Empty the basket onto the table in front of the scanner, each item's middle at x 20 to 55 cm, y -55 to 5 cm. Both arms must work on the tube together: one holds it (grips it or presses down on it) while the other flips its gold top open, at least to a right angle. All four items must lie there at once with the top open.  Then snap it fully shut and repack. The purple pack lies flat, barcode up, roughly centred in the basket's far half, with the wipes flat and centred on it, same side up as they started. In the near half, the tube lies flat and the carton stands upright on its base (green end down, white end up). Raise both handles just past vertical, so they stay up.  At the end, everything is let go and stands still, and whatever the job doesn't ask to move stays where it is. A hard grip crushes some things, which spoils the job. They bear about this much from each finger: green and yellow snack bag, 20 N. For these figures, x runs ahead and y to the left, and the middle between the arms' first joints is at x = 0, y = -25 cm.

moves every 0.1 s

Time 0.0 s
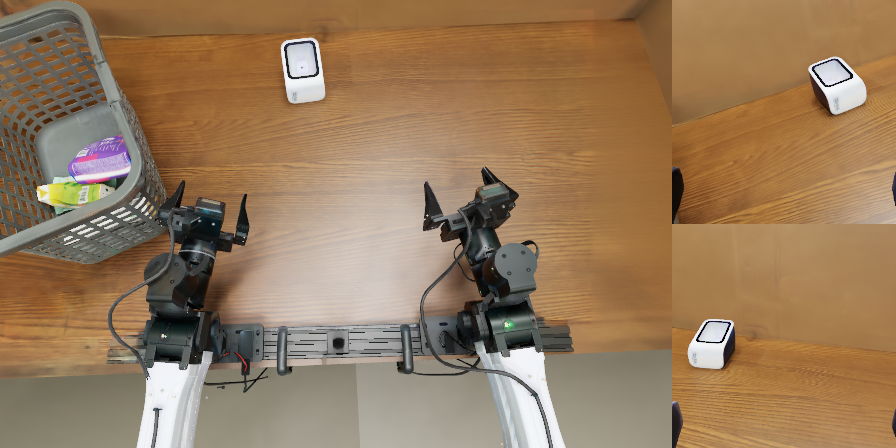C572 R546664327473502596596496527100 L442670323508509599596527490101

L500490506498496497500
L499480512497491495500
L497466518495485491500
L492448522497479489500
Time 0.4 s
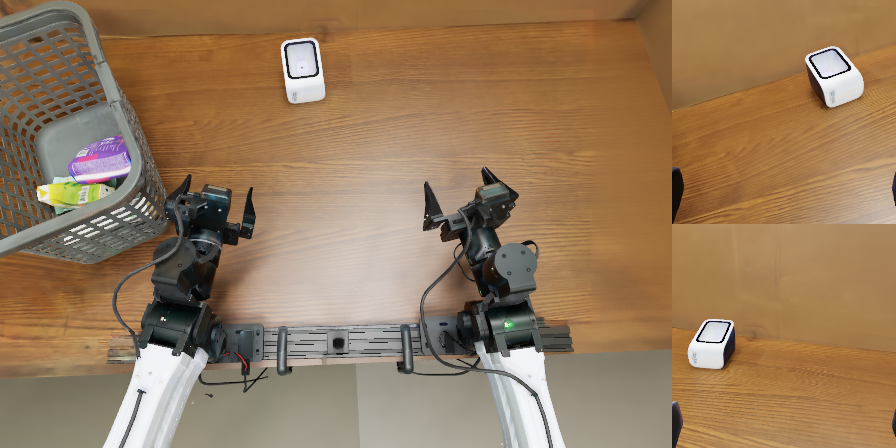C572 R546664327473502596596496527100 L445668326505518598597524491101

L488440524498474487500
L485440524498472486500
L483444523498472485500
L482446522499472485500
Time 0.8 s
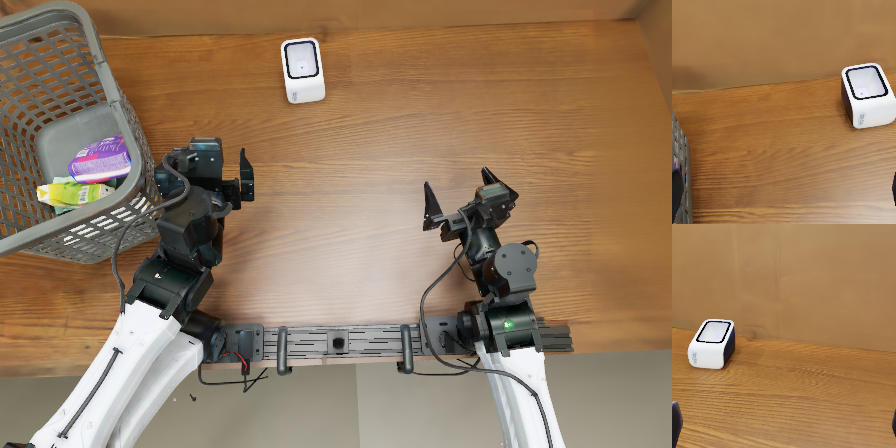C572 R546664327473502596596496527100 L443653334484527595598515512101

L481448520500473484500
L481449519501474484500
L479451517501475483500
L476453517502475483500
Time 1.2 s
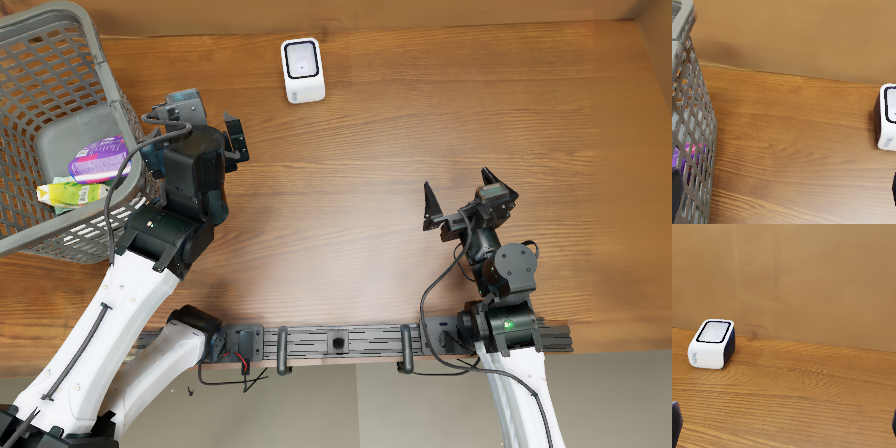C572 R546664327473502596596496527100 L439643340466539586594508534101

L472457516502475484500
L469459515502475484500
L466463513502476484500
L464466513502476484500
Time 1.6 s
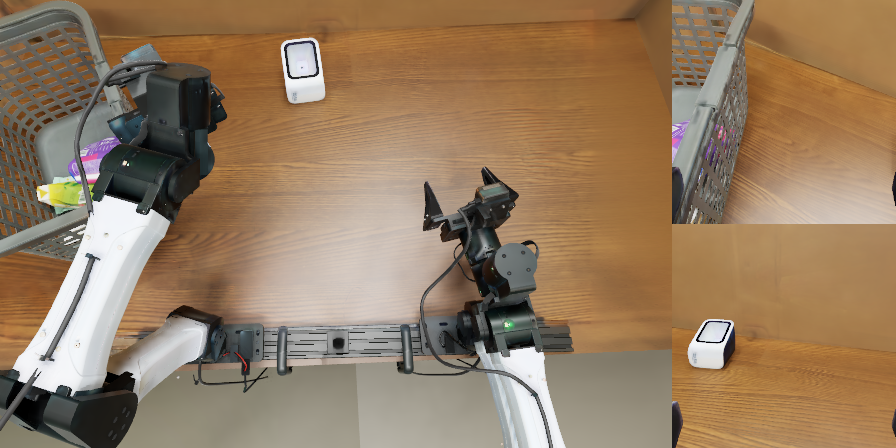C572 R546664327473502596596496527100 L429634344451550572583501556101

L462471511502477485500
L461475511502478485500
L459480509501480486500
L459483509501481486500
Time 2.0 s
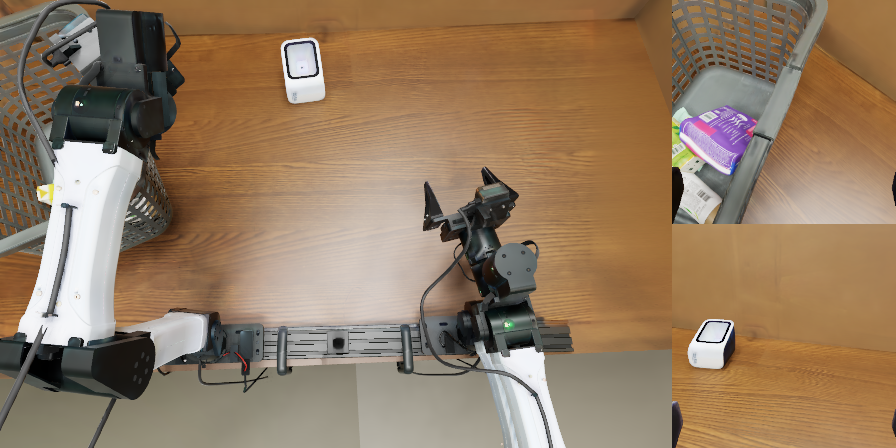C572 R546664327473502596596496527100 L415629346442560555566495575101

L471486507502486489500
L471488507502487490500
L466489506500486490500
L468489505501487491500
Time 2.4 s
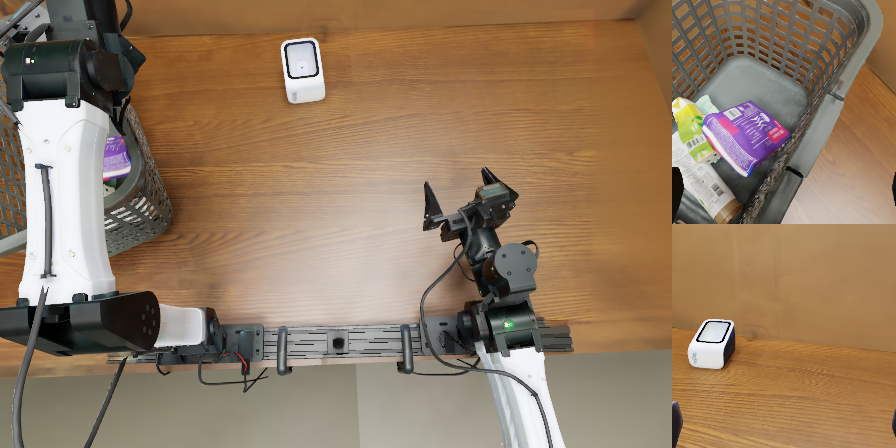C572 R546664327473502596596496527100 L403627347440567543552493585101

L471491506501488492500
L474491505501489492500
L473490505501489493500
L477492505502491494500
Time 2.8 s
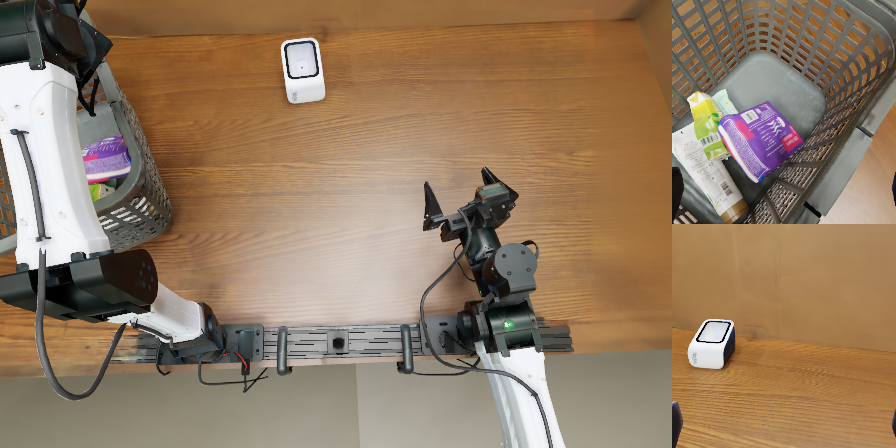C572 R546664327473502596596496527100 L394626348440573533541492591101

L481493505502492495500
L484493503502493496500
L486493503502494497500
L488494503502495497500
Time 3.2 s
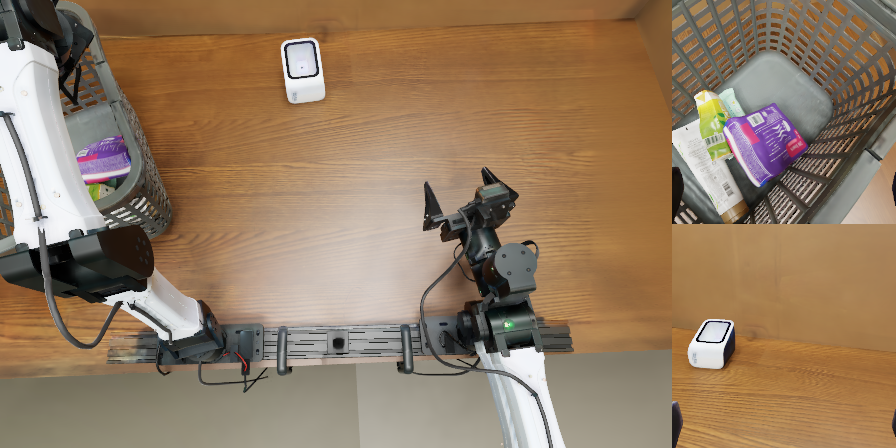C572 R546664327473502596596496527100 L390626349442576529535492593101

L488494503502495498500
L488495503502495498500
L488495502501495498500
L490496501501496498500
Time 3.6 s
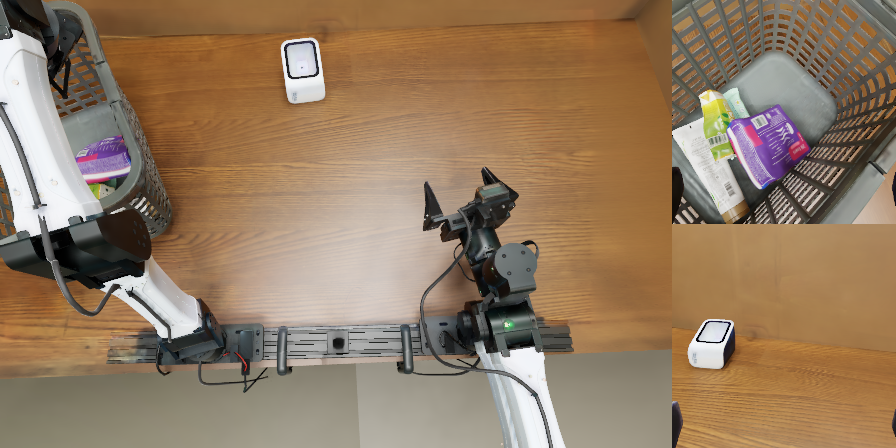C572 R546664327473502596596496527100 L387625349442578525532492595101

L493496502502497499500
L496496501503498500500
L496496500502498500500
L496496500
L496496500
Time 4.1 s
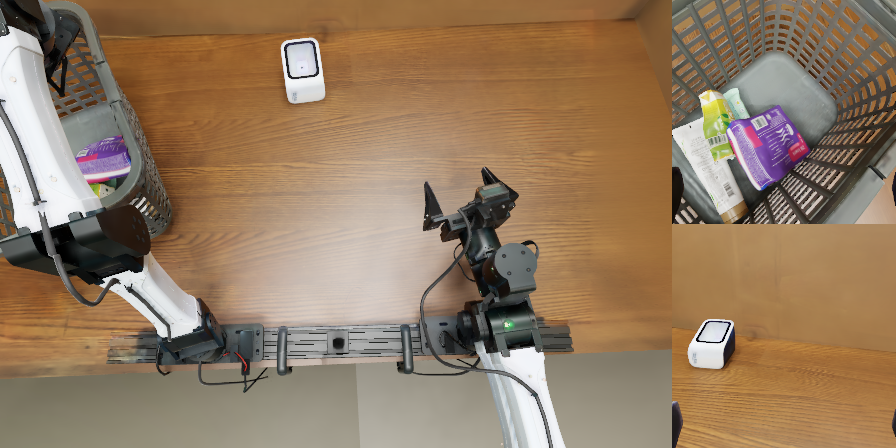C572 R546664327473502596596496527100 L386625349443578525531492595101

L496496500
L496497500
L496497501
L496497500
L496497500
L497497500
L496497500
L496497500
L497497500
L496497500
L496497500
L496497500
L496497500
L496497500
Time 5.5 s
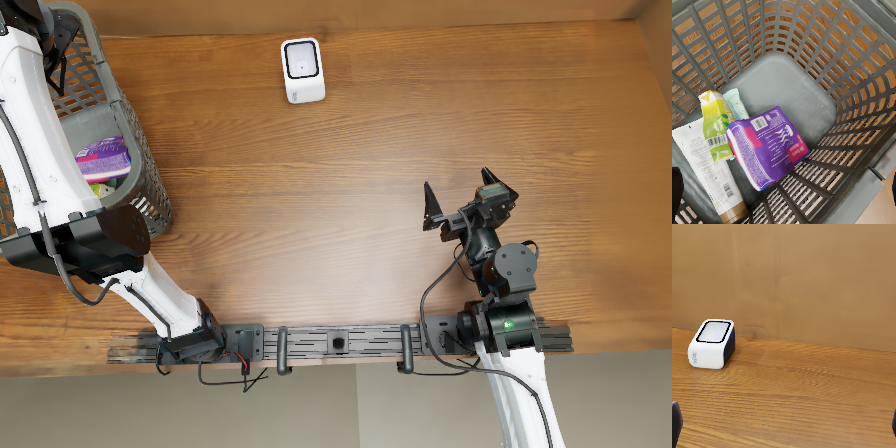C572 R546664327473502596596496527100 L386625349443578525530492595101

L497497500
L498497501
L498498501
L498498501
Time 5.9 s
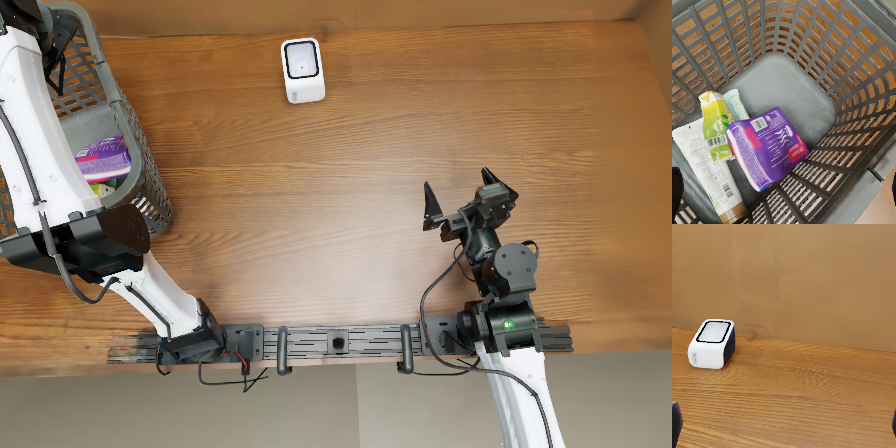C572 R546664327473502596596496527100 L386625349443578525530491595101

L498498500
L498498500
L496507498503497496500
L494517496505495492500
L492529491506493486500
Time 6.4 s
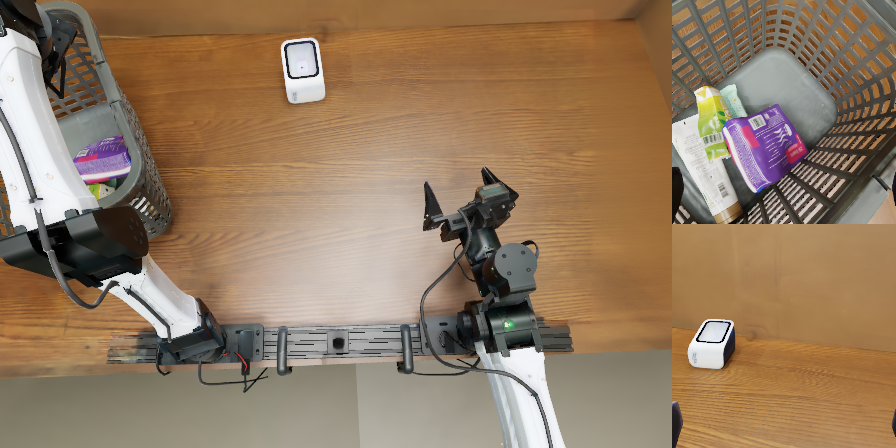C572 R546664327473502596596496527100 L384630350446580524527489596101

L493531486508492483500
L495531485511491481500
L497533486512491480500
L500535488511492479500
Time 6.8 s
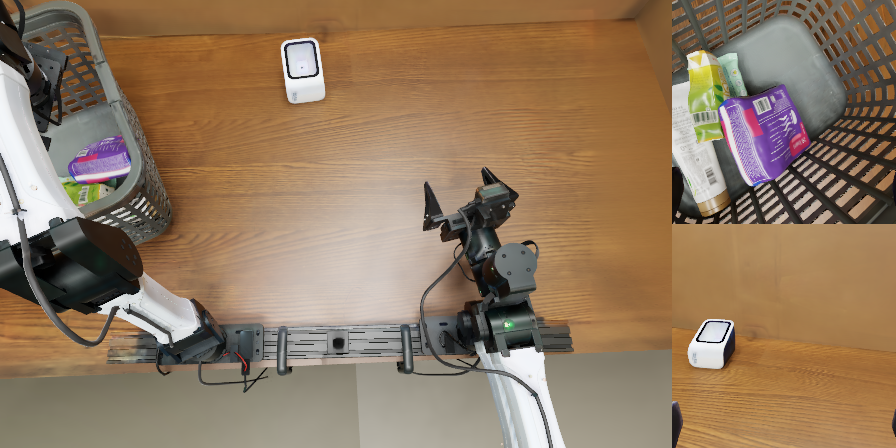C572 R546664327473502596596496527100 L380643345458587526513478597101

L501537490510492478500
L504524494509495484500
L504524496509495485500
L504525496510494485500
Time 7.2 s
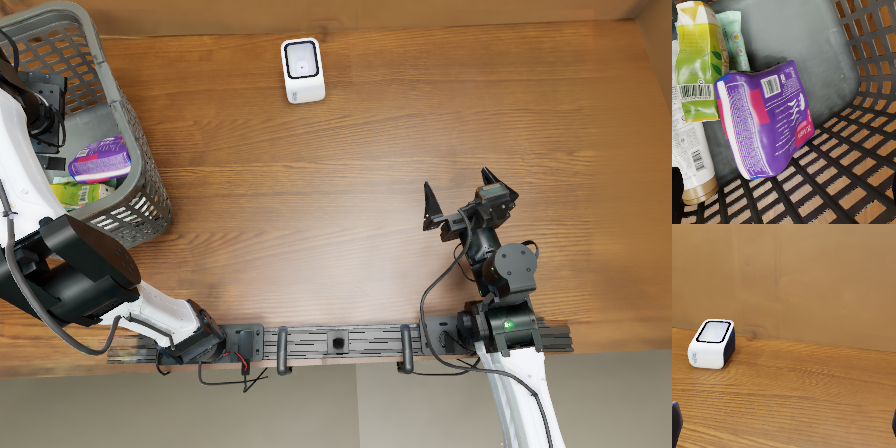C572 R546664327473502596596496527100 L379655343472591529501470595101

L503521495508494487500
L504523496507495487500
L504521499508495488500
L504522497508495488500
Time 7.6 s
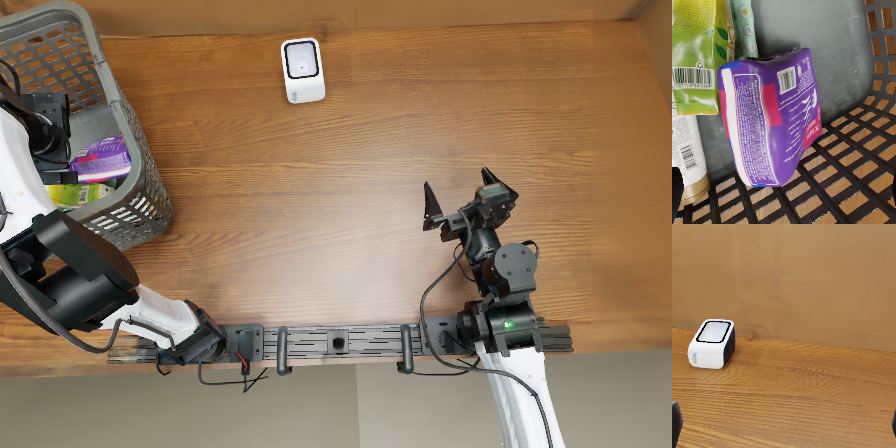C572 R546664327473502596596496527100 L378665341481593532491465593101

L504517497507496490500
L505512498506497492500
L504508500506497494500
L504506500505498495500
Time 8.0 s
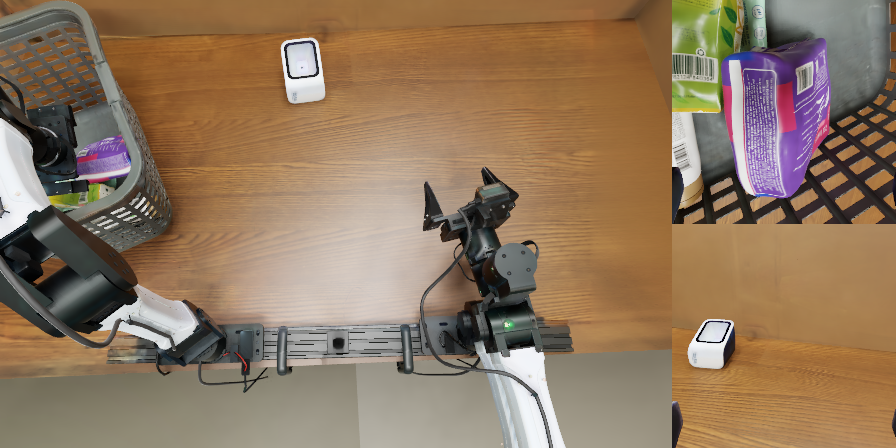C572 R546664327473502596596496527100 L378671341487593535484463592101

L503504499504498495500
L502503499504498496500
L501504500504498496500
L502506499503498496500
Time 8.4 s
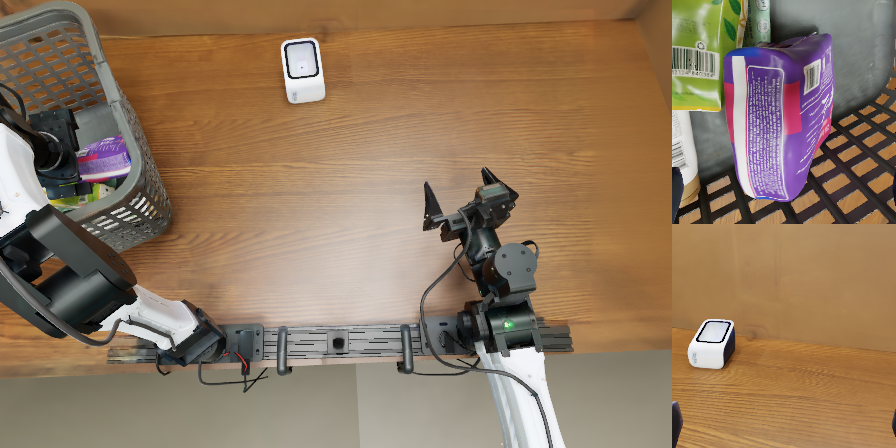C572 R546664327473502596596496527100 L378673341490592537482461590101

L502505500503498497500
L502503500503499498500
L502501499
hold
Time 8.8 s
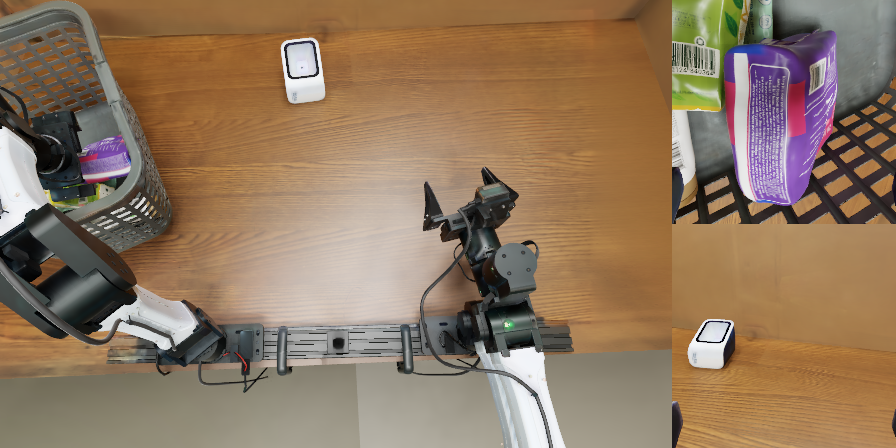C572 R546664327473502596596496527100 L379675341492592538480461590101

L500498499
L500498499
L500498499
L501498499
L501497499
L501497500
L500497500
L500497499
L501497500
L500497500
L501497500
L501497500
L500497500
L500497499
L500497499
L501497499
L501497500
L500497500
L501497500
L500497500
L501497500
L501497500
L502509505504500500500
L504521511507500501500
L508528512507501500500
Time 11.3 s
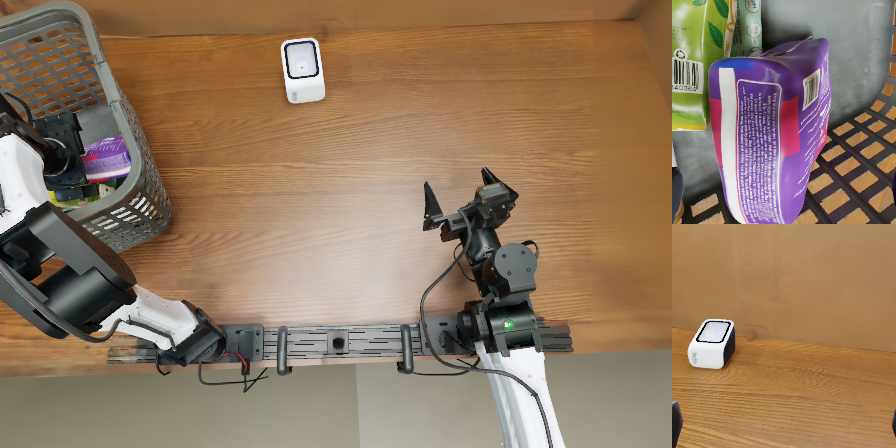C572 R546664327473502596596496527100 L377679343489590543481456587101

L510527510506501498500
L511521511506502498500
L511516508504502498500
L511516507502502498500
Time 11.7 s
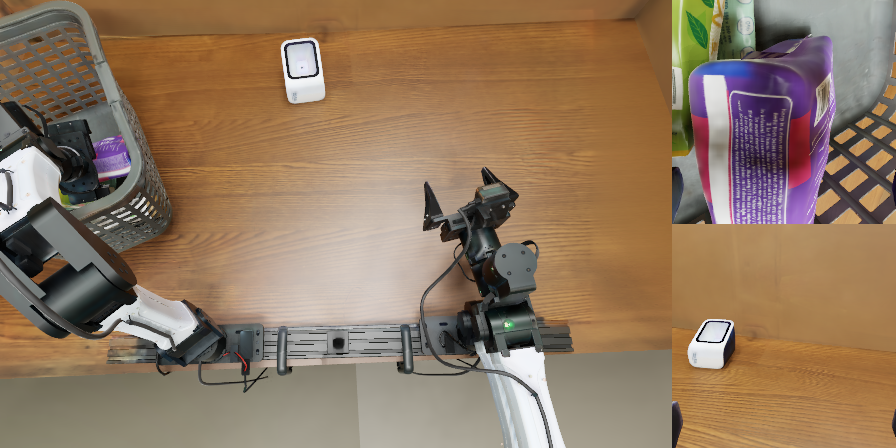C572 R546664327473502596596496527100 L378685346488587549481450585101

L510515507502502498500
L510516507502502498500
L510516505501502497500
L509515505501502497500
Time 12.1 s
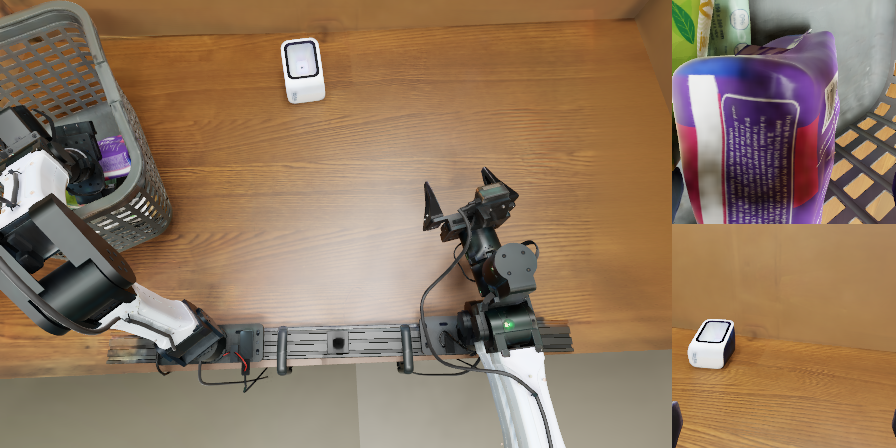C572 R546664327473502596596496527100 L378688348488585551482448583101

L509514506502502498500
L509514506502502498500
L510513504501502498500
L509511503500502497500
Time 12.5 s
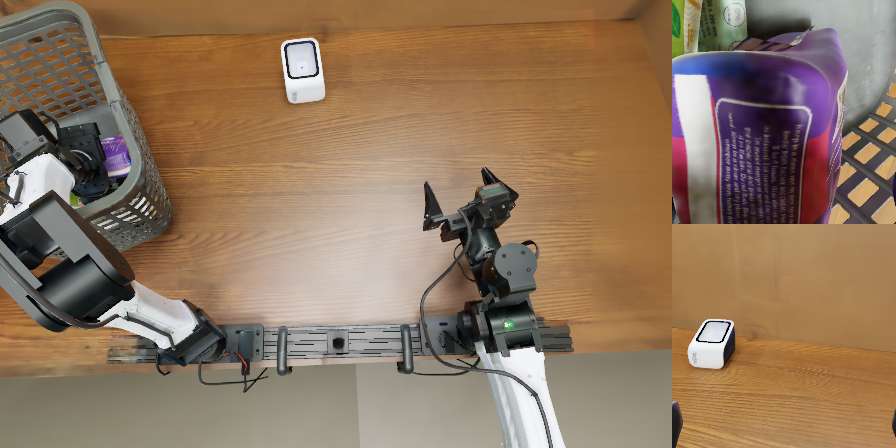C572 R546664327473502596596496527100 L379690349488584553483446582101

L508508502
L507506502
L507505502
L507505502
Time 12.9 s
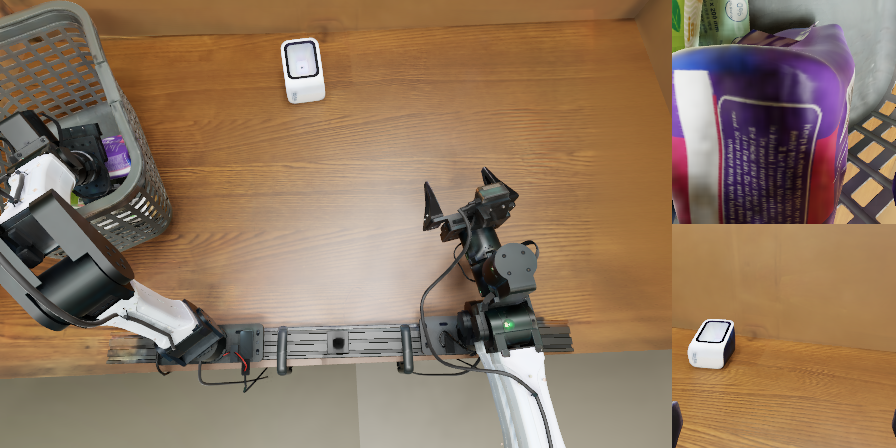C572 R546664327473502596596496527100 L379691349489584553482446582101

L506505502
L506505501
L505504501
L505504501
L505504502
L505504501
L505504501
L505504501
L505504501
L505504502
L504503501
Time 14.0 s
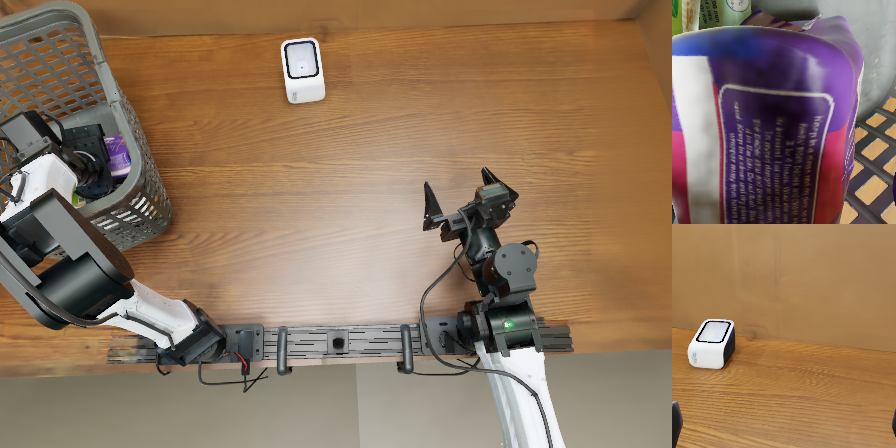C572 R546664327473502596596496527100 L380692349490584553483446583101

L502502501
hold
hold
L501501500500500500495
L501501500500500500495
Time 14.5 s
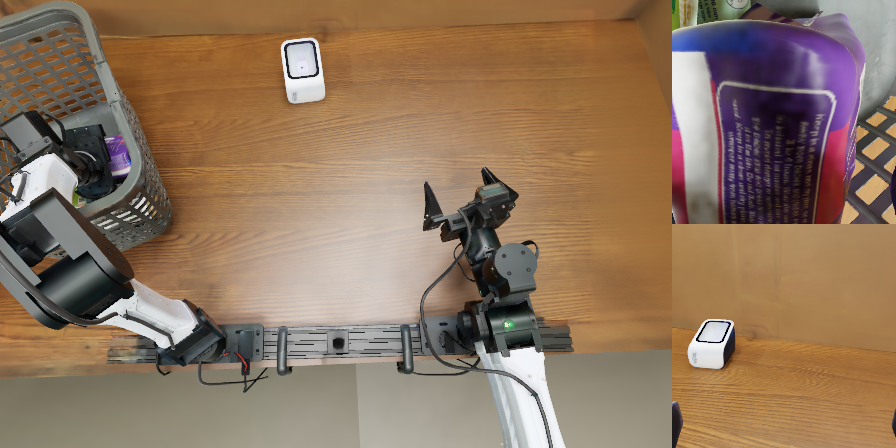C572 R546664327473502596596496527100 L380692349490584553483446583098

L501501500500500500490
L501500501500500500490
L501500501500500500490
L501500500500500500490
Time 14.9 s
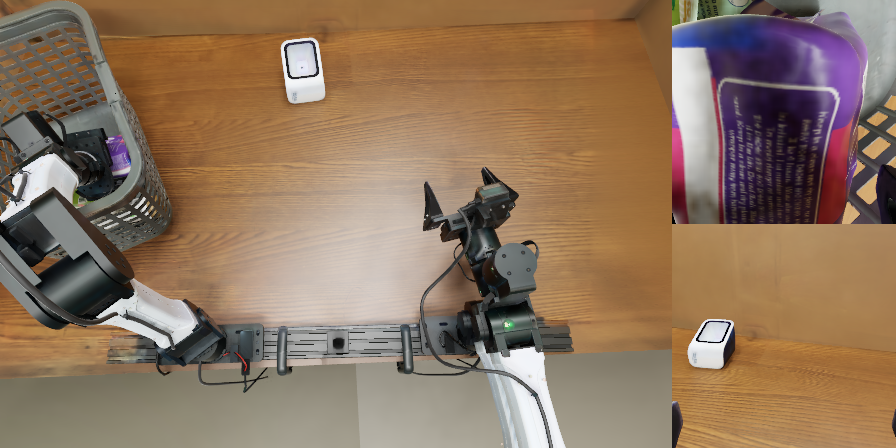C572 R546664327473502596596496527100 L381692349490584553482446582083

L500500500500500500490
L500500500500500500490
L500500500500500500490
L500500500500500500490
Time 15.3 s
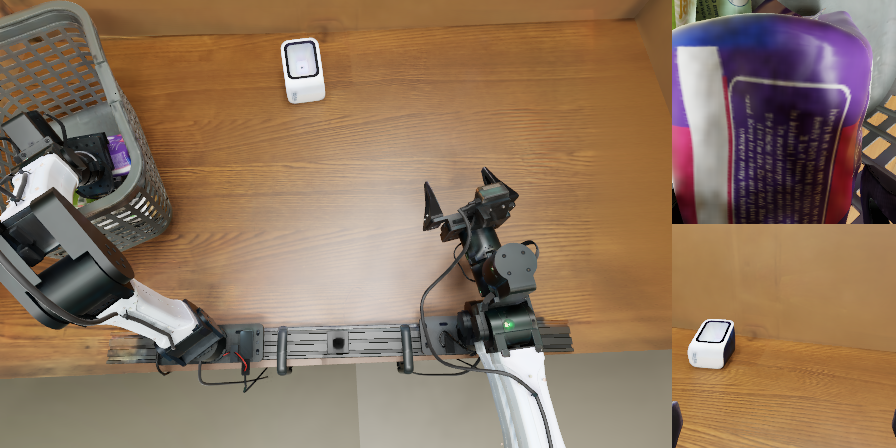C572 R546664327473502596596496527100 L381692349490584553482446582068

L500500500500500500490
L500500500500500500490
L500500500500500500490
L500500500500500500490
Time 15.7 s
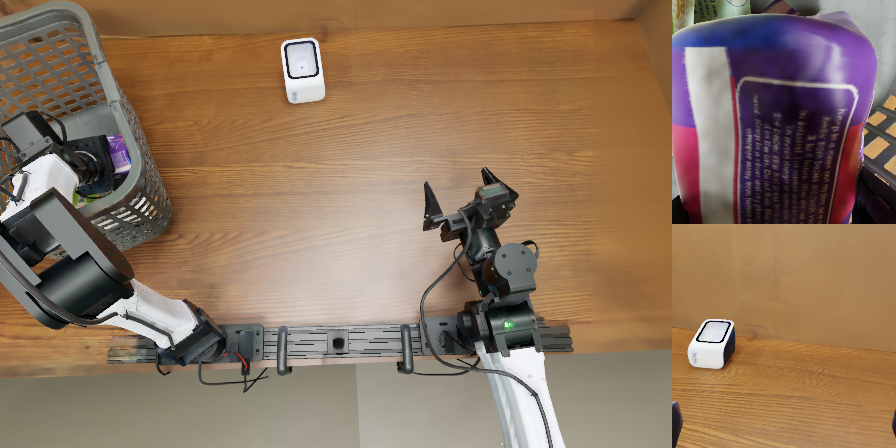C572 R546664327473502596596496527100 L381692349490584553482446582059

L500500500500500500490
L500500500500500500490
L500501499499500500495
L500501499499500500495
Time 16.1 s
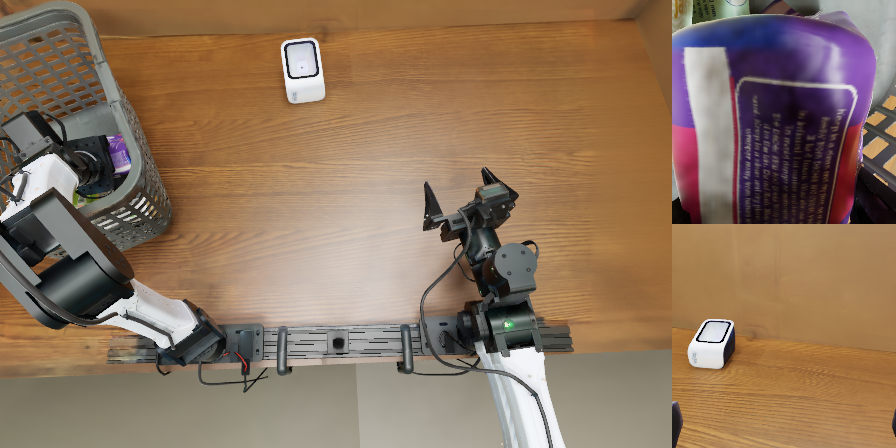C572 R546664327473502596596496527100 L381692349490584553482446582058

L500501499499500500495
L500501499500500500505
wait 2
L497487500
L493473500
L488450500500502503500
L484431502503505507500
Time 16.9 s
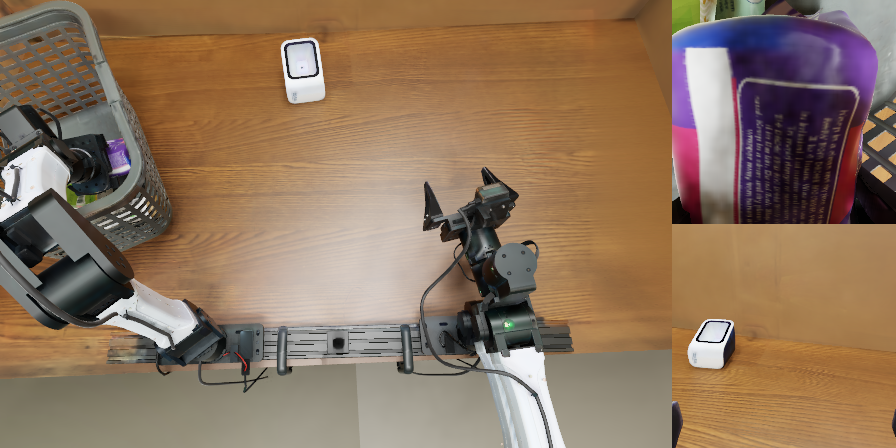C572 R546664327473502596596496527100 L382688347494588547480453586058

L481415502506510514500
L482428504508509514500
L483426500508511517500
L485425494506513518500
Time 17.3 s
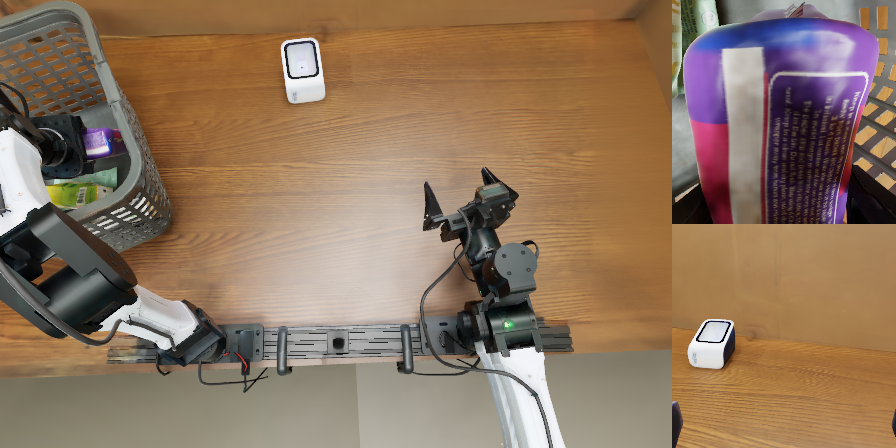C572 R546664327473502596596496527100 L379671347492587548492451587054

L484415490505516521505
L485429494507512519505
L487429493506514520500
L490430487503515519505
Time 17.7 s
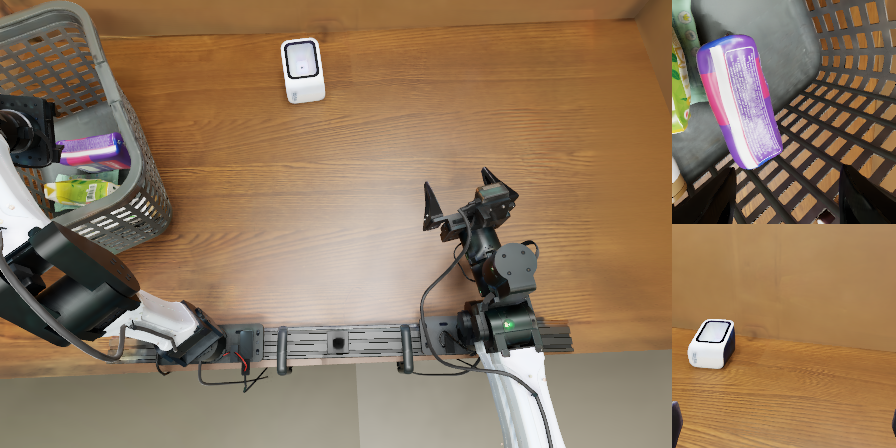C572 R546664327473502596596496527100 L377653344488585551510450586048

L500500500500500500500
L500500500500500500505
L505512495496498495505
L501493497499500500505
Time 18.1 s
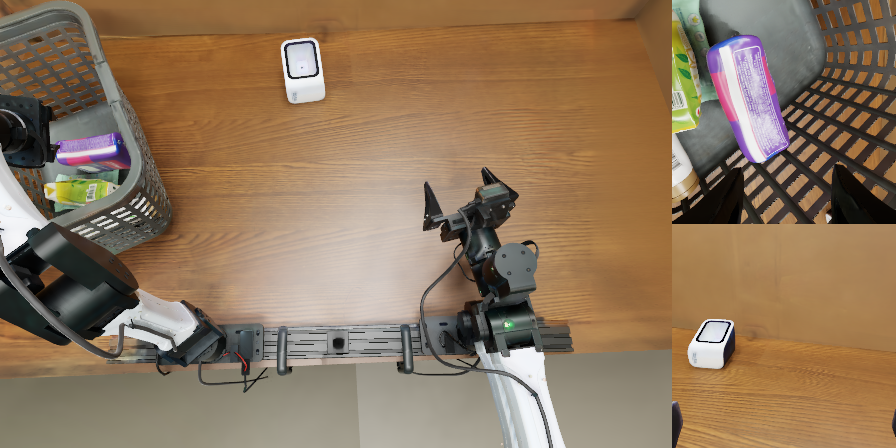C572 R546664327473502596596496527100 L377654343489587549510452587041

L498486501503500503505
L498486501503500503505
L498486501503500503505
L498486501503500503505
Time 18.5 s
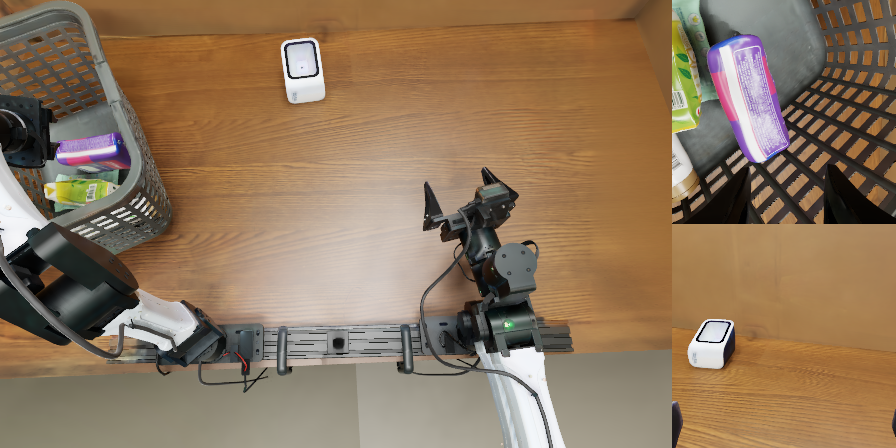C572 R546664327473502596596496527100 L377654343489587549510452587033

L498486501503500503505
L498486501503500503505
L498488500502500502505
L499492499501500501505
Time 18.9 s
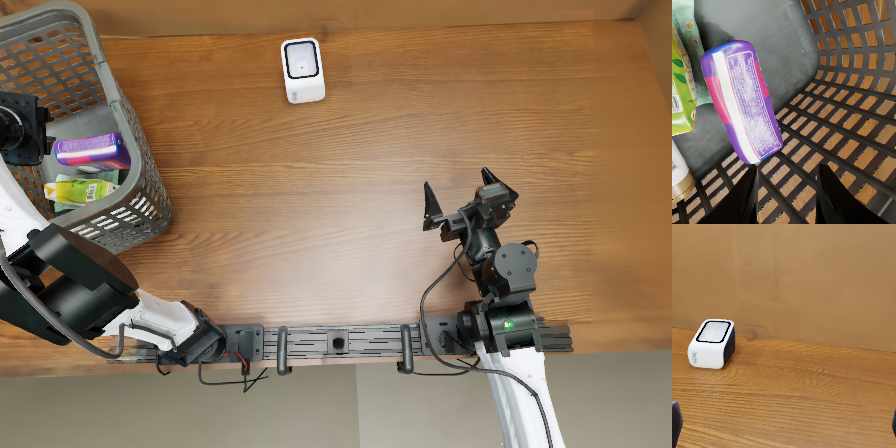C572 R546664327473502596596496527100 L376651343488586550511451586026

L500495499501500501505
L500497498500500501505
L501498498500500501505
L500497498500500501505
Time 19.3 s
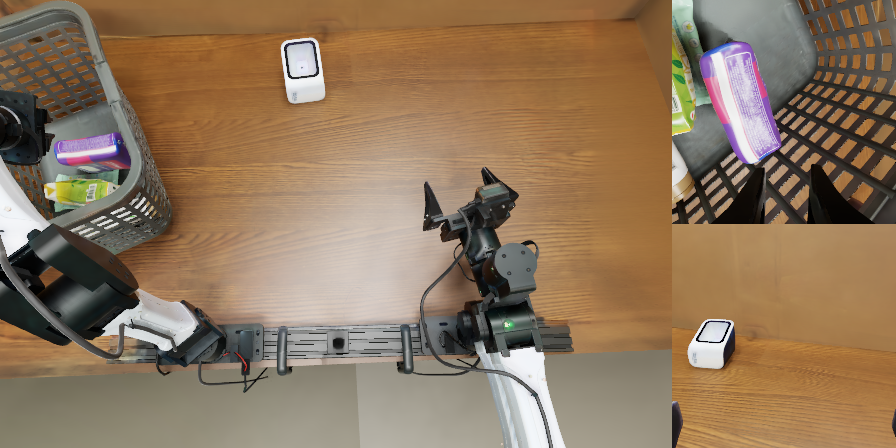C572 R546664327473502596596496527100 L376651343488585550511451586019

L500498498500500501505
L500497498500500501505
L500498498500500501505
L500497498500500501505
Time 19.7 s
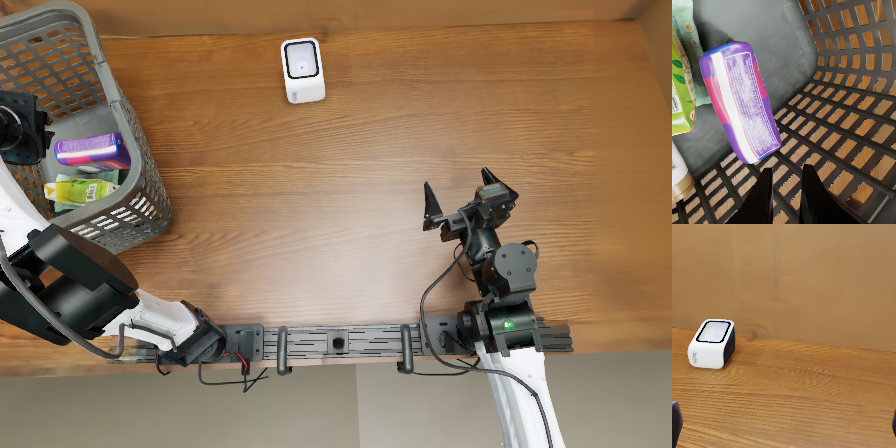C572 R546664327473502596596496527100 L376651343488585550511451586012

L500498498500500500505
L500497498500500501505
L500497498500500501505
L500497498500500501505
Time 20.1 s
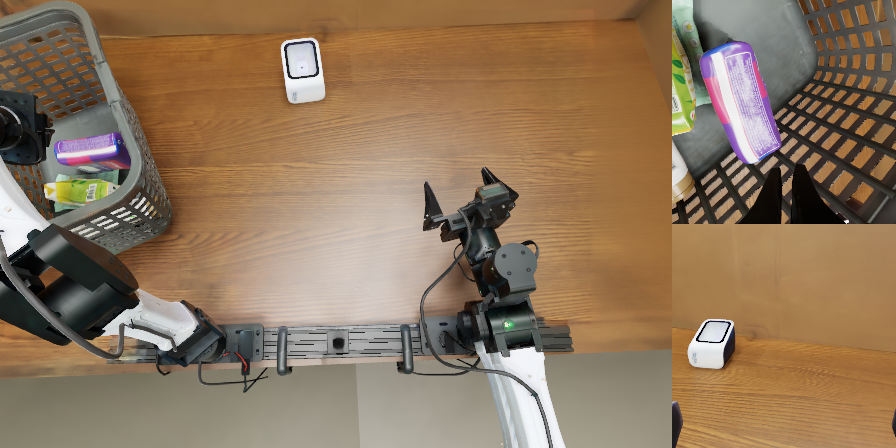C572 R546664327473502596596496527100 L376651343488586550511451586005

L500497498500500501505
L500498498500500501505
L500497498500500501505
L500498499500500501505
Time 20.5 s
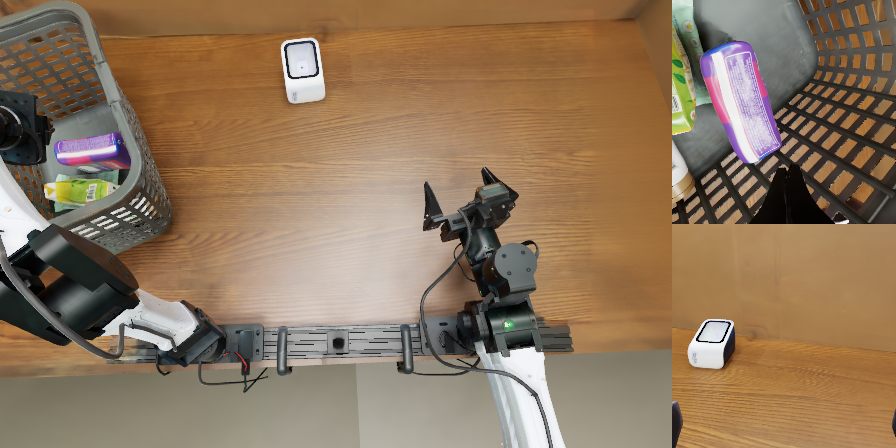C572 R546664327473502596596496527100 L376651343488586550511451586000

L500498499
L499503501496498499540
L498509503492495496540
L496518507488492494540
L493529510484490492540
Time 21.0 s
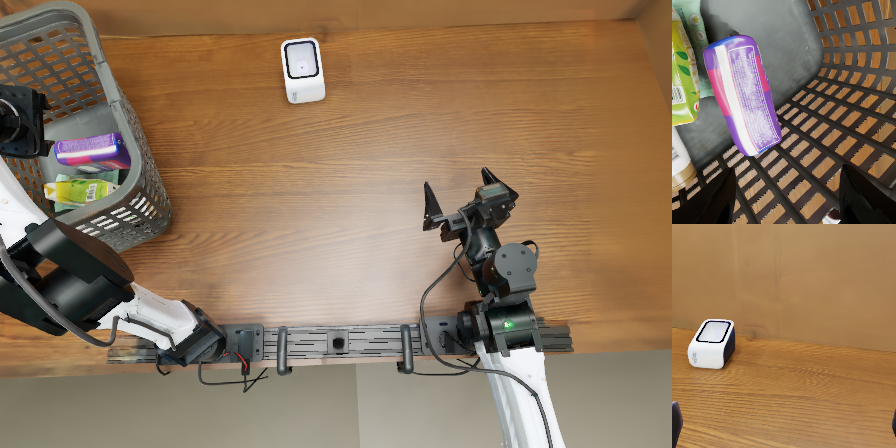C572 R546664327473502596596496527100 L377651344490589544507456590059

L493528507487491494540
L493523507489491495530
L494519504489492495516
L494519506489492496505
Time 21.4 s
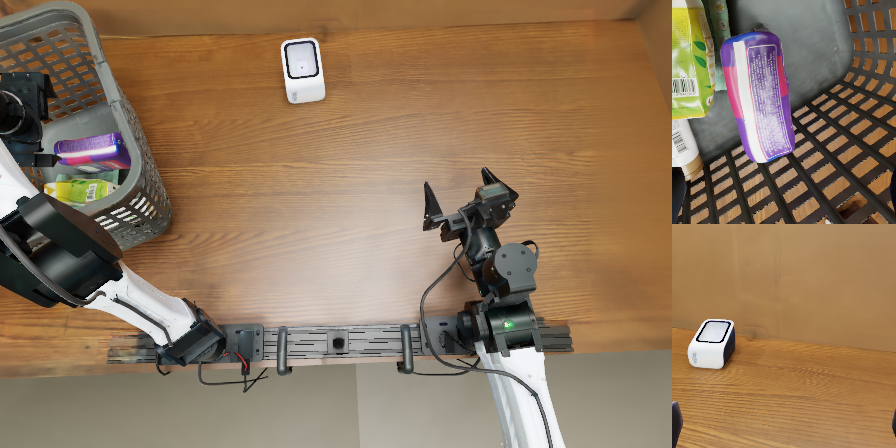C572 R546664327473502596596496527100 L376656346493594533498467594099

L495520506490493496500
L496520504491494496500
L496518504492494497500
L496519504491494497500
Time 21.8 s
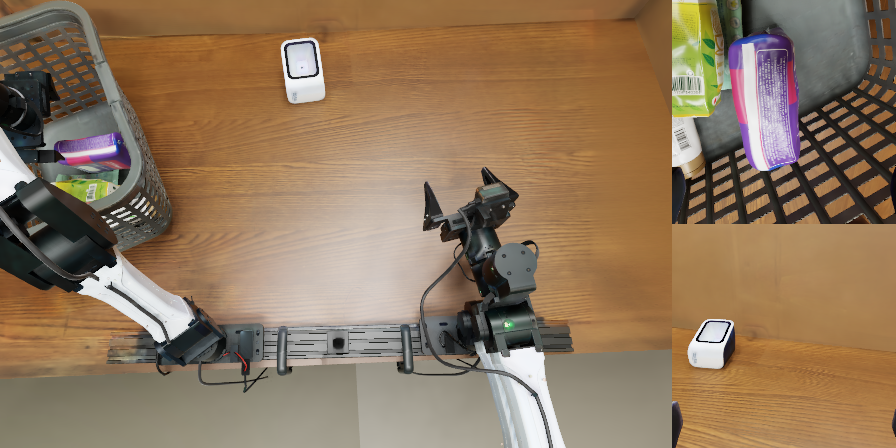C572 R546664327473502596596496527100 L375658347494596526492474596099

L497520504491494496500
L497518504492495497500
L497515503494497498500
L498512502496498499500
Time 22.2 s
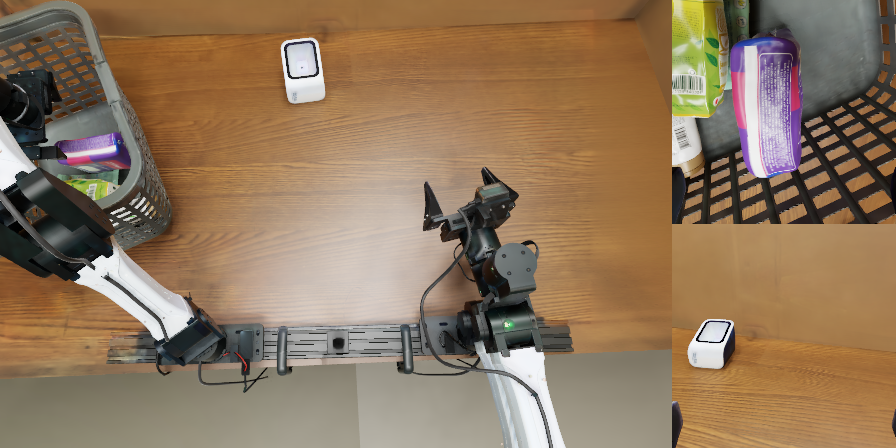C572 R546664327473502596596496527100 L374660348495598522489478597099

L498512501497498499500
L499512500496498498500
L500512499496499498500
L499512500497499499500
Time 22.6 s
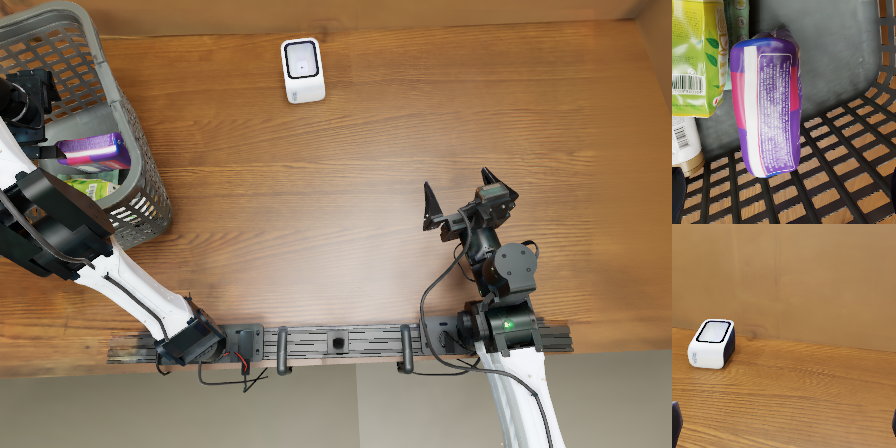C572 R546664327473502596596496527100 L374660348495598522488478597099

L499513500497499499500
L500513499496499498500
L500513499496499498500
L500513499496499498500
L500513499496499498500
L500513500496499498500
L500513500496499498500
L499513500496499498500
L499513500496499499500
L499512501497499499500
L499513500496499498500
L500513499496499498500
L500513500496499498500
L499513500496499498500
L499513500496499498500
L499513501497499499500
L499513501497499499500
L500513499496499498500
L500513499496499498500
L501524501495499498500
L502535503495499498500
L504546503494499498500
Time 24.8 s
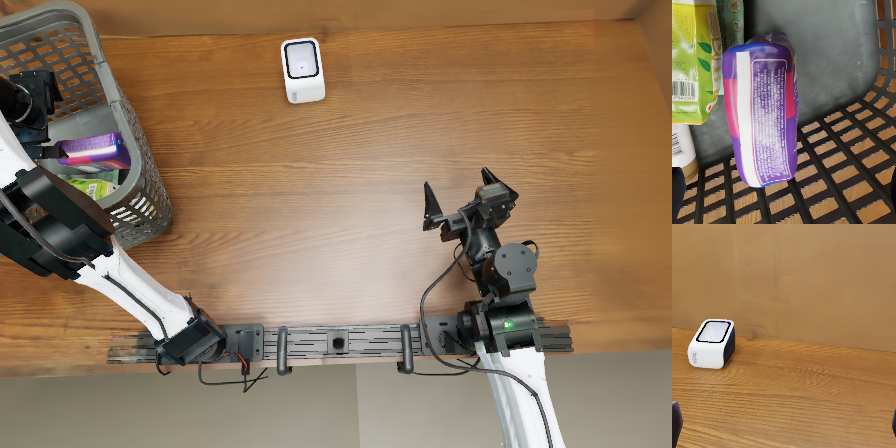C572 R546664327473502596596496527100 L374664350495597522489478597099

L506550500492499497500
L505536498493499497500
L504532498494499498500
L503534499494499498500
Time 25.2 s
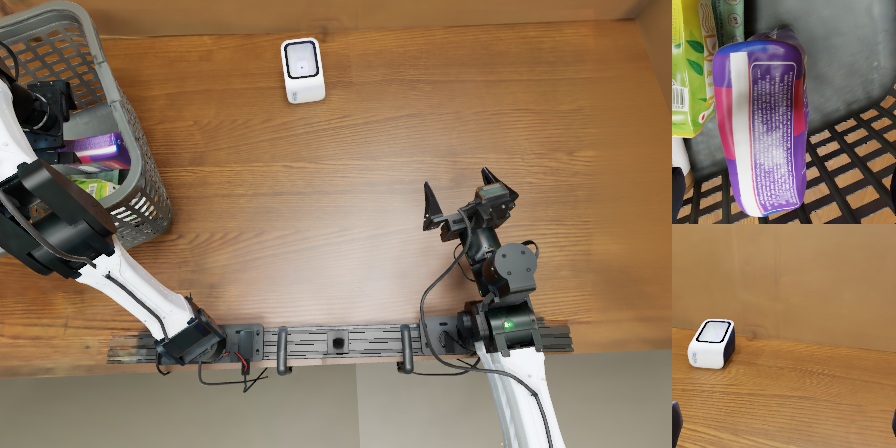C572 R546664327473502596596496527100 L375671351495598520489480597099

L505538498493499498500
L504533497494499498500
L504532497494499498500
L503531496494498497500
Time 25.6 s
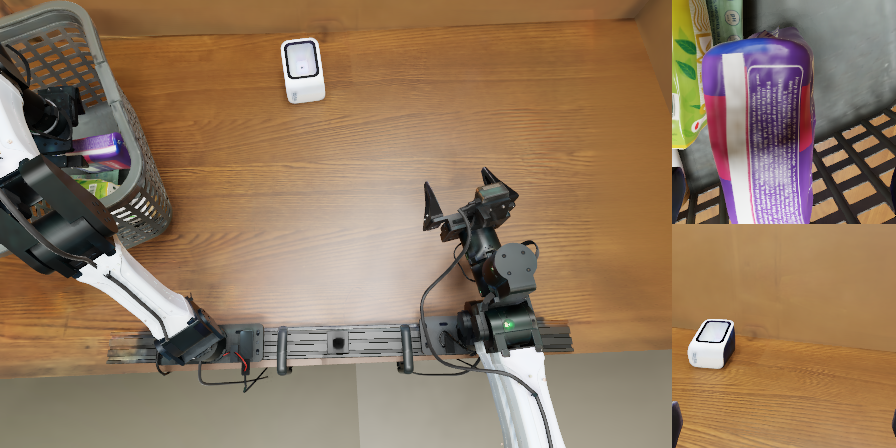C572 R546664327473502596596496527100 L375676352495598519489480597099

L504530496494499497500
L504530497494499497500
L504531497493499497500
L504532497493499497500
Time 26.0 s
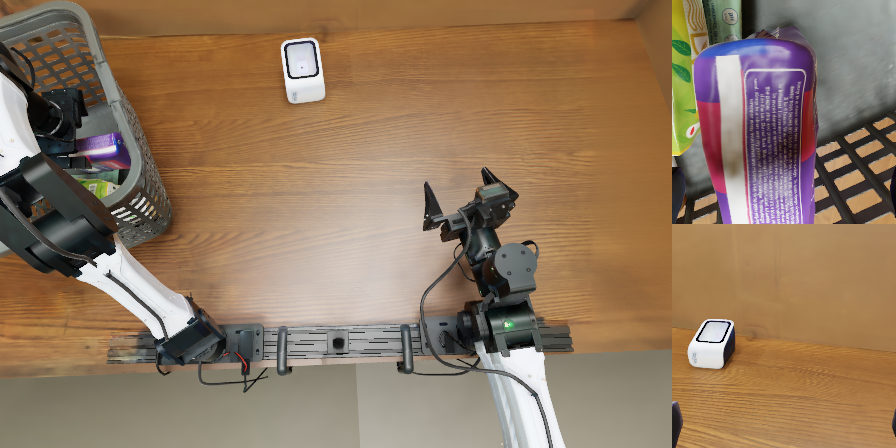C572 R546664327473502596596496527100 L375678352496598519489481598099

L504532496493499498500
L504528495494499498500
L504525494494499498500
L504523495494499497500
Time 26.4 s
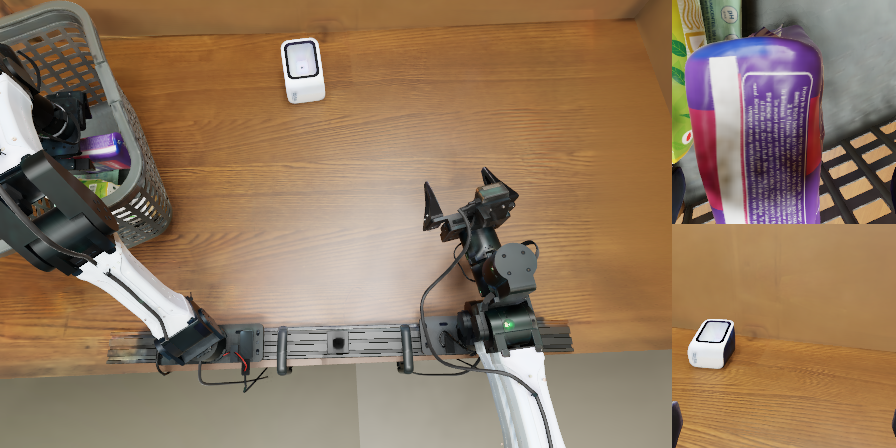C572 R546664327473502596596496527100 L375680352496598518489482598099

L503521495494499498500
L503521495495499498500
L503521495495499498500
L503521495495499497500
L503520495495499497500
L503520495495499497500
L503520495495499498500
L503520495495499498500
L503520495495499497500
L503520495495499497500
L503520495495499498500
L503520495495499498500
L503520495495499497500
L503520495495499497500
L503520495495499498500
L503520495495499498500
L503520495495499497500
L503520495495499497500
L503520495495499498500
L503520495495499498500
L503520495495499497500
L503520495495499497500
L503520495495499498500
L503520495495499497500
L503520495495499497500
L503520495495499498500
L503520495495499498500
L503520495495499497500
L503520495495499497500
L503520495495499498500
L503520495495499498500
L503520495495499497500
L503520495495499497500
L503520495495499497500
L503520495495499498500
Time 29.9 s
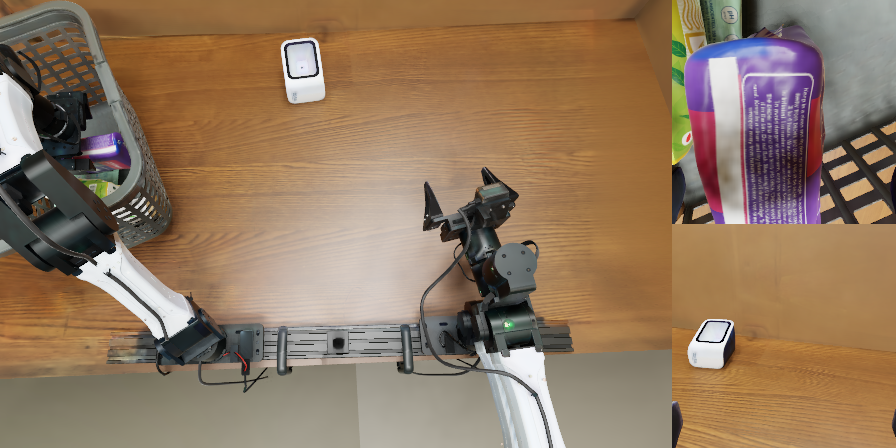C572 R546664327473502596596496527100 L375681352496598518489482598099

L503520495495499498500
L503518496495499498500
L502516497496499498500
L502515497496499498500
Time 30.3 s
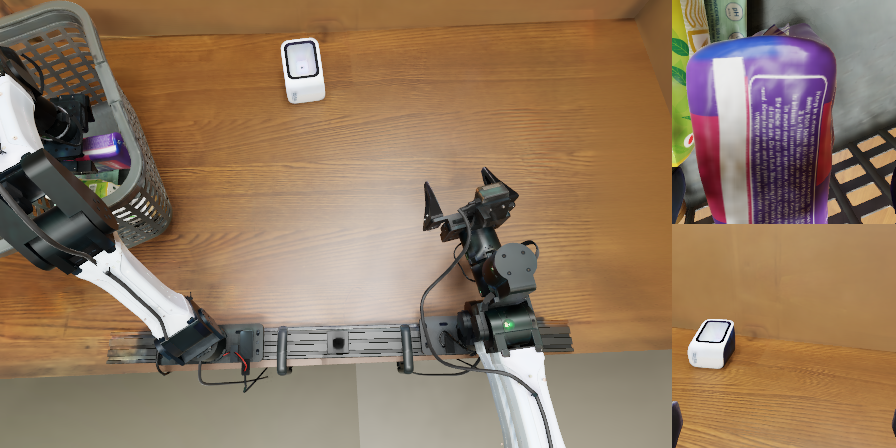C572 R546664327473502596596496527100 L376682352496599516489483598099

L502514497496499499500
L502513497496499499500
L502513497496499499500
L502513497497499499500
L502513497497499499500
L502513497497499499500
L502513496496499498500
L502513496496499498500
L502512497497500499500
L502512497497500499500
L502512497496499499500
L502512497496499499495
L502512497497500499495
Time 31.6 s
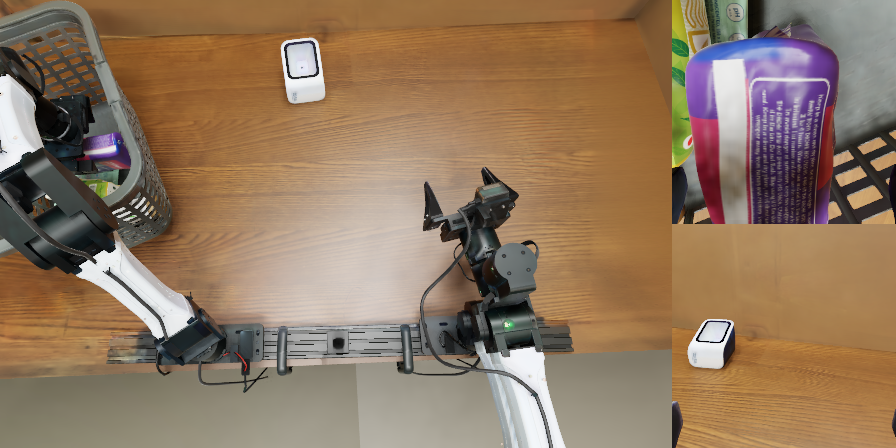C572 R546664327473502596596496527100 L376683352496599516488484598096

L502512497497500498490
L503512497497500498490
L502512497497500499490
L502512497497500498490
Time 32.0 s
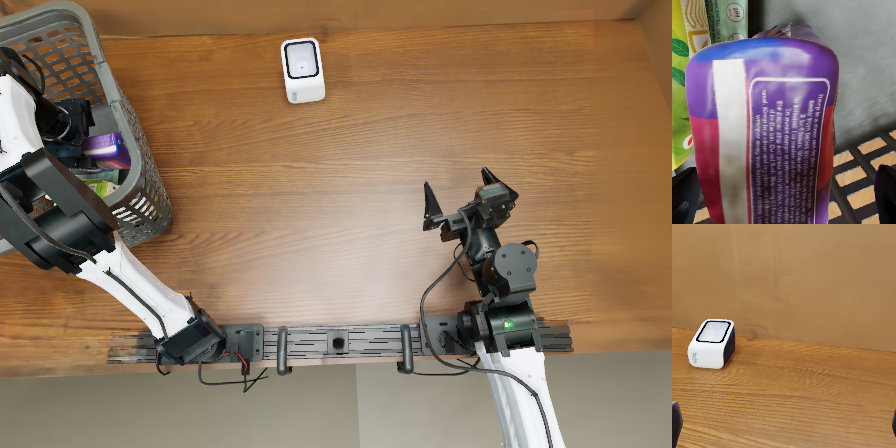C572 R546664327473502596596496527100 L376683352496599516488484598081

L503512497497500498490
L502512497497500498490
L502512497497500499490
L502512497497500498490
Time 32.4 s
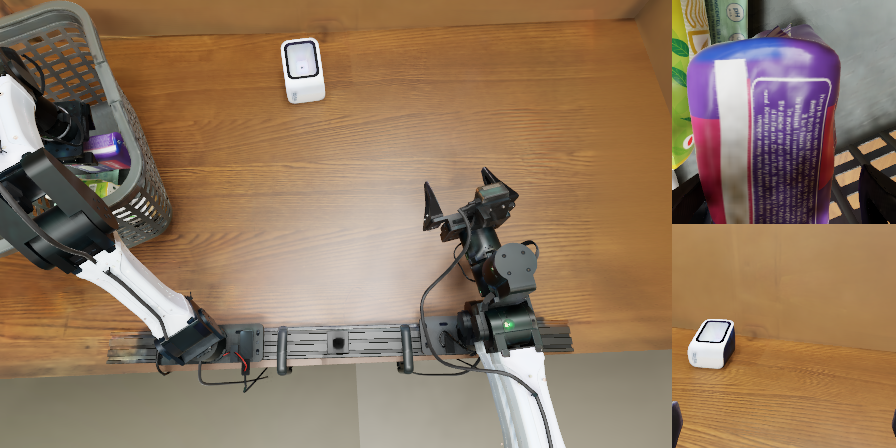C572 R546664327473502596596496527100 L376683352496599516488484598066

L502512497497500498490
L502512497497500498490
L502512497497499498490
L502512497497499498490
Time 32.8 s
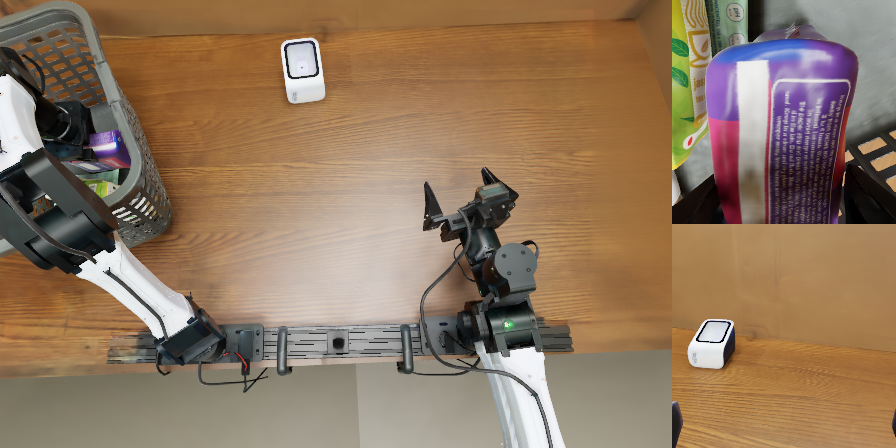C572 R546664327473502596596496527100 L376683352496599516488484598053

L502511497497500499490
L502511497497500499490
L502511497497500499490
L502511497497500499490
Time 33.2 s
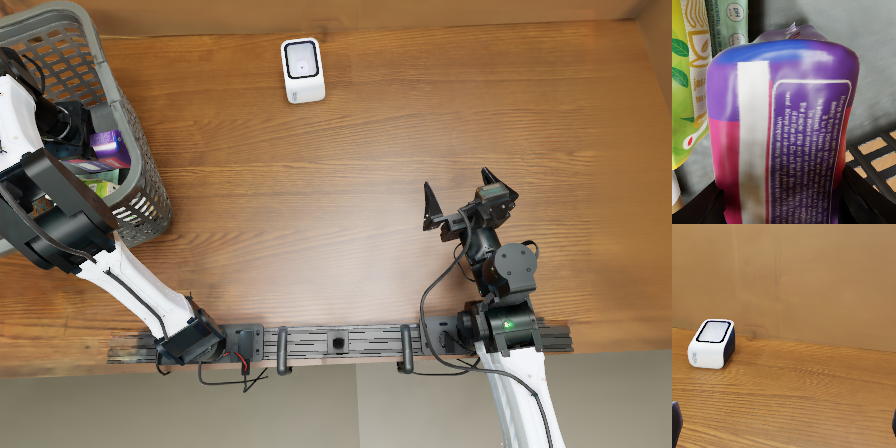C572 R546664327473502596596496527100 L376683352496599516488484598047

L502511497497500499495
L502511497497500499495
L503511497497500499495
L502510497497500498505
L502510497497500499500
L502510497497500499500
L502510497497500499500
L502510497497500499500
L502510497497500499500
L502510497497500499500
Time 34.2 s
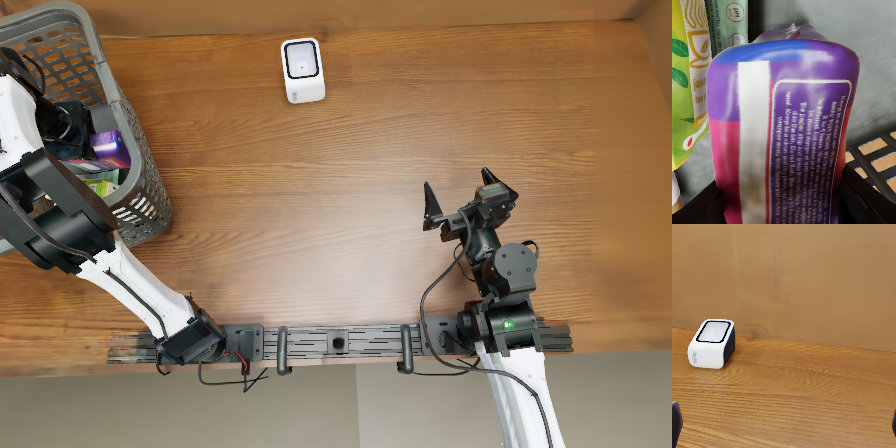C572 R546664327473502596596496527100 L376683352496599516488484598047

L502510497497500499528
L502510497497500499528
L502509497497500499515
L500503499
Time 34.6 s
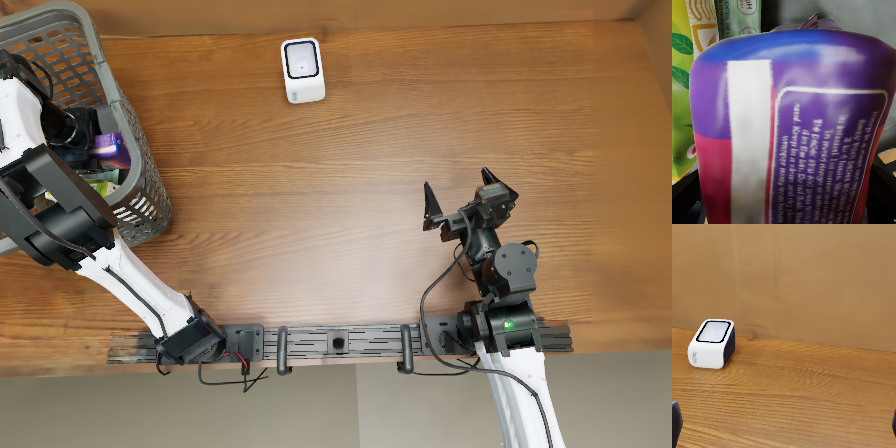C572 R546664327473502596596496527100 L377687351498599512488488599073

L499494501
L498491502
L499491502
L499491502
L498494503503499500500
L498496505503499500500
L498499506504499500500
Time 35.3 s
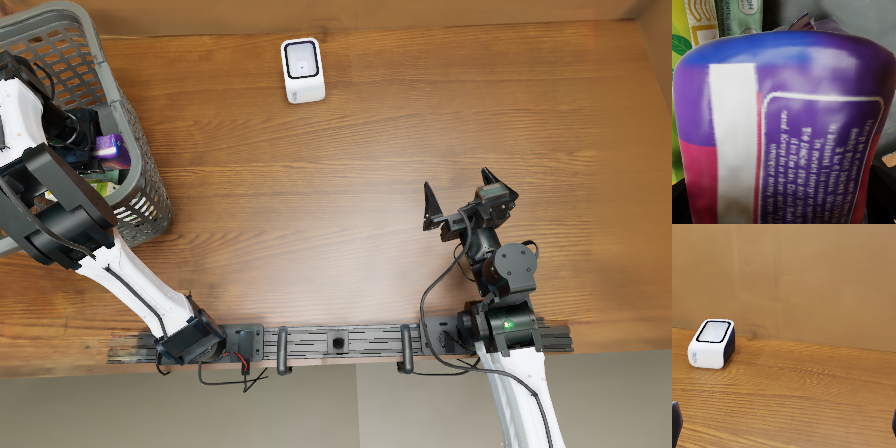C572 R546664327473502596596496527100 L376688351498599512488488599073

L497501507504499499500
L498501506503499499500
L498498505503499499500
L498494504504499499500
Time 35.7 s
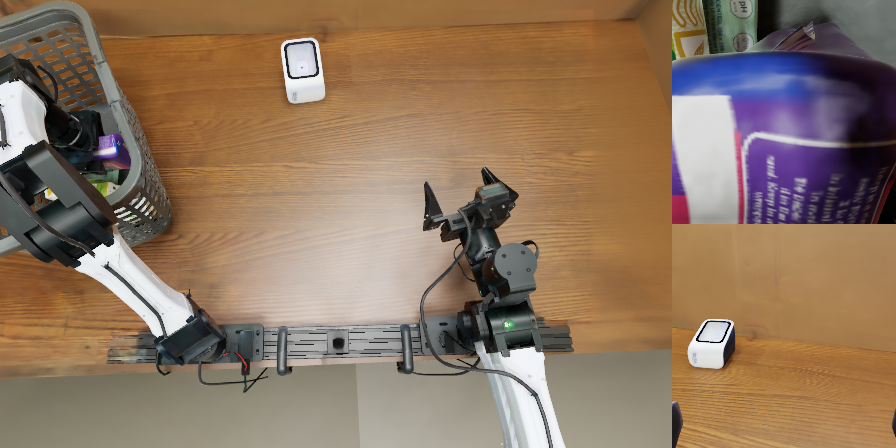C572 R546664327473502596596496527100 L376691352498599511488489599073

L499492504504499500500
L499492504504499500500
L499491503503499500500
L498490503503499500500
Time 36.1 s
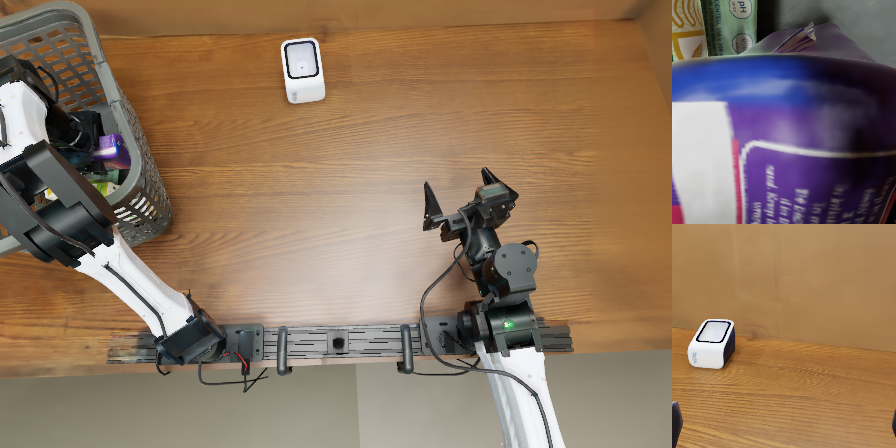C572 R546664327473502596596496527100 L376691352498599512488488599073

L498490504504499500500
L499490504504499500500
L499490504504499500500
L499490503504499500500
L499490503504499500500
L499490503503499500500
L498489504504499500500
L498489504504499500500
L498489504504499500500
L498489504504499500500
L498489504504499500500
L498489504504499500500
L498489504504499500500
L498489504504499500500
L498489503503499500500
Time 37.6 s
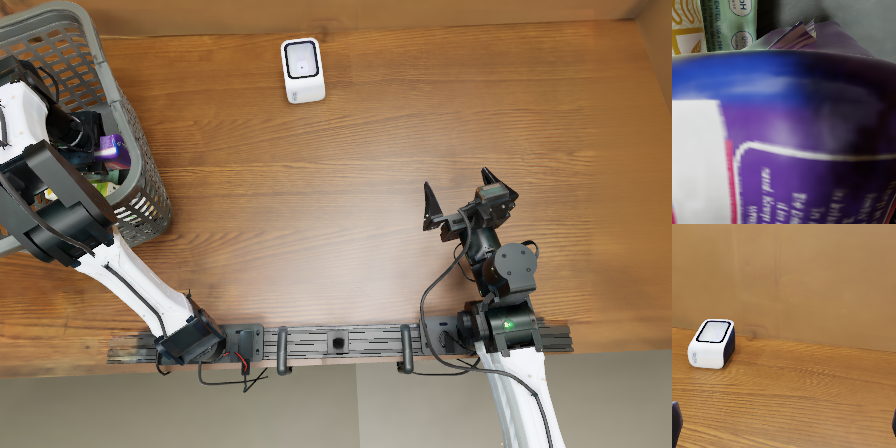C572 R546664327473502596596496527100 L376692352499599512487488598074

L498489503503500500500
L498489504503500501500
L498489504503500501500
L498489503
L497490503
L497489503
L498489503502500501495
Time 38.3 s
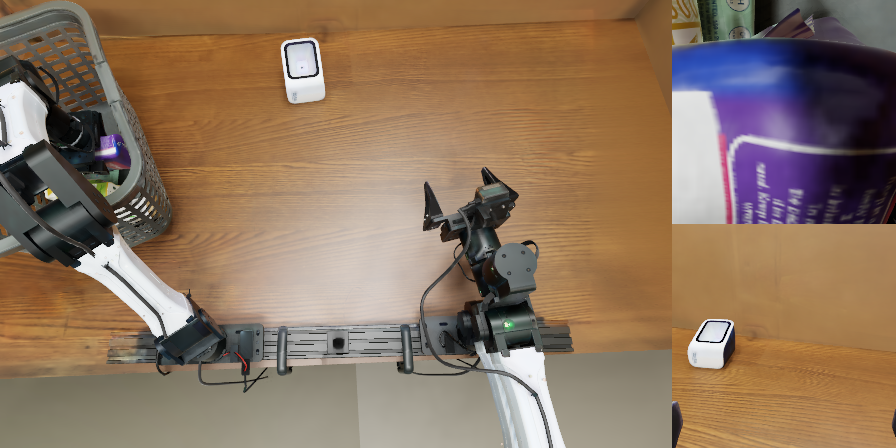C572 R546664327473502596596496527100 L377692352500599512487488598073

L498489503502500501495
L497489504503500502490
L496489504503500502490
L497489503502500502490
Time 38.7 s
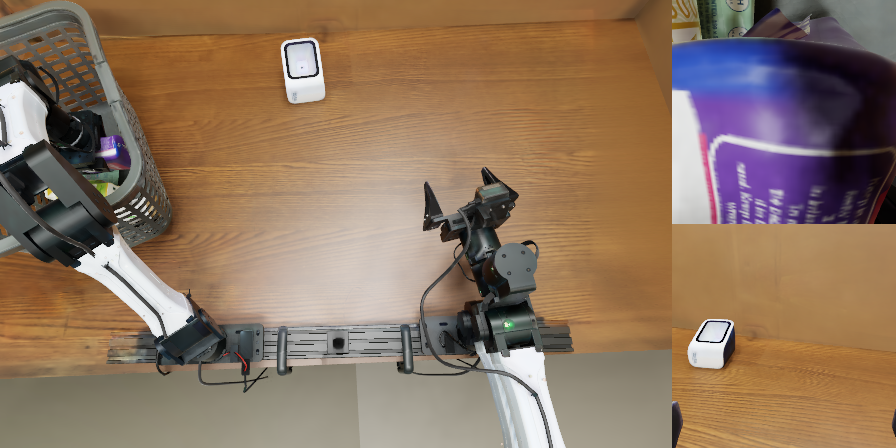C572 R546664327473502596596496527100 L377692352500599513487488598062

L497490503502500502490
L496490502502500502490
L496490502502500501490
L496490502502500501490
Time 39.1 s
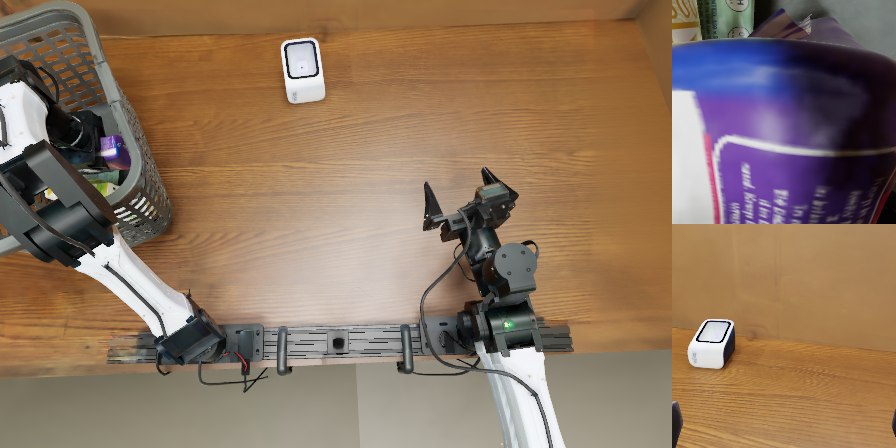C572 R546664327473502596596496527100 L377692352500599513487488598058

L497489503503500502495
L497489504503500502495
L497490503502500502495
L497490503502500502505
L496490502
L496490502
L497490502
L497490503
L497490503
L496490502
L496490502
L496490502
L497490503
L497490503
L497490503
L497490503
L497490502
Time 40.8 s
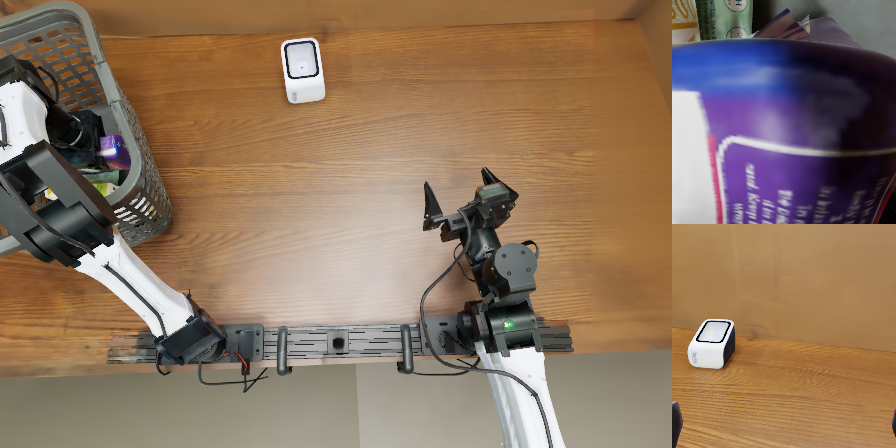C572 R546664327473502596596496527100 L377691352500599513487487598058

L497490503
L498492502
L498492502
L498493501
L498493501
L499493502
L499493502
L499493502
L498493501
L498493501
L499493501
L499494501
L498479500
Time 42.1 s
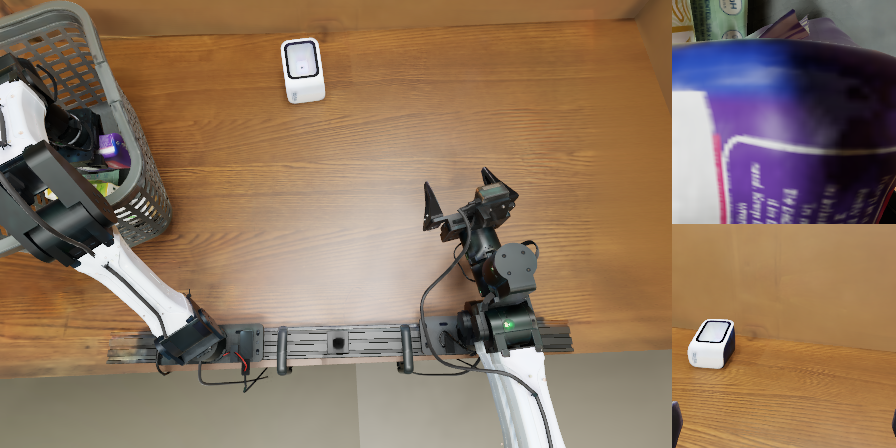C572 R546664327473502596596496527100 L376690353500599513487487598057

L497464497
L495444497505502504500
L494433496507504506500
L495424493510508511500
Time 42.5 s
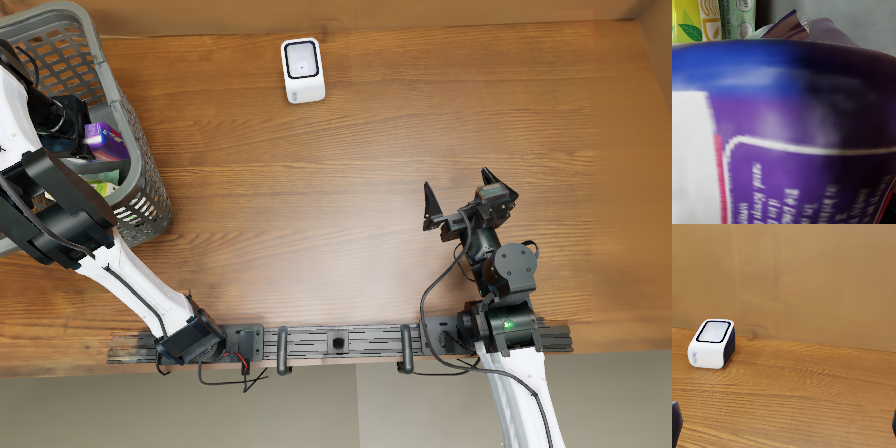C572 R546664327473502596596496527100 L377676351498599514489485598057

L496420493513512515500
L499421491514514517500
L500423490513516518500
L502426488512517518500
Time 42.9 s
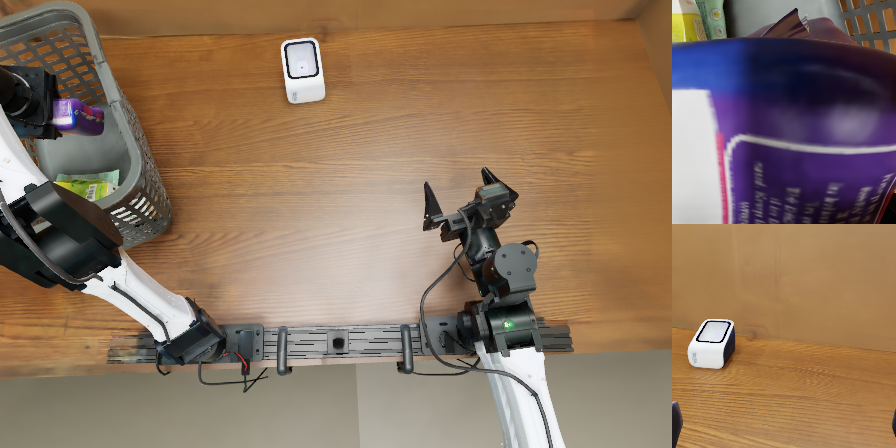C572 R546664327473502596596496527100 L377650349486594530503470595057

L503428488511518519500
L510431488510519518500
L516434488510520518500
L528441487509522517500
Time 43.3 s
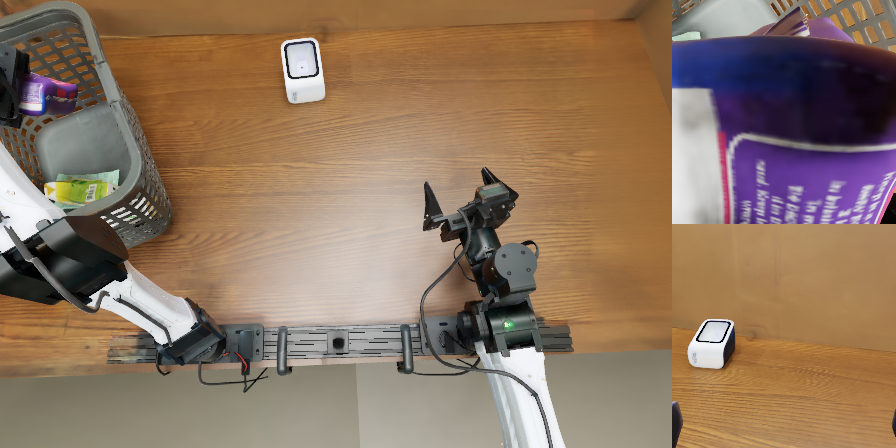C572 R546664327473502596596496527100 L380629345477587544524461589057

L538447487508524515500
L546461489505524512500
L546472492504522510500
L545482493502520507500
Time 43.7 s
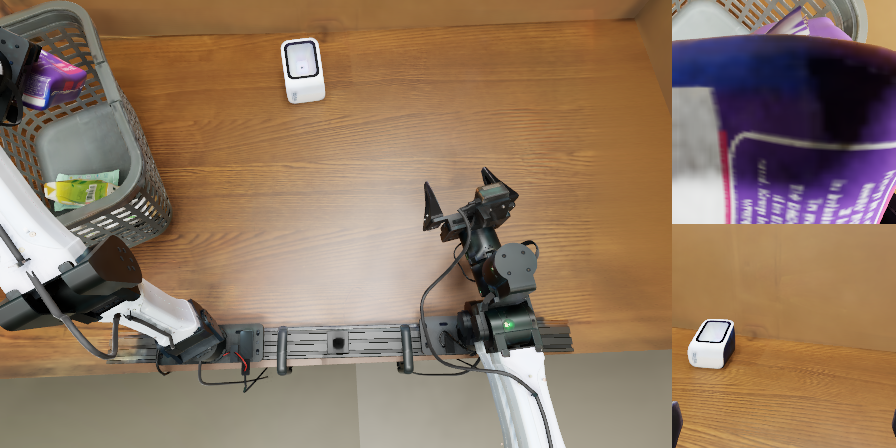C572 R546664327473502596596496527100 L394615342477580555547460579057

L532492495500514504500
L532502494498513503500
L536508495496514502500
L543509493496516503500
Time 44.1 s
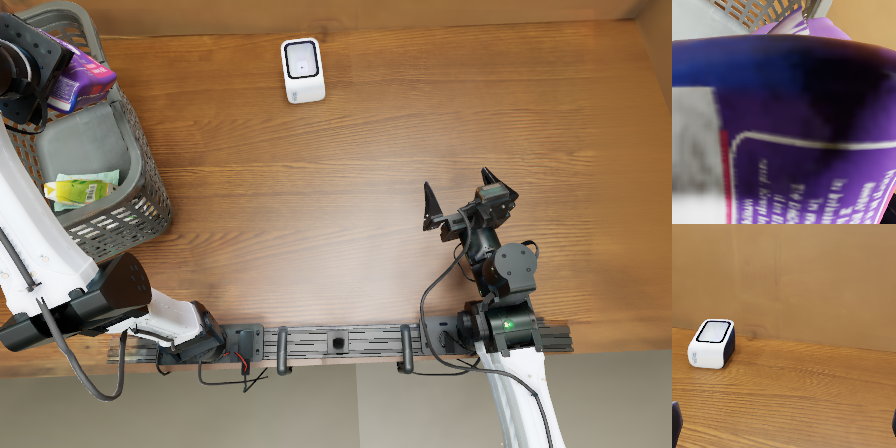C572 R546664327473502596596496527100 L406614340483580558558461572056

L531505494497512503500
L529511492495512503500
L531518492493513503500
L536524491491515504500
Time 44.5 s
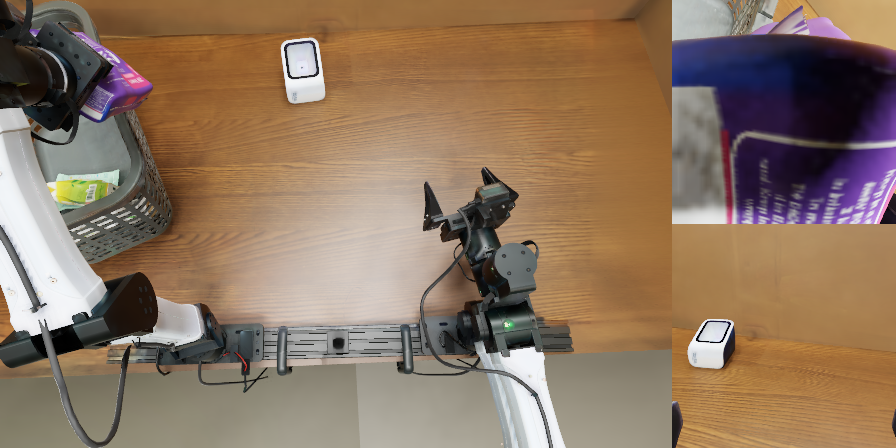C572 R546664327473502596596496527100 L418616339490582557567463564056

L534529490490515504500
L530532489489515505500
L526533490490514506500
L522536492490514506500
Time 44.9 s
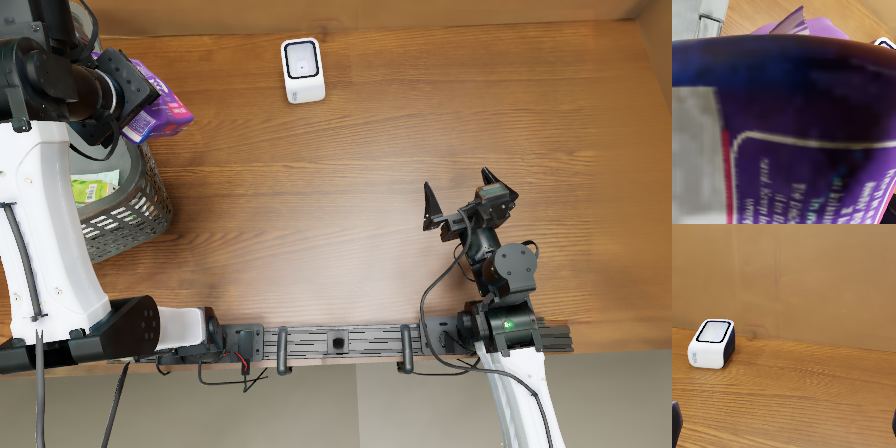C572 R546664327473502596596496527100 L429625335497587548577471557056

L519539492490514506500
L516540491489514506500
L514542491489514506500
L513543492489514506500
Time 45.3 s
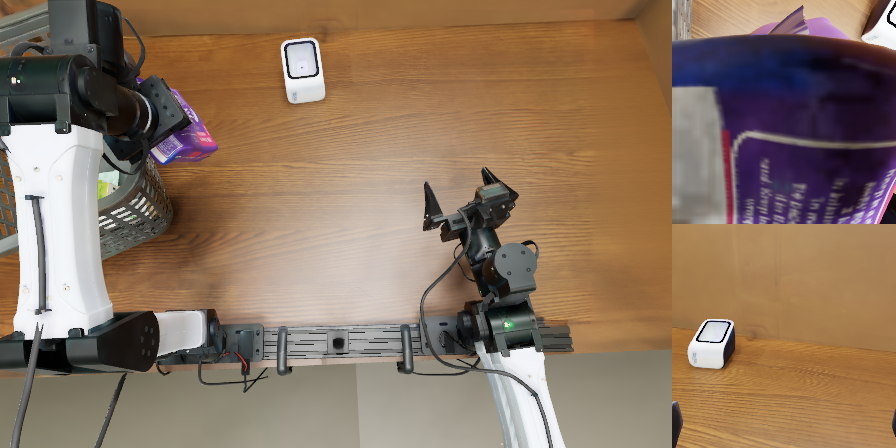C572 R546664327473502596596496527100 L435638333500593538585480549056

L512545491489514506500
L507532493492511505500
L505532493492511505500
L505536493492511506500
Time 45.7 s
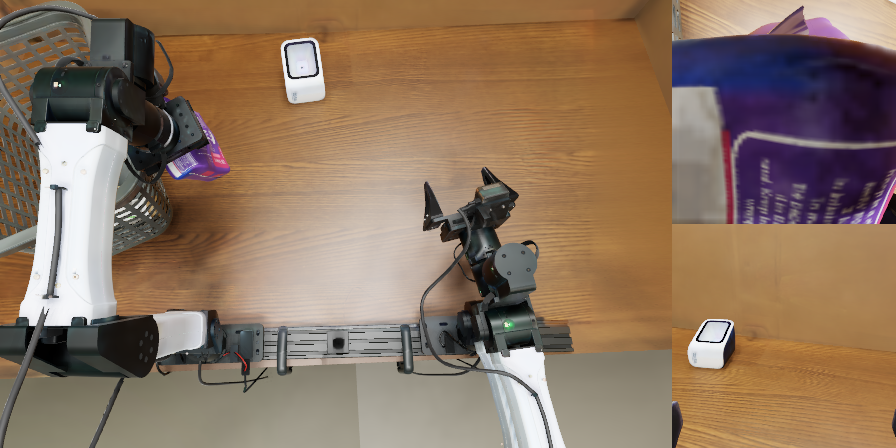C572 R546664327473502596596496527100 L438648331501596529590487542056

L508546491489513506500
L505536492491511505500
L504536492491511505500
L505541493490512505500
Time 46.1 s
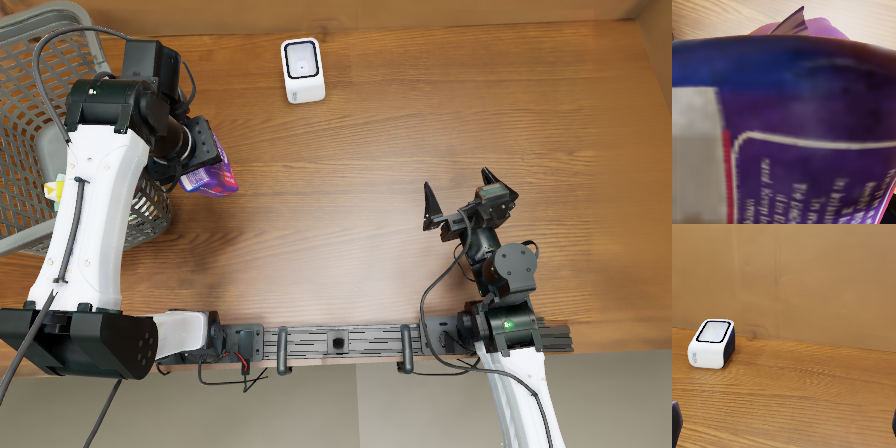C572 R546664327473502596596496527100 L440658329500598521594492535056

L507550490487513506500
L505540492489511505500
L504541492489510505500
L504543493489511505500
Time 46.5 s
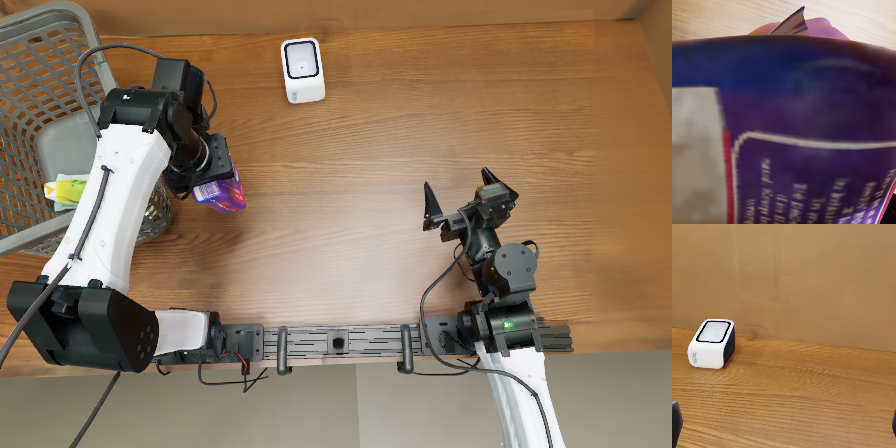C572 R546664327473502596596496527100 L442669327499599513596498527056

L505551490487512506500
L504552490488511505505
L501547491490509504500
L499541493492508504500
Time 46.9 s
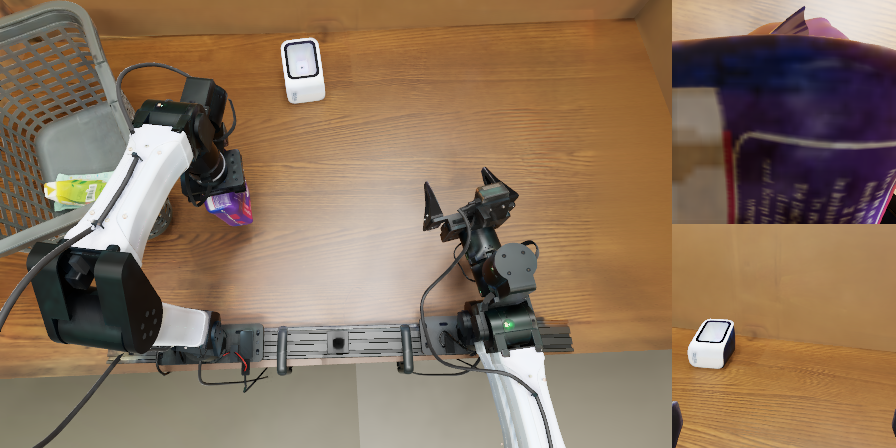C572 R546664327473502596596496527100 L444683327497600504598502519055

L499534493493507504500
L499530493494506503500
L499526493495505503500
L498524493495504502500
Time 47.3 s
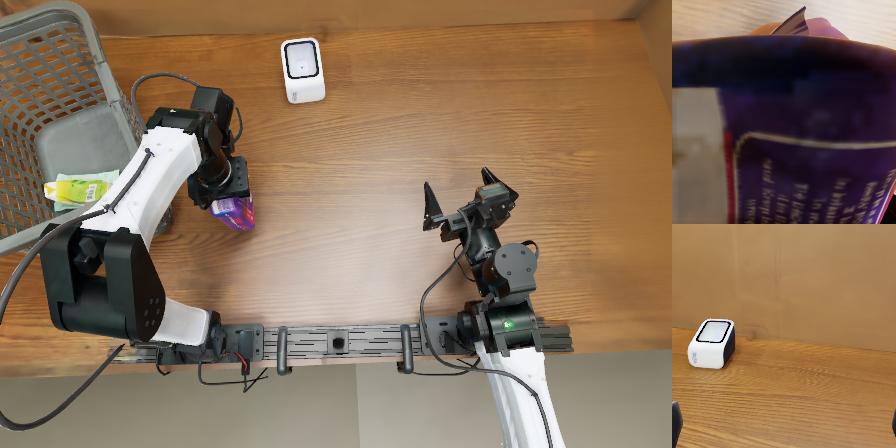C572 R546664327473502596596496527100 L444689327496600502599503516055

L498522492495504502500
L498521493495504502500
L498521492495503502500
L498521493495503502500
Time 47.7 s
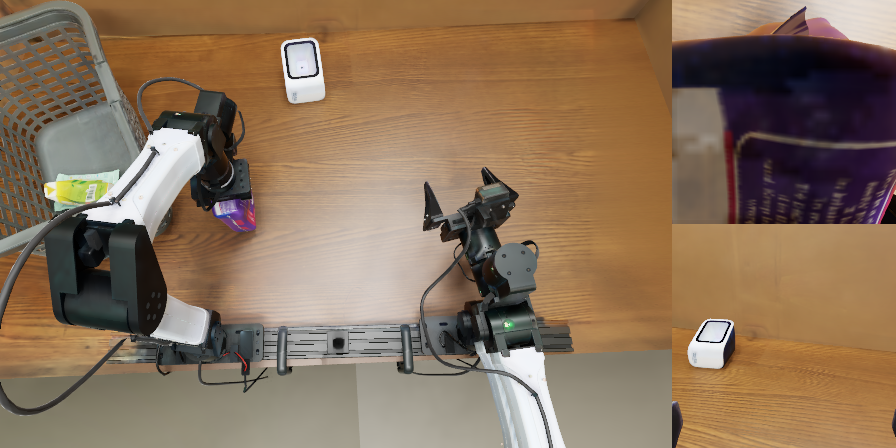C572 R546664327473502596596496527100 L444692328496600502599504516055

L497520492496503502500
L497517492496503502500
L497514491496503502500
L497512492496503502500
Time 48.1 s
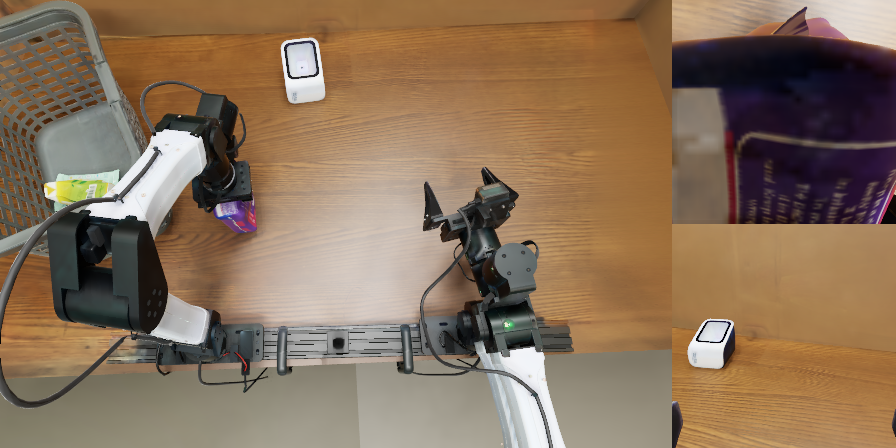C572 R546664327473502596596496527100 L444694328496600502599504515055

L497512492496503502500
L497512492496502502500
L497512492496502502500
L497512492496502502500
L497512492496502502500
L497512492496502502500
L497509493496502502500
L498505496498502501500
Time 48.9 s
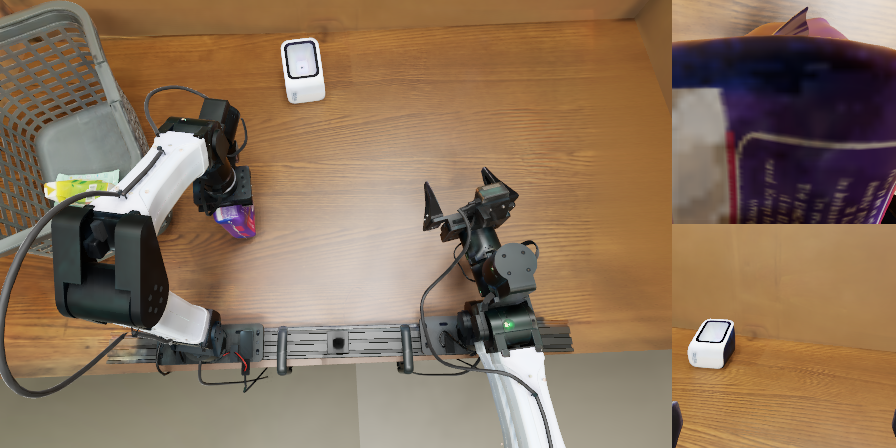C572 R546664327473502596596496527100 L443697326495600499599505514055

L499502498
hold
hold
L500503499
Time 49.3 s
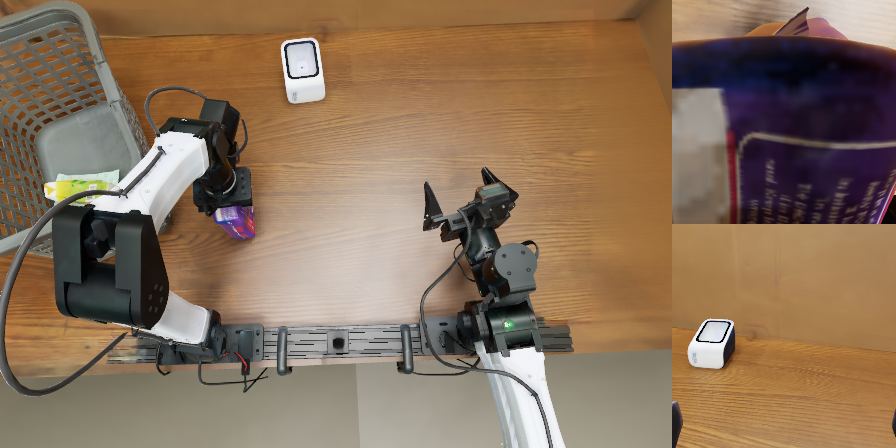C572 R546664327473502596596496527100 L443697326495600498599505513055

L500505500
L500507499
L500508499
L500509498
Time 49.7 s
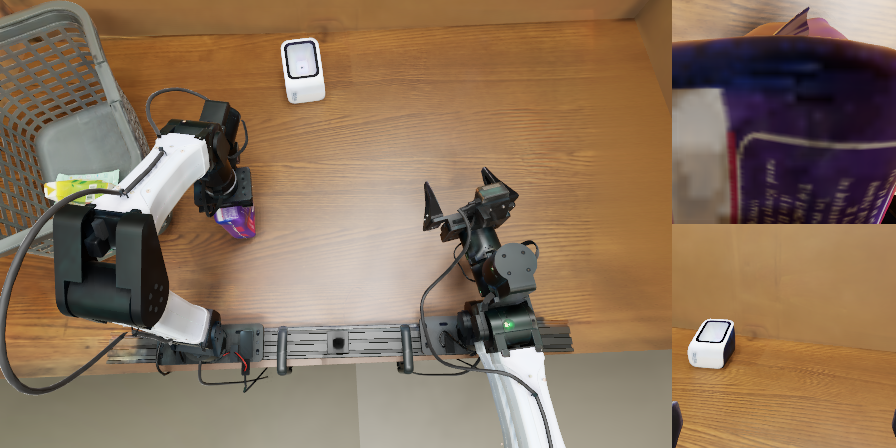C572 R546664327473502596596496527100 L443698326495600499599505513055

L500500500500500500500
L500500500
L500499500
L500498500
L501497500
L501496500
L501495501
L501495502
L501494501
L501494502
L501494502501500500528
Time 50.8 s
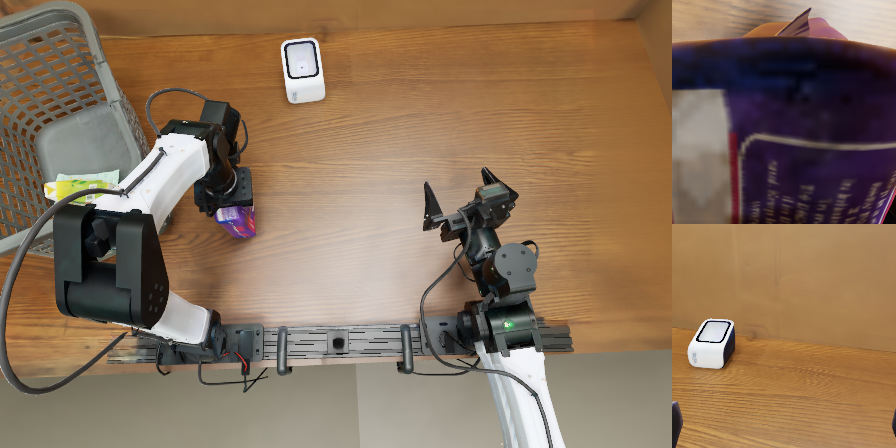C572 R546664327473502596596496527100 L444698326495600500599505513061

L501494502501500500528
L501494502501500500515
L501494502
L501494502
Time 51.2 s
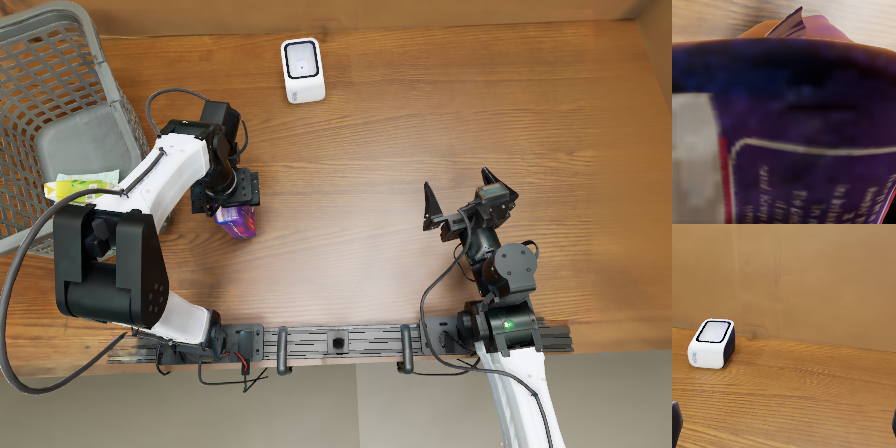C572 R546664327473502596596496527100 L443698326495600499599505513082

L502494503
L502482504
L502471504
L502452507504500499500
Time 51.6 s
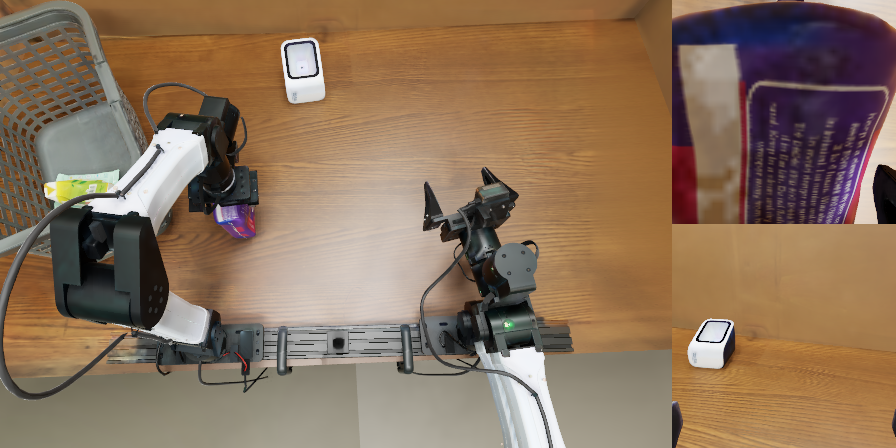C572 R546664327473502596596496527100 L443693325494600496599506513082

L502438508505500499500
L501429511509497499500
L500428514513494498500
L497431515517489498500
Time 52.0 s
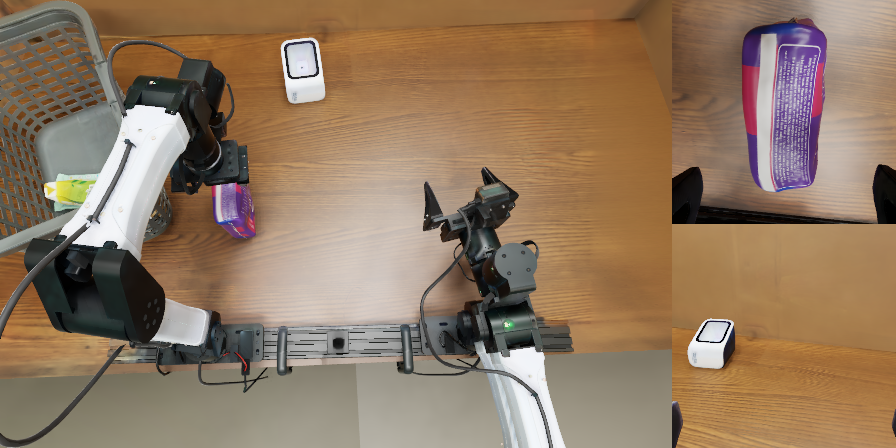C572 R546664327473502596596496527100 L443671327495600502599505515082

L495433516520485498500
L491434515521482499500
L489434514521480499500
L482438512519478499500
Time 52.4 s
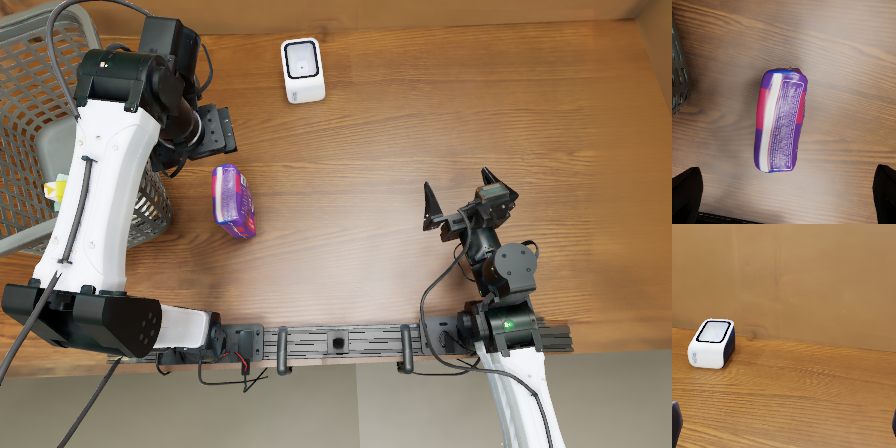C572 R546664327473502596596496527100 L442649332494597522596500528082

L475442511518476499500
L463452508516474500500
L455460506514474501500
L451474502509475502500
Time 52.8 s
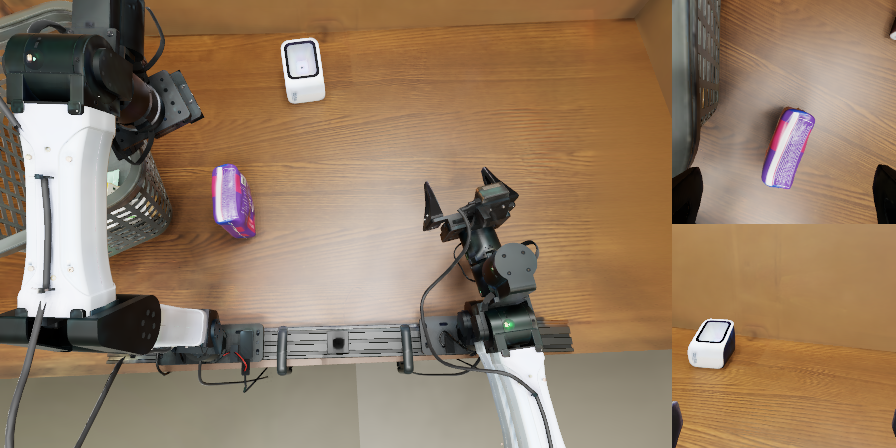C572 R546664327473502596596496527100 L431634334486592535586494550082

L451483500506478502500
L454490499504480502500
L454496498501482502500
L454501498499482502500
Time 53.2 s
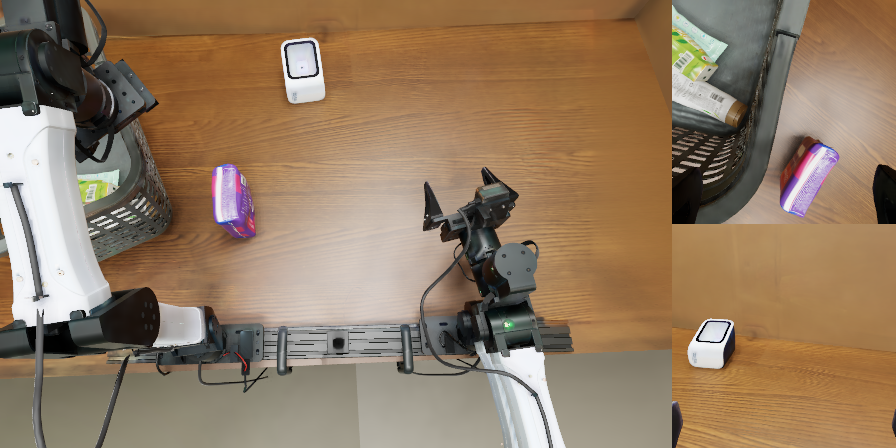C572 R546664327473502596596496527100 L416630333476590536574493566082

L453504497498483501500
L466504498498488501500
L466506498498488501500
L463509499497486501500
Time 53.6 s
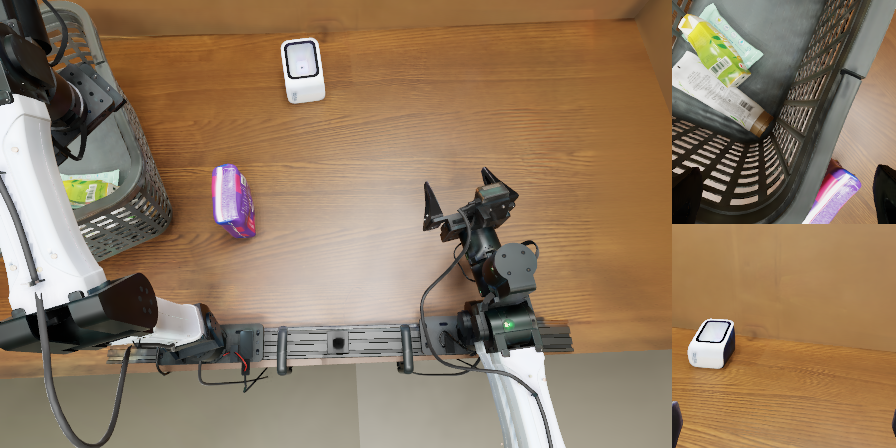C572 R546664327473502596596496527100 L405632331471591529564496577082

L458512499496484500500
L458518501497482500500
L459521501499481501500
L463522500499482501500
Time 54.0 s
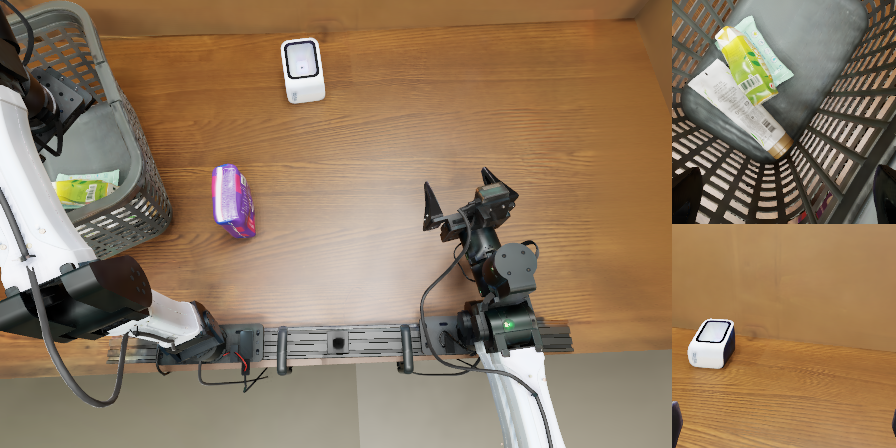C572 R546664327473502596596496527100 L392636331466591522550498586082

L468533498497481499500
L471541499496480498500
L473544499496480497500
L476546498497480497500
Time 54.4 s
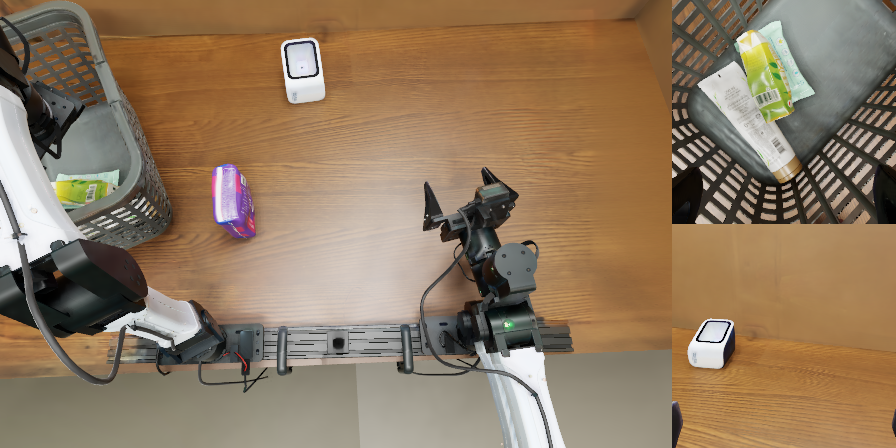C572 R546664327473502596596496527100 L384646332464592514535499594082

L479547499498479497500
L481549498497479497500
L486538497497483498500
L487539497497485498500
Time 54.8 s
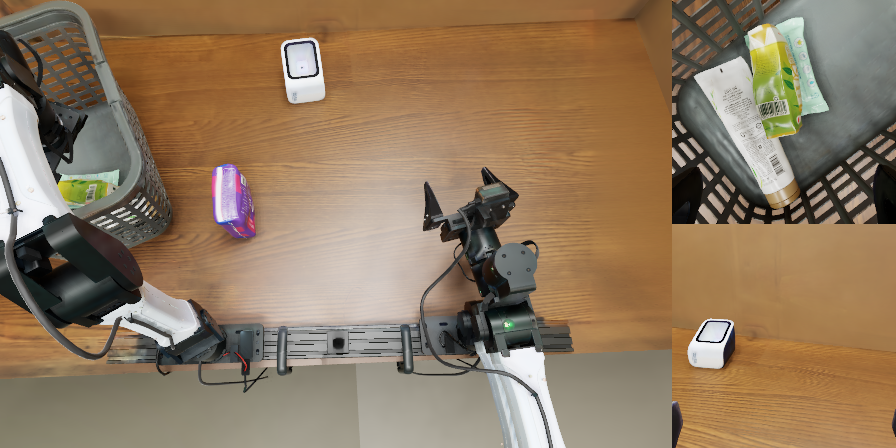C572 R546664327473502596596496527100 L380658333464593507520500598082

L487539498499486499500
L487542498498486498500
L489541496497487497500
L491529496497490498500
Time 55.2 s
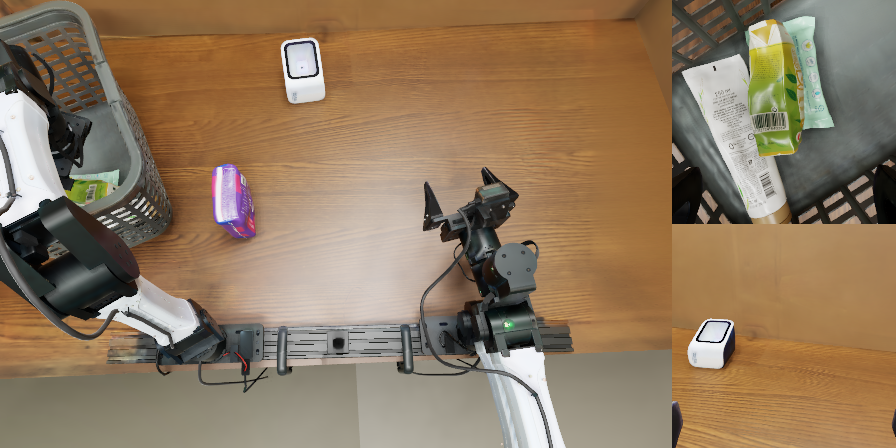C572 R546664327473502596596496527100 L377668334464593504511500599082

L493525496498492499500
L494523497499494500500
L495524496498495499500
L496523495497495499500
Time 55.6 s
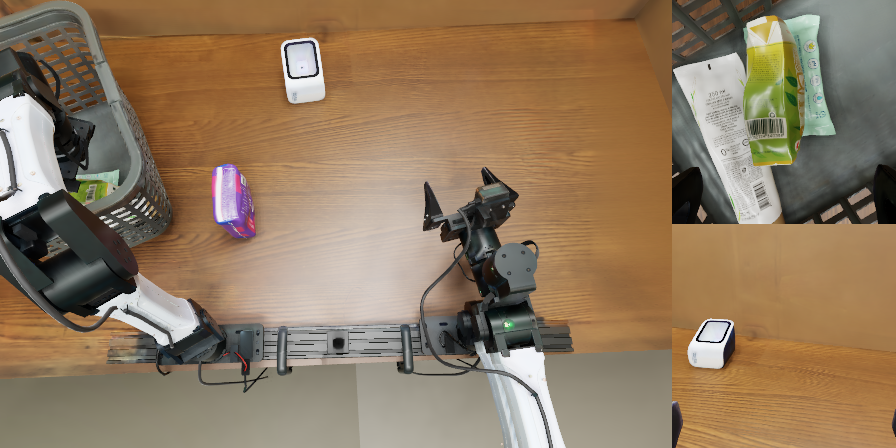C572 R546664327473502596596496527100 L376672335464593503508499600082

L496521496497496499500
L496521496497496499500
L497521496498496499500
L497521496498496499500
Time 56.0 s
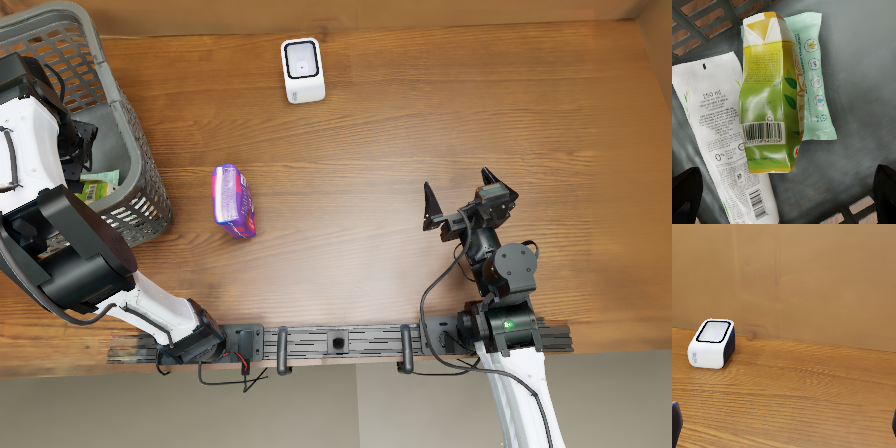C572 R546664327473502596596496527100 L376676336464593503507499600082

L497518496497496499500
L497515495497497499500
L497513495498497499500
L498511495498497499500
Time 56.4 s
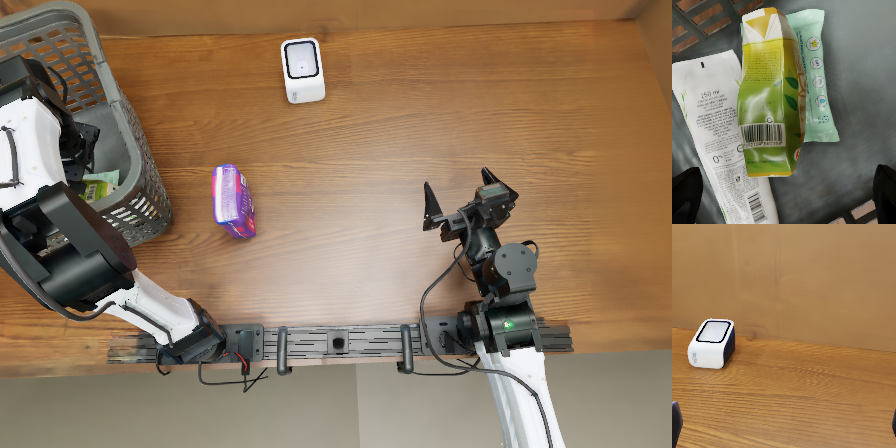C572 R546664327473502596596496527100 L376677336464593502506500600082

L498511495498497499500
L498511495498497499500
L498511495498497499500
L498511495498497499500
L498511495498497499500
L498509496498497499500
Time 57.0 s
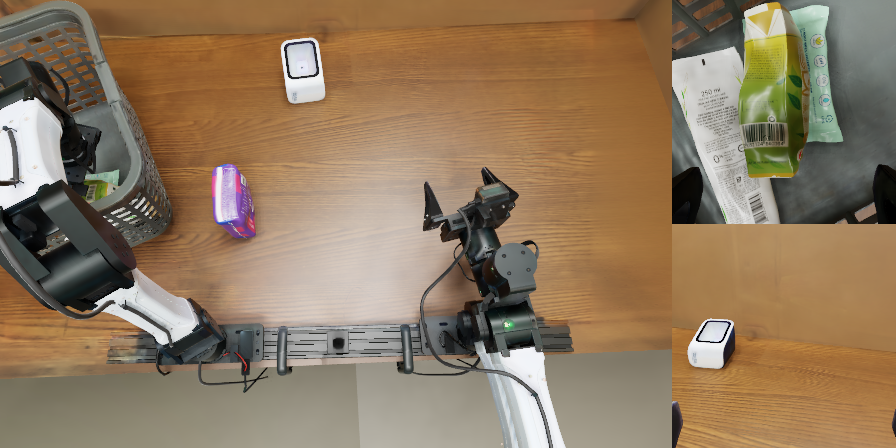C572 R546664327473502596596496527100 L376679335465594501505501600082

L497506497
L498502498
L498501498
L498500498
L499501498
L499500499
L499500499
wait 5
L494513499500500500495
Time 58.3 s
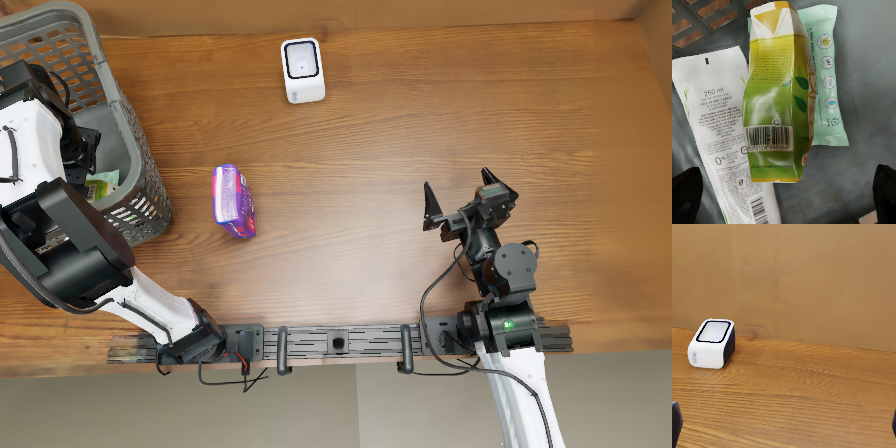C572 R546664327473502596596496527100 L375680335465594500503501600081

L489525499500500500495
L488534497499501500495
L491533495497502499500
L494526497497504499500
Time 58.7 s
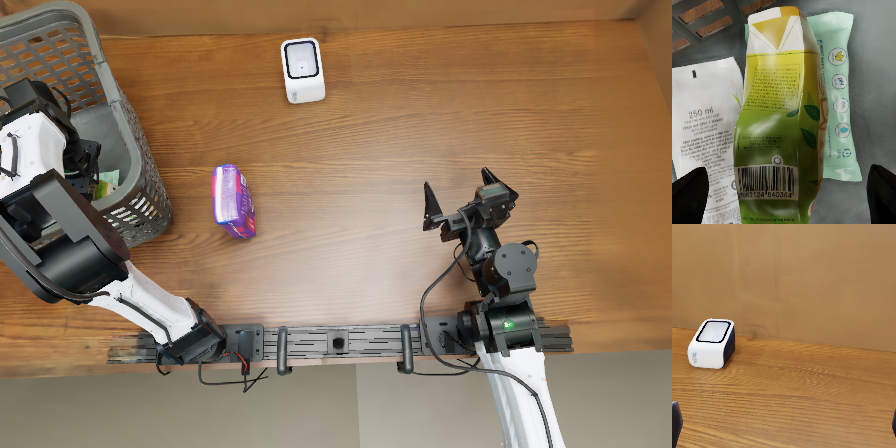C572 R546664327473502596596496527100 L371689334464593500500500600076

L497515498498504499500
L498513499499504499500
L497512500499503499500
L498513500499503499500
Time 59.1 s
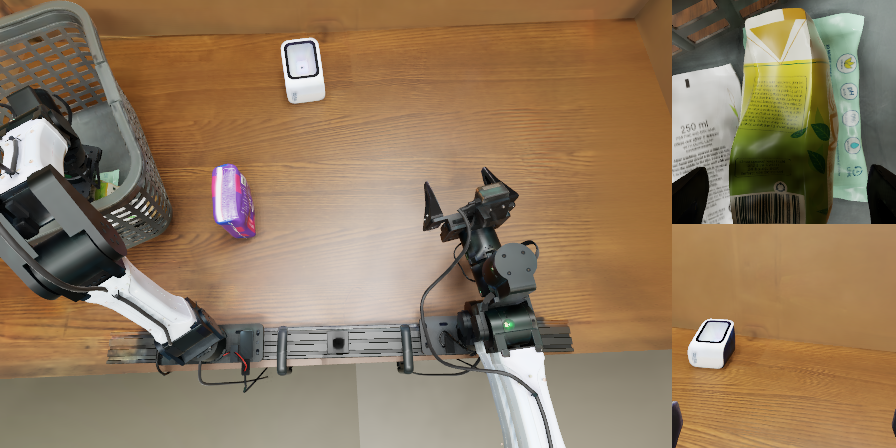C572 R546664327473502596596496527100 L369693334464593500501501600076

L499513499499503499500
L499511499499503499500
L499510500499503499500
L499510500499503499500
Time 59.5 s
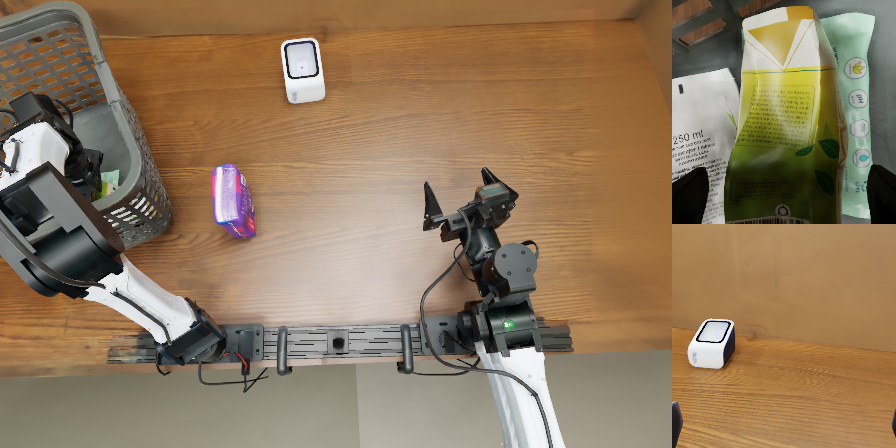C572 R546664327473502596596496527100 L368696334464593500501501600076

L500509500499504499500
L501507499499504499500
L501504500499503499500
L502503500499503498500
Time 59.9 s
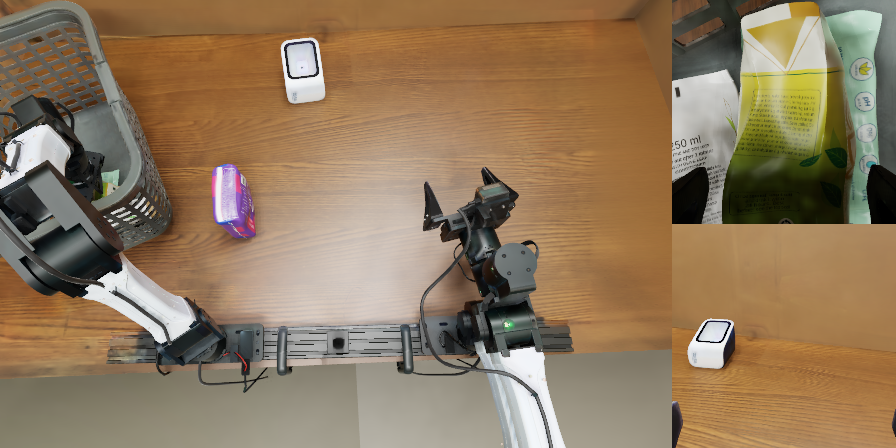C572 R546664327473502596596496527100 L367698334464593499501501600076

L501502501500503499500
L501501501500503499500
L502501501500503499500
L502501502500503499500
L502501501500503499500
L502501501500503499500
L502501501500503499500
L502501501500503499500
L502501501500503499500
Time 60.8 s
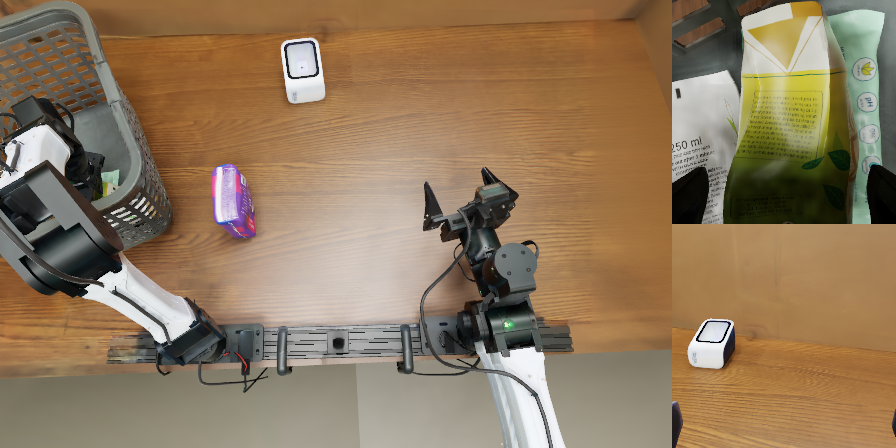C572 R546664327473502596596496527100 L367698333464593499502502600076

L502501502
L502501502
hold
hold
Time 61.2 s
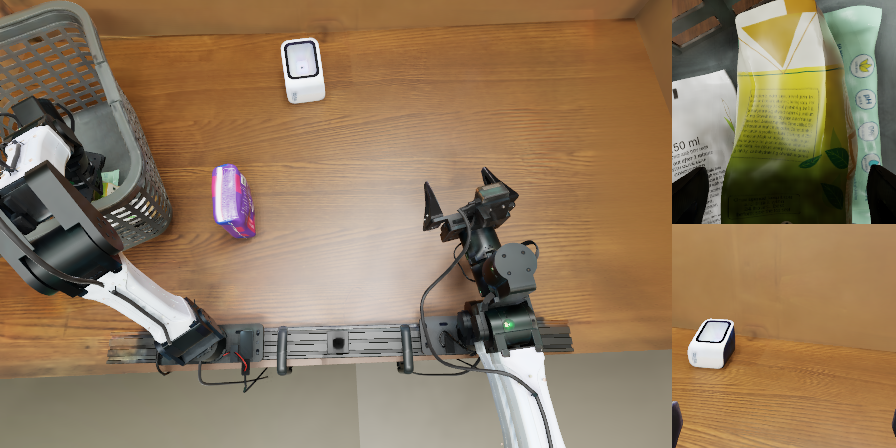C572 R546664327473502596596496527100 L367698334464593500504502600076

hold
L501500501500500499495
L501500500500500499495
L500500500500500500495
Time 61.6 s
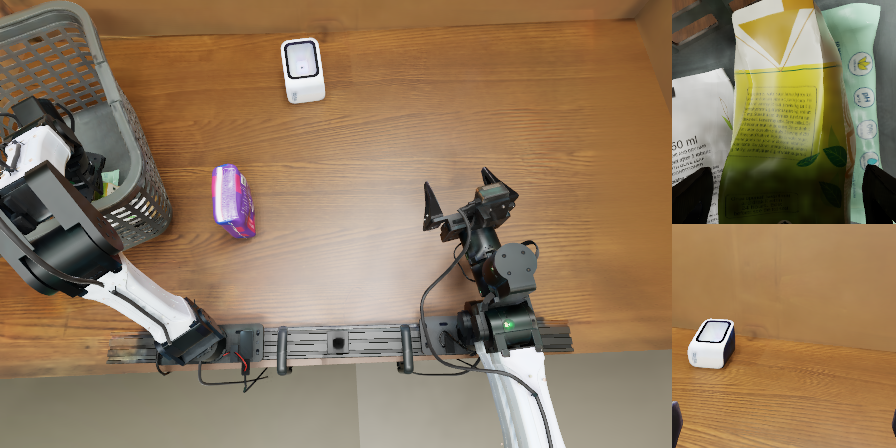C572 R546664327473502596596496527100 L368699334465594500504501600071

L500500500500500500495
L500500500500500500495
L500500500500500500495
L500500500500500500495
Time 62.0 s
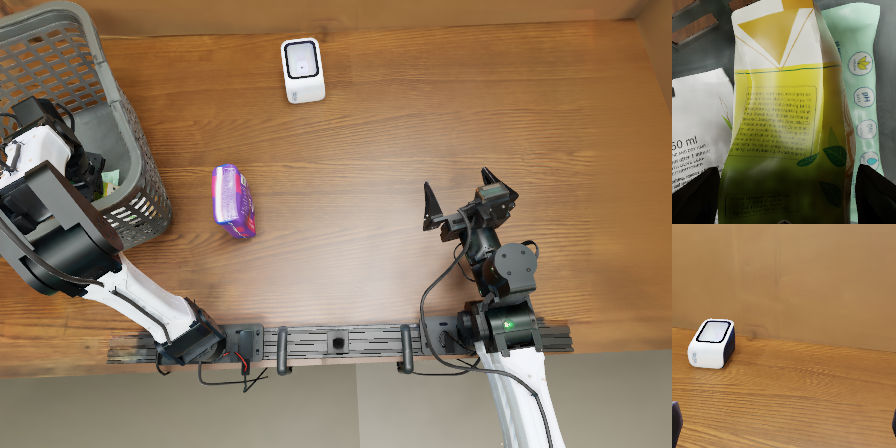C572 R546664327473502596596496527100 L368699334465594500504501600064

L500500500500500500495
L500500500500500500495
L500500500500500500495
L500500500500500500495
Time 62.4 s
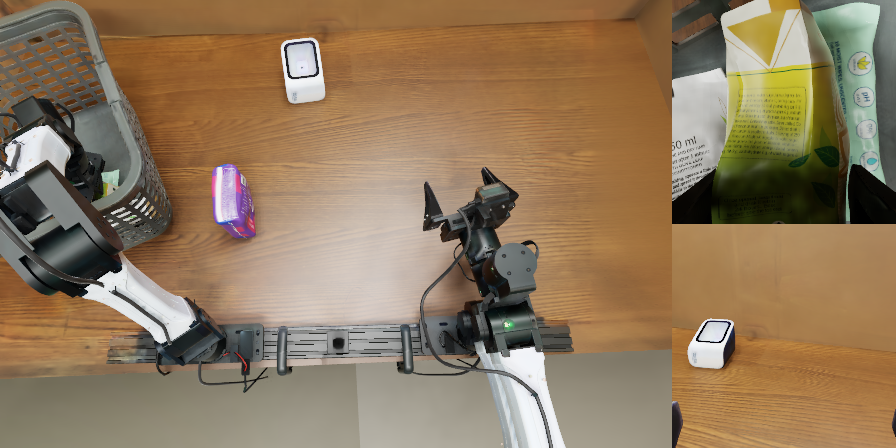C572 R546664327473502596596496527100 L368699334465594500504501600057

L500500500500500500495
L500500500500500500495
L500500500500500500495
hold
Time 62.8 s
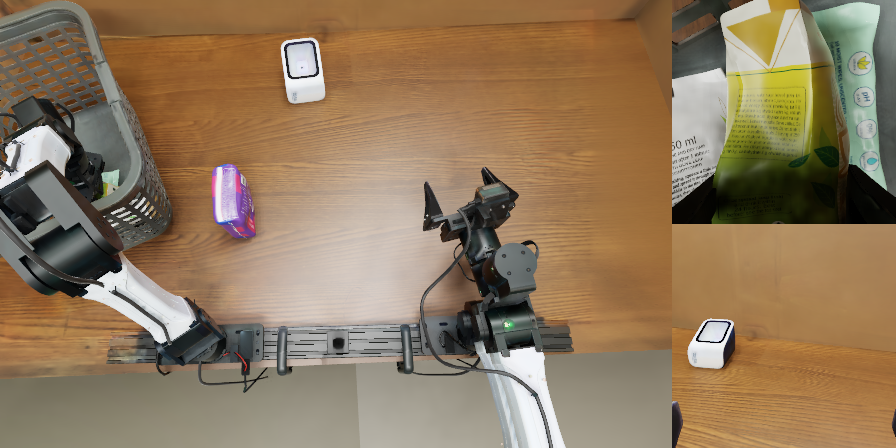C572 R546664327473502596596496527100 L368699334465594500504501600053

hold
hold
L500500500500500500508
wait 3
L501485500
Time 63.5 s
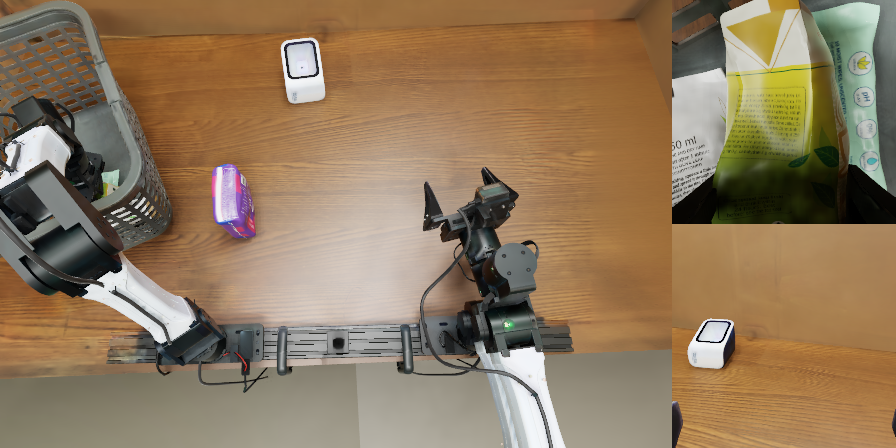C572 R546664327473502596596496527101 L368699334465594500504501600053

L502470500
L503448503502500502500
L501426511508500505500
L503412515514500509500
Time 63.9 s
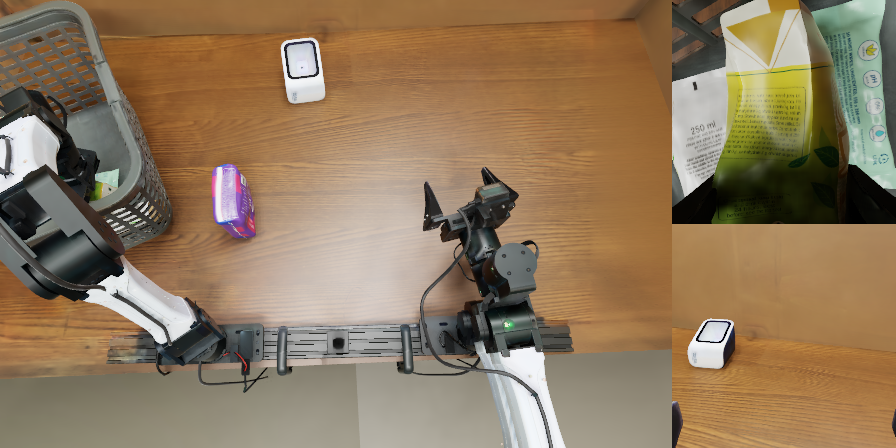C572 R546664327473502596596496527101 L369689331468595496504505600053

L502430515513500509500
L508433513513501509500
L512434509512500508500
L515422508515500510500
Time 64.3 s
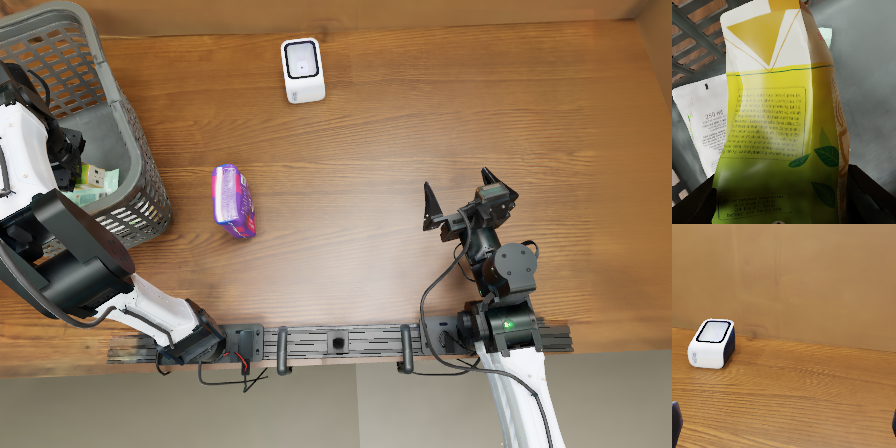C572 R546664327473502596596496527101 L372672333463593504507498600053

L514411510518500512500
L515409508518500512500
L519413506517500511500
L523418505516500511500
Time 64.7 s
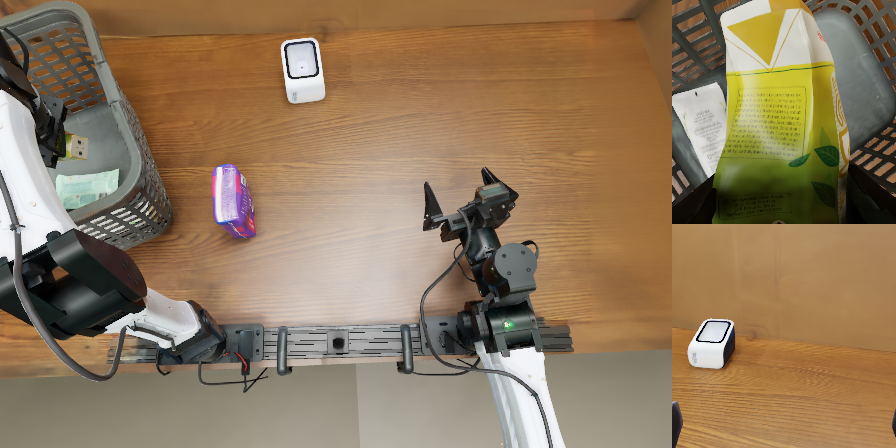C572 R546664327473502596596496527101 L378648336455587518511485598053

L532423505516500509500
L538426505517500508500
L541440505515500506500
L540453503514500504500
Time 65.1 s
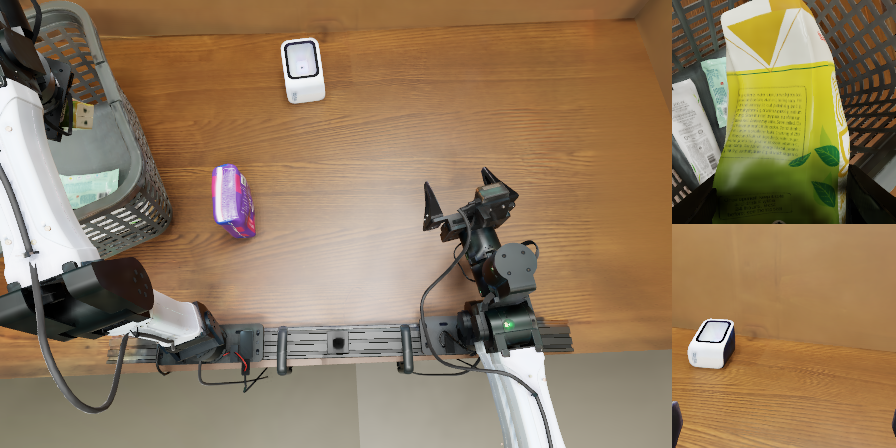C572 R546664327473502596596496527101 L391631339451582530517475595053

L539463502512500502500
L525471499510498502500
L527476499509498501500
L532482499508499500500
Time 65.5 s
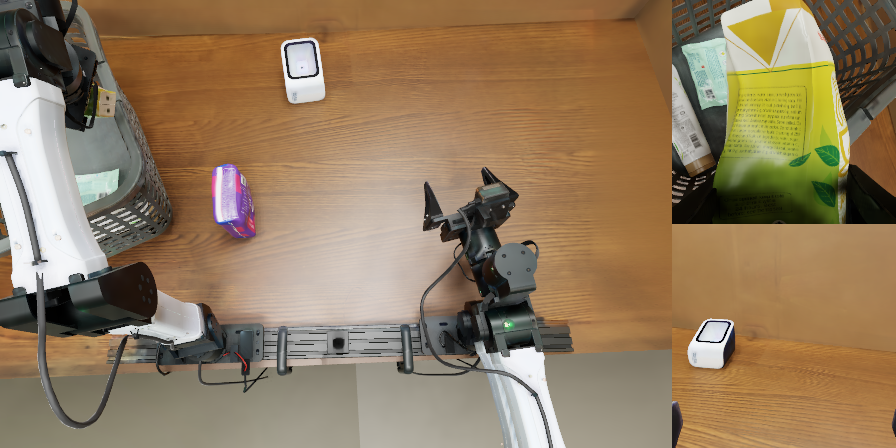C572 R546664327473502596596496527101 L401627342453581535520471594053

L541483501509501498500
L528483499508499499500
L527487497507498498500
L531490498507499498500
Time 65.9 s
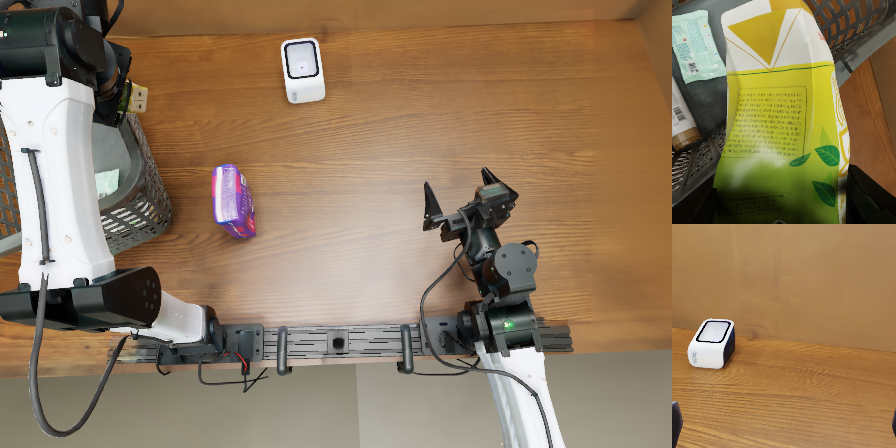C572 R546664327473502596596496527101 L413628344456581539523469592053

L539494501507501497500
L527494499506499498500
L526501497503498498500
L529505498502498498500
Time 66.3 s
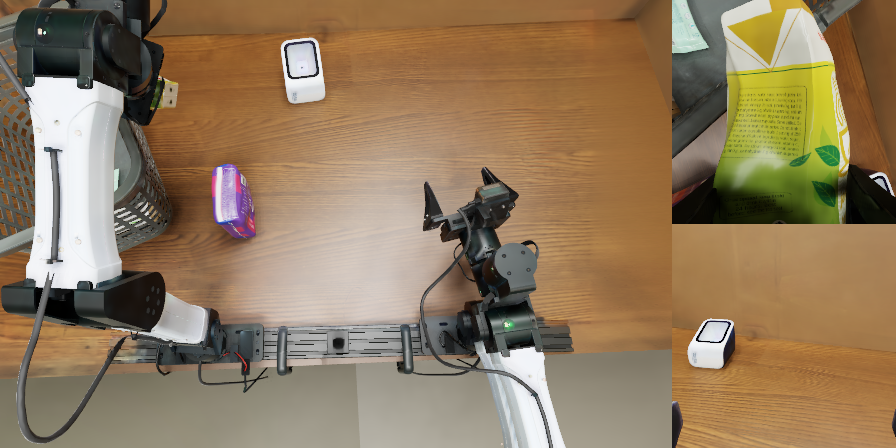C572 R546664327473502596596496527101 L424628346460581543526465590053

L537511500501500498500
L525508499
L524512501500498499500
L527515503499498499500
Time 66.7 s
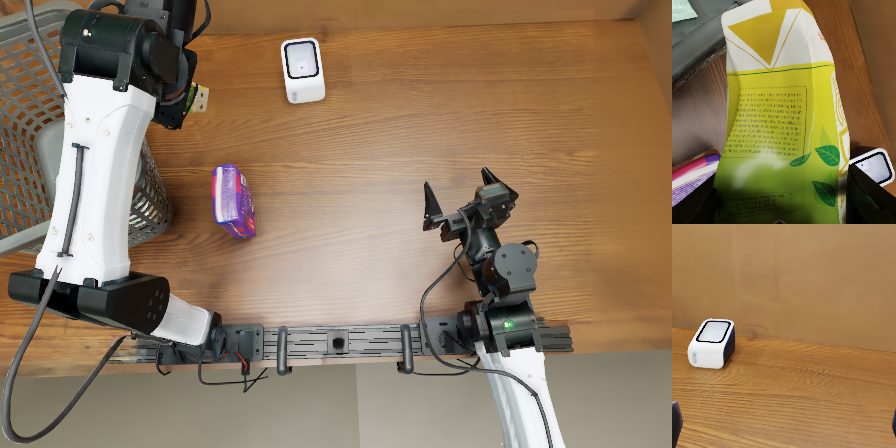C572 R546664327473502596596496527101 L434632347464583543527465590053

L535520505498499499500
L524515503
L523515503500497500500
L525516503500497499500
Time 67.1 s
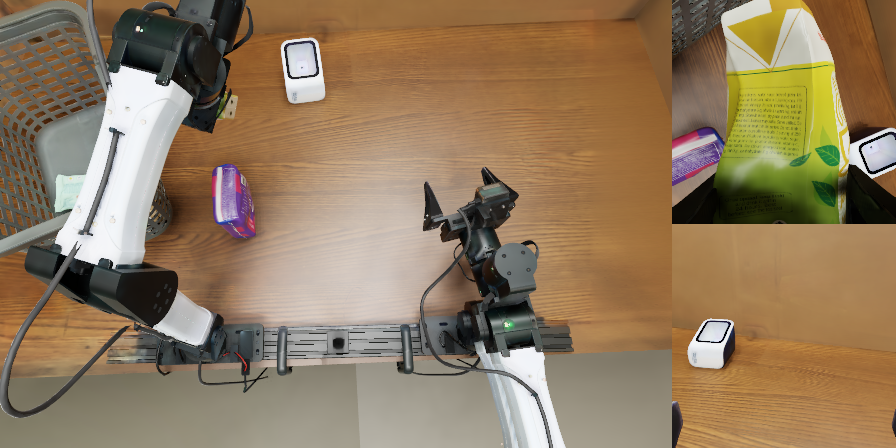C572 R546664327473502596596496527101 L443639348466585540528469591053

L533521505499499499500
L524517504
L524518503499498500500
L526519503498498500500
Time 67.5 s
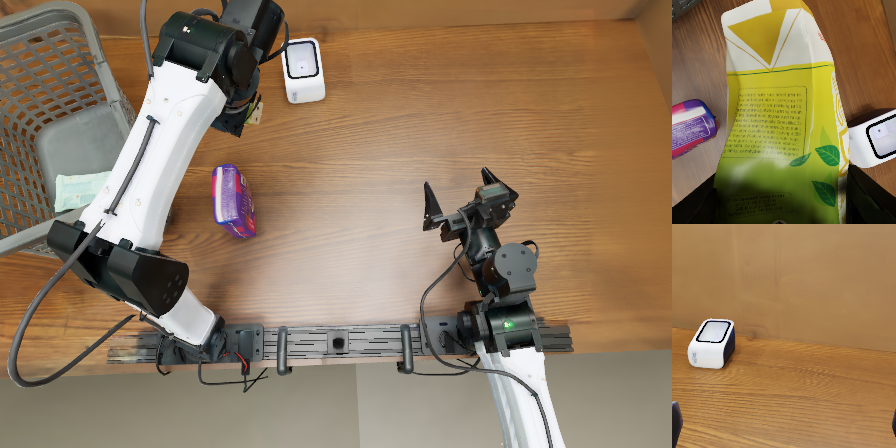C572 R546664327473502596596496527101 L452646350467587538529472591053

L532525504497498500500
L523519503
L523518503499498500500
L526519502499498499500
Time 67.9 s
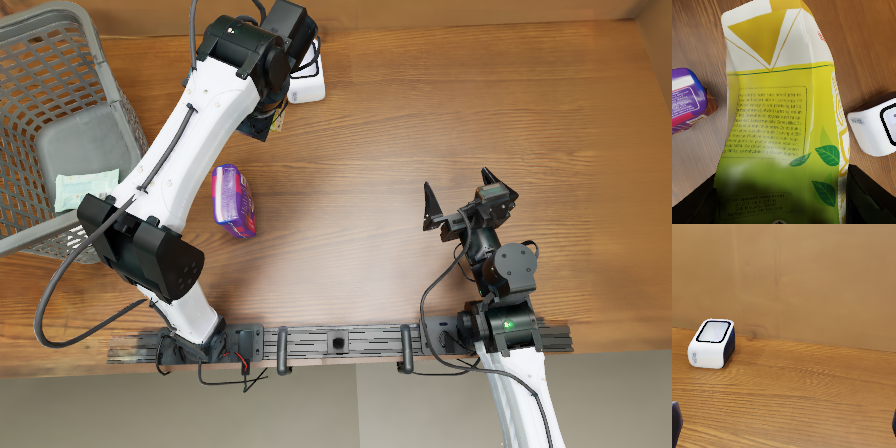C572 R546664327473502596596496527101 L460653351467588534530476592053

L532527503497499500500
L525521502
L524521502497498499500
L527520503498498499500
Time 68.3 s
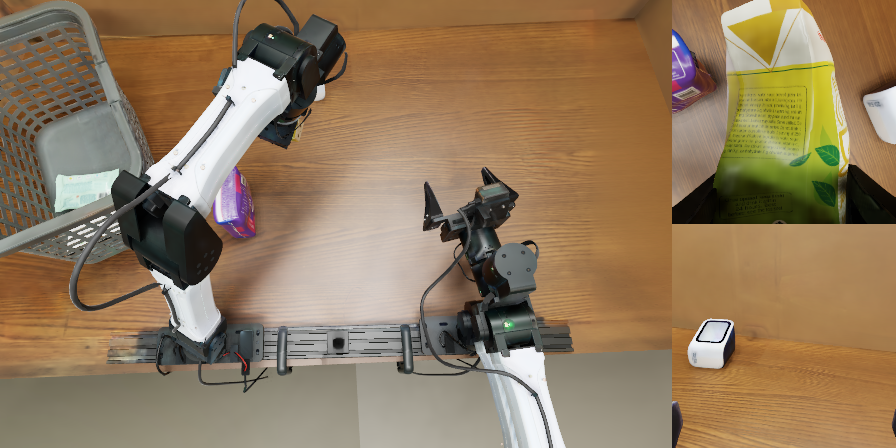C572 R546664327473502596596496527101 L467663352465589528530482594053

L533525504497498499500
L527516504
L527514504500498498500
L529514506500498497500
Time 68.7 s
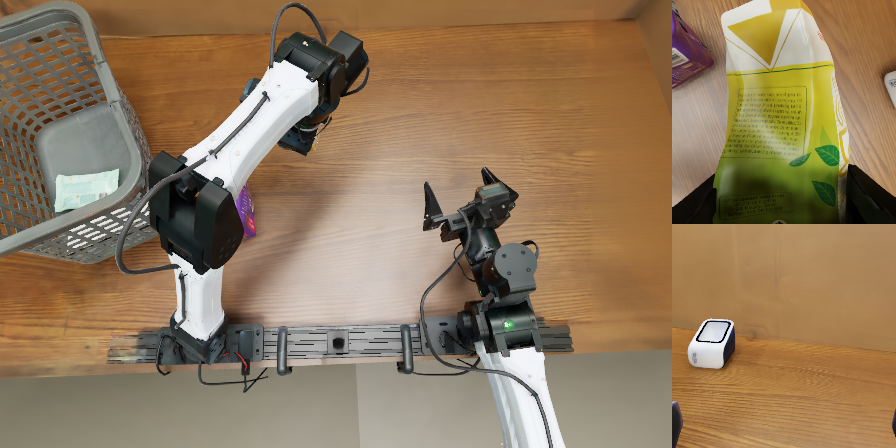C572 R546664327473502596596496527101 L474672353464591523530488595053

L535521506498498498500
L528517503
L528517503498498498500
L529516503498498498500
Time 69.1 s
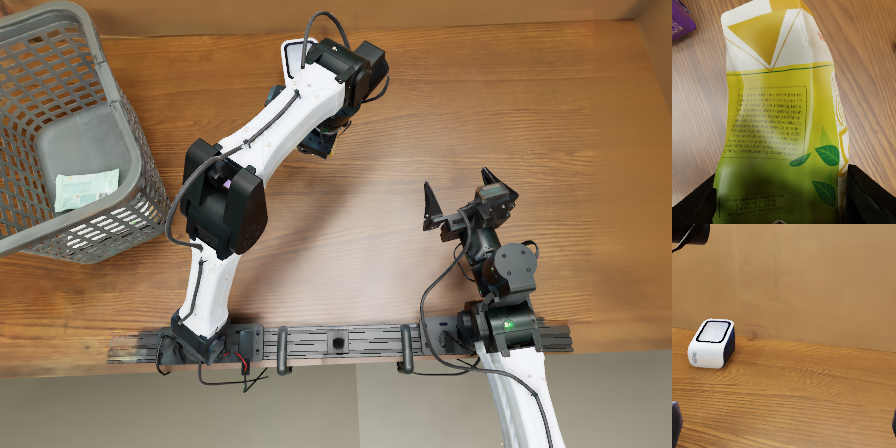C572 R546664327473502596596496527101 L482680355465592519530492595053

L534522504497499498500
L526518501
L526519500497499499500
L527518502498498499500
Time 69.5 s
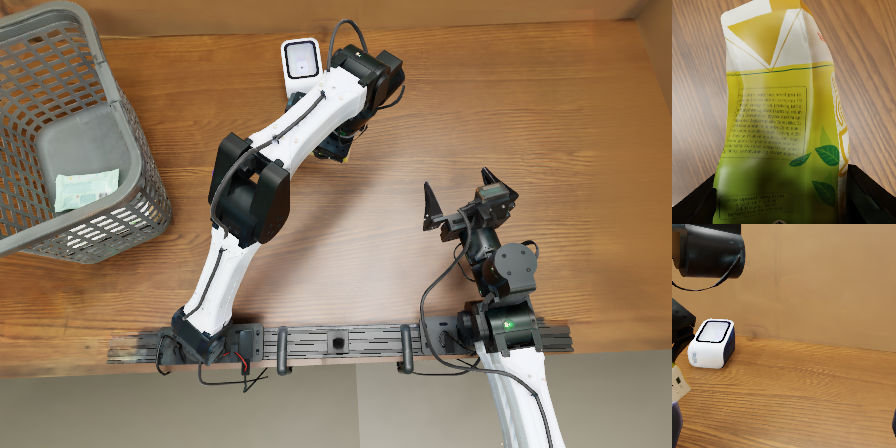C572 R546664327473502596596496527101 L490689356465593514530497595053

L531523503498499499500
L530529500
L525527500498499499500
L521521500
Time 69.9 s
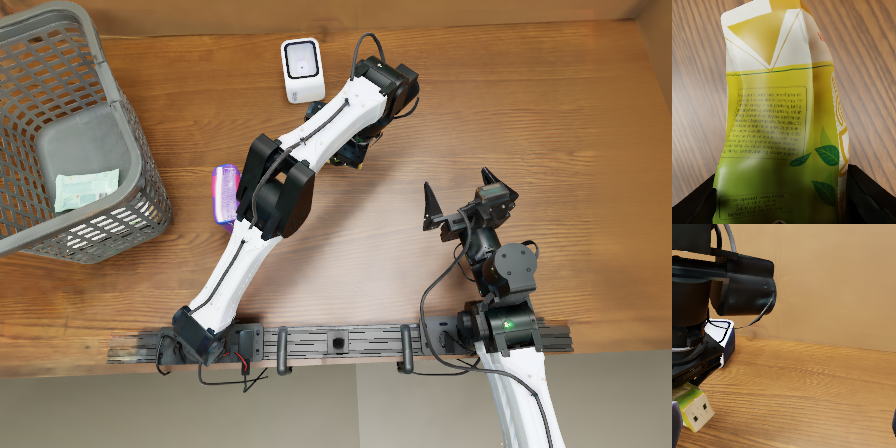C572 R546664327473502596596496527101 L497699357464593510531502595053

L518515501
L515511501501498499500
L515510501
L512509500
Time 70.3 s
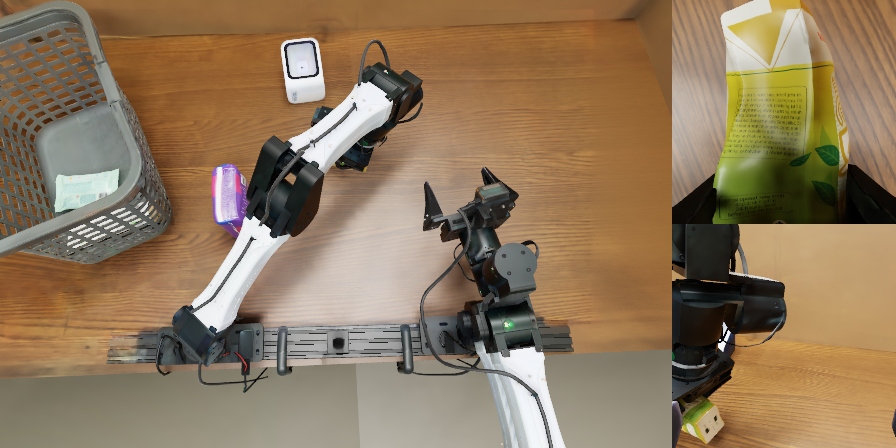C572 R546664327473502596596496527101 L499705358464593508530503595053

L511507499
L511506500
L512507500
L512506500
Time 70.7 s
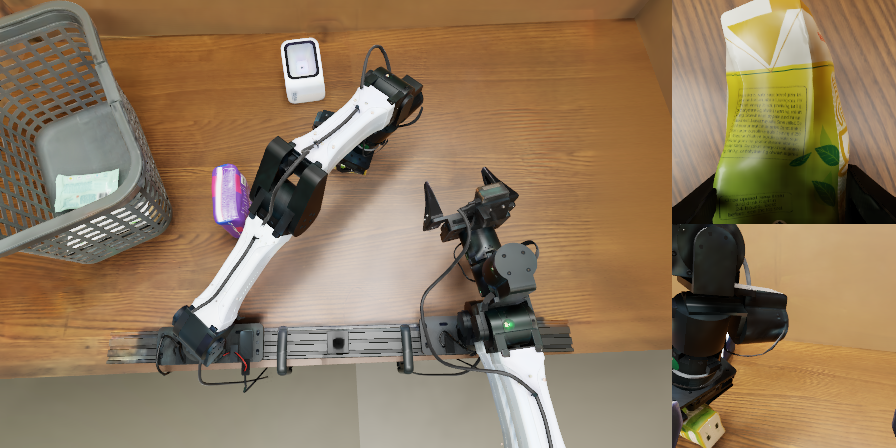C572 R546664327473502596596496527101 L500707358463593508530504595053

L511505500
L510503500
L509500500
L509499499
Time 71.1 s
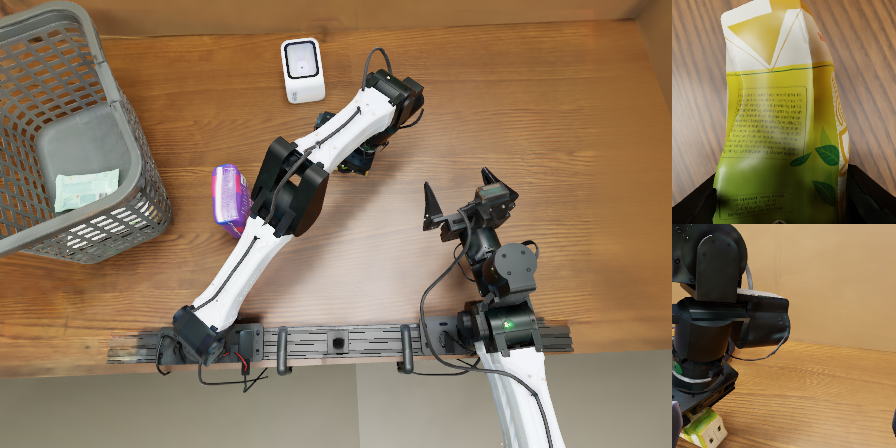C572 R546664327473502596596496527101 L500709358464593508530504595053

L509499499
L509499500
L509499500
L509499500
L509499499
L509499499
L509499499
L508499499
L509499499
L507499500
L506499501
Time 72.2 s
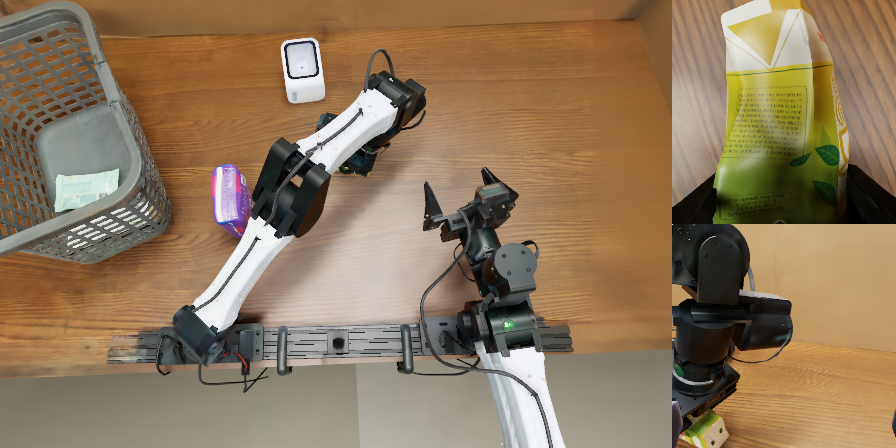C572 R546664327473502596596496527101 L501709358464593508530503595053

L505498501
L505498501
L505498501
L505498501
L505498501
L505498501
L506498501
L505498501
L506498502
L505498501
L505499501
L505499500
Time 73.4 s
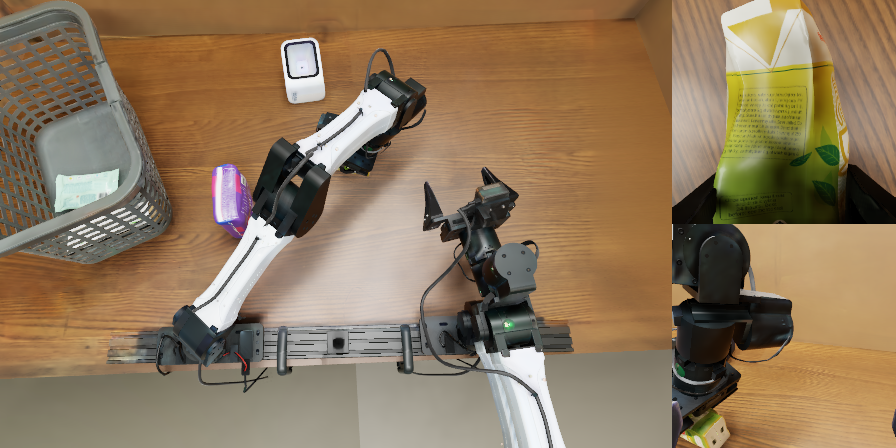C572 R546664327473502596596496527101 L501709358464593509530503595053

L504499500
L503501500
L503503501
L501506500
L498508498
L497507497
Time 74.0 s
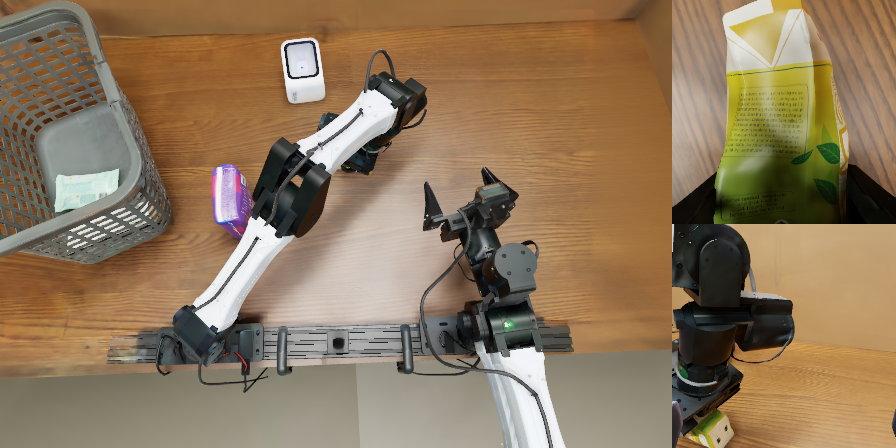C572 R546664327473502596596496527101 L502710359465593510530500595053

L500500500500500500500
L500500500
hold
hold
L501500500500500500530
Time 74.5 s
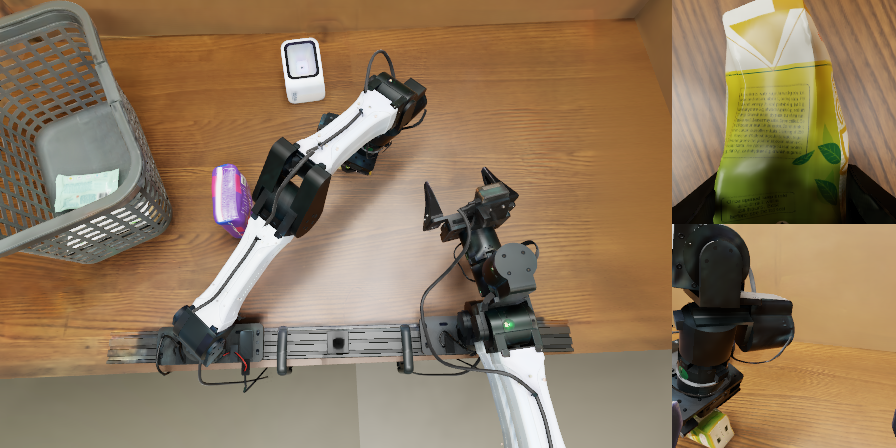C572 R546664327473502596596496527101 L502710359466593511530500595060

L501500500500500500530
L501500501500500500515
hold
hold
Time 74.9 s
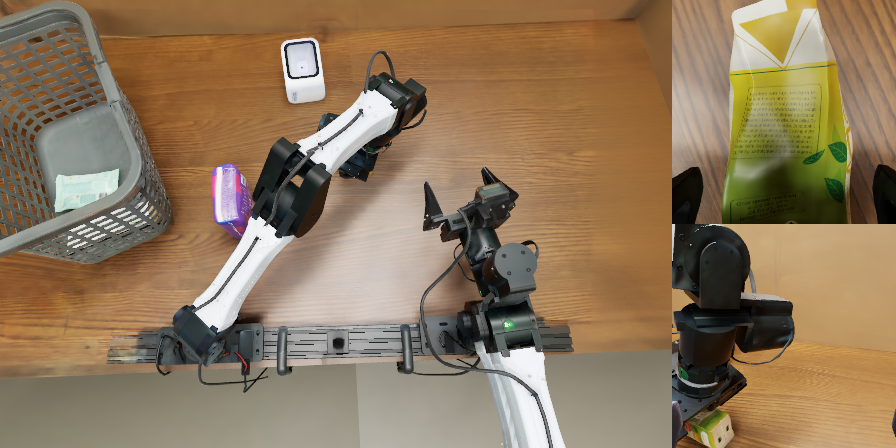C572 R546664327473502596596496527101 L502710359465593510530500595082

hold
L503488503503500498500
L504478504505500497500
L503456505508500494500
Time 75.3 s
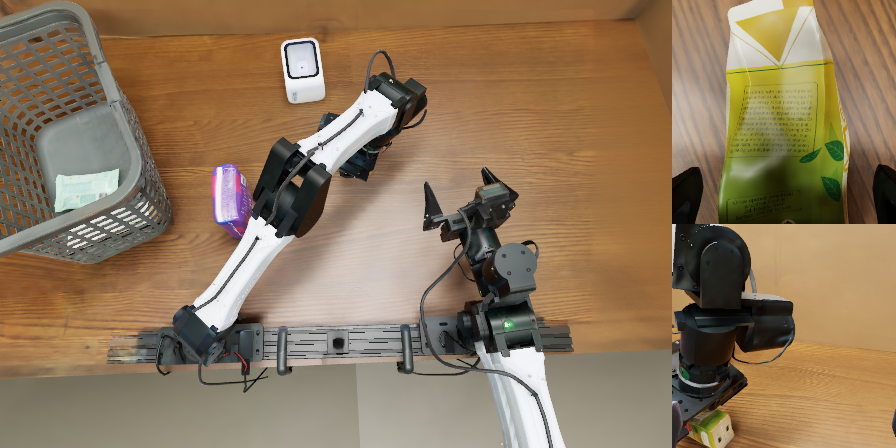C572 R546664327473502596596496527101 L502710359466593511530500595082

L503434507512500492500
L490417505512499493500
L476412502510498495500
L464419498509498498500
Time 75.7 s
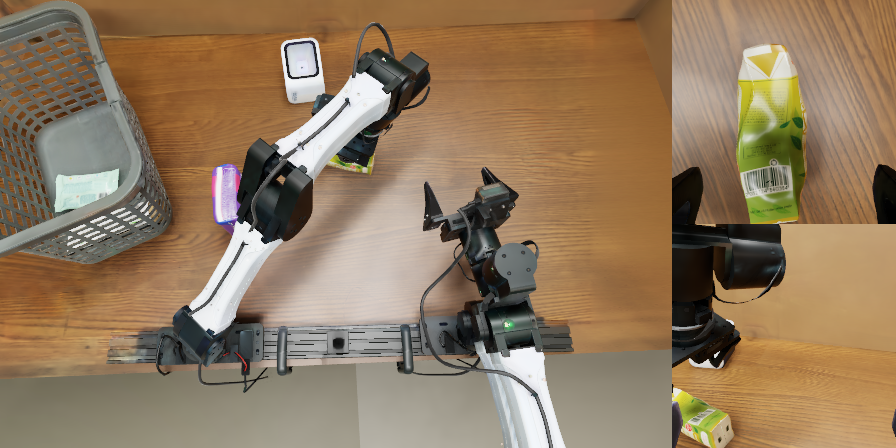C572 R546664327473502596596496527101 L501689360473594519529489595082

L455427499509497499500
L449431497509497500500
L448431495509498499500
L447432493510499499500
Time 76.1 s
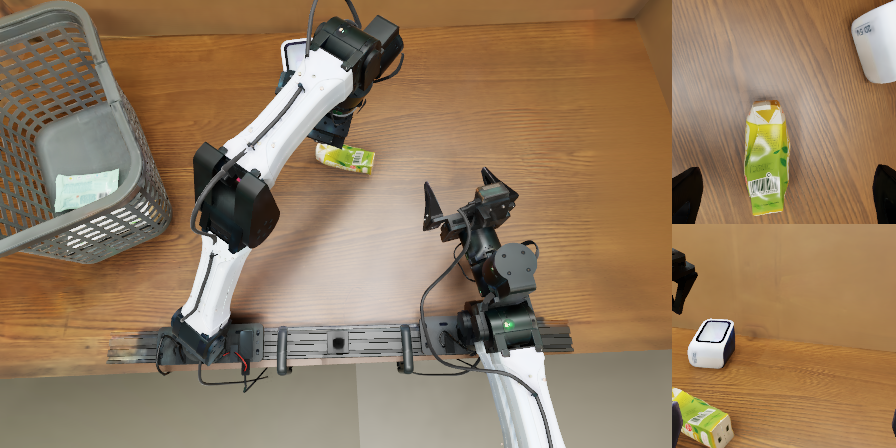C572 R546664327473502596596496527101 L488669360475593526524480595082

L445434492510499500500
L441440489509498501500
L438445488509498501500
L442456487507498502500
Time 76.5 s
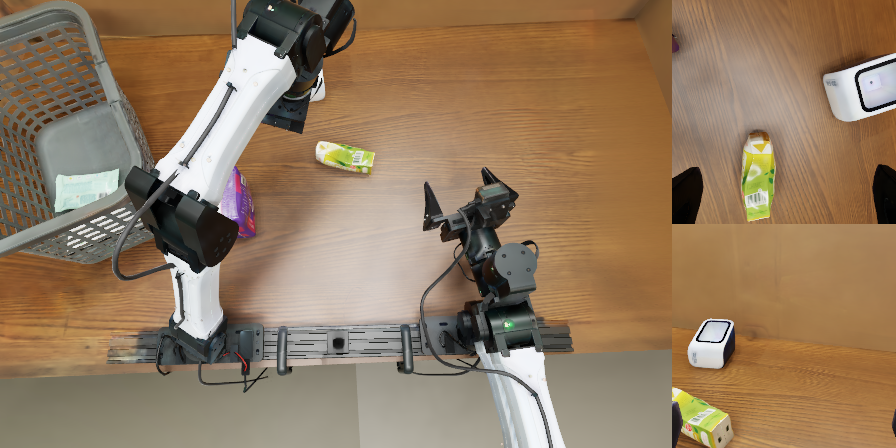C572 R546664327473502596596496527101 L471651358476591534519470593082

L448463487506498503500
L453470487504499504500
L465480489502500504500
L463481488502499504500
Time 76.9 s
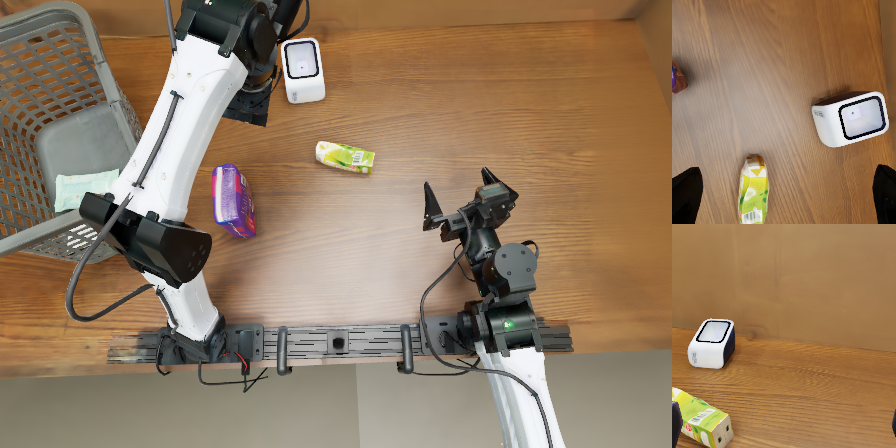C572 R546664327473502596596496527101 L459643356475589538517466592082

L460481486502499504500
L452478484502498504500
L462480485502499504500
L463481484502499504500
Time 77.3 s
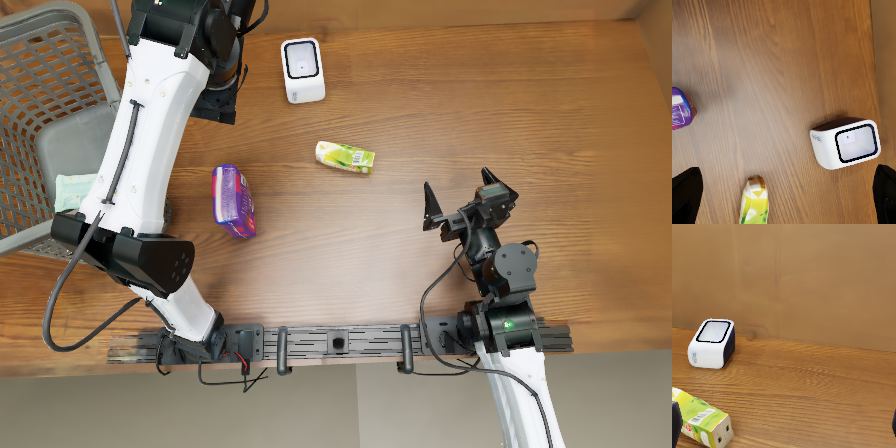C572 R546664327473502596596496527101 L448638354472588539514464592082

L461485483501499505500
L453485482500497505500
L462486484500498504500
L463487483500499504500
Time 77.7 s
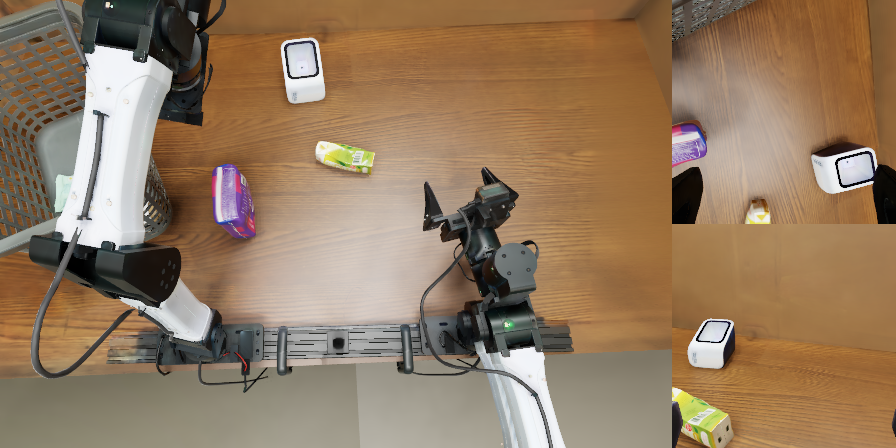C572 R546664327473502596596496527101 L436635351468587538511464593082

L461489483499499505500
L455488481498498505500
L466490483499500504500
L467493483497500503500
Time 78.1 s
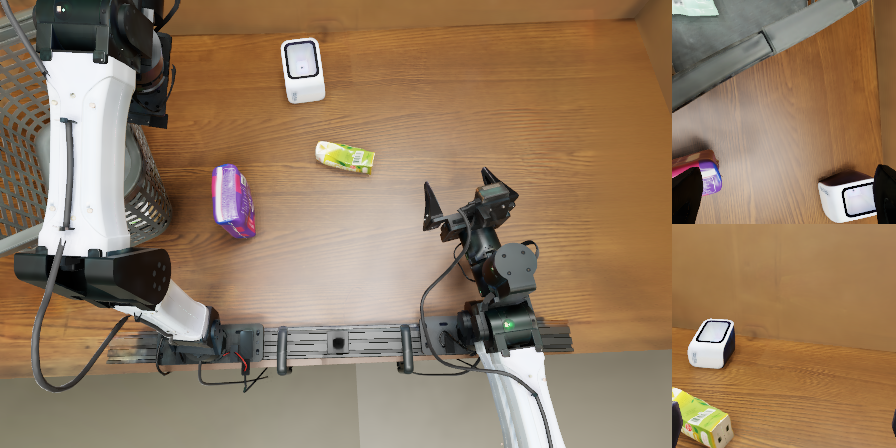C572 R546664327473502596596496527101 L424633348464586535508466594082

L464495482497500503500
L457496482496499503500
L469495483497500502500
L471499485496501501500
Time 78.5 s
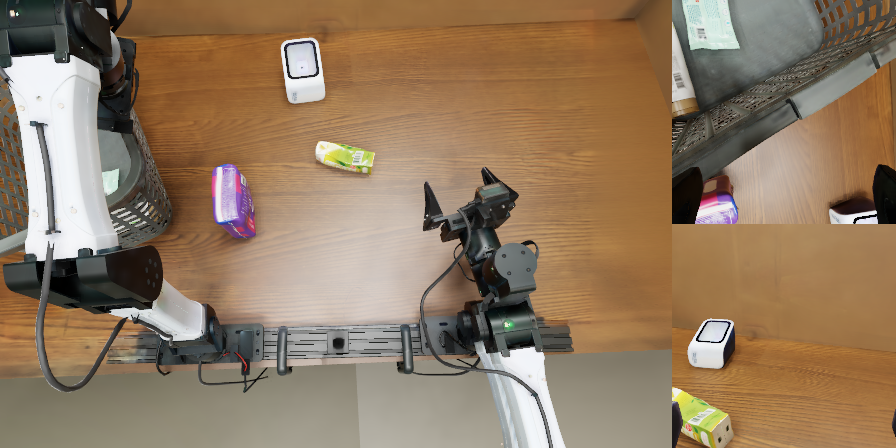C572 R546664327473502596596496527101 L412633345461587529505470595082

L468502485495500500500
L460505484494499500500
L471505488495500501500
L474512491494501500500
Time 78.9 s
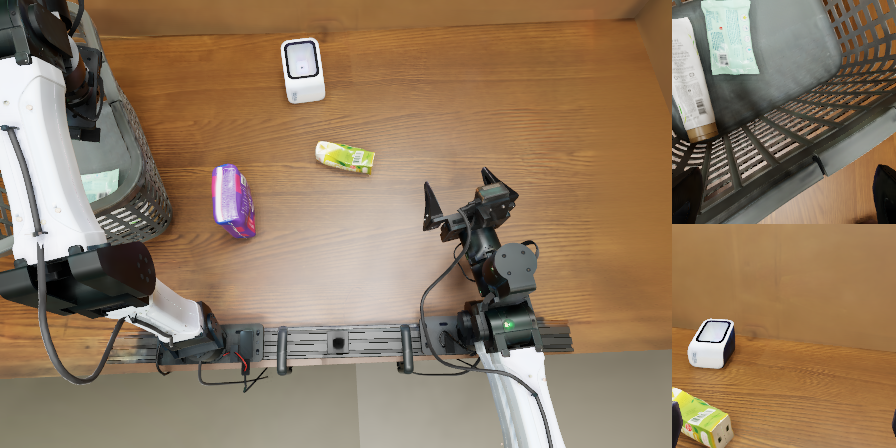C572 R546664327473502596596496527101 L400634341460588524501474597082

L473521494494501499500
L465528492493499499500
L475524493493500499500
L480526493493501498500
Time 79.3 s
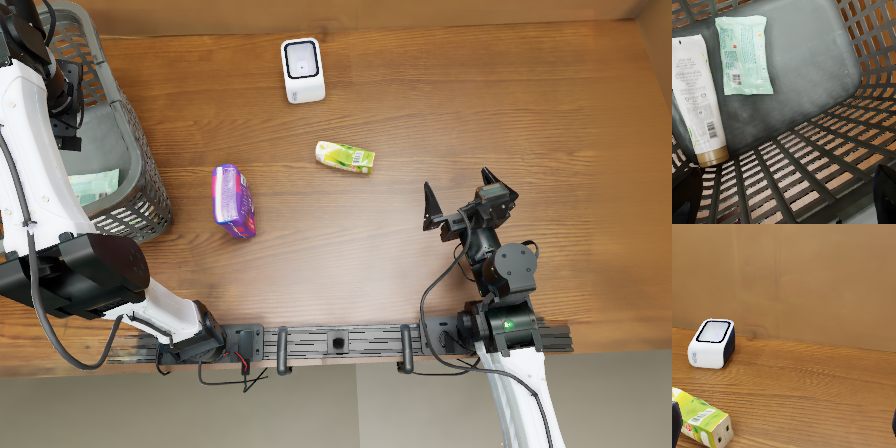C572 R546664327473502596596496527101 L391640340461590519498479598082

L480530495493501497500
L475537493492500497500
L482530494493500497500
L485532494493501497500
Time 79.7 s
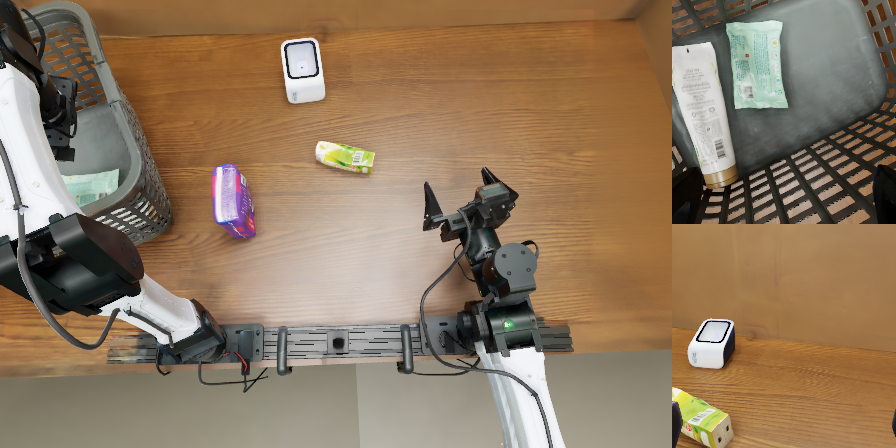C572 R546664327473502596596496527101 L384650339463592513496484599082

L485534496494501497500
L482541494493500496500
L487534494493500496500
L487534494493500496500
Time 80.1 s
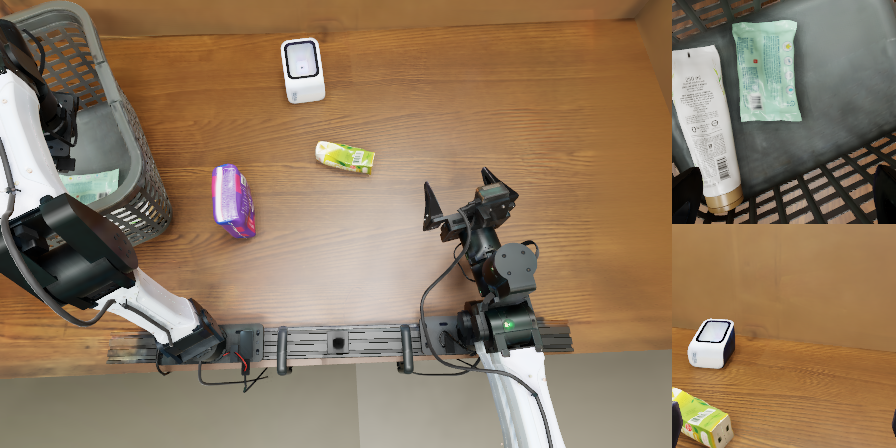C572 R546664327473502596596496527101 L378661339466594508494490599082

L485535495494500497500
L482541494493499496500
L488534493493499496500
L489534494494500496500
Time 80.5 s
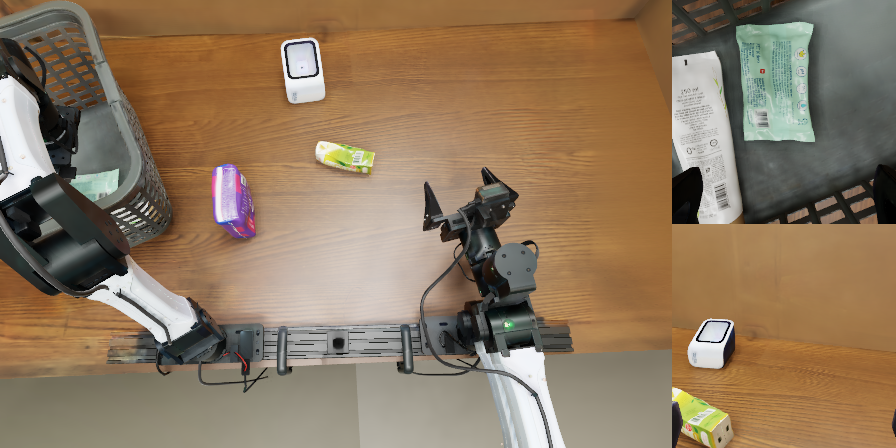C572 R546664327473502596596496527101 L373671339469595502492495600082

L489533495495500497500
L488536494495500497500
L490535493494500497500
L494523493496500498500
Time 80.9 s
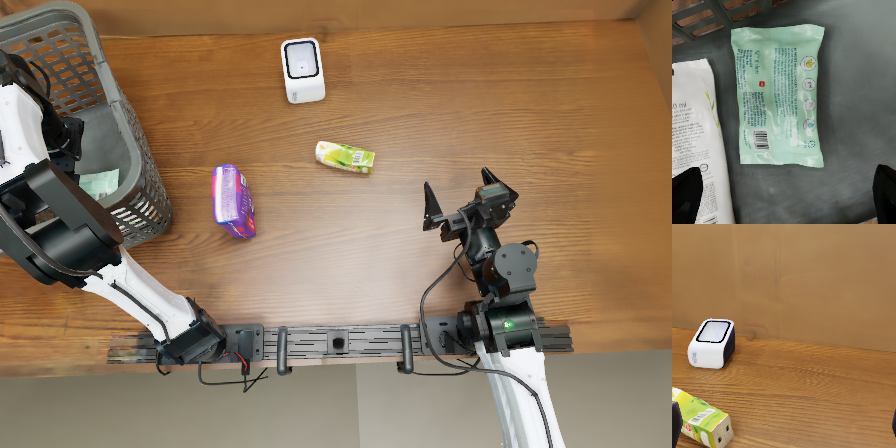C572 R546664327473502596596496527101 L369681340471596499491499600082

L496518494497500499500
L497516495
L497518494
L497519492497500498500
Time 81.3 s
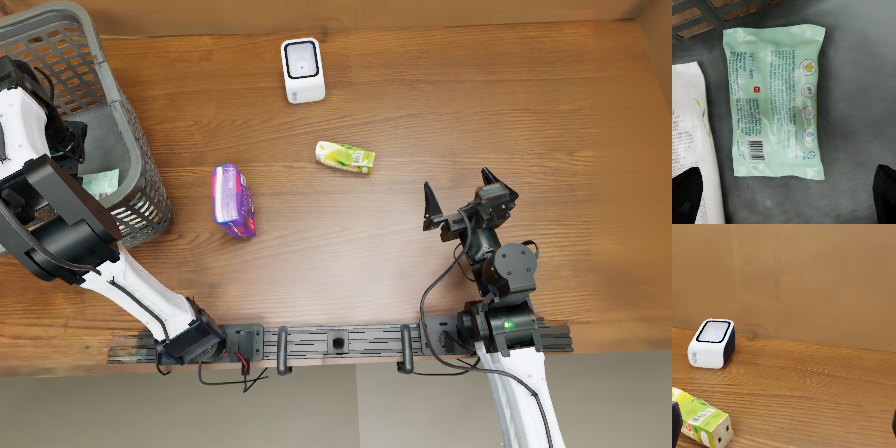C572 R546664327473502596596496527101 L368685340471596499491499600082

L497517492497500498500
L497515493
L498514494
L499514494
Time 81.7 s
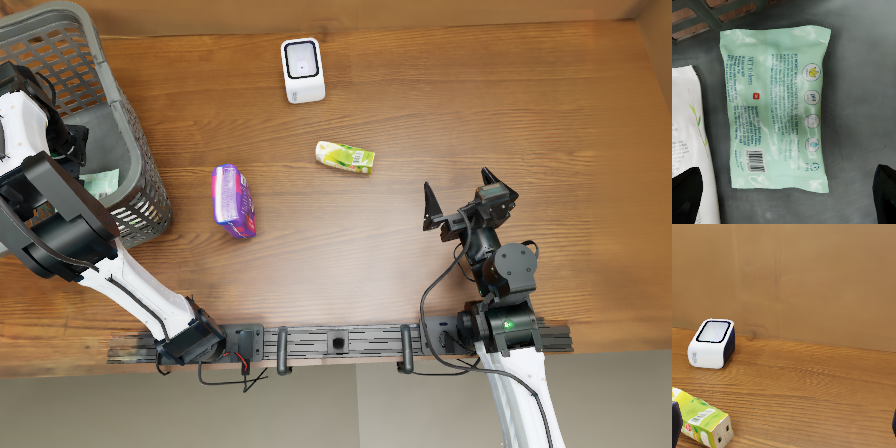C572 R546664327473502596596496527101 L367688340472596498491500600082

L500513493
L500510493
L500507493
L500506493
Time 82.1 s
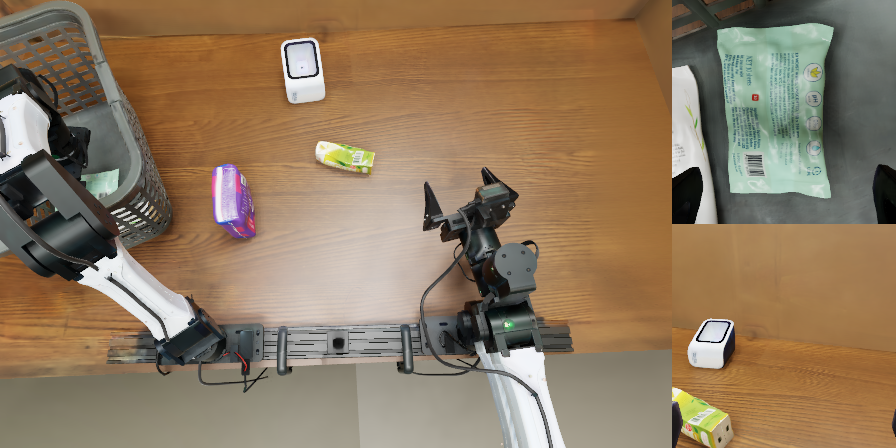C572 R546664327473502596596496527101 L367690340472596498491500600082

L500506493
L500505493
L500506493
L500506493
L500505493
L500505493
L500506493
L500505493
L501506493
L501505493
L501505493
L500505493
L500505493
L500505494
L501505494
L500505494
L500505494
L501505494
L501505493
L501505494
L501505494
L501505493
L497517494498500499507
L494529494498500499507
L493537492
L495537489496500498500
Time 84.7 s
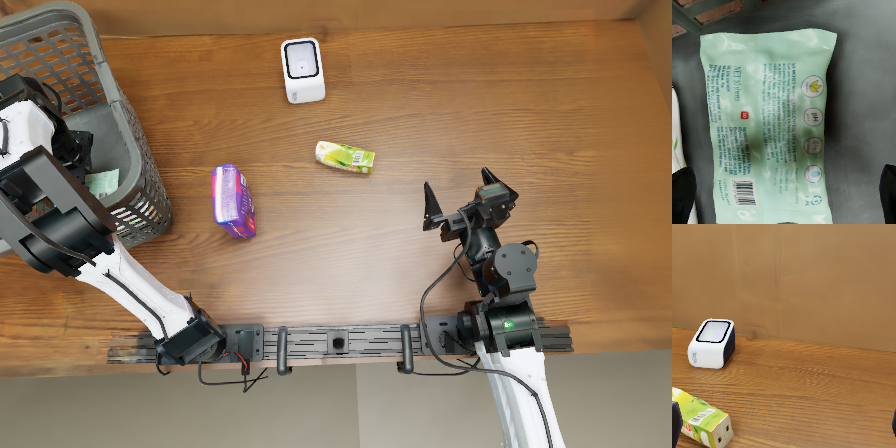C572 R546664327473502596596496527101 L364697341472596498491499600088

L496530490497500499500
L498519491
L499516491
L498515492
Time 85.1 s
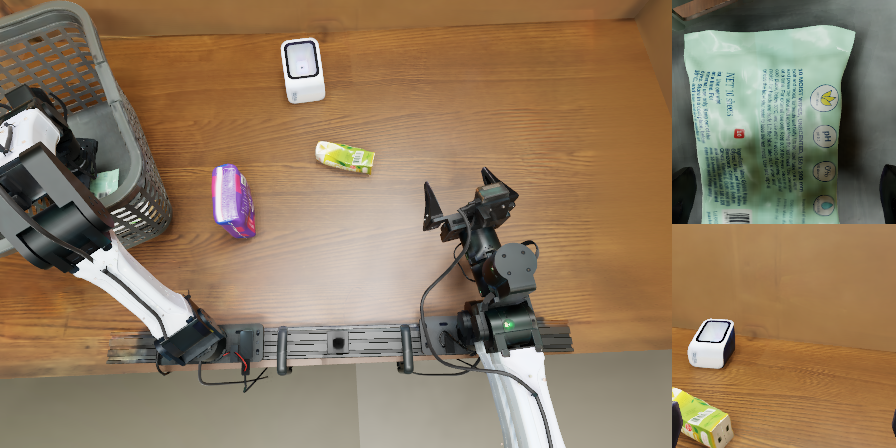C572 R546664327473502596596496527101 L363703341471596498491499600088

L498516491
L499516490497500498500
L499515490
L498514492
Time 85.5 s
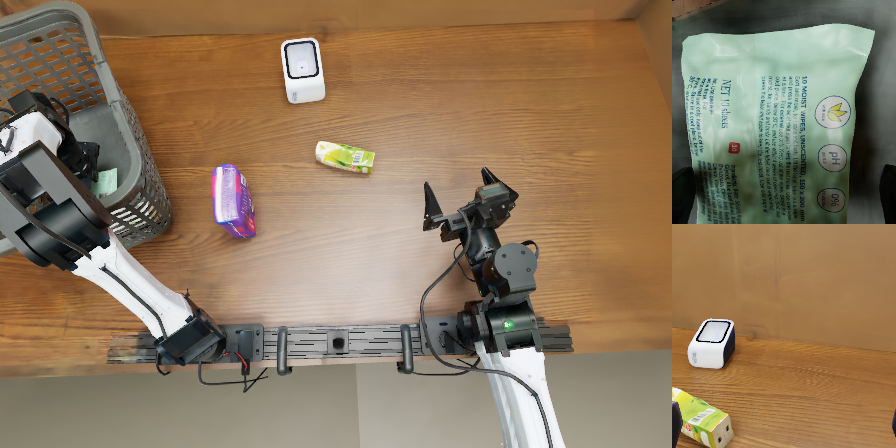C572 R546664327473502596596496527101 L362706340472596497491500600088

L499515493
L500513492
L501510491
L501507491
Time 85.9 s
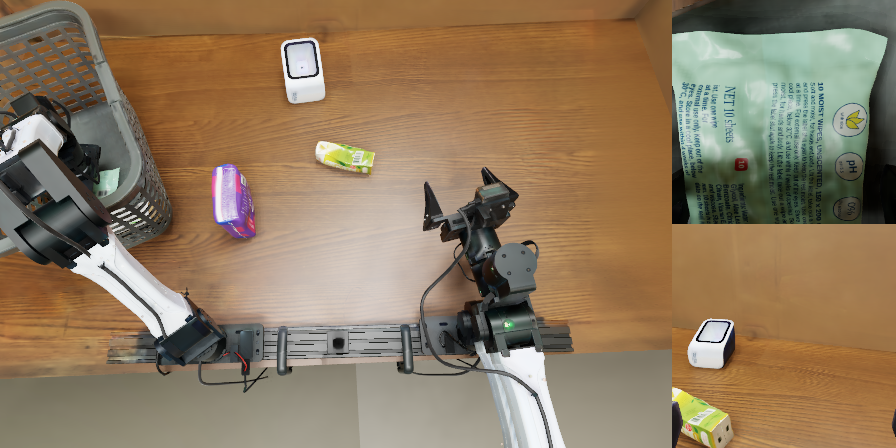C572 R546664327473502596596496527101 L362708340472596497491500600088

L501506492
L501506492
L501506492
L501506492
L501506492
L501504493
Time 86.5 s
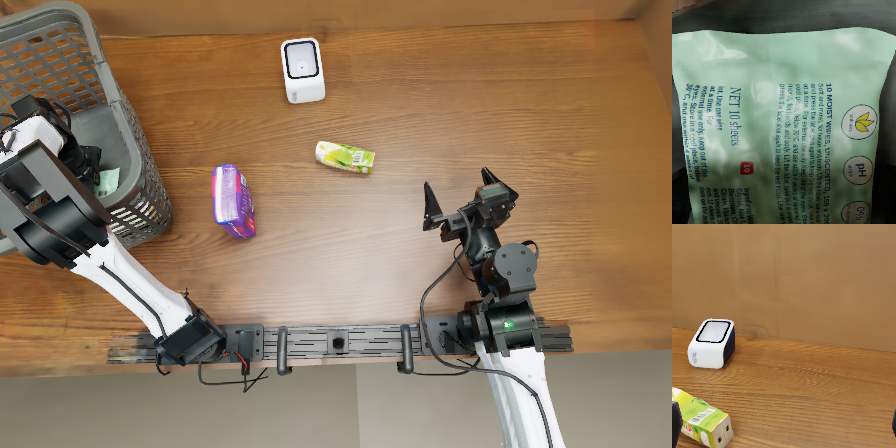C572 R546664327473502596596496527101 L362709340472596497491501600088

L501503495
L501503495
L501503495499499500495
L501503495499499500495
L501503495499500499490
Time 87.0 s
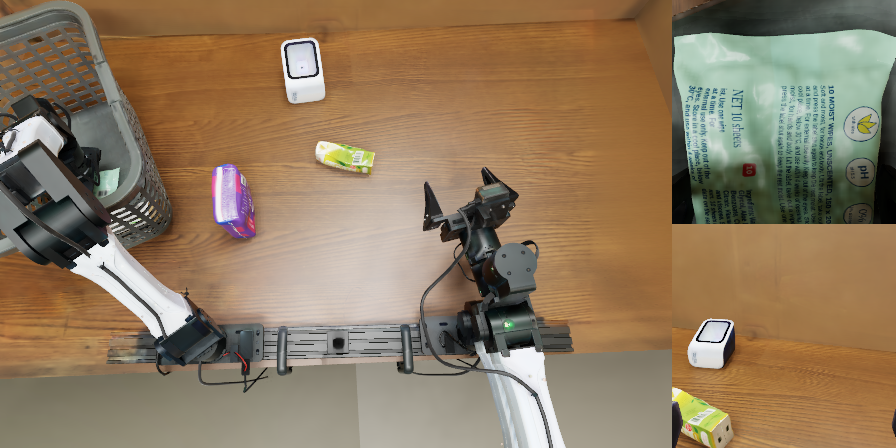C572 R546664327473502596596496527101 L362709340472596496491501600083

L502503496500500499490
L502503496500500499490
L503503497500500499490
L503503497500500499490
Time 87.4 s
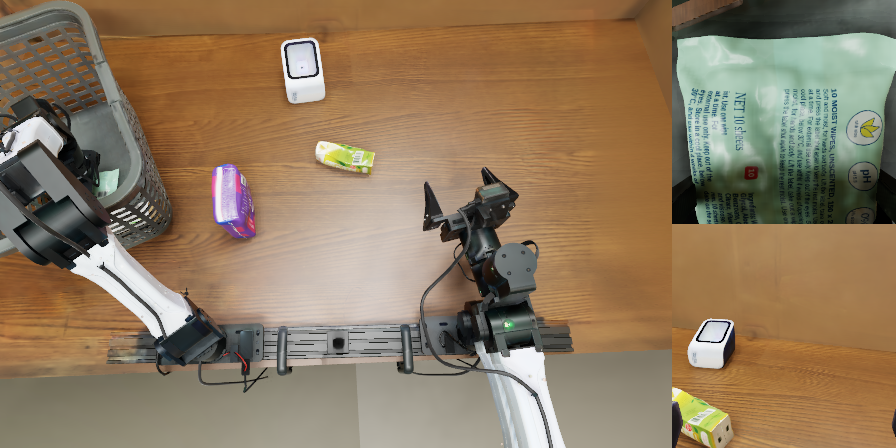C572 R546664327473502596596496527101 L361709339471596495491502600071

L503502498500500499490
L503502498500499498490
L504503498501499498495
L504503498501500498495
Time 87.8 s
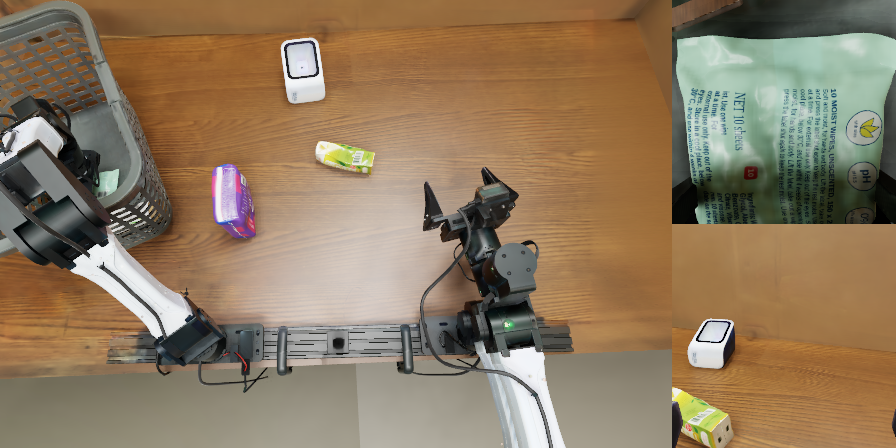C572 R546664327473502596596496527101 L361709339471596495491502600070

L503502498501500499495
L503502498500499499505
L504503497
L503502498
L504503498
L504503498
L504503498
L504503498
L505488501
L506473503
L506449508503500500500
L502428516507500504500
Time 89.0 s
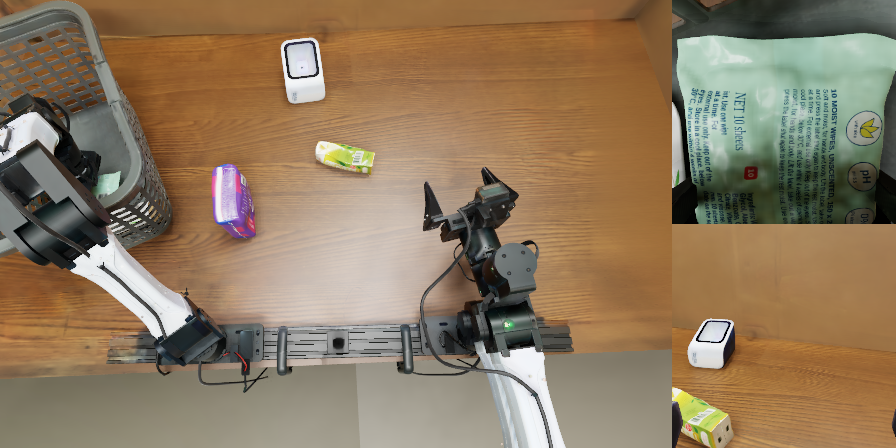C572 R546664327473502596596496527101 L364705336477597490491508599070

L501412518512500508500
L500426518513500509500
L503425514514500510500
L507424508512501509500
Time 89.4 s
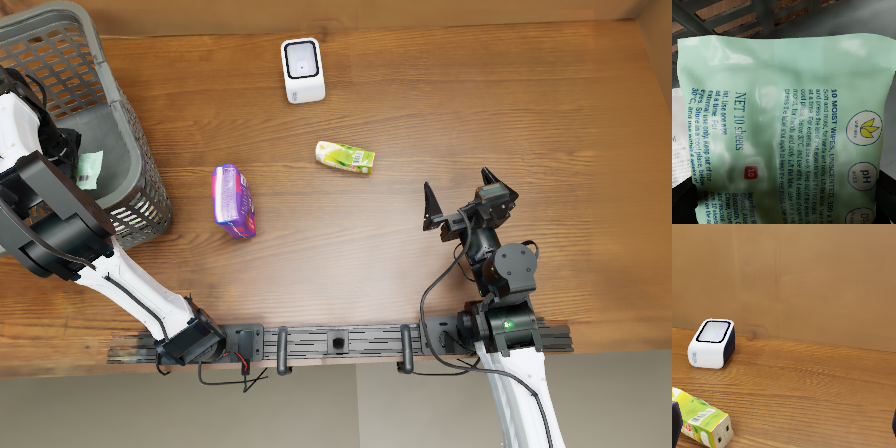C572 R546664327473502596596496527101 L364687339472596496492501600070

L510415506513501509500
L506427510513501509500
L507425509513501510500
L511425505512501509500
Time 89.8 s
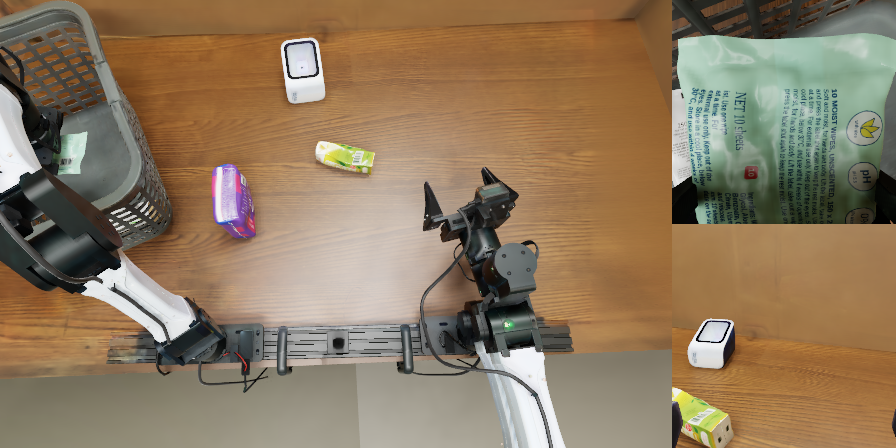C572 R546664327473502596596496527101 L366669339467594503494494600070

L518417506513503509500
L514429506513502509500
L517427506513503510500
L529432507511505508500
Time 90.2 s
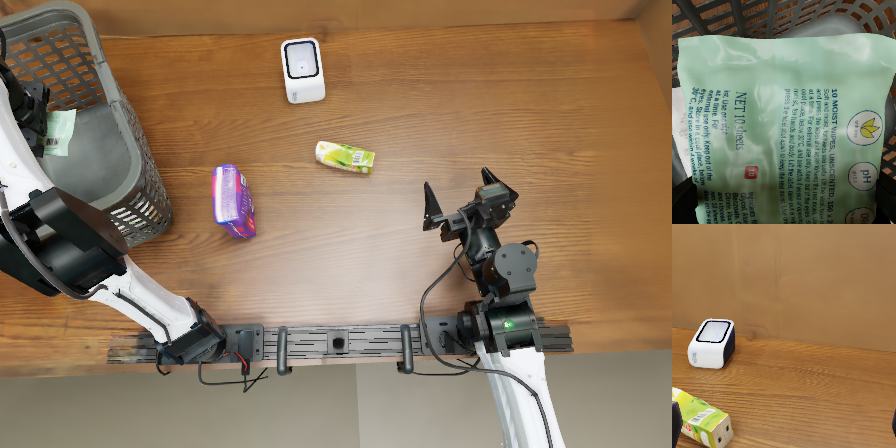C572 R546664327473502596596496527101 L371651341463592512500487599070

L540429512512508508500
L544439515512509508500
L543450512511509506500
L541460509508508505500
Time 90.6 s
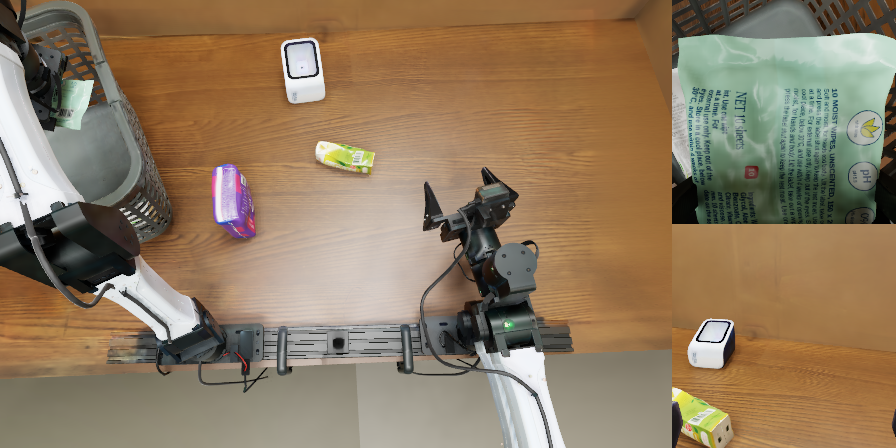C572 R546664327473502596596496527101 L384639348462590522513482597070

L529467504507504504500
L529472506507505504500
L533478507506506503500
L541480510506508503500
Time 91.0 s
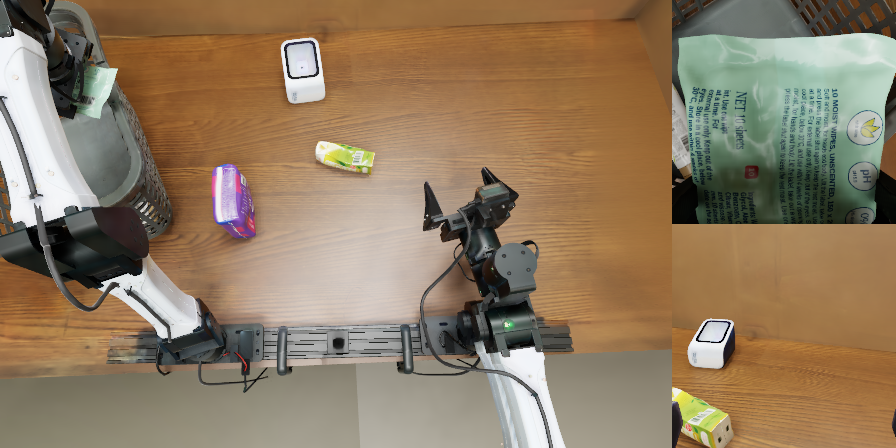C572 R546664327473502596596496527101 L395635352463589527522480595070

L532480506506505502500
L530483505505505502500
L532486506505505502500
L540490510504507501500
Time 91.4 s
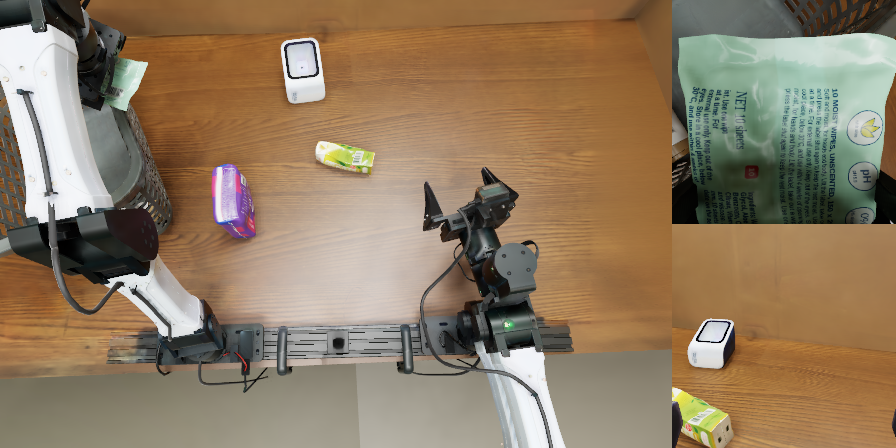C572 R546664327473502596596496527101 L406635356466589532531479593070

L531491507504505501500
L528497507503504501500
L530504509502505501500
L537510512501506501500
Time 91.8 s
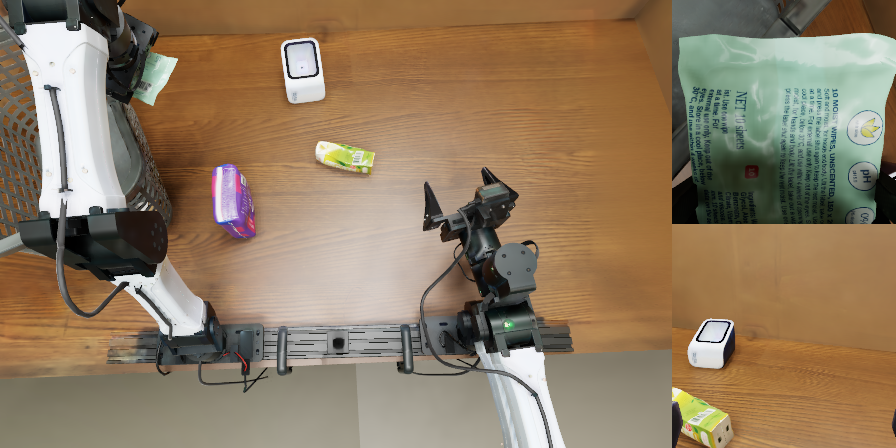C572 R546664327473502596596496527101 L417636360469588535539478589070

L528508507500504501500
L525512506500503501500
L524518508499502501500
L530524508497504500500
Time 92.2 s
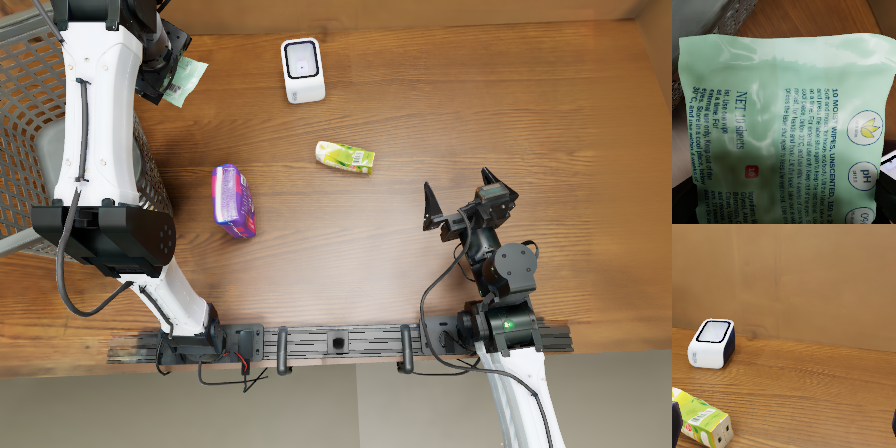C572 R546664327473502596596496527101 L426642363472589535545480587070

L524516506
L521521505498501500500
L521525505498501500500
L525531505497501500500
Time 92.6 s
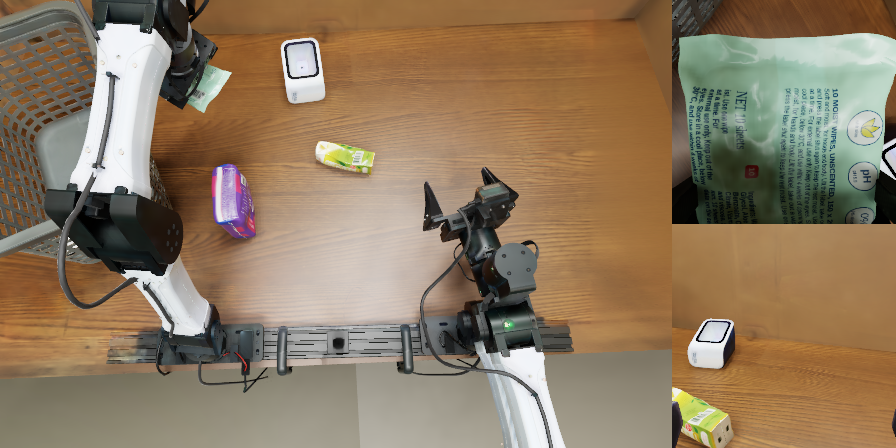C572 R546664327473502596596496527101 L433650366474591533548482586070

L520524503
L517526503497500501500
L516528503497499501500
L518535503496500501500
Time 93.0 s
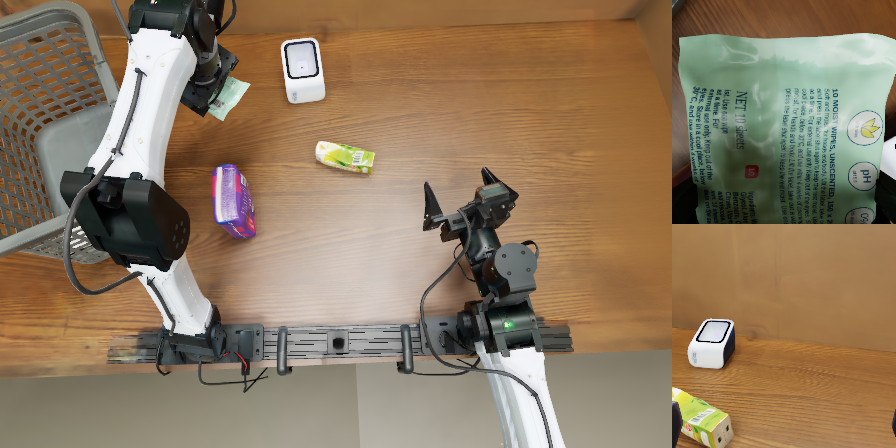C572 R546664327473502596596496527101 L438661368475592530550486585070

L515528501497499501500
L513528500497499501500
L513529502498498501500
L515536502496498501500
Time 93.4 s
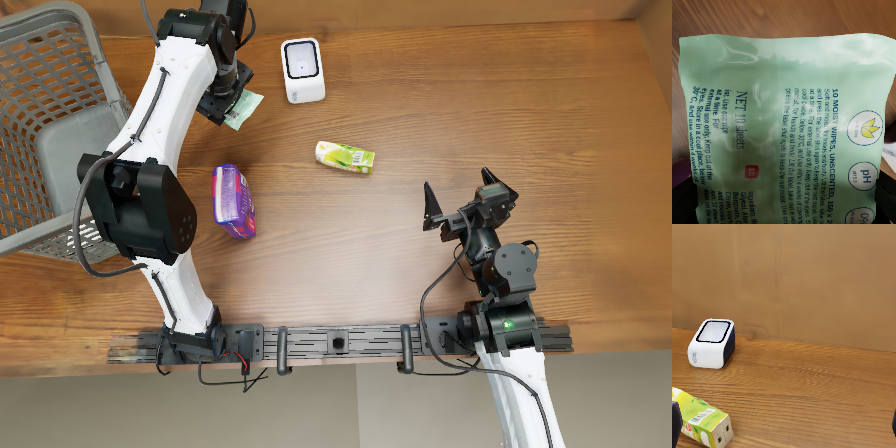C572 R546664327473502596596496527101 L442671369475593526550490586070

L513529500496499501500
L513529500496499501500
L513529501498498501500
L516536502497498500500
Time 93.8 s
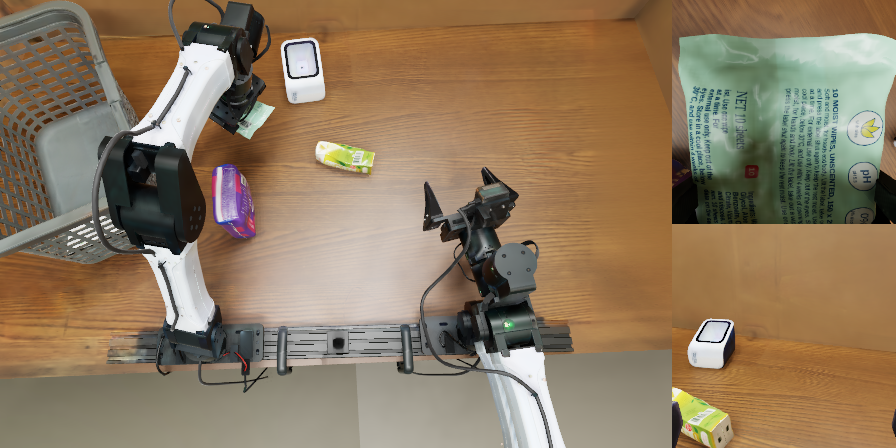C572 R546664327473502596596496527101 L446682370475595521550494586070

L513530499496499501500
L513530499496499501500
L514531501497499500500
L517537501497499500500
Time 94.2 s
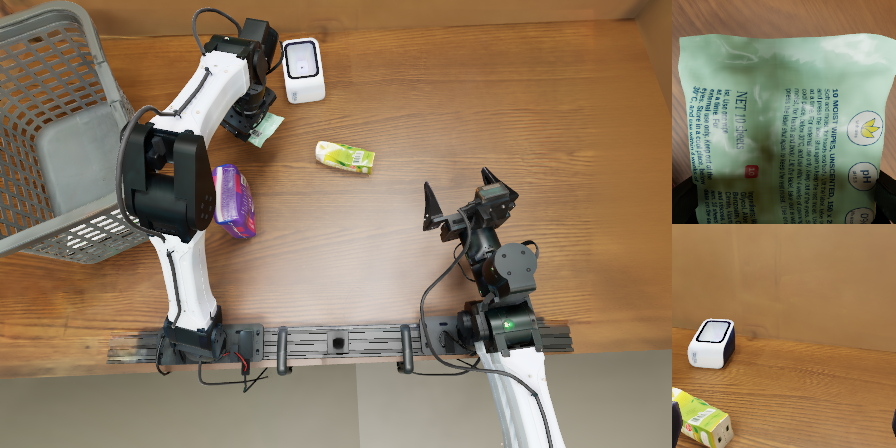C572 R546664327473502596596496527101 L449694371475595517550498586070

L517541498496499500500
L515537497497499500500
L513530497
L511522498499498500500
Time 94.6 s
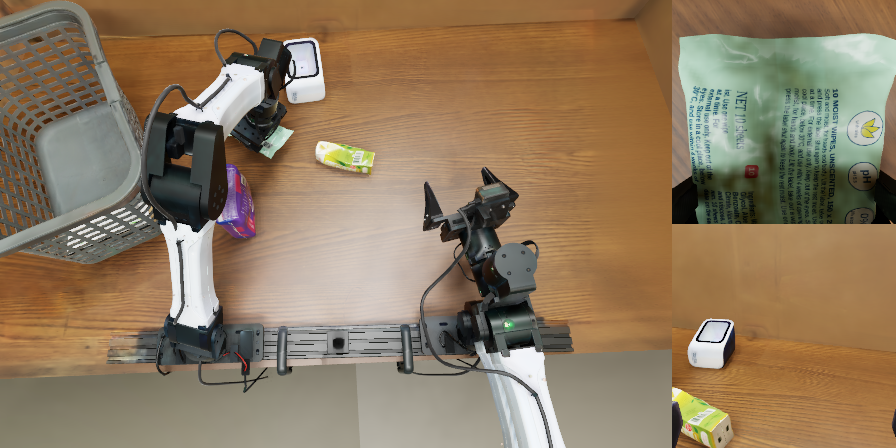C572 R546664327473502596596496527101 L452706371475596513550501586070

L509518497
L509515498
L508512498
L508511497
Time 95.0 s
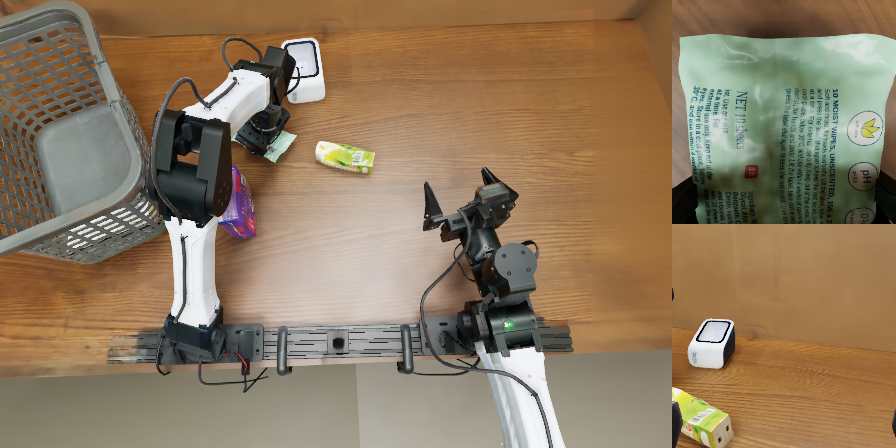C572 R546664327473502596596496527101 L453711372475596513550501587070

L507510497
L507510497
L507510497
L507509497
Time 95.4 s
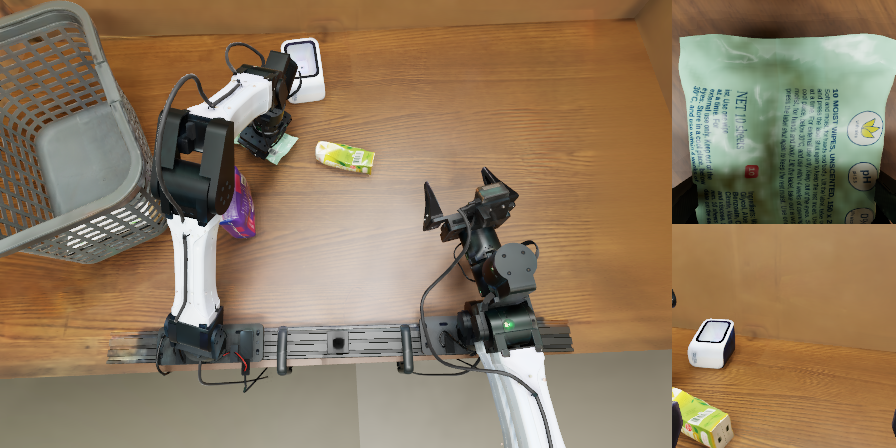C572 R546664327473502596596496527101 L453714372475596513550501587070

L507506497
L506503497
L506501497
L506501497
L506501497
L505500498
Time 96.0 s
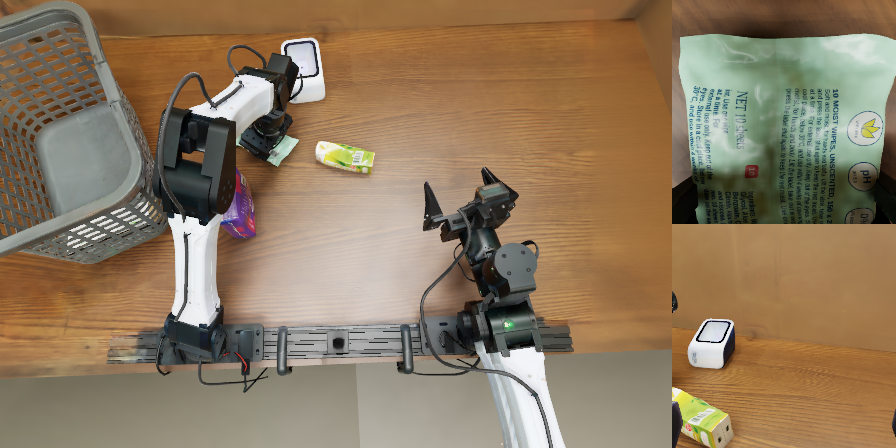C572 R546664327473502596596496527101 L454715372475596512550502587070

L505500498
L504500498
L503500498
L503500498
L503500499
L503500499
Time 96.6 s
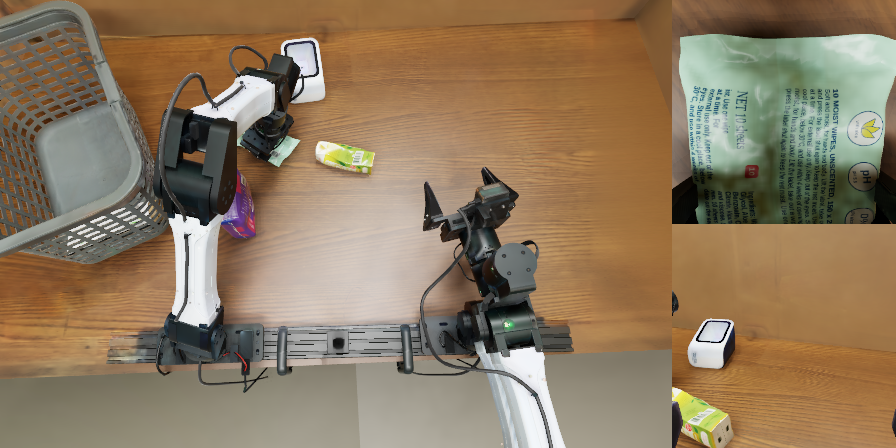C572 R546664327473502596596496527101 L454715371475596512549502587070

L503500499
L503500499
L502500499
L502500499
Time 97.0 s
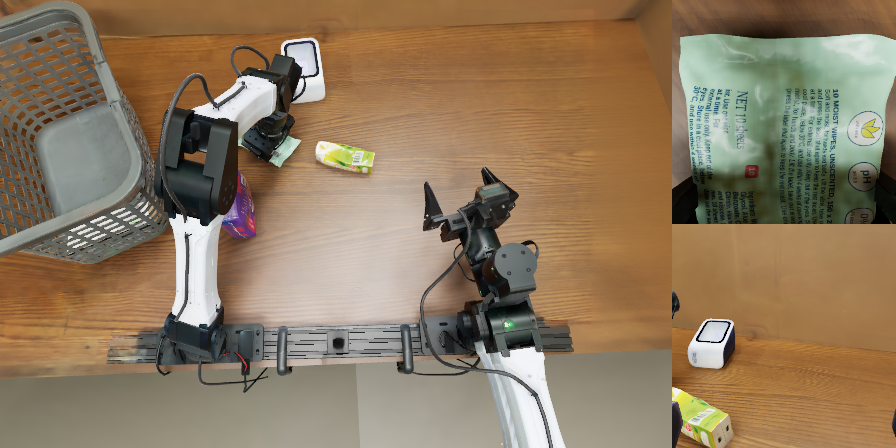C572 R546664327473502596596496527101 L455715371475596513549502587070

hold
hold
L500500499499500500519
L500500499499500500519
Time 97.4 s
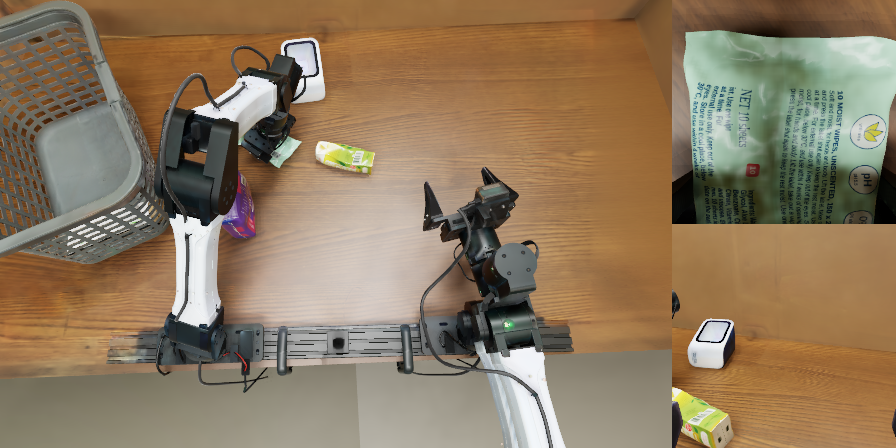C572 R546664327473502596596496527101 L455715371475596513549501587082

L500500499499500500510
hold
hold
hold
L501489504
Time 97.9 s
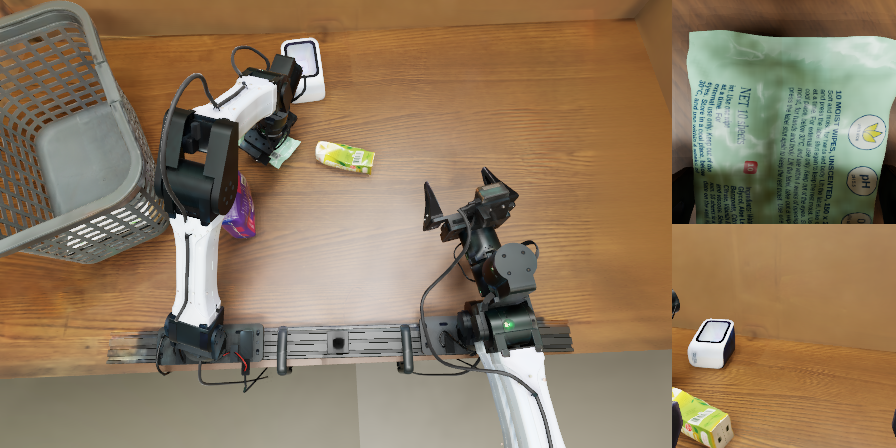C572 R546664327473502596596496527101 L455715371474596512549502587087

L502479507
L502457514
L502440518505500498500
L494432513509498498500
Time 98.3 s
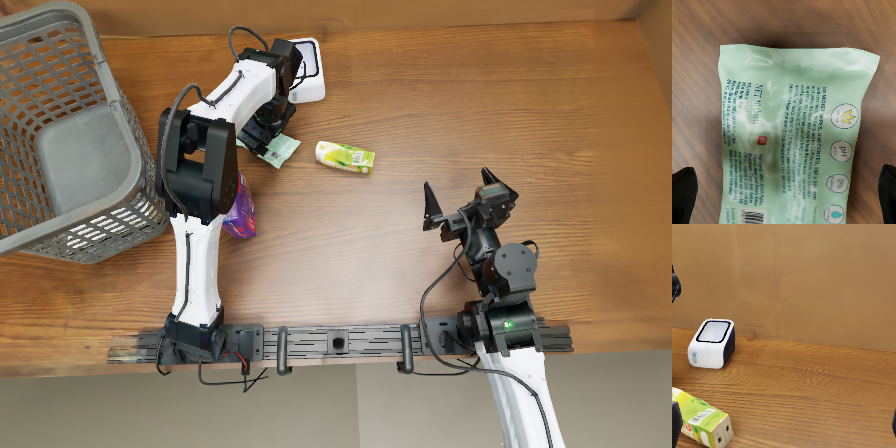C572 R546664327473502596596496527101 L455706371474596508549506587087

L485427506512497497500
L477418499514495496500
L480432502514496497500
L475435499513495497500
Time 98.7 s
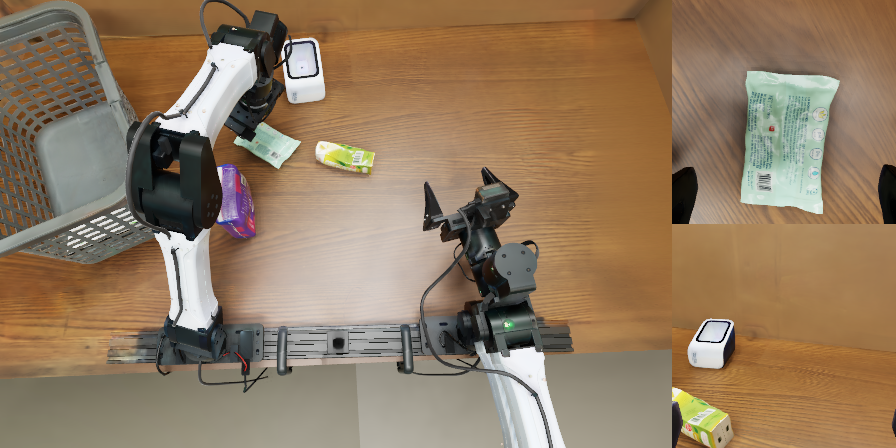C572 R546664327473502596596496527101 L451687371476596517547496588087

L473438492511495498500
L468431488511494498500
L465421489514494497500
L465418490516494497500
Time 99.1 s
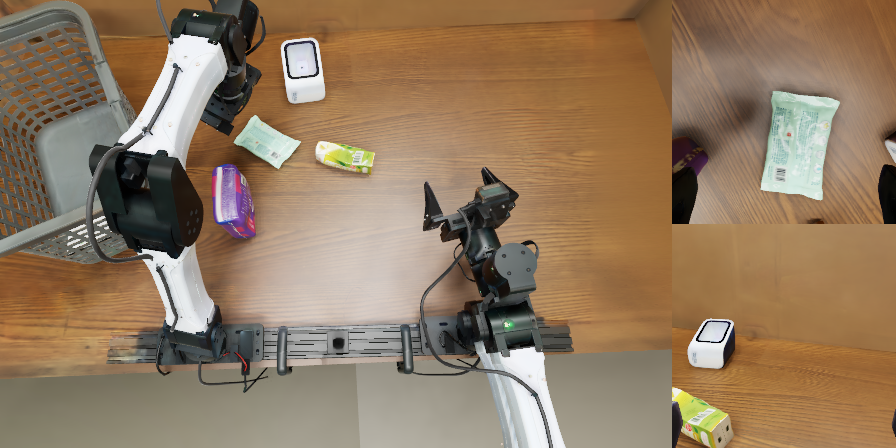C572 R546664327473502596596496527101 L443671367476595521540490591087

L465418490517494497500
L464420487516494497500
L461423484515493497500
L459426481514492497500
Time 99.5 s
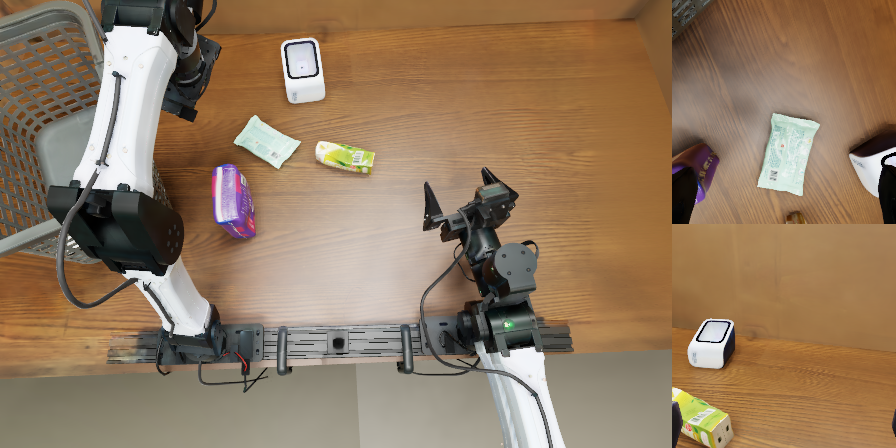C572 R546664327473502596596496527101 L432651362476593529531479593087

L455433476514490496500
L452439473513489496500
L454453470511488496500
L458465471509489496500
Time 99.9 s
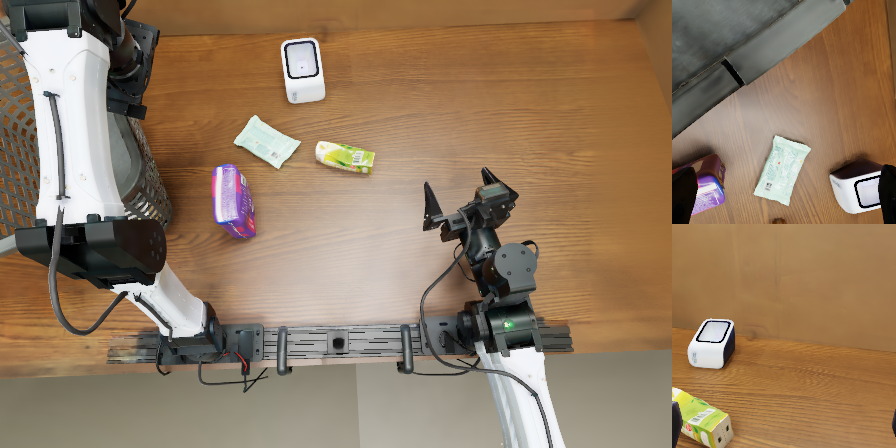C572 R546664327473502596596496527101 L417637354475591532515471595087

L462475471508489496500
L475481479506493497500
L477490477503494497500
L475499474500493495500
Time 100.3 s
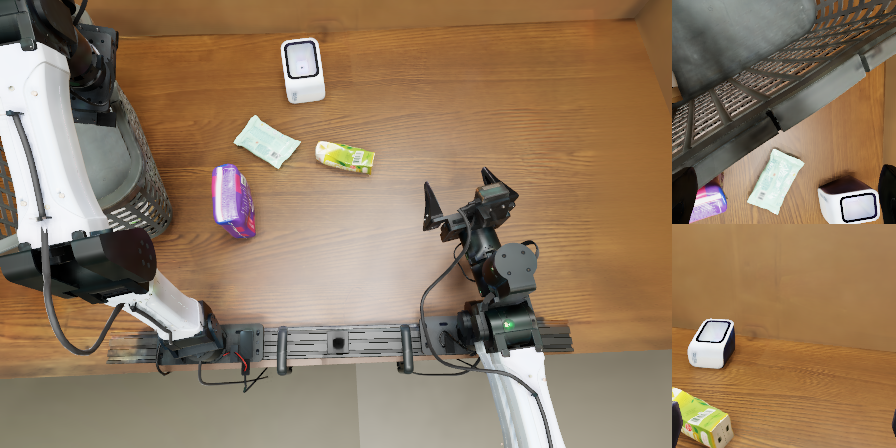C572 R546664327473502596596496527101 L407634348475591532503468595087

L467505469498490494500
L477500475500494496500
L481505477498496496500
L482511476496496495500
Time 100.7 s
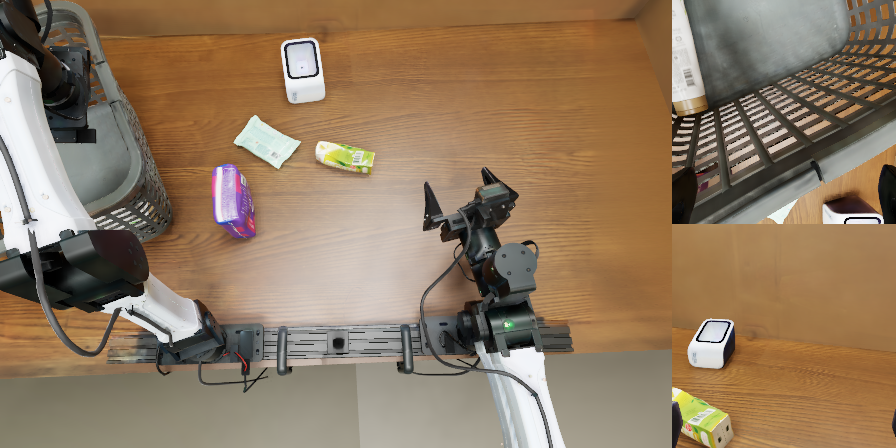C572 R546664327473502596596496527101 L398639342478594525491473596087

L476518473494494494500
L483511479496496496500
L487515481495498496500
L487522482493498494500
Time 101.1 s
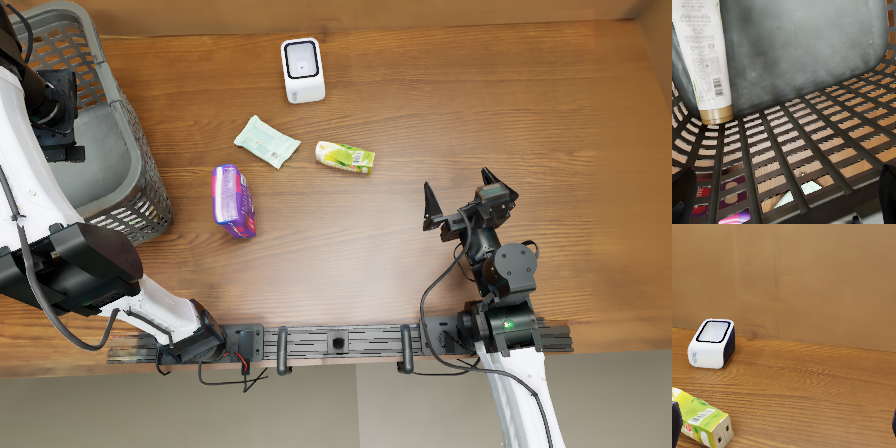C572 R546664327473502596596496527101 L393646336482597517483480597087

L483531479491497493500
L486522485494498495500
L487525488493499494500
L485528488492499494500
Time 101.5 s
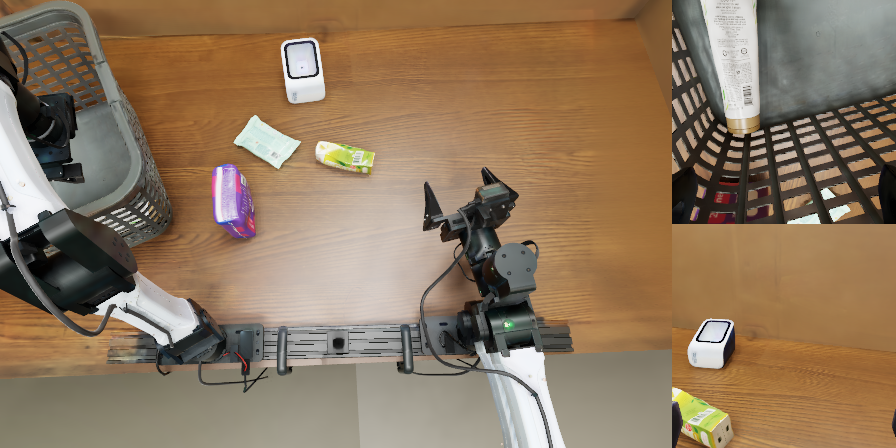C572 R546664327473502596596496527101 L389654331489599506478491597087

L482536485490497493500
L486527489493499495500
L488526489495499496500
L488526489496500497500
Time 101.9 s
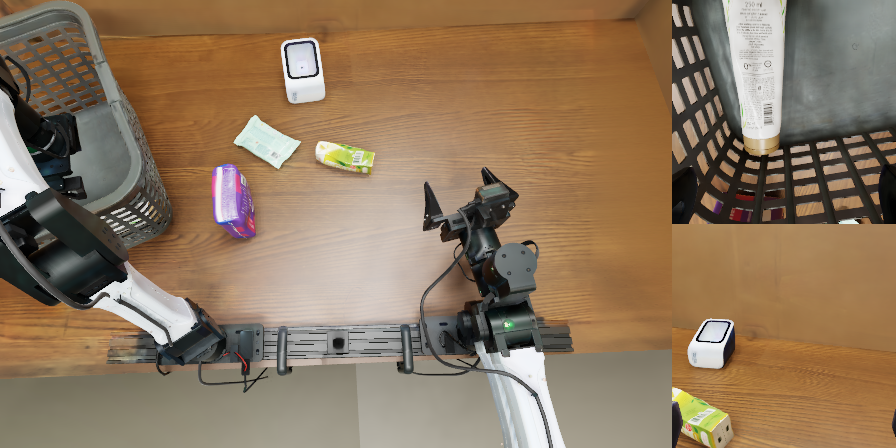C572 R546664327473502596596496527101 L385665328495600497474502597087

L487529486495499496500
L488527487495499496500
L491517490497500497500
L493513492
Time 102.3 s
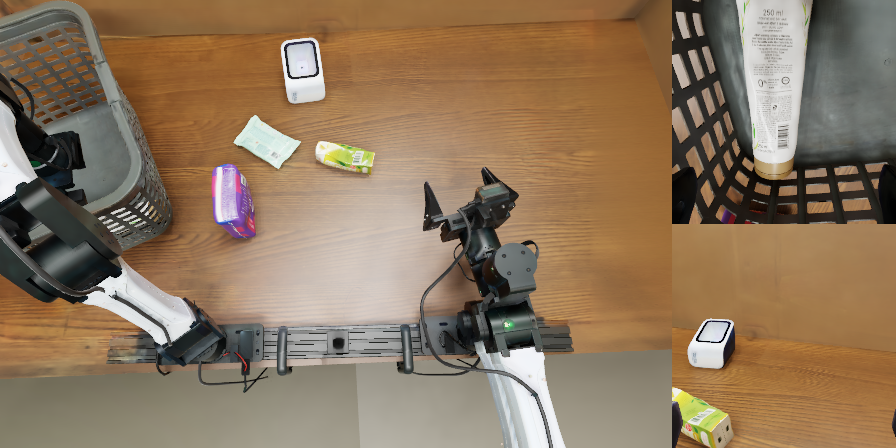C572 R546664327473502596596496527101 L382673325500600491472508596087

L494512493
L494512493
L495509492
L495507493
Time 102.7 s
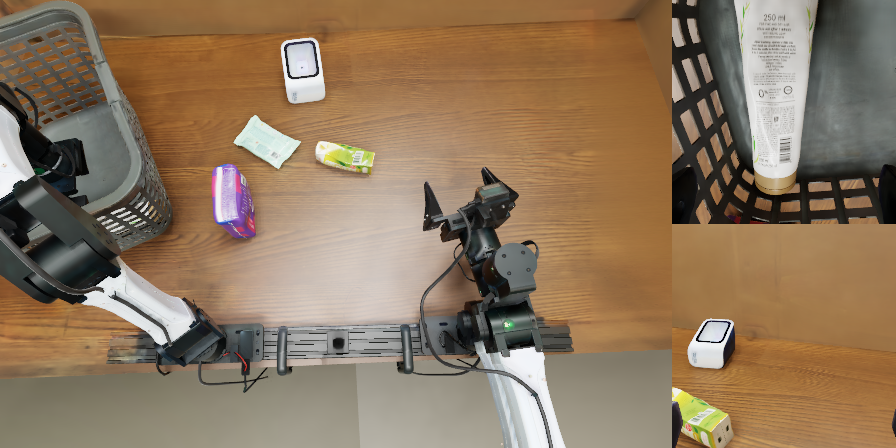C572 R546664327473502596596496527101 L381677324500600491472509596087

L495506493
L495505493
L494504493501501500500
L495502494
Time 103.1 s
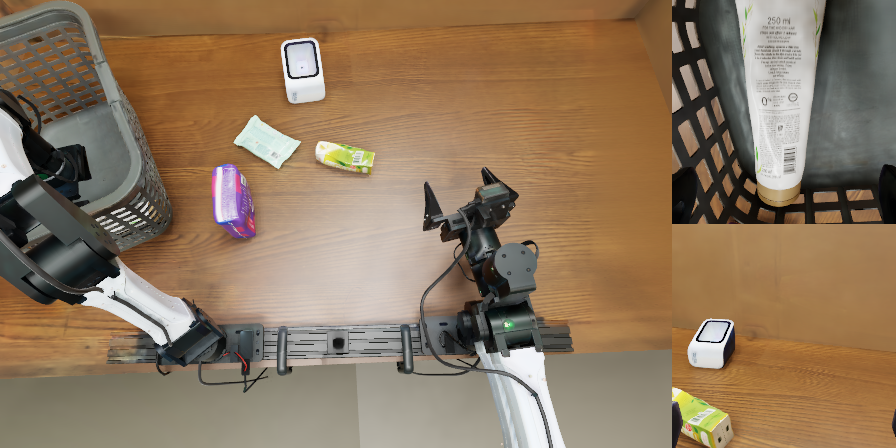C572 R546664327473502596596496527101 L381680323501599490473510596087

L495499496
L497499496
L497499497
L497499496
L496498497
L496498497
L496498497
L496498497
L496498497
L496498497
L496498497
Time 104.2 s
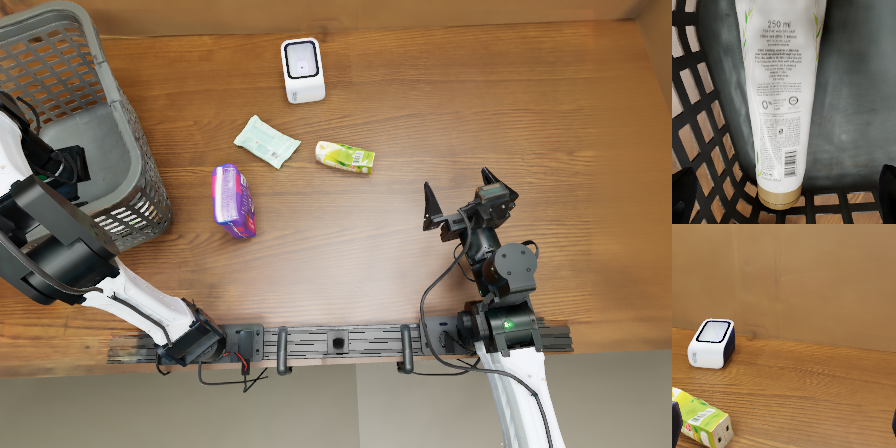C572 R546664327473502596596496527101 L380681323501600490473510596087

L498498497
L499497498
L500496499
L500496500
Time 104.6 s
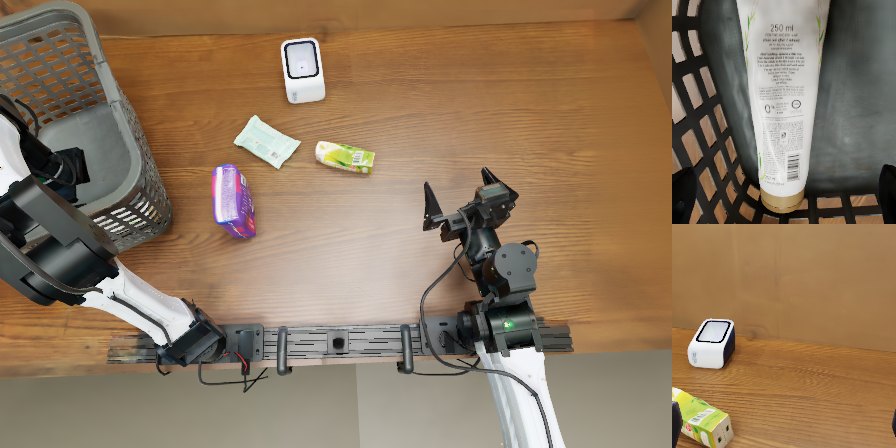C572 R546664327473502596596496527101 L380681322501599490474510596087

L500496500
L500496500
L500496500
L500496500
L500496500
L500496500
L499496500
L499497500
hold
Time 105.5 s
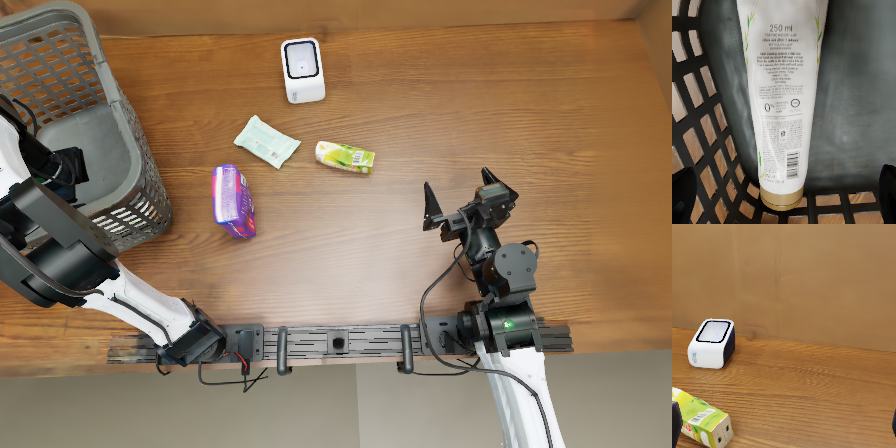C572 R546664327473502596596496527101 L380680322501600491473509596087

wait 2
L501513500500500500495
L501526499500500499495
L504537496499500497491
L505541495499500495493
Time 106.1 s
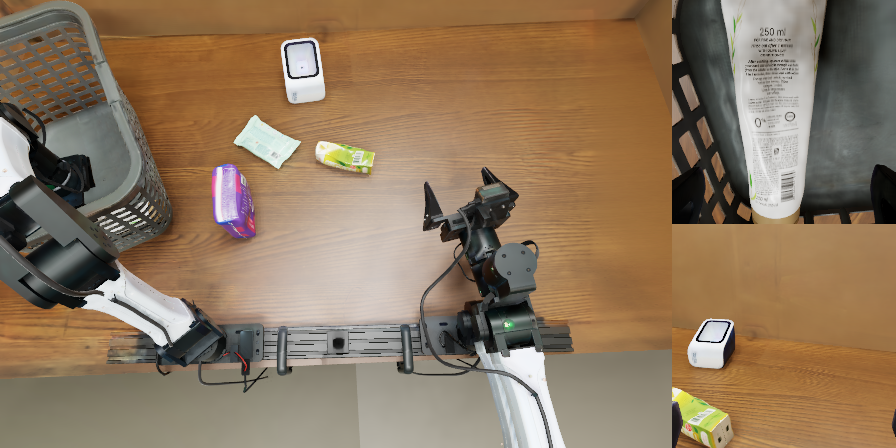C572 R546664327473502596596496527101 L379688322500600493473506596078

L504530495498501496500
L505529496498501495500
L504531497498501496500
L505534496497501495500
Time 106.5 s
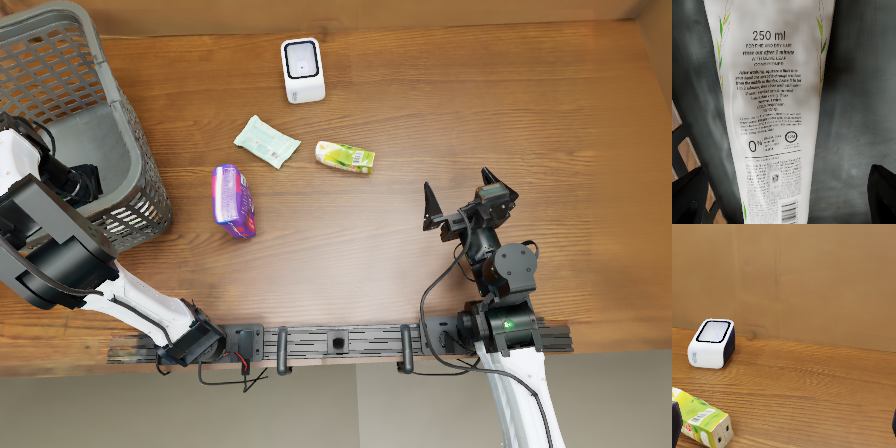C572 R546664327473502596596496527101 L380695322500600495474505596077

L505527495496501495500
L504525496497500495500
L503523497497500496500
L504524496497500496500
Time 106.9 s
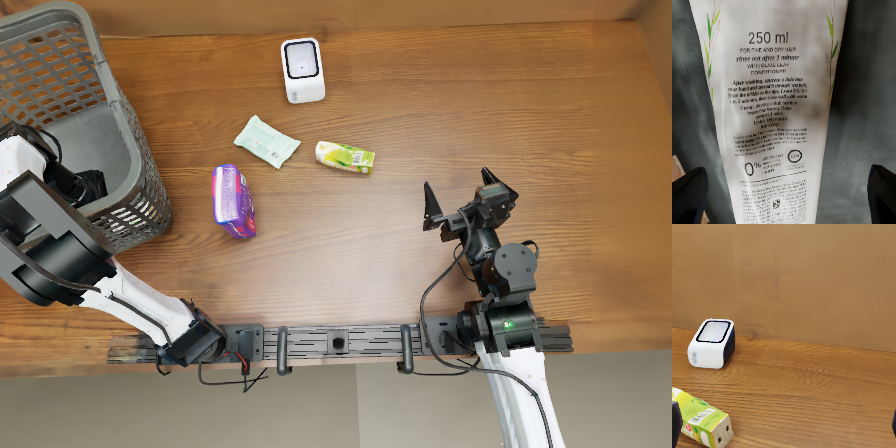C572 R546664327473502596596496527101 L380700321502600495474505596077

L505523496496501495500
L505521496497501496500
L504520496497500496500
L504520496497500496500
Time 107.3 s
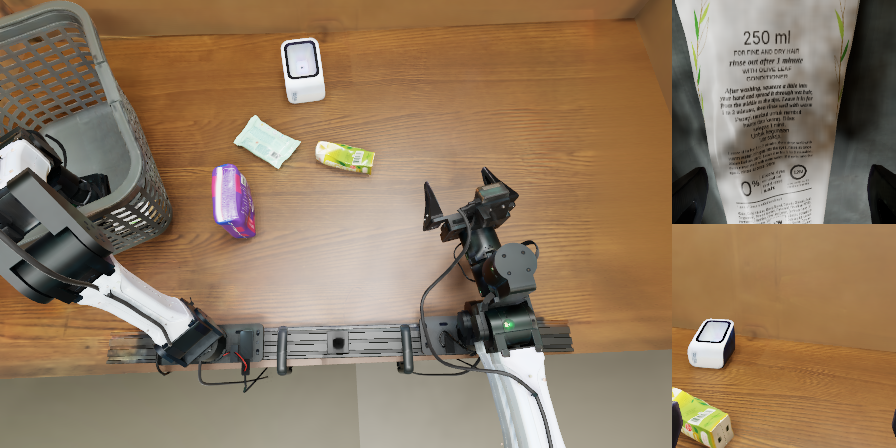C572 R546664327473502596596496527101 L380703321503600495475505597077

L504519496497500496500
L504517496496500496500
L504514496496500496500
L504513497497500497500
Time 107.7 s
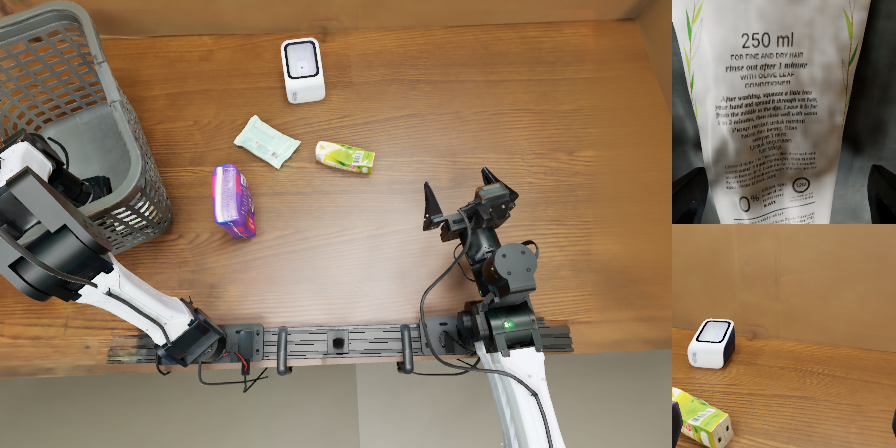C572 R546664327473502596596496527101 L380704321504600495475506597077

L503511497497500497500
L503511497497500497500
L503511497497500497500
L504511497497500497500
L504511497497500497500
L504511496497500497500
L503511496497500497500
L503511496497500497500
L503511497497500497500
L504511497497500497500
L504511497497500497500
L504511497497500497500
L503511497497500497500
L503511497497500497500
L503509498497500498500
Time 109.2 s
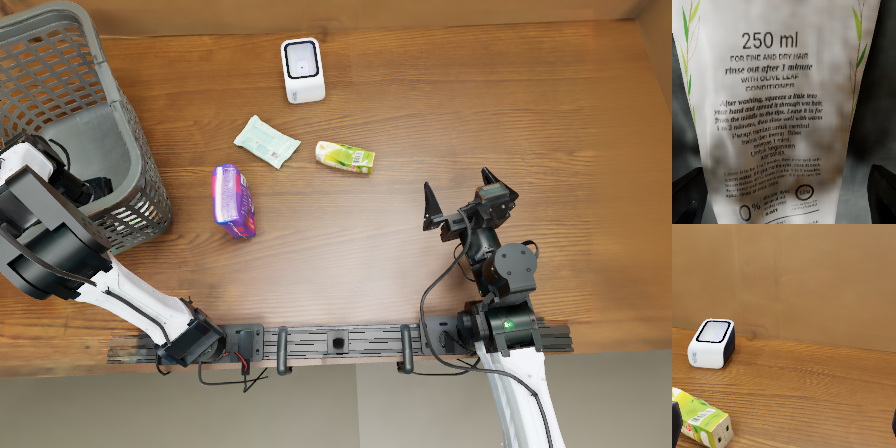C572 R546664327473502596596496527101 L380706321505600494475507596077

L503507498
L502507498
L503507498
L503507498
L503507498
L503507498
L503507498
L503506498
L502504499499500499464
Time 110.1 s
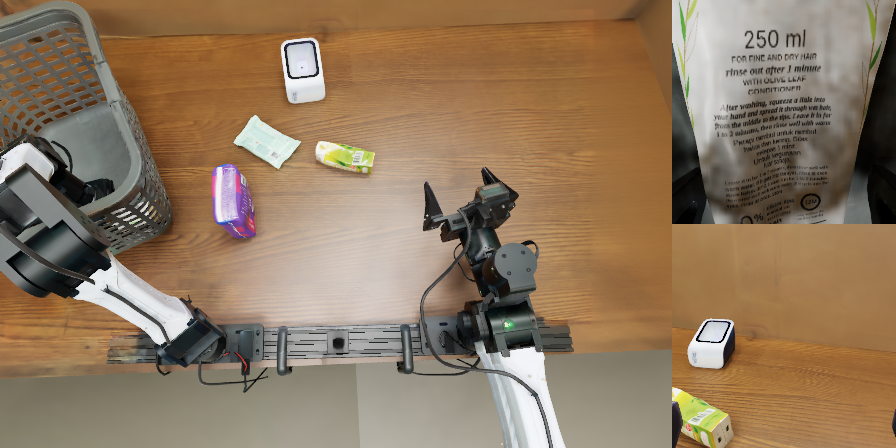C572 R546664327473502596596496527101 L381707320506600493475508596067

L501502500500500499464
L501501501500500500483
L501501500499500500487
L501501499499500500487
L501501500499500499487
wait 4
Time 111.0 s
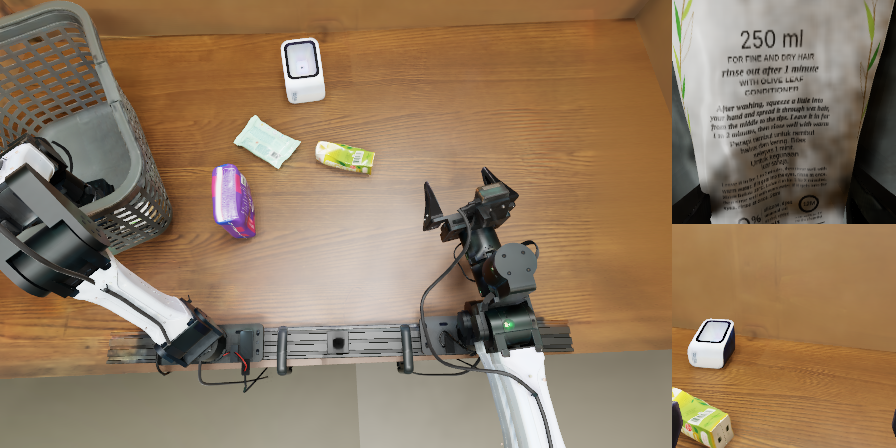C572 R546664327473502596596496527101 L381707320506600493475508596055

R500500500500500500460 L498486506
R500500500500500500460 L495472511
R500500500500500500460 L494474511
R500500500500500500460 L491467515505499504490
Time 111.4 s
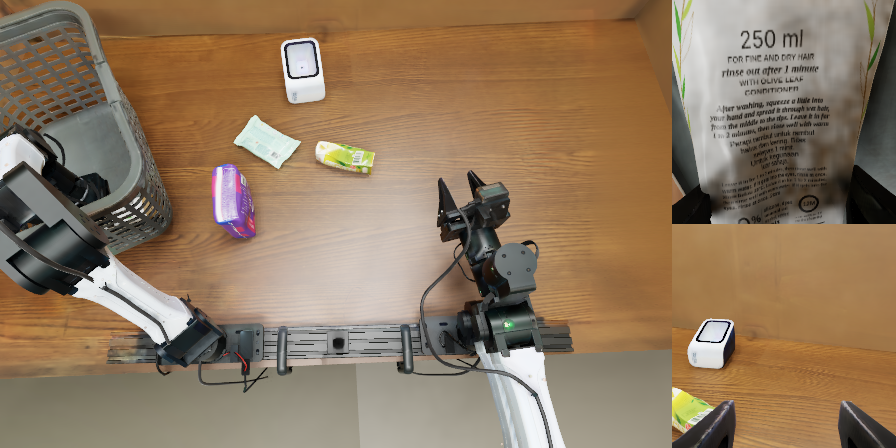C572 R546664327473502596596496527040 L380702321509599491475511596055

R500500500500500500471 L494461514505498504490
R500500500500500500490 L493451516507497505490
L493458516508497506490
L495453513510495507490
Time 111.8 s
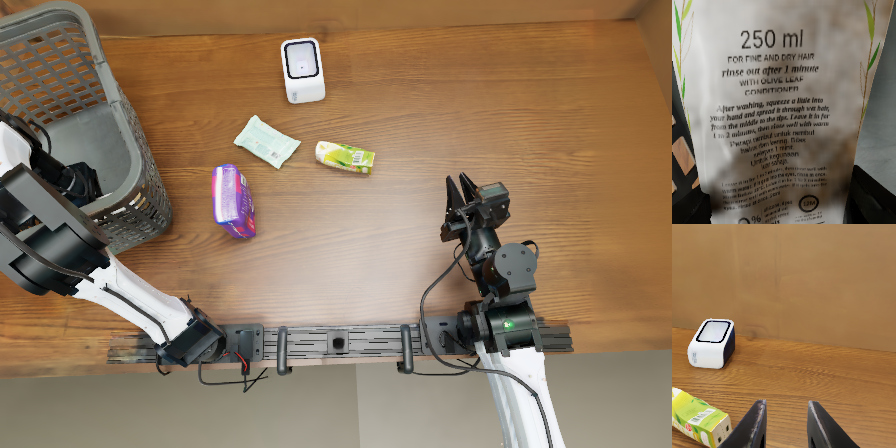C572 R546664327473502596596496527021 L379694323508599492473510596055

L498447509512493507490
L497438509514491509490
L496447509513492509490
L497448507513491508490
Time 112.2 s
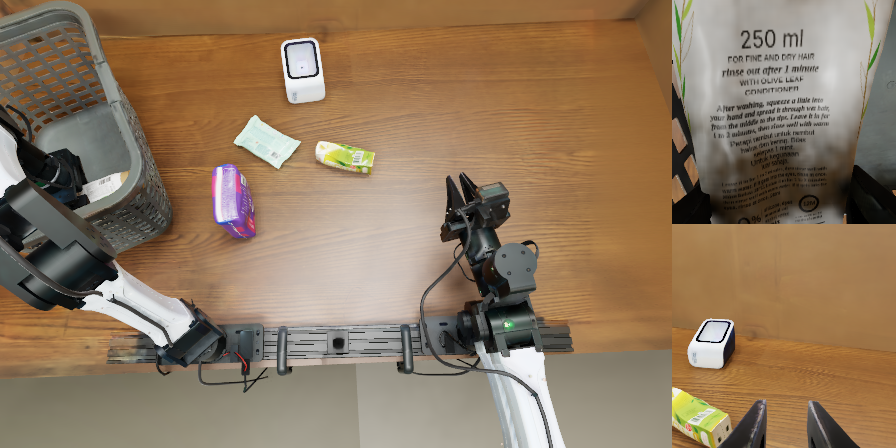C572 R546664327473502596596496527021 L378682324503600500467501594055

L499447504513490507490
L499441503515489508490
L498448504514491508490
L498447502513490508490
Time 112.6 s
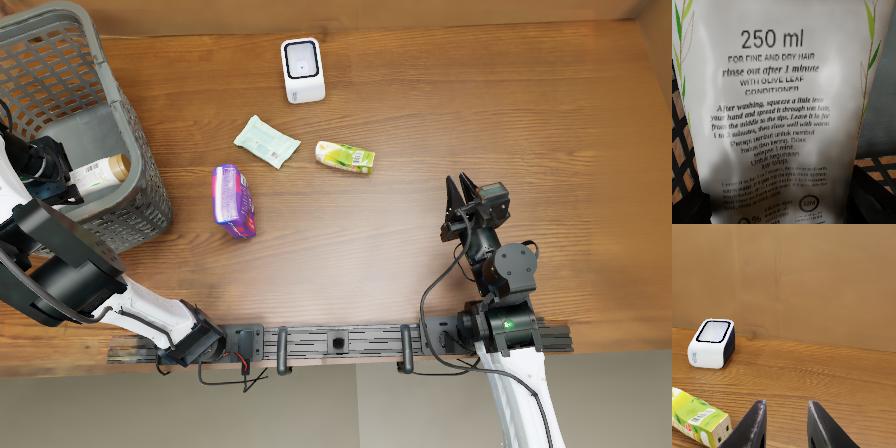C572 R546664327473502596596496527021 L379670325498600510461490591055

L499446499513489507490
L498440499514488508490
L498448499513490508490
L499447499514490508490
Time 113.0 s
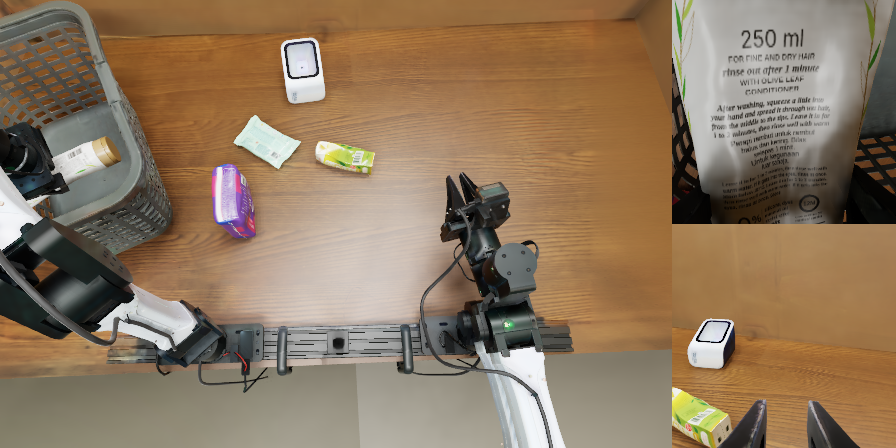C572 R546664327473502596596496527021 L379658326491598518454480587055

L502447497513490506490
L502440497515489507490
L501449497514491507490
L507449495513492506490
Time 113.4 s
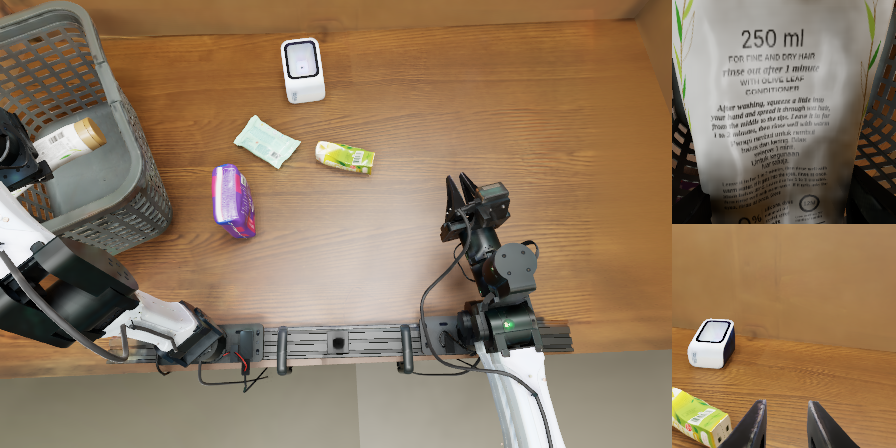C572 R546664327473502596596496527021 L379646325486596526449471581055

L513449494513493505490
L517444495514493505490
L515452496513494505490
R498501501499498497500 L524457497513497505490
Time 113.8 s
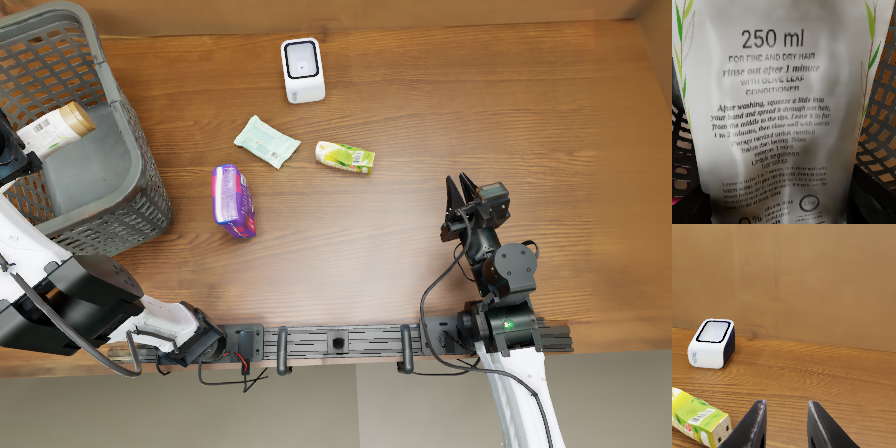C572 R546664327473502596596496527021 L382635324481593532445463575054

R496502501497496494500 L533461497513500503490
R494502502496495492500 L540459497514502503490
R494496501499495494500 L531464496512501503490
R493495501499493492500 L534471495511503501490
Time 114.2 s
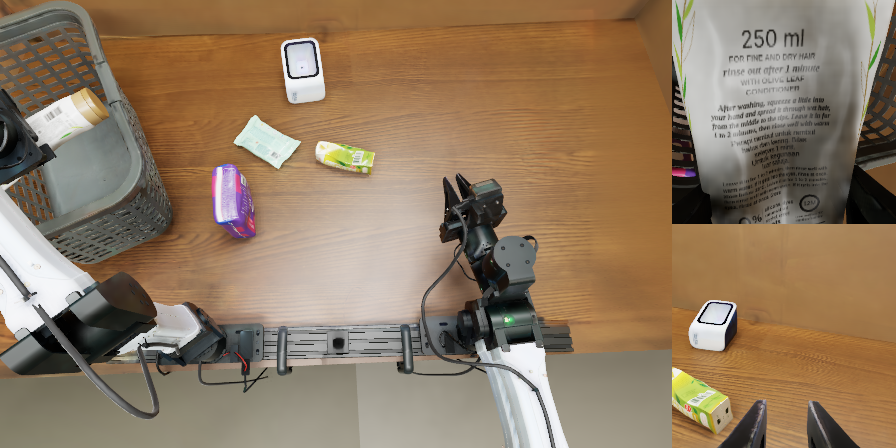C572 R546667328470509595595492530021 L391628324481589540448456573054

R492495501498491490500 L540478495510505499490
R489495501497489488500 L549481495510508498490
R489493500499491491500 L539486494508506498490
R489497500498490491500 L538492494506506496490
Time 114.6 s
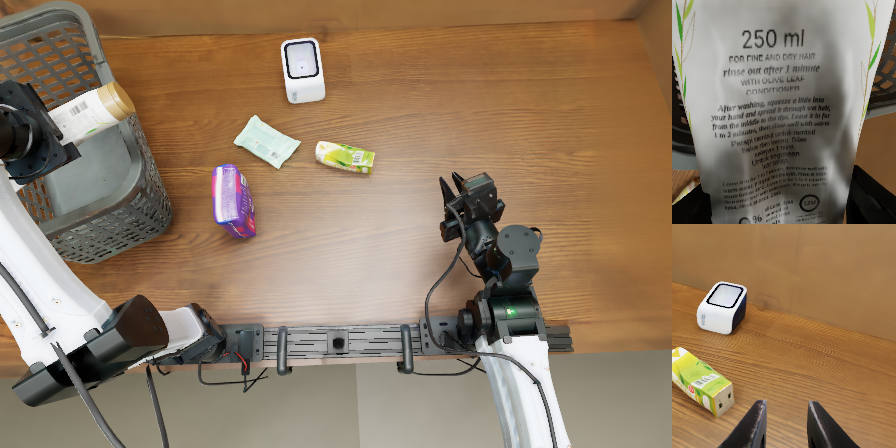C572 R544668329465516592591484537021 L403624324485586548454451574054

R490500501496490490500 L541497495504508495490
R489502502495488489500 L549499495503511494490
R490499501498490491500 L538496493504507495490
R490500500498489491500 L537496492503507494490
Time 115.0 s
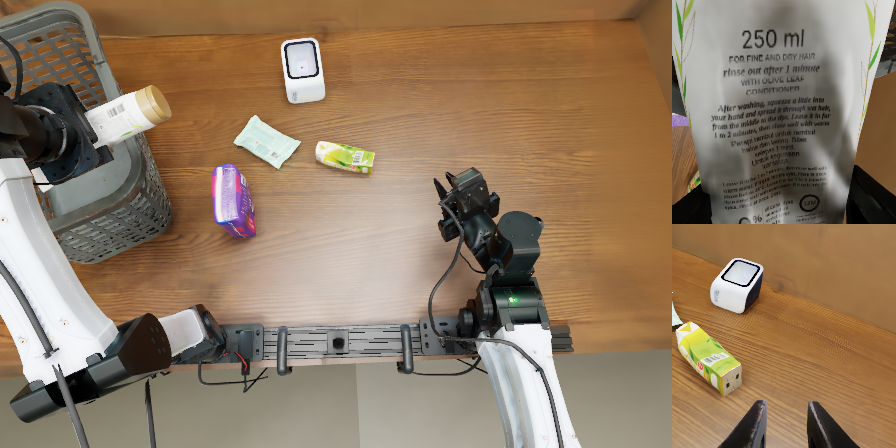C572 R542671329460526588586478546021 L415625325495586550460452578054

R490503500497489491500 L541499492502508494490
R490505501495488490500 L548501493502511492490
R491502500497490493500 L536499492502507494490
R491503500497489494500 L535499492501507494490
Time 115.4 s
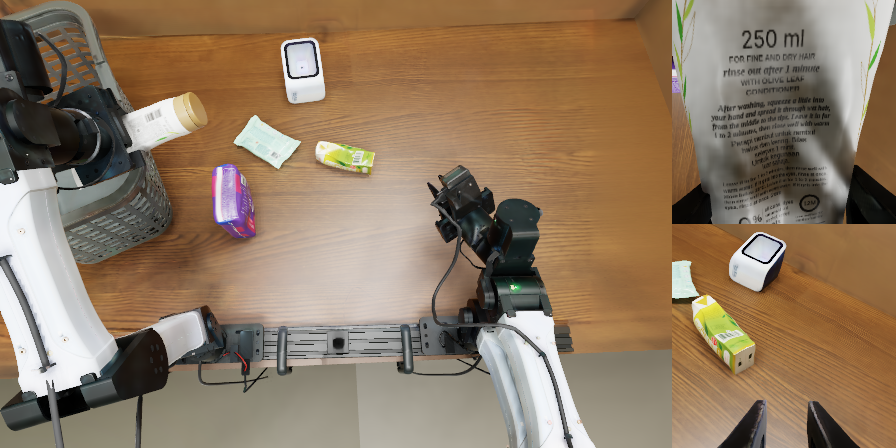C572 R540674329455535582579474555021 L427626325506587550466455583054

R491506500497487494500 L539501493499508493490
R490510500495486493500 L545504492498510492490
R491505499497488495500 L534502492499506494490
R491504499498487496500 L533505492497506494490
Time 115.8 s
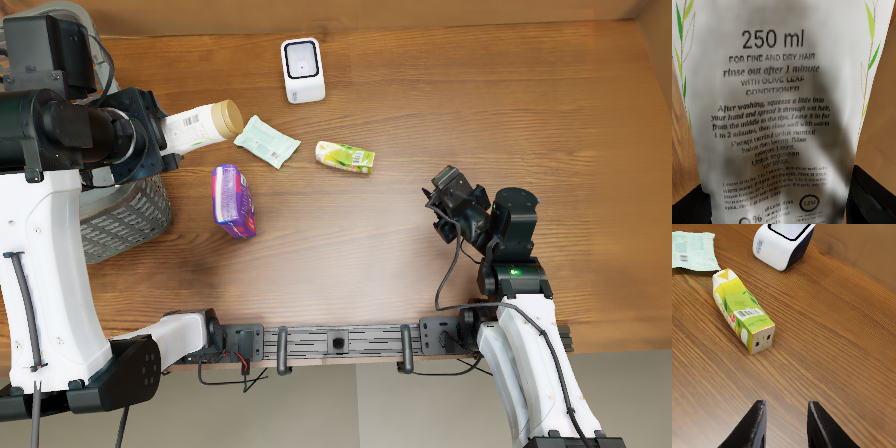C572 R538680329449544574572474565021 L440628325516588545474460588054

R491506499497486497500 L536507493495507494490
R489511498495484496500 L542511494493509494490
R490505498498486498500 L531509495494506495490
R491503498499485499500 L529512495494505496490
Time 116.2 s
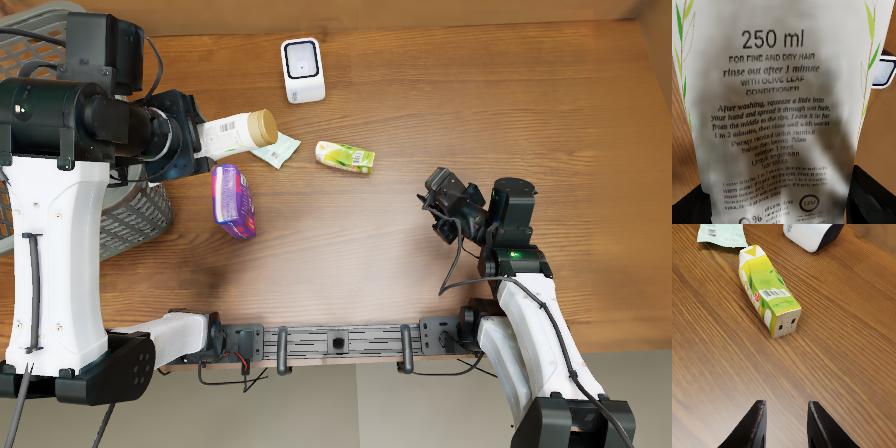C572 R537685329443552564562477575021 L451632325524590537482467593054

R491505497498485500500 L532514495494506496490
R489509496497483501500 L539518496493508496490
R490504497499486501500 L528513498495505496490
R490503497500485503500 L526516497496505496490
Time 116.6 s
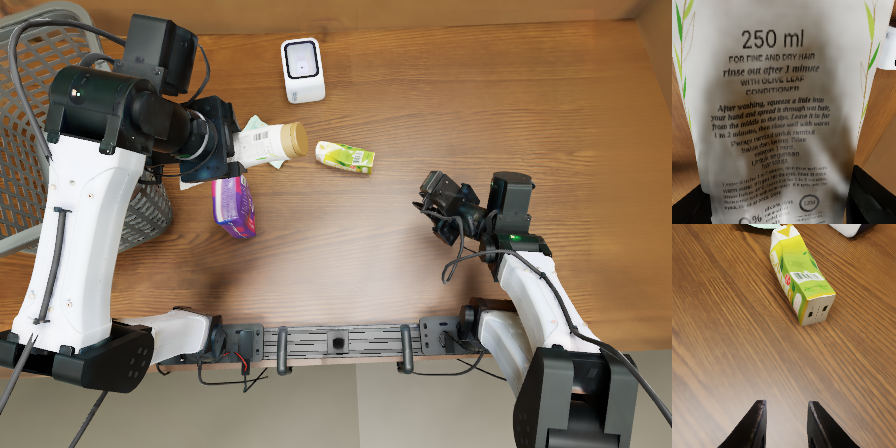C572 R535691327437557552552482583021 L461638325528592528489474596054

R491503496500485505500 L528519497497506496490
R490507495499483507500 L534524496496508495490
R491503495500486506500 L526517496497506496490
R491500496502486508500 L524520496496505496490
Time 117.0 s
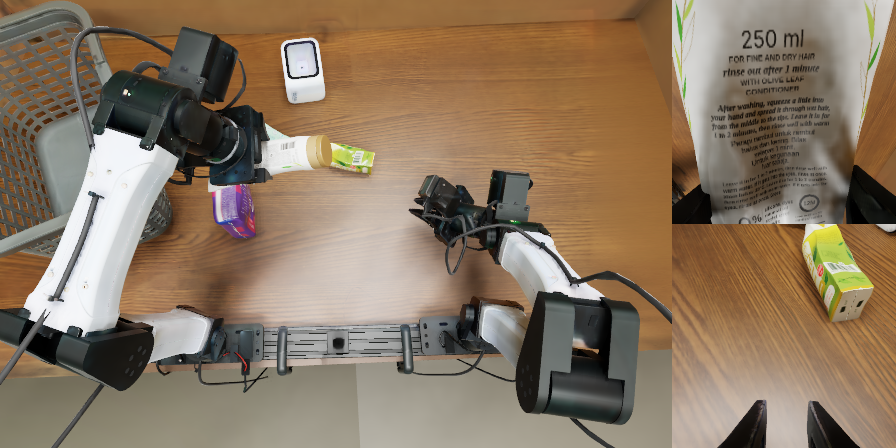C572 R534696325429557541542489590021 L470646326533592522497478597054

R491501496502486510500 L525523497496506497490
R491505494500486512500 L528530497494507497490
R491500495501488511500 L521523496495505498490
R492497497504490513500 L519524496495504498490
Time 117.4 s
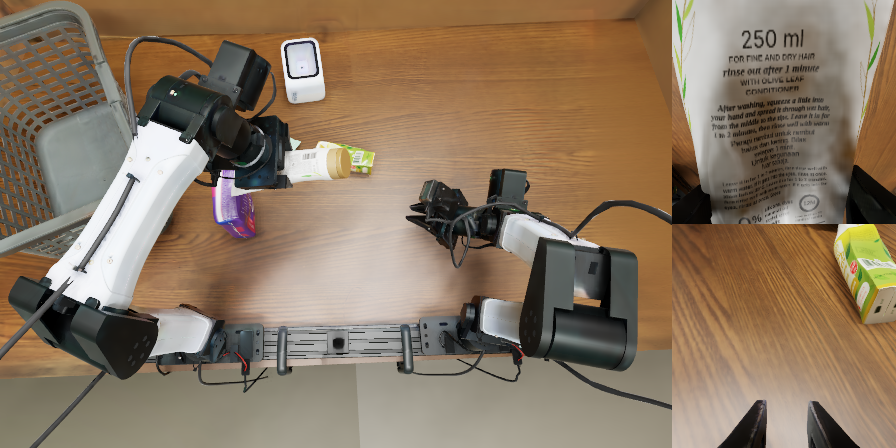C572 R532700323421553530533496594021 L477655326535593515504483598054

R492497498504490515500 L519526497496505498490
R492500496503490517500 L522533497495506498490
R493496498504492514500 L516526496495505499490
R489492501505494512500 L516525496495505499490
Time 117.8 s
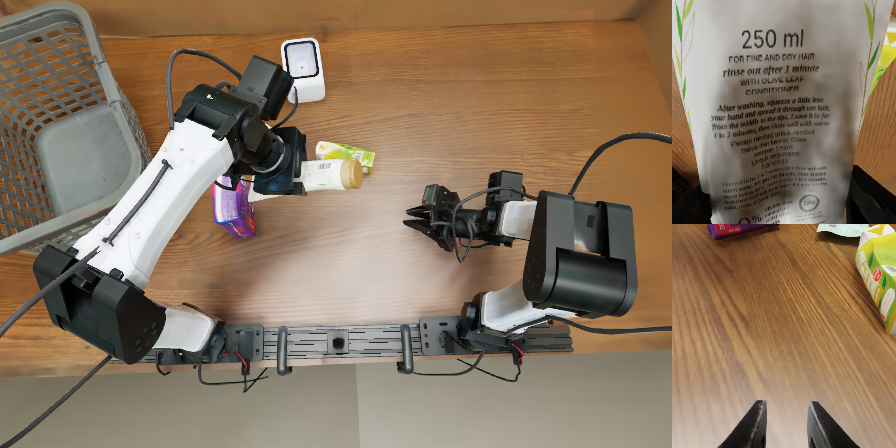C572 R530703322413544523526500597021 L482666327535593508508488599054

R485490503505496510500 L518527498496505498490
R482492503502497510500 L521534497495507499490
R483496495495497510500 L515526495495506499490
R488499489490498509500 L516525496496506499490
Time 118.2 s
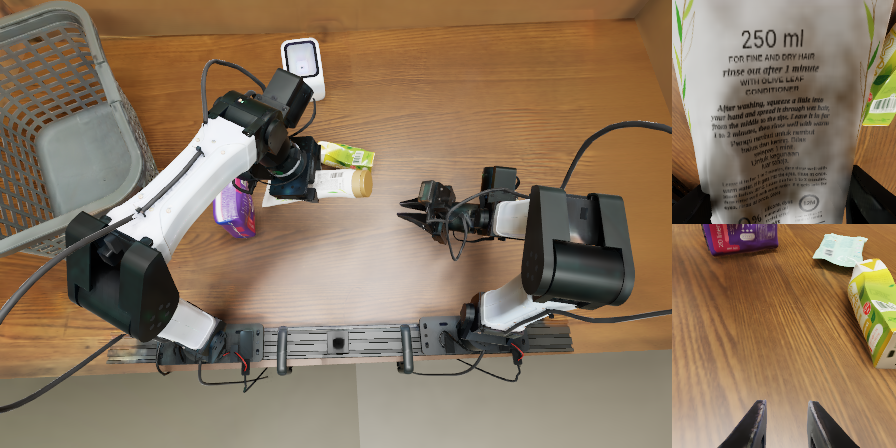C572 R527701325411538524523493597021 L487677328535594501513494599054

R493499489492499507500 L518527498497507498490
R494498491495499506500 L521535497495508499490
R494498491496499506500 L515527494495507499490
R495498491496499505500 L513525496496506499490
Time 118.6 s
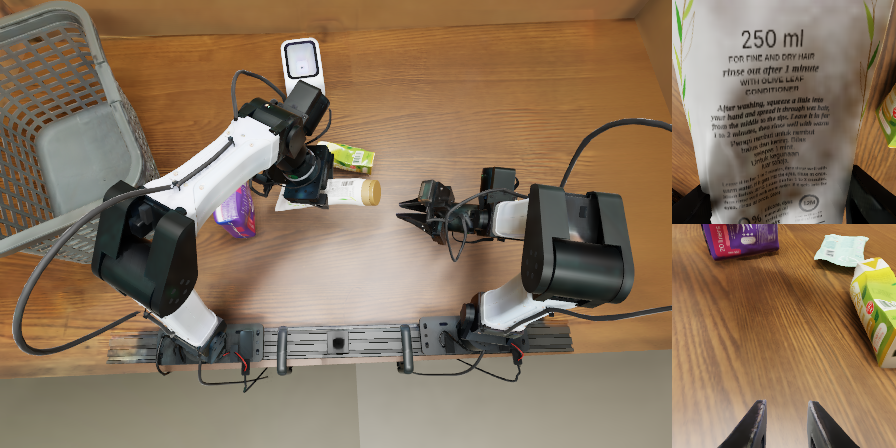C572 R527701325410537524524495597021 L491687329535594494518499598054

R495499491496498505500 L512523499498505498490
R495499491496498505500 L512527500498505498490
R495498492497498505500 L510525497497505499490
R495498493497498505500 L508519497498504499490
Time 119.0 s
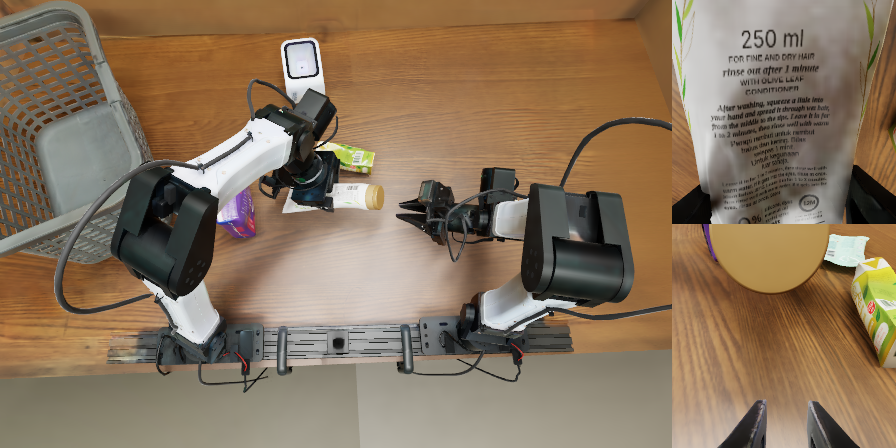C572 R527701325410537524524496597021 L494697331534593491521502598054

R495498492497499504500 L506513497499504498490
R495498492497499504500 L505511497500503498490
R495498492497498504500 L504509498500503498490
R495498493497498504500 L503508498
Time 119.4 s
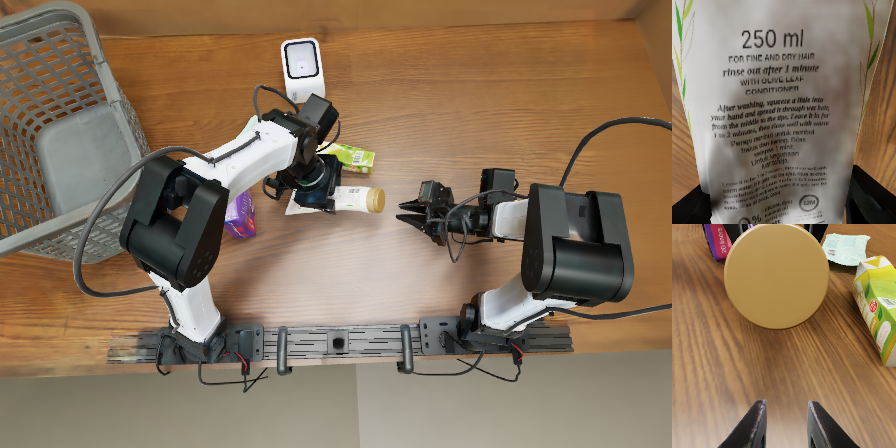C572 R527701325410537523524497597021 L495701331535593490522502597054

R495497493498498504500 L503507498
R495497494498498504500 L503507498
R495497493498498504500 L503507498
R495497493498498504500 L502505498
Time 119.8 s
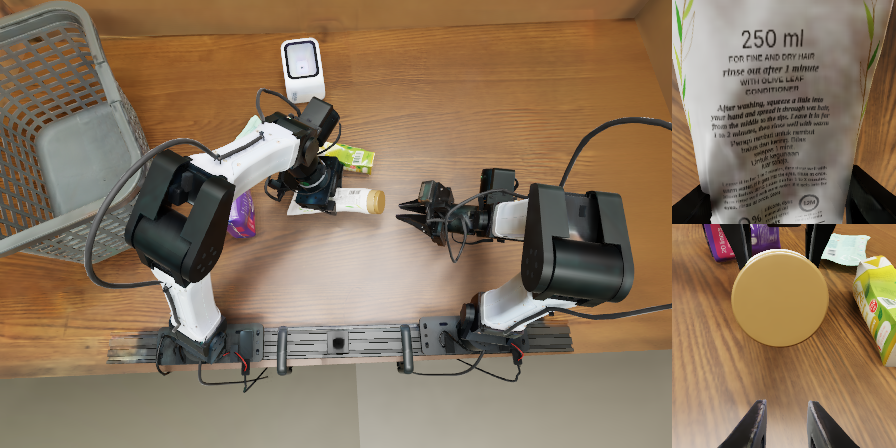C572 R527701325410537523524497597021 L495704331535593490523502597054

R495497493498498504500 L502502497
R495498493498498504500 L502499498
R495498493498498504500 L502498498
R496498494498499504500 L502498498
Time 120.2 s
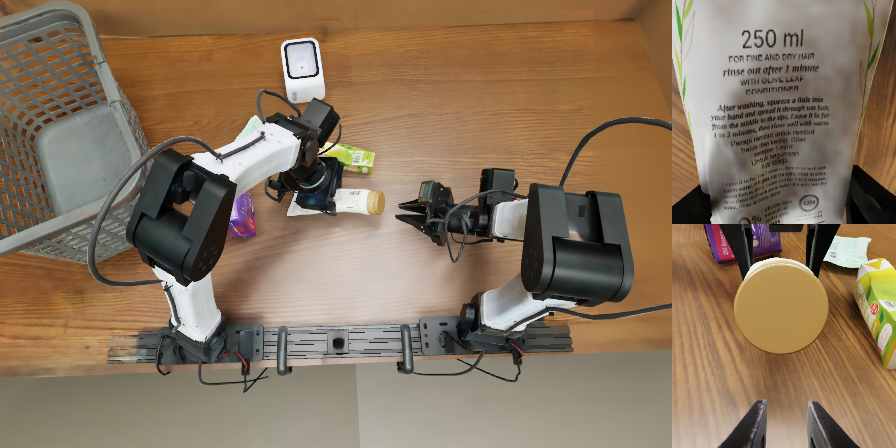C572 R526701324410536523524497597021 L495704331535593490523502597054

R496499494497499503500 L502498498
R497499494497499503500 L502498498
R497499494498499503500 L502498498
R497499495498499503500 L501498498
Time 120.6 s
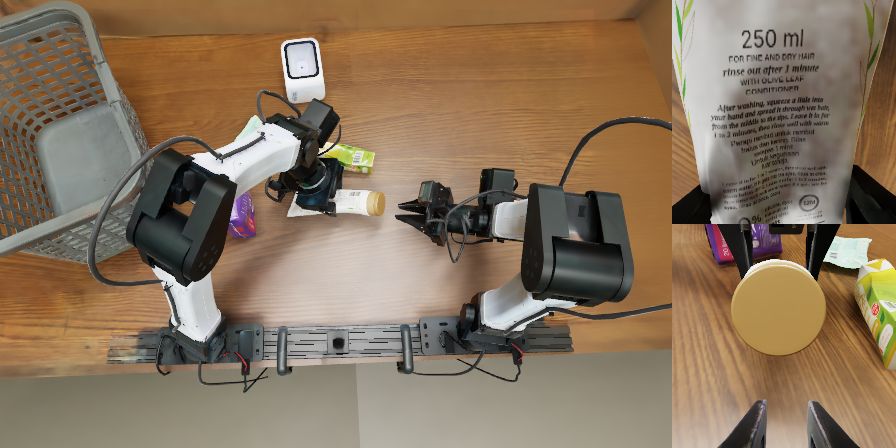C572 R526701324410536523523497597021 L495704331535593489524502597054

R497499494498499503500 L501498499
R497499494498499503500 L501498500
R497499494498499503500 L501497500
R497499494498499503500 L501497500
R497499494498499503500 L501497500
R497499494498499503500 L501497500
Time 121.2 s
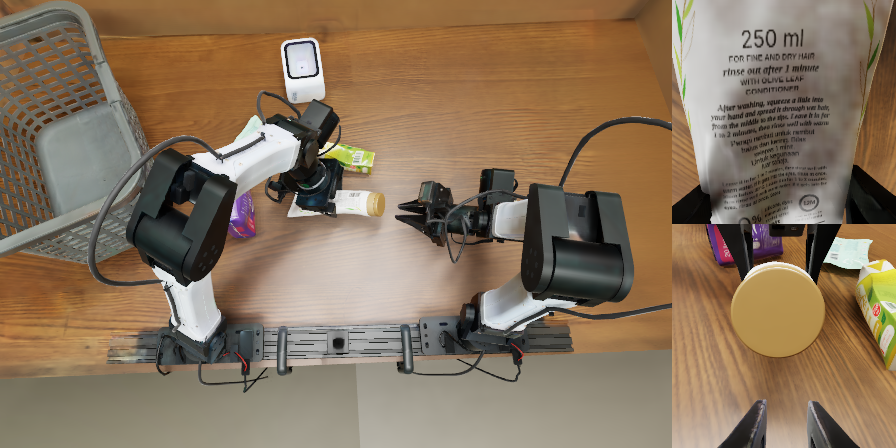C572 R526701324409535523523497597021 L495705331535593489524503597054

R497499495498499502500 L501497500
R498500497 L501497501
R499500498 L501497501
L501497501
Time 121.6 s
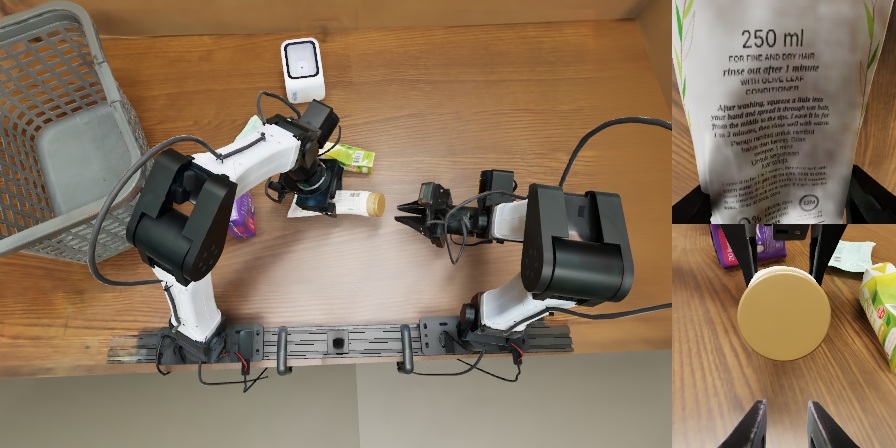C572 R526700323409535522523498597021 L495705331535593489524503597054

L501497501
L501497501
L501497501
L501497501
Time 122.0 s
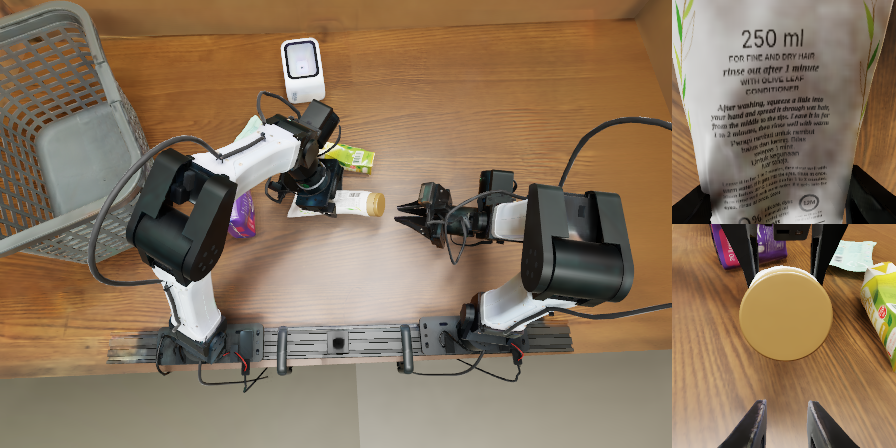C572 R526700323409534522523499597021 L495705331535593489524503597054

L501497501
L501497501
L501497501
R495506501 L501497501
R490513502 L501497501
R482515502497501501500 L501497501
R479514503492502501500 L501498501
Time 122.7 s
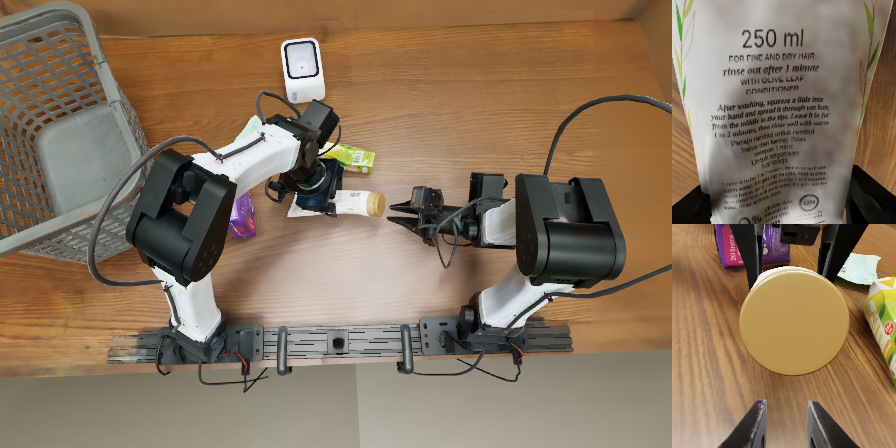C572 R521702324407531521519490598021 L495704331536593489524502597054

R479508503488504500500 L501498501
R483503506488505499500
R487496507490506498500
R489489508493505499500
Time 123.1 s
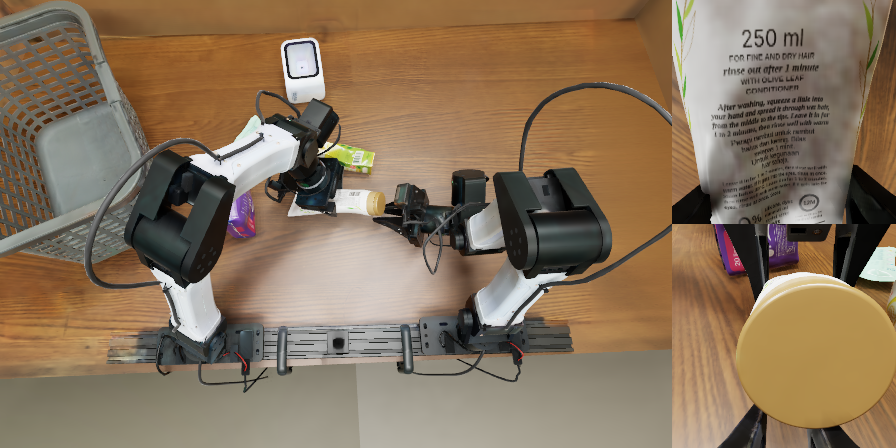C572 R515703324408534519520499598021 L495704331536593490524501597054

R492481509498504499500
R492475509
R493473508503501501500 L500503499
R494473508505500502500 L500503499
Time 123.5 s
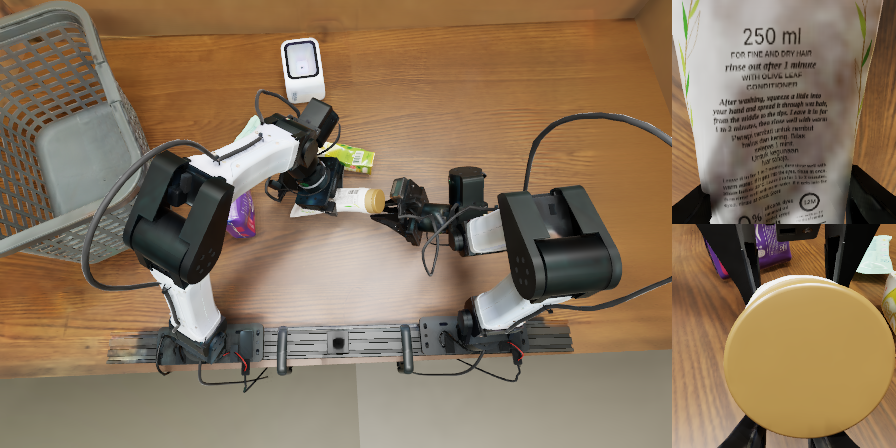C572 R514701324410538521524504597021 L496703331537592490524501597054

R498474507506499503500 L499503499
R502474506506498503500 L499503500
R506473505507498503500 L498504501
R509472506510497503500 L497504501500499503490
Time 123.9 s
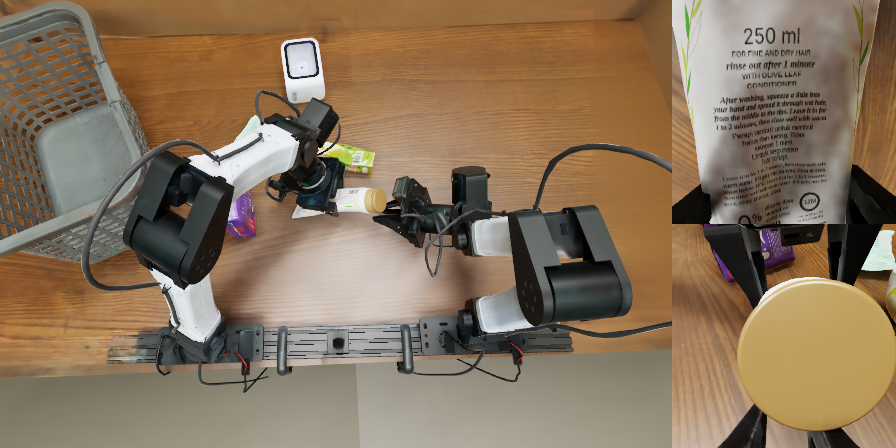C572 R515698322410539519525509596021 L496703331538592489525501597054

R509471508511497503500 L497504501500499503490
R509471510512497503500 L497504501500499503490
R507470511512498502500 L497504501500499503490
R505468512513498502500 L497504501500499503490
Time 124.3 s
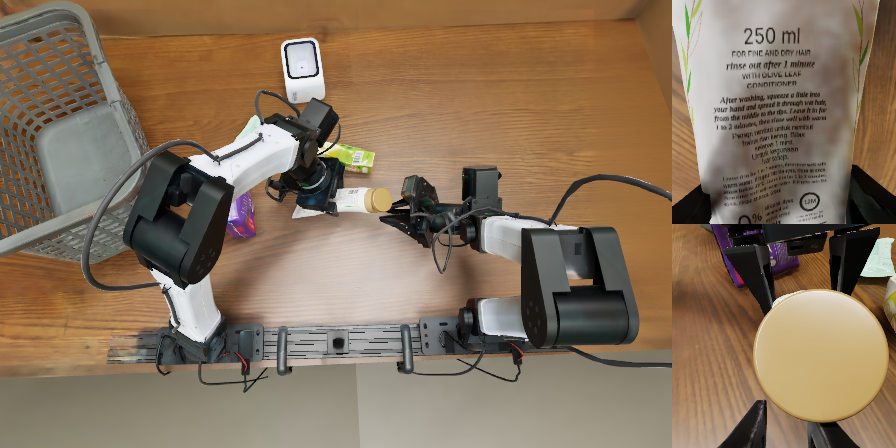C572 R518695321409538518524510597021 L496703331538592489525501597054

R502465513512499501500 L498504501
R499462514512499502500 L498504501
R497459514511499502500 L499503500
R498462512508499501500 L500503500
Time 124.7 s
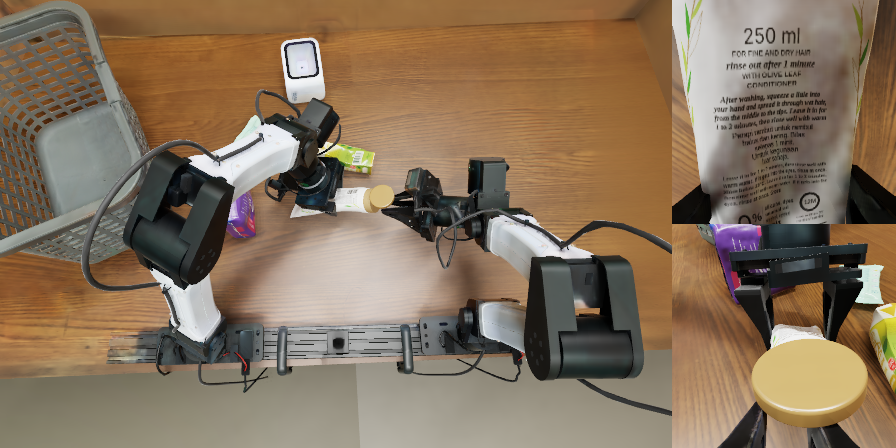C572 R518686322409536520523505597021 L495703331536593490525500597054

R497467510506500501500 L500502500
R497470511506500501500 L500502500
R498475509505501500500 L500502500
R500479508504501500500 L500502500
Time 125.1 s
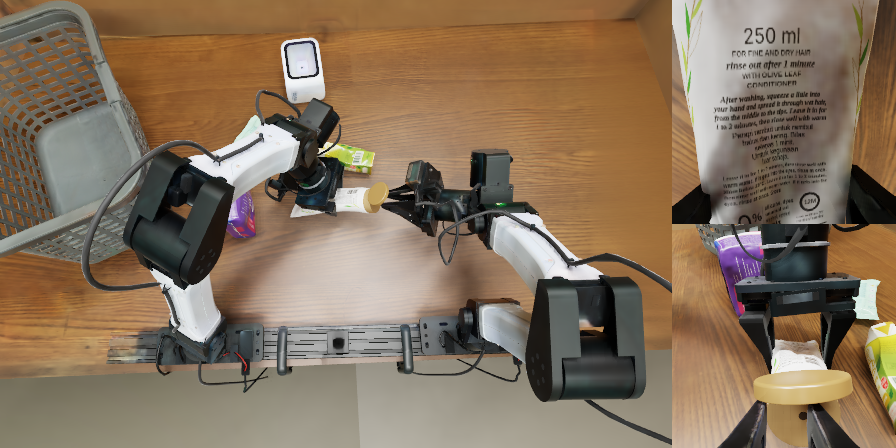C572 R517681323408535520522503597021 L495703331536593490525500597054

R506482506504501500500 L500502500
R510485506504501500500 L500502500
R512485507507500500500 L500502500
R511485509510500500500 L501502500
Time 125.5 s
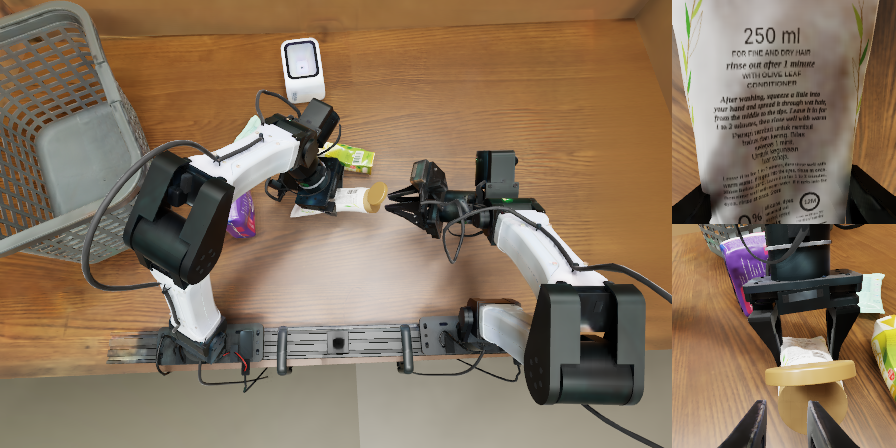C572 R519680321408536518522508597021 L495703331536593490525500597054

R511487509510500499500 L501502500
R511490507508500499500 L501502500
R511491508508500499500 L501502500
R511491508509500499500 L501502500
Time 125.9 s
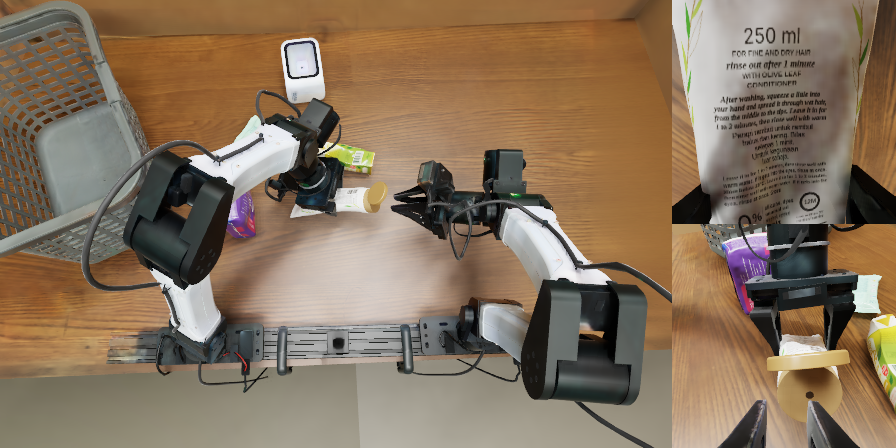C572 R522679321408535518522507597021 L495703331536593490525501597054

R509491508508500499500 L501502500
R507491509508500499500 L500502500
R505491510507500499500 L500502500
R504492510506501500500
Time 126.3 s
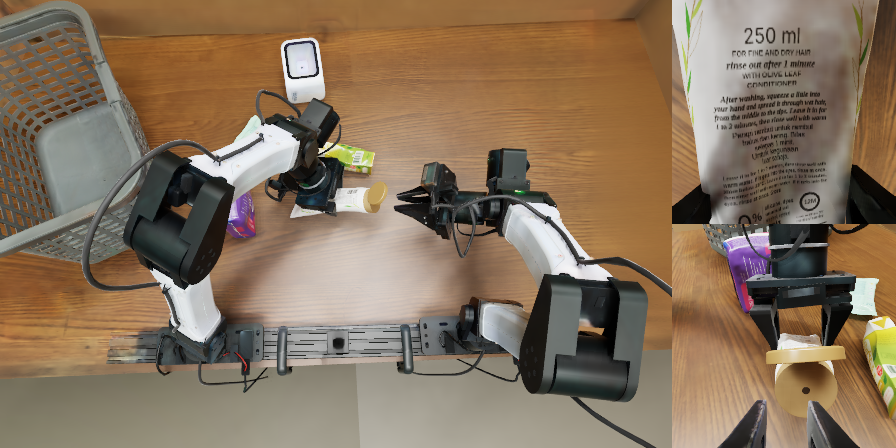C572 R523679321408535518521504598021 L495703331536593490525501597054

R504492509505501500500
R504493508504502500500
R504493508504502499500
R504493508504502499500
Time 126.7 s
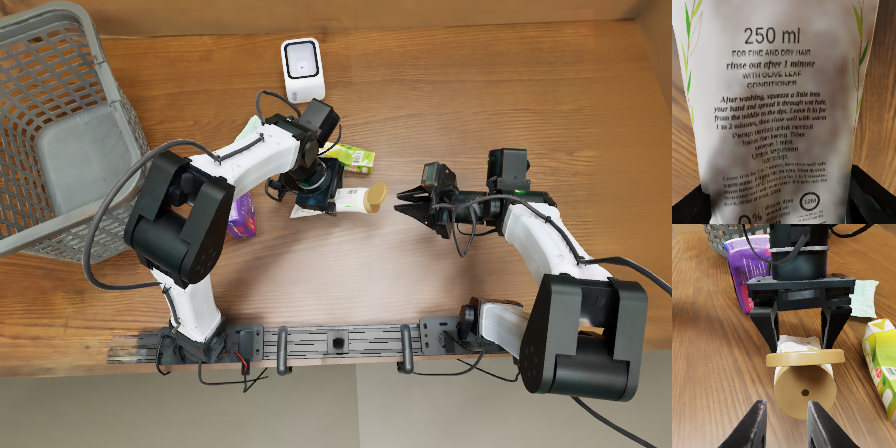C572 R523679321408534518521503598021 L495704331536593490525501597054

R504493508504502499500
R504493508504501499500
R504493508504501499500
R504493508504502499500
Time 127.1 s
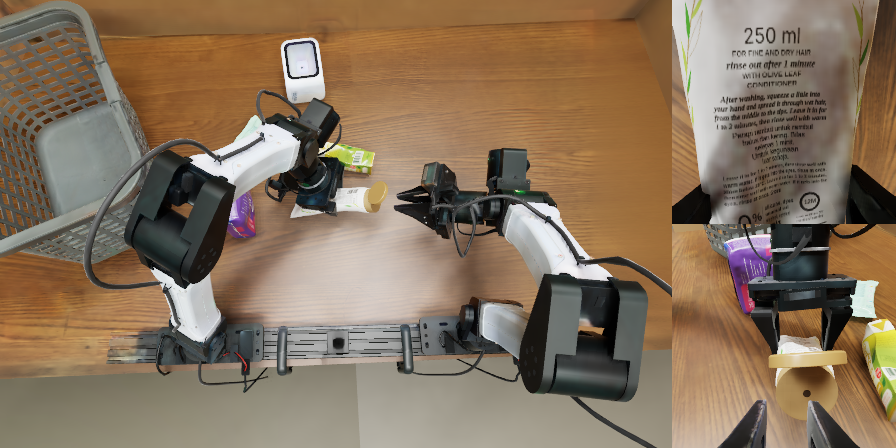C572 R523679321408534518521503598021 L495704331536593490524501597054

R504493509504502499500
R504493508503502499500
R504493508503502499500
R504493508503502499500
R504493508503502499500
R504493508503502499500
R504493508503502499500
R503494508503501499500
R502495505
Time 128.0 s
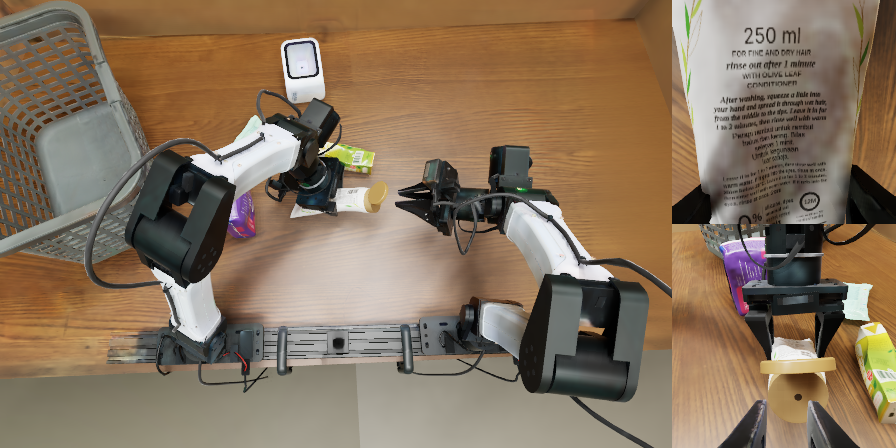C572 R523677322408534520521501598021 L496704331536593490524501597054

R502498503
R502499502
R501499502
hold
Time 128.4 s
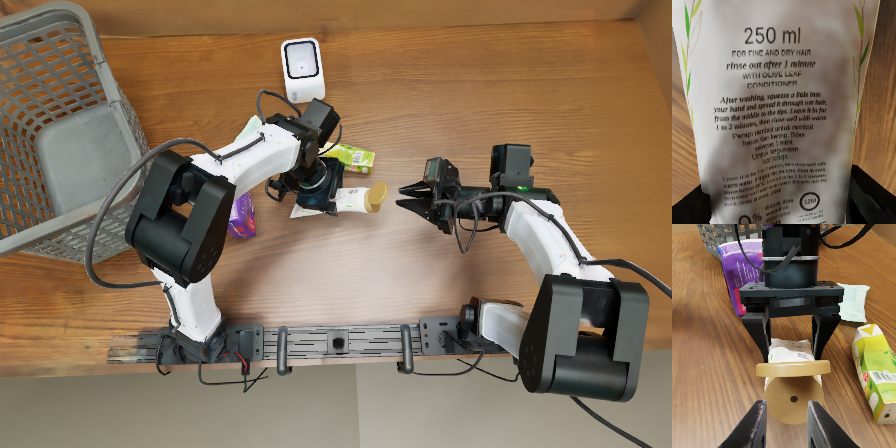C572 R524677323408534520522501598021 L496704331536593490524501597054

hold
R501500501501500500490 L500504500501500504490
R501500501501500500490 L500509500502500507490
R500507501500500496495 L499515501504500513490
R499513501498500492500 L497520500504499517490
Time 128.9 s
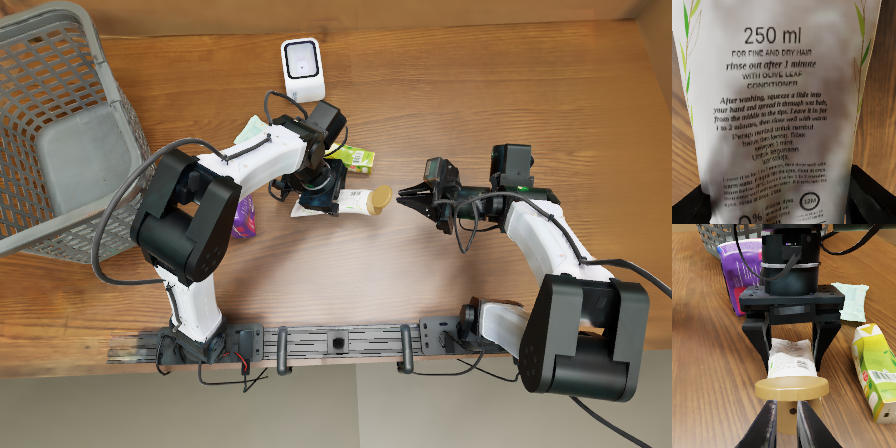C572 R524677323409535521522500598011 L497706331530595491526501597054

R499521501497500487500 L495524501505499520490
R499526501496500484500 L493524501505498520490
R500522502496501487500 L491518501504498516490
R500521502496501487500 L490513502503497513490
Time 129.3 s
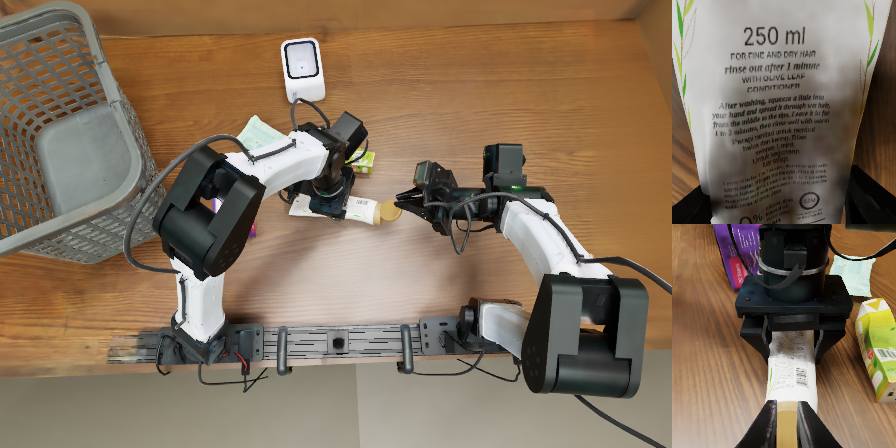C572 R523683323413546519522500598011 L497712331515599495527501596054

R500520502496501488500 L491510502503497510490
R500519502497501488500 L493509501503497509490
R501516503498501490500 L495507500502498508490
R501514503498501490500 L496506500502498506490
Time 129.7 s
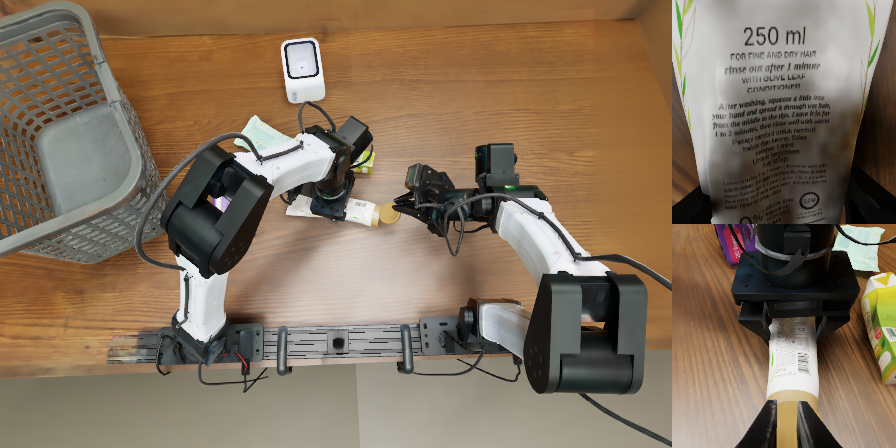C572 R523687322418554518522501598011 L496714331508600497526501597054

R500514503498501491500 L496505501501498505490
R500514503498501491500 L497504500501498504490
R500514503498501491500 L497504500501499504490
R501512503498501493500 L497504499501499504490
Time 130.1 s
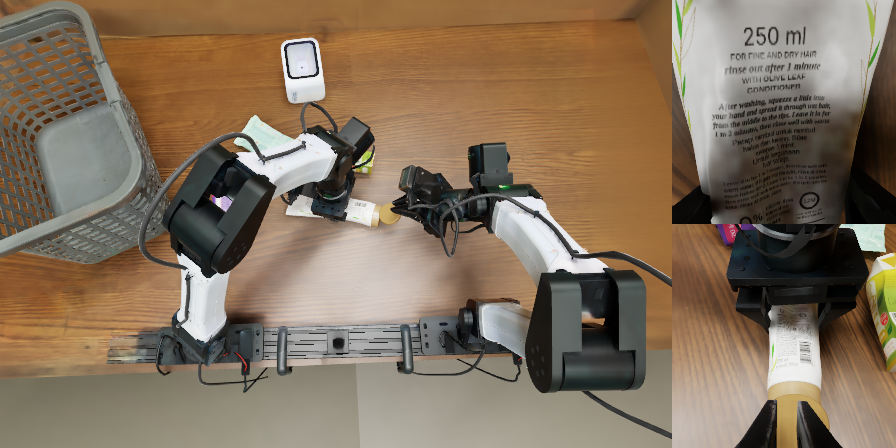C572 R523690322422560517522501598011 L496714331507600497525501597054

R501509503499501495500 L497504499501499504490
R501506503500500496500 L497504499500499503490
R500504503 L497504499500499503490
R499503502 L498504499
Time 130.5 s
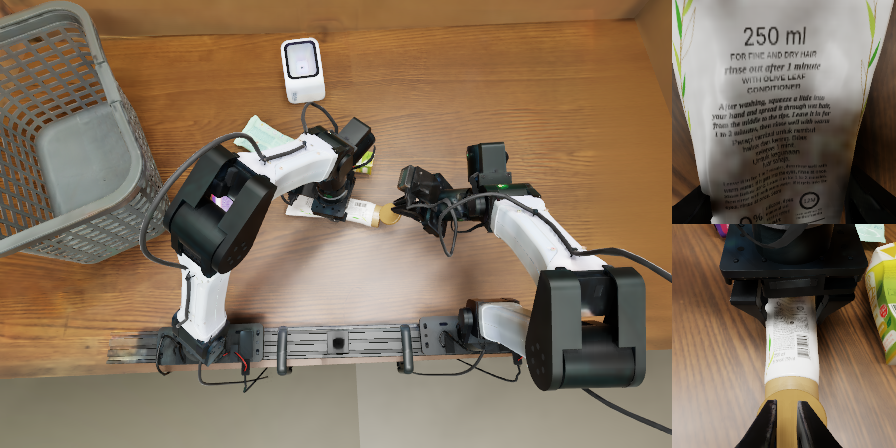C572 R523691323423562517523501597011 L496714331506600498525501597054

R499503502 L497504499
R499503501 L497503499
R499503501 L497503499
R499503501 L497504499
R499503501 L497504499
R499503501 L497504499
R499503501 L497504499
R500503502 L497503499
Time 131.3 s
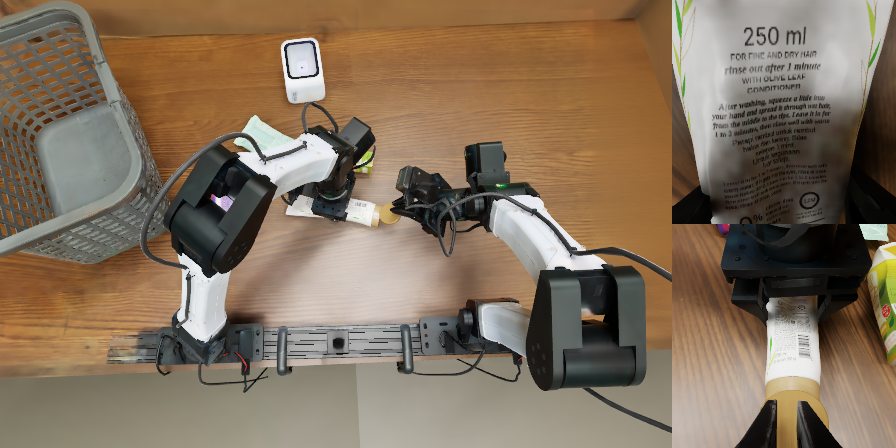C572 R523691323424563517522501598011 L496714331506600498525501597054

R501502502 L497503499
L497503499
L497503499
L497503499
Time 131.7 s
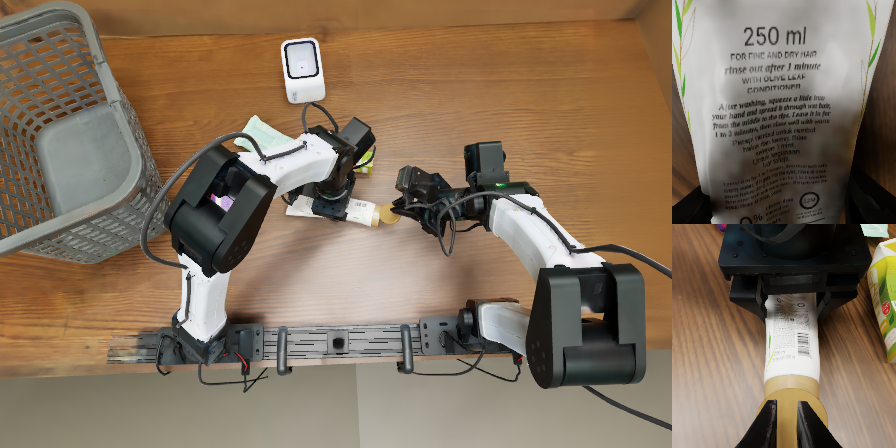C572 R523691323424563517522501598011 L496714331506600498525501597054

L497503499500500503519
L497503499500500503519
L498502499501500502513
L499498501
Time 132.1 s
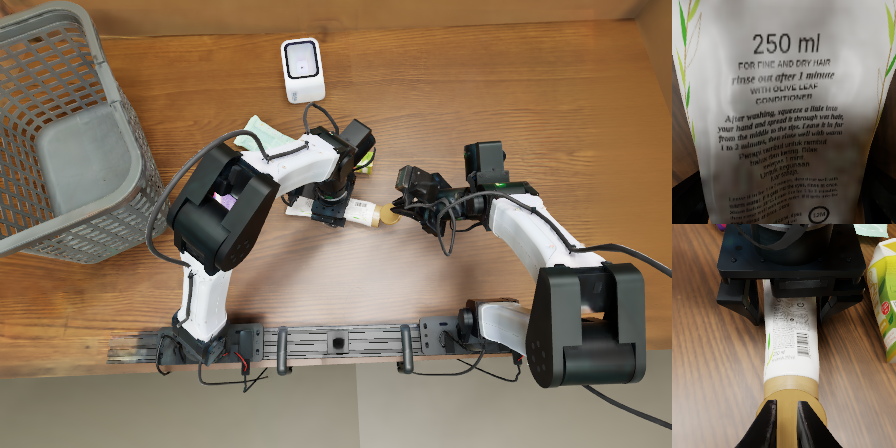C572 R523691323424563517522500598011 L496715331505600496525503597071

L499499501
L499499501
L498499500
L498499500
L498499500
L498499500
L498499500
L498499500
L498499500
L498499500
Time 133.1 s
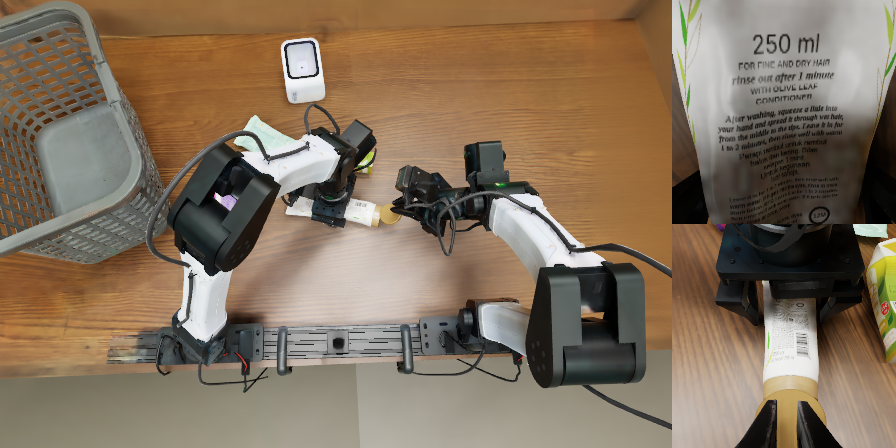C572 R523691323424563517522500598011 L495716331504600497525502597071

L498499500
L498499500
L498499500
L498499500
L498499500
L498499500
L499499500
L498499500
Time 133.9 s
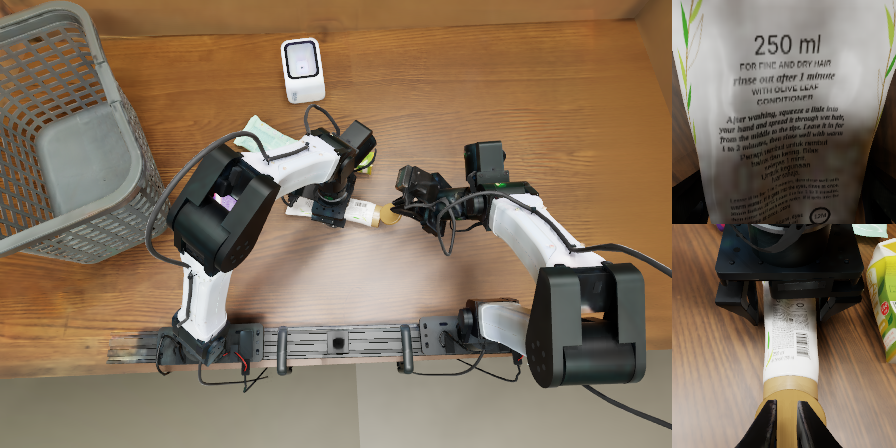C572 R523691323424563517522500598011 L495716331504600497524502597071

R499509502 L499499500500500501468
R498518504 L499500500500500501468
R502522498 L500500500500500500484
R506524489494501500500 L500500501500500500485
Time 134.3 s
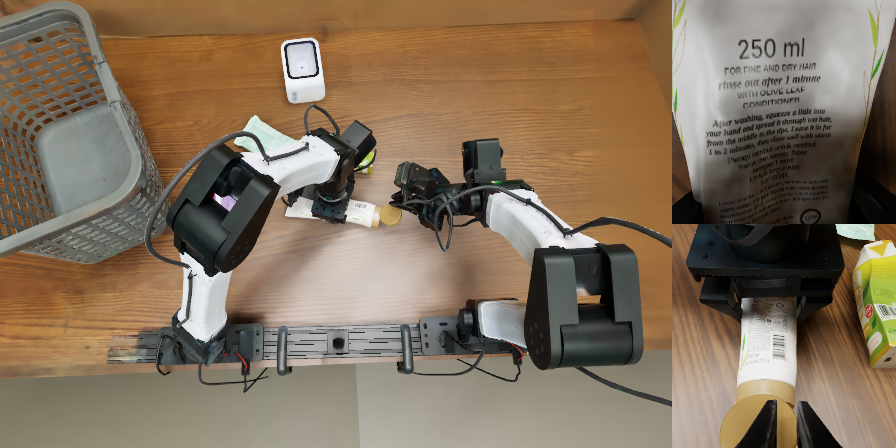C572 R523694327424562519522497597011 L495716331503600497524502597055

R510525485495500500500 L500500500500500500485
R512525486496500500500 L500500500500500500485
R509526486497499501500
R505526486
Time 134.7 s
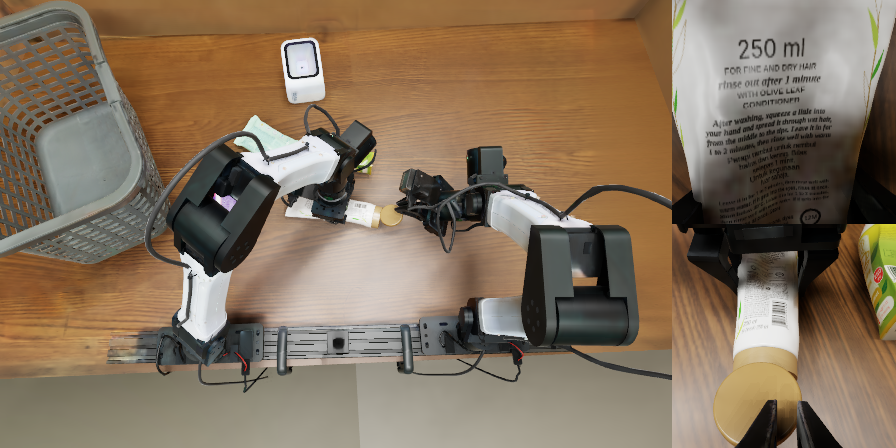C572 R527701326425564519523498597011 L495716331503600497524502597055

R500527486497499502500
R497526486497499502500
R492523487495499502500
R489521487494499502500
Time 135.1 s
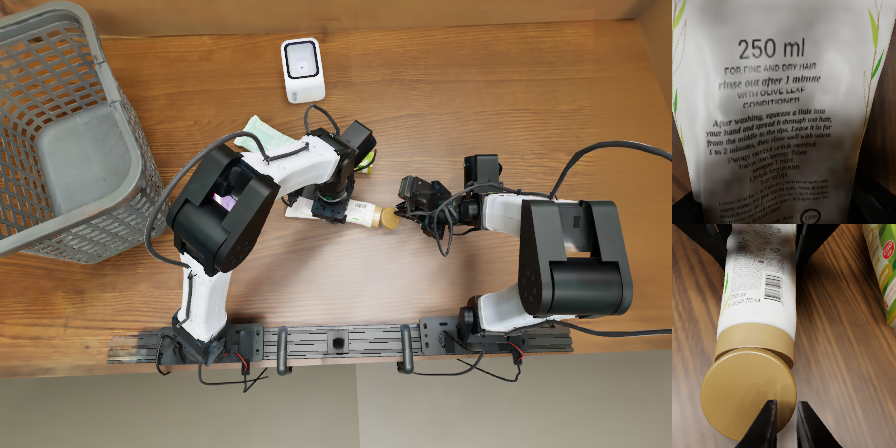C572 R526708327425563521522494597011 L495716331503600497524502597055

R488517487494500502500
R489515486493501502500
R489512486492501501500
R489510486492501501500
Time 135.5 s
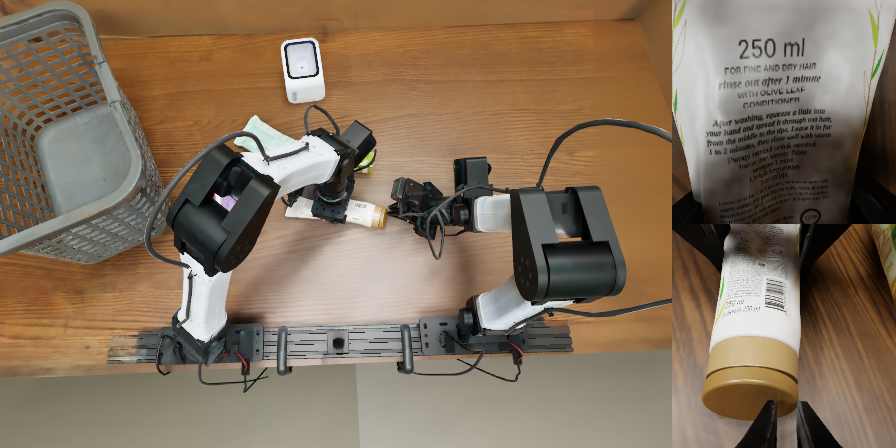C572 R523710328424562520522494597011 L495716331503600498524502597055

R489508487493501501500
R489506487493501501500
R488505487493500501500
R488505487493500501500 L503500498
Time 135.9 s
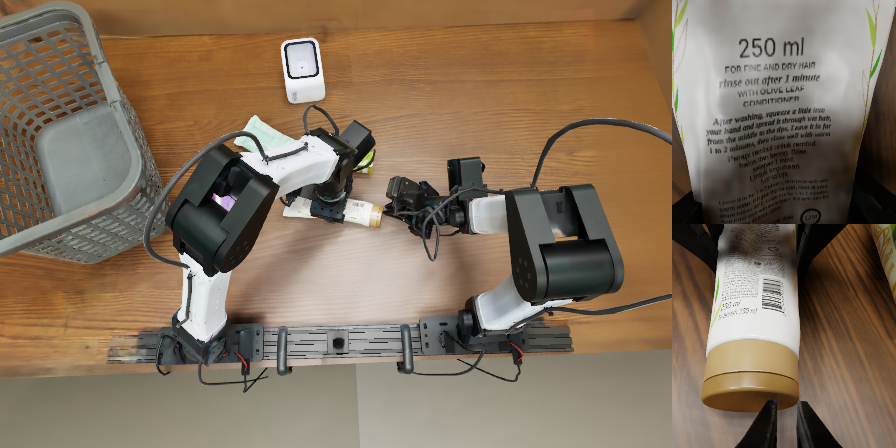C572 R521711329426563521524495597011 L494716331501600499523501597055

R488504487494499502500 L504500498
R488503487494498502500 L505500498
R489503486494498502500 L507500497498501497490
R489503486495498503500 L508500497498501497490
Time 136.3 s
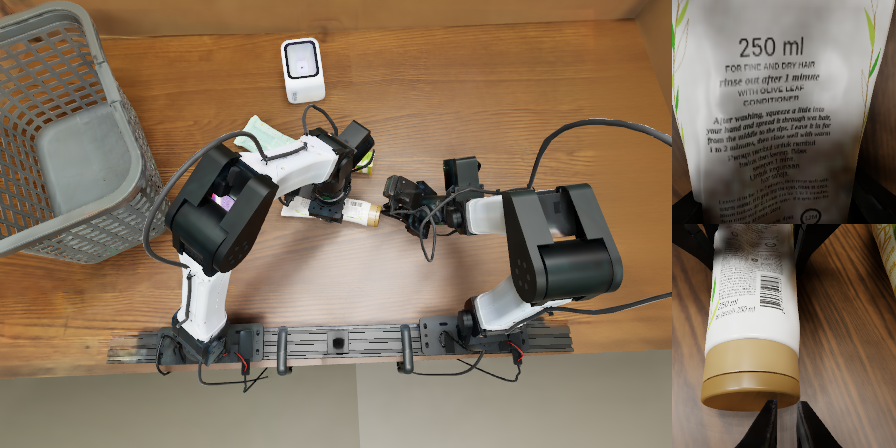C572 R521711329427564522525496597011 L493716332500600499523501597055

R490502486496497503500 L508500497498501497490
R490502486496497503500 L509500497498502496490
R491502485495497503500 L509500496498502496490
R491502485495497503500 L509500496498502496490
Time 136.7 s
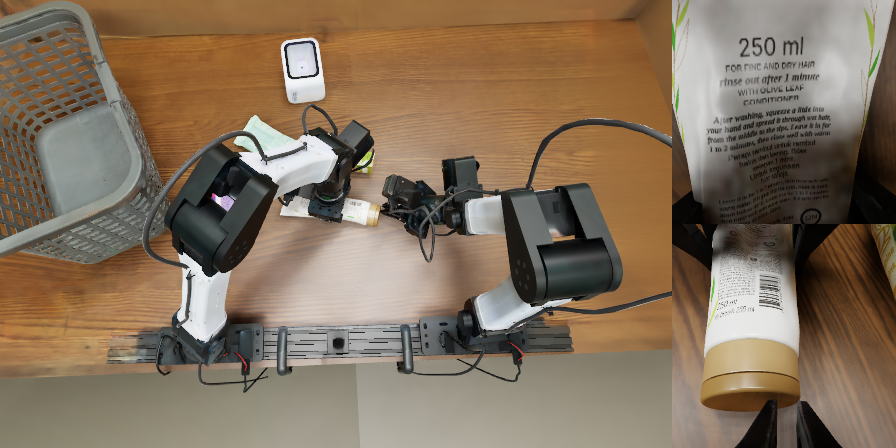C572 R520711329427565522525496597011 L492715332499600500523501597055

R491502485496497503500 L509500496497501496490
R491502485496497503500 L510500496497501496490
R491502485496497504500 L510500496498502496490
R492502485496496504500 L510500496498502496490
R492502485495496504500 L510500496497502496490
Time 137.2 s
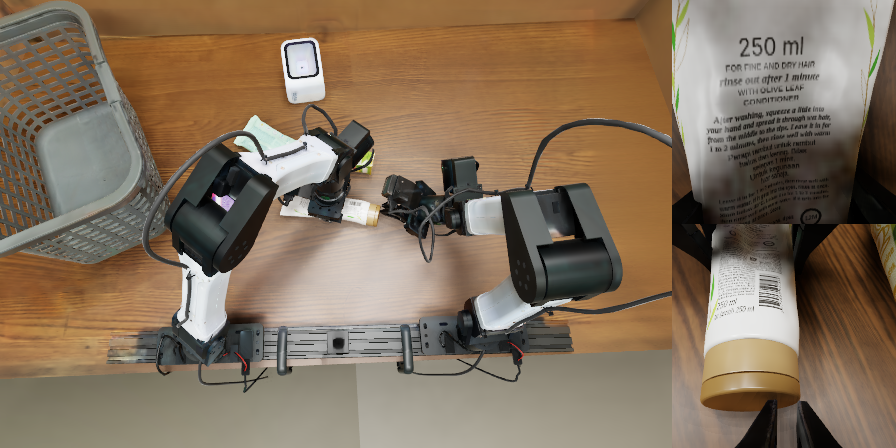C572 R520711329427565522526496597011 L492715332499600500522500597055

R498492483495496504534 L510500496497502496490
R504482482496496504534 L510500496497502496490
R509469487500497504517 L507485499498502496490
R513459497506498504500 L502470501499502496490
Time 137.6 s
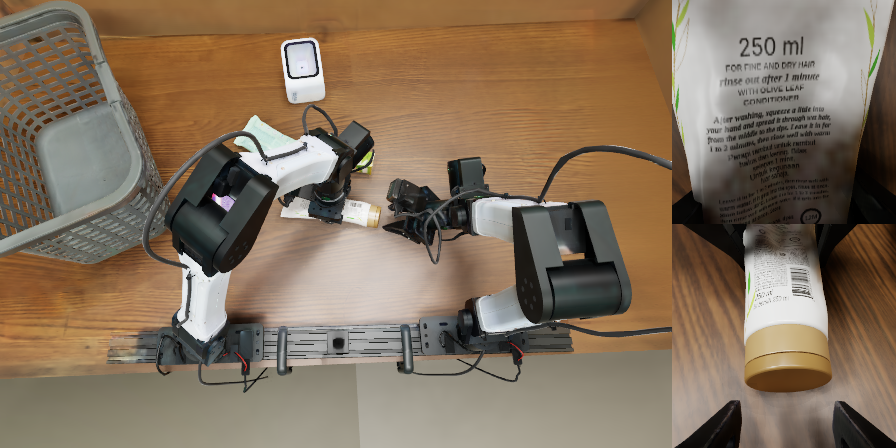C572 R523707323427566515525505597045 L492715330499600497523503597055

R512463499506497503500 L500456505501502495490
R510469498506497503500 L503444513505503492490
R509474498505497503500 L504439518508503491490
R505480498505497503500 L505452517507502492490
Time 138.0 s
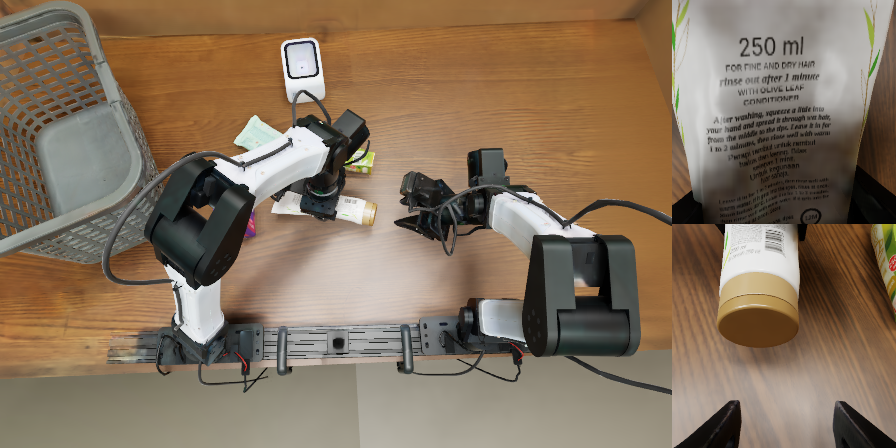C572 R527699323426566516524503597045 L489703329499600497524503597055

R501486500505497503500 L502454515507503492490
R499491499504498503500 L498453513506503493490
R498493498502499503500 L495444513507504492490
R498493497501499503500 L501451515508503492490
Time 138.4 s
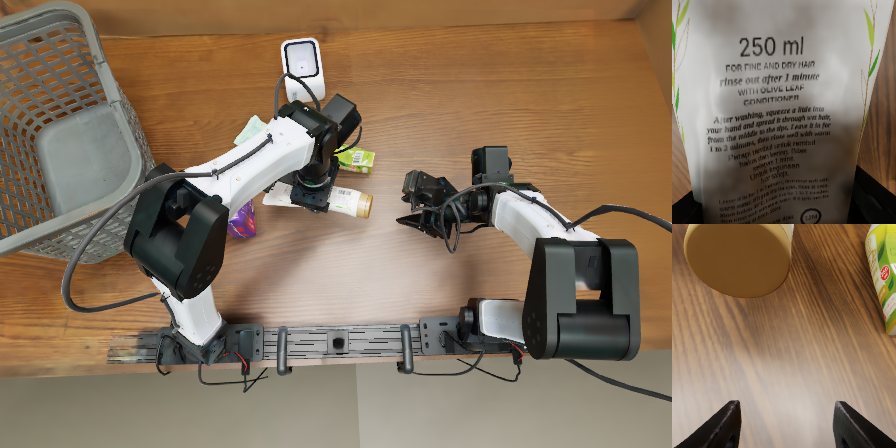C572 R528698324426565517523500597045 L486692330501600500525500597055

R498493496 L501451514508504492490
R498493497 L497451512507504493490
R498493498501500503500 L494445512508504493490
R498493498 L498452513508503492490
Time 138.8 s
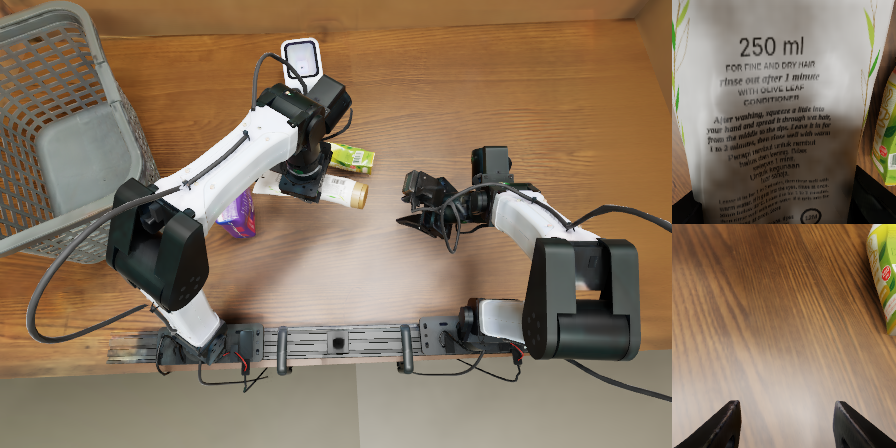C572 R528698324426565517522500597045 L484681331503600503527496596055

R498493497 L497452512509503492490
R498494497 L493451510507503493490
R498494496 L489445509508503493490
R498494496 L494452511509503493490
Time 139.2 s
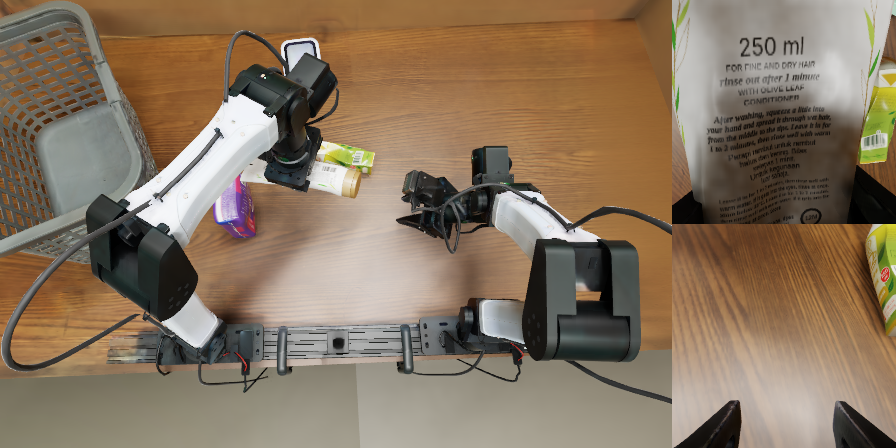C572 R528698324426565517522500597045 L480670332505600507528492596055

R498495496 L492453509509503493490
R498495496 L487454506508501494490
R498495496 L482449507508500494490
R498495496 L488455507509501494490
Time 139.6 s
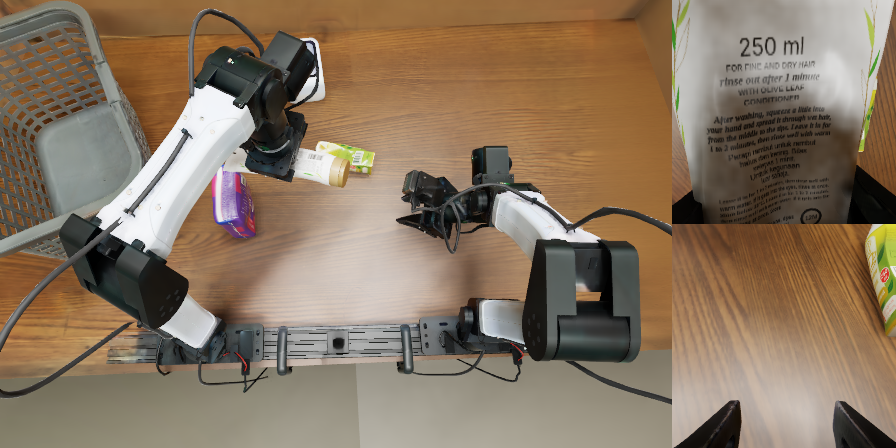C572 R528697324426565517522500597045 L474660333506599511526488596055

R498495496 L485457506510500494490
R498495496 L479458503509498495490
R498496496 L473454503509496496490
R499498497 L481460505509498496490
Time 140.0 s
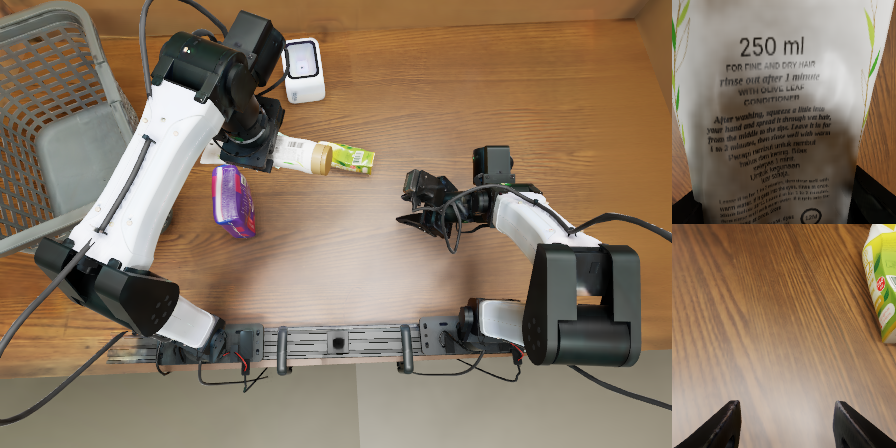C572 R527696324425563518522499597045 L467651333507599516521483596055

R500500497 L478463504511497496490
R500501497 L472466502512495496490
R500501497 L464462501513493497490
R500501497 L473467499511496497490
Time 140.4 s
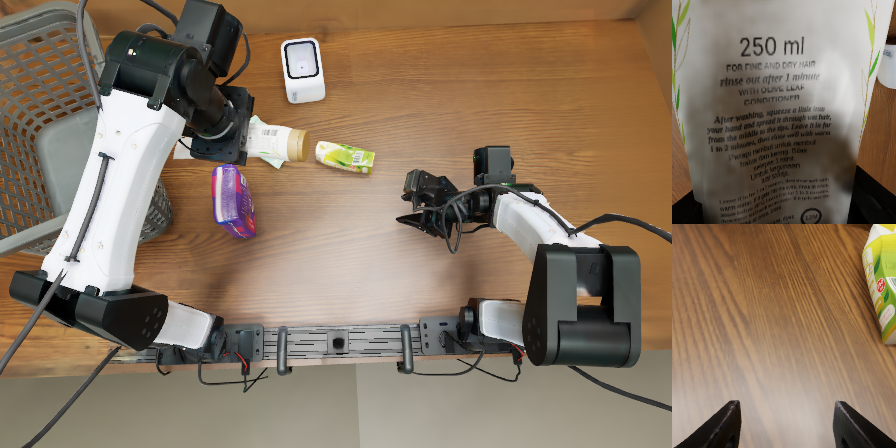C572 R527696324424563518522499597045 L458643333507597524513475596055

R500501497 L472471499511495499490
R500501498 L468473500511493499490
R500501498 L460472498511491500490
R500501498 L469476497509494500490
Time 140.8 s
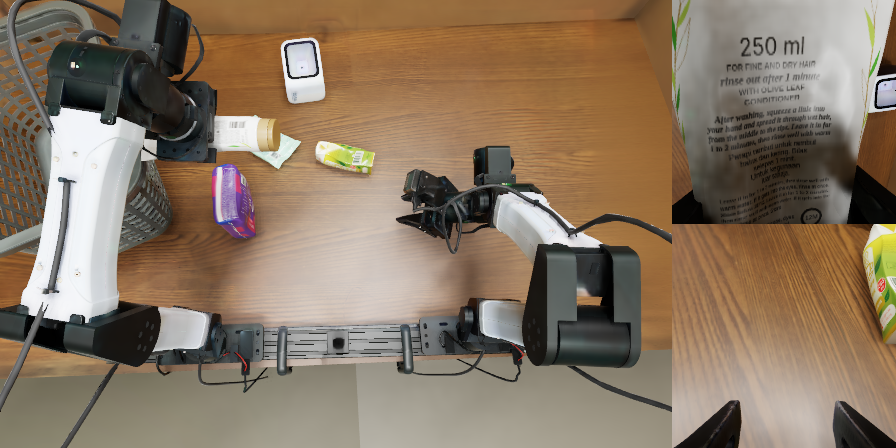C572 R527696324424563518522499597045 L447638332505595532503468595055

R500501498 L469479497508493501490
R500501498 L466480497507492501490
R500502498 L458479496508489501490
R500502498 L469480496507493501490
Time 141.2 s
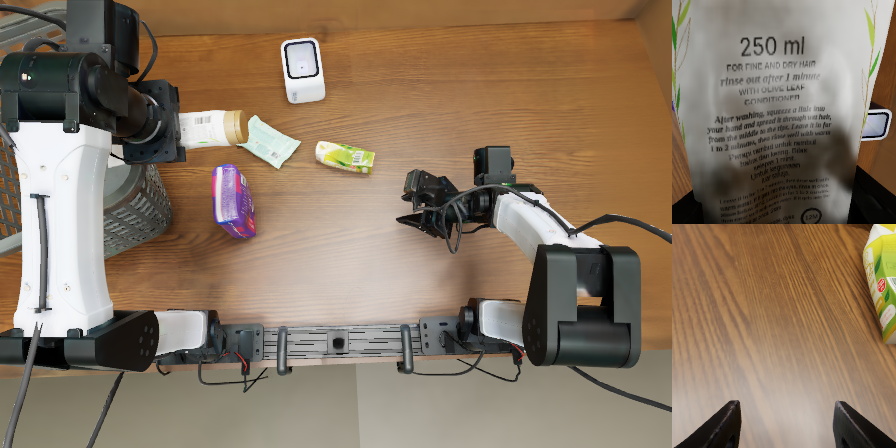C572 R527696324424563518522500597045 L436635331499593536491464593055

R500502498 L470479496508493502490
R500502498 L466479496508492502490
R500502498 L458477496509489502490
R500502498 L470477497508493502490
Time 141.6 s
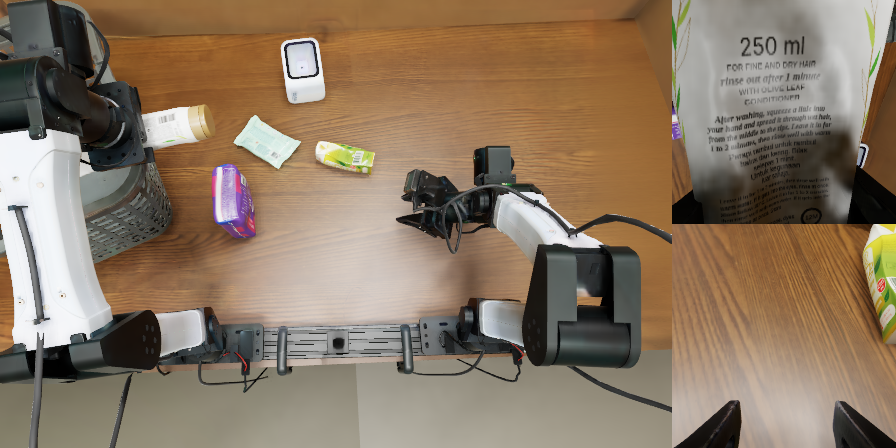C572 R527696324424563518522500597045 L424634329493592537479462590055

R500502498 L471477498508493502490
R500502498 L467477497508492502490
R500502498 L460478496507490502490
R500502498 L472481499506494501490
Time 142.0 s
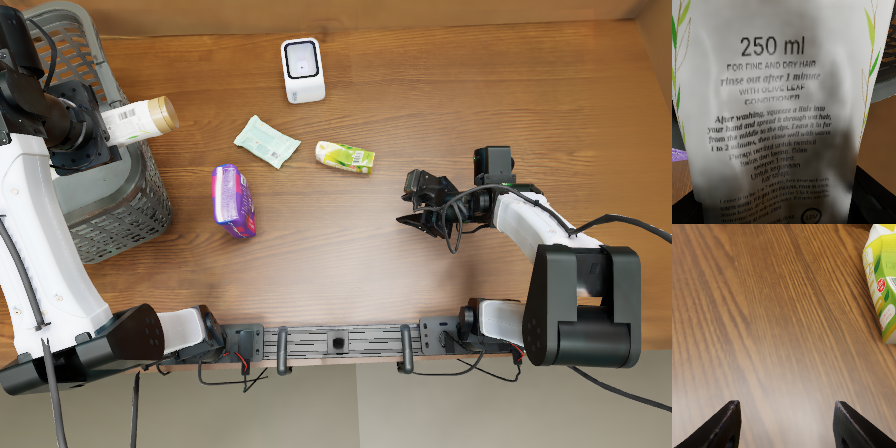C572 R527696324424563518523500597045 L412630327485590540468457585055

R500502498 L472485500505495501490
R499501498 L467489500504494500490
L460489499504492500490
L471489501504495500490
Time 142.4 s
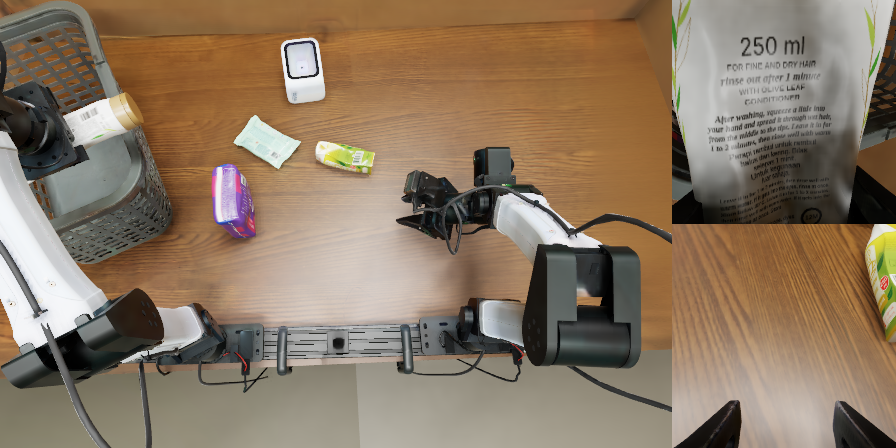C572 R527696323424563517523500597045 L400629325480590538458457580055

L472493502503497500490
L469498501501497499490
L461501500500496499490
L472499502
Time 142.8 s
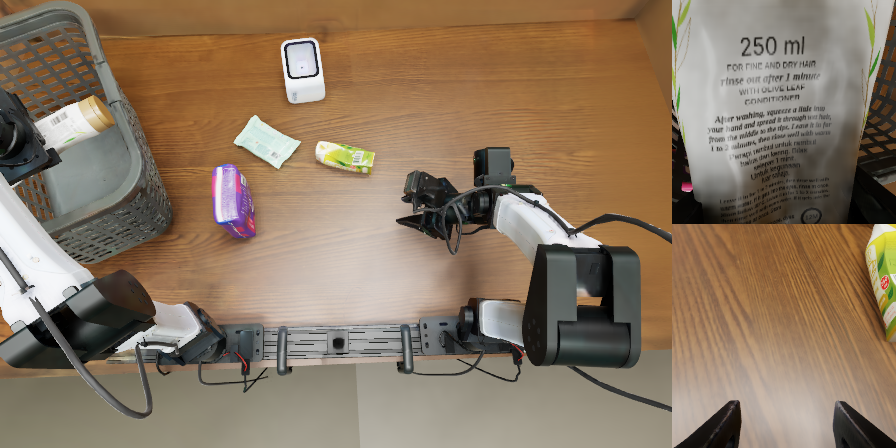C572 R527696323424563517523500597045 L389633324479592532450462578055

L477506503500502499490
L479512503499504498490
L474522502496504497490
L482520503496504497490
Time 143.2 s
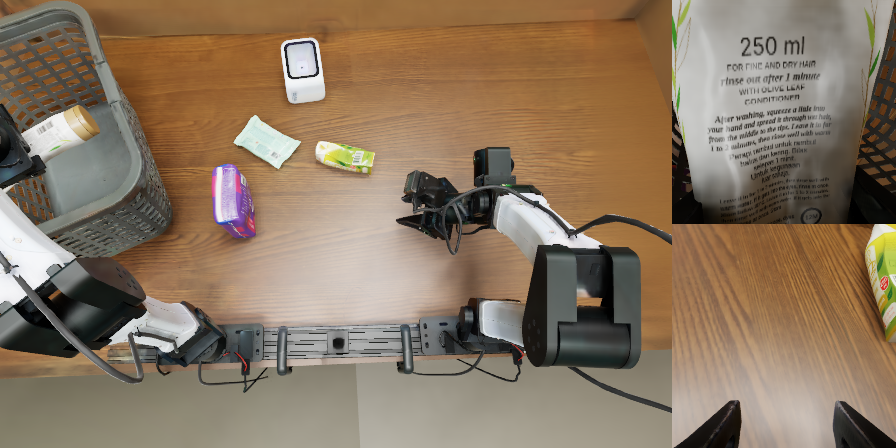C572 R527696323424563518523500597045 L382638323482594528448467579055

L489526503496507496490
L492530503496509497490
L493537501494511496490
L495527502495509496490
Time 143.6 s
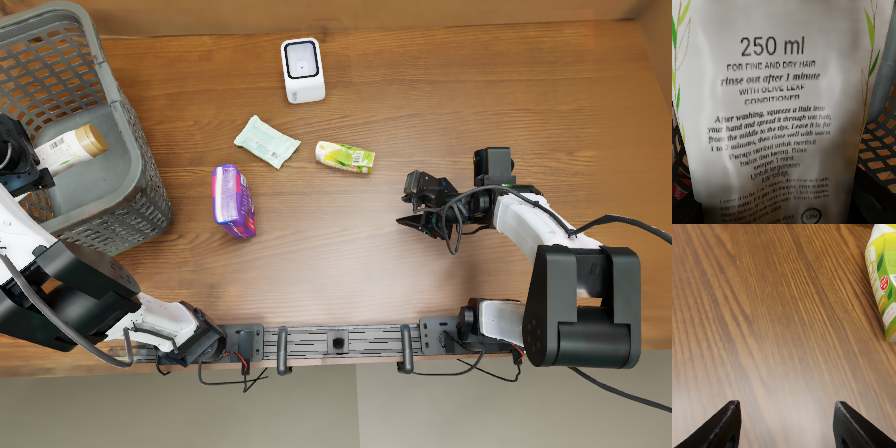C572 R527696323424563518523500597045 L380649323488597521452476584055

L496528502495510496490
L497532503495511496490
L498540502493513495490
L498529502495510496490
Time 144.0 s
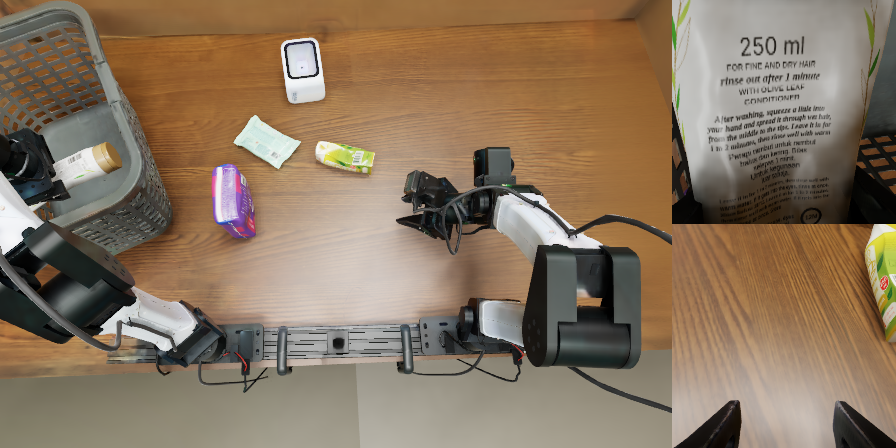C572 R527696323424563518523500597045 L380661323495599514459485590055

L498529502496510497490
L498531503496510497490
L499538502495511496490
L499542501494511496490
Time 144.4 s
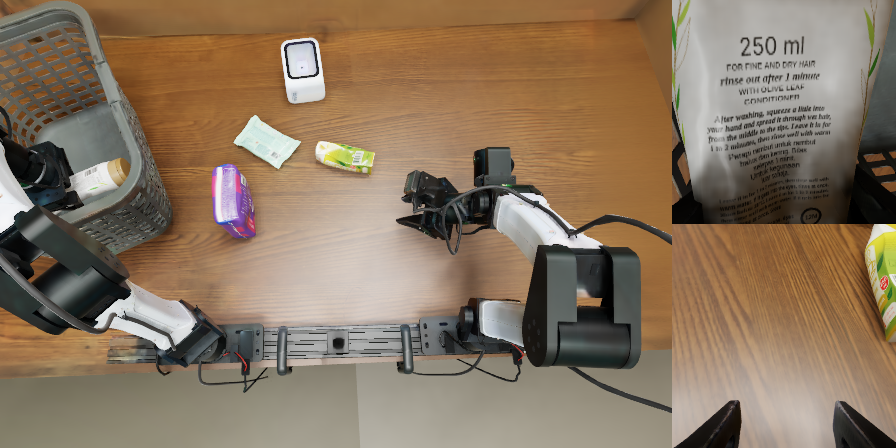C572 R527696323424563518523500597045 L380673323500600508465492593055

L499542501494510497490
L498537501495509497490
L498537501496508498490
L498539501497508498490
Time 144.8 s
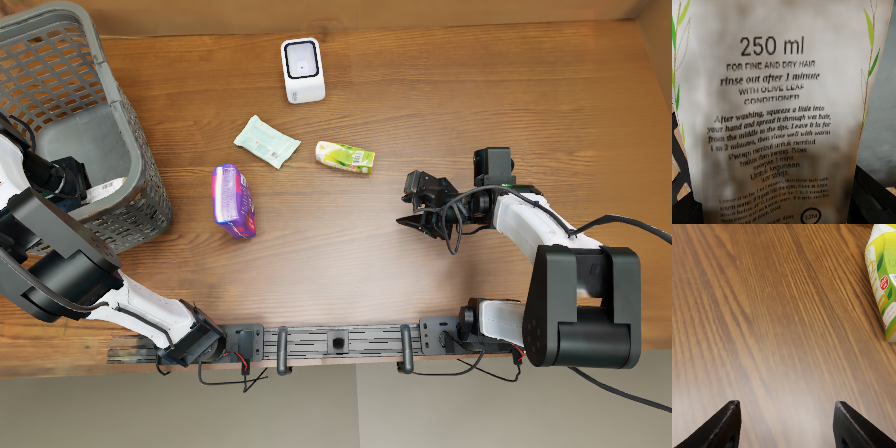C572 R527696323424563518523500597045 L380686322503600503471498596055

L499533500497507498490
L499532500498506498490
L498529502499505499490
L498528501499505499490
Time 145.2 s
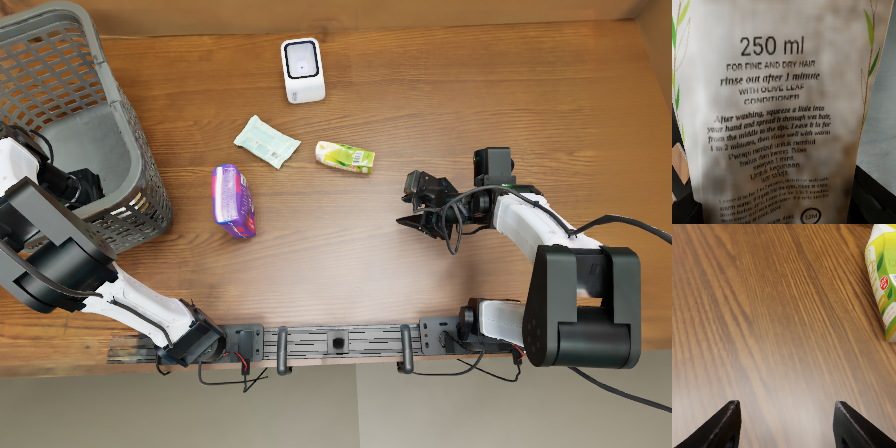C572 R527696323424563518523500597045 L380697322504600500475501597055

L499522501499504499490
L498518501499503499490
L498514502
L498513503
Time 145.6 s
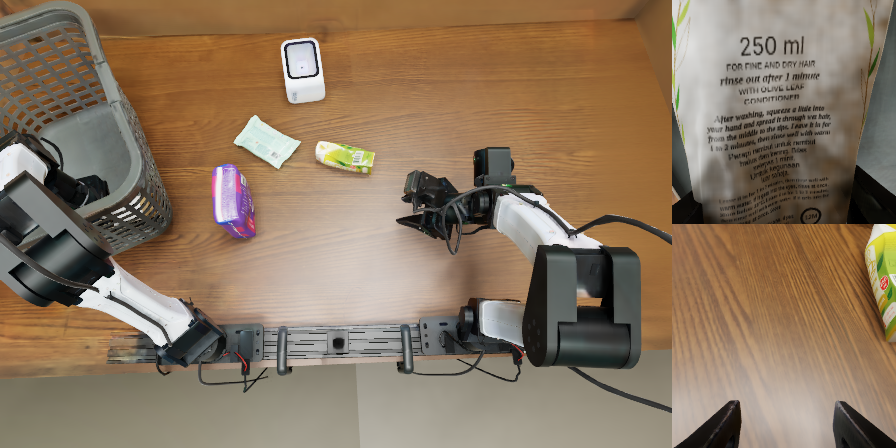C572 R527696323424563518523500597045 L380703321505600498476503597055

L498512502
L498511503
L498511502
L498511502
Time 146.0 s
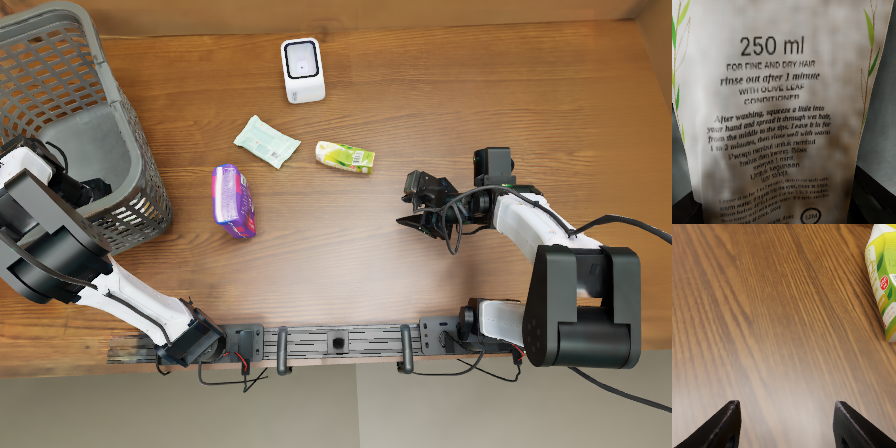C572 R527696323424563518523500597045 L380706321505600498476503597055

L498510502
L497506502
L497504503
L497502503
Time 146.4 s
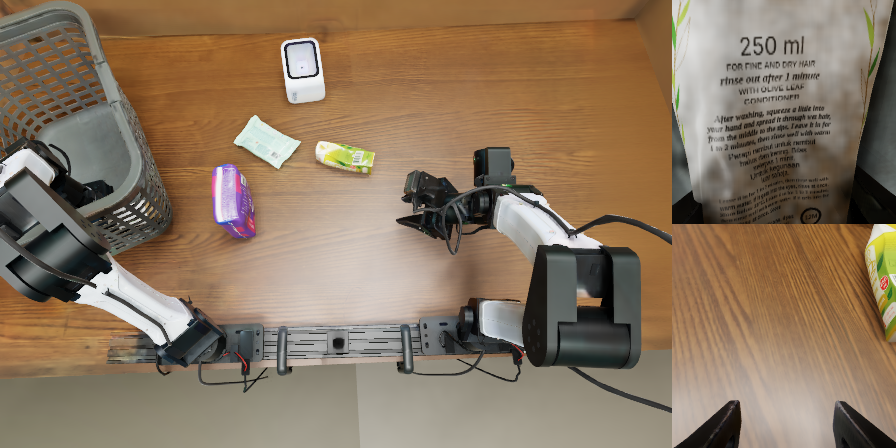C572 R527696323424563518523500597045 L380708321505600498476503597055

L497502503
L497502503
L497502503
L497502503
L497501503
L498500503
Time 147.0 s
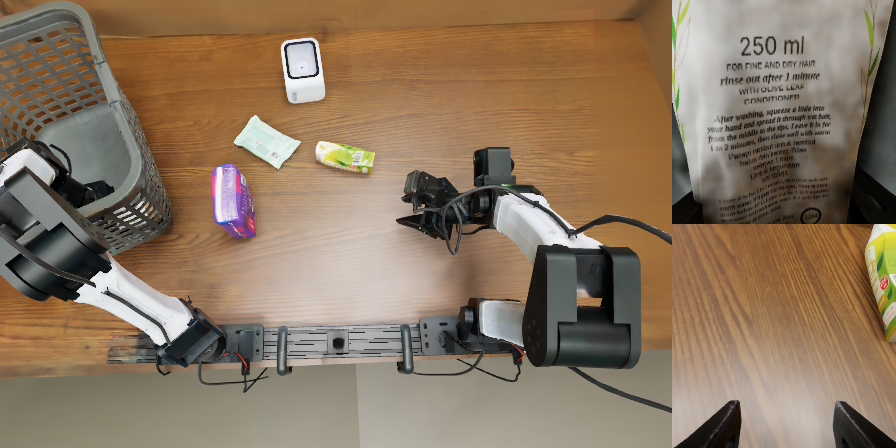C572 R527696323424563518523500597045 L380708321505600498477504597055

L498500504
L498500504
L498500504
L498499504
L498499504
L498499504
L498499504
L499499504
L499499504
L499499503
L498499503
L498499503
L499499502
L499499502
L499499502
L499499502
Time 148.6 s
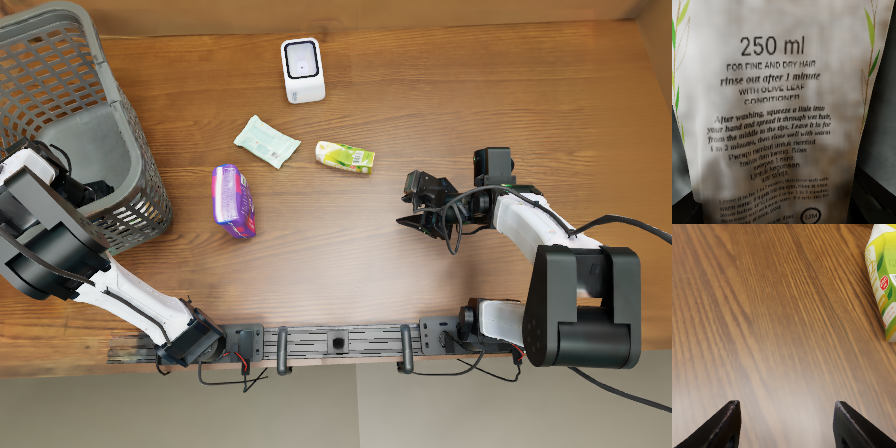C572 R527696323424563518523500597045 L380708321505600497478504597055

L499499502501501500518
L499499502501501500518
L499499502501500500513
L499498502
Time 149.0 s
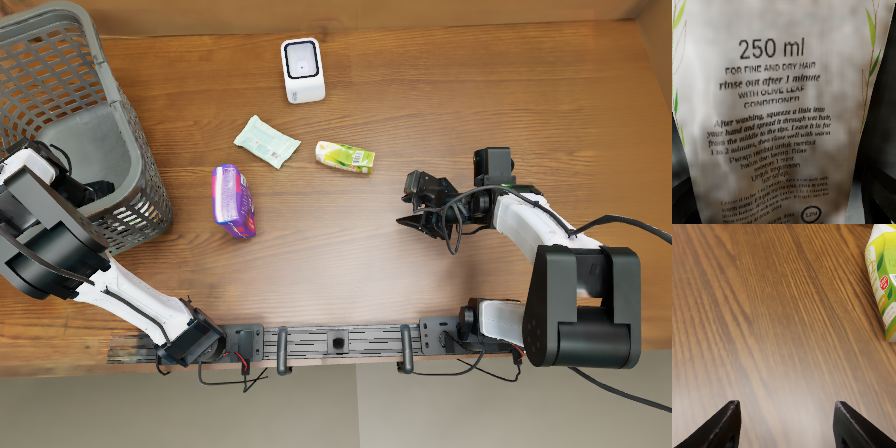C572 R527696323424563518523500597045 L380709321505600498479503598071

L499498502
L499498501
L499487501
L499476501
L498455503502500501500
L498438504503500502500
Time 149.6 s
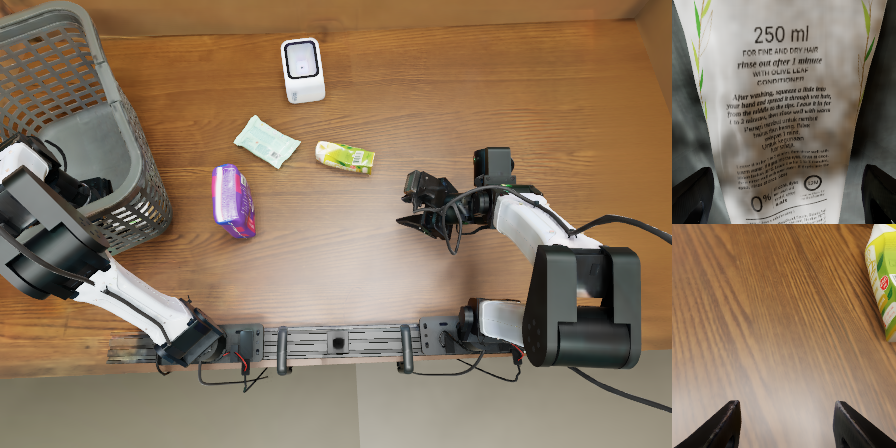C572 R527696323424563518523500597045 L381703321509599495479507598071

L497426512507506507500
L496420518511511511500
L499422520512516513500
L503424521511519513500
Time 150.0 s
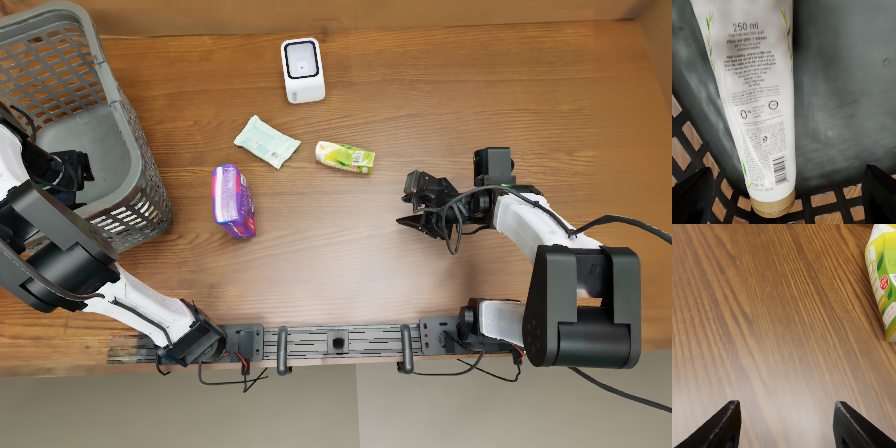C572 R527696323424563518523500597045 L379681326501600502490498599071

L505426520511521513500
L505426518510521514500
L510428515510522514500
L514430513510522514500
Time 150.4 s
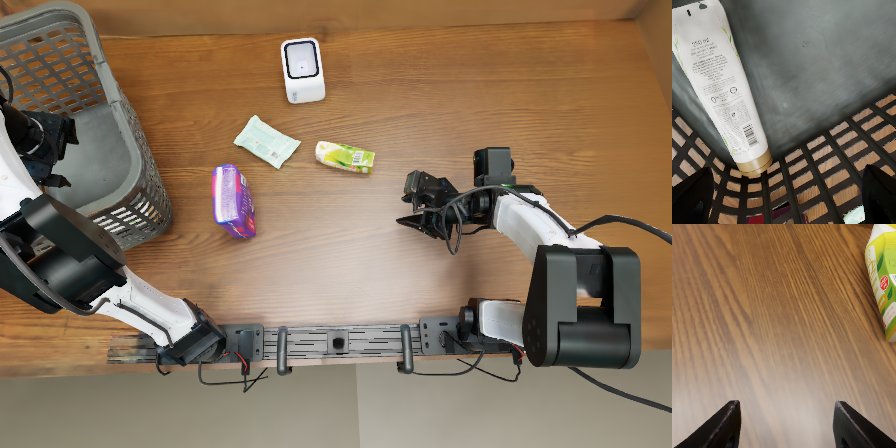C572 R527696323424563518523500597045 L381661334492599513512488598071

L522435509510523513500
L527439505509523513500
L536445501509523511500
L542449498509524510500
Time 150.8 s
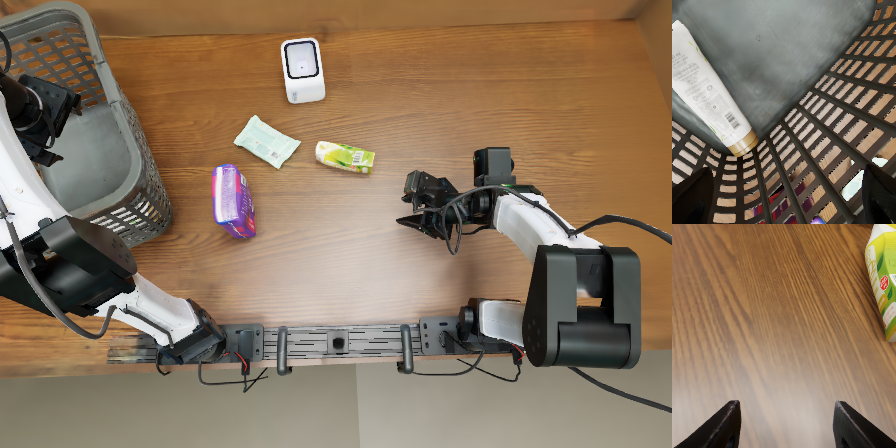C572 R527696323424563518523500597045 L390645337487596523538483591071

L545458494508521508500
L545466492507519507500
L543472490506517505500
L544479488504516504500
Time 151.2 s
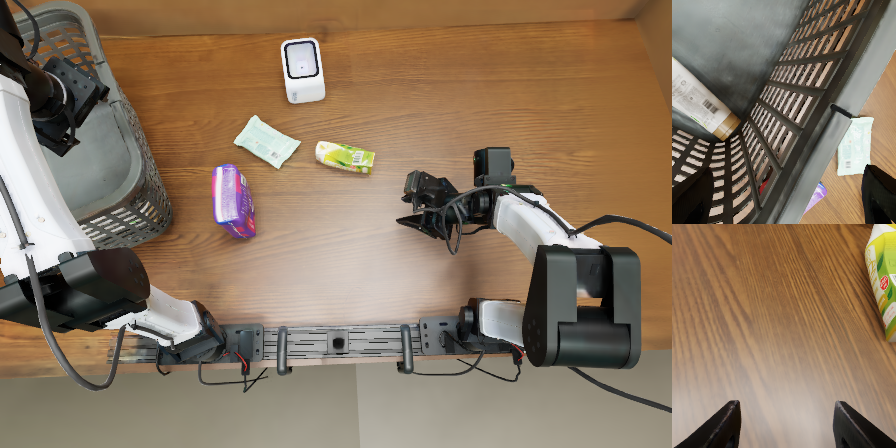C572 R527696323424563518523500597045 L404636338487594533558480579071

L545484486503515504500
L545488485502515503500
L544495482500515504500
L542500481499516504500
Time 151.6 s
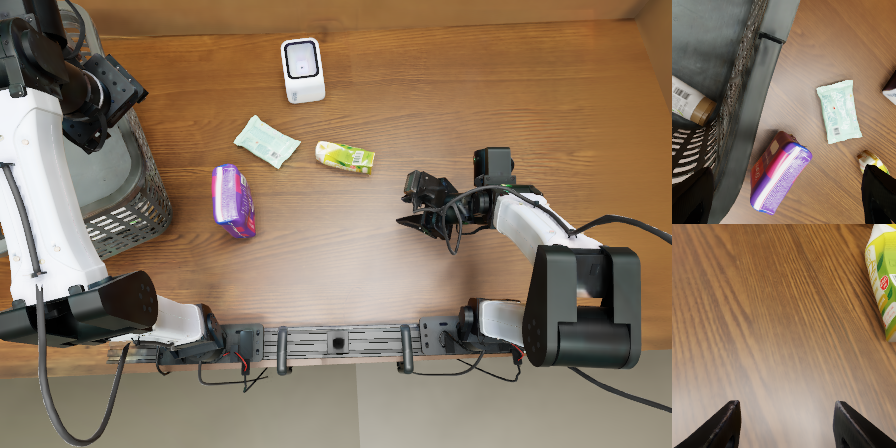C572 R527696323424563518523500597045 L419633337492592537572480566071

L535502483498514504500
L532507483496515504500
L532513482494517505500
L523511484495512504500
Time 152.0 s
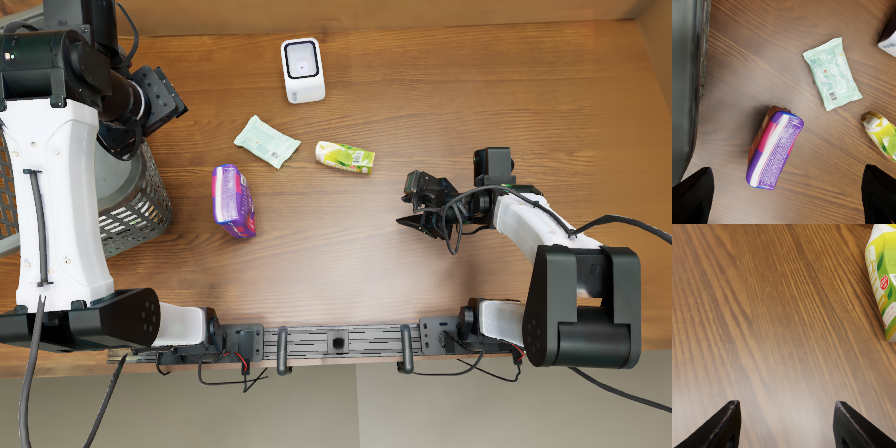C572 R527696323424563518523500597045 L432637335496594534584484552071

L518516484493513504500
L516521483491514505500
L517530482487517506500
L514535483485517506500
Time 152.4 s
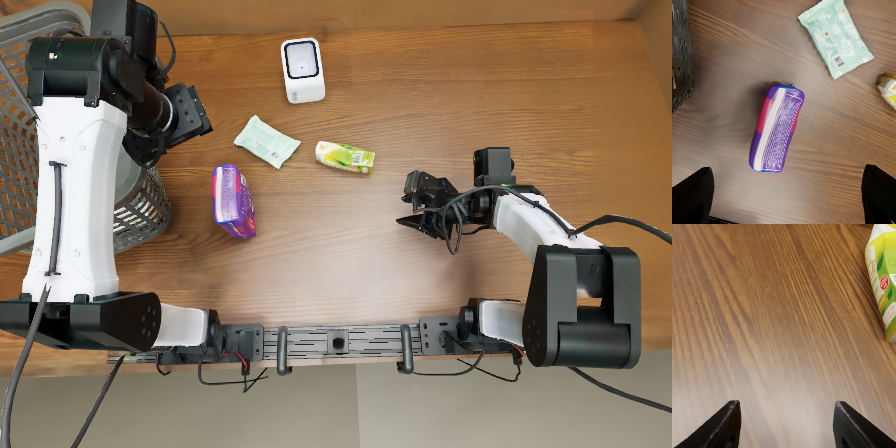C572 R527696323424563518523500597045 L438644332498597525592492539071

L510538485483516507500
L509542486481517507500
L508542487483515506500
L506539487486513505500
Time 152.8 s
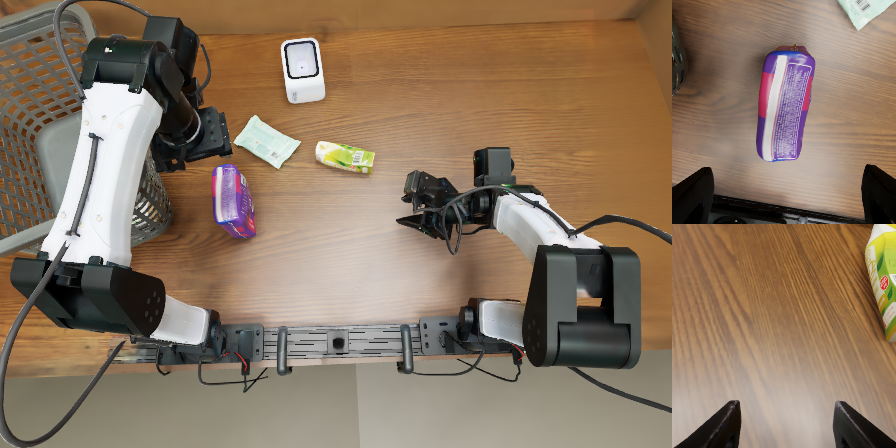C572 R527696323424563518523500597045 L442657330497600506597502524071

L505533489490510504500
L503527491493508504500
L502522492495506503500
L500519492497504503500
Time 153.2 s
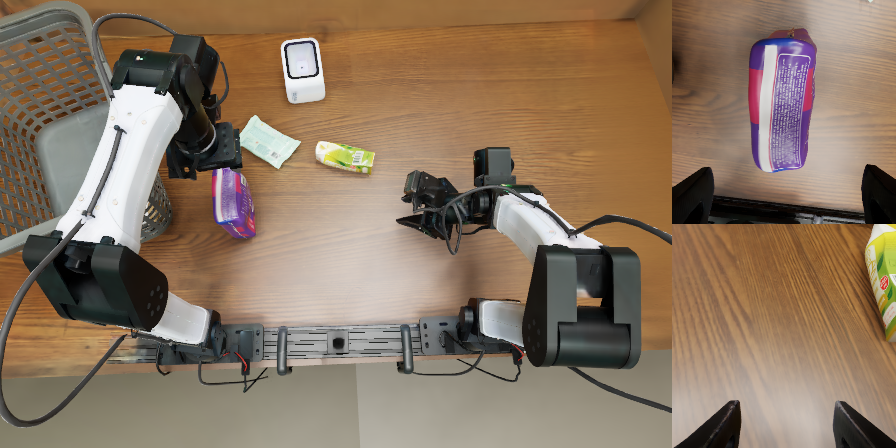C572 R527696323424563518523500597045 L444666329495600500599505516071

L499516492497502503500
L499513492497502503500
L499511494498501502500
L500512494
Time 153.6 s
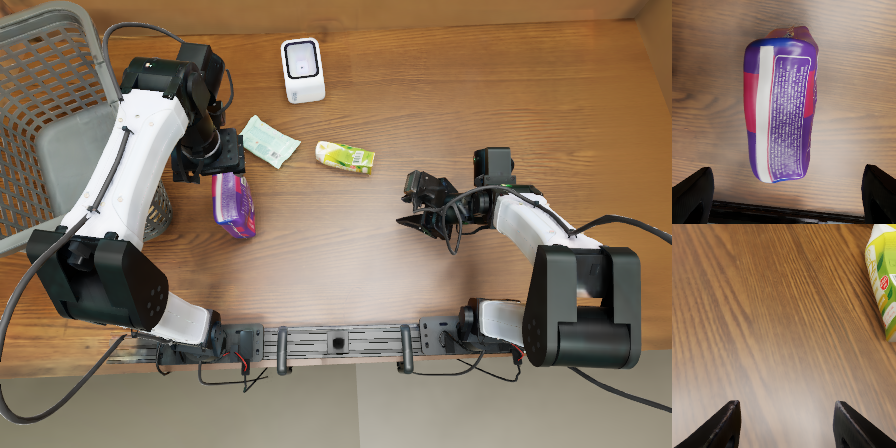C572 R527696323424563518523500597045 L444669329495600499599505515071

L500512493498501502500
L500512492498501502500
L499509493498501502500
L498506493
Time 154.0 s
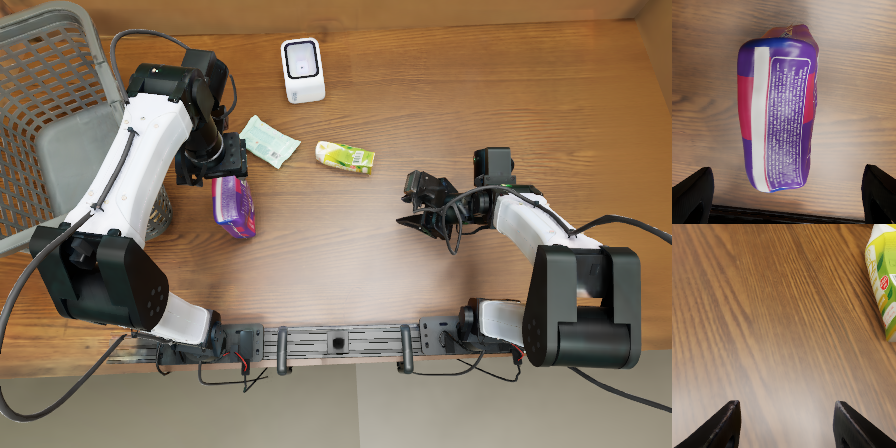C572 R527696323424563518523500597045 L444672329495600498599506514071

L498503494
L498503494
L498503493
L498503494
L498503494
L498503494
L498503494
L498503494
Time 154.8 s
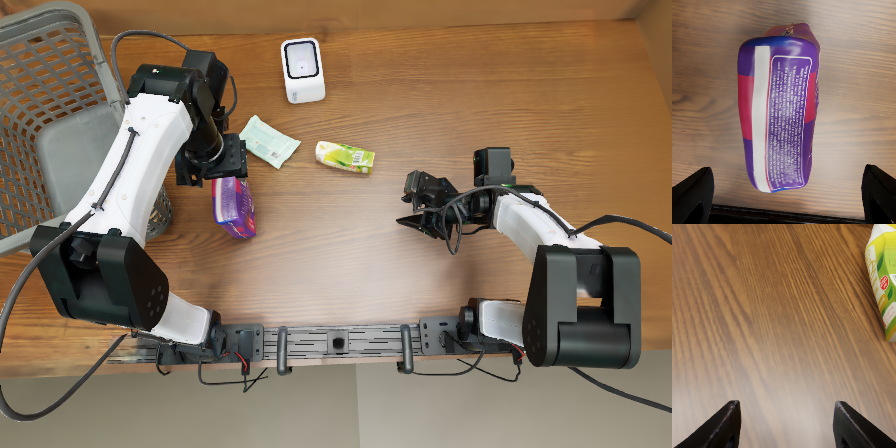C572 R527696323424563518523500597045 L444673328494600498599506513071

L499502495
L500500496
L500499498
L500499498
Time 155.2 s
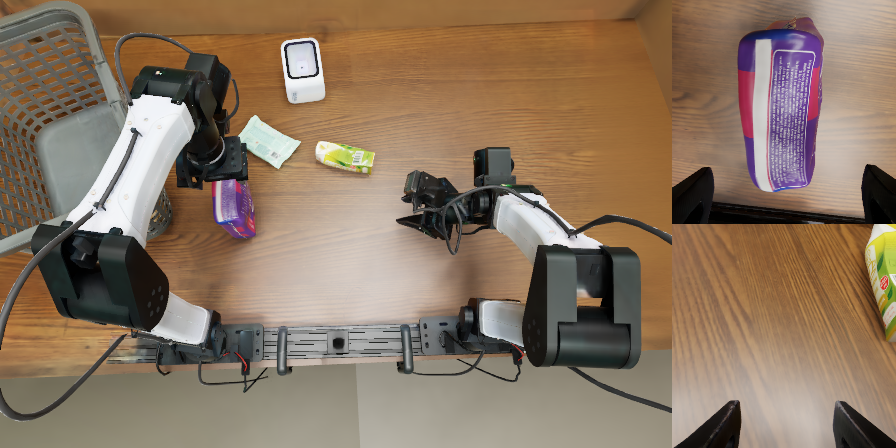C572 R527696323424563518523500597045 L444673327493600496599507513071

L500498498
L500498498
L500498499
L500498498
L500498498
L500498498
L500498498
L500498498
L500498499
L500498499
L500498499
L500497499
L500497500
L500497500
L499508499501500500508
L498519499501500500508
L497527497
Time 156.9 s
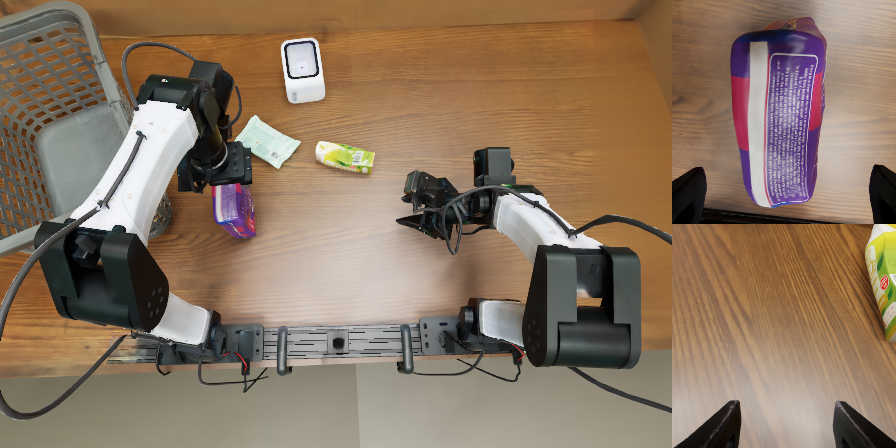C572 R527696323424563518523500597045 L444678327493600497599508512078

L496528497500501501500
L496517497
L496515498
L496515500
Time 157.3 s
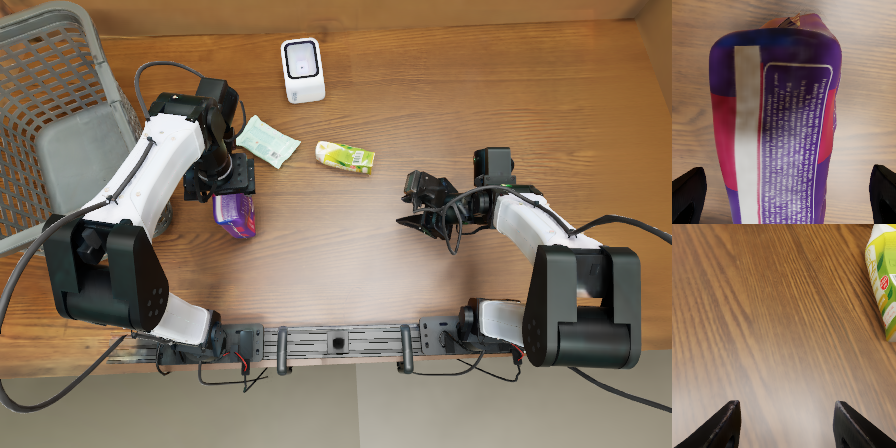C572 R527696323424563518523500597045 L444686326492600497599508512078

L496517499
L496511498
L497510499
L497509500
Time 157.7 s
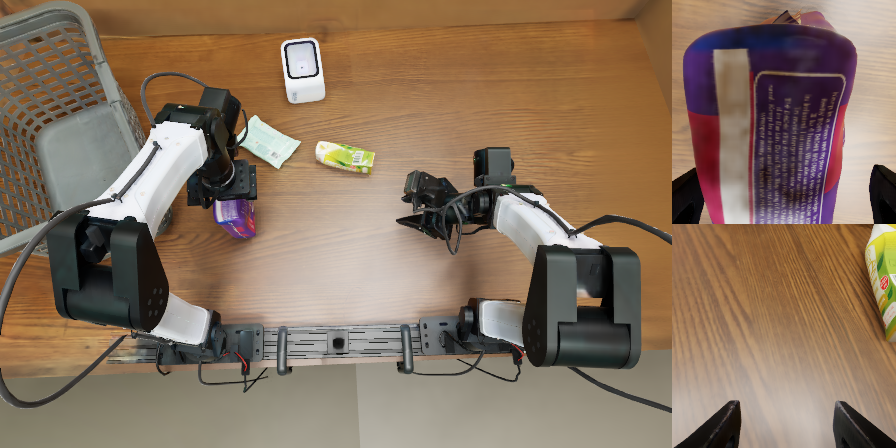C572 R527696323424563518523500597045 L443690326492600497599508511078

L497510500500501500500
L496510499
L496509499
L496509499
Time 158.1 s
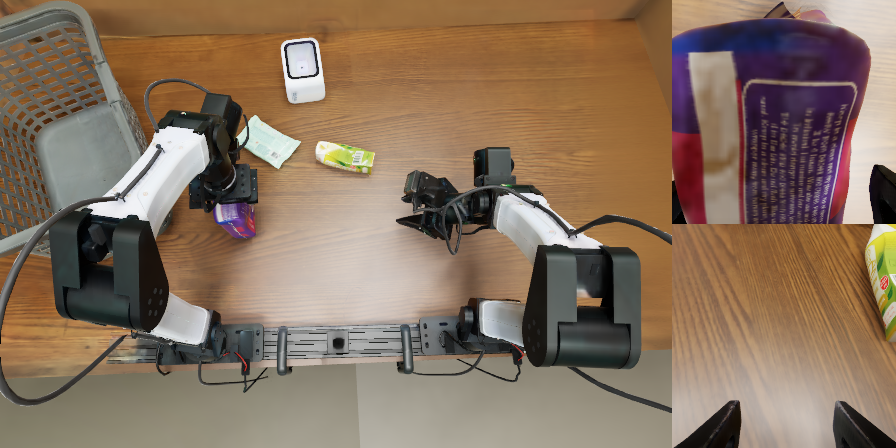C572 R527696323424563518523500597045 L443693326492600498599508510078

L496509500
L496507501
L496504500
L496503500
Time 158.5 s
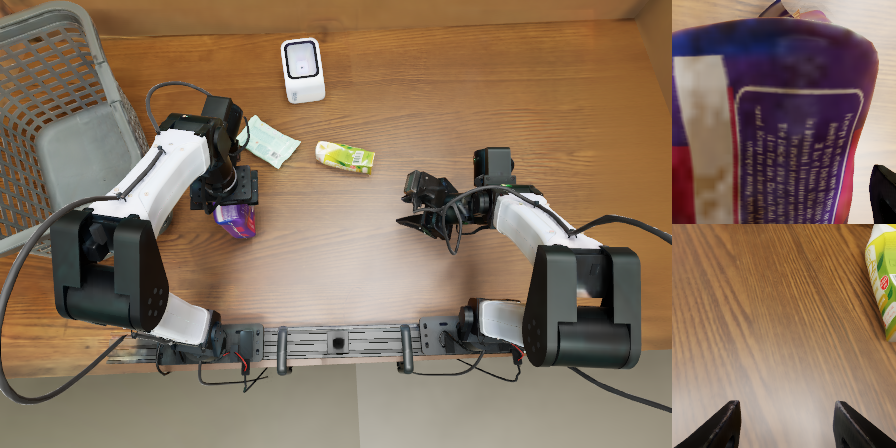C572 R527696323424563518523500597045 L443694326492600498599508510078

L496503500
L496503500
L496503501
L496503500
L498503500
L498502501
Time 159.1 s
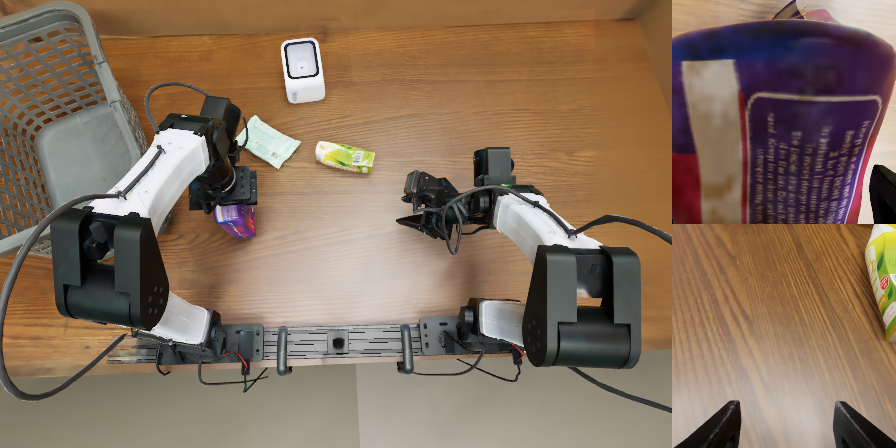C572 R527696323424563518523500597045 L443695325492600497599508510078

L498501501
L498501501
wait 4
L500500501500501500495
L500500501500501500495
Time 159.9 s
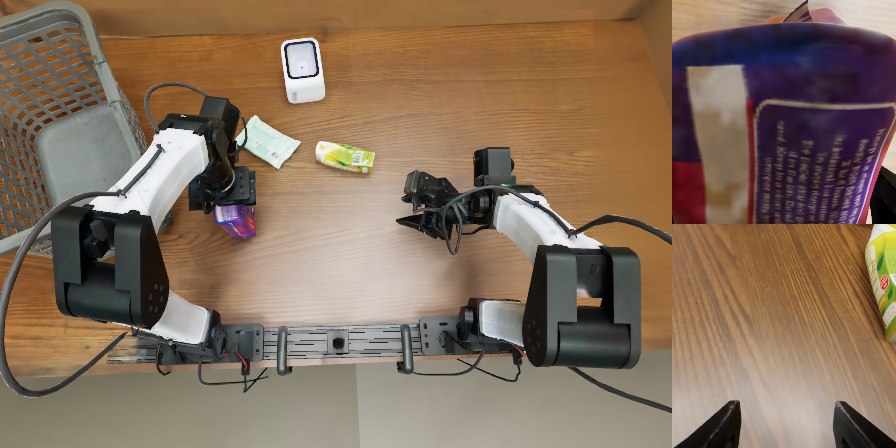C572 R527696323424563518523500597045 L442695325492600497599508510076

L500500501500500500490
L500500501501500500490
L500499501501500500490
L500499500500500500490
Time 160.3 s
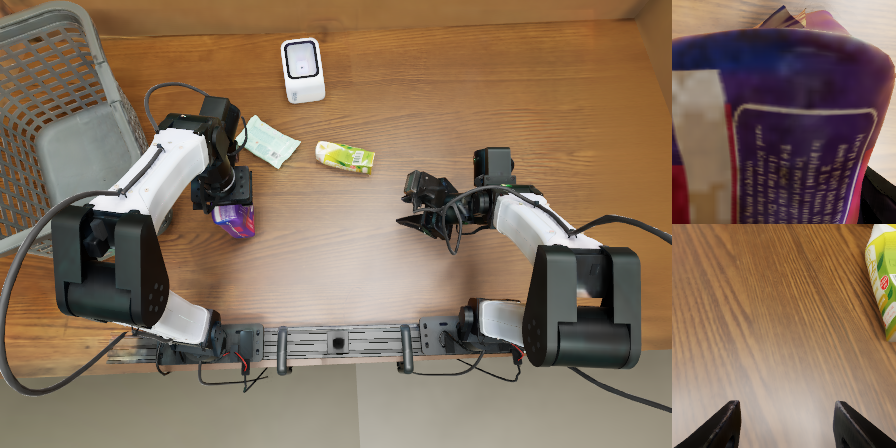C572 R527696323424563518523500597045 L442695326492600497599508510062

L500499500500500500490
L500499500500500500490
L500499500500500500490
L500499500500500500490
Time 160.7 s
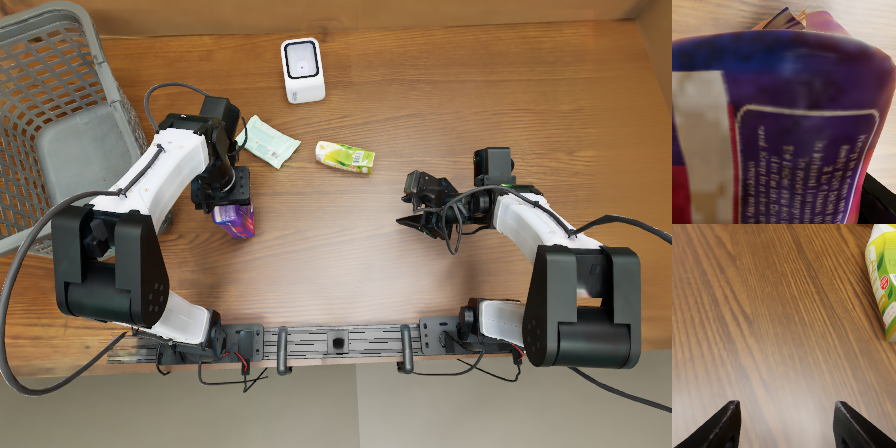C572 R527696323424563518523500597045 L442695326492600497599508510056

L500499500500500500490
L500499500500500500495
L500499500500500500495
L500499500500500500495
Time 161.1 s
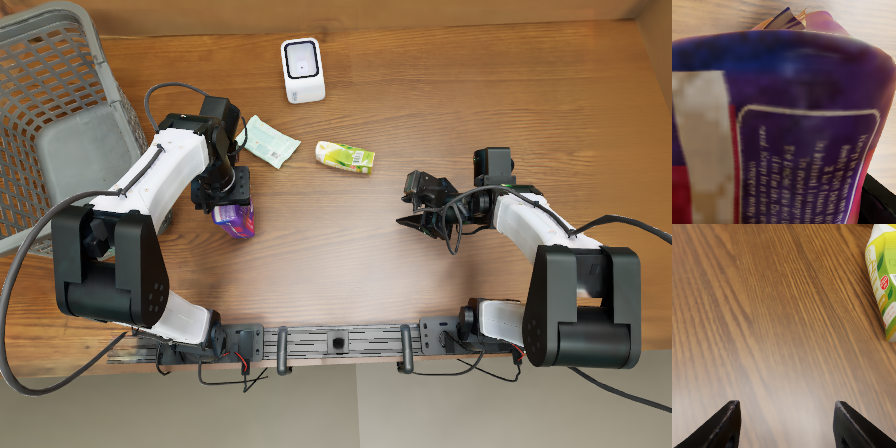C572 R527696323424563518523500597045 L442695326492600497599508510055

L500499500500500500505
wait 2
L501484504501499500500
L501468507502499500500
L499447514508495498500
L498433521514492496500
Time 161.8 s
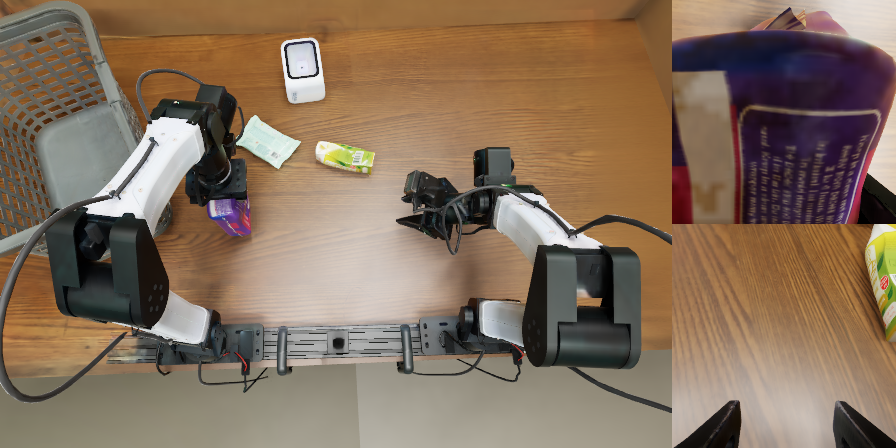C572 R527696323424563518523500597045 L442686326492600495599509510055

L495424519519488494500
L495421518523484492500
L494421515523483491500
L495422513522482490500
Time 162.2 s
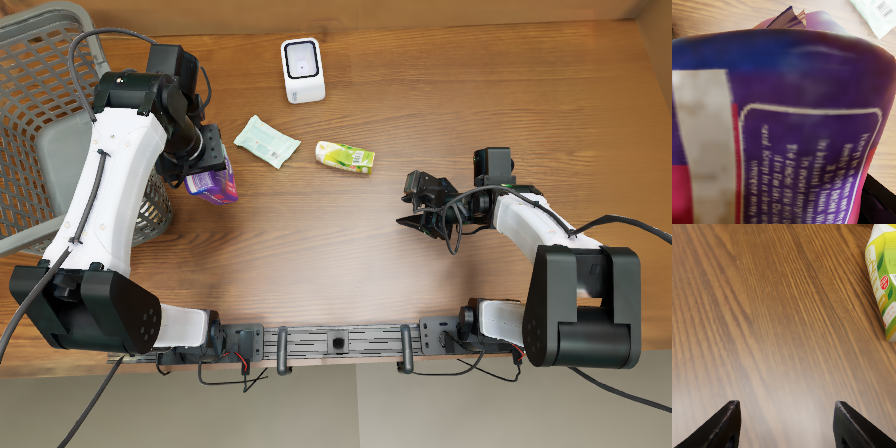C572 R527696323424563518523500597045 L438663331495599515597502525055

L494423512522482489500
L493424511522482489500
L488425509521482489500
L484427509521482489500
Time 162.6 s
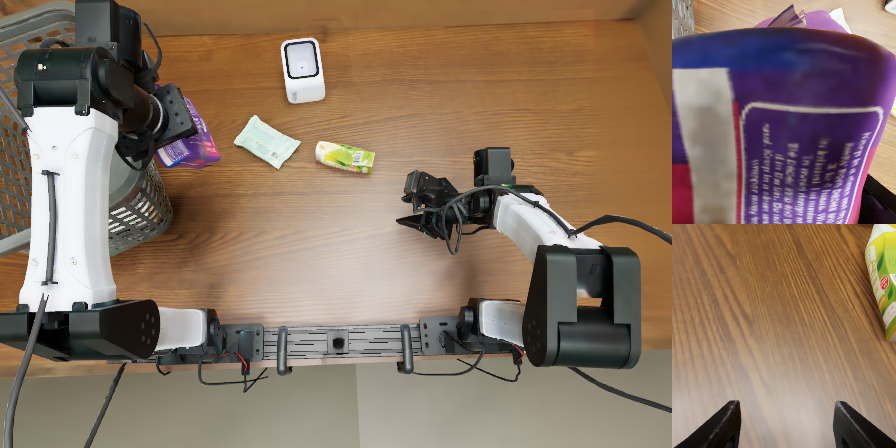C572 R527696323424563518523500597045 L433640335497594534590488541055

L477433509521481489500
L472439510520482489500
L463449510517482489500
L457455511516482490500
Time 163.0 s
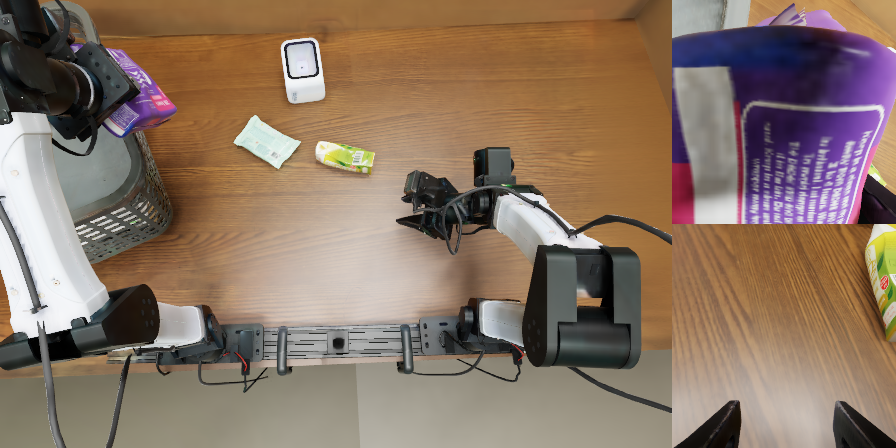C572 R527696323424563518523500597045 L419621337493585553578472556055

L459468509513485491500
L465477508511489492500
L468482507510491492500
L480486507508495494500
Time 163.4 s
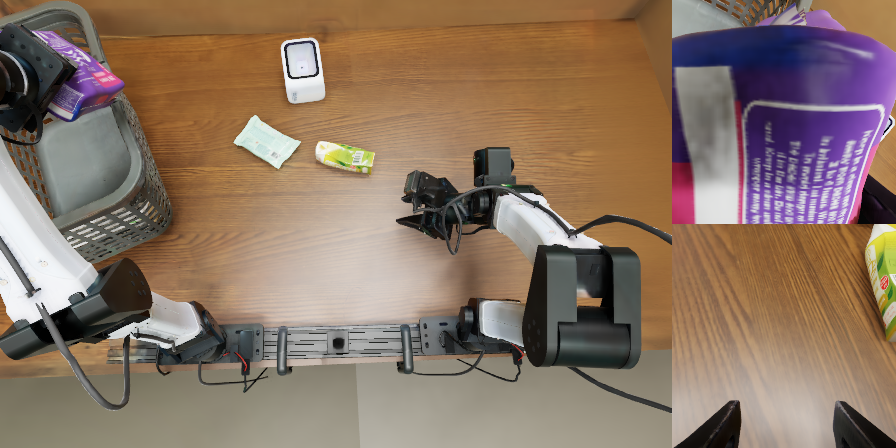C572 R527696323424563518523500597045 L404615339488580558566463565055

L479490508509494494500
L475493511510493493500
L466496511510489492500
L479501509506493492500
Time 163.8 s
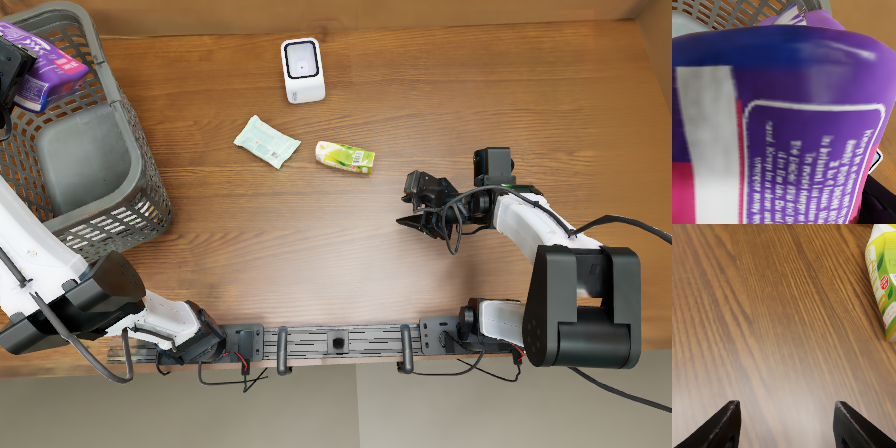C572 R527696323424563518523500597045 L392613340483576563558456568055

L482510511506492491500
L480516514507490490500
L477518511507488489500
L481519509507487488500
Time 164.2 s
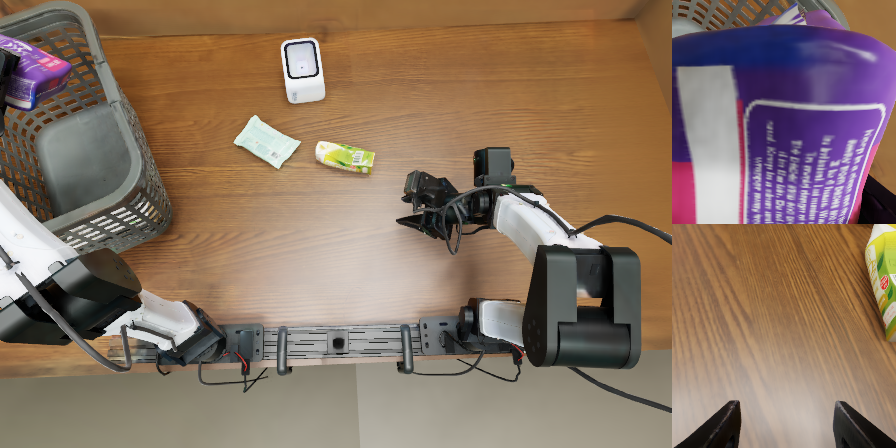C572 R527696323424563518523500597045 L382620345481574565547449572055

L483521511508487488500
L487523510507487488500
L490525509507486488500
L491525509508486488500
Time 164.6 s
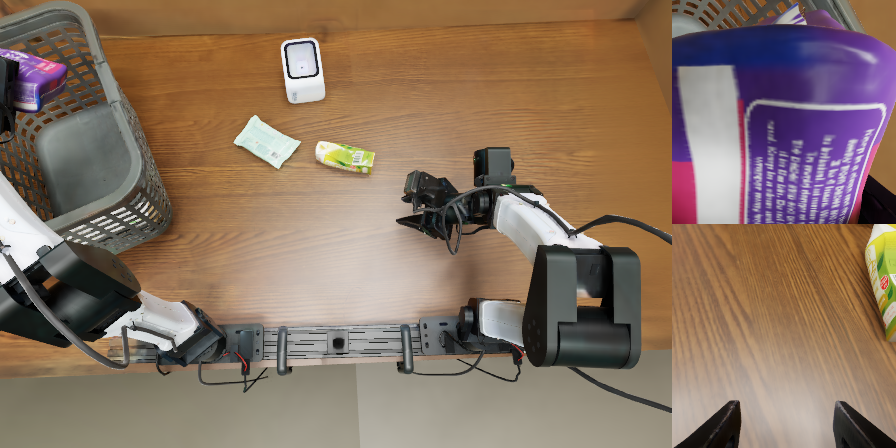C572 R527696323424563518523500597045 L375632350479572566532442575055

L491527509507485488500
L496515503506489491500
L496516504505489491500
L494521507506488491500
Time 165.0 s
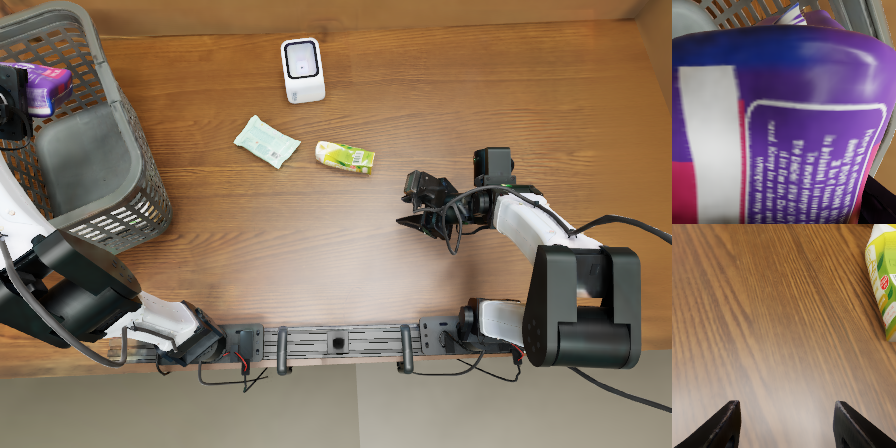C572 R527696323424563518523500597045 L372641353478571566518436575055

L493529509506486490500
L496524506504489491500
L496526507503488490500
L493530511504488490500
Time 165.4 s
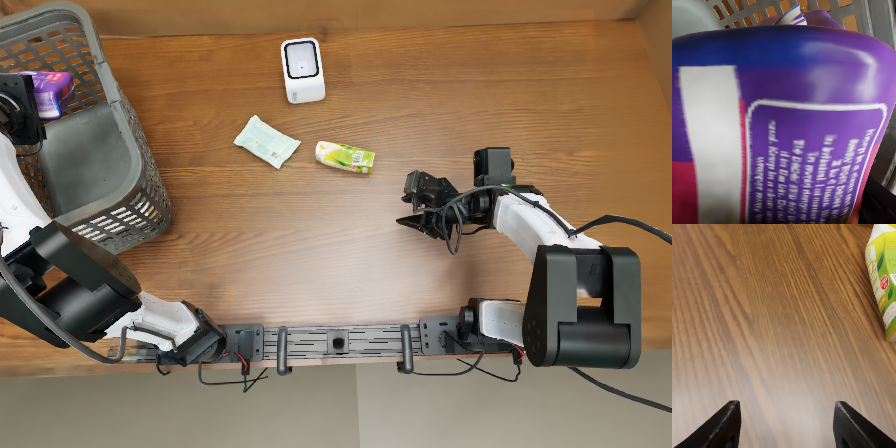C572 R527696323424563518523500597045 L368649356474569567506431573055

L492541514504487488500
L496537510502490489500
L497536509502490489500
L495534512503489490500
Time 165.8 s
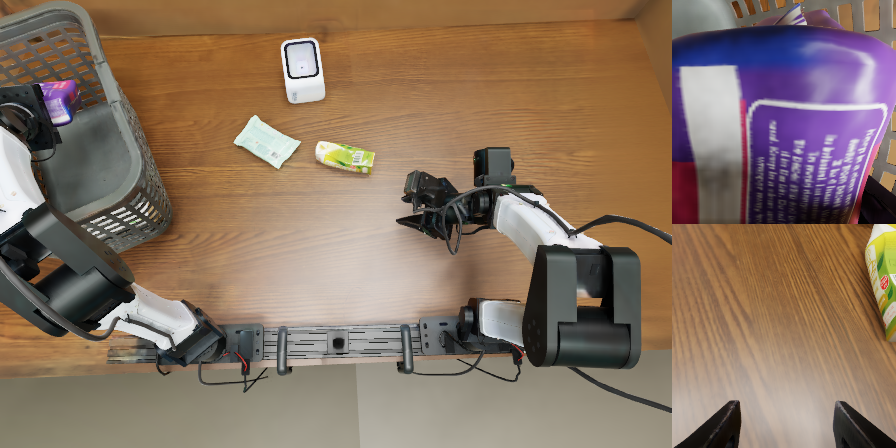C572 R527696323424563518523500597045 L365660359472569567492429570055

L494539514504488490500
L498533509502491491500
L500535508502492491500
L499534511504493493500
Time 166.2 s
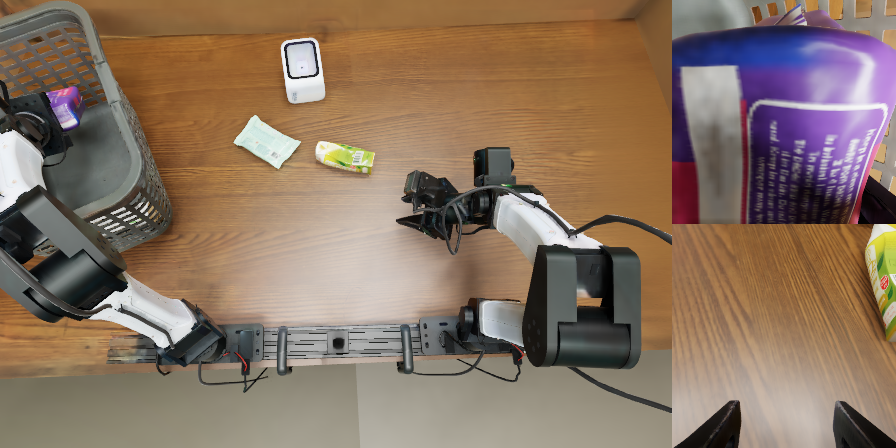C572 R527696323424563518523500597045 L361670362470568566481427566055

L499537512504493493500
L501544509502494493500
L502539509503496494500
L503533508503497495500
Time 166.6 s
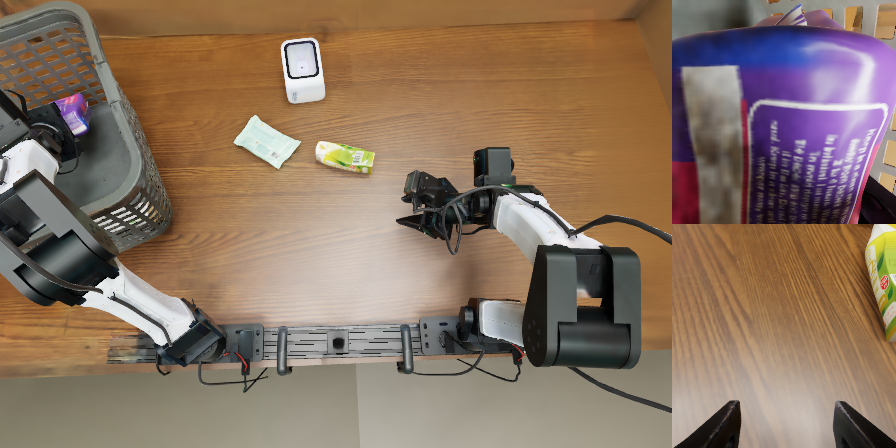C572 R527696323424563518523500597045 L358682364468567567475426562055

L505526507503498496500
L505522506502499496500
L506519505502499497500
L506517505502500498500
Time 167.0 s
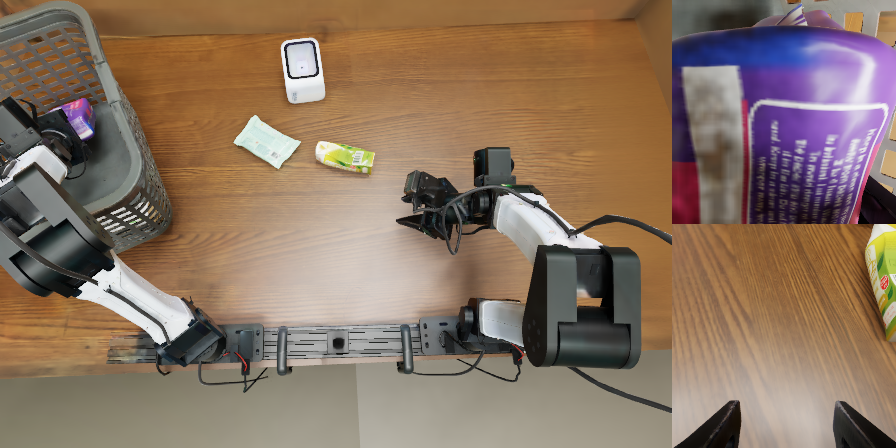C572 R527696323424563518523500597045 L357688366467565568473424560055

L506516504502500498500
L506515504
L506514504
L506513504502501497500
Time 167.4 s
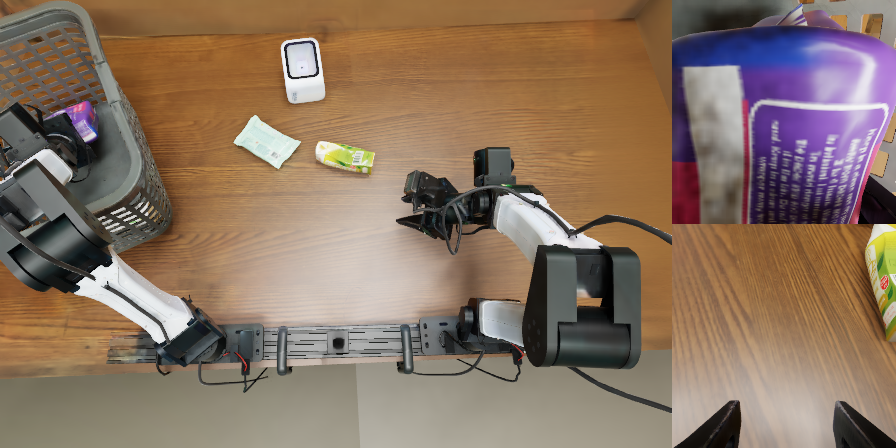C572 R527696323424563518523500597045 L357692366467565569473424559055

L506512504
L507510503
L507508502
L507505502
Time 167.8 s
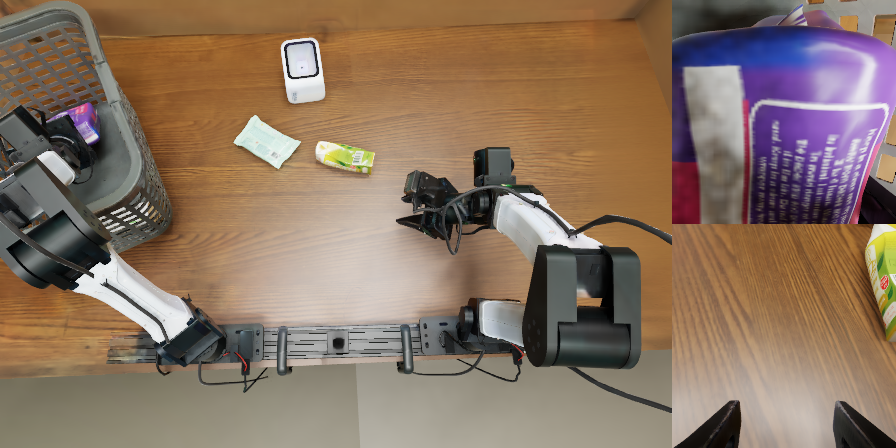C572 R527696323424563518523500597045 L357693366467564569473424558054

L507504503
L507504503
L507504503
L507504503
L507504503
L506504501
L506503502
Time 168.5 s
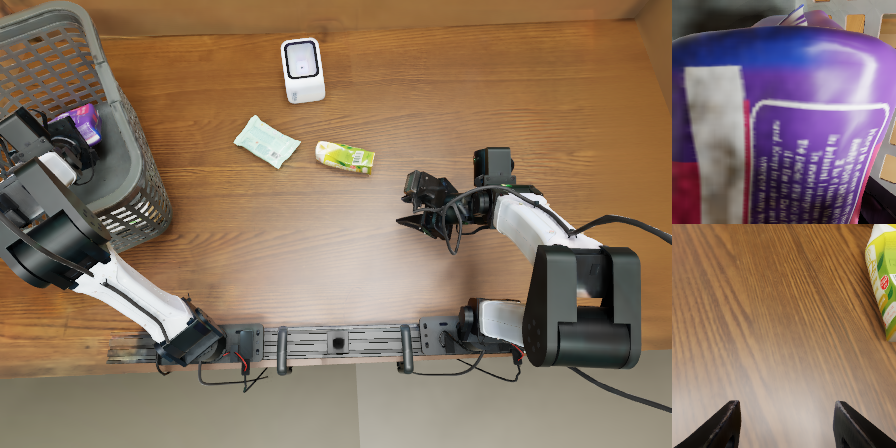C572 R527696323424563517523500597045 L357694366467565569471424558054

L504501502
L504500502
L504500502
L504500502
L503501502
L503500502
L503500502
L503500502
L503500502
L503500502
L503500502
L502500501
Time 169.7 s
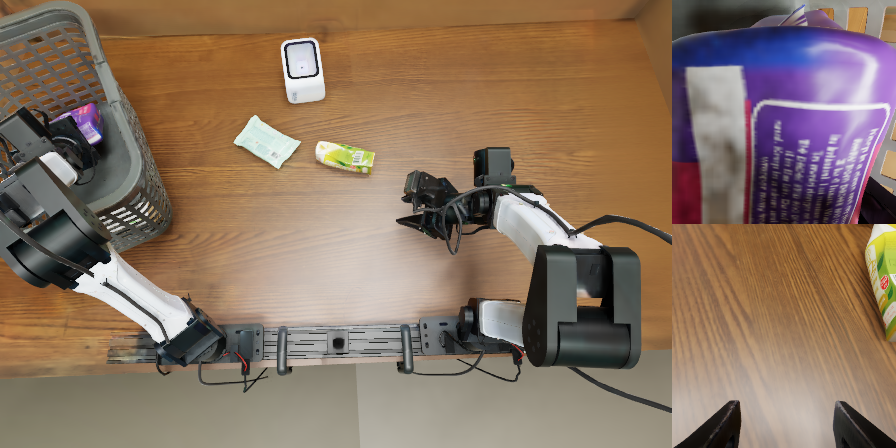C572 R527696323424563517523500597045 L358694367468564570471423558054

hold
hold
hold
L500501500500499501540
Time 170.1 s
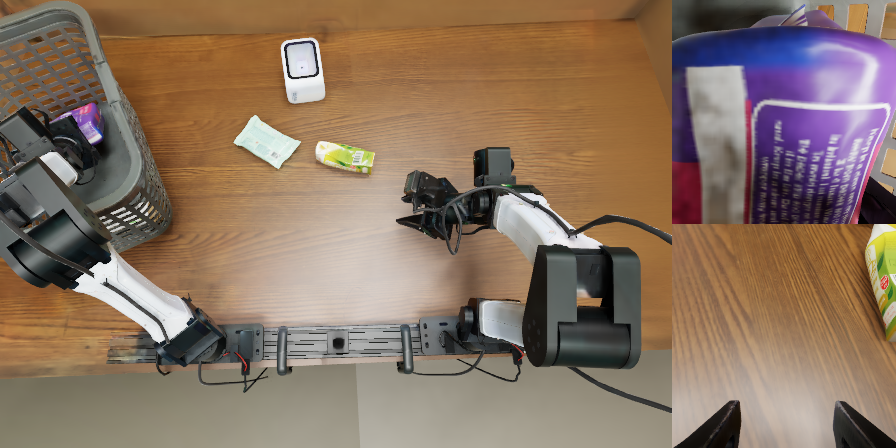C572 R527696323424563517523500597045 L358694367468564570472423557063

L500501500500499501540
L500501499499499500527
L499501498499499500507
L498501499
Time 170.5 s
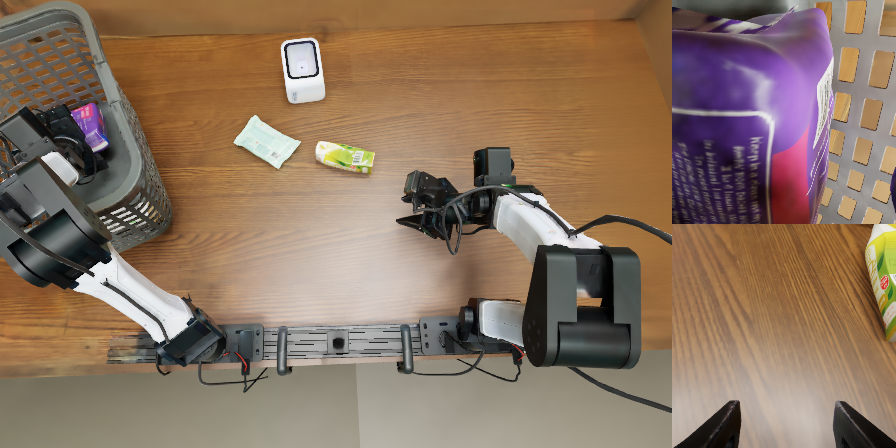C572 R527696323424563517523500597045 L358694367468564570472423557099

L498501499
L498501498
L498501498
L502504490495499498500
L506507481491499497500
L509507473488499496500
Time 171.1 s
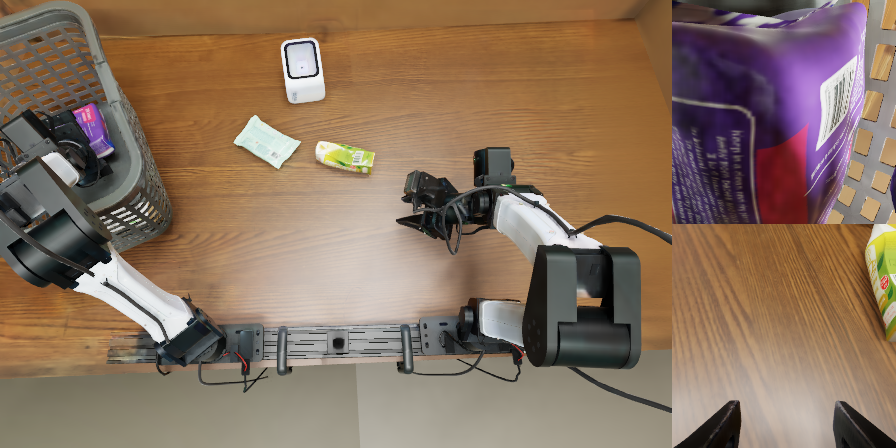C572 R527696323424563517523500597045 L361699364472570566468429562099

L508500470487500497500
L503474476485503500500
L500456484483505502500
L496431494486509508500
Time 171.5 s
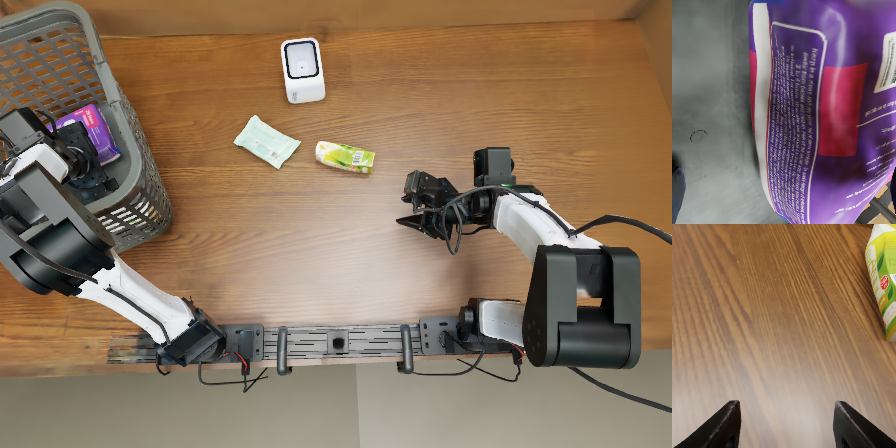C572 R527696323424563517523500597045 L368699354485587547462451578099

L493411502491511514500
L493425506498510515500
L501428502499511517500
L512433490494513515500
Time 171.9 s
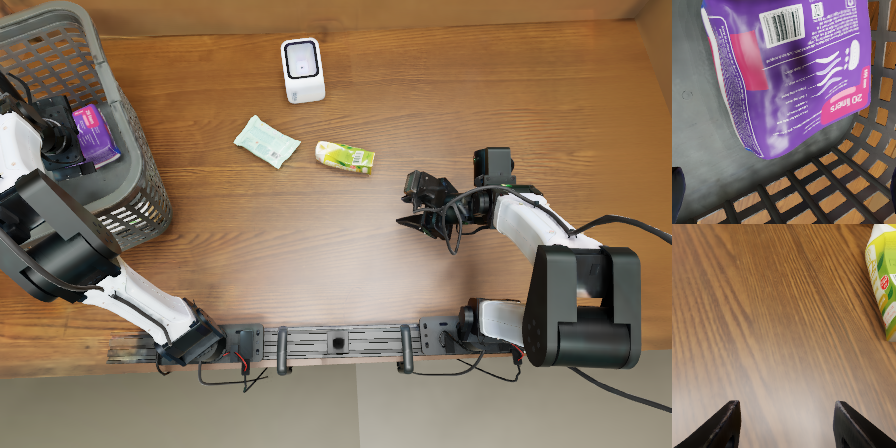C572 R527696323424563517523500597045 L371681354485590541474457586099

L519425486493515517500
L518413489496516520500
L521412487497516521500
L523416487496516520500
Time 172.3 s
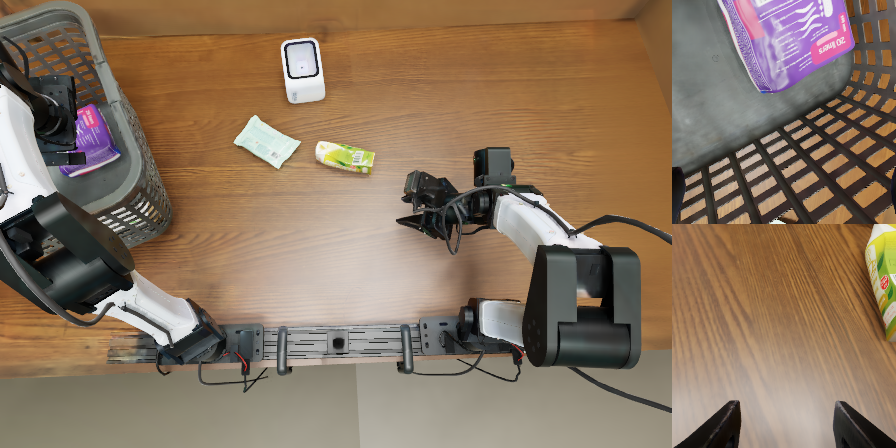C572 R527696323424563517523500597045 L381661350482592534494464593099

L529424488495517520500
L532429491495517520500
L532440494496515519500
L529450497498513518500
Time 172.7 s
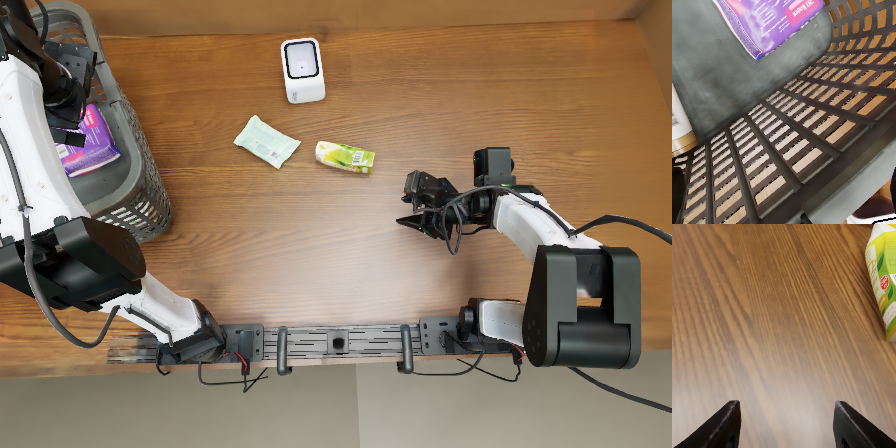C572 R527696323424563517523500597045 L396643349477592531516472595099

L527460497498511517500
L515471496499506513500
L516477500500505513500
L521483502499506513500
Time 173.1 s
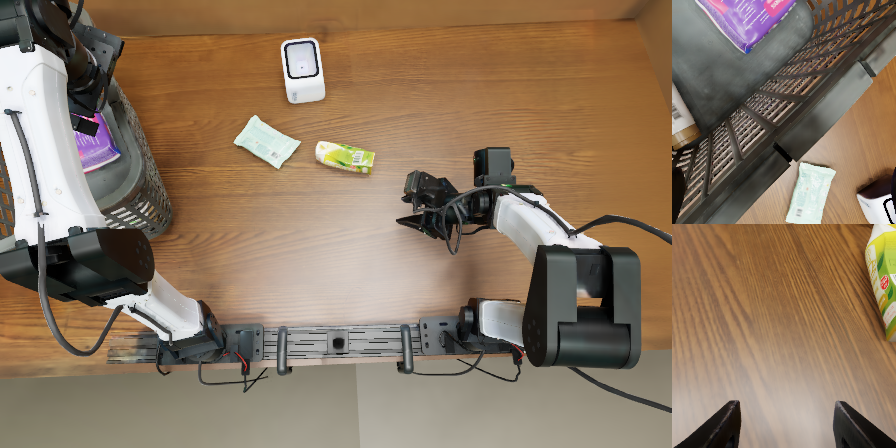C572 R527696323424563517523500597045 L406637350471590532530477593099

L531483505498507513500
L519485503499504510500
L516492505500501509500
L520498506500501510500
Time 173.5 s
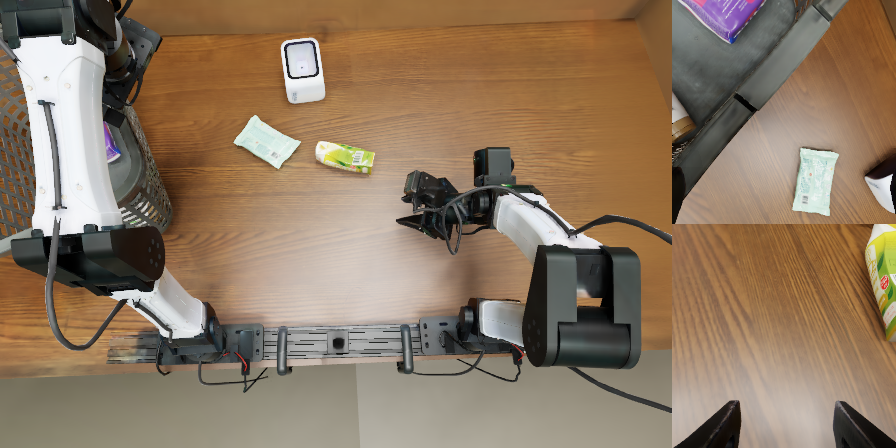C572 R527696323424563517523500597045 L417635353467589533540482590099

L529501507499503510500
L519501504499501508500
L514508504499499508500
L515514504498499508500
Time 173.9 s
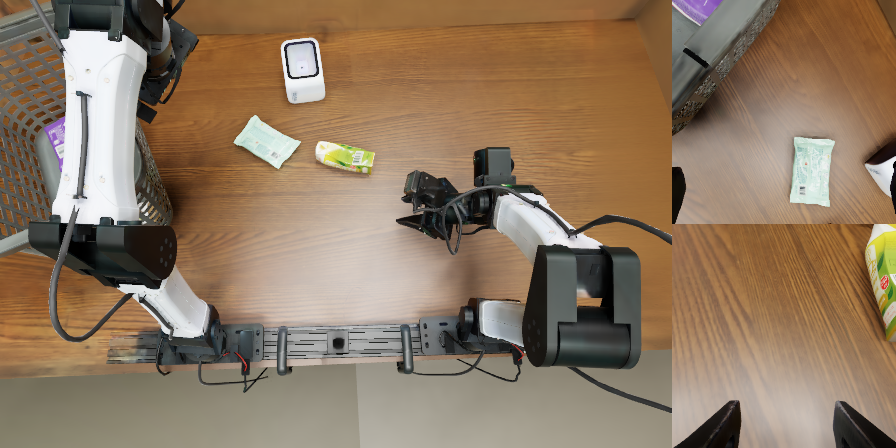C572 R527696323424563517523500597045 L427638356465588533546486588099

L523520506498501508500
L515515505498500506500
L512518504498498506500
L511522505499498505500
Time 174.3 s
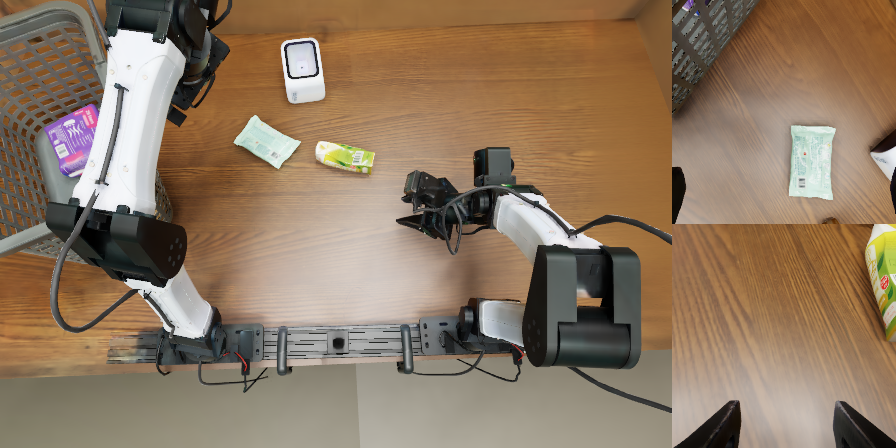C572 R527696323424563517523500597045 L435645358463587532549489586099

L517529506498499505500
L511522503498498505500
L509523503498498505500
L509525504499497504500
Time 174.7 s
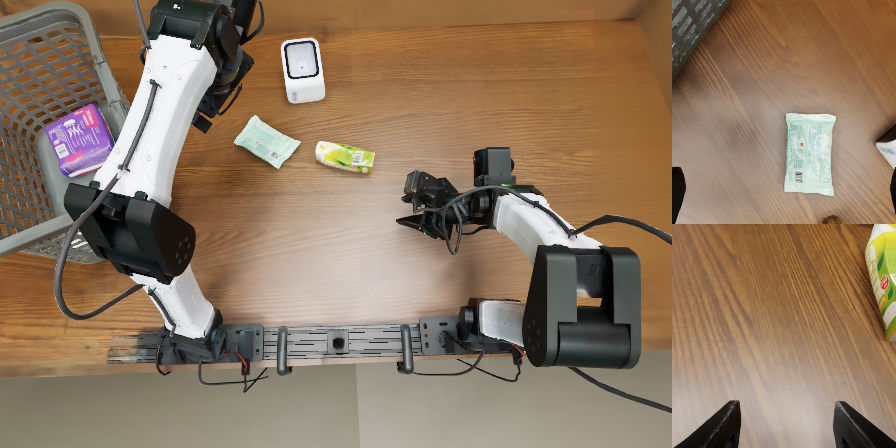C572 R527696323424563517523500597045 L442654360463588530551492586099

L513532505498498504500
L508525503498498504500
L508526502498498504500
L508527504499497504500
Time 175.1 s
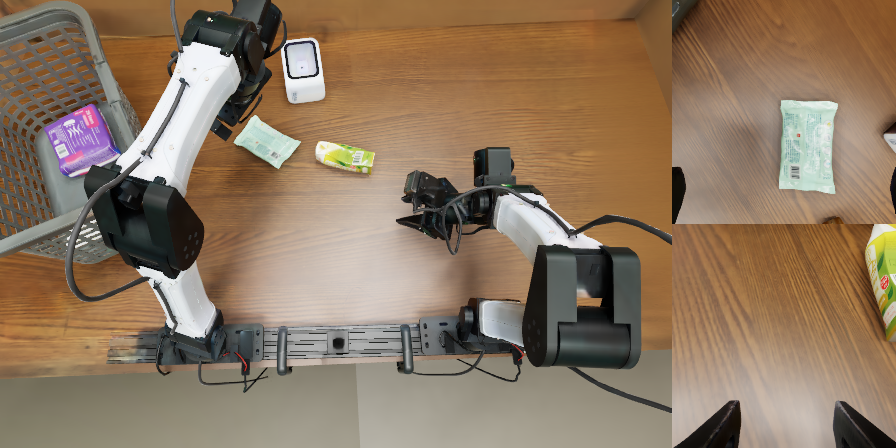C572 R527696323424563517523500597045 L447664362463589528551494586099

L512534504498498504500
L507526502498498504500
L507526502498498504500
L509526504499498503500
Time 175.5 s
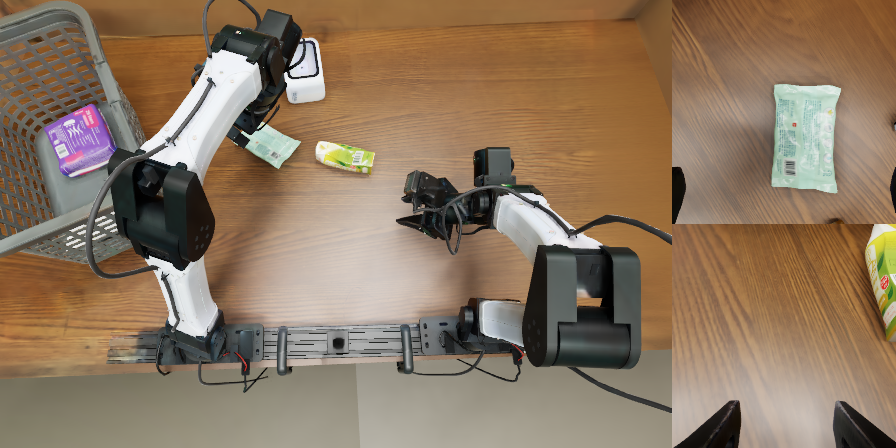C572 R527696323424563517523500597045 L453674363462589526550497586099

L513534505498498504500
L508527502497498504500
L508528502498498504500
L507526504500498503500
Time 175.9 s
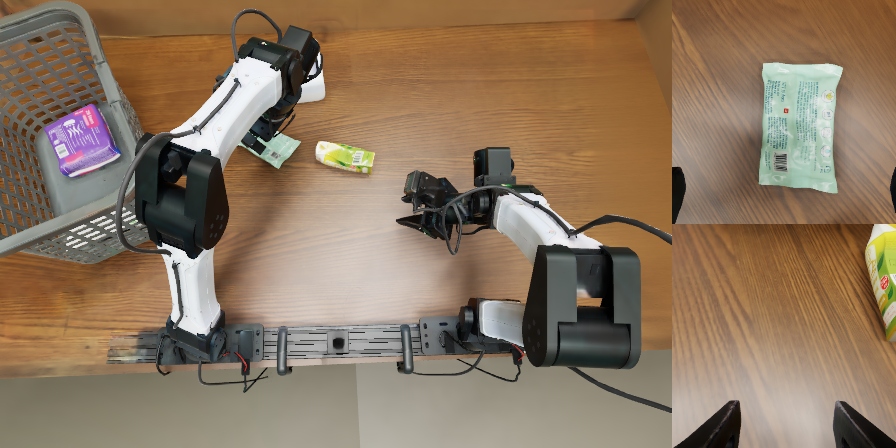C572 R527696323424563517523500597045 L458684365462590523550499586099

L508528504499498503500
L507527502498499504500
L503517501499499503500
L501512502501499503500
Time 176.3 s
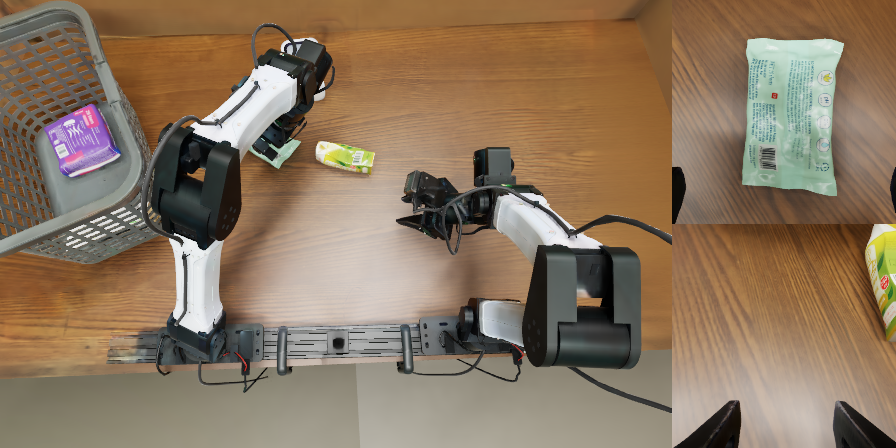C572 R527696323424563517523500597045 L461693366462590521550501586099

L500510502501498503500
L500512501500499503500
L500513500500499503500
L499510501500499503500
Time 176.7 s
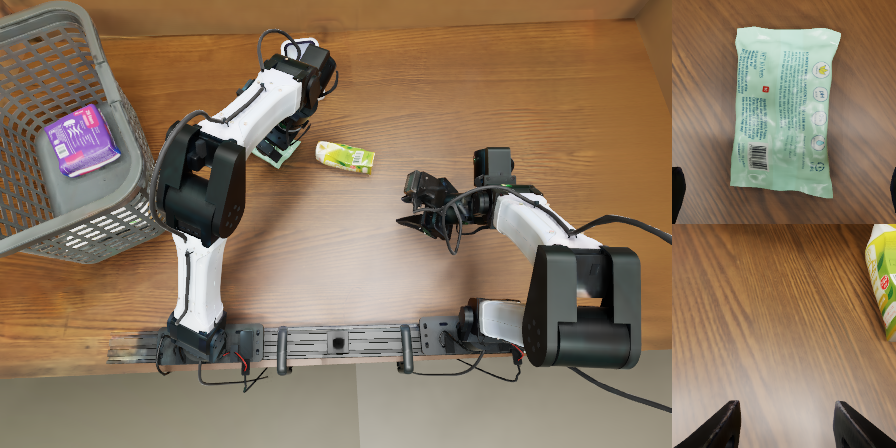C572 R527696323424563517523500597045 L463696367462590522550500587099

L498509500500499503500
L499509501500499503500
L499509501500499503500
L498507501500499503500
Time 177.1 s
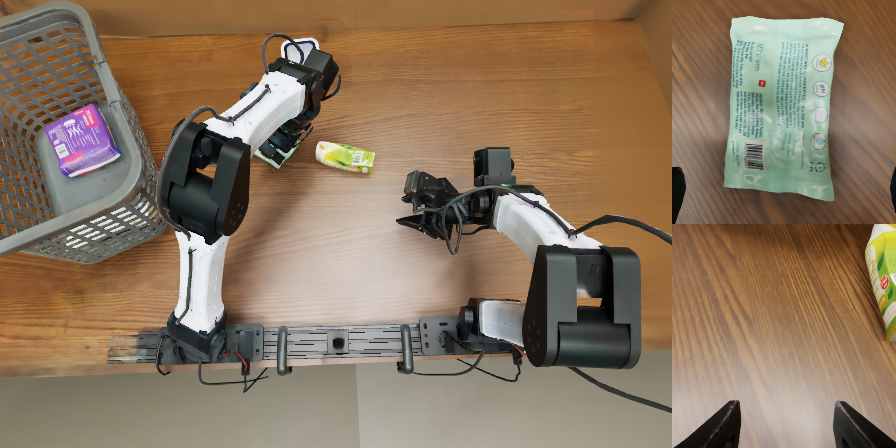C572 R527696323424563517523500597045 L464699367462590521550501587099

L497503501500499503500
L497500501501499503500
L497499501
L497499501
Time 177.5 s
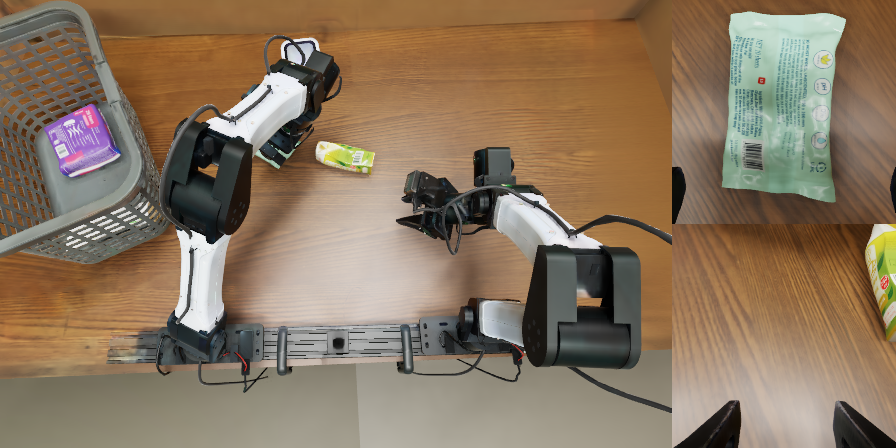C572 R527696323424563517523500597045 L464700367461590521549501587099

L496499501
L496499501
L496499501
L496499501
L496499501
L496499501
L496499501
L496500501
L497500501
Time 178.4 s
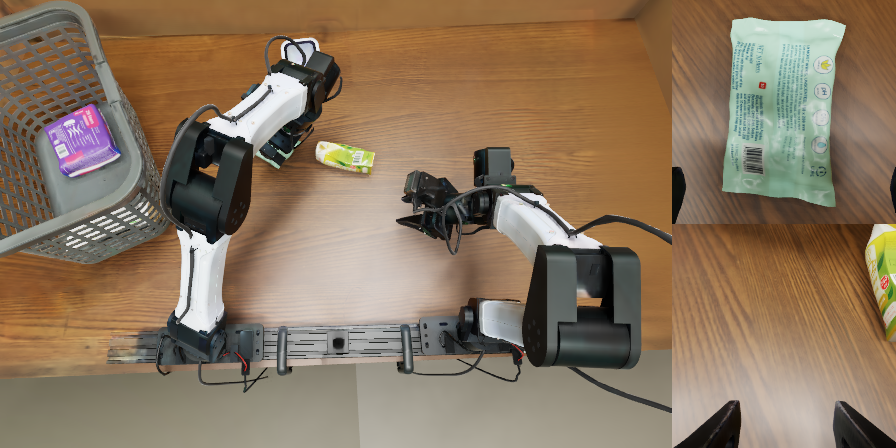C572 R527696323424563517523500597045 L464700367460589521549501587099

hold
hold
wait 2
L494511503500502500495
L489521506500503500495
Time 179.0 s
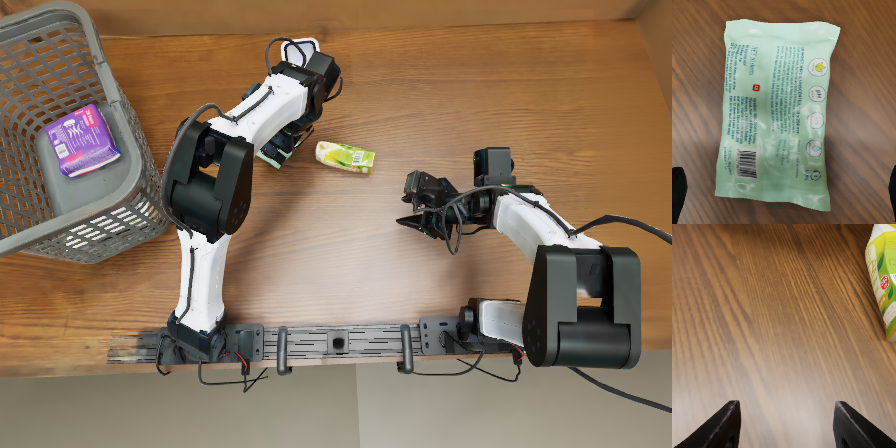C572 R527696323424563517523500597045 L464701368460589524549499587096

L485528505498504501492
L481527503496505502495
L481523503496504502500
L486515501497504501500
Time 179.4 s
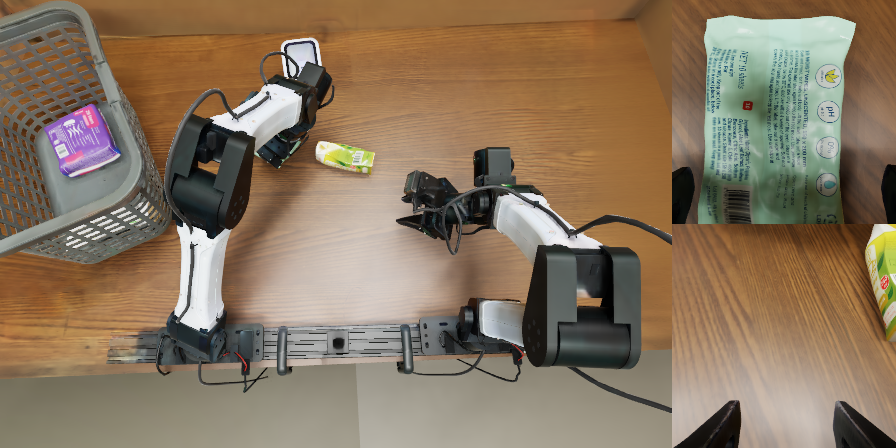C572 R527696323424563517523500597045 L460709370460588524552500586090

L489512502497504501500
L490511502497504500500
L489512502498503500500
L489512501497502500500
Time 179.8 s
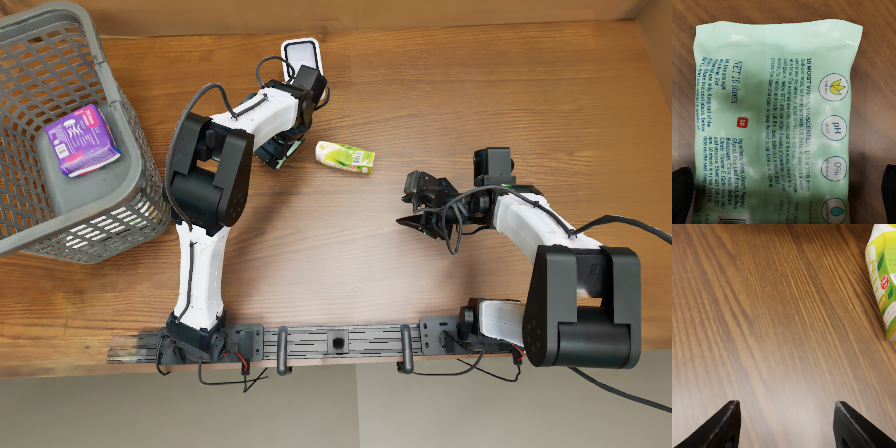C572 R527696323424563517523500597045 L459712371461588525553500584090

L490511500497502500500
L492511501498503500500
L492510501498503500500
L492508499497502500500
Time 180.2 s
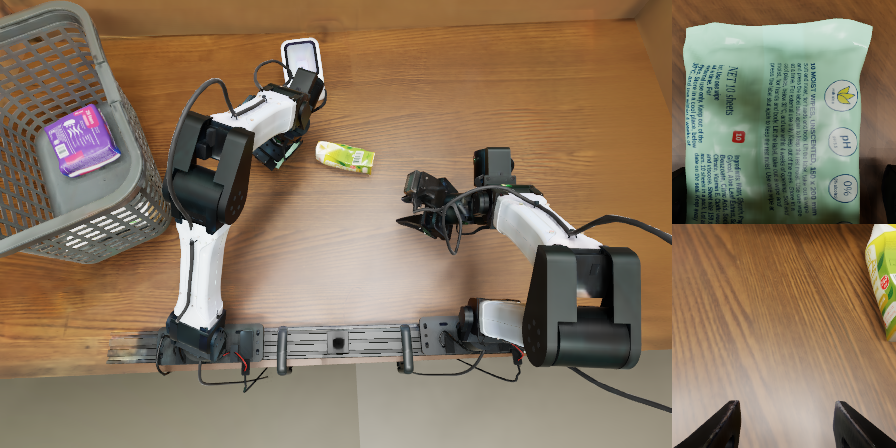C572 R527696323424563517523500597045 L457715371461588526555500584090

L492506499497502500500
L494504499
L494504499
L494504499
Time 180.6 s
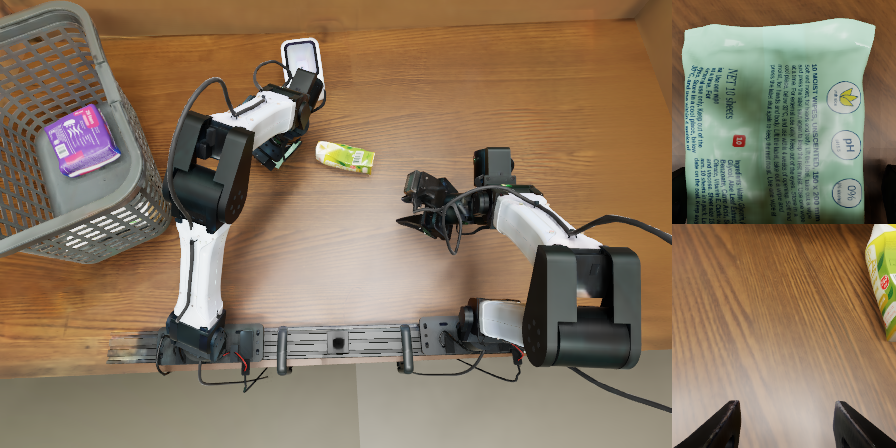C572 R527696323424563517523500597045 L457715371460588526556501583090

L494504499
L494504499
L495504498
L496504498
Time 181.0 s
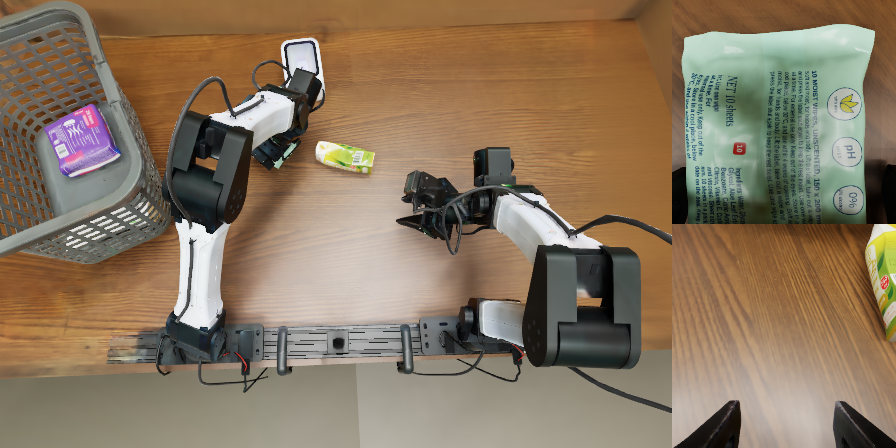C572 R527696323424563517523500597045 L456715372460588526556501583090

L497504498
L497504498
L497504498498499499495
L497504498499499499495
L498503498499499498490
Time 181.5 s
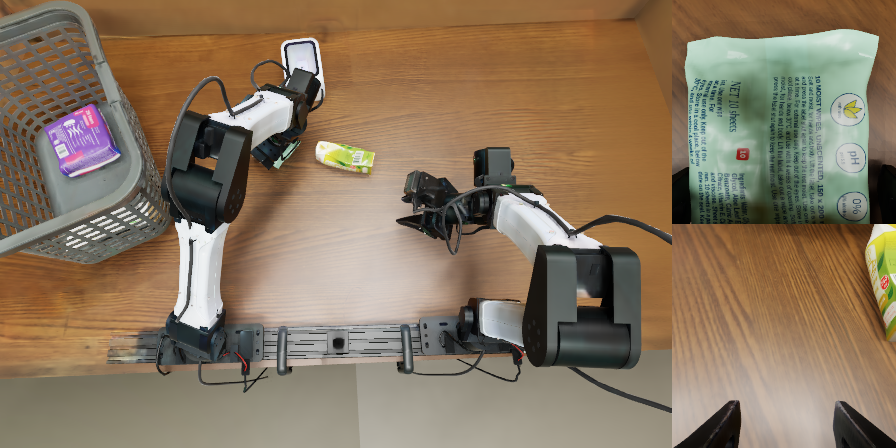C572 R527696323424563517523500597045 L456715372460588526556502583084

L499503497499499498490
L500503497499499498490
L502503498499500498490
L502503498499500497490
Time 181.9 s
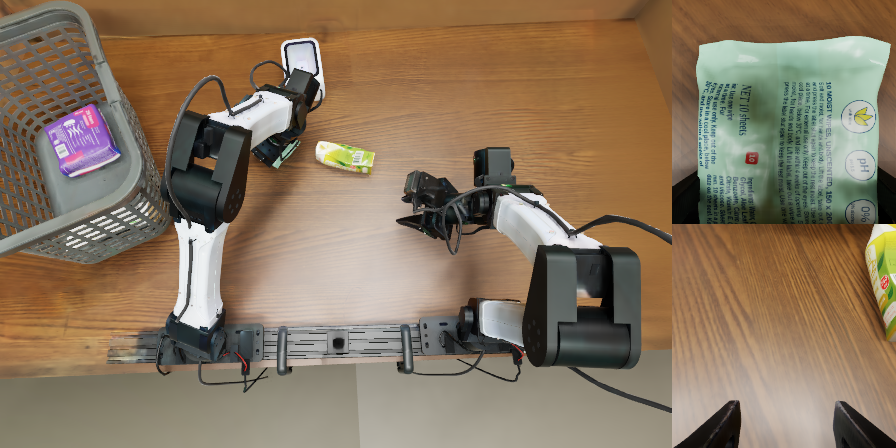C572 R527696323424563517523500597045 L455715372459587526556502583071

L503503498499500497490
L503503497498500497490
L503503498499500497495
L503503498499500497495
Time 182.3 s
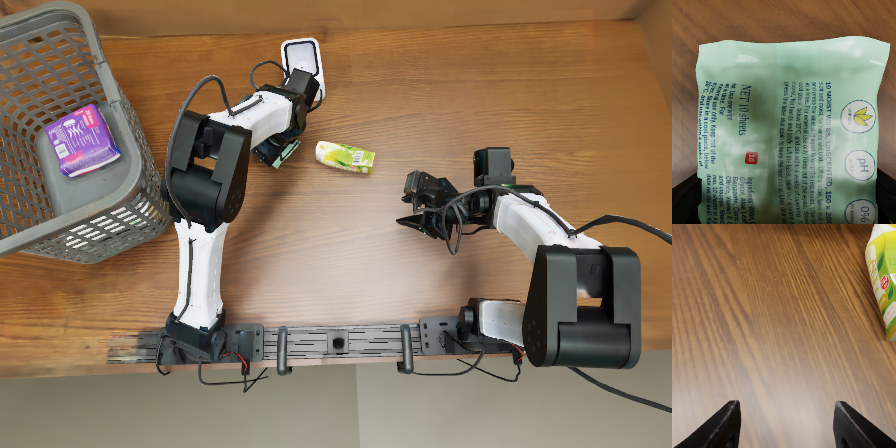C572 R527696323424563517523500597045 L455715372459587526556502583070

L503503498499500497495
L503503497499500497505
L503503498499500497500
L503503497499500497500
L503503497499500497500
L502503497499499497500
L503503497499500497500
L503503498499500497500
L499489497
L496474497499500497500
L491453496499502497500
L488432499501504497500
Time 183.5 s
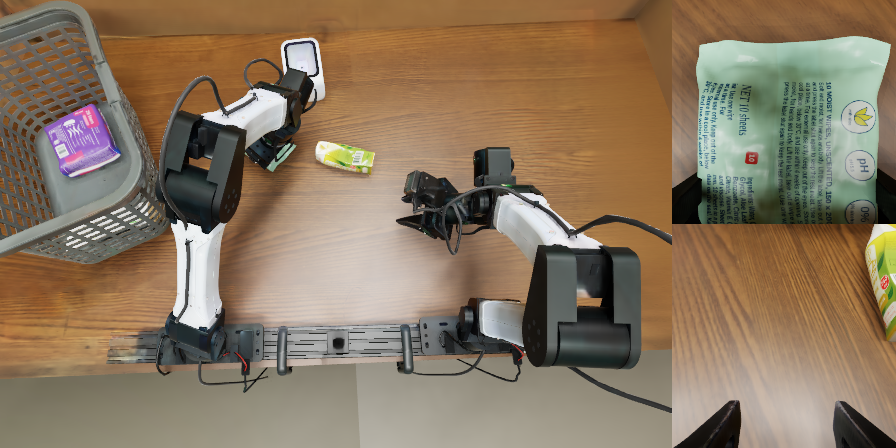C572 R527696323424563517523500597045 L452713368459589519556508583070

L487414506506507497500
L494427513509506497500
L494426513510507497500
L491426507507509498500
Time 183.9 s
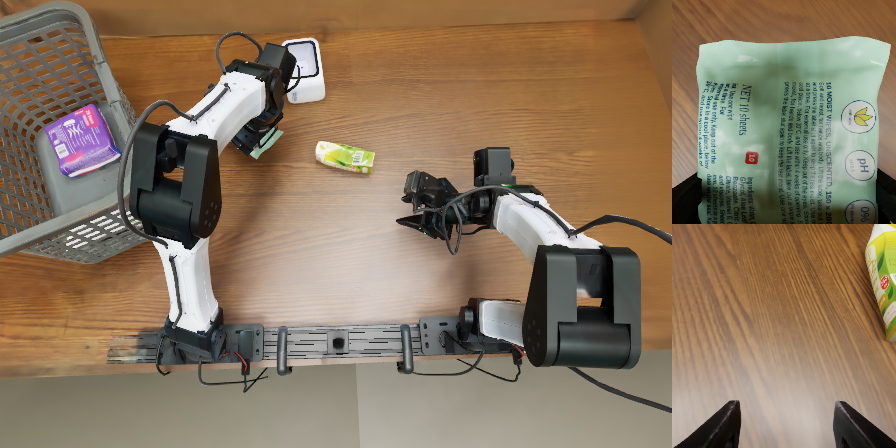C572 R527696323424563517523500597045 L447696367461590521560507580070

L486416504506510498500
L491427509509508497500
L491425509510508497500
L488425503507509498500
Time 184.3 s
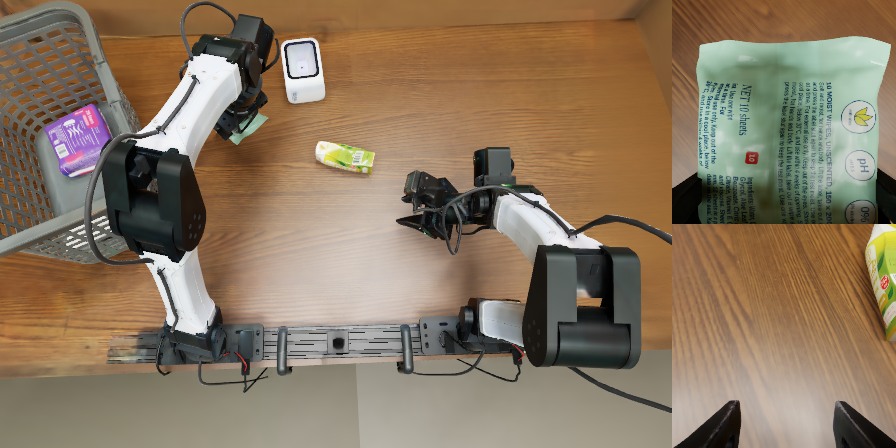C572 R527696323424563517523500597045 L442680367464590523565507576070

L481418500506510498500
L487430504509508498500
L485428502510509498500
L479429496507510499500
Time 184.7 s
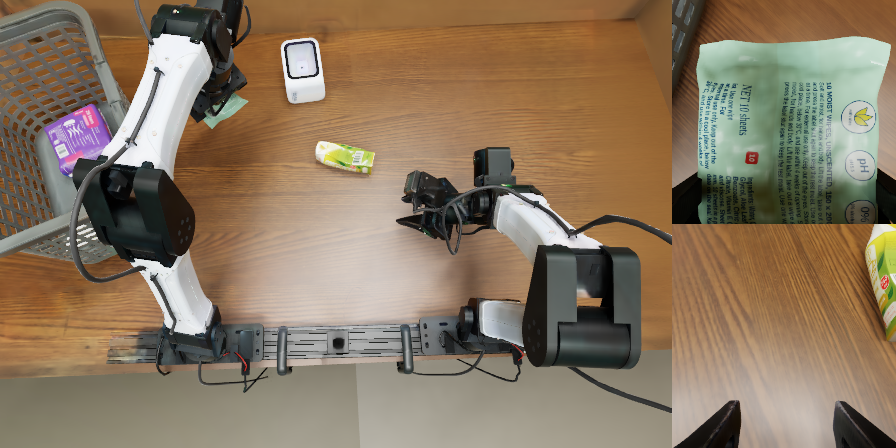C572 R527696323424563517523500597045 L435664366466591525570506571070

L470423494507510498500
L461422493508510499500
L458425491509511499500
L460439490508511499500
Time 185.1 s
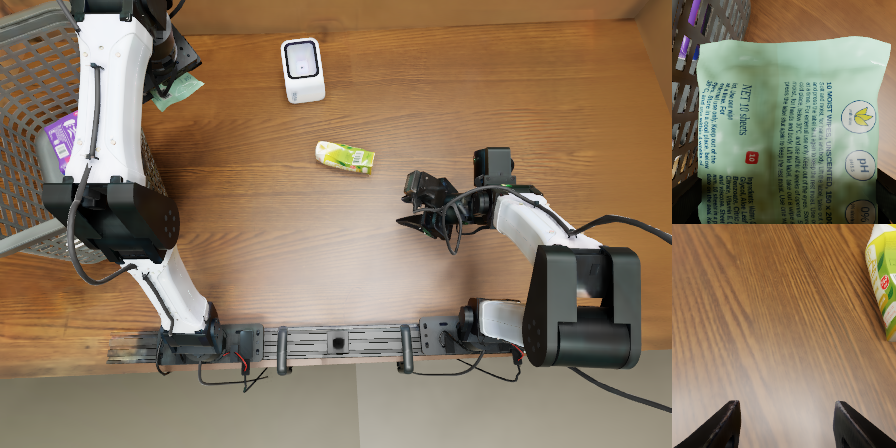C572 R527696323424563517523500597045 L420647364469591528573505568070

L464450490507510500500
L468458489506510500500
L483467493506509500500
L481474494506508500500
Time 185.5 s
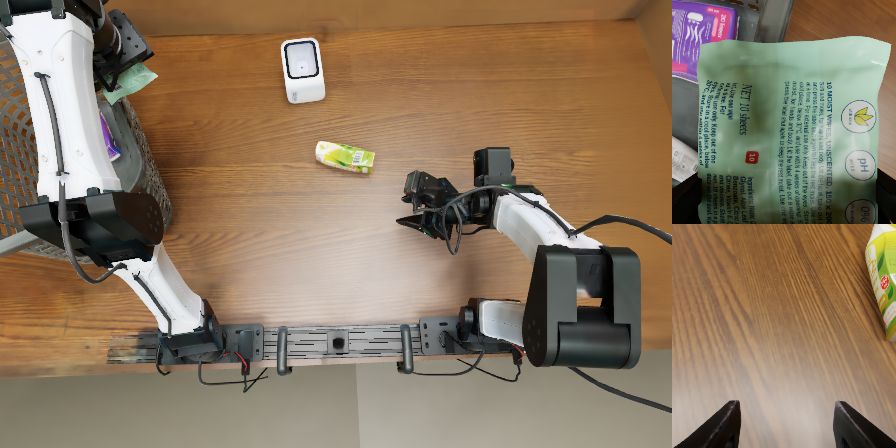C572 R527696323424563517523500597045 L408639361470590531577503564070

L476478492505507500500
L467476491505506501500
L477475493506506501500
L478481496505507501500
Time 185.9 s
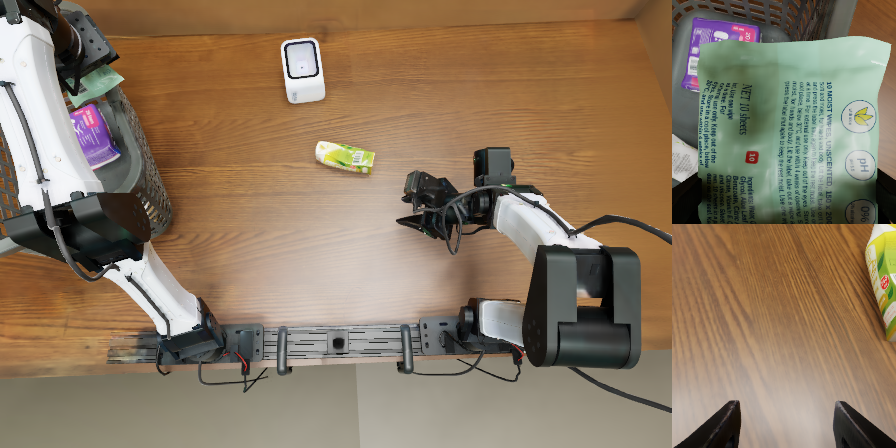C572 R527696323424563517523500597045 L397636358471590533578502563070

L475489496503507500500
L466492496503507500500
L477491498504506501500
L481495501504507501500
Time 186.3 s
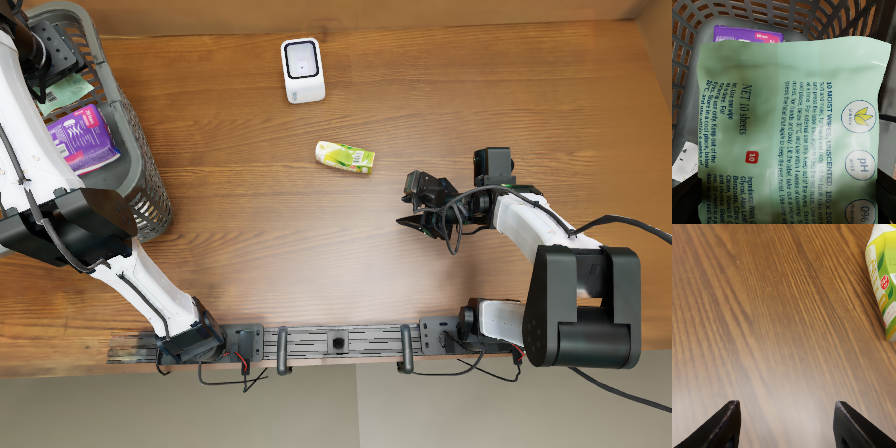C572 R527696323424563517523500597045 L385637356472590533579502561070

L480501503504508500500
L473510502502508499500
L481508500501506499500
L486514503501507500500
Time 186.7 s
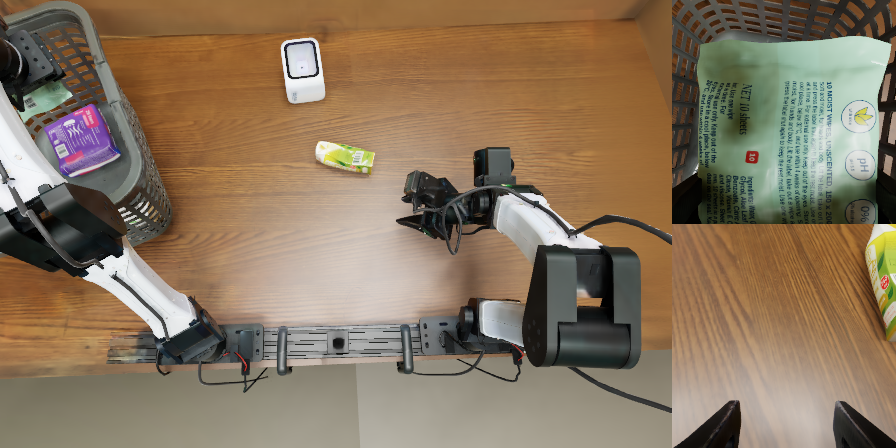C572 R527696323424563517523500597045 L376642356473590534581502559070

L488519507502508500500
L485524505502508499500
L490509501502506500500
L493510503503506500500
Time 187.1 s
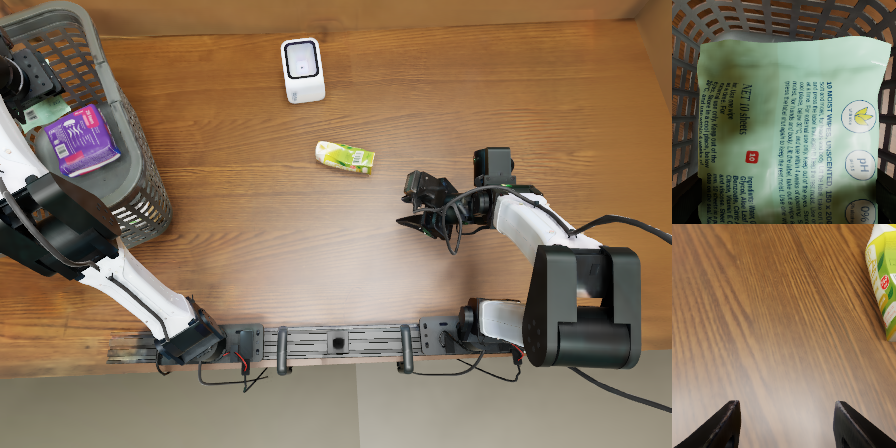C572 R527696323424563517523500597045 L369652357475590535583502555070

L493516508504506501500
L491527507502506500500
L495514503502505500500
L494514505502505500500
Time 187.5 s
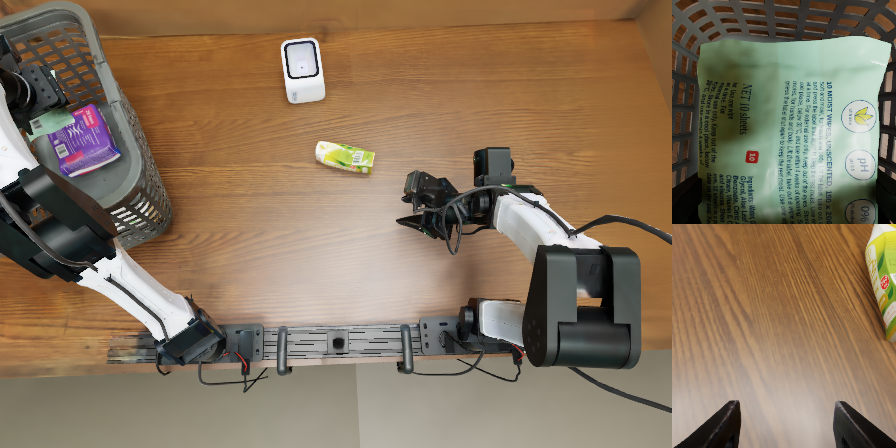C572 R527696323424563517523500597045 L365661359476590536585502553070

L493520509503505500500
L490530510502505499500
L495523506500504498500
L496523507501504498500
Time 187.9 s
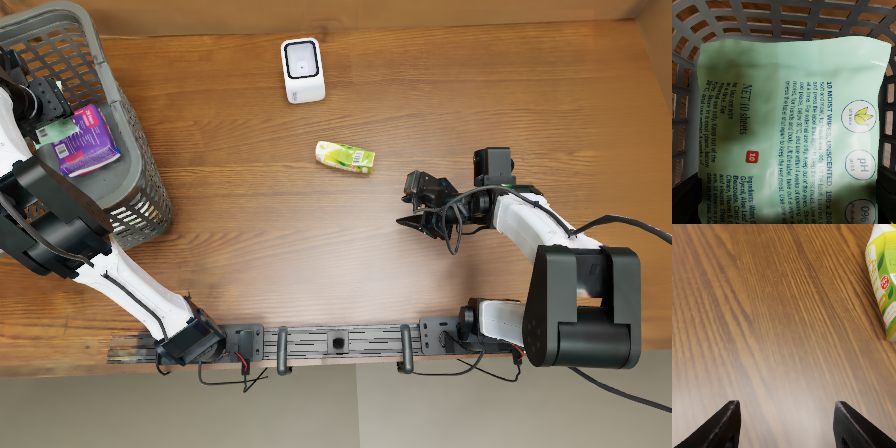C572 R527696323424563517523500597045 L361671360477590536586502551070

L495522510503505500500
L494525510503505500500
L496530508501504499500
L497527508501503499500
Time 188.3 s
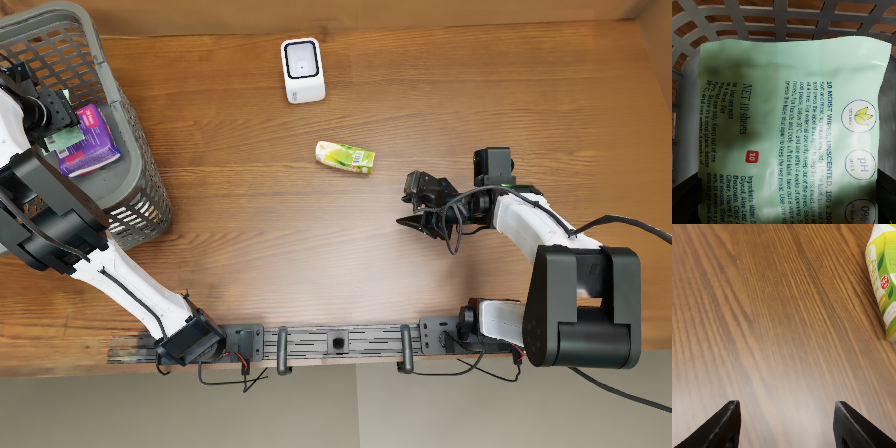C572 R527696323424563517523500597045 L358682363477590538587502549070

L499522508501503499500
L500514507502503499500
L501510507502503499500
L501507506502502499500
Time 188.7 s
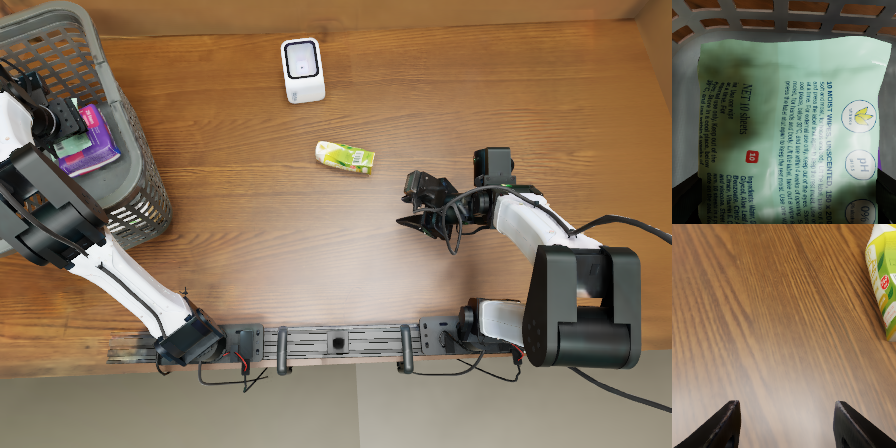C572 R527696323424563517523500597045 L357689364478590537588502548070

L501506507502502499500
L502505506502502500500
L502504506502502500500
L502504505502502500500
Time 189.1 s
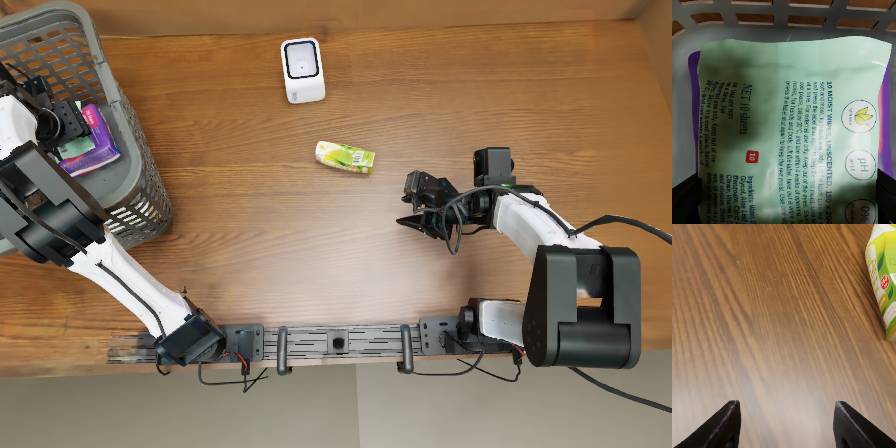C572 R527696323424563517523500597045 L356693364478590537588502548070

L502503506502502500500
L502503506
L502500505
L503498505
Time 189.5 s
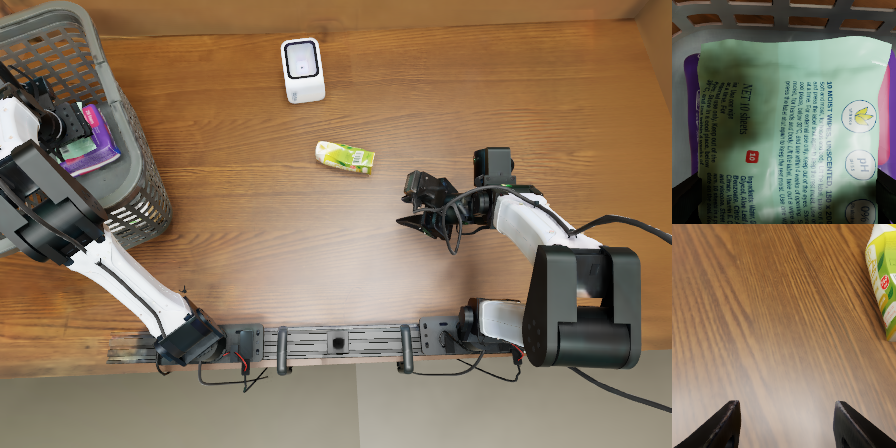C572 R527696323424563517523500597045 L356694365478590538588502548070

L504498504
L503498504
L503498504
L503498504
L503498504
L503498504
L503498504
L503498504
L503498503
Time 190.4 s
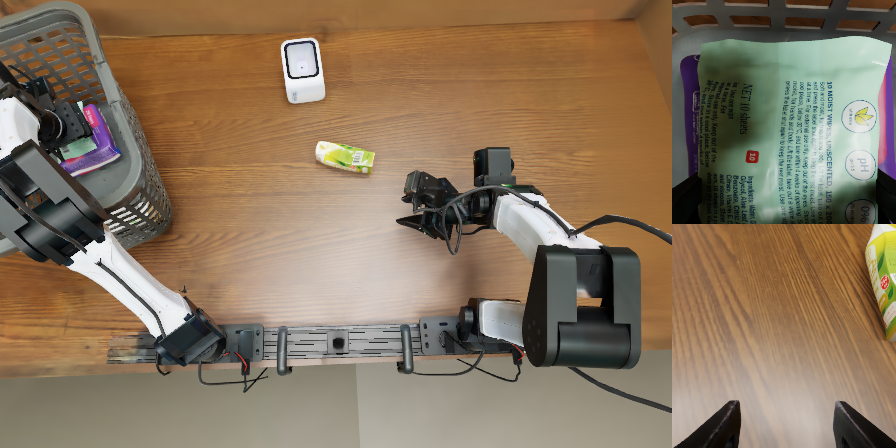C572 R527696323424563517523500597045 L356694365478590538588501547070

L502498503
L501499502
L501499502
L501499502
L501498501
L501498501
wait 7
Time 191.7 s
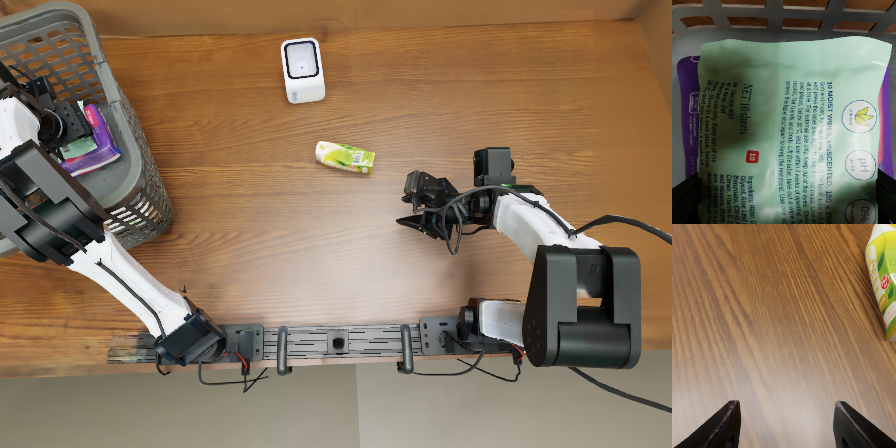C572 R527696323424563517523500597045 L356694365479590539589501547070

L499499500501500500518
L499499500501500500518
L500499500500500500511
hold
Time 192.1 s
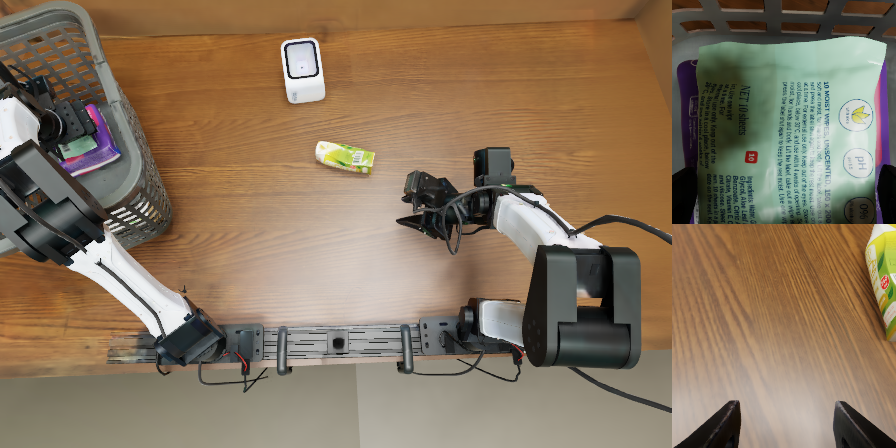C572 R527696323424563517523500597045 L356694366479589540589500546087

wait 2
L498488502
L496478505
L493454510502501501500
L492437513504502502500
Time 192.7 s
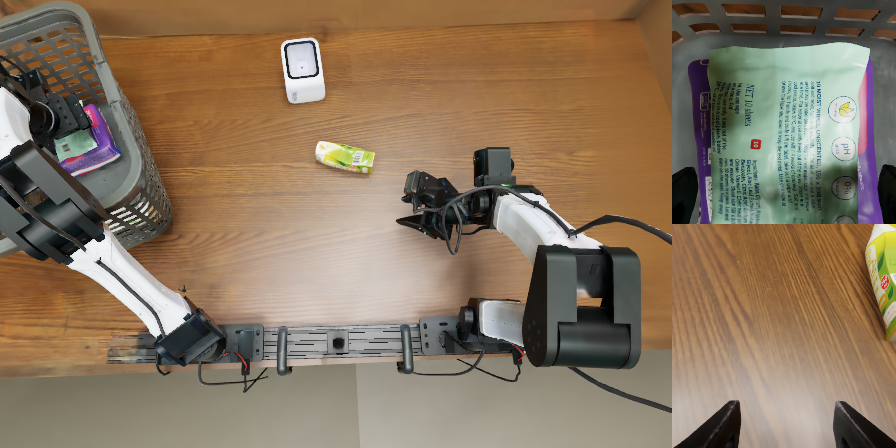C572 R527696323424563517523500597045 L356687365481591537589500546087

L502430508507509502500
L511432503510516502500
L522435497511521501500
L525423495514524502500
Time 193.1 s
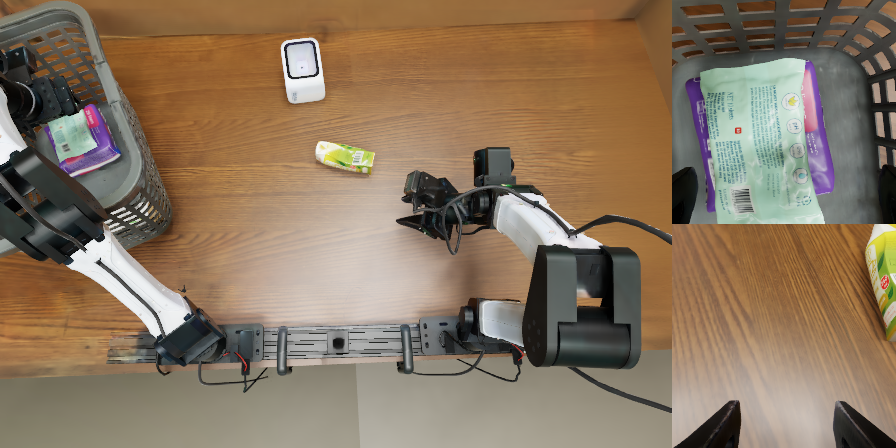C572 R527696323424563517523500597045 L361673365491591541594495533087

L515428497514518504500
L516426497515519505500
L521430494514521503500
L530432492514524502500
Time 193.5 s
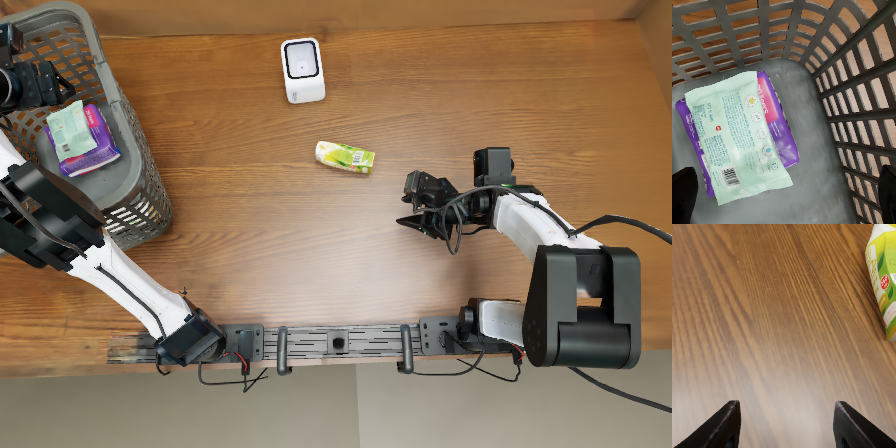C572 R527696323424563517523500597045 L368657364500587550599492513087

L534432493516526503500
L539442494515526502500
L541447494515525502500
L534456496513520502500
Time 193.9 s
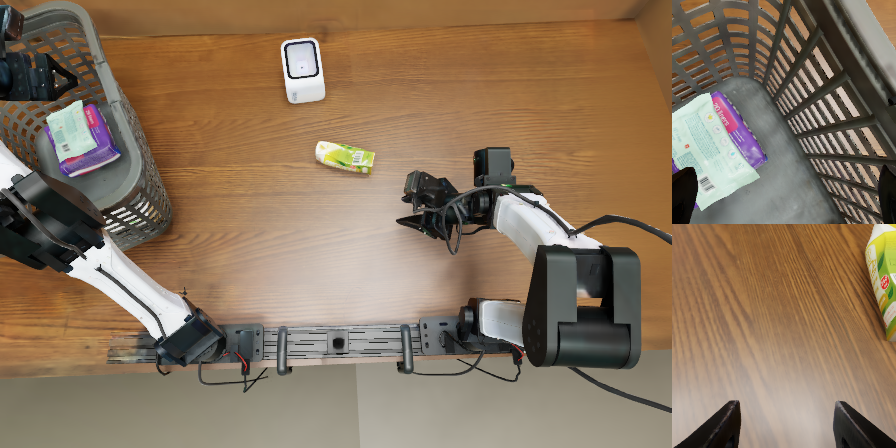C572 R527696323424563517523500597045 L377646361515582555599489490087

L537460495513519502500
L544463496512521501500
L543468495510519500500
L546473496510520500500
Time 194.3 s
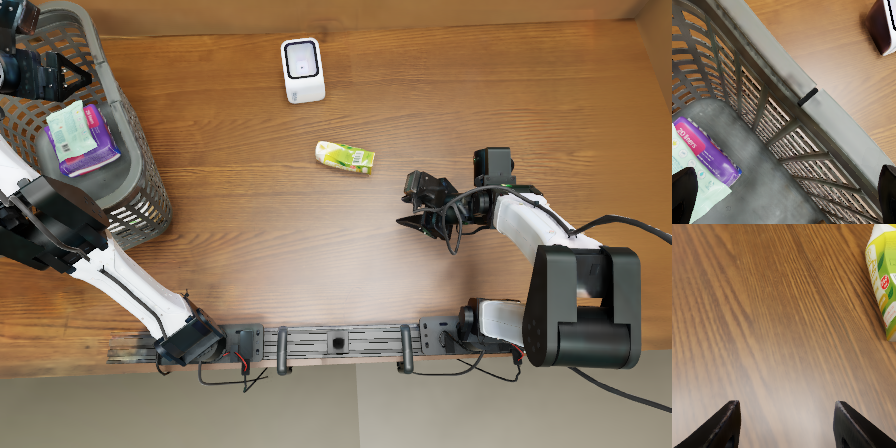C572 R527696323424563517523500597045 L387640361526578556595488472087

L547476496511520500500
L547478493509518499500
L550482493508519498500
L550488493507519497500
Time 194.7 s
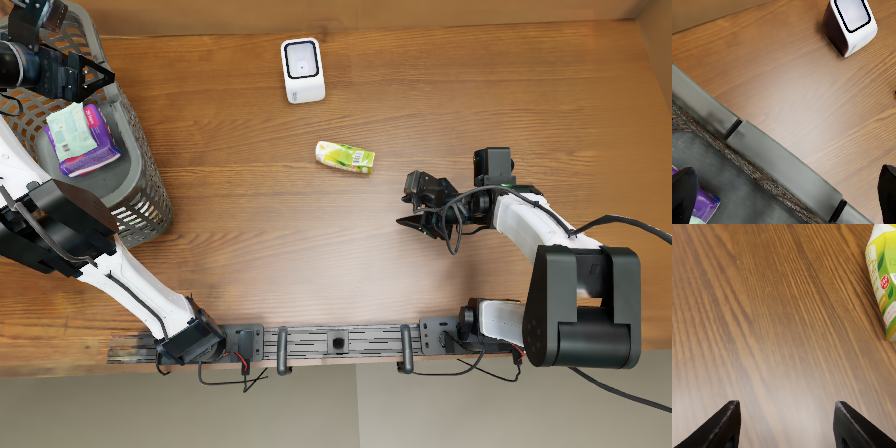C572 R527696323424563517523500597045 L399638361537575555588490454087

L550492492505518497500
L550493492505519496500
L550494492505519496500
L548494492505518496500
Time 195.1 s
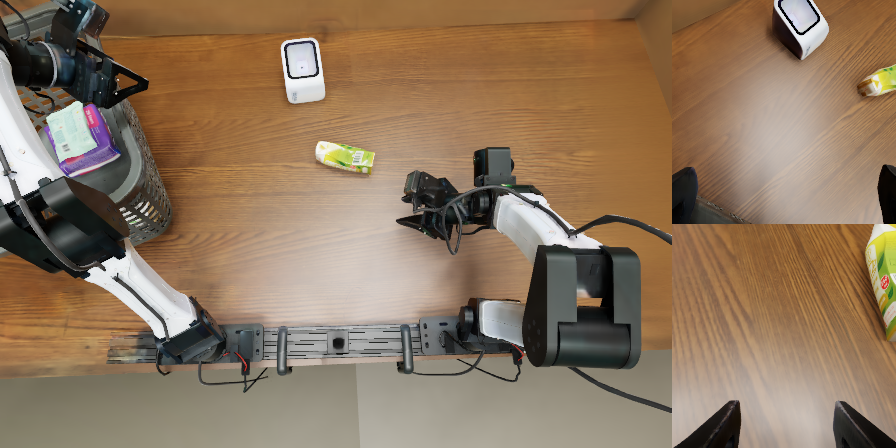C572 R527696323424563517523500597045 L413640361550572548578487438087

L548497493505519496500
L548499492505519496500
L544499492505518496500
L544501492504518496500
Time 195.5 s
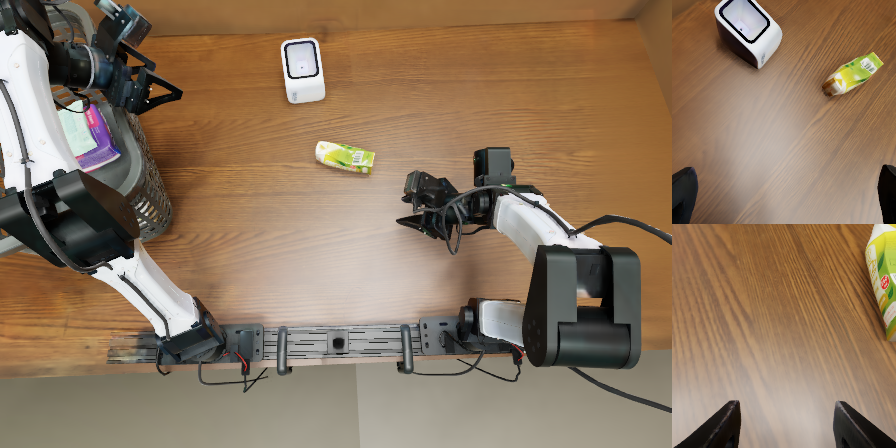C572 R527696323424563517523500597045 L427645361561570537564484425087

L544503493505519495500
L541505494504517495500
L540510495504518495500
L540514497504518495500
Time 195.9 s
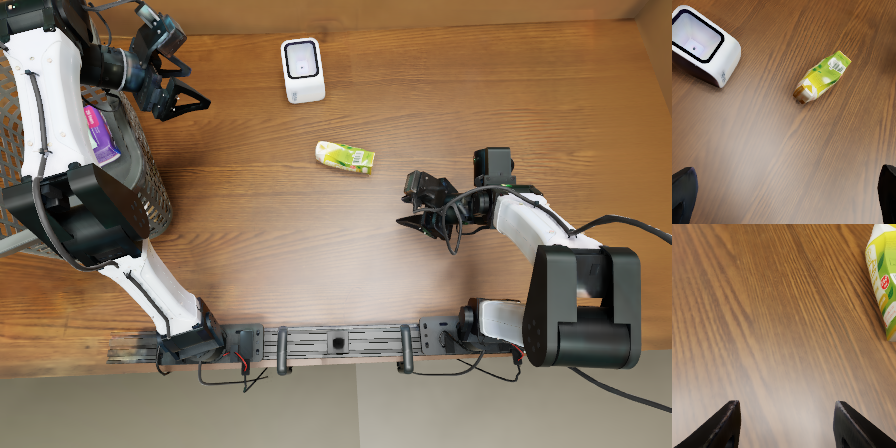C572 R527696323424563517523500597045 L439648360569568527549484414087

L536516499504517495500
L535522501503518494500
L535526501503518494500
L533525501504517494500
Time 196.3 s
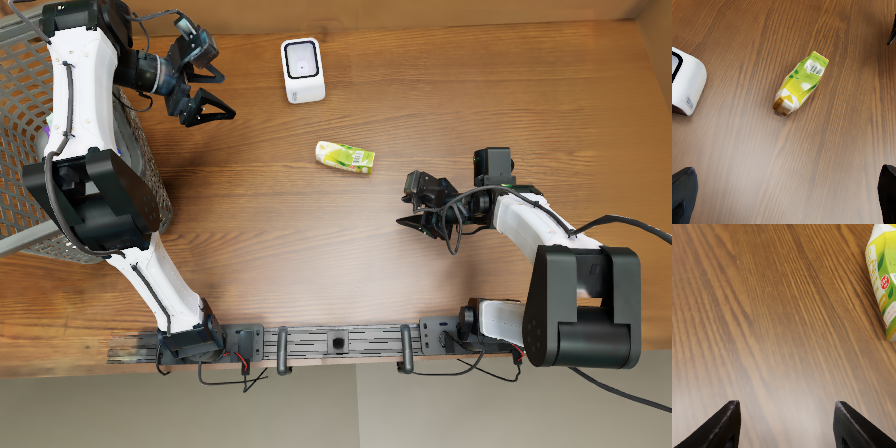C572 R527696323424563517523500597045 L449656360575565515532485406087

L533526501504518494500
L532527501505518494500
L530527502505517494500
L531528501505517494500
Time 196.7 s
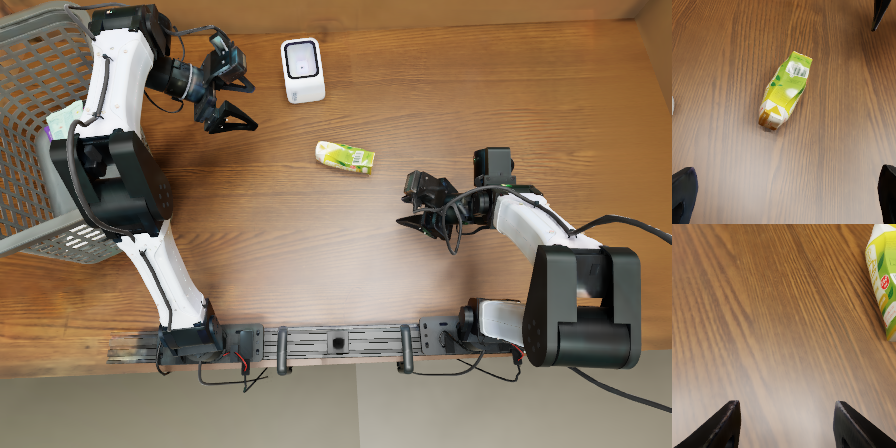C572 R527696323424563517523500597045 L458665361579562503514487402087

L531529502505518494500
L530528502505517494500
L530528504506518494500
L530524506508518493500
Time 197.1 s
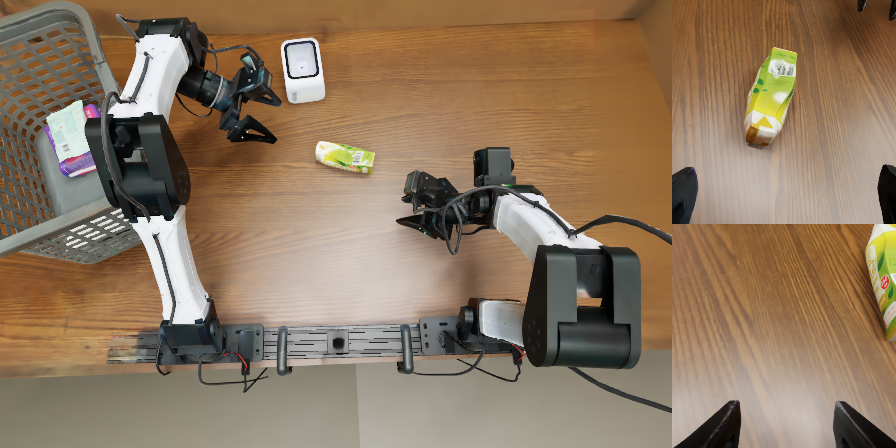C572 R527696323424563517523500597045 L467678362580559489495488401087

L529520505508517493500
L528524505508515493500
L526524505507513494500
L524522505506511495500
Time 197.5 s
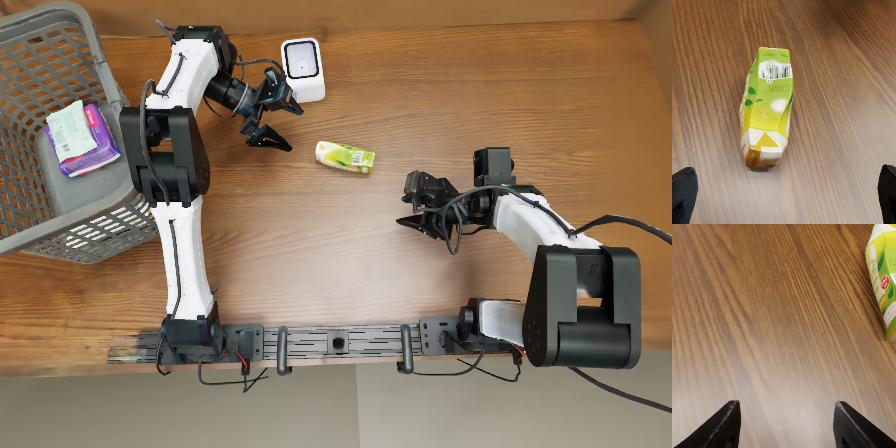C572 R527696323424563517523500597045 L475688363580556479479493402087

L521519506505509495500
L515509505504506496500
L511507505504504496500
L510506504503502497500
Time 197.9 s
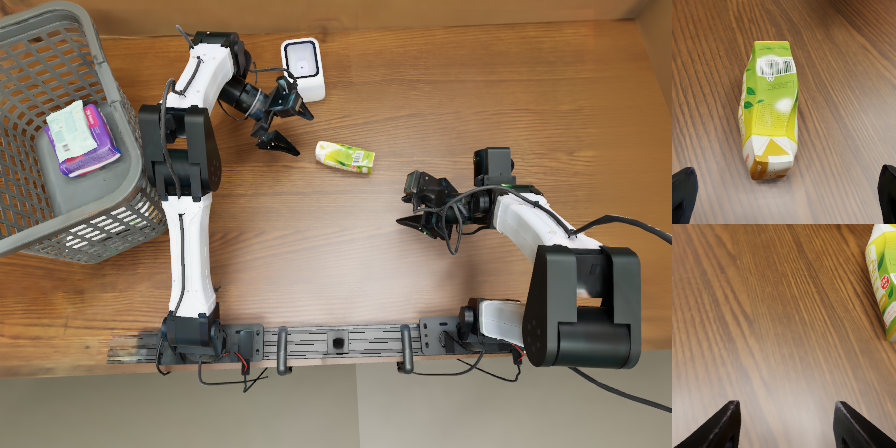C572 R527696323424563517523500597045 L478693364579556475473496404087

L510507504502502497500
L510508503501501497500
L510508503501501497500
L509506503501501497500
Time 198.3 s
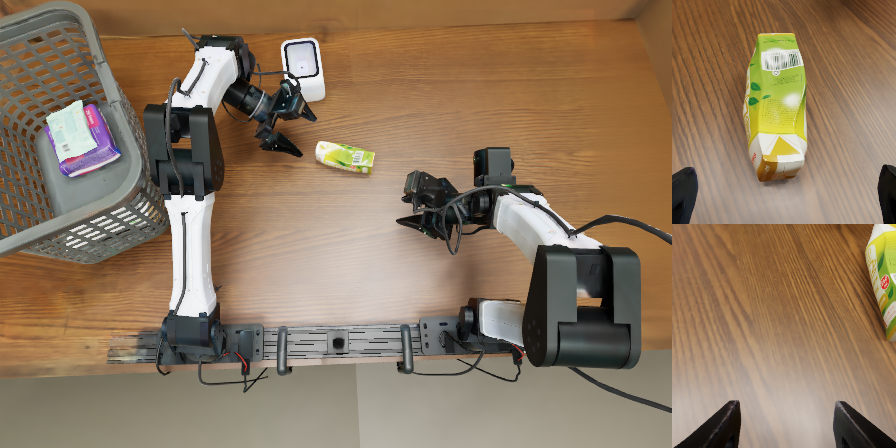C572 R527696323424563517523500597045 L480696365579556475471498404087

L509506502
L509508502
L509505503
L507501502
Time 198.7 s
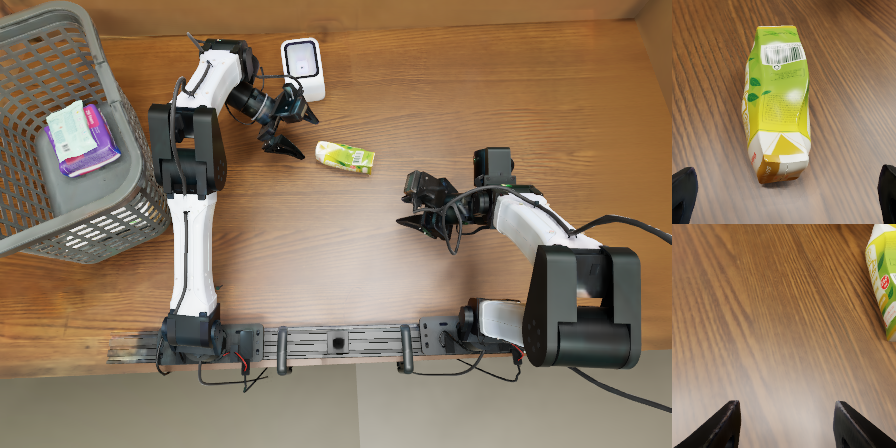C572 R527696323424563517523500597045 L480699365579556475471498404087

L507499502
L506498502
L506498502
L506499502
L506499502
L506498502
L506498502
L506498502
L506498502
L506498502
L506498502
L506498502
L506498502
L505498502
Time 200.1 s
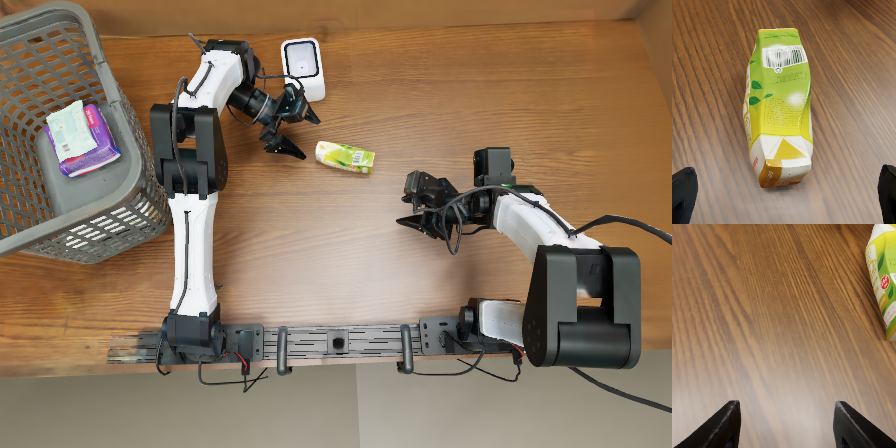C572 R527696323424563517523500597045 L481699365580555474471498404087

L503498501
L502498501
hold
hold
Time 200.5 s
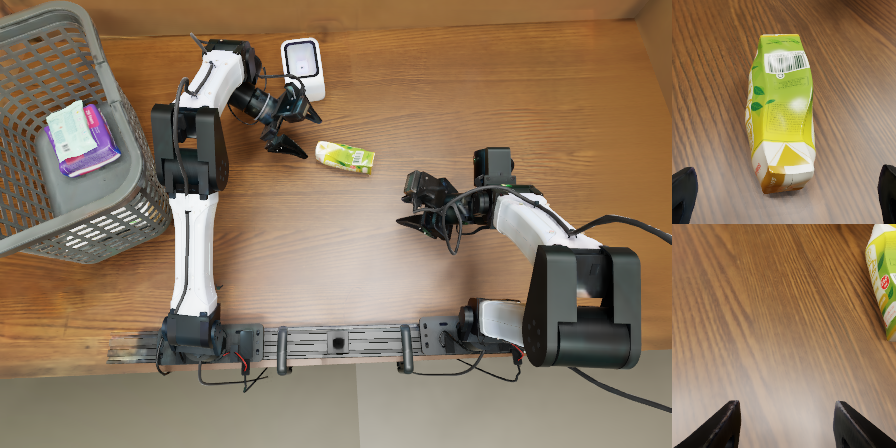C572 R527696323424563517523500597045 L482699365580554475471499404087

hold
L510507498500500499495
L519515495499500497495
L524520489495499497491
L523520484492499497493
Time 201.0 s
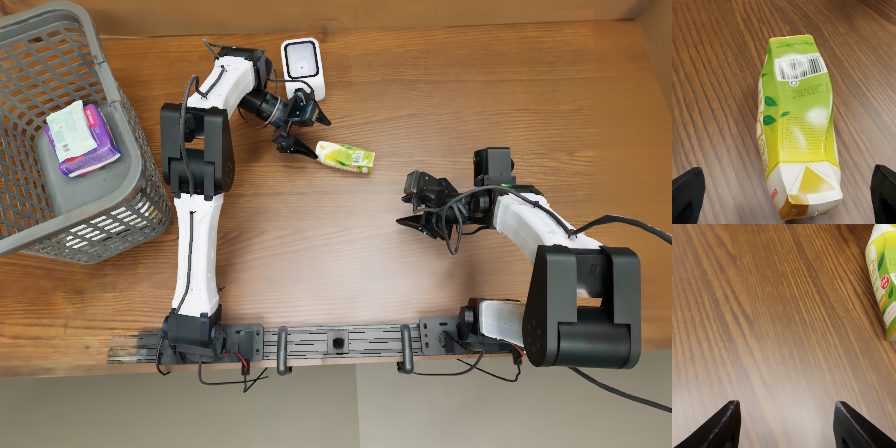C572 R527696323424563517523500597045 L488703366582552476469505405078

L518516485491498498500
L510510489492497499500
L507509490492497499500
L506509491493498499500
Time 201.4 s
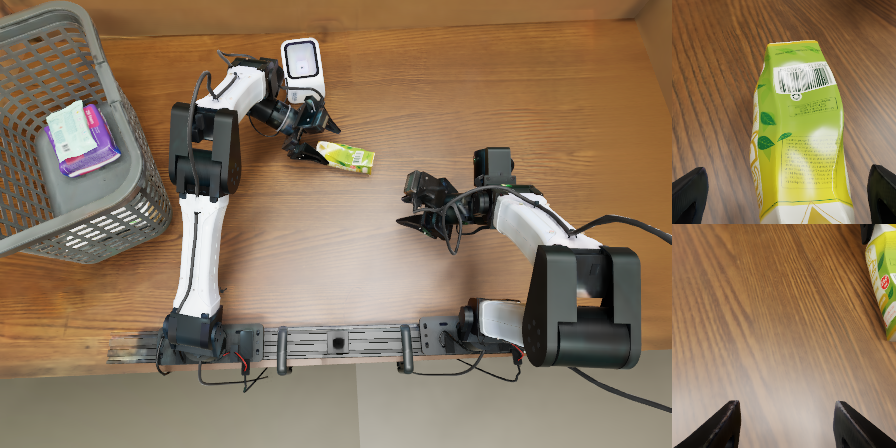C572 R527696323424563517523500597045 L493706364583550476470503405077

L506508490494498499500
L507509490494499499500
L506509489493499500500
L506508491494499500500
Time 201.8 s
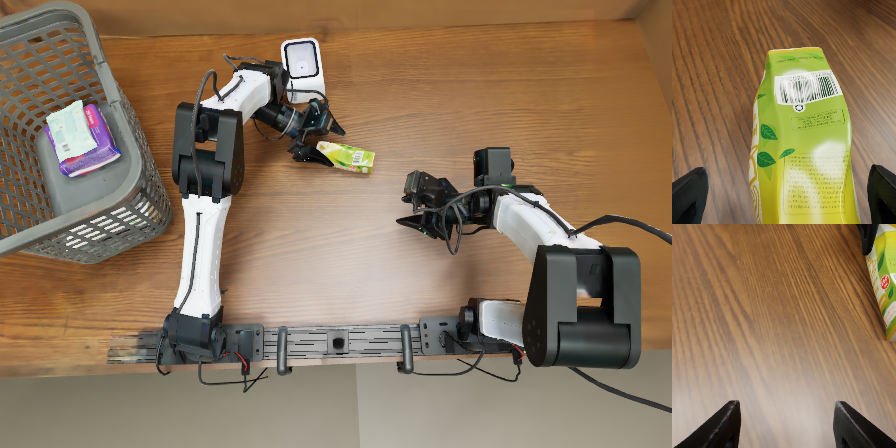C572 R527696323424563517523500597045 L496707364584548475470503405077

L505511490494499500500
L503511490494499500500
L500510490494498501500
L499508491494498501500
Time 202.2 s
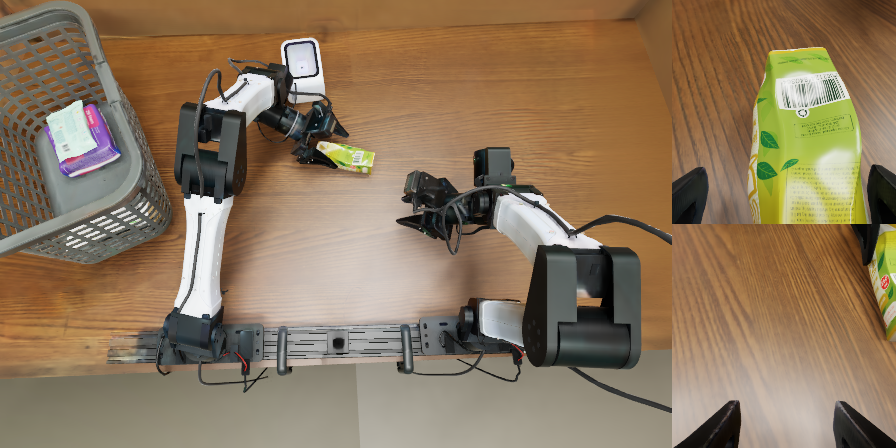C572 R527696323424563517523500597045 L497709363585547476471503404077

L498505492494499502500
L498502493495499501500
L498502495496499501500
L498502494496499501500
L498503495496499501500
L498503495496499501500
L498503495496499501500
L498502495496499501500
L498503494496499501500
L498502495497500501500
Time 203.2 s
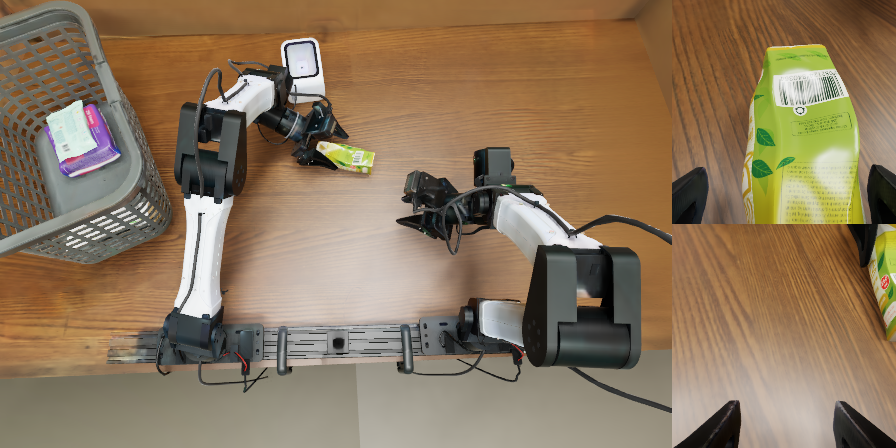C572 R527696323424563517523500597045 L497710363585547475471502404077

L498502495497500501500
L499502495
L499502495
L498502495
L499502495
L499502495
L498502495
L498503495
L499502495
L499502495
L498502495
L498502495
L499503495
L499503495497500501495
L498502495497500501495
L498502495497500501495
L499503496498500501495
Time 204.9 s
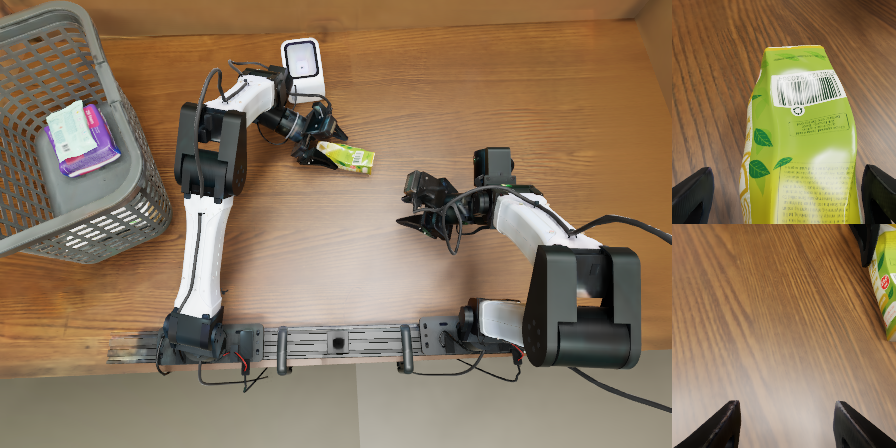C572 R527696323424563517523500597045 L497710363585547475471501404070

L499503496498500501495
L499502496498500501495
L499503496498500501495
L499502496498500501495
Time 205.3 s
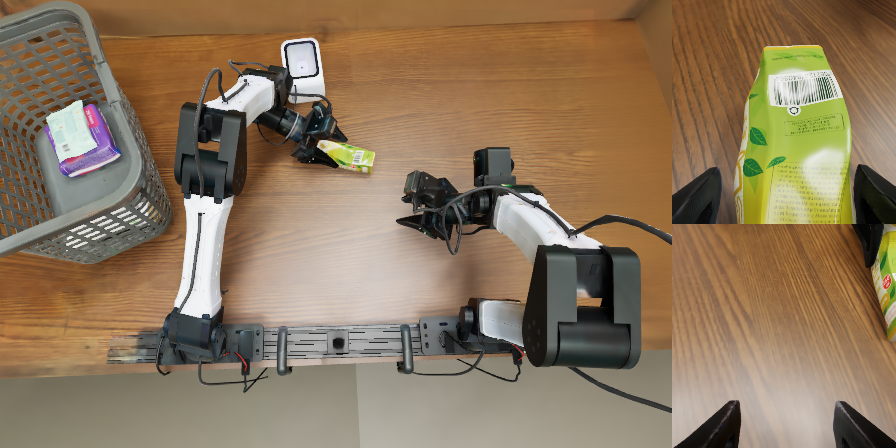C572 R527696323424563517523501597045 L497710363585547475471501404062

L499502496498500501495
L499502496498500501495
L499503496498500501495
L499503496498500501495
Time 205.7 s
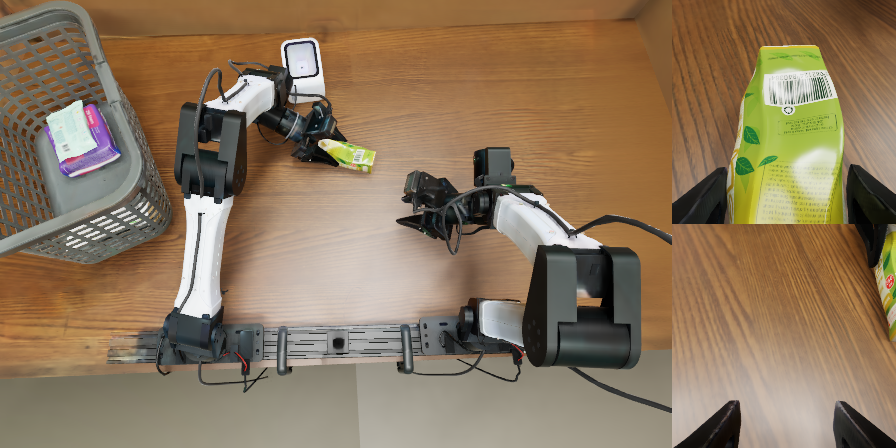C572 R527696323424563517523501597045 L497710363585547475471501404055

L499502496498500501495
L499502496498500501495
L499502496
L499502496
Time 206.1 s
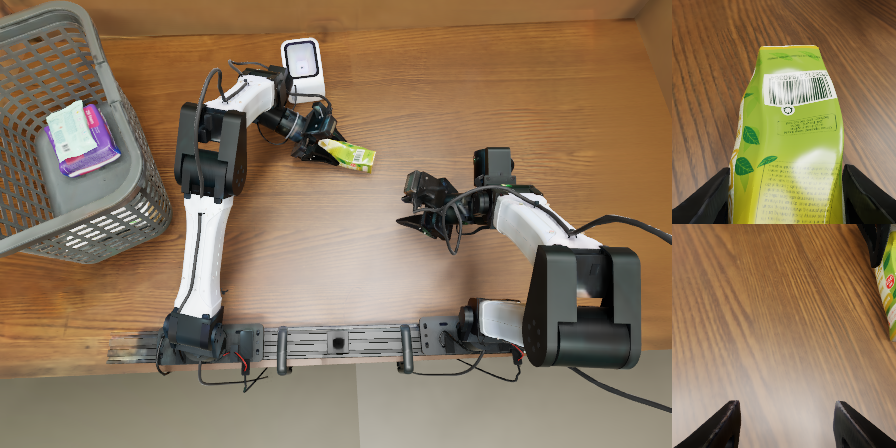C572 R527696323424563517523501597045 L497710362585547475471501404051

L499503496
L499502496
L499502496
L499502496
L499502496
L499503497
L498502497
L498502498
L498502498
L498502498
L498502499
L498502499
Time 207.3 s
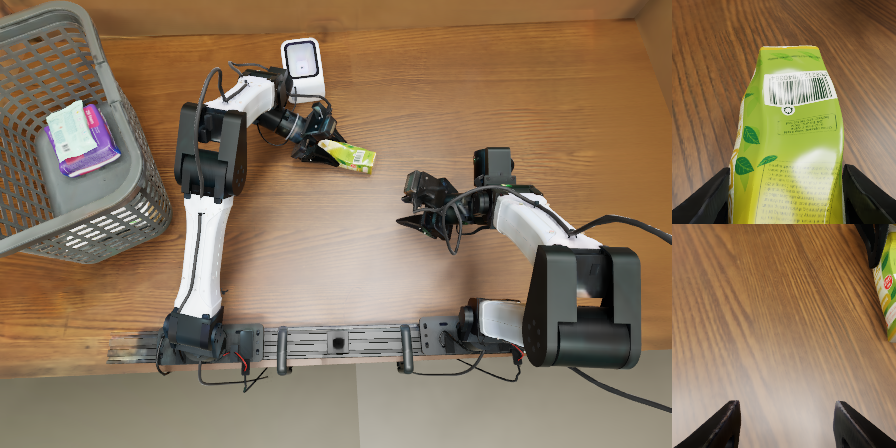C572 R527696323424563517523501597045 L497710362585546475471500404051

L498502499
L499502499
L499502499
L499502499
L499502499
L498502499
L499502499
L499502499
L499502499
L499502499
L499502499
L499502499
L499502499
L498502500
L498502500
L499502500
L499502500
L498502500
L499502500
L499502500
L499502500
L499502500
L499502500
L499502500
L498502500
L499502500
L499502500
L499502500
L499502500
L499502500
L499502500
L499502500
L499502500
hold
L495487499
L490472498501499501500
L483452499505496504500
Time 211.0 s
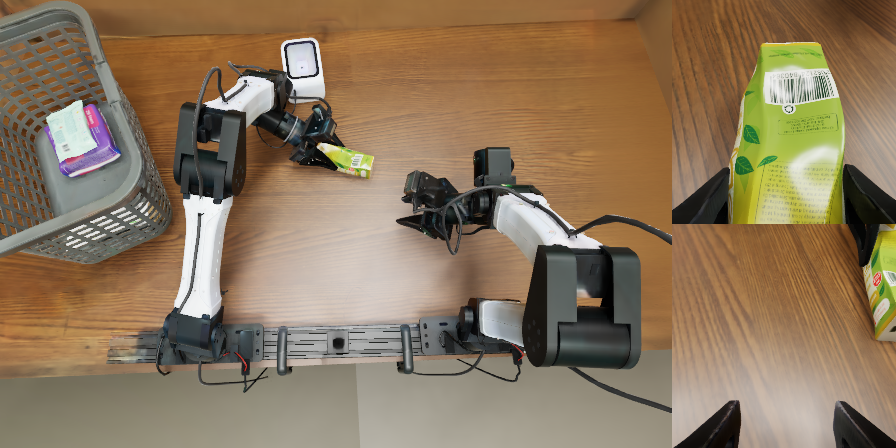C572 R527696323424563517523501597045 L496709358583549472471494404051

L478432504511494505500
L474415509516490506500
L480430512514491503500
L478436510513489504500
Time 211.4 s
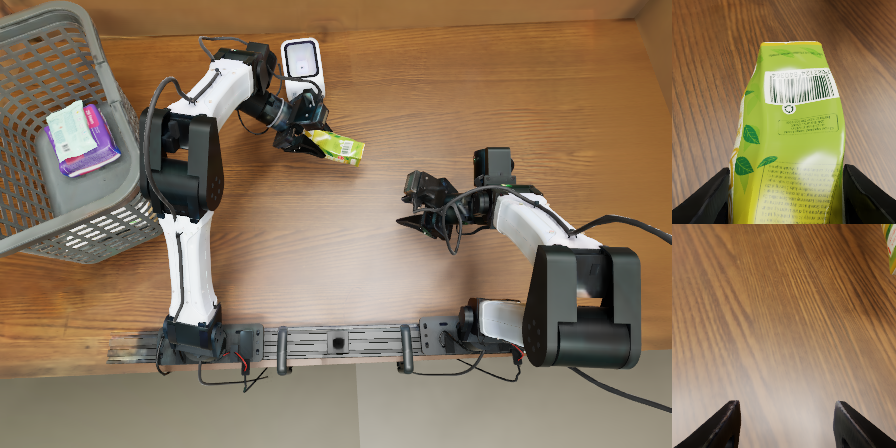C572 R527696323424563517523501597045 L489690358578560483476503403051

L476441506512488507500
L470432505514486510500
L468419508518485510500
L467417506518485510500
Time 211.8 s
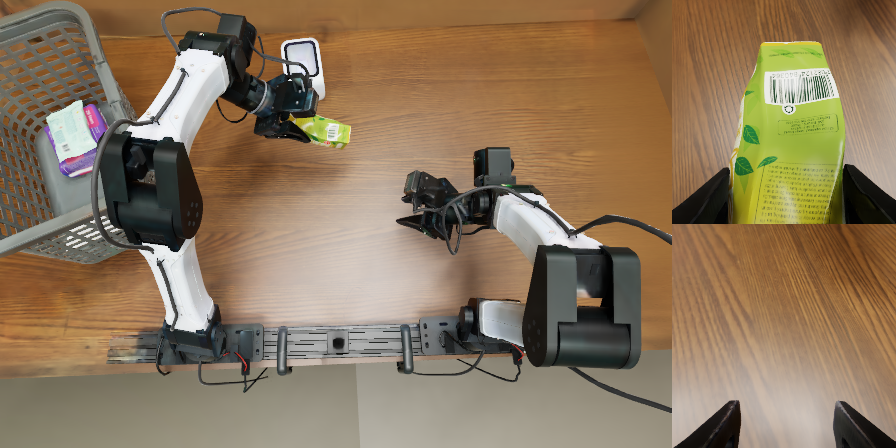C572 R527696323424563517523501597045 L481673358569573500486513402051

L466422504517486511500
L465422507518486512500
L462421507519486513500
L458421505519486513500
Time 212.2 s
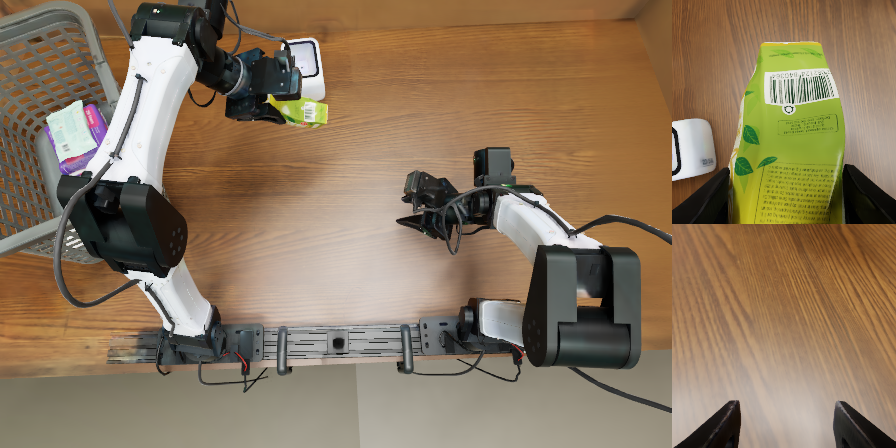C572 R527696323424563517523501597045 L470654357553583517495523403051

L453425502518486514500
L450429499518486515500
L447435497519487515500
L445440495520487515500
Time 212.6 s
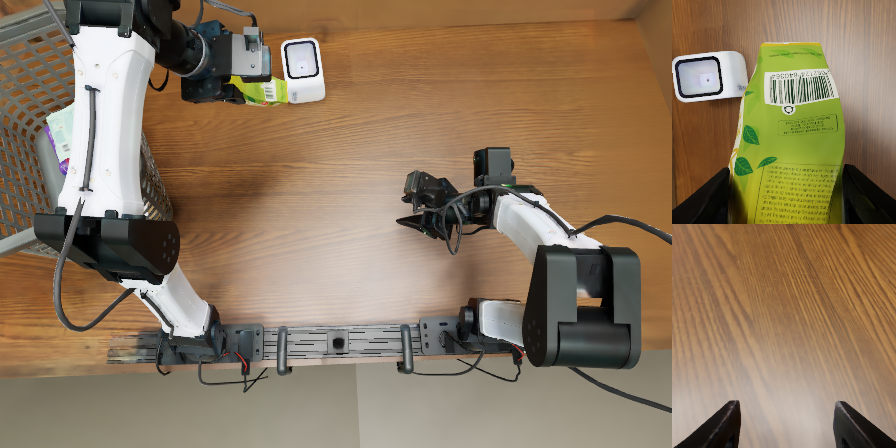C572 R527696323424563517523501597045 L455638355532589533503534406051

L447448492519489514500
L451454490517491513500
L458460490515494512500
L459464490514495512500
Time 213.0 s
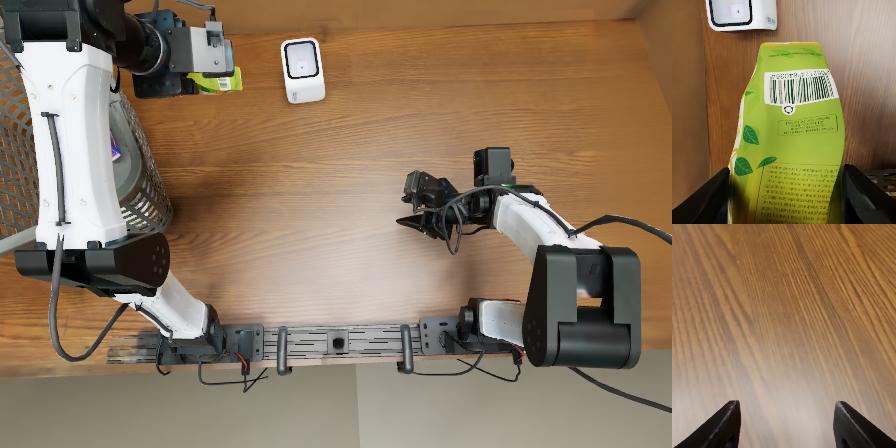C572 R527696323424563517523501597045 L440629353513588545508544411051

L458467488513495512500
L458467486512495512500
L457470484510495513500
L457474484508495514500
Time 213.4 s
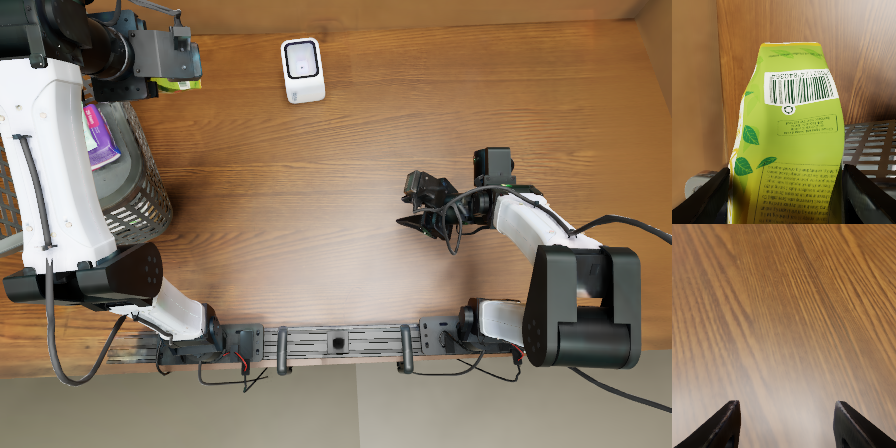C572 R527696323424563517523501597045 L426624349497586550508550414051

L455476484507495514500
L470478487506498510500
L470480486505498510500
L467482486504497510500
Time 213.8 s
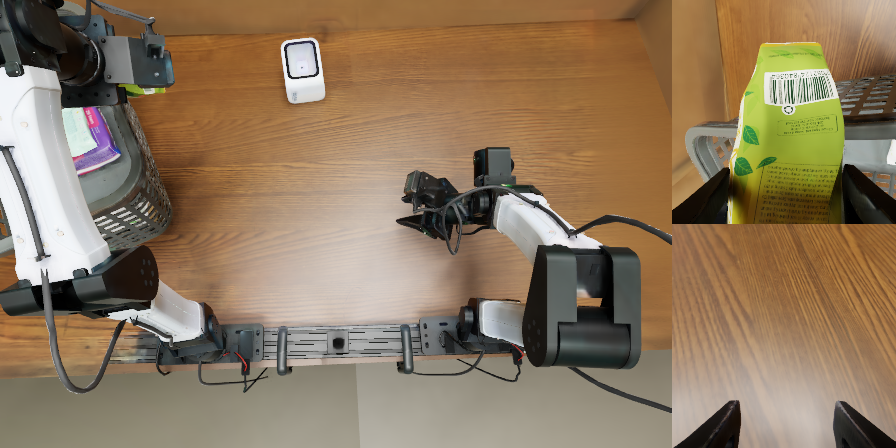C572 R527696323424563517523501597045 L415622346483585550507551414051

L458482483503495512500
L470482486503497509500
L470484486502498509500
L467485485501497510500
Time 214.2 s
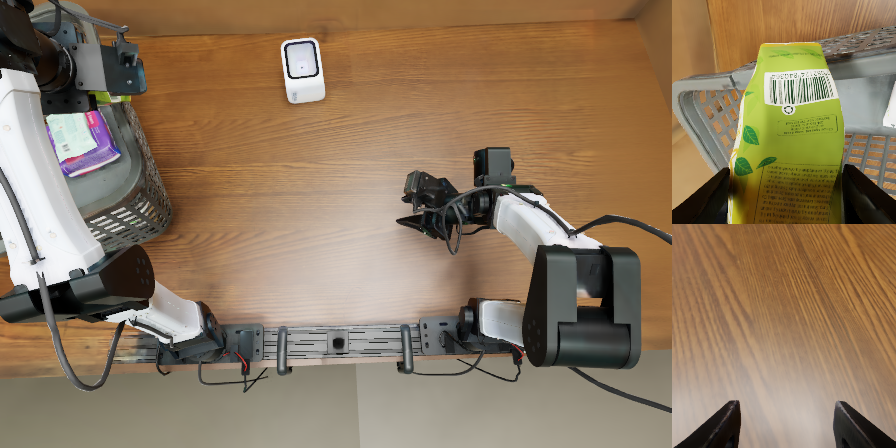C572 R527696323424563517523501597045 L404622342471584545508549413051

L459485484500496511500
L470486488501498509500
L469489489499498508500
L466493490497497508500
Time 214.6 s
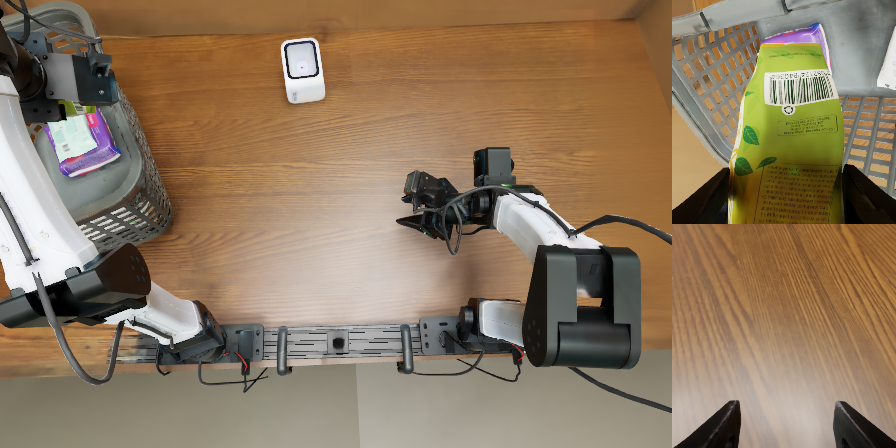C572 R527696323424563517523501597045 L393621337461583539509546412051

L458496489495496509500
L469496493496498507500
L470499494495498506500
L468502494494498505500
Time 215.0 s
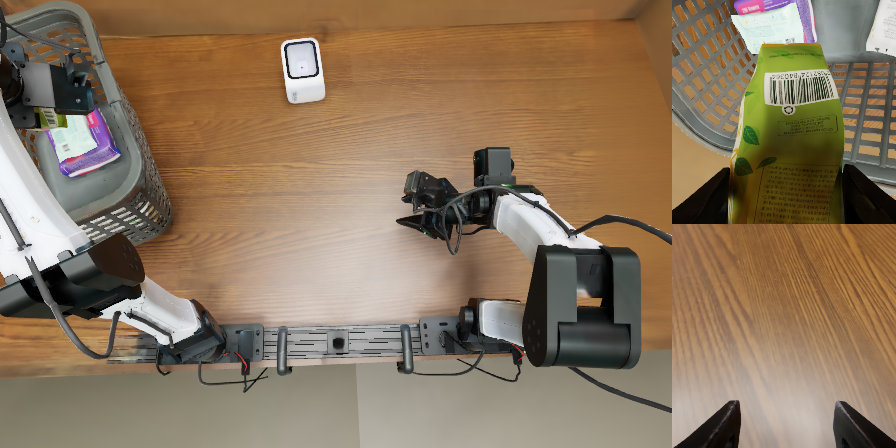C572 R527696323424563517523501597045 L382624335453584529512538408051

L461507492492496505500
L472504494495498504500
L475509497495499503500
L476515498494498502500
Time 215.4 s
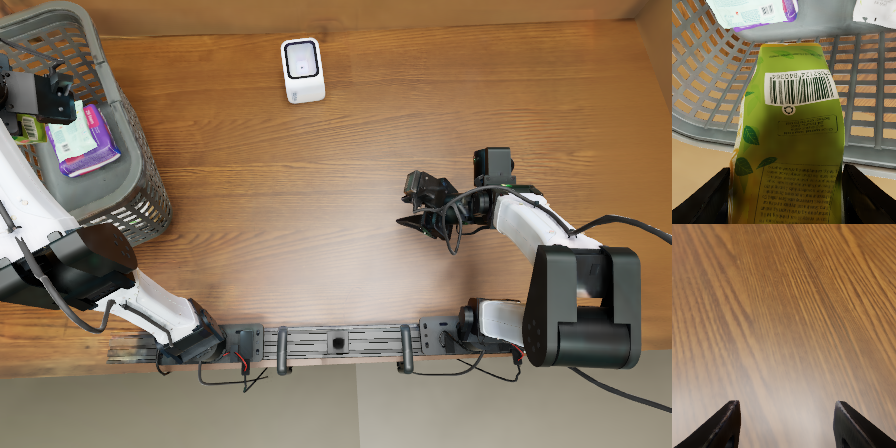C572 R527696323424563517523501597045 L373628333449584518515530406051

L472527497490497501500
L479521499493498500500
L484525501493499499500
L487528502494499499500
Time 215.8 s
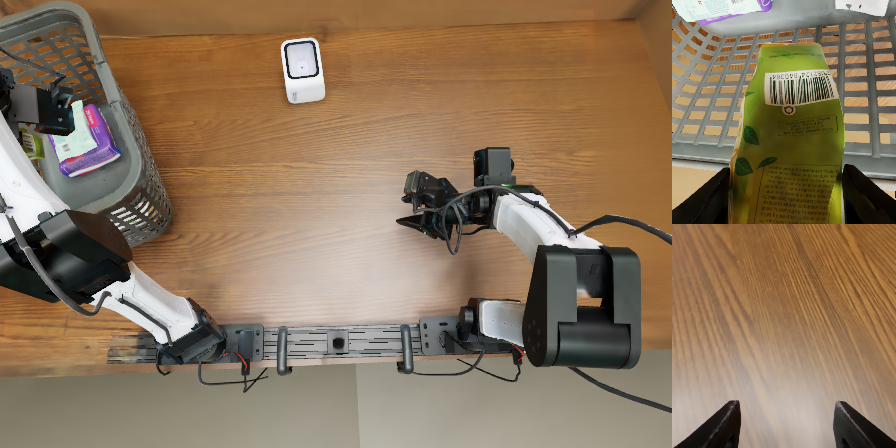C572 R527696323424563517523501597045 L368637332448585507518519404051

L486536503493498498500
L489527502494499498500
L491528503495498497500
L491531504496498497500
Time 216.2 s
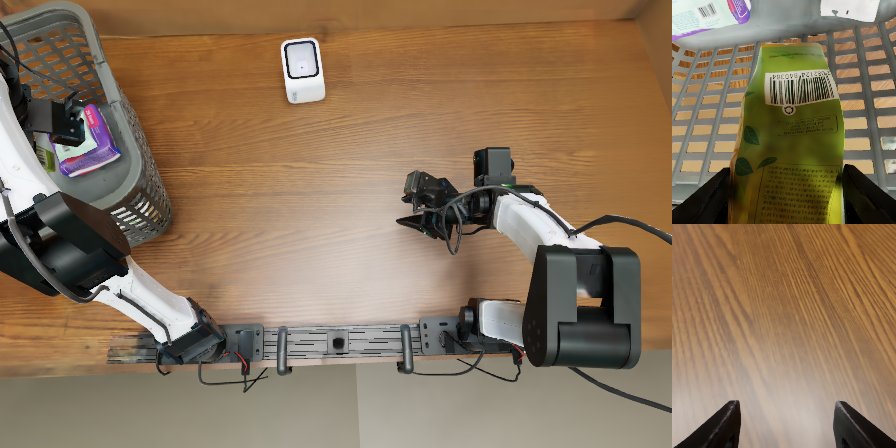C572 R527696323424563517523501597045 L366648333449586498520510402051

L492538505495497496500
L493543504494497496500
L494543505495497496500
L496537504497497497500
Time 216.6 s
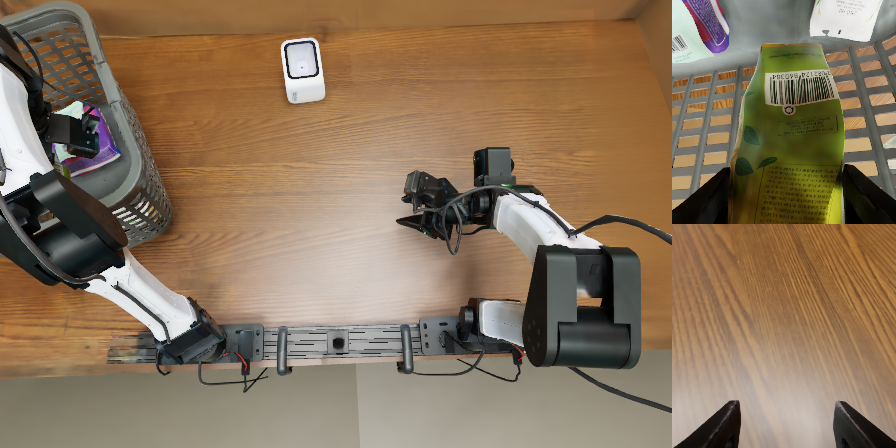C572 R527696323424563517523501597045 L364663334452587489522500402051

L497537505498497497500
L498539504498497497500
L499534504499497497500
L501533504499498497500
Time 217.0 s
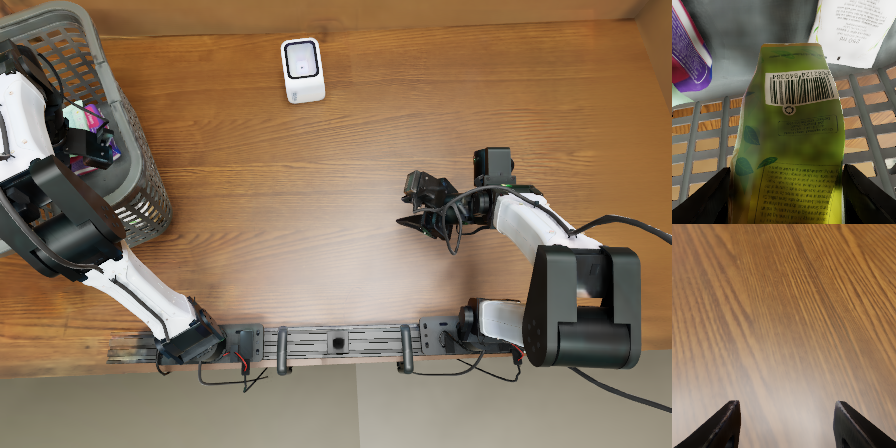C572 R527696323424563517523501597045 L363675334454587484525495403051

L501529505
L502527505
L503522505
L503518505
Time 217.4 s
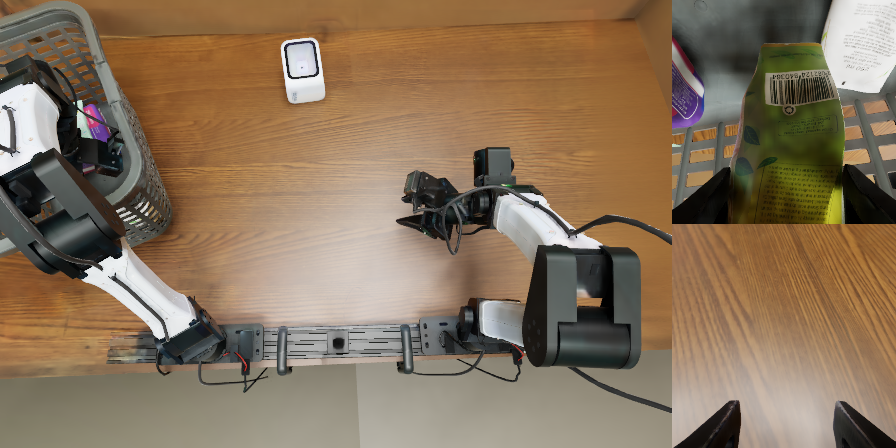C572 R527696323424563517523501597045 L364683334454587483525494403051

L502516506
L502514505
L502513505
L502512505
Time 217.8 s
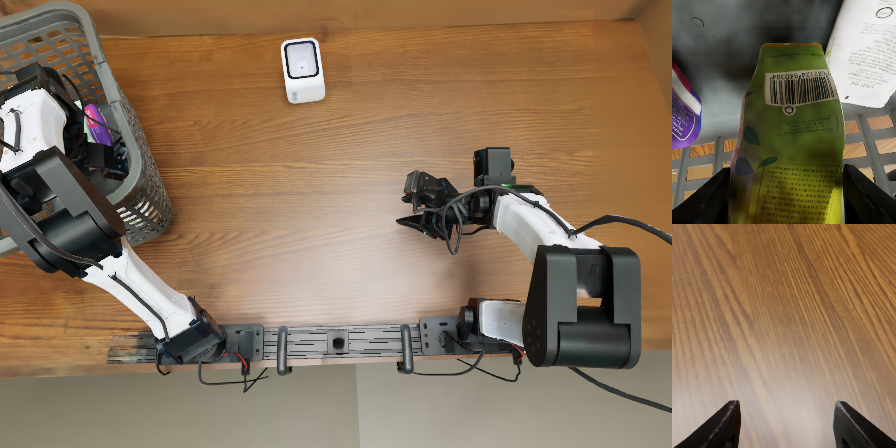C572 R527696323424563517523501597045 L364687334454587483525494403051

L502511506
L502511506
L502510506
L501507505
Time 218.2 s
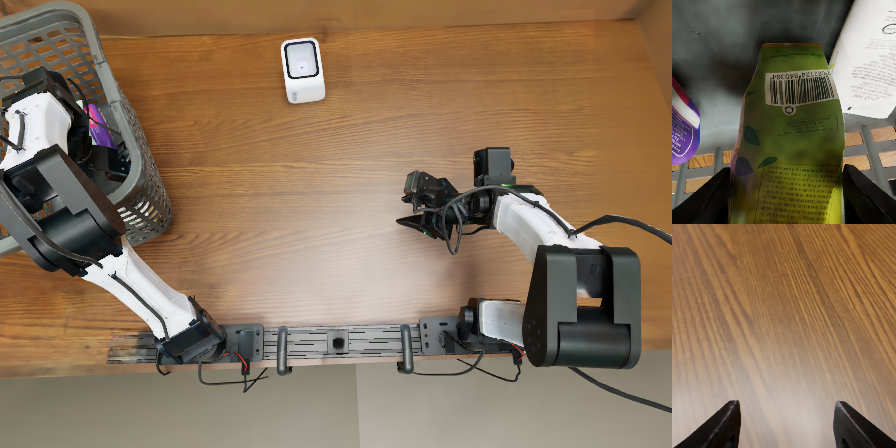C572 R527696323424563517523501597045 L365690334454587482525494403051

L501504505
L500503506
L500503506
L500503506502500498500
L500503506
L500503506502500498500
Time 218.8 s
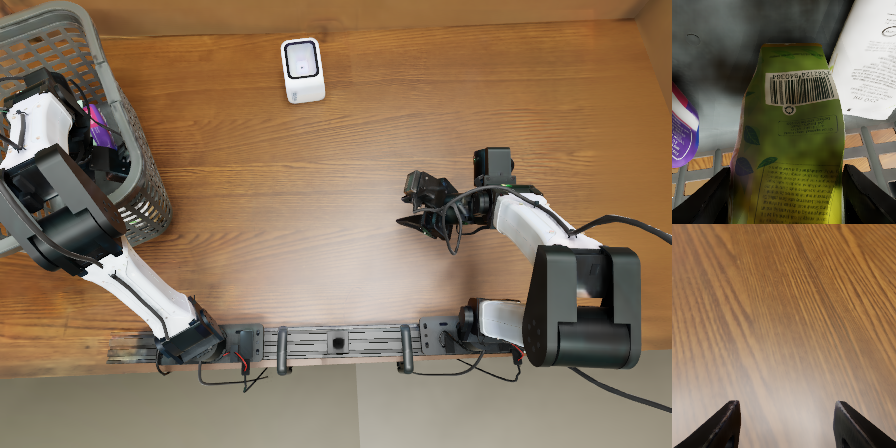C572 R527696323424563517523501597045 L365690334454587482525494403051

L500503506502500497500
L500502506502500497500
L500502506502500498500
L500502507503500498500
L500502506503500498500
L500502506502500497500
L500502506502500497500
L500502506502500497500
L500502507503500498500
L499502507503500498500
L500502506503500497500
L500502506502500497500
L500502506502500497500
L500502506503500498500
L499502507503500498500
L500502506502500497500
L500502506502500497500
L500502506503500498500
L499502507503500498523
L500502506502500497523
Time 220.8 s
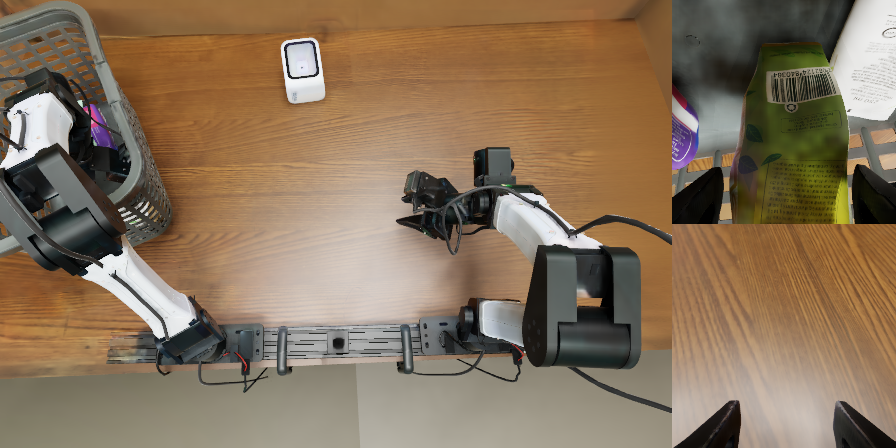C572 R527696323424563517523501597045 L365690334454587482525493403067

L500502506503500497512
L500499506503500498500
L500498506504500498500
L500498506504500498500
L499486508503500498500
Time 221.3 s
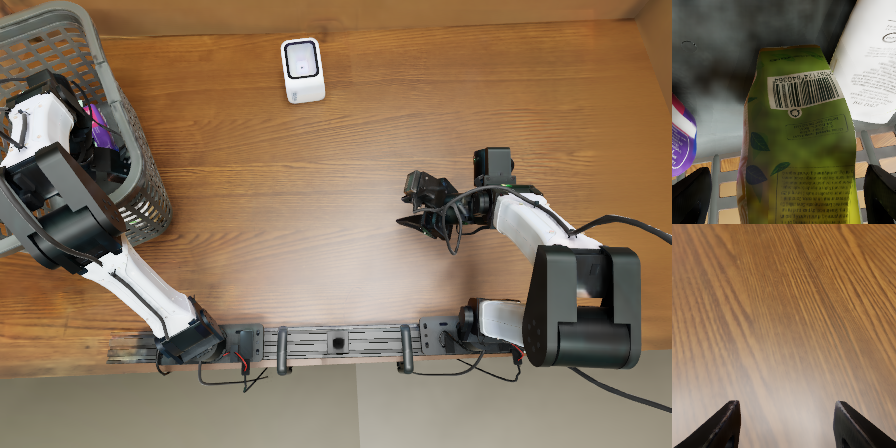C572 R527696323424563517523501597045 L365691333454587481525492404073

L497475509503499498500
L495453513505500499500
L493438516507500500500
L492436515512496498500
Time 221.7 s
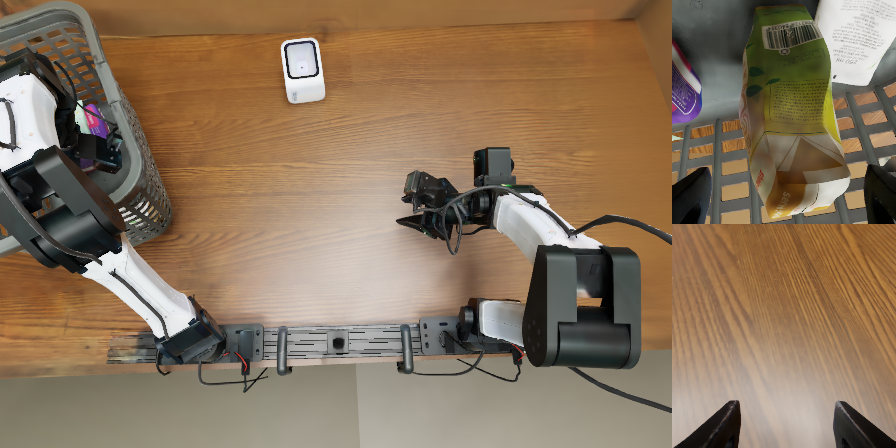C572 R527696323424563517523501597045 L364677334455587480525491404073

L490440514517492496500
L491456512520488492500
L490468508522485490500
L492475507524484489500
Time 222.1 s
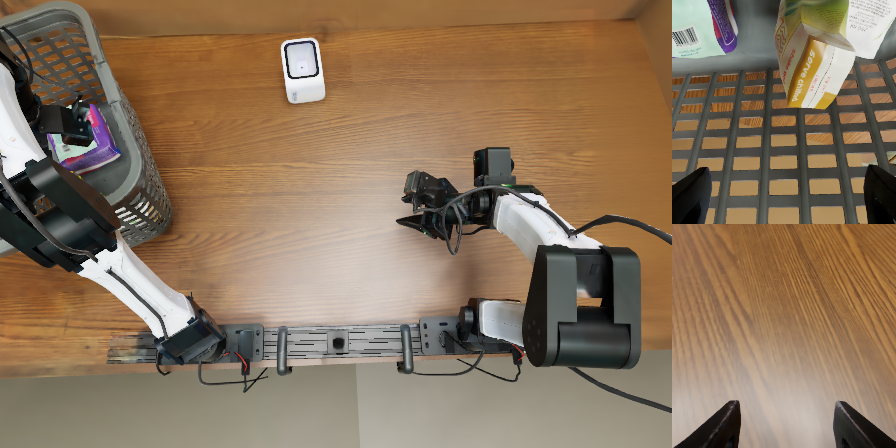C572 R527696323424563517523501597045 L361662336459591489536504407073

L495476508524484488500
L499475513525483488500
L501475517525483489500
L505477521526483489500
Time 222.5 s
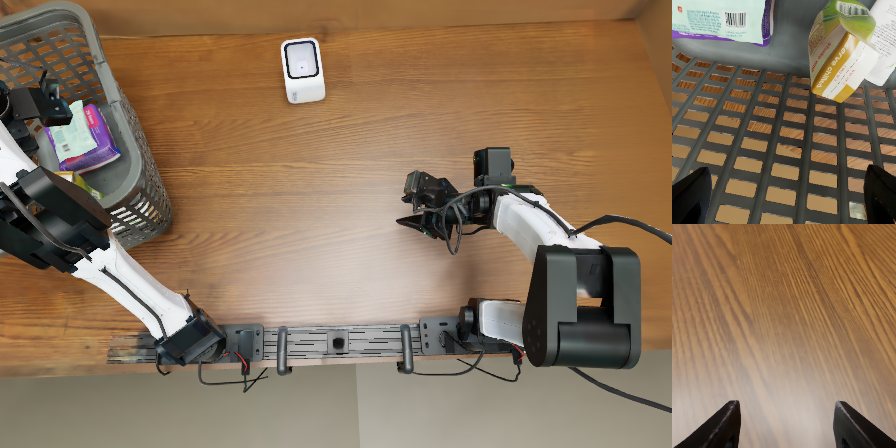C572 R527696323424563517523501597045 L360655338467594502551520416073

L508477523526483489500
L511476525526483489500
L512476527525482489500
L514477529525482489500
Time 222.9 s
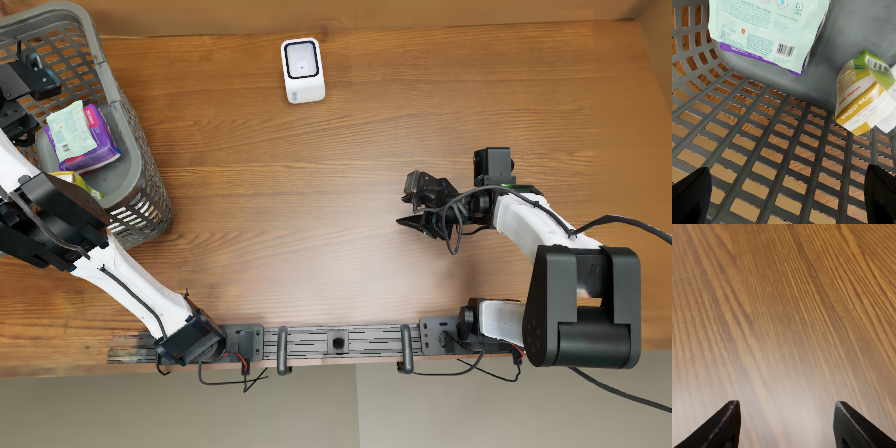C572 R527696323424563517523501597045 L362649344471594517566532432073

L517477531525483489500
L519476535526483489500
L523472537527484489500
L526469537527483488500
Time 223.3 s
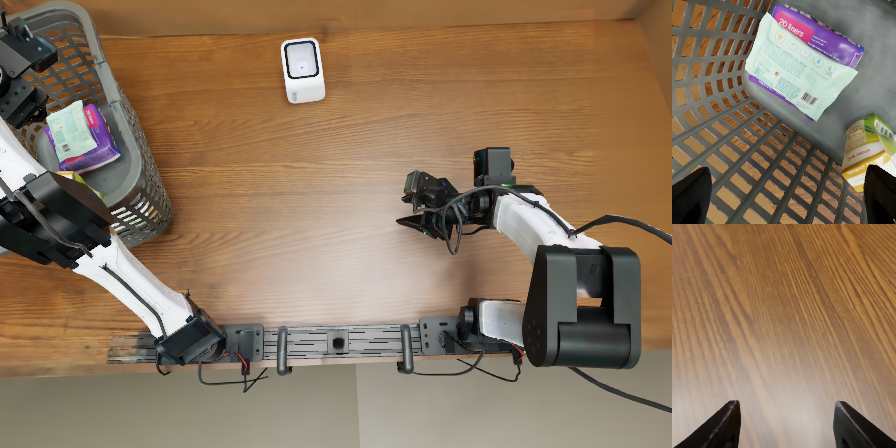C572 R527696323424563517523501597045 L365647354474591531579539452073

L527466535526483488500
L528464533525483488500
L528462533526483488500
L526460533526482488500
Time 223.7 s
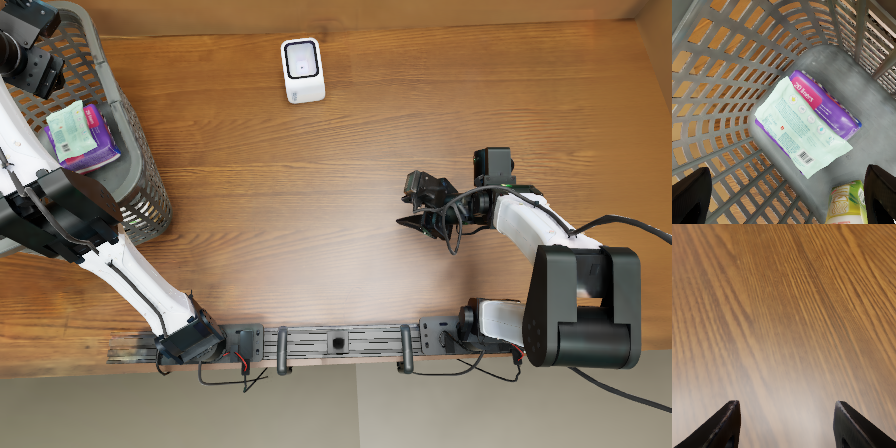C572 R527696323424563517523501597045 L371644366474586544588539475073

L526461530525481487500
L525465528523481486500
L523467527522481485500
L520471525521480485500
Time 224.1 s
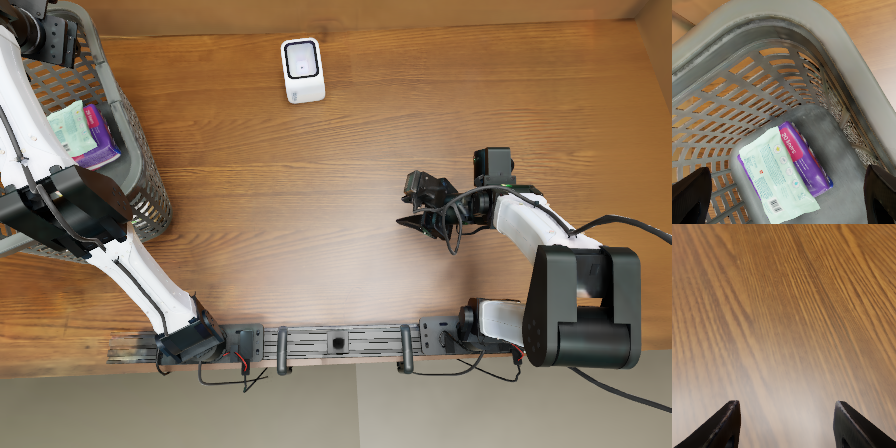C572 R527696323424563517523501597045 L378639377474580555595532499073

L516474525520479485500
L513482523518479485500
L511489522517479485500
L509499520515479485500
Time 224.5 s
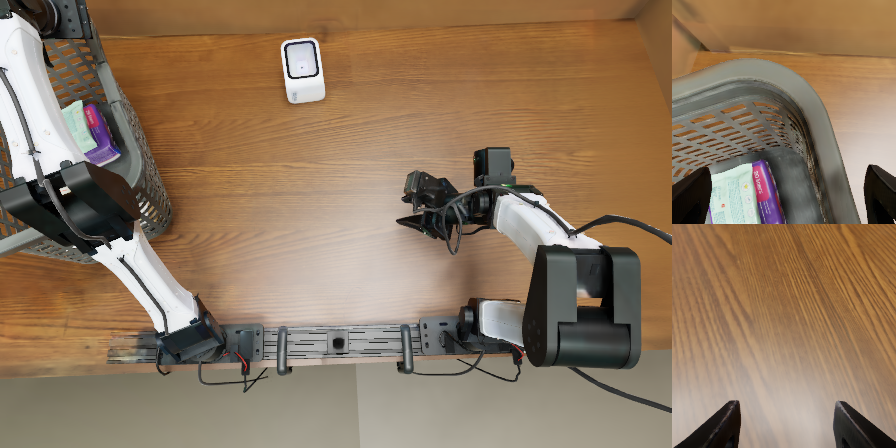C572 R527696323424563517523501597045 L382638386471573562596518523073

L508503515513481485500
L507496509512485488500
L505491503511489492500
L503487500510493495500
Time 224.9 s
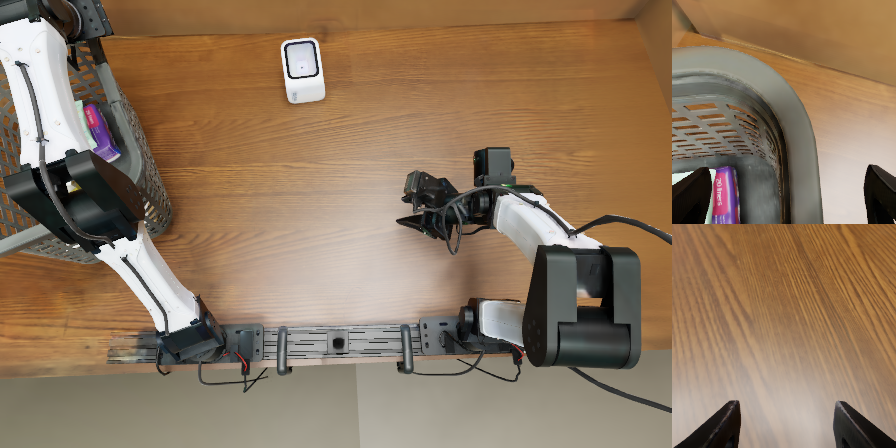C572 R527696323424563517523501597045 L384646391469572562592506538073

L504484497508496497500
L504482497508497498500
L504481499508498499500
L505481499508499499500
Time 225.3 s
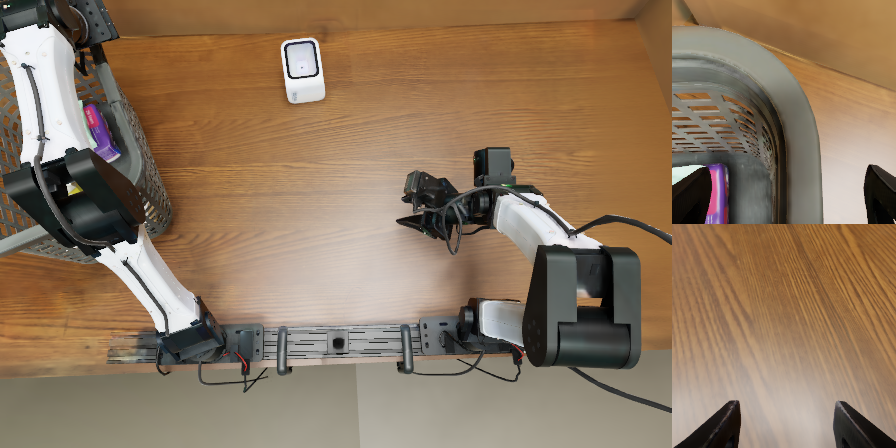C572 R527696323424563517523501597045 L384649391469572562590503542073

L504481499508499500500
L504480498507500500500
L504477497507500500500
L503474498507501500500
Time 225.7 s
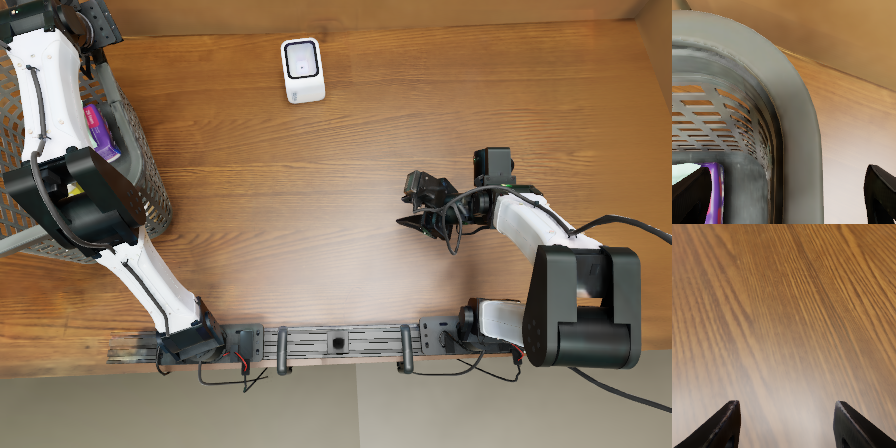C572 R527696323424563517523501597045 L384652392468572562590502544073

L503472498507501501500
L503471498507501501500
L503472498507501501500
L503471498507501501500
L504472498507502501500
L504472498507502501500
L504472498507502501500
L504472498507502501500
L504473498507502501500
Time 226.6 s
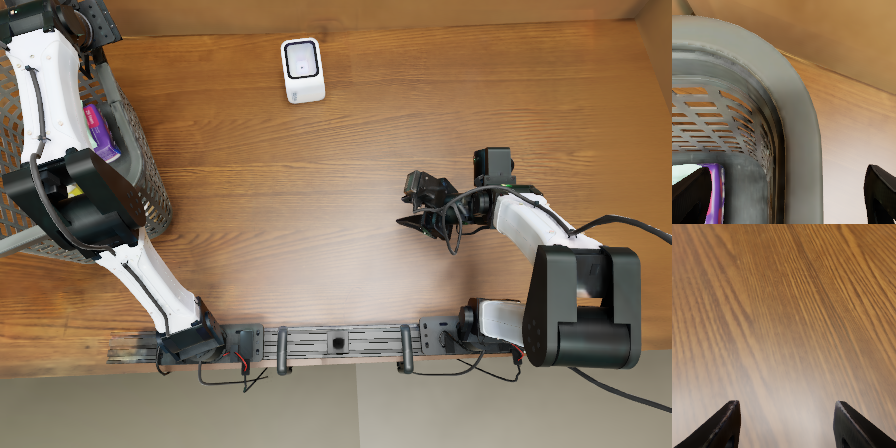C572 R527696323424563517523501597045 L384649391467570563590502545073

L503476499506502501500
L503486499503501500500
L502495501
L502497501
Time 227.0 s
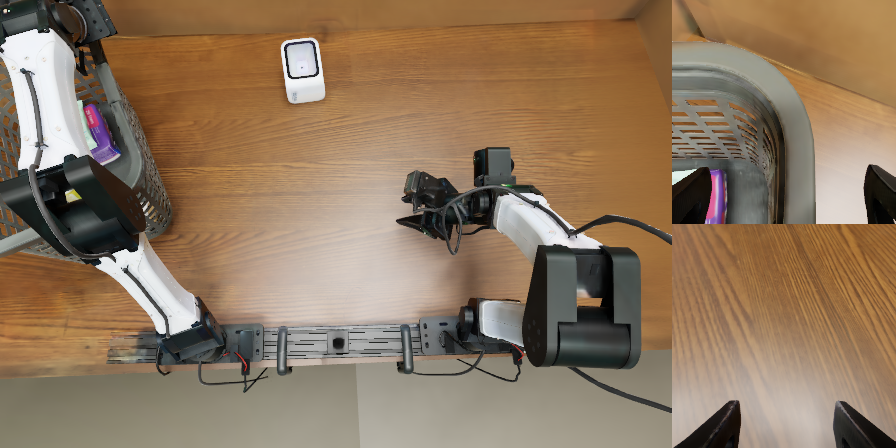C572 R527696323424563517523501597045 L384645391466568565589501545073

L501497501
L501497501
L502497501
L502497501
L501497501
L501497501
L501497501
L501497501
L501497501
L501497501
L504498501500502498495
L507500500500503497495
L506499501500503497495
L504498501501503498495
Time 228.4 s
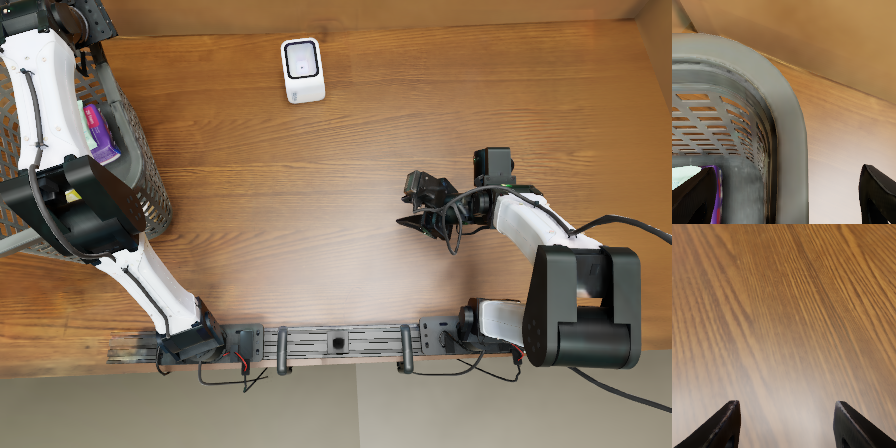C572 R527696323424563517523501597045 L386646390469569565590500543067

L503497501501502499495
L501497502501501500495
L500497501501501500495
L500497501501501500495
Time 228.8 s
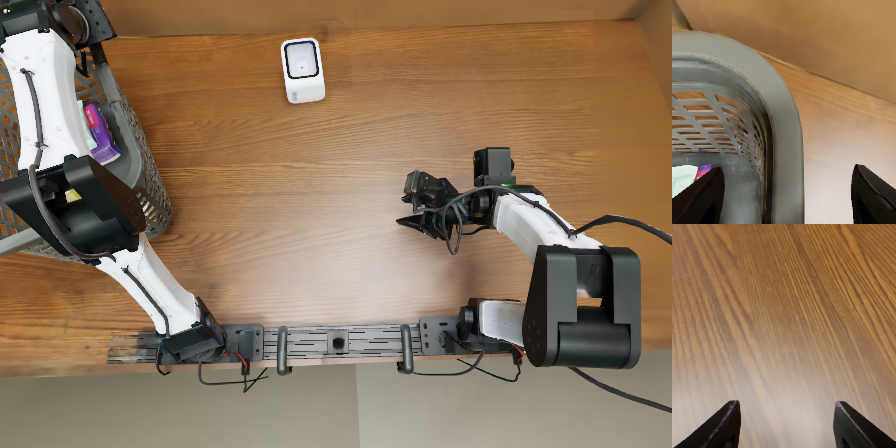C572 R527696323424563517523501597045 L386646390470570565591499542060

L500497501501501500495
L500497501501501500495
L500497501501501500495
L500497501501500500495
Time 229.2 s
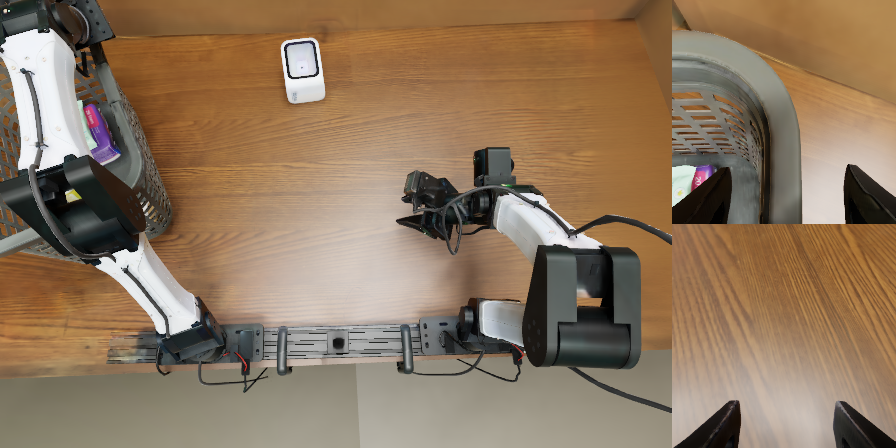C572 R527696323424563517523501597045 L386646391471570566591499542053

L499497501501500500495
L499497501501500500495
L499497501501500500495
L499497501501500501495
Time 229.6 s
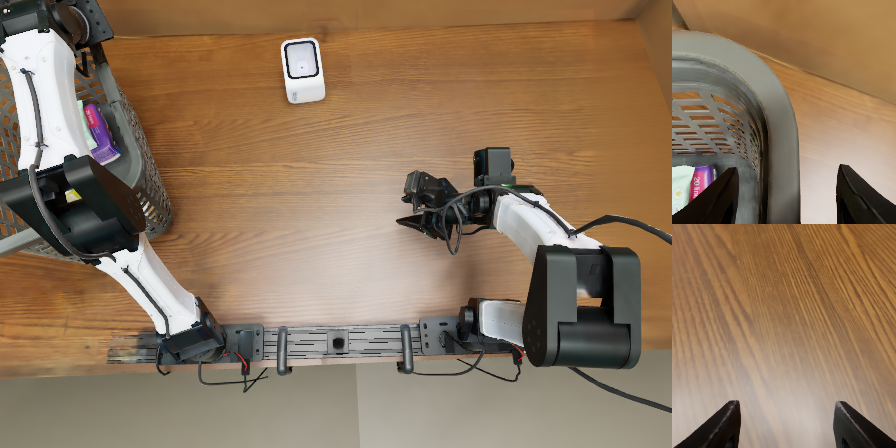C572 R527696323424563517523501597045 L387646391471570566591498542045

L499497500500500501495
L499497500500500501495
L499497501501500501495
L498496501501500501495
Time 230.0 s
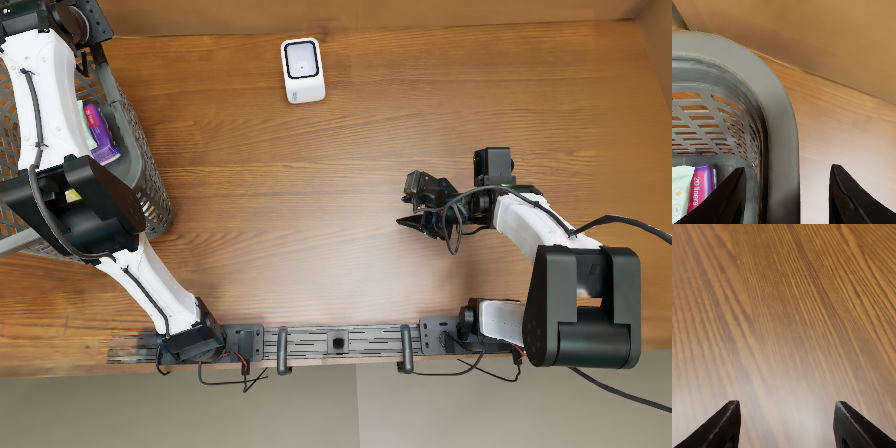C572 R527696323424563517523501597045 L387646391471570566591498542038

L499497500500500501495
L499497500501500501495
L499497501
L499497500
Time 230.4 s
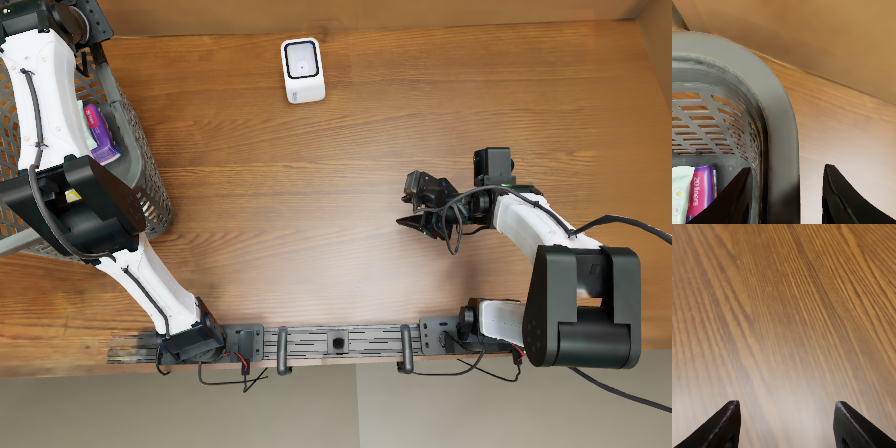C572 R527696323424563517523501597045 L387646391471570566591498542033

L499497500
L499497500
L499497500
L499497500
L499497500500500501479
L499497500500500500479
L499497500500500500490
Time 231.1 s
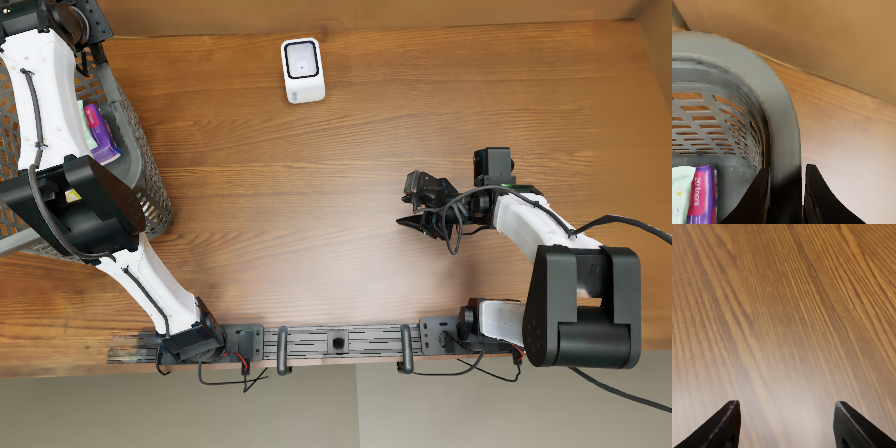C572 R527696323424563517523501597045 L386646391471569566591498542016

L499497501
L499497501
L499497501
L499497501501500500506
L499497501
L499497500
L499497500
L499497500
L499497500
L499497500
L500497501
L500497501
L500497501
L500497501
L500497501
L500497501
L500497501
L500497501
L500497501
L500498501
hold
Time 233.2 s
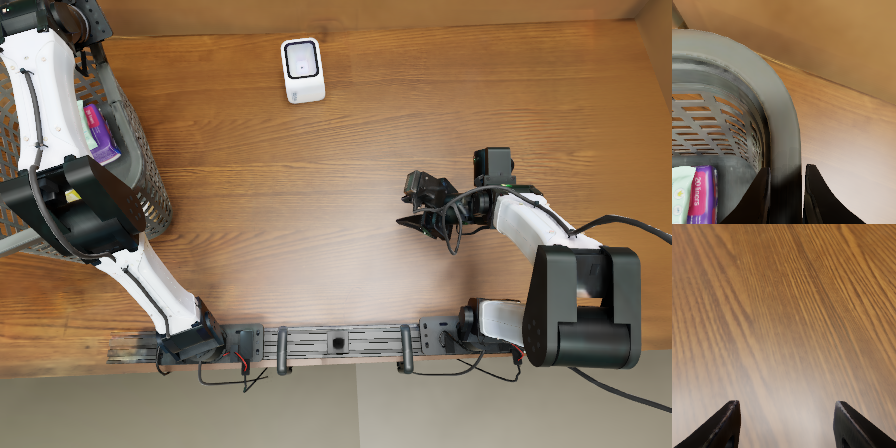C572 R527696323424563517523501597045 L386646391471569566591498542015

hold
hold
L500495500505500502500
L500491499510500504500
L502488495515500507500
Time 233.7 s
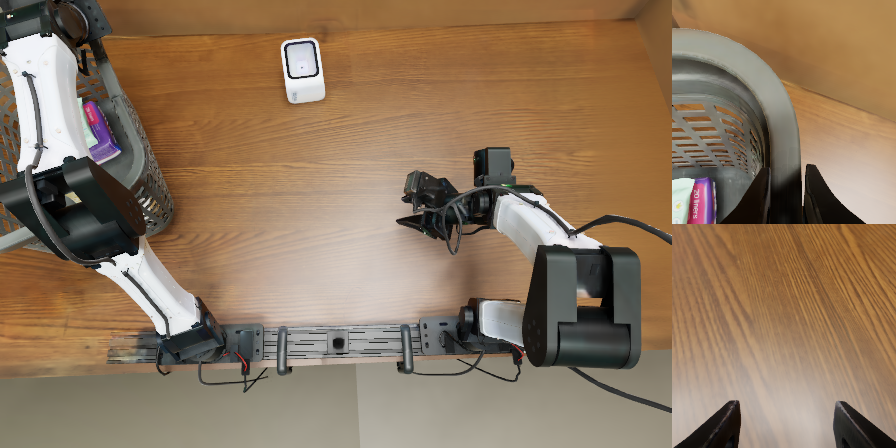C572 R527696323424563517523501597045 L386644393469562572591497542015

L504487488516500508500
L505487486517500509500
L505487485517500509500
L505489485517500510500
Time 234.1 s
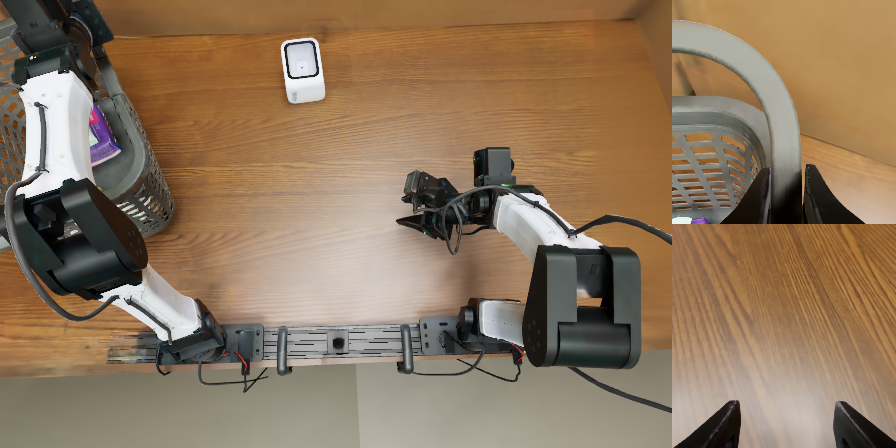C572 R527696323424563517523501597045 L386638391464540584591496540015

L506490485517499510500
L505492485515499510500
L505494486512499509500
L505497488507499506500
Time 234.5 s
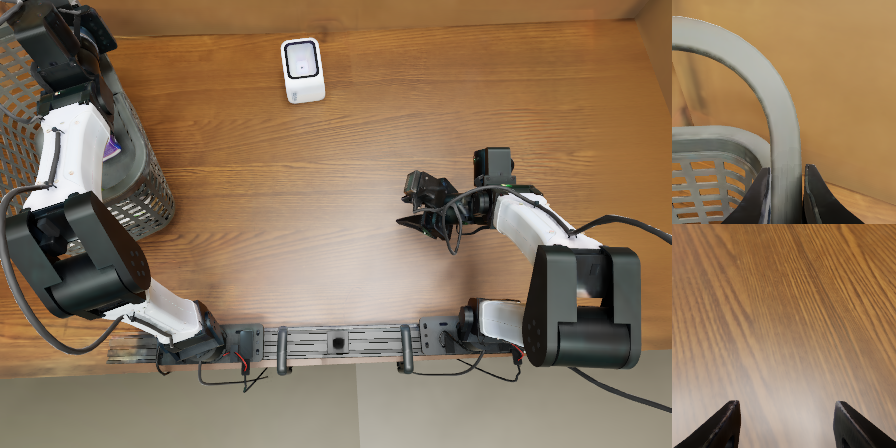C572 R527696323424563517523501597045 L387635389462520590592497539015

L504500491502499504500
L503501492
L503502493
L503502493
L503502492
L503502493
L503502493
L503502493
L503502493
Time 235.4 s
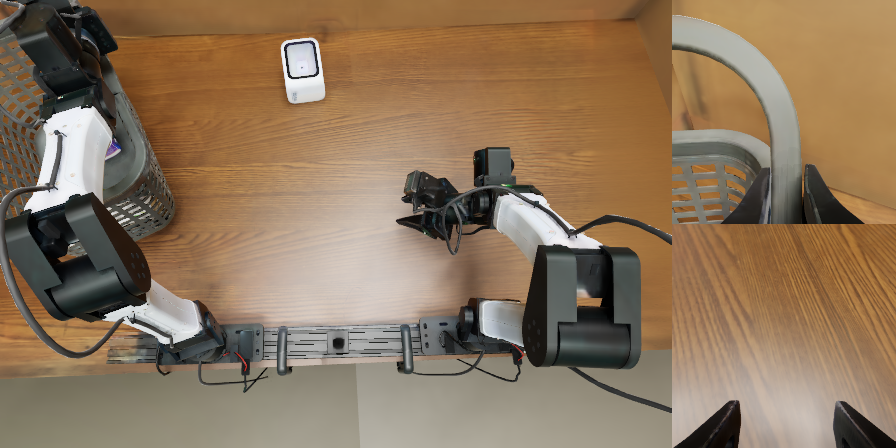C572 R527696323424563517523501597045 L388634389462518591592497539015

L503502493
L502502494
L500503496
L498504498
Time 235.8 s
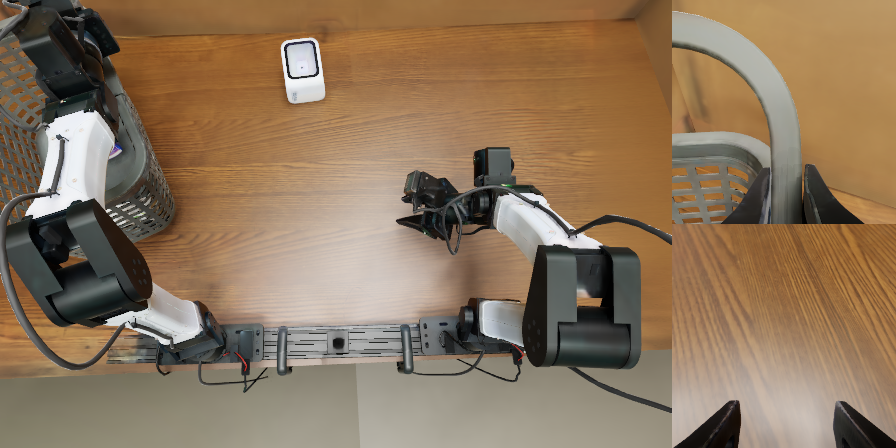C572 R527696323424563517523501597045 L389633388462517591592499539015

L498505498
L498505498
L498505499
L498505499
L498505499
L498505499
L498505499
L498505499
L498505499
L498505499
L498505499
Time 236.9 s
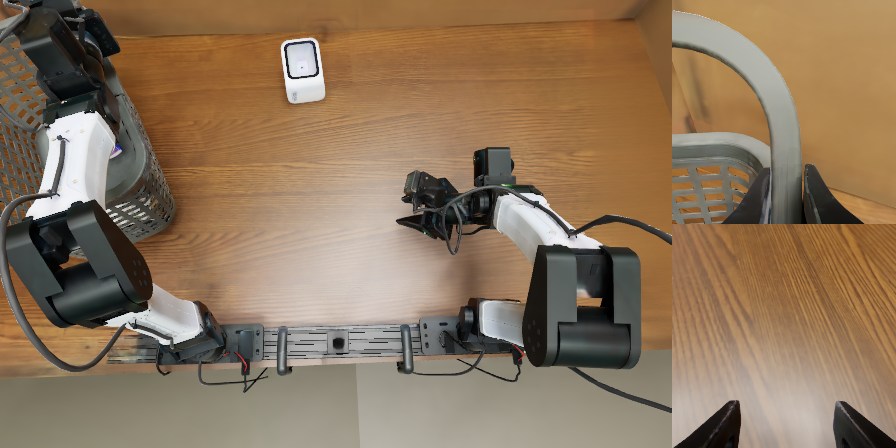C572 R527696323424563517523501597045 L389633387462516591592499539015

L498505499499499499540
L498505500499499499540
L499505501499500499531
L500508502498501499511
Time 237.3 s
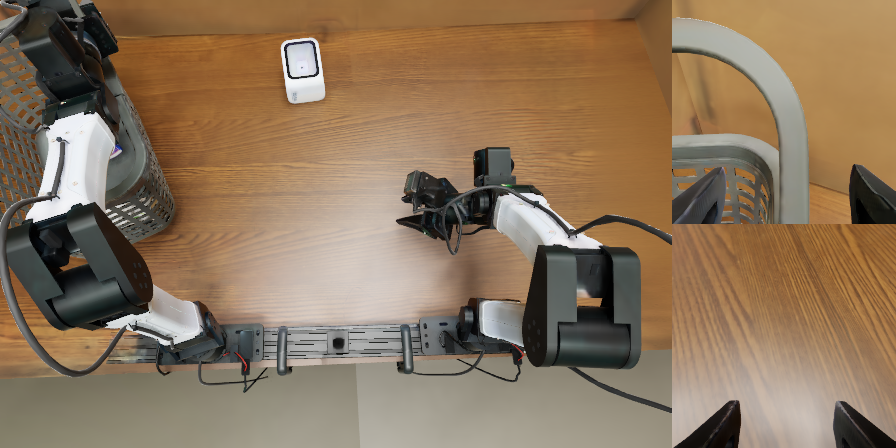C572 R527696323424563517523501597045 L388632386460516590591500541061

L500508503498501498505
L501508503
L501508503
L501508503
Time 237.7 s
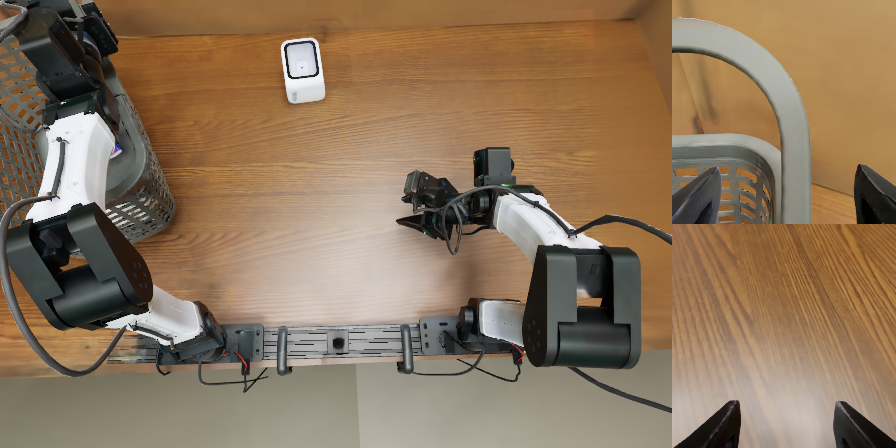C572 R527696323424563517523501597045 L388632386459516590591500542064

L501508505497499503500
L500507506495496507500
L499507508493491512500
L498506510492488516500
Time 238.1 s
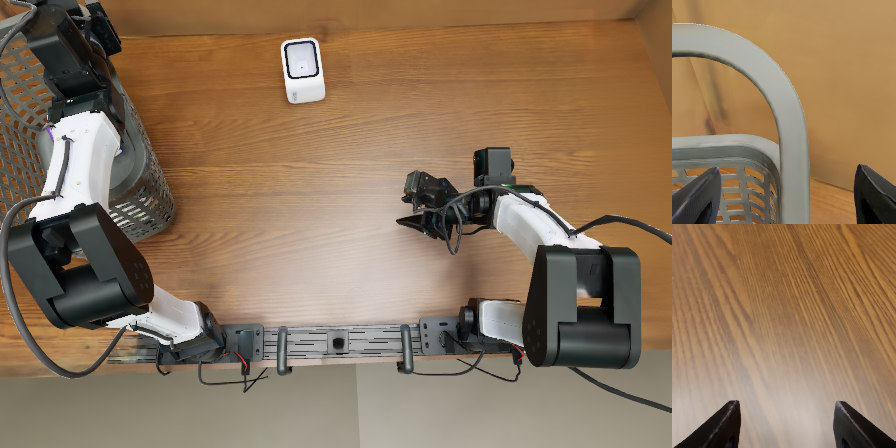C572 R527696323424563517523501597045 L389632386453515587588508546064

L495505511491486518500
L492505512490484519500
L490504511488483519500
L490502510488482518500
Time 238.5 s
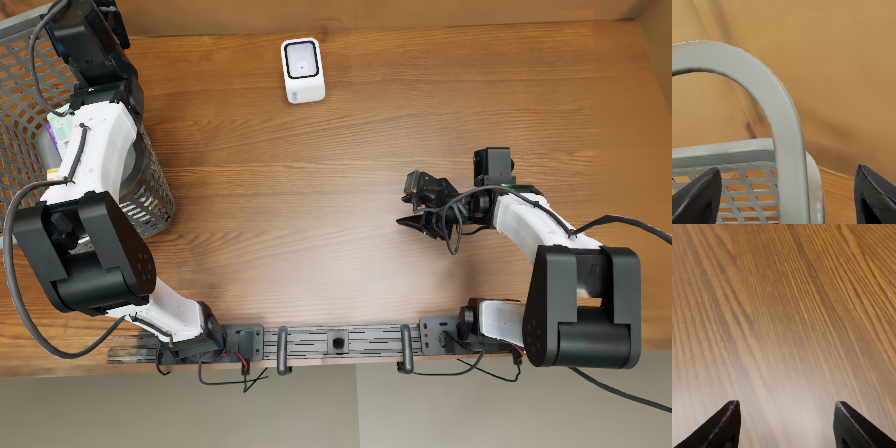C572 R527696323424563517523501597045 L388632388439513578578528557064

L490501509487481517500
L490502508486480516500
L491503507485479514500
L491505506484479513500
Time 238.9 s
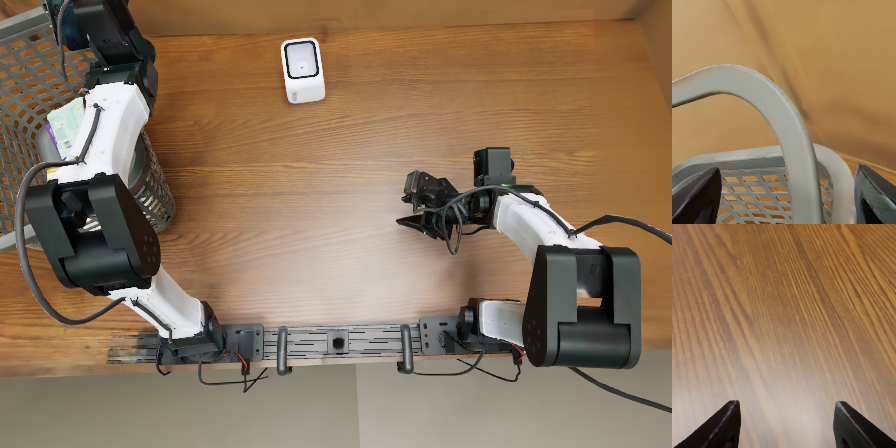C572 R527696323424563517523501597045 L387630389423510563560546566064

L491504505484479512500
L492505504484479512500
L493505504484479512500
L493506504483479512500
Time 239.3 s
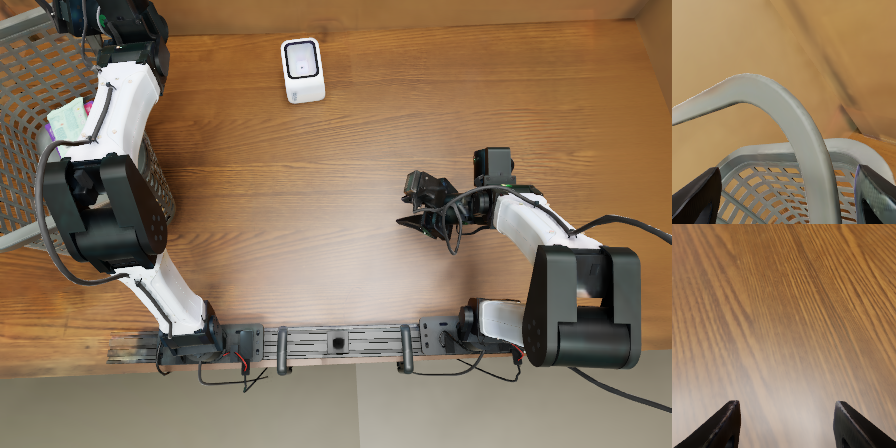C572 R527696323424563517523501597045 L385628389411507545539560569064

L493507505484481510500
L492508505486484508500
L492508505490489505500
L493508506494493503500
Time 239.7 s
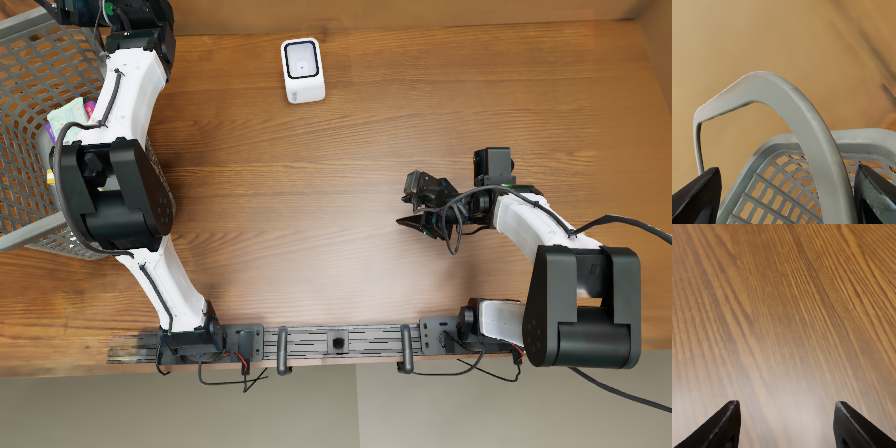C572 R527696323424563517523501597045 L383627389405504530524571566064

L493504504497495501500
L492499500499494501500
L493493496504494500500
L494488492507493500500
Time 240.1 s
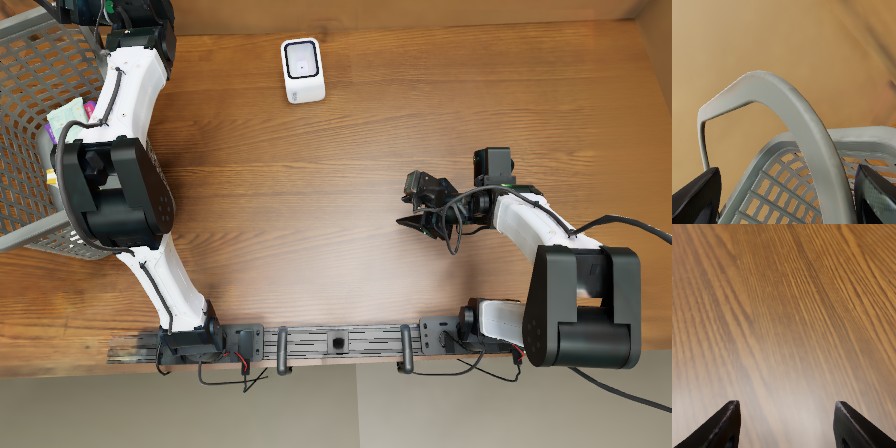C572 R527696323424563517523501597045 L383627388404504528522571566064

L493484489514492498500
L491480486520490497500
L491478483526490496500
L491477482530490496500
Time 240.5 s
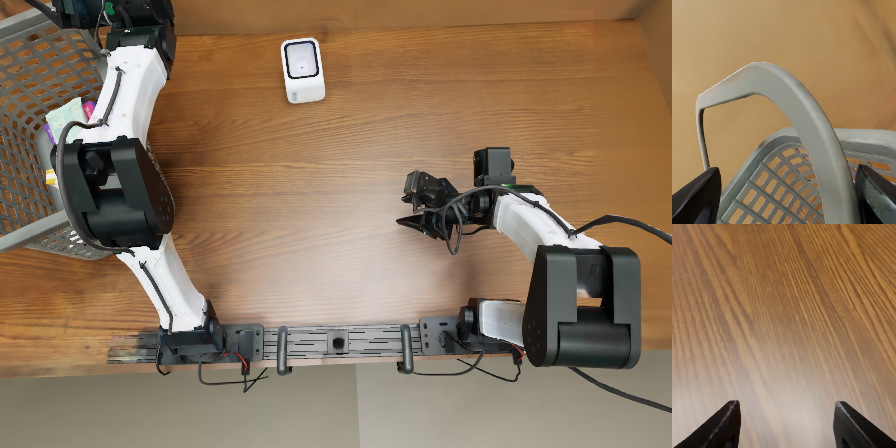C572 R527696323424563517523501597045 L382625386403502522519562576064

L492477481532491495500
L493478479533492495500
L495478476533493494500
L496480474533494494500
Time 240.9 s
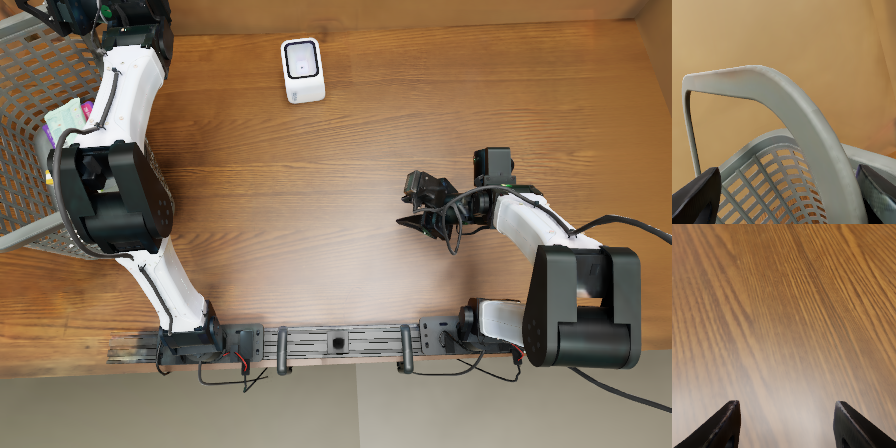C572 R527696323424563517523501597045 L382621382401501517516538591064

L498484471533496494500
L500489471532497495500
L502493472530499495500
L503496475527499495500
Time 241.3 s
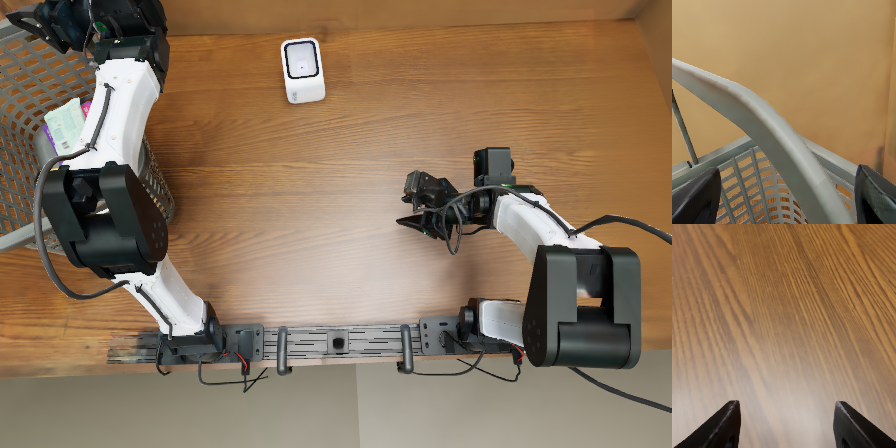C572 R527696323424563517523501597045 L383617373401501516516510598064

L502497481521500496500
L502499485518500497500
L502502488514500497500
L502506492510501498500
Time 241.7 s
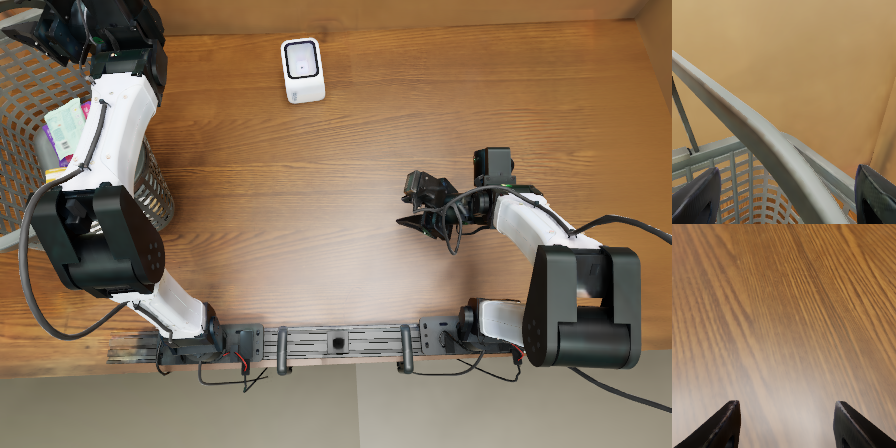C572 R527696323424563517523501597045 L384615367401501516515491598064

L502506494508501498500
L503506495506501498500
L503506494505500498500
L503507494505500498500
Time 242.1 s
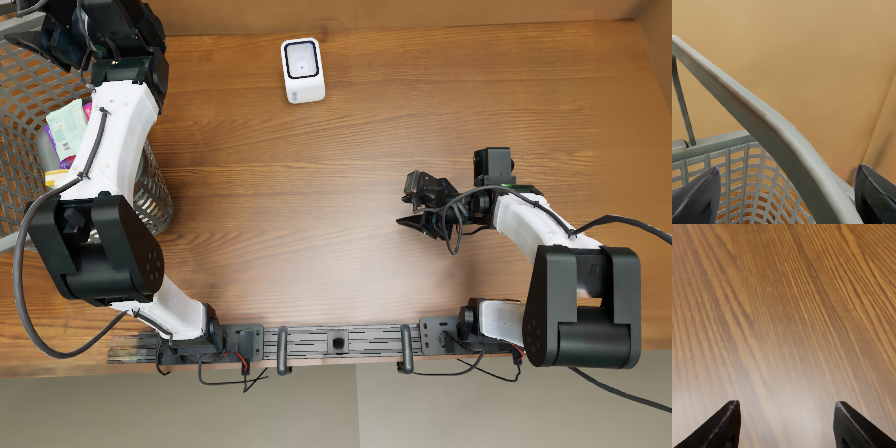C572 R527696323424563517523501597045 L384615365401501517516484597064

L503507494505500498500
L502507496503500499500
L501507498
L500507500
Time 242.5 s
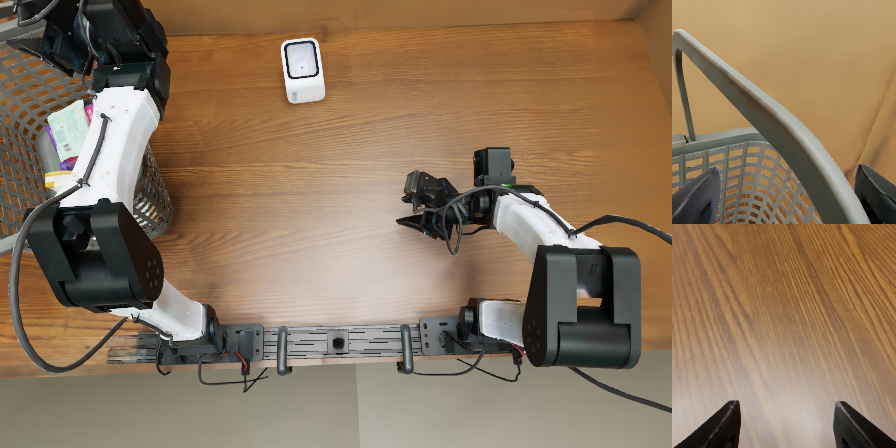C572 R527696323424563517523501597045 L385615363401501517517479596064

L500507501
L500507501
L500507501
L500507501
L500506501
L500506501
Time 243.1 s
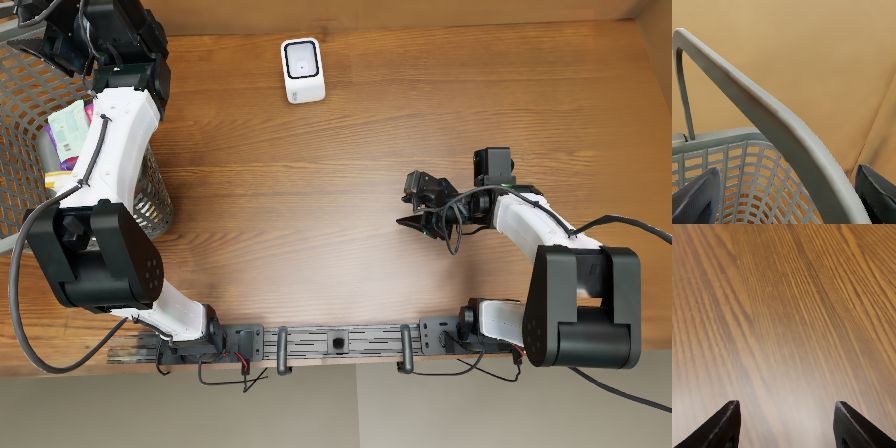C572 R527696323424563517523501597045 L385616363401501517517478596064

L500506501
L500506501
L500506501
L500506501
L500506501
L500505501
L499492501498500500519
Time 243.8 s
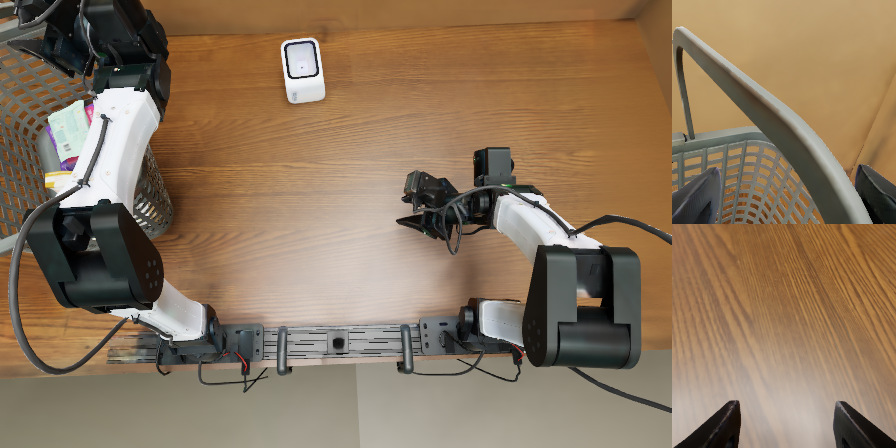C572 R527696323424563517523501597045 L385616363401501517516479596069

L499478502498500500519
L500460503500501500509
L500443504505501500500
L497447496511504496500
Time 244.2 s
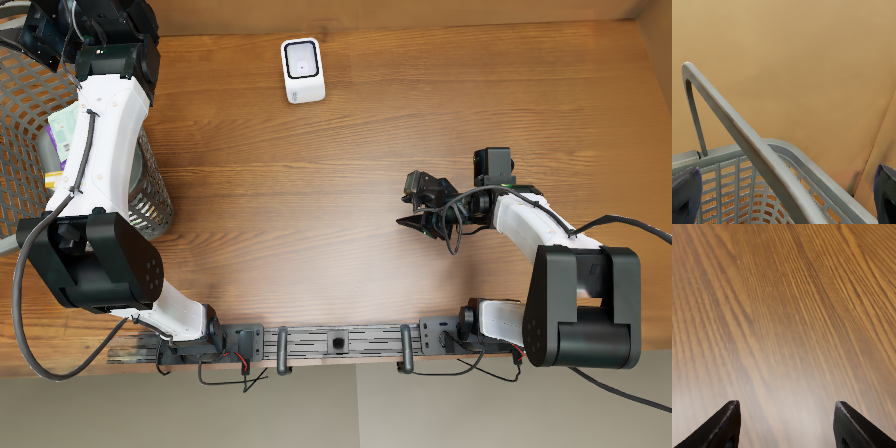C572 R527696323424563517523501597045 L385607362401503515515486598082

L494458489514508492500
L491467482522511487500
L488462475530513484500
L485465468534513483500
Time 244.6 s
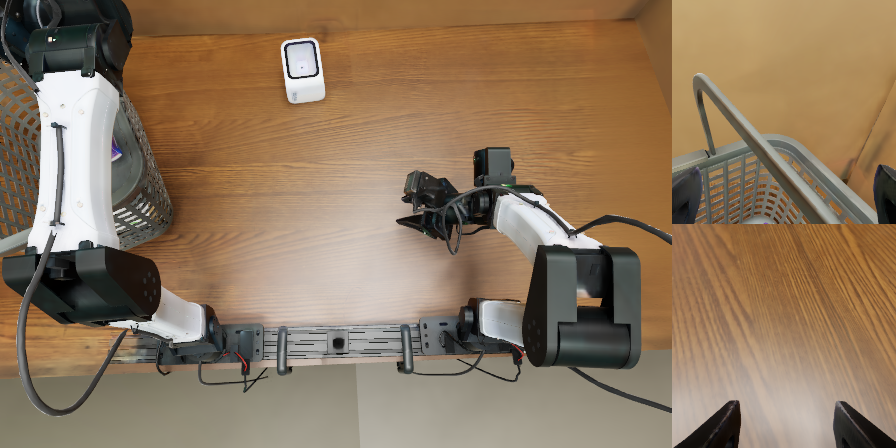C572 R527696323424563517523501597045 L383601354403513522519479596082

L484472467534514484500
L490483480525512488500
L491499484518513488500
L490512486514515488500
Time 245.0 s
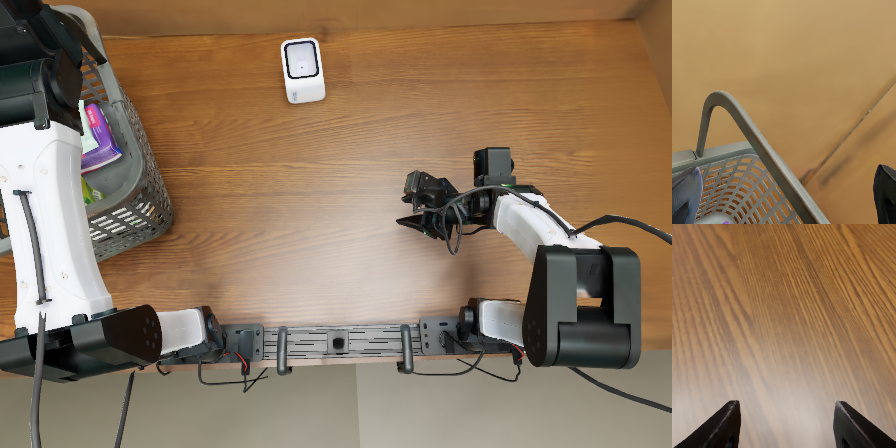C572 R527696323424563517523501597045 L378595341407515533522453585082

L488514485512514489500
L490508481515514490500
L490506478516514490500
L490508479515514490500
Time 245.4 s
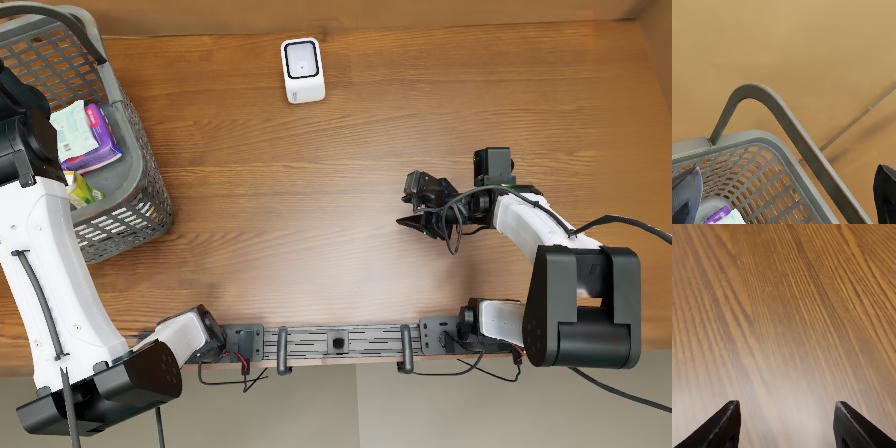C572 R527696323424563517523501597045 L372599329411520540522441578082

L491508480516515490500
L492509481516516490500
L491511480516517490500
L493510481516518491500
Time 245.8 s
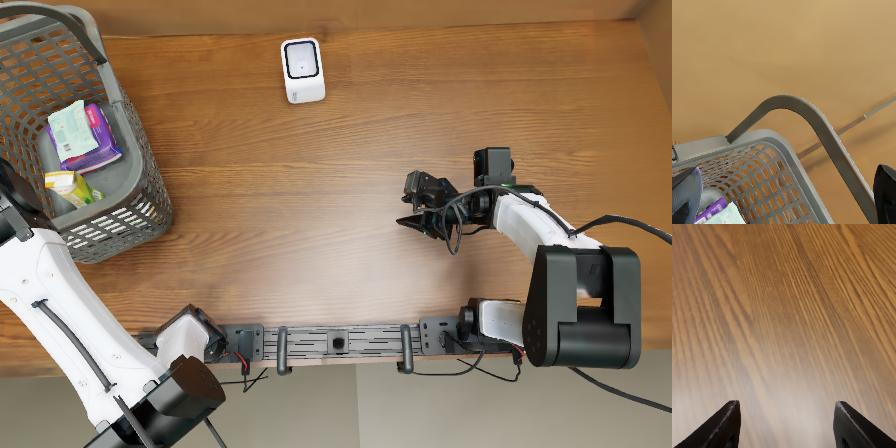C572 R527696323424563517523501597045 L366604315414520548520428567082

L494511483516519491500
L495511483516520491500
L501506496512518493500
L503506497512518493500
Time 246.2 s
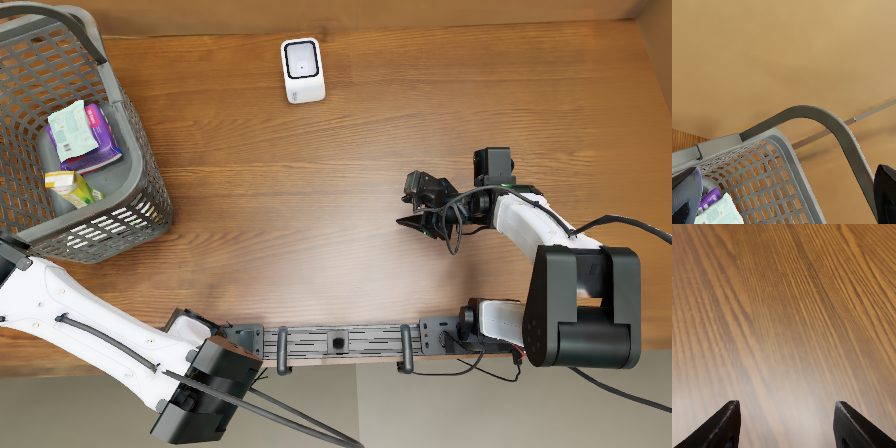C572 R527696323424563517523501597045 L362609305420520556519419555082

L501507490514518493500
L497510481515516492500
L501514483516518491500
L504517484517519490500
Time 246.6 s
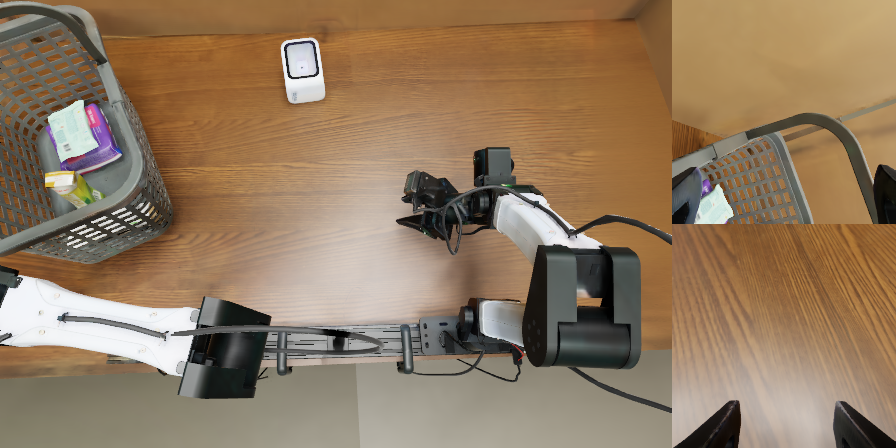C572 R527696323424563517523501597045 L357615295424517563516411542082

L507516488516518491500
L509519490517518490500
L510523489517518489500
L509523490515516489500
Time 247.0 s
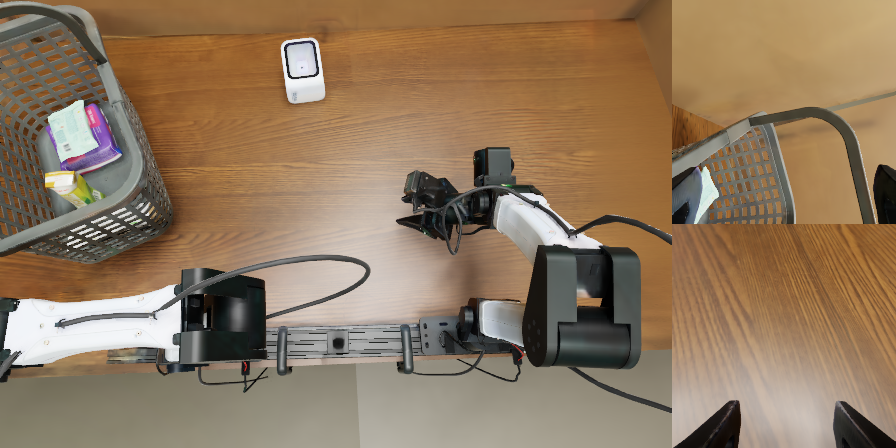C572 R527696323424563517523501597045 L357622287431511572513404527082

L510524492515515488500
L511522494514513489500
L511521494513512489500
L509518495512511490500
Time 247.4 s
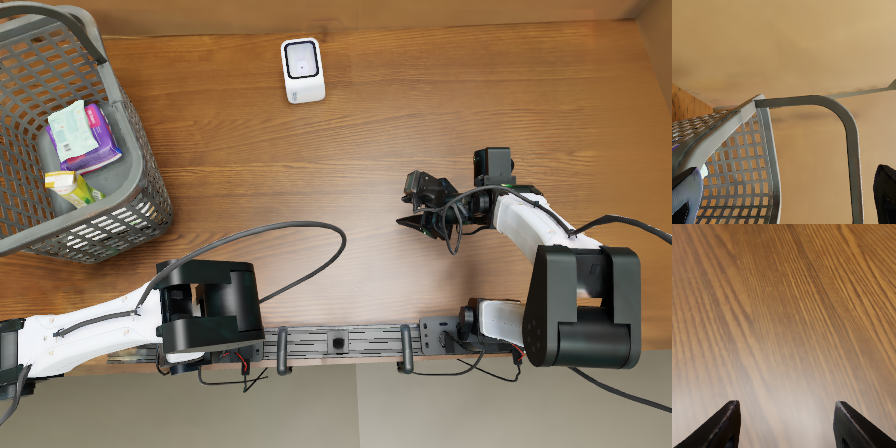C572 R527696323424563517523501597045 L359630284437506578508401514082

L507511497509509492500
L507510498507508492500
L506508498506507494500
L505507497506506495500
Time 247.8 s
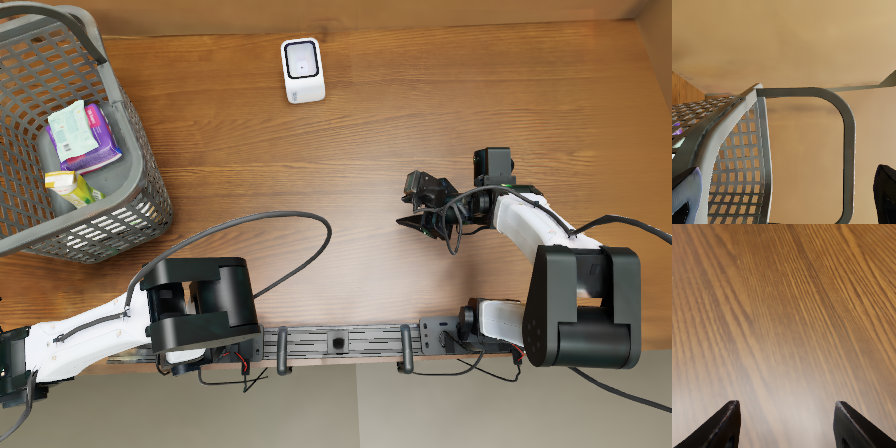C572 R527696323424563517523501597045 L360634282440503580504400507082

L504508497505506495500
L504508496505505494500
L504508496505505495500
L504507497505505495500
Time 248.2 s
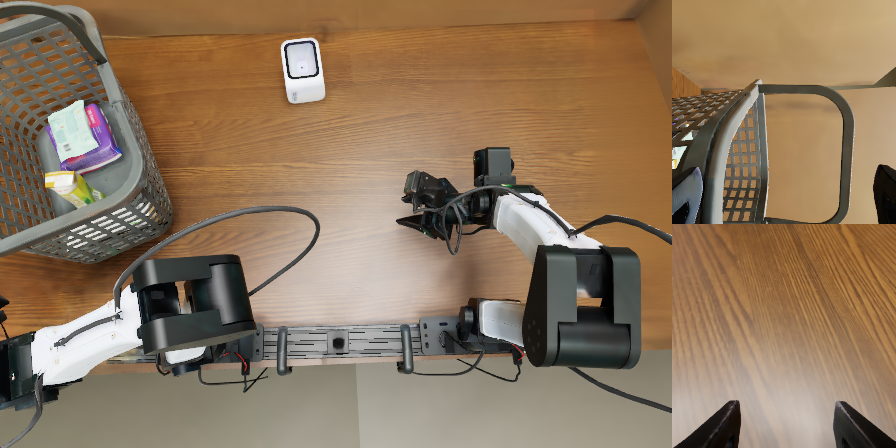C572 R527696323424563517523501597045 L361636281442501581502400503082

L503506498504505495500
L502503499503505496500
L502500499502504498500
L501499499501504498500
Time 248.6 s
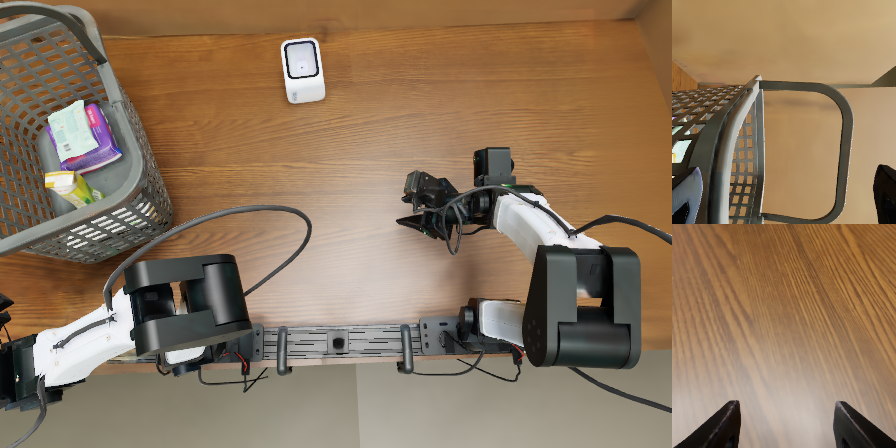C572 R527696323424563517523501597045 L361638281443501582499400500082

L501500499501503498500
L501499498500503499500
L501499498500503499500
L501498498500503499500
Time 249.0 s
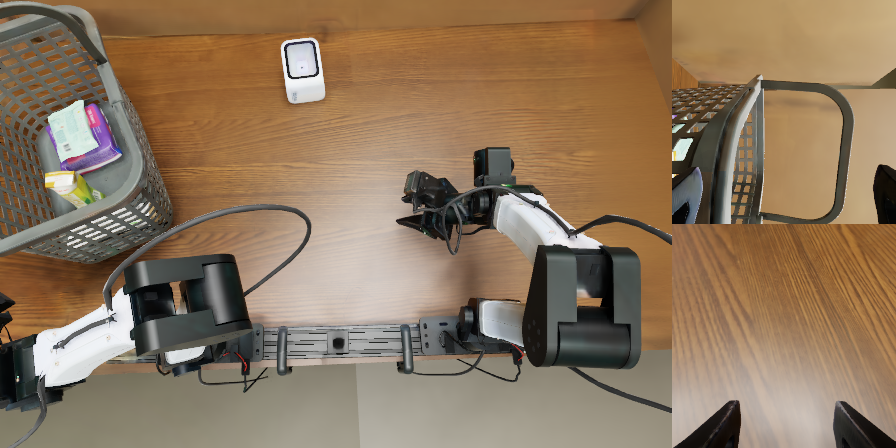C572 R527696323424563517523501597045 L361638281443501582498400500082

L501497499500503500500
L501497499500503500500
L501497499500503501500
L501497499500503501500
L501497499500503500500
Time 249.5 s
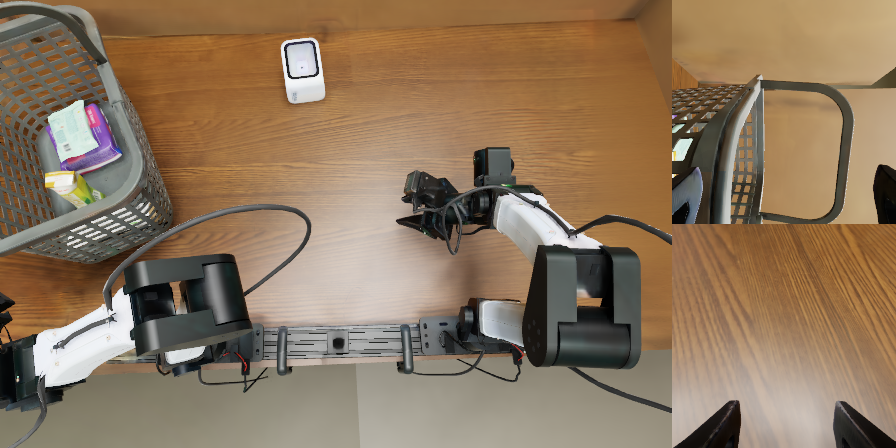C572 R527696323424563517523501597045 L361638281443501582498400500082

L501498499500503499500
L501498499500503500500
L501497499500503501500
L501496499500503501500
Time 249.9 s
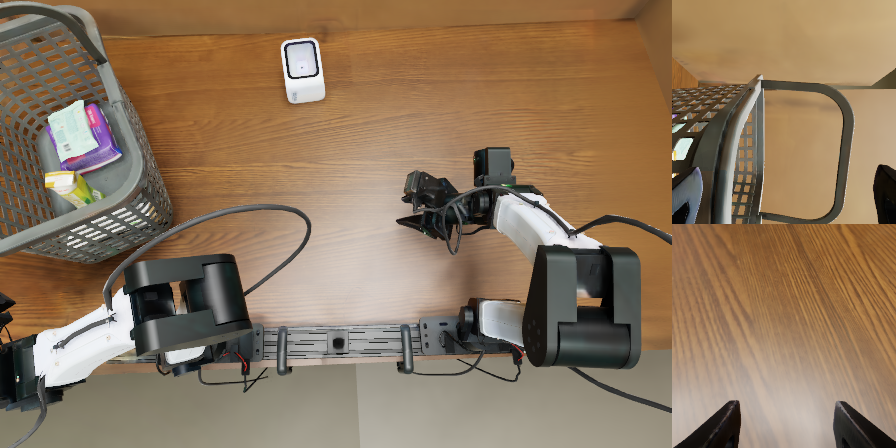C572 R527696323424563517523501597045 L361638281443501582498400500082

L501497499500503500500
L501498499500503500500
L501498499500503500500
L501498499500503500500
L501498499500503500500
L501498499500503500500
L501498499500503500500
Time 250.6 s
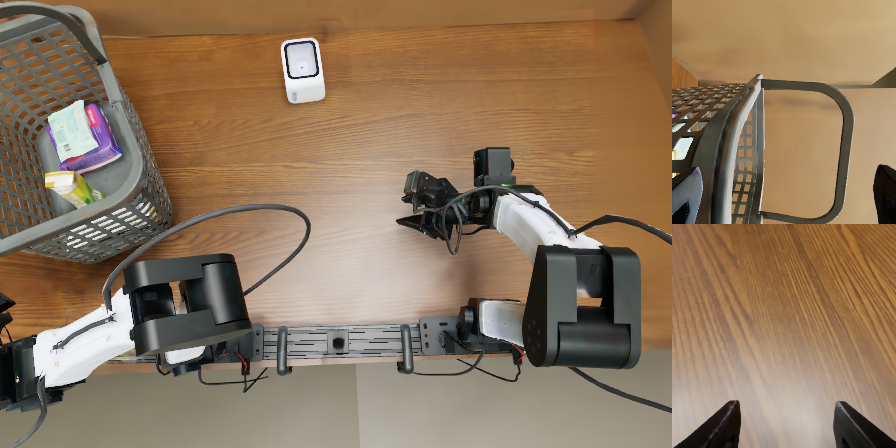C572 R527696323424563517523501597045 L361638281443501582498400500082

L500497499
L500496500
L500495500
L499495500
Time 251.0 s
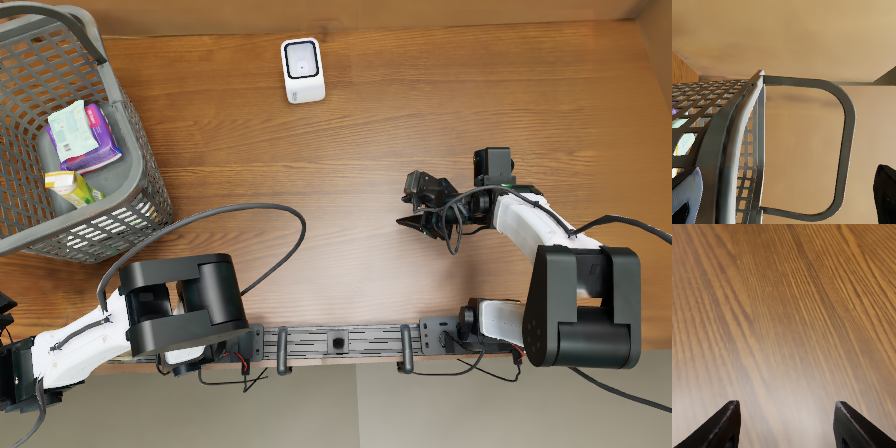C572 R527696323424563517523501597045 L362639281445501583497400499082

L499494499
L499495499
L499494499
L499494499
L499494499
L499494499
L499494499
L499494500
L499495500
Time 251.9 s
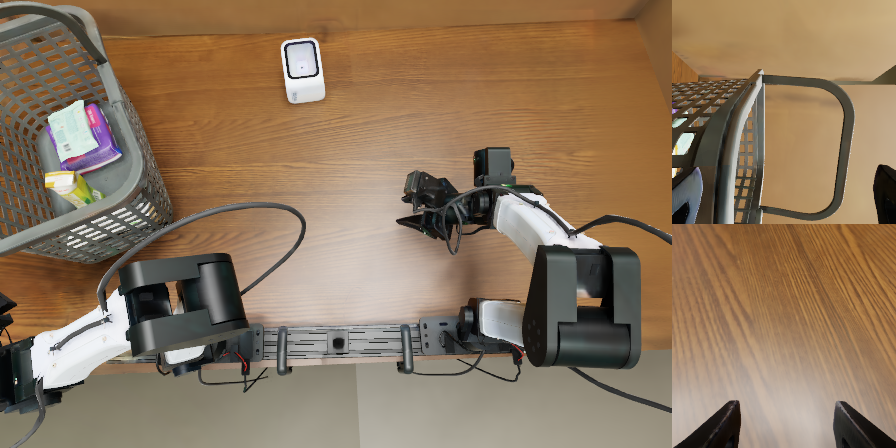C572 R527696323424563517523501597045 L362638281445501584497400499082

L499496500
L499497500
L499497500
L499497500
L499497500
L499497500
L499497500
L499498500
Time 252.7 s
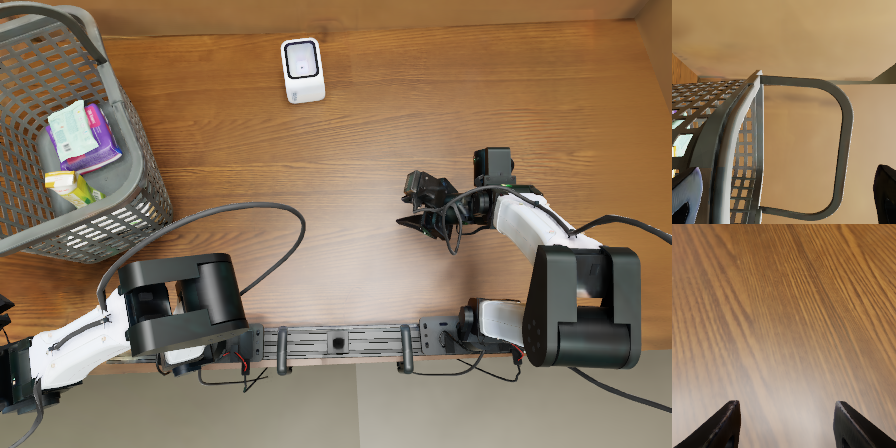C572 R527696323424563517523501597045 L362638281445501584498400500082

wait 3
L502499505500502500500
L503500509500503500500
L503500512500504500500
L503501511500504500500
L503501510500503500500
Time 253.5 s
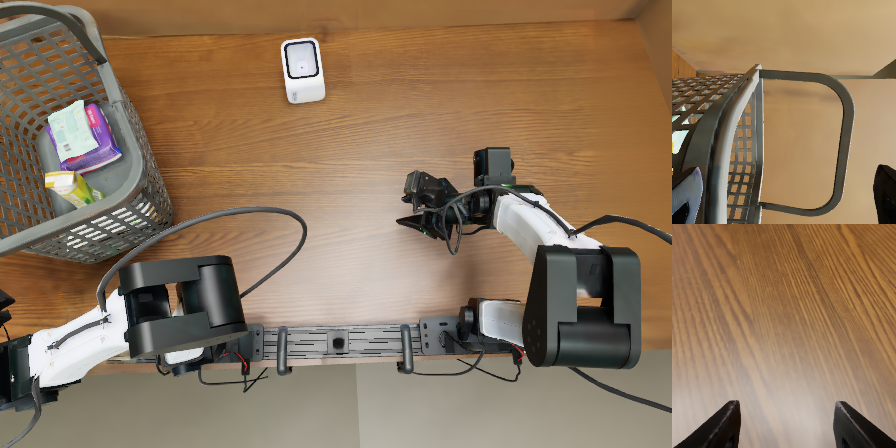C572 R527696323424563517523501597045 L362638283447501585498400500082

L503501510500503500500
L503501511500504500500
L503501510500503500500
L503501510500503500500
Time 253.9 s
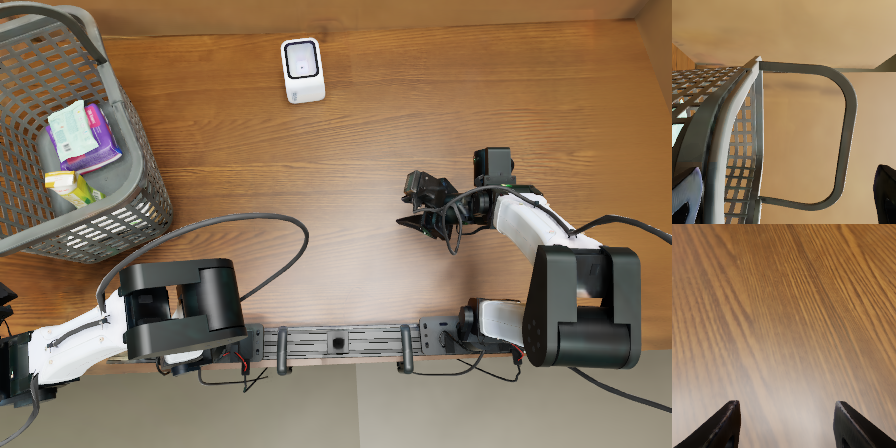C572 R527696323424563517523501597045 L363638285450501587498400500082

L503500507
L502500505
L501500504
L501500504
L501500504
L501500504
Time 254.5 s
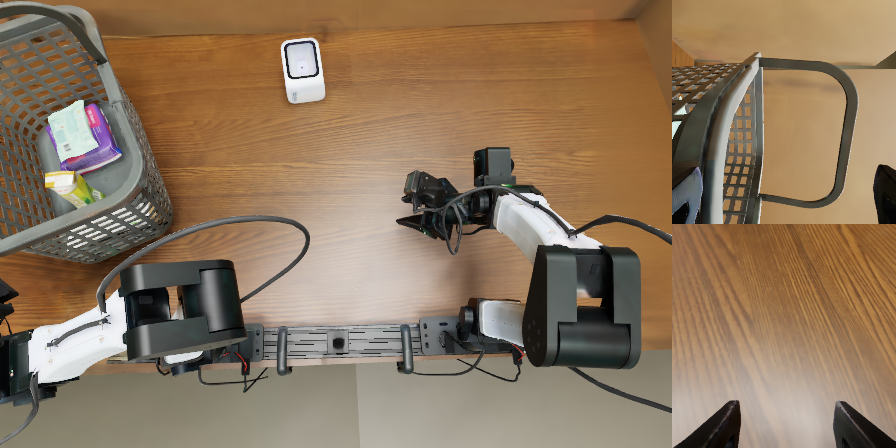C572 R527696323424563517523501597045 L363638286451501587498400500082

L501500504
L501500502
hold
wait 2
L500500503500500500506
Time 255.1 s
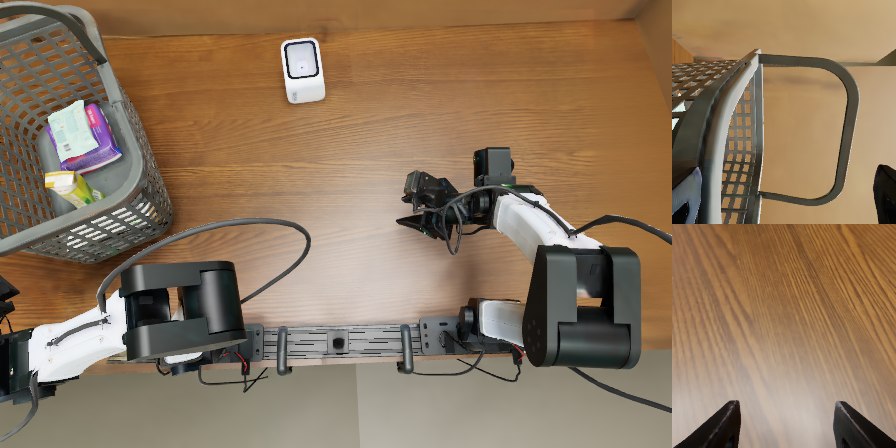C572 R527696323424563517523501597045 L363638287452501588498400500084

L501500506500501500506
L501500506
L500500503
hold
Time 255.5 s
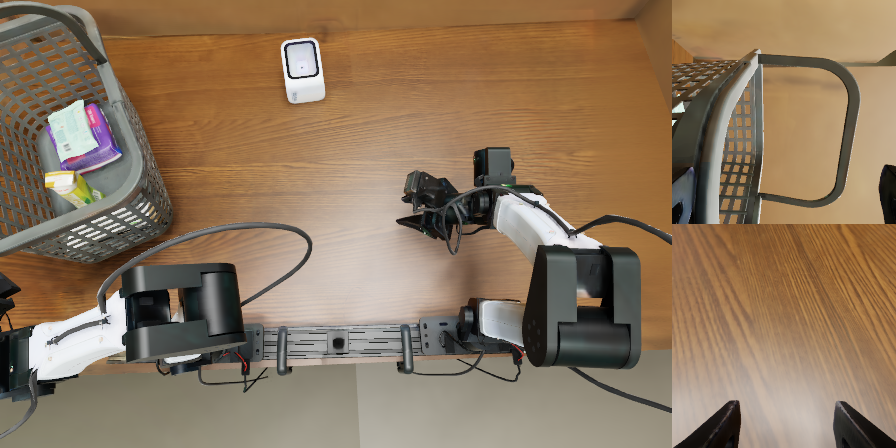C572 R527696323424563517523501597045 L363638288452501588498400500088

hold
hold
hold
L501500502
hold
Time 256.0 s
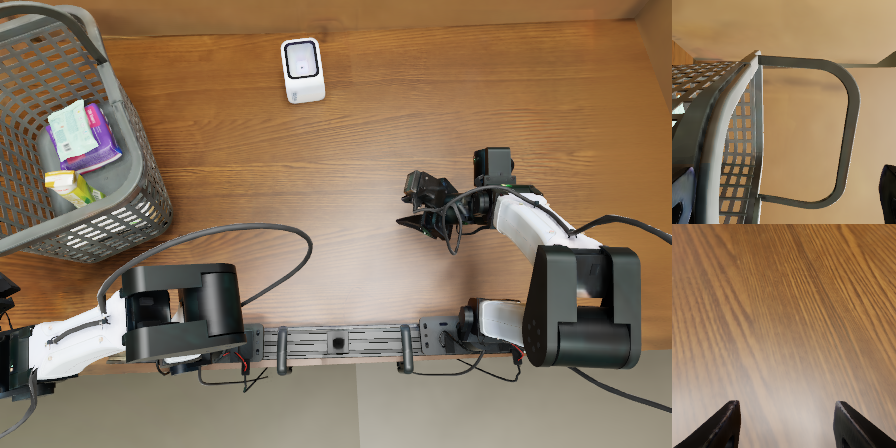C572 R527696323424563517523501597045 L363638288451501587498400500088

hold
L502500501
L502500501
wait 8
L502495503500501500463
L502491506500501500463
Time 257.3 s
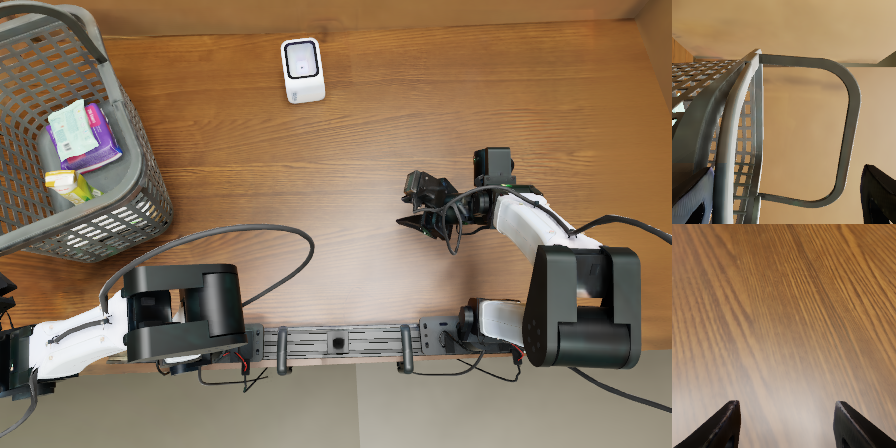C572 R527696323424563517523501597045 L363638289452501588496400500061

L503481509500501501483
L501473508
L498467509500498503500
L495465510500498502500
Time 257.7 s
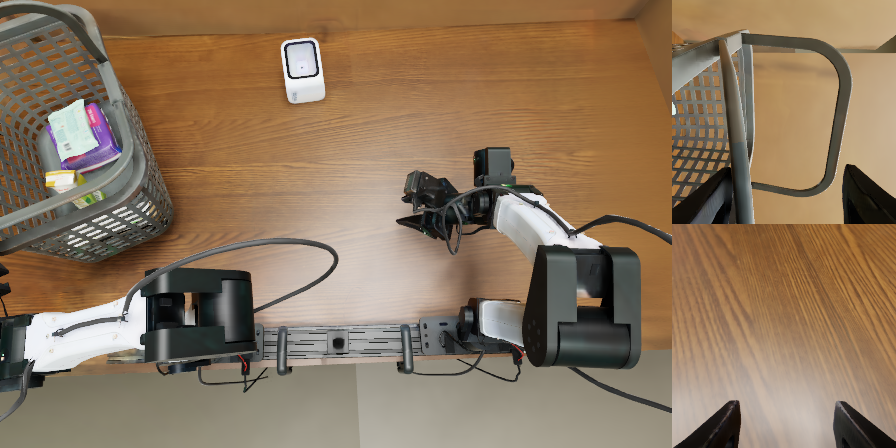C572 R527696323424563517523501597045 L366631293457502590496400500052

L493464513
L491464515500498502500
L490465517500497502500
L487466517500496502500
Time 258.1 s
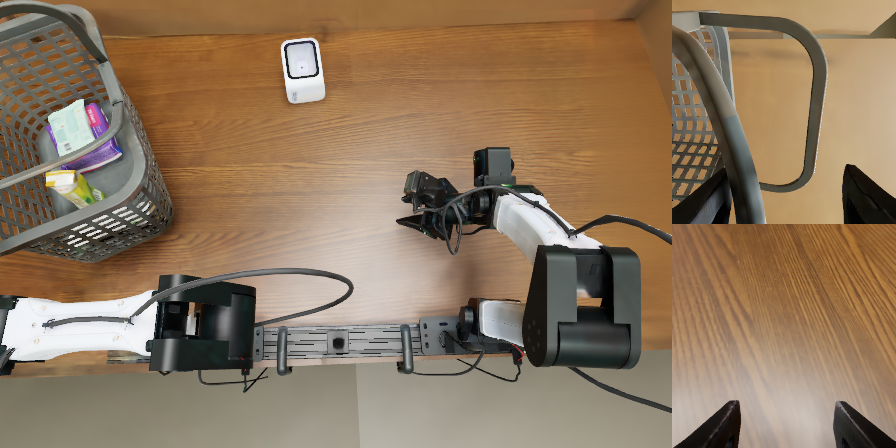C572 R527696323424563517523501597045 L366620301461501592497400500052

L483471519500494501500
L482473520500493501500
L480476522500487500500
L479477523500481501500
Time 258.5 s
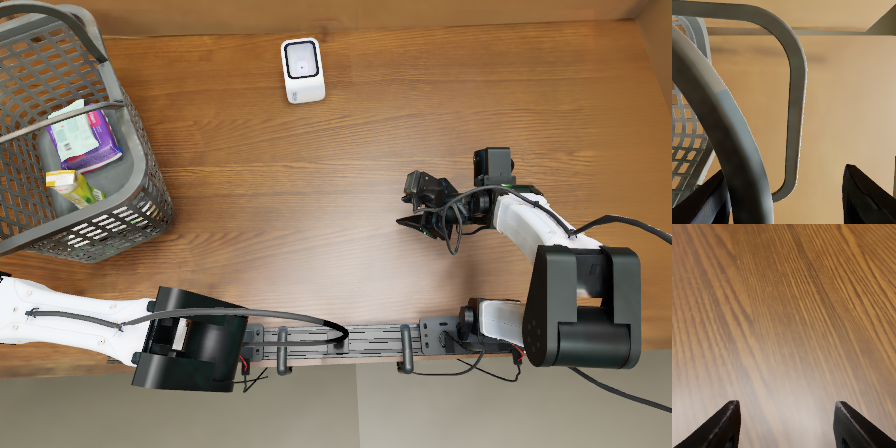C572 R527696323424563517523501597045 L365612311460502592496400501052

L476480524500475501500
L472483523500470502500
L467487522500467501500
L464491520500465501500
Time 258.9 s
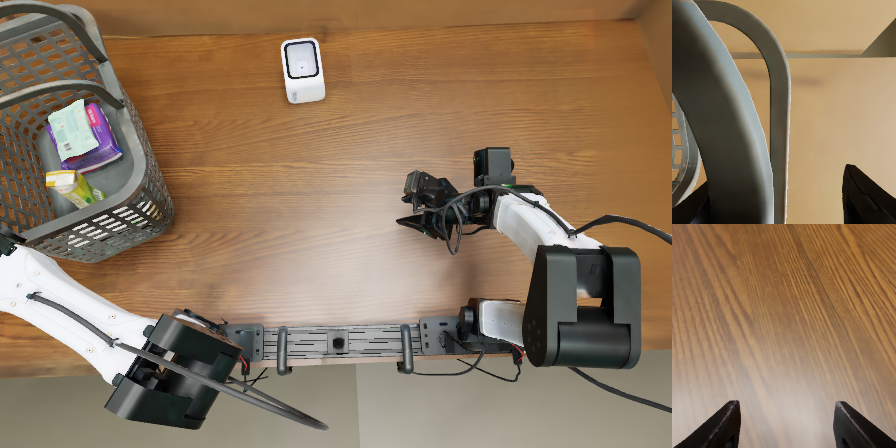C572 R527696323424563517523501597045 L364607325446502584497400501052

L463495515500463500500
L463498511500463500500
L467498499500469501500
L469500497500471501500
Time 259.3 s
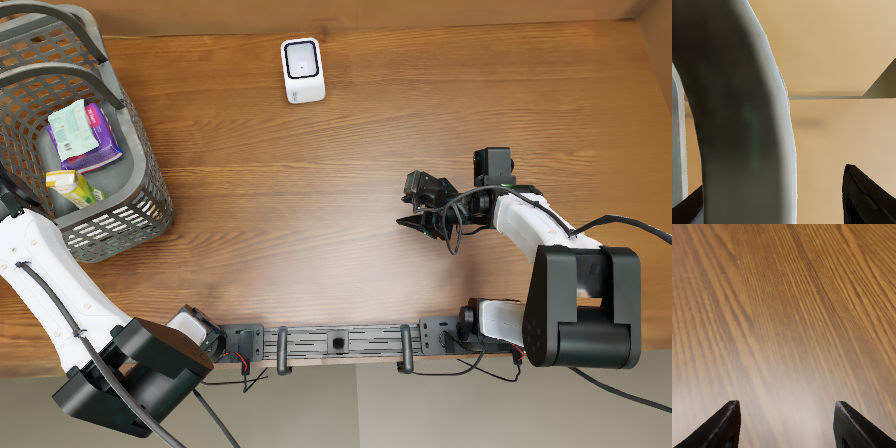C572 R527696323424563517523501597045 L360607333428503570497400501052

L472500498500474501500
L477500500500479501500
L478501499500482500500
L480500499500484500500
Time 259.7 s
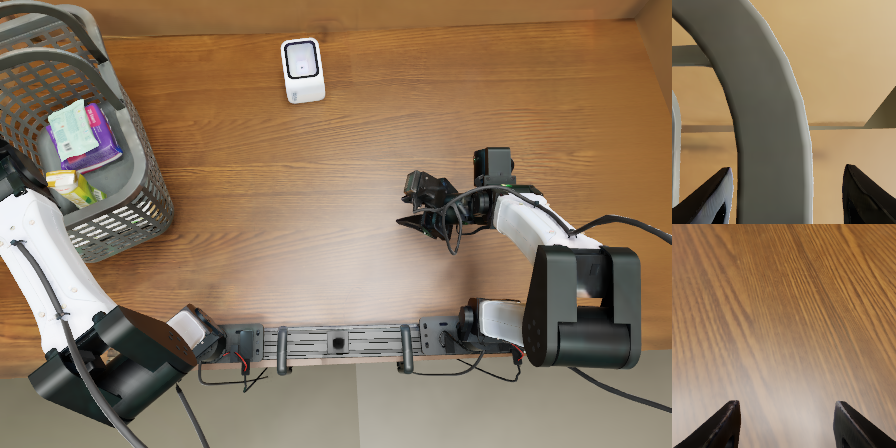C572 R527696323424563517523501597045 L356607336419503558497400501052

L482499501500486501500
L484500499500488500500
L485501499500489500500
L486500500500490500500
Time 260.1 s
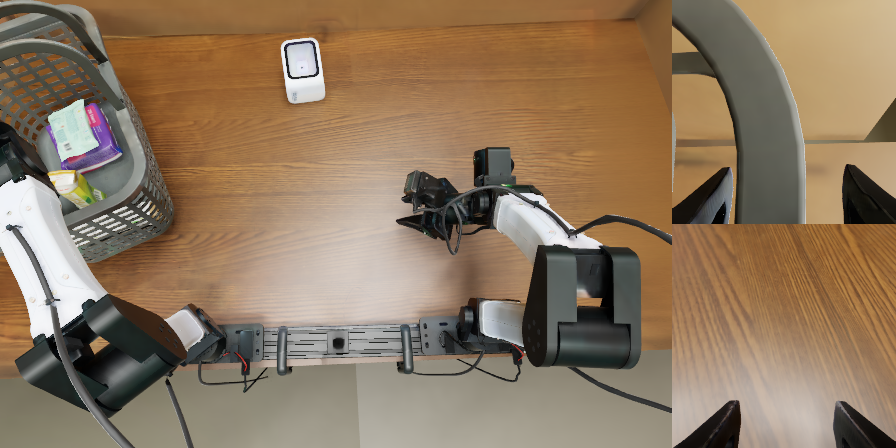C572 R527696323424563517523501597045 L354607338415502553498400501052

L486501502500491500500
L486501502500491500500
L488501500500492501500
L489501497500493501500
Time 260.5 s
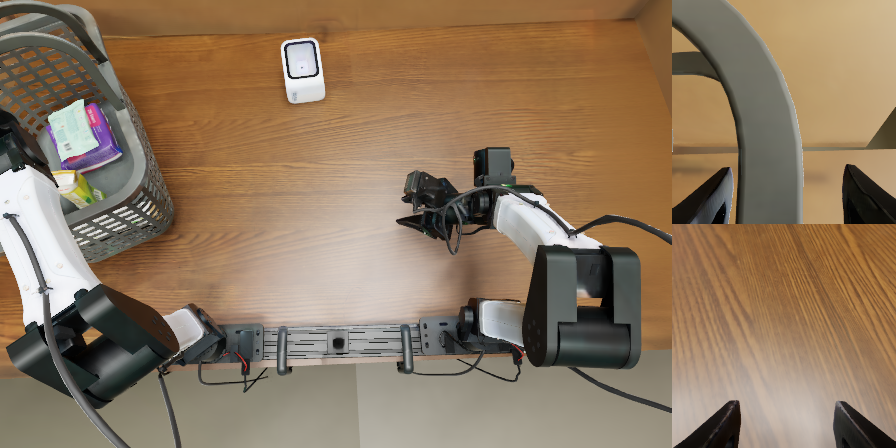C572 R527696323424563517523501597045 L353607340413502550498400501052

L490501496500494500500
L490502496499495500500
L490502496499495500500
L490502497499495500500
L490502497499495500500
L490502497499495500500
L490503496499495500500
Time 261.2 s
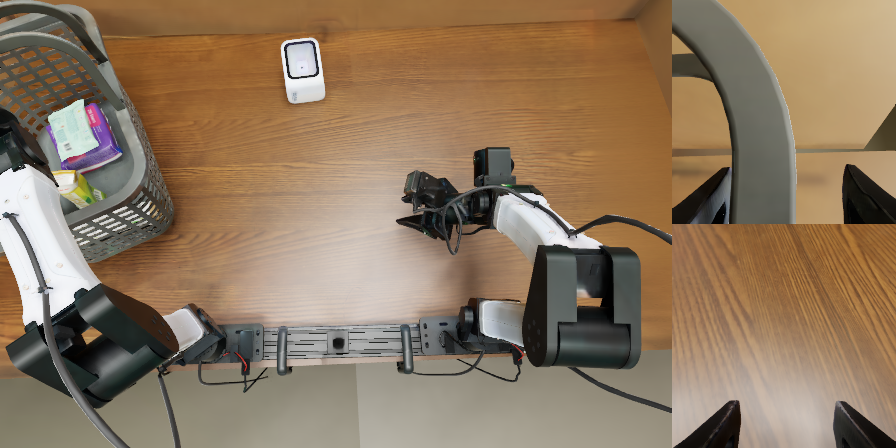C572 R527696323424563517523501597045 L353606340413502549498400500052

L490503497499495500500
L492503497499496500500
L493502496500497500500
L493501497500497500500
L493501497500497500500
L493501496500497500500
L493501497500497500500
L493501497500497500500
L493501497500497500500
L493501496500497500500
L493501497500497500500
L494501497
L494501497
L495501497
L495501497
L495501497
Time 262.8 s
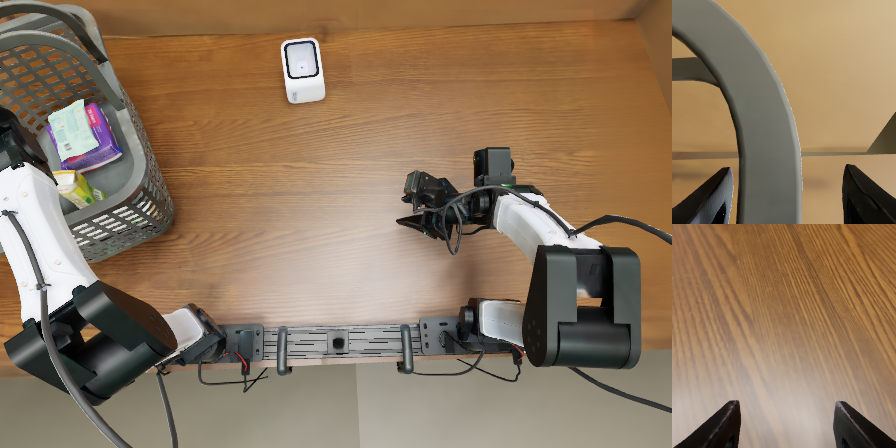C572 R527696323424563517523501597045 L352607340412502548498400501052

L504502492500497500528
L513502487500497500528
L523503482500498500513
L530505478
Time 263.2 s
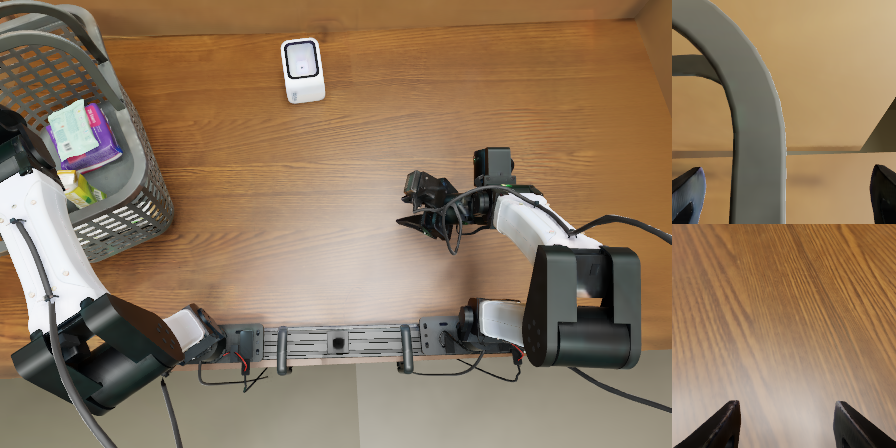C572 R527696323424563517523501597045 L357605337412500547499400499079

L521508482
L517512485497498499500
L516517488496498498500
L517518488496498498500
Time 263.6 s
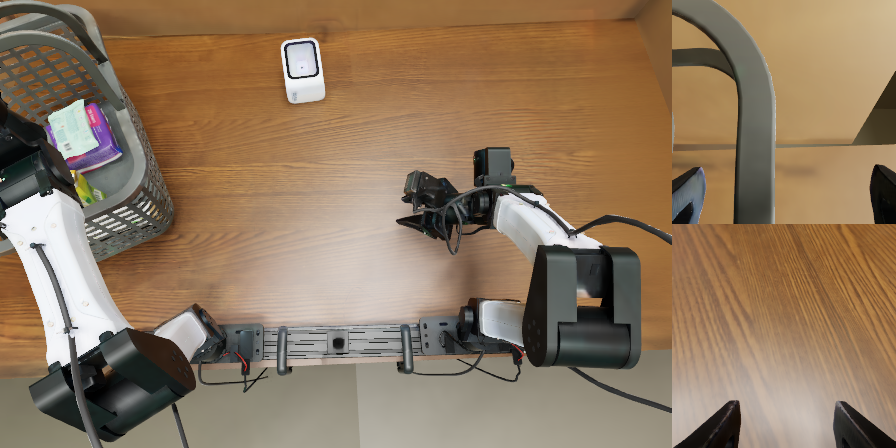C572 R527696323424563517523501597045 L364605334412500547499400498079

L512513489497498499500
L510512489497498499500
L509514491496498498500
L509515492496498498500
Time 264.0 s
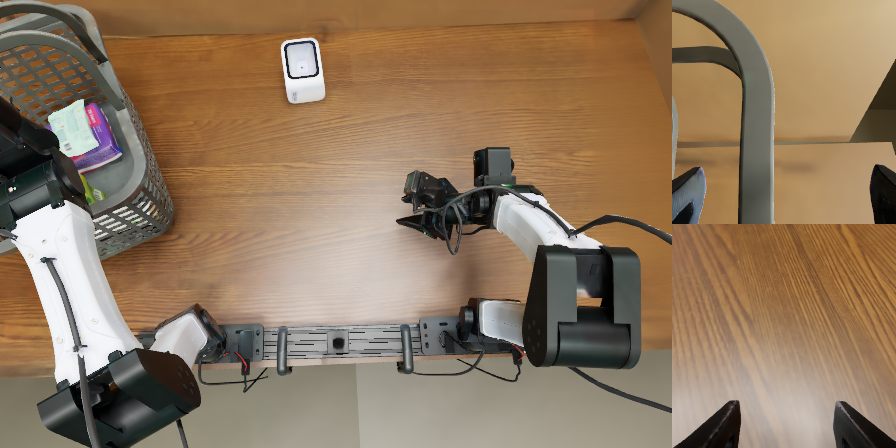C572 R527696323424563517523501597045 L367604332412499547500400498079

L508514492497498499500
L508515492497499499500
L508515493496499499500
L507513494497499499500
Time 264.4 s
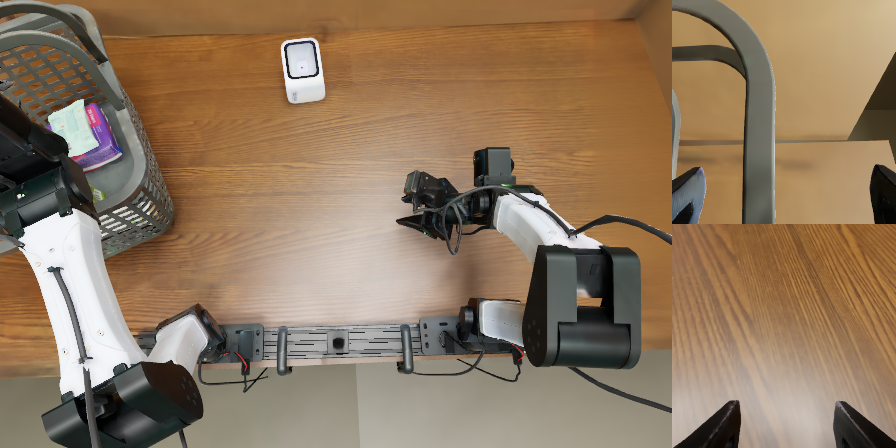C572 R527696323424563517523501597045 L370604330412499547500400497079

L505514495496499499500
L502515496496499498500
L501515497496499498500
L501514498496499499500
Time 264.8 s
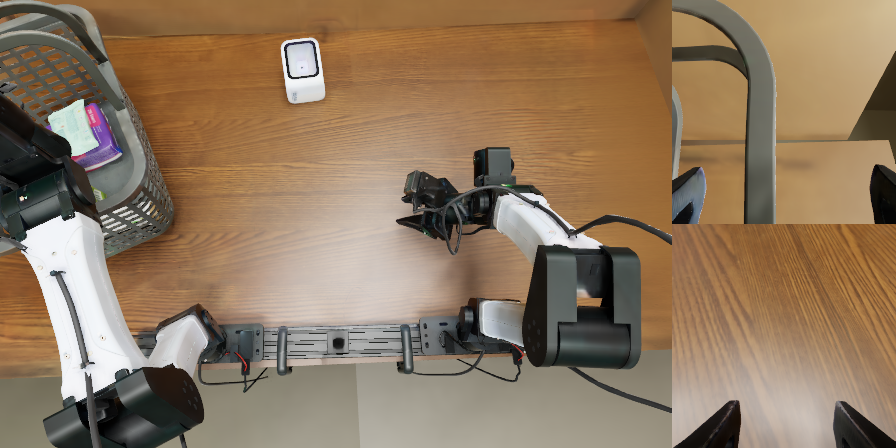C572 R527696323424563517523501597045 L371604329411499546500400498079

L501513498497499499500
L501513498497499499500
L501513498497499499500
L501513498496499499500
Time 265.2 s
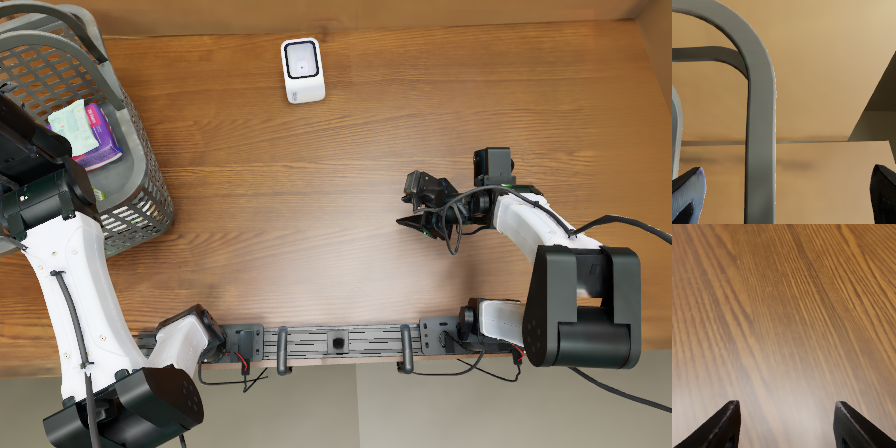C572 R527696323424563517523501597045 L371604329411499546500400498079

L501514498496500499500
L500513498497500499500
L500513498497500499500
L500513498497499499500
L500513498496499499500
L500513498496499499500
L500513498497500499500
L500513498497500499500
L500513498497500499500
L500513498497499499500
L500513498497499499500
L500510498497499499500
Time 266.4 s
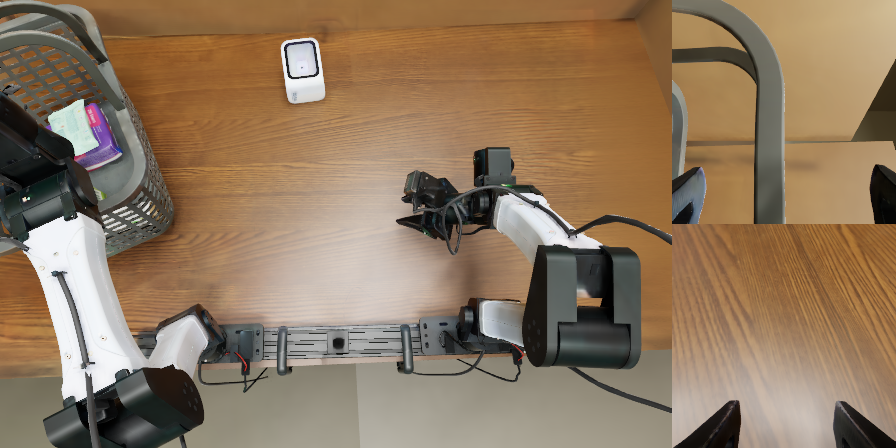C572 R527696323424563517523501597045 L371606329411500546499400499079

L500508498
L500508498
L500508499
L500508499
L500508498
L500508498
L500508498
L500508498
L500508499
L500506499
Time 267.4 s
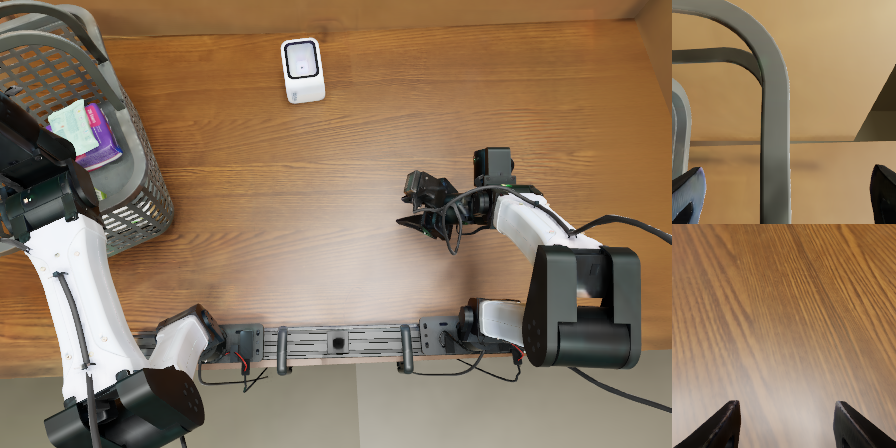C572 R527696323424563517523501597045 L371607329411501546499400500079

L500504499
L500504499
L500503499
L500503499
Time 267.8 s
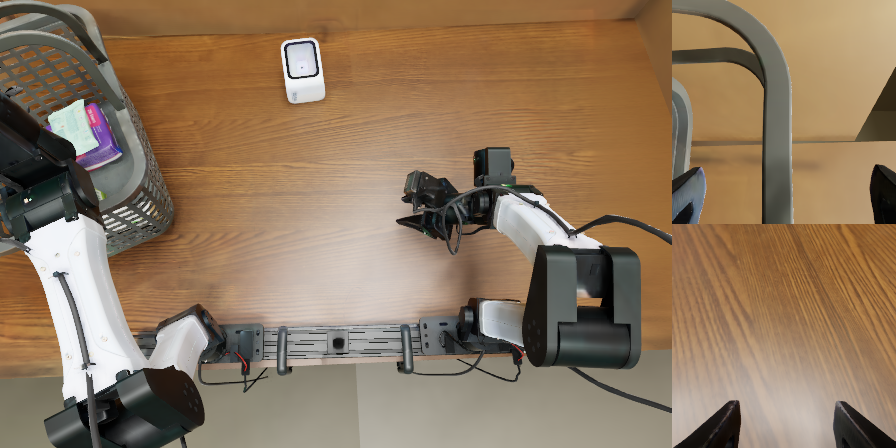C572 R527696323424563517523501597045 L371607329411501546498400500079

L500503499
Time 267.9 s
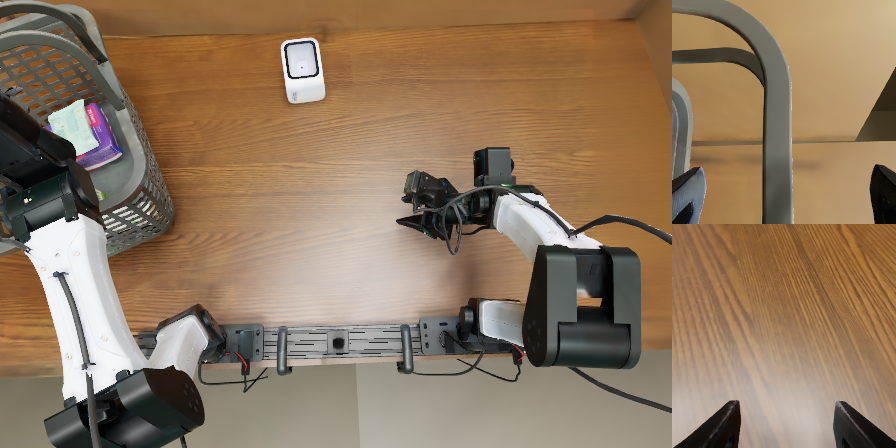C572 R527696323424563517523501597045 L371607329411501546498400500079

done
